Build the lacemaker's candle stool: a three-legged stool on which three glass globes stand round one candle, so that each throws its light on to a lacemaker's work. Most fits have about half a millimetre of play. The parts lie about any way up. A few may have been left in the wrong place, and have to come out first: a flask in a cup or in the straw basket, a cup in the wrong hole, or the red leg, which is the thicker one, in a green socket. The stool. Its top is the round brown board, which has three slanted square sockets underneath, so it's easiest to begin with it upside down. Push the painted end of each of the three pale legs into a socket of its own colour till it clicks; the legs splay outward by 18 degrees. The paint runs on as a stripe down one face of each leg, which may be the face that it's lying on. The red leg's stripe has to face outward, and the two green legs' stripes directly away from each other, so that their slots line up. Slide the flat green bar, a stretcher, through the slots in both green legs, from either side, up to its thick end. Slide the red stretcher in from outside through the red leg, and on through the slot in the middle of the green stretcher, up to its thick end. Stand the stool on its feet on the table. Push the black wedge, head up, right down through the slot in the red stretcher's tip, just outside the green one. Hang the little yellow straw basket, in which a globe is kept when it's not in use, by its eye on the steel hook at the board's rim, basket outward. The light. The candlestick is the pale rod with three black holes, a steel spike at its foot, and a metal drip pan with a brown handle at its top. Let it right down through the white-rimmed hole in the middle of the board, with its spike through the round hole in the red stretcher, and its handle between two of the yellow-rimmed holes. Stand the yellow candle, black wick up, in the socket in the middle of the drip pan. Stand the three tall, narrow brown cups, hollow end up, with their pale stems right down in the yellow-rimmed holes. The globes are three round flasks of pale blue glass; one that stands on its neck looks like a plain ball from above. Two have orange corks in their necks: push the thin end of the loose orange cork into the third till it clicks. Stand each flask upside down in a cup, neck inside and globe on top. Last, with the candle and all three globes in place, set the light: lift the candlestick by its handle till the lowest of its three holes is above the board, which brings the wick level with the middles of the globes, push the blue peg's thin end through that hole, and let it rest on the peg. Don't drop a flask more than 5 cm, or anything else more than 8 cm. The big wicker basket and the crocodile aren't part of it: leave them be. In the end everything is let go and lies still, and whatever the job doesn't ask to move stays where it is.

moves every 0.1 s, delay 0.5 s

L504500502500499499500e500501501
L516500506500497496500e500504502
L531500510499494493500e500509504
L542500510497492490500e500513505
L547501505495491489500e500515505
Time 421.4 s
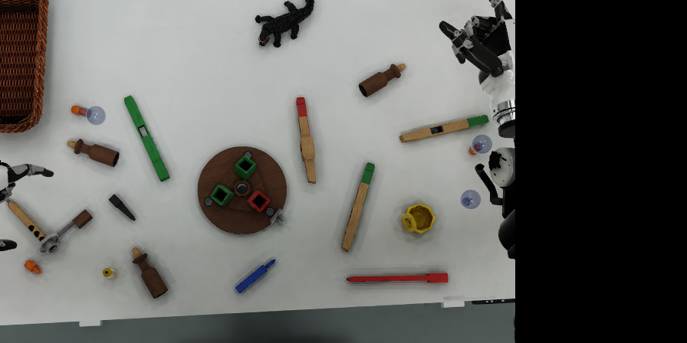C577 R568710358444440557554525580093e584691246 L420712285561574472546496589093e377641213

L547502501493490489500e501516504
L542502497492491490500e501515503
L534502494493494492500e501513503
L522501495495497495500e501509502
L510500497498499497500e500504501
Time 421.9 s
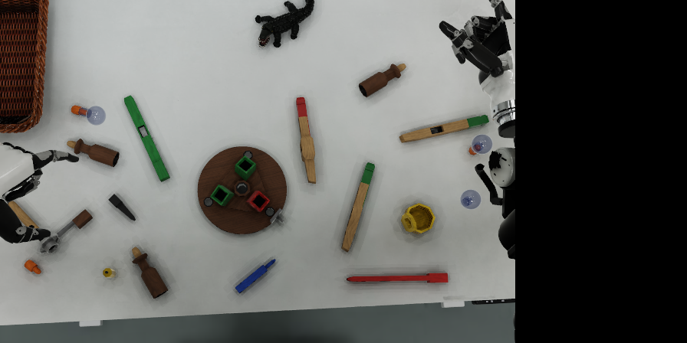C577 R568710358444440557554525580093e584691246 L432711289571567478535493594093e377644214

L503501499
hold
hold
hold
hold
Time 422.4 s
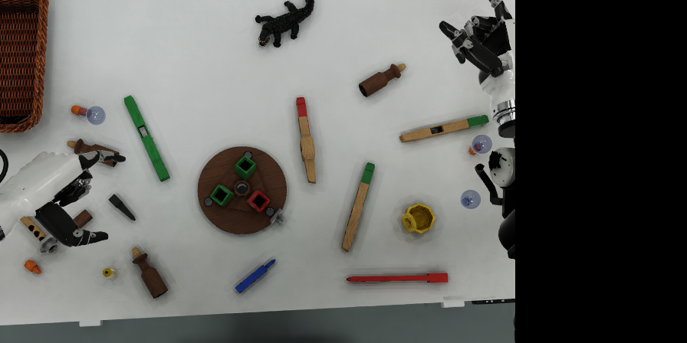C577 R568710358444440557554525580093e585691246 L448712288581555481523500597093e377650216

R492482496502495496500
R484463493504489491500
R481461488505487488500
R481470484505487487500
R479479481504487486500
R479483479503487485500
R479487477503487485500
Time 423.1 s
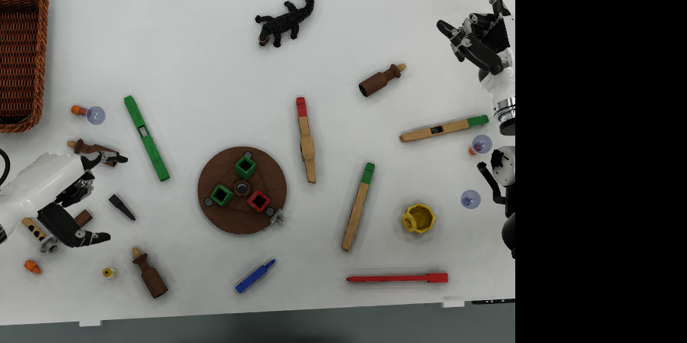C577 R565705357439442553551522583093e587690245 L448712288582554481523500597093e377650216

R480490476503488485500
R481495474502488485500
R482498473502488484500
R484502472501489484500
R484503471501489484500
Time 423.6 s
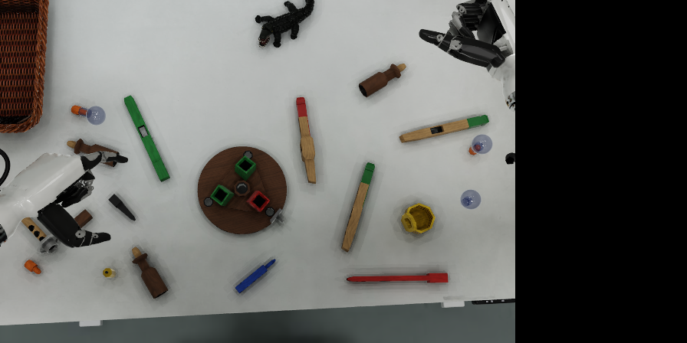C577 R554692349416456532533506594093e597684242 L448712288582554481523500597093e377650216

R486506470502489484500
R488508470502490484500
R491511469501490483500
R492512468501490483500
R494514468501490483500
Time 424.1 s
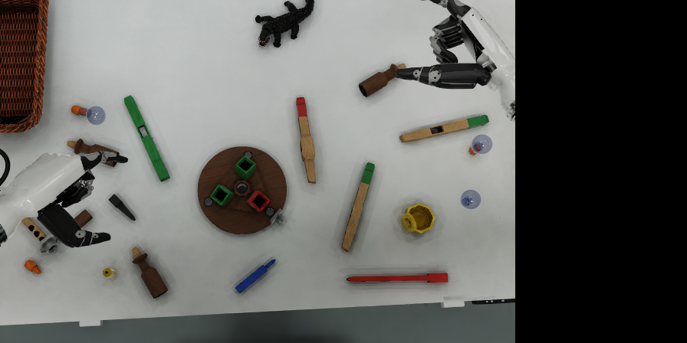C577 R544690335402481512512496599093e605677238 L448712288582554481523500597093e377650216

R495515468501490483500
R498516468501491483500
R500517467502491483500
R502518469502491484500
R503517473501492487500
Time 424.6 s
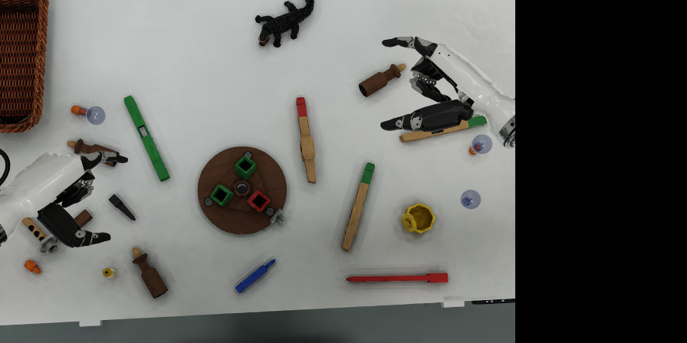C577 R538695320401511493492493599093e611670235 L448712288582554481523500597093e377650216

R503513479500494490500
R503512484500496492500
R503512488501497494500
R502511490500497495500
R502508491500498496500
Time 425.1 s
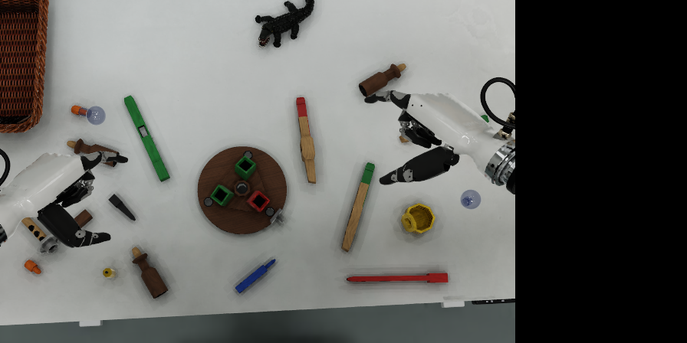C577 R536703304411539478474495597093e615664232 L448712288582554481523500597093e377650216

R501507493500498496500
R502507494500499497500
R501506494500499497500
R501506494500498497500
R501506494500498498500
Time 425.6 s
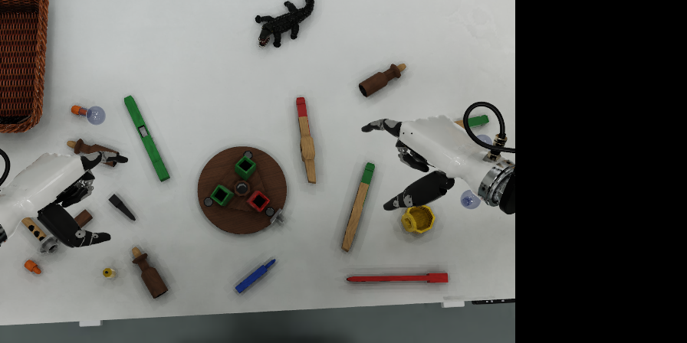C577 R537708298418549473467498595093e616661230 L448712288582554481523500597093e377650216

R501503496
R500501498
hold
hold
R492506511504496501469
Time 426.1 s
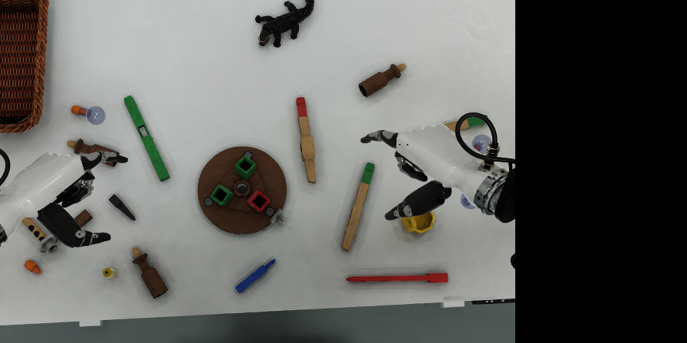C577 R538711295421554471465500594093e616661229 L448712288582554481523500597093e377650216

R484511523508493503469
R484509521506494503487
R487516514506492500490
R488526512508488498489
R490521508505491499495
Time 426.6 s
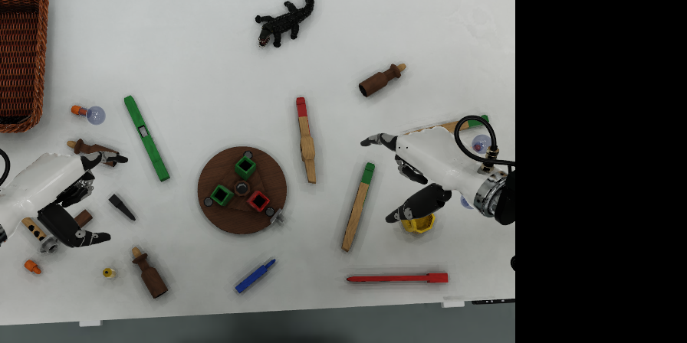C577 R538712295422555470463499593085e616662230 L448712288582554481523500597093e377650216

R493520505505491497492
R495525504507487494492
R497529501507486493490
R498526500507486493494
R502525498506485493500
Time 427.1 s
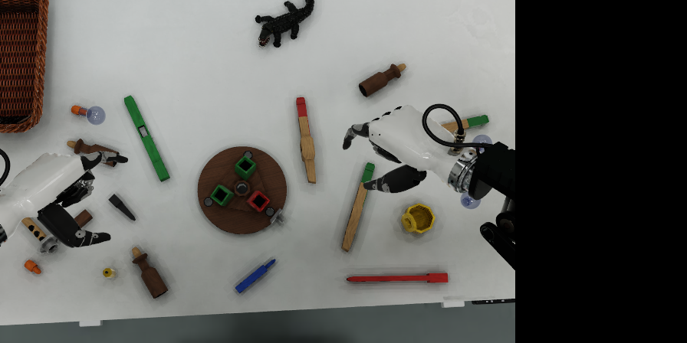C577 R532722303427559465449488585052e610670237 L448712288582554481523500597093e377650216

R504523498506485493500
R507522498506486492500
R508521497505485491500
R510520497505485491500
R509517499504487493500
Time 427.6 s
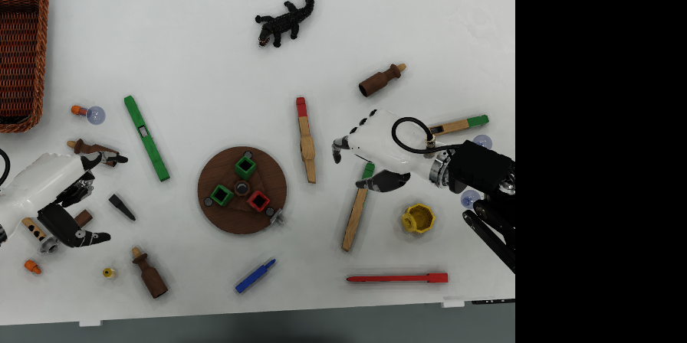C577 R531735304444571457429486569037e605674243 L448712288582554481523500597093e377650216

R507512499503492495500
R505510499502494496500e497493509
R504509498501495497500e497491510
R505507501502496497500
R503506501502496498500
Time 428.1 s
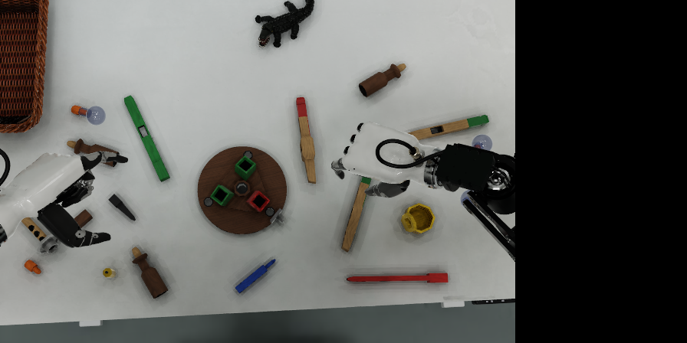C577 R536746301469582452411493546037e601674248 L448712288582554481523500597093e377650216

R503507499501496498500
R503506499501497498500
R503506499501497498500e497492508
R502505499501497498500e496491509
R502501503
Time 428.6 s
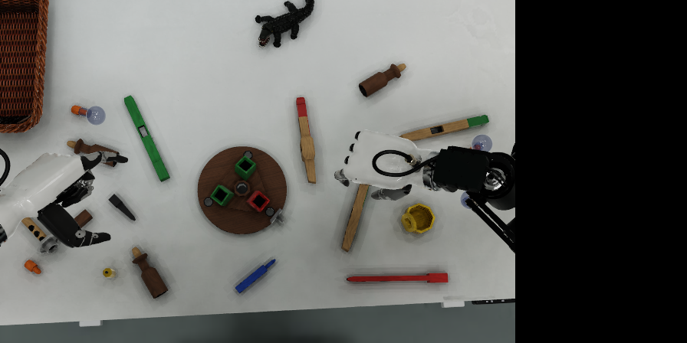C577 R538751300479585452407497536037e599672251 L448712288582554481523500597093e377650216

R500499503
hold
hold
hold
R499508499
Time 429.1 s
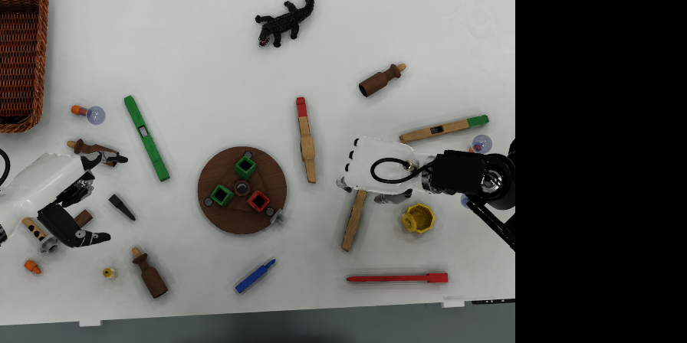C577 R540754299484586452405500531037e598671253 L448712288582554481523500597093e377650216

R499515497
R499517494
R499509496
R499507496
R499508496e497498504
R499509494e497498504
R500504499
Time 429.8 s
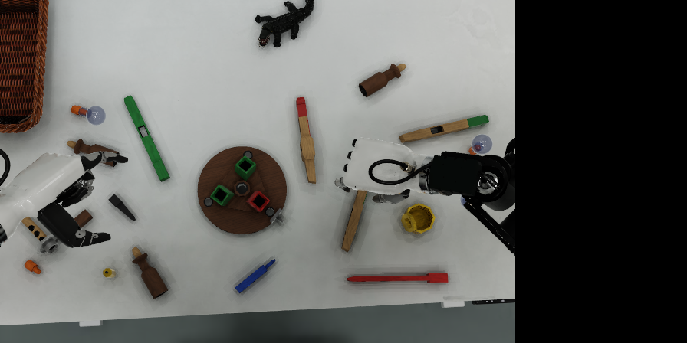C577 R539758299485587453405500531037e597672254 L448712288582554481523500597093e377650216

R499504499
R499506497
R499506496
R500505497499500500485
R501504498500500500485
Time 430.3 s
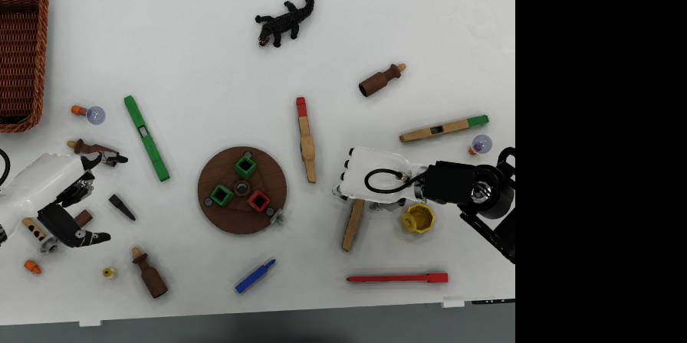C577 R539762297485587452405500531037e595673255 L448712288582554481523500597093e377650216

R500502498500500500474
R500501499500500500481e499497503
R500501499500500500491e499497503
R501500500500500500491
R501500500500500500491
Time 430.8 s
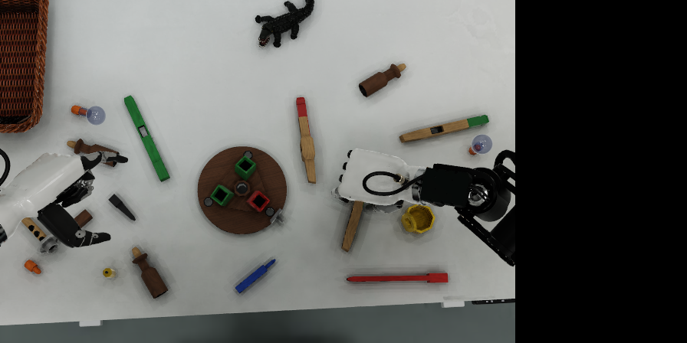C577 R538763297485587453405500531025e594674255 L448712288582554481523500597093e377650216

hold
hold
hold
hold
hold
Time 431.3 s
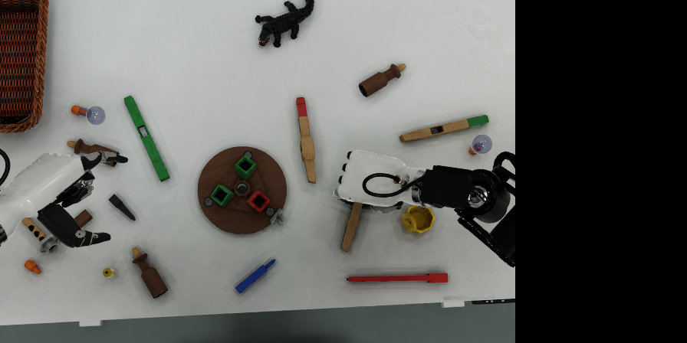C577 R538764296484587453405500531013e594673255 L448712288582554481523500597093e377650216

R500490500
R500480500
R499474502
R500474503
R481471504501503504491
R462468505501506507491
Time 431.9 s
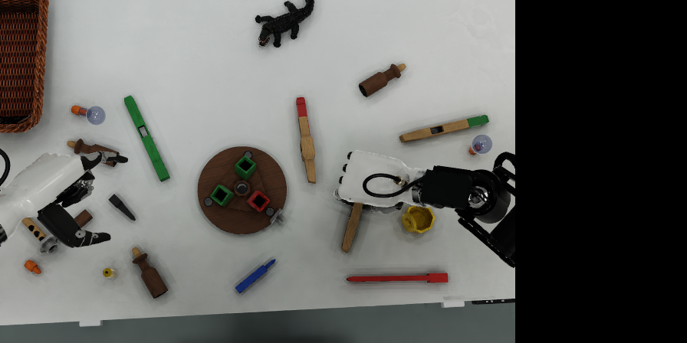C577 R539763296484587452405500531013e595673255 L448712288582554481523500597093e377650216

R457472503500506508491
R463479502500505508491
R464483501501505507491
R476489500500503505491
R470483499499504507491
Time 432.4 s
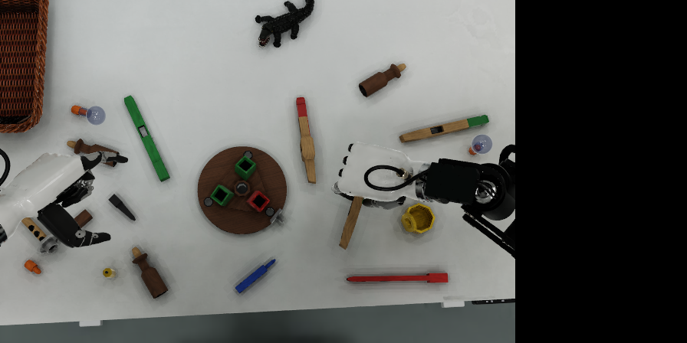C577 R534751297480586453406497534013e599667255 L448712288582554481523500597093e377650216

R458475502500509509491
R450466501500511512491
R452465500498511513491
R461463503498512512491
R466462504498514511491
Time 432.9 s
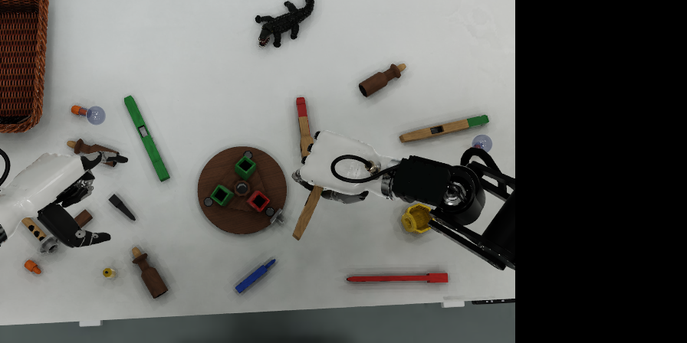C577 R518742299466583456411487543013e597667256 L448712288582554481523500597093e377650216

R476464507497515511491
R482467507497514511491
R491472509497515509491
R496474509496516508491
R499484508496514507491
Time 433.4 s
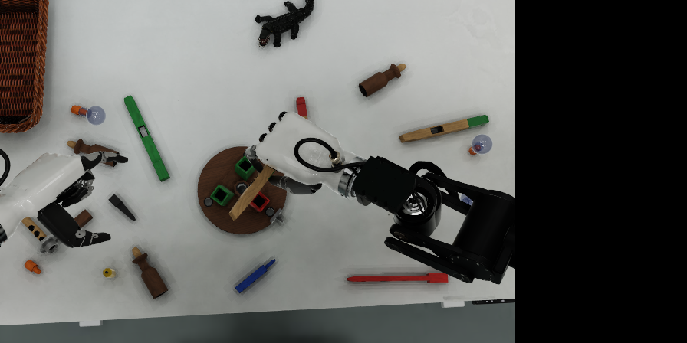C577 R498725302442574466427471562013e593671258 L448712288582554481523500597093e377650216

R498493505497511506491
R498498504496510505491
R497498502498506503491
R497498499
R498499498
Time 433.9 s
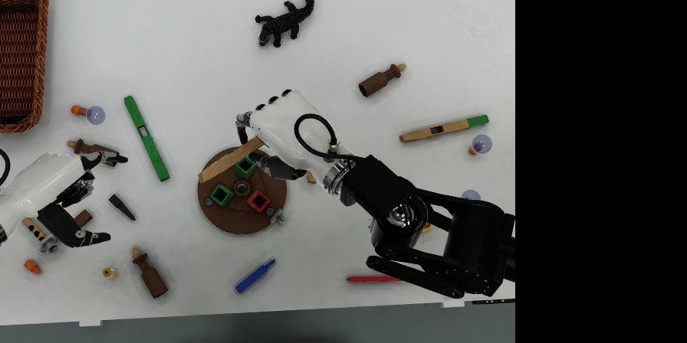C577 R493711308424562482453466581013e591674257 L448712288582554481523500597093e377650216

hold
hold
hold
hold
hold
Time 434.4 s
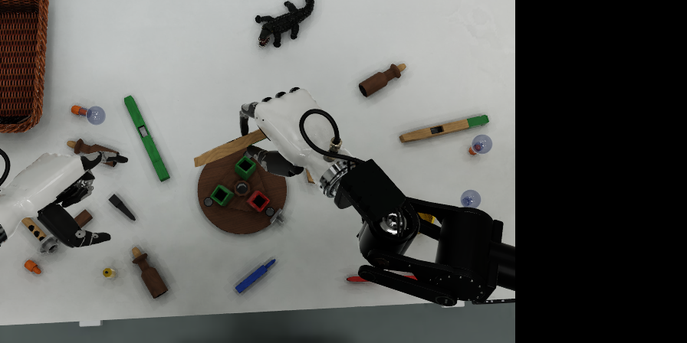C577 R493710310419558490465466587013e589676257 L448712288582554481523500597093e377651216

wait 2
L503500501e500502501
L511500503502500496500e502510503
L523500506505500491500e504522505
L532502508506500487500e507534505
L538501509507499484500e512544504
L541499509508496480500e517551500
L540497508509493478500e523555495
L535496509508490478500e528556489
L527495509507487478500e534553484
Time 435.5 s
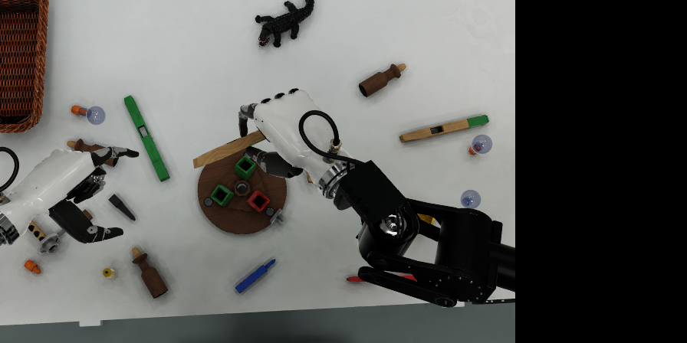C577 R493710309419558489465466587013e589676257 L454711291586549484522493597093e379657217

L519496508506485479500e537549479
L510498506505483481500e539542477
L504500505504483484500e538534477
L500501503502485487500e534526479
L498502502501488490500e527518483
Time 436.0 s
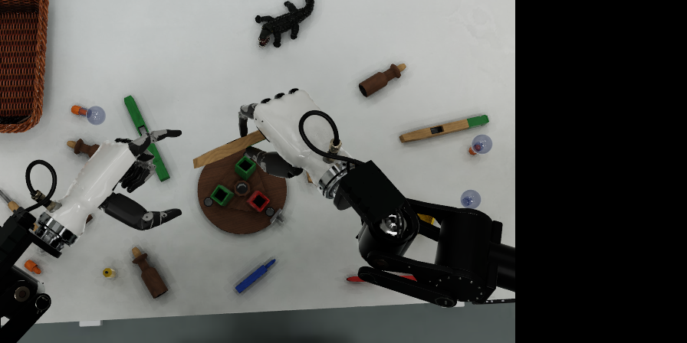C577 R493710309419558489465466587013e589676257 L471708297598519501504471596093e389680215

L498502500500493494500e517510490
L499501500500497498500e507504496
hold
hold
hold
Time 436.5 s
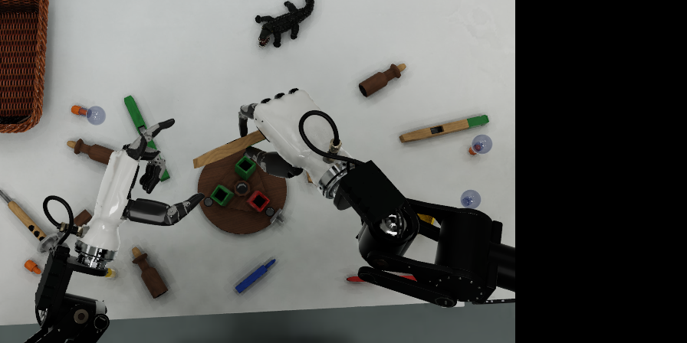C577 R493710309419558489465466587013e589676257 L473707300595491529470466589093e405698205

hold
L504500502500500500460
L508499503501500499460
L510498503501500499465
L509498503501500500485e514507498
L508498503500501500494e514507497
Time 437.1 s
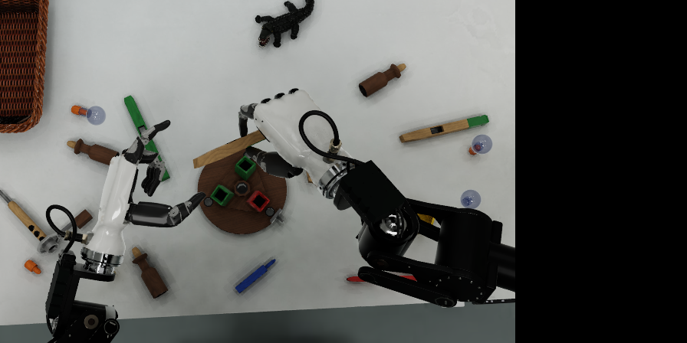C577 R493710309419558489465466587013e589676257 L473707300594488533465467588093e409700202

L509501502
L505501501
L504500502
L505499502
L506498502
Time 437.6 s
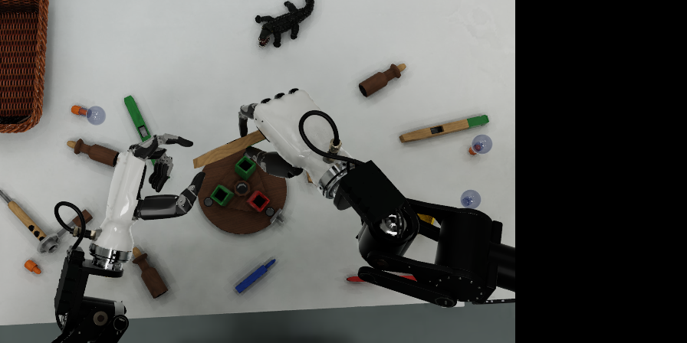C577 R493710309419558489465466587013e589676257 L476706302594488533465465587035e412702203

L505498502
L505498502
L505499502e507503501
L505499502e508503501
L504500501
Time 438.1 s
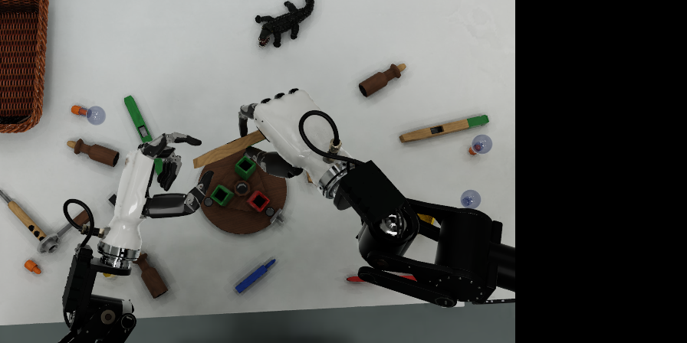C577 R493710309419558489465466587013e589676257 L478707302594487533465467588035e415703203

L503500501
L504500501
L505500502
L505499502
L505499502
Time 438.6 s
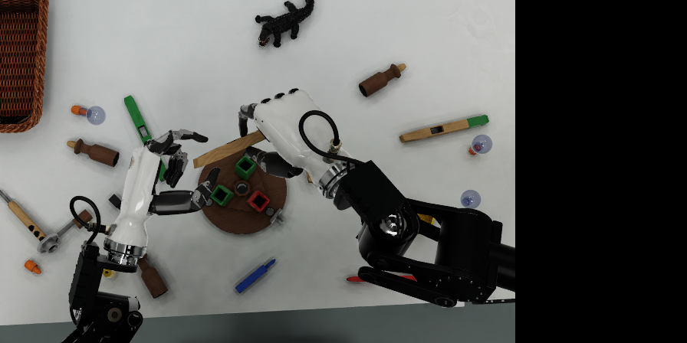C577 R493710309419558489465466587013e589676257 L481706303594487533465466587035e417704203

L504499501
L502499501501500500466
L501499501501500500466
L501499501501500500491
L501499500500500500491
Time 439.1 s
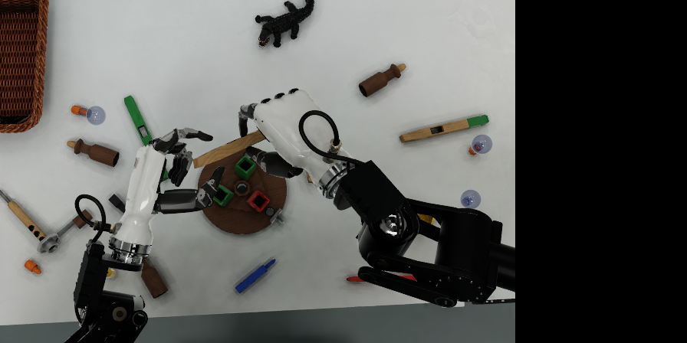C577 R493710309419558489465466587013e589676257 L482706303594487533465467588035e418704204

L501499500500500500491
hold
hold
hold
hold
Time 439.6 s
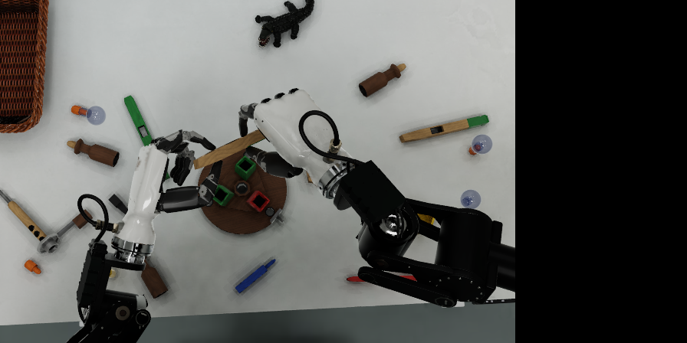C577 R493710309419558490465466587014e589676257 L483706304594487533465466587013e419704204

R500500500500500500525
R500500500500500500525
R500500500500500500516
hold
hold
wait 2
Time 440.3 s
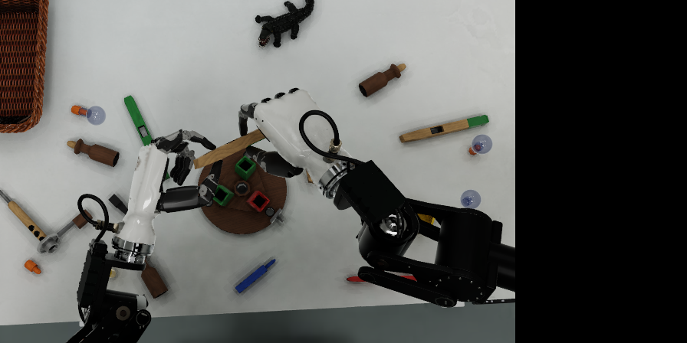C577 R493710309419558490465466587021e590676257 L483706304594487533465466587013e419704204

R510493502
R520485503
R527481506
R527481507
R517489505
R507496503
hold
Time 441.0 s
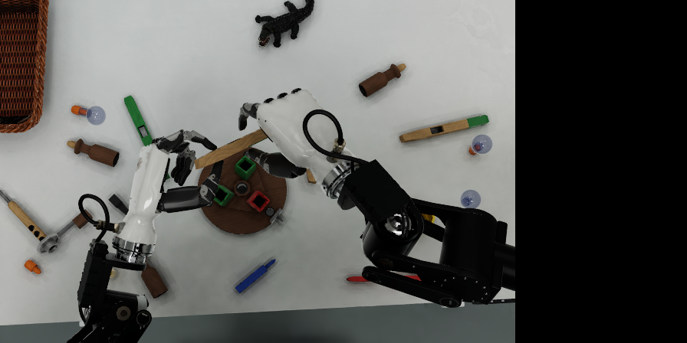C577 R495708309419557489465467587029e591675256 L483706304594487533465466587013e419704204

hold
L495499497502502505491e490496500
L483497489505506516491e467486498
L473497482507509525491e449474497
L476499484506507522491e456474498
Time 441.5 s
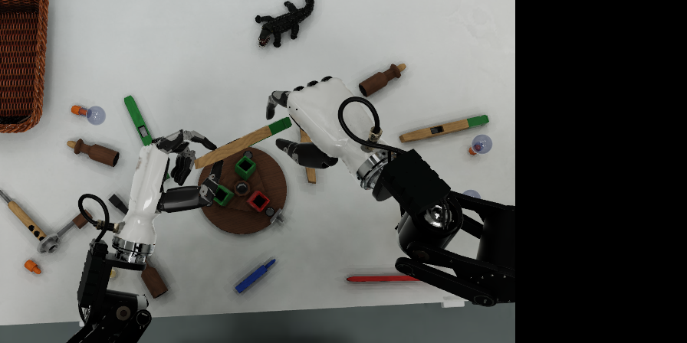C577 R503703311419557490465466587029e598670254 L483706304594487533465466587013e417704204

L487501492503503511491e478486499
L496502498500501503491
hold
hold
hold
L503502499500503503491e497498504
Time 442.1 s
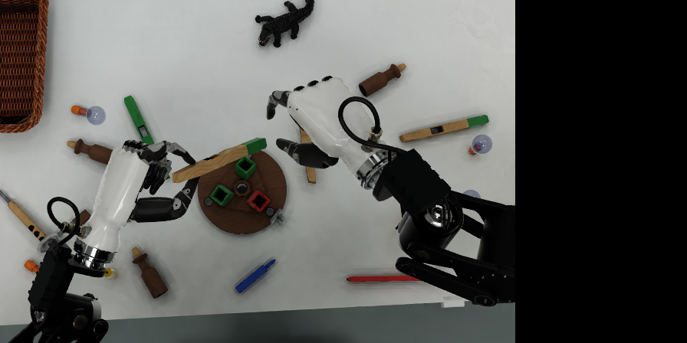C577 R503703311419558490465466587029e598670254 L476704298597509523484452586013e404697204

L512509497500510510491e492494514
L519518494501517519491e485488526
L515527494500522527491e481481535
L502534497500522532491e479475539
L486536502500519534491e480470538
L472532507500515533491e482469533
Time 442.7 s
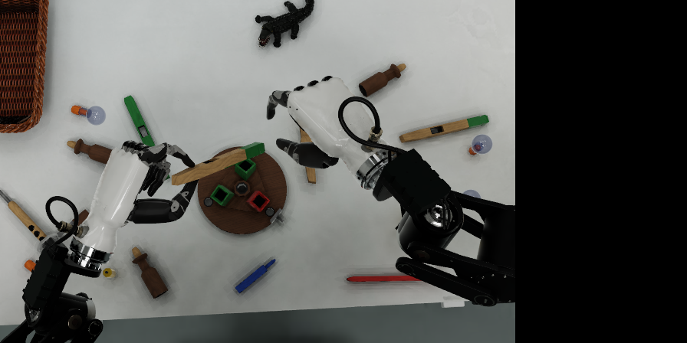C577 R503703311419558490465466587029e598670254 L477706297597514519490451587013e401695205

L467522511500510528491e487473525
L474511510500505518491e492482515
L488503506501501507491e496492506
L496501502
hold
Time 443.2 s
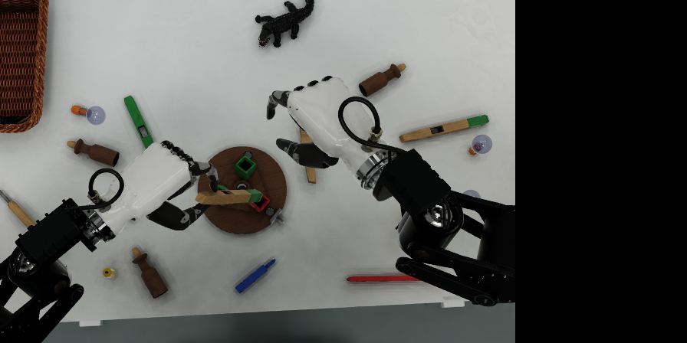C577 R503703311419558490465466587029e598670254 L479723293579560484545463581013e394686220

hold
hold
hold
hold
hold
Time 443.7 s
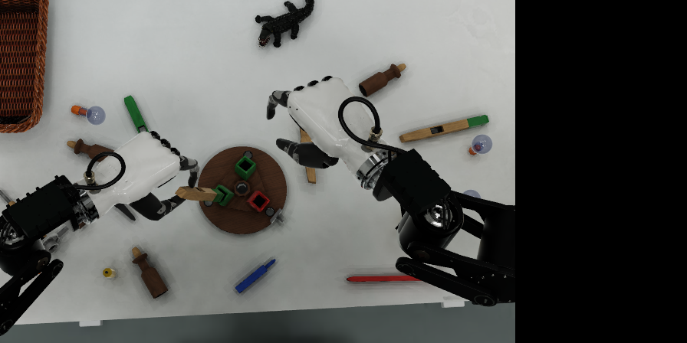C577 R503703311419558490465466587029e598670254 L472728295563575479557473578013e391679227

L500502503499501501491
L500504505498502501491
L503505503
L504505501
L504506500
L504506500
L503507500
L503507500
L503506500
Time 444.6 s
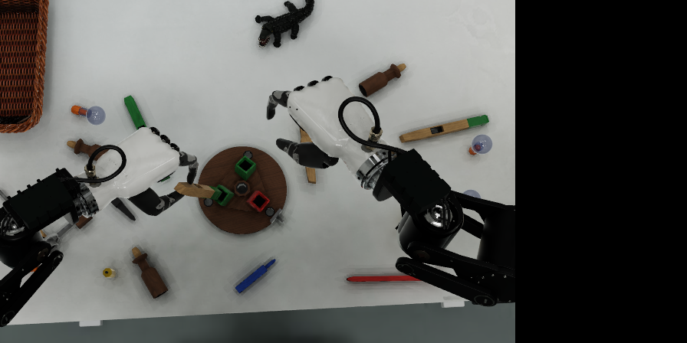C577 R503703311419558490465466587029e598670254 L471729297562575478558475577013e391679228

L503505500
L502504499
L502505499
L503505499
L503505499
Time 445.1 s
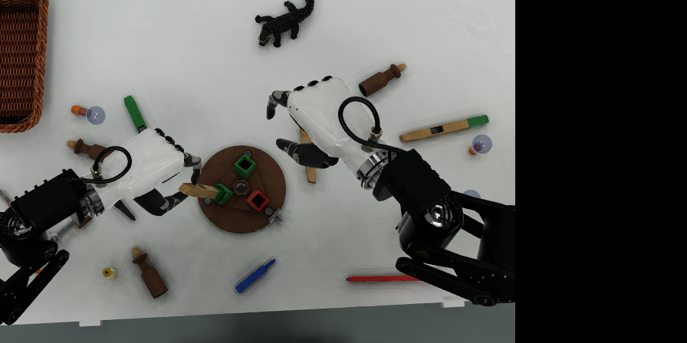C577 R503703311419558490465466587029e598670254 L472732297562575478558475577013e393681229

L502505499
L502505499
L502505499
L502506499
L502506498
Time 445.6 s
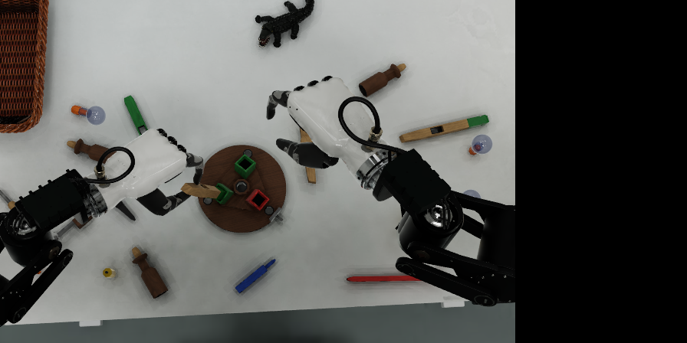C577 R503703311419558490465466587029e598670254 L473734298562575478558475577013e394682229

L502506498
L502506499
L502506498
L501506497
L501506497
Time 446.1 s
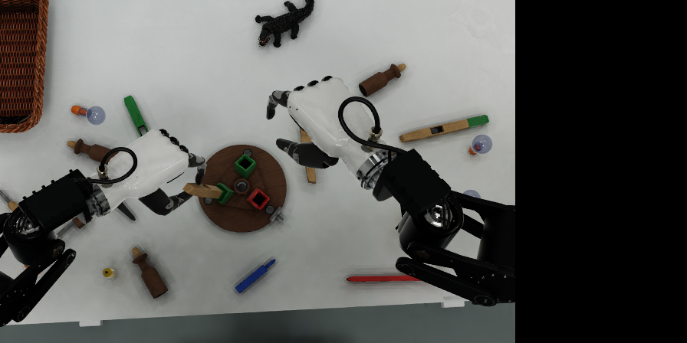C577 R503703311419558490465466587029e598670254 L474736298562575478558474577013e395682230

L500506497
L500506497
L500506496
L500506496
L500506496
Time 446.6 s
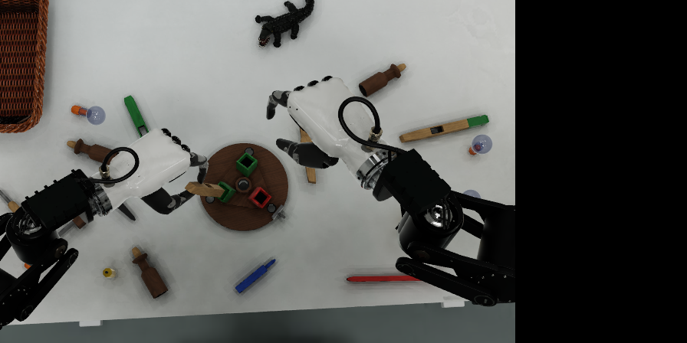C577 R503703311419558490465466587029e598670254 L474736299563575478558473577013e396683230

L500506496
L500506496
L500506496
L500506496
L500506496
L500506496
L500506496498501501532
L500506496498501501532
L500505497498500501522
L502500499500500500505
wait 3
L497498502
L494497503
L492496504
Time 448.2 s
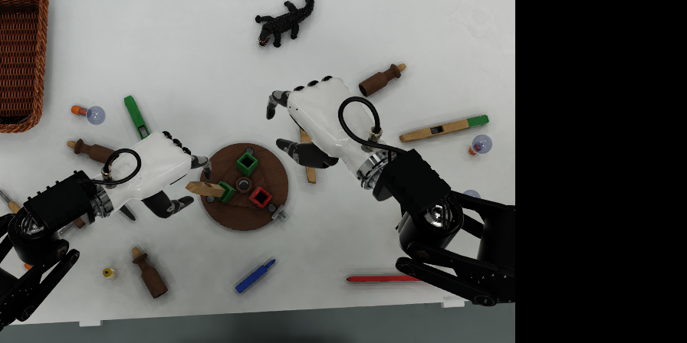C577 R503703311419558490465466587029e598670254 L474738298562575477559475577036e396683230

L492496505
L493496505
L493497504
L494497503
L495498503
L495498503
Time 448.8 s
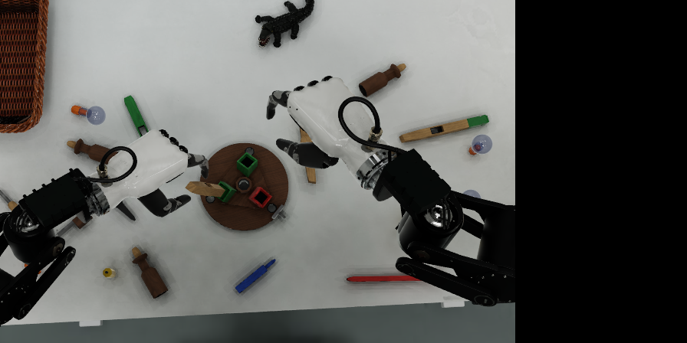C577 R503703311419558490465466587029e598670254 L473737298562575477559475577036e395683230

L495497503
L495497503
L495497504
L495498504
L495498503
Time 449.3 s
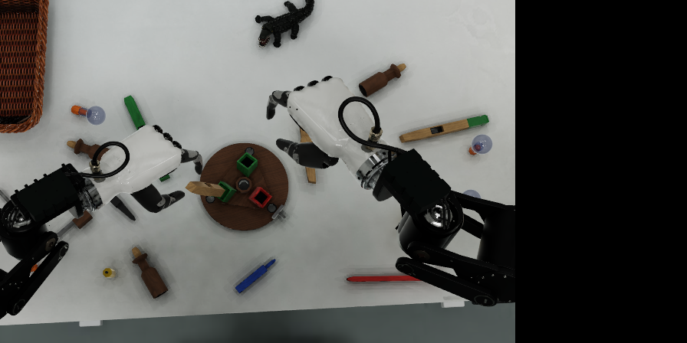C577 R503703311419558490465466587029e598670254 L471735300562575477559475577036e395682230

L495497503
L494497503
L494497503
L495498503
L496498503
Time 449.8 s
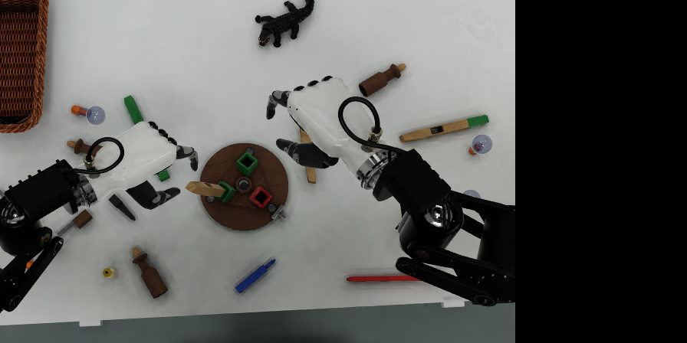C577 R503703311419558490465466587029e598670254 L469735301562575477559475577036e394681231

L498499502
L498499501
L498499501
L498499501
hold
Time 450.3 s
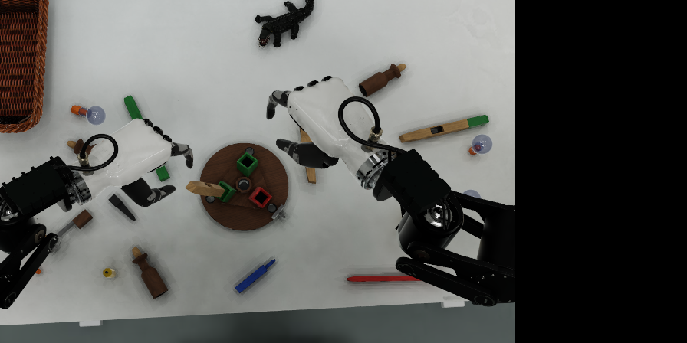C577 R503703311419558490465466587029e598670254 L467734301562575477559475577036e394680231

hold
R512506506500500497500
R524513513500501494500
R528515516499502494500
R526518515500502494500
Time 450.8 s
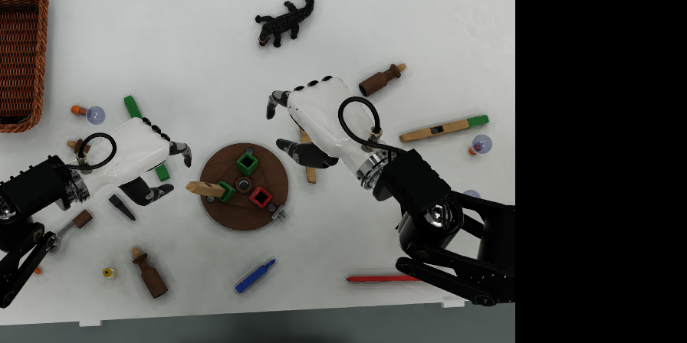C577 R503703311419558490465466587029e598670254 L467733302562575477559475577036e394680231

R526522515500502493500
R525524514500502493500
R525524513500502492500
R526525512500503492500
R525524511500502493500
R526523510500502493500
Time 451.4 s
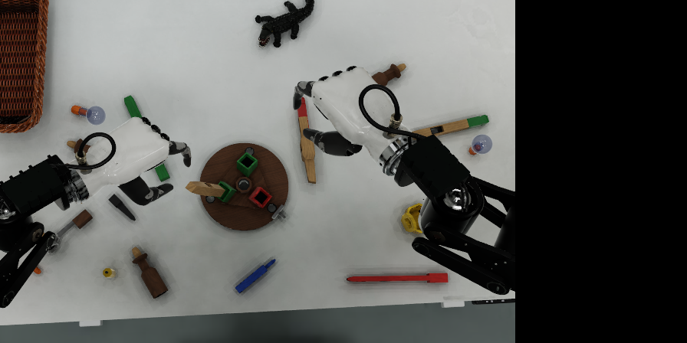C577 R513709316424565490463469588029e601668252 L467733302562575477559475577036e393680231

R529522511500502493500
R528521510500502493500
R529521509500502492500
R530521508500501492500
R530521507500501493500
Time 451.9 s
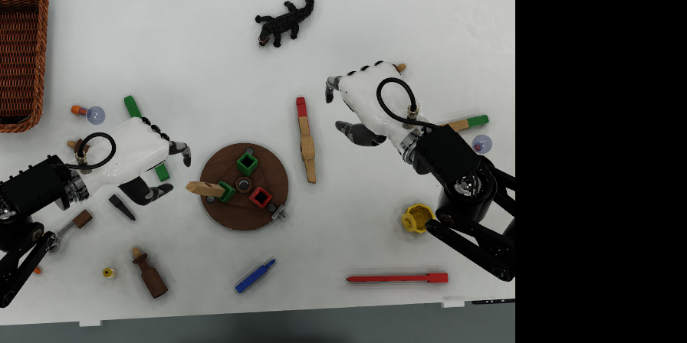C577 R526720322433574493462474589029e602667251 L467733302562575477559475577036e393680231

R531520506500501493500
R531520505500501492500
R531518506500502492500
R531518504500501493500
R533518503500500493500
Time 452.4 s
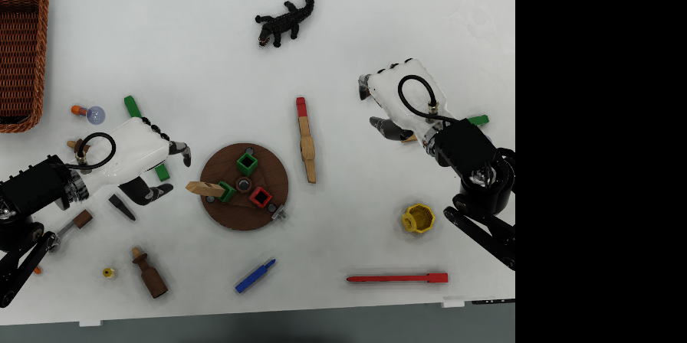C577 R540730327443582494460479589029e603667250 L467733302562575477559475577036e393680231

R533518502500501492500
R533517502500501492500
R532516501500500492500
R530515500500500493500
R519510499499500496500
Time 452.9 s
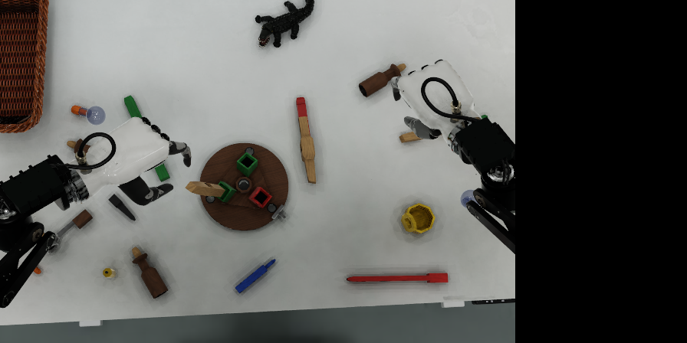C577 R555739329455589495458484589029e604667249 L467733302562575477559475577036e393680231

R515511499499500496500
R514511499500500496500
R512511498500500497500
R510510498
R508509498499500498500
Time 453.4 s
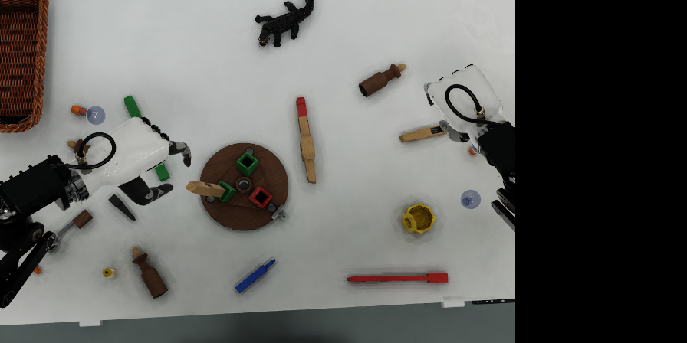C577 R570746330466594495457489589029e604667249 L467733302562575477559475577036e393680231

R506507498
R505506498499500498500
R506507498
R506507498500499498500
R505506499
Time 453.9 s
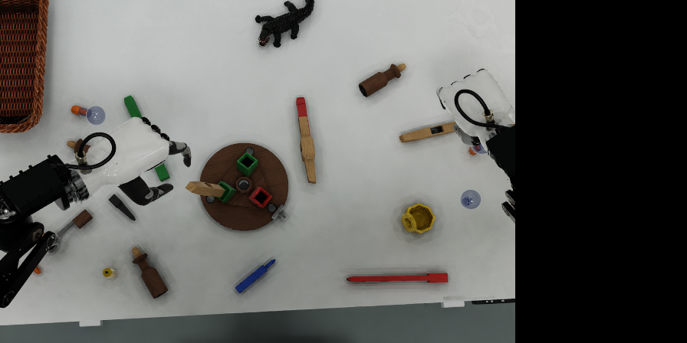C577 R576750330471596495456492590029e604668249 L467733302562575477559475577036e393680231

R502504499
R500502499
R500502498
R500502498
R500501499
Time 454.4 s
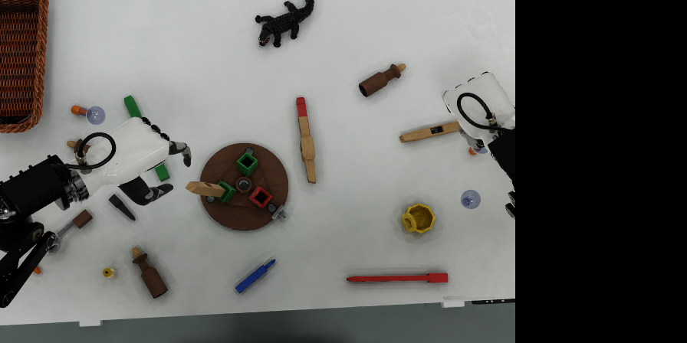C577 R579753330474597494455493589029e603669249 L467733302562575477559475577036e393680231

hold
hold
R499509499
R498515499
R497517498
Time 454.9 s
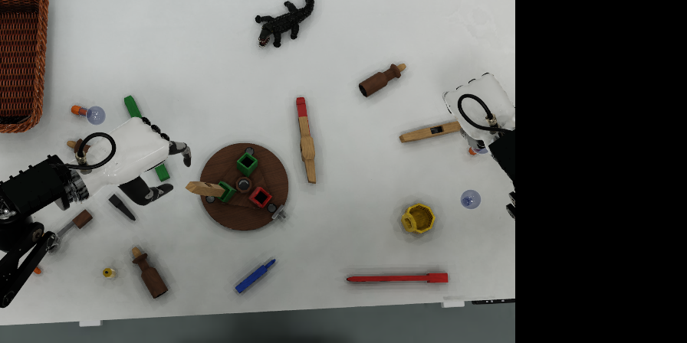C577 R580753329475597494455494589029e603669249 L467733302562575477559475577036e393680231

R496513499
R497511499
R498509499
R499506499
R498505499
R498506499
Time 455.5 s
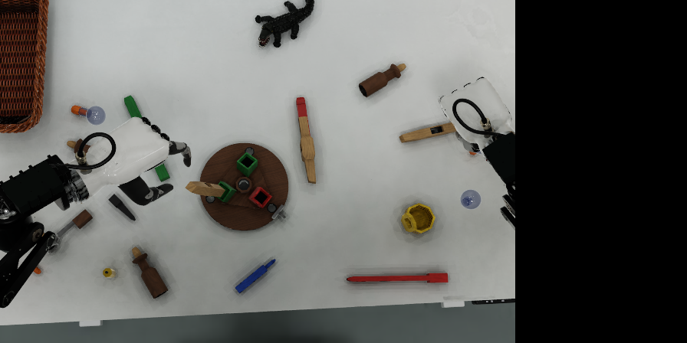C577 R579758329475597494455493589029e601672249 L467733302562575477559475577036e393680231

R499507499
R500506499500500500488
R500505500500500500488
R500503500500500500475
R500501500500500500481
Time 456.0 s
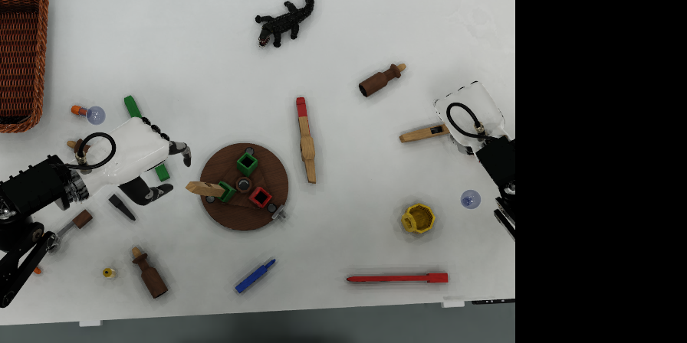C577 R578761329475597494455493589029e599675250 L467733302562575477559475577036e393680231

R500500500500500500490
R500500500500500500490
R500500500500500500490
hold
hold
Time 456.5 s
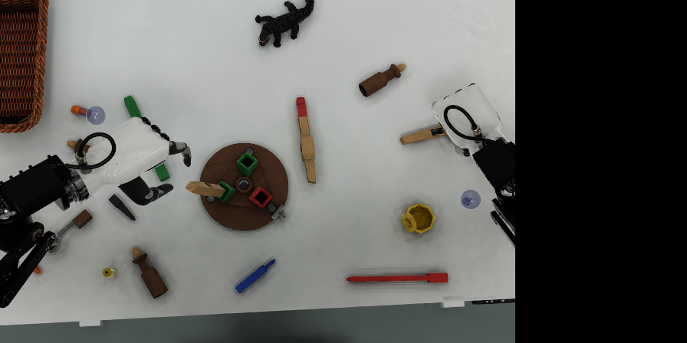C577 R578764329475597494455493589015e598676250 L467733302562575477559475577036e393680231

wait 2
R500490500
R500480500
R502473502
R503472503
R495462508
R487452513501501502490
R475448518502499504490
R470452517502498504490
R464455515502497504490
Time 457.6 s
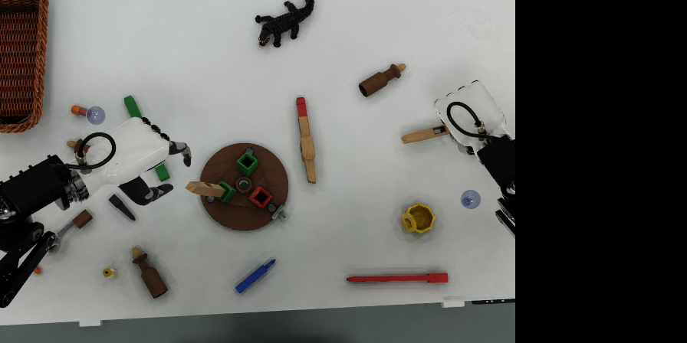C577 R577757328475597494455494589015e601671249 L467733302562575477559475577036e393680231

R462457513502496503490
R459459510502495503490
R456460508501495503490
R456460505501495502490
R455460503501494502490
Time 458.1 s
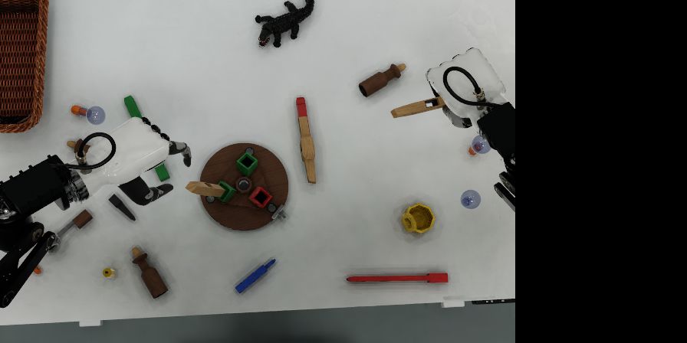C577 R567736334470595493454492588015e604662251 L467733302562575477559475577037e393680231

R454461499501493502490
R454461497501492501490
R454462493501491500490
R455462491502491499490
R455464487502491498490
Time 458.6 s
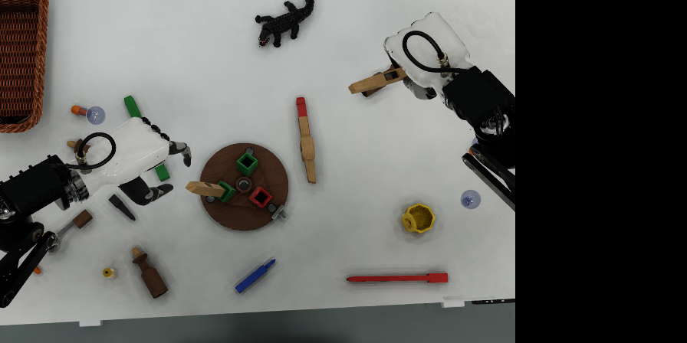C577 R547717337467594492447489584015e600656257 L467733302562575477559475577037e393680231

R455465484502491497490
R455466479502490496490
R456466476502489495490
R463472477503489494490
R469478479503491494490
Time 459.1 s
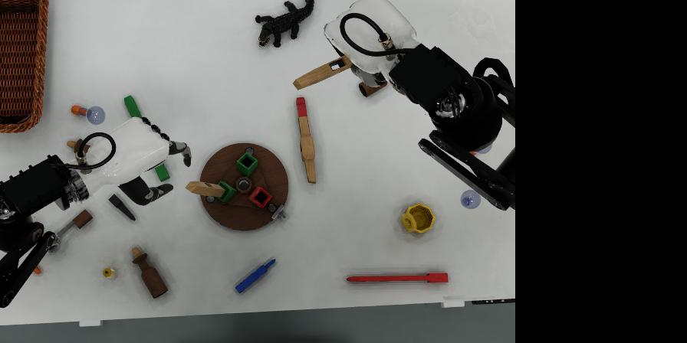C577 R525700334469594487436489576015e593651264 L467733302562575477559475577037e393680231

R475484481502493495490
R482487486502495497490
R486493488502495497490e490484502
R488497488502496496490e491482501
R490496489502496496490
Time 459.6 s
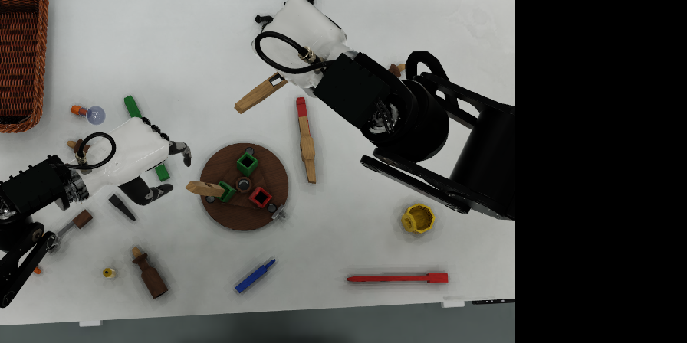C577 R505686324481597485424495564015e583643270 L467733302562575477559475577037e393680231

R491496491502497497490
R493499492501497497490
R494499493501498498490e494487499
R494499494501498498490e495484498
R495496496502498498490
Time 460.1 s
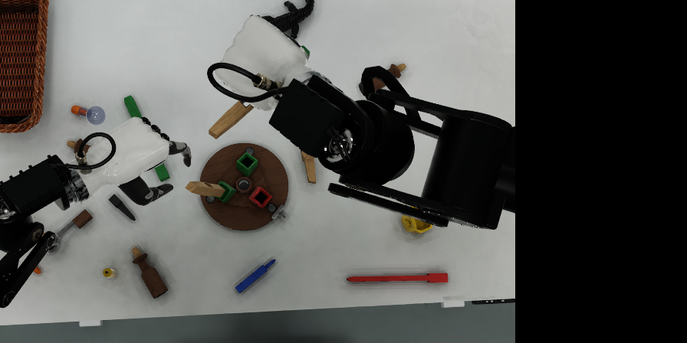C577 R497682317489598486418499557015e577637272 L467733302562575477559475577037e393680231

R494497494501498498490
R496499495
R498499498
Re500493498
Re500493498
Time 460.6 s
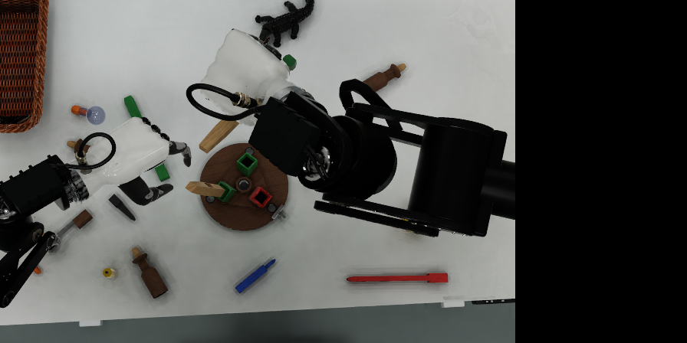C577 R494682314493599487416501554015e573633272 L467733302562575477559475577037e393680231

R500498501
hold
hold
hold
hold
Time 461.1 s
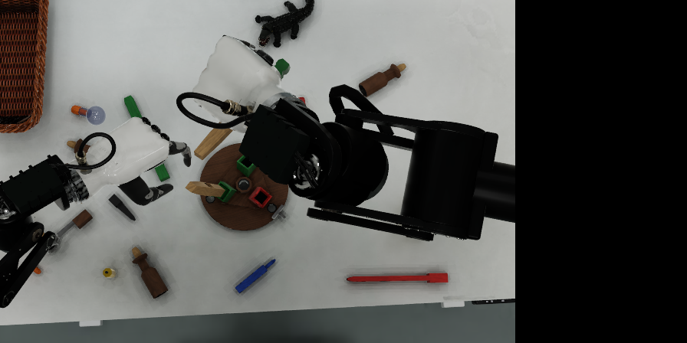C577 R492682312495599487415503553015e572631272 L467733302562575477559475577037e393680231

L499495503500499498500e499499500
L496481508501495495500e495495497
L490464516503491491500e489489494
L485450519504488488500e485484491
L480442519503486486500e483481488
L478439517503485485500e483479486
L477444513502486486500e484478486
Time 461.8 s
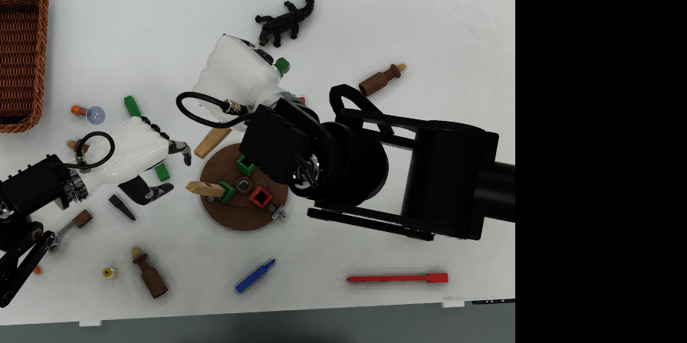C577 R492681312495599488415502553015e572630272 L467731303564574478557474578037e393679231

L479451508500489488500e487480487
L483463505500491491500e490483490
L490480502500495495500e494489493
L495494500e497496497
L498499500
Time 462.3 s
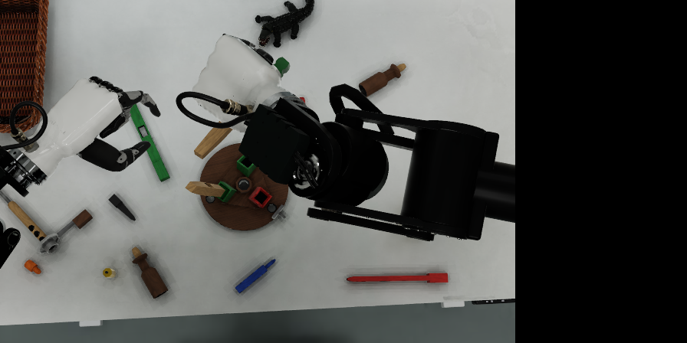C577 R492681312495599488415502553015e572630272 L460703312584554498529459586037e386671226

hold
hold
hold
L500500499e500500499
L501497500499499498500e500499500
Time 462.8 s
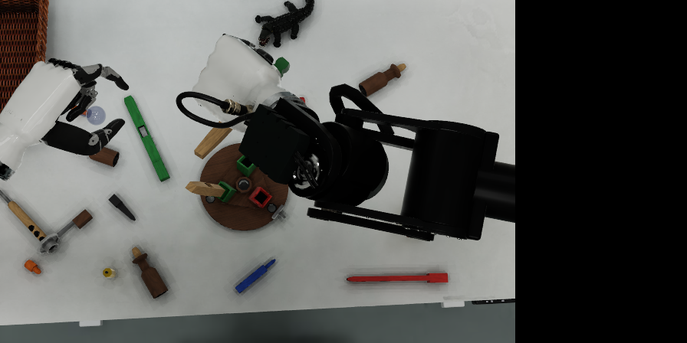C577 R492681312495599488415502553015e572630272 L454689315589544507515456589037e382665223

L502494501498499496500e500498501
L503491502498498495500e500498502
L504487503498498493500e500497502
L504485503497498491500e500496503
L504483504497497490500e499496503
L504481504496497488500e499495503
L504480504494497487500e499495504
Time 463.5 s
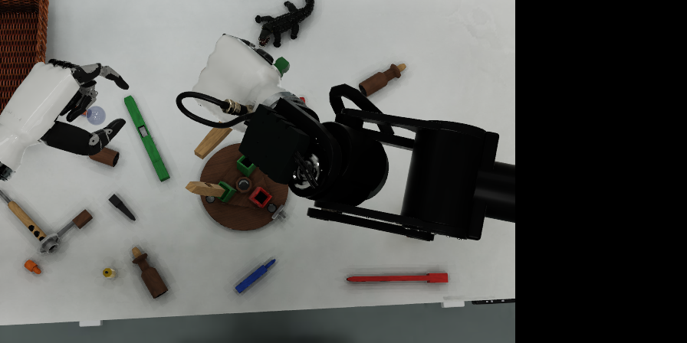C577 R492681312495599488415502553014e572630272 L455688314591541507512458590037e382665223

L503480505494496486500e499494504
L503481505493496485500e499494504
L503481505491496485500e499493504
L503482505490496485500e499493504
L502484505489496485500e499493504
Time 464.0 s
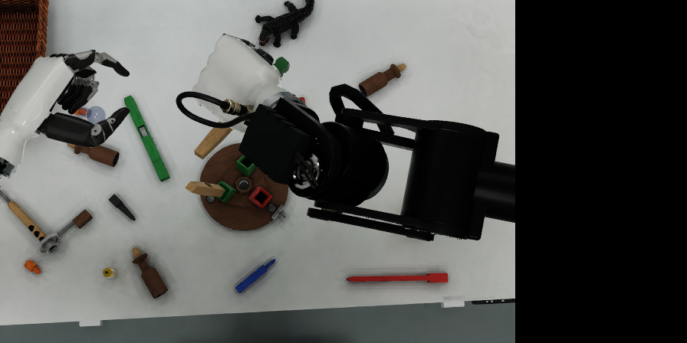C577 R492681312495599488415502553014e572630272 L457680316597523509500465594037e382663224

L501487505487495484500e499492504
L501490504486495484500e499492504
L502493503485496484500e499492504
L502496502484496484500e500491504
L503498501483496485500e499491504
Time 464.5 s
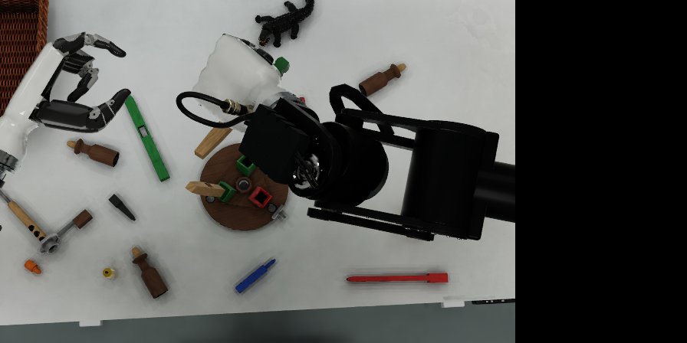C577 R492681312495599488415502553014e572630272 L458671318599496515485485598037e382660226

L504501499482497486500e500491503
L505504497482497486500e500491503
L505507495481497486500e500491503
L507508493480498487500e500491502
L508509491480498488500e500492502
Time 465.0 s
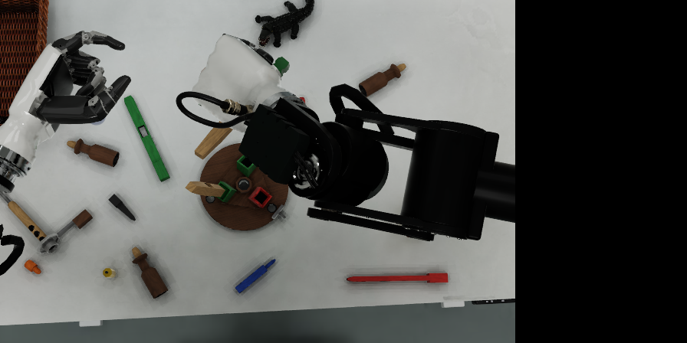C577 R492681312495599488415502553014e572630272 L459668320592473528477521595037e381656228

L509511489480499488500e500492502
L510512487480499489500e500492502
L510511485480499490500e500492502
L511511483480500491500e500492501
L511511482481500491500e500493501
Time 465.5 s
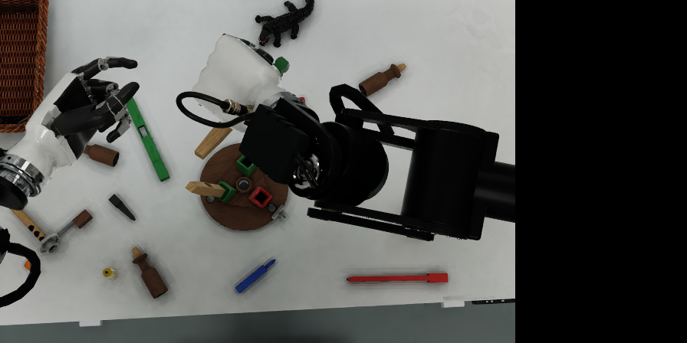C577 R492681312495599488415502553014e572630272 L461672317582464545483559579037e381652229

L511510482482500492500e500493501
L511509481483501493500e500494501
L510507481485501493500e500494500
L510506482486501494500e500495500
L509505483487501495500e500495501
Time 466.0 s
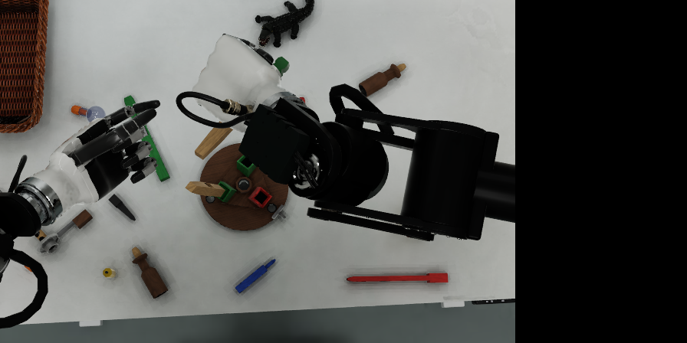C577 R492681312495599488415502553014e572630272 L466680309574469560496587549037e381648229

L508504484488501496500e500496500
L506503487490500497500e500496500
L505501490493500497500e500497500
L504501493495501498500e500498500
L502501495497501499500e500499500
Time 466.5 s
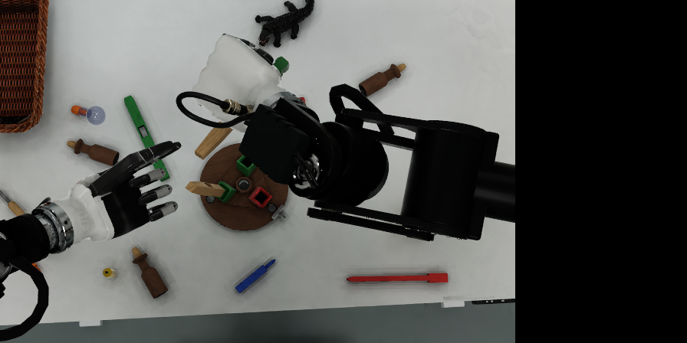C577 R492681312495599488415502553014e572630272 L471684300571479567509597521037e381646230

L500501498e500499500
hold
hold
hold
hold
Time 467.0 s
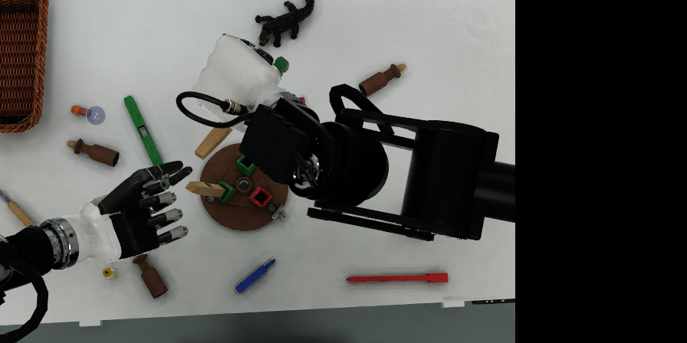C577 R492681312495599488415502553014e572630272 L474685294570485569514599506037e381644230

L504499503500499501495
L508498505500498501495
L511496505501498501500
L510497504
L509497504501499501500e506490513
L508497505e506487512
L507490505503500500500
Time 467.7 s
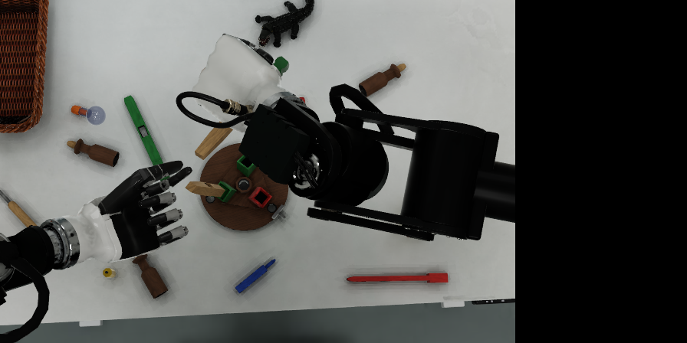C577 R492681312495599488415502553014e572630272 L474686295569487571513599506037e382644231

L506495503
L505499504
L505499504e505490508
L504499504501499501500e505487508
L505492506503500501500
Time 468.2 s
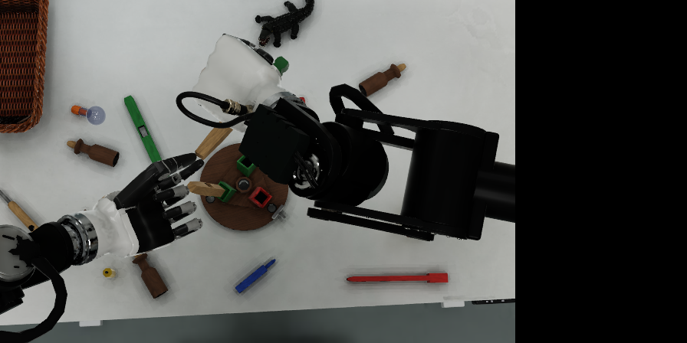C577 R492681312495599488415502553014e572630272 L478685297567488573512599506037e384642236

L505495504
L504499503
L504500503
L504499503e505490506
L504499503e506487506
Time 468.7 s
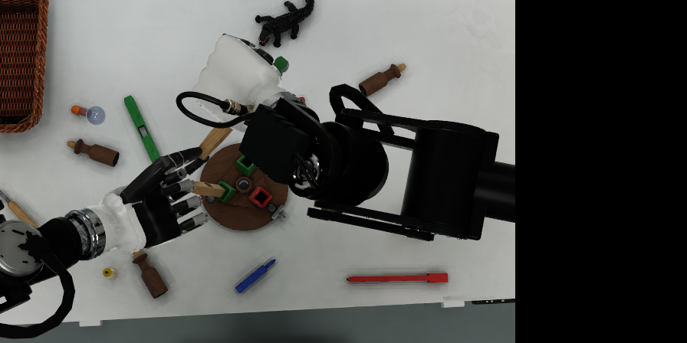C577 R492681312495599488415502553014e572630272 L480684298567488573511599507037e386640239

L505493506
L504496505
L504499503
L504499503
L503499502500500500466e504493504
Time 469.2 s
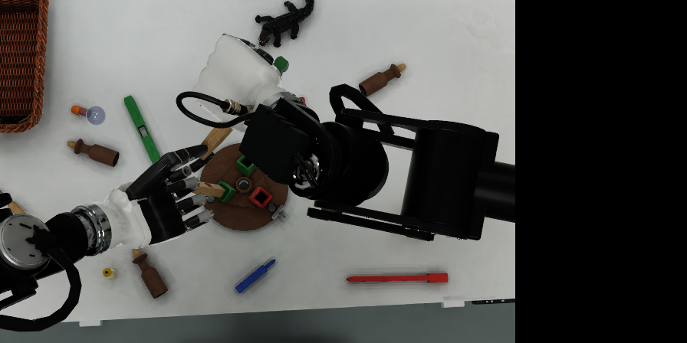C577 R492681312495599488415502553014e572630272 L481685299567489573511599506036e387638241

L502499501500500500466e503493503
L502497501501500500492
L501498501501500500492
L501498501501500500492
L501498501
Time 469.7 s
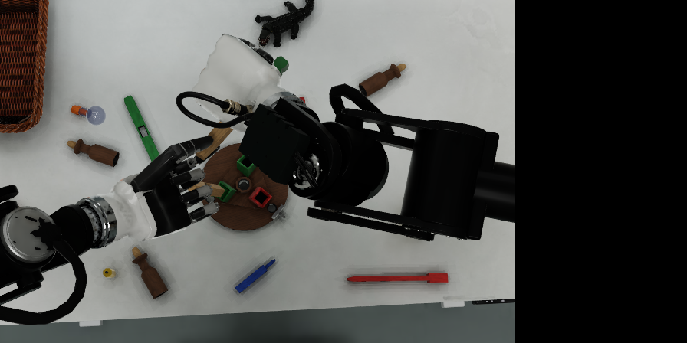C577 R492681312495599488415502553014e572630272 L482684301567488573511599506024e389636243

L501498500
L501498500
L501498500
hold
hold
hold
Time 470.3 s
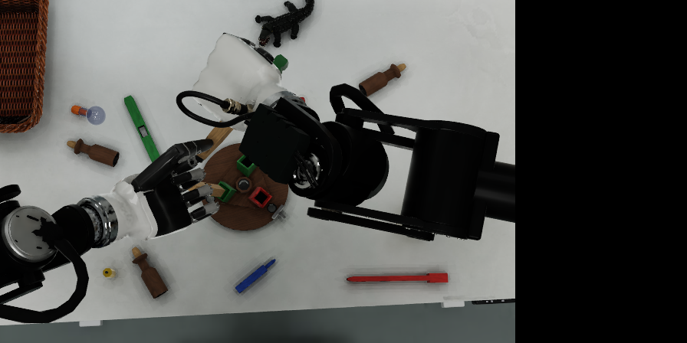C577 R492681313495599488415502553014e572630272 L483684301567488574511599506012e390635243

hold
R500501499500500500524
R500501499500500500524
R500501499500500500516
L498506499
L498505499
L498504500
L499503500
R501487502 L499502500
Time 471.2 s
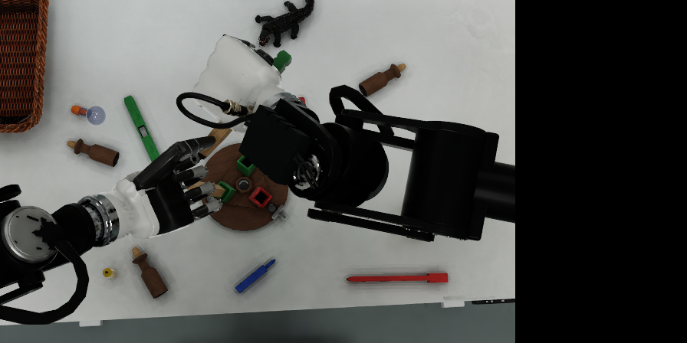C577 R492682312495599488415502553028e572630272 L483682302567486573512599508012e390634243

R501475503
R501466506
R501466505e499473491
R513474512501500503500e511478489
R524481520502501505500
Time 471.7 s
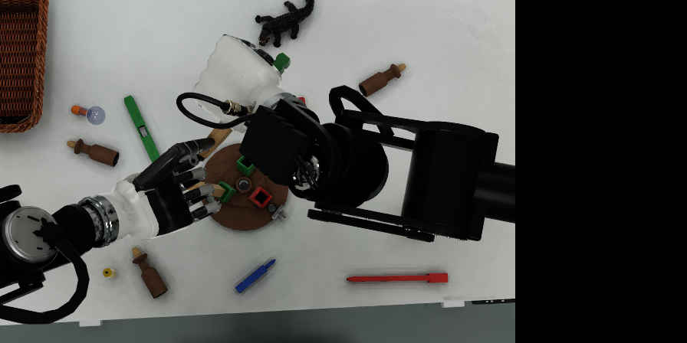C577 R493681312495599488415503553029e572629271 L483683301567487573511599507012e390634243

R530488522500503505500
R530497518499502504500
R534504517500502504500
R536507516500502504500
R536510511499501503505
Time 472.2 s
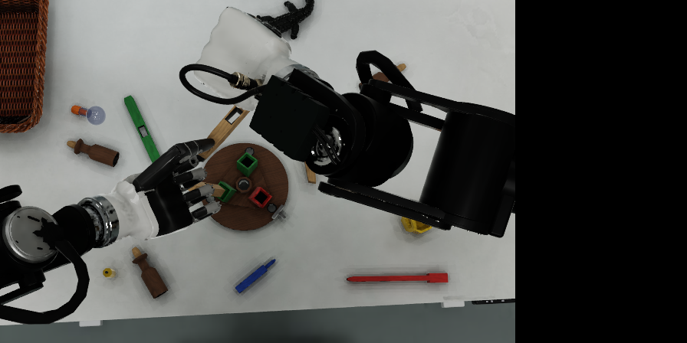C577 R495668315493599488414500552029e574622268 L483683301567487573511599507012e390635243

R536513508499500502505
R536514507
R535515504499500501500
R534516501
R535517500499500501500
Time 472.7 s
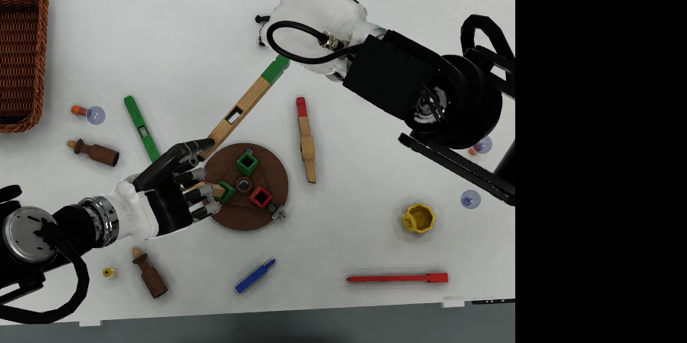C577 R511668323486598488416494553030e587624263 L483683301567488573511599507012e390635243

R534518497498499501500
R534519495
R533519494498499499500
R532520491
R531521489498499499500
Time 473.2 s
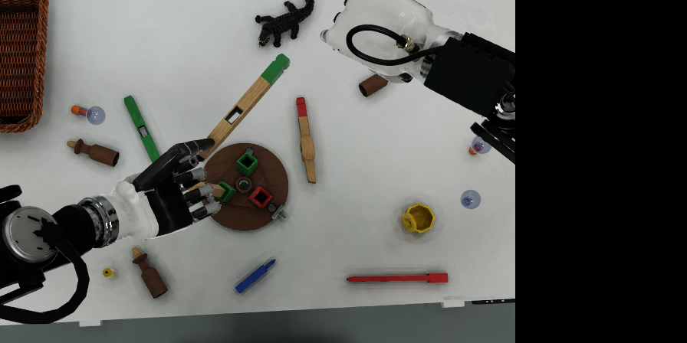C577 R528676325484598487415493552031e598627257 L483683301567488573511599507012e390635243

R530521488498498499500
R528521487498498499500
R527522484497498499500
R525520485497498499500
R517513491
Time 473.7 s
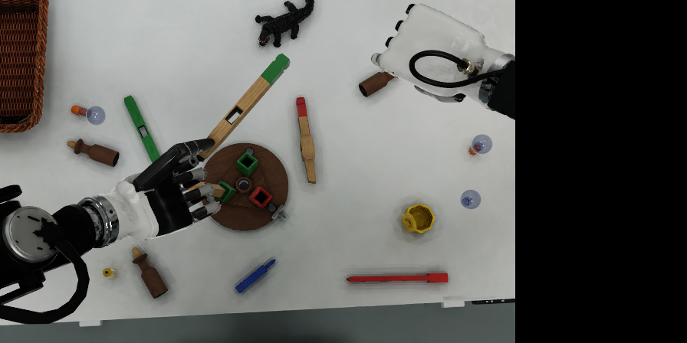C577 R543685321484598484413494550031e607630249 L483683301567488573511599507012e390635243

R512512492499500499500
R510513491499499499500
R510512492
R508510494498499500500
R506508494
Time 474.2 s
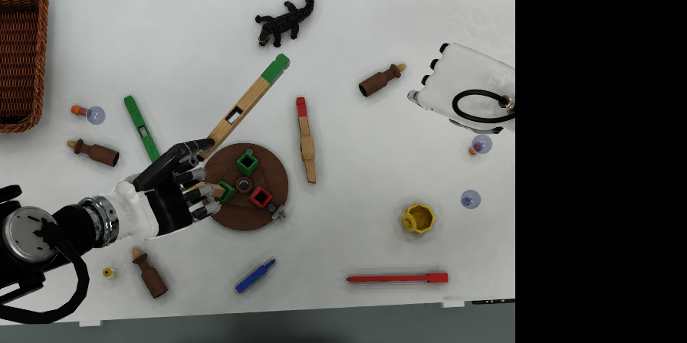C577 R556695314487597480411497546031e612632241 L483683301567488573511599507012e390635243

R506507496
R505506496
R505506497
R505505497499500499500
R504505497
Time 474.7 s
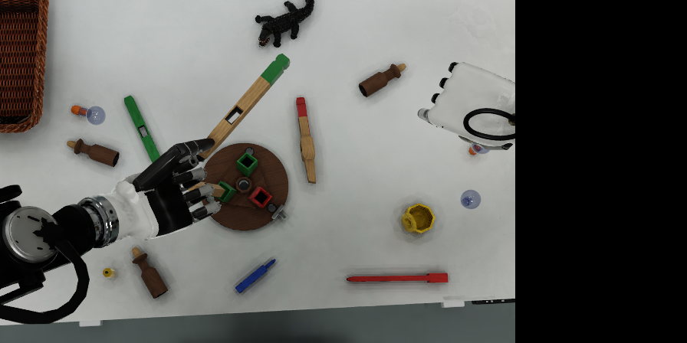C577 R560701311488597478411499545032e613633239 L483683301567488573511599507012e390635243

R503503498
R502501499
hold
hold
L500500501501500500492e500501500
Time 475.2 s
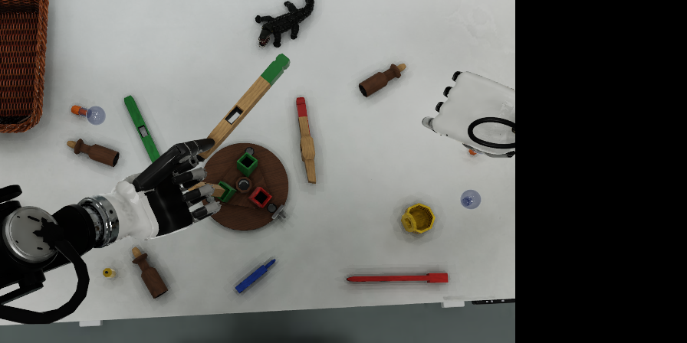C577 R561703309488597477410500544032e614633238 L483683301567488573511599507012e390635243

L500500504504501501492e500502501
L500499509508502503492e501503503
L500499512511503505492e502505504
L501499514514505506492e503506505
L502499515516505507492e503508506
L503500514517506508492e504509506
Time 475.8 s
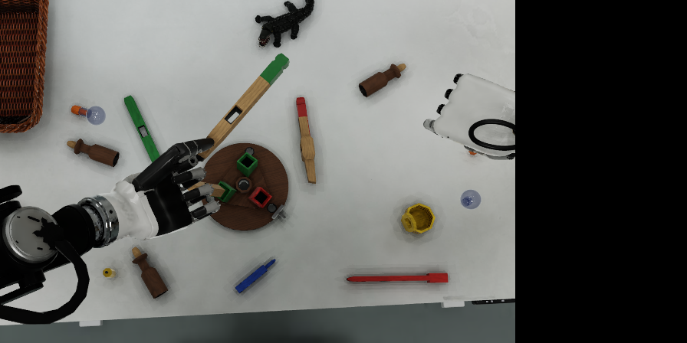C577 R562704308488597477410500545032e614634238 L483683302567487573510599509012e390635243

L504500514518507508492e504510506
L505500512518507508492e504510506
L506502509517507508492e504510506
L507502507516508508492e504510506
L507503505515508508492e504509505
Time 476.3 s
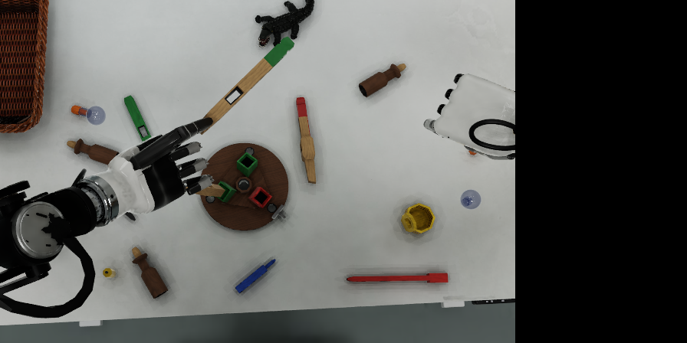C577 R562704308489597477410500545032e614634238 L482683309574477564501594533012e391638245

L507503503513507507492e503509504
L507503502511506505492e503508504
L506503501508504504492e503506503
L504502499504503502492e502503502
L502501499e501501501
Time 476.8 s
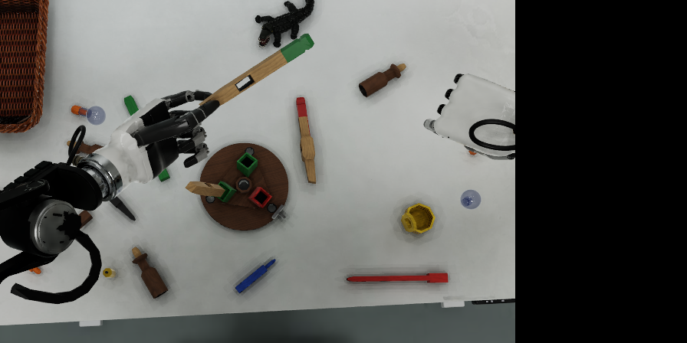C577 R562704308489597477410500545032e614634238 L484683315585472544493578562012e392642248

hold
hold
L502500499
L502500499
hold
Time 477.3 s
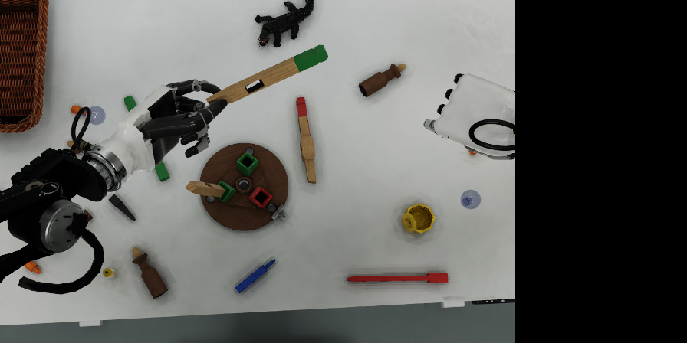C577 R562704308489597477410500545032e614634238 L486684316590472534493567574012e394645249

L502499499501501500492e501500501
L504498500503502501492e502500502
L508495502506504502492e504501504
L512493502508506502492e505501506
L516492501510508503492e507501507
L519491500512510504492e509502509
L522492499514512505492e511502510
L524494497515514507492e512502511
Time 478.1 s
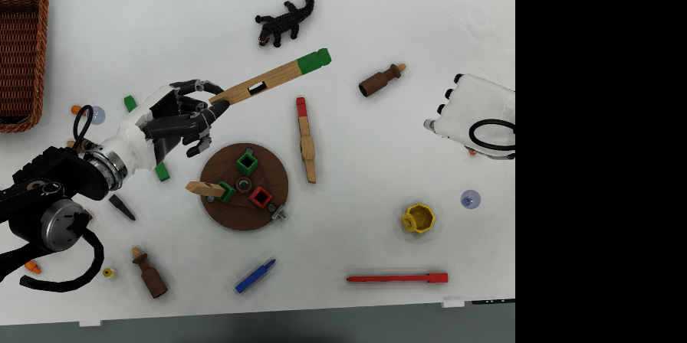C577 R562704308489597477410500545032e614634238 L487684316591472531494565576012e394645250

L526497495516515508492e514502512
L527501493516516509492e516502513
L528505491517517511492e517502513
L527510490517518513492e519502513
L524516489517519514492e520502513
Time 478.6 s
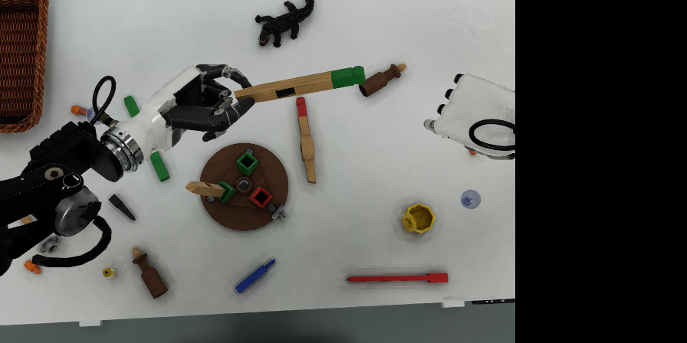C577 R562704308489597477410500545032e614634238 L496680315597475508505547588012e398646253

L521521489516519516492e521502512
L518526491516519518492e522502512
L514529493516518520492e523501511
L509532496515517521492e523501510
L503534499515516522492e523501509
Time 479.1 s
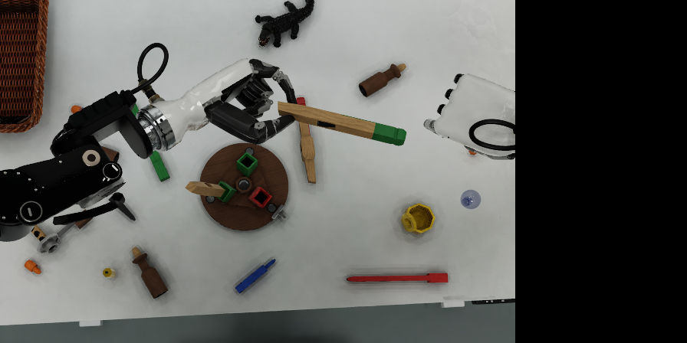C577 R562704308489597477410500545032e614634238 L508684311596498473527521594012e406647259

L498534503514515522492e523501508
L494533507513513523492e523501508
L490531510513512523492e523501507
L487528513512510523492e522500506
L484524516511509522492e521500505
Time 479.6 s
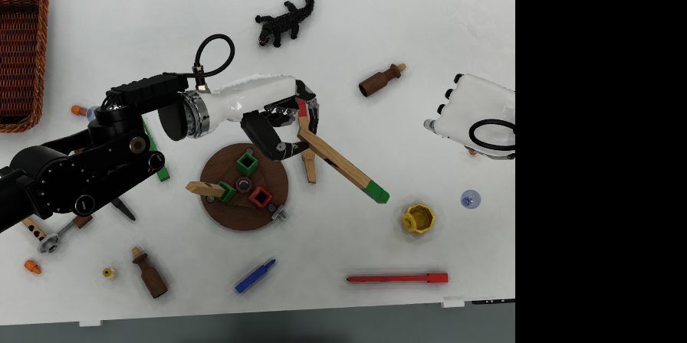C577 R562704308489597477410500545032e614634238 L513700307576542450552508585012e417648264

L483519517510507521492e520500504
L483514517510506519492e518500503
L483510518509505518492e516500502
L484507517508503516492e515500502
L488504514506502513492e513500501
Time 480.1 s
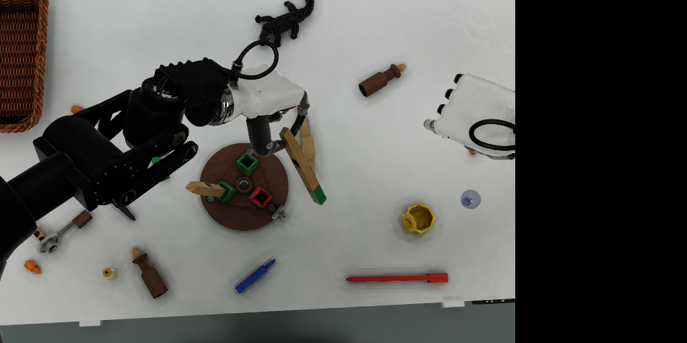C577 R562704308489597477410500545032e614634238 L507717312538579452565514575012e427649267

L489502511505502511492e510500501
L493500508504502507492e507499500
L497499505502501503492e504499500
L499499502e502499500
hold
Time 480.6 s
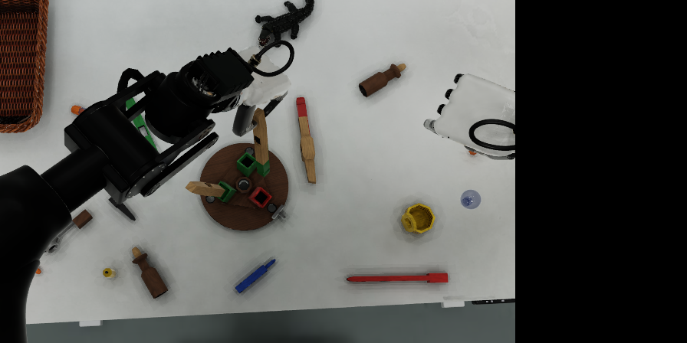C577 R562704308489597477410500545032e614634238 L497724322505594465565523573012e435649268

hold
hold
hold
hold
hold
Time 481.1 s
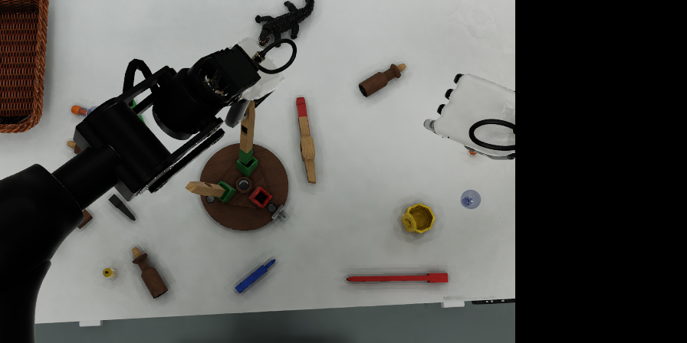C577 R562704308489597477410500545032e614634238 L494724325497595469564526573012e438649269

L501501500502502499492
L502502499504504498492
L499505499503503499492
L497507499
L498507499
L499508498
L499508497
L499508497
L499507498
L499506499
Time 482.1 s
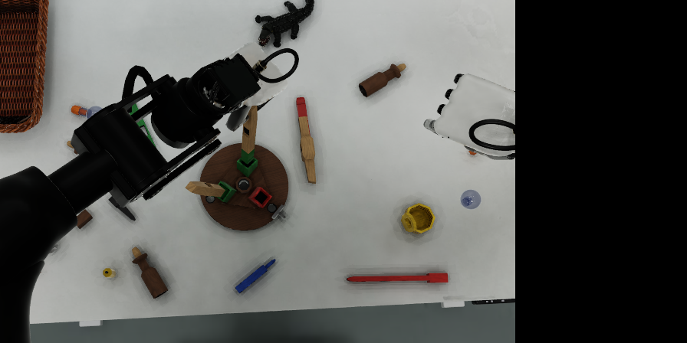C577 R562704308489597477410500545032e614634238 L494726324496596473567522571012e436649268

L499507498
L498508497
L498509496
L499510495
L499510495
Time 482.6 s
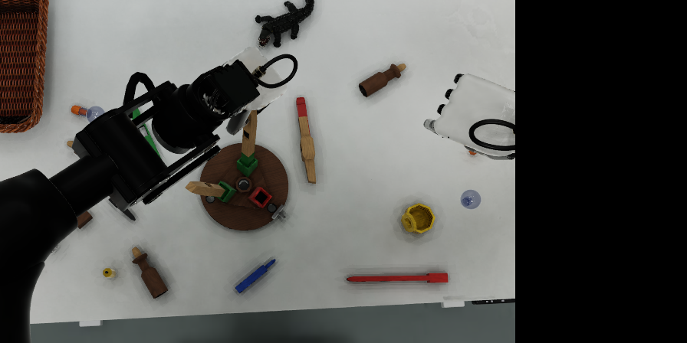C577 R562704308489597477410500545032e614634238 L494728324497596474567522571012e436651268

L499509495
L499510494
L499511494
L499511494
L499512493
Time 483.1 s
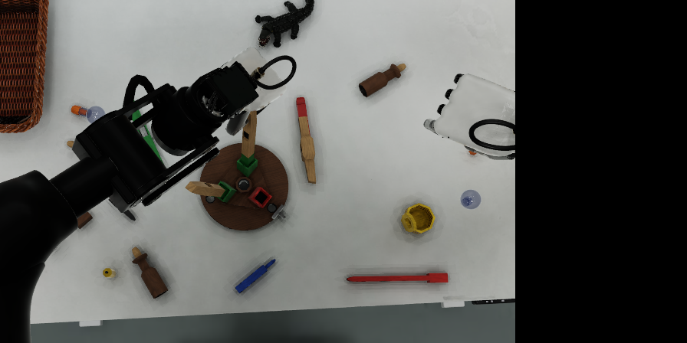C577 R562704308489597477410500545032e614634238 L494729324497597474567521571012e436651268

L499513492
L498513491
L498512491497500501492
L499511490497500501492
L499511490497501501492
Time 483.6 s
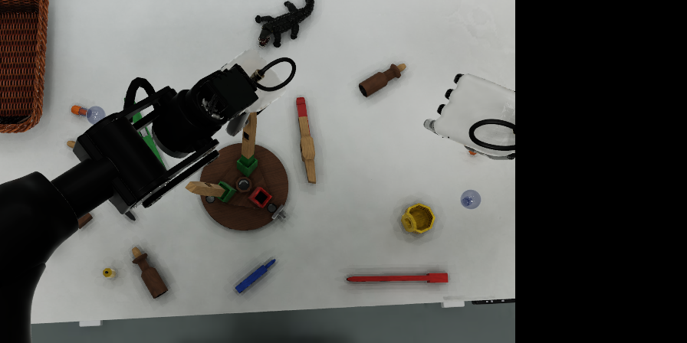C577 R562704308489597477410500545032e614634238 L494730324497597475567520572012e436652268

L499511490497501501492
L498511491496501501492
L498510491496501501492
L499510490497501501492e498508499
L499510490497501501492e498508499
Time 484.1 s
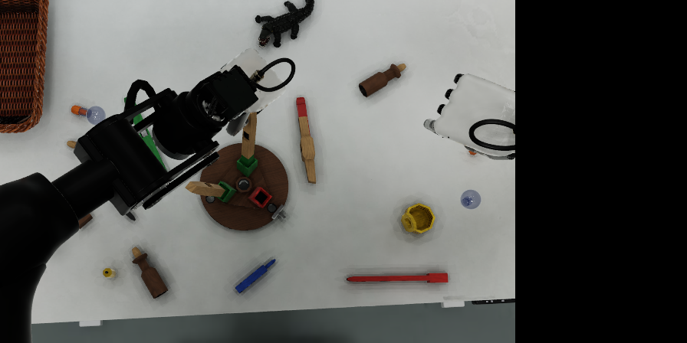C577 R562704308489597477410500545032e614634238 L494731324498597476566519572012e436653268

L498511490497500500492
L498510491497500500492
L498510491496500501492
L498510491496500501492
L498510490497501501492
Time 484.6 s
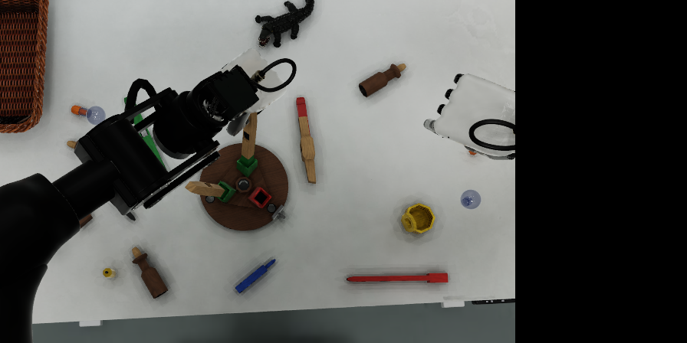C577 R562704308489597477410500545032e614634238 L494731324497597476567520572012e436653268

L499510490497501501492
L498510490497501501492
L498510491496500501492
L498510491496500501492
L498510491497501501492
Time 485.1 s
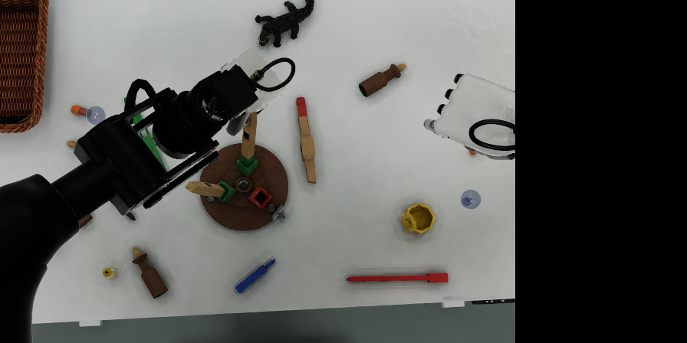C577 R562704308489597477410500545032e614634238 L494731324498597476566519572012e435654268

L499510490497501501492
L498510490497501501492
L498507491499501500492
L499503493501501499492
L499501495502501499492
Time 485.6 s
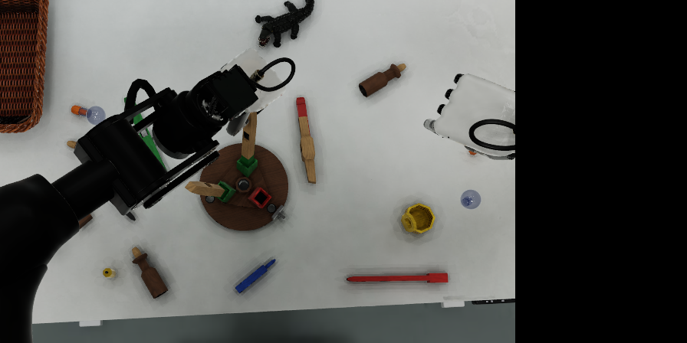C577 R562704308489597477410500545032e614634238 L494731324498597476566519572012e435654268

L499498497503501499492
L498498499
L498499501
L499500502
L499500501
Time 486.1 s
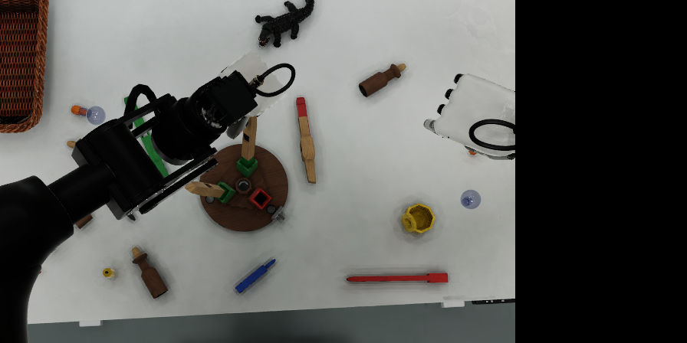C577 R562704308489597477410500545032e614634238 L494731323498598478567518572012e434654268

L499502500
L500503500
L499504499
L499505499
L499505499
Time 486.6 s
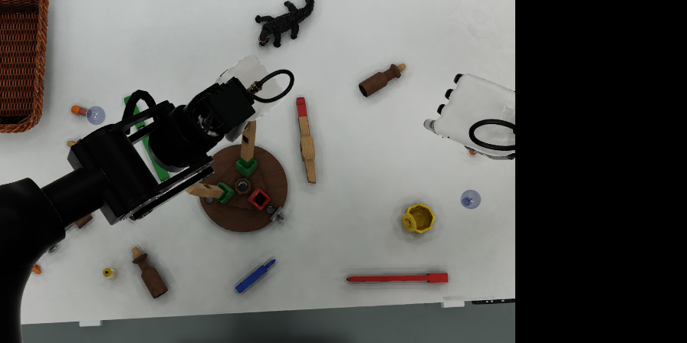C577 R562704308489597477410500545032e614634238 L494731322498598480568516572012e432654268

L499505499
L499506499
L500506499
L499506498
L499507497
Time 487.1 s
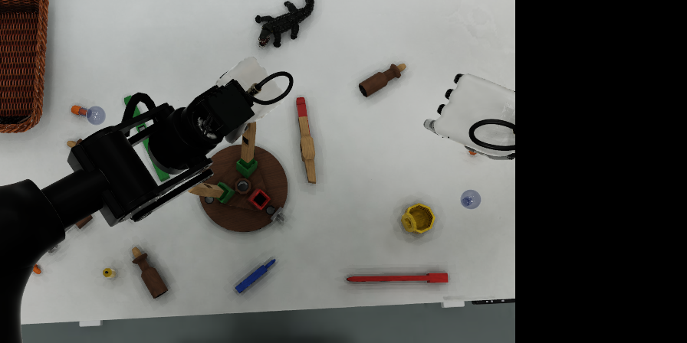C577 R562704308489597477410500545032e614634238 L494732322499598480568516572012e432654267

L499507496
L499507496
L499507496
L499507496
L499507496
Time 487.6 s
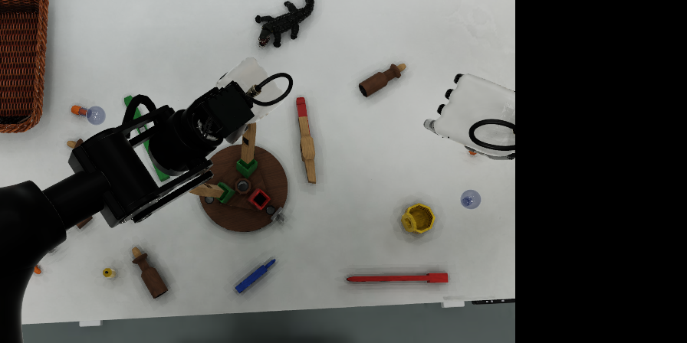C577 R562704308489597477410500545032e614634238 L494732322499598481568515572012e432655267

L499507496
L498507496
L498507496
L499507495
L499507495
L498507495
L498507496
L498507496
L498507495
L499507495
L499507495
L498507495499501500526
L498507495499501500526
L498507495498500501517
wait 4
L499494503
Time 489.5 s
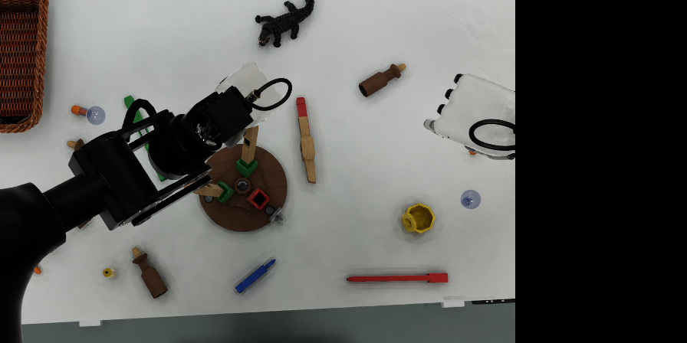C577 R562704308489597477410500545032e614634238 L494734322499598481568515571028e431656267

L497489505
L495486509
L495490507
L495490506
L495488506
L495486508
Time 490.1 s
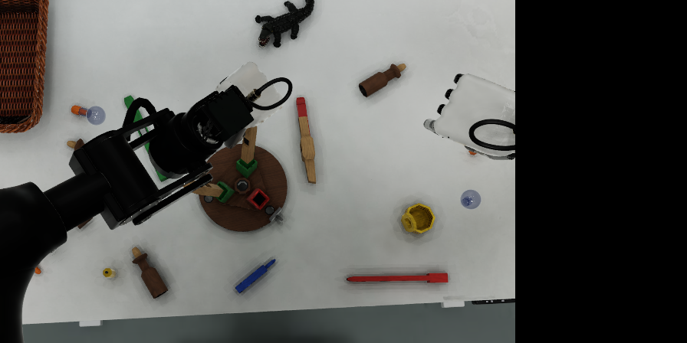C577 R562704308489597477410500545032e614634238 L494734322498598480568516571029e431655267

L496490507
L497495504
L499498501
L499498501
hold
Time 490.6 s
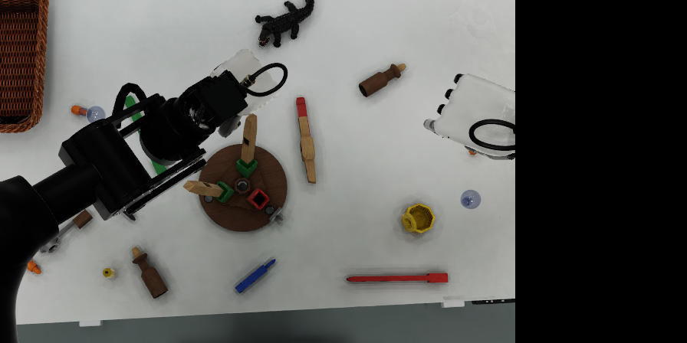C577 R562704308489597477410500545033e614634238 L492728324498598480568516571029e431652268

hold
hold
R499500500e500500500
R495499500500500503500e500501501
R490496500499501506500e500501501
R485494499497502508500e500502502
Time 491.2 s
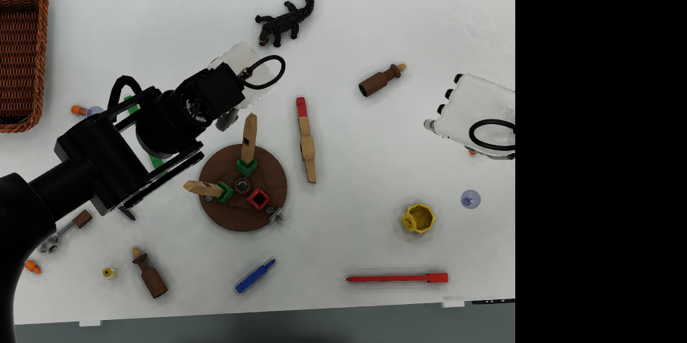C577 R562704308489597477410500545033e614634238 L491726326498598480568516571029e430651268

R481492500497503511500e500503502
R478490499496504513500e500504502
R476487500495505515500e500504502
R473484500494506518500e499505503
R472482501494506519500e499505503
R472479502493507520500e499506503
R472475503492508522500e499507503
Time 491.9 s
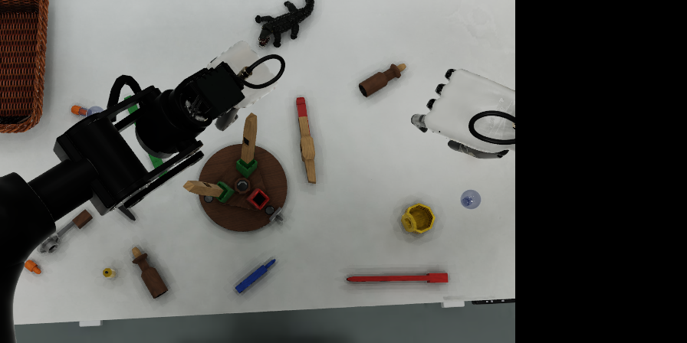C577 R555700308474593474413489548033e614634238 L491726326498598480568516572029e430651268

R475473505491508523500e500507503
R478472507491509524500e499508503
R482471510490510525500e499508503
R486471511488510525500e499509503
R490470514488511525500e499509503
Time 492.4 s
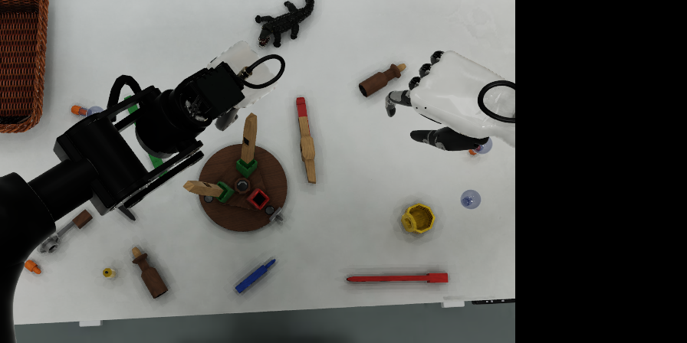C577 R541690310440575471428466560033e614637240 L491726326498598480568516572029e430651268

R495472517487512525500e499509502
R498475517486511525500e499510502
R502477518485511524500e499510502
R507480519485511524500e500510501
R510484519485511523500e500509501
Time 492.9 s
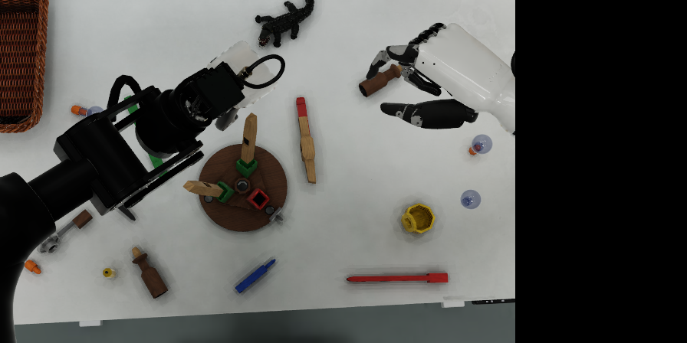C577 R531673315409534475460452578033e613641241 L491726326498598480568516572029e430651268

R512489519484511522500e500509501
R513492518484510522500e500509500
R514497517484510521500e499510500
R515501516484509520500e500509500
R515503514485508518500e500508500
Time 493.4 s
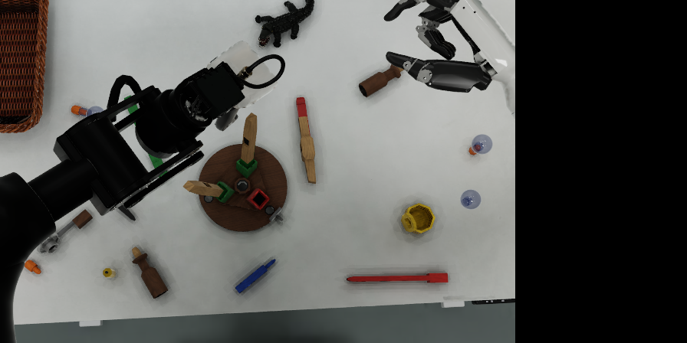C577 R533659325401484494500464593033e613645242 L491726326498598480568516572029e430651268

R514505513486507517500e500508500
R513507511487506516500e500508500
R511509510487506514500e500507499
R511509508489505511500e500506499
R508507505491504510500e500505499
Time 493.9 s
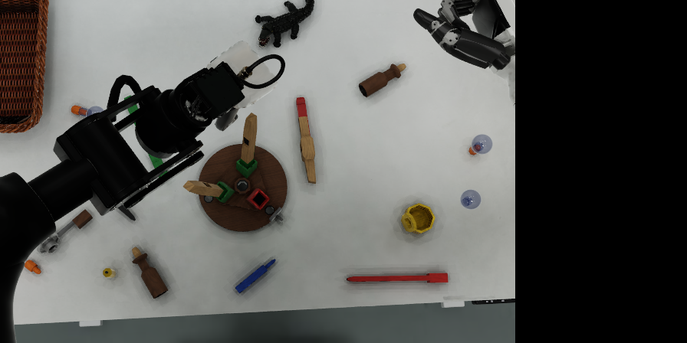C577 R541656334416449520526496597033e613649242 L491726326498598480568516572029e430651268

R506507504492503508500e500504499
R503506503495502506500e500503500
R502504502497501503500e500502500
R501503501e500501500
hold
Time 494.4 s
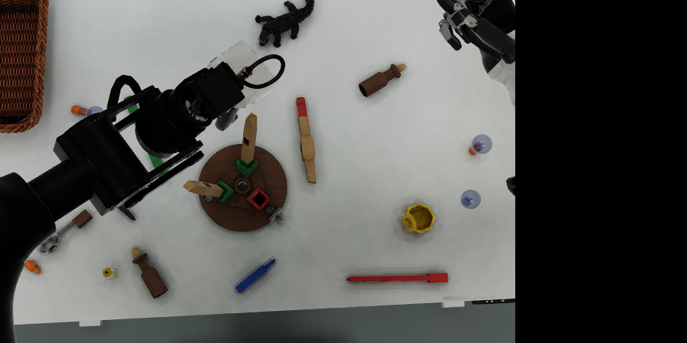C577 R547658339435436541533524591033e613652242 L491726326498598480568516572029e430651268

hold
hold
hold
R501502501499500501500e500501500
R501503502498501503500e499503501
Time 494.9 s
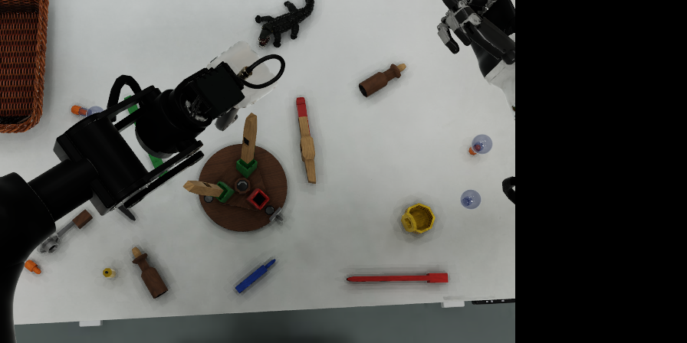C577 R548660340440435546533532589033e613653241 L491726326498598480568516572029e430651268

R502506503496502506500e498505501
R503510505494503508500e498507502
R504514507491504510500e497509503
R505518508489504513500e496511503
R505523509488505515500e495514503
R506528509486506517500e494516503
R505533508484506519500e493517503
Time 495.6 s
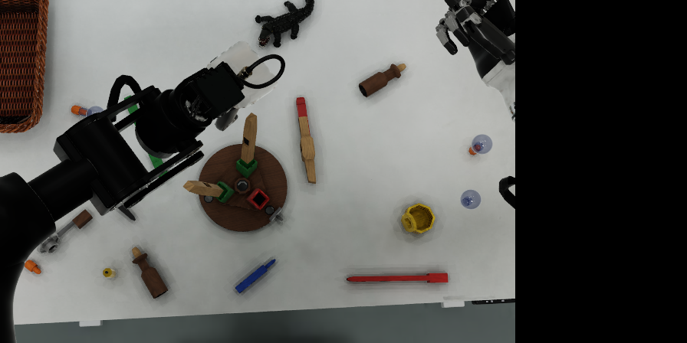C577 R549662341445433551533538586033e612655242 L491726326498598480568516572029e430651268

R505538506482507520500e493519502
R504542504481508522500e492520501
R502546502479508523500e491522500
R500551498478508524500e490523499
R497554494477508525500e489523497
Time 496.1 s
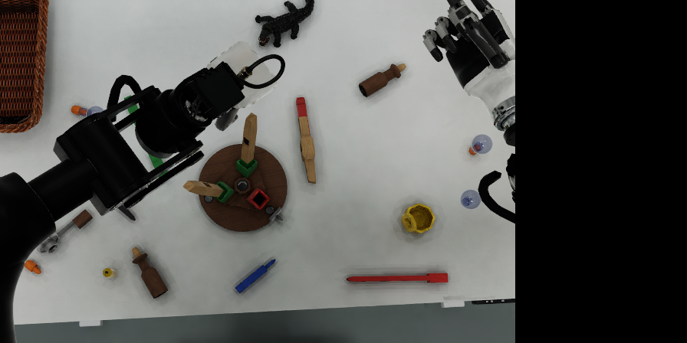C577 R553673345469435569526564572033e610661243 L491726326498598480568516572029e430651268

R494556490476509525500e488524496
R491556486476509526500e488524495
R487556482475509526500e487524494
R484555478475509526500e486523492
R480552475475509527500e486523491
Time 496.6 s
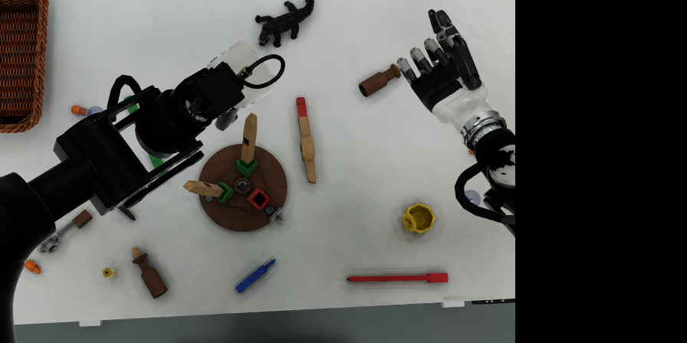C577 R554695346505459591501591541033e606671243 L491726326498598480568516572029e430651268

R477549472475509527500e486522490
R475544471476509527500e486521489
R474539470477509526500e485520488
R473534470478508525500e486519488
R472528471479508524500e486517488
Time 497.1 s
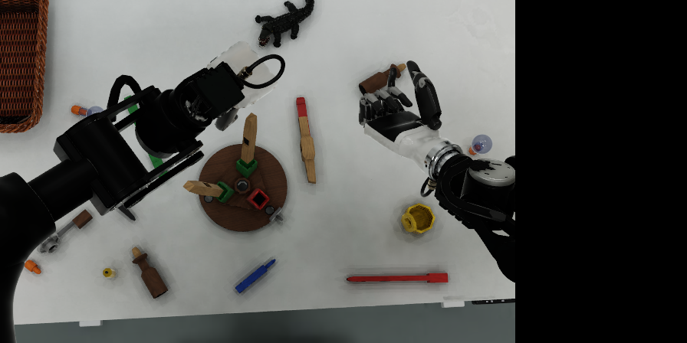C577 R548723338529511595457590503033e599683240 L491726326498598480568516572029e430651268

R473523473481508523500e486515488
R474519475482508522500e487514488
R477515478483508520500e488512488
R479510481486507518500e489510489
R482508483488506516500e491509490
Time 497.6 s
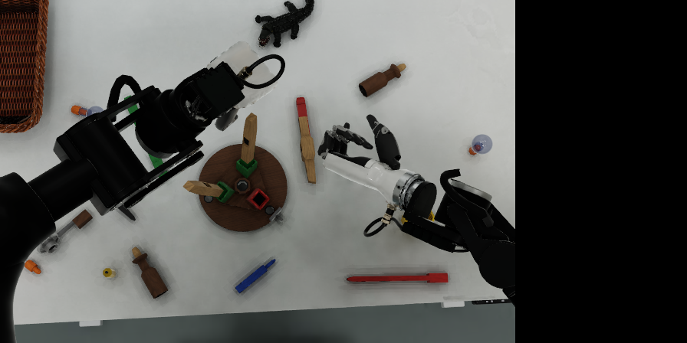C577 R535743324524561576419555482033e592693235 L491726326498598480568516572029e430651268

R485506486490505514500e492507491
R489504490492504511500e493506493
R492503493494503508500e495504495
R495502496496502504500e497502497
R498501498e499501499
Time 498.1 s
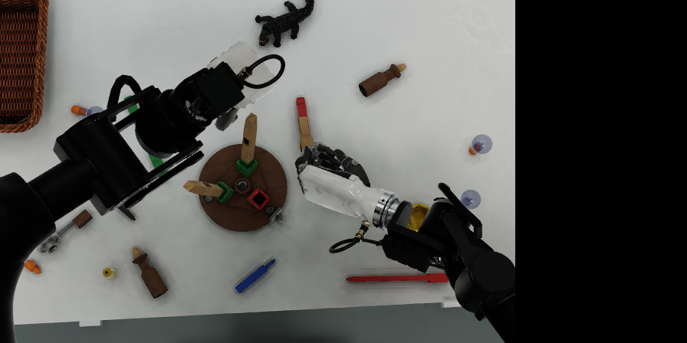C577 R523750313505585552403516484033e587699230 L491726326498598480568516572029e430651268

hold
hold
hold
hold
R500508502
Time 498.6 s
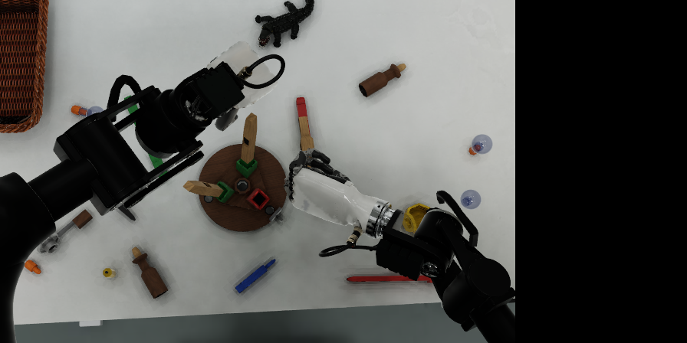C577 R519751309494590543401499488033e584701227 L491726326498598480568516572029e430651268

R500515503
R499515503
R498508502
R498506503
R498506504
R498507504
R498505503
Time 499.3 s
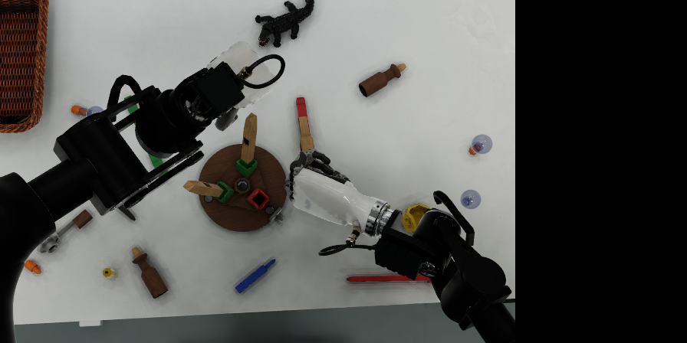C577 R519755310495590543401499489033e582701228 L491726326498598480568516572029e430651268

R498505503
R498505503
R498505503
R498502502501499500465e502497507
R498500501501499500465e503497505
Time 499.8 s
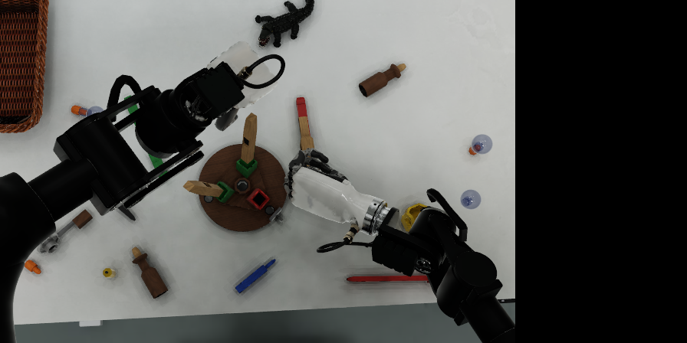C577 R519759311495590542401499489033e580701230 L491726326498598480568516572029e430651268

R501500502500500499491
R501500502500501500491
R501500501500500500491
hold
hold
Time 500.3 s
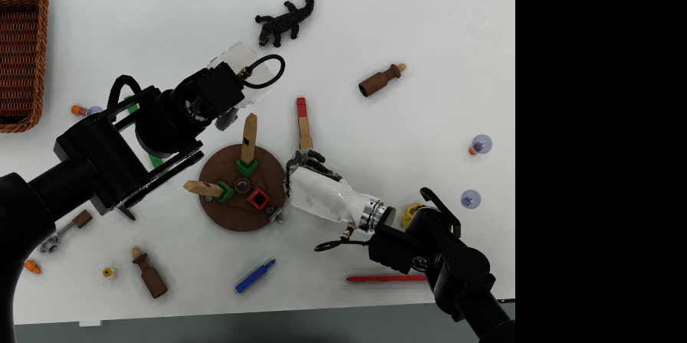C577 R518761312494590543401499488014e579701232 L491726326498598480568516572029e430651268

hold
hold
R500490500
R500480500
R500474501
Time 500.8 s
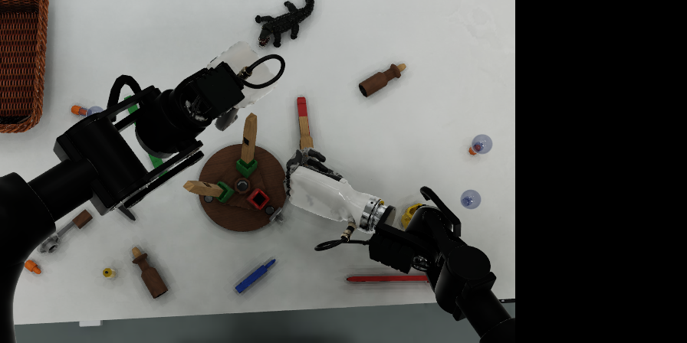C577 R518761312494590543401499488014e580701233 L491726326498598480568516572029e430651268

R501475500
R513480507505502494491
R524485514509504489491
R519491510506503492491e504500493
R519489509506502491491e503501493
R522485511509503489491
R517488509507503492491
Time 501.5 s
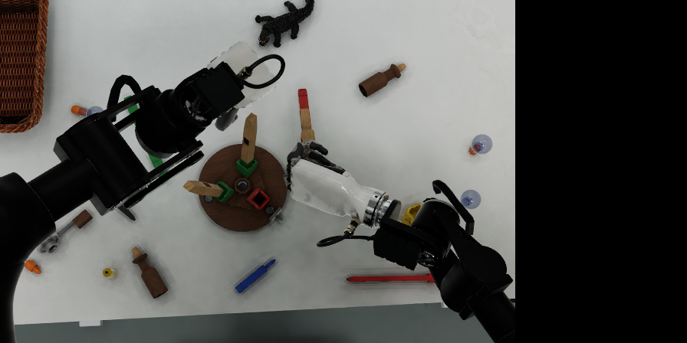C577 R519751313496590544401501489014e584700231 L491726326498598480568516572029e430651268

R517487509507502491491
R523482512510502488491
R526476513512502487491
R525476512512502486491
R523475511512502486491
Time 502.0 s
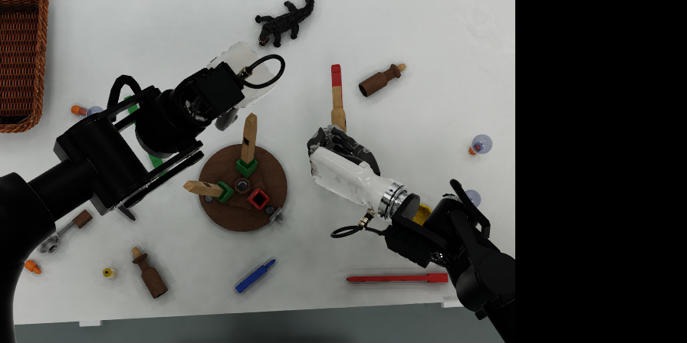C577 R530745320515582555402521496014e587698229 L491726326498598480568516572029e430651268

R521473509512501487491
R518472508513500487491
R517472507513500486491
R514472505512499487491
R513471504513499487491
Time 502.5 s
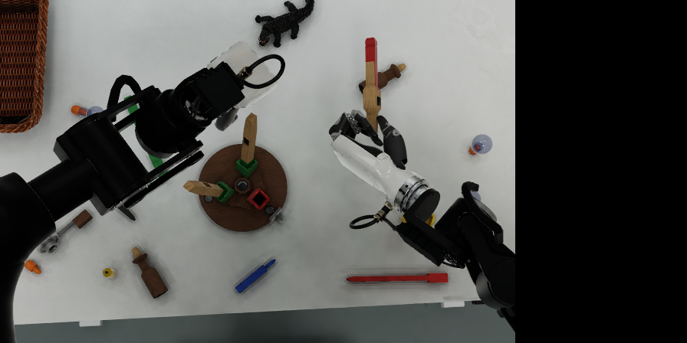C577 R542734326534565568410542505014e592695228 L491726326498598480568516572029e430651268

R511470503513499487491
R508471502512498487491
R506471501513497487491
R505470500513497487491
R502470498513497487491
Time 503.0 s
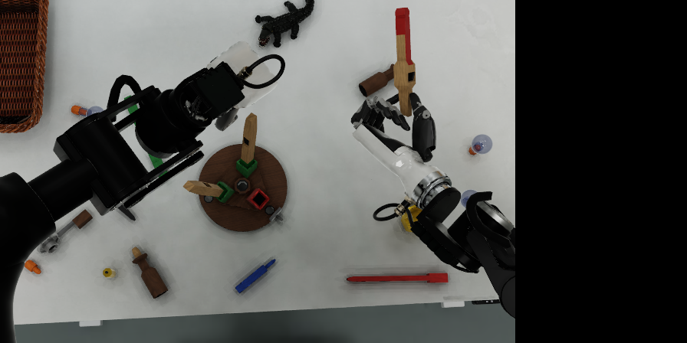C577 R551719330547537580423561517014e598691228 L491726326498598480568516572029e430651268

R501471498513496487491
R499473497512495487491
R497473496512495487491
R495474494512495487491
R494475493512495487491
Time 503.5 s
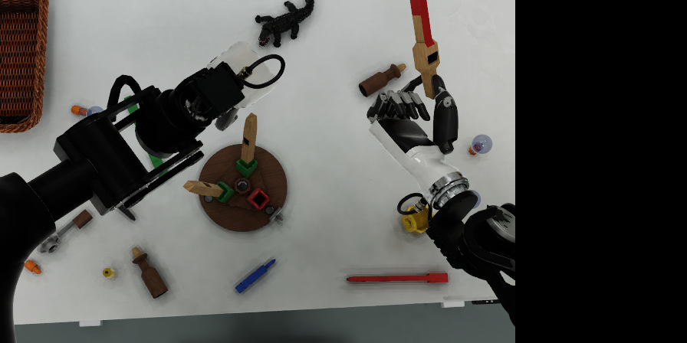C577 R555704330550505587439573531014e603687227 L491726326498598480568516572029e430651268

R493477491512495487491
R492478491512494487491
R491481490511494487491
R490483489511494487491
R488485488511493487491
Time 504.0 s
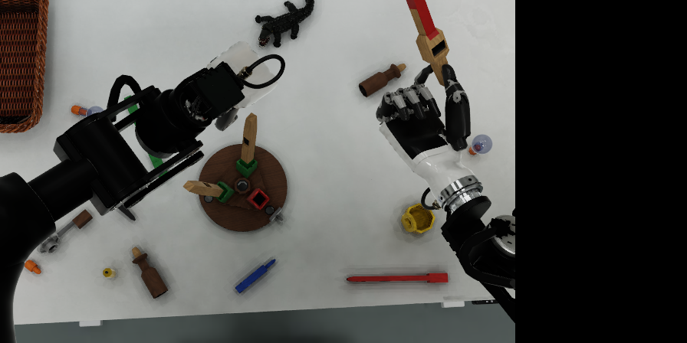C577 R554690329540475588455578543014e607681227 L491726326498598480568516572029e430651268

R488487488510493486491
R488489487510493486491
R488491487510493486491
R488494486509493486491
R488495486509493486491
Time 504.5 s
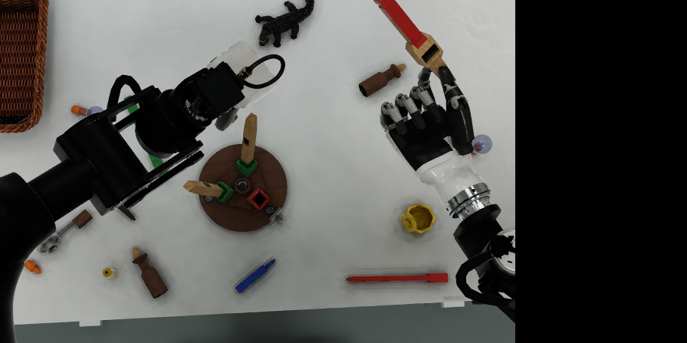C577 R549680324522449583469577555014e611676227 L491726326498598480568516572029e430651268

R488497485509493486491
R488499485509493486491
R488502485509493485491
R488503486509493485491
R489505486509494486491
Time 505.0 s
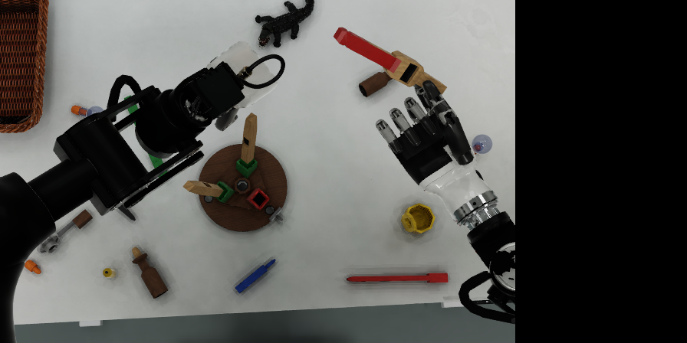C577 R543675317496433574482573566014e614671226 L491726326498598480568516572030e430651268

R490507486509494486491
R491510486508494485491
R492511487508494485491
R492512487508493485491
R493513488508493485491
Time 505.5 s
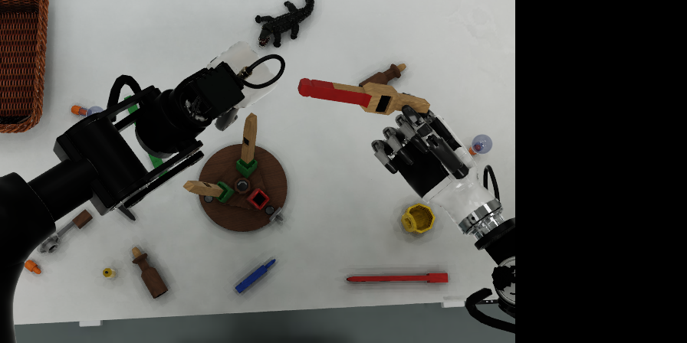C577 R537676310469426560493564576014e616666226 L491726326498598480568516572030e430651268

R494515488509494485491
R494516488509494485491
R495516489508494486491
R495517490509493486491
R495518490509493485491
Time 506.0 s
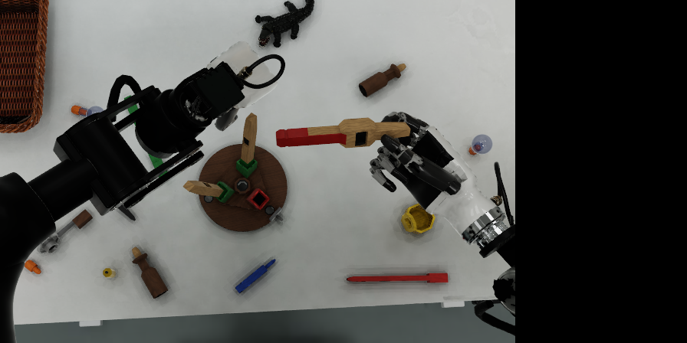C577 R532680303443430543499553585014e617663226 L491726326498598480568516572030e430651268

R496518490509493486491
R496518490509493486491
R496519491509493486491
R497519492510493487491
R497519492510492487491
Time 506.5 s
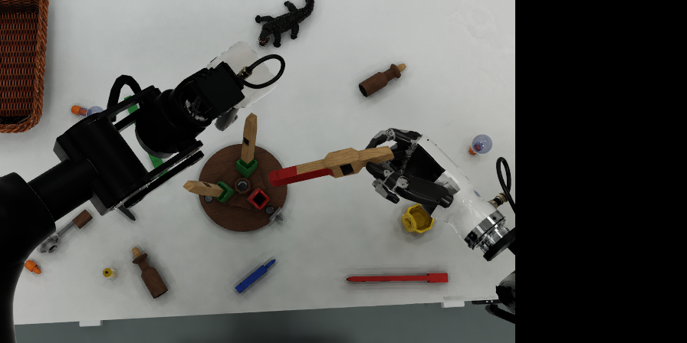C577 R529689297421443524501537593014e617661226 L491726326498598480568516572030e430651268

R496519492510492488491
R496518493510492488491
R496518493510491489491
R496518494511491489491
R495518494511490489491
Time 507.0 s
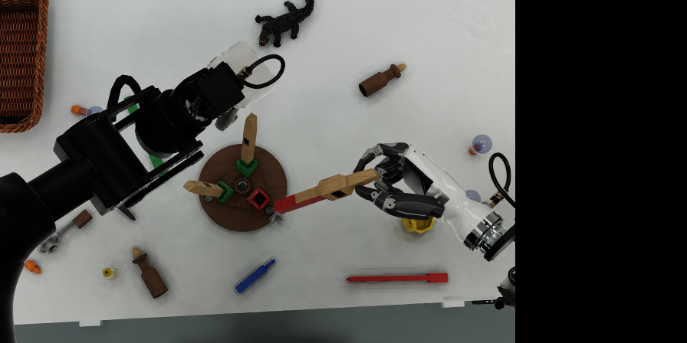C577 R527698292407463503495521598014e617660228 L491726326498598480568516572030e430651268

R495516495511490490491
R494516496511490490491
R493516496511489490491
R492515497511489491491
R492514498511489492491
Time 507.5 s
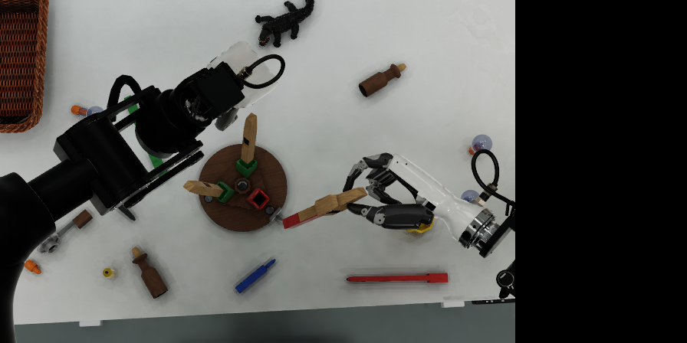C577 R526708289402486483482504598014e616662230 L491726326498598480568516572030e430651268

R490513498510489493491
R490511499509491494491
R492508500507493495491
R493506500506494497491
R493505500505495498491
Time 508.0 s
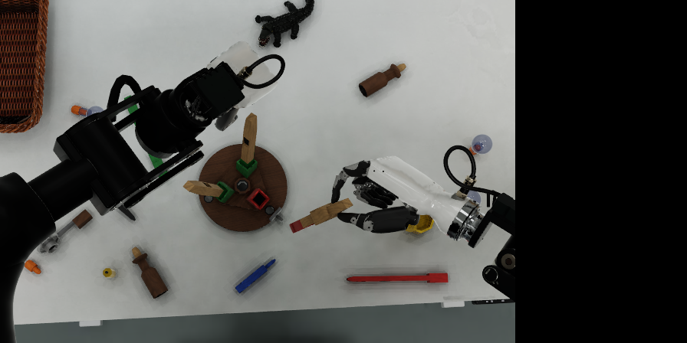C577 R523716287407510464463489592014e613664235 L491726326498598480568516572030e430651268

R493505500504495498491
R493505500504495497491
R493505500504495497491
R495503500503497498491
R497501499
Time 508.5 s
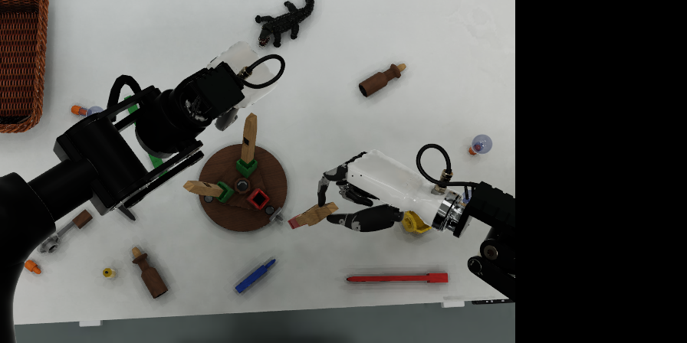C577 R520721287415525454449481584014e610666240 L491726326498598480568516572030e430651268

R499501499
hold
hold
hold
R490505501505494498491
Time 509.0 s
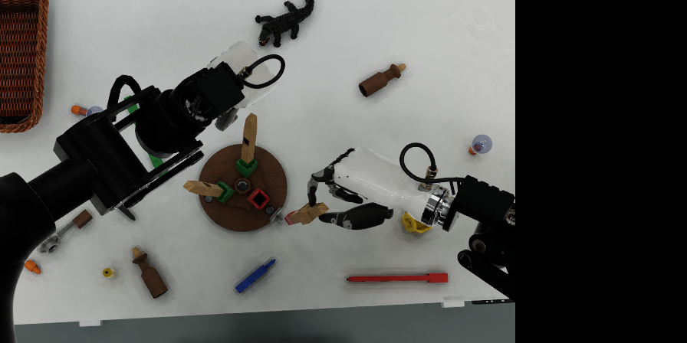C577 R517723288419531451443478579014e608668242 L491726326498598480568516572030e430651268

R483508503510490496491
R485505503507493498491
R488502503505495499491
R488503503505496498491
R487501503504496499491
R490501502503497499491
R492501502503498499491
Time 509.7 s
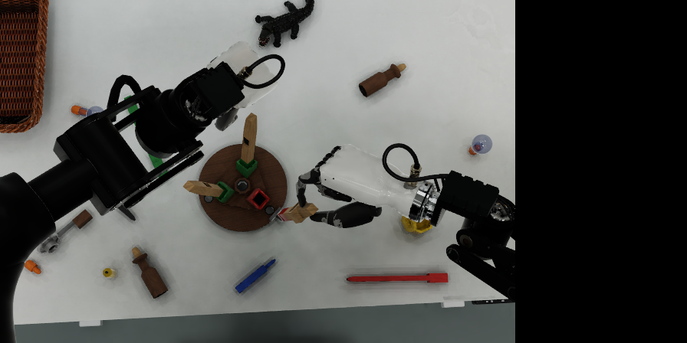C577 R513725288425539447436474572014e605669246 L491726326498598480568516572030e430651268

R493502502503498499491
R493502502503498500491
R493501502502498500491
R494501501501498499491
R497500500
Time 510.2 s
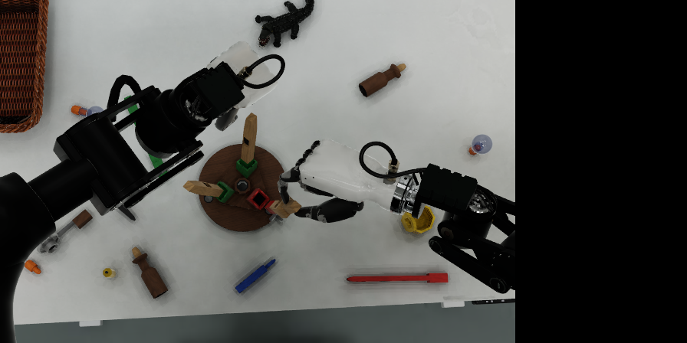C577 R508726290429544445431471566014e602671249 L491726326498598480568516572030e430651268

hold
hold
hold
R500503500501503502491
R500505501502505504491
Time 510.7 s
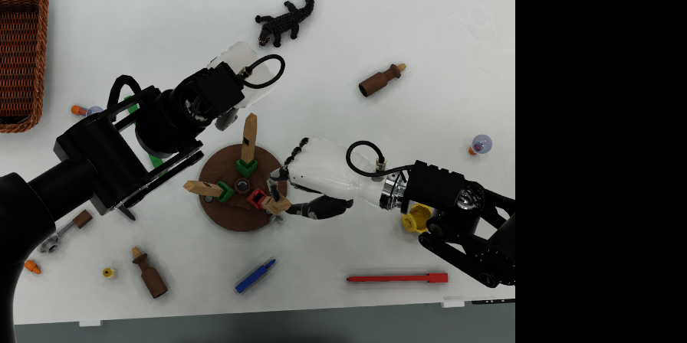C577 R505727291431547445428469562014e599672251 L491726326498598480568516572030e430651268

R500507500501504502491
R499508501
R498507501
R498507500
R498508501
R498510501
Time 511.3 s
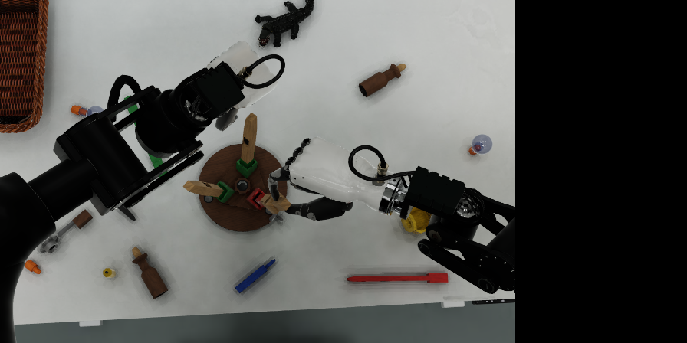C577 R505728291428547448431466564014e599673250 L491726326498598480568516572030e430651268

R498511501
R498509501
R498508500
R498508500
R498509501
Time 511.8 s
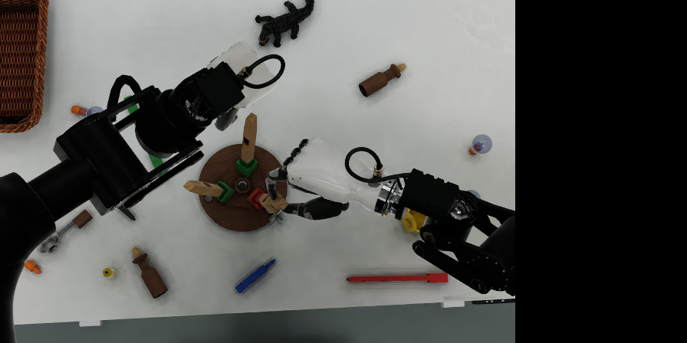C577 R504731292428547449432466565014e598675251 L491726326498598480568516572030e430651268

R499509501
R500507500
R502506499
R502506499
R502506499
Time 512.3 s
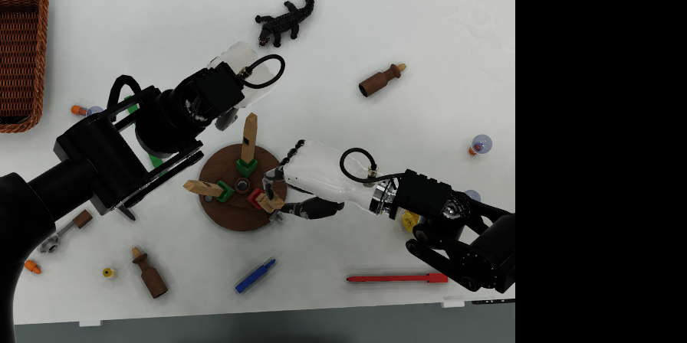C577 R503735293428547449432465565014e595677251 L491726326498598480568516572030e430651268

R503506499
R503506499
R503506499
R503506499
R503506499
R503506499
R503506499
R503506499
R503506499
R503506499
R503506499499500499532
R503506499499500499532
R502506499499501499521
R500501499499500500505
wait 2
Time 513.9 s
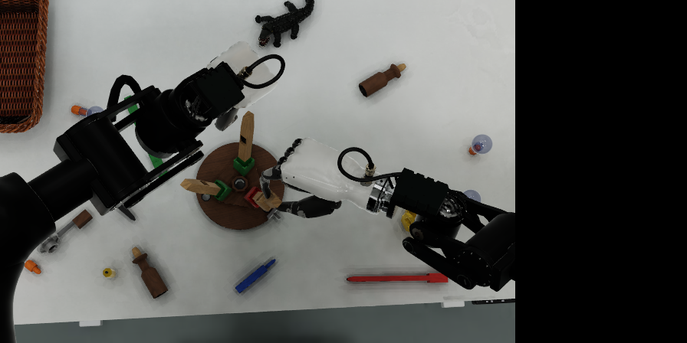C577 R502735293427546449432464564016e594678252 L491726326498598480568516572030e430651268

hold
R505497504
R509494507
R511494509
R507496506
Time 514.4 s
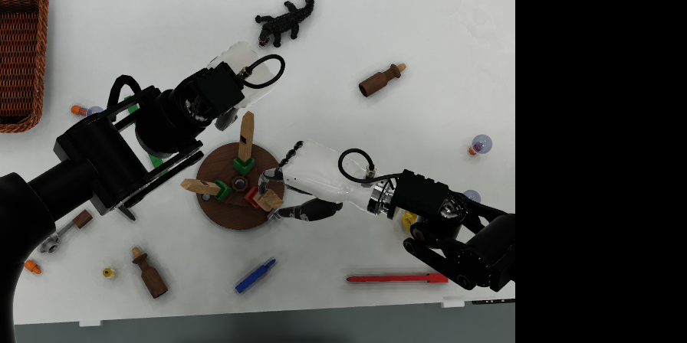C577 R503737293428546449432466565036e594678251 L491726326498598480568516572030e430651268

R505497505
R505496505
R506495506
R507496505
R507496505
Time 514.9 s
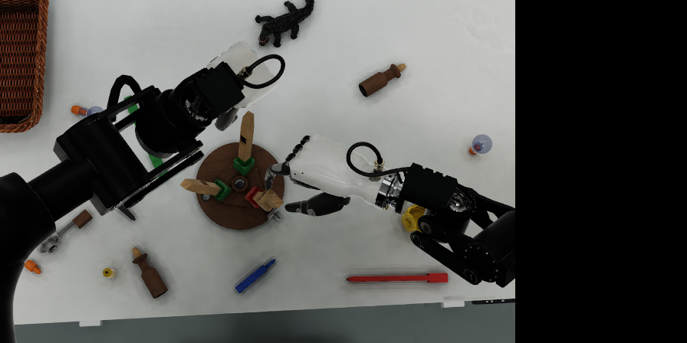C577 R506735294428546448432466565036e595677252 L491726326498598480568516572030e430651268

R506496505
R503497504
R502499502
hold
hold
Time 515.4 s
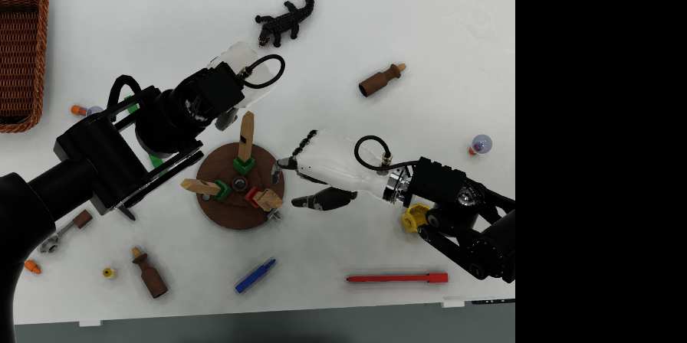C577 R508734296428546448432466565036e596676252 L491726326498598480568516572030e430651268

L497502502501500498500e496503499
L490508508504502496500e488510496
L477517512506504493500e478519492
L463527511507506493500e469526487
L448536504507508495500e464529481
L440544490506511498500e462530477
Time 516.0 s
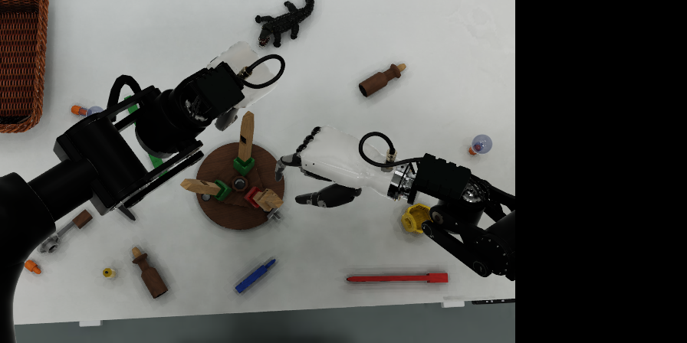C577 R509733297428546448432466565036e597675252 L491726326499598481568515572030e429652267

L437548477505513501500e464527473
L440546467502514503500e468523473
L450539466500512504500e476517477
L466526475499507503500e485510485
L485512488e494505493
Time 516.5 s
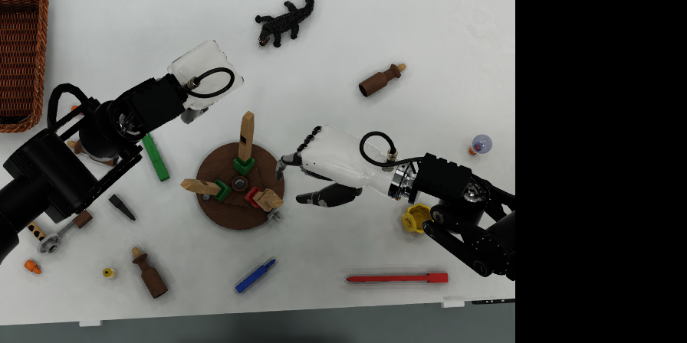C577 R509733297428546449432466565036e597675252 L477736331507600494579498561030e418661262

L496503497
hold
hold
hold
L500504495
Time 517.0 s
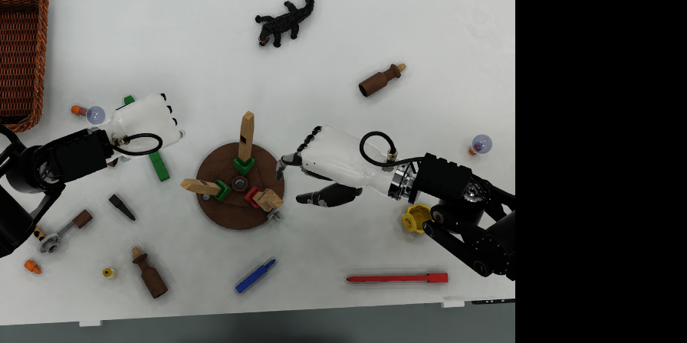C577 R509733297428546449432466565036e597675252 L455752319502600498590500543030e405669253

L501507491
L501509490
L500508490
L500507491e499494503
L500507492e500493504
L501499500
L501501500
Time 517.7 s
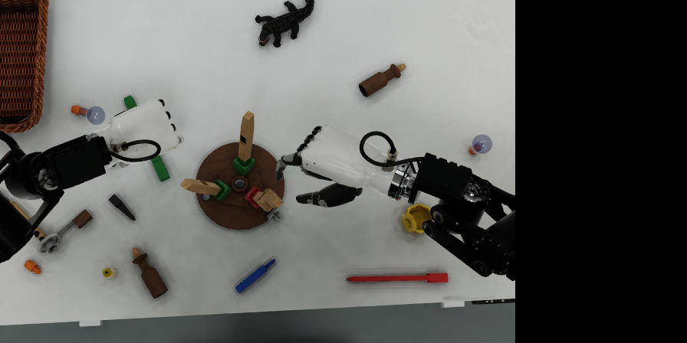C577 R509733297428546449432466565036e597675252 L455754317502600498590499543030e404670252

L500505499
L500507498
L501507497
L501506498e505498504
L501506498e505498505
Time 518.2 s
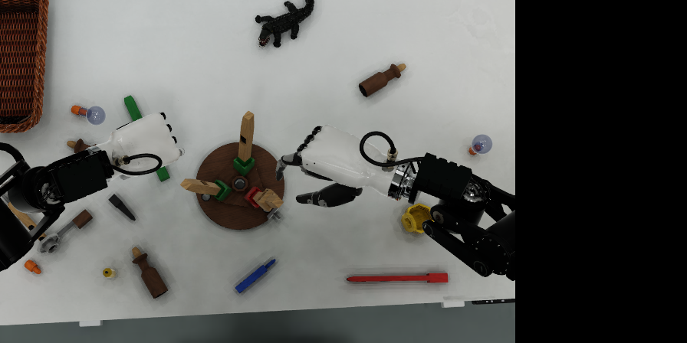C577 R509733297428546449432466565036e597675252 L455757313502600497590499543030e404669252

L503501503
L503502502
L502503500
L501504499
L501505499
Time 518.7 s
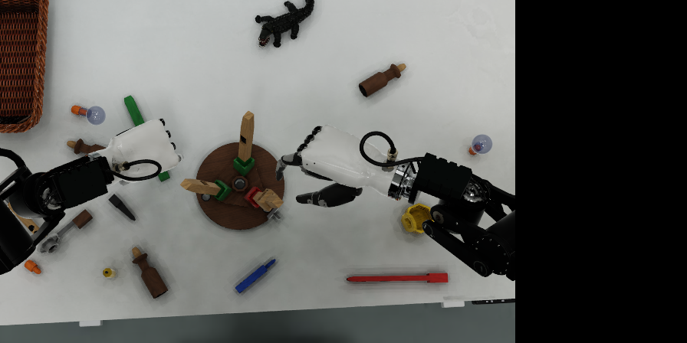C577 R509733297428546449432466565036e597675252 L454761312502600497590500544030e405670252

L501506499
L501506498
L501506498
L501505498
L502504498499500500490
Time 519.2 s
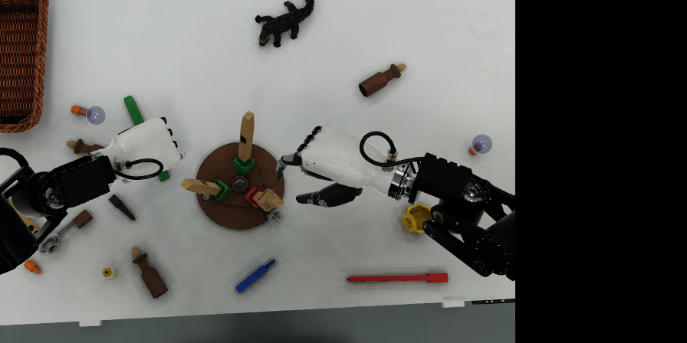C577 R509733297428546449432466565036e597675252 L455761313502600498590499544030e406670253

L502503498499500500490
L501503499500500500474
L500502499500500501478
L500501499500500501490e502497503
L500501499499500500490
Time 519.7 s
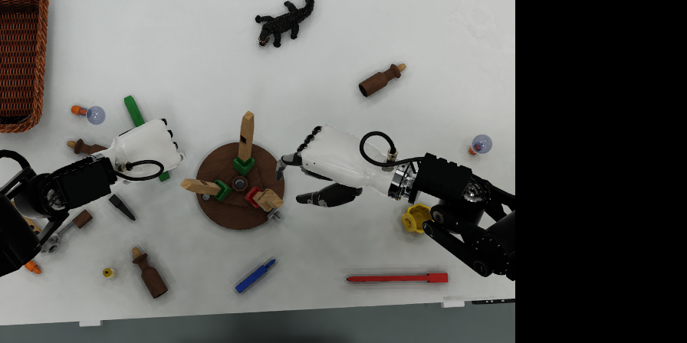C577 R509733297428546449432466565036e597675252 L454763313502600498590499544030e407672253

L501501499499501500490
hold
hold
hold
hold
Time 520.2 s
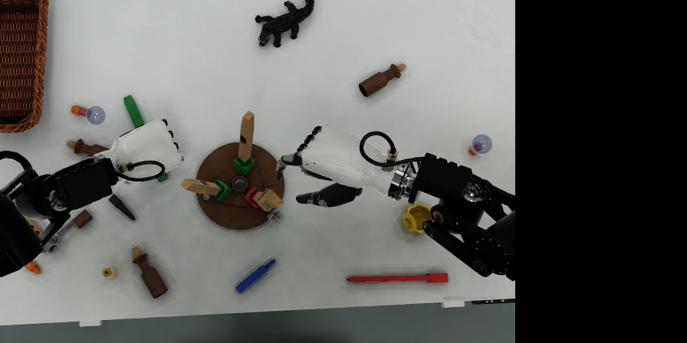C577 R509733297428546449432466565036e597675252 L455764313502600498590499544015e408672253

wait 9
L501495499
L501489499
L499484501
L497487504
L497487503
L498484502
L498482503
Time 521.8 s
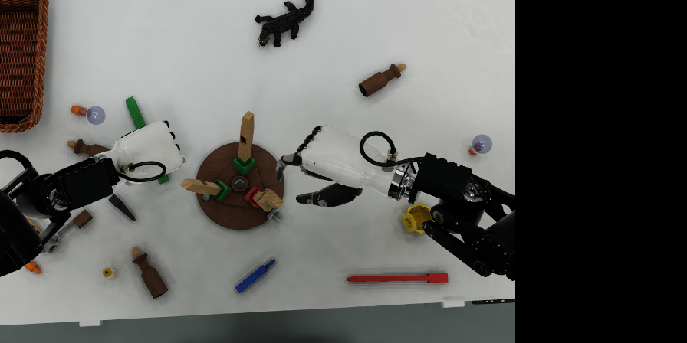C577 R509733297428546449432466565036e597675252 L455763312502600496590500543015e407671253

L498486504
L498486504
L499484503
L499482503
L499483503
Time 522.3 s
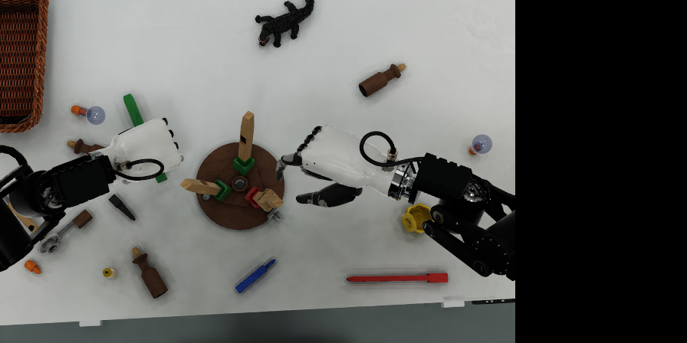C577 R509733297428546449432466565036e597675252 L455757311501600496590500543015e404666253

L498483503
L498486503
L498486503
L499484502
L499482502
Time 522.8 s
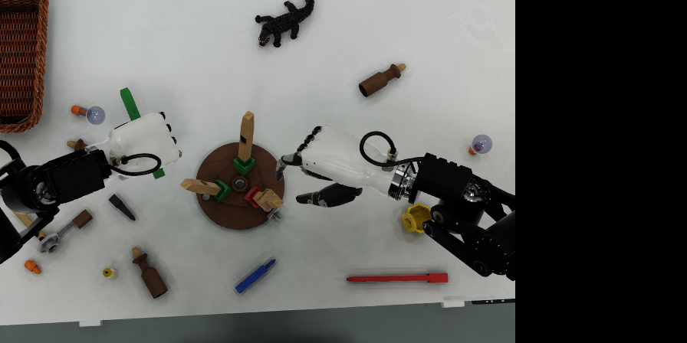C577 R509733297428546449432466565036e597675252 L455750311501600496590500543015e401661253

L499483502
L499483502
L499486501
L499486501
L499485501
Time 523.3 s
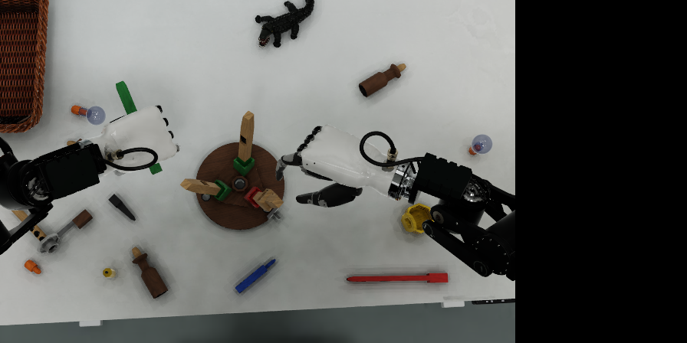C577 R509733297428546449432466565036e597675252 L455744312501600497590500543015e399657252

L499483502
L499483502
L499483501
L499486501
L499486502
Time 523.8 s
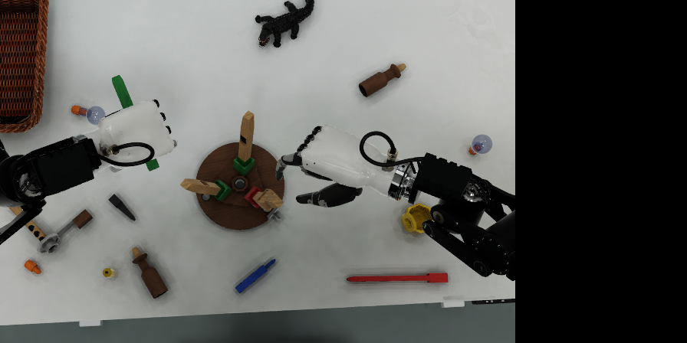C577 R509733297428546449432466565036e597675252 L455737312501600497590500543015e397653251

L500485501
L500483501
L499483501
L499483501
L499487501
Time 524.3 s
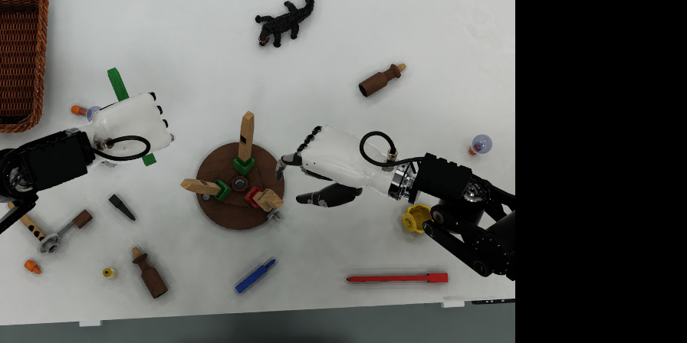C577 R509733297428546449432466565036e597675252 L455730312501600497590500543015e395649250

L499493501
L500497501
hold
hold
L501498500e500498500
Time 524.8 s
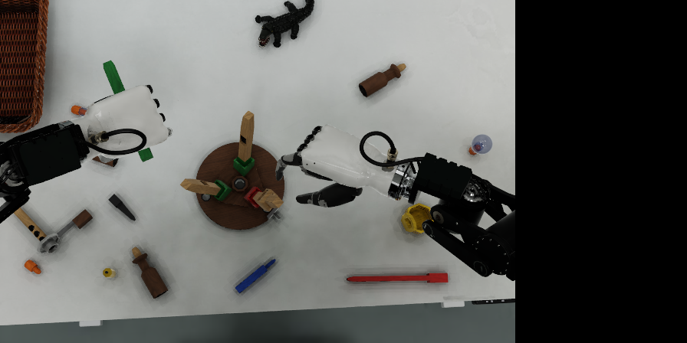C577 R509733297428546449432466565037e597675252 L455723312501600497590500543015e394645249

L504498498499499498490e500499500
L508498496498499496490e500500500
L512497494497498494490e500502500
L516496493496498491490e500503500
L519495491494498489490e500504500
L522493489493497488490e500504500
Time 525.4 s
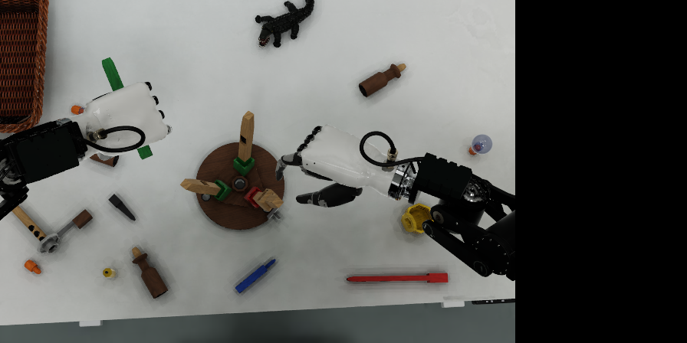C577 R509733297428546449432466565037e597675252 L455722312502600497590500543015e394644249

L526491488493497487490e500505500
L528489487492497485490e500506500
L529486487491496483490e500507500
L530483487490496482490e500507500
L531480487489496481490e500507500
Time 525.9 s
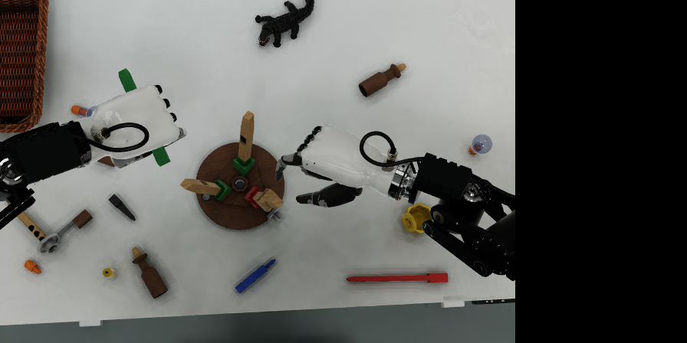C577 R509733297428546449432466565037e597675252 L463719309516598489588491547015e393645249

L530477488489495480490e500508500
L529474489488495479490e500508499
L526472491487494478490e500509499
L524469493486494477490e500509499
L521467495485494477490e500510499
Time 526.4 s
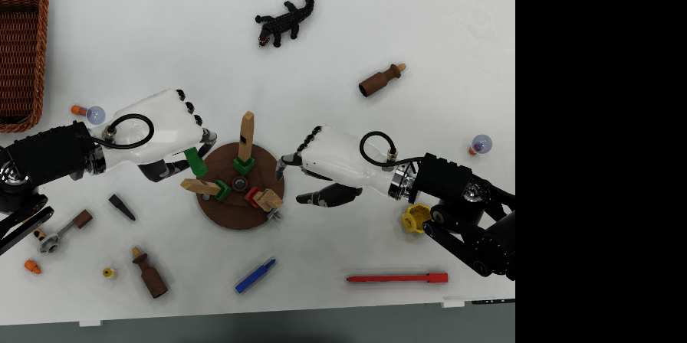C577 R509733297428546449432466565037e597675252 L477710303545586476579475556015e393648248

L518466498485493477490e500510499
L515467500484492477490e500510498
L511467503484492477490e500510498
L506467506483492477490e500510498
L502469508482492477490e500510497
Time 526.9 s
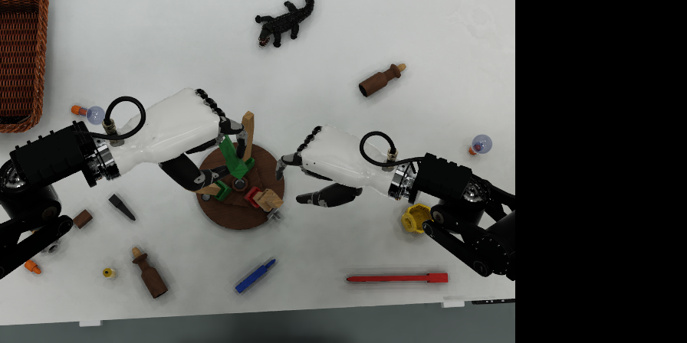C577 R509733297428546449432466565037e597675252 L491694298577554466559462572015e393652248

L499472510481491477490e500511497
L495476512481491477490e501511497
L492480514481491478490e501510497
L489484516480491479490e501510497
L488488515479492479490e501510496
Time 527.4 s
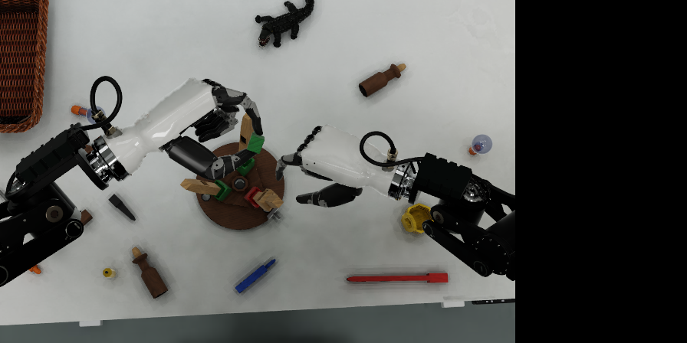C577 R509733297428546449432466565037e597675252 L496675301595507469531468589015e393657247

L487493515479492480490e501511496
L486498515479492481490e501510496
L485503514479493482490e501510496
L486507513479493483490e501510495
L486511512479494483490e501510495
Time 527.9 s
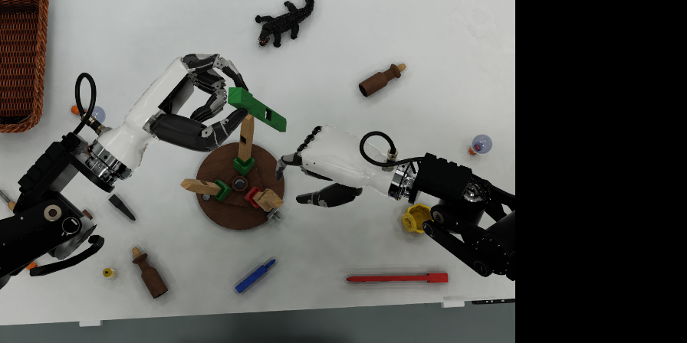C577 R509733297428546449432466565037e597675252 L492662309592461491508495600015e393661245

L488513509479495484490e501509495
L489516507479495485490e500508495
L491518505480496486490e501508496
L493519503481496487490e501508496
L495520501481497488490e501508496
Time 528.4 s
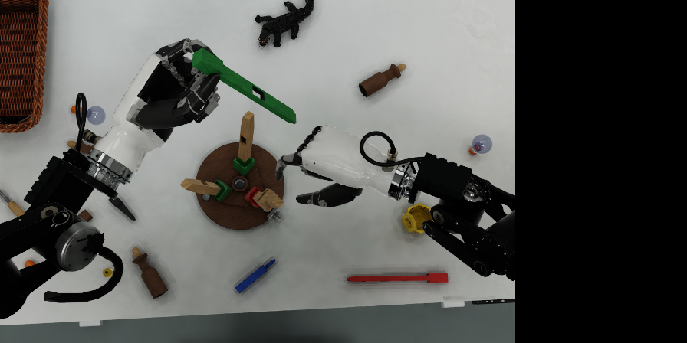C577 R509733297428546449432466565037e597675252 L484661317573435523499532595015e393666243

L497520499482498489490e501507496
L498520498483498490490e501507496
L499519496484498491490e501506496
L500518495485499492490e501506496
L501517495487500492490e501505496
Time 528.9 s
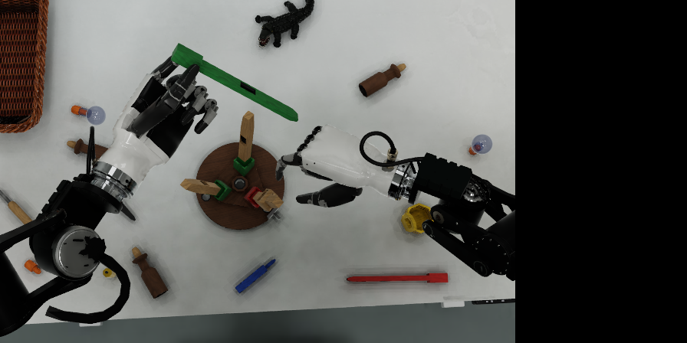C577 R509733297428546449432466565037e597675252 L479668321552433553504564577015e393670241

L502516494488500493490e501504497
L503513494490500494490e501504498
L502511495492500496490e501503498
L502510496493500497490e501503498
L502507496494500497490e501502499
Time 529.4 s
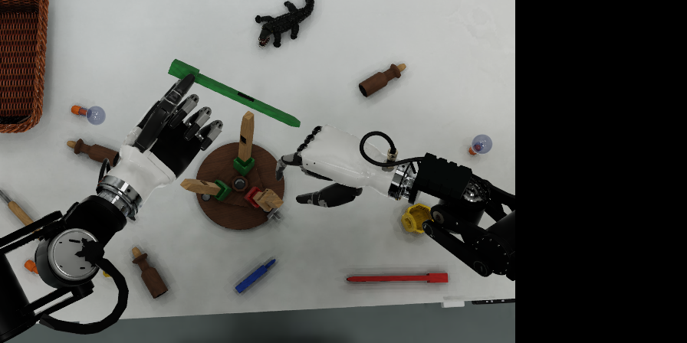C577 R509733297428546449432466565037e597675252 L477677320539443572514581556015e394673239

L502505497496500498490e500501500
L501504498e500501500
L501503499
L501503499
L501503499
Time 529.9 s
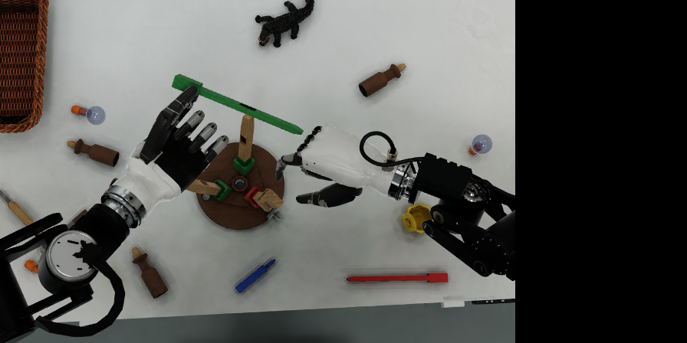C577 R509733297428546449432466565037e597675252 L478682318534451580522587544015e394674238

L501502499
L501502499
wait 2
R513488514500502499500
R527475528500504498500
R531461532499506502500
R527456526498506506500
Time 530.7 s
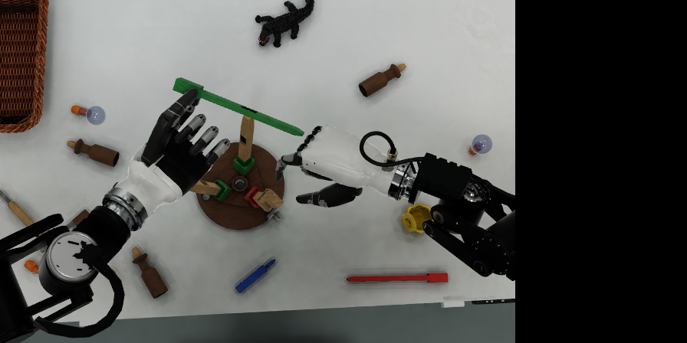C577 R509733297428546449432466565037e597674252 L478682317533453581522588542015e394674238

R518454514498505511496
R510454505497505515500
R505462496496505517500
R502468492497505517500
R500474489497505517495
R500476489498506518495
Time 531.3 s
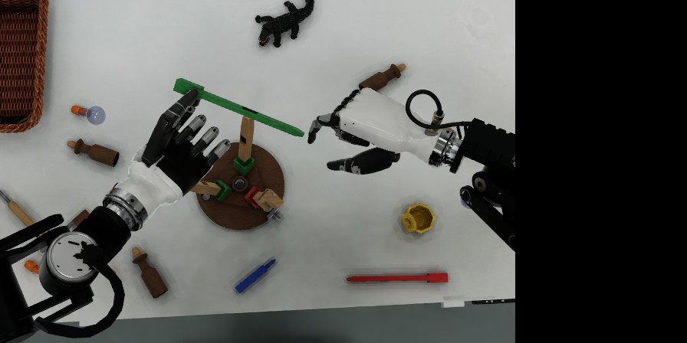C577 R520717308421540453440464571037e602667251 L478682317534453581522588542015e394674238

R501480489498507517500
R502483489498508516500
R505486491498510515500e505518476
R507488492497511515500e503520474
R508493494496513514500
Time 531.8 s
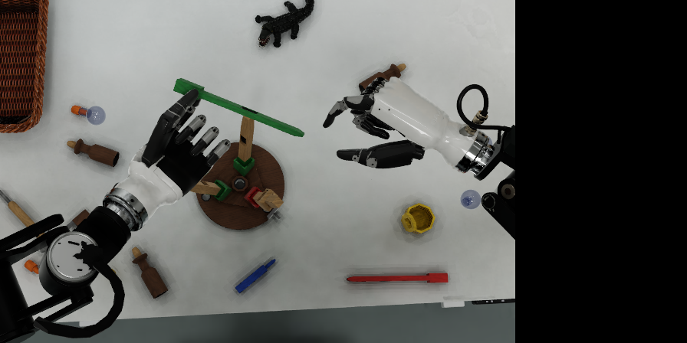C577 R522697306409511460460451578034e608666244 L478682317534453581522588542015e394674238

R508495495497514513500
R508496497497515511500
R507499499496515510500e494523474
R500501501496516510500e487530476
R495504502495517510500
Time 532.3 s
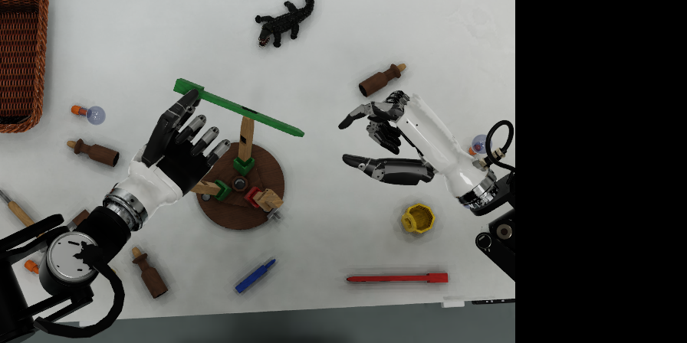C577 R524688303404484477490445583033e610673234 L478682317534453581522588542015e394674238

R485501501497510507500
R481499500499503504500e481522495
R482497500e482520494
R487499501499502503500
R489499500
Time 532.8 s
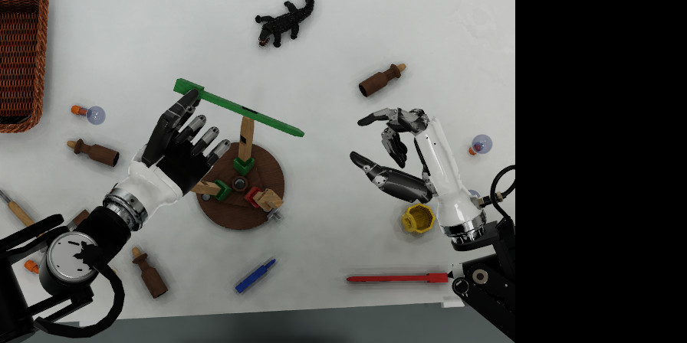C577 R527687303406466506523449583033e607683224 L478682317534453581522588542015e394674238

R490499500
R491499501e487513492
R492499501500501501500e484515488
R494501501499502502500
R493501500
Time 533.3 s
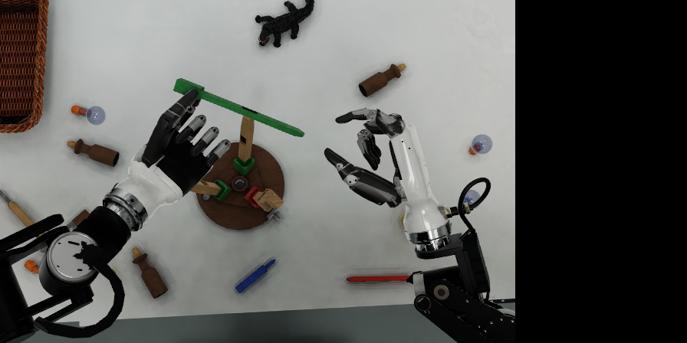C577 R519686304409461513532452582032e599692222 L478682317534453581522588542015e394674238

R496501500
Re493506494
Re494505493
hold
hold
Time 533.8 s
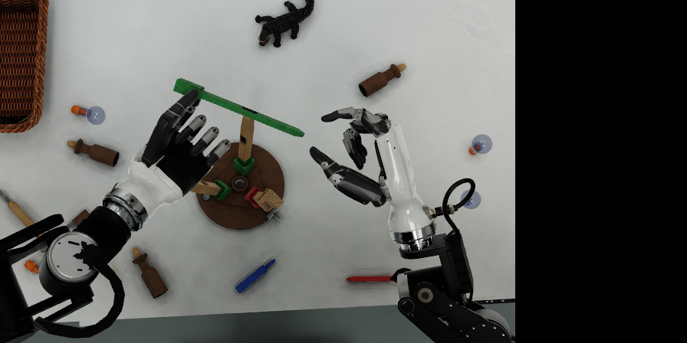C577 R515686304409460513533452581032e594696220 L478683317534453581522588542015e394674238

hold
hold
R492497502499500501500
R485495503
R483492502500499502500e481511498
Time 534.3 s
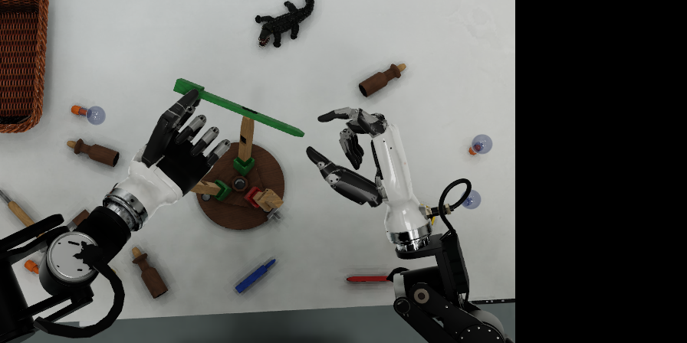C577 R514686304409460513533452581032e591698219 L478683317534453581522588542015e394674238

R486492501e480512494
R491495502
R492496501
R493495501e485507494
R493495500e483508491
R494496501
R493496501
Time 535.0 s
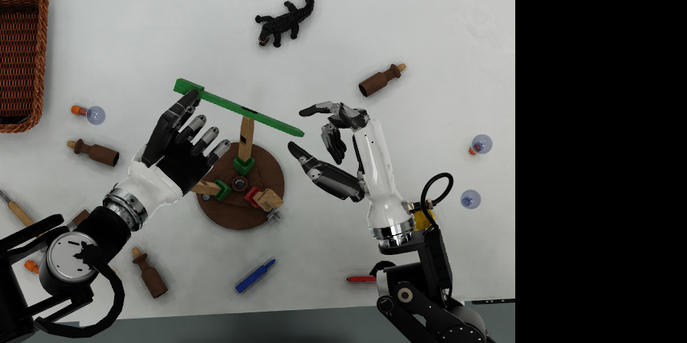C577 R508684305410459514534453582032e585702219 L478683317534453581522588542015e394674238

R495496500
R498497500500500501470
R499498500500500501470e495502496
R500498500501500501495e495502496
hold
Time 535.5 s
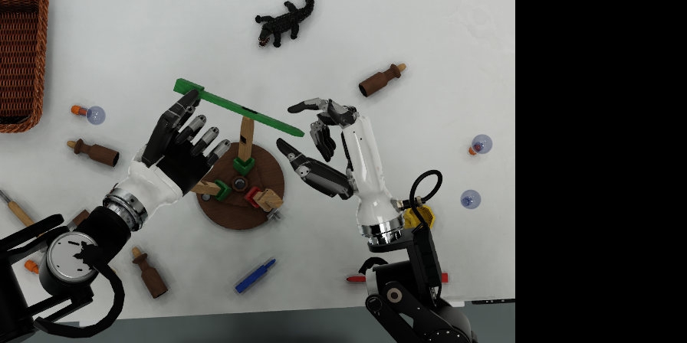C577 R505683306410459514534454582032e580704217 L478683317534453581522588542015e394674238

hold
hold
hold
hold
hold
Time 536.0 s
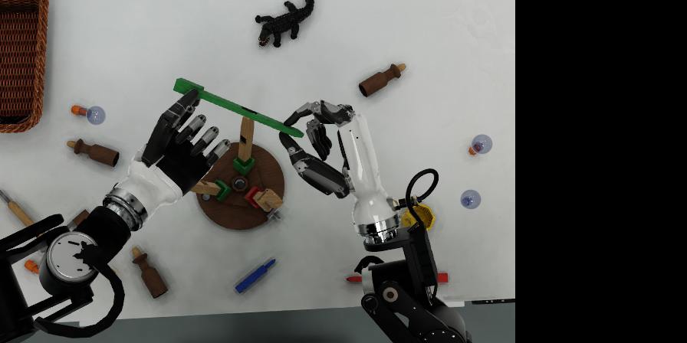C577 R504682306410458514534454582005e578705217 L478682317534453581522588542015e394674238

hold
L500501500500500500526
L500501500500500500526
L500501500500500500517
hold
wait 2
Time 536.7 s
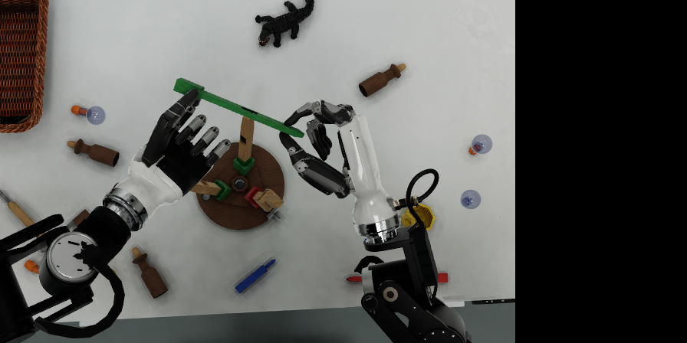C577 R504682306410458514534454582005e578705217 L478682317534453581523588542016e394674238

hold
L498502496
L496505491
L494507488
L493507488
L495505492
L495506491
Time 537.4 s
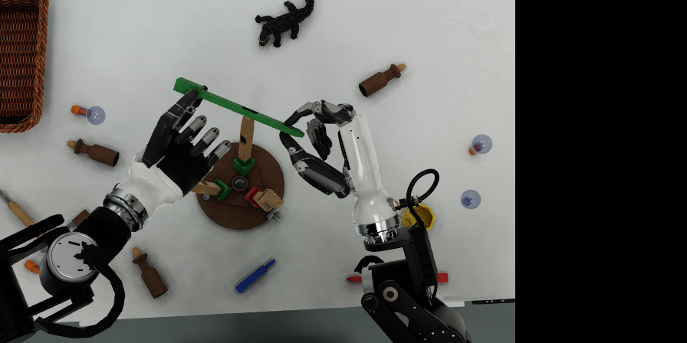C577 R504681306411457513534453582005e578705217 L478683317534453581523588542031e394675237

L495506489
L494508488
L493507488
L495505492
L497508494500503500500
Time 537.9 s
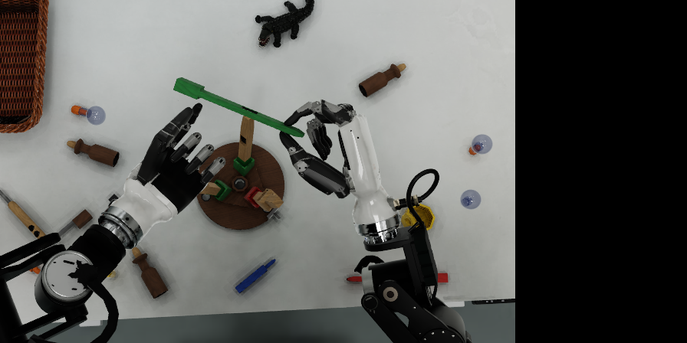C577 R504682306411457513534454582005e578705217 L476686312534453581523588542031e391675233

L499511494501506499500
L497515495501506500500
L497514495501506500500
L497510496501504500500
L497511497502508500500
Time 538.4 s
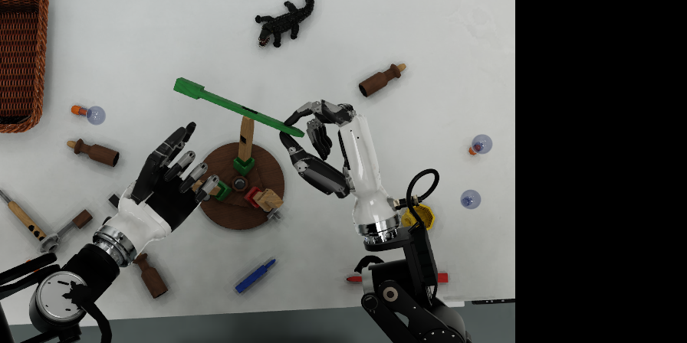C577 R504682306411457513534454582005e578705217 L475689307535452581524588542031e389675229

L499513495503513500500
L496510499502509501500
L496507498503510502500
L496508494504514503500
L494506498503509503500
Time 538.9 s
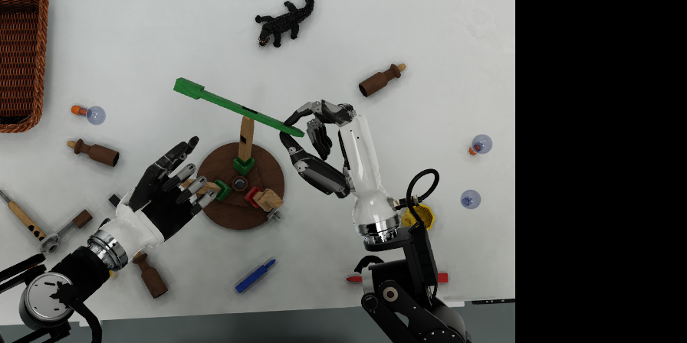C577 R504682306411457513534454582005e578705217 L475694303543450575530586541031e387673227

L493504497503508503500
L495505492503511503500
L493506495502509503500
L493503496502508503500
L493503495502508504500
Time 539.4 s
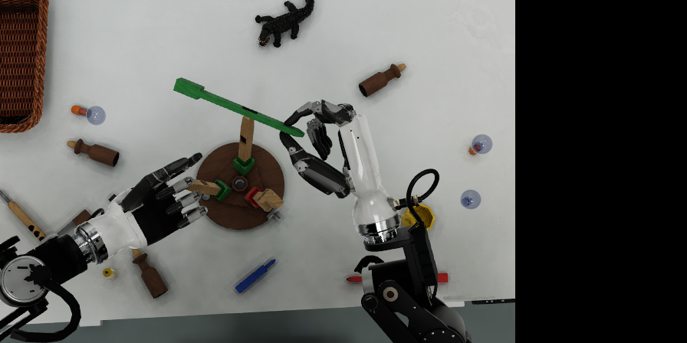C577 R504682306411457513534454582005e578705217 L474700300559448561537585537031e385670227

L493503496502507504500
L494502496502507503500
L495501497502505502500
L495501498501504502500
L495501497501504502500
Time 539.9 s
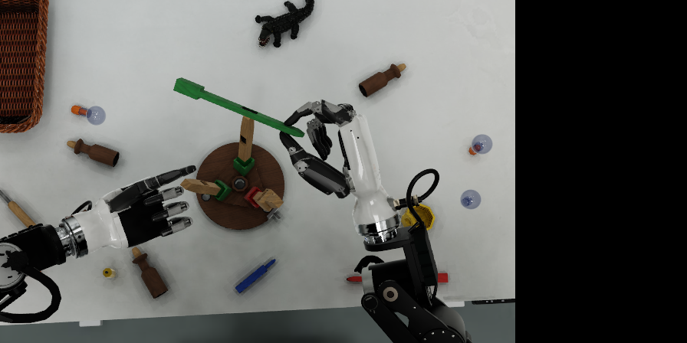C577 R504682306411457513534454582005e578705217 L472703297571448549540586533031e385667228

L495501498501504503500
L496501497501504503500
L496500498502503502500
L496500498501503502500
L496501498501503502500
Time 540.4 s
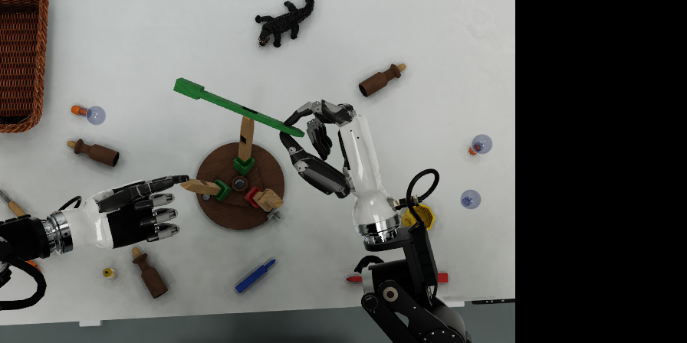C577 R504682306411457513534454582005e578705217 L470704294577451540539587531031e384665228

L496500499501503501500
L497500498501503501500e500492505
L498499498501503502500e500490507
L497495501502504503500
L497497500502505503500
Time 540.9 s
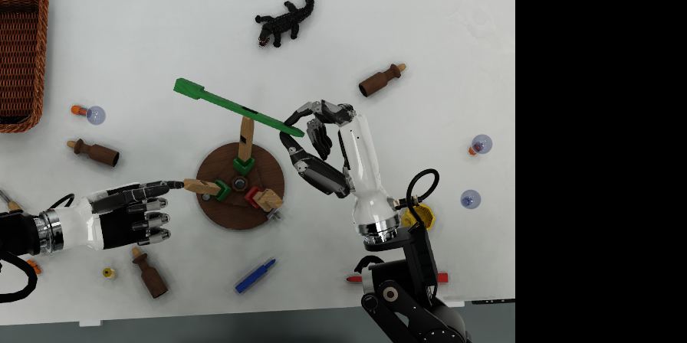C577 R504682306411457513534454582005e578705217 L468705292581453534538588529031e384664229

L498498498501505503500
L499499497501505503500
L498498498501505503500
L498499500501502502500e500490507
L499498501e500491505
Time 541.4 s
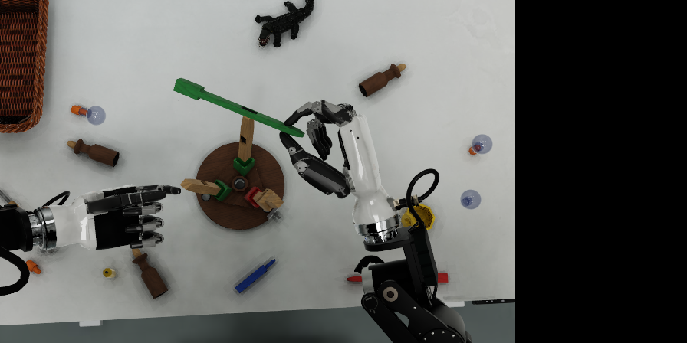C577 R504682306411457513534454582005e578705217 L467706291585456528537589528031e384661231

L500494504
L500495502
L500497501
L500497502
L500498501
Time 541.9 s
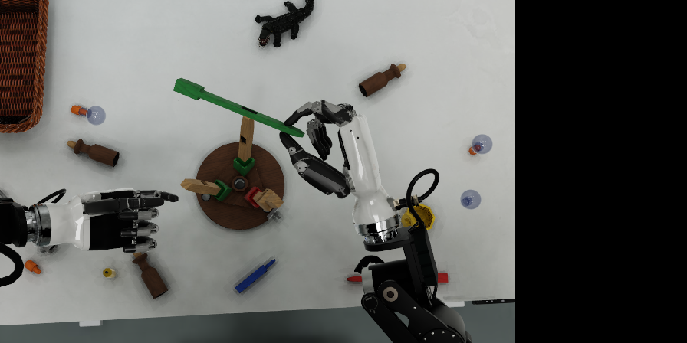C577 R504682306411457513534454582005e578705217 L466707289589459522535590525031e384659233

hold
hold
hold
R512506496496495496499
R523512492492491493499
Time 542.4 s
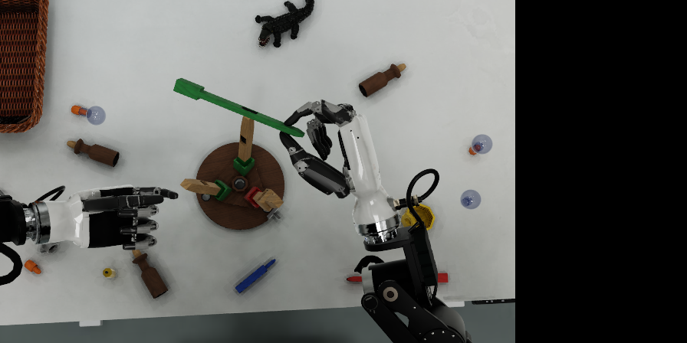C577 R504682306411457513534454582005e579705217 L467706289589459522535590526031e384658233

R522511488491490490499
R512508485491489489499
R504506482492488489499
R500506482493490490499
R499502488496494493499
R497501492498496495499
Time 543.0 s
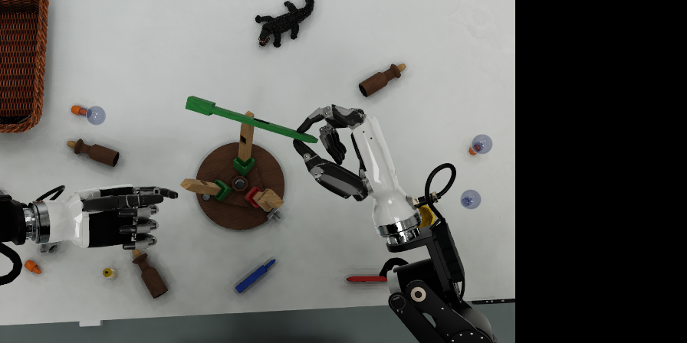C577 R509684303407464508524459588005e586701216 L467705289589459522535590526031e384658233

R495502492498496496499
R494501492498496497499
R495501494498497498499
R495501495499498498499
R495501494499498498499
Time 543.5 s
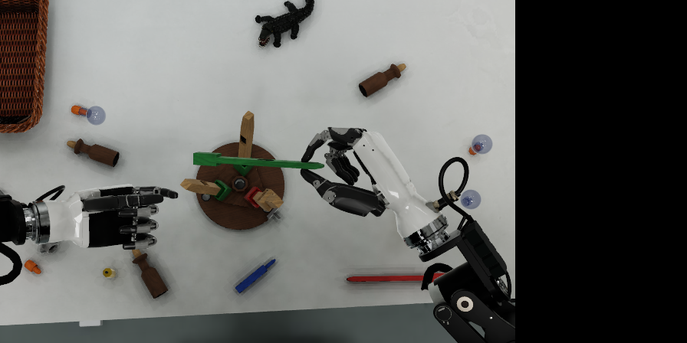C577 R510688296402479497503469595005e598694216 L467705289589459522535590526031e384658233

R495501494499497498499
R496501495499497498499
R498499497
R499498499
hold
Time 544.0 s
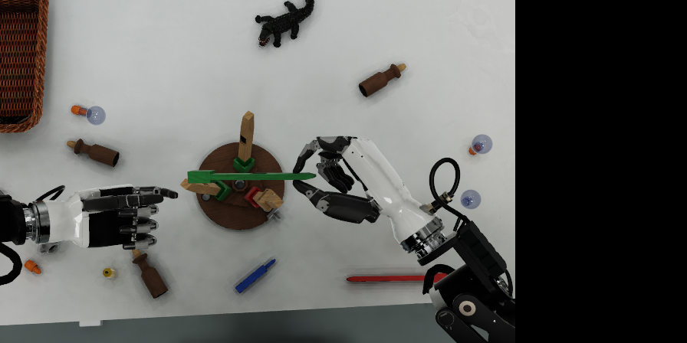C577 R507689292402484492497472596005e599692217 L467705289589459522535590526031e384658233

hold
hold
L504499501501500500500
L508497502
L510496502502499499500
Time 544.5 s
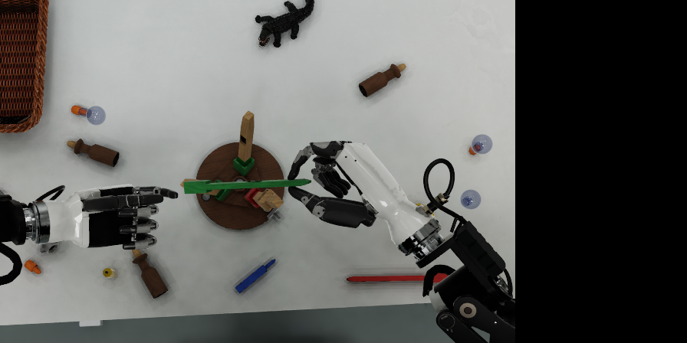C577 R506690291402486490494473596005e600692218 L467705289589459522535590526032e384658233

L510496501
L509498500e502496505
L508498500501500499500e502495506
L506495501
L505496500
L505499500
L506499500
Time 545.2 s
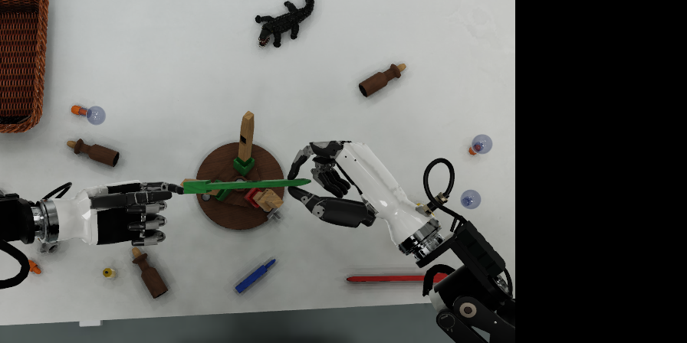C577 R506690291402486490494473596005e600692218 L470704290588458522535589529032e385658234

L506498500
L505498500
L505498500
L505498501
L505498501
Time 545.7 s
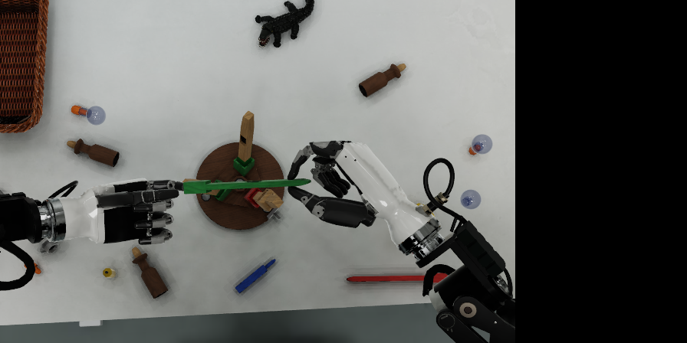C577 R506690291402486490494473596005e600692218 L472703291588457522535588530032e385657235

L505498501
L505498500
L505497500e502495505
L505497501e502495505
L506495502
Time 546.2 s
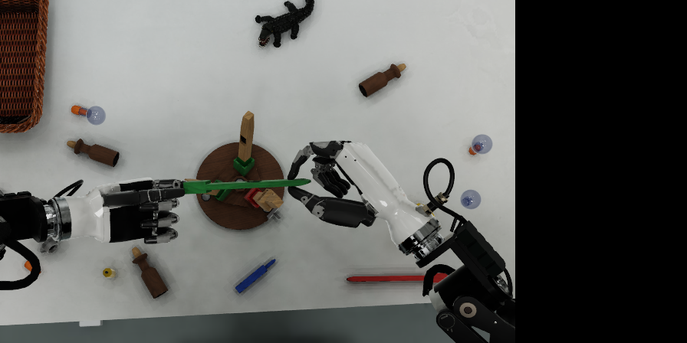C577 R506690291402486490494473596005e600692218 L474703291588457522535589530032e386657236

L505497501
L503499500500500500466
L502499500500500500466
L501500499500500500489
L501500499500500500489
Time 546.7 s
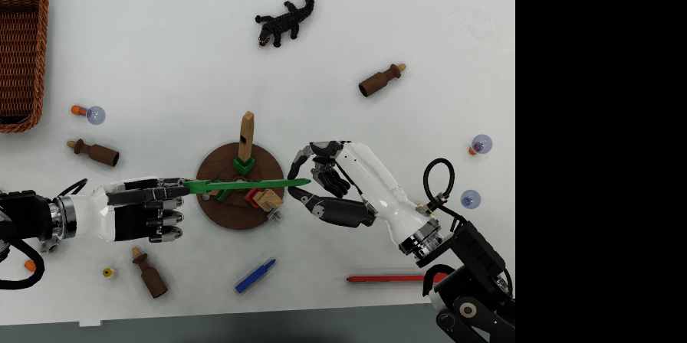C577 R506690291402486490494473596005e600692218 L476702292588458522535589530032e386656238

L501500499500500499489
hold
hold
hold
hold
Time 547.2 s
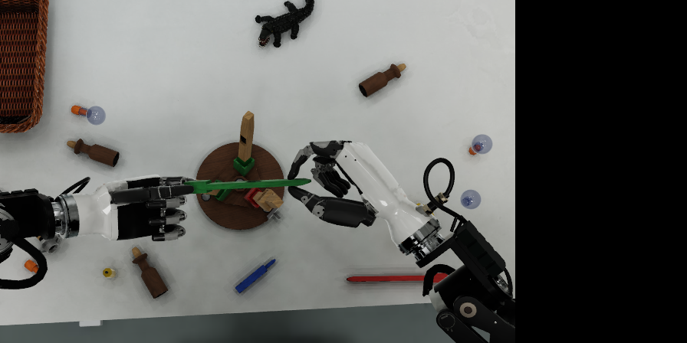C577 R506690291402486490494474596005e600692218 L476701292588458522535589530015e386656238

R500500500500500500525
R500500500500500500525
R500501500500500500515
hold
hold
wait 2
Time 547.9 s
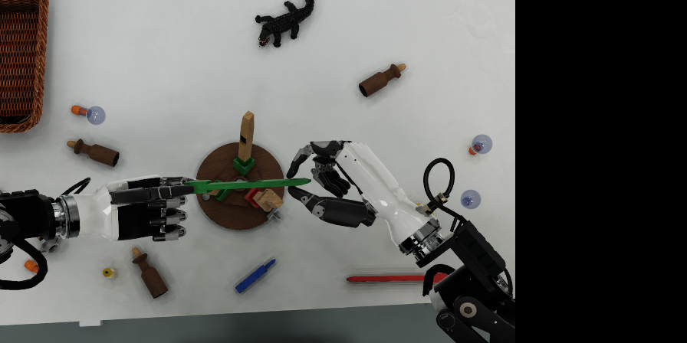C577 R506690291402486490494473596014e600692218 L477701292587457522536588531015e386656238

R513502502
R525504503
R532507505
R532507504
R512516509500494496505
R492526515500488493505
R490514513501492496500
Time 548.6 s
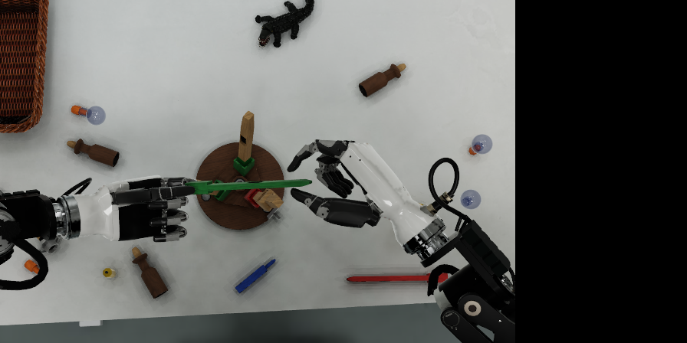C577 R509689291402485489493473596021e601691217 L477701291587457522536588530015e387656238

R484508510501492496500
R474514508501488494500
R478510508501490496500
R478509508502490494505
R473514507502487491505
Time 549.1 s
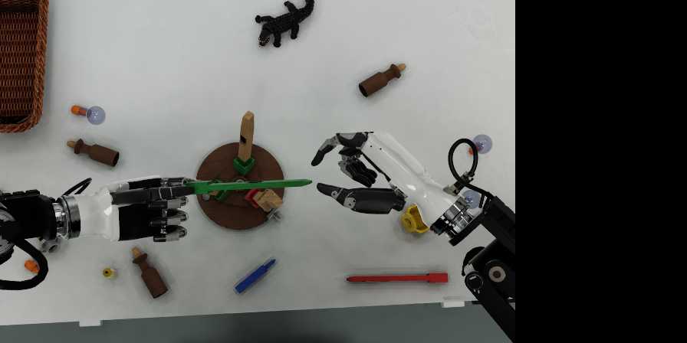C577 R515697295403490480483474595023e604687220 L477701291587457522536588530015e387656238

R481506506502491495500
R482506506502492494500
R479514506502489489500
R476513507503488488500e480487536
R478511508504489488500
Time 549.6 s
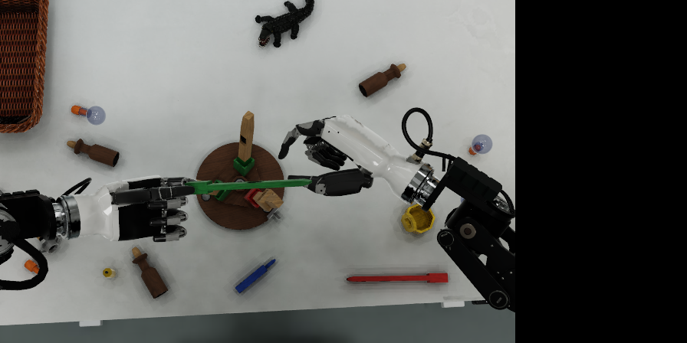C577 R505705298407501462463477590025e598688234 L477701291587457522536588530015e387656238

R483511509505489486505
R485510511505490486505
R489509513506492485505
R491508513506492485500
R494506515506493485500
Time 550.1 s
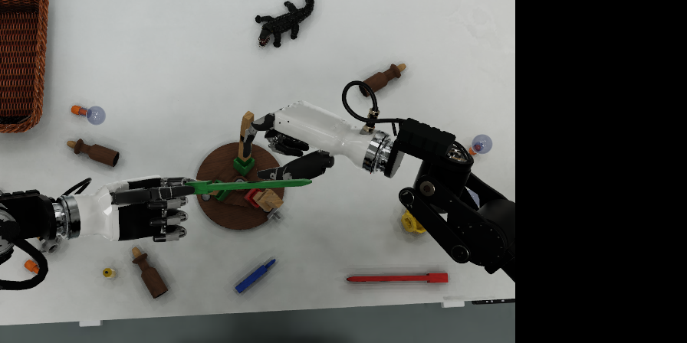C577 R495712301418518446444483581026e589685249 L477701291587457522536588530015e386656238

R496505516507494485500
R499504518508495485500
R501503519508496485500
R503500522508497485500
R504499523509497484500
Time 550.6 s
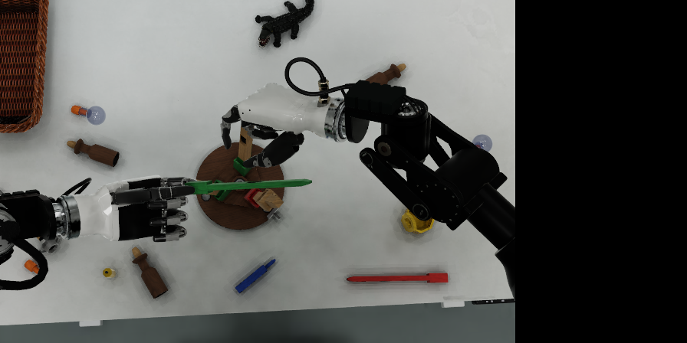C577 R490718307436543437428495570029e579677262 L477701291587457522536588530015e386656238

R505498522509498486500
R504497518508498489500
R505498515506499491500e488482506
R503502510505500493500e491487504
R502505509505500494500
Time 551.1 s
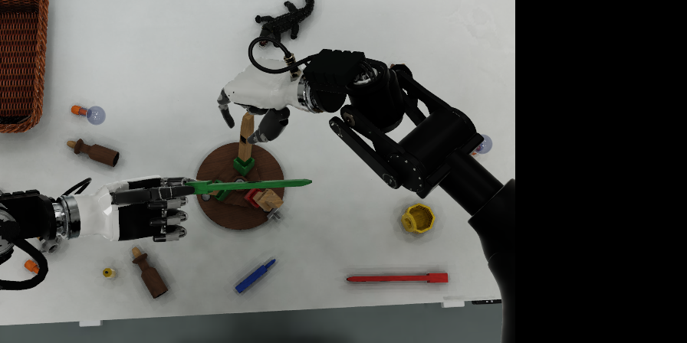C577 R492721317456567440424508564029e569668270 L477701291587457522536588530015e386656238

R501506505503500496500
R500505504502500497500
R501505505503500497500
R501505504503500497500
R501505504503500497500
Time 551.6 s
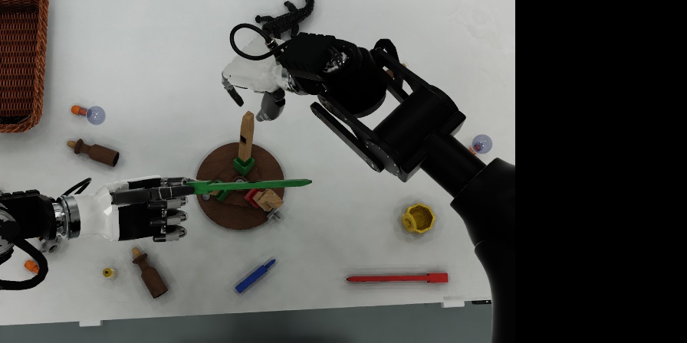C577 R494722324470580447425515564029e563661273 L477701291587457522536588530015e386656238

R500503503
hold
hold
hold
L493503498499498501490e497498496
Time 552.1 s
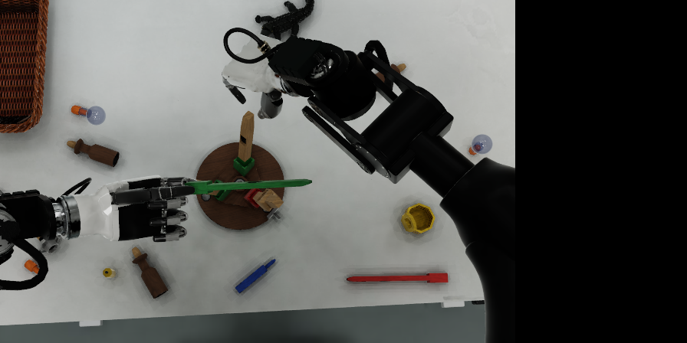C577 R495725326475583451426516565029e561661273 L477701291587457522536588530015e386656238

L476513492495493502490e490494484
L453525482490487503490e483487469
L434533470485480505490e479479456
L423533459482475506490e481470447
L420530450481473507490e486463445
L424523447482473508490e494459450
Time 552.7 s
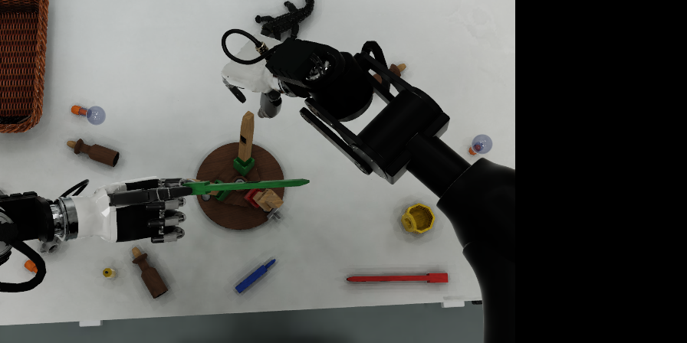C577 R495726326476584451426517565029e560661273 L475702291587458524535589530015e385655235

L434514449484475508490e500459458
L449506458488480507490e504465469
L468503472492487505490e504477482
L486500488497494502490e502490493
L497499498
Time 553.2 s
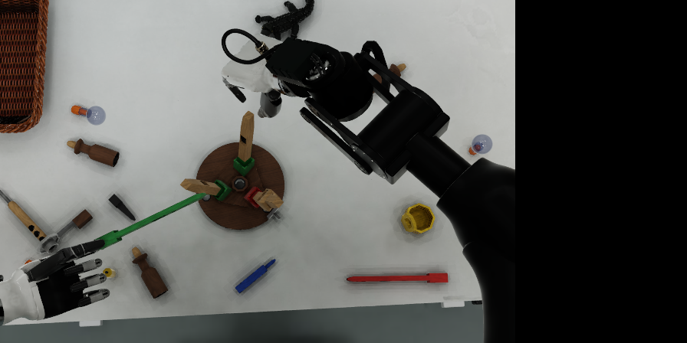C577 R495726327476584452426516565029e560661273 L441717273573478565517598513015e377643216

hold
L501498501
L501498501
L501498501
hold
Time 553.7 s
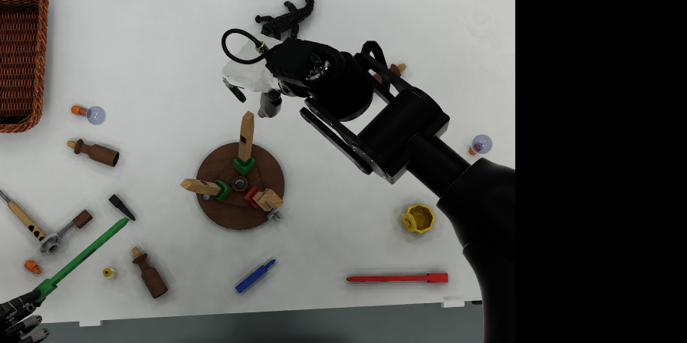C577 R495726327476584452426516565029e560661273 L423721259556495583506600501015e378631204

hold
L504505504e499506504
L514520512498497499490e496521513
L529536519495494497490e494541522
L546545518492494495490e497555526
L554548511490494495490e503561524
L553539505491496495490e507555519
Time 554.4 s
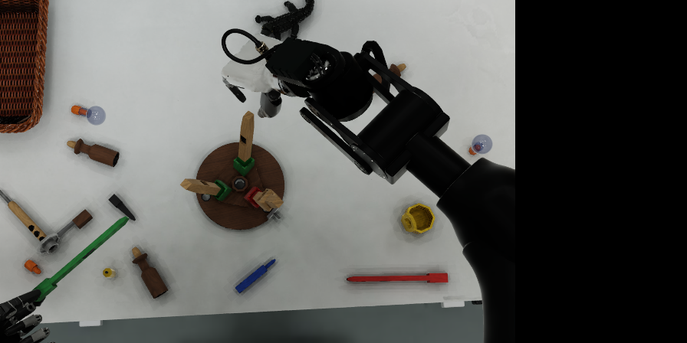C577 R495726327476584452426516565029e560661273 L423720259556495583507600502015e378633205

L540525499494498496490e507538512
L520511498497499498490e504518505
L506503499
hold
hold
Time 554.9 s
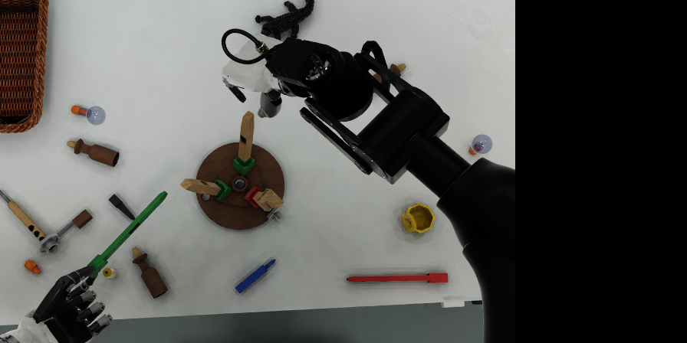C577 R495726327476584452426516565029e560661273 L439738268546502589510599493015e377651213

hold
hold
hold
hold
hold
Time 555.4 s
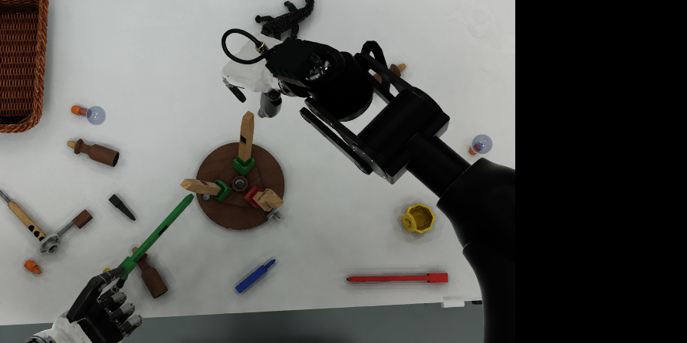C577 R495726327476584452426516565029e560661273 L446742268545504589512599489015e379659216

R498507496
R497512493
R496515489
R497512491
R498509493
R498508495
R498508495
R498508494
R499505496499499500468
R499502497499499500468
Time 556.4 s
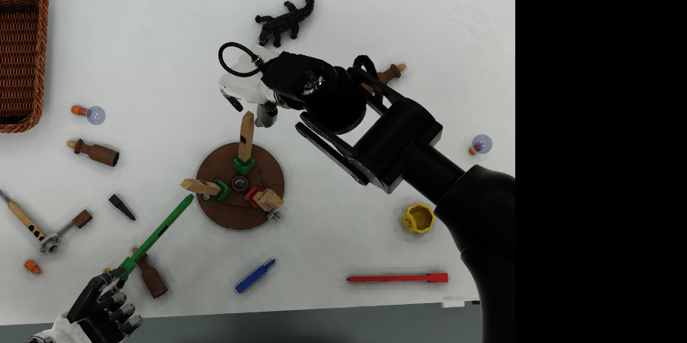C577 R494730324476584452426516565029e560664272 L446743267545504589512599489015e379659216

R500500499500500500492
R500500499500500500492
R500501499499500500492
R501503499
R500505499
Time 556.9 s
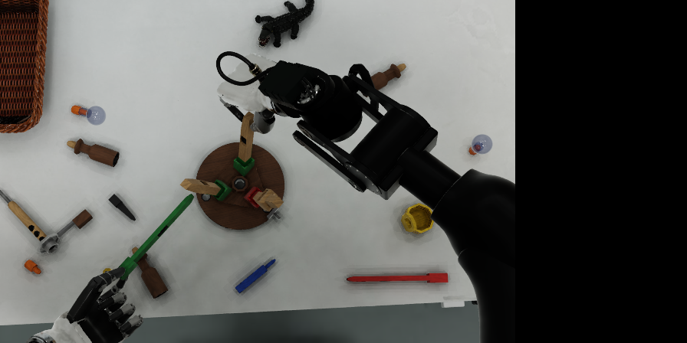C577 R493733322476584452426516565012e560666272 L446743267545504589512599489015e379659216

R500505499
R500504498
R501504497
R501504497
R501504497
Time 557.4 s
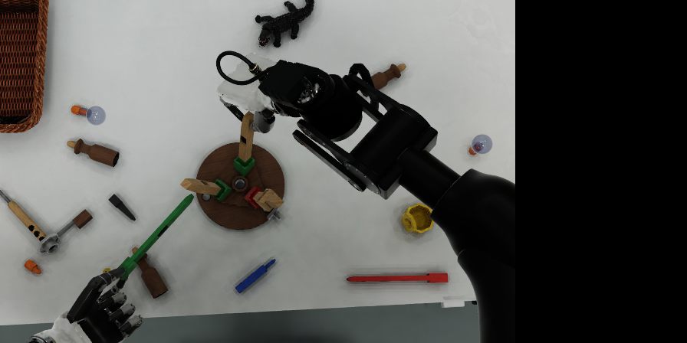C577 R493733323476584451426516565013e560666272 L446743267545504589512599489015e379659216

R501504497
R501504497
R501504497
R501504497
R501504497
R501504497
R501504497
R501504497
R501504497 L502500502499500498490
R501504497 L505499504497500497490
R501504497 L505499506
R501504497 L505498507
R501504497 L506499507
R501504497 L506499507
R501504497 L507499510
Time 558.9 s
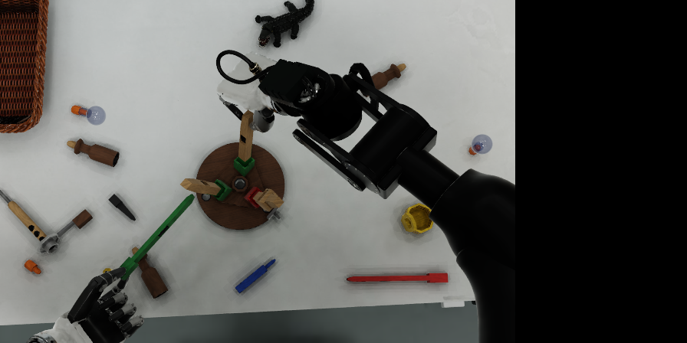C577 R493733323476584452426516565013e559666272 L447743268544505589514598487015e379660216

R501504497 L508500512
R501504497 L508500512
R501504497 L509500511
R501504497 L509500511
R501504497 L510500512
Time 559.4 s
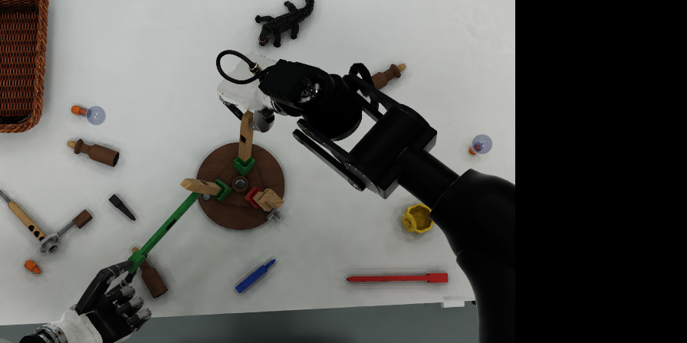C577 R493733323476584452426516565013e559666272 L450742270545506589515598486015e380661218

R501504497 L509500512
R501504498 L508500511
R501504498 L508500510
R501504497 L507500508
R501503497 L506500507
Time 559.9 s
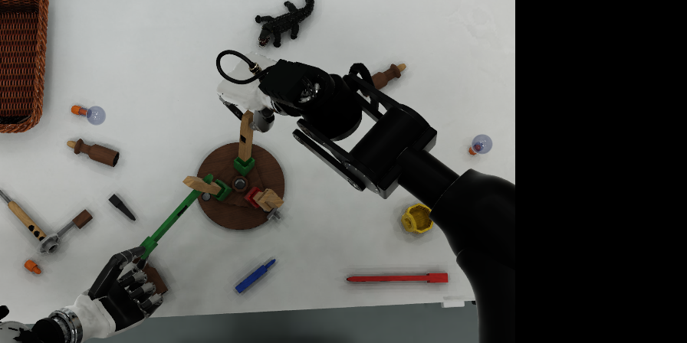C577 R493733323476584452426516565013e559666272 L454742276544506589515598486015e381664221

R501503497 L505500507
R501504497 L505500507
R501504497 L504500507
R501504497 L504500506
R501503497 L504500505
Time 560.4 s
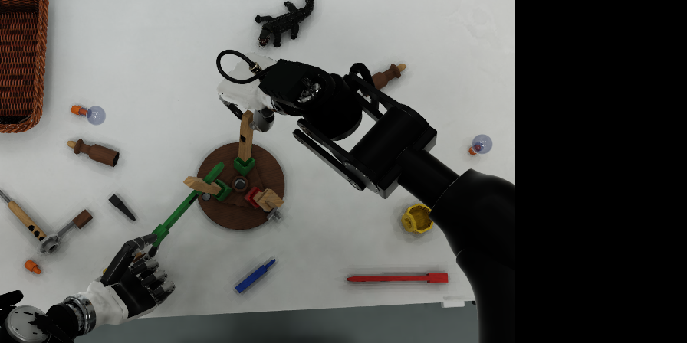C577 R493733323476584452426516565013e559666272 L458742280545506589515598486015e383667225

R501503497 L503500504
R501504497 L502501504
R501504497 L502501504
R501504497 L502500504
R501503497 L502500504
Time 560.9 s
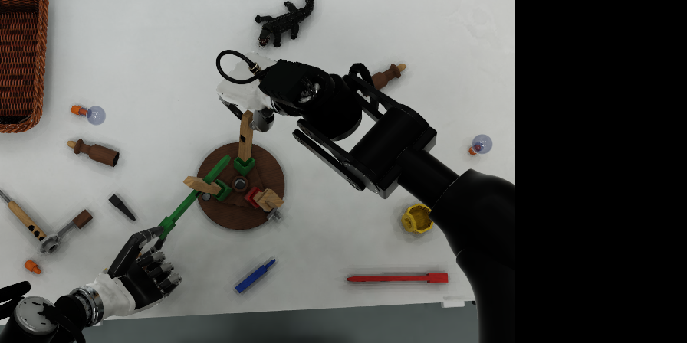C577 R493733323476584452426516565013e559666272 L461742283545506589515598486015e385668227

R501503497 L503500504
R501504497 L503500504
R501504497 L502500504
R501504497 L502501504
R501503497 L503501504
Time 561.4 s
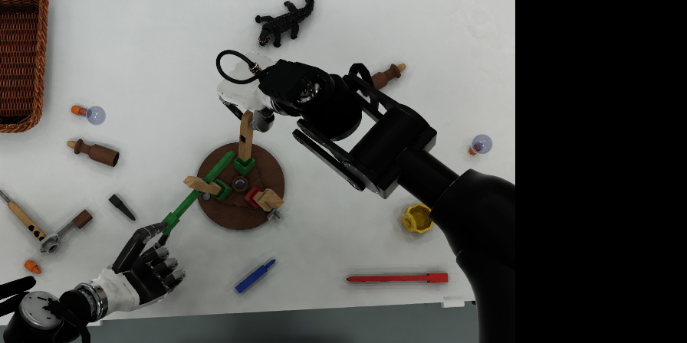C577 R493733323476584452426516565013e559666272 L462742284545506589515598486015e385669228

R501503497 L503500504
R501504497 L502500503
R501504497 L500500502
R501504497
R501503497
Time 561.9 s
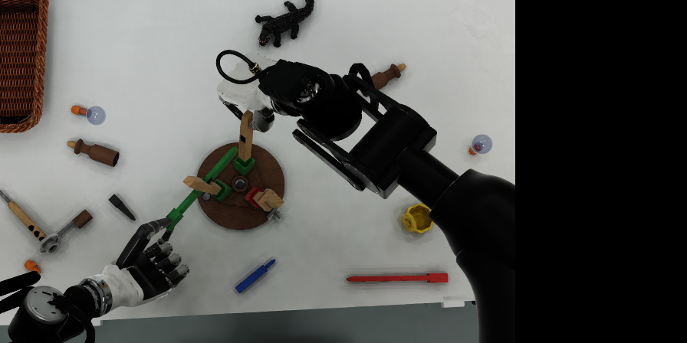C577 R493733323476584452426516565013e559666272 L463742286545505589515598487015e386670229

R501503497
R501504497
R501504497
R501503497
R501503497
R501504497
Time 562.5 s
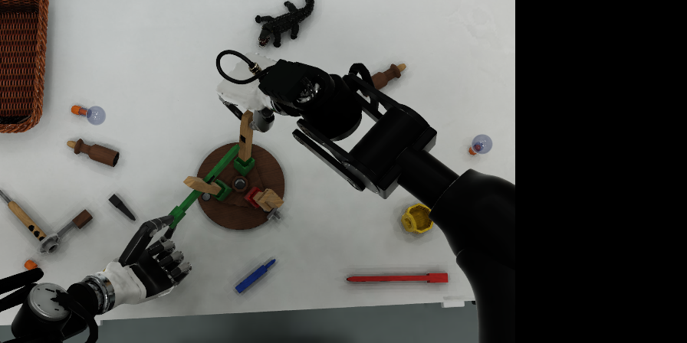C577 R493733323476584452426516565013e559666272 L464742287545506589515598486015e387670230

R501504497
R501503497
R501503497
R501504497
R501504497 L502500502
R501503497 L503499505499500502490
R501503497 L505499506
R501504497 L505499505
R501504497 L505500505
R501503497 L504500505
R501503497 L504500505
R501504497 L504500505
R501504497 L504500505
R501503497 L503500503
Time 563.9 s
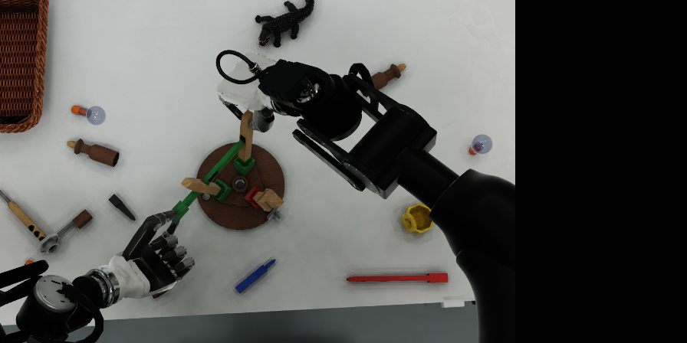C577 R493733323476584452426516565013e559666272 L465742289545507589513598485015e388671232

R501503497 L503500503
R501504497 L503500503
R501504497 L503500504
R501503497 L503500504
R501503497 L503500503
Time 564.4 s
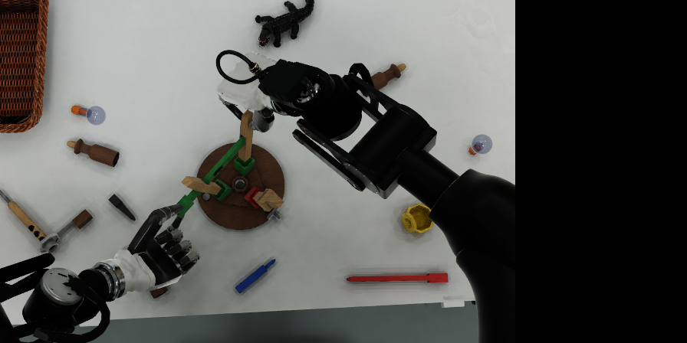C577 R493733323476584452426516565013e559666272 L467742291545507589513598485015e389672233

R501504497 L503500503
R501504497 L503500504
R501503497 L504500504
R501503497 L504500504
R501504497 L503500503
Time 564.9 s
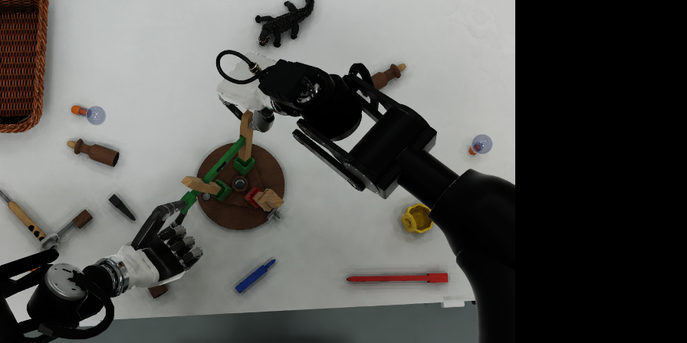C577 R493733323476584452426516565013e559666272 L468742293545507589513598486015e390672234

R501504497 L502500502
R501503497
R501503497
R501504497
R501504497
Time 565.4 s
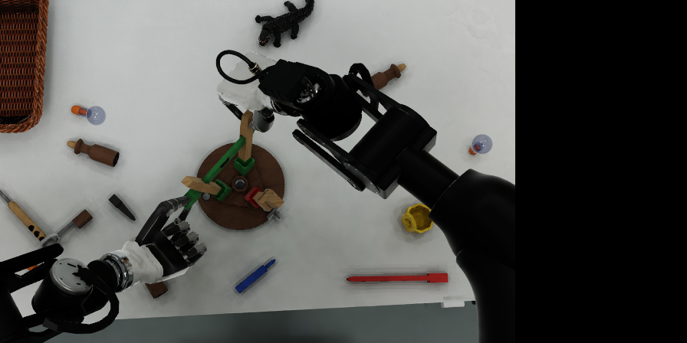C577 R493733323476584452426516565013e559666272 L470742294545507589513598486015e391673235

R501503497
R501503497
R501504497
R501504497
R501503497
R501503497
R501504497
R501504497
R501503497 L500500500500500500525
R501503497 L500500500500500500525
R501504497 L500500500500500500516
R501504497
R501503497
R501503497
R501504497
R501504497 L498500497
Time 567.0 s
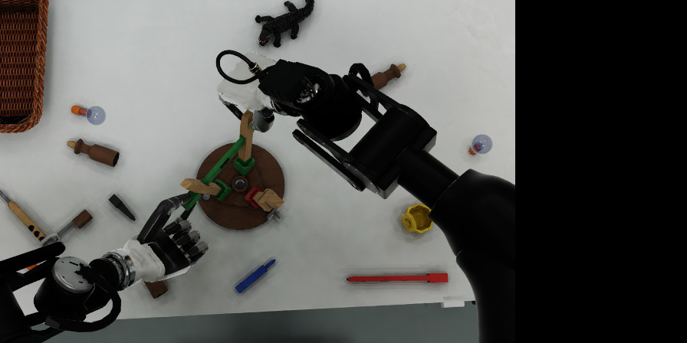C577 R493733323476584452426516565013e559666272 L470742295545507589513598486030e392673236

R501503497 L497499494
R501503497 L496500492
R501504497 L496501492
R501504497 L496501493
R501503497 L497500494
R501503497 L497500495
R501504497 L498500495
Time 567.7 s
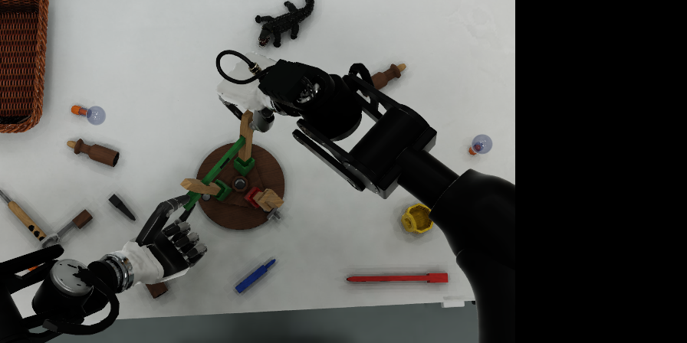C577 R493733323476584452426516565013e559666272 L470742293545507589513598486031e391673235

R501504497 L498501495
R501503497 L498501495
R501503497 L497500495
R501504497 L497500495
R501504497 L497501495
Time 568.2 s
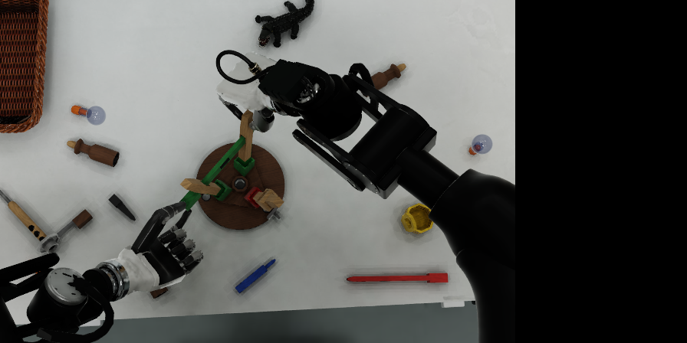C577 R493733323476584452426516565013e559666272 L468742291545507589513598486031e390672233

R501503497 L498501495
R501503497 L498500495
R501504497 L498500495
R501504497 L497500495
R501503497 L498501496
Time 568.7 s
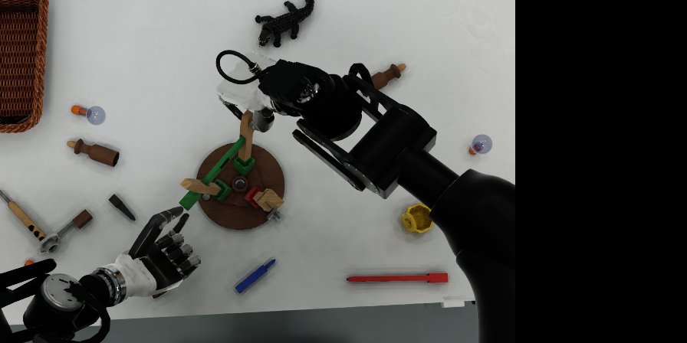C577 R493733323476584452426516565013e559666272 L467741289545507589513598486031e389672232

R501503497 L498501497
R501504497 L499501498
R501504497
R501503497
R501503497
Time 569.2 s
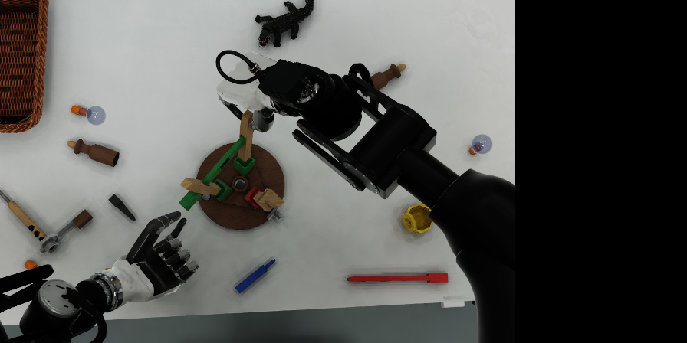C577 R493733323476584452426516565013e559666272 L467741287545507589513598486031e388671231

R501504497
R501504497
R501503497
R501503497
R501504497
R501504497
R501503497
R501503497
R501501497499500500526
R501499497499500500526
R504491503499500499517
R505481511
R505476515
R505476515
R510465515500501503500
R514453516499502504500
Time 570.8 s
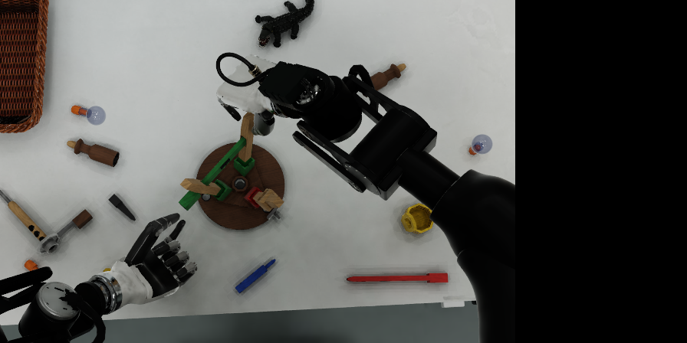C577 R493733322477584451426517564028e560665272 L466742287545507589513598486031e388671231

R525463510497504509500e531480501
R532479502495505514500e544492495
R528494501497504508500
R525504497498505507500
R525509490497505511500
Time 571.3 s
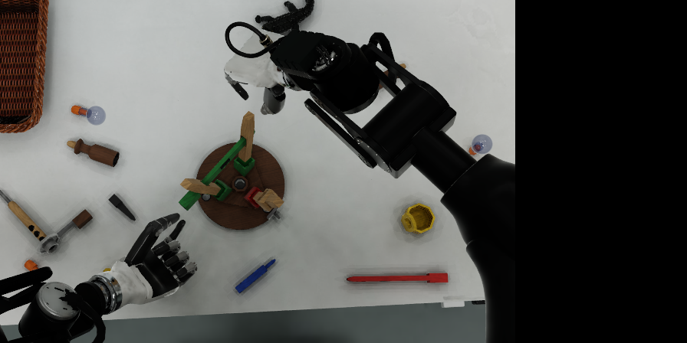C577 R497721327475583450426517565029e562659273 L466742287545507589513598486031e388671231

R530512492496506509500
R529512490497506508500
R528512487498506509500
R532516487498507508500
R532516485499508507500
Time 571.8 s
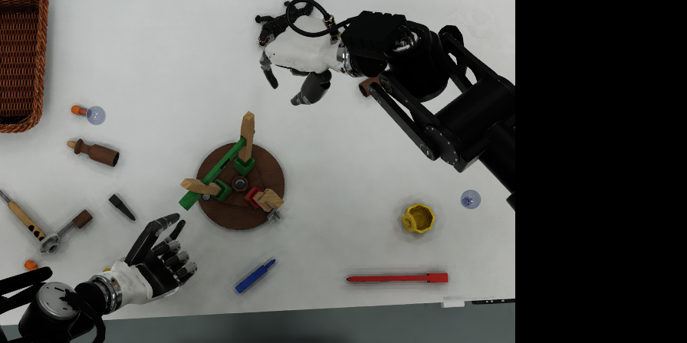C577 R508714327458574447428508569029e577657271 L466742287545507589513598486031e388671231

R531515483499508507500
R531515483499508506500
R530513481500507504500e526498475
R530512479500507503500e525495474
R531513480500508503500
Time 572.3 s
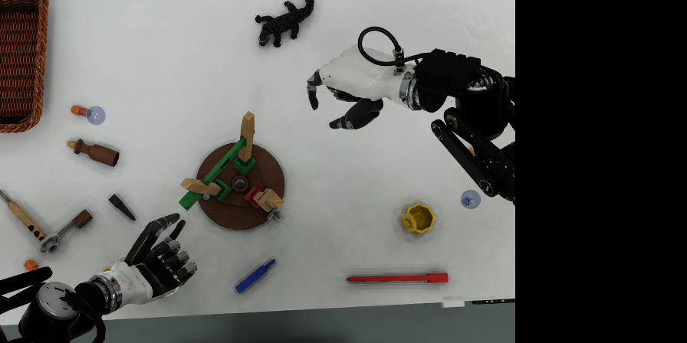C577 R522721320442564450435500576029e593663261 L466742287545507589513598486031e388671231

R529512479501508502500
R528511477501507501500
R527510477501507501500
R527509475501507501500
R526508473501507500500
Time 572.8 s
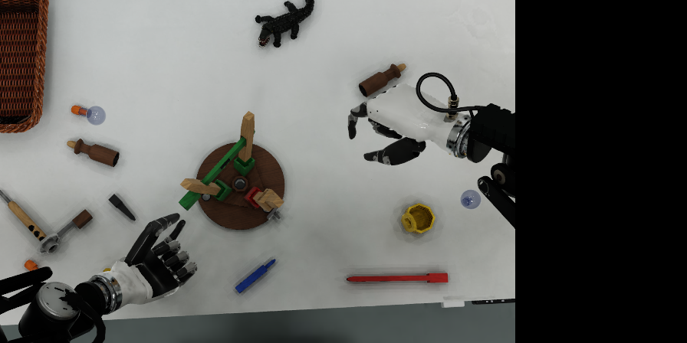C577 R536728311430558458445494583029e606664248 L466742287545507589513598486031e388671231

R526508473501507499500
R524508472501506499500
R523508470501506498500
R522508470501506498500
R521509470502506498500
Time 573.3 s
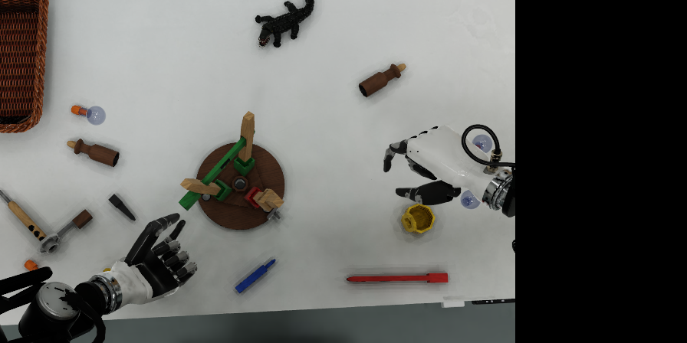C577 R549733299424557469456490589029e614661235 L466742287545507589513598486031e388671231

R521511470503506497500
R520512469502506497500
R521517474503506496500
R522521479503506496500
R520521482503506496500
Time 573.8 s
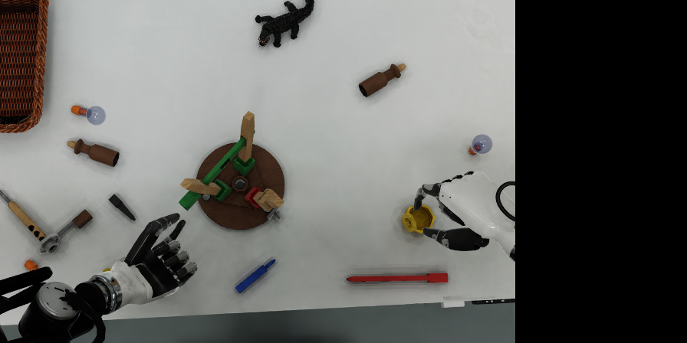C577 R559736284423560479465488593029e619654224 L466742287545507589513598486031e388671231

R512514488502504497500
R508513492501504498500
R508513495501504498500e499512486
R508513494500503498500e499513484
R508512492499503499500
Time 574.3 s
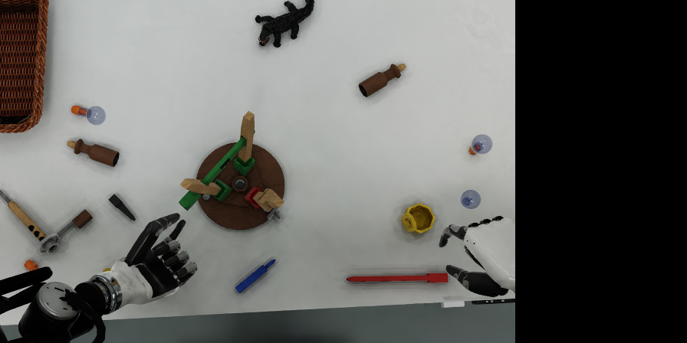C577 R569744272425566491474483595029e620653218 L466742287545507589513598486031e388671231

R506510494
R504506499501501499500
R503506499501502499500e498508488
R503506499e498509485
R504507495500502499500
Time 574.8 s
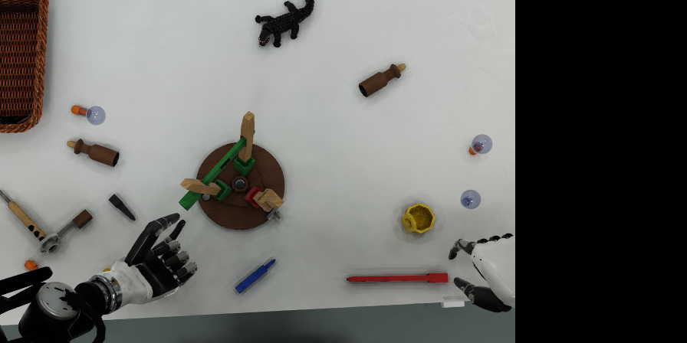C577 R574751268427569496479483596029e619658214 L466742287545507589513598486031e388671231

R504506496
R503502500
Re499502494
Re499502495
hold
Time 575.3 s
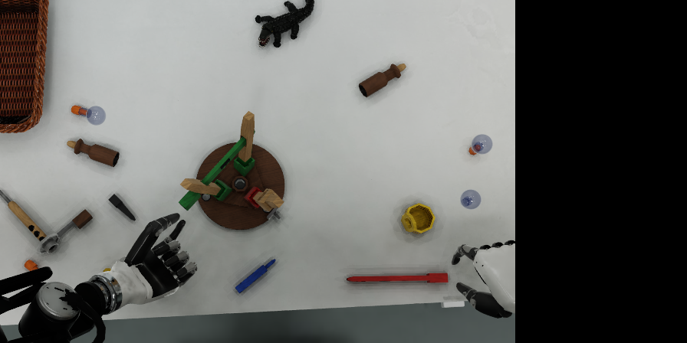C577 R576754266428570498481483597029e618661210 L466742287545507589513598486031e388671231

hold
hold
hold
hold
hold
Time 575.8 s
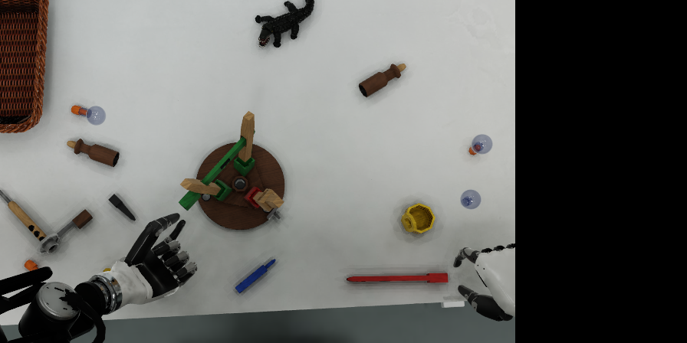C577 R576755266429570499482483597029e618663208 L466742287545507589513598486031e388671231

hold
hold
hold
R496508500
R493513500
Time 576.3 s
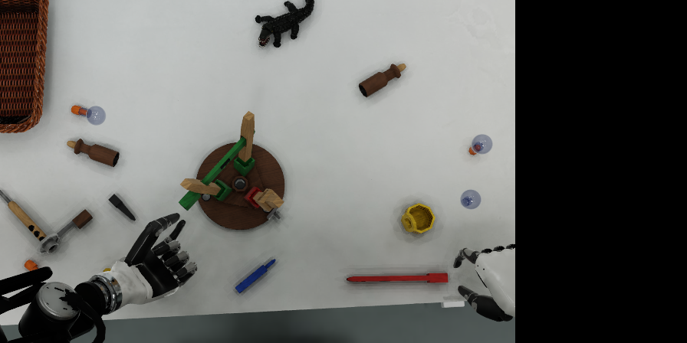C577 R576755266429570499482483597029e618663208 L466742287545507589513598486031e388671231

R492513499
R493510499e493515487
R493508499e493514485
R494508497
R494507497
R495506499
R495505500e494509489
R497505499500501500488e493509487
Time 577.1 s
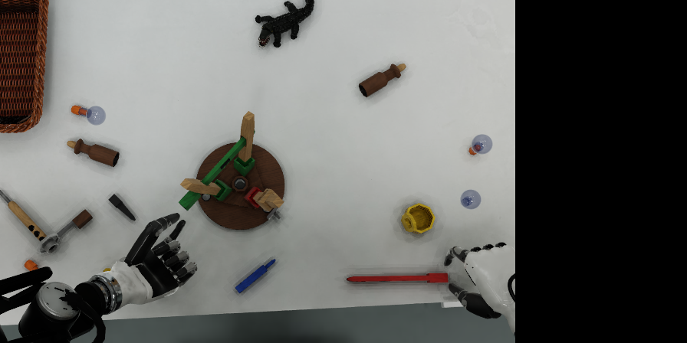C577 R574760266429571499481482596030e616669206 L466742287545507589513598486031e388671231

R499505497499501500488
R500504497499500500474
R500501500500500500480
R500500500500500500489
R500500500500500500489
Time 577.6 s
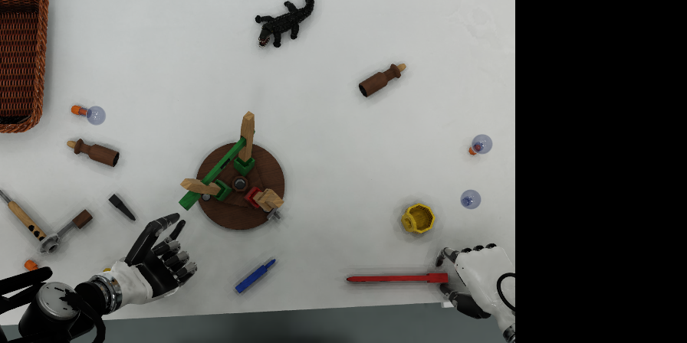C577 R571762266429571500481482597029e613673202 L466742287545507589513598486031e388671231

R500500500500500500489
hold
hold
hold
hold
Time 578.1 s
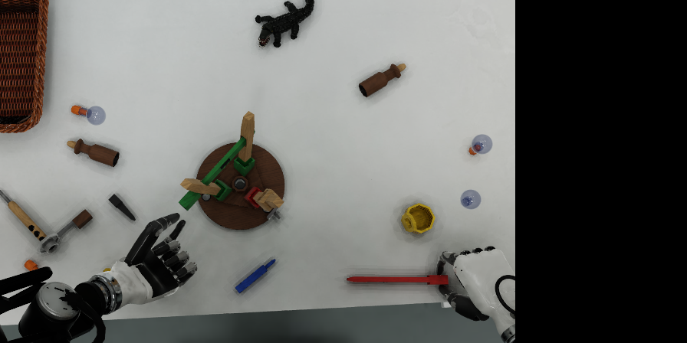C577 R571764266429570499482483597015e613674201 L466742287545507589513598486031e387671231

R500497500 L496495501501500501500
R500494500 L492491502502500501500
R500493500 L489489504503500502500
R501494499e499498491 L489487505503500502500
R501494499e498499489 L490487505503500502500
R499494497 L490488505503500503500
R498494497 L489488505503500503500
R500495498 L492490504503500502500
R501495499 L494490505504501502500
R501493499e500497492 L496487507505502503500
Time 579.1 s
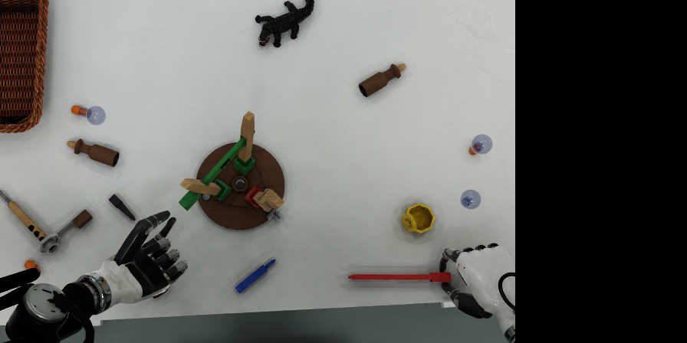C577 R571761266429571500482482597015e613672199 L463737287545505589511599489031e385667229

R501491499e499496491 L496485509506502503500
R499491497 L496485509507502503500
R499491497 L496485508507502503500
R500494499 L497488506505502502500
R500492501 L499491506504502502500
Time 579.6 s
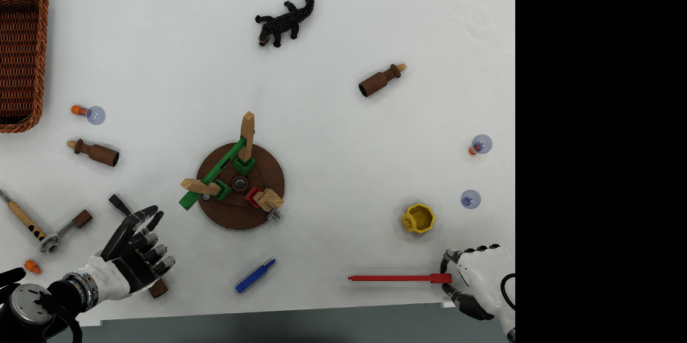C577 R571758266429571500482482597015e614670198 L459733289545502589507600494031e383663228

R500489504499499500490 L501491506504502502500
R500487506 L501491506504502502500
R500487507500498500490e502493500 L500491506505502502500
R499486507e502493500 L500491506505503502500
R499487505499498500490 L501491505504503502500
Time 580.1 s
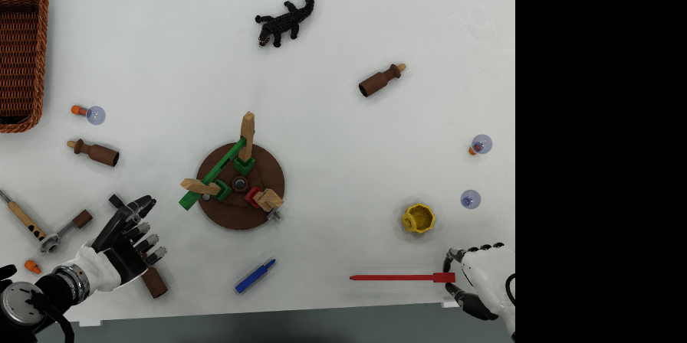C577 R571753266429570500482482597015e614668196 L457727292549496587502600503031e382660227

R499487505 L501491505504502502500
R500490505500498500490 L500494504503502501500
R501490504498500500490 L501493505504502502500
R503488505496502500490 L502492505505503502500
R503486506496502500490 L503491505506503502500
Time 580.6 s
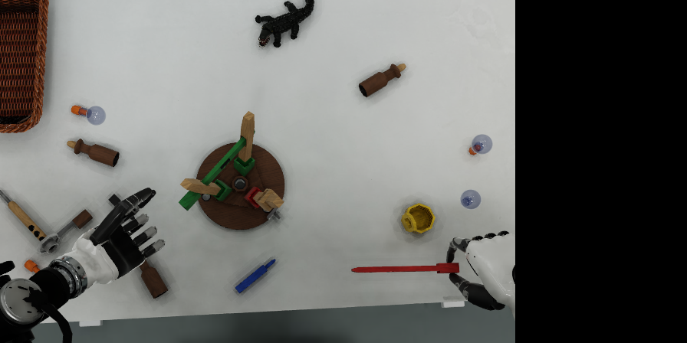C577 R571747269429570498480483596015e616664197 L458723294553491585500599511031e382659228

R504487505495502500490 L503491505506503502500
R504487505495503500490 L502490506506503503500
R503490504497502499490 L502491505504503502500
R504493501495503499490 L503490506506504503500
R506494500493506500490 L505489506508505504500
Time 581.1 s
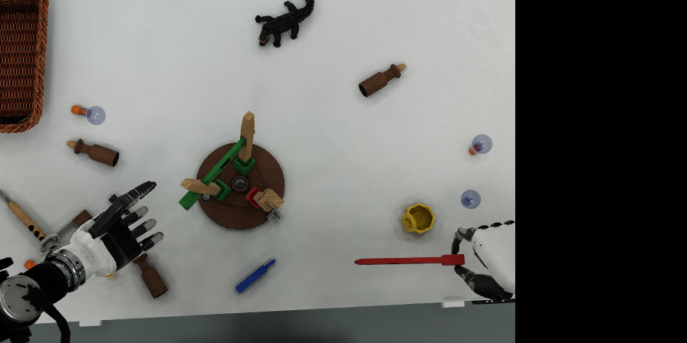C577 R571741272428570495481487597015e618658200 L459719296557487581498598518032e382657228

R508494500493507500490 L506488507508505503500
R506495500494505500490 L506489506506505502500
R506497499494505500490 L507490506507505503500
R507498498493507500490 L508489506508506504500
R507498497492508500490 L509487506509506504500
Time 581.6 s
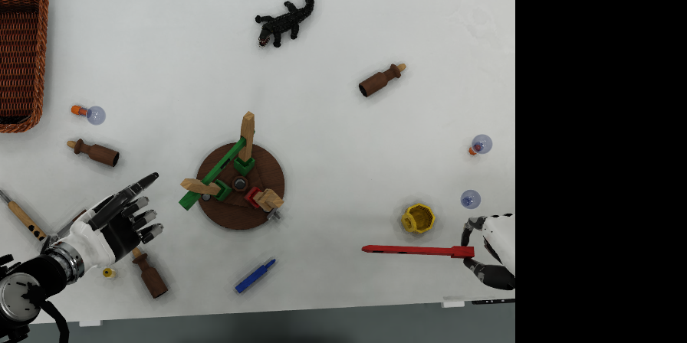C577 R573736274428569494487495599015e619652203 L460715298563481576494596528032e382656229

R504498497495505500490 L506490504506505502500
R504499497495505500490 L507491504506505502500
R505500496493507501490 L509491504508506504500
R505499495492508501490 L511489505509507504500
R503500496495505500490 L507492503506505502500
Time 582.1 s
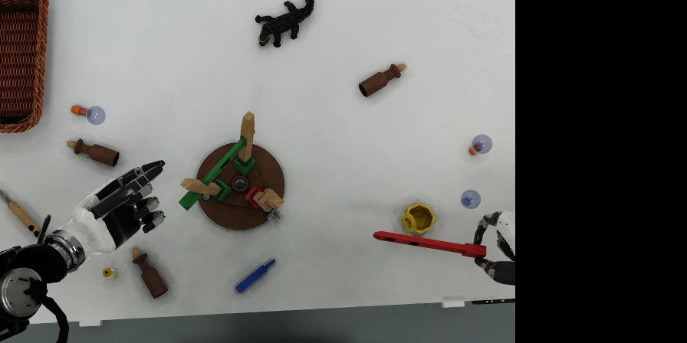C577 R577734274426567495500508600015e620647205 L463710301571476566492591541032e383655231

R502500496495504501490 L508493503506505503500
R502501494492507503490 L510492502508507505500
R503501494492508502490 L511490503509507505500
R502501493492508502490 L512491502509507504500
R499501493491508503490 L513491502509508505500
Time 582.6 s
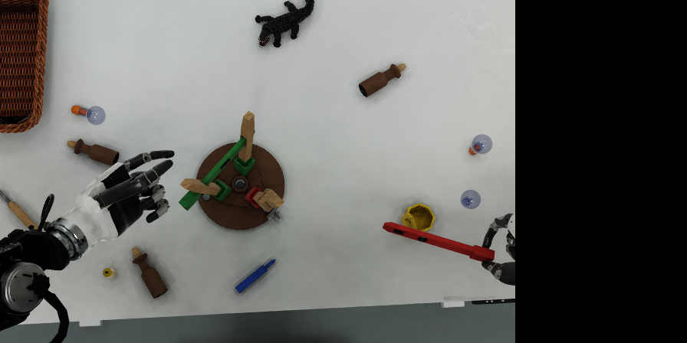C577 R579733273425566497512518598015e620644206 L467705302578472556492584553032e383654233

R499501493492507503490 L512492502508508504500
R496500494492507504490e500498504 L512492501509508505500
R495501492490507505490 L513494500510509506500
R496500494493505504490 L511494500508507504500
R494501495493506505490 L512495500507507505500
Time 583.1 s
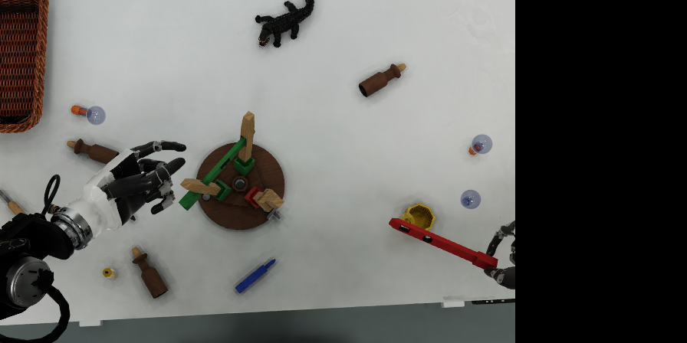C577 R580734269421562499524533592015e620642207 L472702302586471542493575566032e385654235

R491502492490507506490 L514496499509509506500
R492501494492506505490 L511495500508508505500
R491500496493505505490 L510497499507507504500
R489500494492504506490e500503506 L511498499508507505500
R487499495492504507490e500502508 L511498499508508505500
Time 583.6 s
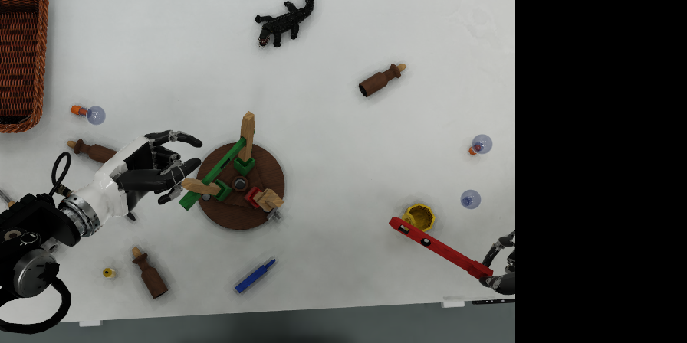C577 R578734266416555500531548582015e620643208 L477699302593474525497564577032e386653239

R488498497493504506490 L510498499507508505500
R488498497493503506490 L509499499507507506500
R486499496492503506490 L510499498507507506500
R490499498494502504490e500502508 L508499499505505504500
R489499499495502505490e500499510 L507500499505505503500
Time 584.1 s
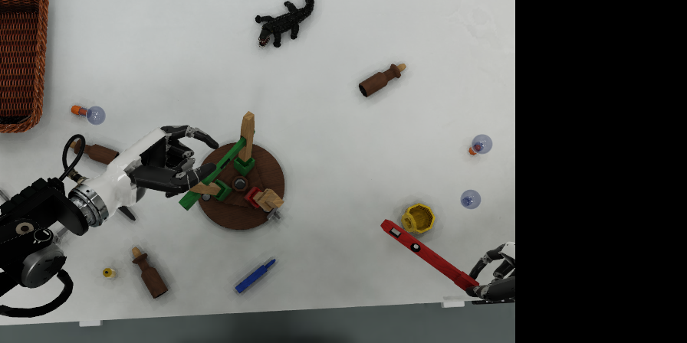C577 R573735262411545500533564570015e621646209 L483698301598481508503552585032e388652242

R489497501495502505490 L507501498506506504500
R487497499494501506490 L508501498506506505500
R487498498494501506490 L507500499505505504500
R487498499494502505490e499503511 L507501499505505504500
R485498500494501506490e499501513 L506502499506506505500
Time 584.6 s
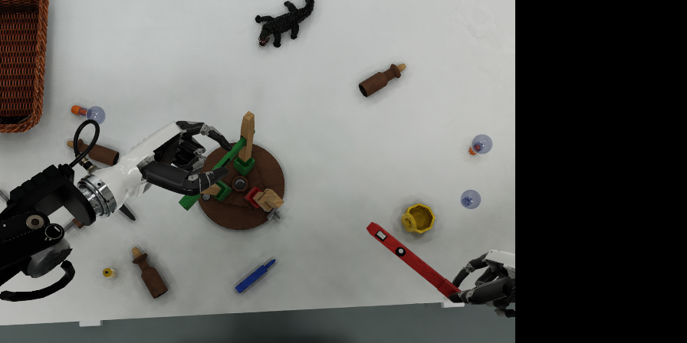C577 R566734259407536500529576559015e620649212 L486698300599489495509543590032e390651245

R487496504495500505490 L507502498506506505500
R486496502495501506490 L506502499506506505500
R490498501497500504490 L505501500503504503500
R490499501496500503490 L504501500503503503500
R487498502495500505490 L504503499504504504500
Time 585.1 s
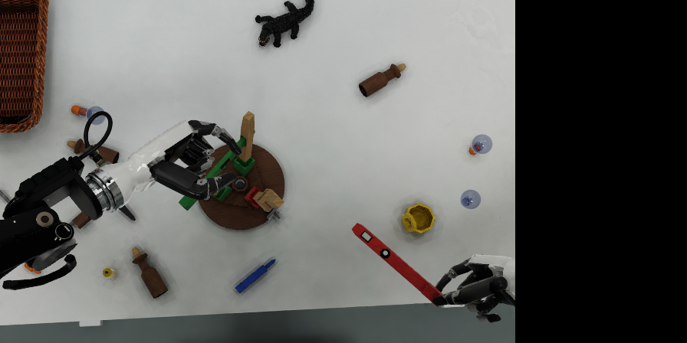C577 R560733258403526499522585548015e620652215 L489699298599498485515535593032e392650247

R486497504496500505490 L505504499505505504500
R486498503495500505490 L505503500505505504500
R487498503496499504490 L505502499504504503500
R488500505497499504490 L504501500504504503500
R487502505497499504490 L503502500504504503500
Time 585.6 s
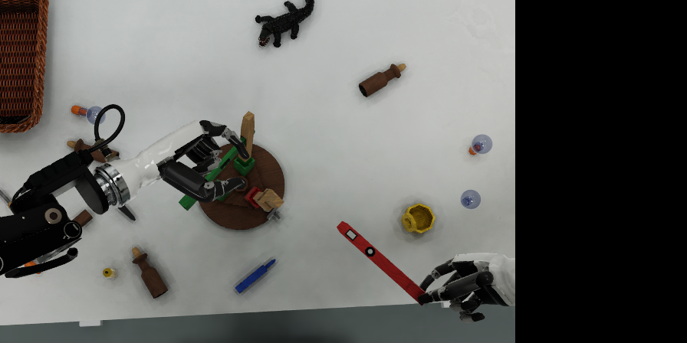C577 R554732258402517498515590540015e619654220 L491701297597506477520529594032e394649249

R486504505496499504490 L503502500504504503500
R485504505496499504490 L504503499504504504500
R485504506497499504490 L504502500504504504500
R485503505497499504490 L504502500503503503500
R489502503497499502490 L503502500502502502500
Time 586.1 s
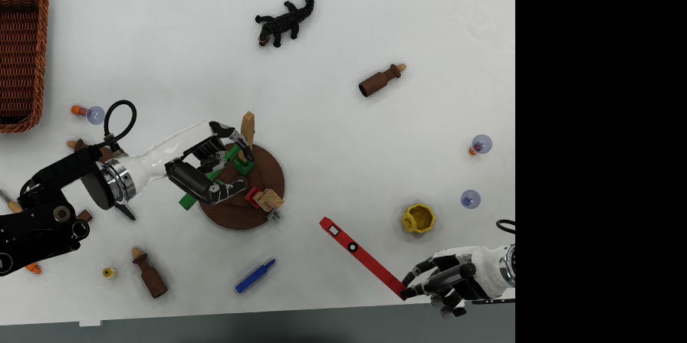C577 R547732260400509497508594533015e618656227 L493703297595514471525523594032e396648251

R491506503e493500515 L502502500503503502500
R491509504500499501490 L502502501503503503500
R490510505 L503502501503503503500
R490511504499499502490 L503503500503503503500
R490511503e490503516 L502503500503503503500
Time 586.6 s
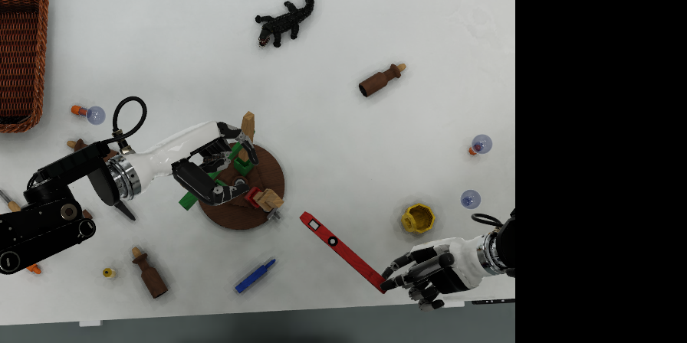C577 R541734262400502496501596527015e615661234 L494705296592521466530519593032e398647253

R489511502e490500518 L502503500503503503500
R490510505 L502503500504503503500
R492507504 L502502500503503502500
R496504501 L503506501505505506500
Re496493510 L504511501509509509500
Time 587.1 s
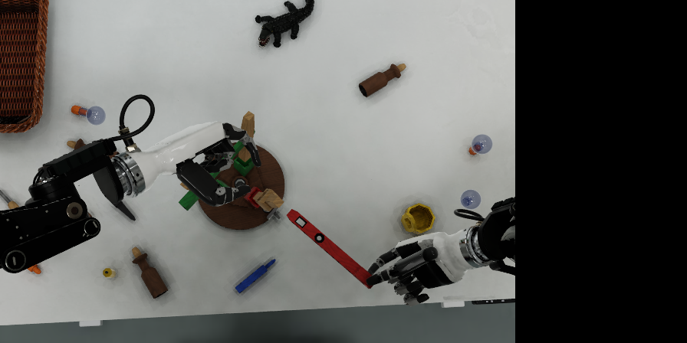C577 R536739264400500495499597525015e611663240 L495706296589527463534516593032e399647254

Re496490511 L504506501507507506500
R500499503 L504506501506506506500
R499499502 L503511501508508509500
L503508502507507507500
Re496494508 L503507503506506506500
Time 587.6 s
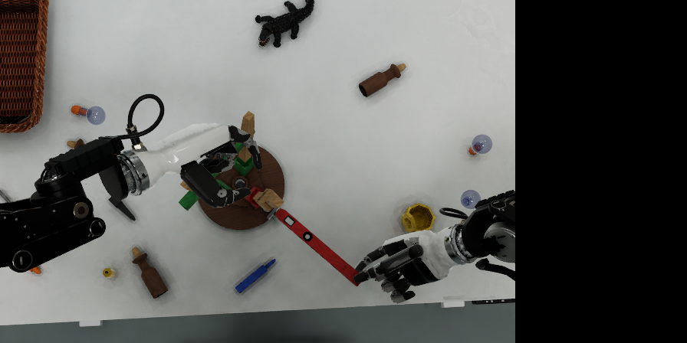C577 R533742265400500494499597525015e608664245 L495710296583538459539512591032e401646256

Re496492509 L502511503508507507500
R500498502 L503510502507507507500
L503508502506506506500
L503508503506506506500
L502509503506505505500
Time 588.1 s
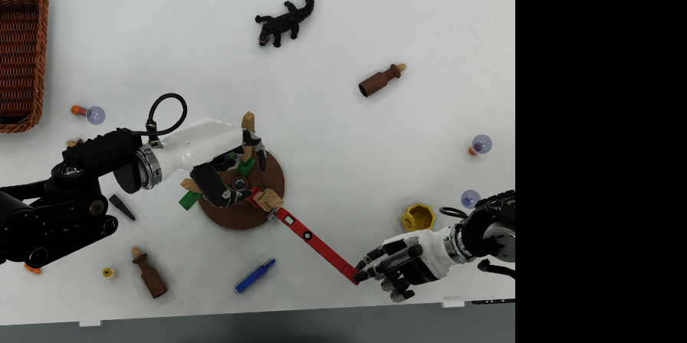C577 R533742265400500494499597525015e607662247 L496714296572552455549506587032e405645259

Re495493508 L503508503505504505500
Re495493508 L502505502503503503500
L503504501502502502500
L502505500502502501500
L503506500502502501500
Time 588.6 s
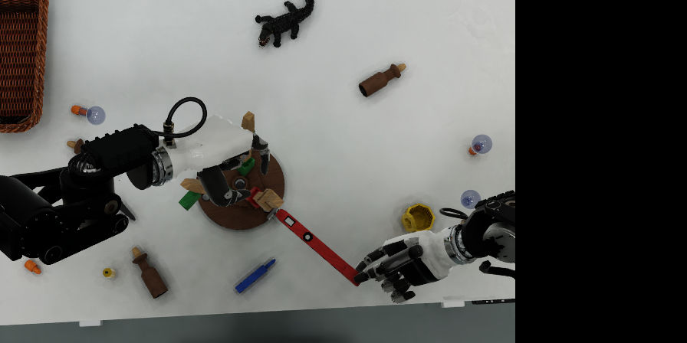C577 R533742265400500494499597525015e606660249 L496720297561565455558503581032e410644261

L502506500502502501500
L502506500
Re496496506 L502505500501501501500
Re495496507 L502505499501501502500
L502504500
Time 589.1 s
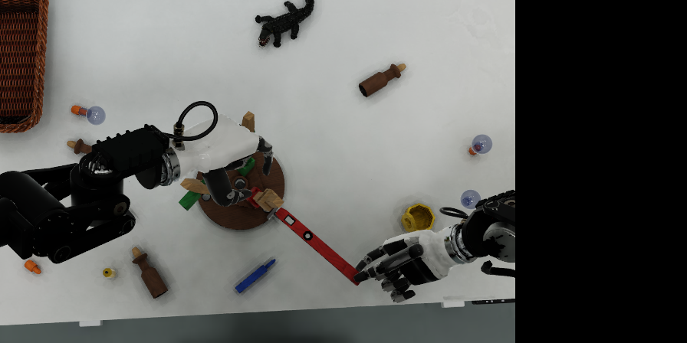C577 R533742265400500494499597525015e606658251 L496723297556570455561502579032e412645263

L503503500502501501500
L502503501
L502504500501501501500
L502505500501502501500
L502504500
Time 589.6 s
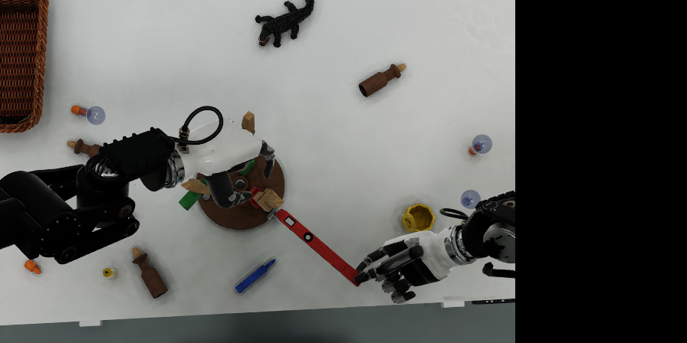C577 R533742265400500494499597525015e605657252 L497726297553572455563502578032e414646263

L502504499501501501500
L502504499
Re496497505 L502504500502501501500
Re496497505 L501503500
hold
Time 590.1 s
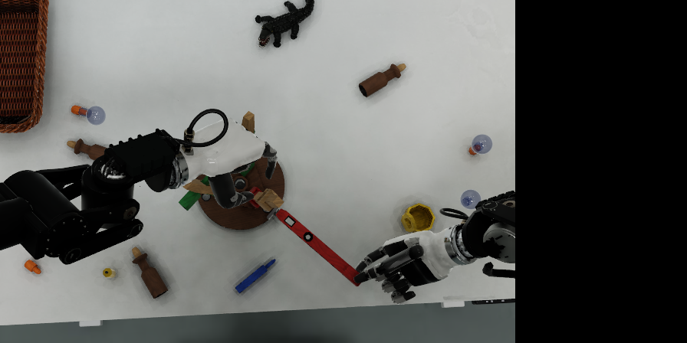C577 R533742265400500494499597525015e605657252 L497728297551574456564501576032e415646264

hold
hold
hold
hold
hold
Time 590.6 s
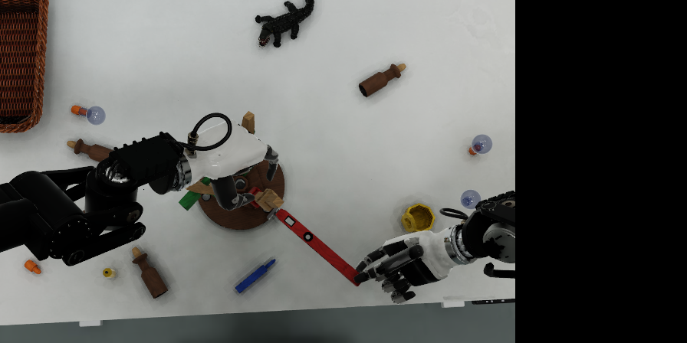C577 R533742265400500494499597525015e604656253 L497730297549576457565501576032e416647264

hold
hold
L502503499
L504506497
L505507496
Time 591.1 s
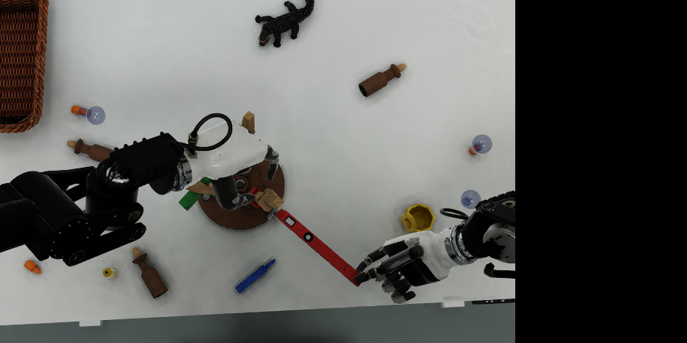C577 R533742265400500494499597525014e604656253 L498730297549576457565500576032e416647264

L505506496
L504505496
L503505497
L503504497
L503504497
L502503498
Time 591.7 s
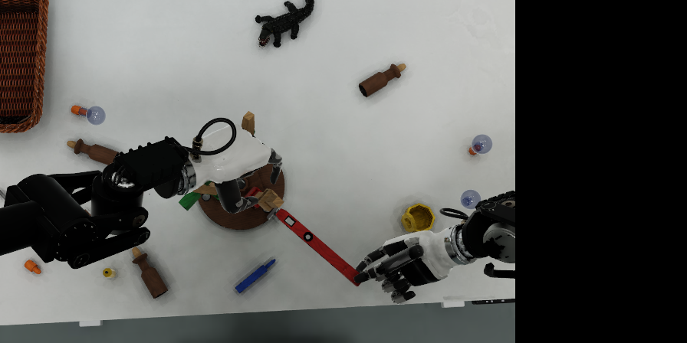C577 R533742265400500494499597525014e604656254 L499732296549576457565500576032e417649265

L502503498
L502503499
L502503498
L502503498
L502503498
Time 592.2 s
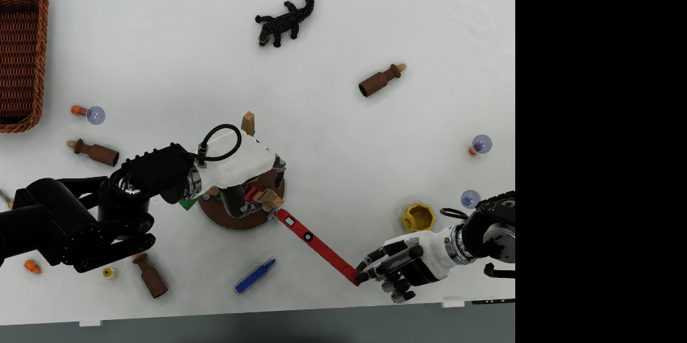C577 R533742265400500494499597525014e604656254 L500734294549576457565500576032e418650265

L503503498
L502503498
L501502499
L501501500500500499466
L501500500500500499466
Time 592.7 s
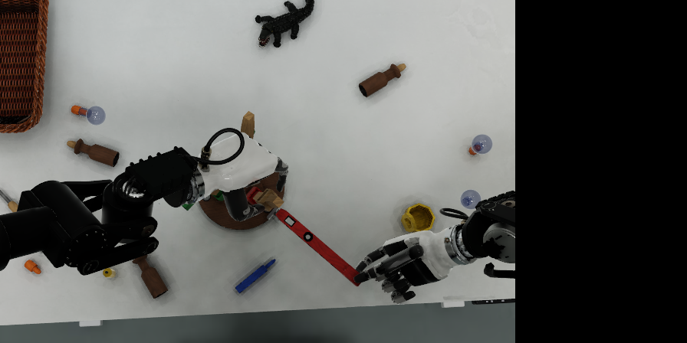C577 R533742265400500494499597525014e604656254 L501735294549576457565500576032e419651265

L500500499500500500489
L500500499499500500489
L500500499499500500489
L500501499
L500503499
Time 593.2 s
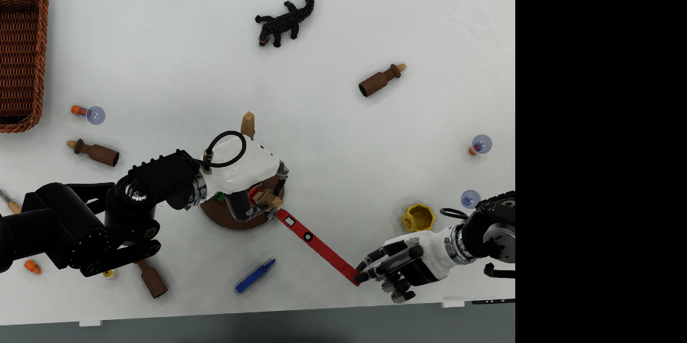C577 R533742265400500494499597525014e604656254 L502736293550576457565500576015e420652265

L500504499
L500504500
L499504499
L499504499
L499504499
L498504499
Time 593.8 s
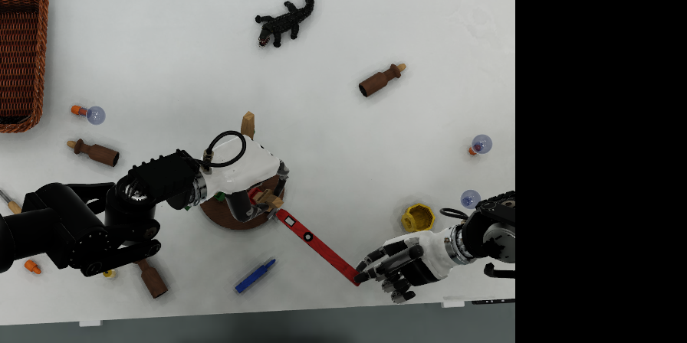C577 R533742265400500494499597525014e604656254 L502736293550575457565500576015e420652265

L498504499
L498504499
L498504499
L498504499
L498504499
L498504499
L498504499
L498504499
R500500503495500500490 L498504499
R500500506491501499490 L498504499
R501501506495500498490 L498504499
R500501502 L498504499
L498504499
L498504499
L498504499
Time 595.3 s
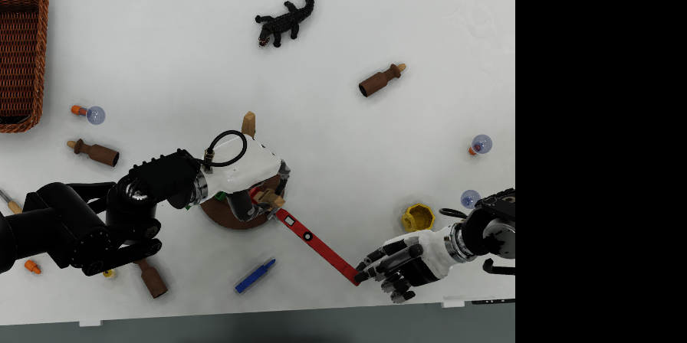C577 R533742265400500495499598520014e603656254 L503736293550575457565499576015e420653265

L498504499
L498504499
L498504499
L498504499
L498504499
L498504499
L498504499
L498504499
R499500501501501499490 L498504499
R498500502501501498490 L498504499
R496499503 L498504499
R495499504 L498504499
R494500505e492496509 L498504499
R493499506e490495510 L498504499
R490499509 L498504499
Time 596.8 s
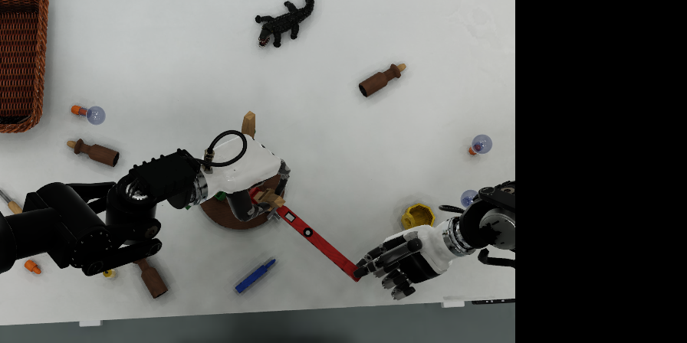C577 R533742267400502495501598518014e602657256 L503736293550575457565499576015e420653265

R486499512 L498504499
R484500513 L498504499
R482499515 L498504499
R482499515e482499513 L498504499
R481498516e480497514 L498504499
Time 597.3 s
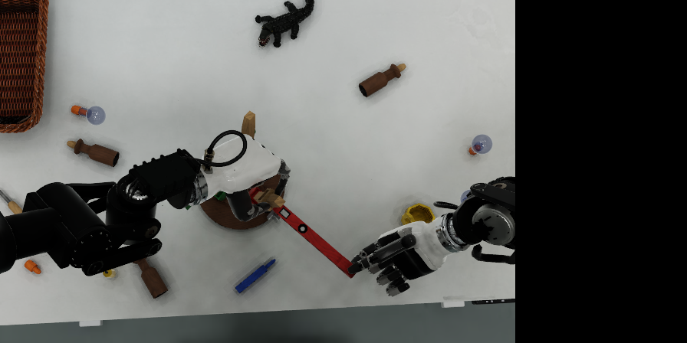C577 R531742268400503495502598518014e599656259 L503736293550575457565499576015e420653265

R482497515 L498504498
R484497512 L498504498
R487498511 L498504498
R491498507 L498504498
R492497506e489495506 L498504498
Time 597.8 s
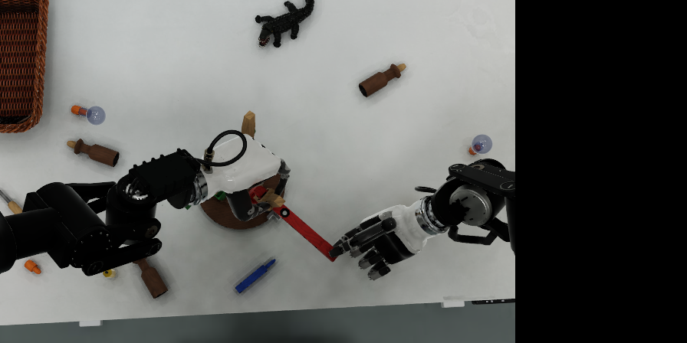C577 R524743275400503496502598517014e592657263 L503736294550575457565499576015e420653265

R492497506e488494507 L498504498
R491497507 L498504498
R491498507 L498504498
R491497508 L498504498
R492497506 L498504498
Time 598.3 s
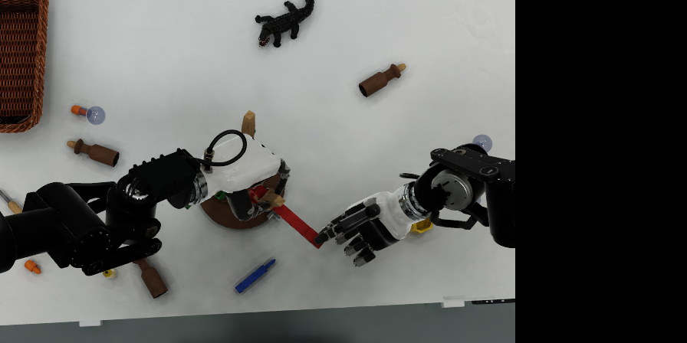C577 R519743279400503495502598517014e587657267 L503736294550575457565499576015e420653265

R494497504e492496504 L498504498
R496497503e494495503 L498504498
R497498503 L498504498
R497498502 L498504498
R498497502 L498504498
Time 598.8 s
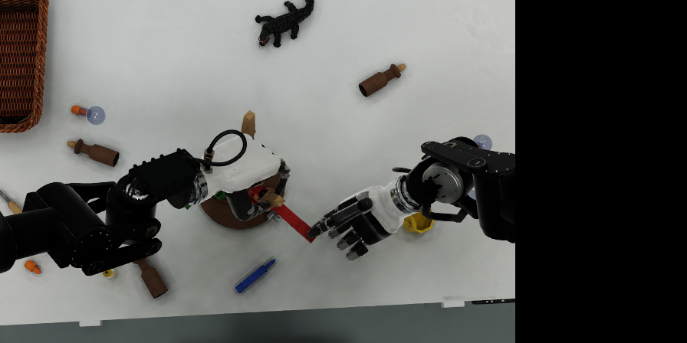C577 R516743281400504495503598518014e583657269 L503736294550575457565499576015e420653265

R498497502 L498504498
R498498501 L498504498
R498498501 L498504498
R498498501 L498504498
R498498501 L498504498
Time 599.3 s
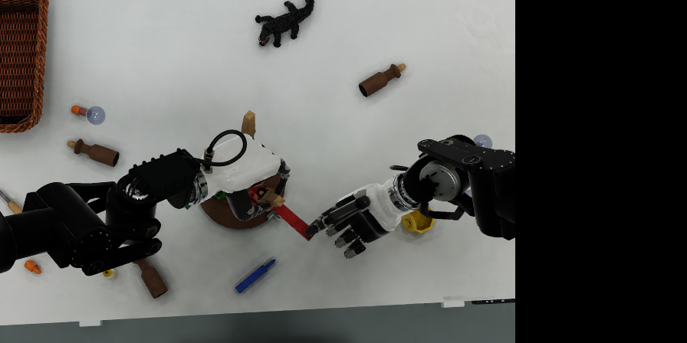C577 R515743282400503495503598518014e581656270 L503736294550575457565499576015e420653265

R498499501 L498504498
R499499501 L498504498
R499499501 L498504498
R499499501 L498504498
L499504498
L499504497
R501499499 L499504497
R504500497 L498504497
R504500496 L498504497
R505501495 L498504497
R507502494 L498504498
R507502494e497494502 L497505498
R505502495e496495503 L496505499
R504502496 L495505499
R503502496 L495505500
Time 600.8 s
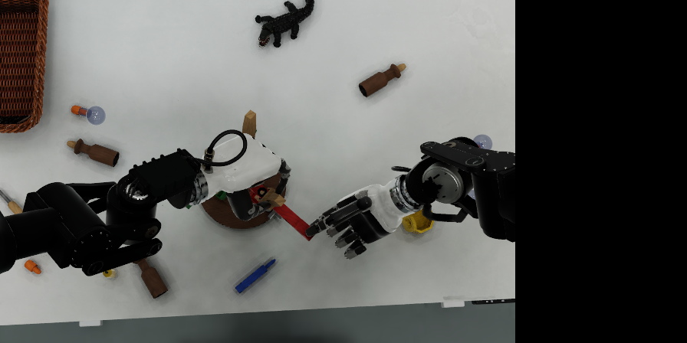C577 R516742282400502496501598519014e582655269 L503736294551575457565499576015e420653265

R503502496 L495505500
R503502496 L495505500
R503503496 L495505500
R503502497 L495505500
R502502497 L495505500
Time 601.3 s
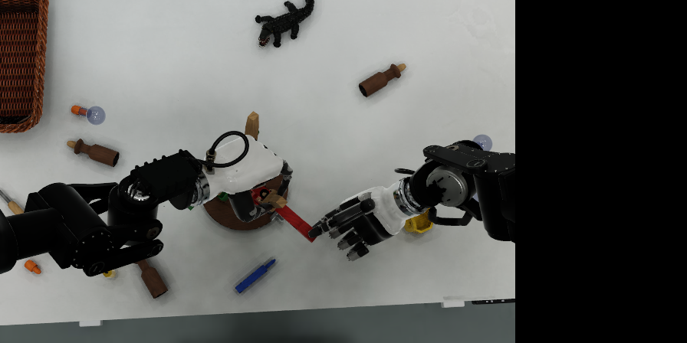C577 R517742281400502496501598519014e582654270 L504736293551575457566499575015e420653265

R502502498 L495504501
R502502498 L495504501
R502502498 L495504501
R501501499 L495504501
R501501499 L495504502
L495504502
L495504502
L495504502
R499501501 L495504502
R496500503499501500490 L495504502
R494500505498502501490 L495504502
R493499506499503501490 L495504502
R492499507 L495504502
R492498508 L495504502
R492498509e488498504 L495504502
R492499510e487498505 L495504502
R491498511 L495504502
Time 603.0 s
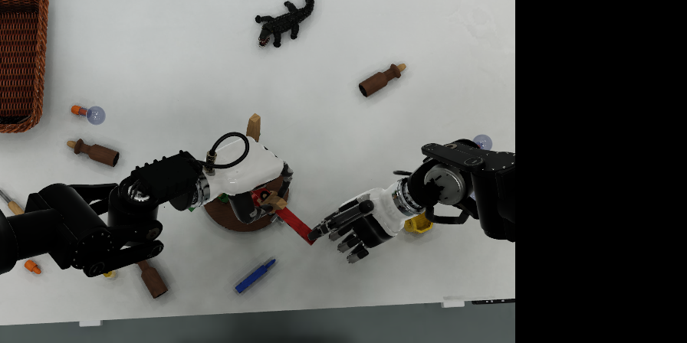C577 R516742280400502496502599516014e580655270 L504736293551574456566499575015e420653265

R490498512 L495504502
R490498511 L495504502
R490498511 L495504502
R490498510 L495504502
R489498511e487500503 L495504501
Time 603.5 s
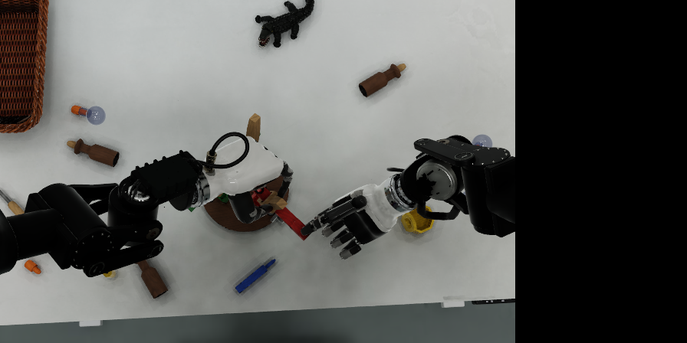C577 R514743282400502497502599515014e577655271 L504736293551574456566499575015e420653265

R488498512502502502490e486499503 L495504500
R487498513503501502490 L496504500
R488498513503502501490 L497504499
R490498512502503501490 L498504498
R490497511502503502490 L498504498
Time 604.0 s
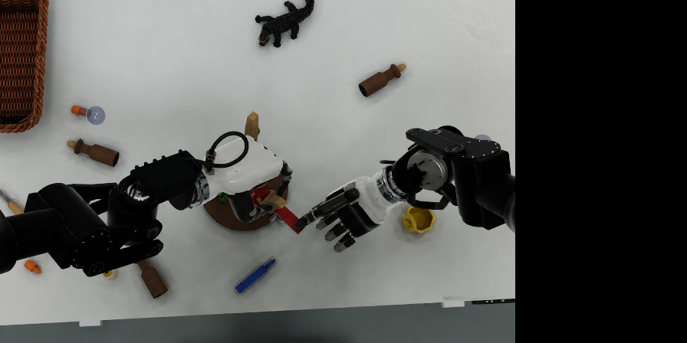C577 R511743285400503496502599514014e574656272 L503736293551575457566499575015e420653265

R491497510503503502491 L498504498
R491497510503503502491 L499504497
R491497510503503502491 L499504497
R492497510502503502491 L499504498
R492497510502503502491 L499504498
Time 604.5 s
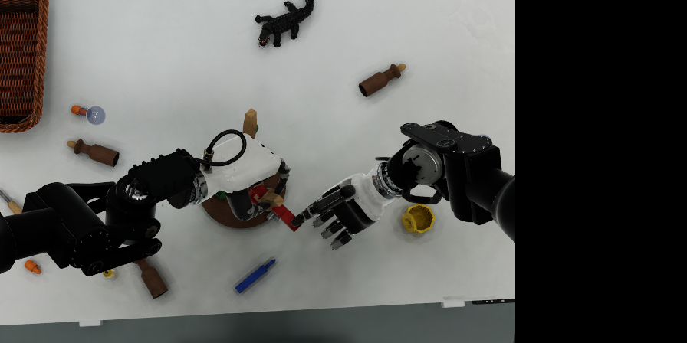C577 R510743285400503494503599514014e571656273 L503736294551575457565499576015e420653265

R492497510503503502491 L499504497
R492497510503503502491 L499504497
R492497510503503502491 L499504497
R492497510502503502491 L499504497
R492497510502503502491 L499504497
R492497510503503502491 L499504497
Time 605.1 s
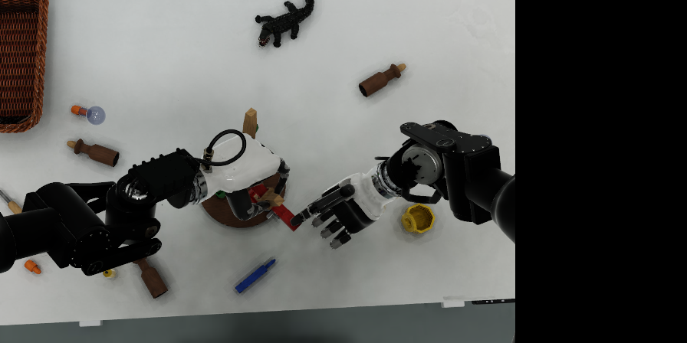C577 R510743286400503495502599514014e571656273 L502736294551575458565499576015e420653265

R492497510503503502491 L499504497
R492497510502503501491 L499504497
R495498507502503501491 L499504497
R498498504502502501491 L499504497
R498498504 L499504497
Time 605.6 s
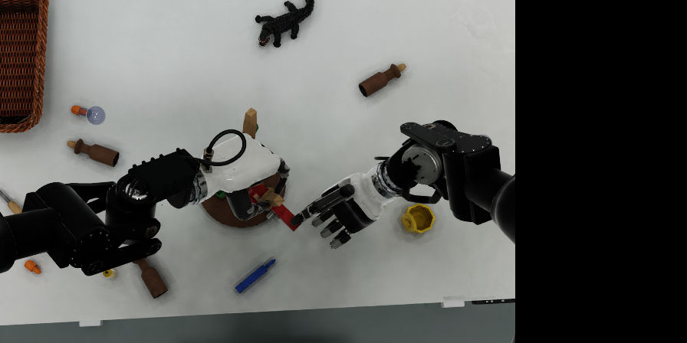C577 R510743286400503495502599514014e571656273 L502736294551575458565499576015e420653265

R499498502 L499504497
R501499501500500501491 L498504498
R502499500e495496502 L498504498
R503499499e494495502 L498504498
R503499498501499499491 L498504498
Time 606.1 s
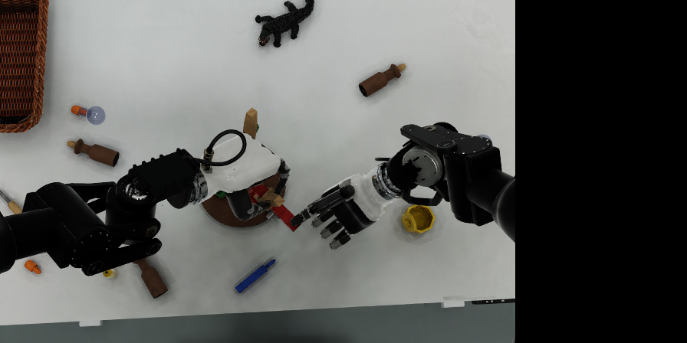C577 R510743286400503496502599514014e571656273 L503736294551575457565499576015e420653265

R502500499 L498504498
R501500500 L498504498
L498504498
L498504498
R499499502 L498504498
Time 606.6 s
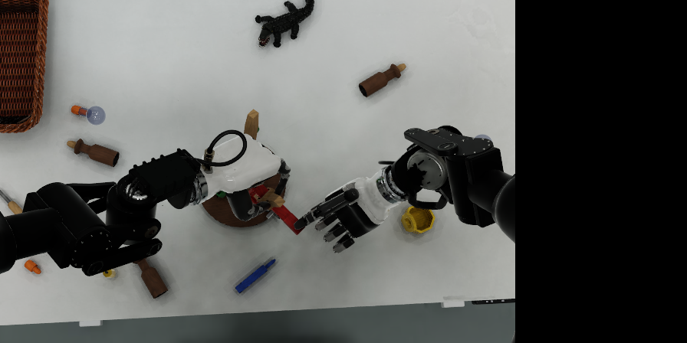C577 R512743284400502495501599514014e570655273 L503736294550575457565499576015e420653265

R499499502 L498504498
R499499502 L498504498
R499499502 L498504498
L498504498
L498504498
L498504498
L498504498
L498504498
L498504498
R502500499 L498504498
R504500497 L498504498
R505500495 L498504498
R506500495 L498504498
R504500497 L498504498
R502500499 L498504498
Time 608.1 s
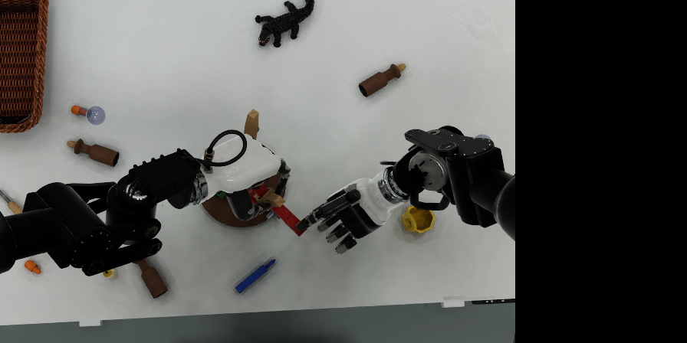C577 R512743284400503495502599514014e570654273 L503736294551575457565499576015e420653265

L498504498
L498504498
L498504498
L498504498
L498504498
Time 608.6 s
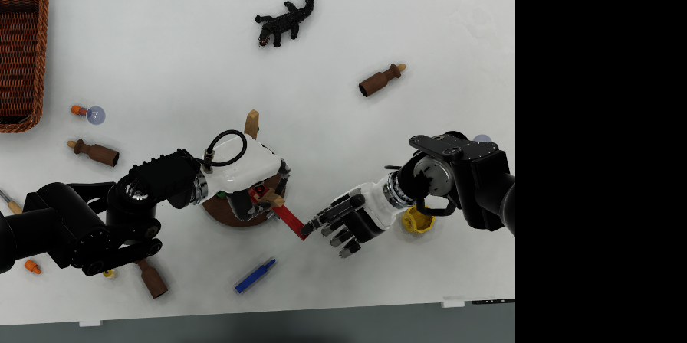C577 R514743282400503495502599514014e571653273 L503736294551575457565499576015e420653265

L498504498
L498504498
L498504498
L498504498
L498504498
L498504498
R499499501499499499491 L498504498
R498499502498499499491 L498504498
R496499504 L498504498
R494500505 L498504498
R493500506 L498504498
R493500506 L498504498
R492500507e488501502 L498504498
R491500508e486502502 L498504498
R491500508 L498504498
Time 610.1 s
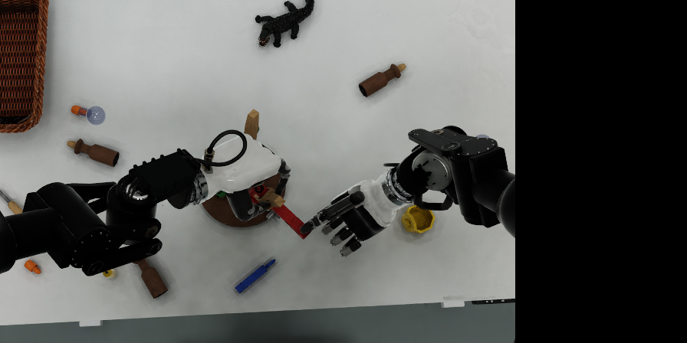C577 R513743283400504493503599512014e570654273 L503736294551575457565499576015e420653265

R492500507 L498504498
R493500506 L498504498
R493500505 L498504498
R493500505 L498504498
R493500506 L498504498
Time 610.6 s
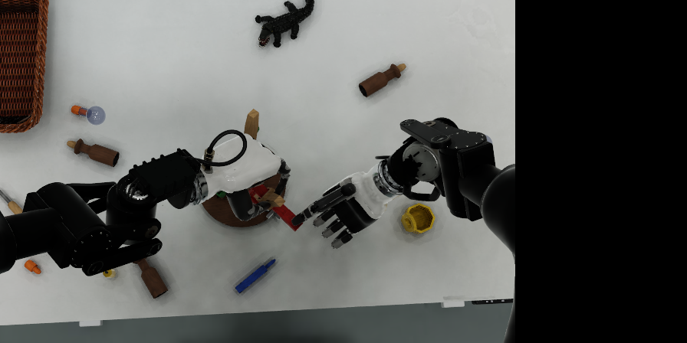C577 R510743286400503494503599512014e566655274 L503736294551575457565499576015e420653265

R495500504 L498504498
R497500502 L498504498
R498500501 L498504498
R498500501 L498504498
L498504498
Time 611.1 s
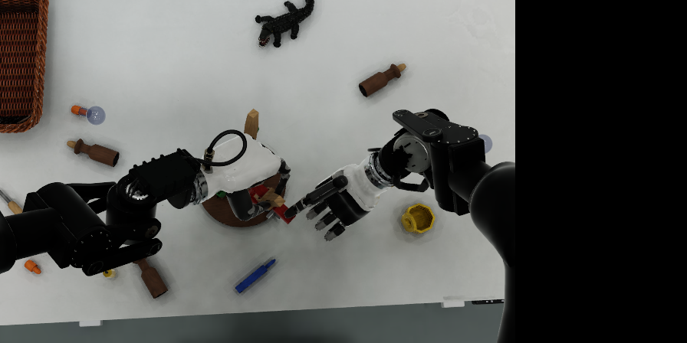C577 R507743289400504493503599512014e564656274 L503736294551575457565499576015e420653265

L498504497
L498504497
L498504498
L498504497
L498504497
L498504497
L498504497
L498504497
L498504497
R499500501500500500532 L498501497500500501524
R499500501500500500532 L498499497500500501524
R505500501500500500521 L495495500499501501515
R512501499499500499505 L493489508
R515500500 L492486510
R512500499 L494489508
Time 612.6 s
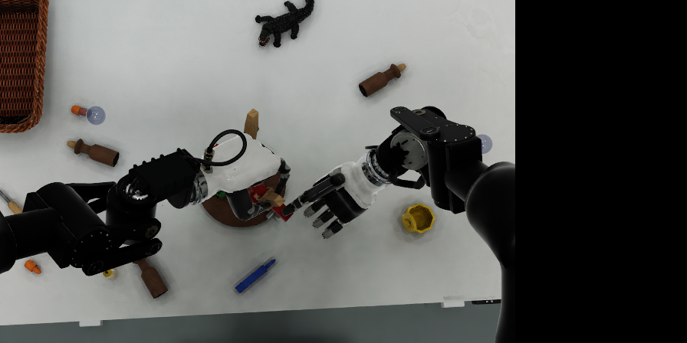C577 R507743289400504493503599512015e563657274 L503736294551575458565499576015e420653265

R512501499 L494489507
R514501498 L493488508
R516501499 L492486509
R512500499 L494490508
R510500501502500500500 L493489506
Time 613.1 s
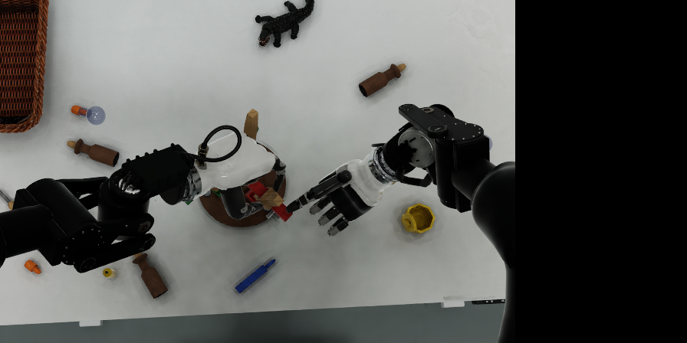C577 R509742290400503494503599512036e565657274 L500734294549575456566501575029e418650265

R508498503504500500500e498492502 L492488506
R508497505504500499500e497490502 L490486507
R507496505504499499500 L490486506502499500500
R507496505504499499500 L490486506
R509497506504499499500 L490487506
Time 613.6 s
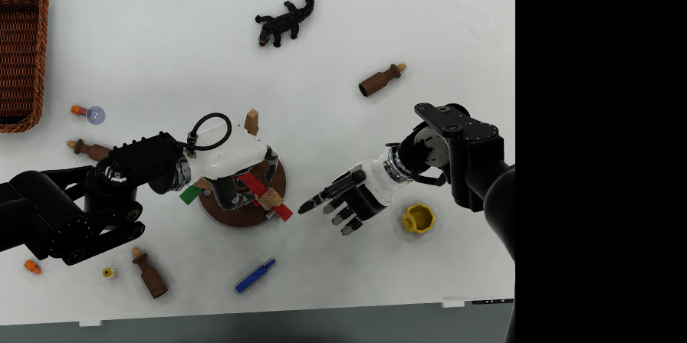C577 R515742291400504494503599513036e567656274 L497729297549575456566501575029e416646264

R508497506505500499500 L490487506
R507497504504500499500 L492488505
R506499503503499499500 L490490504
R506502504504499499500 L488491503501499500500
R506503504505499499500 L485492503
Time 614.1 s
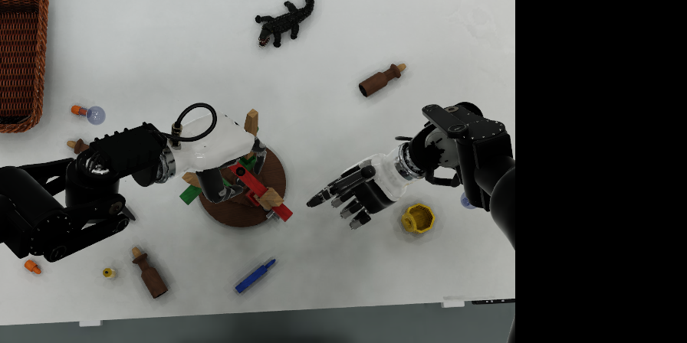C577 R518741293400505495503598520036e568653274 L493724299549576457565500576029e412642262

R505502503504499498500 L485492503
R505502503504499498500 L485492503502499500500
R505502504505499498500 L485491503
R505503503505499498500 L485491503
R505502503504499499500 L487492503
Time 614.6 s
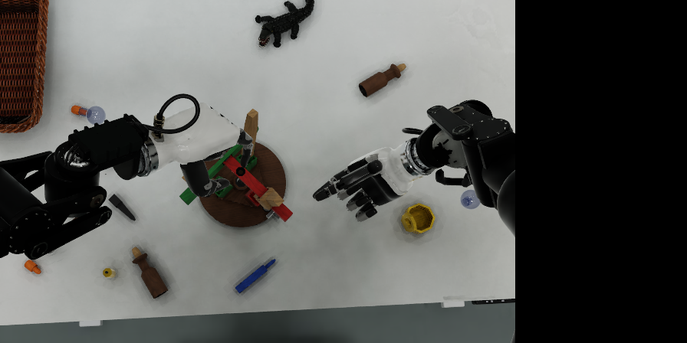C577 R520741296400506495504596528036e569651274 L488719300549576458565500576029e409639260

R504502503503499499500 L487494502501499501500
R504502503504499498500 L486494500
R504503504505498498500 L485494500
R503502503504498499500 L484495500502499500500
R504503503504498499500 L484495500
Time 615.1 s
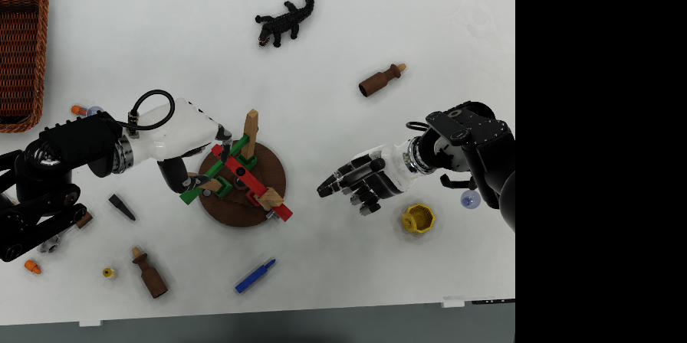C577 R522742298401509494506593536036e569649274 L481716301550577459564499576029e404636257

R504503503504498499500 L485494500
R503503503504499498500 L485494501
R503503503504499498500 L486495500501499501500
R503502502504498499500 L486496499502499501505
R503502502504498499500 L485496498501499500505
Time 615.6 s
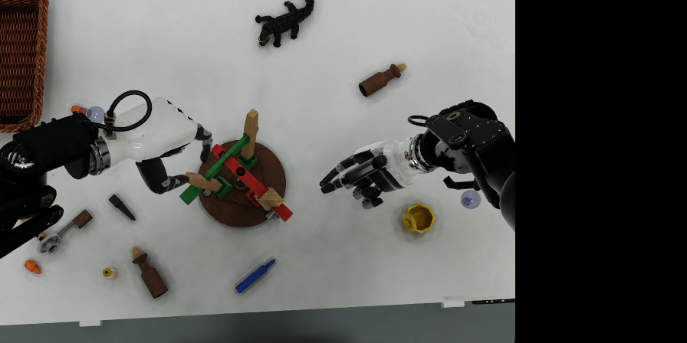C577 R523743300401511493506590543036e568649274 L474714300549578461564498577029e400634254

R502502502504498499500 L485496498
R502502503504498499500 L485496498501499500500
R502502503504498499500 L485497497
R502502503505498499500 L484496497501499500500
R502502503505498499500 L485496497502498500500
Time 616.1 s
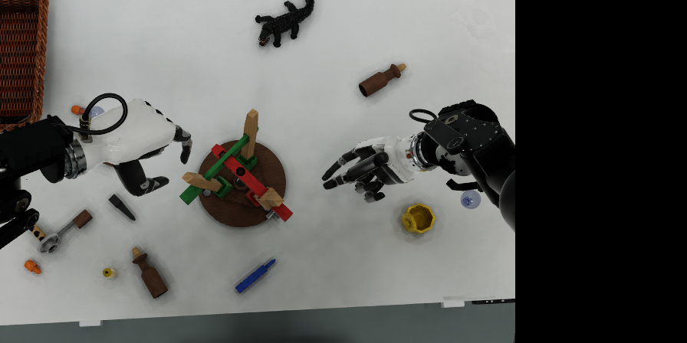C577 R524744302401513492507586551036e568648274 L467713299549579462564498577030e396632250

R502501502503499499500 L487496498
R502501502503499499496 L487497497
R502501503504498499500 L486497496
R502501503505498499500 L486498495501499501500
R501501503505498499500 L486498495
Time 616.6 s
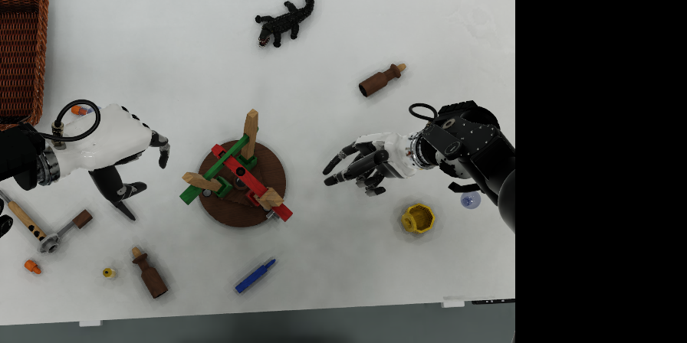C577 R524745304402514490506581558036e568648274 L460712297549579463563497578031e393631245

R501501502504498499500 L486497496
R501501503504498499500 L486497496
R502501503504498499500 L486498495501499500500
R502501502503498499500 L487498496
R501501502503498499500 L488498495
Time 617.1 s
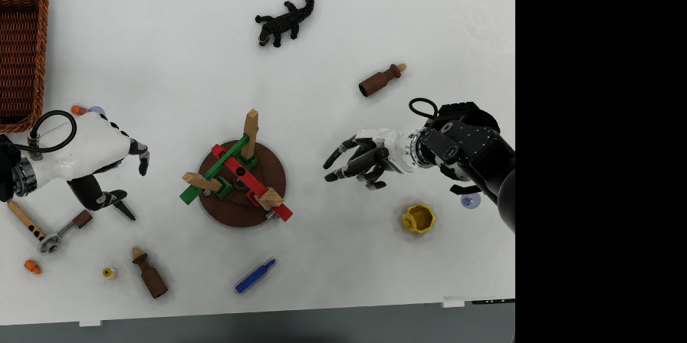C577 R524745306402516489505576564036e568648274 L454712294548580464562497578031e389630241

R500501502504498499500 L488499493501499501500
R501500502505498499500 L487500492
R501500502504497499500 L487499493
R501500503504497500500 L487499493501498500500
R500500504505498500500e504501499 L487500493
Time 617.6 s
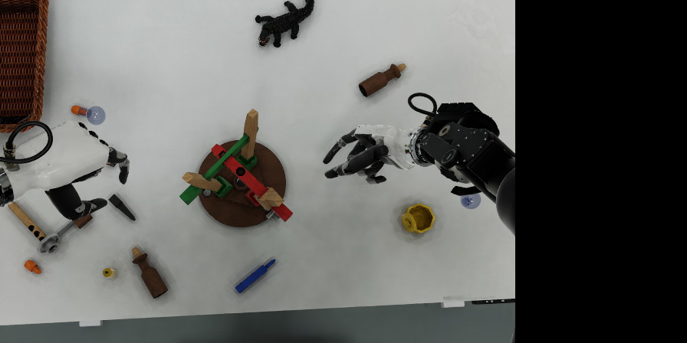C577 R524745308402518488504572570036e567648274 L447711291548580465562497579031e386629236

R501502502504498499500 L487500493
R501501501503499499500 L489500493
R501501502503499500500 L489501492
R500500501504498500500 L490502490
R501500502504497499500 L489503490500499501500
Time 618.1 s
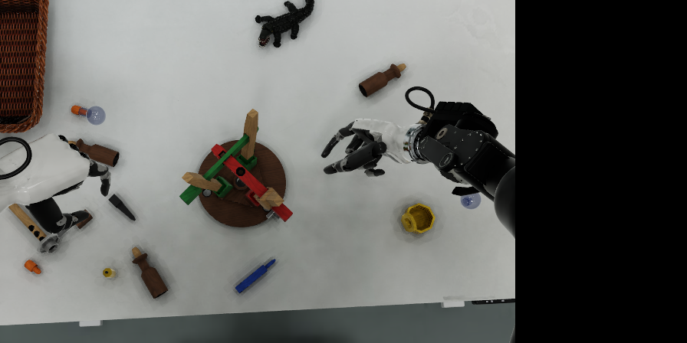C577 R524745310403519485501565576036e567648275 L441712287548581466561498579031e384628231

R501500501504497499500 L489502490
R500499503504498500500 L489501490
R500500502504498500500 L489502490
R500501502504498499500 L489502490500498500500
R501501501503498499500 L491502491
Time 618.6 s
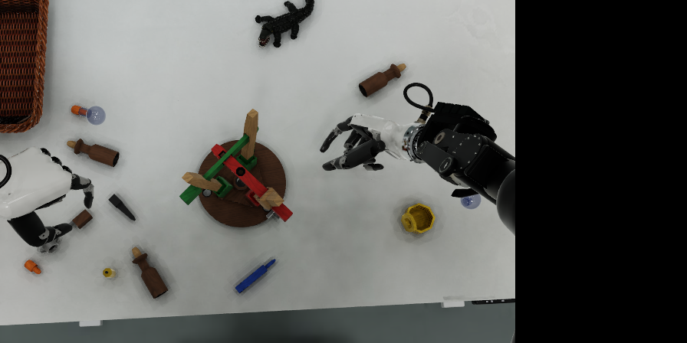C577 R523745311403520484499559581036e568648274 L436713283547581466561498580031e382628226

R500500500503497500500 L492504491
R500500501504497500500 L492506490
R500501502504498499500 L492507489
R500501501504498499500 L492507489499499501500
R499500500504497500500 L492507489
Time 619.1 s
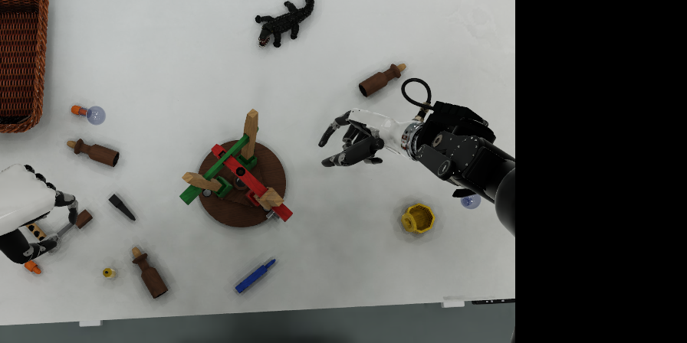C577 R523744313404522483496553585036e567648274 L431714278547582466560499580031e380628220

R499500501504497500500 L492507490
R500501501504498499500 L492507490
R501501501503498499500e506501499 L493505492
R497498501508495500500e507503499 L496502496
R495496506514493501500 L498500500
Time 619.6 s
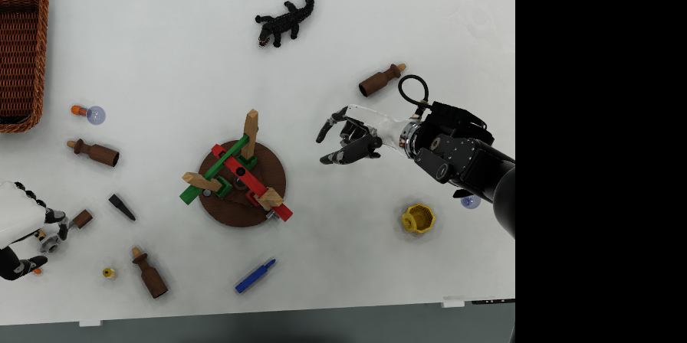C577 R522744314405523480493546589036e567649274 L427717273547582466559500581031e379629217

R492495503515491502500
R492496501515490501500
R492497499514490501500
R491497497514490501500e509508498
R491497495514489501500e512509497
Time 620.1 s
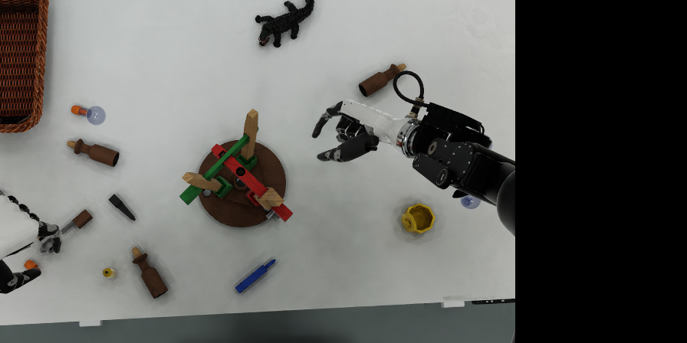C577 R520743316406525477486534593036e568649274 L425719269547582466559500581031e379629215

R493497496514491502500
R492499494514490502500
R490500491513489501500
R494501493507493500500e508508497
R495503492506493500500e511510496
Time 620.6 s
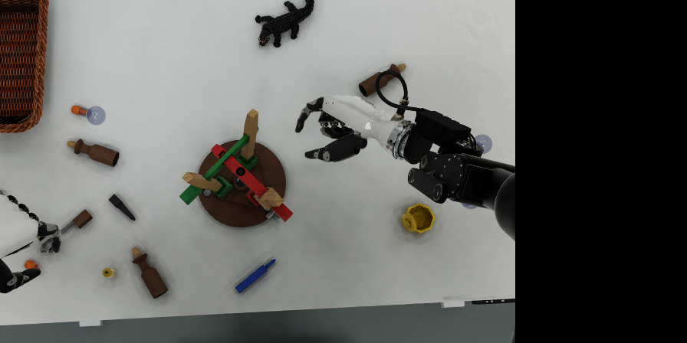C577 R514740316411531467467507594036e569652274 L424719269547582466559500581031e379629215

R497503493509493501500
R496504492508493501500
R495506490506493500500
R495507489506493500500
R495508489506493500500e508513495
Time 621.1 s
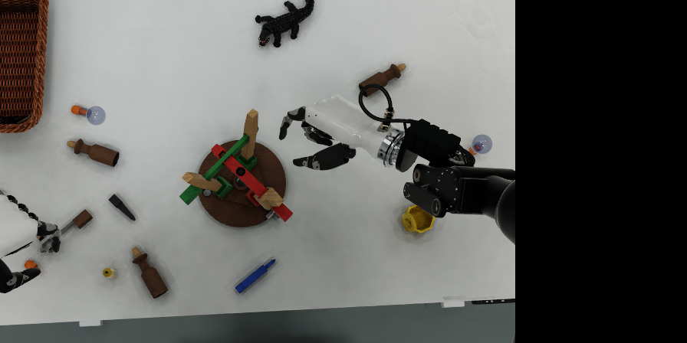C577 R509738313417537459451486586036e571656273 L424719269547582466559500581031e379629215

R496508491506494500500e510513494
R502505497
R501506497501499499500
R499507496
R499508495501498499500e507511494
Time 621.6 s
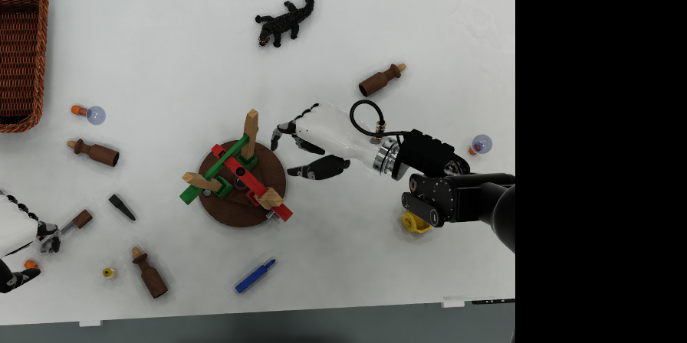C577 R506740309422542453440474576036e571660272 L424719269547582466559500581031e379629215

R499508495502498499500e509513493
R502508499
R501507497500499500500
R500506497
R499506496501499499500
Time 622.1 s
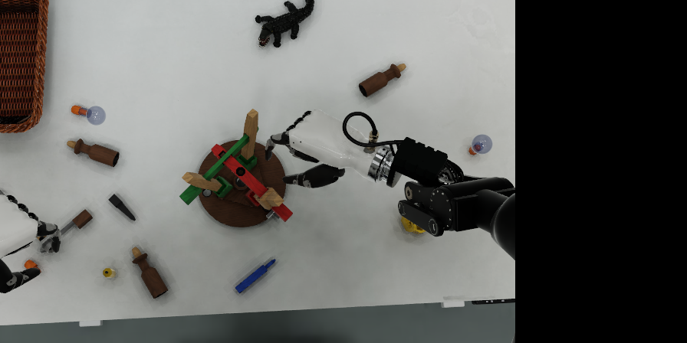C577 R504742306425544451436470571036e573665270 L424719269547582466559500581031e379629215

R499505496e507509494
R500505496501499499500e509511492
R503505499
R502506498500500500500
R500505498
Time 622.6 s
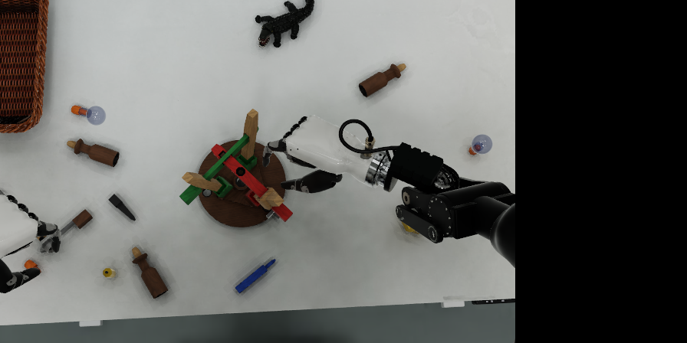C577 R504745305425545451435468569036e575669268 L424719269547582466559500581032e379629215

R499505497500498499500
R499505497e504509494
R500505497501499499500e506510492
R502506498
R502506498500500500500
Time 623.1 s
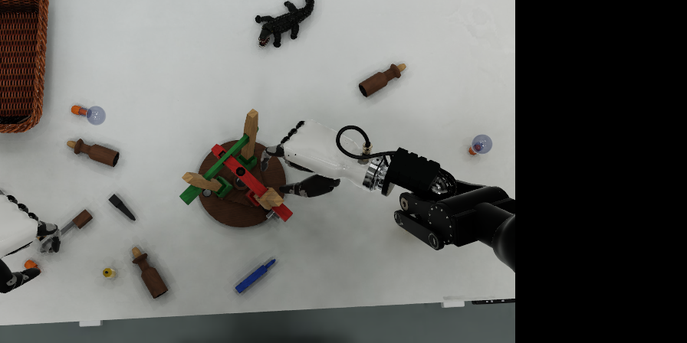C577 R503746303426546451434467568036e577672266 L424719269547582466559500581032e379629215

R501503499
R501502500
hold
hold
hold
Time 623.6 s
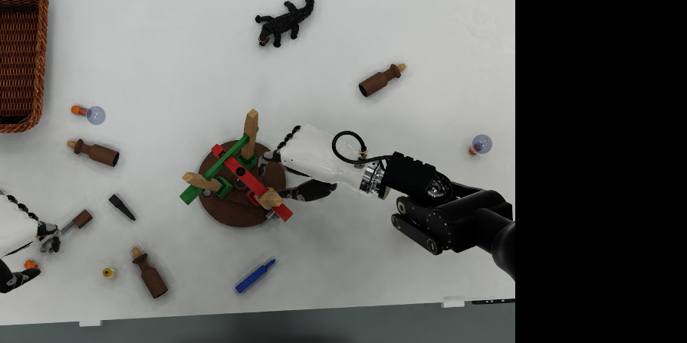C577 R503748302427547450433466566036e578675264 L424719269547582466559500581032e379629215

hold
hold
R497507497
R495513495
R493513494
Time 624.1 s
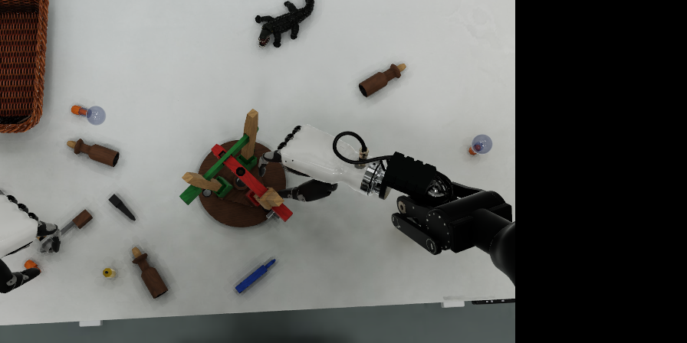C577 R503749302427547450433466566036e577676264 L424719269547582466559500581032e379629215

R496507497
R495504497
R495503497e502508494
R494504496e502509493
R497504498500501500500
R497504497
R495503496
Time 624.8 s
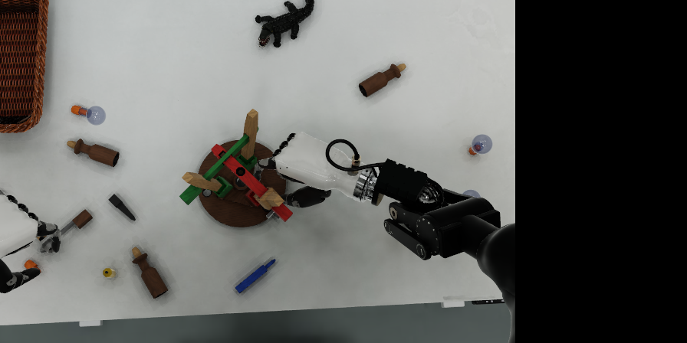C577 R501753300428547449432467566036e574680262 L424719269547582466559500581032e379629215

R495503496
R497502497500499500465
R499501499500499500465e502504496
R500500499500500500490e503503496
R501500500500501500490
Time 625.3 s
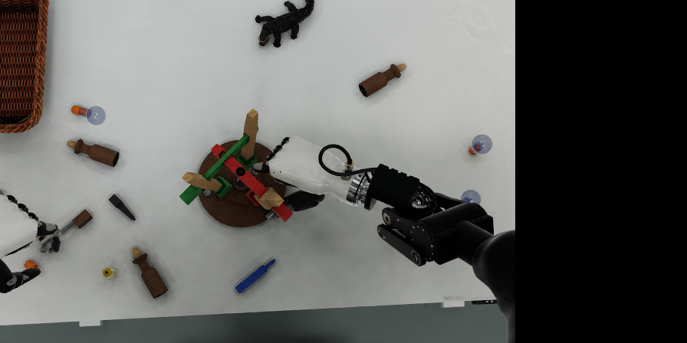C577 R498755299428547450432466566036e574682261 L424719269547582466559500581032e379629215

R501500500500500500490
hold
hold
hold
hold
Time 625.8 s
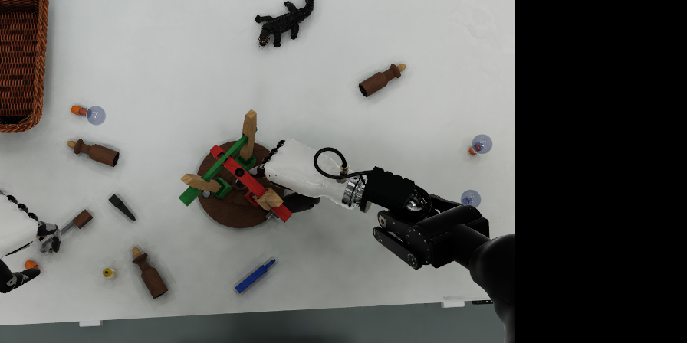C577 R497755298428547449432466565014e574684260 L424719269547582466559500581032e379629215

R501494500 L503502500495500499500
R501488500 L507503501491499498500
R500484501 L509503502490500498500
R499487502 L507502502493500499500
R499488501 L509504502494500498500
R500488501 L512507502493500497500
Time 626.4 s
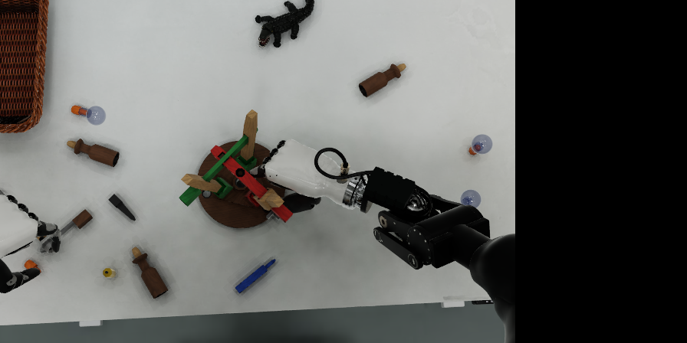C577 R497755298428547449432467565014e574683260 L424719269547581465558501581032e379629216

R500487501e511495499 L513510499492500497500
R500487501e511496498 L513511499492500497500
R499489501 L510508499494500497500
R502491496497500501490 L511507498494500497496
R504490493495499501490 L513508498493499496500
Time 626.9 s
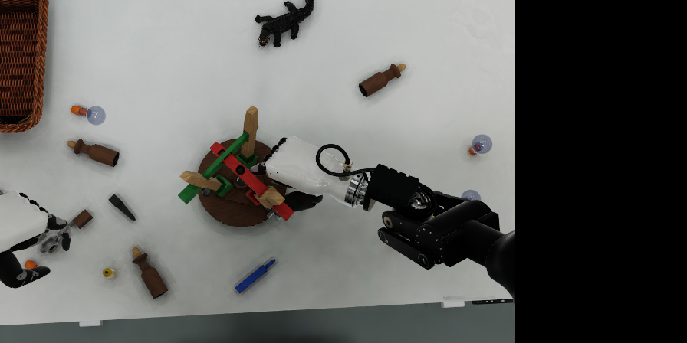C577 R497750298428547449432467565014e578679261 L428721270551574456557510582032e380630222

R506489492494499501490 L515508497493499496500
R506488492493499501490 L514509497493500496500
R505488493493499501490 L514508498494500496500
R504488494494499502490 L514508497494499495500e501514506
R504487495494500503490 L515507496494499495500e500515504
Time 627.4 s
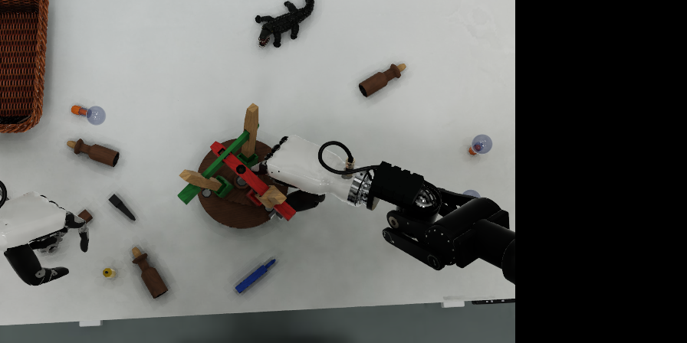C577 R498745296428546447432469566014e583676261 L433725270556565449556516582032e382633230

R505487495493501503490 L513509493492498495500
R505487495493501502490 L514508495493498495500
R504488495494500502490 L514507496494499495500
R503488497494501502490 L514506496494499495500
R503488499493502503490 L515505496494498495500
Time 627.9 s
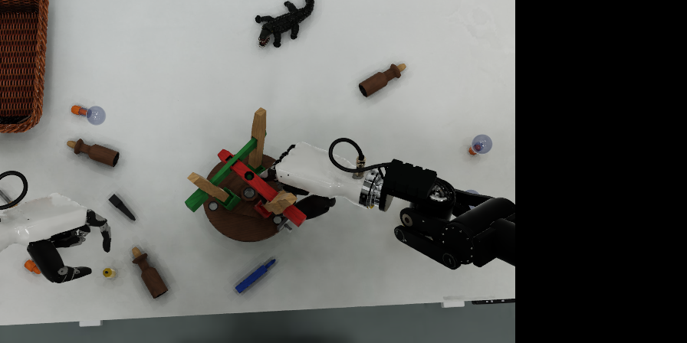C577 R501741292429538441431477569014e587673261 L440728270562555444555520581032e384638235

R503487500493503503490e509500493 L516505496494498494500e500516501
R503487499493503503490e510500493 L516505496494498494500e500518499
R503491498494503502490 L510508493494498496500
R503492500494503502490 L511506494494498496500
R502490502493504503490 L514504496494497494500
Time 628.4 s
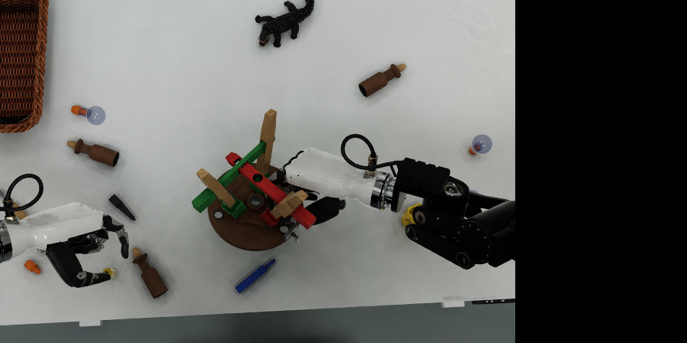C577 R504737289427528438433484572014e591670259 L446731268569543442554524581032e385644238

R502490503492504503490 L516504496493497493500
R503490502492504503490 L516504495493498493500
R501493502496503502490 L511502497496499496500e499514495
R501494503496503502490 L511502497496498496500e498515492
R501491505493505503490 L510506493493496494500
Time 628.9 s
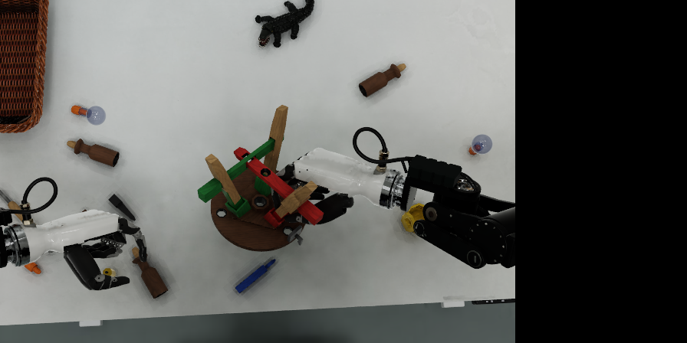C577 R506732289422517439437491578014e594670257 L453733267575531442552526581032e386650238

R502490506491506503490 L514506493492496493500
R501492504493504502490 L514503496494497494500
R501493505493504502490 L514501496493497493500
R501492508491506503490e503504495 L515501497492495492500e502520492
R501491509491507503490e504504495 L516502496492495492500e502523489
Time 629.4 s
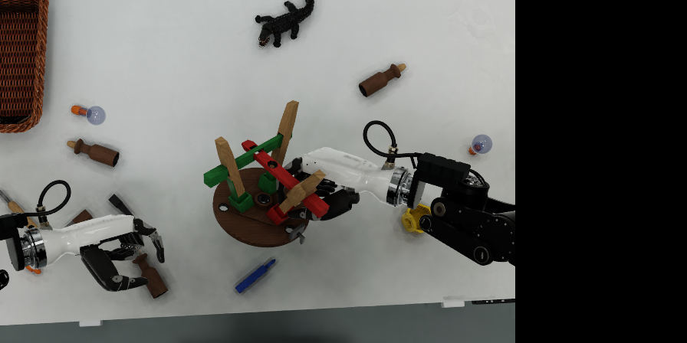C577 R507729290418507443443498582014e596669256 L459733267581518444550528582032e387657238

R501492509489507503490 L514506491490494491500
R500492509488507504490 L516504494490493490500
R500493509491506503490 L514502496493495492500
R500494509489506503490 L513501496492494491500
R500493510486507504490 L514500498490492488500e506525483
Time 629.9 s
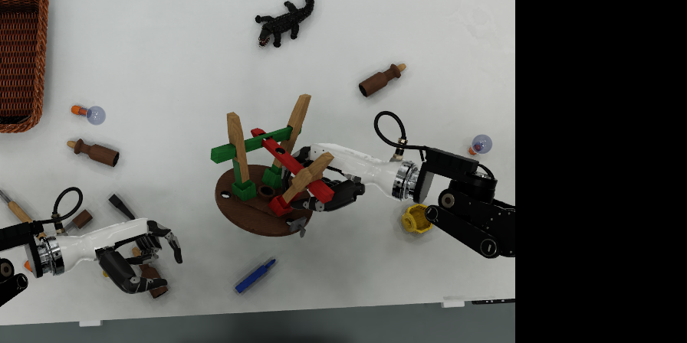C577 R508726293413496451451510587014e598669255 L466733266586501450548531582032e388664237

R499493511484508504490 L515501496489491487500e507528478
R497493510484507504490 L513506492487490488500
R496492508484506504490 L511503494488490488500
R495491507484505505490 L511500497489490488500
R493490506484504506490 L512499498489490488500e509521475
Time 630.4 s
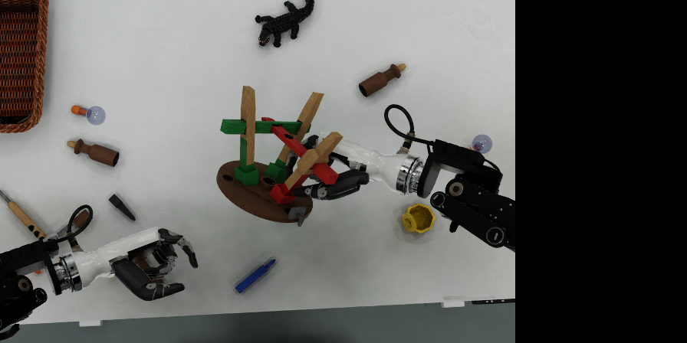C577 R508723297408482465461526588014e598669254 L472734266590480462543536583032e390673233

R492490505484504506490 L515496498490490488500e510522471
R491489503484502506490 L510502491492494493500
R490488501483501506490 L506501493497499497500
R489487500484500506490
R489487498485499507490 Le502505489
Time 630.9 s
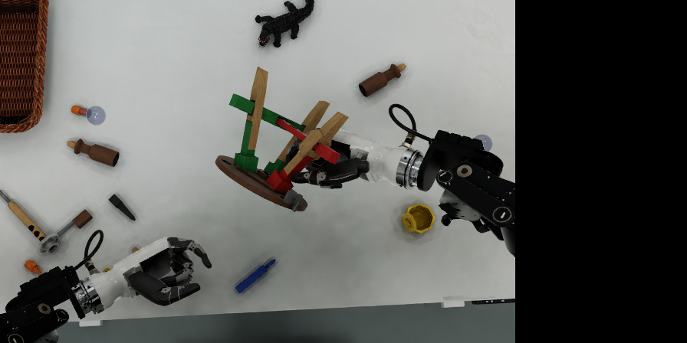C577 R508720301407467483468550580014e597670255 L477734266589456486535544583032e394683225

R493490499491500505490 Le503506486
R493491498492499504490 L502503495
R491488496490498506490
R491488496491498506490 L500498502
R492489494491498505490 L500499502e503505488
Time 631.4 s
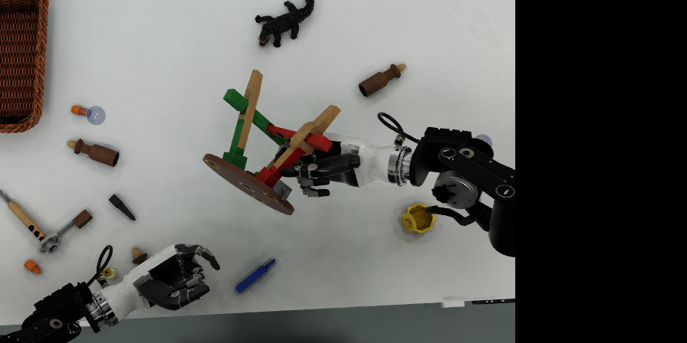C577 R504716301411455498464569562014e595671256 L479733265586449495533547582032e396689218

R492489493490497505490 Le504506486
R491488491490496506490 L501503496
R494491495495498504490
R495494494496498504490 L499499502
R495494490493497504490 L499499502
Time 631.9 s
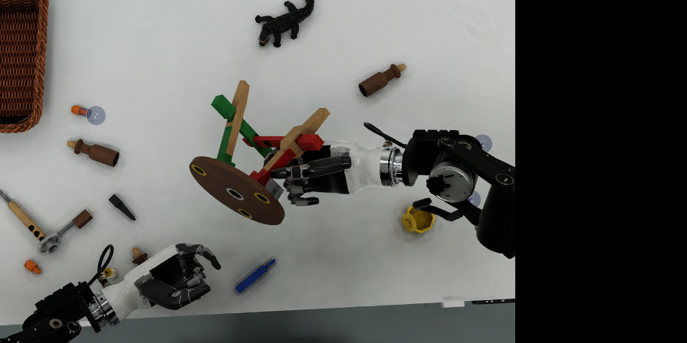C577 R500712299415448505456576548014e593671258 L480733265585448495533547582032e396690215

R495495487492496504490 Le503504489
R496495488493496504490 Le504505488
R497497492496498503490e497495505 L501501497
R498500494498499501490e498493505 L500500500
R499500493499498500490
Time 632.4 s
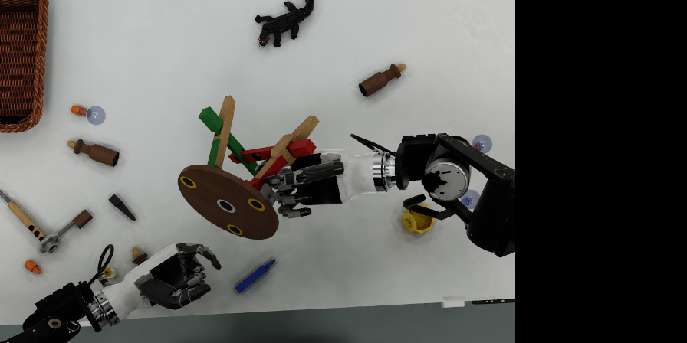C577 R497708295418443508449578535014e591672258 L480733265585448495533547582032e397691213

R500500493498499501490
R501502493
R501502493498499501490 Le504504491
R500501494e499496503 Le504504490
R500501495e499495504 L501501497
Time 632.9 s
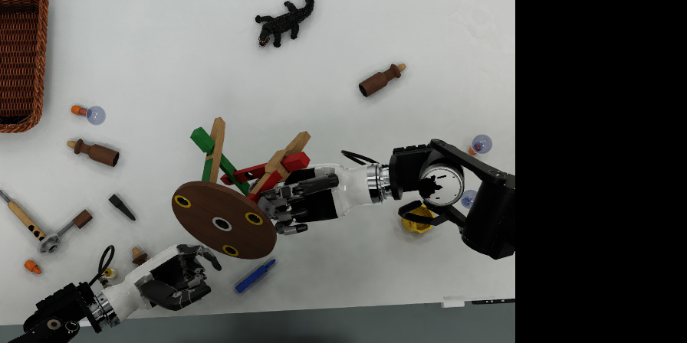C577 R496708289420441509444579526014e590672259 L480733264585448495533548581032e398692210

R499499496499499500490
R500499497 L499500502
R500500497 L498500502
R500500497499500501490
R500500497 Le504503492
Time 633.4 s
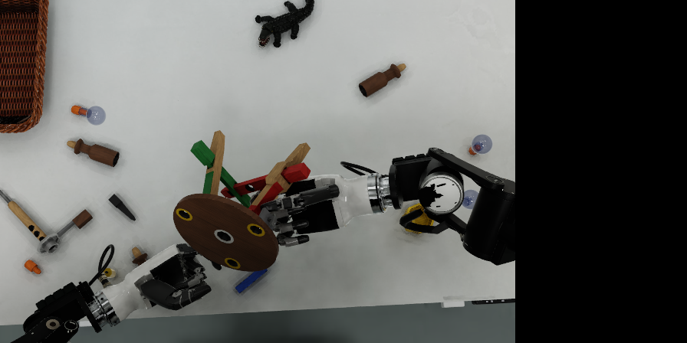C577 R497710286420441510444580522014e590671259 L480733264585448495533548581032e399693208

R500500496 Le504503492
R500501496499499501490 L502501497
R500501496
R499501497 L499499502
R499500496499500500490 L499499502
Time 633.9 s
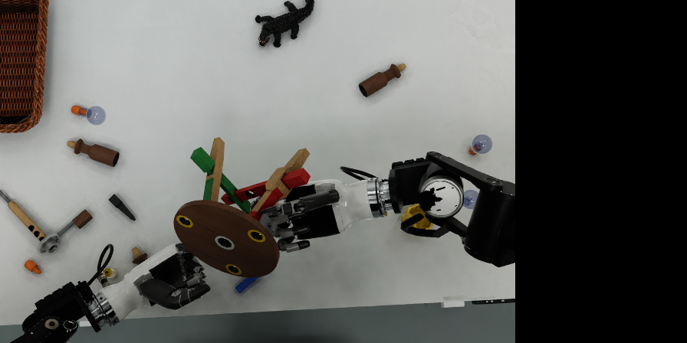C577 R497710284420441509444580521014e591671259 L479733265586449495533547582032e399694208

R499500496e499497503
R500500497499499501490e498497503
hold
R499498501 Le503502495
R499498500 Le503502495
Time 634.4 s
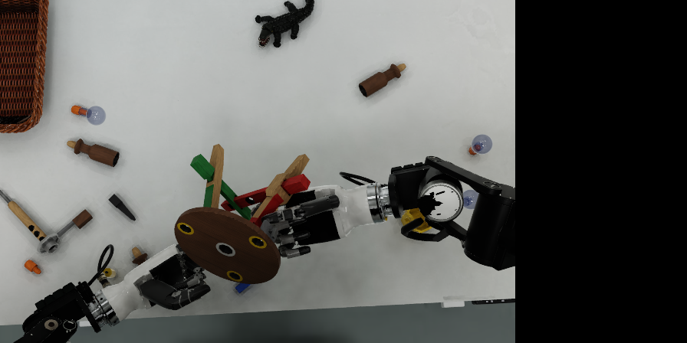C577 R497711282420441509443580519014e591671259 L480733265585448495533547582032e400694206

R499498501 L501501498
hold
hold
hold
hold
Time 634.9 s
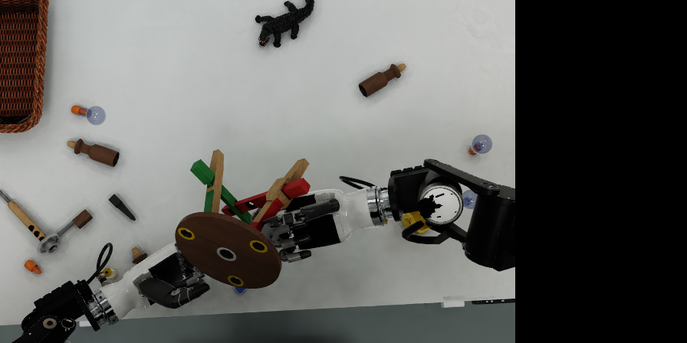C577 R497712281420441509443580518014e590671260 L479733265586449495533547582032e401695205

hold
hold
L504498500499500500500
L508496499499499499500
L510494499
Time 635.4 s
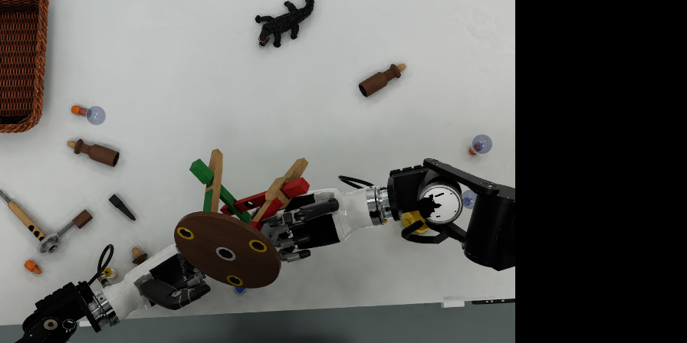C577 R497711281420441509443580518014e590671260 L480733265585448495533547582032e401695205

L509495499500499498500
L508495499
L507495499
L504497500
L507496500499500499500
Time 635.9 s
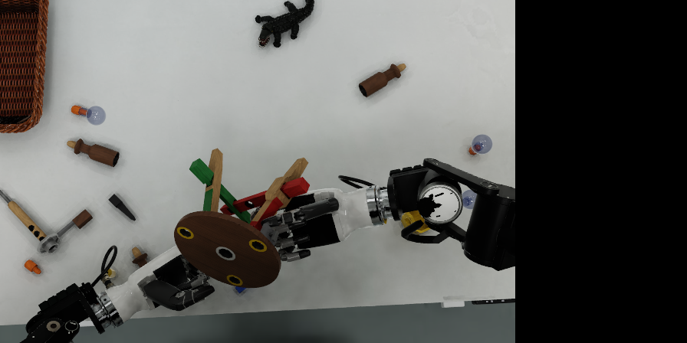C577 R497711281420441509443580518014e590671260 L482733264585448496533548581032e401695204

L511493500
L511492499
L510493499
L511494499
L507495499500500499470
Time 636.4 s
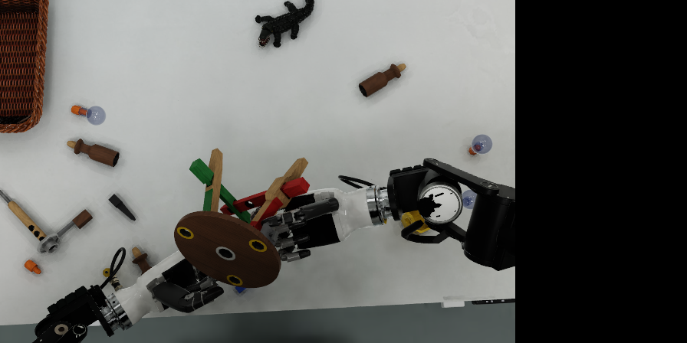C577 R497711281420441509443580518014e590671260 L485731264584446497533548581032e402696203

L502498500500500499470
L500500500500500500495
hold
hold
hold
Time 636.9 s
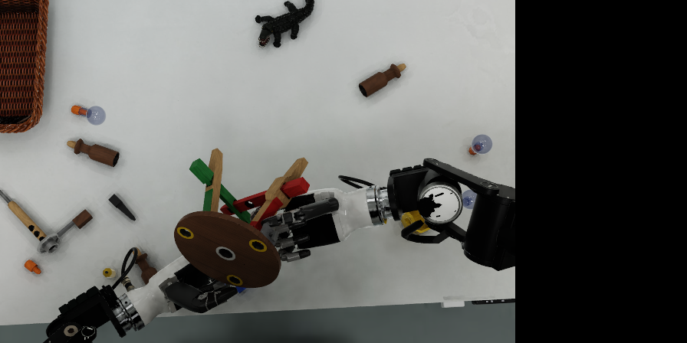C577 R497711281420441509443580518014e590671260 L490728264584446497534548581019e403696202

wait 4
R500500500500501500524
R500500500500501500524
R500501500500500499516
R500502499499500499505
hold
hold
hold
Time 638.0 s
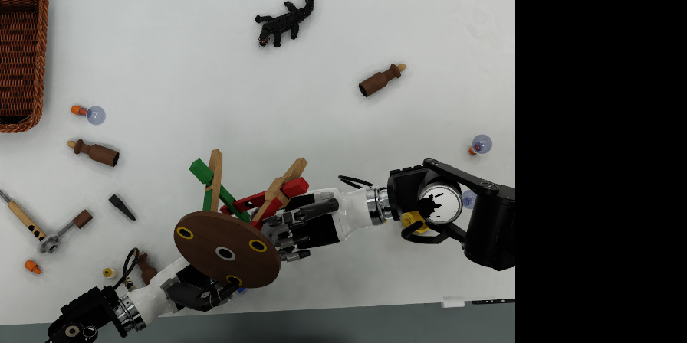C577 R497711281420440509442580518021e590671260 L490727264584446497534548581006e403696202

R505505499
R510508499
R513510499
R513510498
R508507498
R508507499
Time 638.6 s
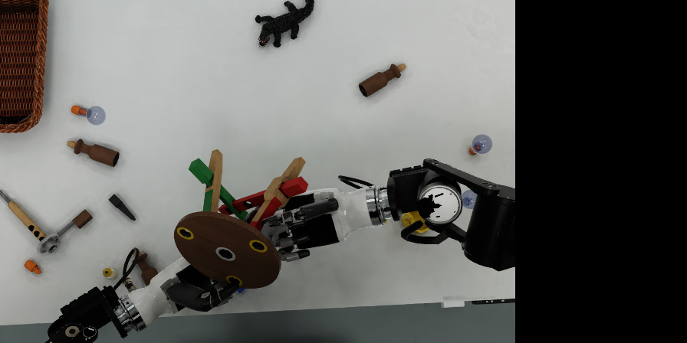C577 R497711281420441510443580518029e590671260 L490728263584446497534548581006e403696202

R510508498
R512510498
R513510498
R509507498
R509500499501500499500 L500497503498500500498
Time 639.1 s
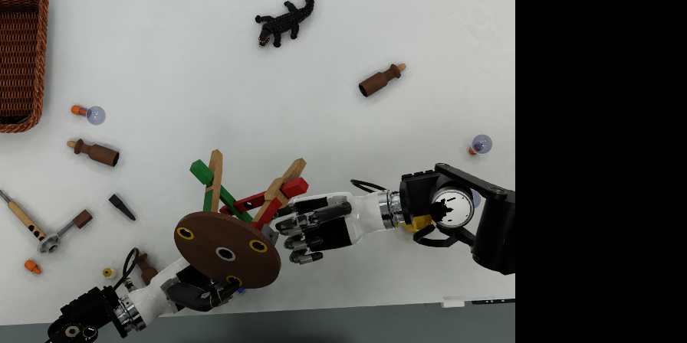C577 R502715281420441510443580518029e592672258 L490728263584446497534548581006e403696202

R511494501501501498500 L500495506497501500498
R513492503501502498500 L499494507497502500498
R513491503501502498500 L499494507497502500498
R512491503501502498500 L499494507496502500498
R512491503502502498500 L500493507496502500498
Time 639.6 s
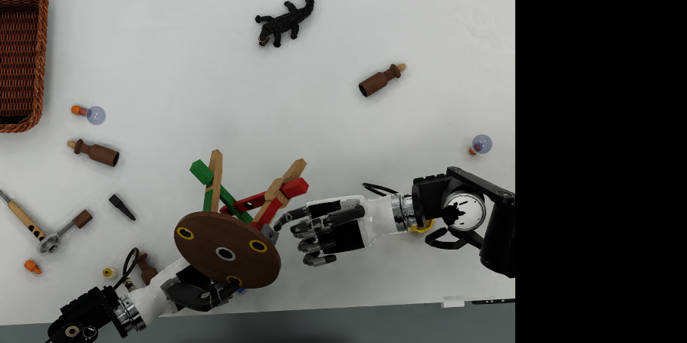C577 R507719280420441510443580518029e593673256 L490727264584446497534549581006e403696203

R513492502502502498500 L500493507497502501498
R509495502 L500495504
R509497502501503498500 L500498503497501501498
R512499502502504497500 L500500503494502501498
R515499503503504496500 L501500504494503502498
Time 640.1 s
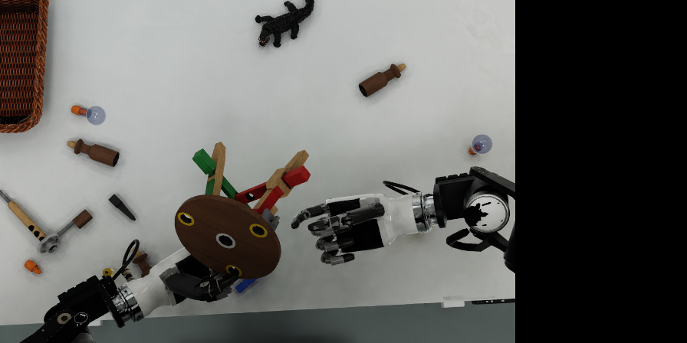C577 R513715281418444511446582521029e598668254 L490725267584445499536554576006e401695205

R515500503503504495500 L502499504495504502498
R515499503503504495500 L502499503495504502498
R511499502502503497500e510496490 L501499502496503502498
R511500503503503497500e509497489 L499500501495502502498
R513503501503504495500 L497501501494502503498
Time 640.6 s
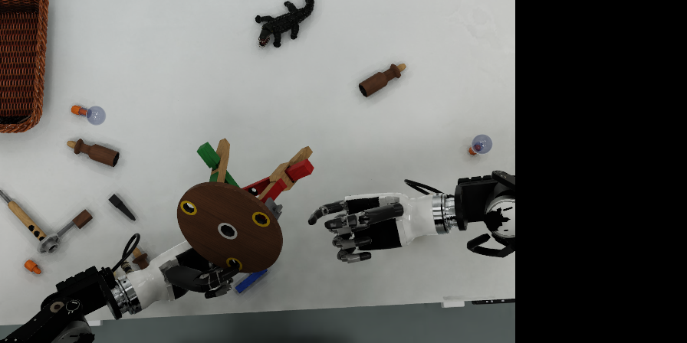C577 R519714281416447514451584526029e603664251 L490724269585447500538560570006e400694207

R515503502503505494500 L496501500493503504498
R514502502504504495500 L496500501493503503498
R512501502503503496500 L496500501495503503498
R512501502503504496500 L494500501494502503498
R514502502505504495500 L491500501493501504498
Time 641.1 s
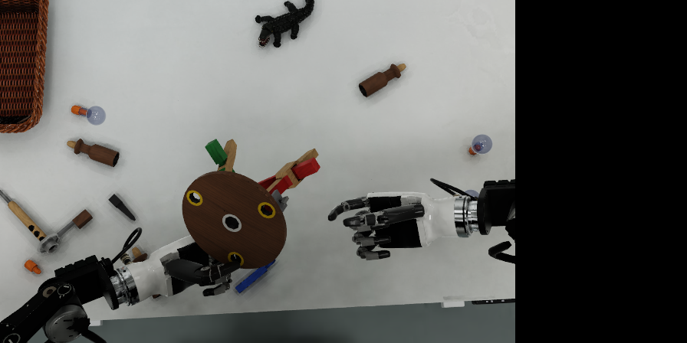C577 R525714283413453517460586533029e608660247 L490723270586449501539568562006e399693211

R515503502505504494500 L490500501493501505498
R514503502504504494500 L489499502493501504498
R510501501503503496500 L492499502495501503498
R511501501504502496500 L491499504494500503498e490486509
R513502502505502495500 L488497505493499504498e488483510
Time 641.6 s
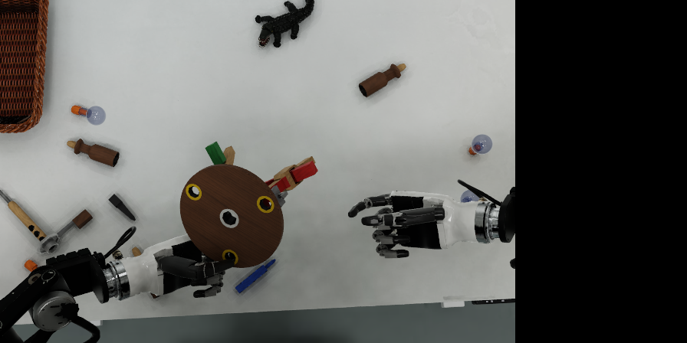C577 R532715284411460520470586541029e612656242 L488723270589454503538577552006e396690214

R514502503505503494500 L485496508493498505498
R514502502505504494500 L486496507492498505498
R509501501504502496500 L491498504495499503498
R509501501504502496500 L492497506496498503498e492484510
R511501501505502495500 L492497509494496503498e491481513
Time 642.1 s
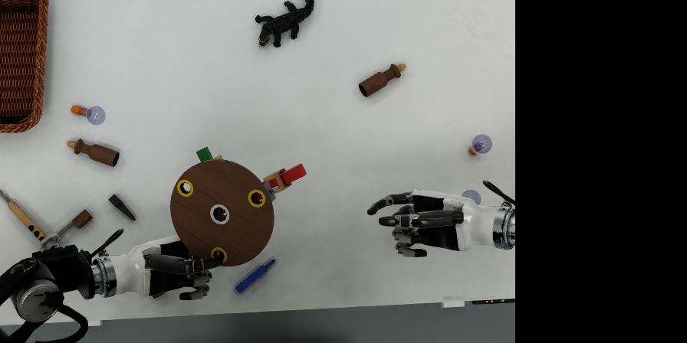C577 R538717284408467523481585549029e615652238 L484723271591460508534585541006e392685217

R514501501506502494500 L489494515495495505498
R513501502506502494500 L490494513494496504498
R512500501506502494505 L495497511493496503498
R512500501506502495505 L499499515494495503498e499488515
R512500501506501495500 L502498515494495503498e499487519
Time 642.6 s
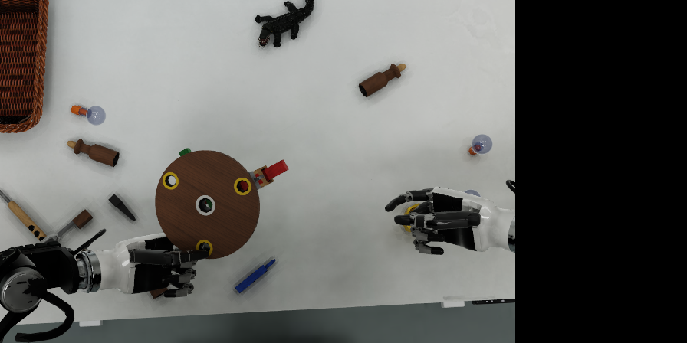C577 R544718285407474524491582556029e616649234 L479722274593467516527591531006e388678220

R512500501506501494500 L501495519496495504498
R508499500504501496500 L502496513497497503498
R506499499503501497500 L507500507496499502498
R506500500503500497500 L510501507496498502498e505494517
R507500500504500497500 L512502509495498502498e506492520
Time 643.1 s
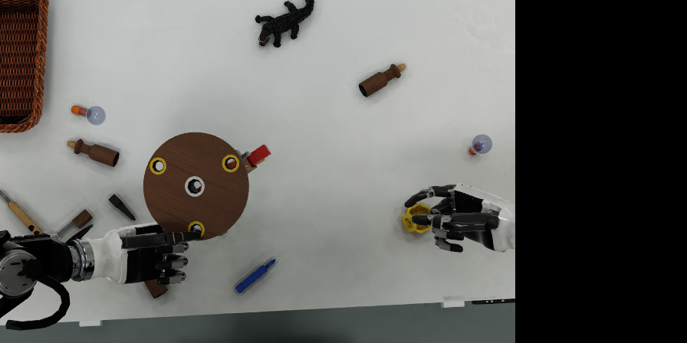C577 R551718286405481525502576565031e618645231 L477721280593476528519596521006e386673225

R507500500504500496500 L512498513497498503498
R507500499504500496500 L513499512497498503498
R506499500504500496500 L513501508495498502498
R505499500503501497500 L510501506496499501498e507494515
R504499499503500498500 L512501504497499502498e507493516
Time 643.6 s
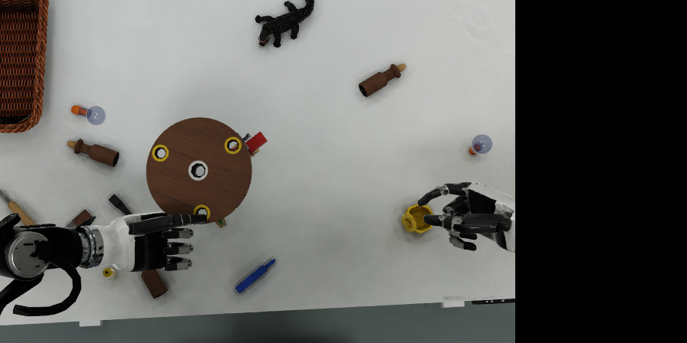C577 R555718286404486524508570571032e618643228 L479722286592483535512598514006e388670232

R504500499503499498500 L513499507499499503498
R504500499503500497500 L517499504498500502498
R505499500503500497500 L517502502496500502498
R505498499503499497500 L516502502496500502498e512495517
R505499500503500497500 L516502502496500502498e512493518
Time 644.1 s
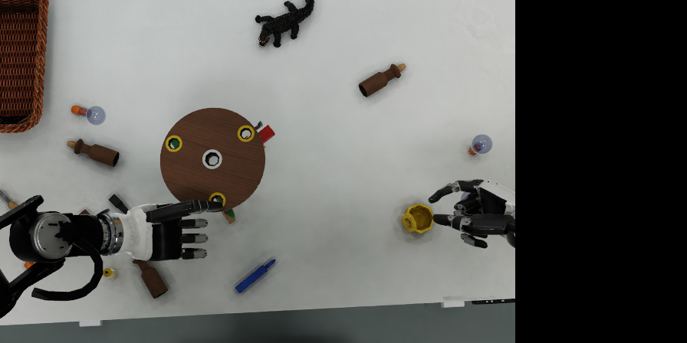C577 R558718287403490524512564576032e619641226 L484723290591490540507599507006e391669239

R504499500504500497500 L516499506498500503498
R503499499503499498500 L514500505498500502498
R507497498507498495500 L509501500
R511495498512497491500 L503501499e503492507
R508496498507498494500 Le502490506
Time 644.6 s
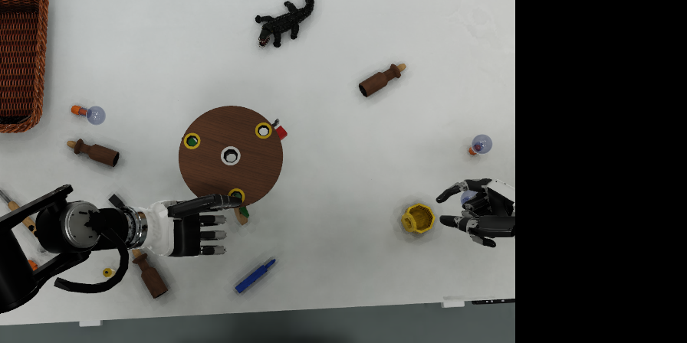C577 R560717287403494523515559580032e619639224 L491724292591497542503600502006e396668245

R506496498507497494500 L500496503
R507494497512495492500 L500498502
R507493496513494491500
R506495494512493491500
R502495493513492492500 Le501493504
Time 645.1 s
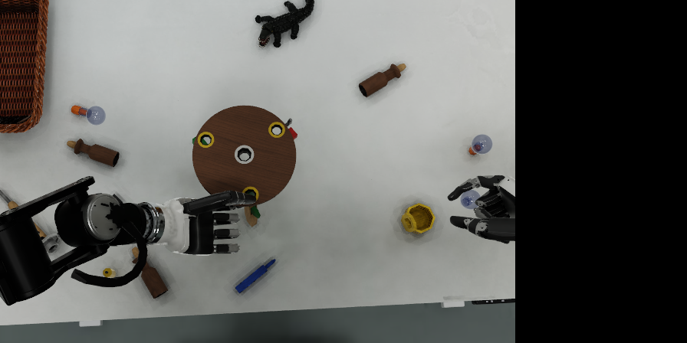C577 R564716286402501519518546587032e619637222 L495725292591500542500600499006e400666250

R501496492513491493500 Le501492505
R499499491511491494500 L500496504
R498502491509492494500
R497503492507494496500
R498504495504496498500
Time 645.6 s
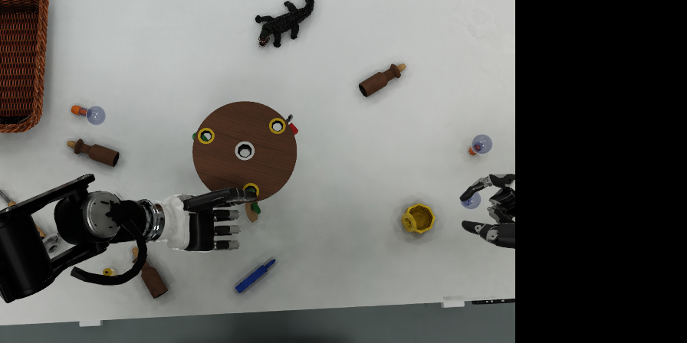C577 R567713285401513510513524596032e619634218 L495725292591500542500600499006e400665251

R498507496
R499507498501498499500
R499506497
R499506498501499499500 Le501494504
R498506498 Le501493504
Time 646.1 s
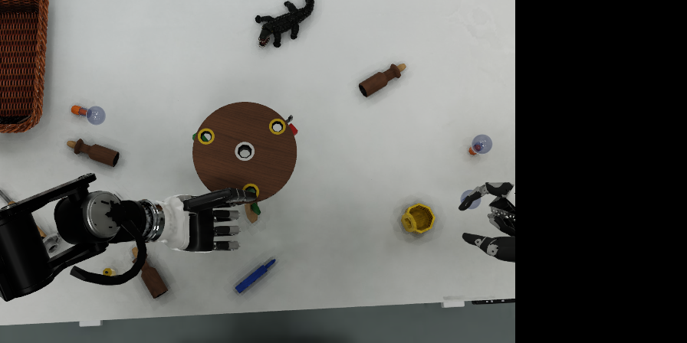C577 R566712281403522499500506600032e619633218 L495724293591500542500600499006e401663252

R498505498501499500500 L500498502
R499505498
R500505498501498499500
R499505498
R499504499
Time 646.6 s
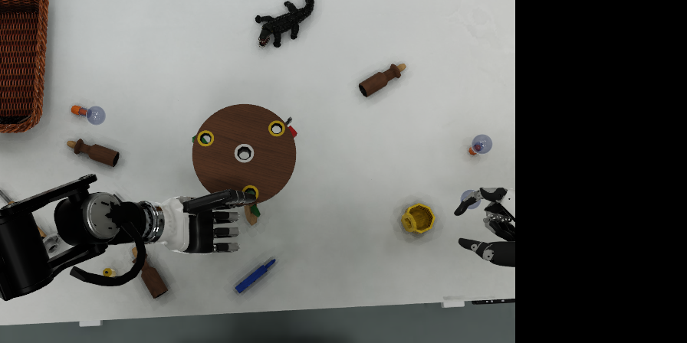C577 R565715280403524497498504600032e619634219 L495725293591500542500600499006e401662252

R499505498501499500500
R499505498
R499505498500499499500
R499504498501498499500
R500504499
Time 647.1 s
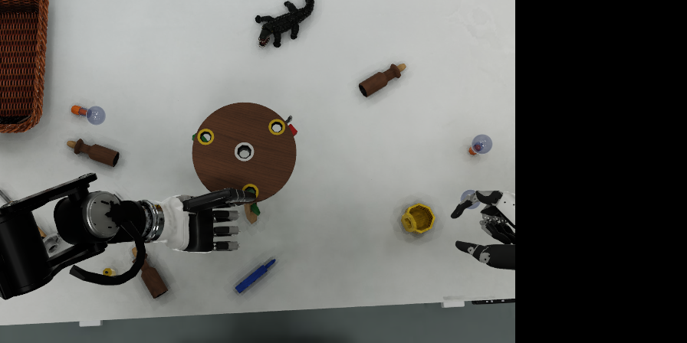C577 R565717279403525495496502600032e619636220 L495724293591500542500600499006e401662253

R499503499
hold
hold
hold
L501502500
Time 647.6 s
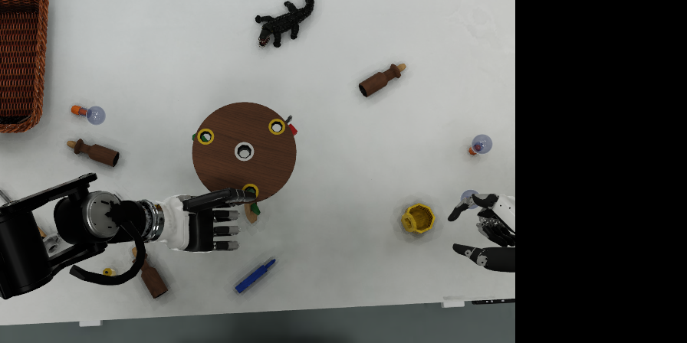C577 R564719278404526494493500600032e619637221 L495724293591500542500600499006e401661253

L501504500
L502505499501499499498
L502505498
L502505497
L502505498
L502506498500499499498
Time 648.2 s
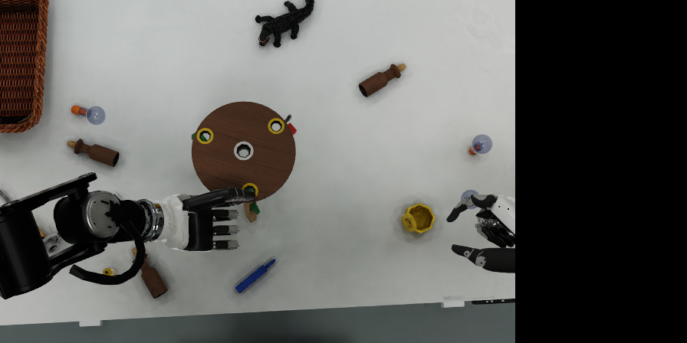C577 R564719278404526493493500600032e619638221 L495725293591500542500600500006e401662253

L502505498
L502505497
L502505498
L501505498
L501505498
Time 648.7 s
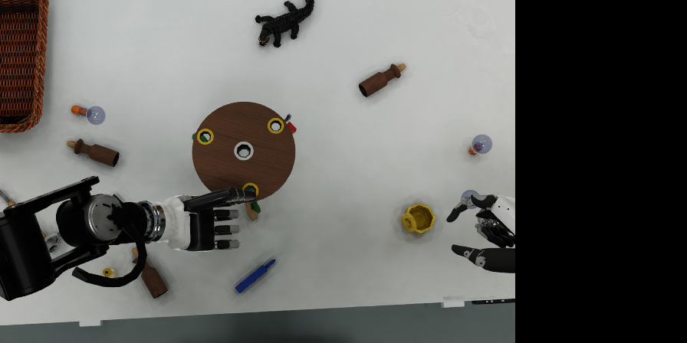C577 R564719278404526493493500600032e619638221 L495727294590498544501600501006e401663252

L501504498
L502502498
L502501498
L501501498
L501501498
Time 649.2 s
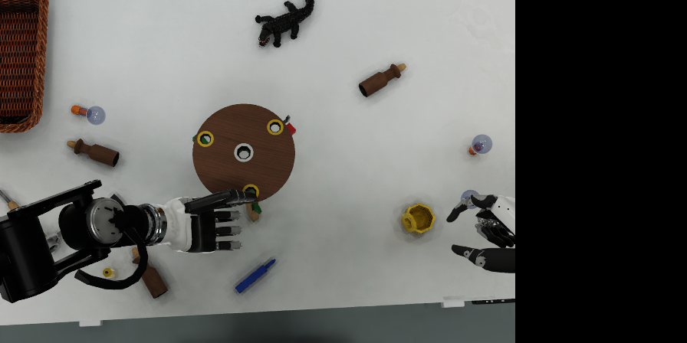C577 R564719278404526493493500600032e619638221 L495729294590498544502600501006e402664252

L501501498
L501501498
L501501498
L501501498
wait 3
L500501499500500501540
L499501499500500500540
L499500500500500500531
L499500502500500500511
L499500502500500500506
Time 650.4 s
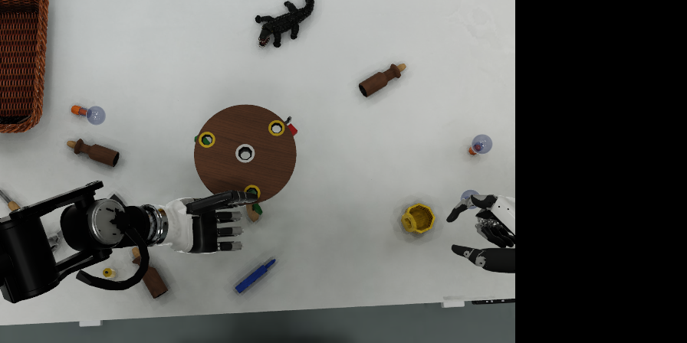C577 R564719278404526493493500600032e619638221 L496729293590497544502600501006e402665252

L500499502
hold
hold
L496500496
L493500491
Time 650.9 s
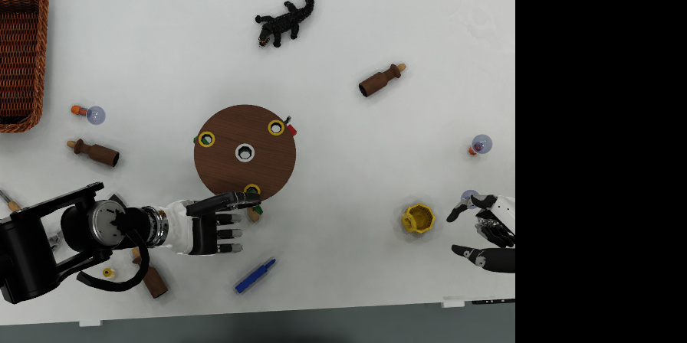C577 R564719278404526493493500600032e619638221 L496730293590498544502600500042e402665252

L489501488
L492501492
L491502493
L490501490
L489502488
L492501493
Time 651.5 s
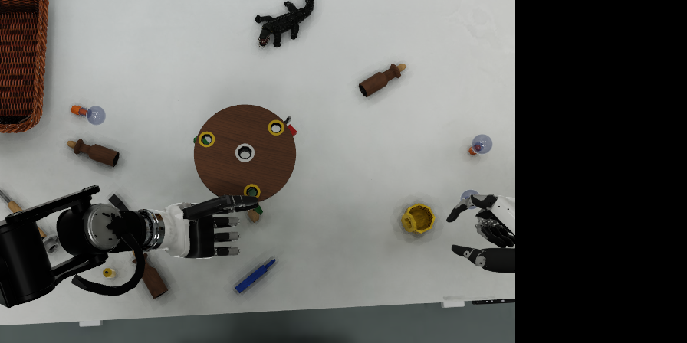C577 R564719278404526493493500600032e619638221 L494729291590498544502600501043e400665251

L490504495503501503500
L488506496506503505500
L486506496507504506500
L488504497506503505500
L488504500507504505496
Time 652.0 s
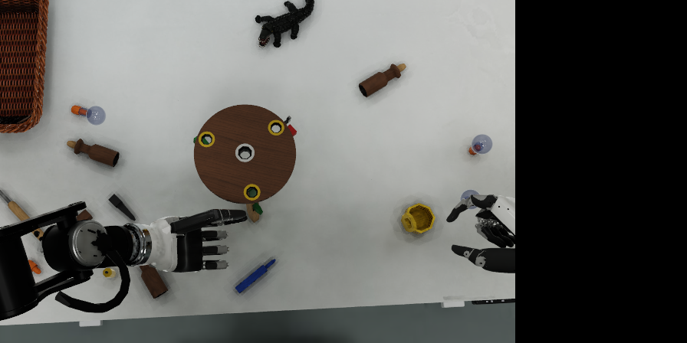C577 R564719278404526493493500600032e619638221 L490729286590498544502600501043e396663248

L487506501509506507500
L488506502509506506500
L489505503509506506500
L487506503510506508500
L489504504508505507500
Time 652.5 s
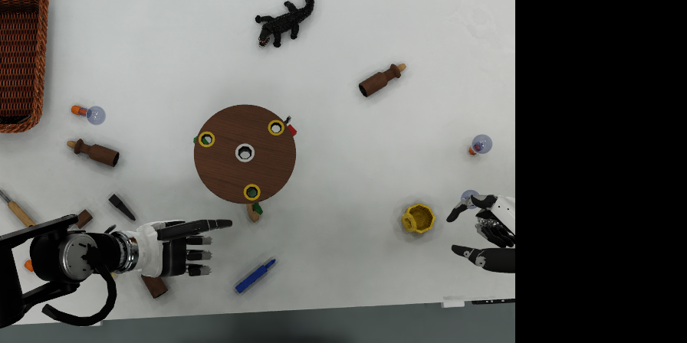C577 R564719278404526493493500600032e619638221 L485732284593501538494599511043e394661246

L489504504508506506500
L488506504510507508500
L489504504508505506500
L490503504508506506500
L488505504510508508500
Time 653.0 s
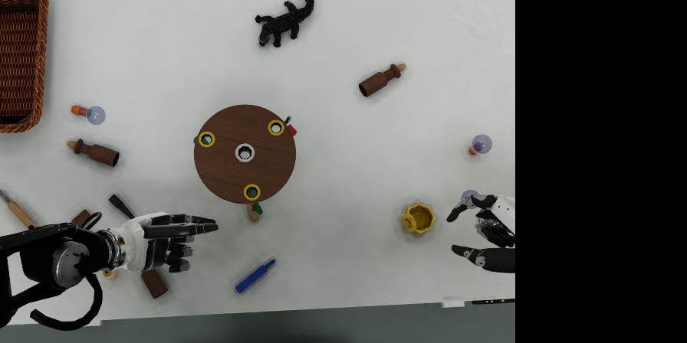C577 R564719278404526493493500600032e619638221 L479735284596507527485595528043e393659246

L490503505508506506500
L490503505508506506500
L488505505510508508500
L490503505507505506500
L490502506508505506500
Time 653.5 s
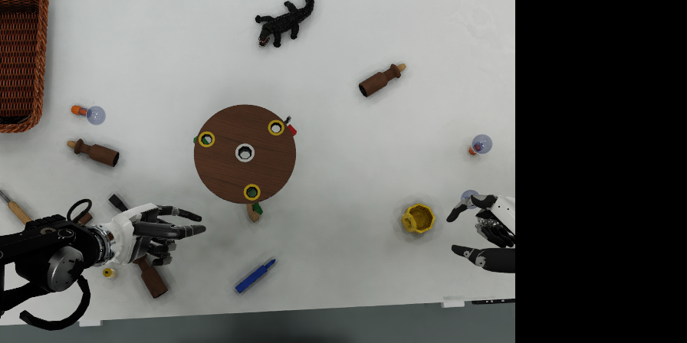C577 R564719278404526493493500600032e619638221 L474738285597515517479587544043e393657247

L487504506510508508500
L491502505507506506500
L491501506507506506500
L488503506510509508500
L491502506507506506500
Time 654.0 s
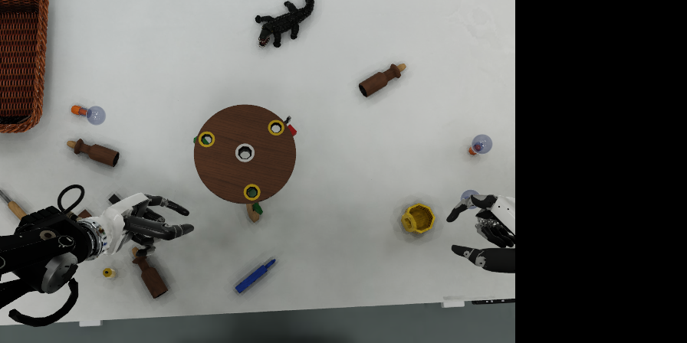C577 R564719278404526493493500600032e619638221 L469741287597524508476577559043e393654248

L491502506507506506496
L488503506510510509500
L492501505507506506500
L493500506507506505500
L490503505509510508500
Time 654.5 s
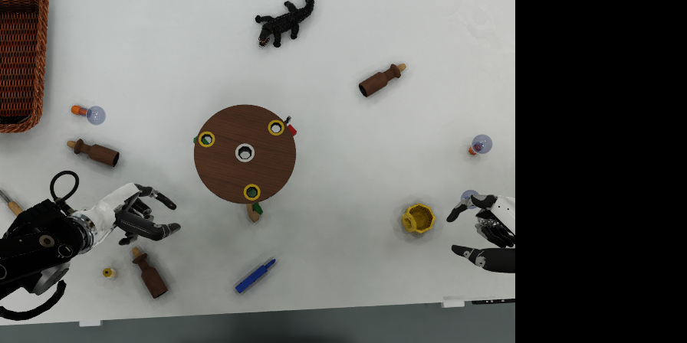C577 R564719278404526493493500600032e619638221 L464743288593536499477565573043e394652249

L487503507511512510500
L488501508511512510500
L489501508510512509500
L490501507510512509500
L489501507510512510500
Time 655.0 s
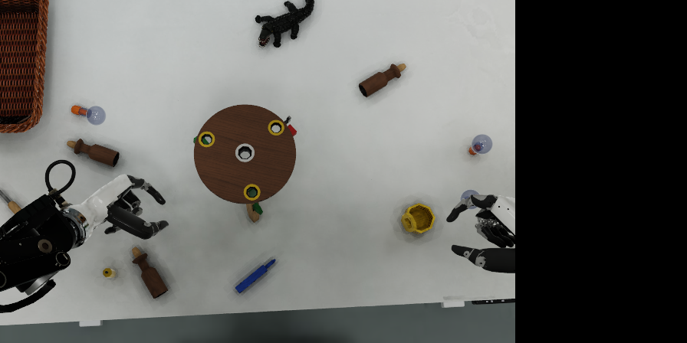C577 R564719278404526493493500600032e619638221 L459744290588547491481551584040e394650250

L489501507510512510500
L490501508510513509500
L490501506510513509500
L490501506510513510500
L491501506509513510500
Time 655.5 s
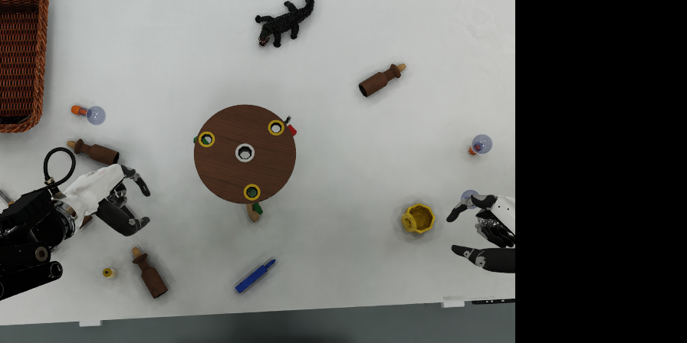C577 R564719278404526493493500600032e619638221 L453746293575564483493533594040e396648251

L491501507509513510500
L490501507509513509500e499500499
L495500505505507505500e495503496
L492503501503505505500
L490504500505509508500
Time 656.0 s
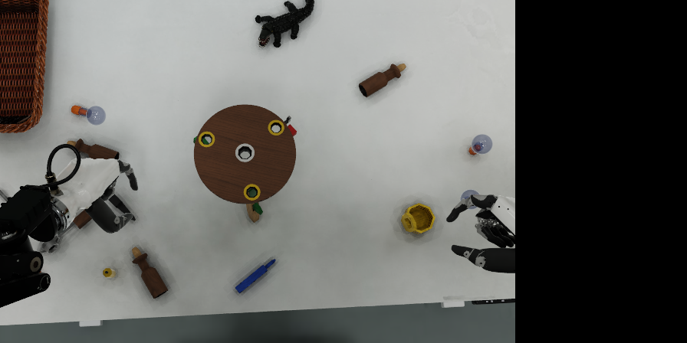C577 R564719278404526493493500600032e619638221 L447748295557579480512516598040e398645253

L493502503505508506500
L496500505505508505500
L494502503505509506500e497503497
L495501503505509506500e495503496
L493503499502503504500
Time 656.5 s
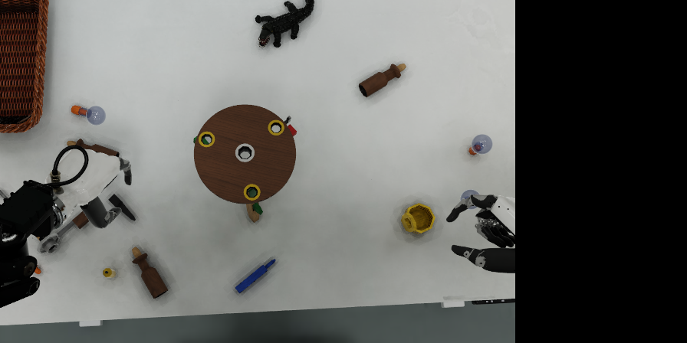C577 R564719278404526493493500600032e619638221 L443749297542589480529508595040e398645253

L494504499502503504500
L495504499502506504500
L496503501503506504500
L497502502503506504500e496504496
L498501502502505503500e494505495
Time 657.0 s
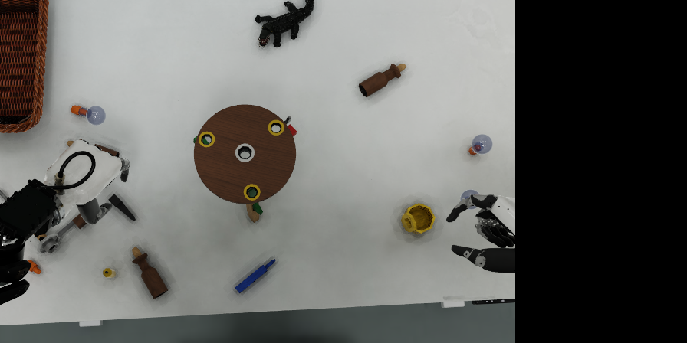C577 R564719278404526493493500600032e619638221 L440749298530594483543503590040e398645253

L493504499501502503500
L495505498501502502500
L498505499501503502500
L499505499501504502500
L499504500502504502500e497506497
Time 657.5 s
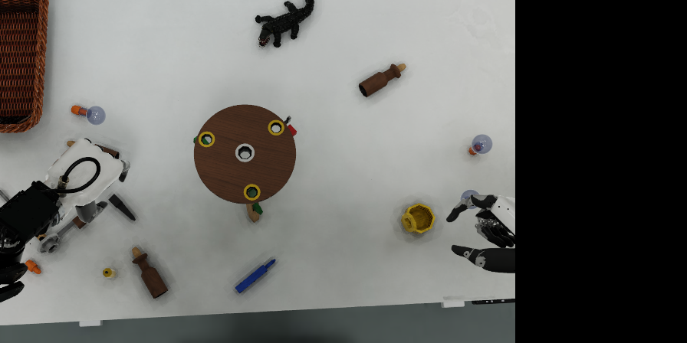C577 R564719278404526493493500600032e619638221 L439750299522596485551502586040e398646253

L499505499501503502500e496507495
L495506498500502502500
L495505498501502502500
L497504499502503502500
L499503499
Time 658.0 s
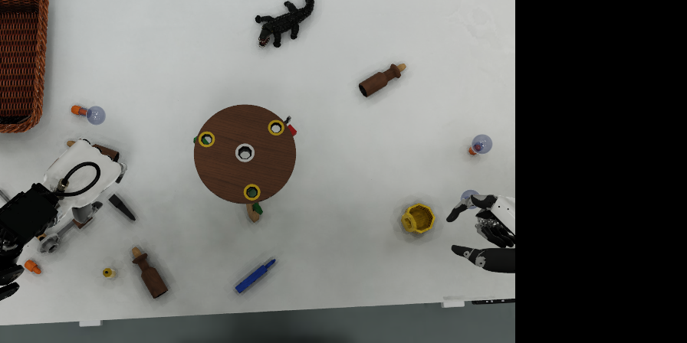C577 R564719278404526493493500600033e619638221 L437752299517598487556502583040e398647253

hold
hold
hold
hold
L500505499
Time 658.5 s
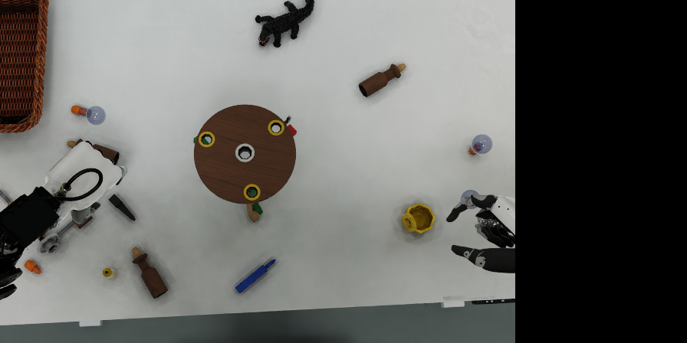C577 R564719278404526493493500600033e619638221 L436754299513598488560502580040e397649252

L501509499
L501510498
L502509499
L501508500
L502507499e497509495
L502505499e495508494
L497507496
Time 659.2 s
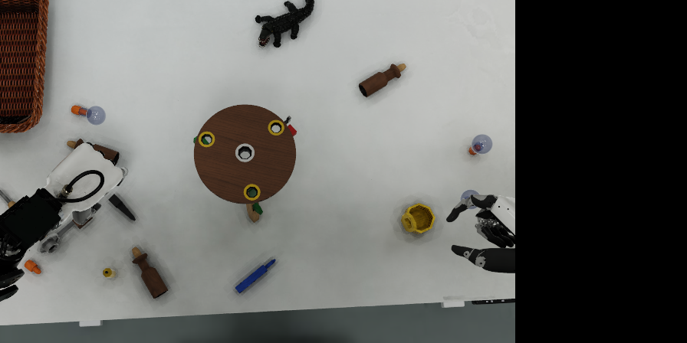C577 R564719278404526493493500600033e619638221 L436756299512599488560502580040e397651252

L498506497
L500504499
L502504499
L502504500
L502504499
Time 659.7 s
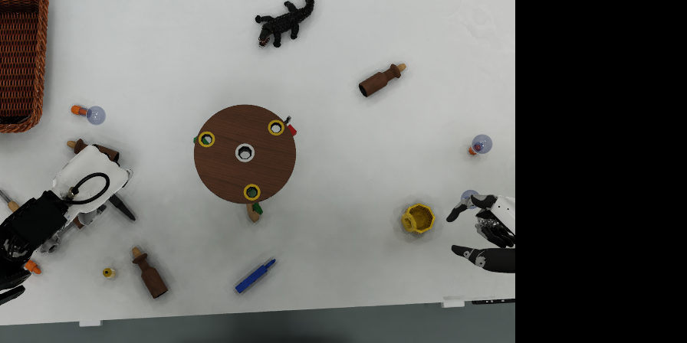C577 R564719278404526493493500600033e619638221 L437759299513599489560501580040e397655252

L501503500e497506495
L501503500e496506495
L497506496
L498505497
L500504499
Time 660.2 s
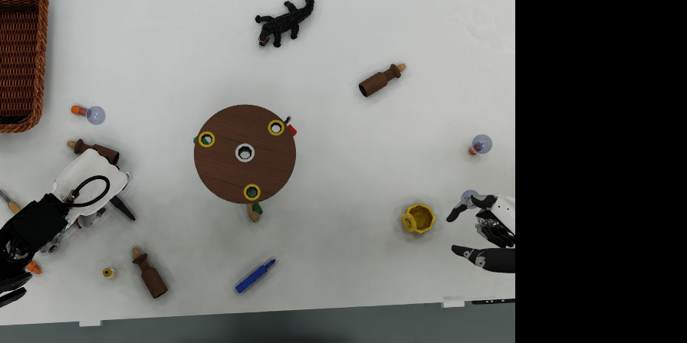C577 R564719278404526493493500600033e619638221 L436761298512599488560502580040e398657251

L501504500
L502503500500500500482
L501504499499500500482
L500502499499500500474
L500501500500500500483e497503496
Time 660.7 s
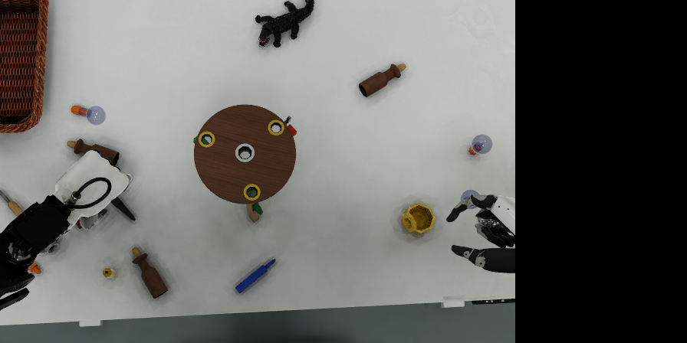C577 R564719278404526493493500600033e619638221 L436763298512599488560502580039e397659250

L500500499500500500493e497503496
L497501497499499501493
L499500499500499500493
hold
hold
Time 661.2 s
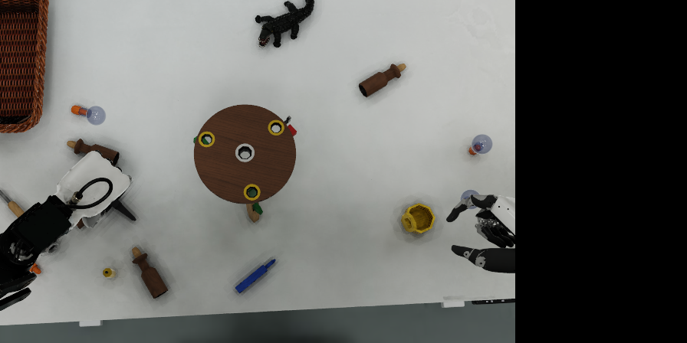C577 R564719278404526493493500600033e619638221 L437764298513598488560502580012e398660250

hold
hold
R497495502502499500500 L500496500
R493491504503497500500 L500492500
R491488506505496500500 L500489502
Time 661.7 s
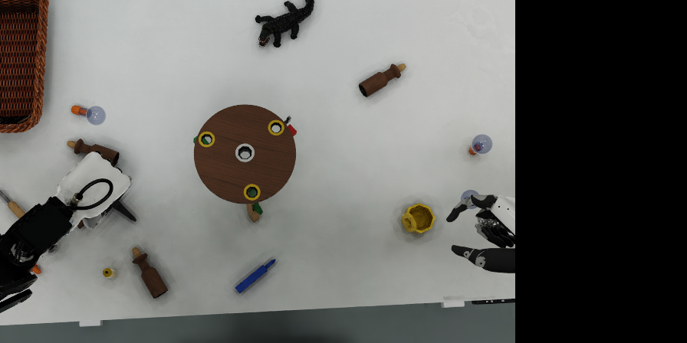C577 R564719278404526493493500600033e619638221 L437764298513598488560502580012e397661249

R491488506505496501500 L499489503
R492488506505496501500 L499489502
R493490504504496500500 L500491502
R491491504504496500500 L500491502
R489491506505495500500 L499489502
R488491506506495501500 L499488502
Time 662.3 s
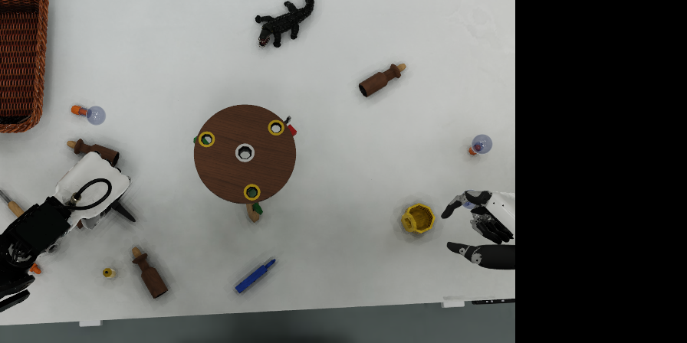C577 R561716279404526491489496599033e619637221 L437762297513598488560502580012e396659249

R488492506507495501500 L499488502
R490493505506495500500 L499490501
R492494505504496500496 L501489503500499499493
R493495505504497500500 L504487505500498498493
R493495504504497500500 L506485507501498498493
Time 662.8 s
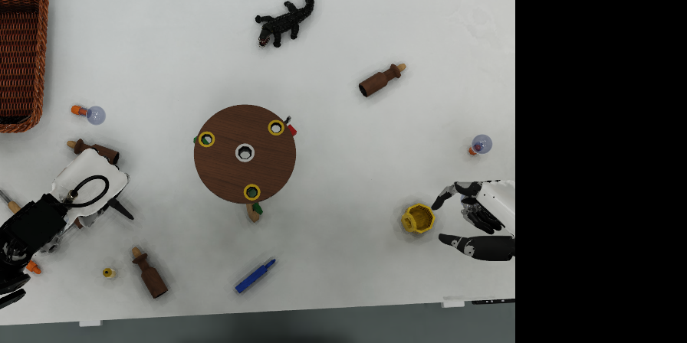C577 R557712282405527485482488598033e619638222 L437757297513598488560502580012e394655248

R492494504505497500500 L506485506501498498493
R492494504505496500500 L506485506500497497493
R492495504504496501500 L506485506500497497493
R493495504504497501500 L506486506501498498493
R493495504504497500500 L507487506501498497493
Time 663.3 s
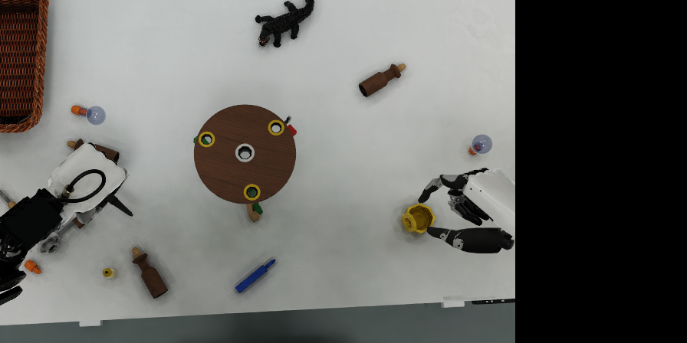C577 R552709283406528481475480595033e619639224 L438752298515598488559501581012e393651248

R492494504505497500500 L508487506501497497493
R492495504505497500500 L508487505500498497493
R492495504505497500500 L508486505500498496493
R493495504505497500500 L508486506500497496493
R493495504504497500500 L509487505500497497493
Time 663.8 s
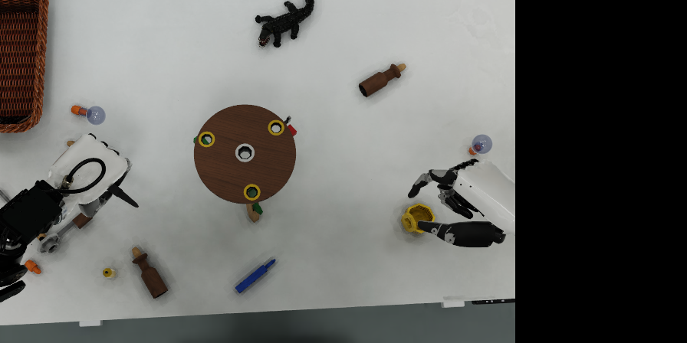C577 R549707285407529477469474591033e619641226 L441746300520597489555499584012e392648247

R493495504504497500500e500507500 L509487505501498497493
R492495504505497500500e500507499 L509487504501498496493
R494499501503497500500 L508487504500497496493
R493497502504497500500 L509487504500498497493
R493495503504497500500 L509487504500498497493
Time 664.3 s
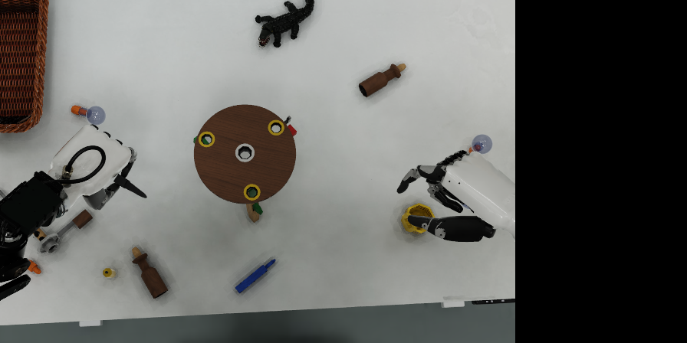C577 R545705286408531475464467587033e619642227 L445740302526596489550496586012e392646247

R493494504504497500500 L510487504500498496493
R493495504505497500500 L509487504500498496493
R492495503505497500500 L509488504500498497493
R492495503505497500500 L509488503500498497493
R493495504505497500500 L510487502499498496493
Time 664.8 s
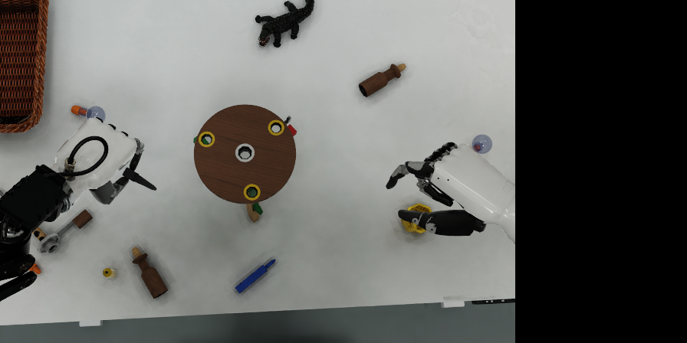C577 R541703288410534472459461583033e619645228 L450734303533594490547494588012e391644246

R493495504505498500500 L510487502499498496493
R492494503505497500500 L510487502500498496493
R492494502504497501500e500508500 L510487501500498496493
R492495503505497501500e500509500 L509487502500499497493
R494499501503498500500 L509488502500499497493
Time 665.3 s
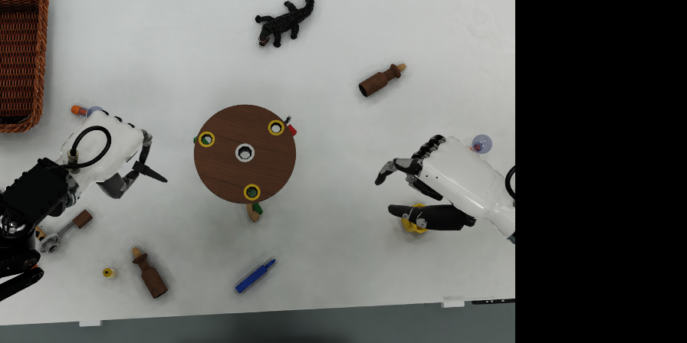C577 R538701289412536470455455577033e618646230 L454728305539591490543492590012e391643246

R493497502504498500500 L510488501499498496493
R493495503505497500500 L510488500499499496493
R492494503505497500500 L510488500499499497493
R492494503505497500500 L510487500499499497493
R492494503505498500500 L511487500499499496493
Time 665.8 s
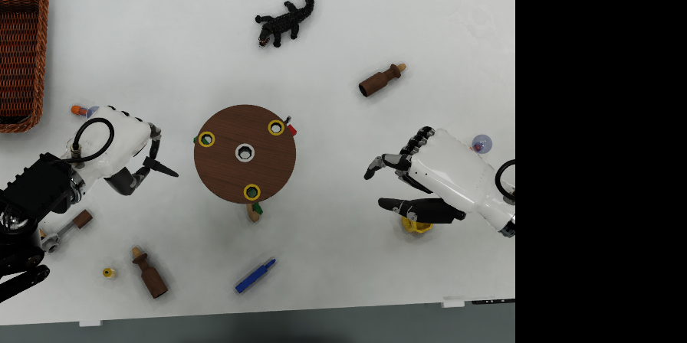C577 R534699290413538468452449571033e618649231 L459722305545588490539490591012e391642246

R492495503505498500500 L510488500499499496493
R492495502505497501500 L509489499499499497493
R492494503505497501495e499509501 L510488498499499497493
R493495503505498500495e499509500 L511488498499499496493
R493497501503498500500 L510488498499500496493
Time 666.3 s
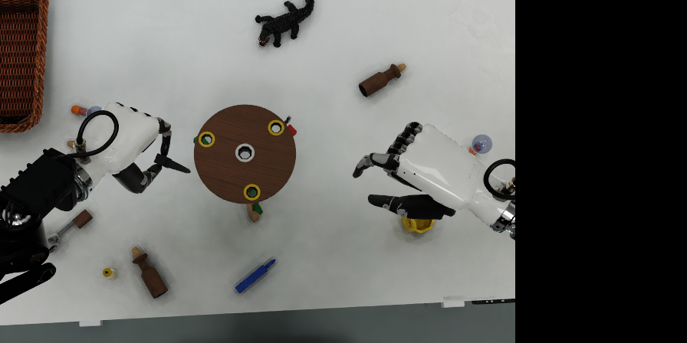C577 R530697291415541467448444565033e617651233 L464717305552585488537490593012e391640246

R493497501504498500500 L510489498499500497493
R492495502505497500500 L511488497499500497493
R492495503505498500500 L511488497499499497493
R492495503505498500500 L511489497499499497493
R492495502505498501500 L511490497499500496493
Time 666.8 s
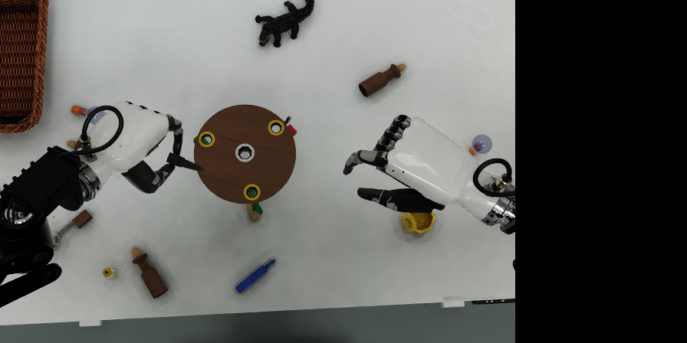C577 R527695292416544467446439557028e616653235 L469712303557581487534491593012e391639246

R492494502505497501500 L512490496498501496493
R492494502505497500500 L512489495498501496493
R492494502505498500500e498509501 L512489494499501497493
R492495503505498500500e497510501 L512490494499500497493
R492498501504498500500 L512490495498500497493
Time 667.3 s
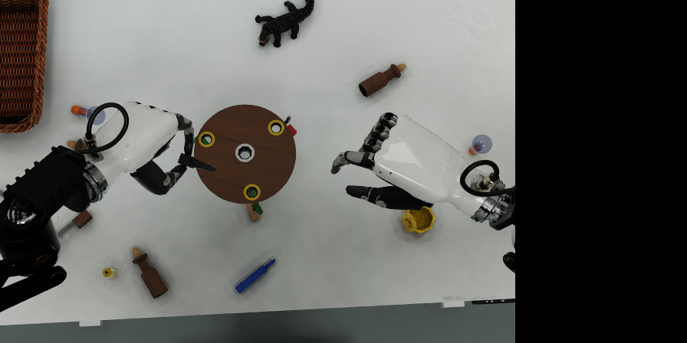C577 R523693292418547467443435550028e615655237 L474706302562577486532491594012e392638246

R493497501504498500500 L512490495498501497493
R492494502505498501500 L512492494499501497493
R491494502505498501500 L513494493498501497493
R490495502505498501500 L514495492498500497493
R491495502505498500500 L514496492498500498493
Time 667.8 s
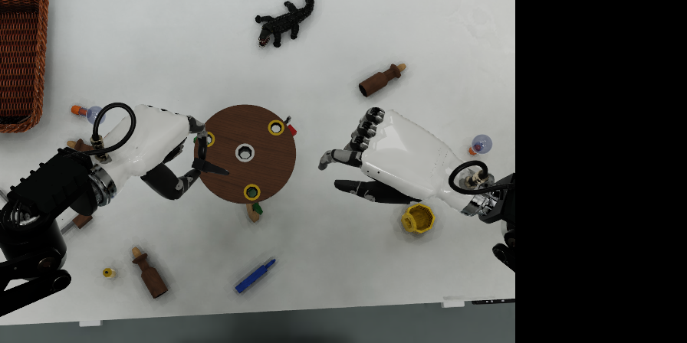C577 R519691293419549468441431542028e613658238 L479702299567573483532493595012e392637247

R492495502505498500500 L513496493498501497493
R493495502505498500500e496509501 L512496494499501497493
R493495502504499501500e497510500 L510497495
R495498500502499501500 L509498494499501499493
R494499500502499500500 L506498497
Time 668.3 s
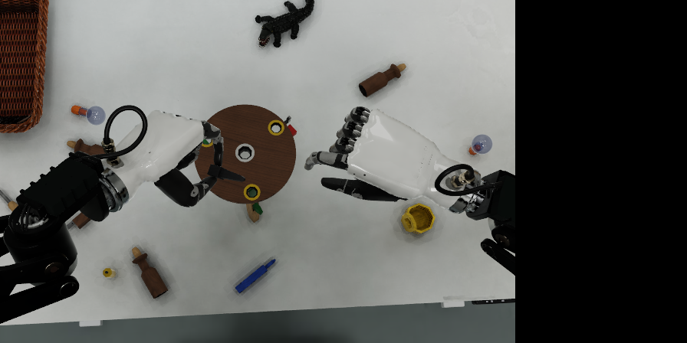C577 R514689293420552468440428534028e612660241 L485699296570569480532495595012e393637248

R493498501503499500500 L503499499
R493498501503499500500
R494498500503499501500
R494499500
R495499500502499500500
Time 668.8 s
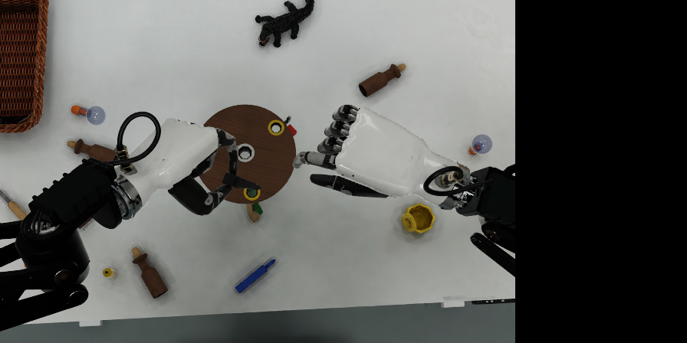C577 R511688294421553470439426527028e610663242 L489697293572566478533496594012e394638249

R495499500e497508499
R496499501502499500500e497509499
R496500499
R496500500502500500500 Le502494501
R496499500 Le502494501
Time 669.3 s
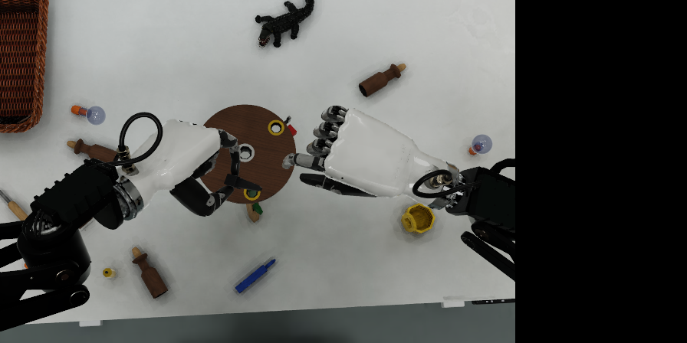C577 R508687294421554471439424523028e609665243 L489697293572566477533496594012e395638250

R495499499502499501500 L501498501
R495499500
R496499500502499500500
R496499500
R496499500502499500500
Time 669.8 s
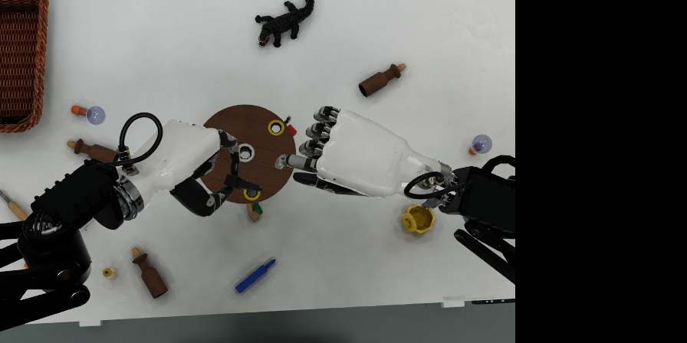C577 R506687294422555472439424520028e607667244 L489698293572566477533496594012e395637250

R497499500e497507499
Re498506498
hold
hold
hold
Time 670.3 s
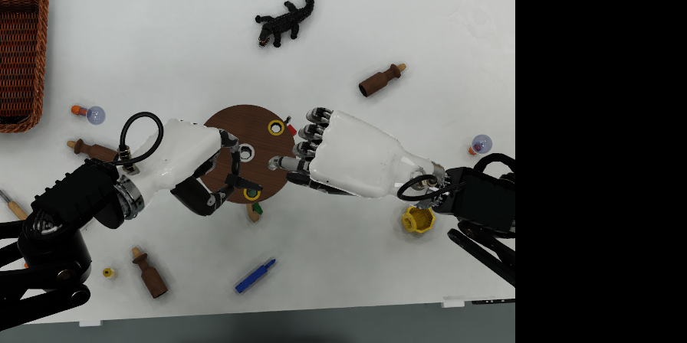C577 R504686293422556472439423517028e606668245 L490697293572566477533496594012e395637250

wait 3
R493505498498497501500
R487508496497495502500
R485508496497495502500
R488505496499497501500
R491504496
R493504497
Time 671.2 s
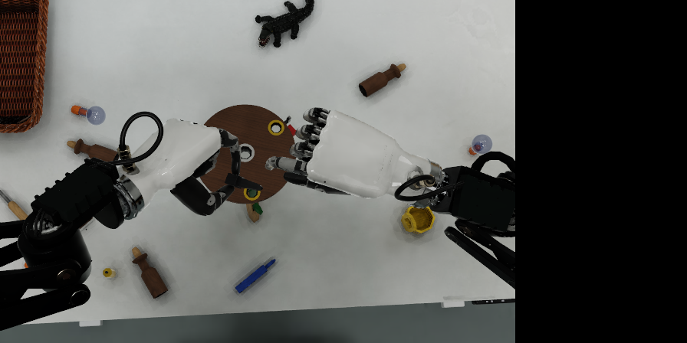C577 R503686293422556471439423516028e605670245 L490697293572566478533496594012e395636250

R494503497
R494503497
R494503497
R494504497
R496502497
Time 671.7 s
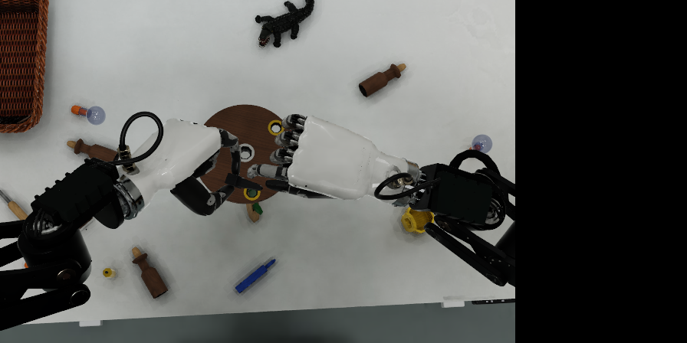C577 R497690292423554466439422515028e601674247 L490697293572566478533496594012e395636250

R498501499499500501474
R500500500499500500474
hold
hold
hold
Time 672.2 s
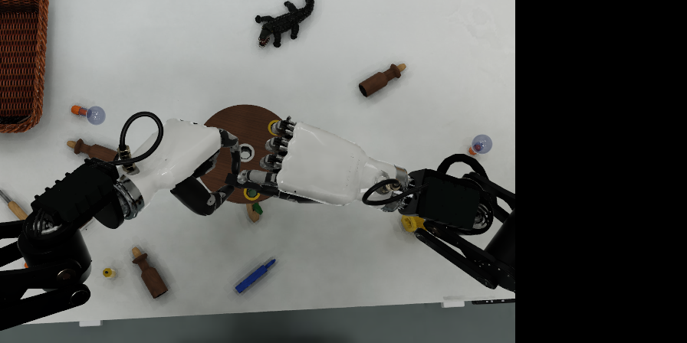C577 R495692291423554466439422514028e600675248 L490697293572566478533496594012e395636250

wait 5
L499500500500500500526
L499500500500500500526
L500500500500500500517
hold
hold
hold
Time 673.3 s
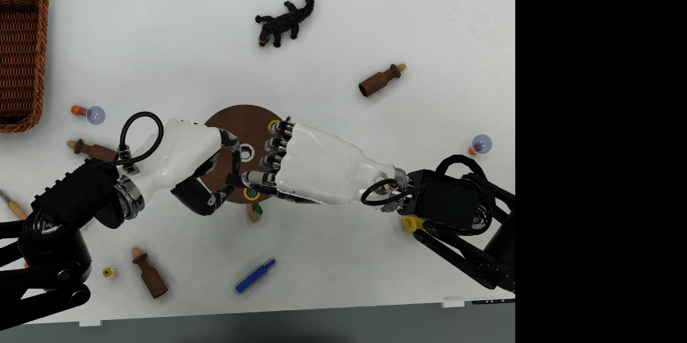C577 R495692290423553465439422515005e600676248 L490697293572566478533496594013e395636250

hold
L496496501
L491492502
L488488504
L488488505
L492492504
L492492504
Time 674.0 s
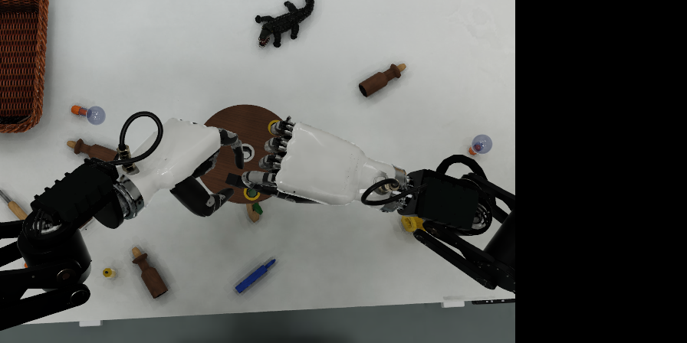C577 R495692290423554465439422515005e600675248 L489697293572566477533496594028e395636250

L491490504
L489488505
L488488505
L492491504
R499501500501502500499 L494490500497499498500
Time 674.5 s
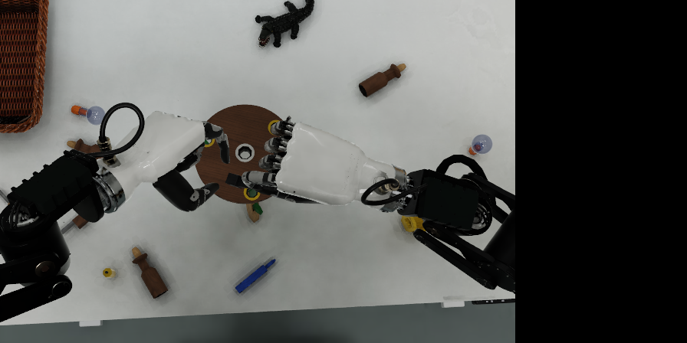C577 R495692290423554465439422515005e600675248 L485693294572566477534496594028e392634246

R499502500502504499499 L496488494493499496500
R500503499502505498499 L495486495493498495500
R501503499502505498499e503506492 L495488496495498496500
R501503499e501507493 L498492493493499495500
L502495488491499493500
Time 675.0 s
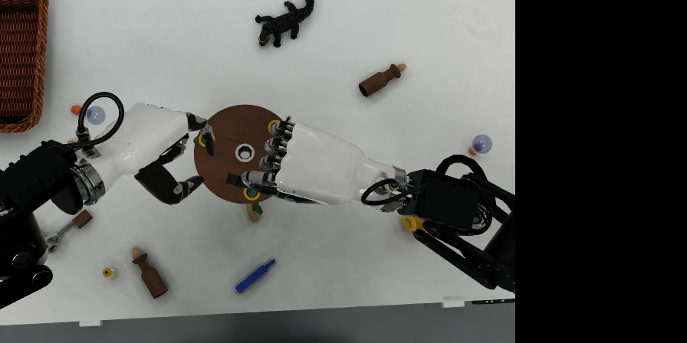C577 R495692291423554466439422515005e600676248 L481689295572565476533497594028e390632242

L502497488491499493500
L501500492494499496500
L502499492494499496500
L504498488491499494500
L504499486490499492500
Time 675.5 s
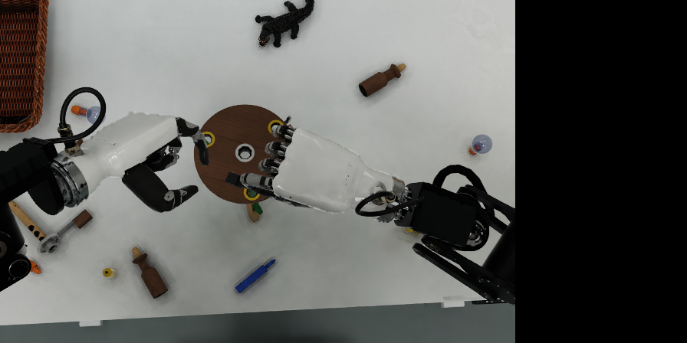C577 R494693290422556472439423517005e601677245 L480685291578555469532508594028e387630238

L504499487490499492500
L504499486489499492500
L505498488490499493500
Re499505497 L505497488489498492500
Re498506497 L505496487489498491500
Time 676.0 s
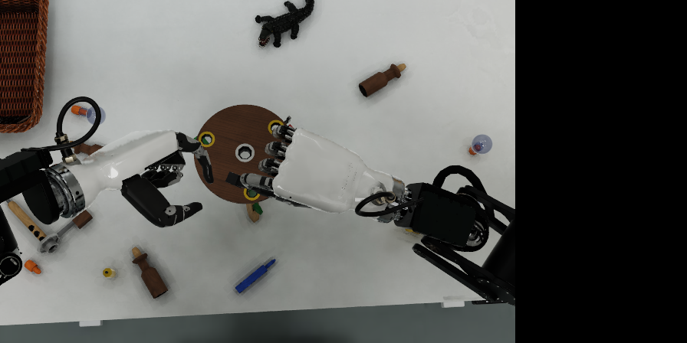C577 R494693290422556472439423517005e601677245 L481684286583542463532519593028e386631237

L504498489491499493500
L504497490490498493500
L505496489487497491500
L503497491491498493500
L503497492490498492500
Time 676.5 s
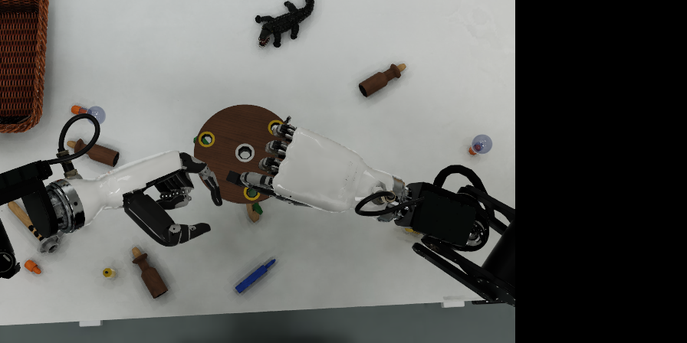C577 R494693291422556473438423517005e600678245 L484682279588522459533532589028e385633235

L505495490487497490500
L504495491485496489500
L504494491485496489500
L503495494485495489500
L503495495485495489500
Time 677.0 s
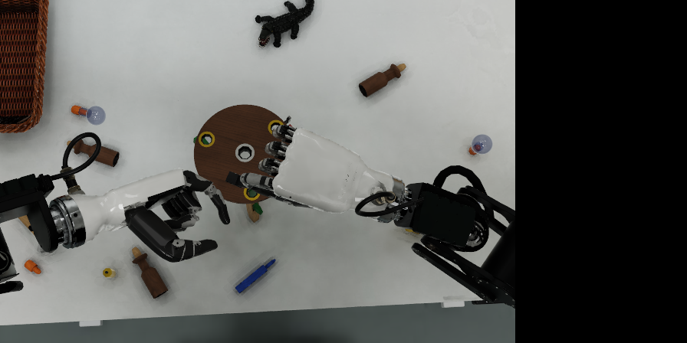C577 R494693291422556472439423517005e600679244 L486680274591503460535543583028e384635234

L502495496485495489500
L501495497485495489500
L500496499485495490500
L500497500485494490500
L500498501485494490500
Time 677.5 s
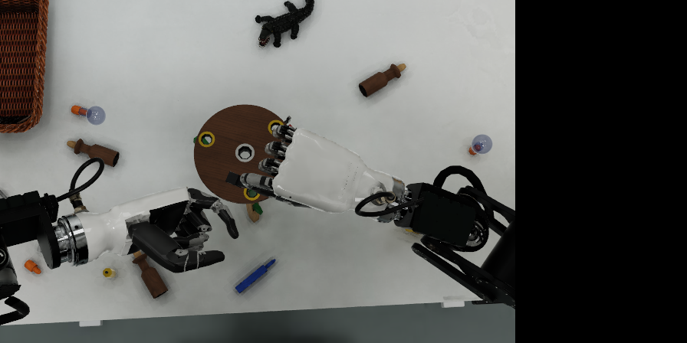C577 R494693290422556472439423517005e600679244 L488677270592475469539557573028e383637234

L500499502485494490500
L499500503485494490500
L498501503484494490500
L497503505484493491500
L497504506485493491500
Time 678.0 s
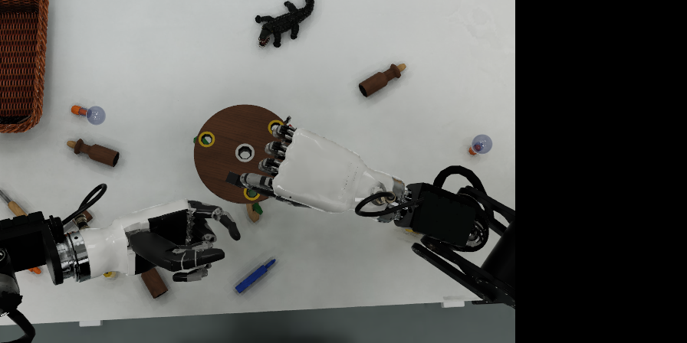C577 R494693290422556472439423517005e600679244 L488674270587453489544567560028e383640233

L496505506485493491500
L496507506485493491500
L495509507484493491500
L495511507484493491500
L495513507485493493500
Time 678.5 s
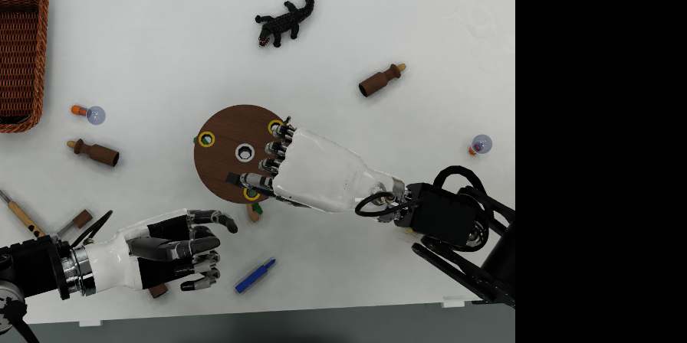C577 R494693290422556472439423517005e600679244 L487674273578439514549574546028e382644233

Re499504497 L496513506486493493500
Re499504497 L497509504490495495500
L498511503491496496500
L497512504490495495500
L497513504489495495500
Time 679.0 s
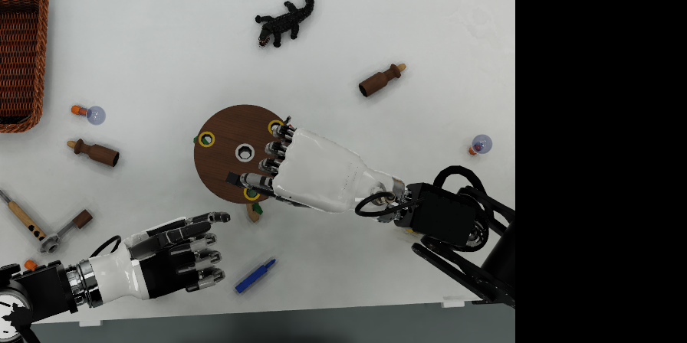C577 R494693290422556472439423517005e600679244 L484677277565436541556577532028e383648233

L497514504490495495500
L498514504490496495500
L498516503489496495500
L499511501493497497500
L500511501494497498500
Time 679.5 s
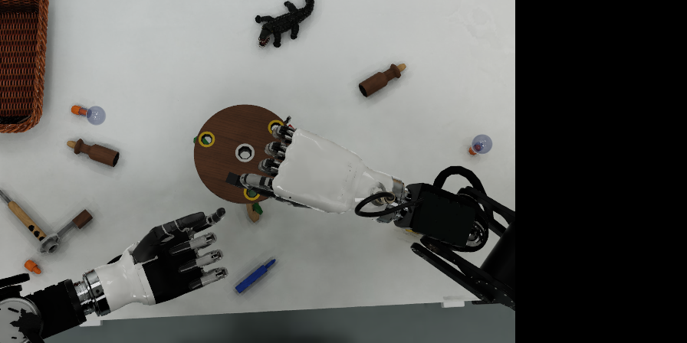C577 R494693290422556472438423517005e600680244 L483683280554440559560577523029e383652233

L500512502493497497500
L501513501492497496500
L501512501493498497500
L501511500494498497500
L502509500496499498500
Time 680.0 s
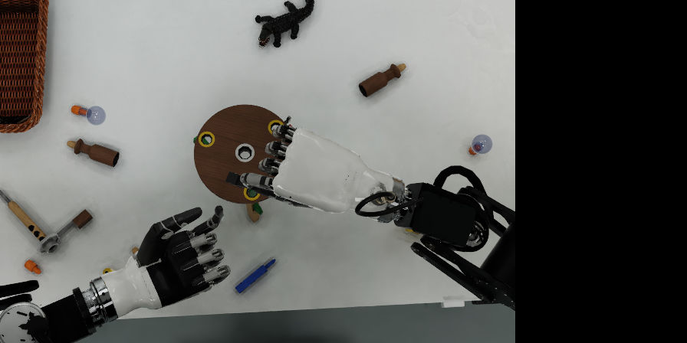C577 R494693291422556472439423517005e600680244 L482689282546446571564575516029e384656234

L504509500496500498500
L504508501497500498500
L504507500497500498500
L504506500497500498500
L503505500
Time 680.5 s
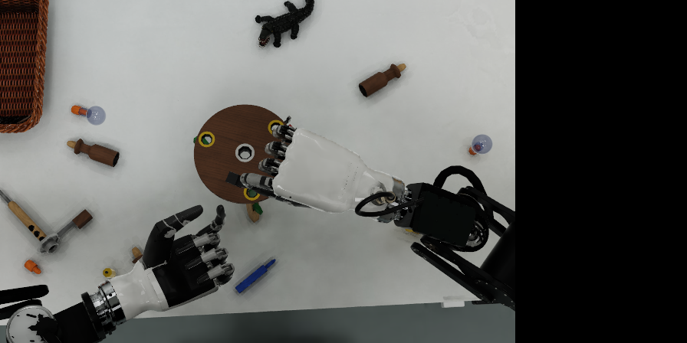C577 R494693290422556472439423517005e600680244 L482694283540452578567573511029e385660235

L503505500498499499500
L503504500
L503504500498500498500
L502505500
L502504500
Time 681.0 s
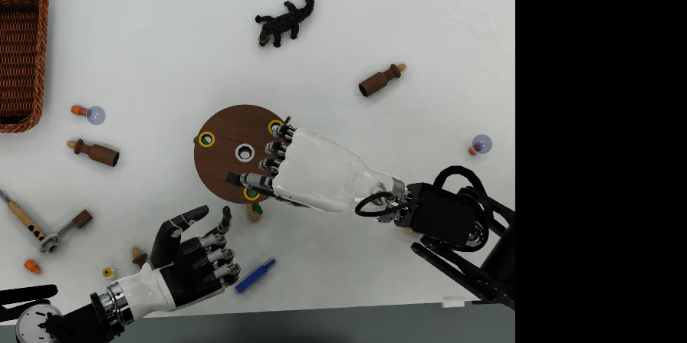C577 R494693290422556472439423517005e600680244 L483697283538455581569572507029e387663236

L503504500498500499500
L503504501
L503504500498500499500
L502504500
L502504500498499498500
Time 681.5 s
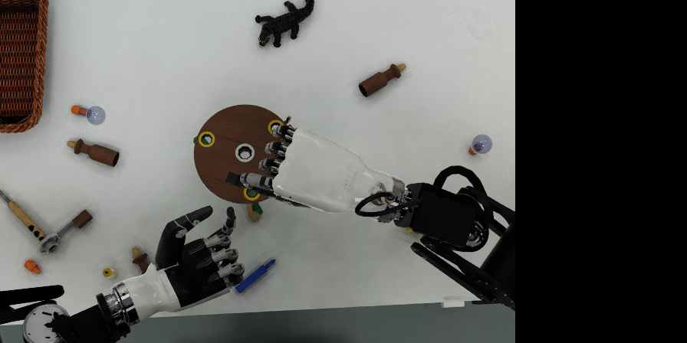C577 R494693290422556472439423517005e600680244 L484699284537456582570571506029e388665236

L502503501
L502502500
hold
hold
hold
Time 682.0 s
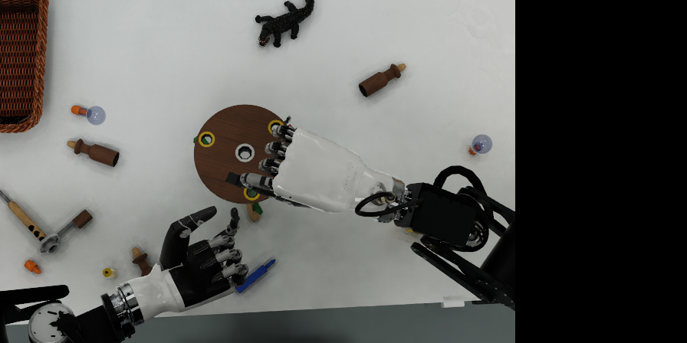C577 R494693290422556472439423517005e600680244 L485701284536458583571570504029e389666237

L501499505501499499500
L503497508
L504497508501499499500
L504496507502499499500
L504497507
L504496506501499499500
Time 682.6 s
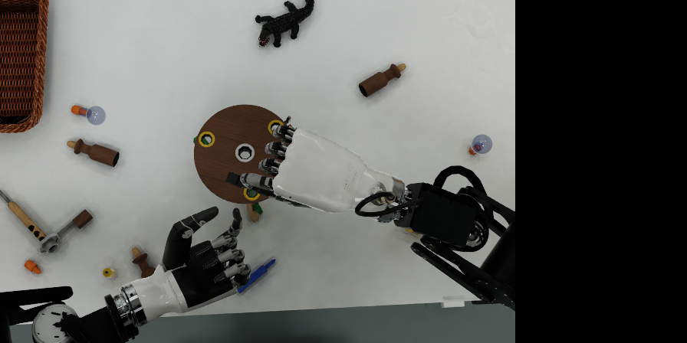C577 R494693290422556472439423517005e600680244 L486702284535458584572569504029e390667237

L503497504
L502498504
L502498505
L502497504501500500500
L503497503
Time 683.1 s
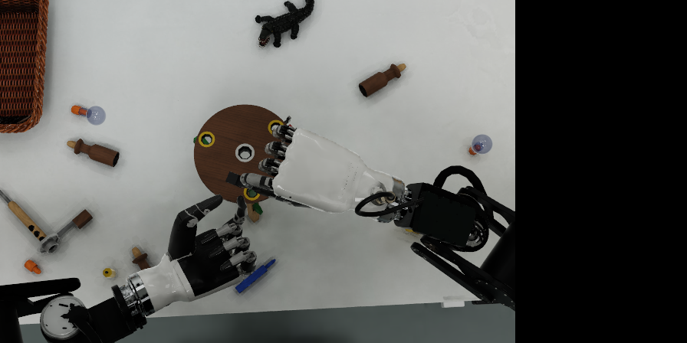C577 R494693290422556472439423517005e600680244 L487700288533456584573568507029e391669239

L502498504
L502498504
L502498504
L502498503
L502498503
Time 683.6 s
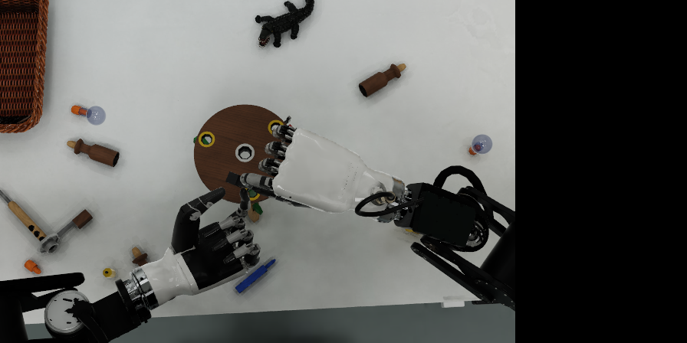C577 R494693290422556472439423517005e600680244 L488699290531455584574567508029e392669240

L502498503
L502497503
L502497503
L503497504
L502498503
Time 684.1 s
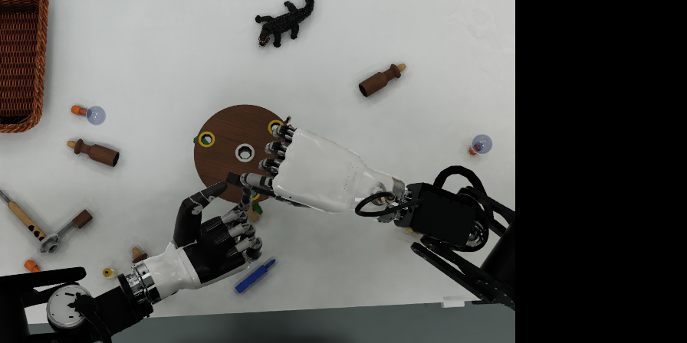C577 R494693290422556472439423517005e600680244 L489698291531455584574567509029e393669241

L502499501500500500469
L501500500500500500469
L501499500500500500491
L501499500500500500491
L500499500500500500491
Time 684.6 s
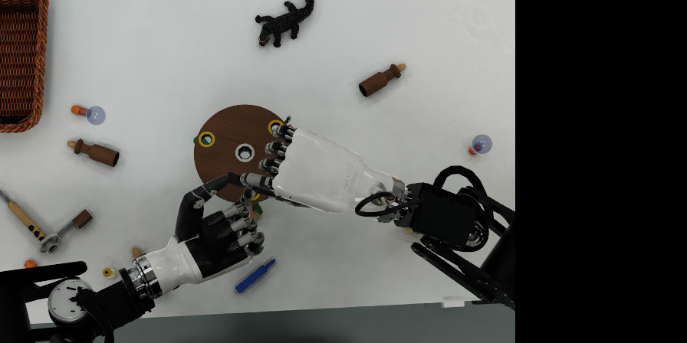C577 R494693290422556472439423517005e600680244 L489697293531455584574567509029e393669241

hold
hold
hold
hold
R500500500500500500525
R500500500500500500525
R500500500500500500515
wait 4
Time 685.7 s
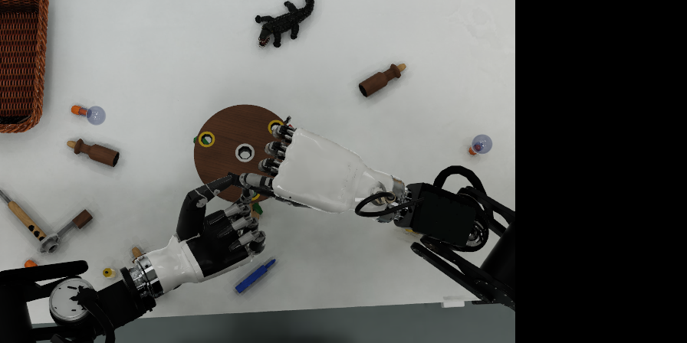C577 R494693290422556472439423517014e600680244 L490697293531455584574567509013e393669242

R510493504
R519486508
R524481510
R524481509
R530490509501500493507
R535498508501500487507
R523499506502500491500
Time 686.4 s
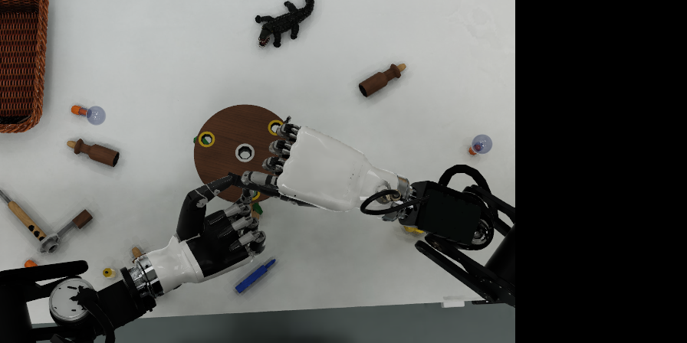C577 R497691291422556472439423517021e601678243 L490697293531455584574567509013e393668242

R520502504502501490500e511475498
R525508502500502486500e513470496
R532508503501503483506
R532509503500503483506
R533509502500503483506
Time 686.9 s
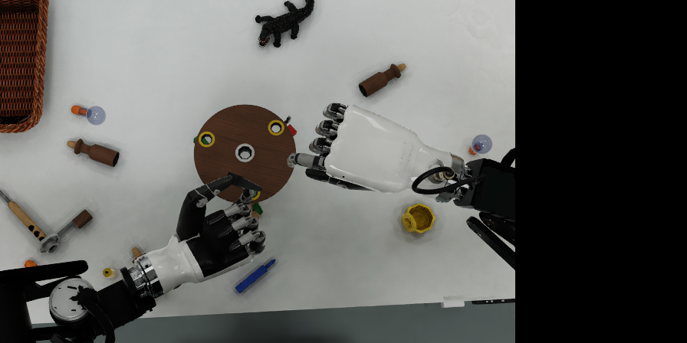C577 R511687295428563472431429517025e609668241 L490697293531455584574567509013e393668242

R534509501500504483500
R535509501500505484505
R535508501500506485500
R523504501500504490500
R523503500500504491500
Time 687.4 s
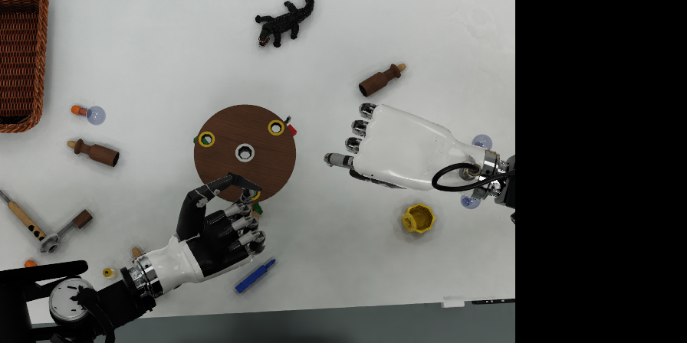C577 R525691296446580473416450521029e614656237 L490697293531455584574567509013e393668242

R529506499500505488500
R524505500500504491500
R523504500500504492500
R526506498499505490500
R526505498499506490500
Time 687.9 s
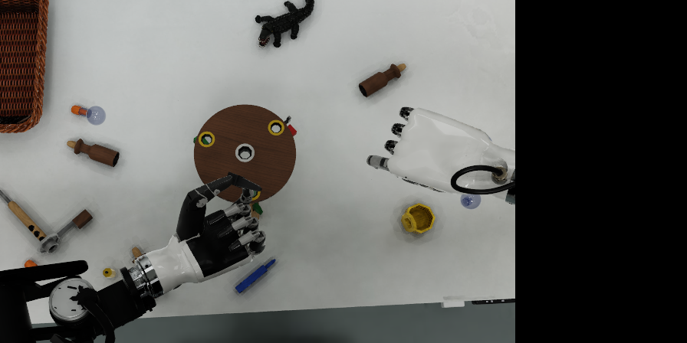C577 R540696295464590476409472529032e617647232 L490697293531455584574567509013e393668242

R520505499500504493500
R515507499500503495500
R511507498500502496500
R509506498500502497500
R507505499500502497500
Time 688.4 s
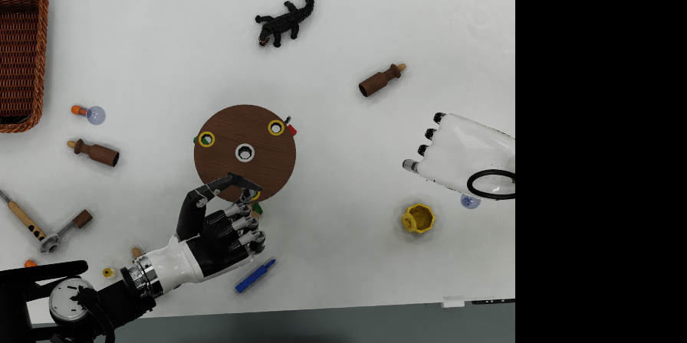C577 R553699295479595476408489537032e619641227 L490697293531455584574567509013e393668242

R506505499
R506504499499501498500
R507504499499502498500
R506504499500501498500
R504503499
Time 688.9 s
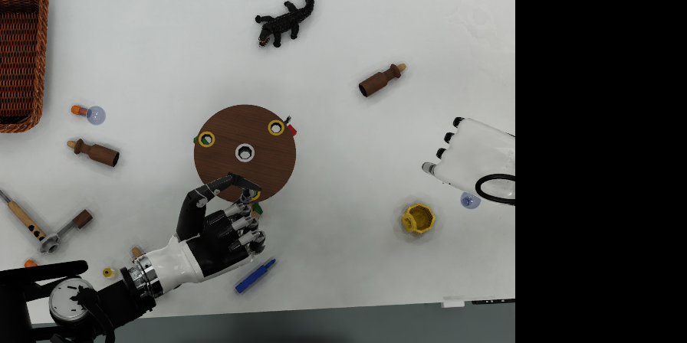C577 R560702294486596477409496542032e619639224 L490697293531455584574567509013e393668242

hold
hold
hold
L501500500501500500491e500501500
L501497499503501500491e500502498
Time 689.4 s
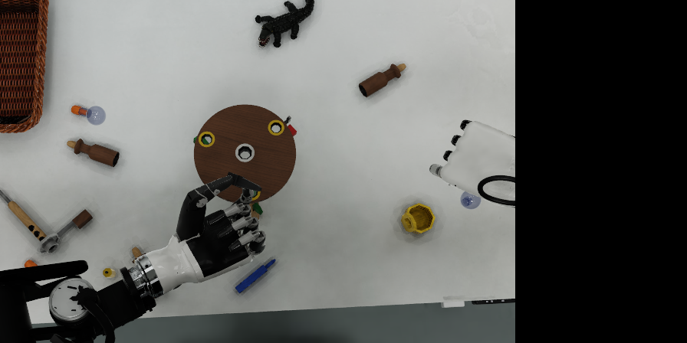C577 R563704294488597477410500544032e619638223 L490697293531455584574567509013e393669242

L501494498505501500491e499504496
L500491497507502500491e498505493
L499491496509502501491e497507491
L498490495511501502491e497508489
L498490494513501502491e496509487
L496491493514501504491e496510485
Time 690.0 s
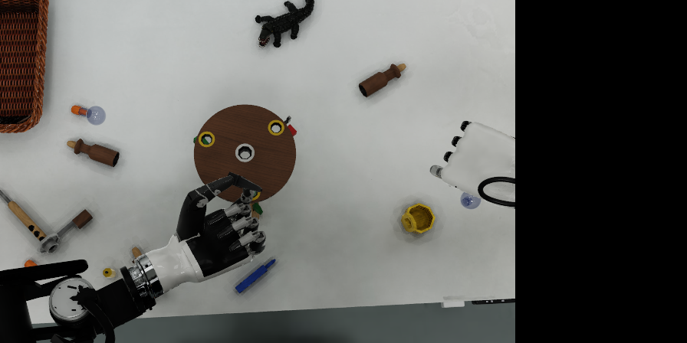C577 R563704293489597477410500544032e619638223 L490696293532452582574567510013e393669241

L495493492515501505491e495509483
L493496491516501507491e495509481
L492499491516500509491e495509480
L491504491516499511491e496508479
L490507491517499512491e496508478
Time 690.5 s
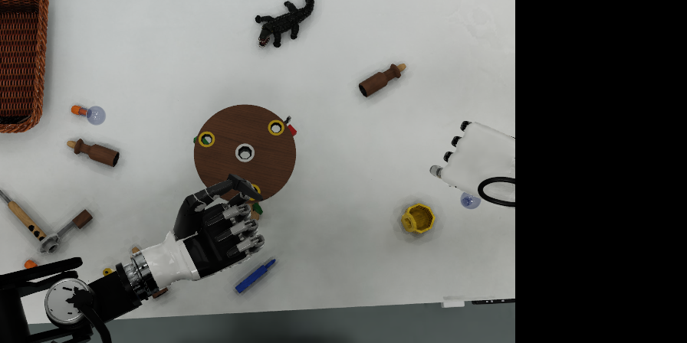C577 R563704293489597477410500544032e619638223 L490688290536436568573564522013e392672236

L488512492517498514491e497507477
L487517493516497515491e497506477
L486521493515497517491e497505477
L484524494514497518491e497503477
L482527495512497519491e497502477
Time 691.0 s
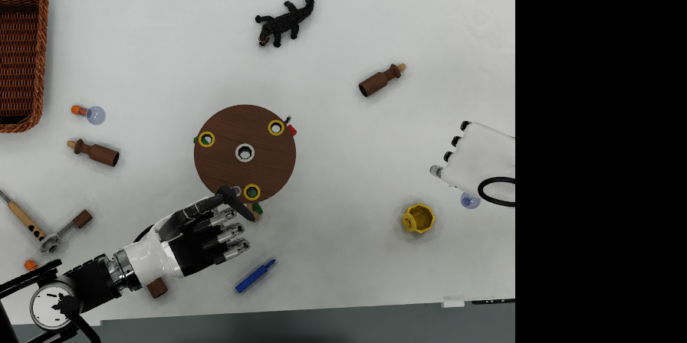C577 R563704293489597477410500544032e619638223 L487685286548423543564563543013e389676227

L481529497511497520491e498501478
L480530497510497520491e498501479
L478529498509496519491e499500480
L478529498508496518491e499499482
L478528498506497517491e499499484
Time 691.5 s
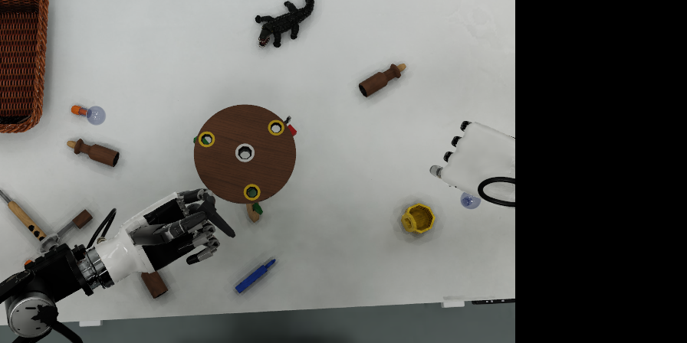C577 R563704293489597477410500544032e619638223 L481693283569430520544562565013e387679216

L479524499505498515491e499498486
L481521499504498513491e499498488
L484517499503498511491e500498490
L487513499502498508491e500499492
L492508499501499504491e500499495
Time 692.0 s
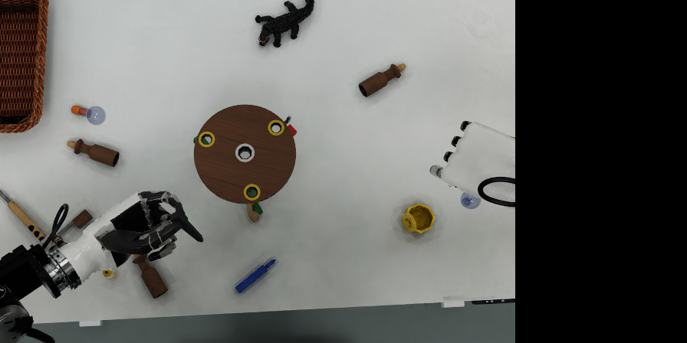C577 R563704293489597477410500544032e619638223 L471706282588454512519558579013e386679207

L496503500e500499498
hold
hold
hold
hold
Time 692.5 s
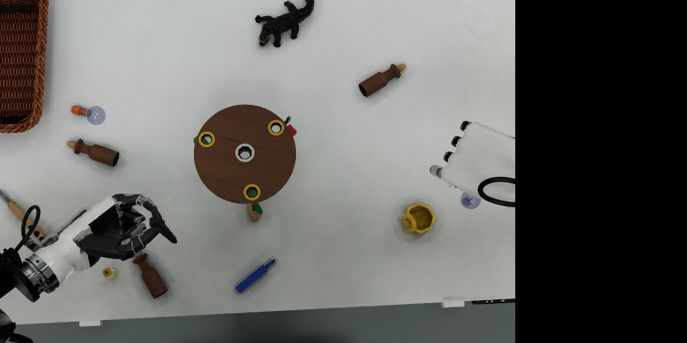C577 R563704293489597477410500544032e619638223 L463714282595471511507555584013e386678202

L500503501500499501491e501501500
L501511503501498505491e503505500
L502523506502496509491e507510501
L504531509502494511491e510515502
L504535512504493513491e514519502
L506535515506492515491e517521503
L507532516508492515491e519522504
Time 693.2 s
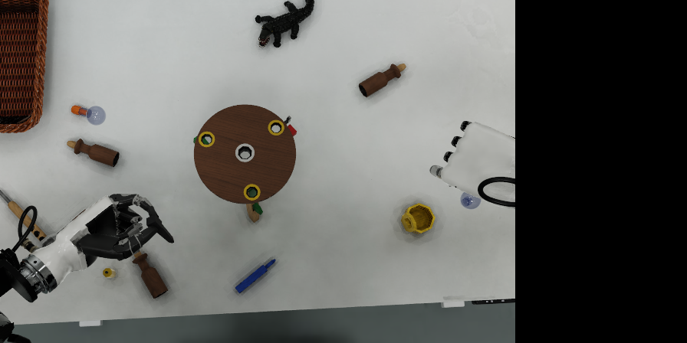C577 R563704293489597477410500544032e619638223 L462716282596474512504554584013e386679202

L509525518510492515491e521522504
L510518518511491514491e522522505
L513510517513492513491e522520505
L514503516513493511491e522518505
L514497515513493508491e521516504
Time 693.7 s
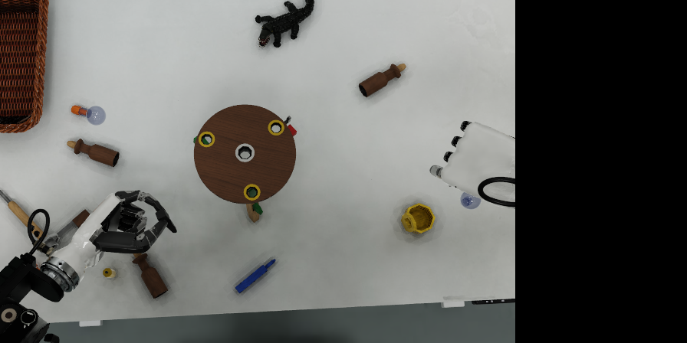C577 R563704293489597477410500544032e619638223 L463733287598498522481545588013e392686202

L514494512511495506491e518513504
L512492508509496504491e514509503
L508494506506497502491e509506502
L504498503e504503502
L502499501
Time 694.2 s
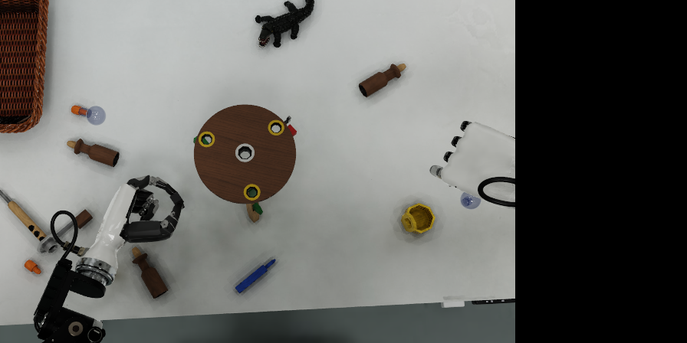C577 R563704293489597477410500544032e619638223 L467740296592515537461516590013e402695204

L501498501
L501498501
L501498501
hold
hold
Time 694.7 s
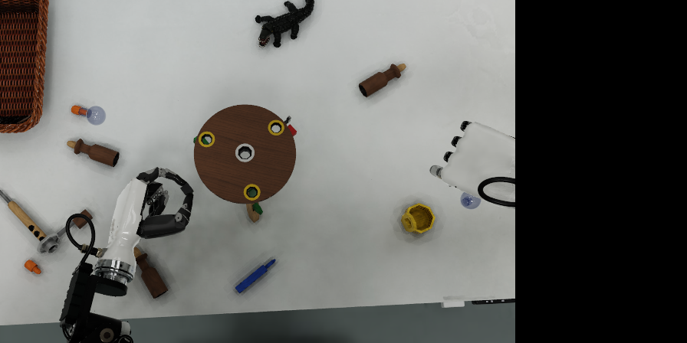C577 R563704293489597477410500544032e619638223 L470739298589516543455504589013e407699204

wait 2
L506500502499500500491
L512500504498499501491
L515497505
L513496505499499500491e519510493
L512498505e521511491
L517502500497499498491
L516502502497498499491
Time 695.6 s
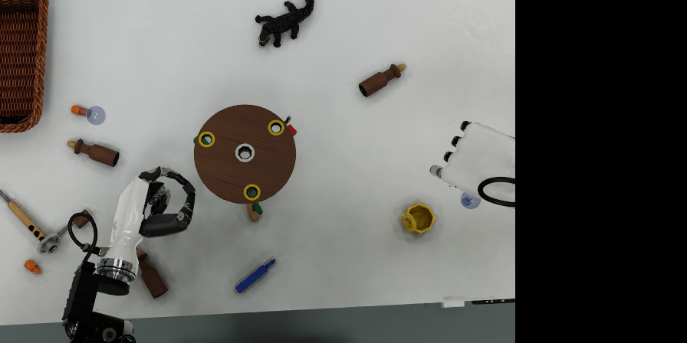C577 R563704293489597477410500544032e619638223 L471739299588517544455505589013e408699205

L512499503
L512498504499499500491
L513500505e516506501
L514499505e518506501
L513501502498499500491
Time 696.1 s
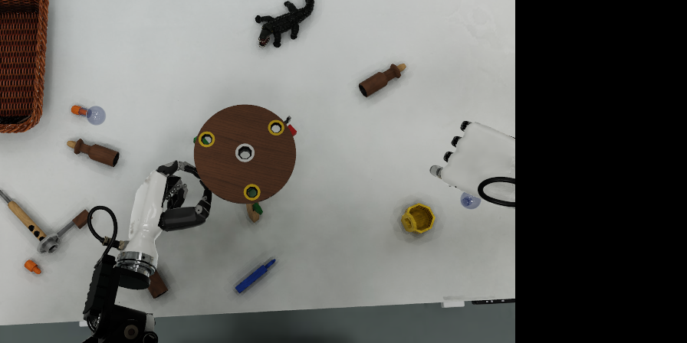C577 R563704293489597477410500544032e619638223 L478738301587519545453507588013e415703205

L507505500
L503506501
L500508501
L500508500
L500508500
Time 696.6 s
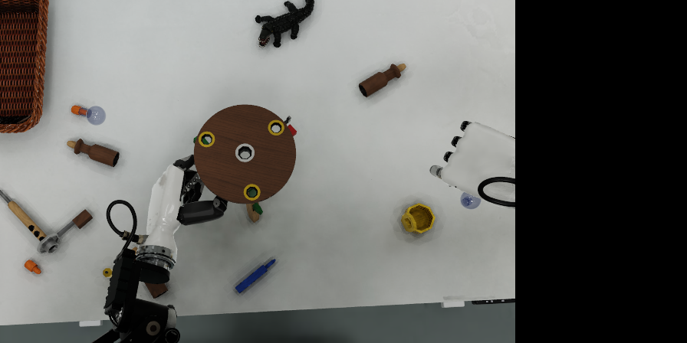C577 R563704293489597477410500544032e619638223 L484737303586520546452507587013e421705206

L500508500
L500508500
L499507500
L499506500
L499505501
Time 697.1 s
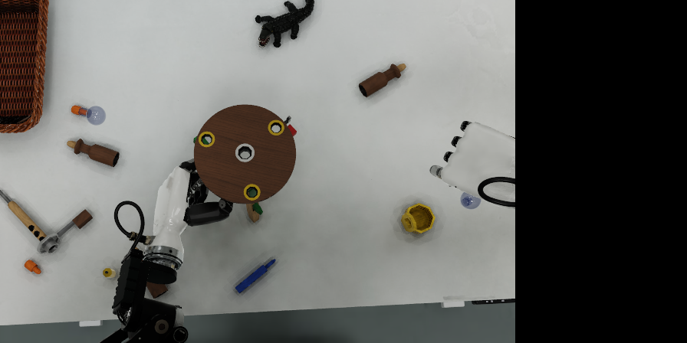C577 R563704293489597477410500544032e619638223 L485740303586521546451508587013e423706207

L499505501
L499505501
L499505500
L499504500
L499504500
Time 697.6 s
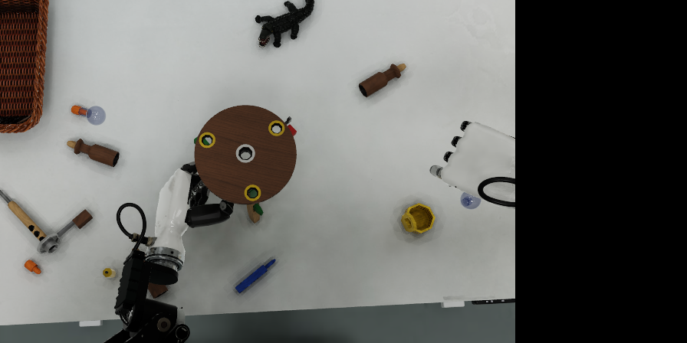C577 R563704293489597477410500544032e619638223 L485744303586521546452508587013e424706207

L499505501
L499505501
L499505501
L499504500
L499505500
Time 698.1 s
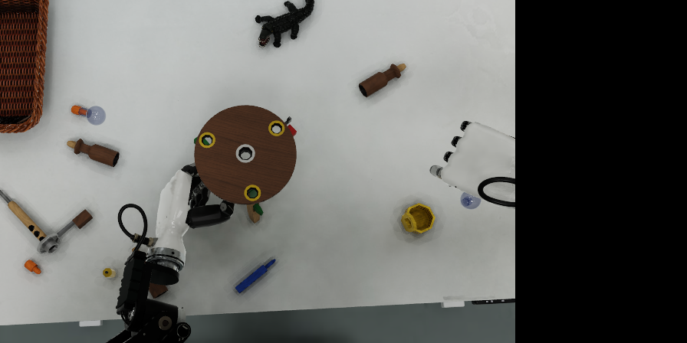C577 R563704293489597477410500544032e619638223 L486746303586521546452508587013e425706207

L499503500
L499502500
L499502500
L499502500
L499502500
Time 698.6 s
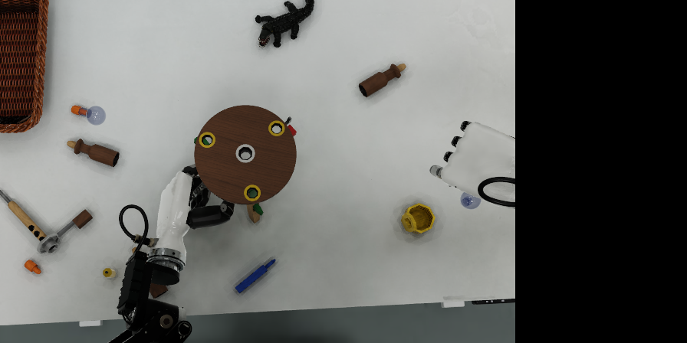C577 R563704293489597477410500544032e619638223 L485748303586521546452508587013e426706207

L499502500
L499502500
L499502500
hold
L499502499
L499502499
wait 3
R498502505499506503515 L500502499500500500531
R496505509497512507515 L500502499500500500531
R496511506497511507515 L495500497499500500521
R499515504497508504509 L492495495500500499505
R499516502497507503506 L488496494
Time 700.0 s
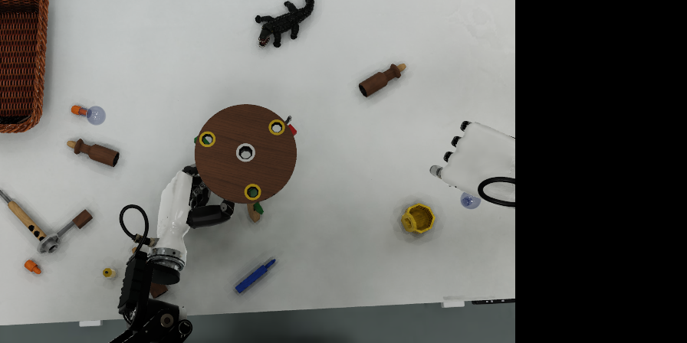C577 R563704293489597477410500544032e619639223 L485748303586520546451508587013e426707207

R500515503498507503500 L488497493
R499513502498506503500 L490496494
R500513501498506503508 L491496494
R501514501498506503508 L491496495
R502516500497506502505 L490496495
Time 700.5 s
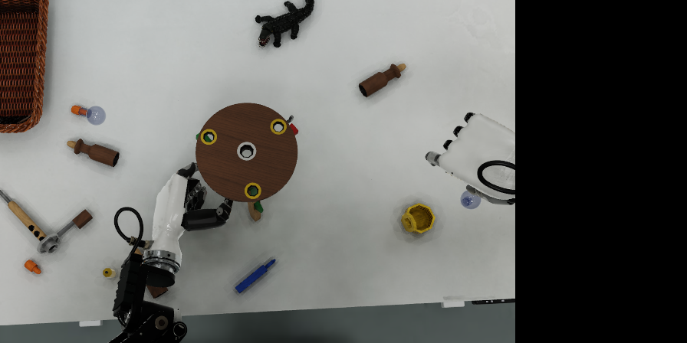C577 R562708297477594477418494558050e619641224 L483748302586520547451509587035e424706206

R501516500498506502500 L491496494
R500516500498506502500 L491496494
R500512500498505502500 L493497495
R501512499498505502507 L496498498e501500493
R502513499498505501507 L500498499e504501494
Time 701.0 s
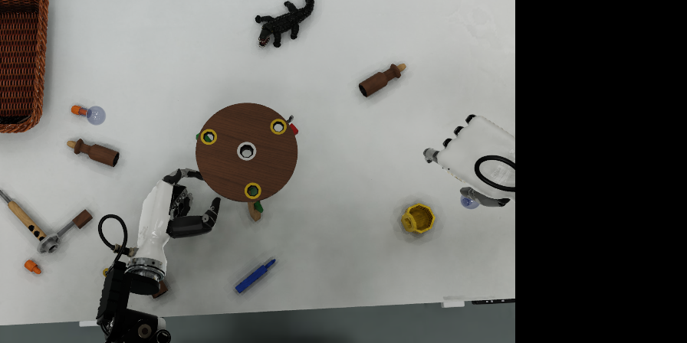C577 R563715298469592477426492567055e619644226 L478747299586520547451509587035e420705202

R502516498497505501500 L504498499
R502515498498506502500 L503497499
R502515497498506502500 L502497500
R502516497497505501500 L502498500
R501511499498503501500
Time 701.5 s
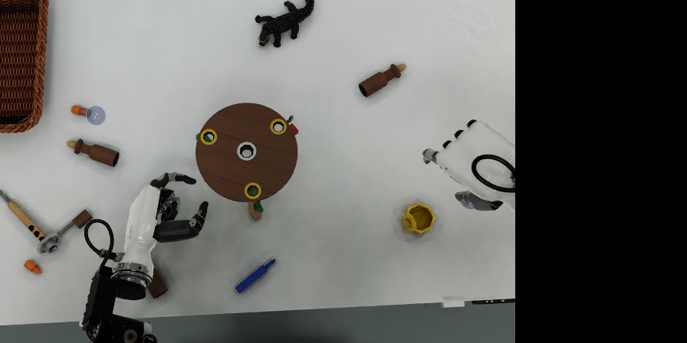C577 R563721298465591478433492574058e619647226 L474747298586521547451509587035e418704200

R501510498499504501500
R502512497498505500500
R501515495497504500500
R501515496498504501500
R502515496498505501500
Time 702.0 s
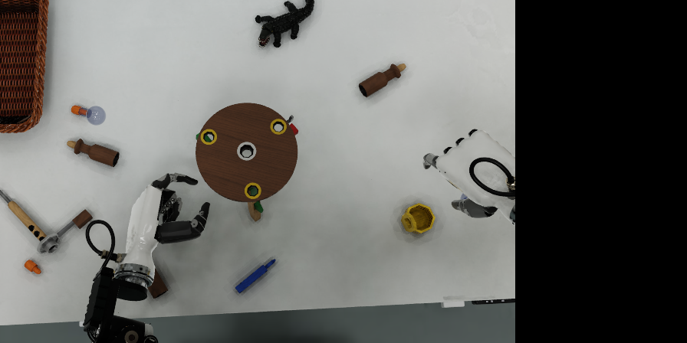C577 R565728297461589478440493580060e619651227 L474746297586520547451509587035e418704199

R502515495498505501500
R502514496498505501500
R501511497498503500500
R500509497499502500500
R500510497499502500500
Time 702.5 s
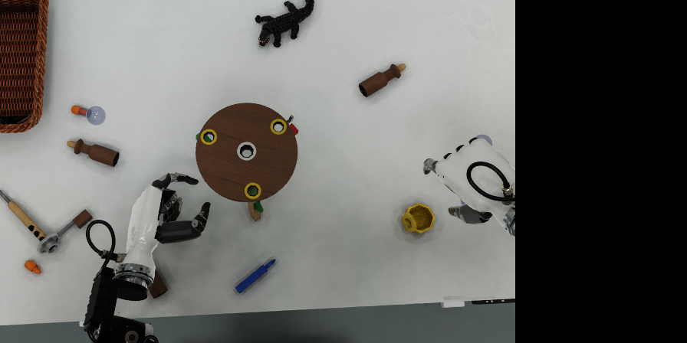C577 R566735295458588479446495584060e618654227 L474746297586520546451509587035e418704199

R501510496499502500500
R500509497499502500500
R500508497
R500508498499502500500
R501507498
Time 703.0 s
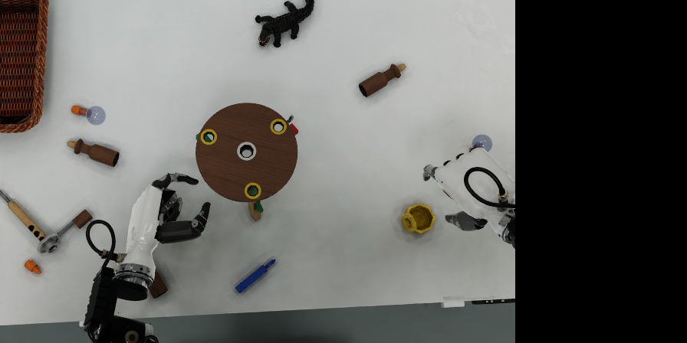C577 R566740294456588479452497588060e618657227 L474746297586520546451509587035e418704199

R500506498499502500500
R500506498
R500505498
R500505498
R500505499499501500500
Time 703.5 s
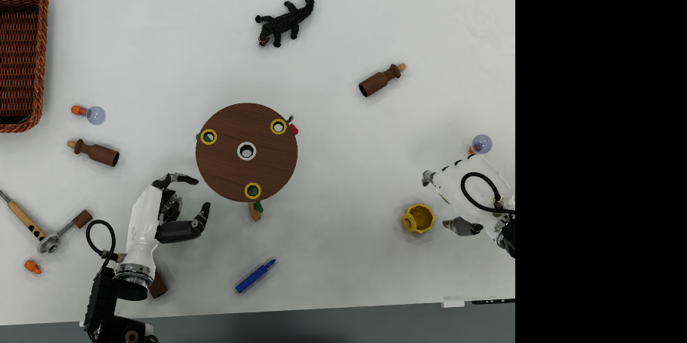C577 R567744292456587479455498589060e617659227 L474746297586520546451509587035e418704199

R500505498
R501505498499502500500
R501505498
R500505499
R500505499
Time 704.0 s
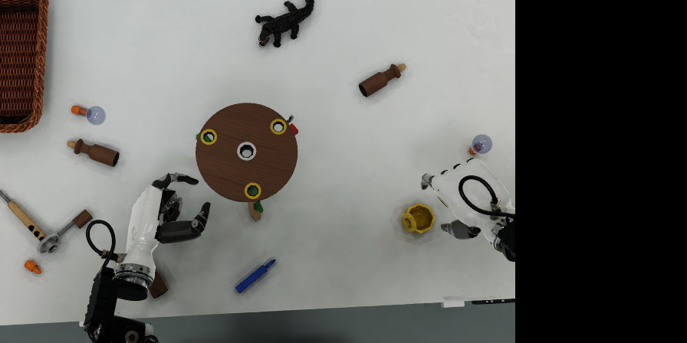C577 R567746292456587479456499590060e617660227 L474746297586520546451509587035e418704199

R500505499500501500500
R500505498
R500503498
hold
hold
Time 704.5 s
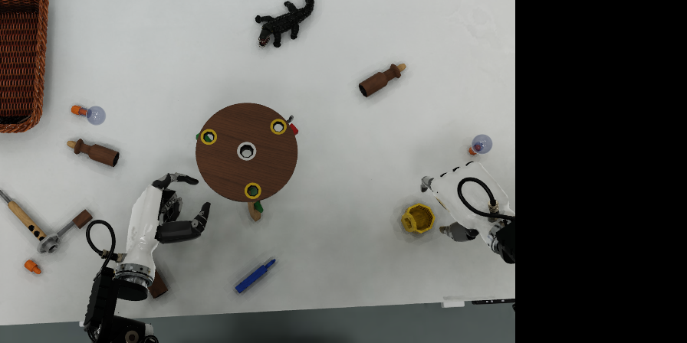C577 R567748291455587479458500591060e617662227 L474746297586520546451509587035e418704199

hold
hold
R498509500
R497515499
R495516497
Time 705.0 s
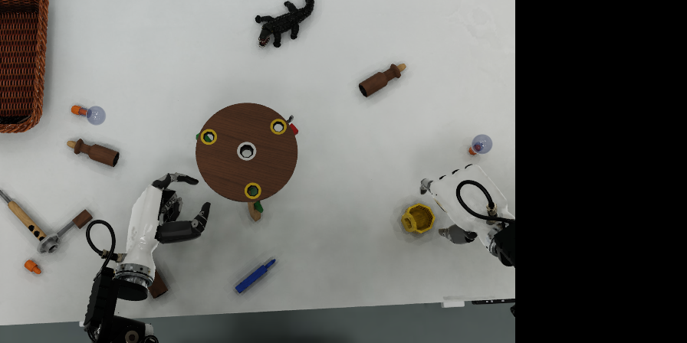C577 R567750290455587480459500591060e616663227 L474746297586520546451509587035e418704199

R497509498
R497507498
R497507499
R496508498
R496506499
R496505499
R496506499
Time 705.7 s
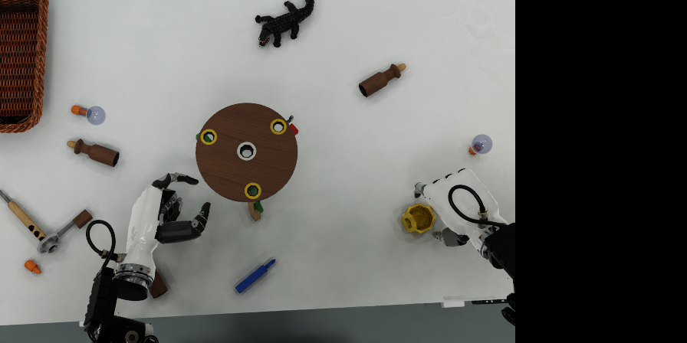C577 R566755290455587480459500591060e615666228 L474746297586520546451509587035e418704199

R497506498
R498504498499501500460
R499501500499501500460
R500500500500500501461
R500500500500500501460
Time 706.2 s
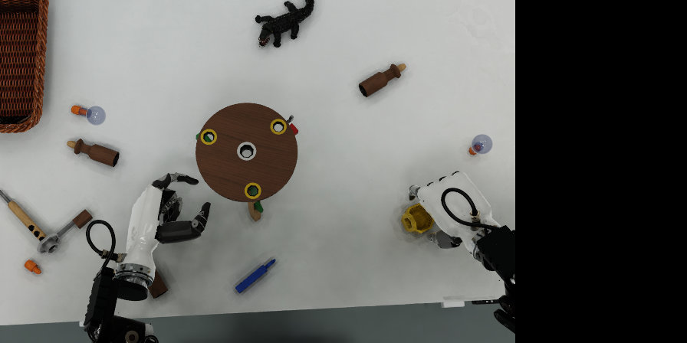C577 R564758289455587480459500591060e614669228 L474746297586520546451509587035e418704199

R500500500500500500460
hold
hold
hold
hold
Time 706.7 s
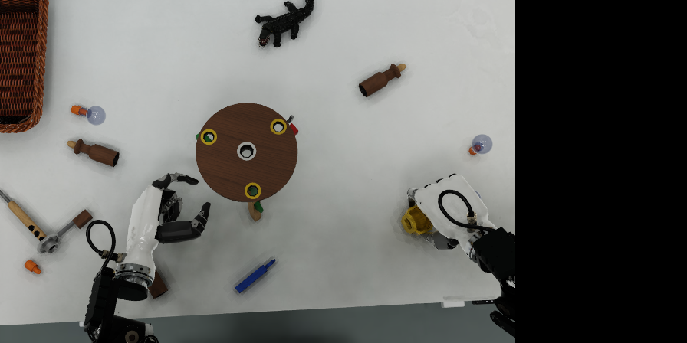C577 R563759289454587480459500591044e613670228 L474746297586520546451509587035e418704199

R500490500
R500480500
R501474502
R501474502
R495479514501498500490
R489483527501497500490
R486485532502497501490
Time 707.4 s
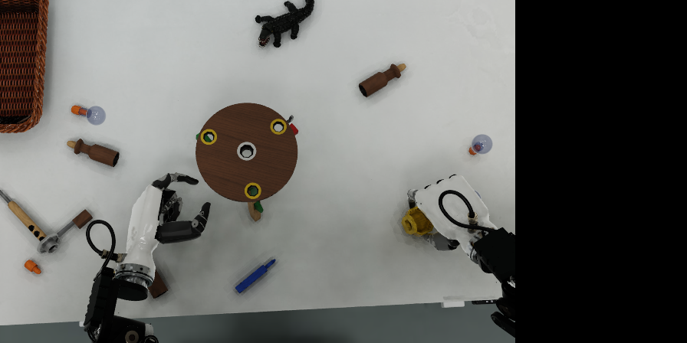C577 R563757288454587479459500591044e614669228 L474746297586520546451509587035e418704199

R482489532502496502490
R479494532501496501490
R477494533501496501490
R484495521501497502490
R483495519501497502490
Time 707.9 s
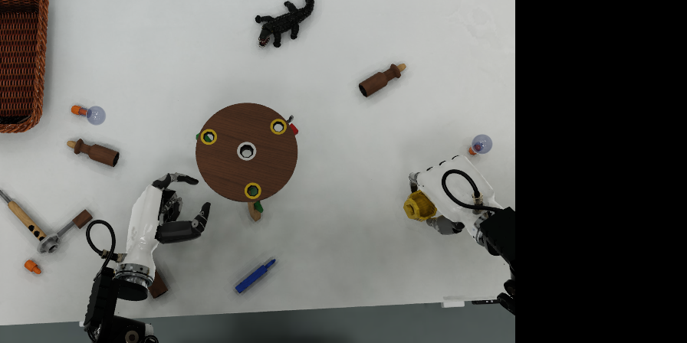C577 R561747295455587478457500590044e615665231 L474746297586520546451509587035e418704199

R479495523500496501490
R472493528500495501490
R482495518
R480494515501497501490
R476494518500496500490
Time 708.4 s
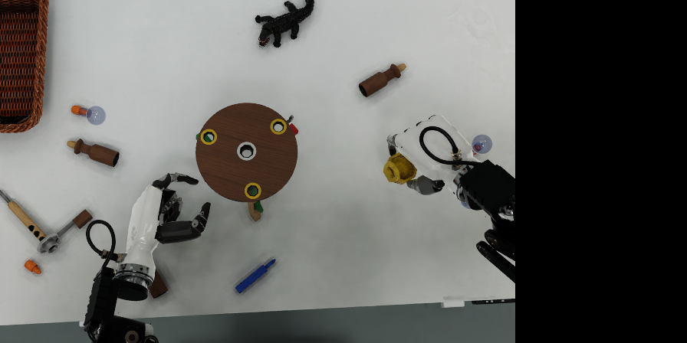C577 R553745308456586476451499587044e609669240 L474746297586520546451509587035e418704199

R468491523500495501490
R479494514
R478493511500497500490
R474493513499496499490
R467489515499495500490
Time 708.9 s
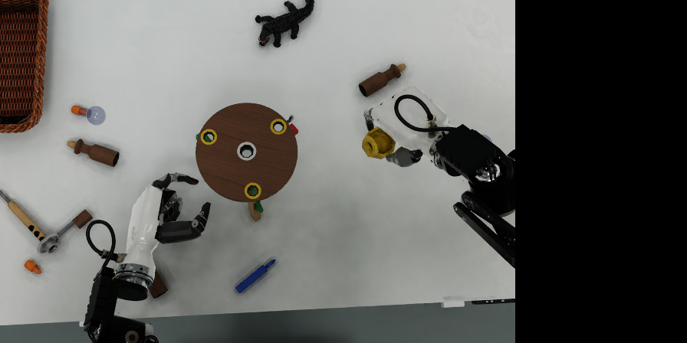C577 R544742318456586473446499584044e602671249 L474746297586520546451509587035e418704199

R477492510500497500490e483494515
R480495505500497500490
R483497503
R482497501500498500490
R485498501
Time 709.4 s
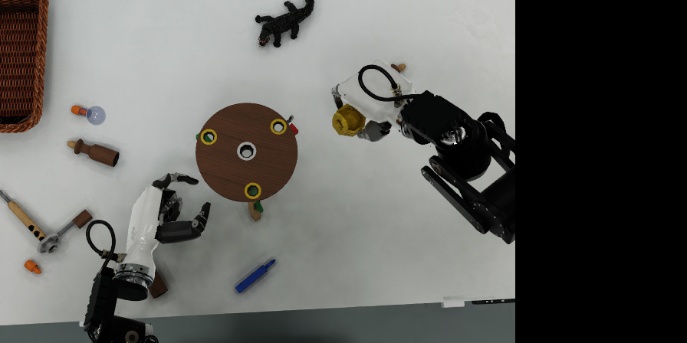C577 R532739326458586469441500581044e593672257 L474746297586520546451509587035e418704199

R488499501500498500490
R490499500
R492499500
R492499501
R492499501500499500490
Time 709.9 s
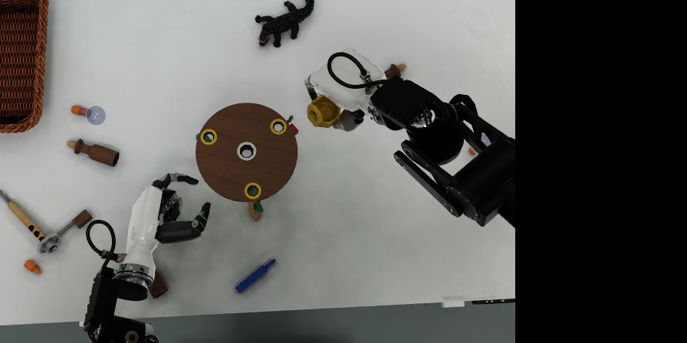C577 R523737328460586467438501578045e586671263 L474746297586520546451509587035e418704199

R493499501
R496500500
R498500500
hold
hold
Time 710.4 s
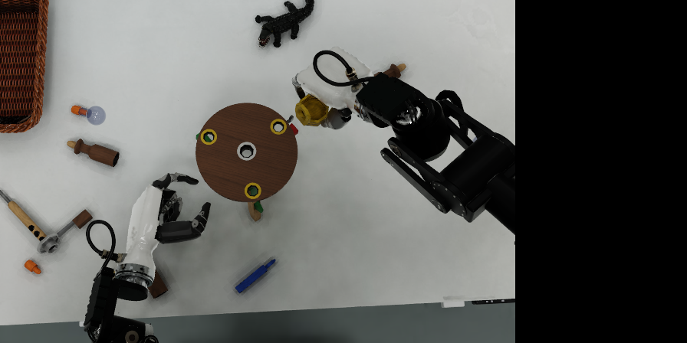C577 R518736329461586467437501577045e583671264 L474746297586520546451509587035e418704199

R497500497501501500490
R494500494502502500490
R493500491
R494500492
R494500494
R493500494
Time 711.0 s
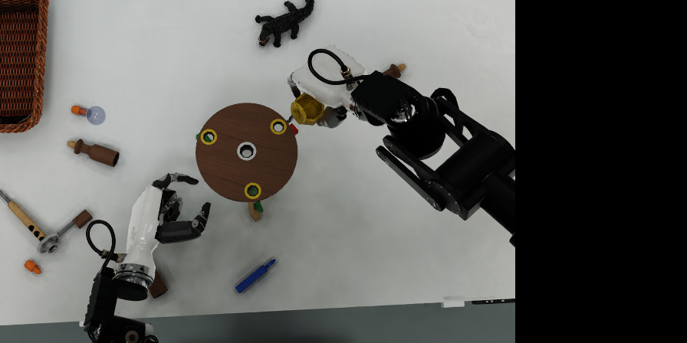C577 R517736329461586467436501577045e582671265 L474746297586520546451509587035e418704199

R495503496
R498506498
R500507499
R499507499
R499508499
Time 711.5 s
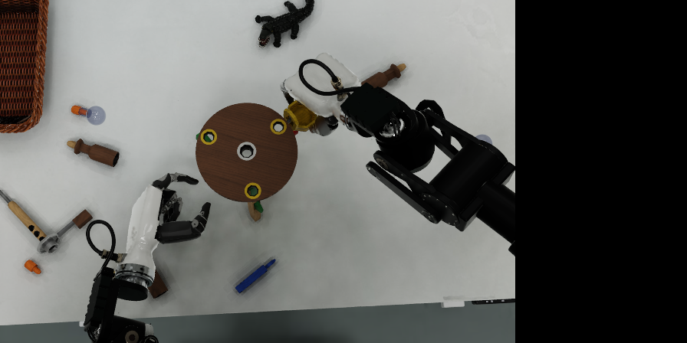C577 R514736326461586469438500578045e582672264 L474746297586520546451509587035e418704199

R499507499
R500504499
hold
hold
hold
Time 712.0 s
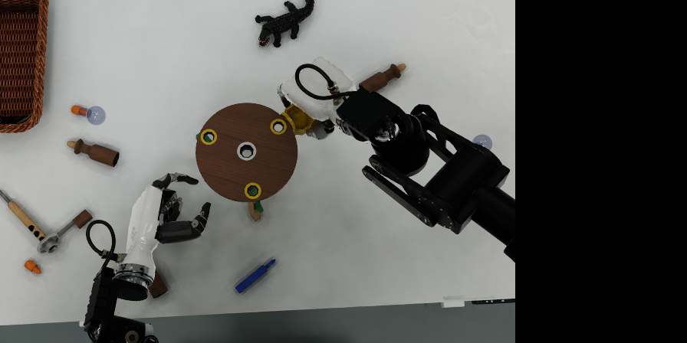C577 R513738326460586469438500578045e581673263 L474746297586520546451509587035e418704199

R500501500500500500532
R500501499500500500532
R500501499500500500524
R500500500500500500506
hold
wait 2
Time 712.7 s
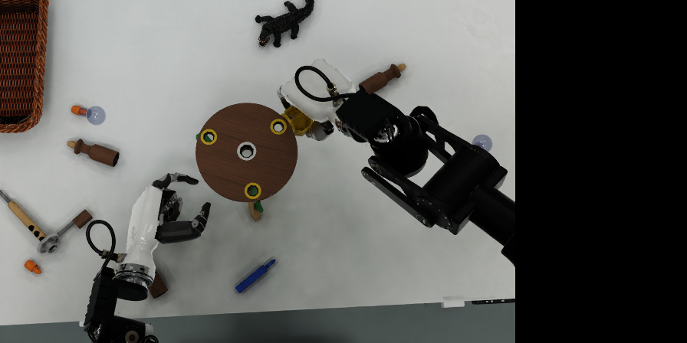C577 R513739326460586469438500578054e581674263 L474746297586520546451509587035e418704199

R503492503
R507485506
R508480508
R508479508
R505486505
R502494503
hold
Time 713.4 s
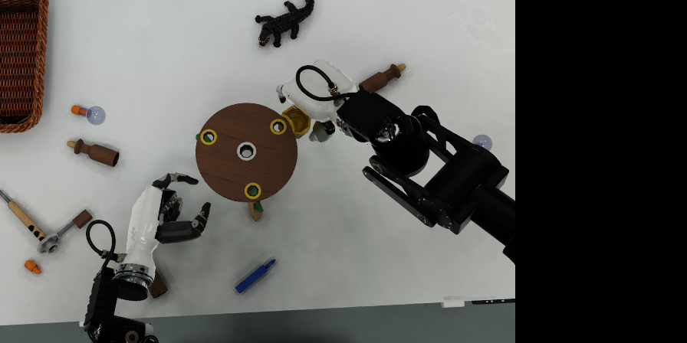C577 R514738326461586468438500578066e582673263 L474746297586520546451509587035e418704199

hold
hold
L491499504503502504500e495498502
L466496515509504514500e483494506
L434490528516508527500e468487512
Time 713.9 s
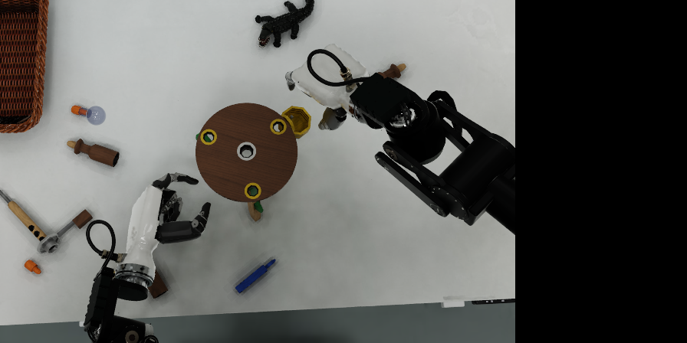C577 R517732328460586469438500578066e584670264 L474746297586520546451509587035e418704199

L411481536520512537500e457479517
L399473537520513542500e452472519
L396466533517513543500e454467519
L403462527512512540500e460465516
L420464519507508533500e469469512
L449474511504504521500e480478507
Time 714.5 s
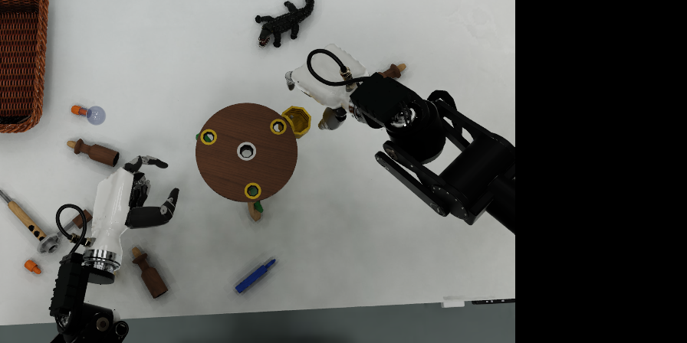C577 R516732328460586469438500578066e584670264 L458743305583534543461482590035e411700202

L479488505501502508500e491490503
L494496502
L498498501
L498498501
L499498501
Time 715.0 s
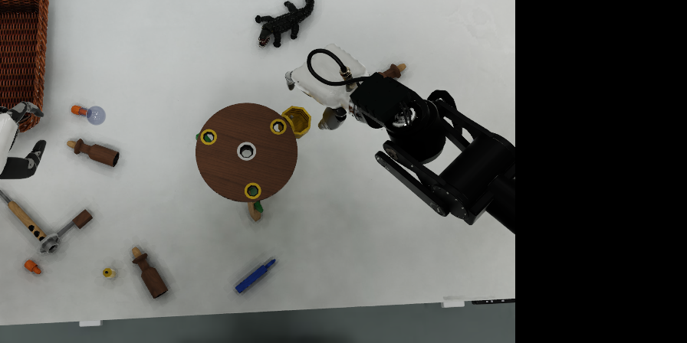C577 R516732328460586469438500578066e584670264 L414727319558570541503448585035e393687209

L499498501
hold
L501505496499503504500e497497501
L504521484496511514500e491488502
L500539466492521524500e484478503
L486548450488527530500e481470504
L470548440486527531500e481466503
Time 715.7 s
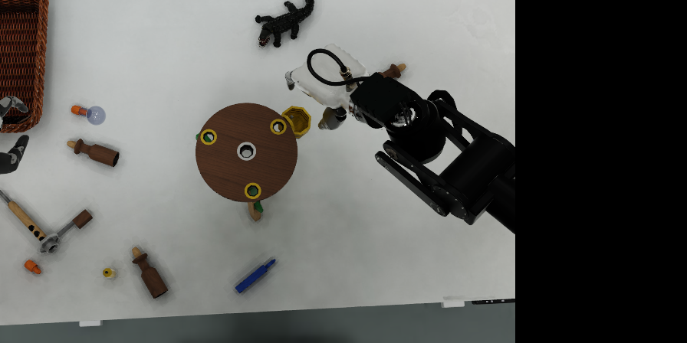C577 R516732328460586469438500578066e584670264 L411726319555573541506448585036e390684210

L462538442487523527500e484469501
L468520460491514517500e490479500
L484505485496505507500e496490500
L495500497
hold
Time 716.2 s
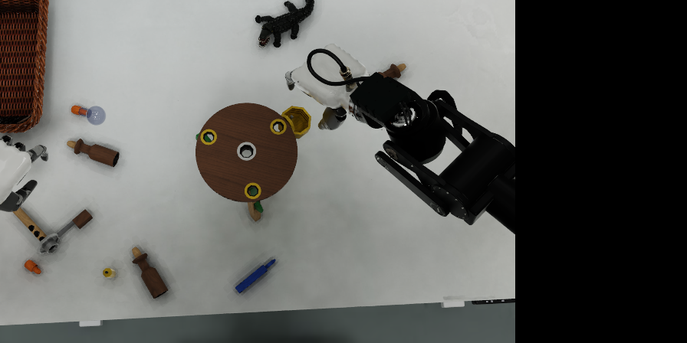C577 R516732328460586469438500578066e584670264 L411744302535593513549470581036e385677211

hold
hold
hold
hold
hold
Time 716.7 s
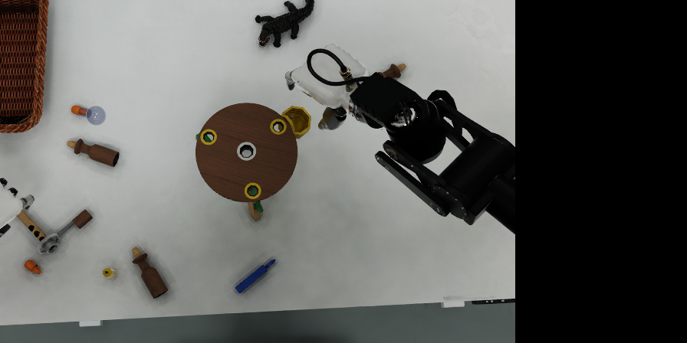C577 R516732328460586469438500578066e584670264 L401752289516599499567490574036e381669212

hold
L501505500500500500495
L501508500500500500495
L502509501
L503508502
L503507501e501499509
L503506501e500497510
L498500507
L499502506
L502505502
L503504502
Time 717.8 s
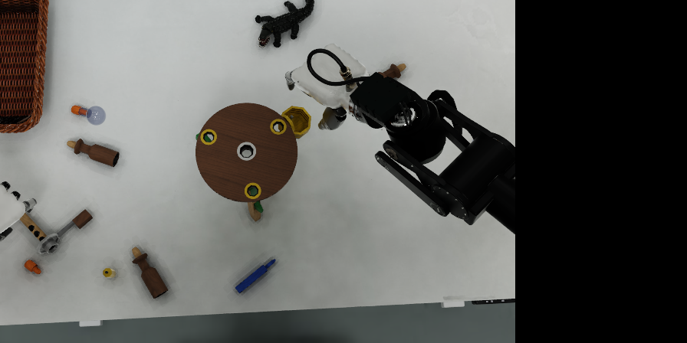C577 R516732328460586469438500578066e584670264 L401756287516599498567491574035e382671213

L502504501
L502504501
L503504501e501499507
L503504501e500498507
L500500507
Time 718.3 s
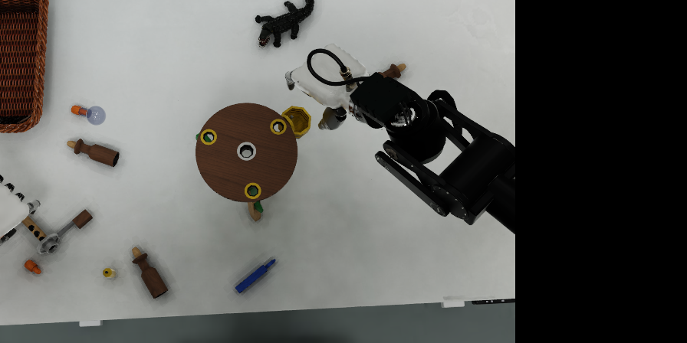C577 R516732328460586469438500578067e584670264 L401759288516599498567491574035e383671215

L500501504
L502504502
L502504501
L503504501
L502502501501500500467
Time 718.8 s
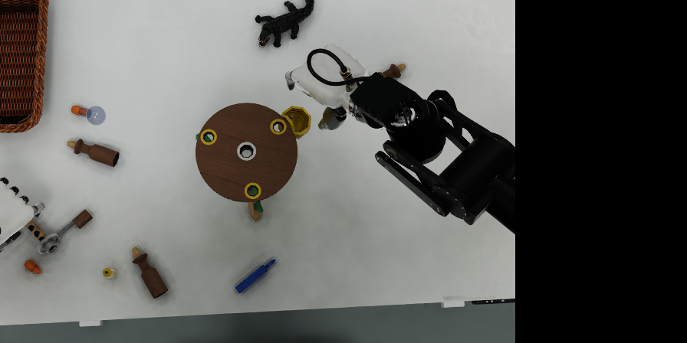C577 R516732328460586469438500578067e584670264 L401761288516599498567491573035e383672217

L502501501501500500467
L502500501500500499493
L502500500500500499492
L501500501500500500492
hold
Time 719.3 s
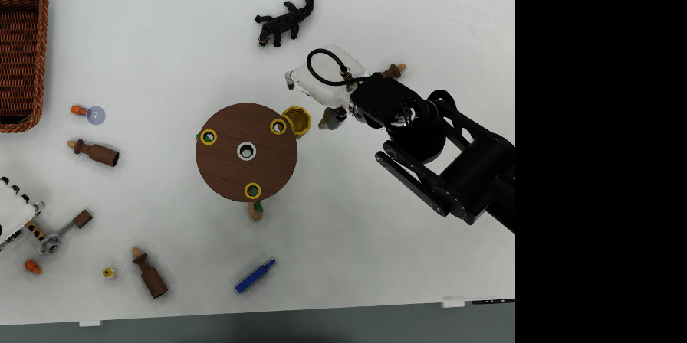C577 R516732328460586469438500578067e584670264 L401762288516599499567490574024e384673218

hold
hold
hold
R496496497498500502500 L501497500
R492492495496500503500 L500494500
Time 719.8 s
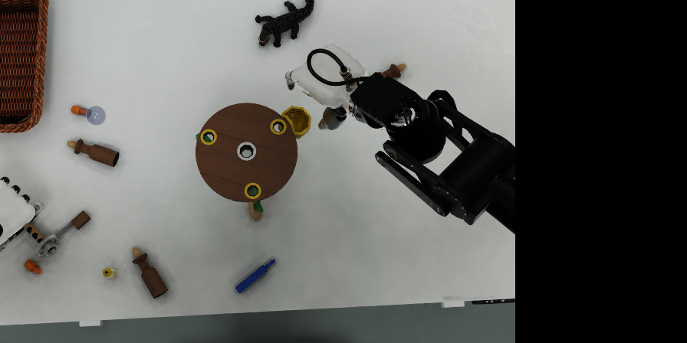C577 R516732328460586469438500578067e584670264 L402763288516599499567490573012e384673218

R491489494496500504500 L498492500
R490489494496501504500 L497491500
R491490494496501504500 L498491500
R491490495496500504500 L497491500
R493493496498500503500 L497494500
R494491497498501503496 L497494500
R495489496496501503500 L498492500
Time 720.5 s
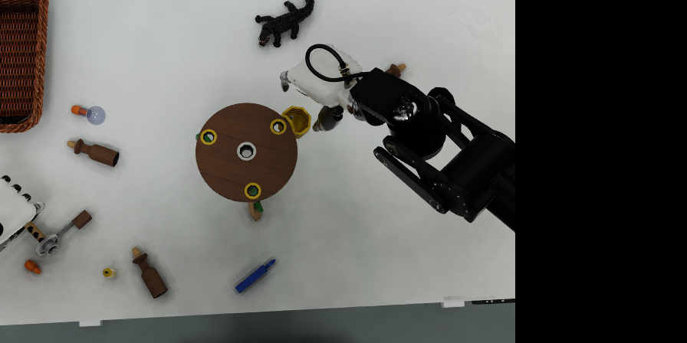C577 R514729326456583464438501579067e584669264 L403760288516599498567490573012e383671217

R496488497495501504500 L497490500
R495486497496501504500 L497491500
R496487497496501504500 L497491500
R496488497496501503500 L498491500
R500488501497502503495 L501492501501498498492
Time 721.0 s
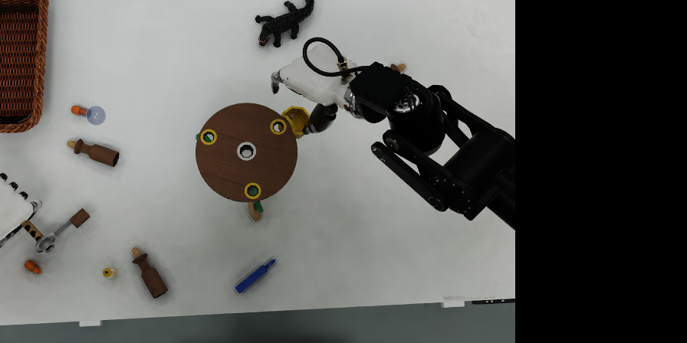C577 R510724324450577460439502579067e583669265 L403757288516599499568490573012e382669216

R504487505497503504495 L505492503501497496492
R507488507497503504500 L507493503500497495492
R507488507497503504500 L507493503500497495492
R507487506497503504500 L508493502500498495492
R507487506497503503500 L508493502499497495492
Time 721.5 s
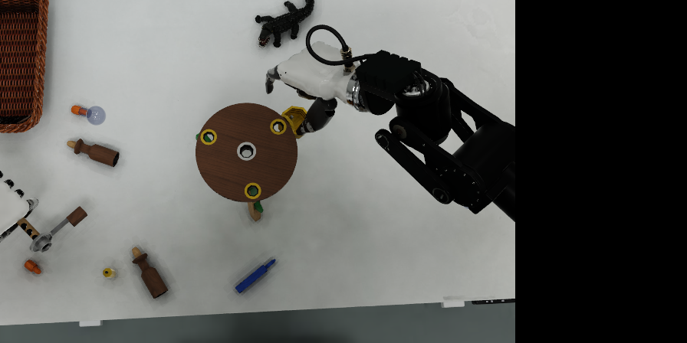C577 R507718322444570455440504580066e584668265 L403753289517599499567489573012e381665215

R505491504498502502500 L505495502499498497492
R507495506499502502494 L504496501500498497492
R511498507499503502494 L505496502500498496492
R514498509499504502500 L506496502500498496492
R513498508499504503500e508494498 L507496502500498496492
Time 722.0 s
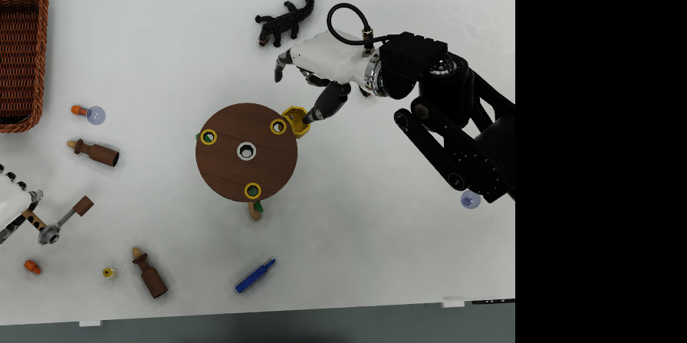C577 R510711325437563454444504583063e585666265 L407749291526597500562483577012e380665215

R513498508499504503500e507494498 L508496502500497495492
R515498509500503502500 L508496502499497495492
R514497509500504502500 L508497502499498495492
R511498507500503501500 L506497502500498497492
R511503505499503502495 L505497502500498497492
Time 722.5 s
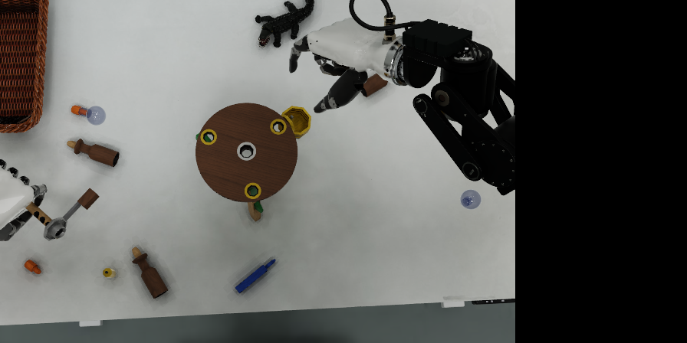C577 R514709328432559456448504585057e587665265 L410746292532595501558479579012e380665214

R513506504499503502495 L506497502500498496492
R515507504498504502500 L506496502499498495492
R515506504498504503500 L508497501499498495492
R515506504499504503500 L508496502500498495492
R515507503499503502500 L508496501499498495492
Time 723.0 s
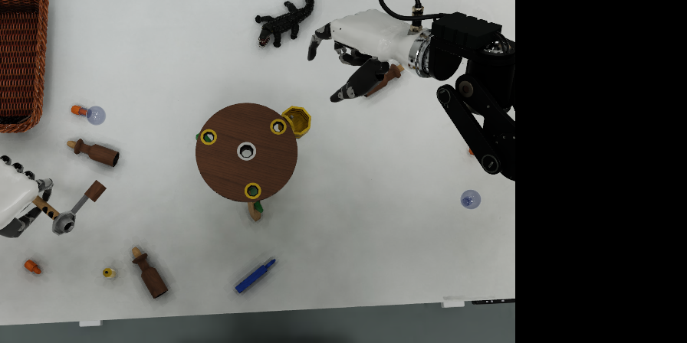C577 R520707331428555459452502588056e590663263 L414744293539592502552476582012e381666214

R515507503499503502500 L507496501499498495492
R512506503499503502500 L505497501500499497492
R510508500498503502494 L505498501500498497492
R510510497498503503494 L507496502499498495492
R511513496498503504500 L507496502499498495492
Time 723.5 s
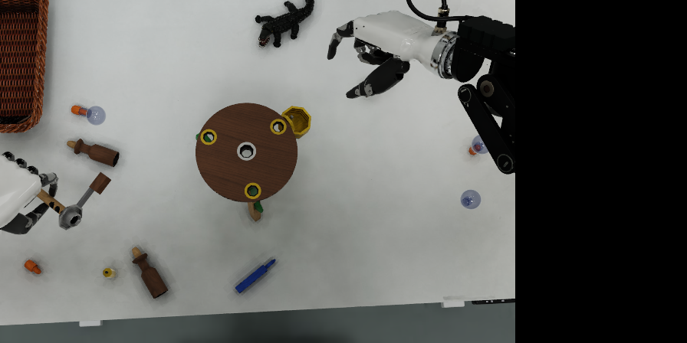C577 R527710333423551462457502590052e592664261 L418742295547588503547472584012e381667214

R511513496498503504500 L507496502499498495492
R511513496497503504500 L507496502499497495492
R511513496497503504500 L507496501499498495492
R511513496498503503500 L507496501499498495492
R507509497 L505498501500499497492
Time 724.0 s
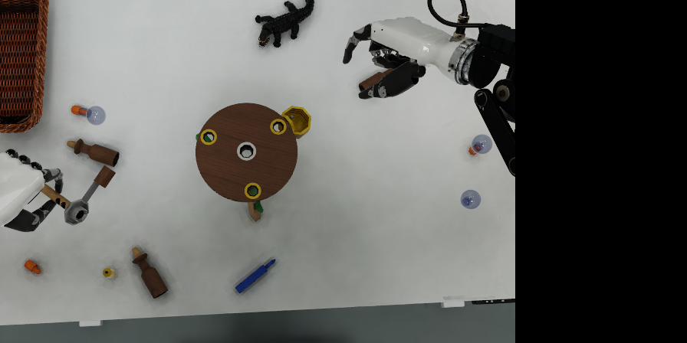C577 R532713333419546464461502592046e594666259 L421740296553585504542470586012e381667214

R505509495498501503500 L505497501499498496492
R503510492497502505500 L506495502499497495492
R504513490497503505500 L508495502499498494492
R503513489497502505500 L508496502499498494492
R503513489497502506500 L507495502499498494492
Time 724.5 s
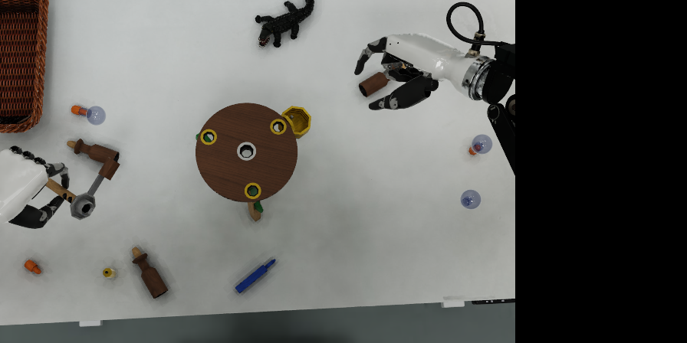C577 R536719331415540466464503593046e596669256 L424738297560580505536468588012e381668214

R503513491497502505500 L507495501499497495492
R500512489497502505493 L508495501498497494492
R498510488497502506493 L508495502498497493492
R497511487496502507500 L508494503499498493492
R497511487496502507500 L509494502498498493492
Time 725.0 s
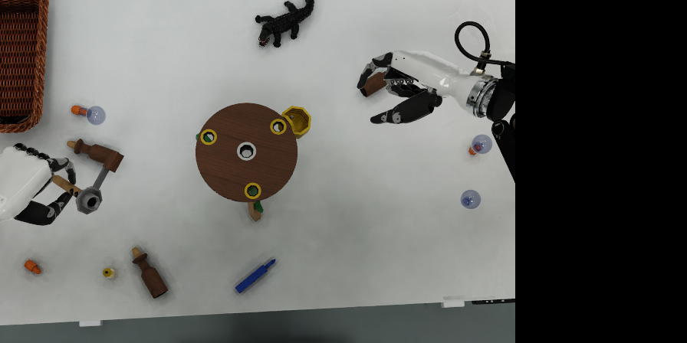C577 R538723327411530467467504594046e597672253 L427735298567574506529466589012e382670214

R497510488497502506500 L509494501498498493492
R496509487497502506500 L509493502498497492492
R494507486496502507500 L509493502498497492492
R493507486496502508500 L509493502498497492492
R493507486497503508500 L509494502498497492492
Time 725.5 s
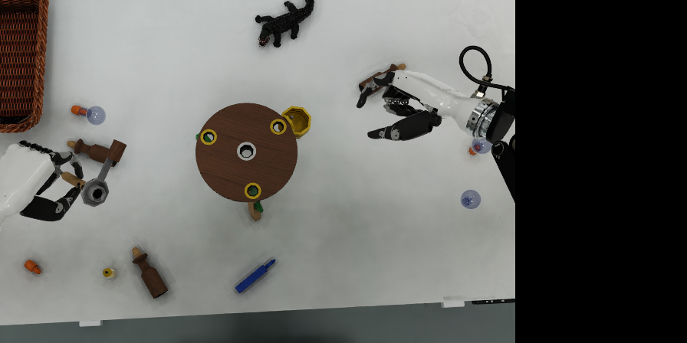C577 R537728321407519469470505595039e598676249 L431732300575566507521466592012e382671213

R495506490497502505500 L506496501498498494492
R495505489497502506500e501503495 L506495501498498493492
R493503489497503508500 L508492502498497492492
R493507485495502508500 L510492502497497491492
R493504487496502507500 L508493502497497492492
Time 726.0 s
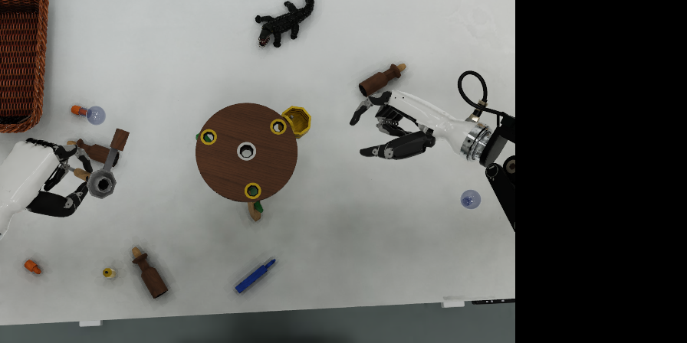C577 R535731316404505472473506596039e598681245 L436728301583556509512467594012e383672213

R492503488496503508500 L508493502497497491492
R491502488496504509500 L509491502497497489492
R490502486495504510500 L510491502497497489492
R493501490497503507500 L507494501498498493492
R493500491496503507500 L507494501497498492492
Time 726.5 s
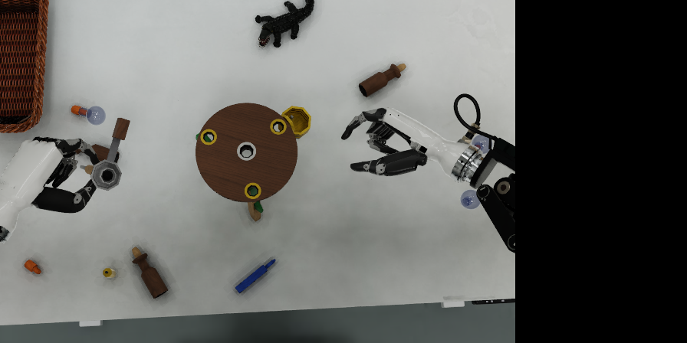C577 R531733310403491477476508597039e598684241 L440725302589544511503471596012e384674213

R492498491495505509500 L508491503496497489492
R490500488495505510500 L509491502496497489492
R491499488495505510500 L509490502496497488492
R490497489494505511500 L509490502496497487492
R491497491495505510500e493512483 L509491502496498489492
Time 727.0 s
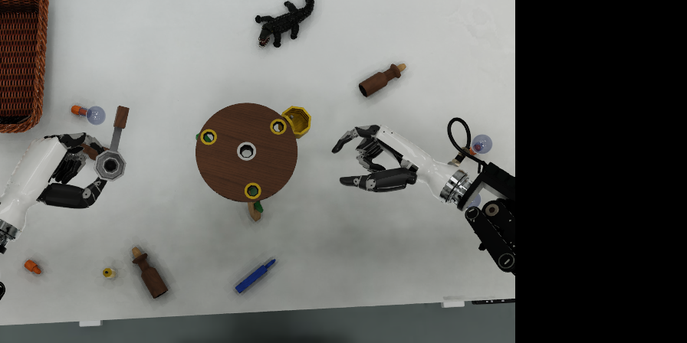C577 R527733306404476484481511597039e597688236 L444720304594530514494476597012e385676212

R491497492495505510500e492513482 L508491502496498488492
R491496491493506511500 L508489502495497487492
R492497491494505510500 L508492501496498489492
R493496493494505510500 L508491501496498488492
R493494495494506511500 L507489502495497486492
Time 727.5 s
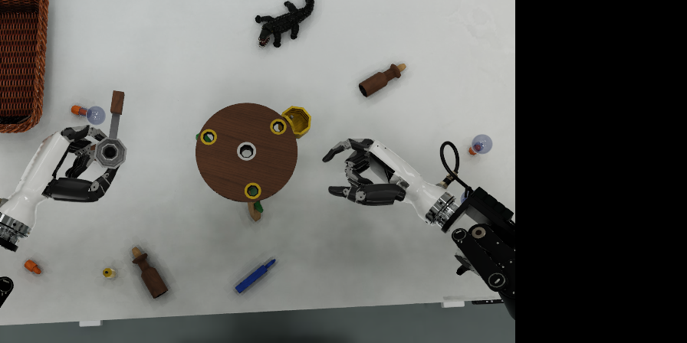C577 R523731302409458495487516598039e596692230 L448715305598511517484486598012e387679212

R493495495495505509500 L506492501496498489492
R494495495494505509500 L506492501495499489492
R494493496493507512500 L507490502494498486492
R494495496494505509500 L506492501496498490492
R494494497494505509500 L506492501496499489492
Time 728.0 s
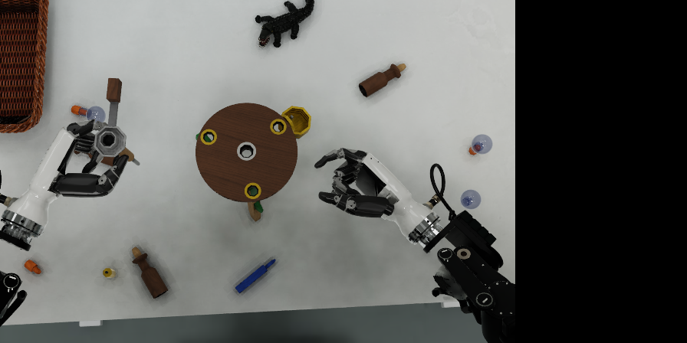C577 R519728299419442508493523597039e592697223 L452710307597491522478498598012e389682211

R494491499493507512500e486509483 L505489502494498485492
R494495497495504509500e488508486 L505493501496499489492
R494493498494504510500 L505493500496499489492
R495489501493506513500 L504490502494498485492
R495493499495504509500 L504494500496499490492
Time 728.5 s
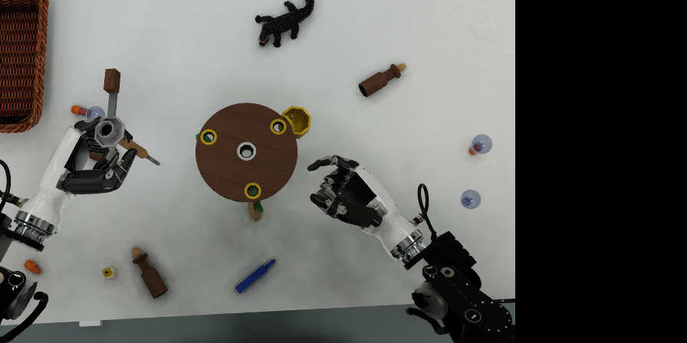C577 R517724298432430522498532595039e588700218 L455705308593474526476512596012e391685210

R495494500495503508500 L504495500496499491492
R495490502494505510500 L503493501495499488492
R494490501495504509500 L504493501496499489492
R495490502496503509500 L503494501496499490492
R496489503496504510500 L502494501496499490492
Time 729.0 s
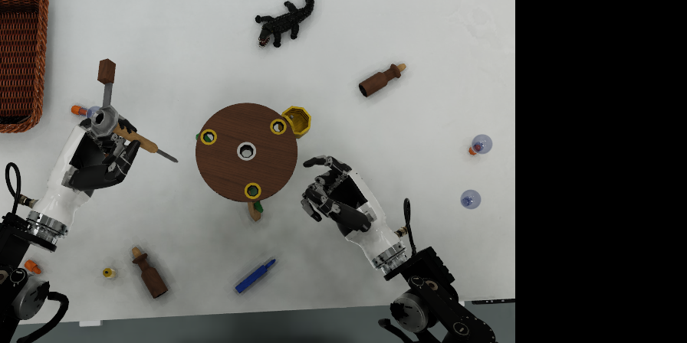C577 R514720298449421535499541591038e583703212 L457701309584456532478526594012e393688209

R494487503496504510500 L502494501496499490492
R495491502497502507500e499501504 L502496500497500492492
R496491503498501506500e502500507 L502497500497500494492
R495489504499501506500 L501497500497499493492
R494486504499502507500 L501496501497499493492
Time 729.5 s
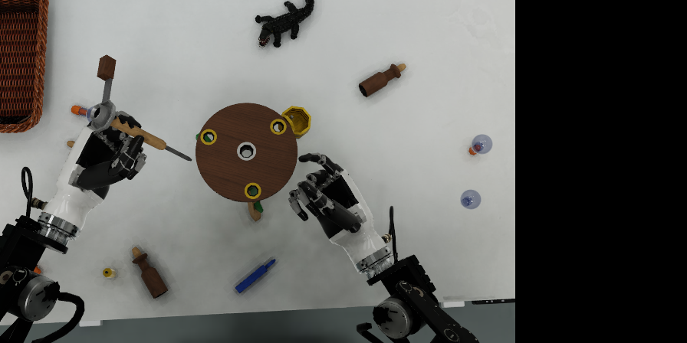C577 R512715299465417544498547588038e578705209 L459697309574444538482537591012e396690209

R493485504499501507500 L501497501497500493492
R494486504499501507500e497501507 L500496501497500493492
R497492503500501504500e501500507 L502494501495499489492
R497496500 L503492501494499484492
L504492501493500482492
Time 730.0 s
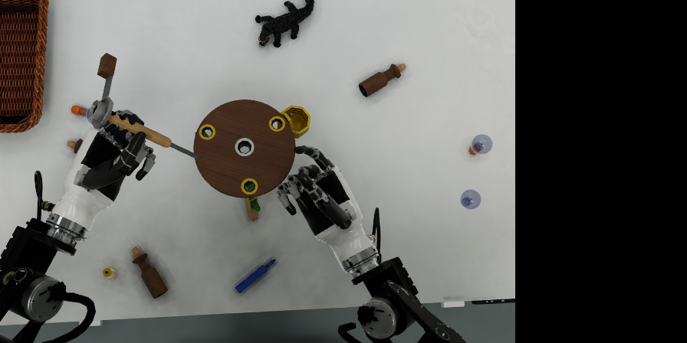C577 R511709301479415549496551586038e576706210 L460695310566437541487545588012e398692208

L503493501493500482492
L503492501493500483492
L503493501492500483492
L503494501492500483492
L503495500493500483492
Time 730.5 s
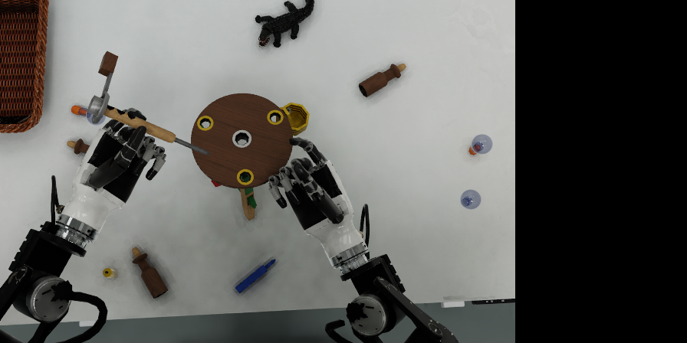C577 R509705303486414550493551586038e575706212 L461692310552429548497555584012e400694207

Re504499504 L503495500493500483492
Re505499505 L502496501492500482492
L502496501492500482492
L503496500492500483492
L503497500492501483492
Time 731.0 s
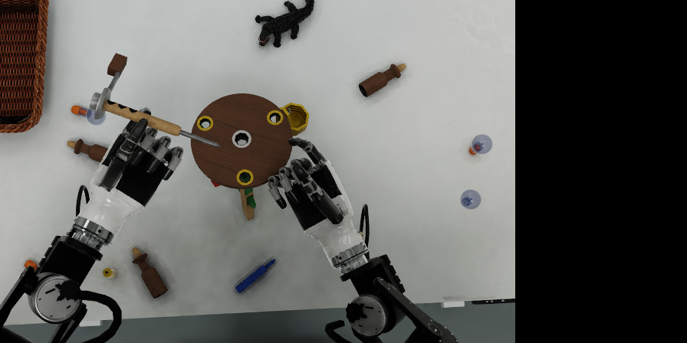C577 R509705303486414550493551586038e575706212 L462688311529424559516564575012e405698206

L503497500492501483492
L503498501492501483492
L503498500493501482492
L503499500492500483492
L504499500492501483492
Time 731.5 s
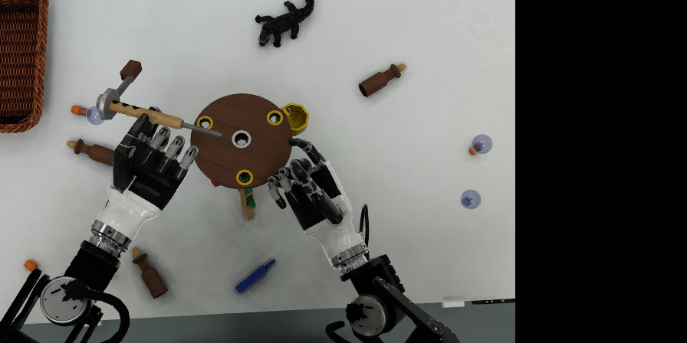C577 R509705303485414550493551586038e576706213 L464686312506428570538566565012e411701204

L504499499492501483492e503501501
L504500499492501483492e500500502
L503498500493501484492
L504498500492501484492
L505500499492501483492
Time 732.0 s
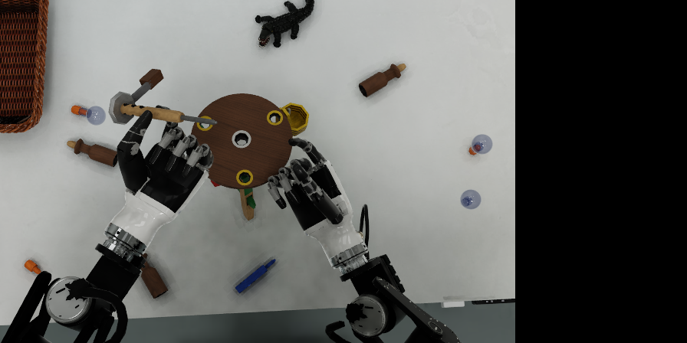C577 R509705303486414550493551586038e576706213 L465685312487441579559560554012e418704202

L505501499492501483492e499500503
L503501499495501490492e489497506
L501498500497501494492
L502500499495501492492
L504500499495501491492e496499504
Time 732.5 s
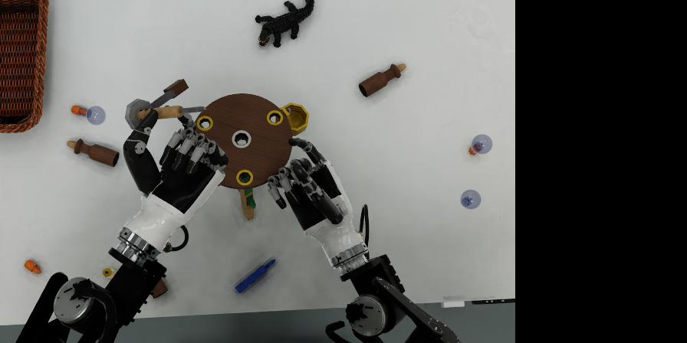C577 R509705303486414550493551586038e576706213 L468684312473460588577546544012e421705202

L502501499497500494492e490497506
L501500500498500495492
L502500500496501494492
L503500499496501492492e495498504
L503500499496501492492e493498505
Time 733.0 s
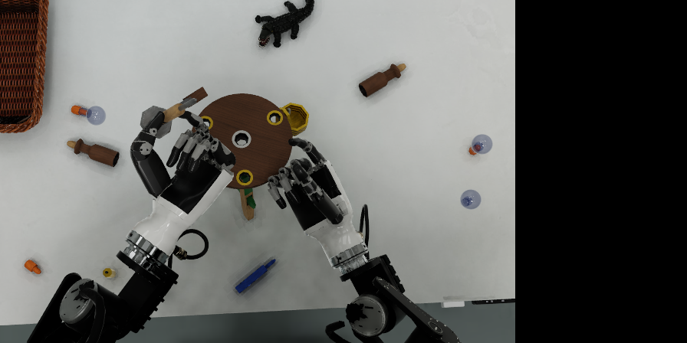C577 R509705303486414550493551586038e576706213 L470685311469476592586534538012e421705203

L500500500498501496492
L501499500498500496492
L502500500497500495492
L503500499496501493492e494498506
L503501499496501493492e491497507
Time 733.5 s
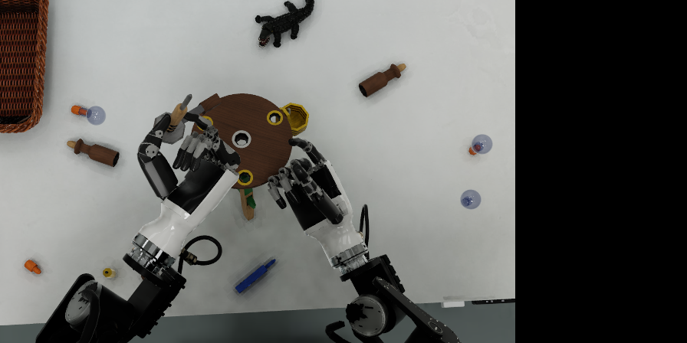C577 R509705303486414550493551586038e576706213 L472685310468487594591525534012e419705205

L501499500498501496492
hold
hold
hold
hold
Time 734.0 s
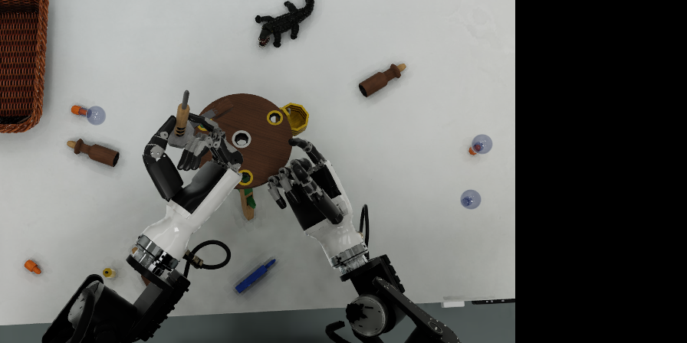C577 R509705303486414550493551586038e576706213 L474685310469497595594517531012e418704206

L504500499496501493492
L508501497492502486492
L511501496491502484492
L510502496492502486492e499500504
L507501497494502490492e492497507
L505499499496502493492
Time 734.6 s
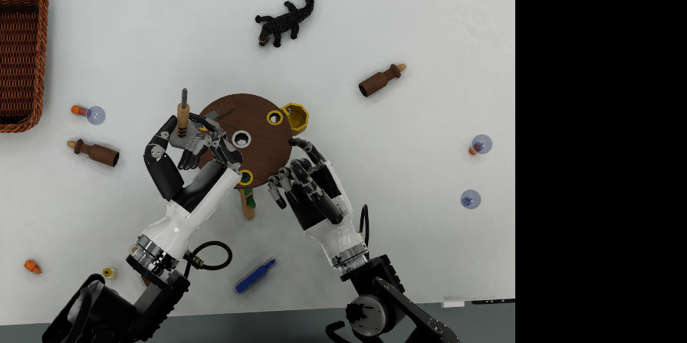C577 R509705303486414550493551586038e576706213 L474685310470500595594513530012e417704208

L506500498495502491492
L507501498495501491492
L506501498496501493492e494497507
L505502498496501493492e490496509
L502499499497501495492
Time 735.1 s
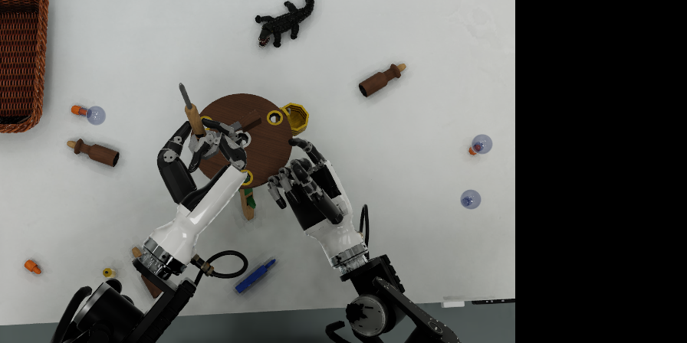C577 R509705303486414550493551586038e576706213 L479686308476520595597495525012e419704209

L504500498497502495492
L504500499497501495492
L504500499497501495492e495498507
L504501499497501495492e493497508
L502499500
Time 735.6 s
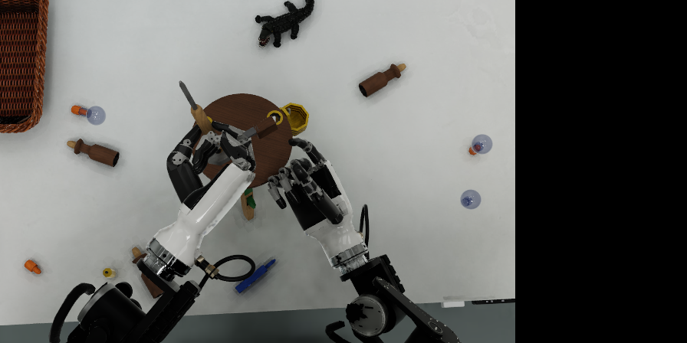C577 R509705303486414550493551586038e576706213 L482686307482530594596484524012e418704211

L503501500498501497492
L504502500497501496492
L504501500497501495492e496498506
L504502500497501495492e495497507
L502502501497501497492
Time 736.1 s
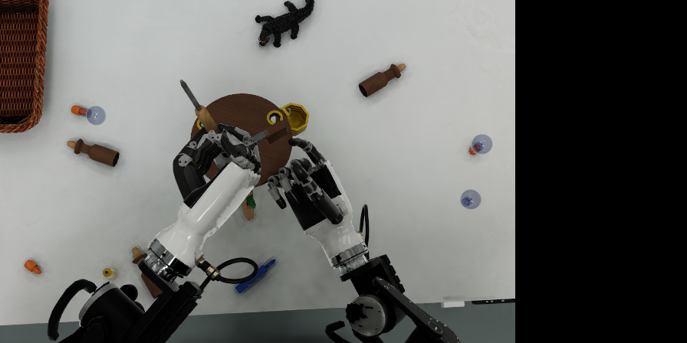C577 R509705303486414550493551586038e576706213 L484686306487536592595477523012e417703212

L503503501497501496492
L503502501497501496492
L503501500498500497492
Le497498504
Le496498504
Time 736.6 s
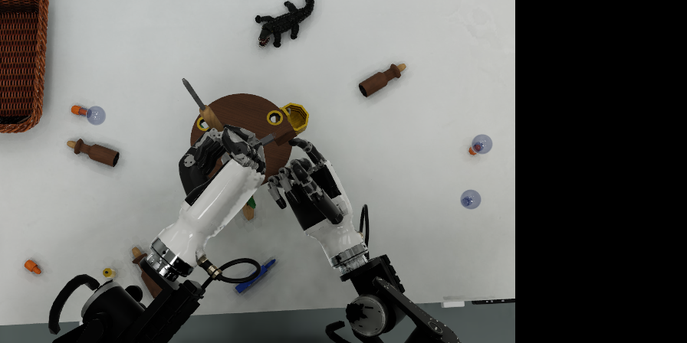C577 R509705303486414550493551586038e576706213 L486686306492542590593471522012e416703214

hold
hold
hold
R499491505498498500500
R498482509496495500500
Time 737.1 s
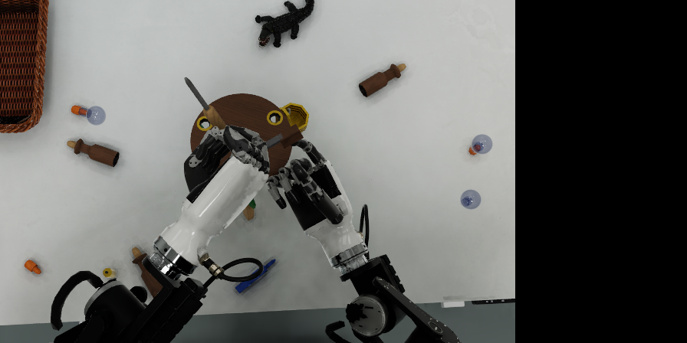C577 R509705303486414550493551586038e576706213 L487687306494545589592468522012e416703215

R498479510498496500500
R498483509
R498488507
R499489506e505497513
R499494504500500500464e506497511
R499497501501500500464
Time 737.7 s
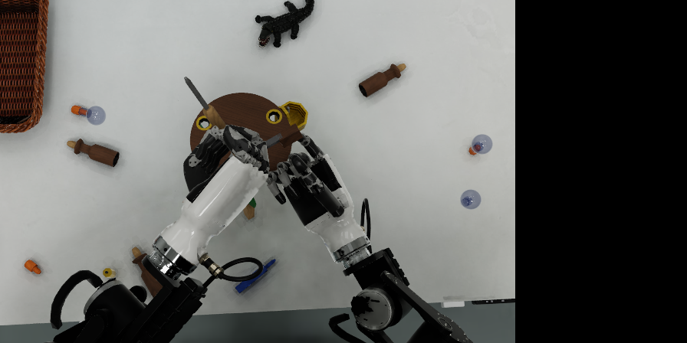C577 R508701305484416552490554583038e578705215 L487687306494545589592468522012e416703215

R500500500500500500491
R500500500500500500491
R500501500500500500491
hold
hold
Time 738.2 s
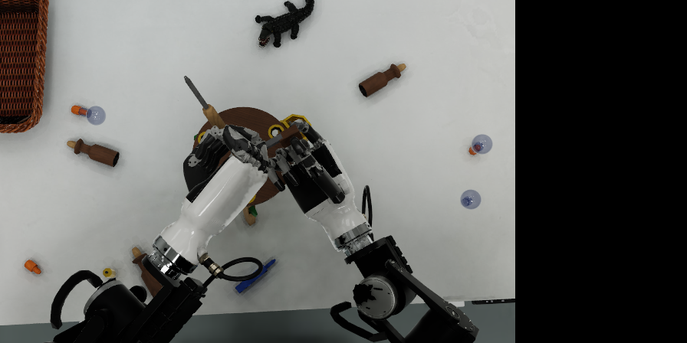C577 R507696308484416552489554583013e580704219 L487687306494545589592468522012e416703215

hold
hold
L500500500500500500525
L500500500500500500525
L500500500500500500517
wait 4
L500498498
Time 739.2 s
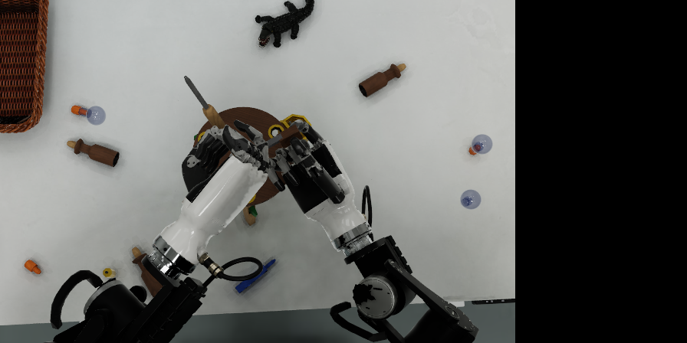C577 R507696308484416552489554583013e580704219 L487687306494545589592468522027e416703215

L500497495
L500497494
L501499494
L500499495e493496502
L500499495e492496503
L499497497
L500498496
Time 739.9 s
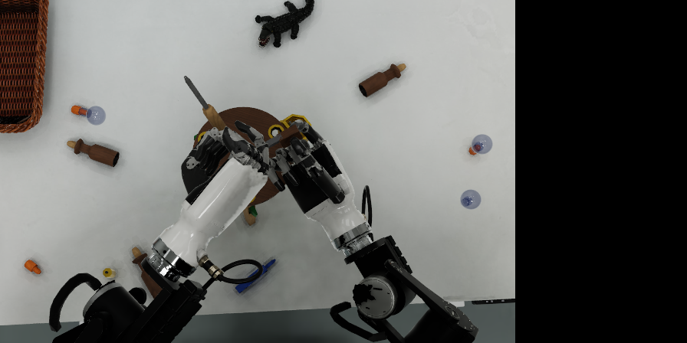C577 R507696308484416552489554583013e580704219 L487686305494545589592468522028e415702215

L500498496
L500499496
L500499496
L500499495
L500499495e495497502
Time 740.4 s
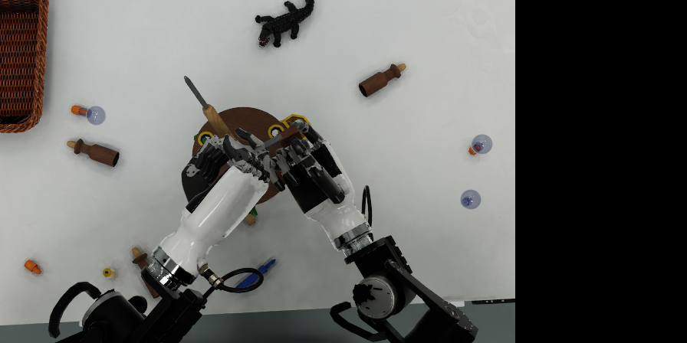C577 R507696308484416552489554583013e580704219 L487685303494545589592468522028e414702215

L500500496e494497502
L500497497
L501498497
hold
hold
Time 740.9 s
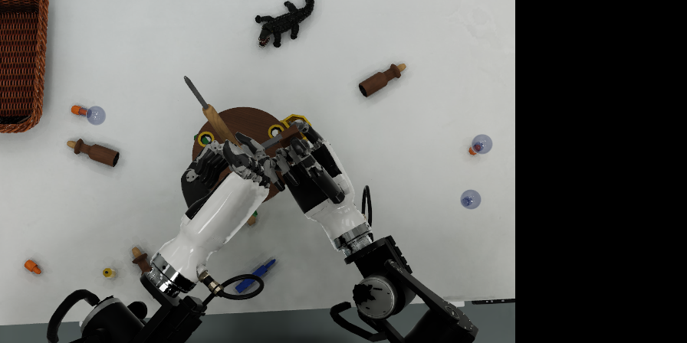C577 R507696308484416552489554583013e580704219 L487684301494545589592468522028e413702215

hold
hold
L500499500501501501500e498499500
L500497500504501504500e497498502
L499493500508500508500e495497504
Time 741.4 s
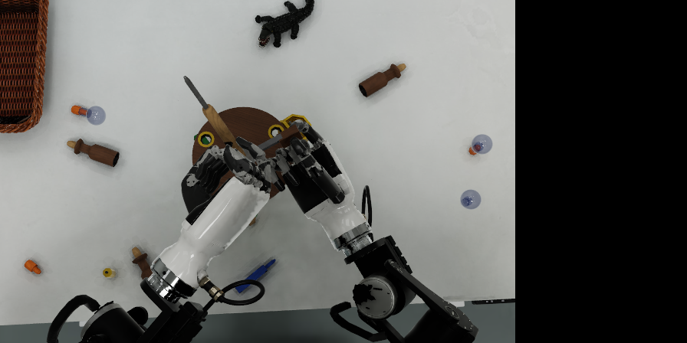C577 R507696308484416552489554583013e580704219 L487684300494545589592468522028e412701216

L501489500511501511500e493495508
L501485500514502514500e491493510
L502482499517502517500e490492512
L503480498519501519500e489490513
L504478496521501521500e488489514
L505477494523502522500e487487514
L506478492524502522500e486486514
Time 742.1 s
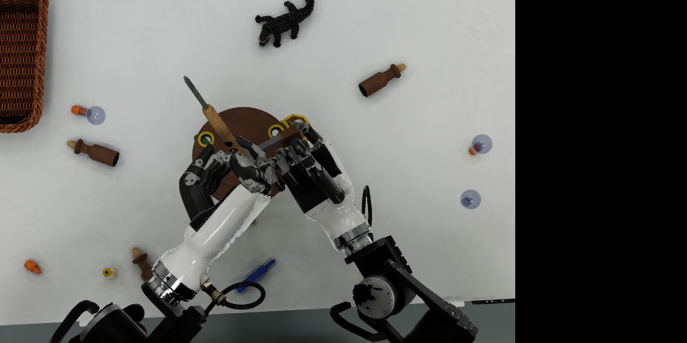C577 R507696308484416552489554583013e580704219 L487680300490532594596477518028e410699217

L506479491525501523500e487485514
L506479490525500523500e487484514
L507481489525500522500e488484513
L507482487525500521500e489484512
L507486487523500519500e489484510
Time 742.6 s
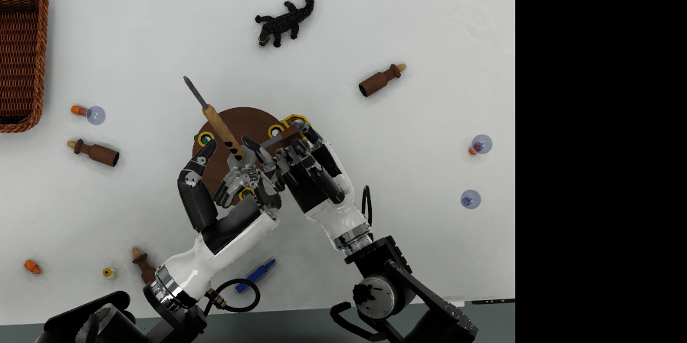C577 R507696308484416552489554583013e580704219 L489669297488490599599506513028e405694224

L506488487521500518500e490485509
L505490488520499516500e491486508
L505492489517499513500e493487507
L504494492514500511500e494490506
L503496494510500508500e495492503
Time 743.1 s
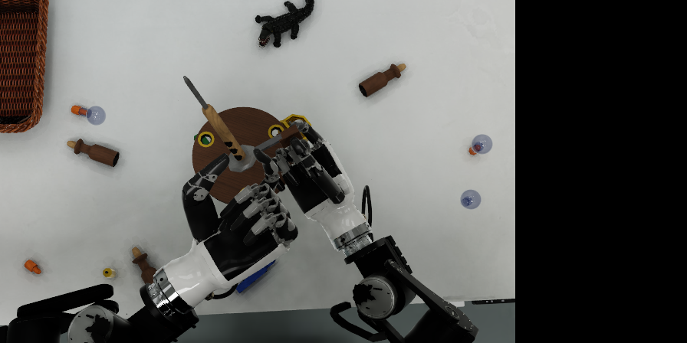C577 R507696308484416552489554583013e580704219 L492659290500444583591534523028e399687230

L502499497506500505500e497495502
L501500499502500502500e499498501
hold
hold
hold
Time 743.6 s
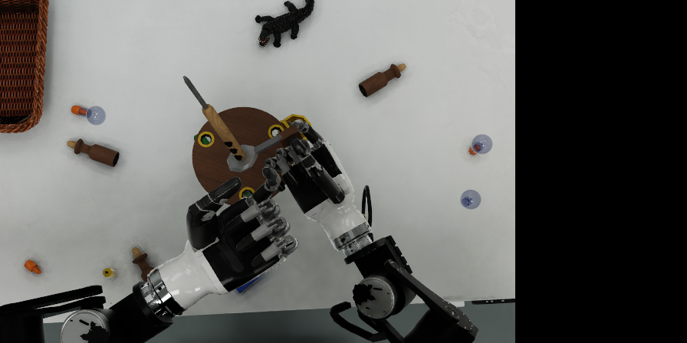C577 R507696308484416552489554583013e580704219 L495655284515423562582545536028e396681233

hold
L500501500501500501500e499499500
L498499501503499501500e499499500
L497496501505498502500e498499499
L495494501507497503500e498498499
L494493501510497503500e497497499
L493491500512496504500e496496498
L492490500514495505500e496496498
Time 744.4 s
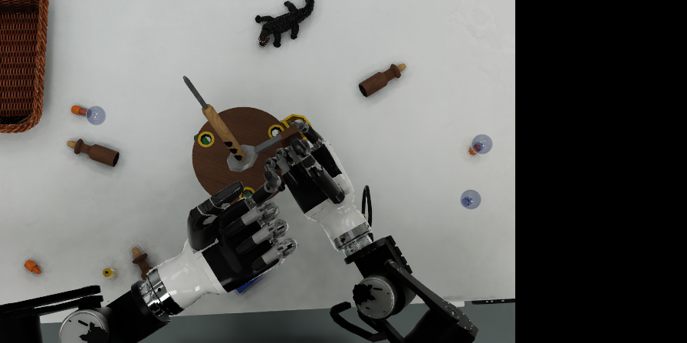C577 R507696308484416552489554583013e580704219 L495654284517421558580546538029e395680233

L491489499516495506500e495495497
L491489498517495507500e494494497
L492490495519495508500e494493497
L493491494521495509500e494493497
L493493494522495510500e494493497
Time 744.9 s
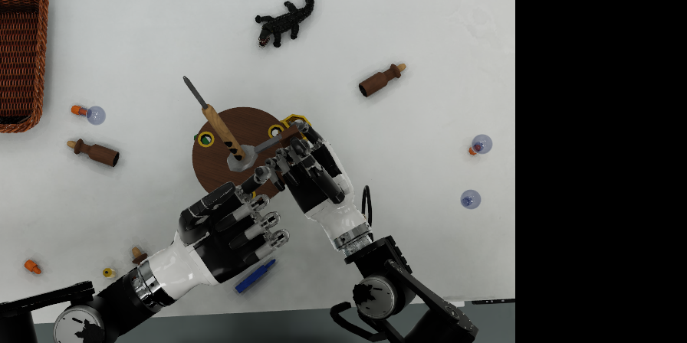C577 R507696308484416552489554583013e580704219 L493651283519413545576542550029e394679233

L495495492522495511500e493492496
L496498490523495512500e493491496
L497500489524495513500e493491496
L497505489525496515500e493490495
L498509489525496516500e492490495
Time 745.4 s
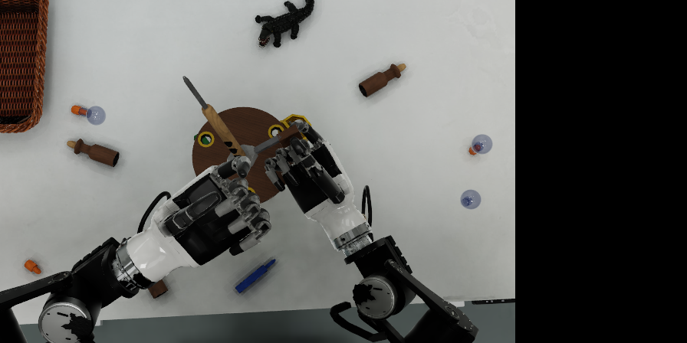C577 R507696308484416552489554583013e580704219 L489645281529405514566530569029e391676231

L498514491525496518500e493490494
L498518492525497519500e493490494
L497525494524497520500e493489494
L495529497523497521500e493489494
L493531500523498522500e493488494
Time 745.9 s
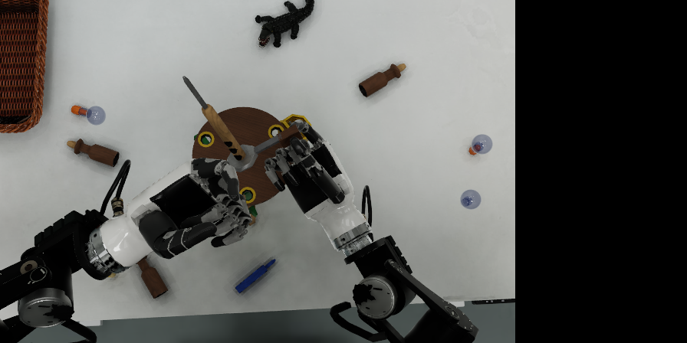C577 R507696308484416552489554583013e580704219 L488646274551417476555510583029e387671229

L490535502522498523500e494489494
L486536506521498524500e494489493
L482539509520498524500e494488493
L477541512519498525500e494488493
L473538514518498525500e495489493
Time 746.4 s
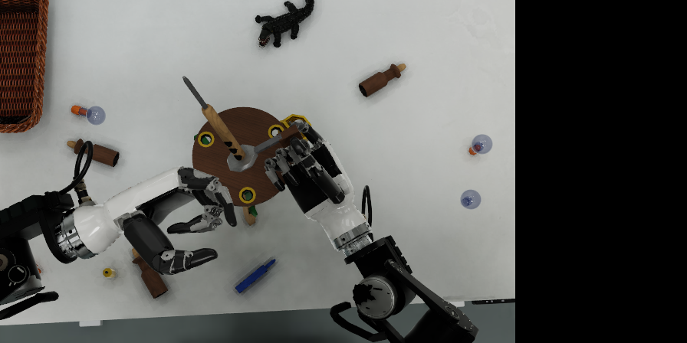C577 R507696308484416552489554583013e580704219 L487658270575458449552489585029e384666227

L469537517517497525500e495489493
L465536519515497525500e496489493
L461533520513497525500e496490494
L458529521513497524500e497490494
L456525521512497523500e497490494
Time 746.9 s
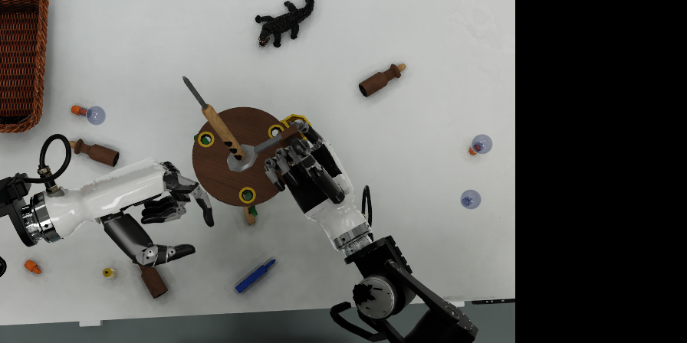C577 R507696308484416552489554583013e580704219 L479678274582515445557479580029e381661224

L455521520510497522500e497491494
L455517519509497521500e498491495
L455514518509496520500e498492495
L456510517508496519500e498492495
L458509514506496517500e498493496
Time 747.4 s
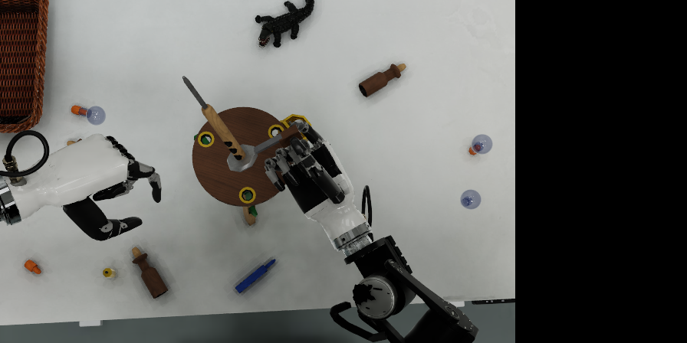C577 R507696308484416552489554583013e580704219 L460695284567563460562484577029e379656221

L462505513505497515500e499494497
L467503511504497513500e499495497
L472501509504497511500e499496498
L477500507503498509500e499497498
L482501504502498506500e500498498
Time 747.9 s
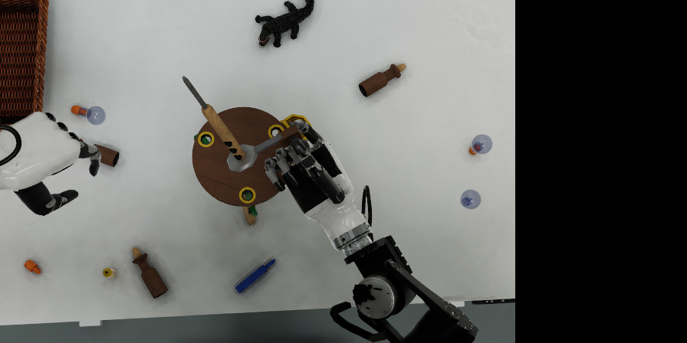C577 R507696308484416552489554583013e580704219 L438703294541588476562493578029e378652218

L490500502501499503500e500499499
L495501501e500499500
L498501500
hold
hold
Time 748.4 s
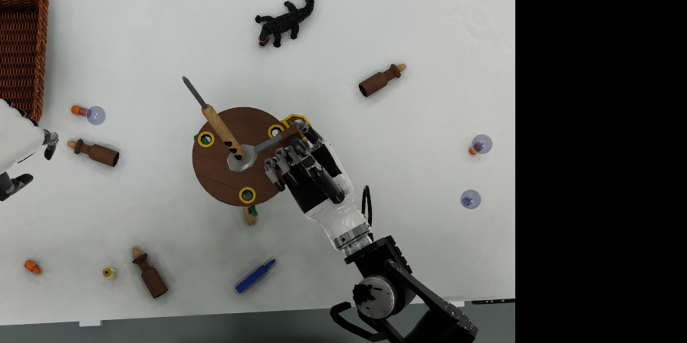C577 R507696308484416552489554583013e580704219 L424704299523596484559499580029e378650217

hold
hold
R491483496506495499491
R482466492512491498491
R478459490515489498491
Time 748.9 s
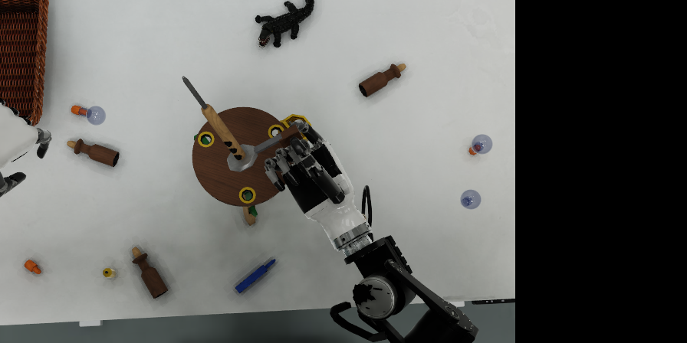C577 R507696308484416552489554583013e580704219 L422705299521597485559500581029e377649217

R477462491515488498491
R477465490515488497491e504490529
R477466489516489496491e503489530
R478469487516489496491
R478471486515489496491
R479475485515490495491
R480476484515490494491
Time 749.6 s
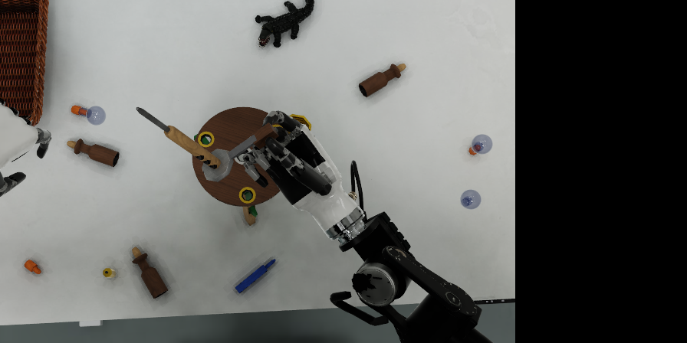C577 R498681303474408530476537590013e581702227 L422705299521597485559500581029e377649217

R481479483515489494491
R481480482515489494491
R482484482515491493491
R484485481515491493491
R485488481515491493491
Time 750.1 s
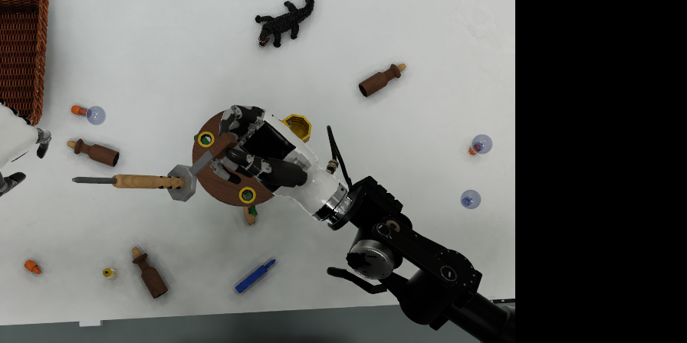C577 R487666296463407499461515591013e581697239 L422705299521597485559500581029e377649217

R485489481516491492491
R486492482515491491491
R488494482515492492491
R489497483515493492491
R489498484515493491491e498478518
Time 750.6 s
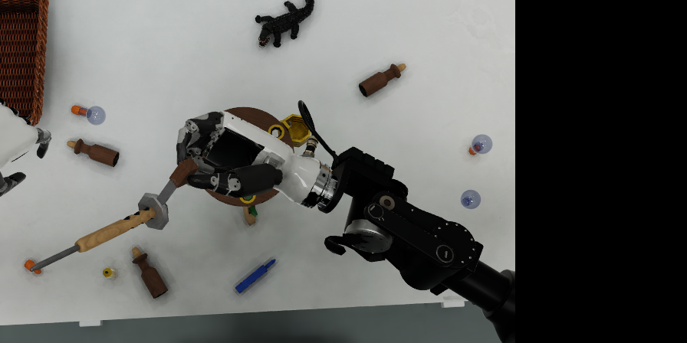C577 R477658286456416468446497584013e580690250 L422705299521597485559500581029e377649217

R491500486515493490491e498476518
R492501487516493490491
R493503488516494490491
R494504489516495490491
R495506491515495490491
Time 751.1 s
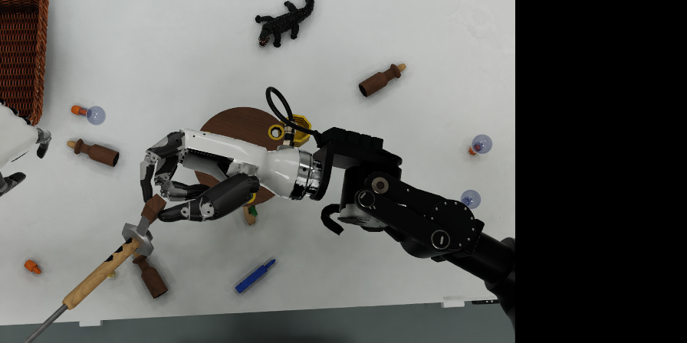C577 R471655277451435442433486572013e579682258 L422705299521597485559500581029e377649217

R496506492515495490491
R497508495516496490491
R498508497516497490491
R499509500515497490491
R500509501516497490491
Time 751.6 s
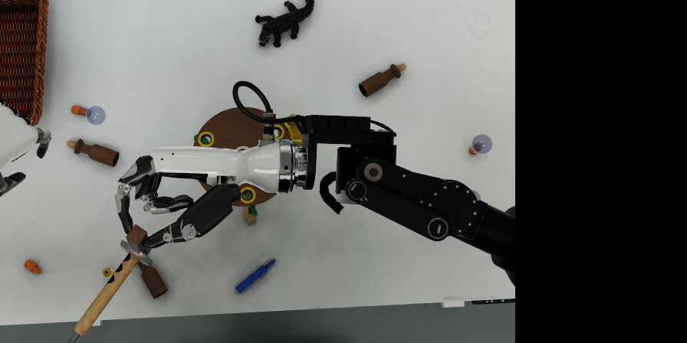C577 R467657270449463422422481559013e578672266 L422705299521597485559500581029e377649217

R501509503516499489491
R502508505516499489491
R503508506516499490491
R503509509516499490491
R504508511516500490491
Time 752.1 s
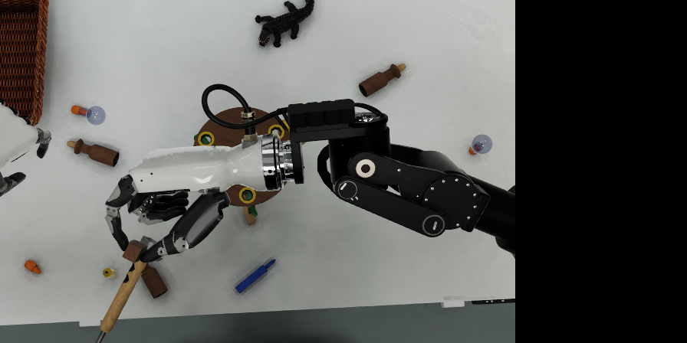C577 R466662267452495413414482548013e576662270 L422705299521597485559500581029e377649217

R505507513516501490491
R506506514516501490491
R507506515516501490491
R507505517517501490491
R508504519517502490491
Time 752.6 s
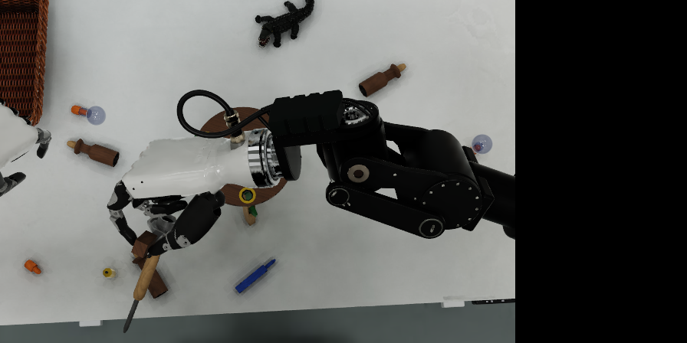C577 R467667270456528415410487542013e574652273 L422705299521597485559500581029e377649217

R508502520516502491491
R509502521516502491491
R510501522517503491491e500477497
R510501523517504492491e500477496
R510500524517504492491
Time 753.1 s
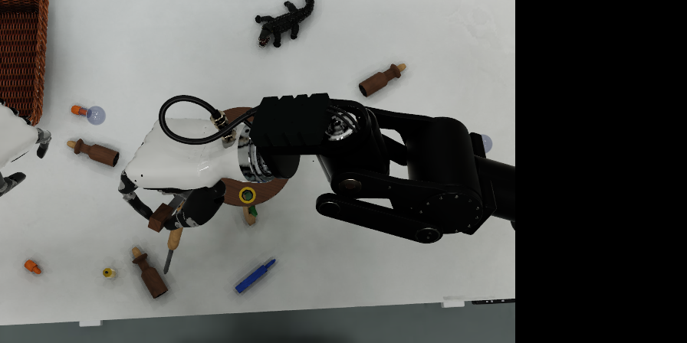C577 R470671278463558428409492541013e572643273 L422705299521597485559500581029e377649217

R511501525517504492491
R512505524517503492491
R512508522516503493491
R507506513510502496491
R503509504505501498491e501496499
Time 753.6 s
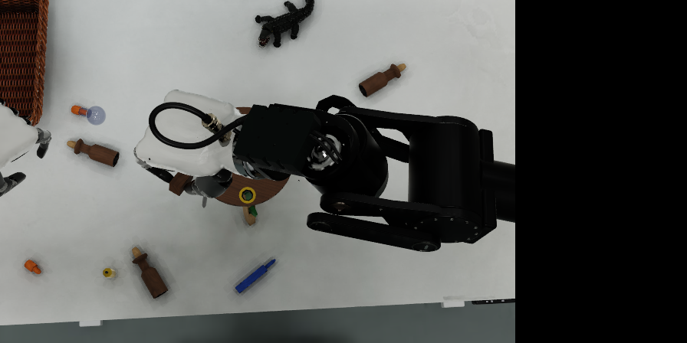C577 R476672288472582450410495544013e571634273 L422705299521597485559500581029e377649217

R502513502503500499491e501498499
R503513501503500499491
R502511501
R502510501502500500491
R502508501
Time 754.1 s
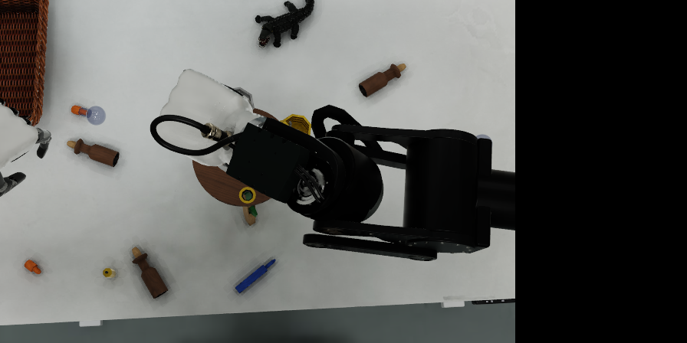C577 R480676297480594472412495546013e571630272 L422705299521597485559500581029e377649217

R502508501501501499491
R502507502
R501507500502500500491
R500506500
R501503500e499495499
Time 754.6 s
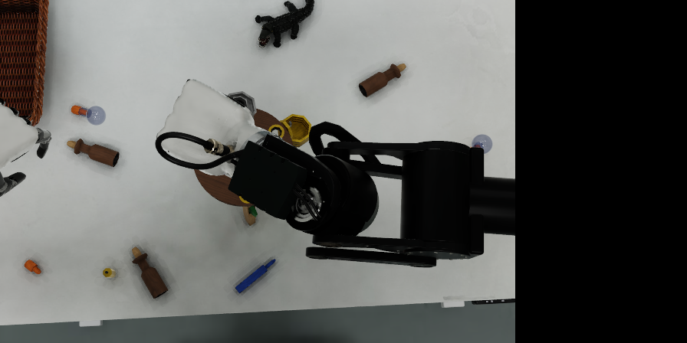C577 R481682298481595476411494546013e571631272 L422705299521597485559500581029e377649217

Re499493499
R500498502
hold
hold
hold
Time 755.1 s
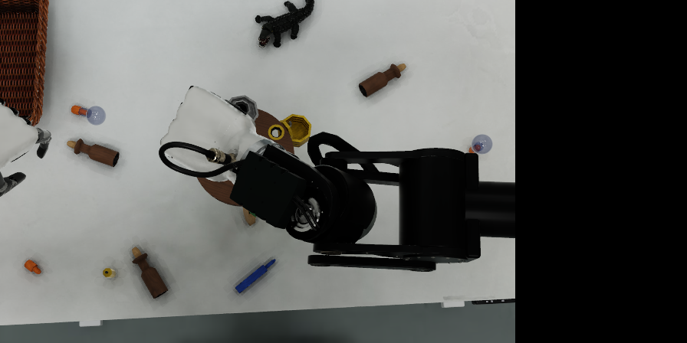C577 R482685297482596478411494546013e571633272 L422705299521597485559500581029e377649217

R497500499499505500491
R495500497499510500491
R493500495499511500491
R494501496500506501491
R497500498e496491499
Re499491498
hold
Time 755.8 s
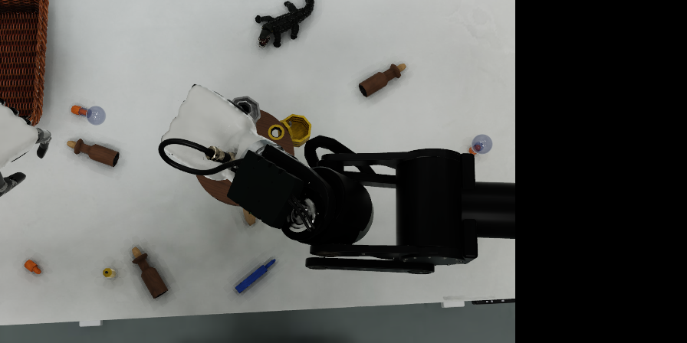C577 R482685298481596478414494551013e570631272 L422705299521597485559500581029e377649217

hold
hold
hold
hold
R499502499501501499491
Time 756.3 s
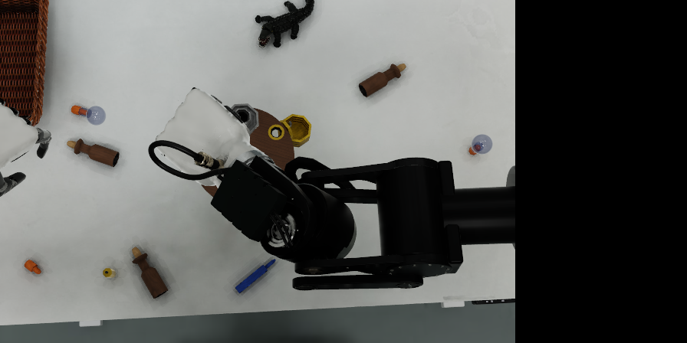C577 R480685297478595479419494558013e566630273 L422705299521597485559500581029e377649217

R499505498502502499491
R498507497
R499505499e493484496
R499506500e494484495
R499505500
R499510499
R499514499e493494498
R500519498e490493498
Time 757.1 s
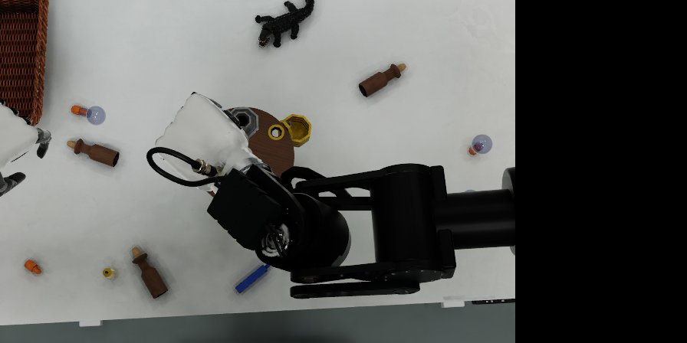C577 R480688296478596481420493559013e565627272 L422705299521597485559500581029e377649217

R499518499
R499520498
R500521498
R500520499e488498499
R500517500e487494498
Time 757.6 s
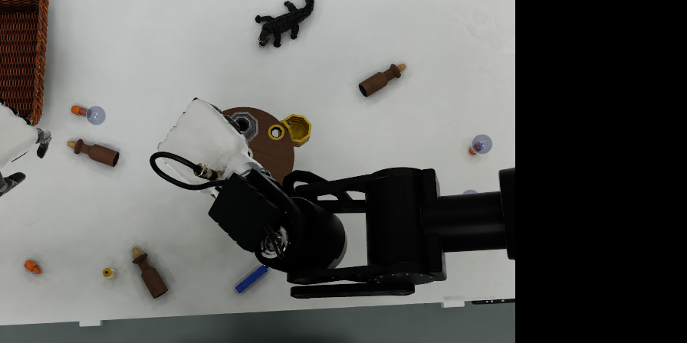C577 R480693296478596481420493559013e562624271 L422705299521597485559500581029e377649217

R499511501
R499506500
R500506499
R500507500e491495498
R500509499e489494497
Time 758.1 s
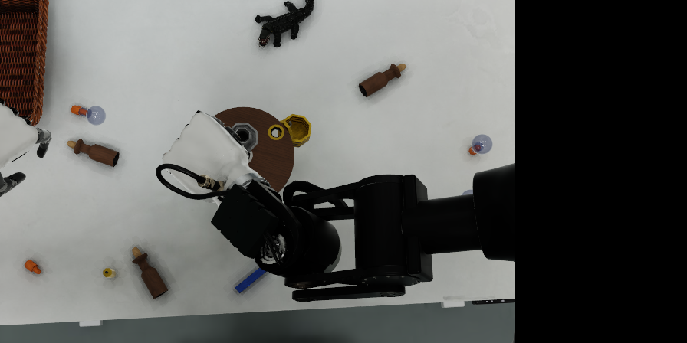C577 R480702296478596481420493559013e558625272 L422705299521597485559500581029e377649217

R499507500
R499508500
R499506500
R500503500e495497498
Re496495498
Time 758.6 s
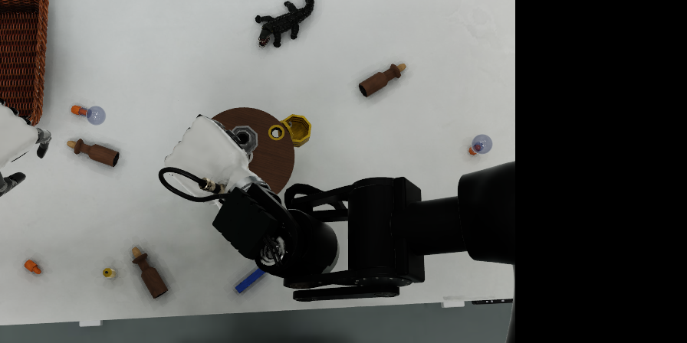C577 R480706296478596481420493559013e555624272 L422705299521597485559500581029e377649217

hold
hold
hold
R500502500
R500503500500501501491
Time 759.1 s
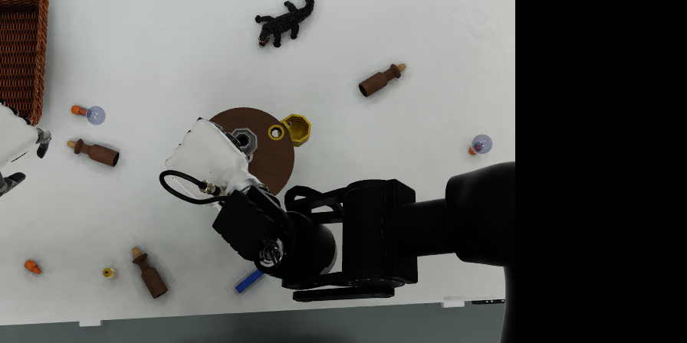C577 R479709296478596481420493559013e552624271 L422705299521597485559500581029e377649217

R500505500
R501507499
R501508499e492499498
R500509499e491498498
R499512499
R499516499
R500519499
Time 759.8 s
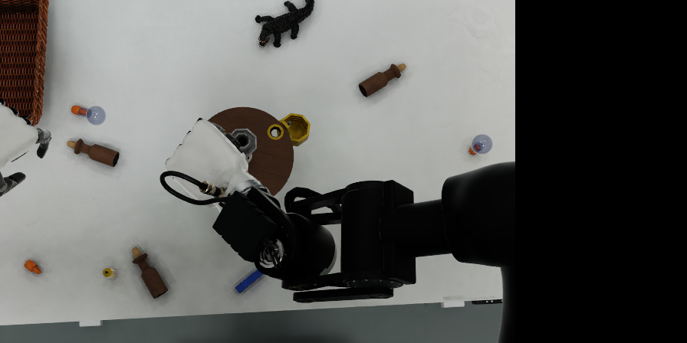C577 R479710296478596482420492559013e551624271 L422705299521597485559500581029e377649217

R501517499
R501514499
R501508499
R501507499
R500508499
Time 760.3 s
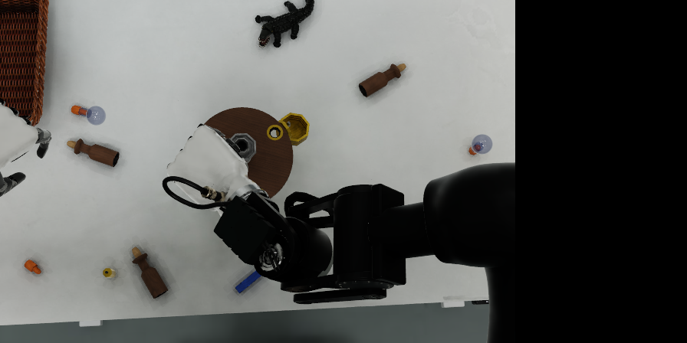C577 R479715296477596482420492559013e548626272 L422705299521597485559500581029e377649217

R500509499
R501509499
R501509499
R500507499
R500504499
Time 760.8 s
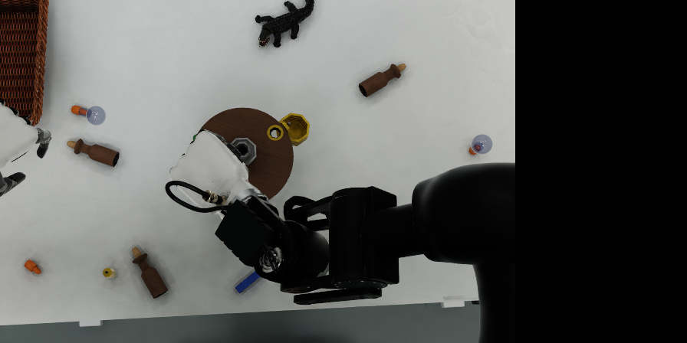C577 R479720296477596482420492559013e546630272 L422705299521597485559500581029e377649217

hold
hold
hold
R501500500500500500524
R501500500500500500524
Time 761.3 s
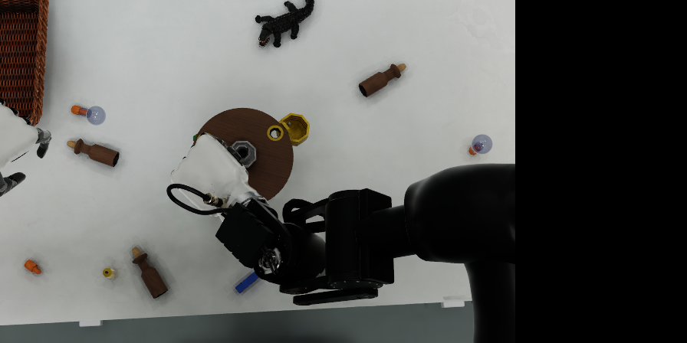C577 R479724295478596482420493560013e545633273 L422705299521597485559500581030e377649217

R500500500500500500516
R500500500500500500505
hold
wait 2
R504493505
R508485510
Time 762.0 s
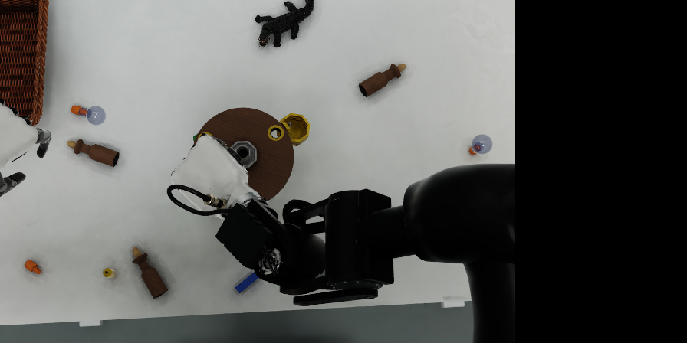C577 R479724295478596482420493560028e546632273 L422705299521597485559500581030e377649217

R510480513
R509480513
R505487508
R502494503
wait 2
L499508499500500501500e500502500
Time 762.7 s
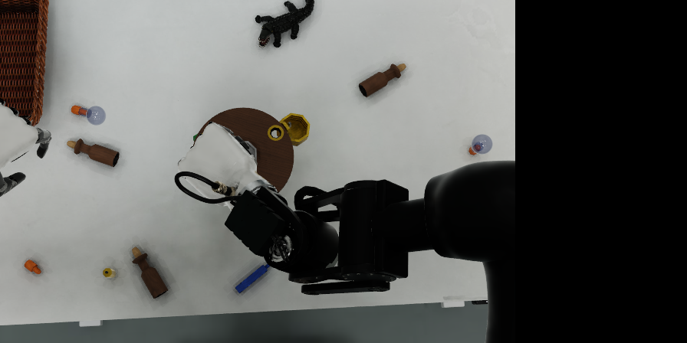C577 R482719298478596481420493559028e549629273 L422705299521597485559500581030e377649217

L499530493499500503500e500507498
L502556481499501505500e501514495
L510573468498503504500e501520491
L519578454497504501500e502522488
L528571445498504497500e503522485
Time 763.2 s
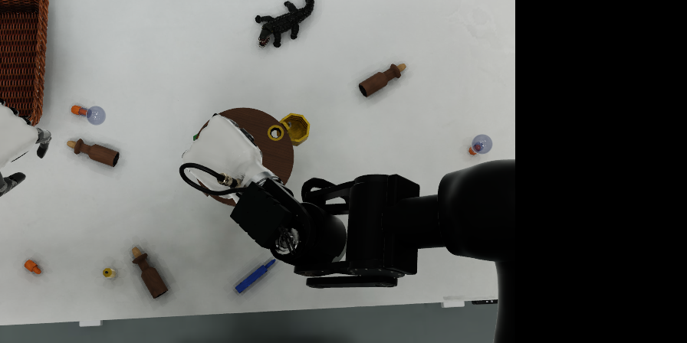C577 R483717300478596482420493560028e551627272 L422705299521597485559500581030e377650216

L533557443499504494500e503520483
L532540449498503494500e503516485
L523523466498501495500e502511490
L511509485499500497500e501505495
L503502496
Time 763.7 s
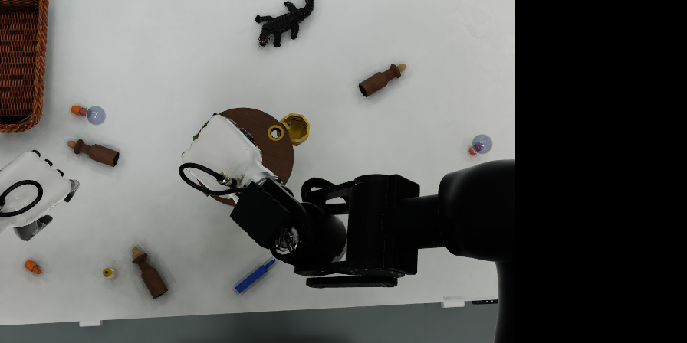C577 R483717300478596482420493560028e551627272 L425734286513598485562503578030e378657213

L502500499
hold
hold
hold
L502504499
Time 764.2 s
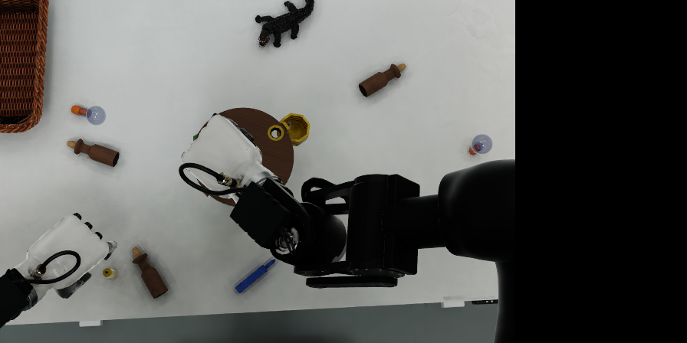C577 R483717300478596482420493560028e551627272 L435749269519597483565501576030e379662208

L501508499
L501510499
L501509499
L501508499
L501507499e500500507
L501506499e500498509
L499502506
L499503504
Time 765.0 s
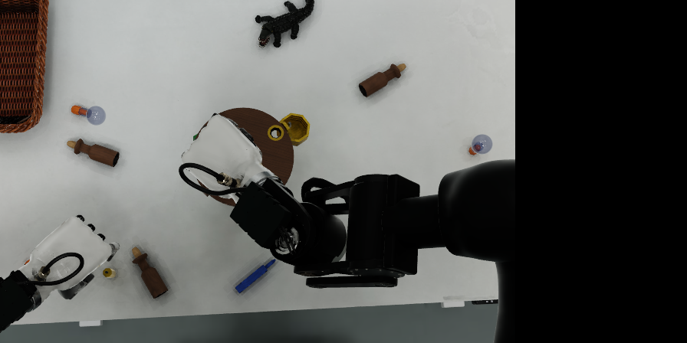C577 R483717300478596482420493560028e551627272 L435751269519597483565500576030e379664208

L501504501
L501504500
L500504500
L500504499e500498507
L501504499e500497508
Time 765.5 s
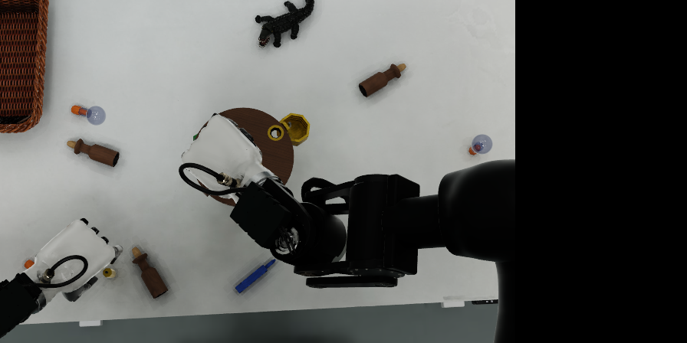C577 R483717300478596482420493560028e551627272 L436755268520597483565500576030e380665210

L499501506
L499502504
L501504500
L501504500
L501504500
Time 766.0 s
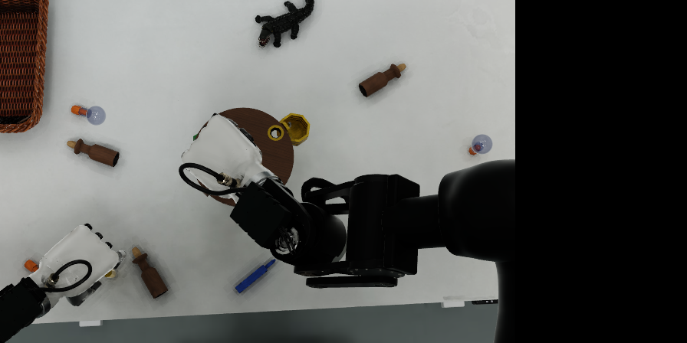C577 R483717300478596482420493560028e551627272 L437757267520596482565501576030e380666211

L500503499500500500468e500498506
L500502499500500500468e499497506
L498498506501500500493
L498499503501500500493
L499499501500500500493
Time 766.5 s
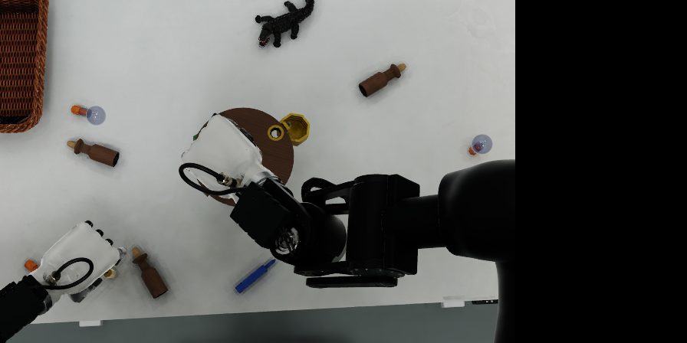C577 R483717300478596482420493560028e551627272 L437758268520597483565500576030e381667213

hold
hold
hold
hold
L500494500
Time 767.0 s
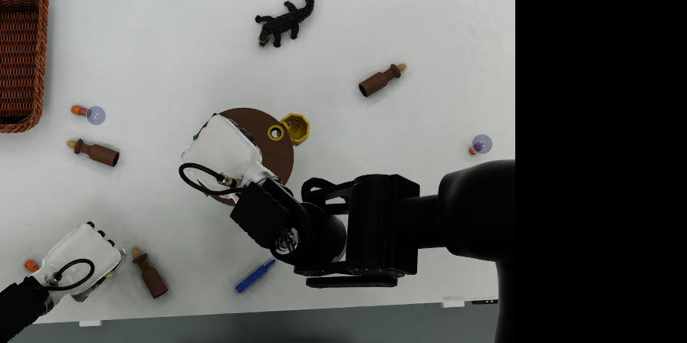C577 R483717300478596482420493560028e551627272 L437759268520596483565500576012e381666214

L500488500
L499485501
L498488502
L498488501
L499486501
L499485502
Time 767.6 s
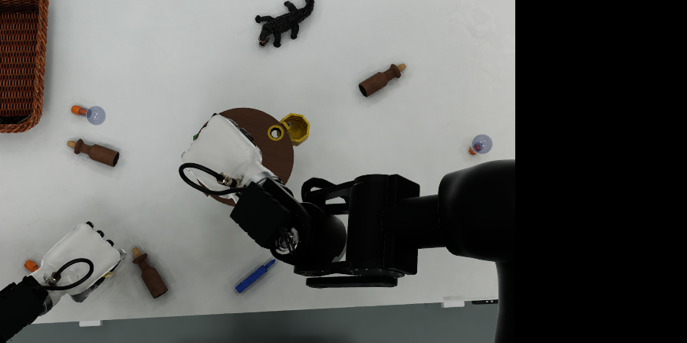C577 R483717300478596482420493560028e551627272 L437758267520596482565500576012e380665214

L498489502e498488503
L498495502e499492504
L499496505
L500498503
hold
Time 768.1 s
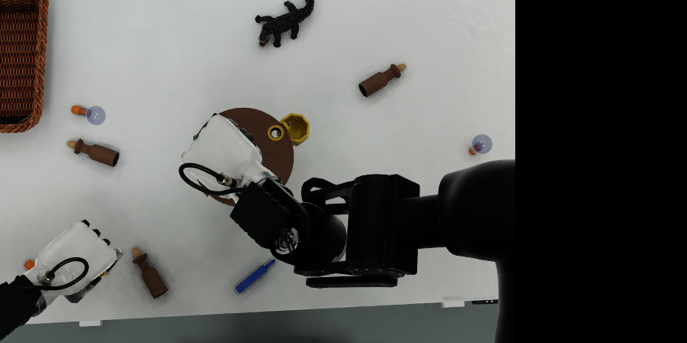C577 R483717300478596482420493560028e551627272 L437751267520596482565500576012e379660213

hold
hold
R512498508499501500500
R525496516499502500500
R530495520499503500500
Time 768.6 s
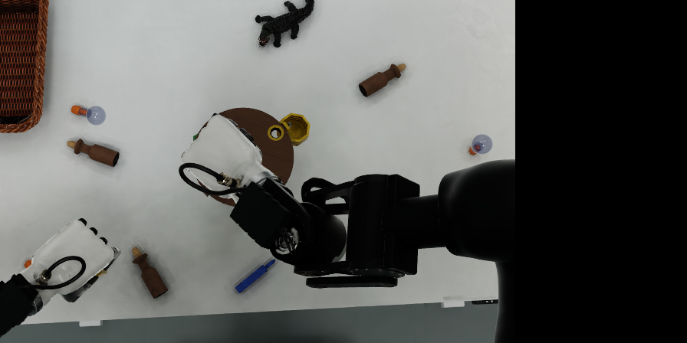C577 R483717300478596482420493560028e552626272 L437749267520596482565500576012e378658214

R531497516499503501500
R534500515499504500500
R533501514499504500500
R533501512499504500505
R535502511499504501505e519494495
R534502510499503501500e517494495
R534500509500503500500
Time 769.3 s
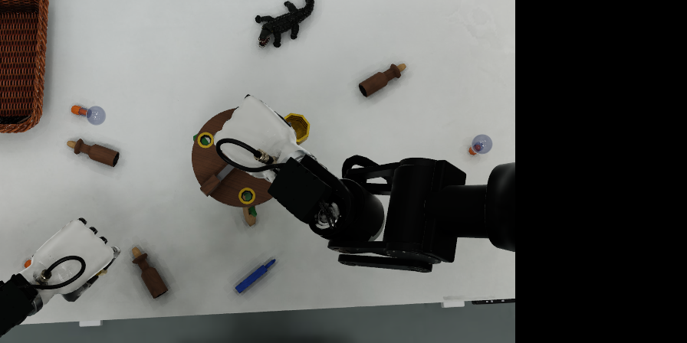C577 R495715306477595480422494562029e561624271 L437749268520596483565500576012e378658214

R535500508500503499500
R534501507500503499500
R534500505500503500500
R536499504500503500500
R535499504500503499500
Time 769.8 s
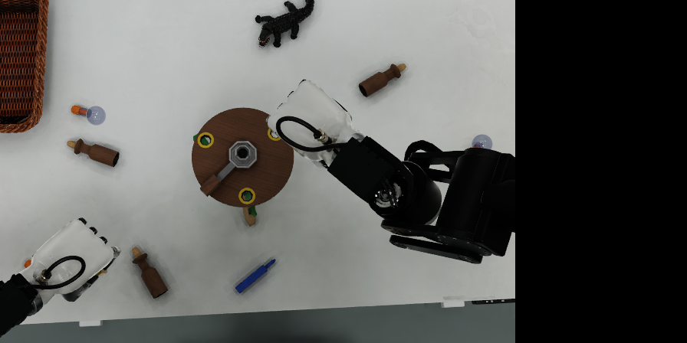C577 R512716311475595480425494566031e571622269 L437749268520596483565500576012e378658214

R535499502
R536499500501502499500
R535499500501503499500
R534499498500502498500
R534499497
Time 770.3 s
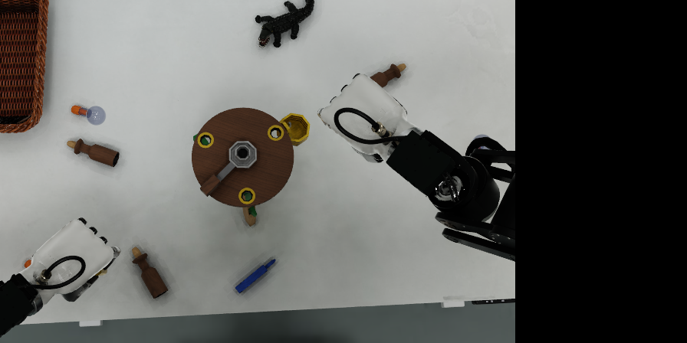C577 R529716313475595480428496569031e582620265 L437749268520596483565500576012e378658214

R531499497501502498500
R521499498
R515502498
R514504497500500499500
R515506497
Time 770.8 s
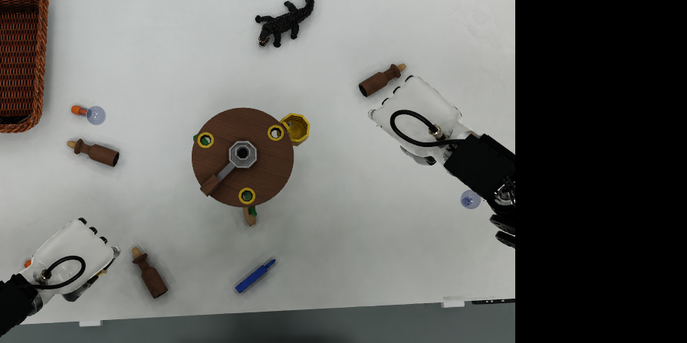C577 R547716312478596481430498571031e591619259 L437749268520596483565500576012e378658214

R513505498
R511504498500501499500
R509503498
R508503498
R508503498500500499500
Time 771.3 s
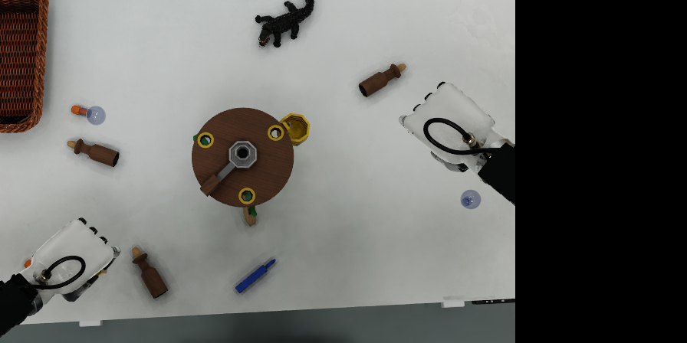C577 R556717310479596482430498572031e596618255 L437749268520596483565500576012e378658214

R508504498
R506503499
R503502499
R502501499
hold
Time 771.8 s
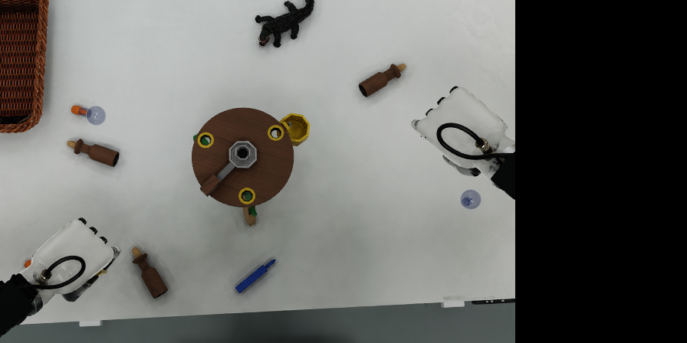C577 R560718309480596482431499572031e597619253 L437749268520596483565500576012e378658214

hold
hold
hold
L502497513502499501493e501503504
L506486545506496500493e504510514
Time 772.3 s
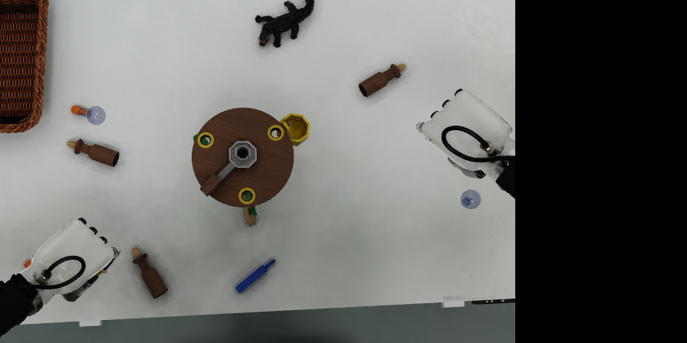C577 R562719308481597482431500572031e598619253 L437749268520596483565500576012e378658214

L516468583510493498493e510518529
L529447606512491496493e517522543
L545426610511491491493e524520553
L558412596509494487493e530514557
L562411573506498486493e533506554
L557424546503501488493e530500544
L540450524502502492493e521497528
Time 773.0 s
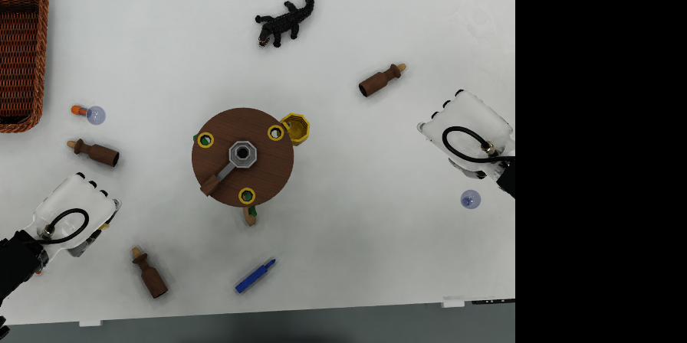C577 R562719308481597482431500572031e598619253 L439741290522597493558493582012e381662221

L520479508501502497493e510498513
L505496501
hold
hold
hold
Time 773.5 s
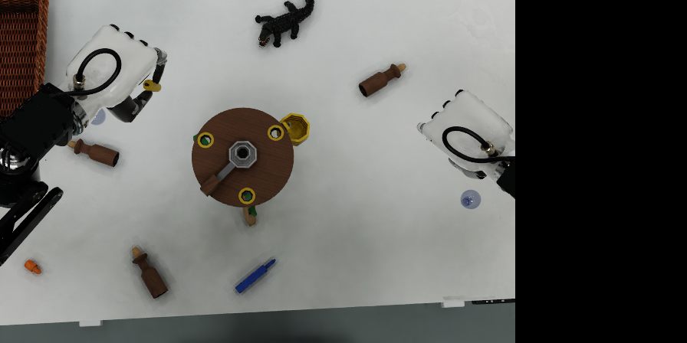C577 R562719308481597482431500572031e598619253 L464702327541591505547475585012e394666243

L521510490495504502493e509500509
L559531465487513510493e527496528
L581543443483521519493e544490541
L566527450489520517493e541488535
L533505478497511508493e522492517
L510498496500503502493
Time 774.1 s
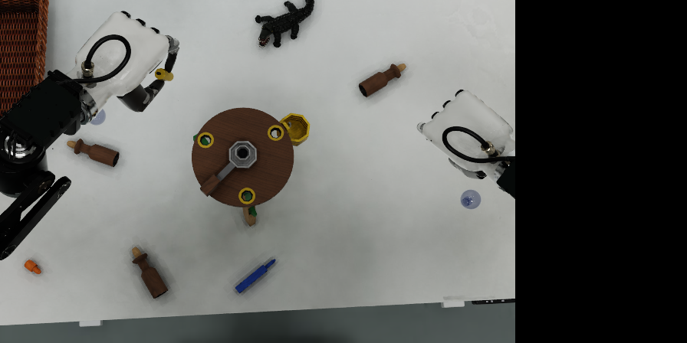C577 R562719308481597482431500572031e598619253 L468700328541591503548475584012e397666247

hold
hold
hold
hold
L501502499500499501493
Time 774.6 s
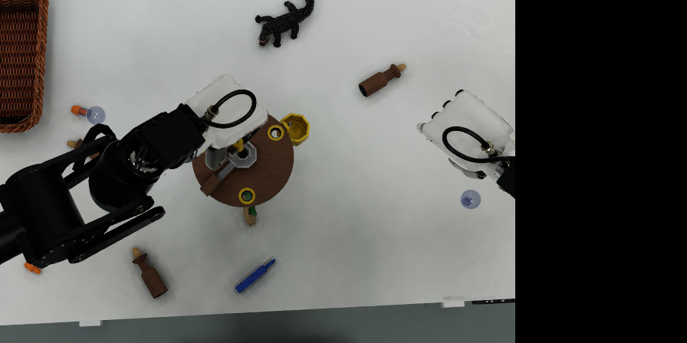C577 R562719308481597482431500572031e598619253 L491714309518596479568503573012e410662259

L502504498499499503493
L504505496498500503493
L505504497499499503493
L503504498
L503504498
L500505499e501494502
L500505499e500494502
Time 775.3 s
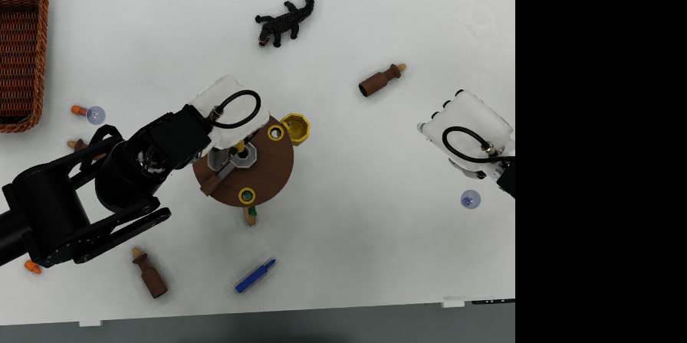C577 R562719308481597482431500572031e598619253 L491715309516596478567506574012e412663259

L498501503
L499504501
L499505500
L499506499
L500506499
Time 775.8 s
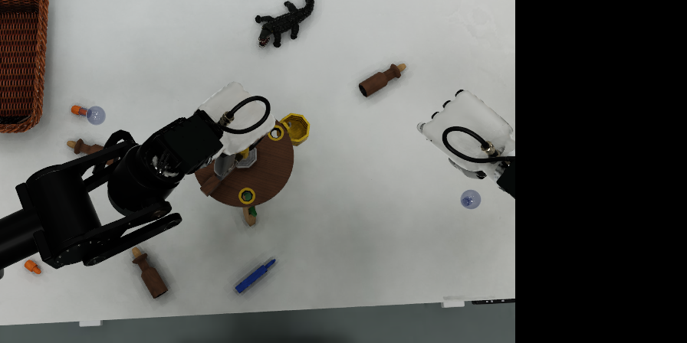C577 R562719308481597482431500572031e598619253 L493717307514596477567508574012e414663260

L500506499
L500506499
L500506499
L500504499
L500502499
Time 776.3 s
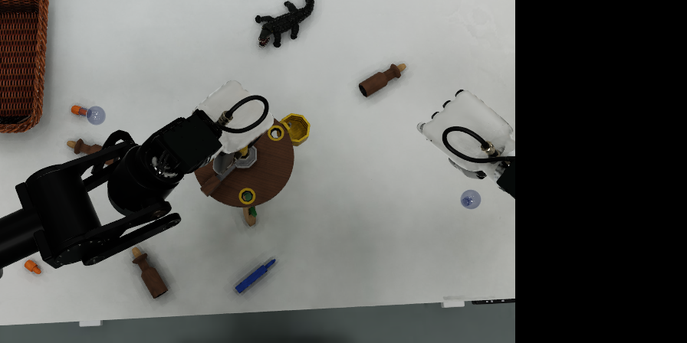C577 R562719308481597482431500572031e598619253 L492718308514597478566507574012e414662260

L500502499
L500502499
hold
hold
hold
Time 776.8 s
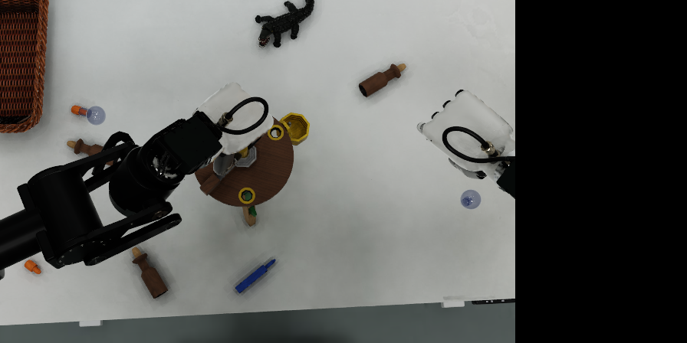C577 R562719308481597482431500572031e598619253 L492720308514597478566507574012e414663260

L500501499499500501526
L500500499499500501526
L500500499500500501517
hold
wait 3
L501494500
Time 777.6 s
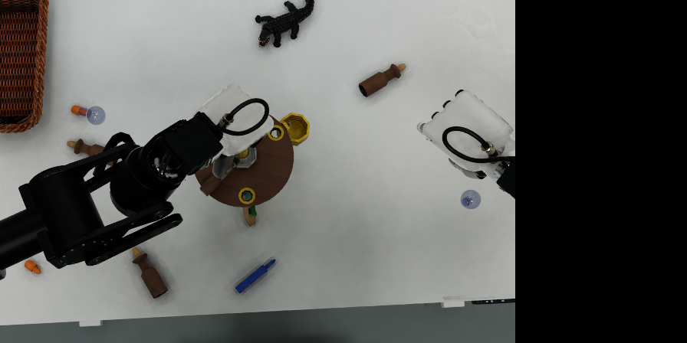C577 R562719308481597482431500572031e598619253 L492721308513596477566509574027e414663260

L501488500
L502484501
L500489501
L500489501
L500487500
L500484501
L500490501
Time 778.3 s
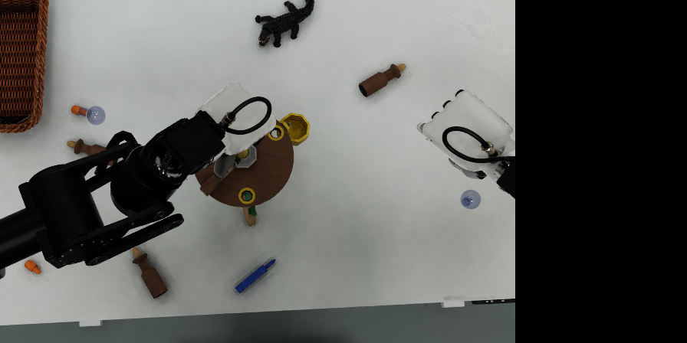C577 R562719308481597482431500572031e598619253 L493717307513597477567509574028e414662261

L500490501e499486503
L500487500e499484503
L500481503
L499488502
L499495501
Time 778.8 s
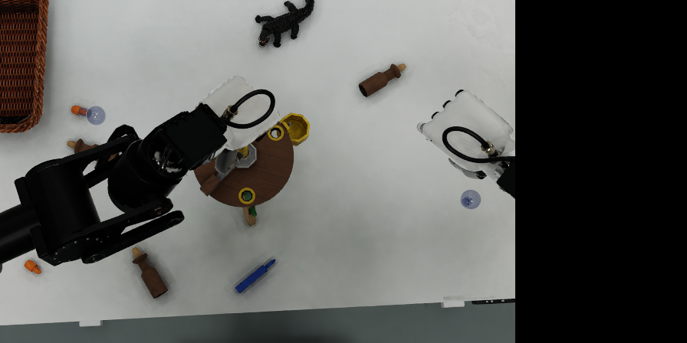C577 R562719308481597482431500572031e598619253 L494711307513597477567508574028e414659262

hold
hold
hold
hold
L496500500e496498498
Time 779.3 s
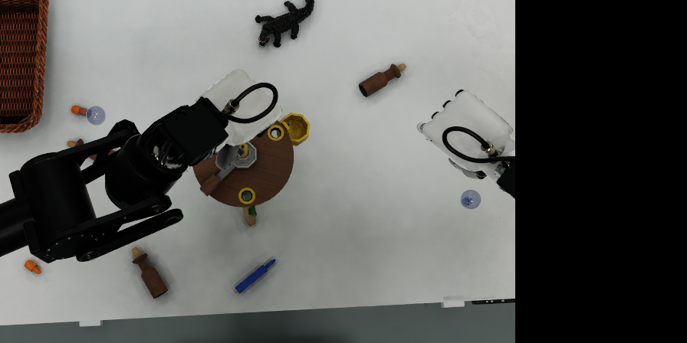C577 R562719308481597482431500572031e598619253 L494706307513597478567508574028e414654263

L487499498501501501500e488495495
L475499495502503501500e477490489
L464499491503503502500e468485483
L455500486502503503500e463481477
L452500480501504503500e461479471
L451500474500504503500e461478465
L454500469499504502500e465479462
L460500467499503501500e470480461
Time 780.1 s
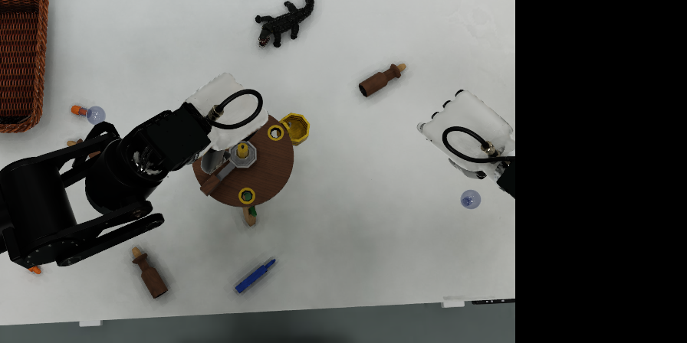C577 R562719308481597482431500572031e598619253 L488706305511597479569508572028e408652260

L467499468498502501500e476483464
L476498474498502500500e484487471
L486499484e490492482
L494500494e496497492
L498500499
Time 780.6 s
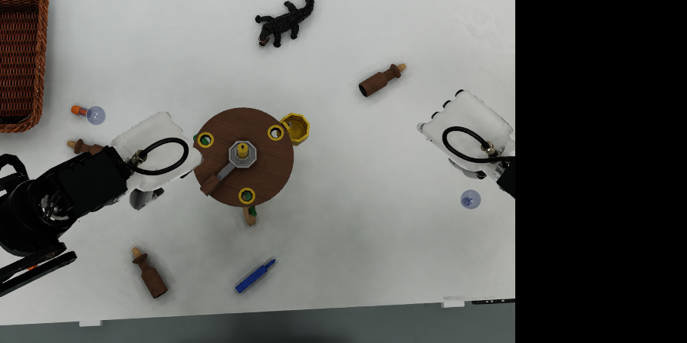C577 R562719308481597482431500572031e598619253 L466707292505597478575511565028e391642246

hold
hold
hold
L500510500499500501500e501504504
L498535501497501501500e504514511
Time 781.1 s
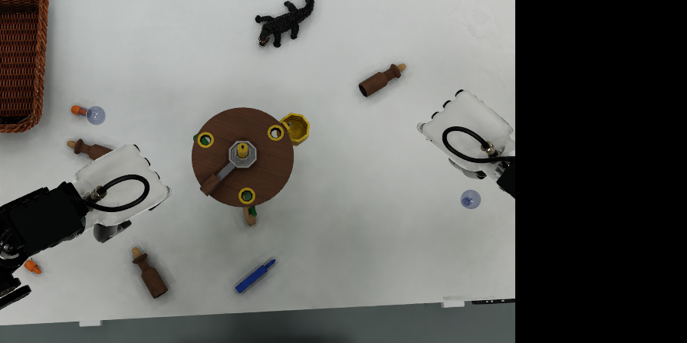C577 R562719308481597482431500572031e598619253 L458706283504597476576513563028e385638236

L498567495495504502500e508527517
L498589480493508503500e511539519
L502593464492512503500e513544516
L505581457492512502500e513541511
L507552465493509500500e510529506
L506522482496504499500e505514502
L503505495
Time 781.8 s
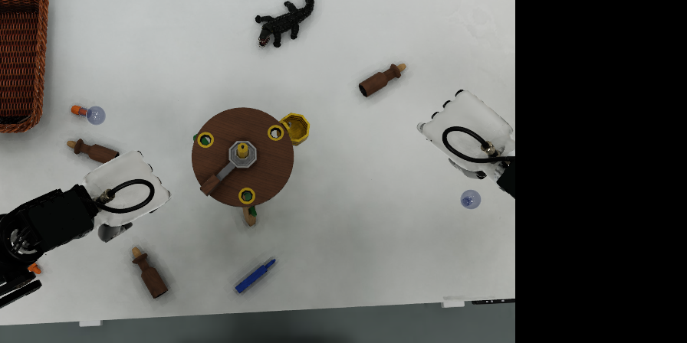C577 R562719308481597482431500572031e598619253 L456724283499596474578517560028e386644239

L501501498
hold
hold
hold
hold
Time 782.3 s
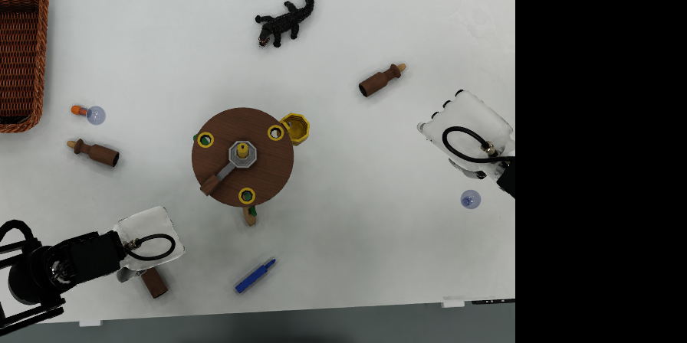C577 R562719308481597482431500572032e598619253 L456751270493594466585524547028e391657243

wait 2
L501504495500500500514
L501507491500500500514
L501508489500500500508
L501507490
L501506491
L501505492
L501503494
L501504495
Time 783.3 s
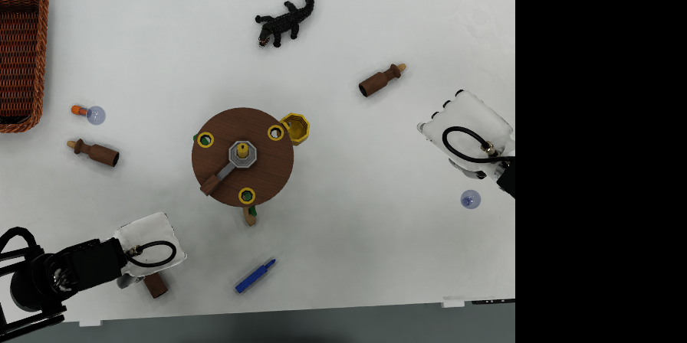C577 R562719308481597482431500572032e598619253 L456753268492594466585524547039e390659243

L500506497
L500506497
L499505497
L499505498
L499505498
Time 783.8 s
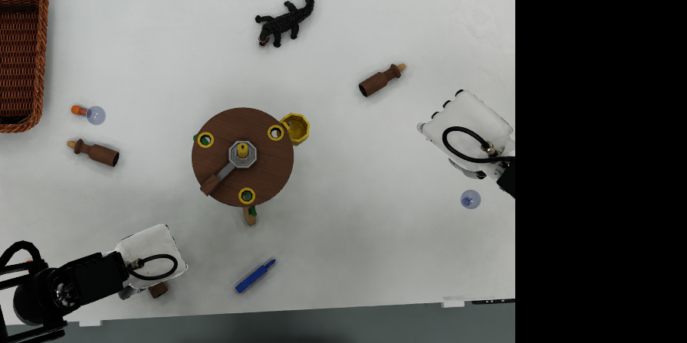C577 R562719308481597482431500572032e598619253 L456756264493594466585524547039e390660242

L500504498
L500504498
L499504499
L499504499
L499504499
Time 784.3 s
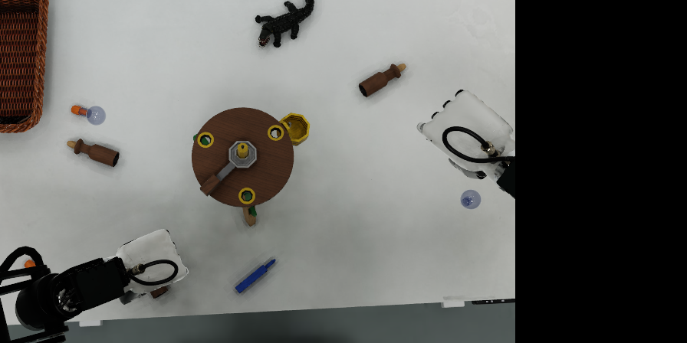C577 R562719308481597482431500572032e598619253 L456758263493594466585524547040e391662242

L499505499
L499505499
L499504499
L500504499
L500503499500500500489
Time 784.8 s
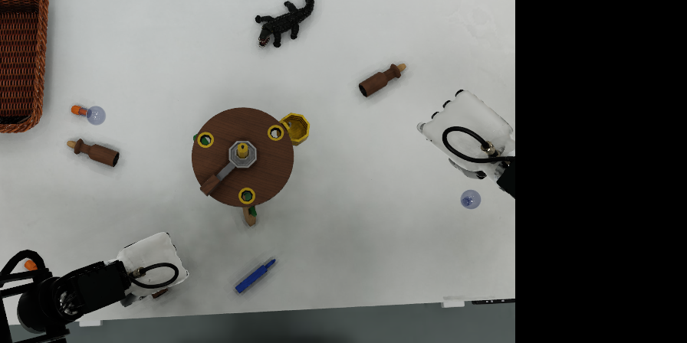C577 R562719308481597482431500572032e598619253 L456760262493594466585524547040e391663241

L500502500500500500489
L499501501500500500464
L499501500500500500469
L499501500499500500480
L499501500499500501480
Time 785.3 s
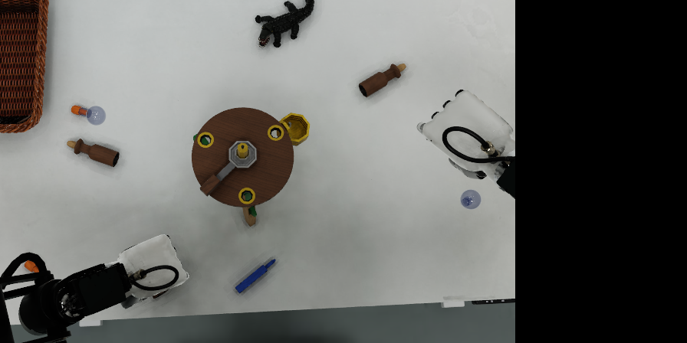C577 R562719308481597482431500572032e598619253 L456762261493594466585524547039e391664241

L499500500500500501480
hold
hold
hold
hold
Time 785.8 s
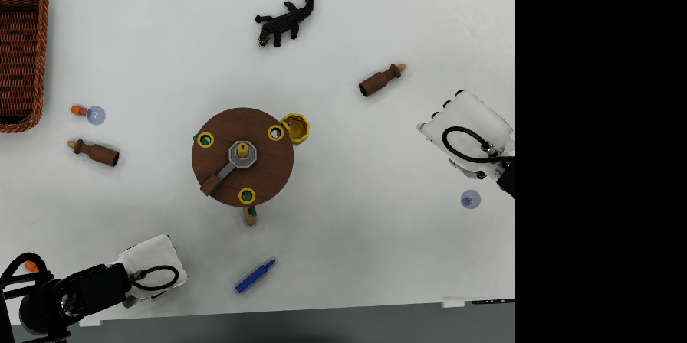C577 R562719308481597482431500572032e598619253 L456762261493594466585523547025e391665241

L500494500
L500488500
L500484502
L500488503
L500488503
L500486503
L500484503
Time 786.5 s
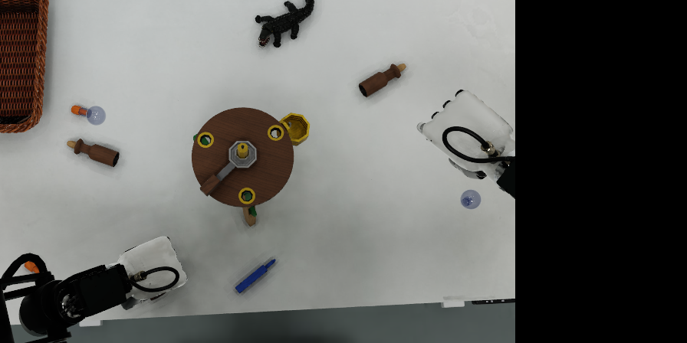C577 R562719308481597482431500572032e598619253 L456761260492594465585524546025e391664241

L500488502
L500494502
L500498502
L501498501
L501498501
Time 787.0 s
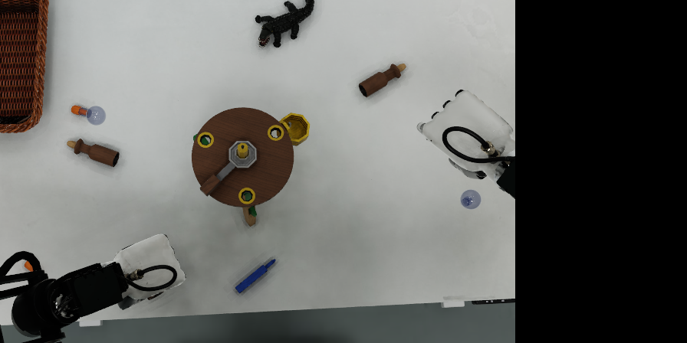C577 R562719308481597482431500572032e598619253 L456755260492594466585524547025e389660241

L501499501
hold
hold
hold
L500493507499497497490e497496497
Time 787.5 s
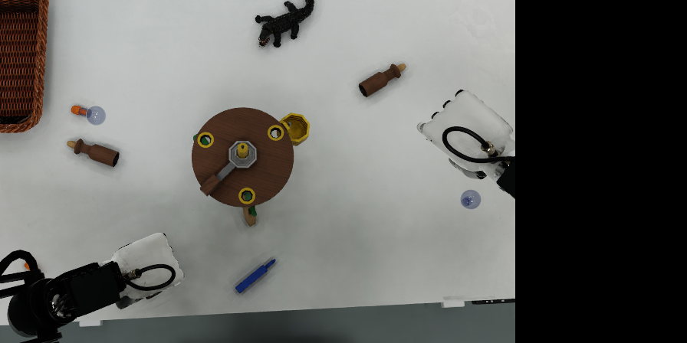C577 R562719308481597482431500572032e598619253 L456753260492594466585524547025e388658240

L500474522499490491490e491488489
L497449542500483483490e484478479
L494426555504480477490e481471471
L488413558508482476490e482469468
L486416548510486480490e487473470
L487442530508491488490e492482479
L492477510503497495490e497492490
L497497500
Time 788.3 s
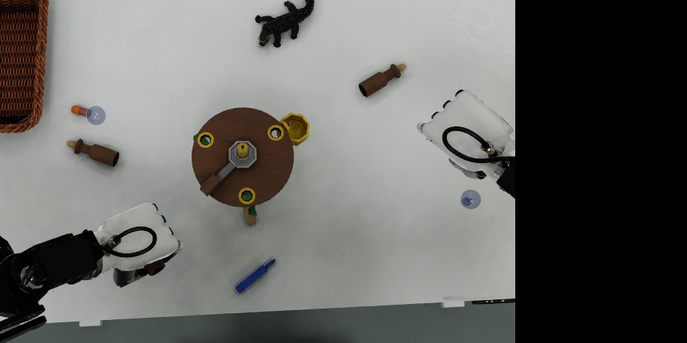C577 R562719308481597482431500572032e598619253 L459737272517592465579508560025e385653235

hold
hold
hold
L503501501499500498490e501503502
L515501504497499493490e502512507
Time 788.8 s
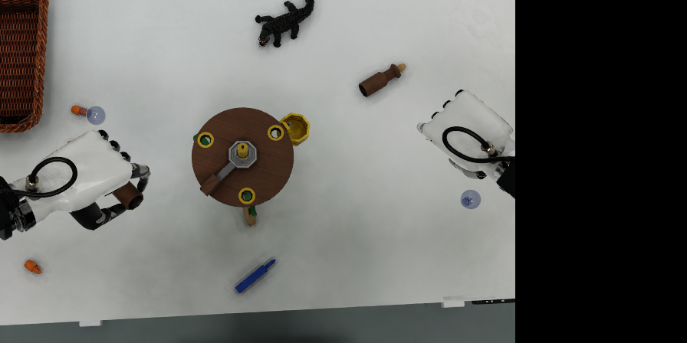C577 R562719308481597482431500572032e598619253 L455708289545587480567482572025e380644225

L531499508494498485490e506526514
L544500510490496477490e510540517
L550499512487493470490e515552516
L550497515484490464490e521561511
L543495520482487460490e527566503
L531497524480483458490e533567494
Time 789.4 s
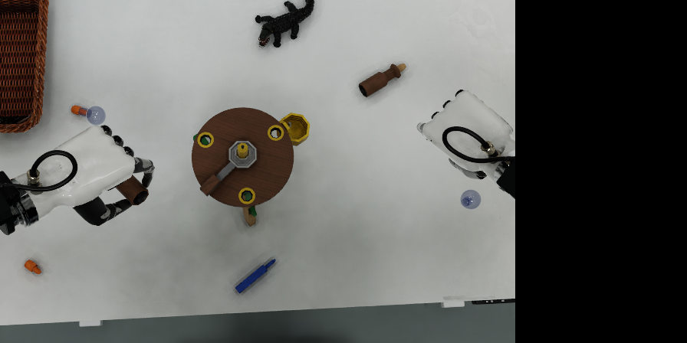C577 R562719308481597482431500572032e598619253 L459707291551583479565479573025e381648227

L516503526479481459490e537563485
L502510525480480462490e538555479
L492516520482481468490e535544477
L489518513485484476490e529532479
L493515507490490485490e519519486
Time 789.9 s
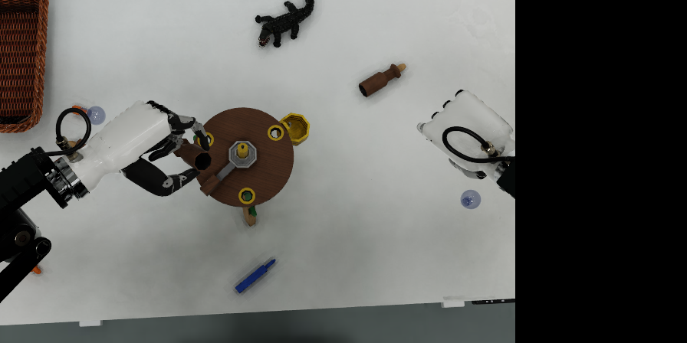C577 R562719308481597482431500572032e598619253 L479701302592534479532469589025e390672231

L499508501496496493490e509508494
hold
hold
hold
hold
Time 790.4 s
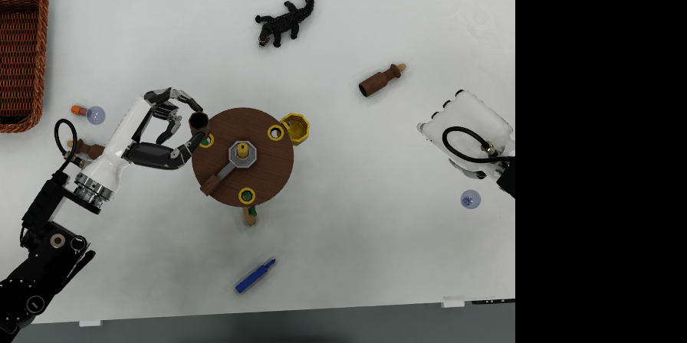C577 R562719308481597482431500572032e598619253 L477705314597478509489492599025e404694223

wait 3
L501503501497500500490
L501506502495499499490
L502505501496500499490
L502504500
L501505500
L501503500
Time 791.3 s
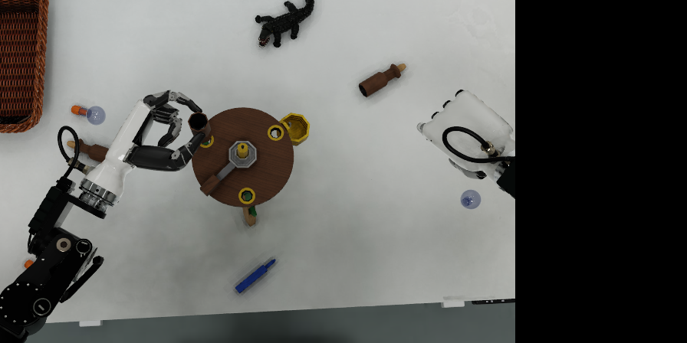C577 R562719308481597482431500572032e598619253 L477706314596474512487495599025e406696221

L501503500
L501503500
L501503500
L501503500
L501503500
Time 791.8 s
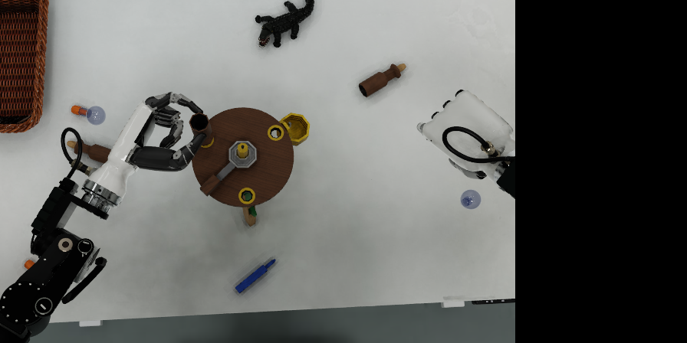C577 R562719308481597482431500572032e598619253 L477709315596474514486500599025e407697221

L501503500
L501502500
L501503500
L501503500
L501503500
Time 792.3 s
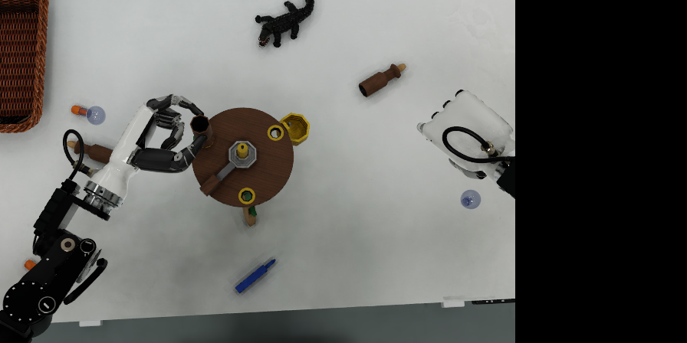C577 R562719308481597482431500572032e598619253 L477711315596474513486500599025e408697222

L500503500
L500504500
L500504501
L500503501
L500503500
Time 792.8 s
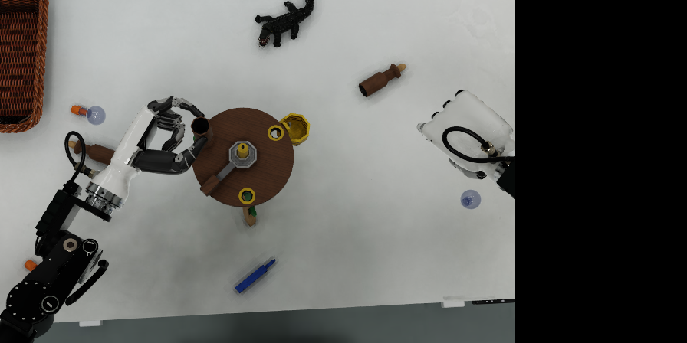C577 R562719308481597482431500572032e598619253 L477712315596474513486500599025e408697222

L500503500
L500503500
L500503500
L500503500
L499503500
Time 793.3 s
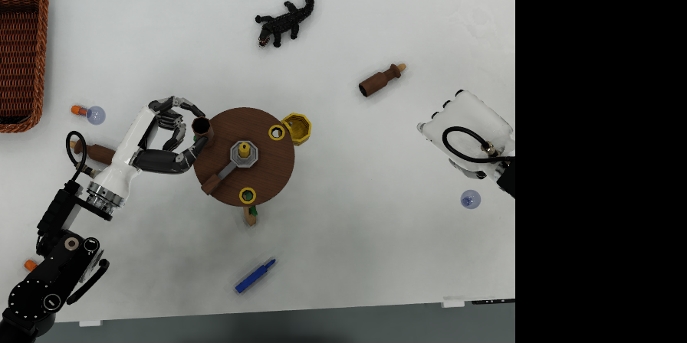C577 R562719308481597482431500572032e598619253 L477712315596473513486499599025e409698222

L499503500
L499503500
L499503500
L499503500
L499503500
L499503500499500501532
L499503500499500501532
L499503500499499500522
L500496500501500499505
L501496500
L501496500
L500497500
L496499500
L493501499
L492503499
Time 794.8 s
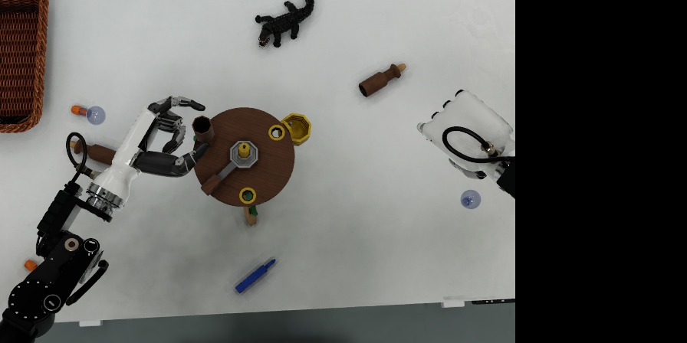C577 R562719308481597482431500572032e598619253 L477714315596475513486500599047e409698222

L493504499
L493504499
L493503499
L495503499
L495503499
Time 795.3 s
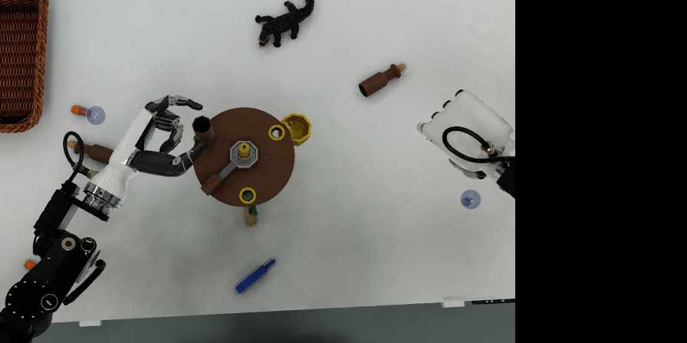C577 R562719308481597482431500572032e598619253 L476713315596474513487499599047e408697222

L495503498
L495503498
L495503499
L495503499
L495503499
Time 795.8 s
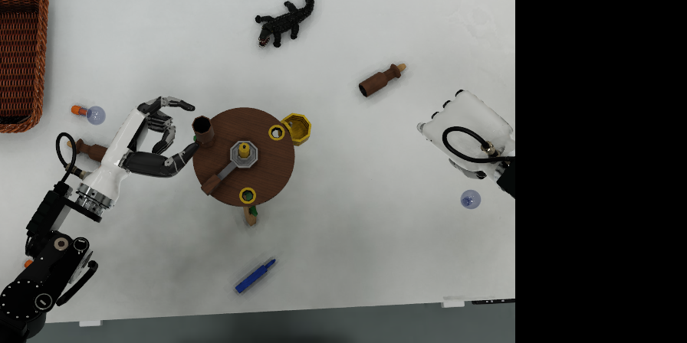C577 R562719308481597482431500572032e598619253 L473714314596474513487499599047e407697222

L495503499
L495503499
L495503499
L495502499e502503495
L496502499e503503495
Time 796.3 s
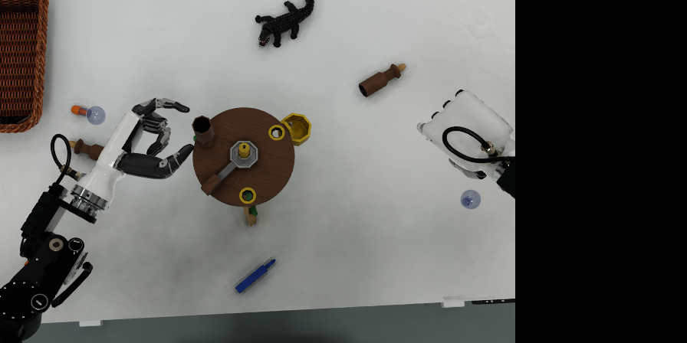C577 R562719308481597482431500572032e598619253 L472715314596474513487499599047e407696221

L500504497
L501504498
L501502499
L501502499
hold
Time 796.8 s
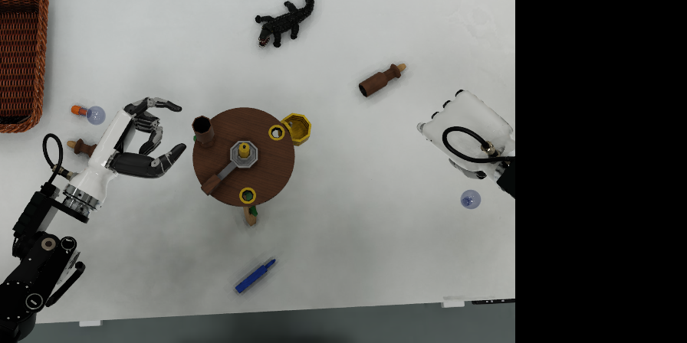C577 R562719308481597482431500572032e598619253 L469715314596474513486499599047e406697220

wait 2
L499501499500501504500e495497500
L495502496500504514500e481487501
L486502492501506525500e466473502
L477501491502505530500e460464501
L473501491502504528500e464463500
L478500494501502519500e476472500
L488498499501500509500e489486500
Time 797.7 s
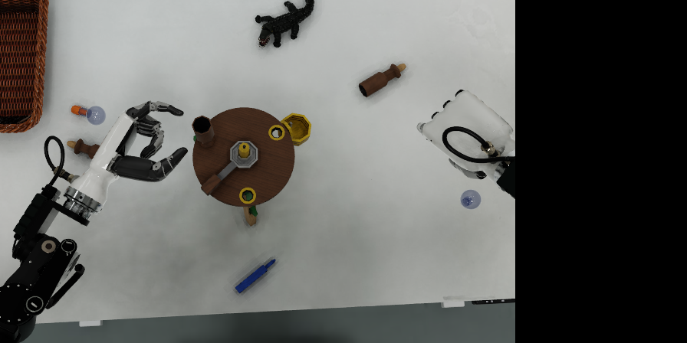C577 R562719308481597482431500572032e598619253 L469717313597479511488500599047e405695220

L496498501
L499498501
L499499501
hold
hold
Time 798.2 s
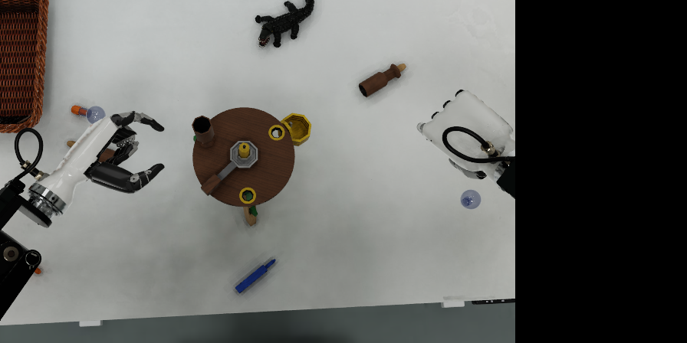C577 R562719308481597482431500572032e598619253 L461719308598518504497496600047e391683220

hold
L501504499500502503500e500499503
L505519496498505510500e500497508
L505538493496508520500e501495515
L500549493497510530500e502492522
L490553496499512537500e503488527
L475549503502513541500e504485530
L459540513506512544500e504483530
L449525523510510544500e505481528
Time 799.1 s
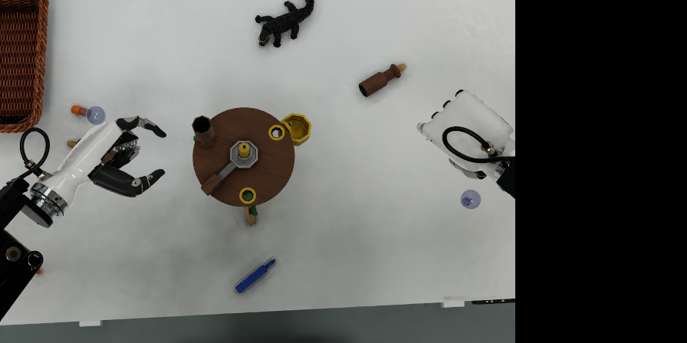C577 R562719308481597482431500572032e598619253 L462725307595531499502497600047e390681223

L447509530513509541500e505481525
L451495533513508535500e505482521
L463488530511506526500e504485516
L478489521508504515500e503491510
L493494509503502506500e502496504
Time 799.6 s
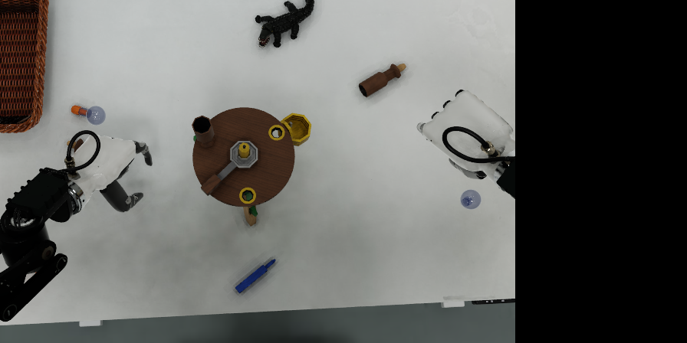C577 R562719308481597482431500572032e598619253 L448753305548587485523504597047e392674235

L500498502
hold
hold
hold
L501504501500500500495
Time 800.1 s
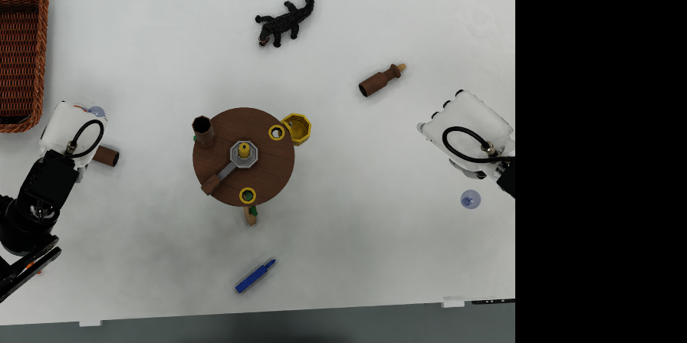C577 R562719308481597482431500572032e598619253 L429752317501600500533500594047e394668243

L501508501500500500495
L501510499
L501511497
L501510498
L501510498
L501508498
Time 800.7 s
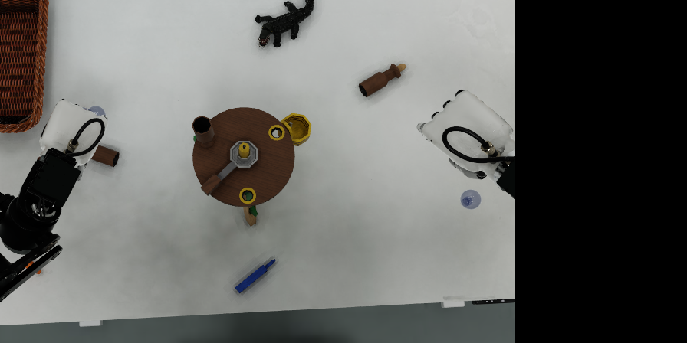C577 R562719308481597482431500572032e598619253 L428752318500600500533500594047e394668243

L501508497
L500507498
L500507498
L500507498
L501507498
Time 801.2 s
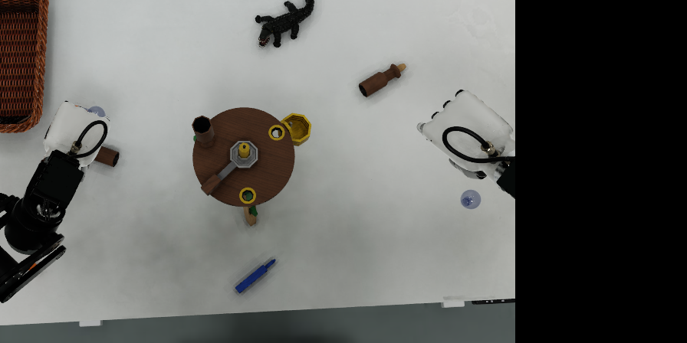C577 R562719308481597482431500572032e598619253 L429756318500600500533500595047e396670244

L501507498
L501506498
L501506497
L501506498
L500507498
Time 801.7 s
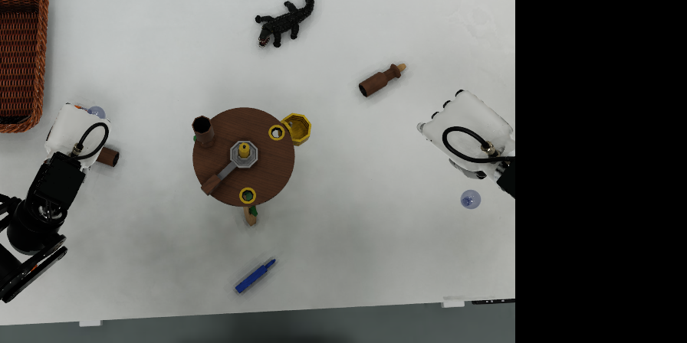C577 R562719308481597482431500572033e598619253 L428759318500600500533500595047e397671244

L500507498
L501507497
L501505498500500500460
L501503498500500500460
L500502498500500500481
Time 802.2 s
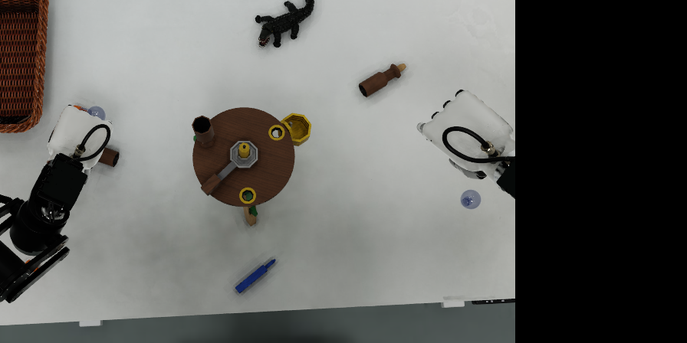C577 R562719308481597482431500572033e598619253 L429760318500600500533500595047e398673244

L500502498500500500481
L500502498499500499481
L500502498
L500502498
L500501498
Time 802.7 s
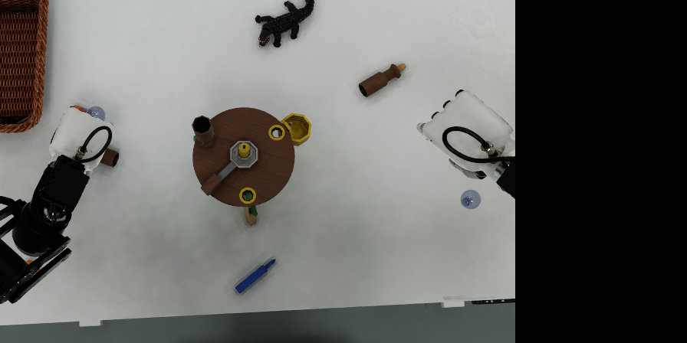C577 R562719308481597482431500572033e598619253 L429762318500600501533499594024e399674244

L500501498
L500502498
L500502499
L500501499
L500501498
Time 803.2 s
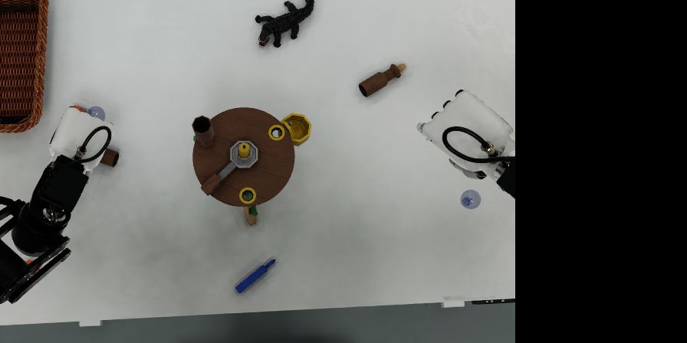C577 R562719308481597482431500572033e598619253 L429762318500600501533499594024e398674244

L500501498
L500501499
L499501499
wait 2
L499495499
L499489499
L499484502
L499484506
L499483506
L499481506
L499479507
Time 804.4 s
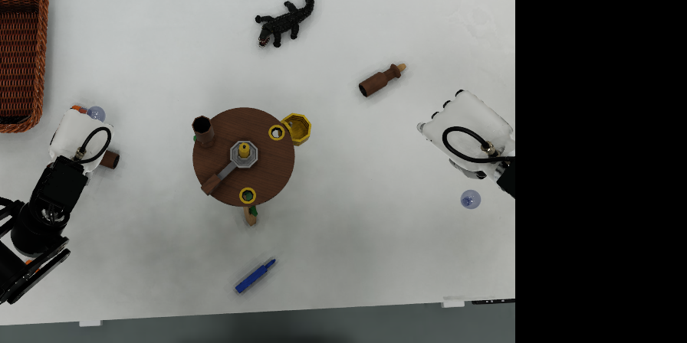C577 R562719308481597482431500572033e598619253 L429762317501600499533501594024e398673244

L499483507
L499489506
L499493505
L499494505
L499495506
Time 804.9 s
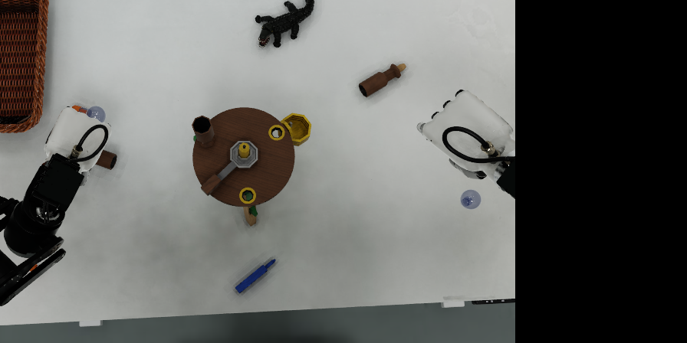C577 R562719308481597482431500572033e598619253 L429756316501600498533502594024e395670243

L500495506
L500495506
L500496504
L500498502
L500499502
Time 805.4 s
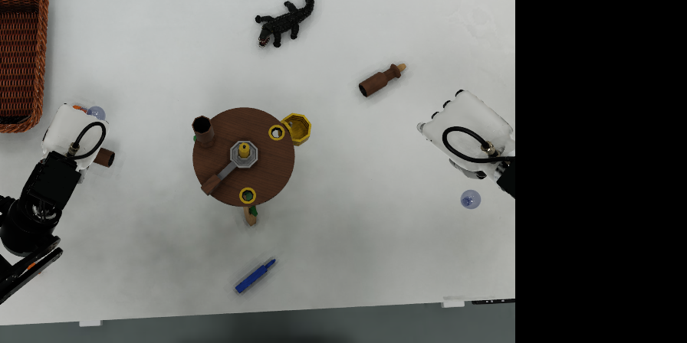C577 R562719308481597482431500572033e598619253 L429754316501600498533502594024e394668243

L500499501
hold
hold
L507492505502500498490e500498502
L526470518507499491490e501491507
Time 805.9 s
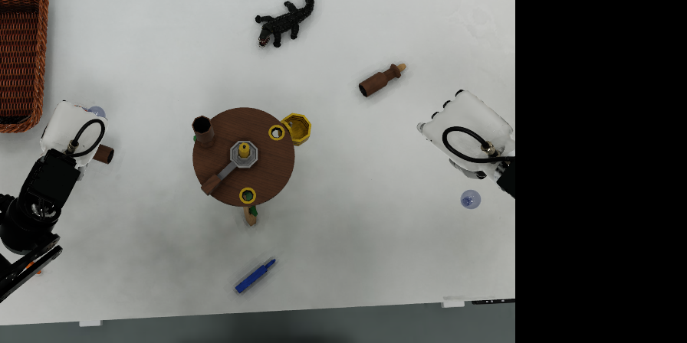C577 R562719308481597482431500572033e598619253 L429753317501600499533500594024e394667243

L549442532512498482490e502482512
L563418537515498475490e503474516
L568404532515498472490e504468517
L563401522513498473490e505466515
L555411511510498476490e505468512
L541430503507499482490e505474509
L524457499504500489490e503483505
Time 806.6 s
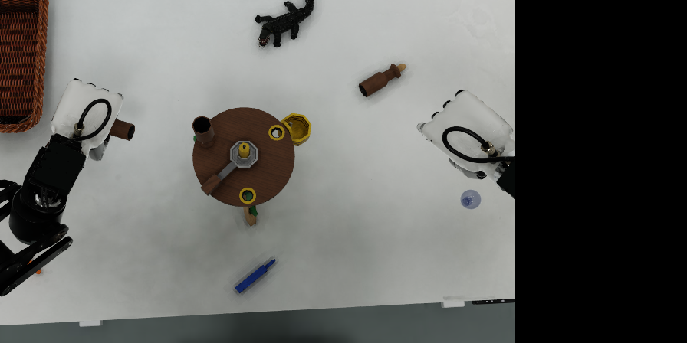C577 R562719308481597482431500572033e598619253 L443737326520597511528484595024e395663246

L509483500502500496490e501492502
L501498500
hold
hold
hold
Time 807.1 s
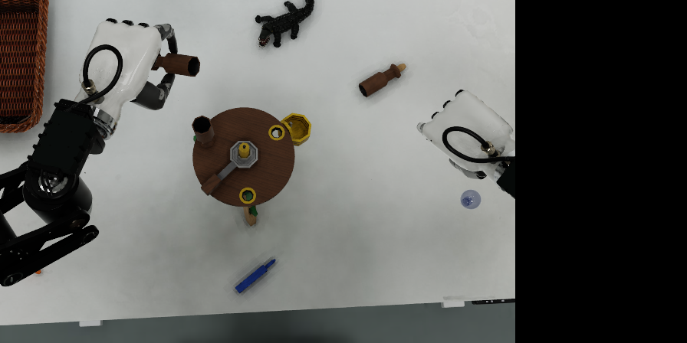C577 R562719308481597482431500572033e598619253 L470696332557578527511460591024e397649252

L506498495498501497490e500498500
L522489484495503489490e500495500
L537478471493505481490e500491500
L544470462491505477490e500488500
L542470459489505478490e500487500
L533474463490505483490e500488499
L520482476494503489490e499492499
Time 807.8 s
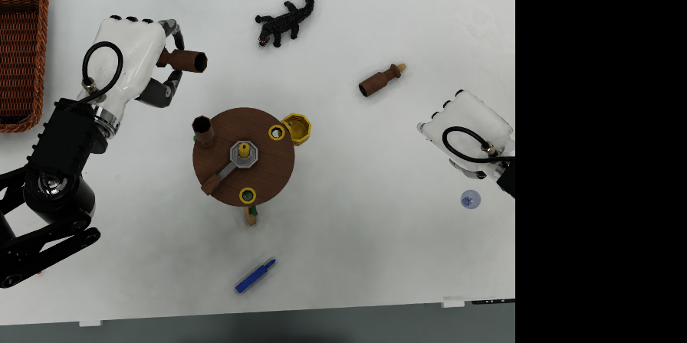C577 R562719308481597482431500572033e598619253 L473693330562574525509461592024e397647253

L507491490498501496490e499496499
L501497498
hold
hold
hold
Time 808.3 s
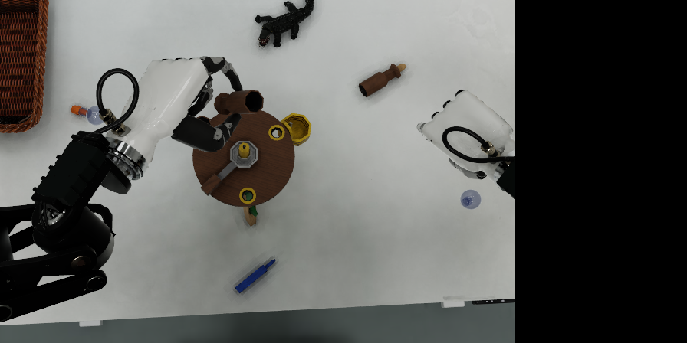C577 R562719308481597482431500572033e598619253 L491681312585552508505477597024e397642253

R485484504498500506506
R471467507497500512506
R461460512498498515506
R459464511497498517500
R458466509497497518505
R459467506498497518500
R461467504498497517500
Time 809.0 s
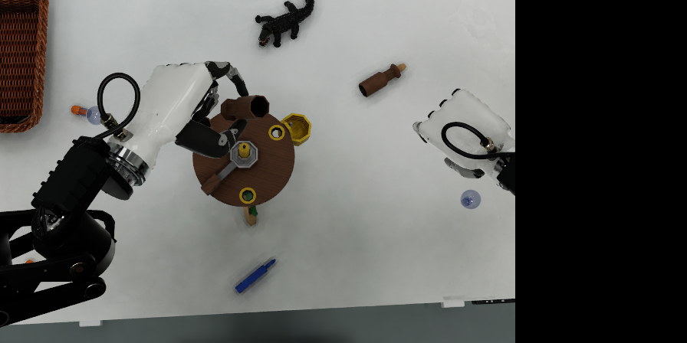C577 R558715308475595479431498573034e598618252 L493679311586550507505478597024e397641252

R461466504498496517500
R462465503498496518500
R463466502498496518500
R465465501499496517500
R465464500499495517500
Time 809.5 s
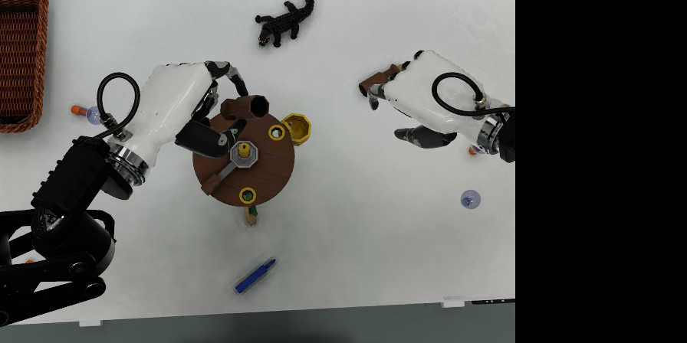C577 R537697313448581474432479570038e598617251 L493679311586550507505478597024e397641252

R463467496499496517500
R461472494499496517500
R475486494499497510500
R492498497
hold
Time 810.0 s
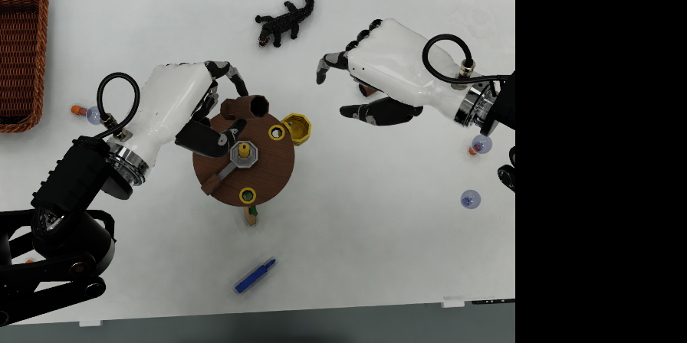C577 R518678315427560467437459566038e597619254 L492679311586550507505478597024e397641252

hold
hold
hold
R493504497
R487507494
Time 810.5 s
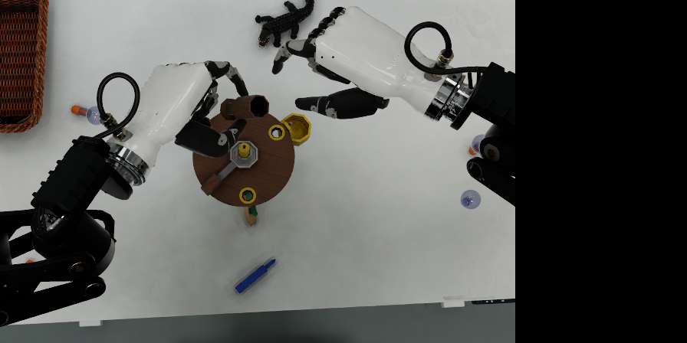C577 R506669313418545464443448564038e594621257 L492679311586550507505478597024e397641252

R485508492
R487506494
R490505495
R492505495
R493504496
R493503496
R493503496e501507502
R493504496e502509503
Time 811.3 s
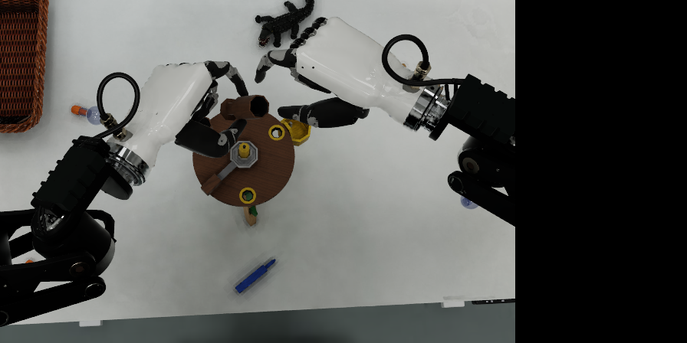C577 R501672311418545464444448564038e592622260 L492679311586550507505478597024e397641252

R497504498
R499502499499500500460
R499500499500500500460
R499500499500500500480
R499500499500500500480
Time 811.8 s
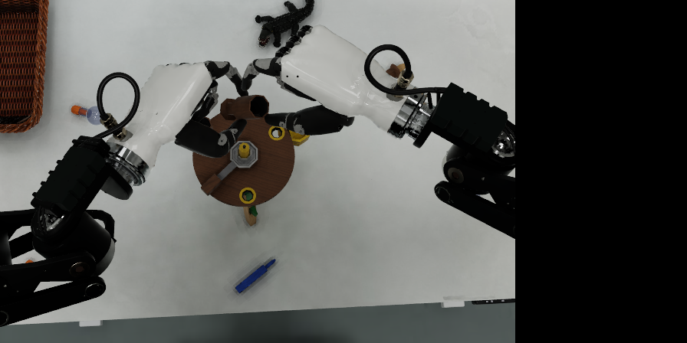C577 R497673310418545464443448564038e591623261 L492679311586550507505478597024e397641252

R499500499500500500480
hold
hold
hold
hold
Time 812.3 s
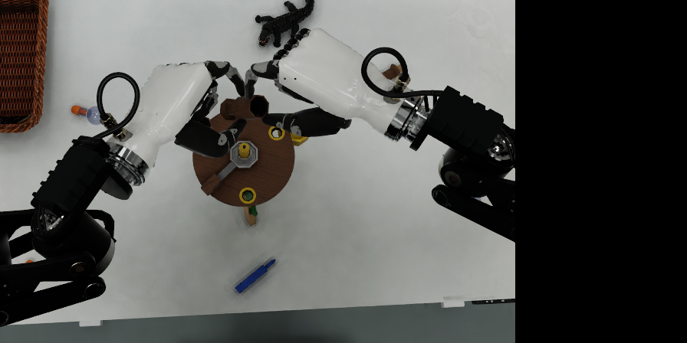C577 R497674310418545464444448565025e591625261 L492679311586550507505478597024e397641252

L501500500500500499526
L501500500500500499526
L500500500500500500517
hold
hold
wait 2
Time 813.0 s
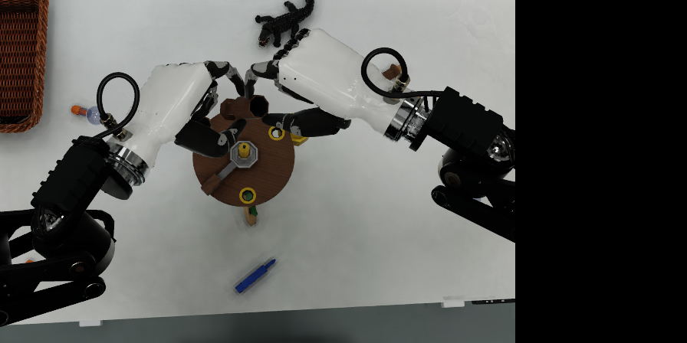C577 R497674309418545464444449565025e591625261 L492679311586550507505478597031e397641252

L496498499
L492496499
L490493499
L490494499
L491494500
L492495500
L494495500
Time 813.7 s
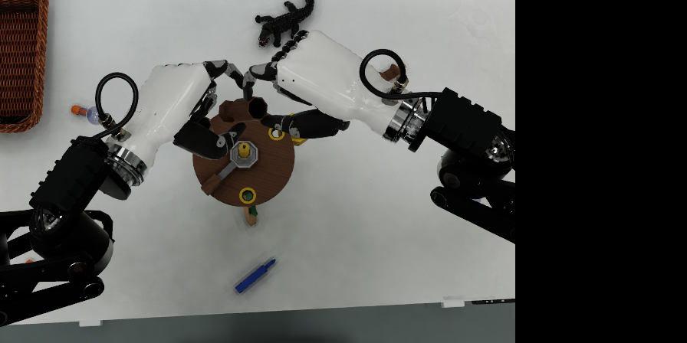C577 R496674309418545464444449565025e591625261 L492679311586550507505478597039e397641252

L495496499
L495496499
L495496500e497491496
L495496500e498491496
L496493501
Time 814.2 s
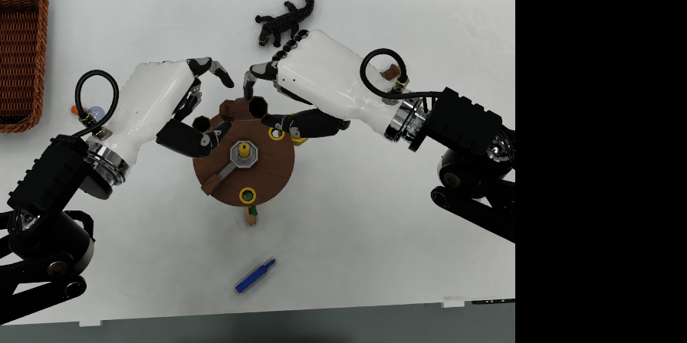C577 R497674309418545464444449565025e591625261 L488677310586550507505478597040e393639249

L496495500
L496497499
L496497500
L496497500
L496496500
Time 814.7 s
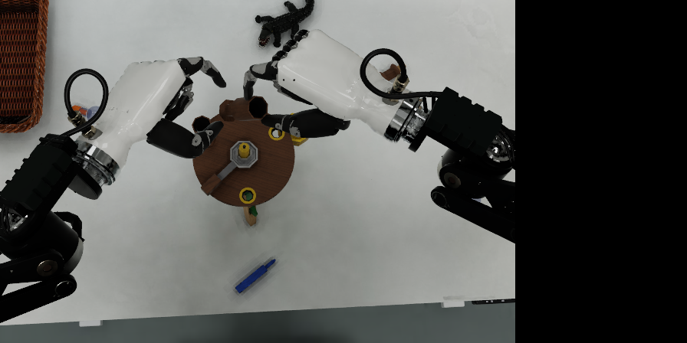C577 R497674309418545464444449565025e591625261 L485676310586550507505478597040e392637247

L496496500
L496496499
L496497499
L496497500
L498498500
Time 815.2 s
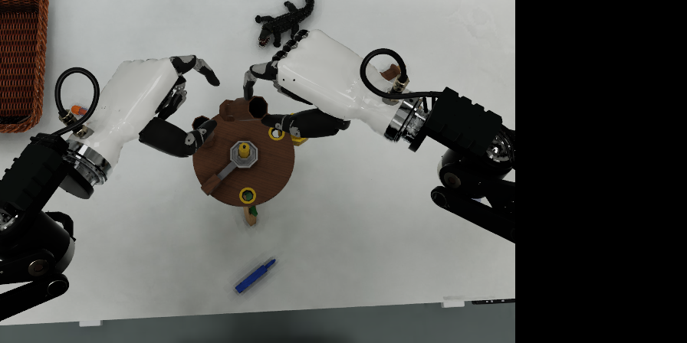C577 R497674309418545464444449565025e591625261 L484674310586550507505478597040e391636245

hold
hold
hold
R508506509496502495490
R515512518492503489490
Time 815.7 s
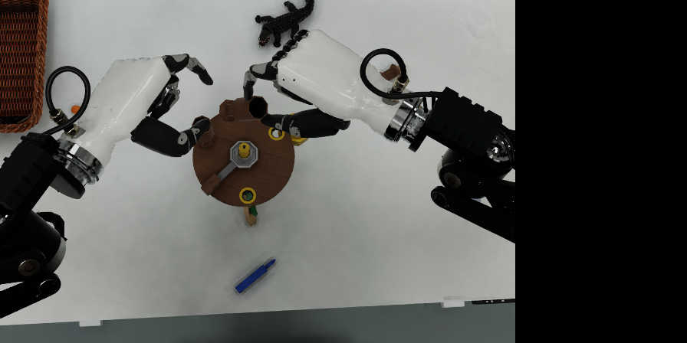C577 R497674309418545464444449565025e591624261 L482673310586550507505478597040e390636244

R512519518491505486490
R505524513491505486490
R502529508491504485490
R502530507492504484490
R502531504493504484490
R502530502494503486490
R502521501495502490490
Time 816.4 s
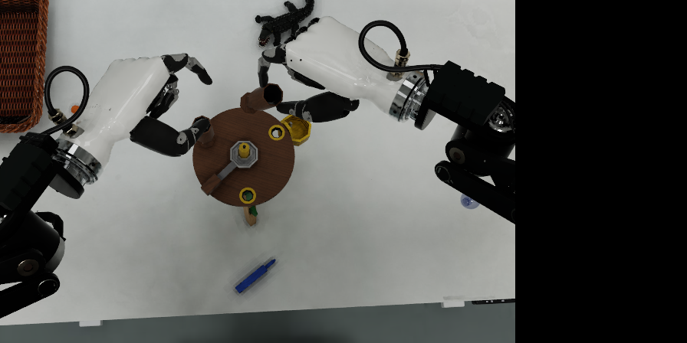C577 R501680315423553463441465573025e589622262 L482673310586550507505478597040e390636243

R501518500497501493490
R501517500498501495490
R502518498498501495490
R503515498498501496490
R502512498498500497490
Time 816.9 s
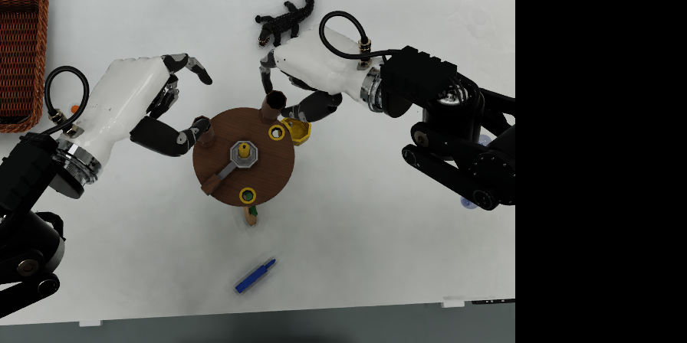C577 R503694318436565460441491580025e580621266 L482673310586550507505478597040e390636243

R502511499499500497490
R501511499499501497490
R501510499499501497490
R501510499498501497490
R502508499
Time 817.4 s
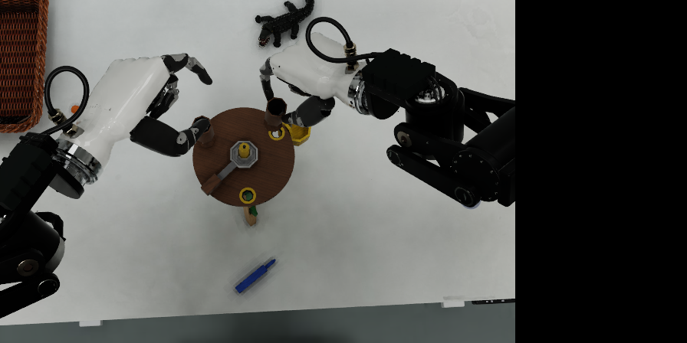C577 R503701318440569459441497581025e576622268 L482673310586550507505478597040e390636243

R502505499
R501503500
R501503500
R501503499
R501502499
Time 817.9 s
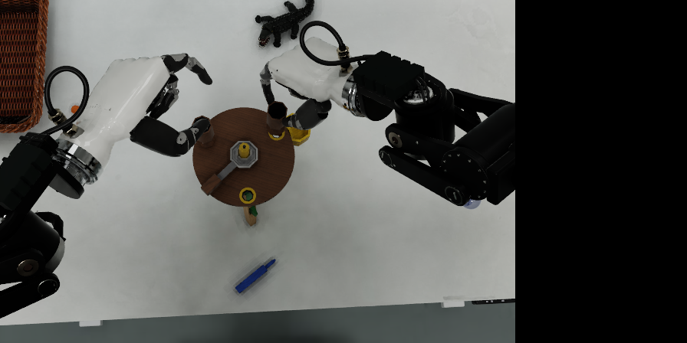C577 R504704318443570458442501581025e574623269 L482673310586550507505478597040e390636243

hold
hold
R500504500
R500506501
R500507502
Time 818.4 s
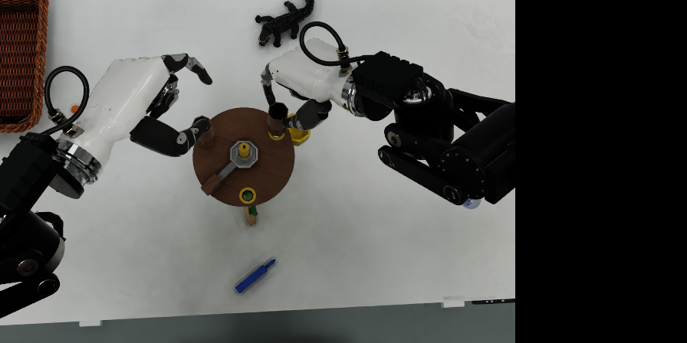C577 R504705318443571458442502582025e574623269 L482673310586550507505478597040e390636243

R500506502
R500506501
R500505501
R499506500
R499507500
R500507500
R500507500
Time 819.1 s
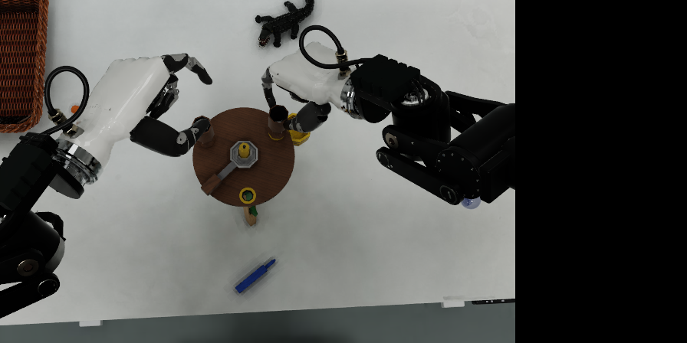C577 R504708318443571458442503582025e573625270 L482673310586550507505478597040e390636243

R500506500
R500504500
R501503500
R501503499
R501503499
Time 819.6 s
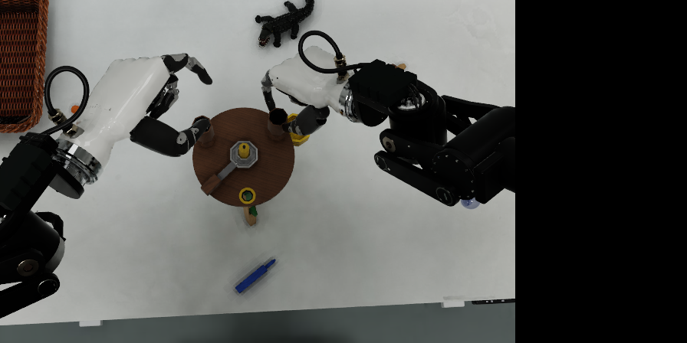C577 R504712318443571458442503582025e572627271 L482673310586550507505478597040e390636243

R501503499
R501503499
R501503499
R501503499
R501503499
R501503499
R501503498
R501503498
R501503498
R502503499500499499525
R502503499500499499525
R501503499500500499518
R499500500500500500505
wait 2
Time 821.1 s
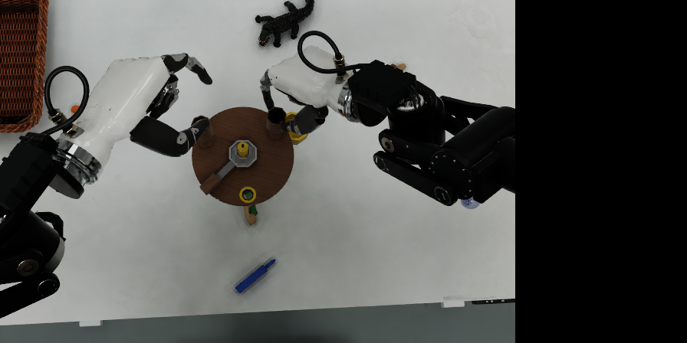C577 R504712318443570458442501582025e572628271 L482673310586550507505478597040e390636243

hold
R505493504
R510487508
R513483512
R513483512
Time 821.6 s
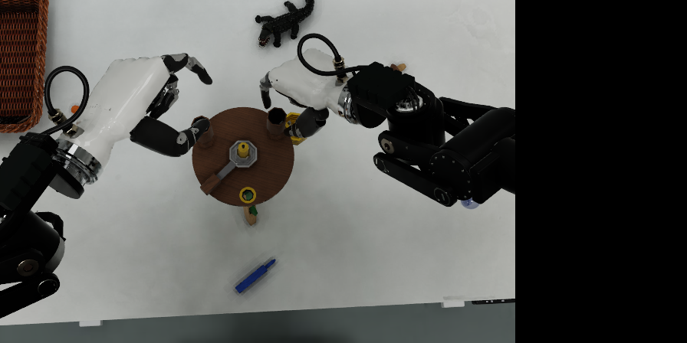C577 R504713318444571458442502581040e572628271 L482673310586550507505478597040e390636243

R520494517503501496500
R526504522505502493500
R523508519504502493500
R521514516505502493500
R522520516506502491500
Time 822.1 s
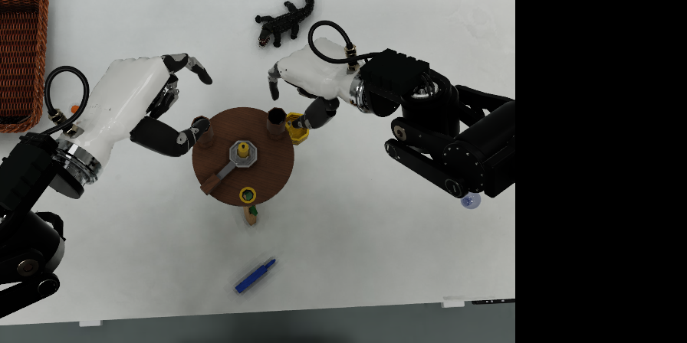C577 R508709320444570457441503581040e574626270 L482673310586550507505478597040e390636243

R521521514505502491500
R520520514505502491500
R522522516506502490500
R521521514505502491500
R521522513506501491500
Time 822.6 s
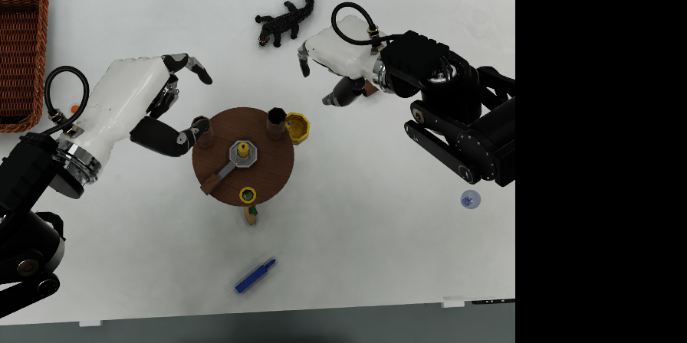C577 R519712329451580464444503583040e574626270 L482673310586550507505478597040e390636243

R522524514507501490500
R520522511505501491500
R519522510506500491500
R521524513508500490500
R517522509506500492500
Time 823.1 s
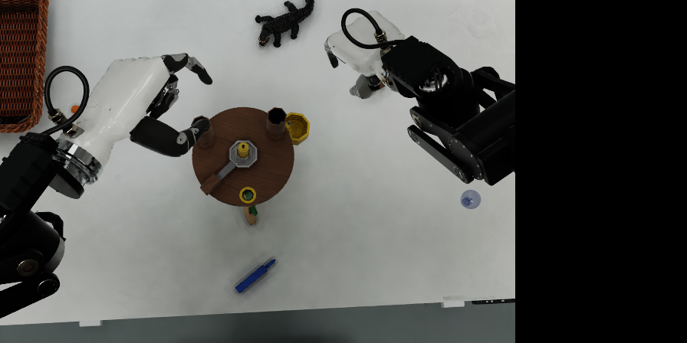C577 R530722337464590474447504585040e571631272 L482673310586550507505478597040e390636243

R516523507506500491500
R517524508507500491500
R515524506505499492500
R511521503504499494500
R506517502504499496500
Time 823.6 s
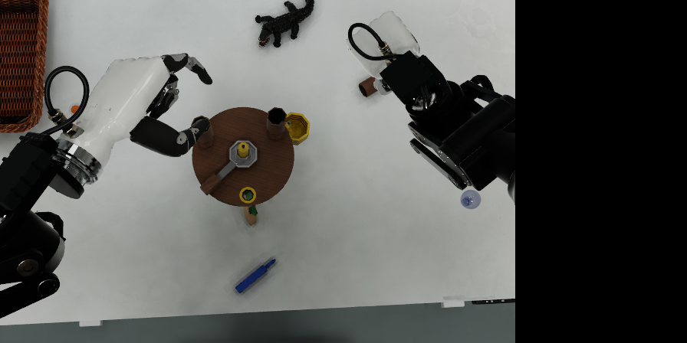C577 R541733343480597486449502586040e568639274 L482673310586550507505478597040e390636243

R504515500502499497500
R504512501502499497500
R504510501502500497500
R503509500
R502508500501499499500
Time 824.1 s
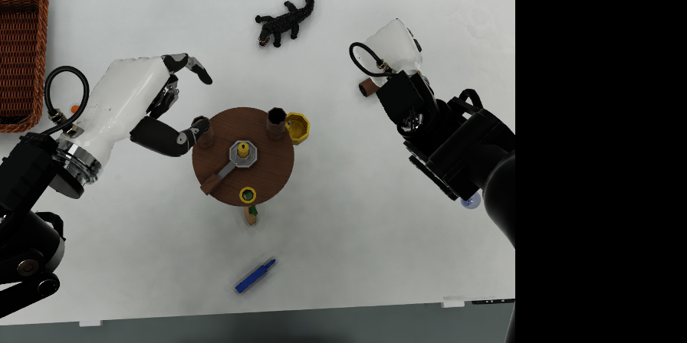C577 R548743346493600495448501586040e564648275 L482673310586550507505478597040e390636243

R503507501502499498500
R503507501
R502505500
R501503500
hold
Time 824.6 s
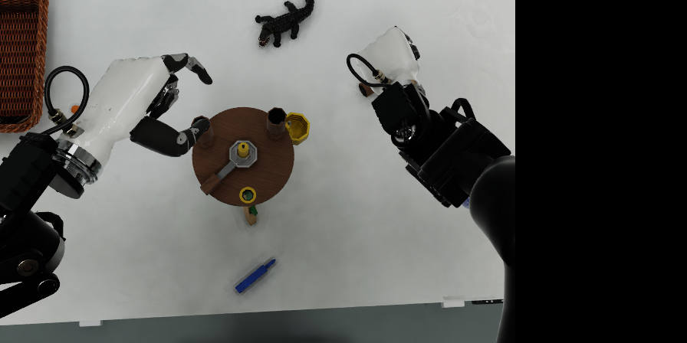C577 R549748346497600498448500585040e563654274 L482673310586550507505478597040e390636243

hold
hold
hold
R491507499
R484512499
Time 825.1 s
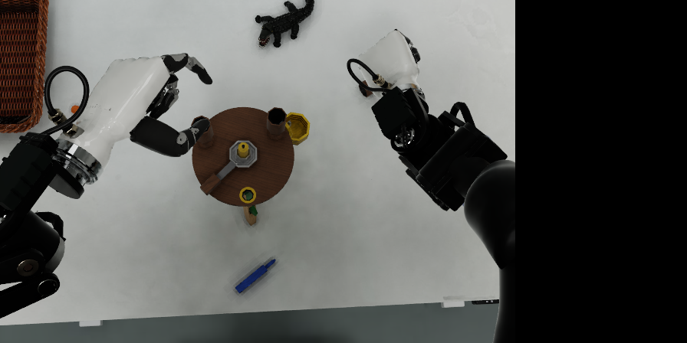C577 R550750347499600499447500585040e562657274 L482673310586550507505478597040e390636243

R483515497
R490509498
R495509498
R498510500
R497511499
R497510498
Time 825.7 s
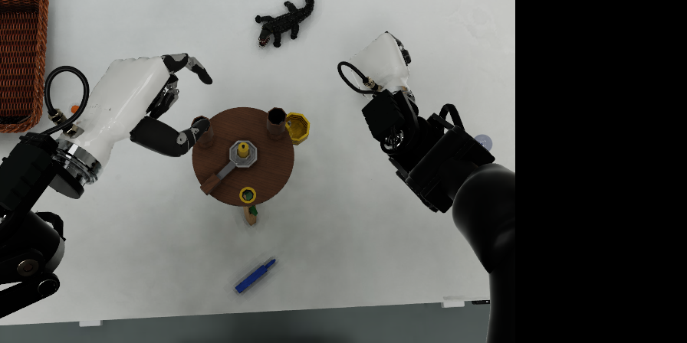C577 R547753347499600499447500585040e560660273 L482673310586550507505478597040e390636243

R498507499
R499507499
R500507499e504511496
R500508499e504512495
R503506499
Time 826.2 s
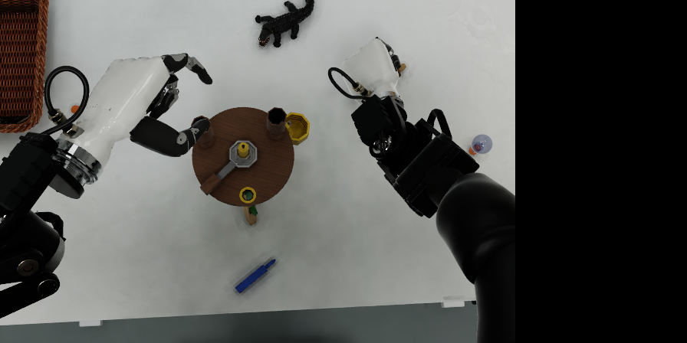C577 R544758347499600500447500585040e558666272 L482673310586550507505478597040e390636243

R502503499500501499460
R499501500500500500460
R500500500500500500480
R500500500500500500480
R500500500500500500480
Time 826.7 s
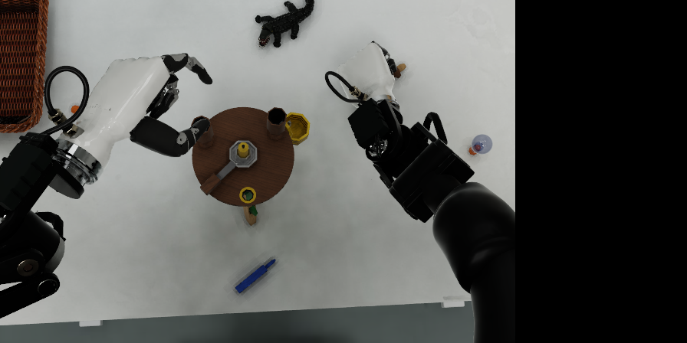C577 R544761346499600499447500585040e558670270 L482673310586550507505478597040e390636243

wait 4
R500490500
R500480500
R501472503
R501471504
R512462509501505503490
R524454513500509506490
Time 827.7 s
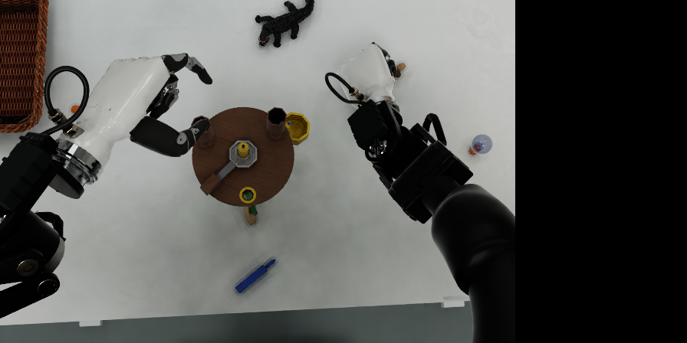C577 R544762346499600499447501585025e558670270 L482673310586550507505478597040e390636243

R532448512499511508490
R531448506498511509490
R530448499498511511490
R529448492498511512490
R528452482496511513490
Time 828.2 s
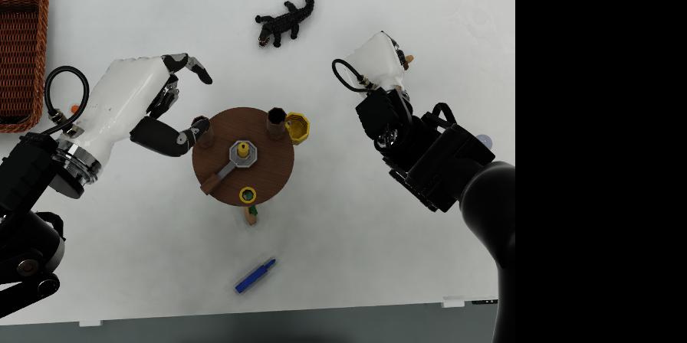C577 R546748346496600498450500587025e564655274 L482673310586550507505478597040e390636243

R525454475495510515490
R521460468495509516490
R518464463495509516490
R511472464496507514490
R507478468497506512490
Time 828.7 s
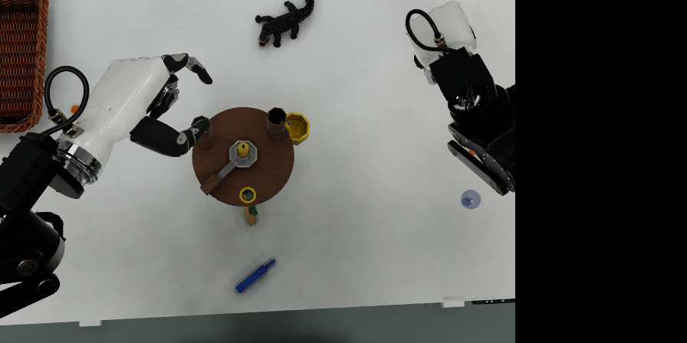C577 R560724344477597495468497595025e581635269 L482673310586550507505478597040e390636243

R505482468496505511490
R502484468496505511490
R499484468496505512490
R498485467496505511490
R499490481498503507490
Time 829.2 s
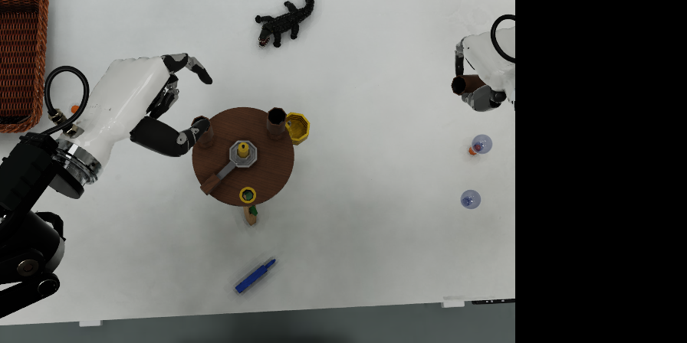C577 R567708327452587492482499598025e600622252 L482673310586550507505478597040e390636243

R494489482499502507490
R488486475497503510490
R485484471497504512490
R480482478498504512490
R475481482498503512490
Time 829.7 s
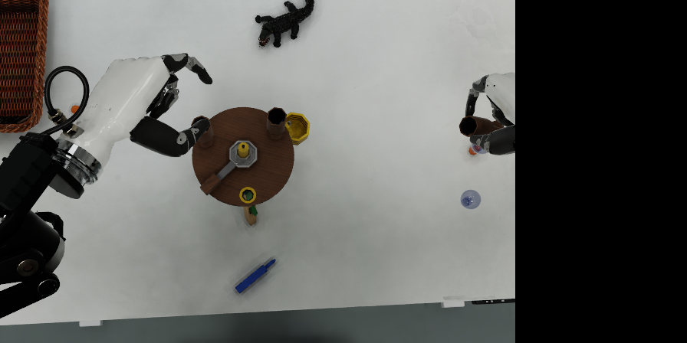C577 R567701311436576490489503599025e610621236 L482673310586550507505478597040e390636243

R474483485498502512490
R471484490498501512490
R469485496499501513490
R470486497499500512490
R470489499498501512490
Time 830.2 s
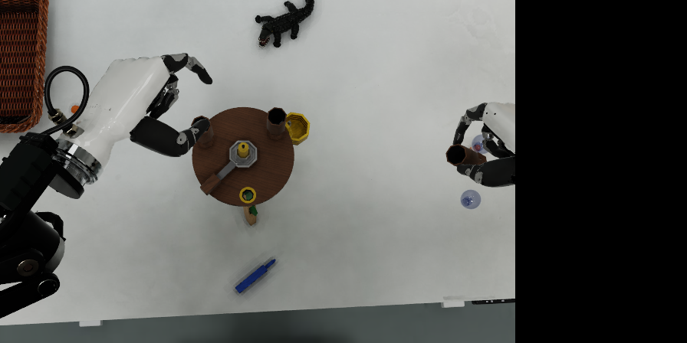C577 R558694299422562491493506600025e615624226 L482673310586550507505478597041e390636243

R467489502498501513490
R471493501498500510490
R471496503498500511490
R468495506498501514490e490503525
R475499505498501510490e492505521
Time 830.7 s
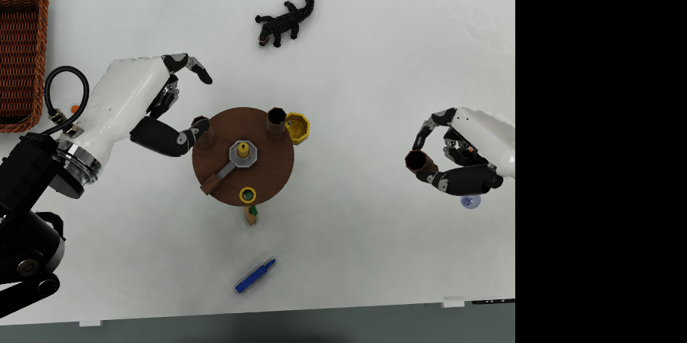C577 R543685296410542492494507600025e615624226 L482673310586550507505478597041e390636243

R475507505497502509490
R470509507497502511490
R470511505497501510490
R472518502497500507490
R471523500498500506490
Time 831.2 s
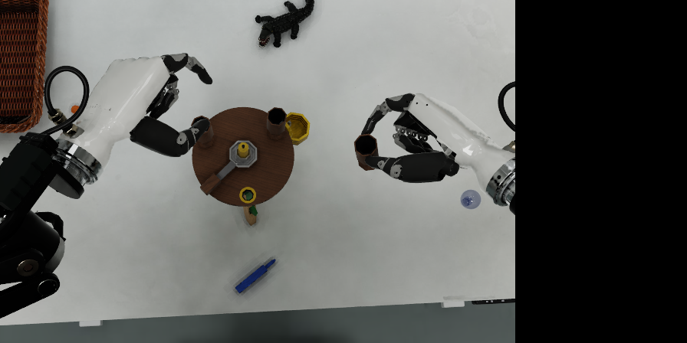C577 R528680299402520493495507600025e610622237 L482673310586550507505478597041e390636243

R470527498498500505490
R481518497499499503490
R483519493
R480522492502498501490
R476526487501496501490
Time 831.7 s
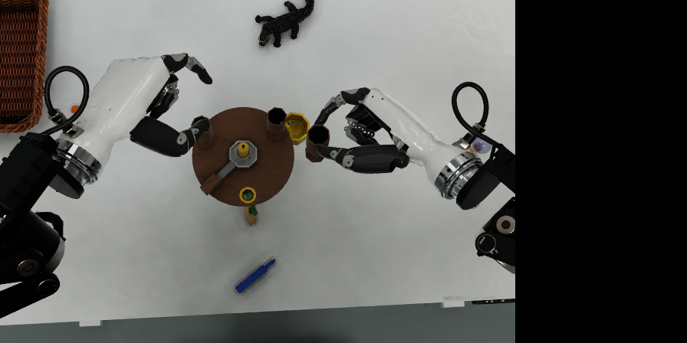C577 R514685303400503496496509600025e604627251 L482673310586550507505478597041e390636243

R484519491
R488514491501498499490
R489512491502498499490e495516505
R490513489501497499490e496517504
R493512492
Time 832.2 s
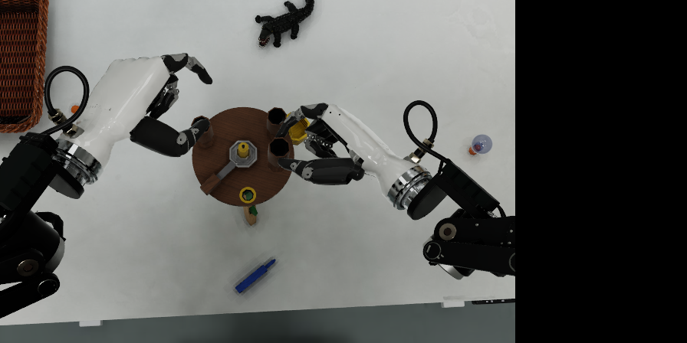C577 R503695301400498494494507600025e596636261 L482673310586550507505478597041e390636243

R494509494500499500490
R494507495
R496507497501500499490
R497507497
R498507497499500500490
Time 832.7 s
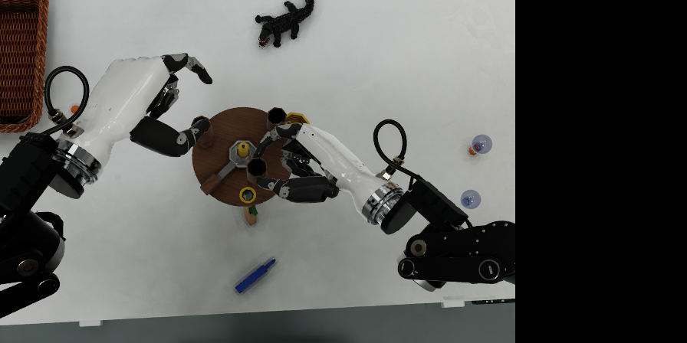C577 R497701297401499490490505599025e592644265 L482673310586550507505478597041e390636243

R498507496
R498504497
R499502499
hold
hold
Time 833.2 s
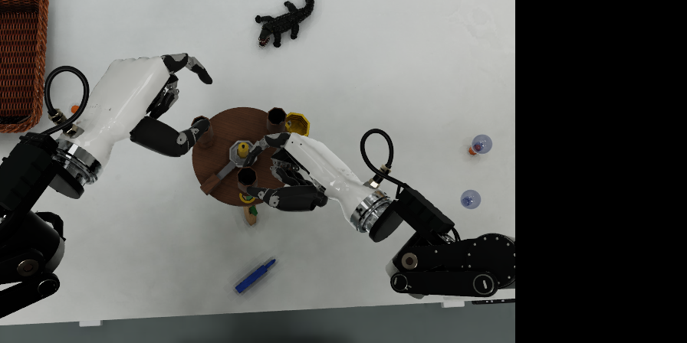C577 R494704295401500488488503599025e593651264 L482673310586550507505478597041e390636243

hold
R500502500
R501504501498501499490
R501506500
R500506500
R500506499e505514494
R500507499e506516493
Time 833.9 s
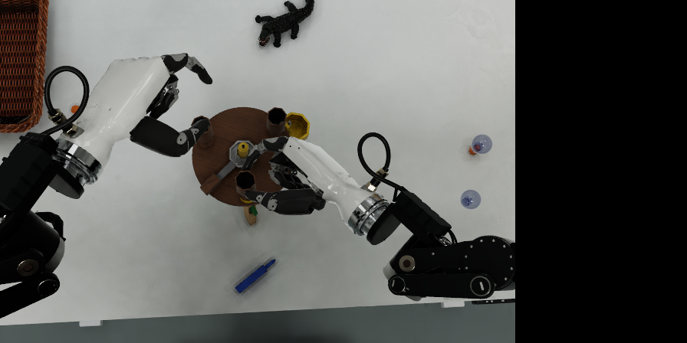C577 R493705294401500488488504599025e592653264 L482673310586550507505478597041e390636243

R503510500
R502510500
R500508499
R500509499e503514494
R500508499e505516492
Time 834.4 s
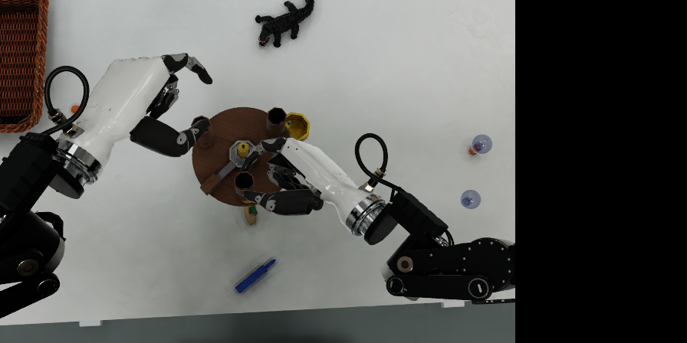C577 R493707294401500488488504599025e593656263 L482673310586550507505478597041e390636243

R502506500
R501503500
R501502500
R501502500
R501502500
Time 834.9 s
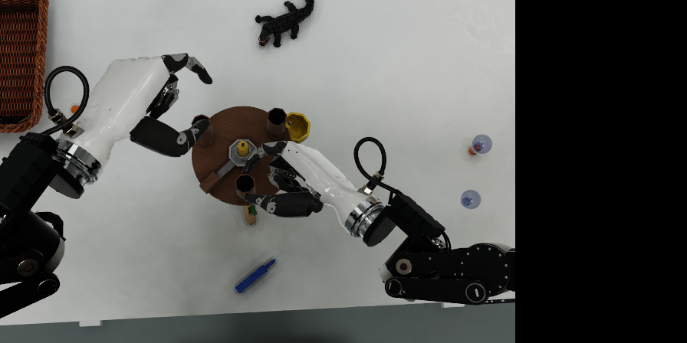C577 R493711294401500488488505599025e594661261 L482673310586550507505478597041e390636243

R501502500
R501502500
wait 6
R501501500500500499525
R501501500500500499525
R500501499500500500518
R498496500501500501505
R498497500
R498497500
R499498500
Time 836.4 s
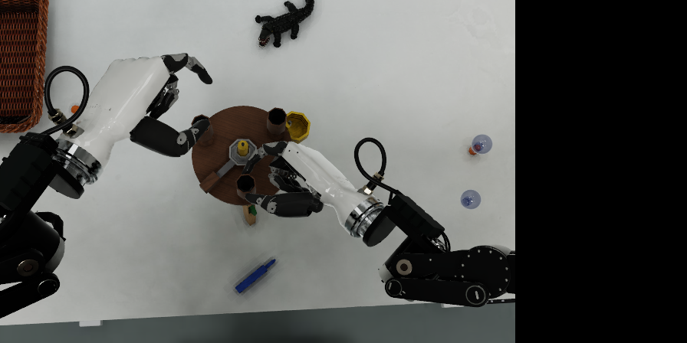C577 R494712294401501489489506599031e594663260 L482673310586550507505478597041e390636243

R506498501
R512499502
R514500502
R509501501e510506489
R507501501e510508489
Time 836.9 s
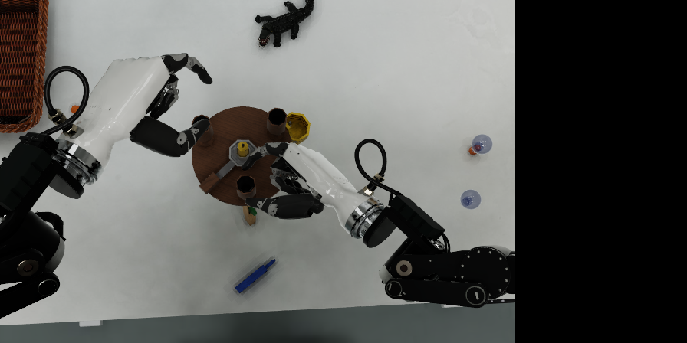C577 R494713294401501489489506599040e595663260 L482673310586550507505478597041e390636243

R509503500
R510503501
R508501501
R508501501
R507501501e508506490
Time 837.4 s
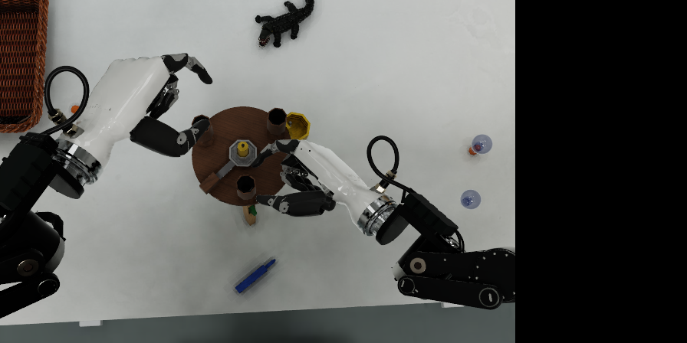C577 R498711295401501488488505599040e598662257 L482673310586550507505478597041e390636243

R505500501e506507491
R503503499
R501502499
hold
L499502502e500501500
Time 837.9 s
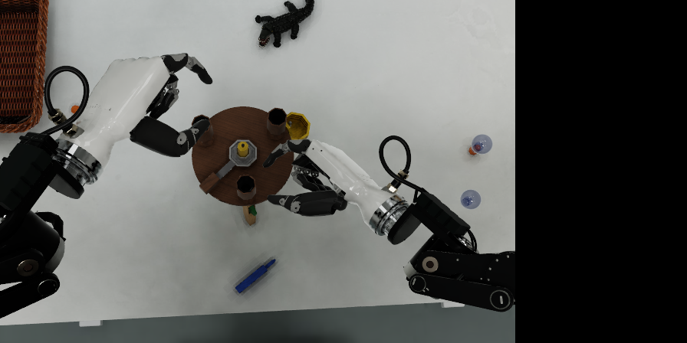C577 R501712295401501489489505599040e601663254 L482673310586550507505478597041e390636243

L495509509501500503500e501503503
L490520519503500508500e504507507
L485532526503499512500e506511511
L480542531503499515500e509515513
L474552533502499519500e511518514
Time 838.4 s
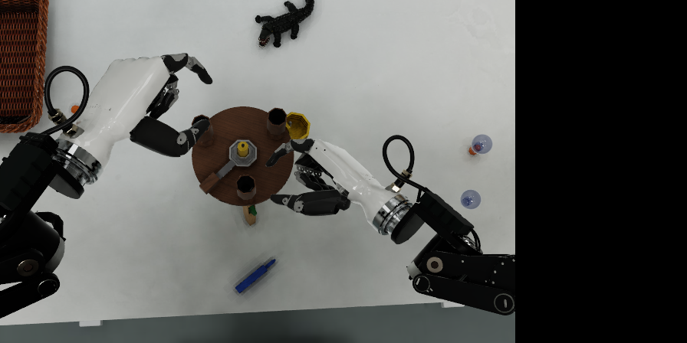C577 R502712295401501489489505599040e602664252 L482673310586550507505477597041e390636244

L468561533502499523500e512521515
L463568531501500526500e514523516
L458573526500500529500e516525515
L453573521499500530500e517526513
L450571516498501531500e517527511
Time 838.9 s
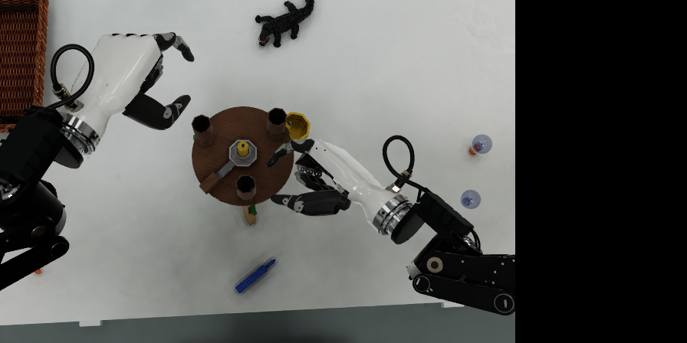C577 R502712295401501489489505599040e602664252 L474686323574566513509471595041e393640247

L448566511497502531500e517527509
L449560505496502530500e517526507
L452551501496501528500e516524505
L459540498496501524500e515521504
L467531497496502520500e512517502
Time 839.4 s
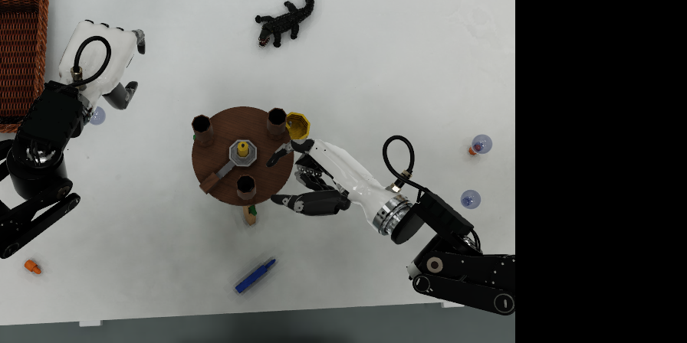C577 R502712295401501489489505599040e602664252 L451719338532593517524475594041e400651254

L475522497497502515500e509513501
L486514496498500509500e506508501
L496507497499500503500e503504500
L500503499
L500502499
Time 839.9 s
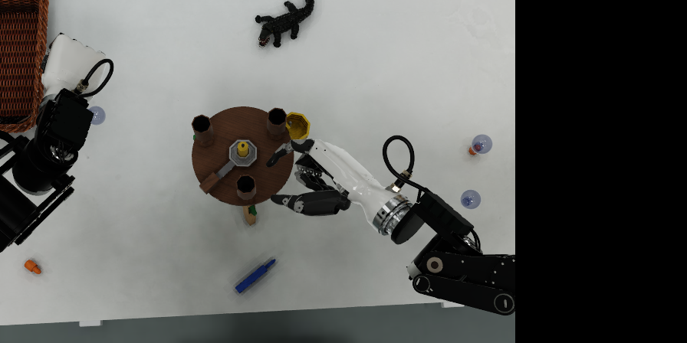C577 R502712295401501489489505599040e602664252 L425743342483598513535494594041e407662257

hold
hold
hold
hold
hold
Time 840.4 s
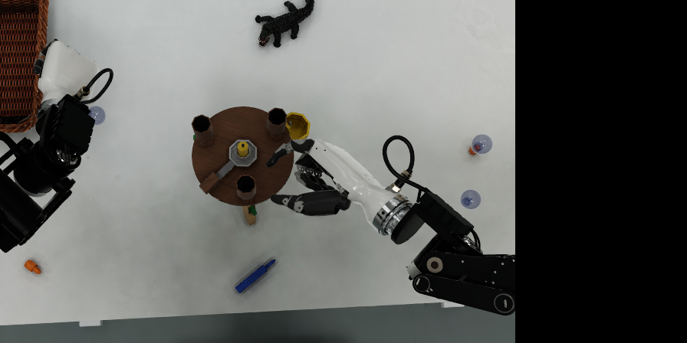C577 R502712295401501489489505599040e602664252 L420748342472595512536499593041e409665257

hold
L505503497499500500509
L509505493499500500509
L511507491500500500506
L510507490
L508506492
L507507493
L506508494
L506509493
L506508494
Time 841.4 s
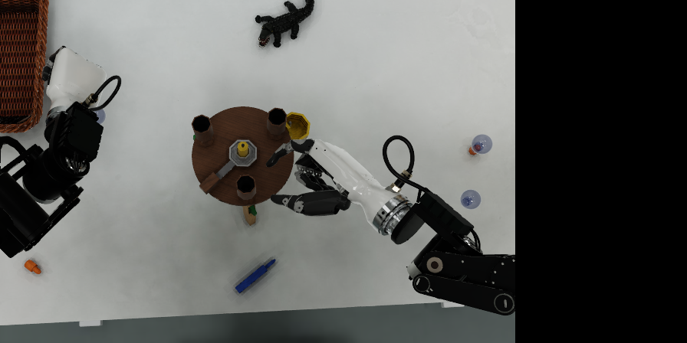C577 R502712295401501489489505599040e602664252 L423749339472595511536499593047e409666257

L505507495
L505507495
L504506496
L502506497
L500505499
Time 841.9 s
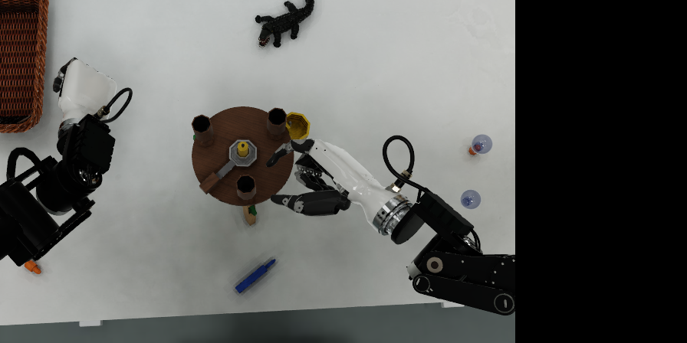C577 R502712295401501489489505599040e602664252 L426753336472595511536499593047e410668256

L499505499e500508496
L500505499e500509496
L498508496
L499507498
L500505500
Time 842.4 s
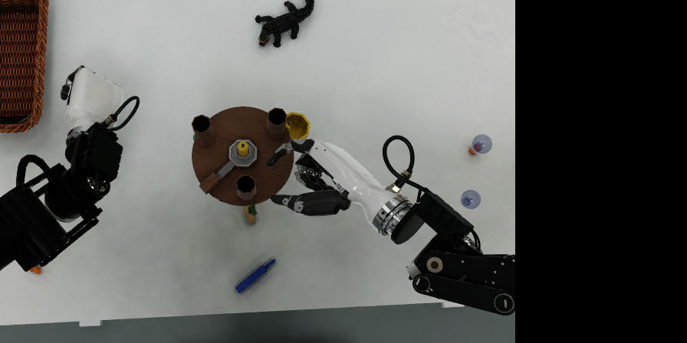C577 R502712295401501489489505599040e602664252 L428756334472595511536500593047e411670256

L501504500
L500503499
L500503500
L499503500
L499504500
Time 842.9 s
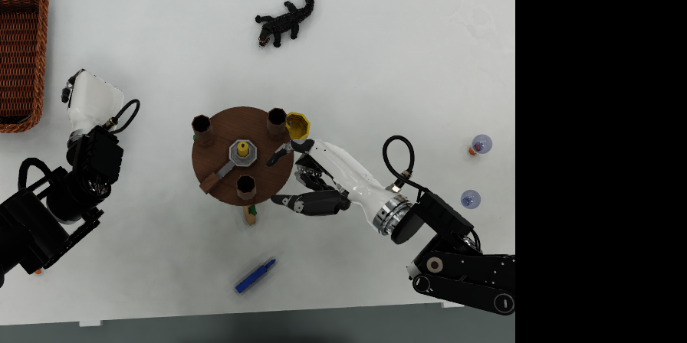C577 R502712295401501489489505599040e602664252 L428758334472595511536500593047e412673255

L498505500
L498505500
L499504500
L500502500500500500460
L500501500500500500460
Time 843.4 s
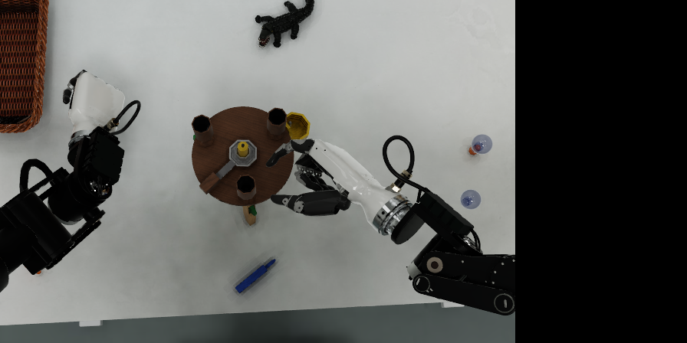C577 R502712295401501489489505599040e602664252 L428760334472595511536499593047e413674255

L500500500500500500472
L500500500500500500472
L500500500500500500472
hold
hold
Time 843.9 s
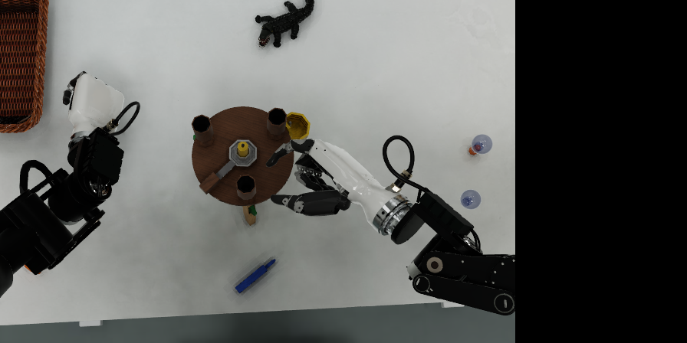C577 R502712295401501489489505599040e602664252 L427761334472595511536499593033e414675255

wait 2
L500494500
L500488500
L497483502
L496485503
L497485503
L498484502
L497482503
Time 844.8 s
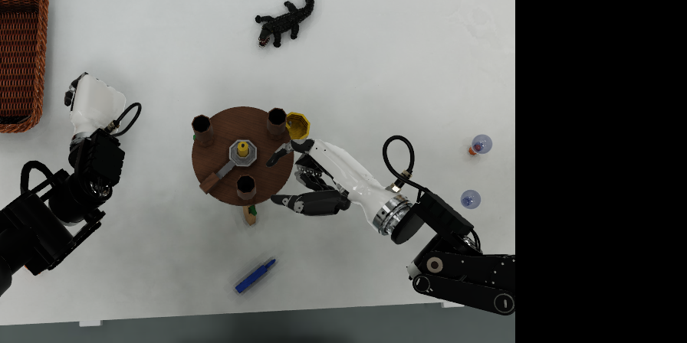C577 R502712295401501489489505599040e602664252 L428761333473596511536500593033e413674255

L497486503
L497492502
L498496502
L498497502
L498497502
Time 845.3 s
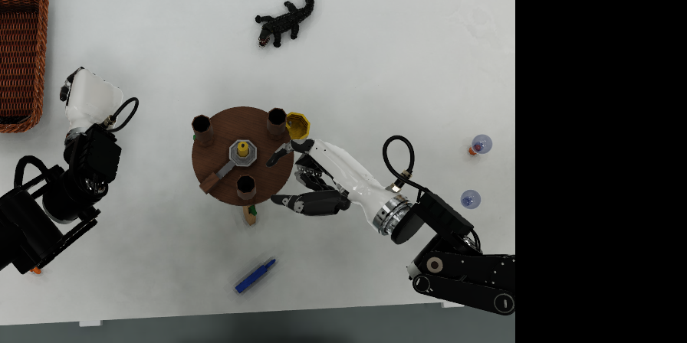C577 R502712295401501489489505599040e602664252 L428754333473596511537500593033e409670255

L498497501
L498498501
L499498501
hold
hold
hold
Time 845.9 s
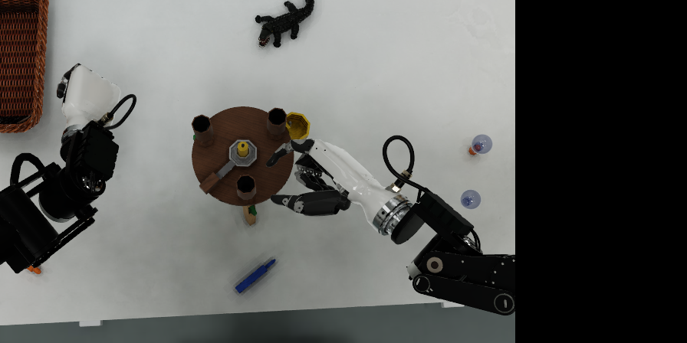C577 R502712295401501489489505599040e602664252 L428752333472595511536500593033e408668255

hold
L501497500499499499490e499498500
L505489499497497494490e494493499
L512475498496495487490e487486497
L520459497495494482490e481479494
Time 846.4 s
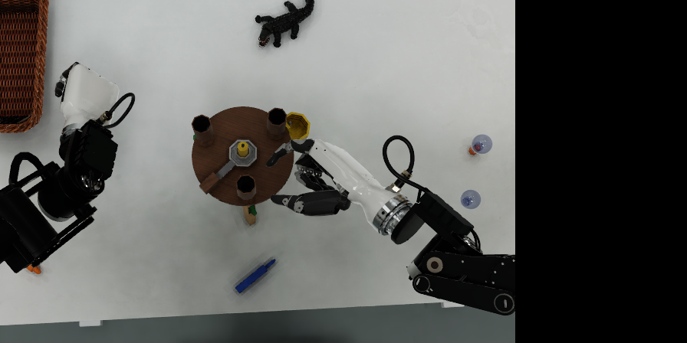C577 R502712295401501489489505599041e602664252 L427751334472595511536500593033e407668255

L528443495494496478490e477474491
L535428492495500476490e476471488
L538417486497505477490e475470485
L540412479499509480490e477471483
L536415472500511484490e480474482
L530426468501512488490e484478483
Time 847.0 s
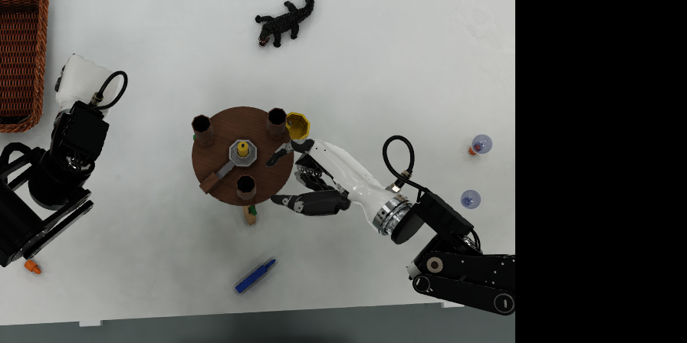C577 R502712295401501489489505599041e602664252 L435739332494600501528500596033e402662253

L521445470501511492490e488483485
L511469480501507496490e492489490
L503489492e497495496
L500498498
hold
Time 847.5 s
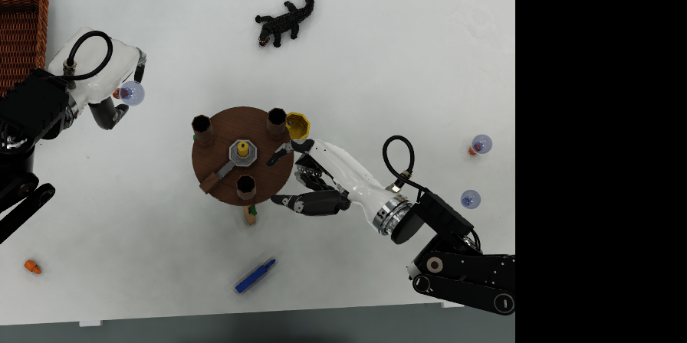C577 R502712295401501489489505599041e602664252 L457697321531595493539494592033e392649247

hold
hold
L505503499497500497490e501504502
L516512499490500488490e505514506
L528524499482500477490e509528510
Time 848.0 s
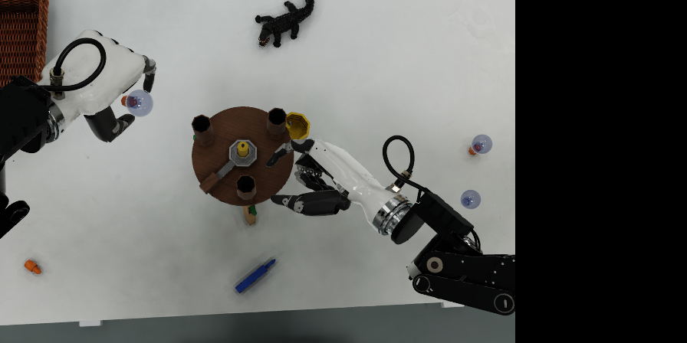C577 R502712295401501489489505599041e602664252 L461686314535593491546491588033e389646243

L533528501478499469490e513538510
L532527502478497467490e515542507
L525523503481495470490e514538504
L515517502487496480490e510527501
L506509501494498492490e505513500
L503503500
L501502499
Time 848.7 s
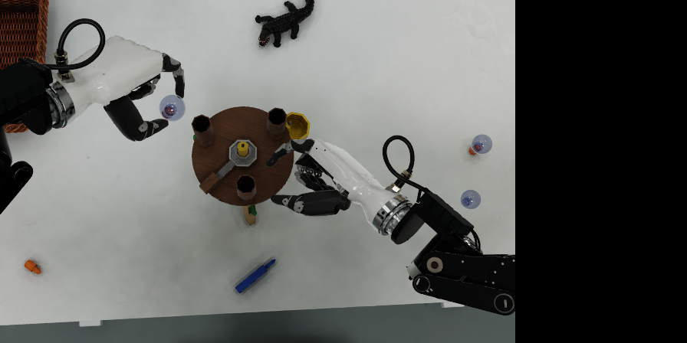C577 R502712295401501489489505599041e602664252 L471692314564571471544497590033e392655246

L500502500
hold
hold
hold
hold
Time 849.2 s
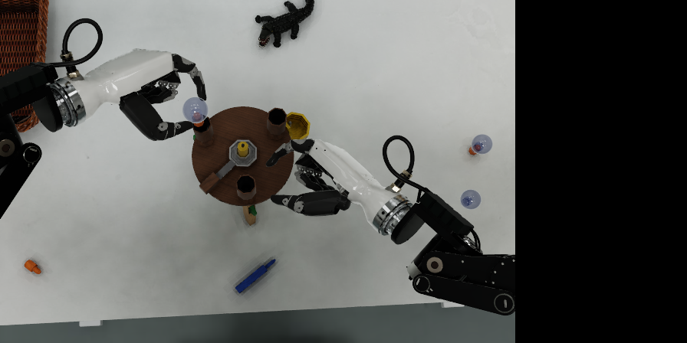C577 R502712295401501489489505599041e602664252 L477696315580549465540501592033e396664247

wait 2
L501502500
L502504500
L502505499500501499490
L502505500
L501506500
L501507500
L500508500
L500507500
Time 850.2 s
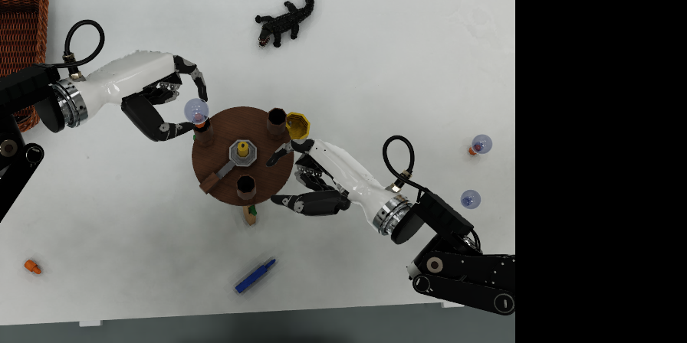C577 R502712295401501489489505599041e602664252 L477697315580549465540501592033e396665247

L500507500
L500507500
L500506500
L500504500
L500504500
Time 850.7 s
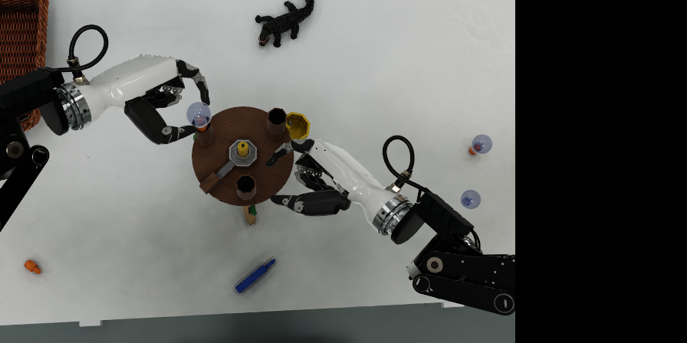C577 R502712295401501489489505599041e602664252 L477700315580549464541501591033e397666247

L500505500
L500505500
L500505500
L500505500
L500504500
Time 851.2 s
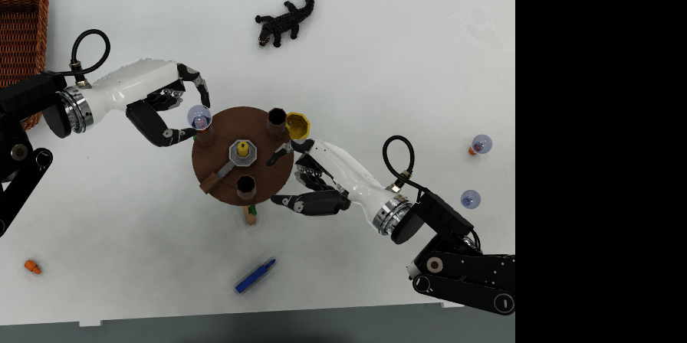C577 R502712295401501489489505599041e602664252 L477703315580549464540501591033e397667247

L500503501
L500504501
L501505500
L501505500
L500505500
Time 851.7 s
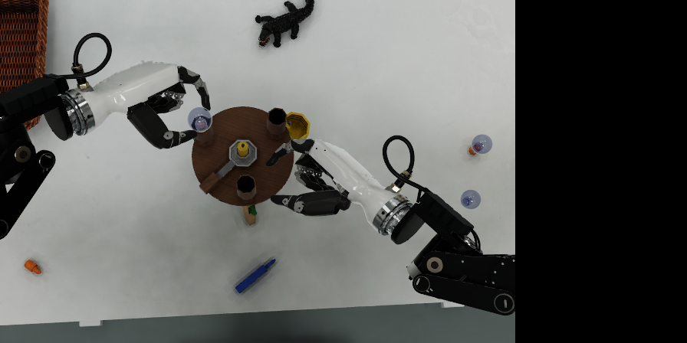C577 R502712295401501489489505599041e602664252 L477705315580549464540501591033e397668246

L500503500
hold
hold
hold
hold
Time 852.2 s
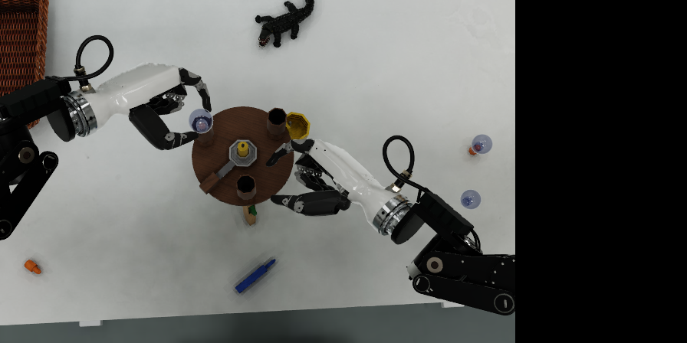C577 R502712295401501489489505599041e602664252 L477707315580549464540501591033e398669246

L500501500501500500525
L500501500501500500525
L500501499500500500520
hold
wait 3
L495496502
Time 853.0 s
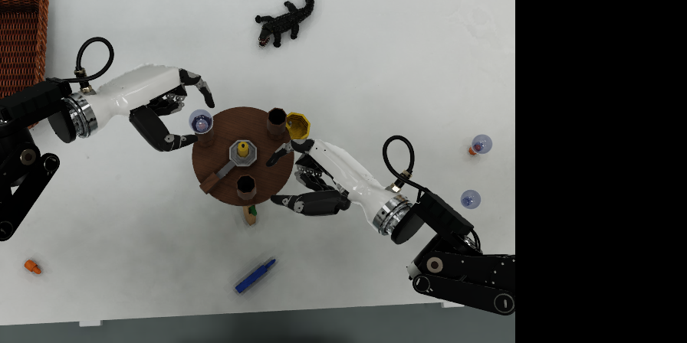C577 R502712295401501489489505599041e602664252 L477708315580549465540500591046e398669246

L491492504
L489488506
L492489505
L491490505
L490489505
L489487506
L492490505
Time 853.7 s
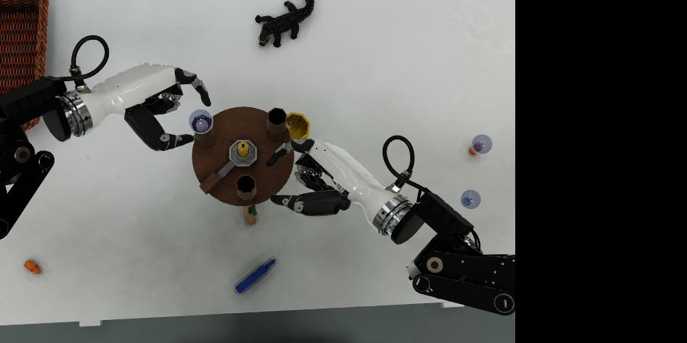C577 R502712295401501489489505599041e602664252 L475706315580549464540501591047e397668246

L495494503
L498497502
L499497501
L500497501
L500497501
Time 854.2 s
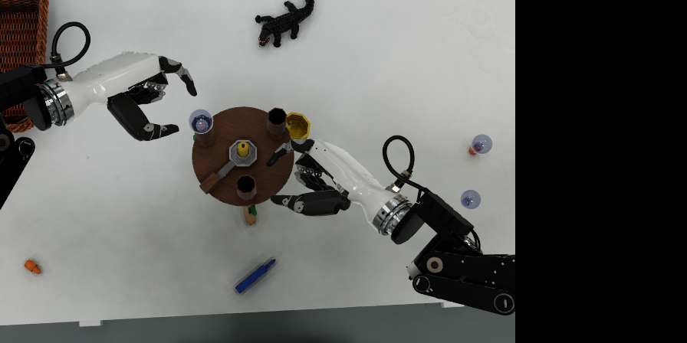C577 R502712295401501489489505599041e602664252 L471702317580549464540501592047e396665246

L500498501
hold
R514505504502500498500
R527510509503500496500
R534514512503502494500
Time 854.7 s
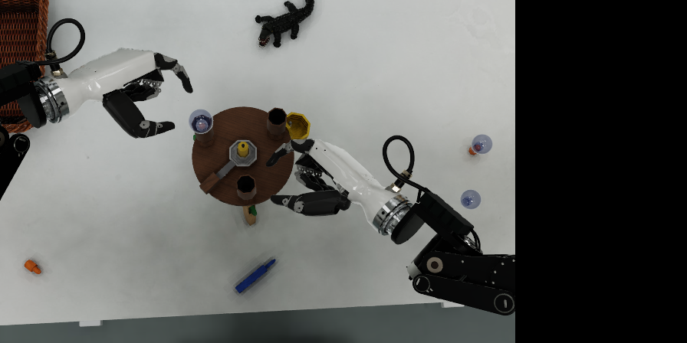C577 R502712295401501489489505599041e602664252 L470701318580549465540501592047e396665246

R533514512504502493505
R533516510504501492505
R532516510504501492500
R533515509504501492500
R533515508503500492500e509497489
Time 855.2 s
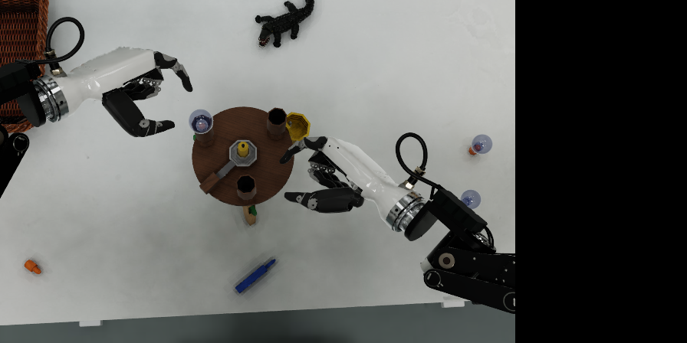C577 R509714297401504489489503599041e605663250 L470701318580549465540501592047e396665247

R533515508503500492500e508498489
R534515507503501492505
R534515505503501491505
R533515504502500491500
R534514503502500491500
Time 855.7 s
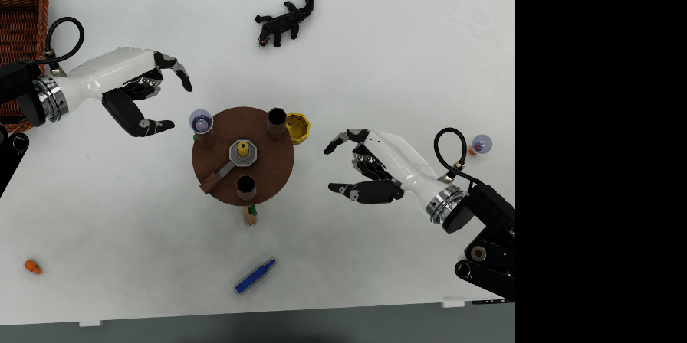C577 R524721301402518491490497599043e609659246 L470701318580549465540501592047e396665247

R535514502502500491500
R534513501502500491500
R534513501501500491500
R535513500501500491500
R535513499501499491500
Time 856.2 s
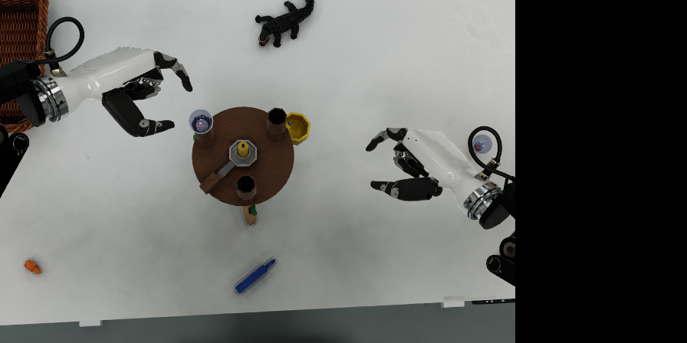C577 R541729304406533492489494599045e612657242 L470701318580549465540501592047e396665247

R535512497500499491500
R536512497500500491500
R534512497500500492500
R534512495500499492500
R534512494499499491500
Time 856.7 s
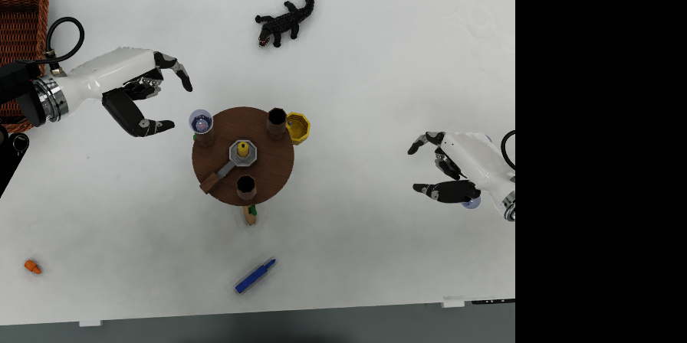C577 R558735304413548492487493599045e614654239 L470701318580549465540501592047e396665247

R531511494499500492500
R520506496500500495500
R516507496499499496500
R514509496499499496500
R513510496499500496500
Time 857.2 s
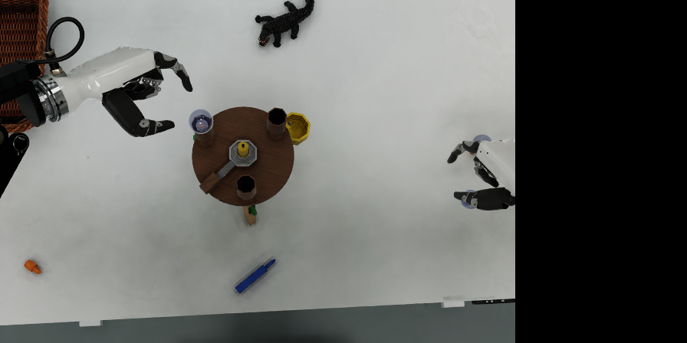C577 R575741302421560491485495599045e615652237 L470701318580549465540501592047e396665247

R509508496500499497500
R508506497500499497500
R506505497
R506505498499500498500
R506505498
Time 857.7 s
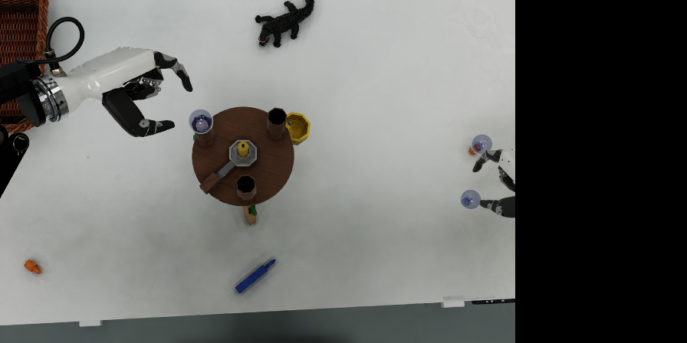C577 R584745299427567489484498599045e616652236 L470701318580549465540501592047e396665247

R506505498500500498500
R505504498
R502502498
R500501499
hold
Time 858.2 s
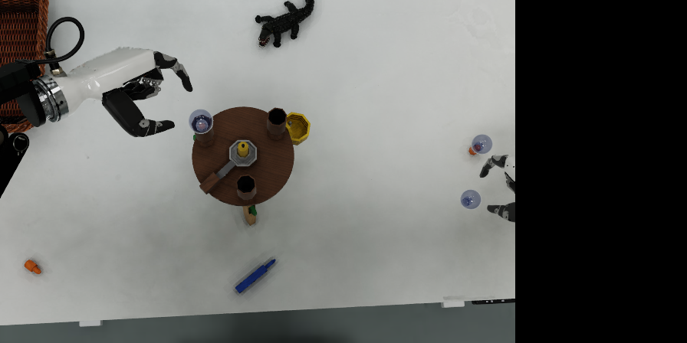C577 R588748298430570488483499599045e616652236 L470701318580549465540501592048e396665247

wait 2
R498508499
R495514499
R494515498
R496509499
R496506499
R496506500
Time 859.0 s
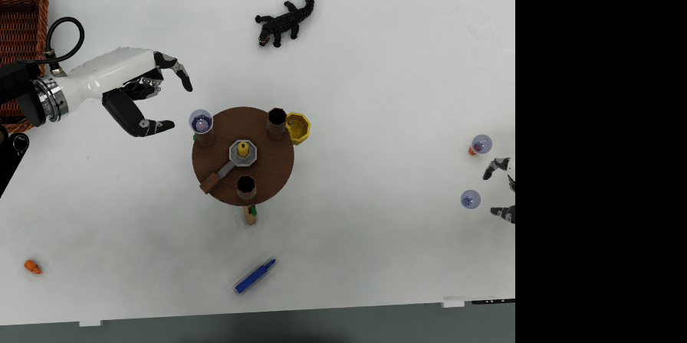C577 R589749298431571488483499599045e615653236 L470701318580549465540501592048e396665247

R495506499
R496505499
R496505499
R495505499
R495505499
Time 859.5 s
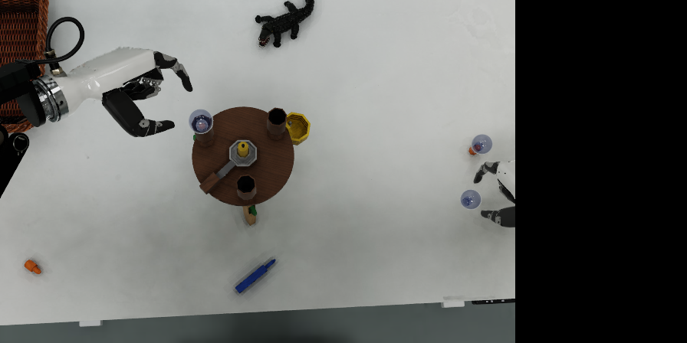C577 R587754297431571488483500599045e614657237 L470701318580549465540501592048e396665247

R497503499500500500460
R499501499500500500460
R500500500500500500473
R500500500500500500472
R500500500500500500472
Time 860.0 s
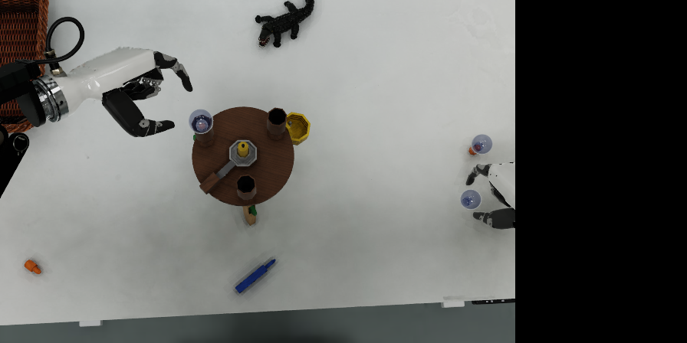C577 R585757297431571488483500599045e613659238 L470701318580549465540501592048e396665247

hold
hold
hold
hold
R500490500
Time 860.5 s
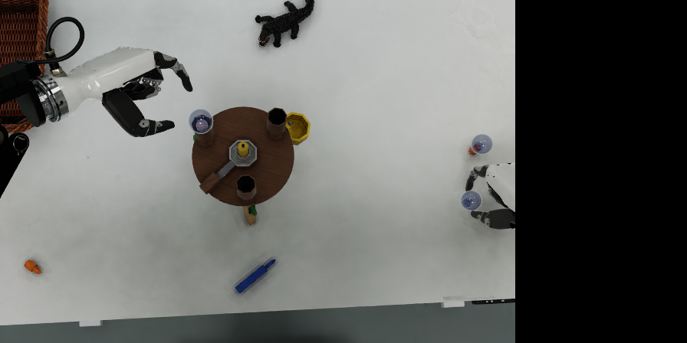C577 R584757297431571488483500599032e613659238 L470701318580549465540501592048e396665247

R500480500
R501474502
R502473502
R490469513500503504490
R478465525499507507490
R466464530499507510490
R462468527498507512490
R458470523497505513490
R455471520496504513490
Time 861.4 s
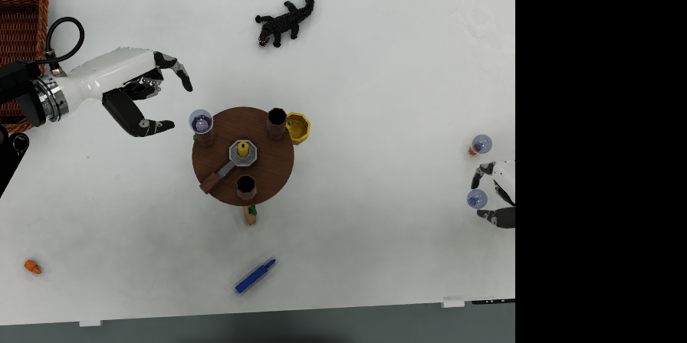C577 R583748296430570488484501599032e616652236 L470701318580549465540501592048e396665247

R453471516495503512490
R452471512494501512490
R451470507493499512490
R452470504493498512490
R452469499493497512490
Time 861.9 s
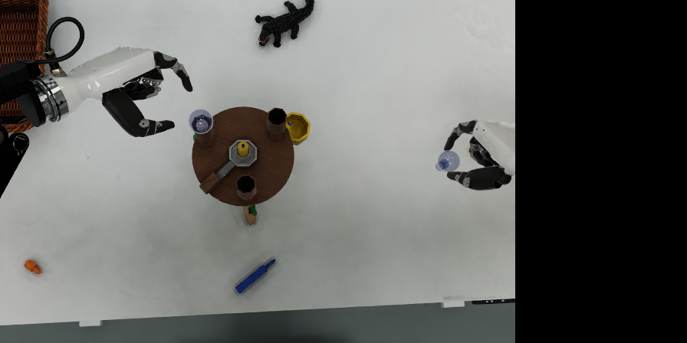C577 R567733309417555495497504600032e615649239 L470701318580549465540501592048e396665247

R453470496493496511490
R453470492492495510490
R453469489492494510490
R455469485492493509490
R457470482492492509490
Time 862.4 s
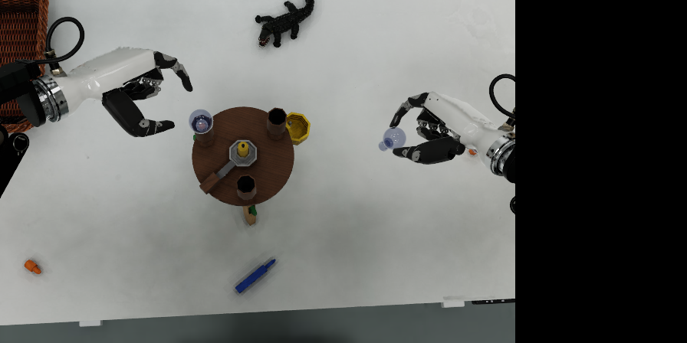C577 R544719313407535491496517599032e611649245 L470701318580549465540501592048e396665247

R458469479492490508490
R459470476492490508490
R465473477494491507490
R473479478495491505490
R479482482496492504490
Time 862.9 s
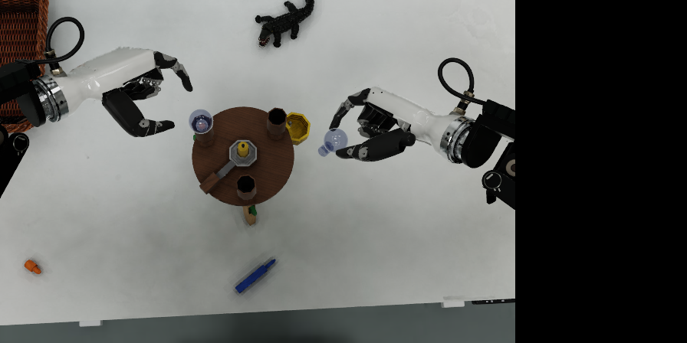C577 R521705307404515478484530594032e607649251 L470701318580549465540501592048e396665247

R485487488497495503490
R488491489498496502490
R488494488498495502490
R489494488497495502490
R491494491498497502490
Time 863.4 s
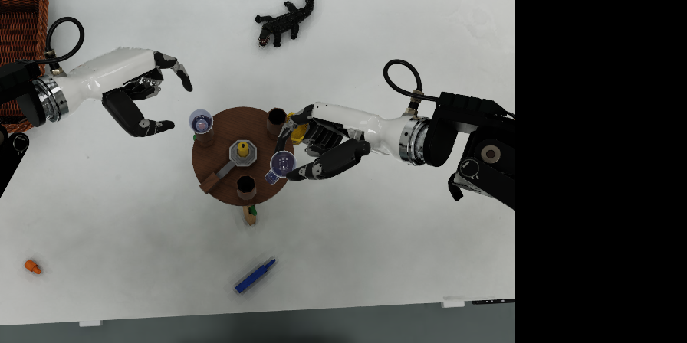C577 R504693297407501463466539585032e602648257 L470701318580549465540501592048e396665247

R493495494499498501490
R494496494499498501490
R494496494499497502490
R494495494499497502490
R494495495499498501490
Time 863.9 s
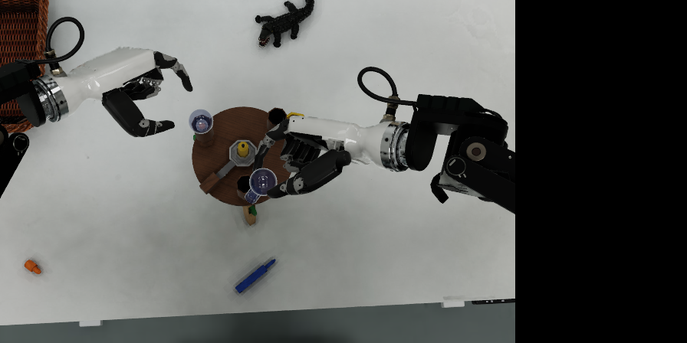C577 R499690291410495456458542581032e600648259 L470701318580549465540501592048e396665247

R496496496
R497497498
R498498500
R499498500
R499498501
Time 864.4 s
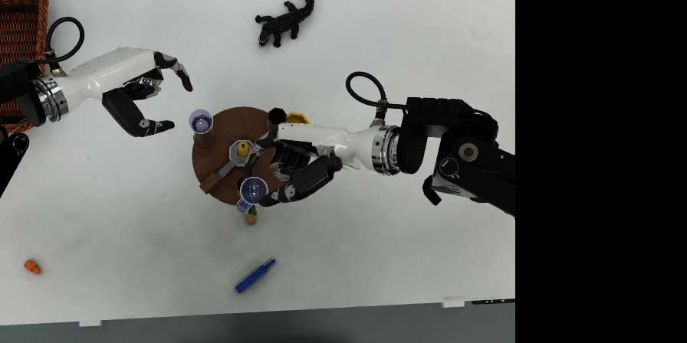C577 R496689288412493453455543578032e599649260 L470701318580549465540501592048e396665247

R499498501
hold
hold
hold
hold
L496504501500499501500e499501498
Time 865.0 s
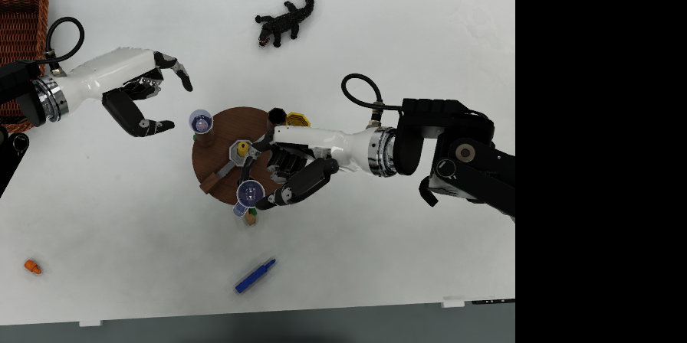C577 R495688287412493452454543577032e598649260 L470701318580549465540501592048e396665246

L483516503502496503500e495503492
L464532503505492507500e489506483
L445548499507490512500e484508474
L432558491508490516500e481508467
L424564480508492519500e480506462
L421564466508495521500e480502458
L422561453507500523500e481498456
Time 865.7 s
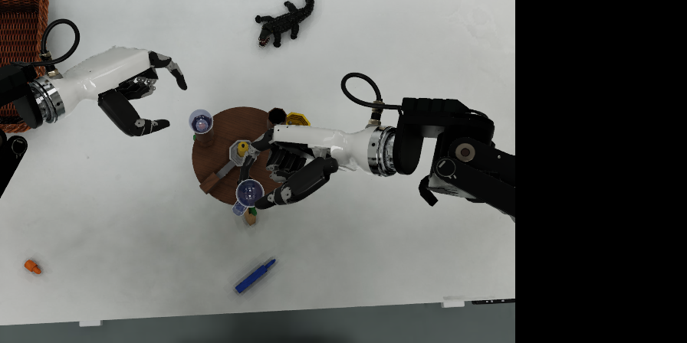C577 R495688287412492452454543578032e598648260 L466704320579552469537498593048e394665244

L428555441505505523500e483493456
L438547433504509521500e486489459
L449539429502512519500e488485463
L460531429499514516500e491484468
L471522437498513513500e494485475
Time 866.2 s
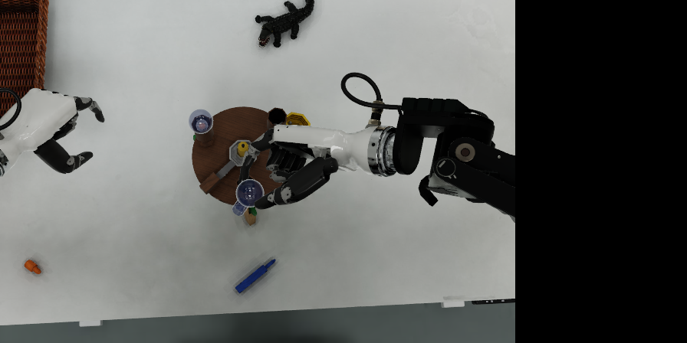C577 R495688287412492452454543578032e598648260 L432732313560579490529490595048e385668228

L480515450498511509500e496487482
L488508468498507505500e498492489
L494504485498502502500e499496495
L498501496
hold
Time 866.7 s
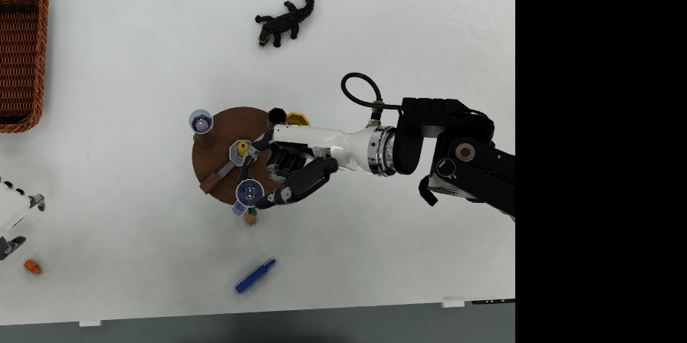C577 R495688287412492452454543578033e598648260 L406751283528595489551495586048e379663211

hold
hold
hold
L500504498500500500483
L501508498500500500483
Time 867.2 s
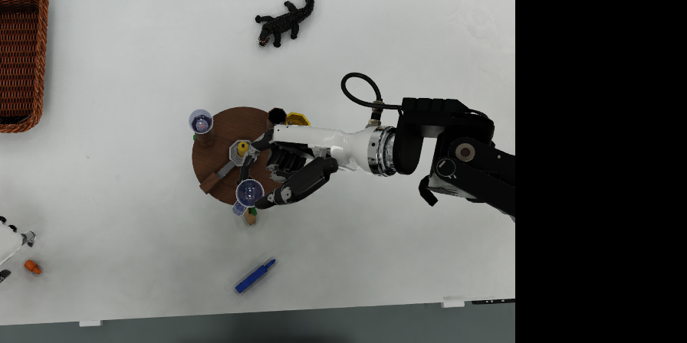C577 R495688287412492452454543578033e598648260 L402754272521597485558500582048e378660207

L502510498500500500492
L502509499
L502508499
L502507499
L502505499
L502505499
L502505499
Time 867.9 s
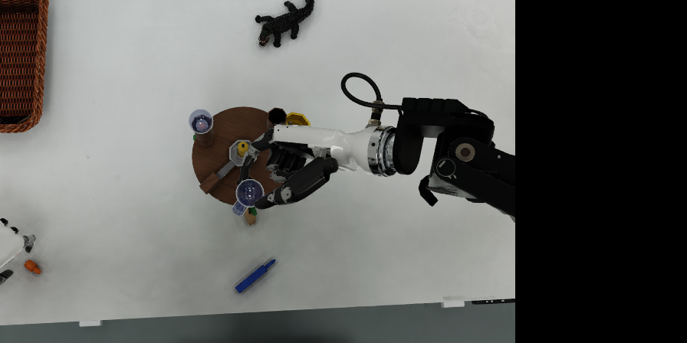C577 R495688287412492452454543578033e598648260 L402757272521597485558500582035e379662207

L502505499
L502505499
L502506499
L502505499
L502504499
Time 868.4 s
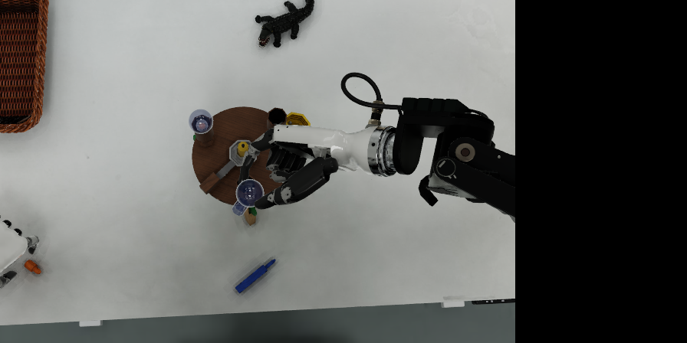C577 R495688287412492452454543578033e598648260 L402759272521597485558500582035e379664208

L502504499
L502504499
L502505499
L501505499
L502505499
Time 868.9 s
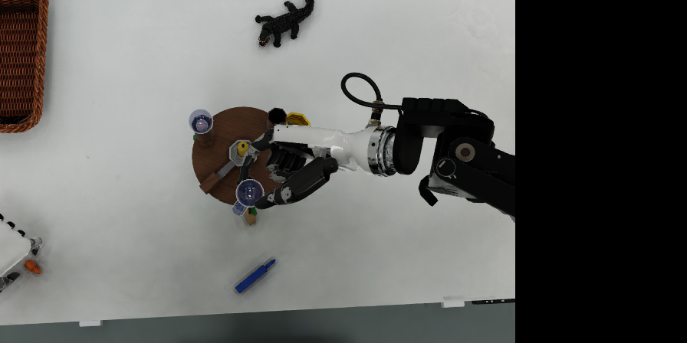C577 R495688287412492452454543578033e598648260 L403761271521597485558500582035e380666208

L502504499500500499486
L501503499500500499486
L501502499500500500476
L502501499500500500483
L502501499500500500492
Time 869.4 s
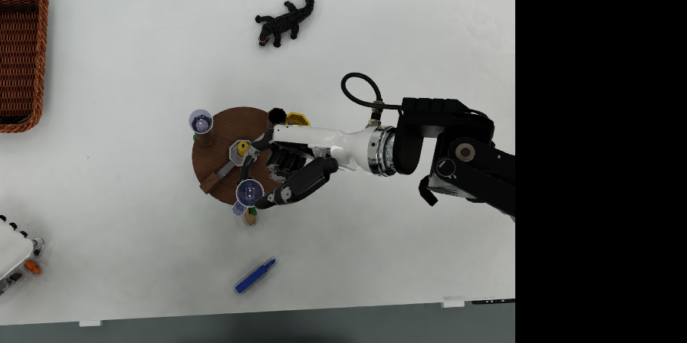C577 R495688287412492452454543578033e598648260 L403763271521597485558500582035e380667208

L501501499499500500492
L501501499499500500493
hold
hold
hold
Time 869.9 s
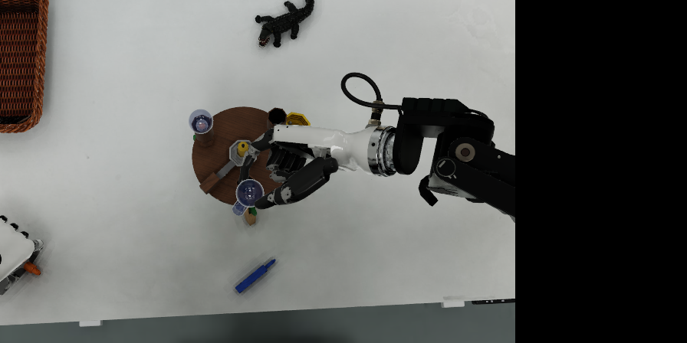C577 R495688287412492452454543578033e598648260 L403764271521597485558500582012e381668208

hold
L501495499
L501489499
L498485501
L496488501
L496487501
L497486501
L497484501
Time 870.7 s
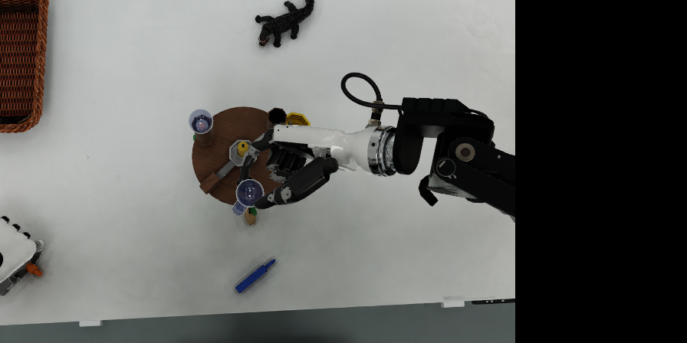C577 R495688287412492452454543578033e598648260 L404763271522596484558500582012e380667208

L497488501
L497488501
L498485501
L498483501
L497484501
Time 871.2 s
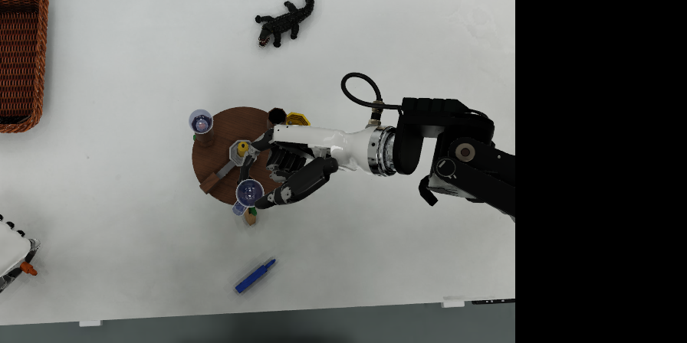C577 R495688287412492452454543578033e598648260 L404757271522596484558500582012e378661207

L497484501
L497488501
L497488500
L498486500
L497483501
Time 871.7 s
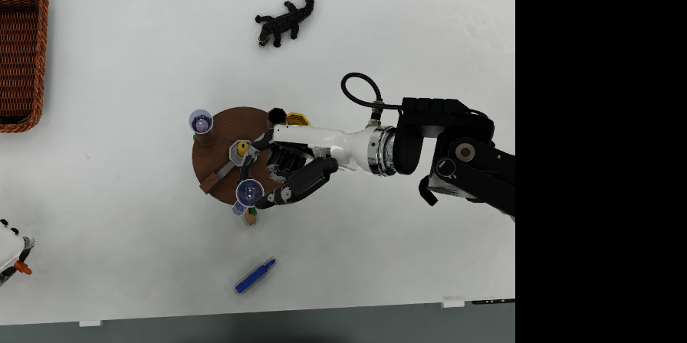C577 R495688287412492452454543578033e598648260 L404750271522596484558500582012e377656206

L497484501
L498484501
L498487500
L498487500
L498486500
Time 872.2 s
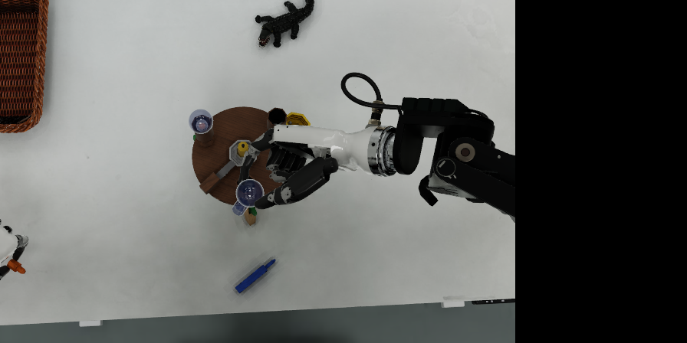C577 R495688287412492452454543578033e598648260 L404744271522596484558500582012e377650205

L498484501
L498484500
L499484500
L498487501
L498487501
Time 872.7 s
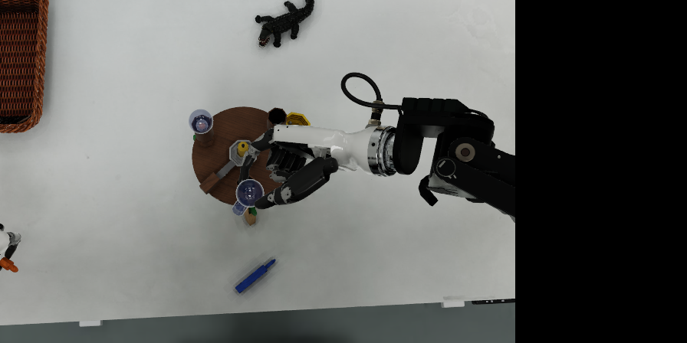C577 R495688287412492452454543578033e598648260 L404737271522596484558500582012e376644204

L499485501
L499483501
L498483502
L498483502
L499486502
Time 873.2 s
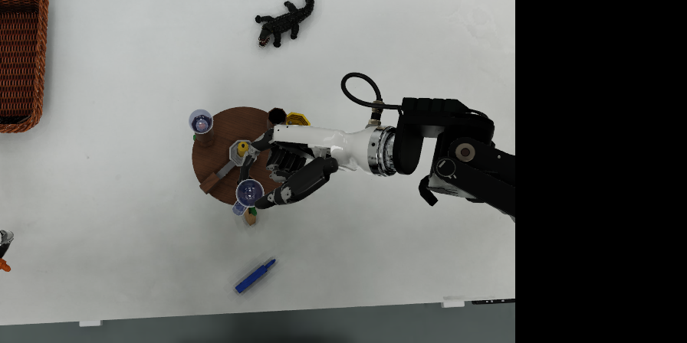C577 R495688287412492452454543578033e598648260 L404730271522596484557501582012e377638203

L499492501
L499497501
L500498502
L500498502
L500498502
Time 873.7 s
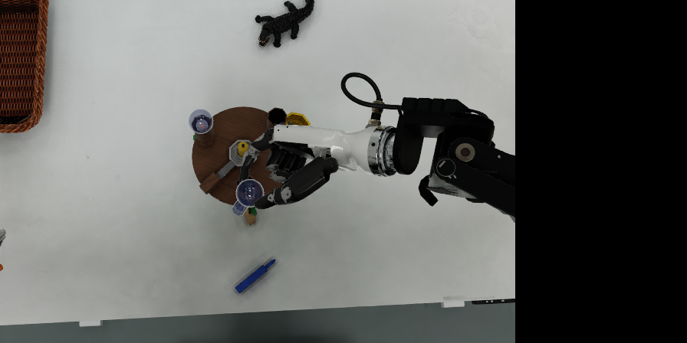C577 R495688287412492452454543578033e598648260 L404723271522596484557501582012e378632202

L500498502
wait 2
L500500501e500500500
L501499504501497498493e499502500
L502500508501494496493e499505501
L503501511500491494493e498508502
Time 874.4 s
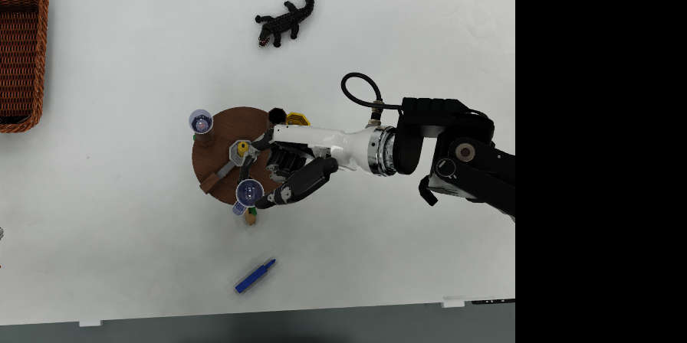C577 R495688287412492452454543578033e598648260 L403722271521596484558501582012e378631202

L504501515499488492493e498510503
L505500520499486490493e497512505
L507499524499484489493e497514506
L509498527499483487493e497515508
L512501524497483485493e498517510
L515501526495483485493e498518512
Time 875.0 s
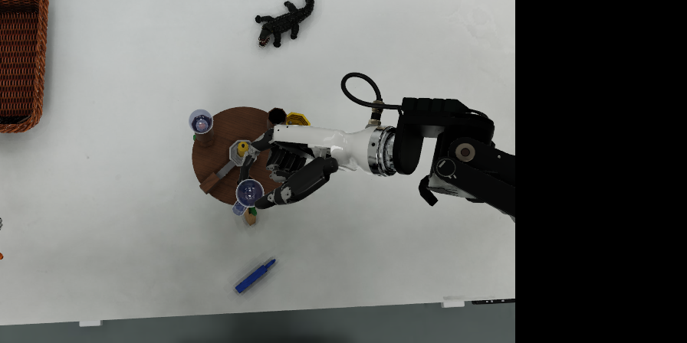C577 R495688287412492452454543578033e598648260 L404721275529595487549497587012e378633203

L519503524493484484493e499518514
L524504522491485482493e500518517
L528503521489486481493e501517519
L534502520488488481493e502516521
L539501517486491482493e503515524
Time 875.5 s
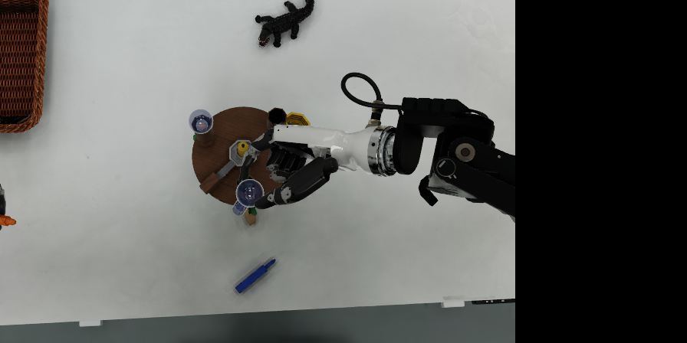C577 R495688287412492452454543578033e598648260 L408722285553585494518495598012e377639206

L544499513485493482493e505513525
L548496509484495482493e506511527
L552494505483498482493e508509528
L554490502483501483493e509507529
L554487499483504485493e511505530
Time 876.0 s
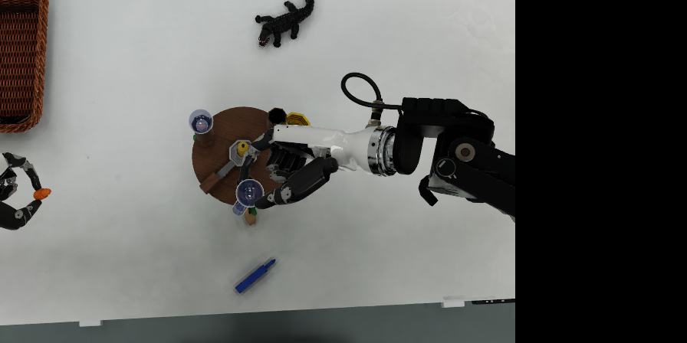C577 R495688287412492452454543578033e598648260 L421724294578562496492517598012e377647215

L553483495483506486493e512502529
L552480492484507487493e513500528
L549478489485508488493e513498527
L545477487486509490493e514496526
L541476486487509491493e514494524
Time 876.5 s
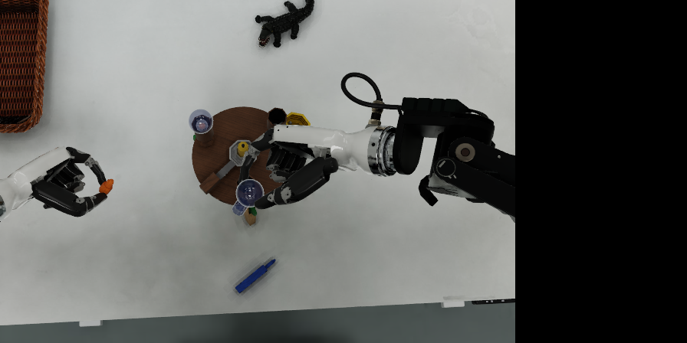C577 R495688287412492452454543578033e598648260 L445722295594531486496551586012e381652228

L537476486488509492493e514494522
L532477486490510494493e514493520
L527478486491509495493e513493518
L523480487493508495493e512493515
L518484489494507496493e511494512
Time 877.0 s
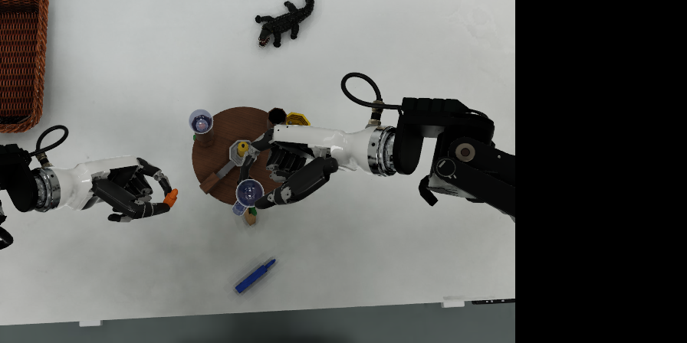C577 R495688287412492452454543578033e598648260 L469712288595503470518573566012e387651240

L514487491495506498493e509495510
L510491493497505499493e507496508
L506496496498503499493e504498505
L503500498e502499502
L501501499
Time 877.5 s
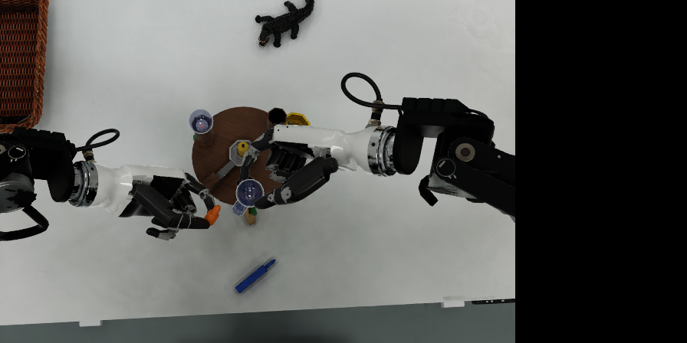C577 R495688287412492452454543578033e598648260 L483701281590486458535581548012e393648248

hold
hold
hold
hold
hold
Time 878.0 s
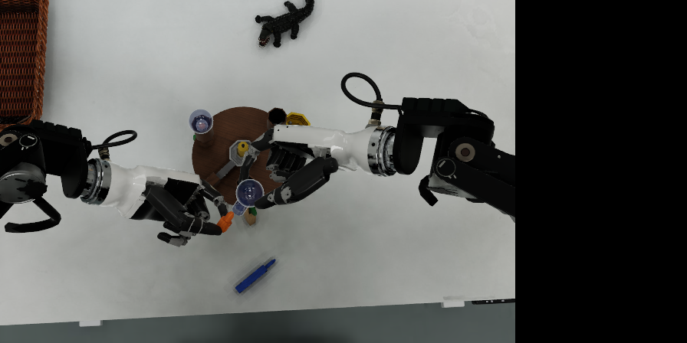C577 R495688287412492452454543578033e598648260 L486697278587482454539582542012e396646251

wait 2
L502500500504498500493
L505500501508497499493
L504498501506497498493
L502498502
L502497504
L502496505
L503495505e505492505
L504495505e505491505
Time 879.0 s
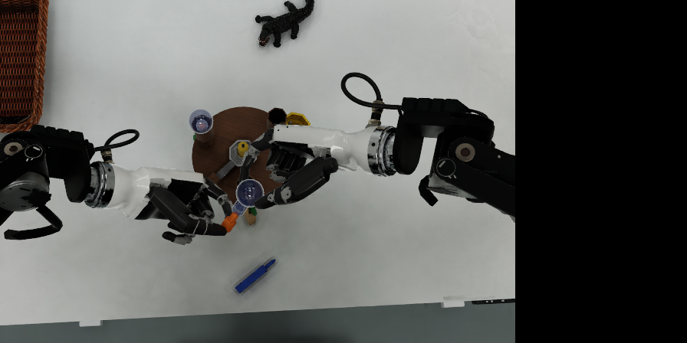C577 R495688287412492452454543578033e598648260 L488697278588484455539578548012e395646250

L505494506
L504494505
R499499498 L505493505
R500499498 L503496504
L502497503
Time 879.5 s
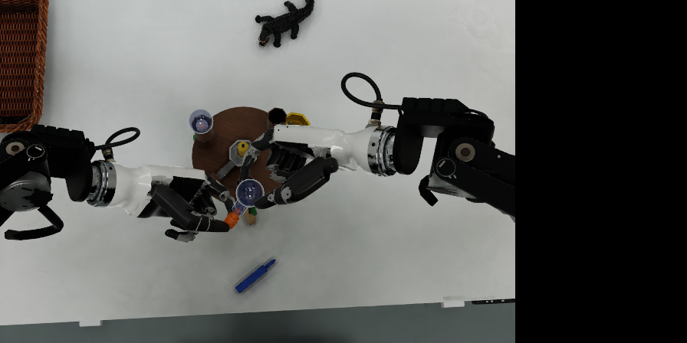C577 R495688287412493452454543578033e598648260 L489696280588484456539578549012e396645251

R499500498 L502497502
R499500498 L502497502
L502497502
L502497502
L502497502
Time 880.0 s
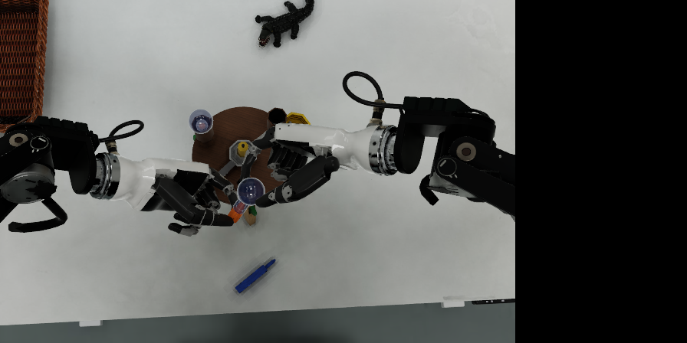C577 R495688288412493453455543578033e598648260 L490695281588484455539578549012e397644252

L502497502
L502497502
L502497502
L502497502
L502497502
L502497502
L501498501
L500500500500500500493
L500500500500500500521
L500500500500500500521
L500500501500500500513
R501501502
R501501502
R501501502
R501500502
L496502500
L492503500
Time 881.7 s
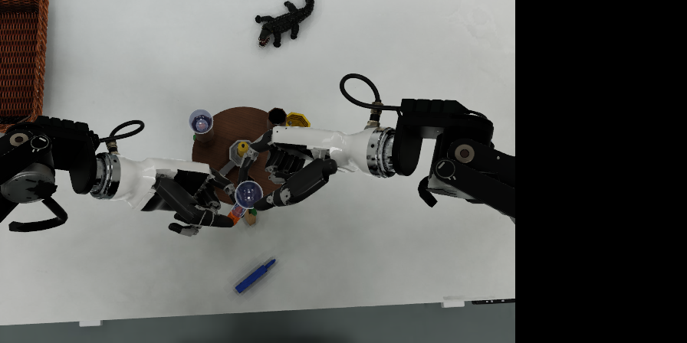C577 R495688287413492452453543577033e598648260 L490695281588484455539578548023e397644252

L489505501
L489505501
L490505500
L491505500e499496499
L493505500e500496500
L495501502
L494501501
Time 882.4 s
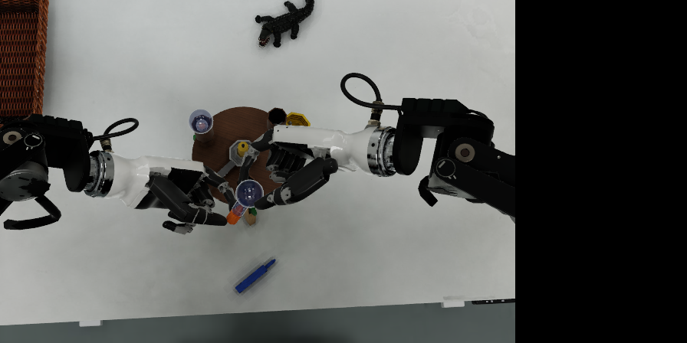C577 R495688287412492452454543577033e598648260 L487696282588484455539578549023e396644252

L493503500
L494503500
L494504500
L494503499
L494504499
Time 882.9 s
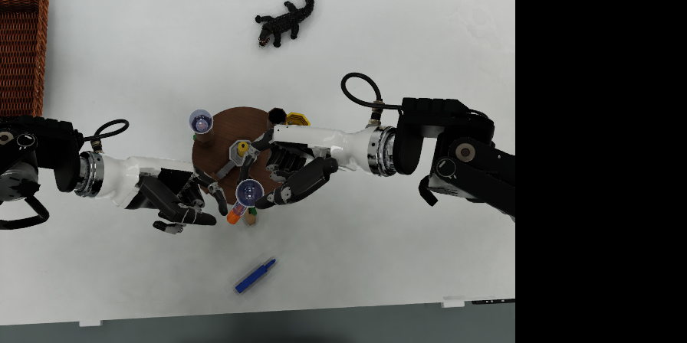C577 R495688287412492452454543578033e598648260 L484697282588484455539578549023e396643251

L494503499
L495504500
L495504500
L495504499
L494503499
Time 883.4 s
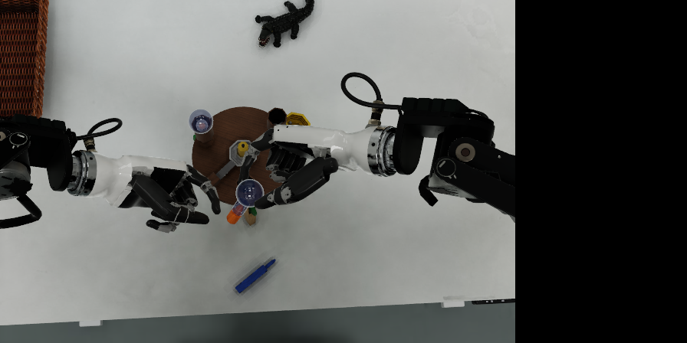C577 R495688287412492452454543578033e598648260 L482698282588484455539578549023e395643251

L494503499
L495503499
L497503499
L498502499
L498502499
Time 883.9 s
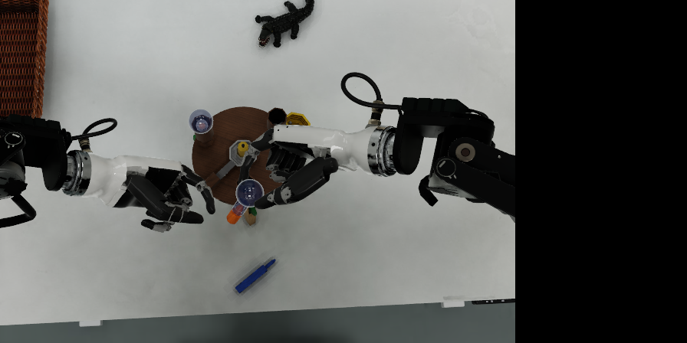C577 R495688287412492452454543578033e598648260 L480699283588484455539578549023e395644250

L498502499
L499502499
hold
hold
hold
R501494507506498497490
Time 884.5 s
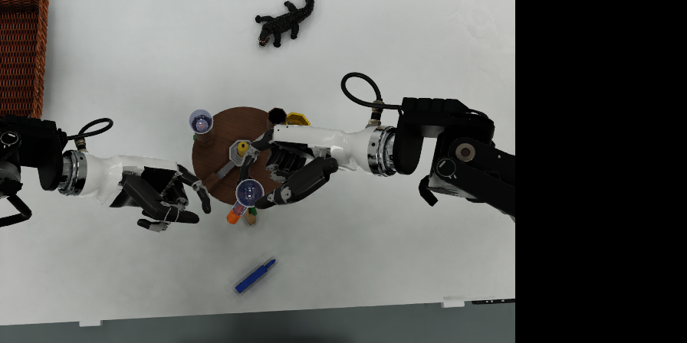C577 R495688287412492452454543578033e598648260 L479699283588484455539578549023e395644250

R502488514512496494490
R501491519516496493490
R501499519517496492490
R503504519516496492490
R503505520516496492490
R503505521516496491490
R503505521515496491490
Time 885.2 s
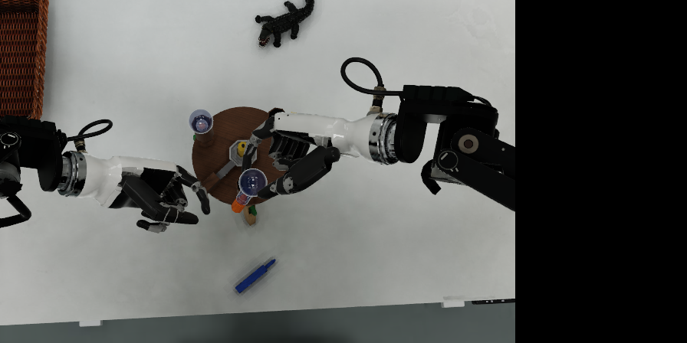C577 R496686291414503449454537581033e597646261 L479699283588484455539578549023e395644250

R504506521515496491490
R505507522515496490490e490489505
R505507521514496490490e490490505
R504505519513496491490
R503505513509497494490
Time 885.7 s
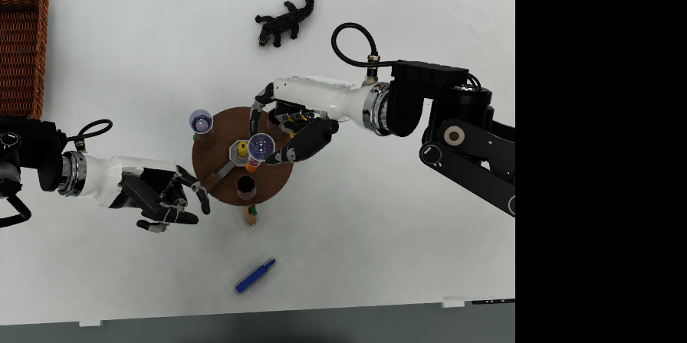C577 R499687302420532449453520586033e593642264 L479699283588484455539578549023e395644250

R502507509506498496490
R502508507505498496490
R501508506504498497490
R500507505503499498490
R501507504503499498490
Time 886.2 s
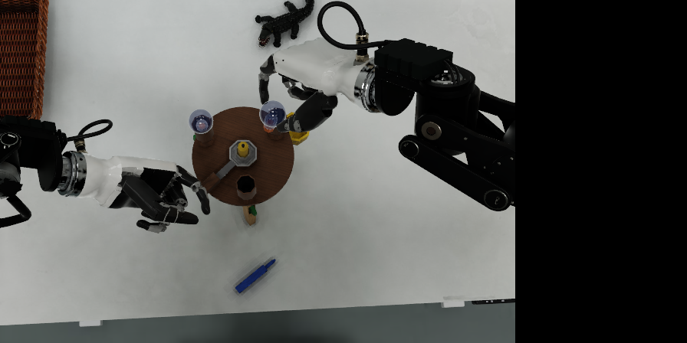C577 R502691313431557455450507586033e589638266 L479699283588484455539578549023e395644250

R501507503503499498490
R501507504503499498490
R501507503502499498490
R500505501
R499502500
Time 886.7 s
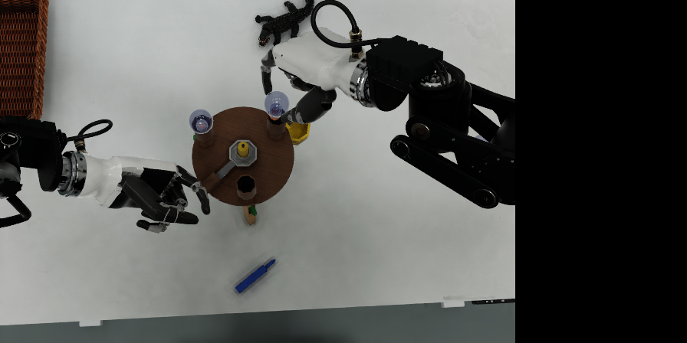C577 R503694317436565458448503585033e588638267 L479699283588484455539578549023e395644250

hold
R500502499
R499502499
R499502499
hold
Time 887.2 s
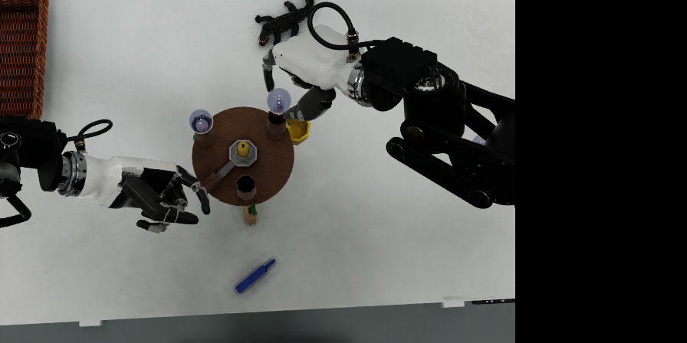C577 R504696318438568460447502585033e587639268 L479699282588484455539578549023e395644250

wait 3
R500504499497499499490
R500507498494499497490
R500508499495500498490
R499505501
R500506500
R500507500
R500509500
R500510500
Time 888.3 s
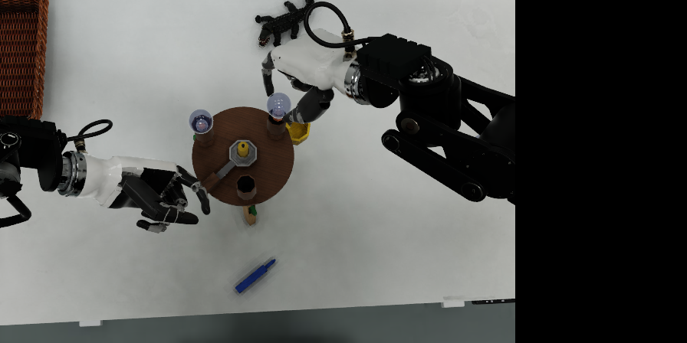C577 R504698318440567456446507584033e585639268 L479699282588484455539578549024e395644250

R501510500
R501508499
R500507500
R500507500
R500507500
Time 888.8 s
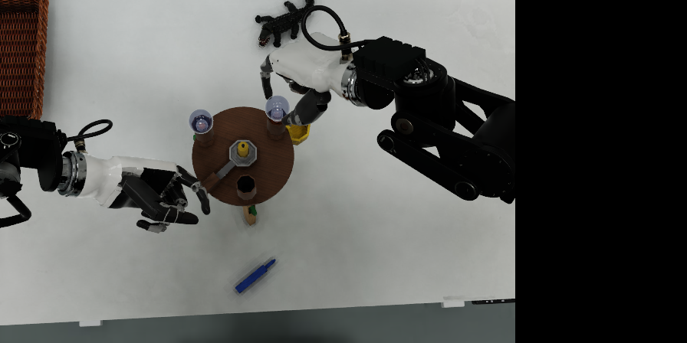C577 R504702318440567456446508584033e585641269 L479699282588484455539578549024e395644250

R500508500
R500505499
R501503499
R501502499
R501502498
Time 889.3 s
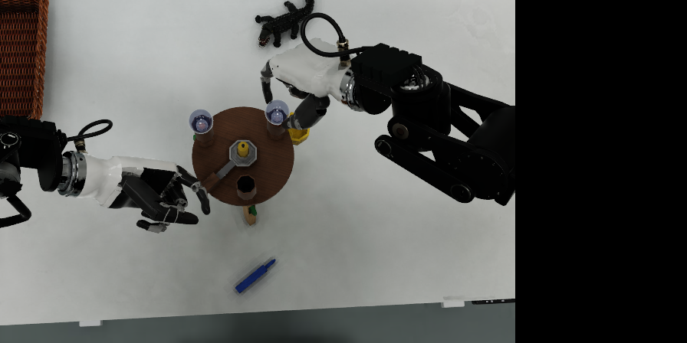C577 R504705318440567456446508584033e584643269 L479699282588484455539578549024e395644250

R501502498
R501502499
R501502499
R501502499
R501502499
R501502499
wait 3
R500501499500500499524
R500501499500500499524
R501501499500499499520
R499498501500500501505
R499498502
R500498502
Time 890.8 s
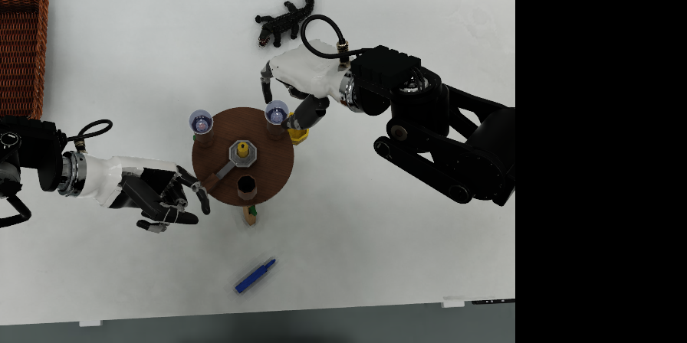C577 R504706318440567456447507584033e584643269 L479699282588484455539578549024e395644250

R500498502
R505490505
R510482508
R513478512
R513478512
R520487516502502500500
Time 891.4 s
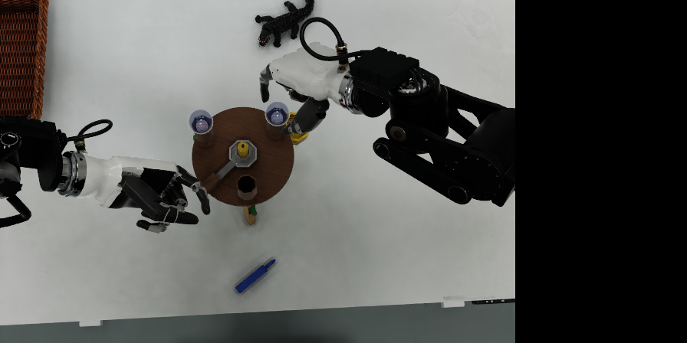C577 R504707317441567455446509584047e584643269 L479699282588484455539578549024e395644250

R527495520503504501500
R531502521503506501500
R532508518503506500500
R532513515502505500500
R533515514502505500500
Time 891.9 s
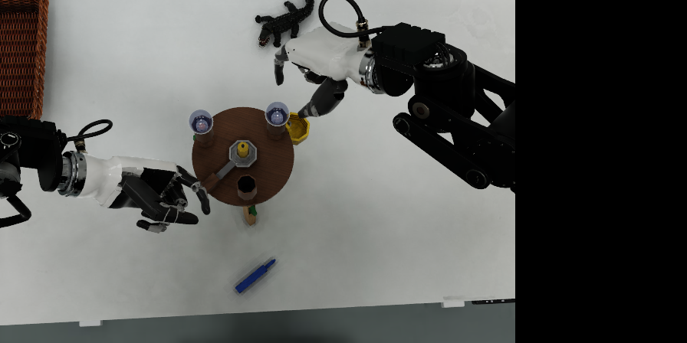C577 R509699322440567456447508584047e586640268 L479699282588484455539578549024e395644250

R522510509501504500500
R522511507501503499500
R526513508503503499500
R534517509503505498500
R522512505501503499500
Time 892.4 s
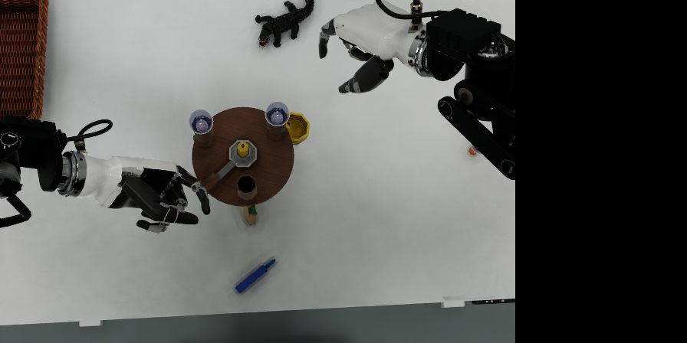C577 R524701331436569465454502589047e592641265 L479699282588484455539578549024e395644250

R522512503501502499500
R527515503502502498500
R535519503502503497500
R522512502
R522513500501502498500
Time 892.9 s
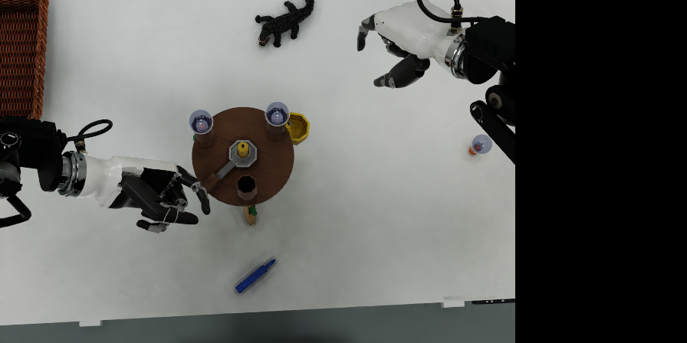C577 R537707335435571472459499591047e596643262 L479699282588484455539578549024e395644250

R527516499502502498500
R535520498501502497500
R523513498
R522513496501501497500
R526516495502501497500
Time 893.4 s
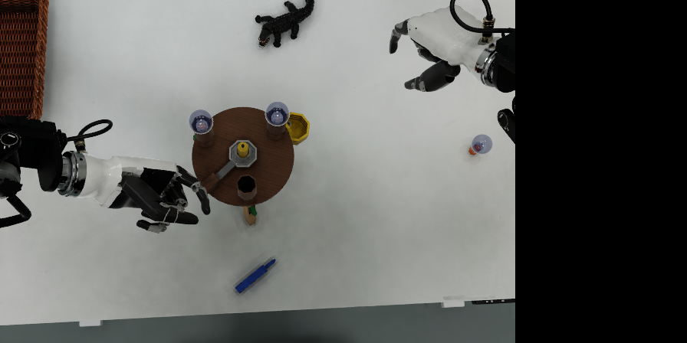C577 R549713336437574477462497593047e599645259 L479699282588484455539578549024e395644250

R533520492501501496500
R522513495
R521513493500500497500
R525516491501499496500
R533521488500500495500
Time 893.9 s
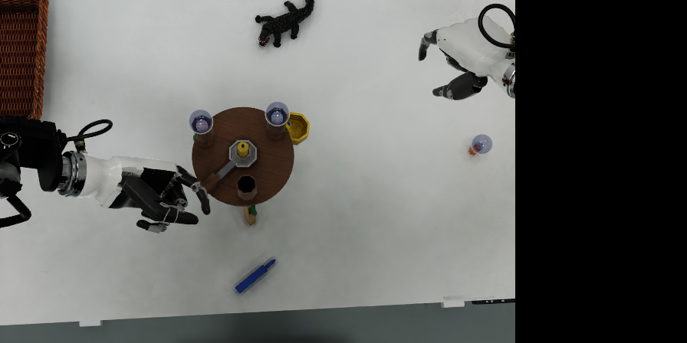C577 R561720336440577480464495593047e602647256 L479699282588484455539578549024e395644250

R521513492
R520513490500500497500
R523516487501498496500
R528520484499499496500
R519514489499500497500
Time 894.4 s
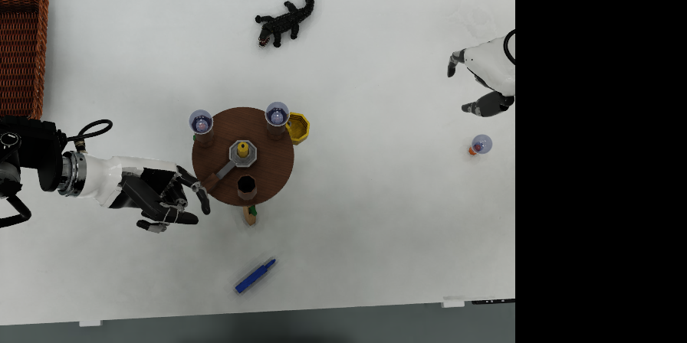C577 R574728332445581482463496593047e605649253 L479699282588484455539578549024e395644250

R514513491500499497500
R511513491
R511514490499499498500
R509511491
R507509493
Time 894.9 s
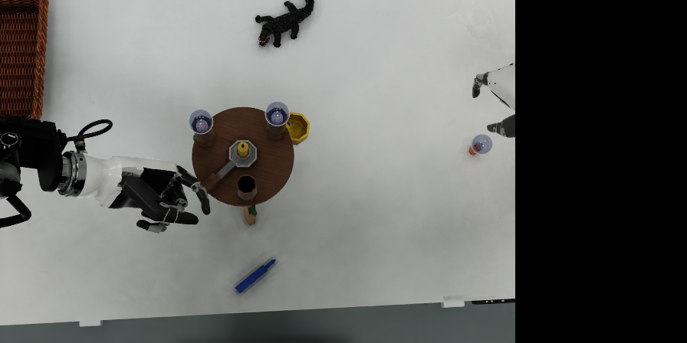C577 R585735327450584482462498592047e607651250 L479699282588484455539578549024e395644250

R505508494499499499500
R505507495
R503506495500499499500
R504506495
R504506495499500499500
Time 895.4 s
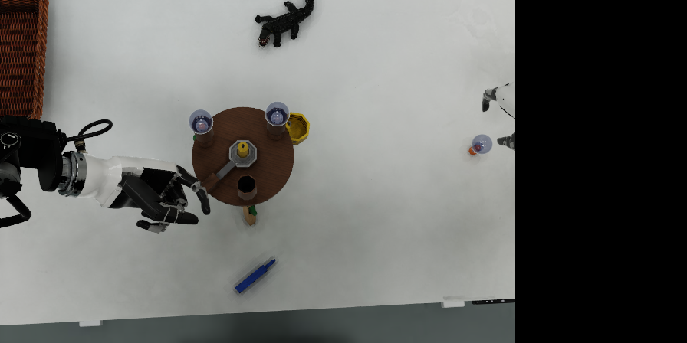C577 R590740323453586481461498592047e608652249 L479699282588484455539578549024e395644250

R504504497
R502503498
R500502498
R499501498
hold
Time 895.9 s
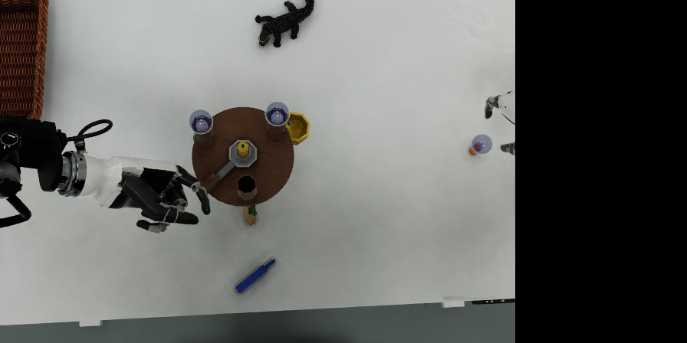C577 R592743321454587481460499592047e608654249 L479699282588484455539578549024e395644250

hold
hold
hold
R498508499
R497515498
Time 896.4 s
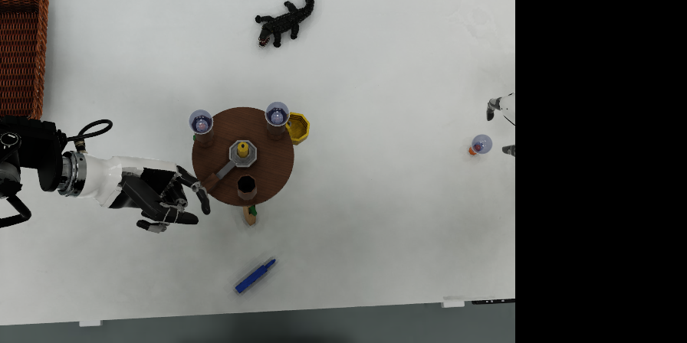C577 R592743321454587480460500592047e608654249 L479699282588484455539578549024e395644250

R496517498
R498511498
R497508499
R497507499
R496508498
R497506499
R497506499
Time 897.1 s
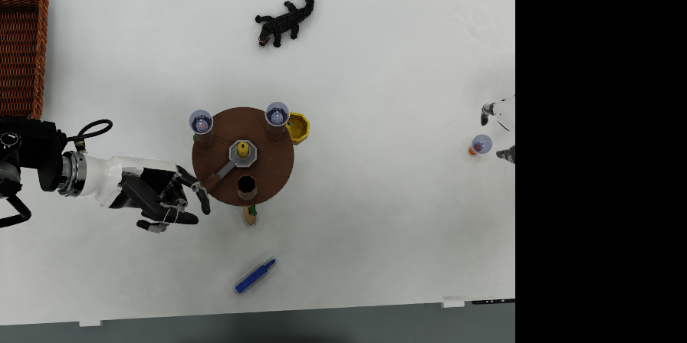C577 R591748320455587480460500591047e607657250 L479699282588484455539578549024e395644250

R497506499
R497507498
R498504499500500500460
R499502500500500500460
R500501501500500500473
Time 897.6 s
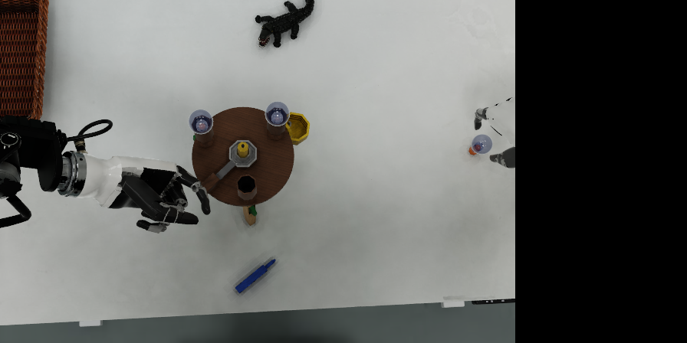C577 R590751319455587480460500591047e606659250 L479699282588484455539578549024e395644250

R500500501500500500473
R500500500500500500473
hold
hold
hold
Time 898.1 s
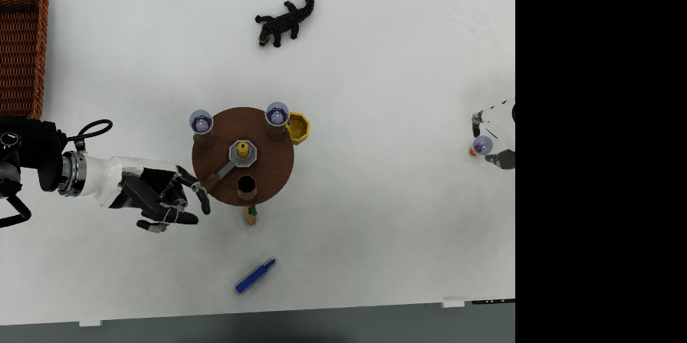C577 R589753319455587480459500591032e606660250 L479699282588484455539578549024e395644250

hold
R500490500
R500480500
R501473502
R501473502
R493463508502500501490
R485453514502500503490
R473450519503500505490
R466454520503500505490
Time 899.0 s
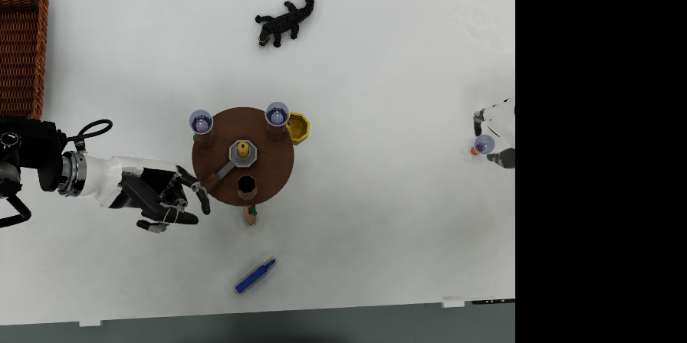C577 R589749318455587479459501591032e607656249 L479699282588484455539578549024e395644250

R460458517503498506490
R458459515503497506490
R456461512502497505490
R453462510502496505490
R451464506502495505490
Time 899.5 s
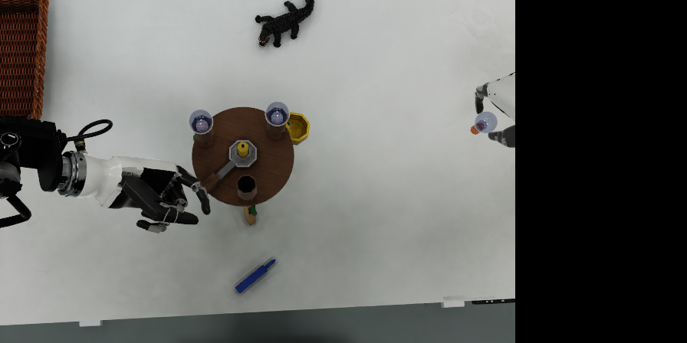C577 R581730323451585480460498592032e610646247 L479699282588484455539578549024e395644250

R451465503501495504490
R450466498501494504490
R450466496501493503490
R457472493501494502490
R463476492501495502490
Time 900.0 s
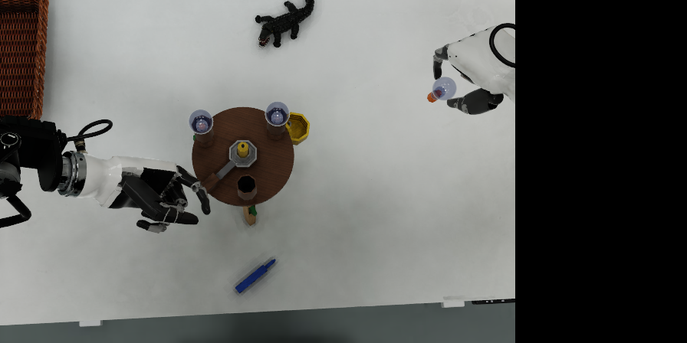C577 R560712329445581480457492590032e607641251 L479699282588484455539578549024e395644250

R467480491500495501490
R478486495500496501490
R478487493500495500490
R474486488500495499490
R466481486501494500490
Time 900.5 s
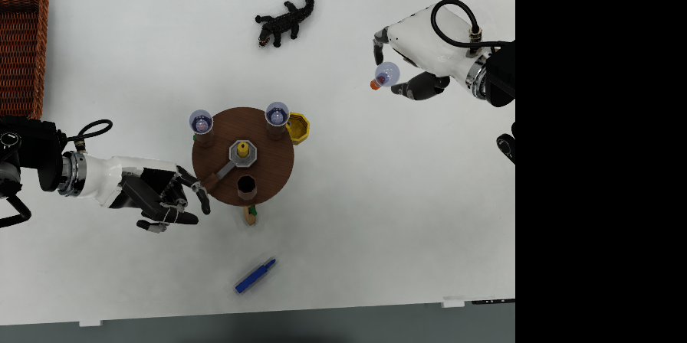C577 R538697328443578476450490586032e603637255 L479699282588484455539578549024e395644250

R478488491501496500490
R479490489500495500490
R475489484500494499490
R468486480500493498490
R479490487500495499490
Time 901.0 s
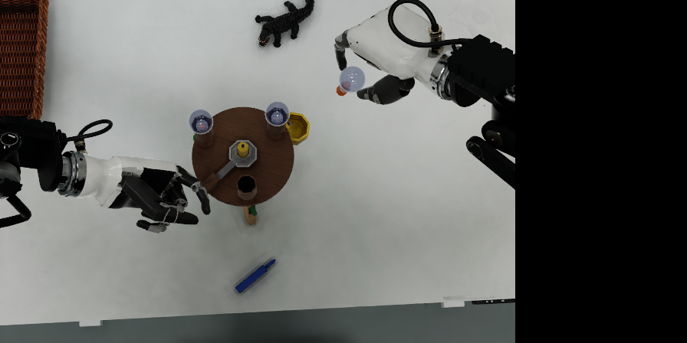C577 R525691323445578471443491582032e599634258 L479699282588484455539578549024e395644250

R480493485501495498490
R476495479500494497490
R470493474500491497490
R481494485501494498490
R483499483501495497490
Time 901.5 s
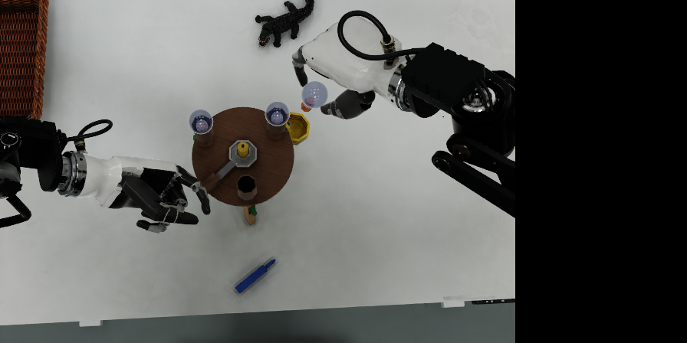C577 R513686317450579466437493577032e595632261 L479699282588484455539578549024e395644250

R480504476501494495490
R477505471500492495490
R484503481500494497490
R490507488501496499490
R493512491501497499490
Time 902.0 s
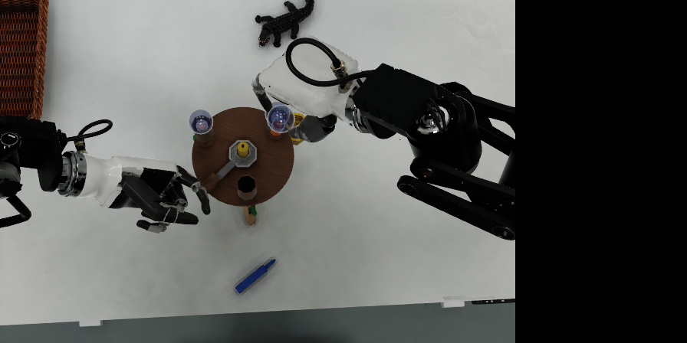C577 R503684308457582462430496571032e589629264 L479699282588484455539578549024e395644250

R495514490
R495511492499498499490
R496509493e494498502
R497507495500499499490e495497501
R497504496
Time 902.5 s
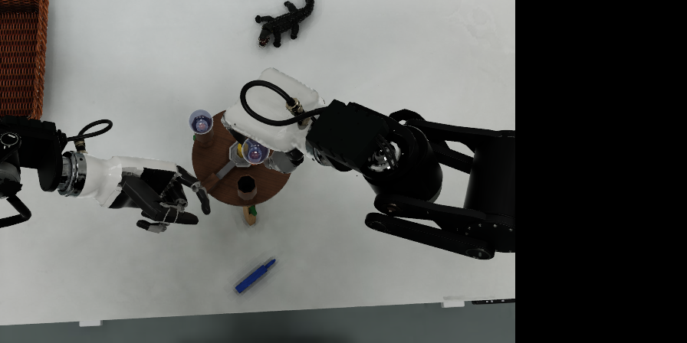C577 R496688299466585459424500564032e584628267 L479699282588484455539578549024e395644250

R496504496500498500490
R497506496
R497506495
R498503497
R498501499
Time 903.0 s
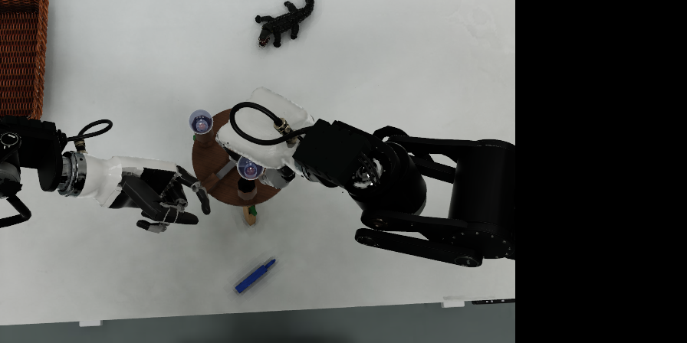C577 R494693296468585458422502563032e581629268 L479699282588484455539578549024e395644250

hold
hold
hold
hold
L499500500e499501499
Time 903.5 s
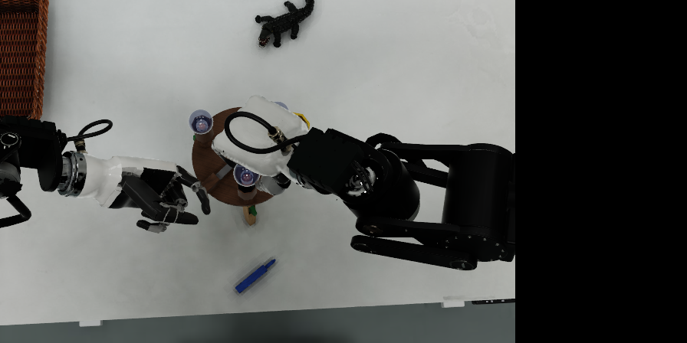C577 R493695294469585457421503562032e581630269 L479699282588484455539578549024e394644250

L498502502501498498500e496505496
L496504504502495497500e493509492
L494507507503492496500e490513488
L491509509504490496500e488517484
L486511510505488496500e486520479
L480512510506486496500e485520474
L474514511508485496500e484520470
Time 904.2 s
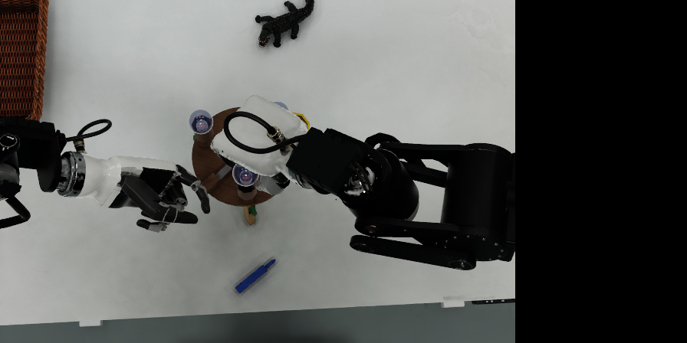C577 R493695295469585457421502562032e580630269 L478700283588484456539577550024e393646249

L468515511509484498500e485518467
L462516509510482500500e485515463
L457515506511482502500e486511460
L452514502512484505500e488507459
L450513498513485507500e490502459
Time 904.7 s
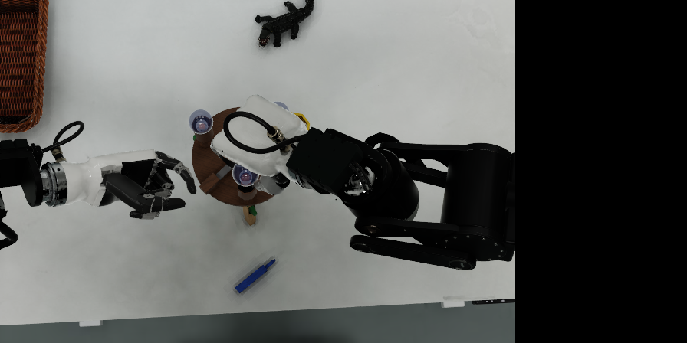C577 R493695295469585457421502562032e580630269 L473702290594481472534566567024e387654239

L450511493513487509500e492497460
L453509488513489511500e493493463
L456506486513492512500e495490466
L462504483512495513500e497487470
L468502482511497514500e498485474
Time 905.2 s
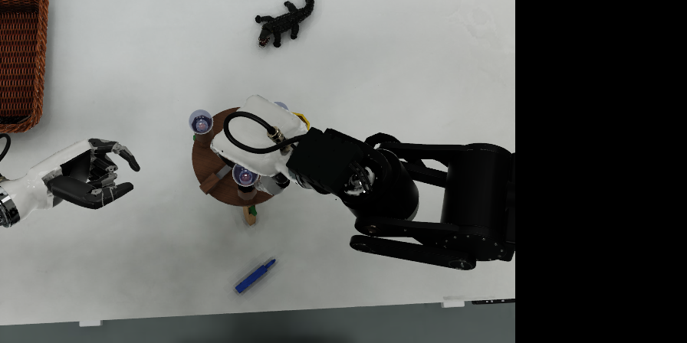C577 R493695295469585457421502562032e580630269 L453706296599487495510546588024e380660222

L475501480510499514500e499484477
L481500481508501512500e499485482
L486501482506503510500e500487487
L490500486505503509500e500489490
L494500489504502506500e500491493
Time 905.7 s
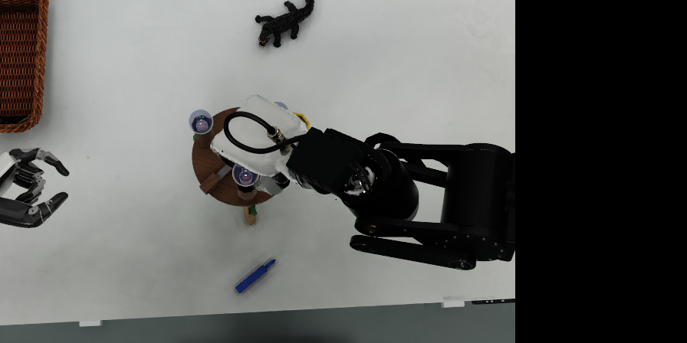C577 R493695295469585457421502562032e580630269 L432706293599507508491519598024e377656206

L497501492502501503500e500494496
L498501497e500498499
hold
hold
hold
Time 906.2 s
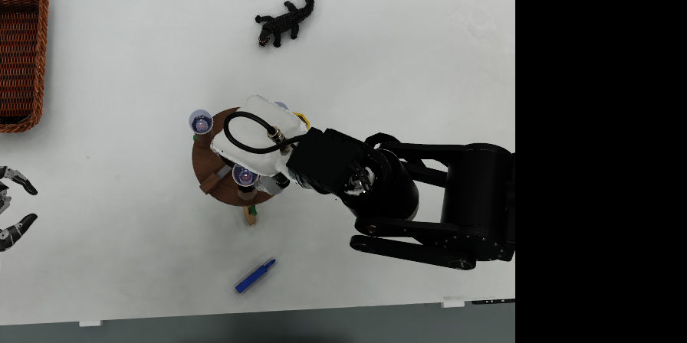C577 R493695295469585457421502562032e580630269 L424704286597524507492501600024e377650198

hold
R501503499501499499490
R501507498
R500509497
R500508498
R500507499
R500507499
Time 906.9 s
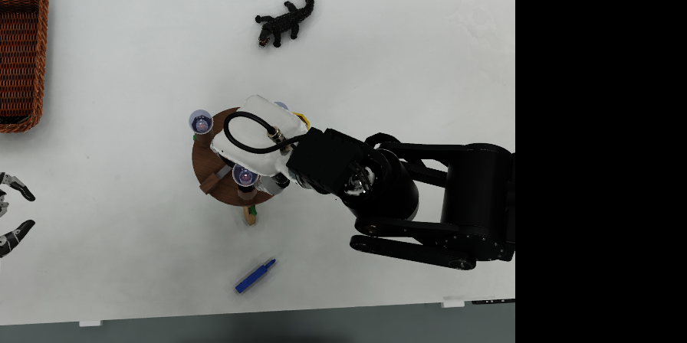C577 R493695295469585458421502561032e580630269 L423704284596525507493500600025e377649197

R501509499
R501510499
R501510499e496499501
R500509499e496498501
R500506499
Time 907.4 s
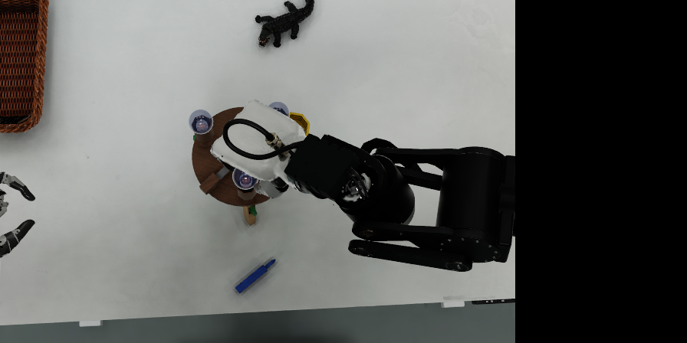C577 R493699294470586458421502561032e580632270 L423704284596525507493500600025e377649197

R500506500
R500508500
R500508499
R500505499
hold
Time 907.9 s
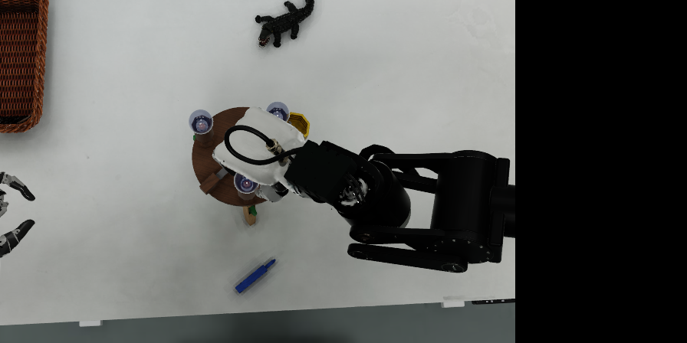C577 R493703294470586458421502561032e579633270 L423704284596525507493500600025e377649197

hold
hold
R501500500500500499518
R501500500500499499518
R500500500500500500514
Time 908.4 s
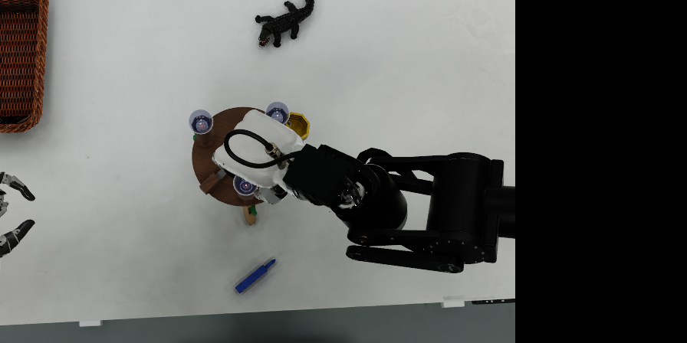C577 R493706294470586458421502561032e578634271 L423704284596525507493500600025e377649197

hold
hold
hold
hold
R501488501
R501476502
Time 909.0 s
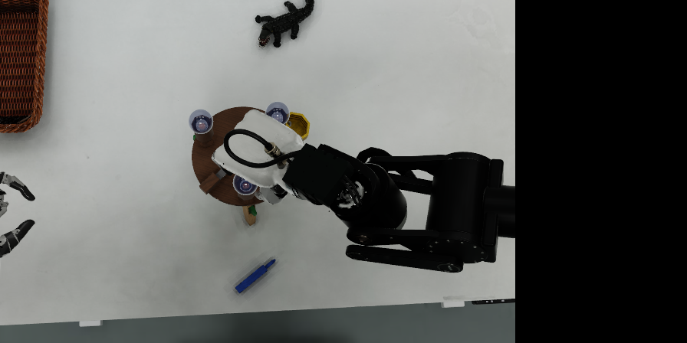C577 R493706294470586458421503561039e578634271 L423704284596525507493500600025e377649197

R500468505
R501468505
R512473511
R522478518502502502500
R528481522502504503500
R531486519502504503500
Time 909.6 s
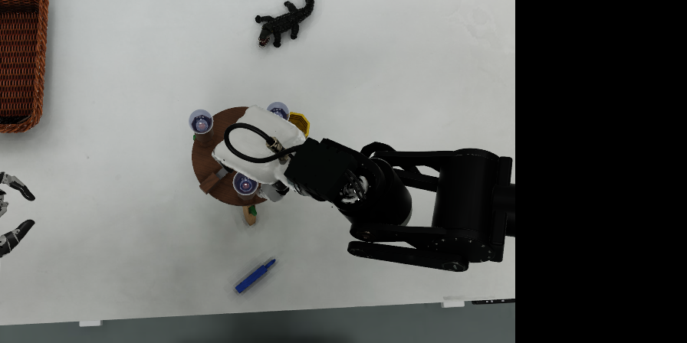C577 R493701294471585457421503561039e580631269 L423704284596525507493500600025e377649197

R534491517502504502500
R536495515501503502500
R523498509
R525500508500503501496
R532501506500503501500
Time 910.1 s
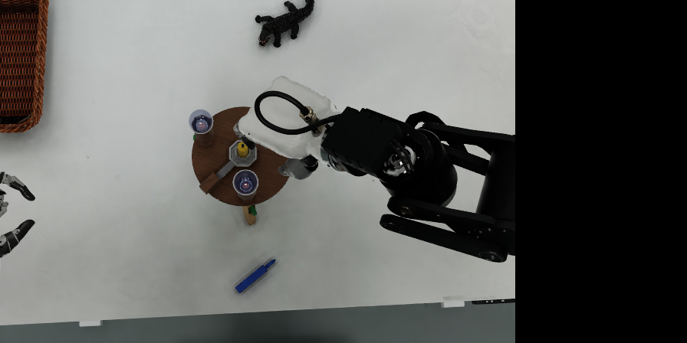C577 R502689299468585459421500562039e587626264 L423704284596525507493500600025e377649197

R539502508500504501500
R524501505
R524503503500503501500
R531505501
R539507501499503501500
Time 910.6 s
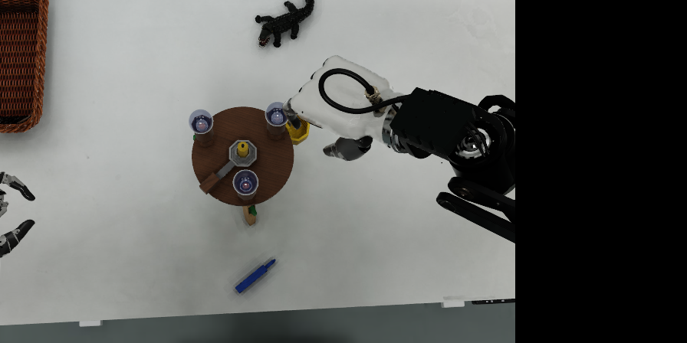C577 R516687304464585461424497565039e597626257 L423704284596525507493500600025e377649197

R525504501500503501500
R525505499500503500500
R530508494499502500500
R536510494498503500500
R523506496
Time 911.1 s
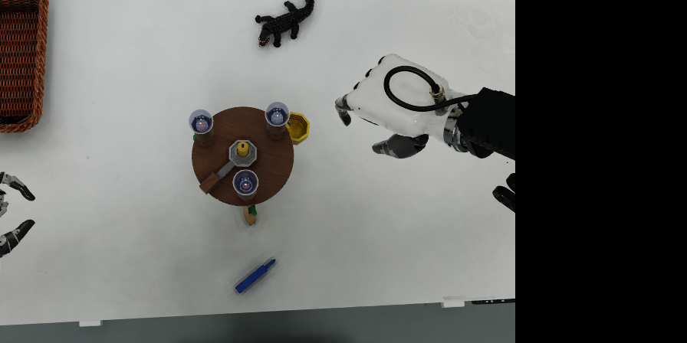C577 R531689305462584462426496567039e606628248 L423704284596525507493500600025e377649197

R522508494
R528511490499502500500
R531514488498503500500
R521509493
R515510493499501500500
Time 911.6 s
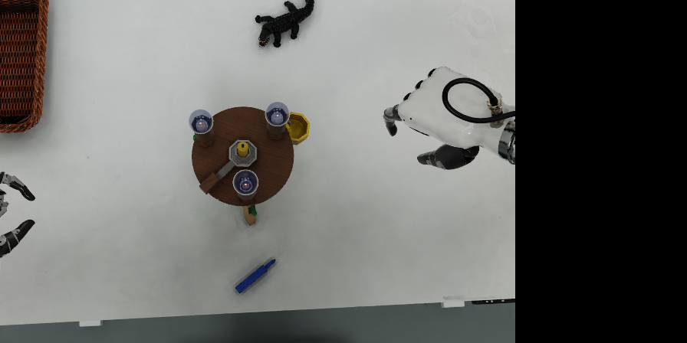C577 R545692303460583462428497570039e612629239 L423704284596525507493500600025e377649197

R513510493
R513511492498501500500
R510509494
R509507496
R508506497
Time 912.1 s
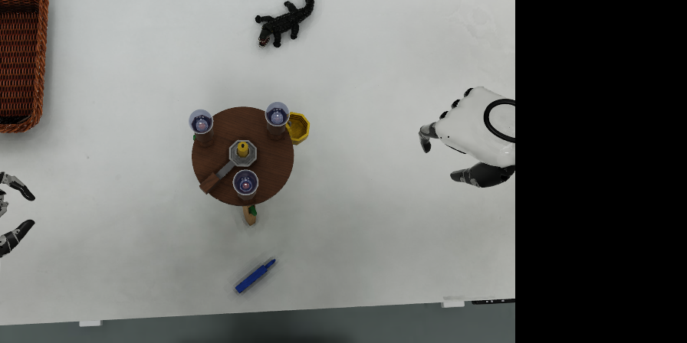C577 R556697298459583462430498571039e615630232 L423704284596525507493500600025e377649197

R507506497
R506505497499501499500
R506505497
R506505497
R504503498
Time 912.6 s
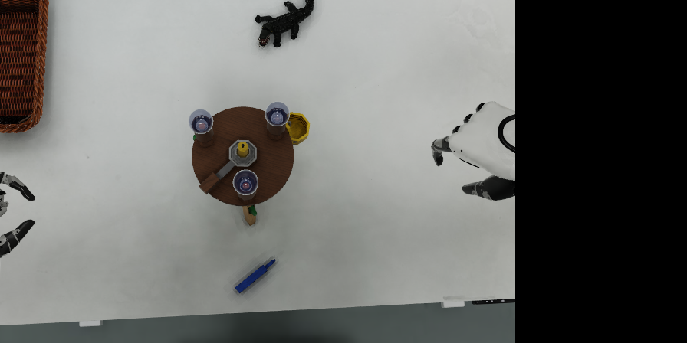C577 R560702295459582461430499571039e617630229 L423704284596525507493500600025e377649197

R502501499
hold
hold
L502503499500501501500e500501501
L506509497500503501500e500506502
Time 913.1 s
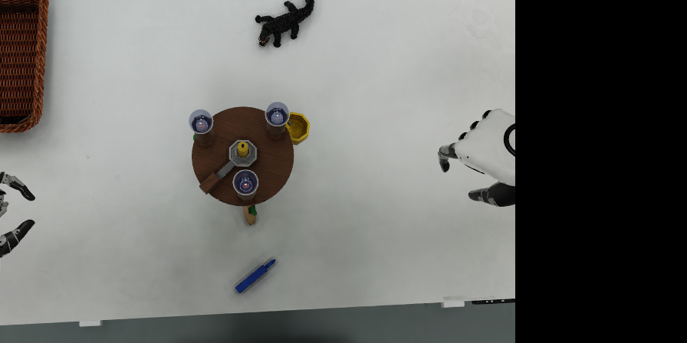C577 R563704293459582460431500572039e617631227 L423704284596525507493500600025e377649197

L514517495500505502500e501513504
L523523494501507502500e501520506
L533528492501510502500e503526510
L543531491503514502500e504530515
L553532489504518503500e506533521
L562530487506522504500e509533526
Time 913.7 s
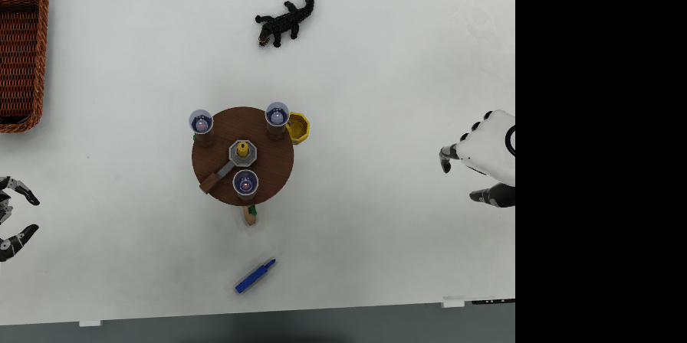C577 R563704293459582460431500572039e617631227 L425708283596528504496501600025e377651198

L567528482508525504500e511532532
L569526478510528504500e514529537
L567523475512531505500e517526541
L562520472513533505500e520521544
L554519470514533506500e522516544
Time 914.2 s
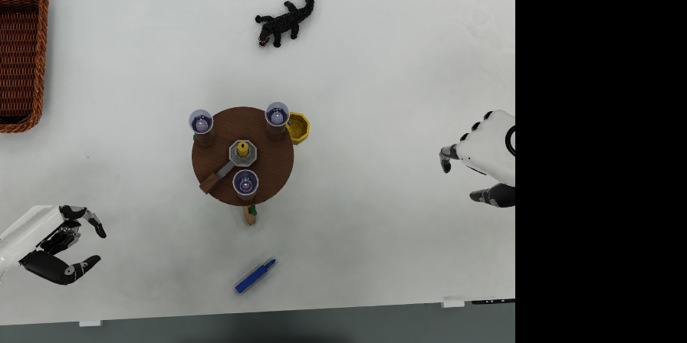C577 R563704293459582460431500572039e617631227 L444726273591535480522500598025e379663205

L543517472516533506500e523510543
L533516474515531505500e523506540
L523515478514528504500e521502535
L515512483512523504500e519500528
L509508489509517503500e514498521
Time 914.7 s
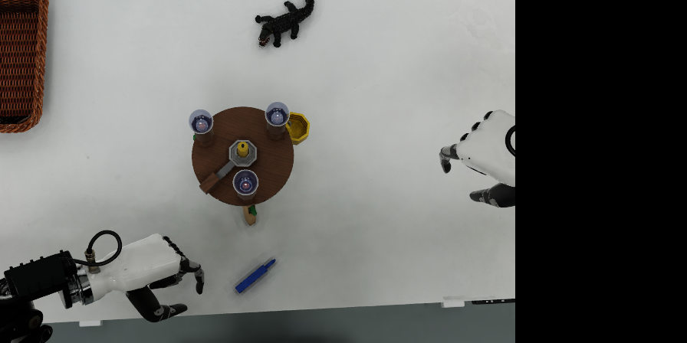C577 R563704293459582460431500572039e617631227 L474743255564551443570492571025e387675223

L505504495506510501500e509498513
L503501500503504500500e504499506
hold
hold
hold
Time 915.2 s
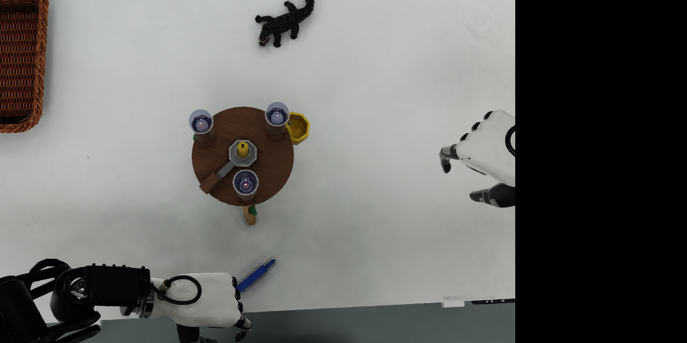C577 R563704293459582460431500572039e617631227 L485752241527570434595489527025e397678238

hold
L504501506504504501500e506499508
L514504520513514502500e521496525
L526504539525525503500e541489544
L536499554533533504500e556479553
L539493560536535506500e564471549
L535489554532532506500e559469537
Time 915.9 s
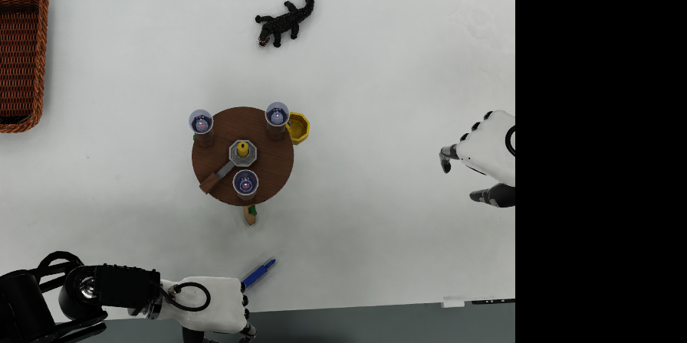C577 R563704293459582460431500572039e617631227 L486753240522573436597488520025e401677243

L525489536522522505500e542476522
L513493516510509502500e519488509
L504497503502502500500
hold
hold
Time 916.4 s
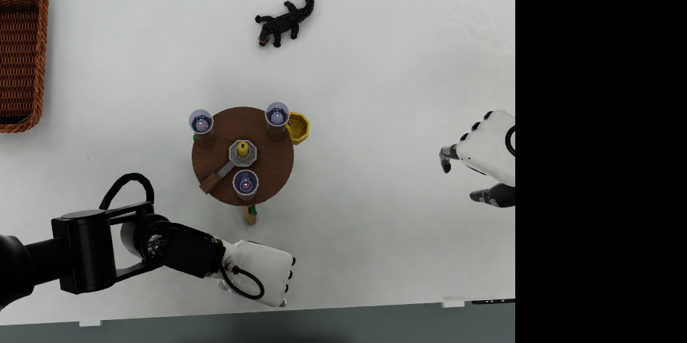C577 R563704293459582460431500572039e617631227 L498755261492596474595500470025e420670260

hold
L495503499
L491507499
L489508499
L490507499e504492503
L491507499e506489505
L496502503
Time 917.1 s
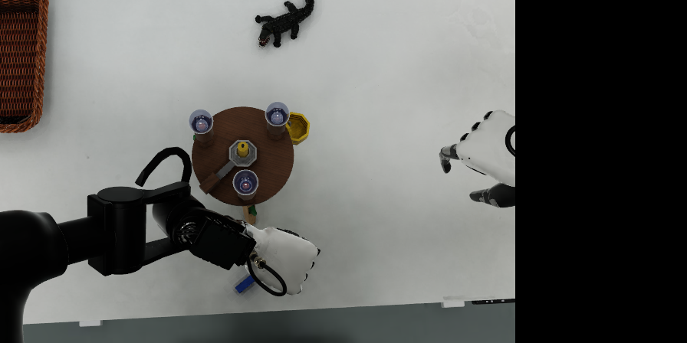C577 R563704293459582460431500572039e617631227 L502753268487599489590507457025e429664265

L498501501
L498504500
L498506500
L498507498e506500501
L499506497e506499501
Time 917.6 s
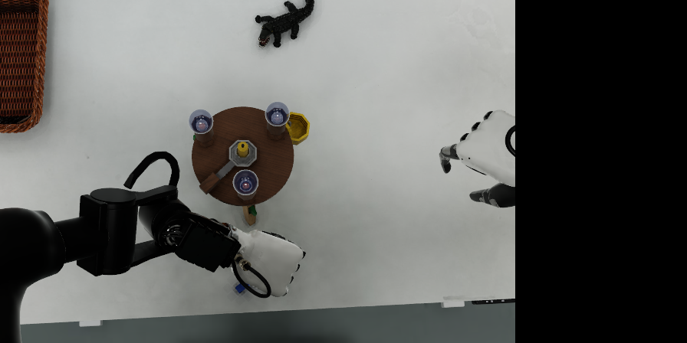C577 R563704293459582460431500572039e617631227 L497757267487598488590507458025e429662265

L501503500
L500504500
L499505499
L500505498
L500503498
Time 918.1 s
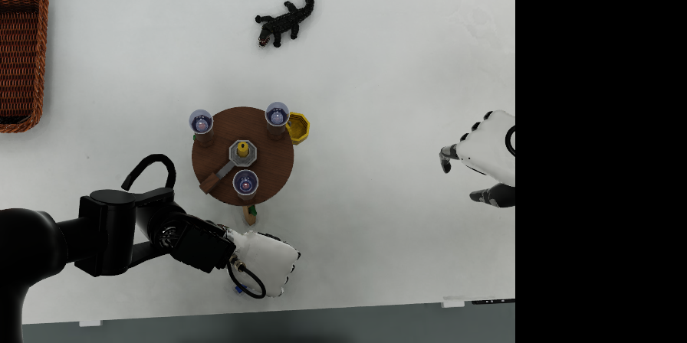C577 R563704293459582460431500572039e617631227 L496759267487598488590507458025e430663265

L500503498
L500504498
L500505498
L500505498
L500505498
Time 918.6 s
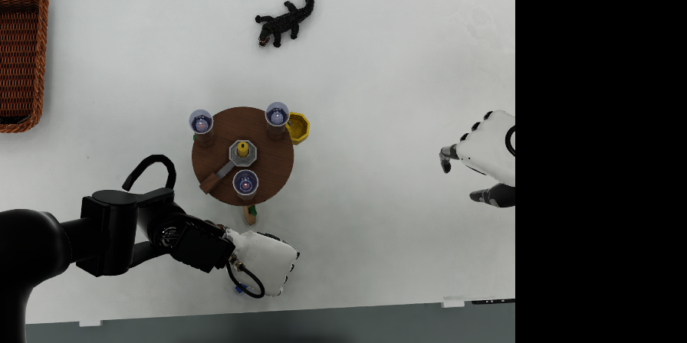C577 R563704293459582460431500572039e617631227 L495761267487599489590507458025e431664265

L500505497
L501504498500500500490
L501504498500500500490
L501503498500500500479
L500502498499500500484
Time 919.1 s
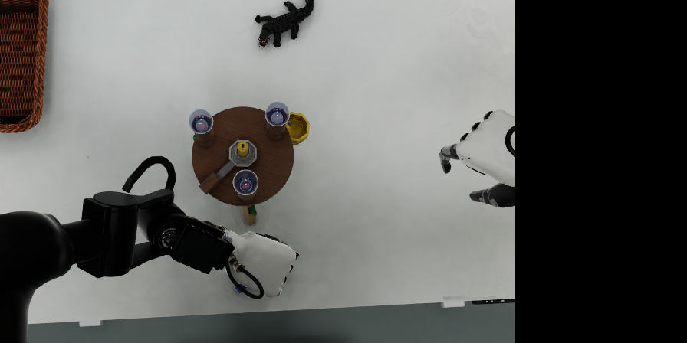C577 R563704293459582460431500572039e617631227 L495763267487599489590507458025e431665265

L500501499499500500492
L500501499500500500493
L501501499500500500493
hold
hold
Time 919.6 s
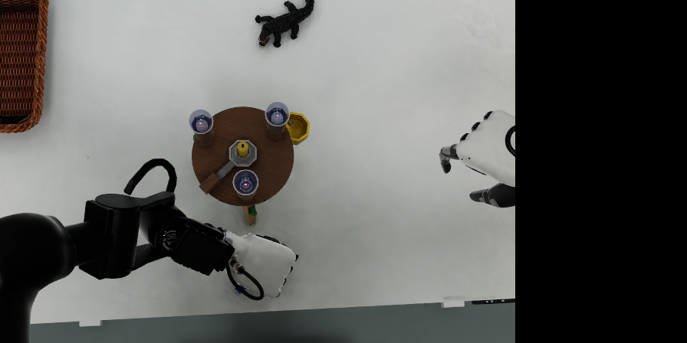C577 R563704293459582460431500572039e617631227 L495764267487599489590507458012e432666265

hold
hold
L500494499
L500488499
L500484501
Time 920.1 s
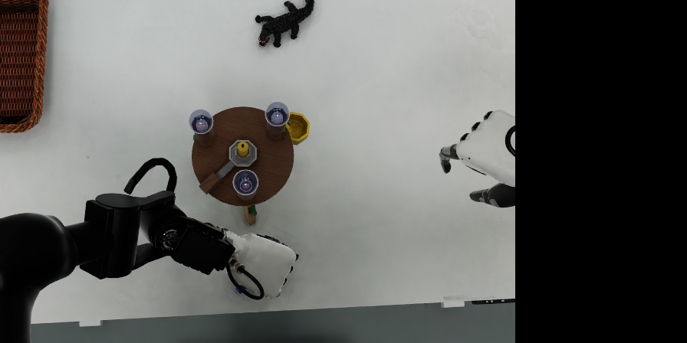C577 R563704293459582460431500572039e617631227 L495764267487599489590507457012e432666265

L500488503
L500488503
L500486503
L500483503
L499487503
L499488503
L500486502
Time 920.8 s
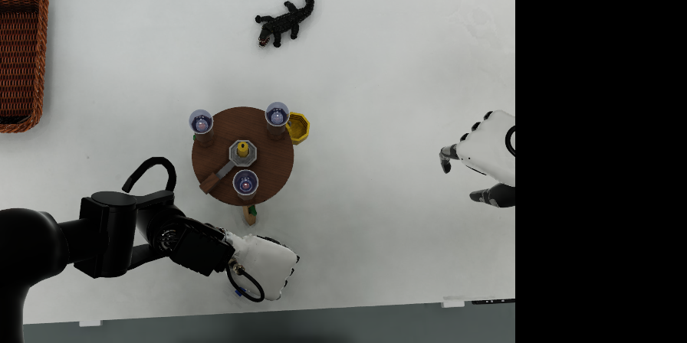C577 R563704293459582460431500572039e617631227 L495759266487598488590507457012e430662266

L500484502
L500484502
L499483503
L499487502
L499487503e500486501
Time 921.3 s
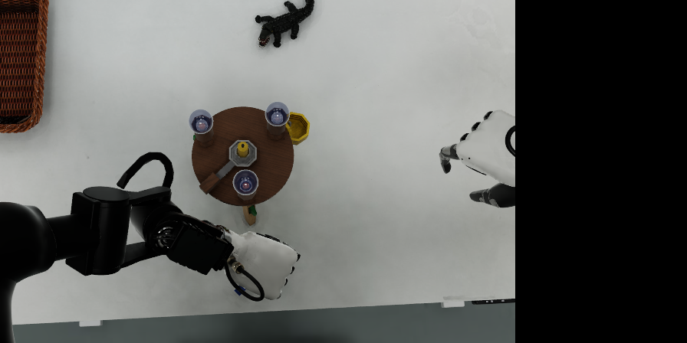C577 R563704293459582460431500572039e617631227 L495753266487598488590507457012e428657266

L500485502e500485501
L501483503
L500484502
L500484502
L500487502
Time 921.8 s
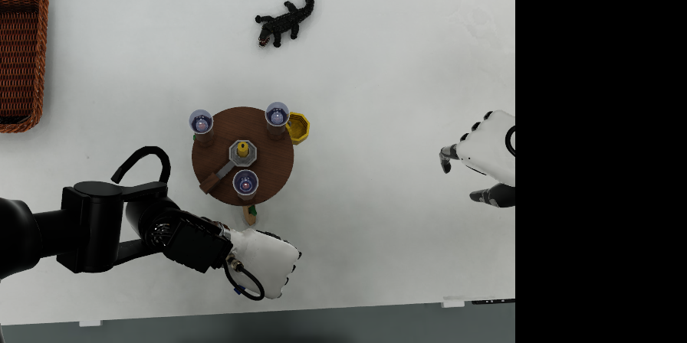C577 R563704293459582460431500572039e617631227 L495746266487598488590507457012e426652267

L500487502
L499485501
L500483502
L500484502
L500484502
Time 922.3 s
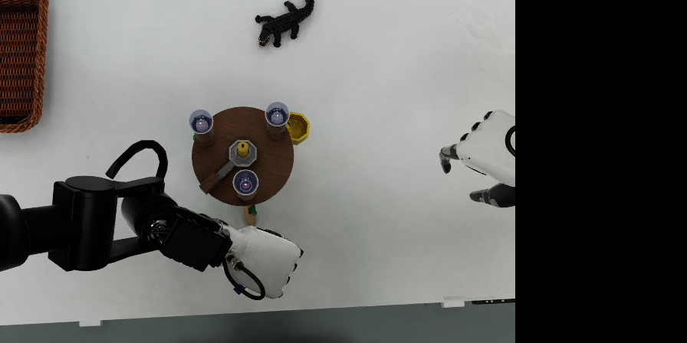C577 R563704293459582460431500572039e617631227 L495739266487598488590507457012e425646267

L499487502
L500487502
L500485501e502484499
L500484501e502482498
L500483503
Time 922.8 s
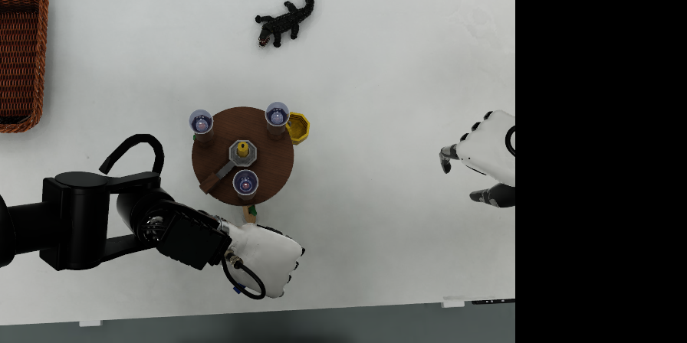C577 R563704293459582460431500572039e617631227 L495732266487598488590507457012e424641267

L500483502
L500487502
L500493502
L500497501
hold
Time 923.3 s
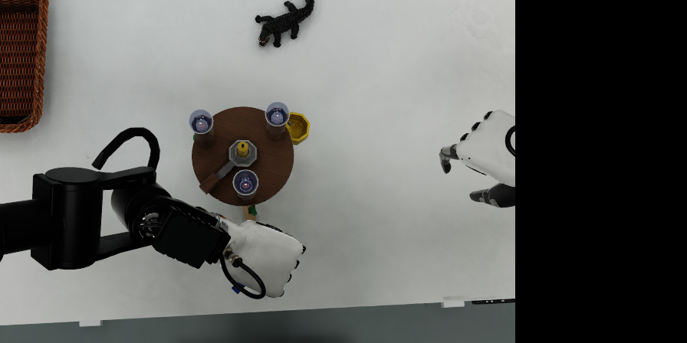C577 R563704293459582460431500572039e617631227 L495726266487598488590507458012e424635266

hold
hold
hold
hold
hold
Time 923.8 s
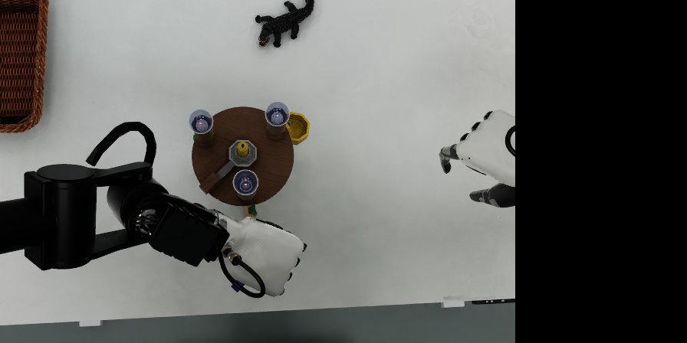C577 R563704293459582460431500572039e617631227 L495722266487598489590507457012e423632265

hold
L501499501e500500500
L504497504499496499493e500500500
L508494509498492498493e501499500
L512491514498489497493e501498500
L515488518498486496493e502497500
L517485521497483496493e502496500
L518482525496481496493e502496500
L518481528494479495493e502496500
L517479530493477494493e503496500
L516478531493476495493e503495499
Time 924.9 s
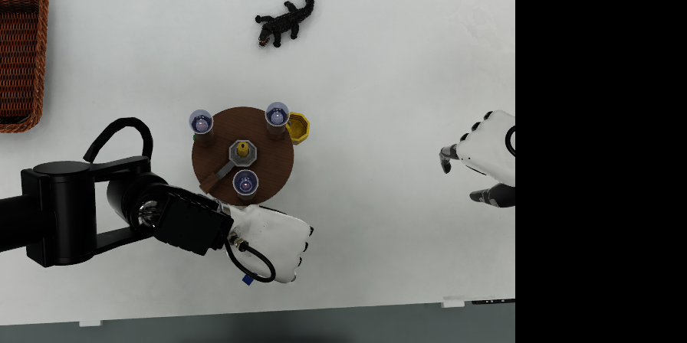C577 R563704293459582460431500572039e617631227 L499719270492598483595503469012e423631265

L514477531492476495493e503494499
L512476530490476494493e503494499
L511476529489476494493e503494499
L509477528489477495493e503495499
L507478524488478495493e503495499
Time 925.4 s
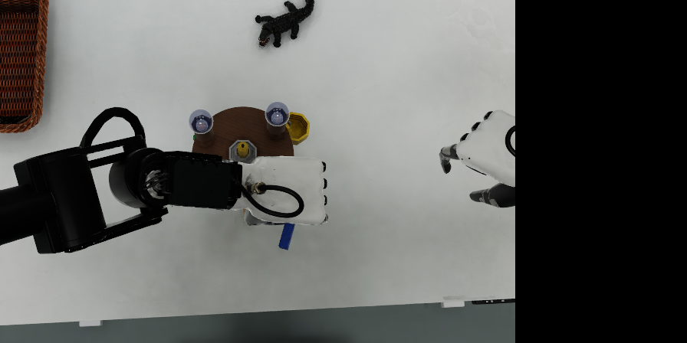C577 R563704293459582460431500572039e617631227 L509708283510595472599492508012e424629265

L506478521486479495493e503494499
L506478517486481495493e503494499
L506479514486483495493e503494499
L505481510486485495493e503495499
L505482508486487495493e503495499
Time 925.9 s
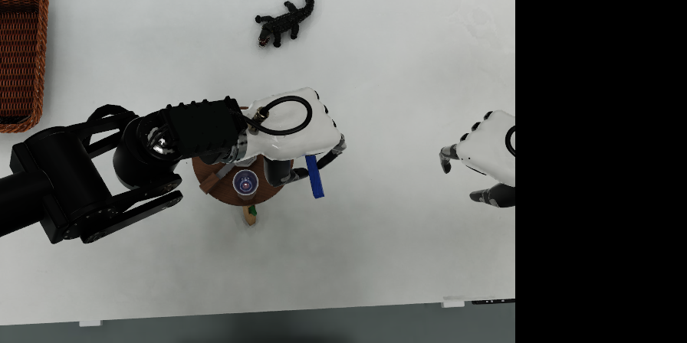C577 R563704293459582460431500572039e617631227 L515696297534586462585490552011e425626264

L506483505486489495493e503496499
L506483503488490495493e503496499
L505485501489492496493e502496499
L504487500491494497493e502497499
L503490500493496498493e502498499
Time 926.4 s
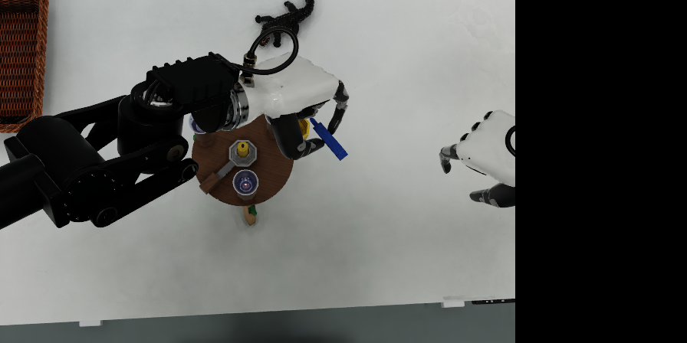C577 R563704293459582460431500572039e617631227 L518685304555569454563501578011e426623263

L503493499495497498493e501498500
L502496501497498499493e501499500
Le501500500
hold
hold
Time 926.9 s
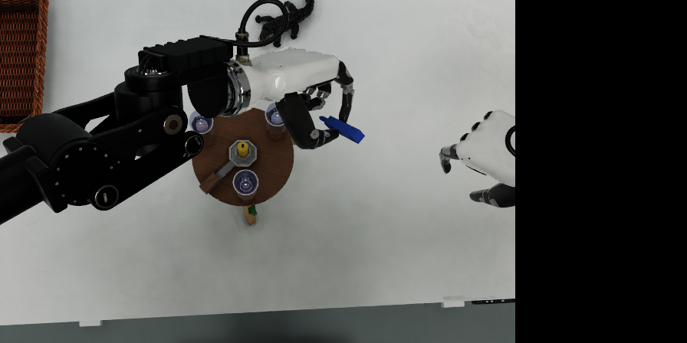C577 R563704293459582460431500572039e617631227 L521677304567554450551515584011e427622263

hold
hold
L497501501498498500493e498501500
L490503505494494499493e494502500
L480506510487489498493e489505499
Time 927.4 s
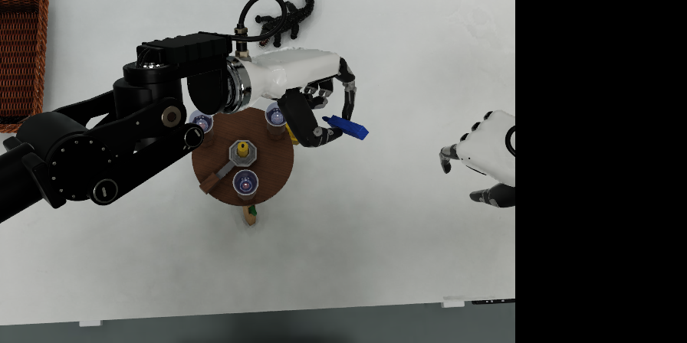C577 R563704293459582460431500572039e617631227 L521675304569551449550517585011e427621263

L470510513481485498493e484508499
L463511515478482497493e481509498
L460512513476481495493e478510496
L459511510475482494493e478511495
L461509507475484493493e478511495
L464507505477486493493e480510494
L469506503481488494493e483509494
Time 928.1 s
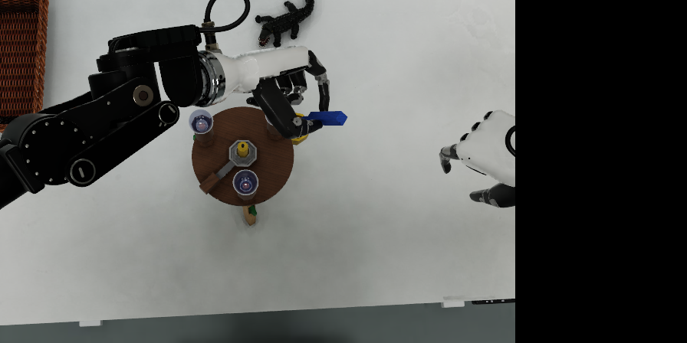C577 R563704293459582460431500572039e617631227 L514677308579539452536535586011e423623262

L476504501486491495493e486506494
L484502501492494496493e491504496
L492502501497497499493e496502498
L497502500
L499502500
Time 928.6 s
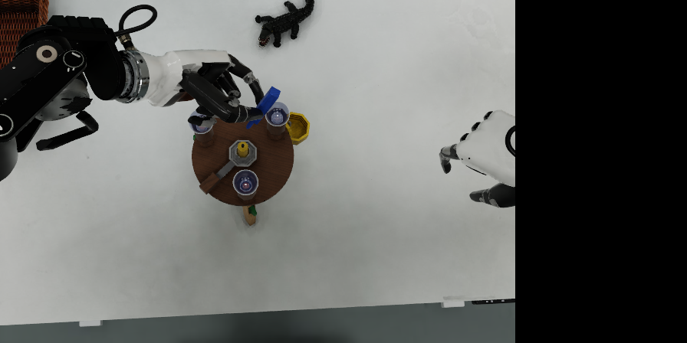C577 R563704293459582460431500572039e617631227 L497681311593511465519567571011e414628261

hold
hold
hold
R491485513502497500500
R482469525504494499500
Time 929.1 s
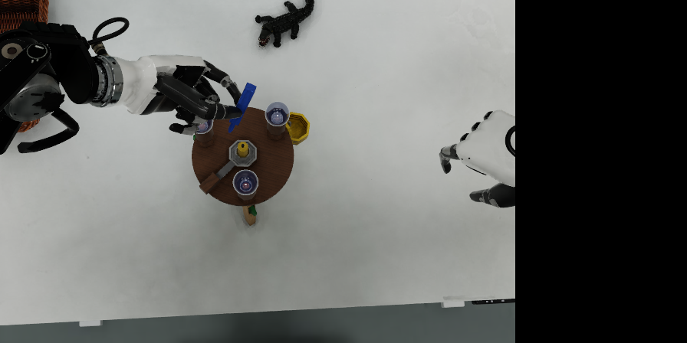C577 R563704293459582460431500572039e617630228 L492681311595504470517574565011e410629259

R471462534506492499500
R467466534506491499500
R462468530505490499495
R460469528505490499495
R457469524506490499500
R455470521506491499500
R459474515504492499500
R464479510503493500500
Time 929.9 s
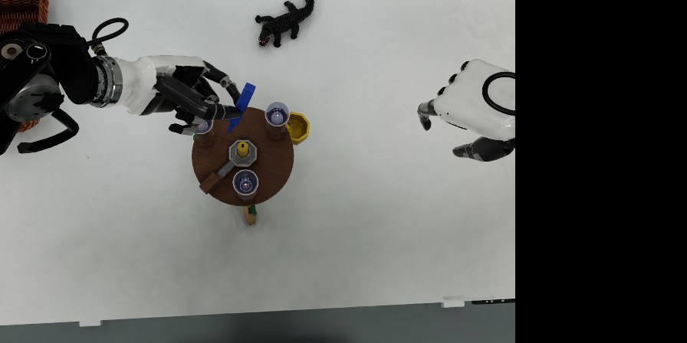C577 R553690306465585461423497564038e612629238 L492681311595504471517574565011e410629259

R467481508503494500500
R466482506503494499500
R465482504504493499500
R464482502503493500500
R465484500503494500500
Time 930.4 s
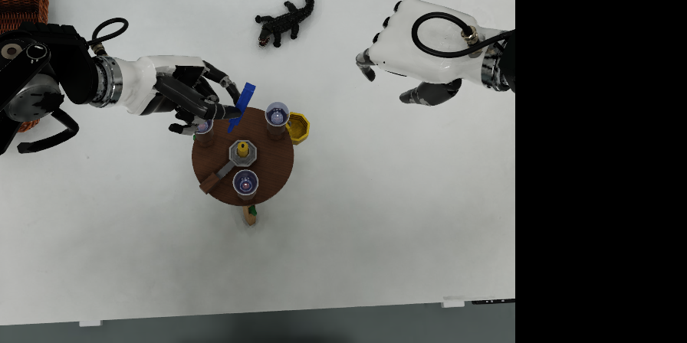C577 R533677317472589464415494552035e601625253 L491681311595504471517574565011e410629259

R464486498503494499500
R467488498503495499500
R477491499502496500500
R482496497501497500500
R483498496
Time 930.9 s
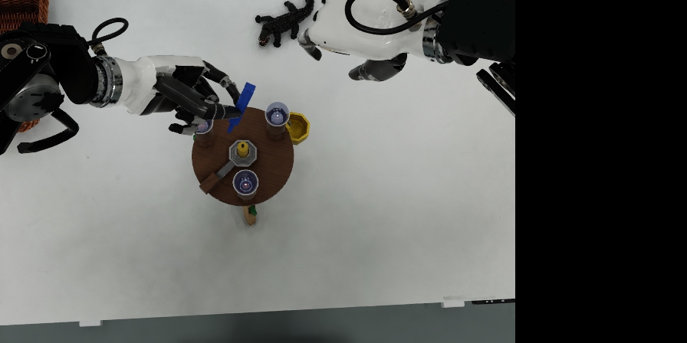C577 R517668320476591466410492542035e591621260 L491681311595504471517574565011e410629259

R483499495501498500500
R486499496501497500500
R488499497
R490498498
R491498498501499500500
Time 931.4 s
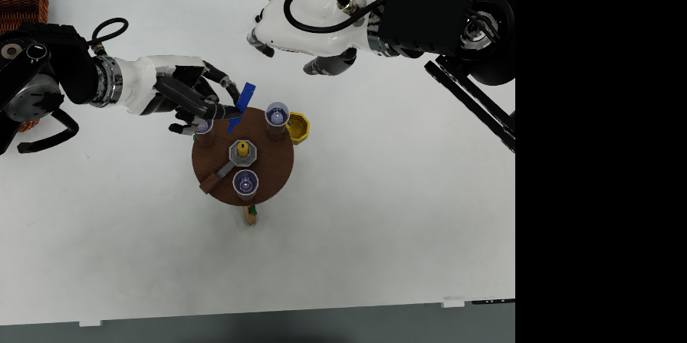C577 R505665319479592467407492536035e583619264 L491681311595504471517574565011e410629259

R492499498
R492499498501499499500
R493499498
R496498499
R498498500
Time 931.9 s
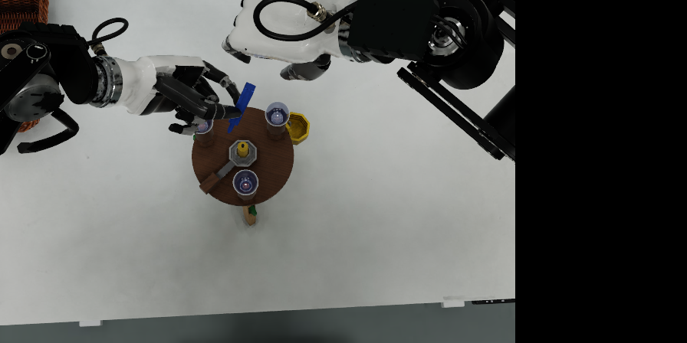C577 R499665318480592467406492533035e579619265 L491681311595504471517574565011e410629259

R499498500
hold
hold
hold
hold
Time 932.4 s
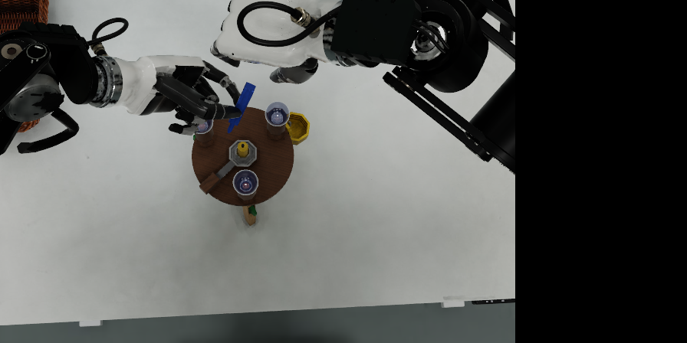C577 R496665317482593467405492532035e577619266 L491681311595504471517574565011e410629259

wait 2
R498509500493498503500
R497517500487497505500
R499515502490498503500
R499513499495499502500
R497512497497499502500
R498513496496499501500
R498511496497499501500
R499508497
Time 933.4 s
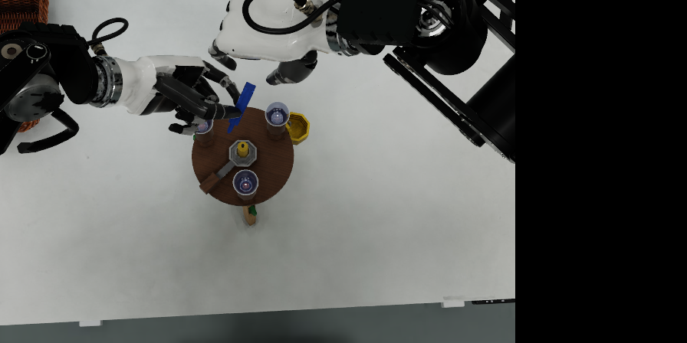C577 R495667317478588458405491530035e576622268 L491681312595504471517574565011e410629259

R499507497
R499507497
R499508496
R500507497
R500504498499500500467
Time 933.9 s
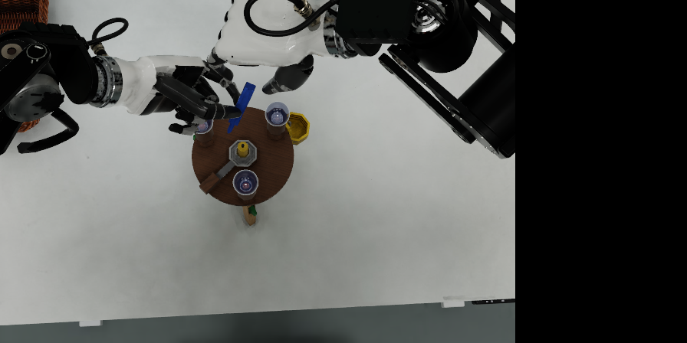C577 R494672316477585453405490529035e575625269 L491681312595504471517574565011e410629259

R501502500499500500467
R501502500499500500494
R501502500500500500494
R501502500500500500494
hold
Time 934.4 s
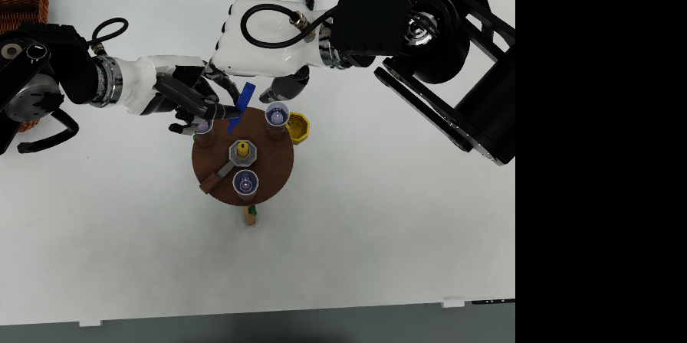C577 R494675314477585453405490529023e576626269 L491681312595504471517574565011e410629259

hold
hold
hold
L500499500500500500524
L500499500500500500524
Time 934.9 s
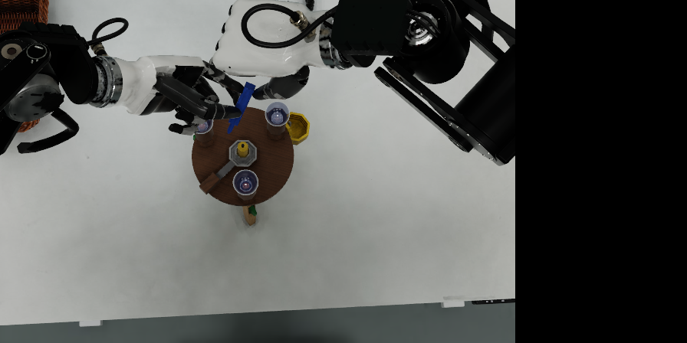C577 R494675314477585452405490529011e576626270 L491682311595504471517574565011e410629259

L500499500500500499516
R498498499 L500500500500500500505
R498498499
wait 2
L495500501
L491500502
L489500503
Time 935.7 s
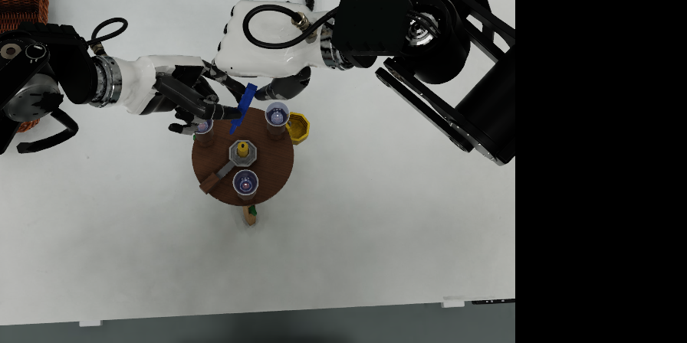C577 R494676314477585452405491529011e576626270 L491681312596504471517574565026e410629259

L489501503
L490501503e504492500
L491502502e505491500
L498495502
L497497501
L495499501
L494500502
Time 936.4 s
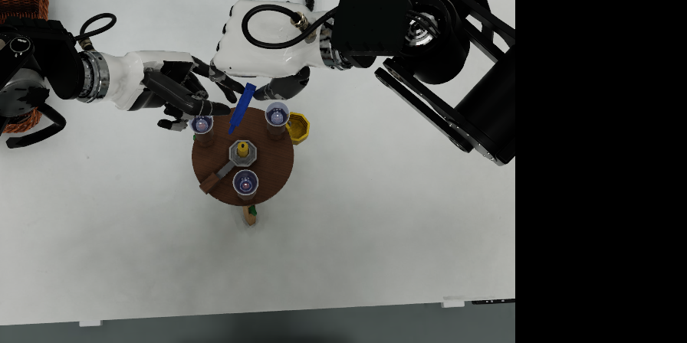C577 R494676314477585452405490529011e576626270 L487682313596504471517574565026e409629259

L494501502e505494501
L495501501e506494501
L500496501
L498497501
L496500501
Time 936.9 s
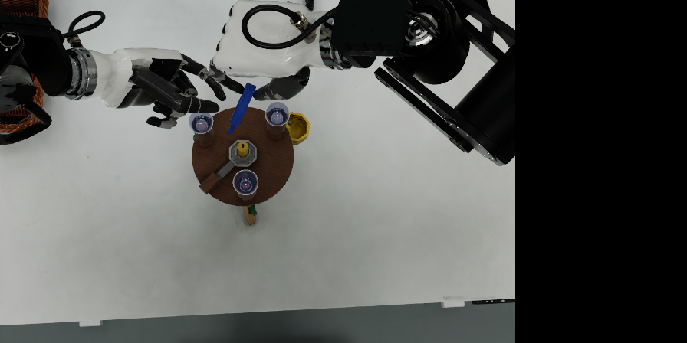C577 R494676314477585452405490529011e576626270 L485681314595504471517574565026e410627258

L496501501
L495501501
L495501501e504497501
L495501501e504497501
L499497501
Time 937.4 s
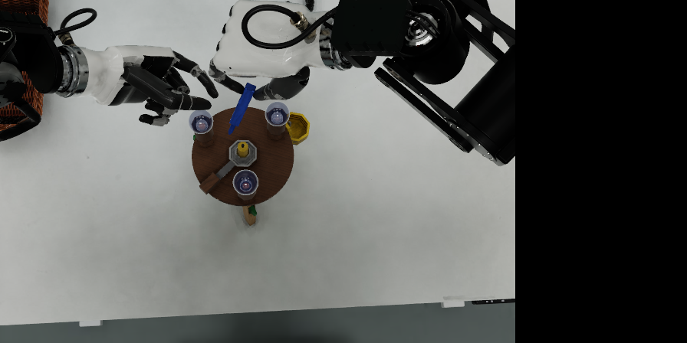C577 R494676314477585452405490529011e576626270 L482681314596504471517574565026e411625258

L498498501
hold
hold
hold
hold
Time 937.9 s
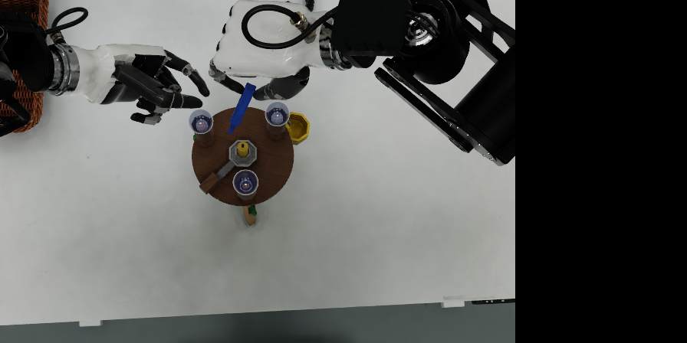C577 R494676314477585452405490529011e576626270 L480681315596504471517574565026e411625258

L501501500499499498500e499502500
L503499501497496495500e496504499
L504497503494491491500e492507497
L504496505490486486500e487509495
L501497507486482483500e484512493
L498498508483478482500e481513491
L493501508479476482500e478514488
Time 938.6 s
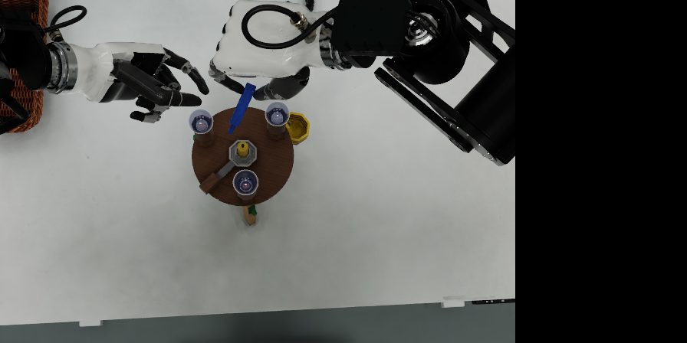C577 R494676314477585452405490529011e576626270 L480680315596502472518574565026e411625258

L488505506475475481500e477515486
L483512503472475482500e477515484
L480518497469476483500e477515482
L480522491467477485500e478514480
L482526483466480486500e479512479
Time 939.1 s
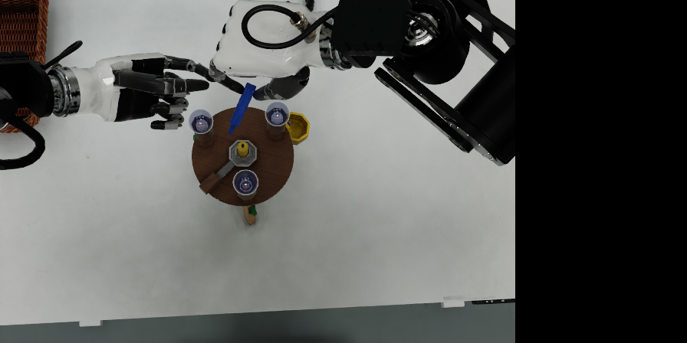C577 R494676314477585452405490529011e576626270 L482677319596472505521583552026e404630255

L485526476466484487500e482510479
L489525471468487489500e484508479
L493521468470491490500e486507480
L496517468474493492500e488505482
L498513471479495494500e491503485
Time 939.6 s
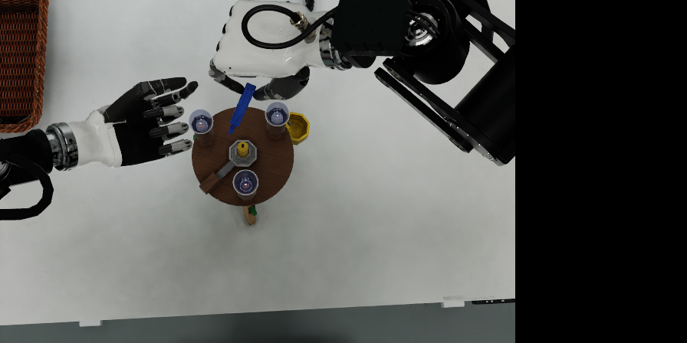C577 R494676314477585452405490529011e576626270 L475684319571466561533593514026e393637248

L500509477484497495500e494502489
L499505486491498497500e496502493
L499502494496500499500e498501497
L499501498
hold
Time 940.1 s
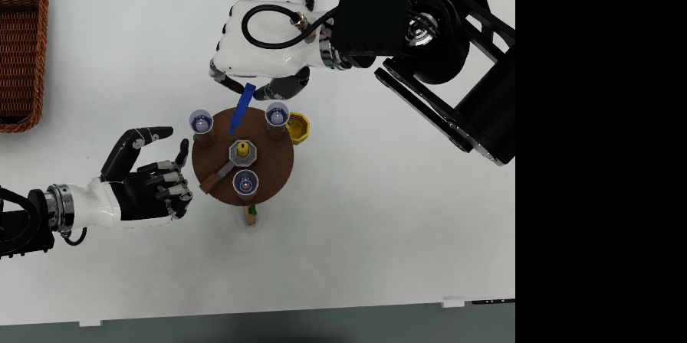C577 R494676314477585452405490529011e576626270 L471693305554495584550583474026e386641239

hold
hold
L501504500497499499500e500503501
L502515498489496495500e501511503
L505530495479493491500e503520506
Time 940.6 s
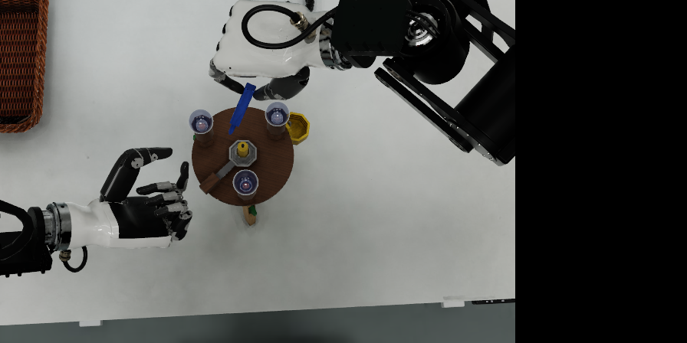C577 R494676314477585452405490529011e576626270 L471695300552503585553577465026e384642236

L508541490471492487500e505529507
L511544486467491483500e506535505
L513543483466490482500e507538502
L513538483469490482500e507536499
L512529485475492485500e506530497
L508518490485495490500e505520497
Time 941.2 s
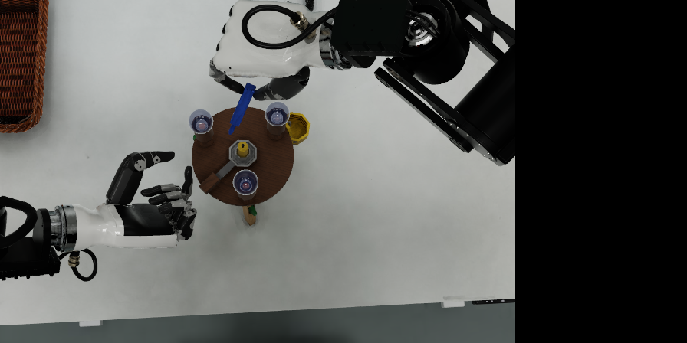C577 R494676314477585452405490529011e576626270 L472702299546517587563563455026e385647237

L504509494494498496500e502509499
L502503498
hold
hold
hold
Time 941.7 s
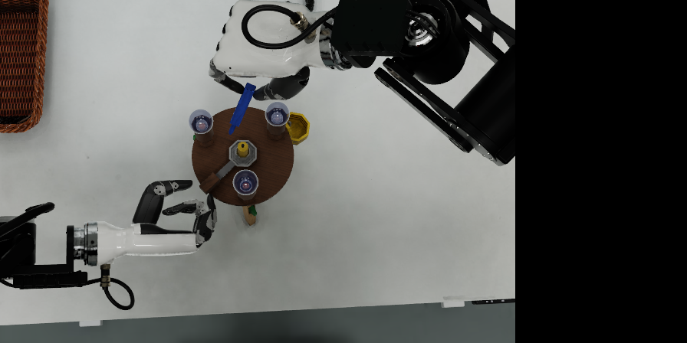C577 R494676314477585452405490529011e576626270 L476718293542547578583516446026e388662238

hold
R505485516502505500494
R509469532504509500494
R512464534502511506494
R513469528498511512494
R517483520495510514494
R517495513494509515494
R518503508493508516494
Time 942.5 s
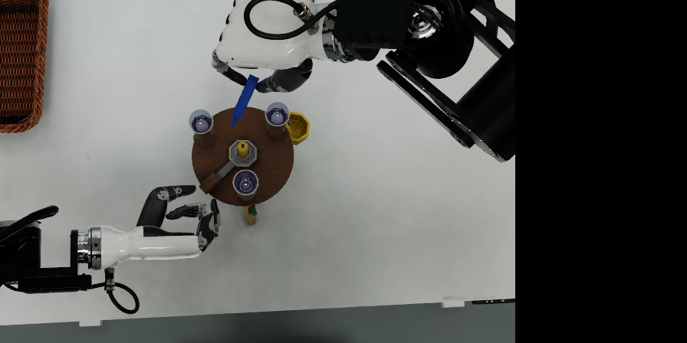C577 R495672318475585454406490533011e576626269 L477720292542549577583513446026e388664238

R520506506492508516494
R522509505492508515494
R522511503493508515494
R524513502493509515494
R525514501492510514494
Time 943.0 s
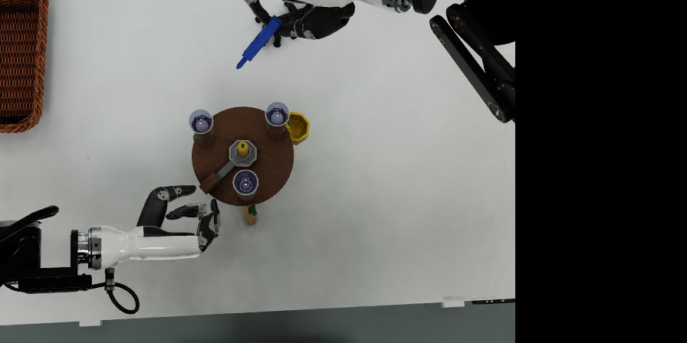C577 R501661328449574456417473549011e581628268 L477720292542549577583513446027e388664238

R527515500492511513494
R528516498493511513494
R530518496493513512494
R531519495492514511494
R530521493492514510494
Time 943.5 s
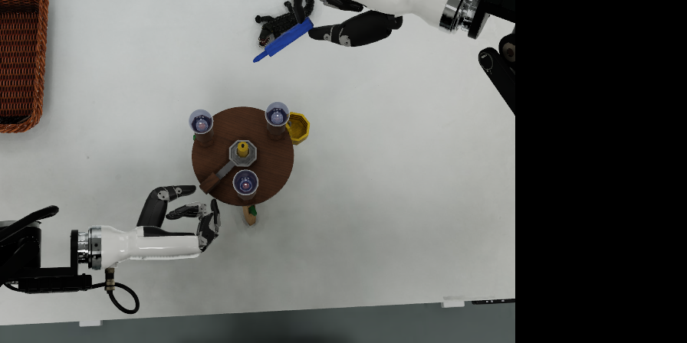C577 R511664329425551458435458564011e593637263 L477720292542549577583513446027e388664238

R530523492492514510494
R528525489491514509494
R527527487490515507494
R523530485489514505494
R521533483488513505494
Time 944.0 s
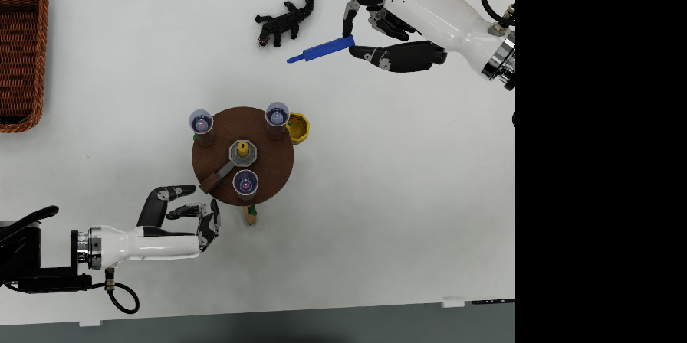C577 R524671328408527471461454580011e605644253 L477720292542549577583513446027e388664238

R513522488493508503494
R509523488493508502494
R509528486491510503494
R507528485491508502494
R503528486491507501494
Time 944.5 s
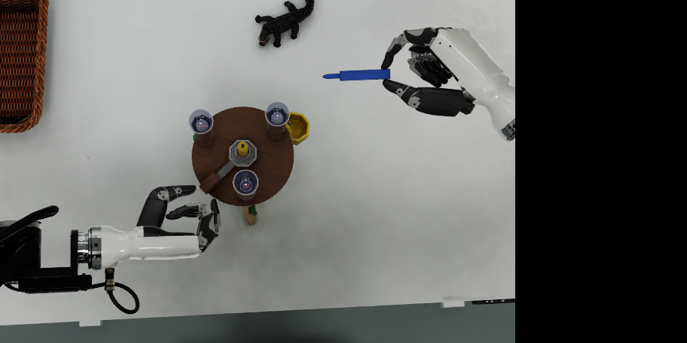C577 R535683322401510492489464593011e613647242 L477720292542549577583513446027e388664238

R500531485490508502494
R498533483490507503494
R491532484491506502494e498522498
R486533486492505502494e495526500
R483533485492504503494
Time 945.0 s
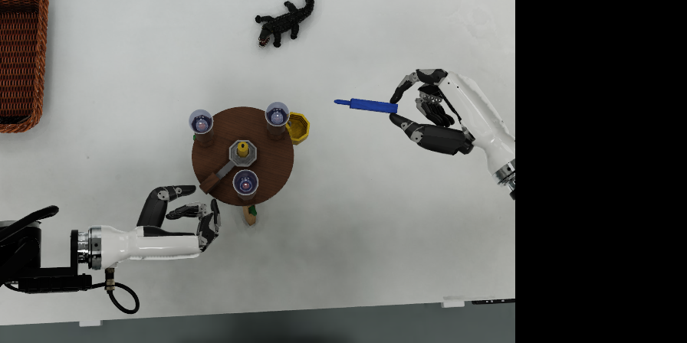C577 R539695315400505507505477597011e615650238 L477720292542549577583513446027e388664238

R489522490495502502494
R485518492497500501494
R479520493497500501494
R474523490496499501494e488529501
R482516493e492524495
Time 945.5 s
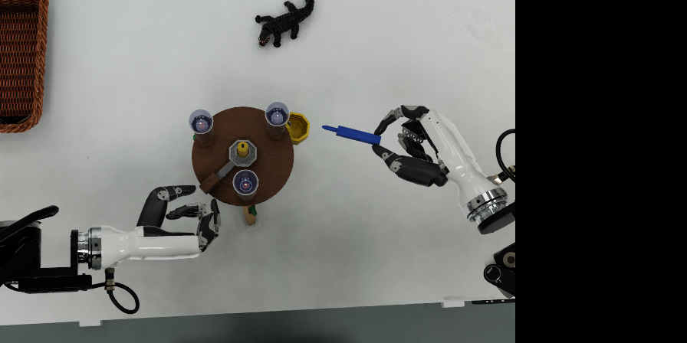C577 R535710309402502518517492598011e613658238 L477720292542549577583513446027e388664238

R486513494
R485510495499499500494
R485508495499498501494
R488507497e494516494
R490506498e495517491
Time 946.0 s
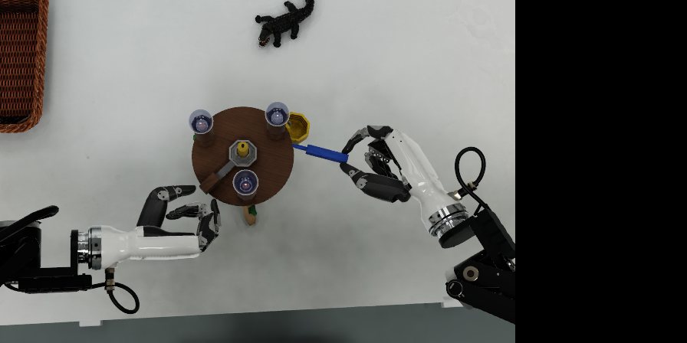C577 R526719305402501518518497598011e609668241 L477720292542549577583513446027e388664238

R493507497498500500494
R494506497
R494504498500499500494
R494504498e496513490
R494504498e496515487
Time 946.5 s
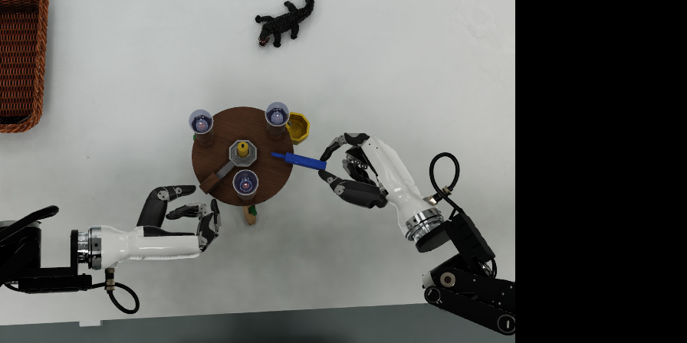C577 R519723304401501516516498599011e606675240 L477720292542549577583513446027e388664238

R498506497
R499504498
hold
hold
hold
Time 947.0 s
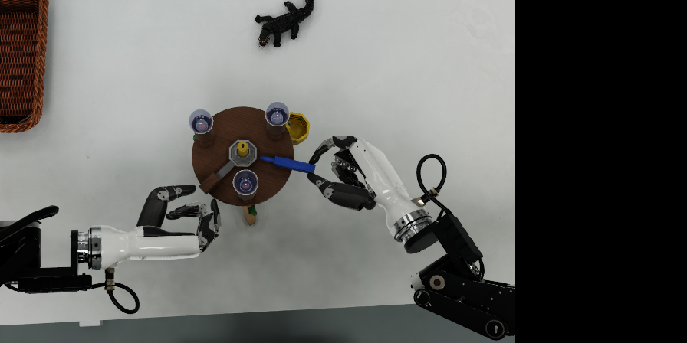C577 R515724303401501514514499599011e604680238 L477720292542549577583513446027e388664238

hold
L501502502
L502503505
L504503506500502500500
L504503505
L504503504
L503503503
L502501502
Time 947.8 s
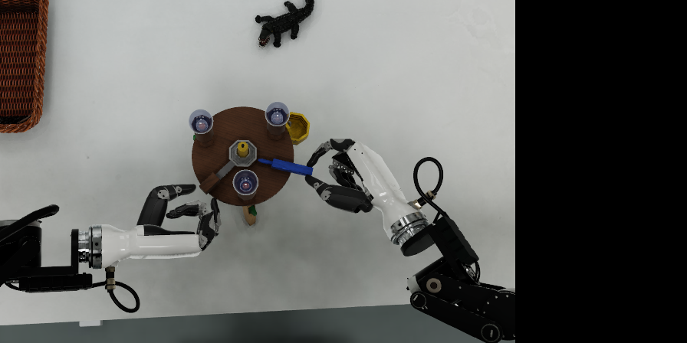C577 R515725302401501515515500599011e603682237 L477721293541549577584513447027e389664238

L502501502
L503502502
L503502502
L503501502
L502501502
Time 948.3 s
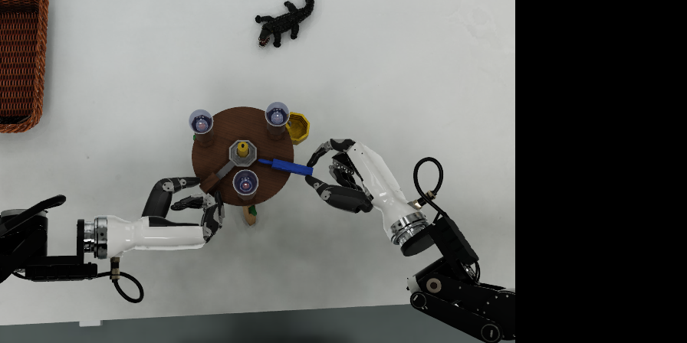C577 R515725302401501515515500599011e603682237 L478722295542549576583513446027e391665240

L503502502
L502501501
L502501501
L502501502
L503502502
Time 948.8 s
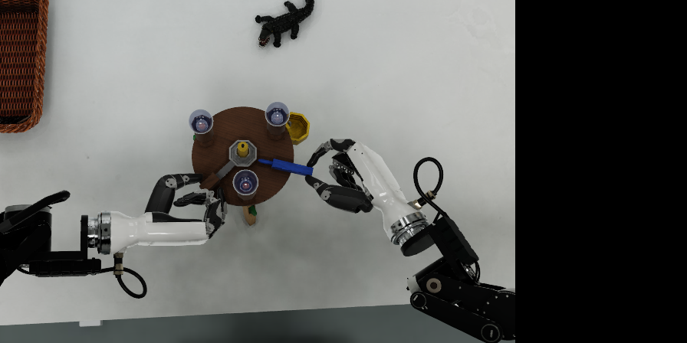C577 R515725302401501515515500599011e603682237 L479723297542549576583513446027e392666241

L503501502
L502501502
L501500501500501500471
L501500499500501500471
L501499499500501500491
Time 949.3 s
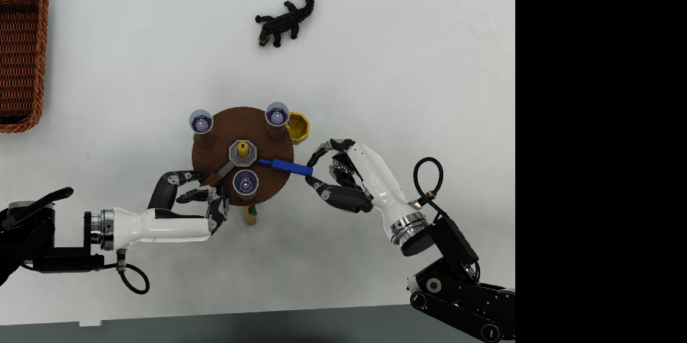C577 R515725302401501515515500599011e603682237 L480724298542549576583513446027e393667242

L501499499500500500491
L501500499500500500491
hold
hold
hold
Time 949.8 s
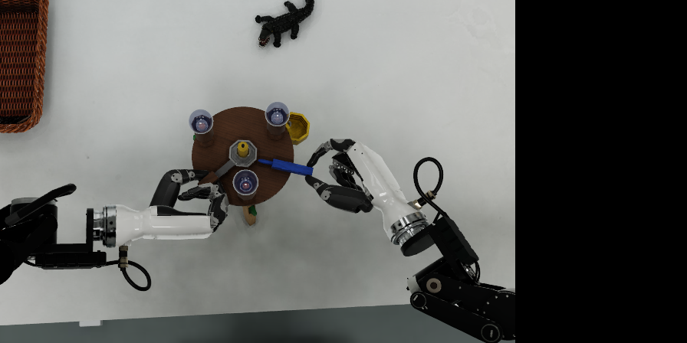C577 R515725302401501515515500599011e603682237 L481724299543549576582513445014e394668243

hold
L500498500502500498491
L500496500503500496491
L499493500502500497491
L500490501
L500488501
L500487502
L500487502
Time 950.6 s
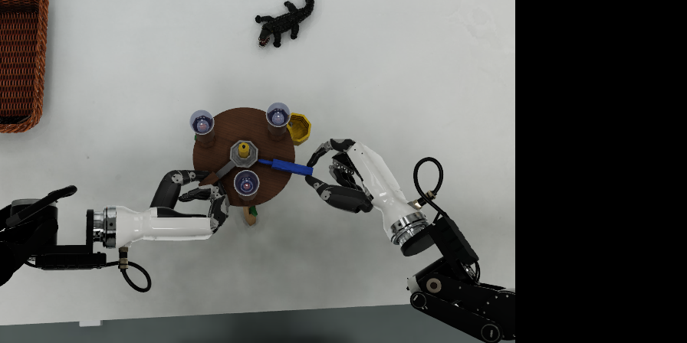C577 R515725302401501515515500599011e603682237 L481724299544547577582513445014e394668243

L499488502
L499488502
L499488502
L499492502
L499496501
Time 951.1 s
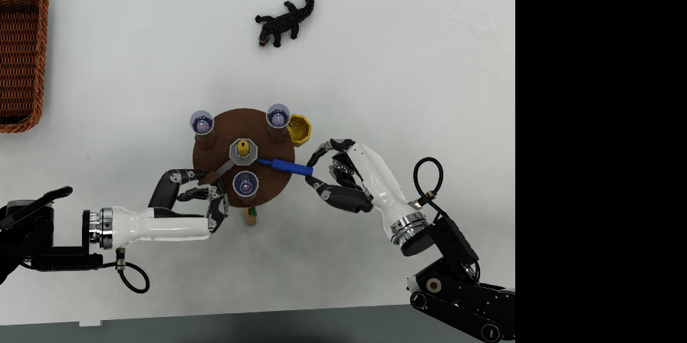C577 R515725302401501515515500599011e603682237 L481720298545545577583512445014e393666242

L499498501
L499499502
L499499502
L499499502
hold
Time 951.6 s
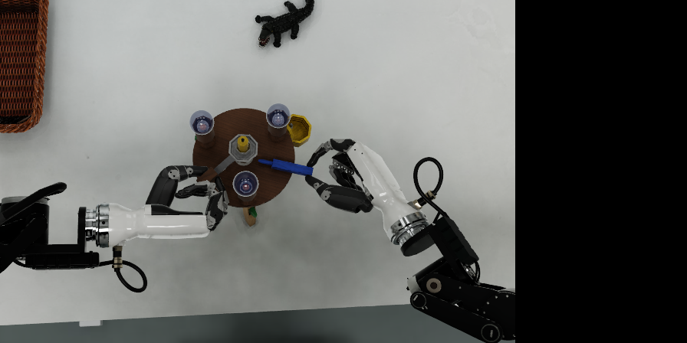C577 R515725302401501515515500599011e603682237 L481715298545545577583512445014e391664242

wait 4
R497500500499502499494
R494500499498504499494
R490498498498505500494
R490498497498505500494e490516492
R489499498e490517489
R490501499
R491501501
R492499502
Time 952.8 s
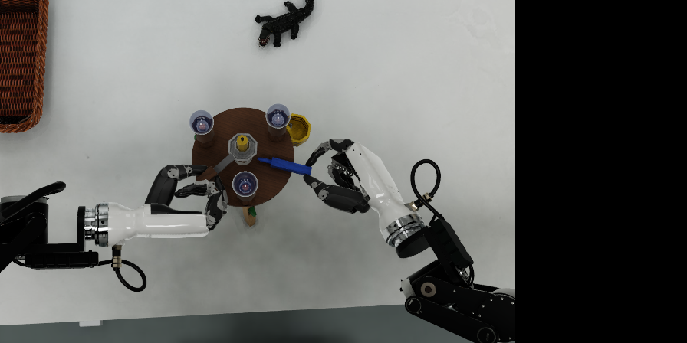C577 R514726303402502520520501598011e602683237 L481715299545545577583512445014e391664242

R492499502e491513491
R492499502e489516487
R494501500
R494501500
R493500501
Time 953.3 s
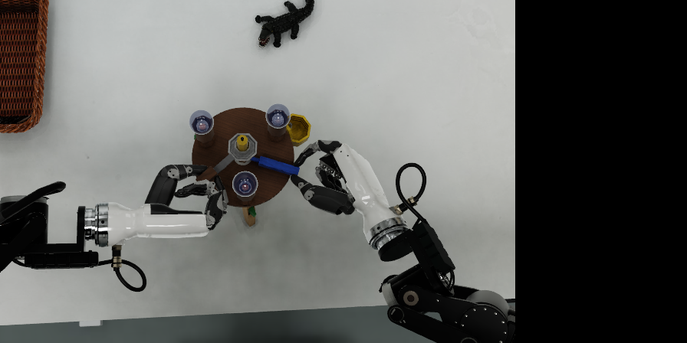C577 R510726303403503523523503597011e598688235 L481715299545545577583512445014e391664242

R494500501e491510491
R496500500e493509490
R498501498
hold
hold
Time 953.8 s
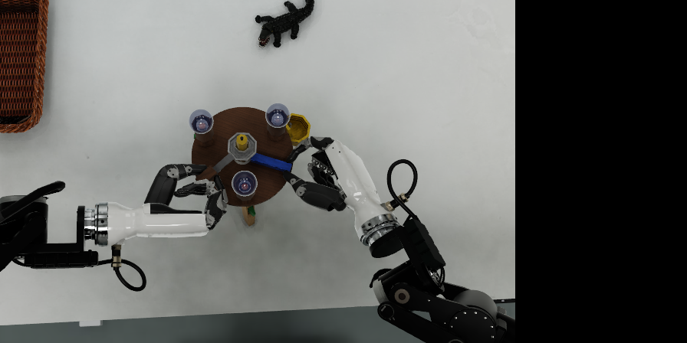C577 R507725304403503523523502597011e594693233 L481715299545545577583512445014e391664242

hold
R500501499 L501501499498500502491
R500503499 L501503499497500503491
R499502499500500500532 L500502500499500502531
R499501499500500500532e497504495 L499502500499500501531
R500501499500500500521e498503495 L500502499499500501520
R501500501500501500505 L500501499499500501505
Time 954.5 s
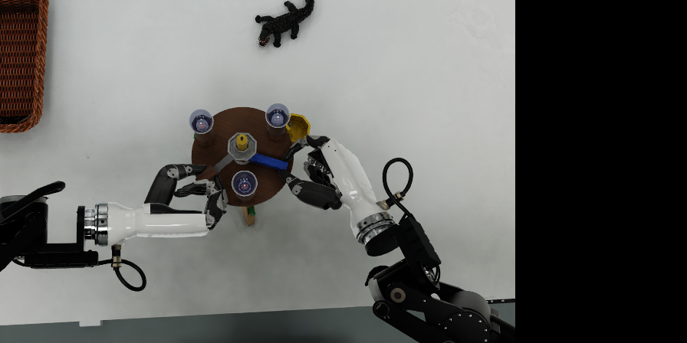C577 R506726304403503523523502597011e592695230 L481715299545546577583512445014e391664242

hold
hold
hold
R505499500 L499495496
R510499498 L497490494
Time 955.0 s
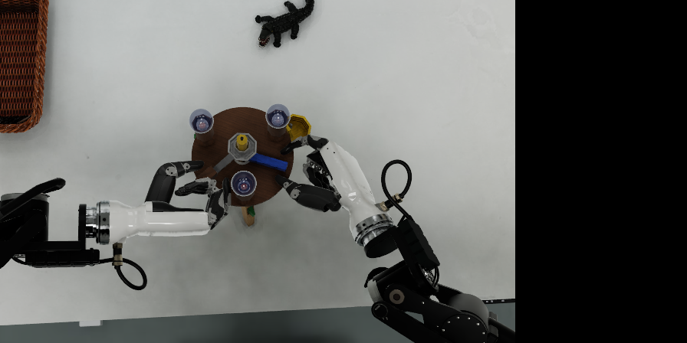C577 R505726304403503523523502597033e591696229 L481716299543548577583513445035e391663242

R513500497 L496487494
R511501498 L496488496
R511501498e504501487 L496488497
R512501497e504501485 L496487496
R512502496 L496486496
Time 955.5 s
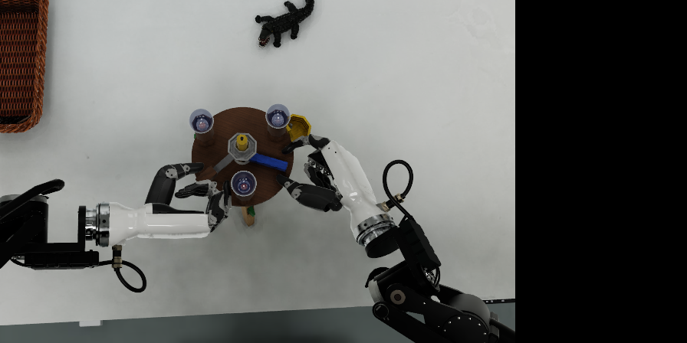C577 R507726304403502523523502597033e592696229 L481715298543548576582513445035e391662242

R511501497 L496488497
R512500497 L496488497
R514500497 L497488496
R516501497 L497488496e496486498
R516501497 L497488496e497485498
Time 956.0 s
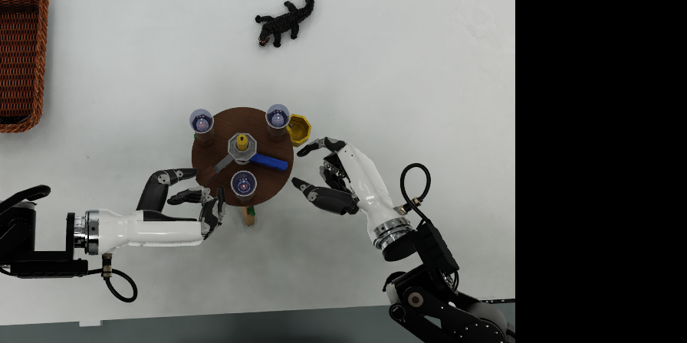C577 R512726303403503523523502597033e595695224 L479709295543549576582513445035e388658239

R511501497 L498488499
R510501497 L495492498
R510500497 L492494497
R512500498 L491494497
R511500498 L492494498
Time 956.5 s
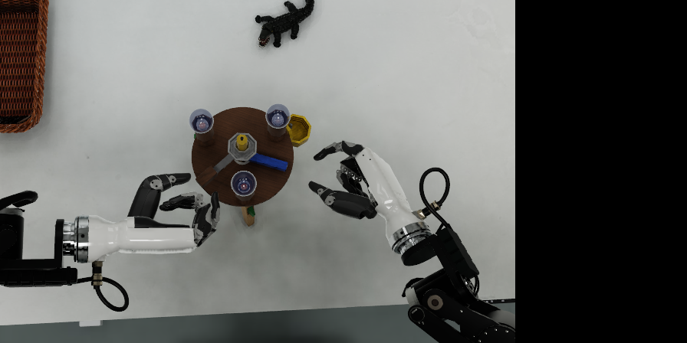C577 R518725301403502523523502597033e599692221 L477704292543549576582513445035e385653237

R510501498e504498492 L492494498
R508501497e503498492 L493494498
R506501497 L495495498
R504500498 L496495498e499491499
R502500500 L496495499e500491500
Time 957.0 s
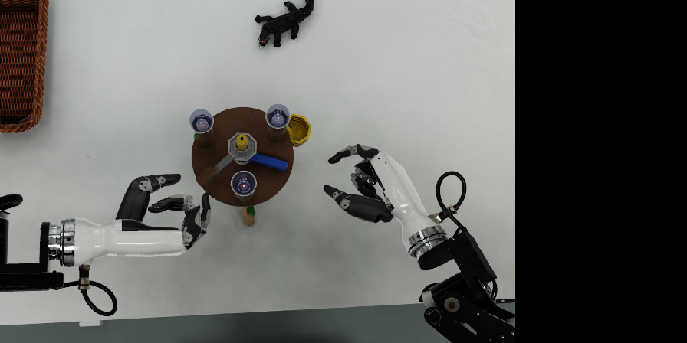C577 R523725300403502523523502597033e602689219 L474700291543548576582513445035e383649234

L496493501
L496495500
L497497498
L497497498
L497497498
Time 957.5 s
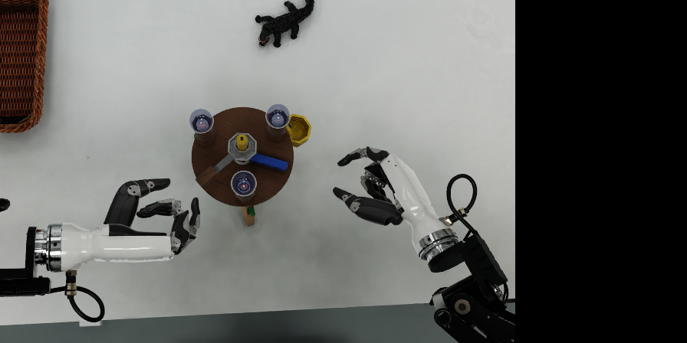C577 R526725299403503523523502597033e604688217 L471699289543549576582513445035e382646232

L497497499
L497497499
L497497499
L497497499
L497497498
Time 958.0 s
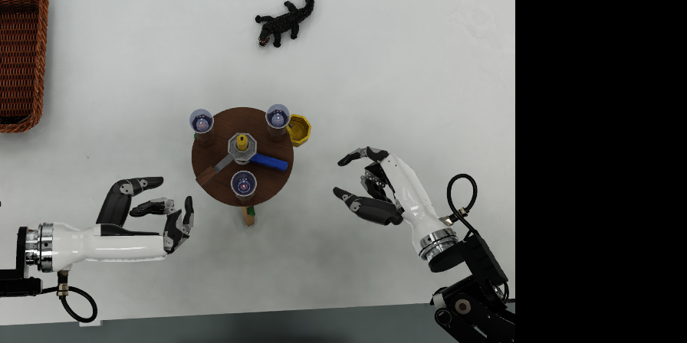C577 R526725299403503523523502597033e604688217 L470697289543548576583513445035e382644231

L497496498
L498496499
L499497500
hold
hold
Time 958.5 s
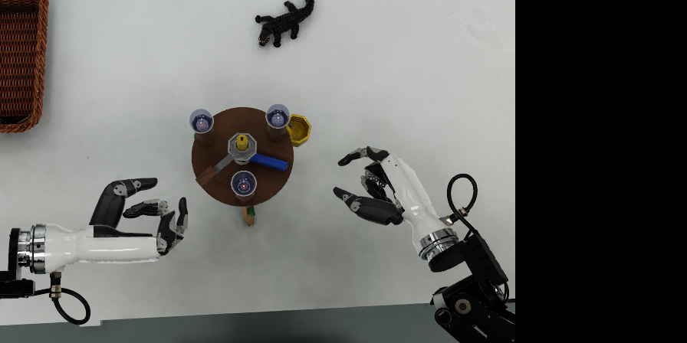C577 R526725299403503523523502597033e604688217 L468696289543548576583513445035e381643230

hold
hold
hold
hold
hold
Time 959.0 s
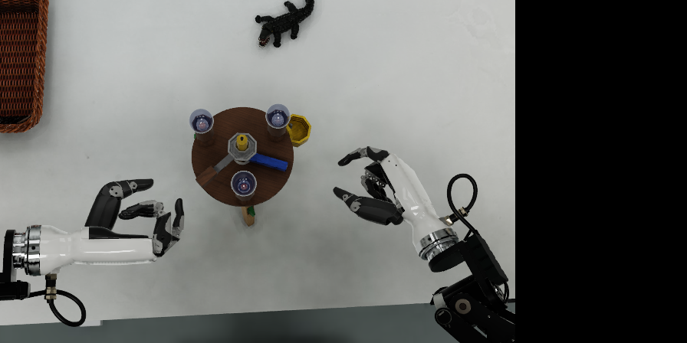C577 R526725299403503523523502597033e604688217 L467695288543548576583513445035e381643229

hold
hold
hold
hold
hold
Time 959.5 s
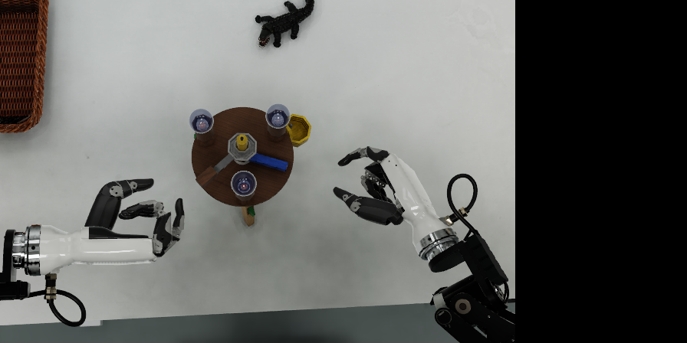C577 R526725299403503523523502597033e604688216 L467695288543548576582513445035e381643229

hold
hold
hold
hold
hold
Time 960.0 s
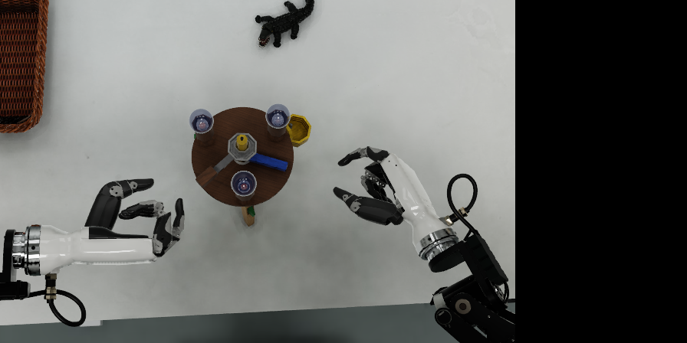C577 R526725299403503523523502597033e604688216 L467695288543548576582513445035e381643229

done
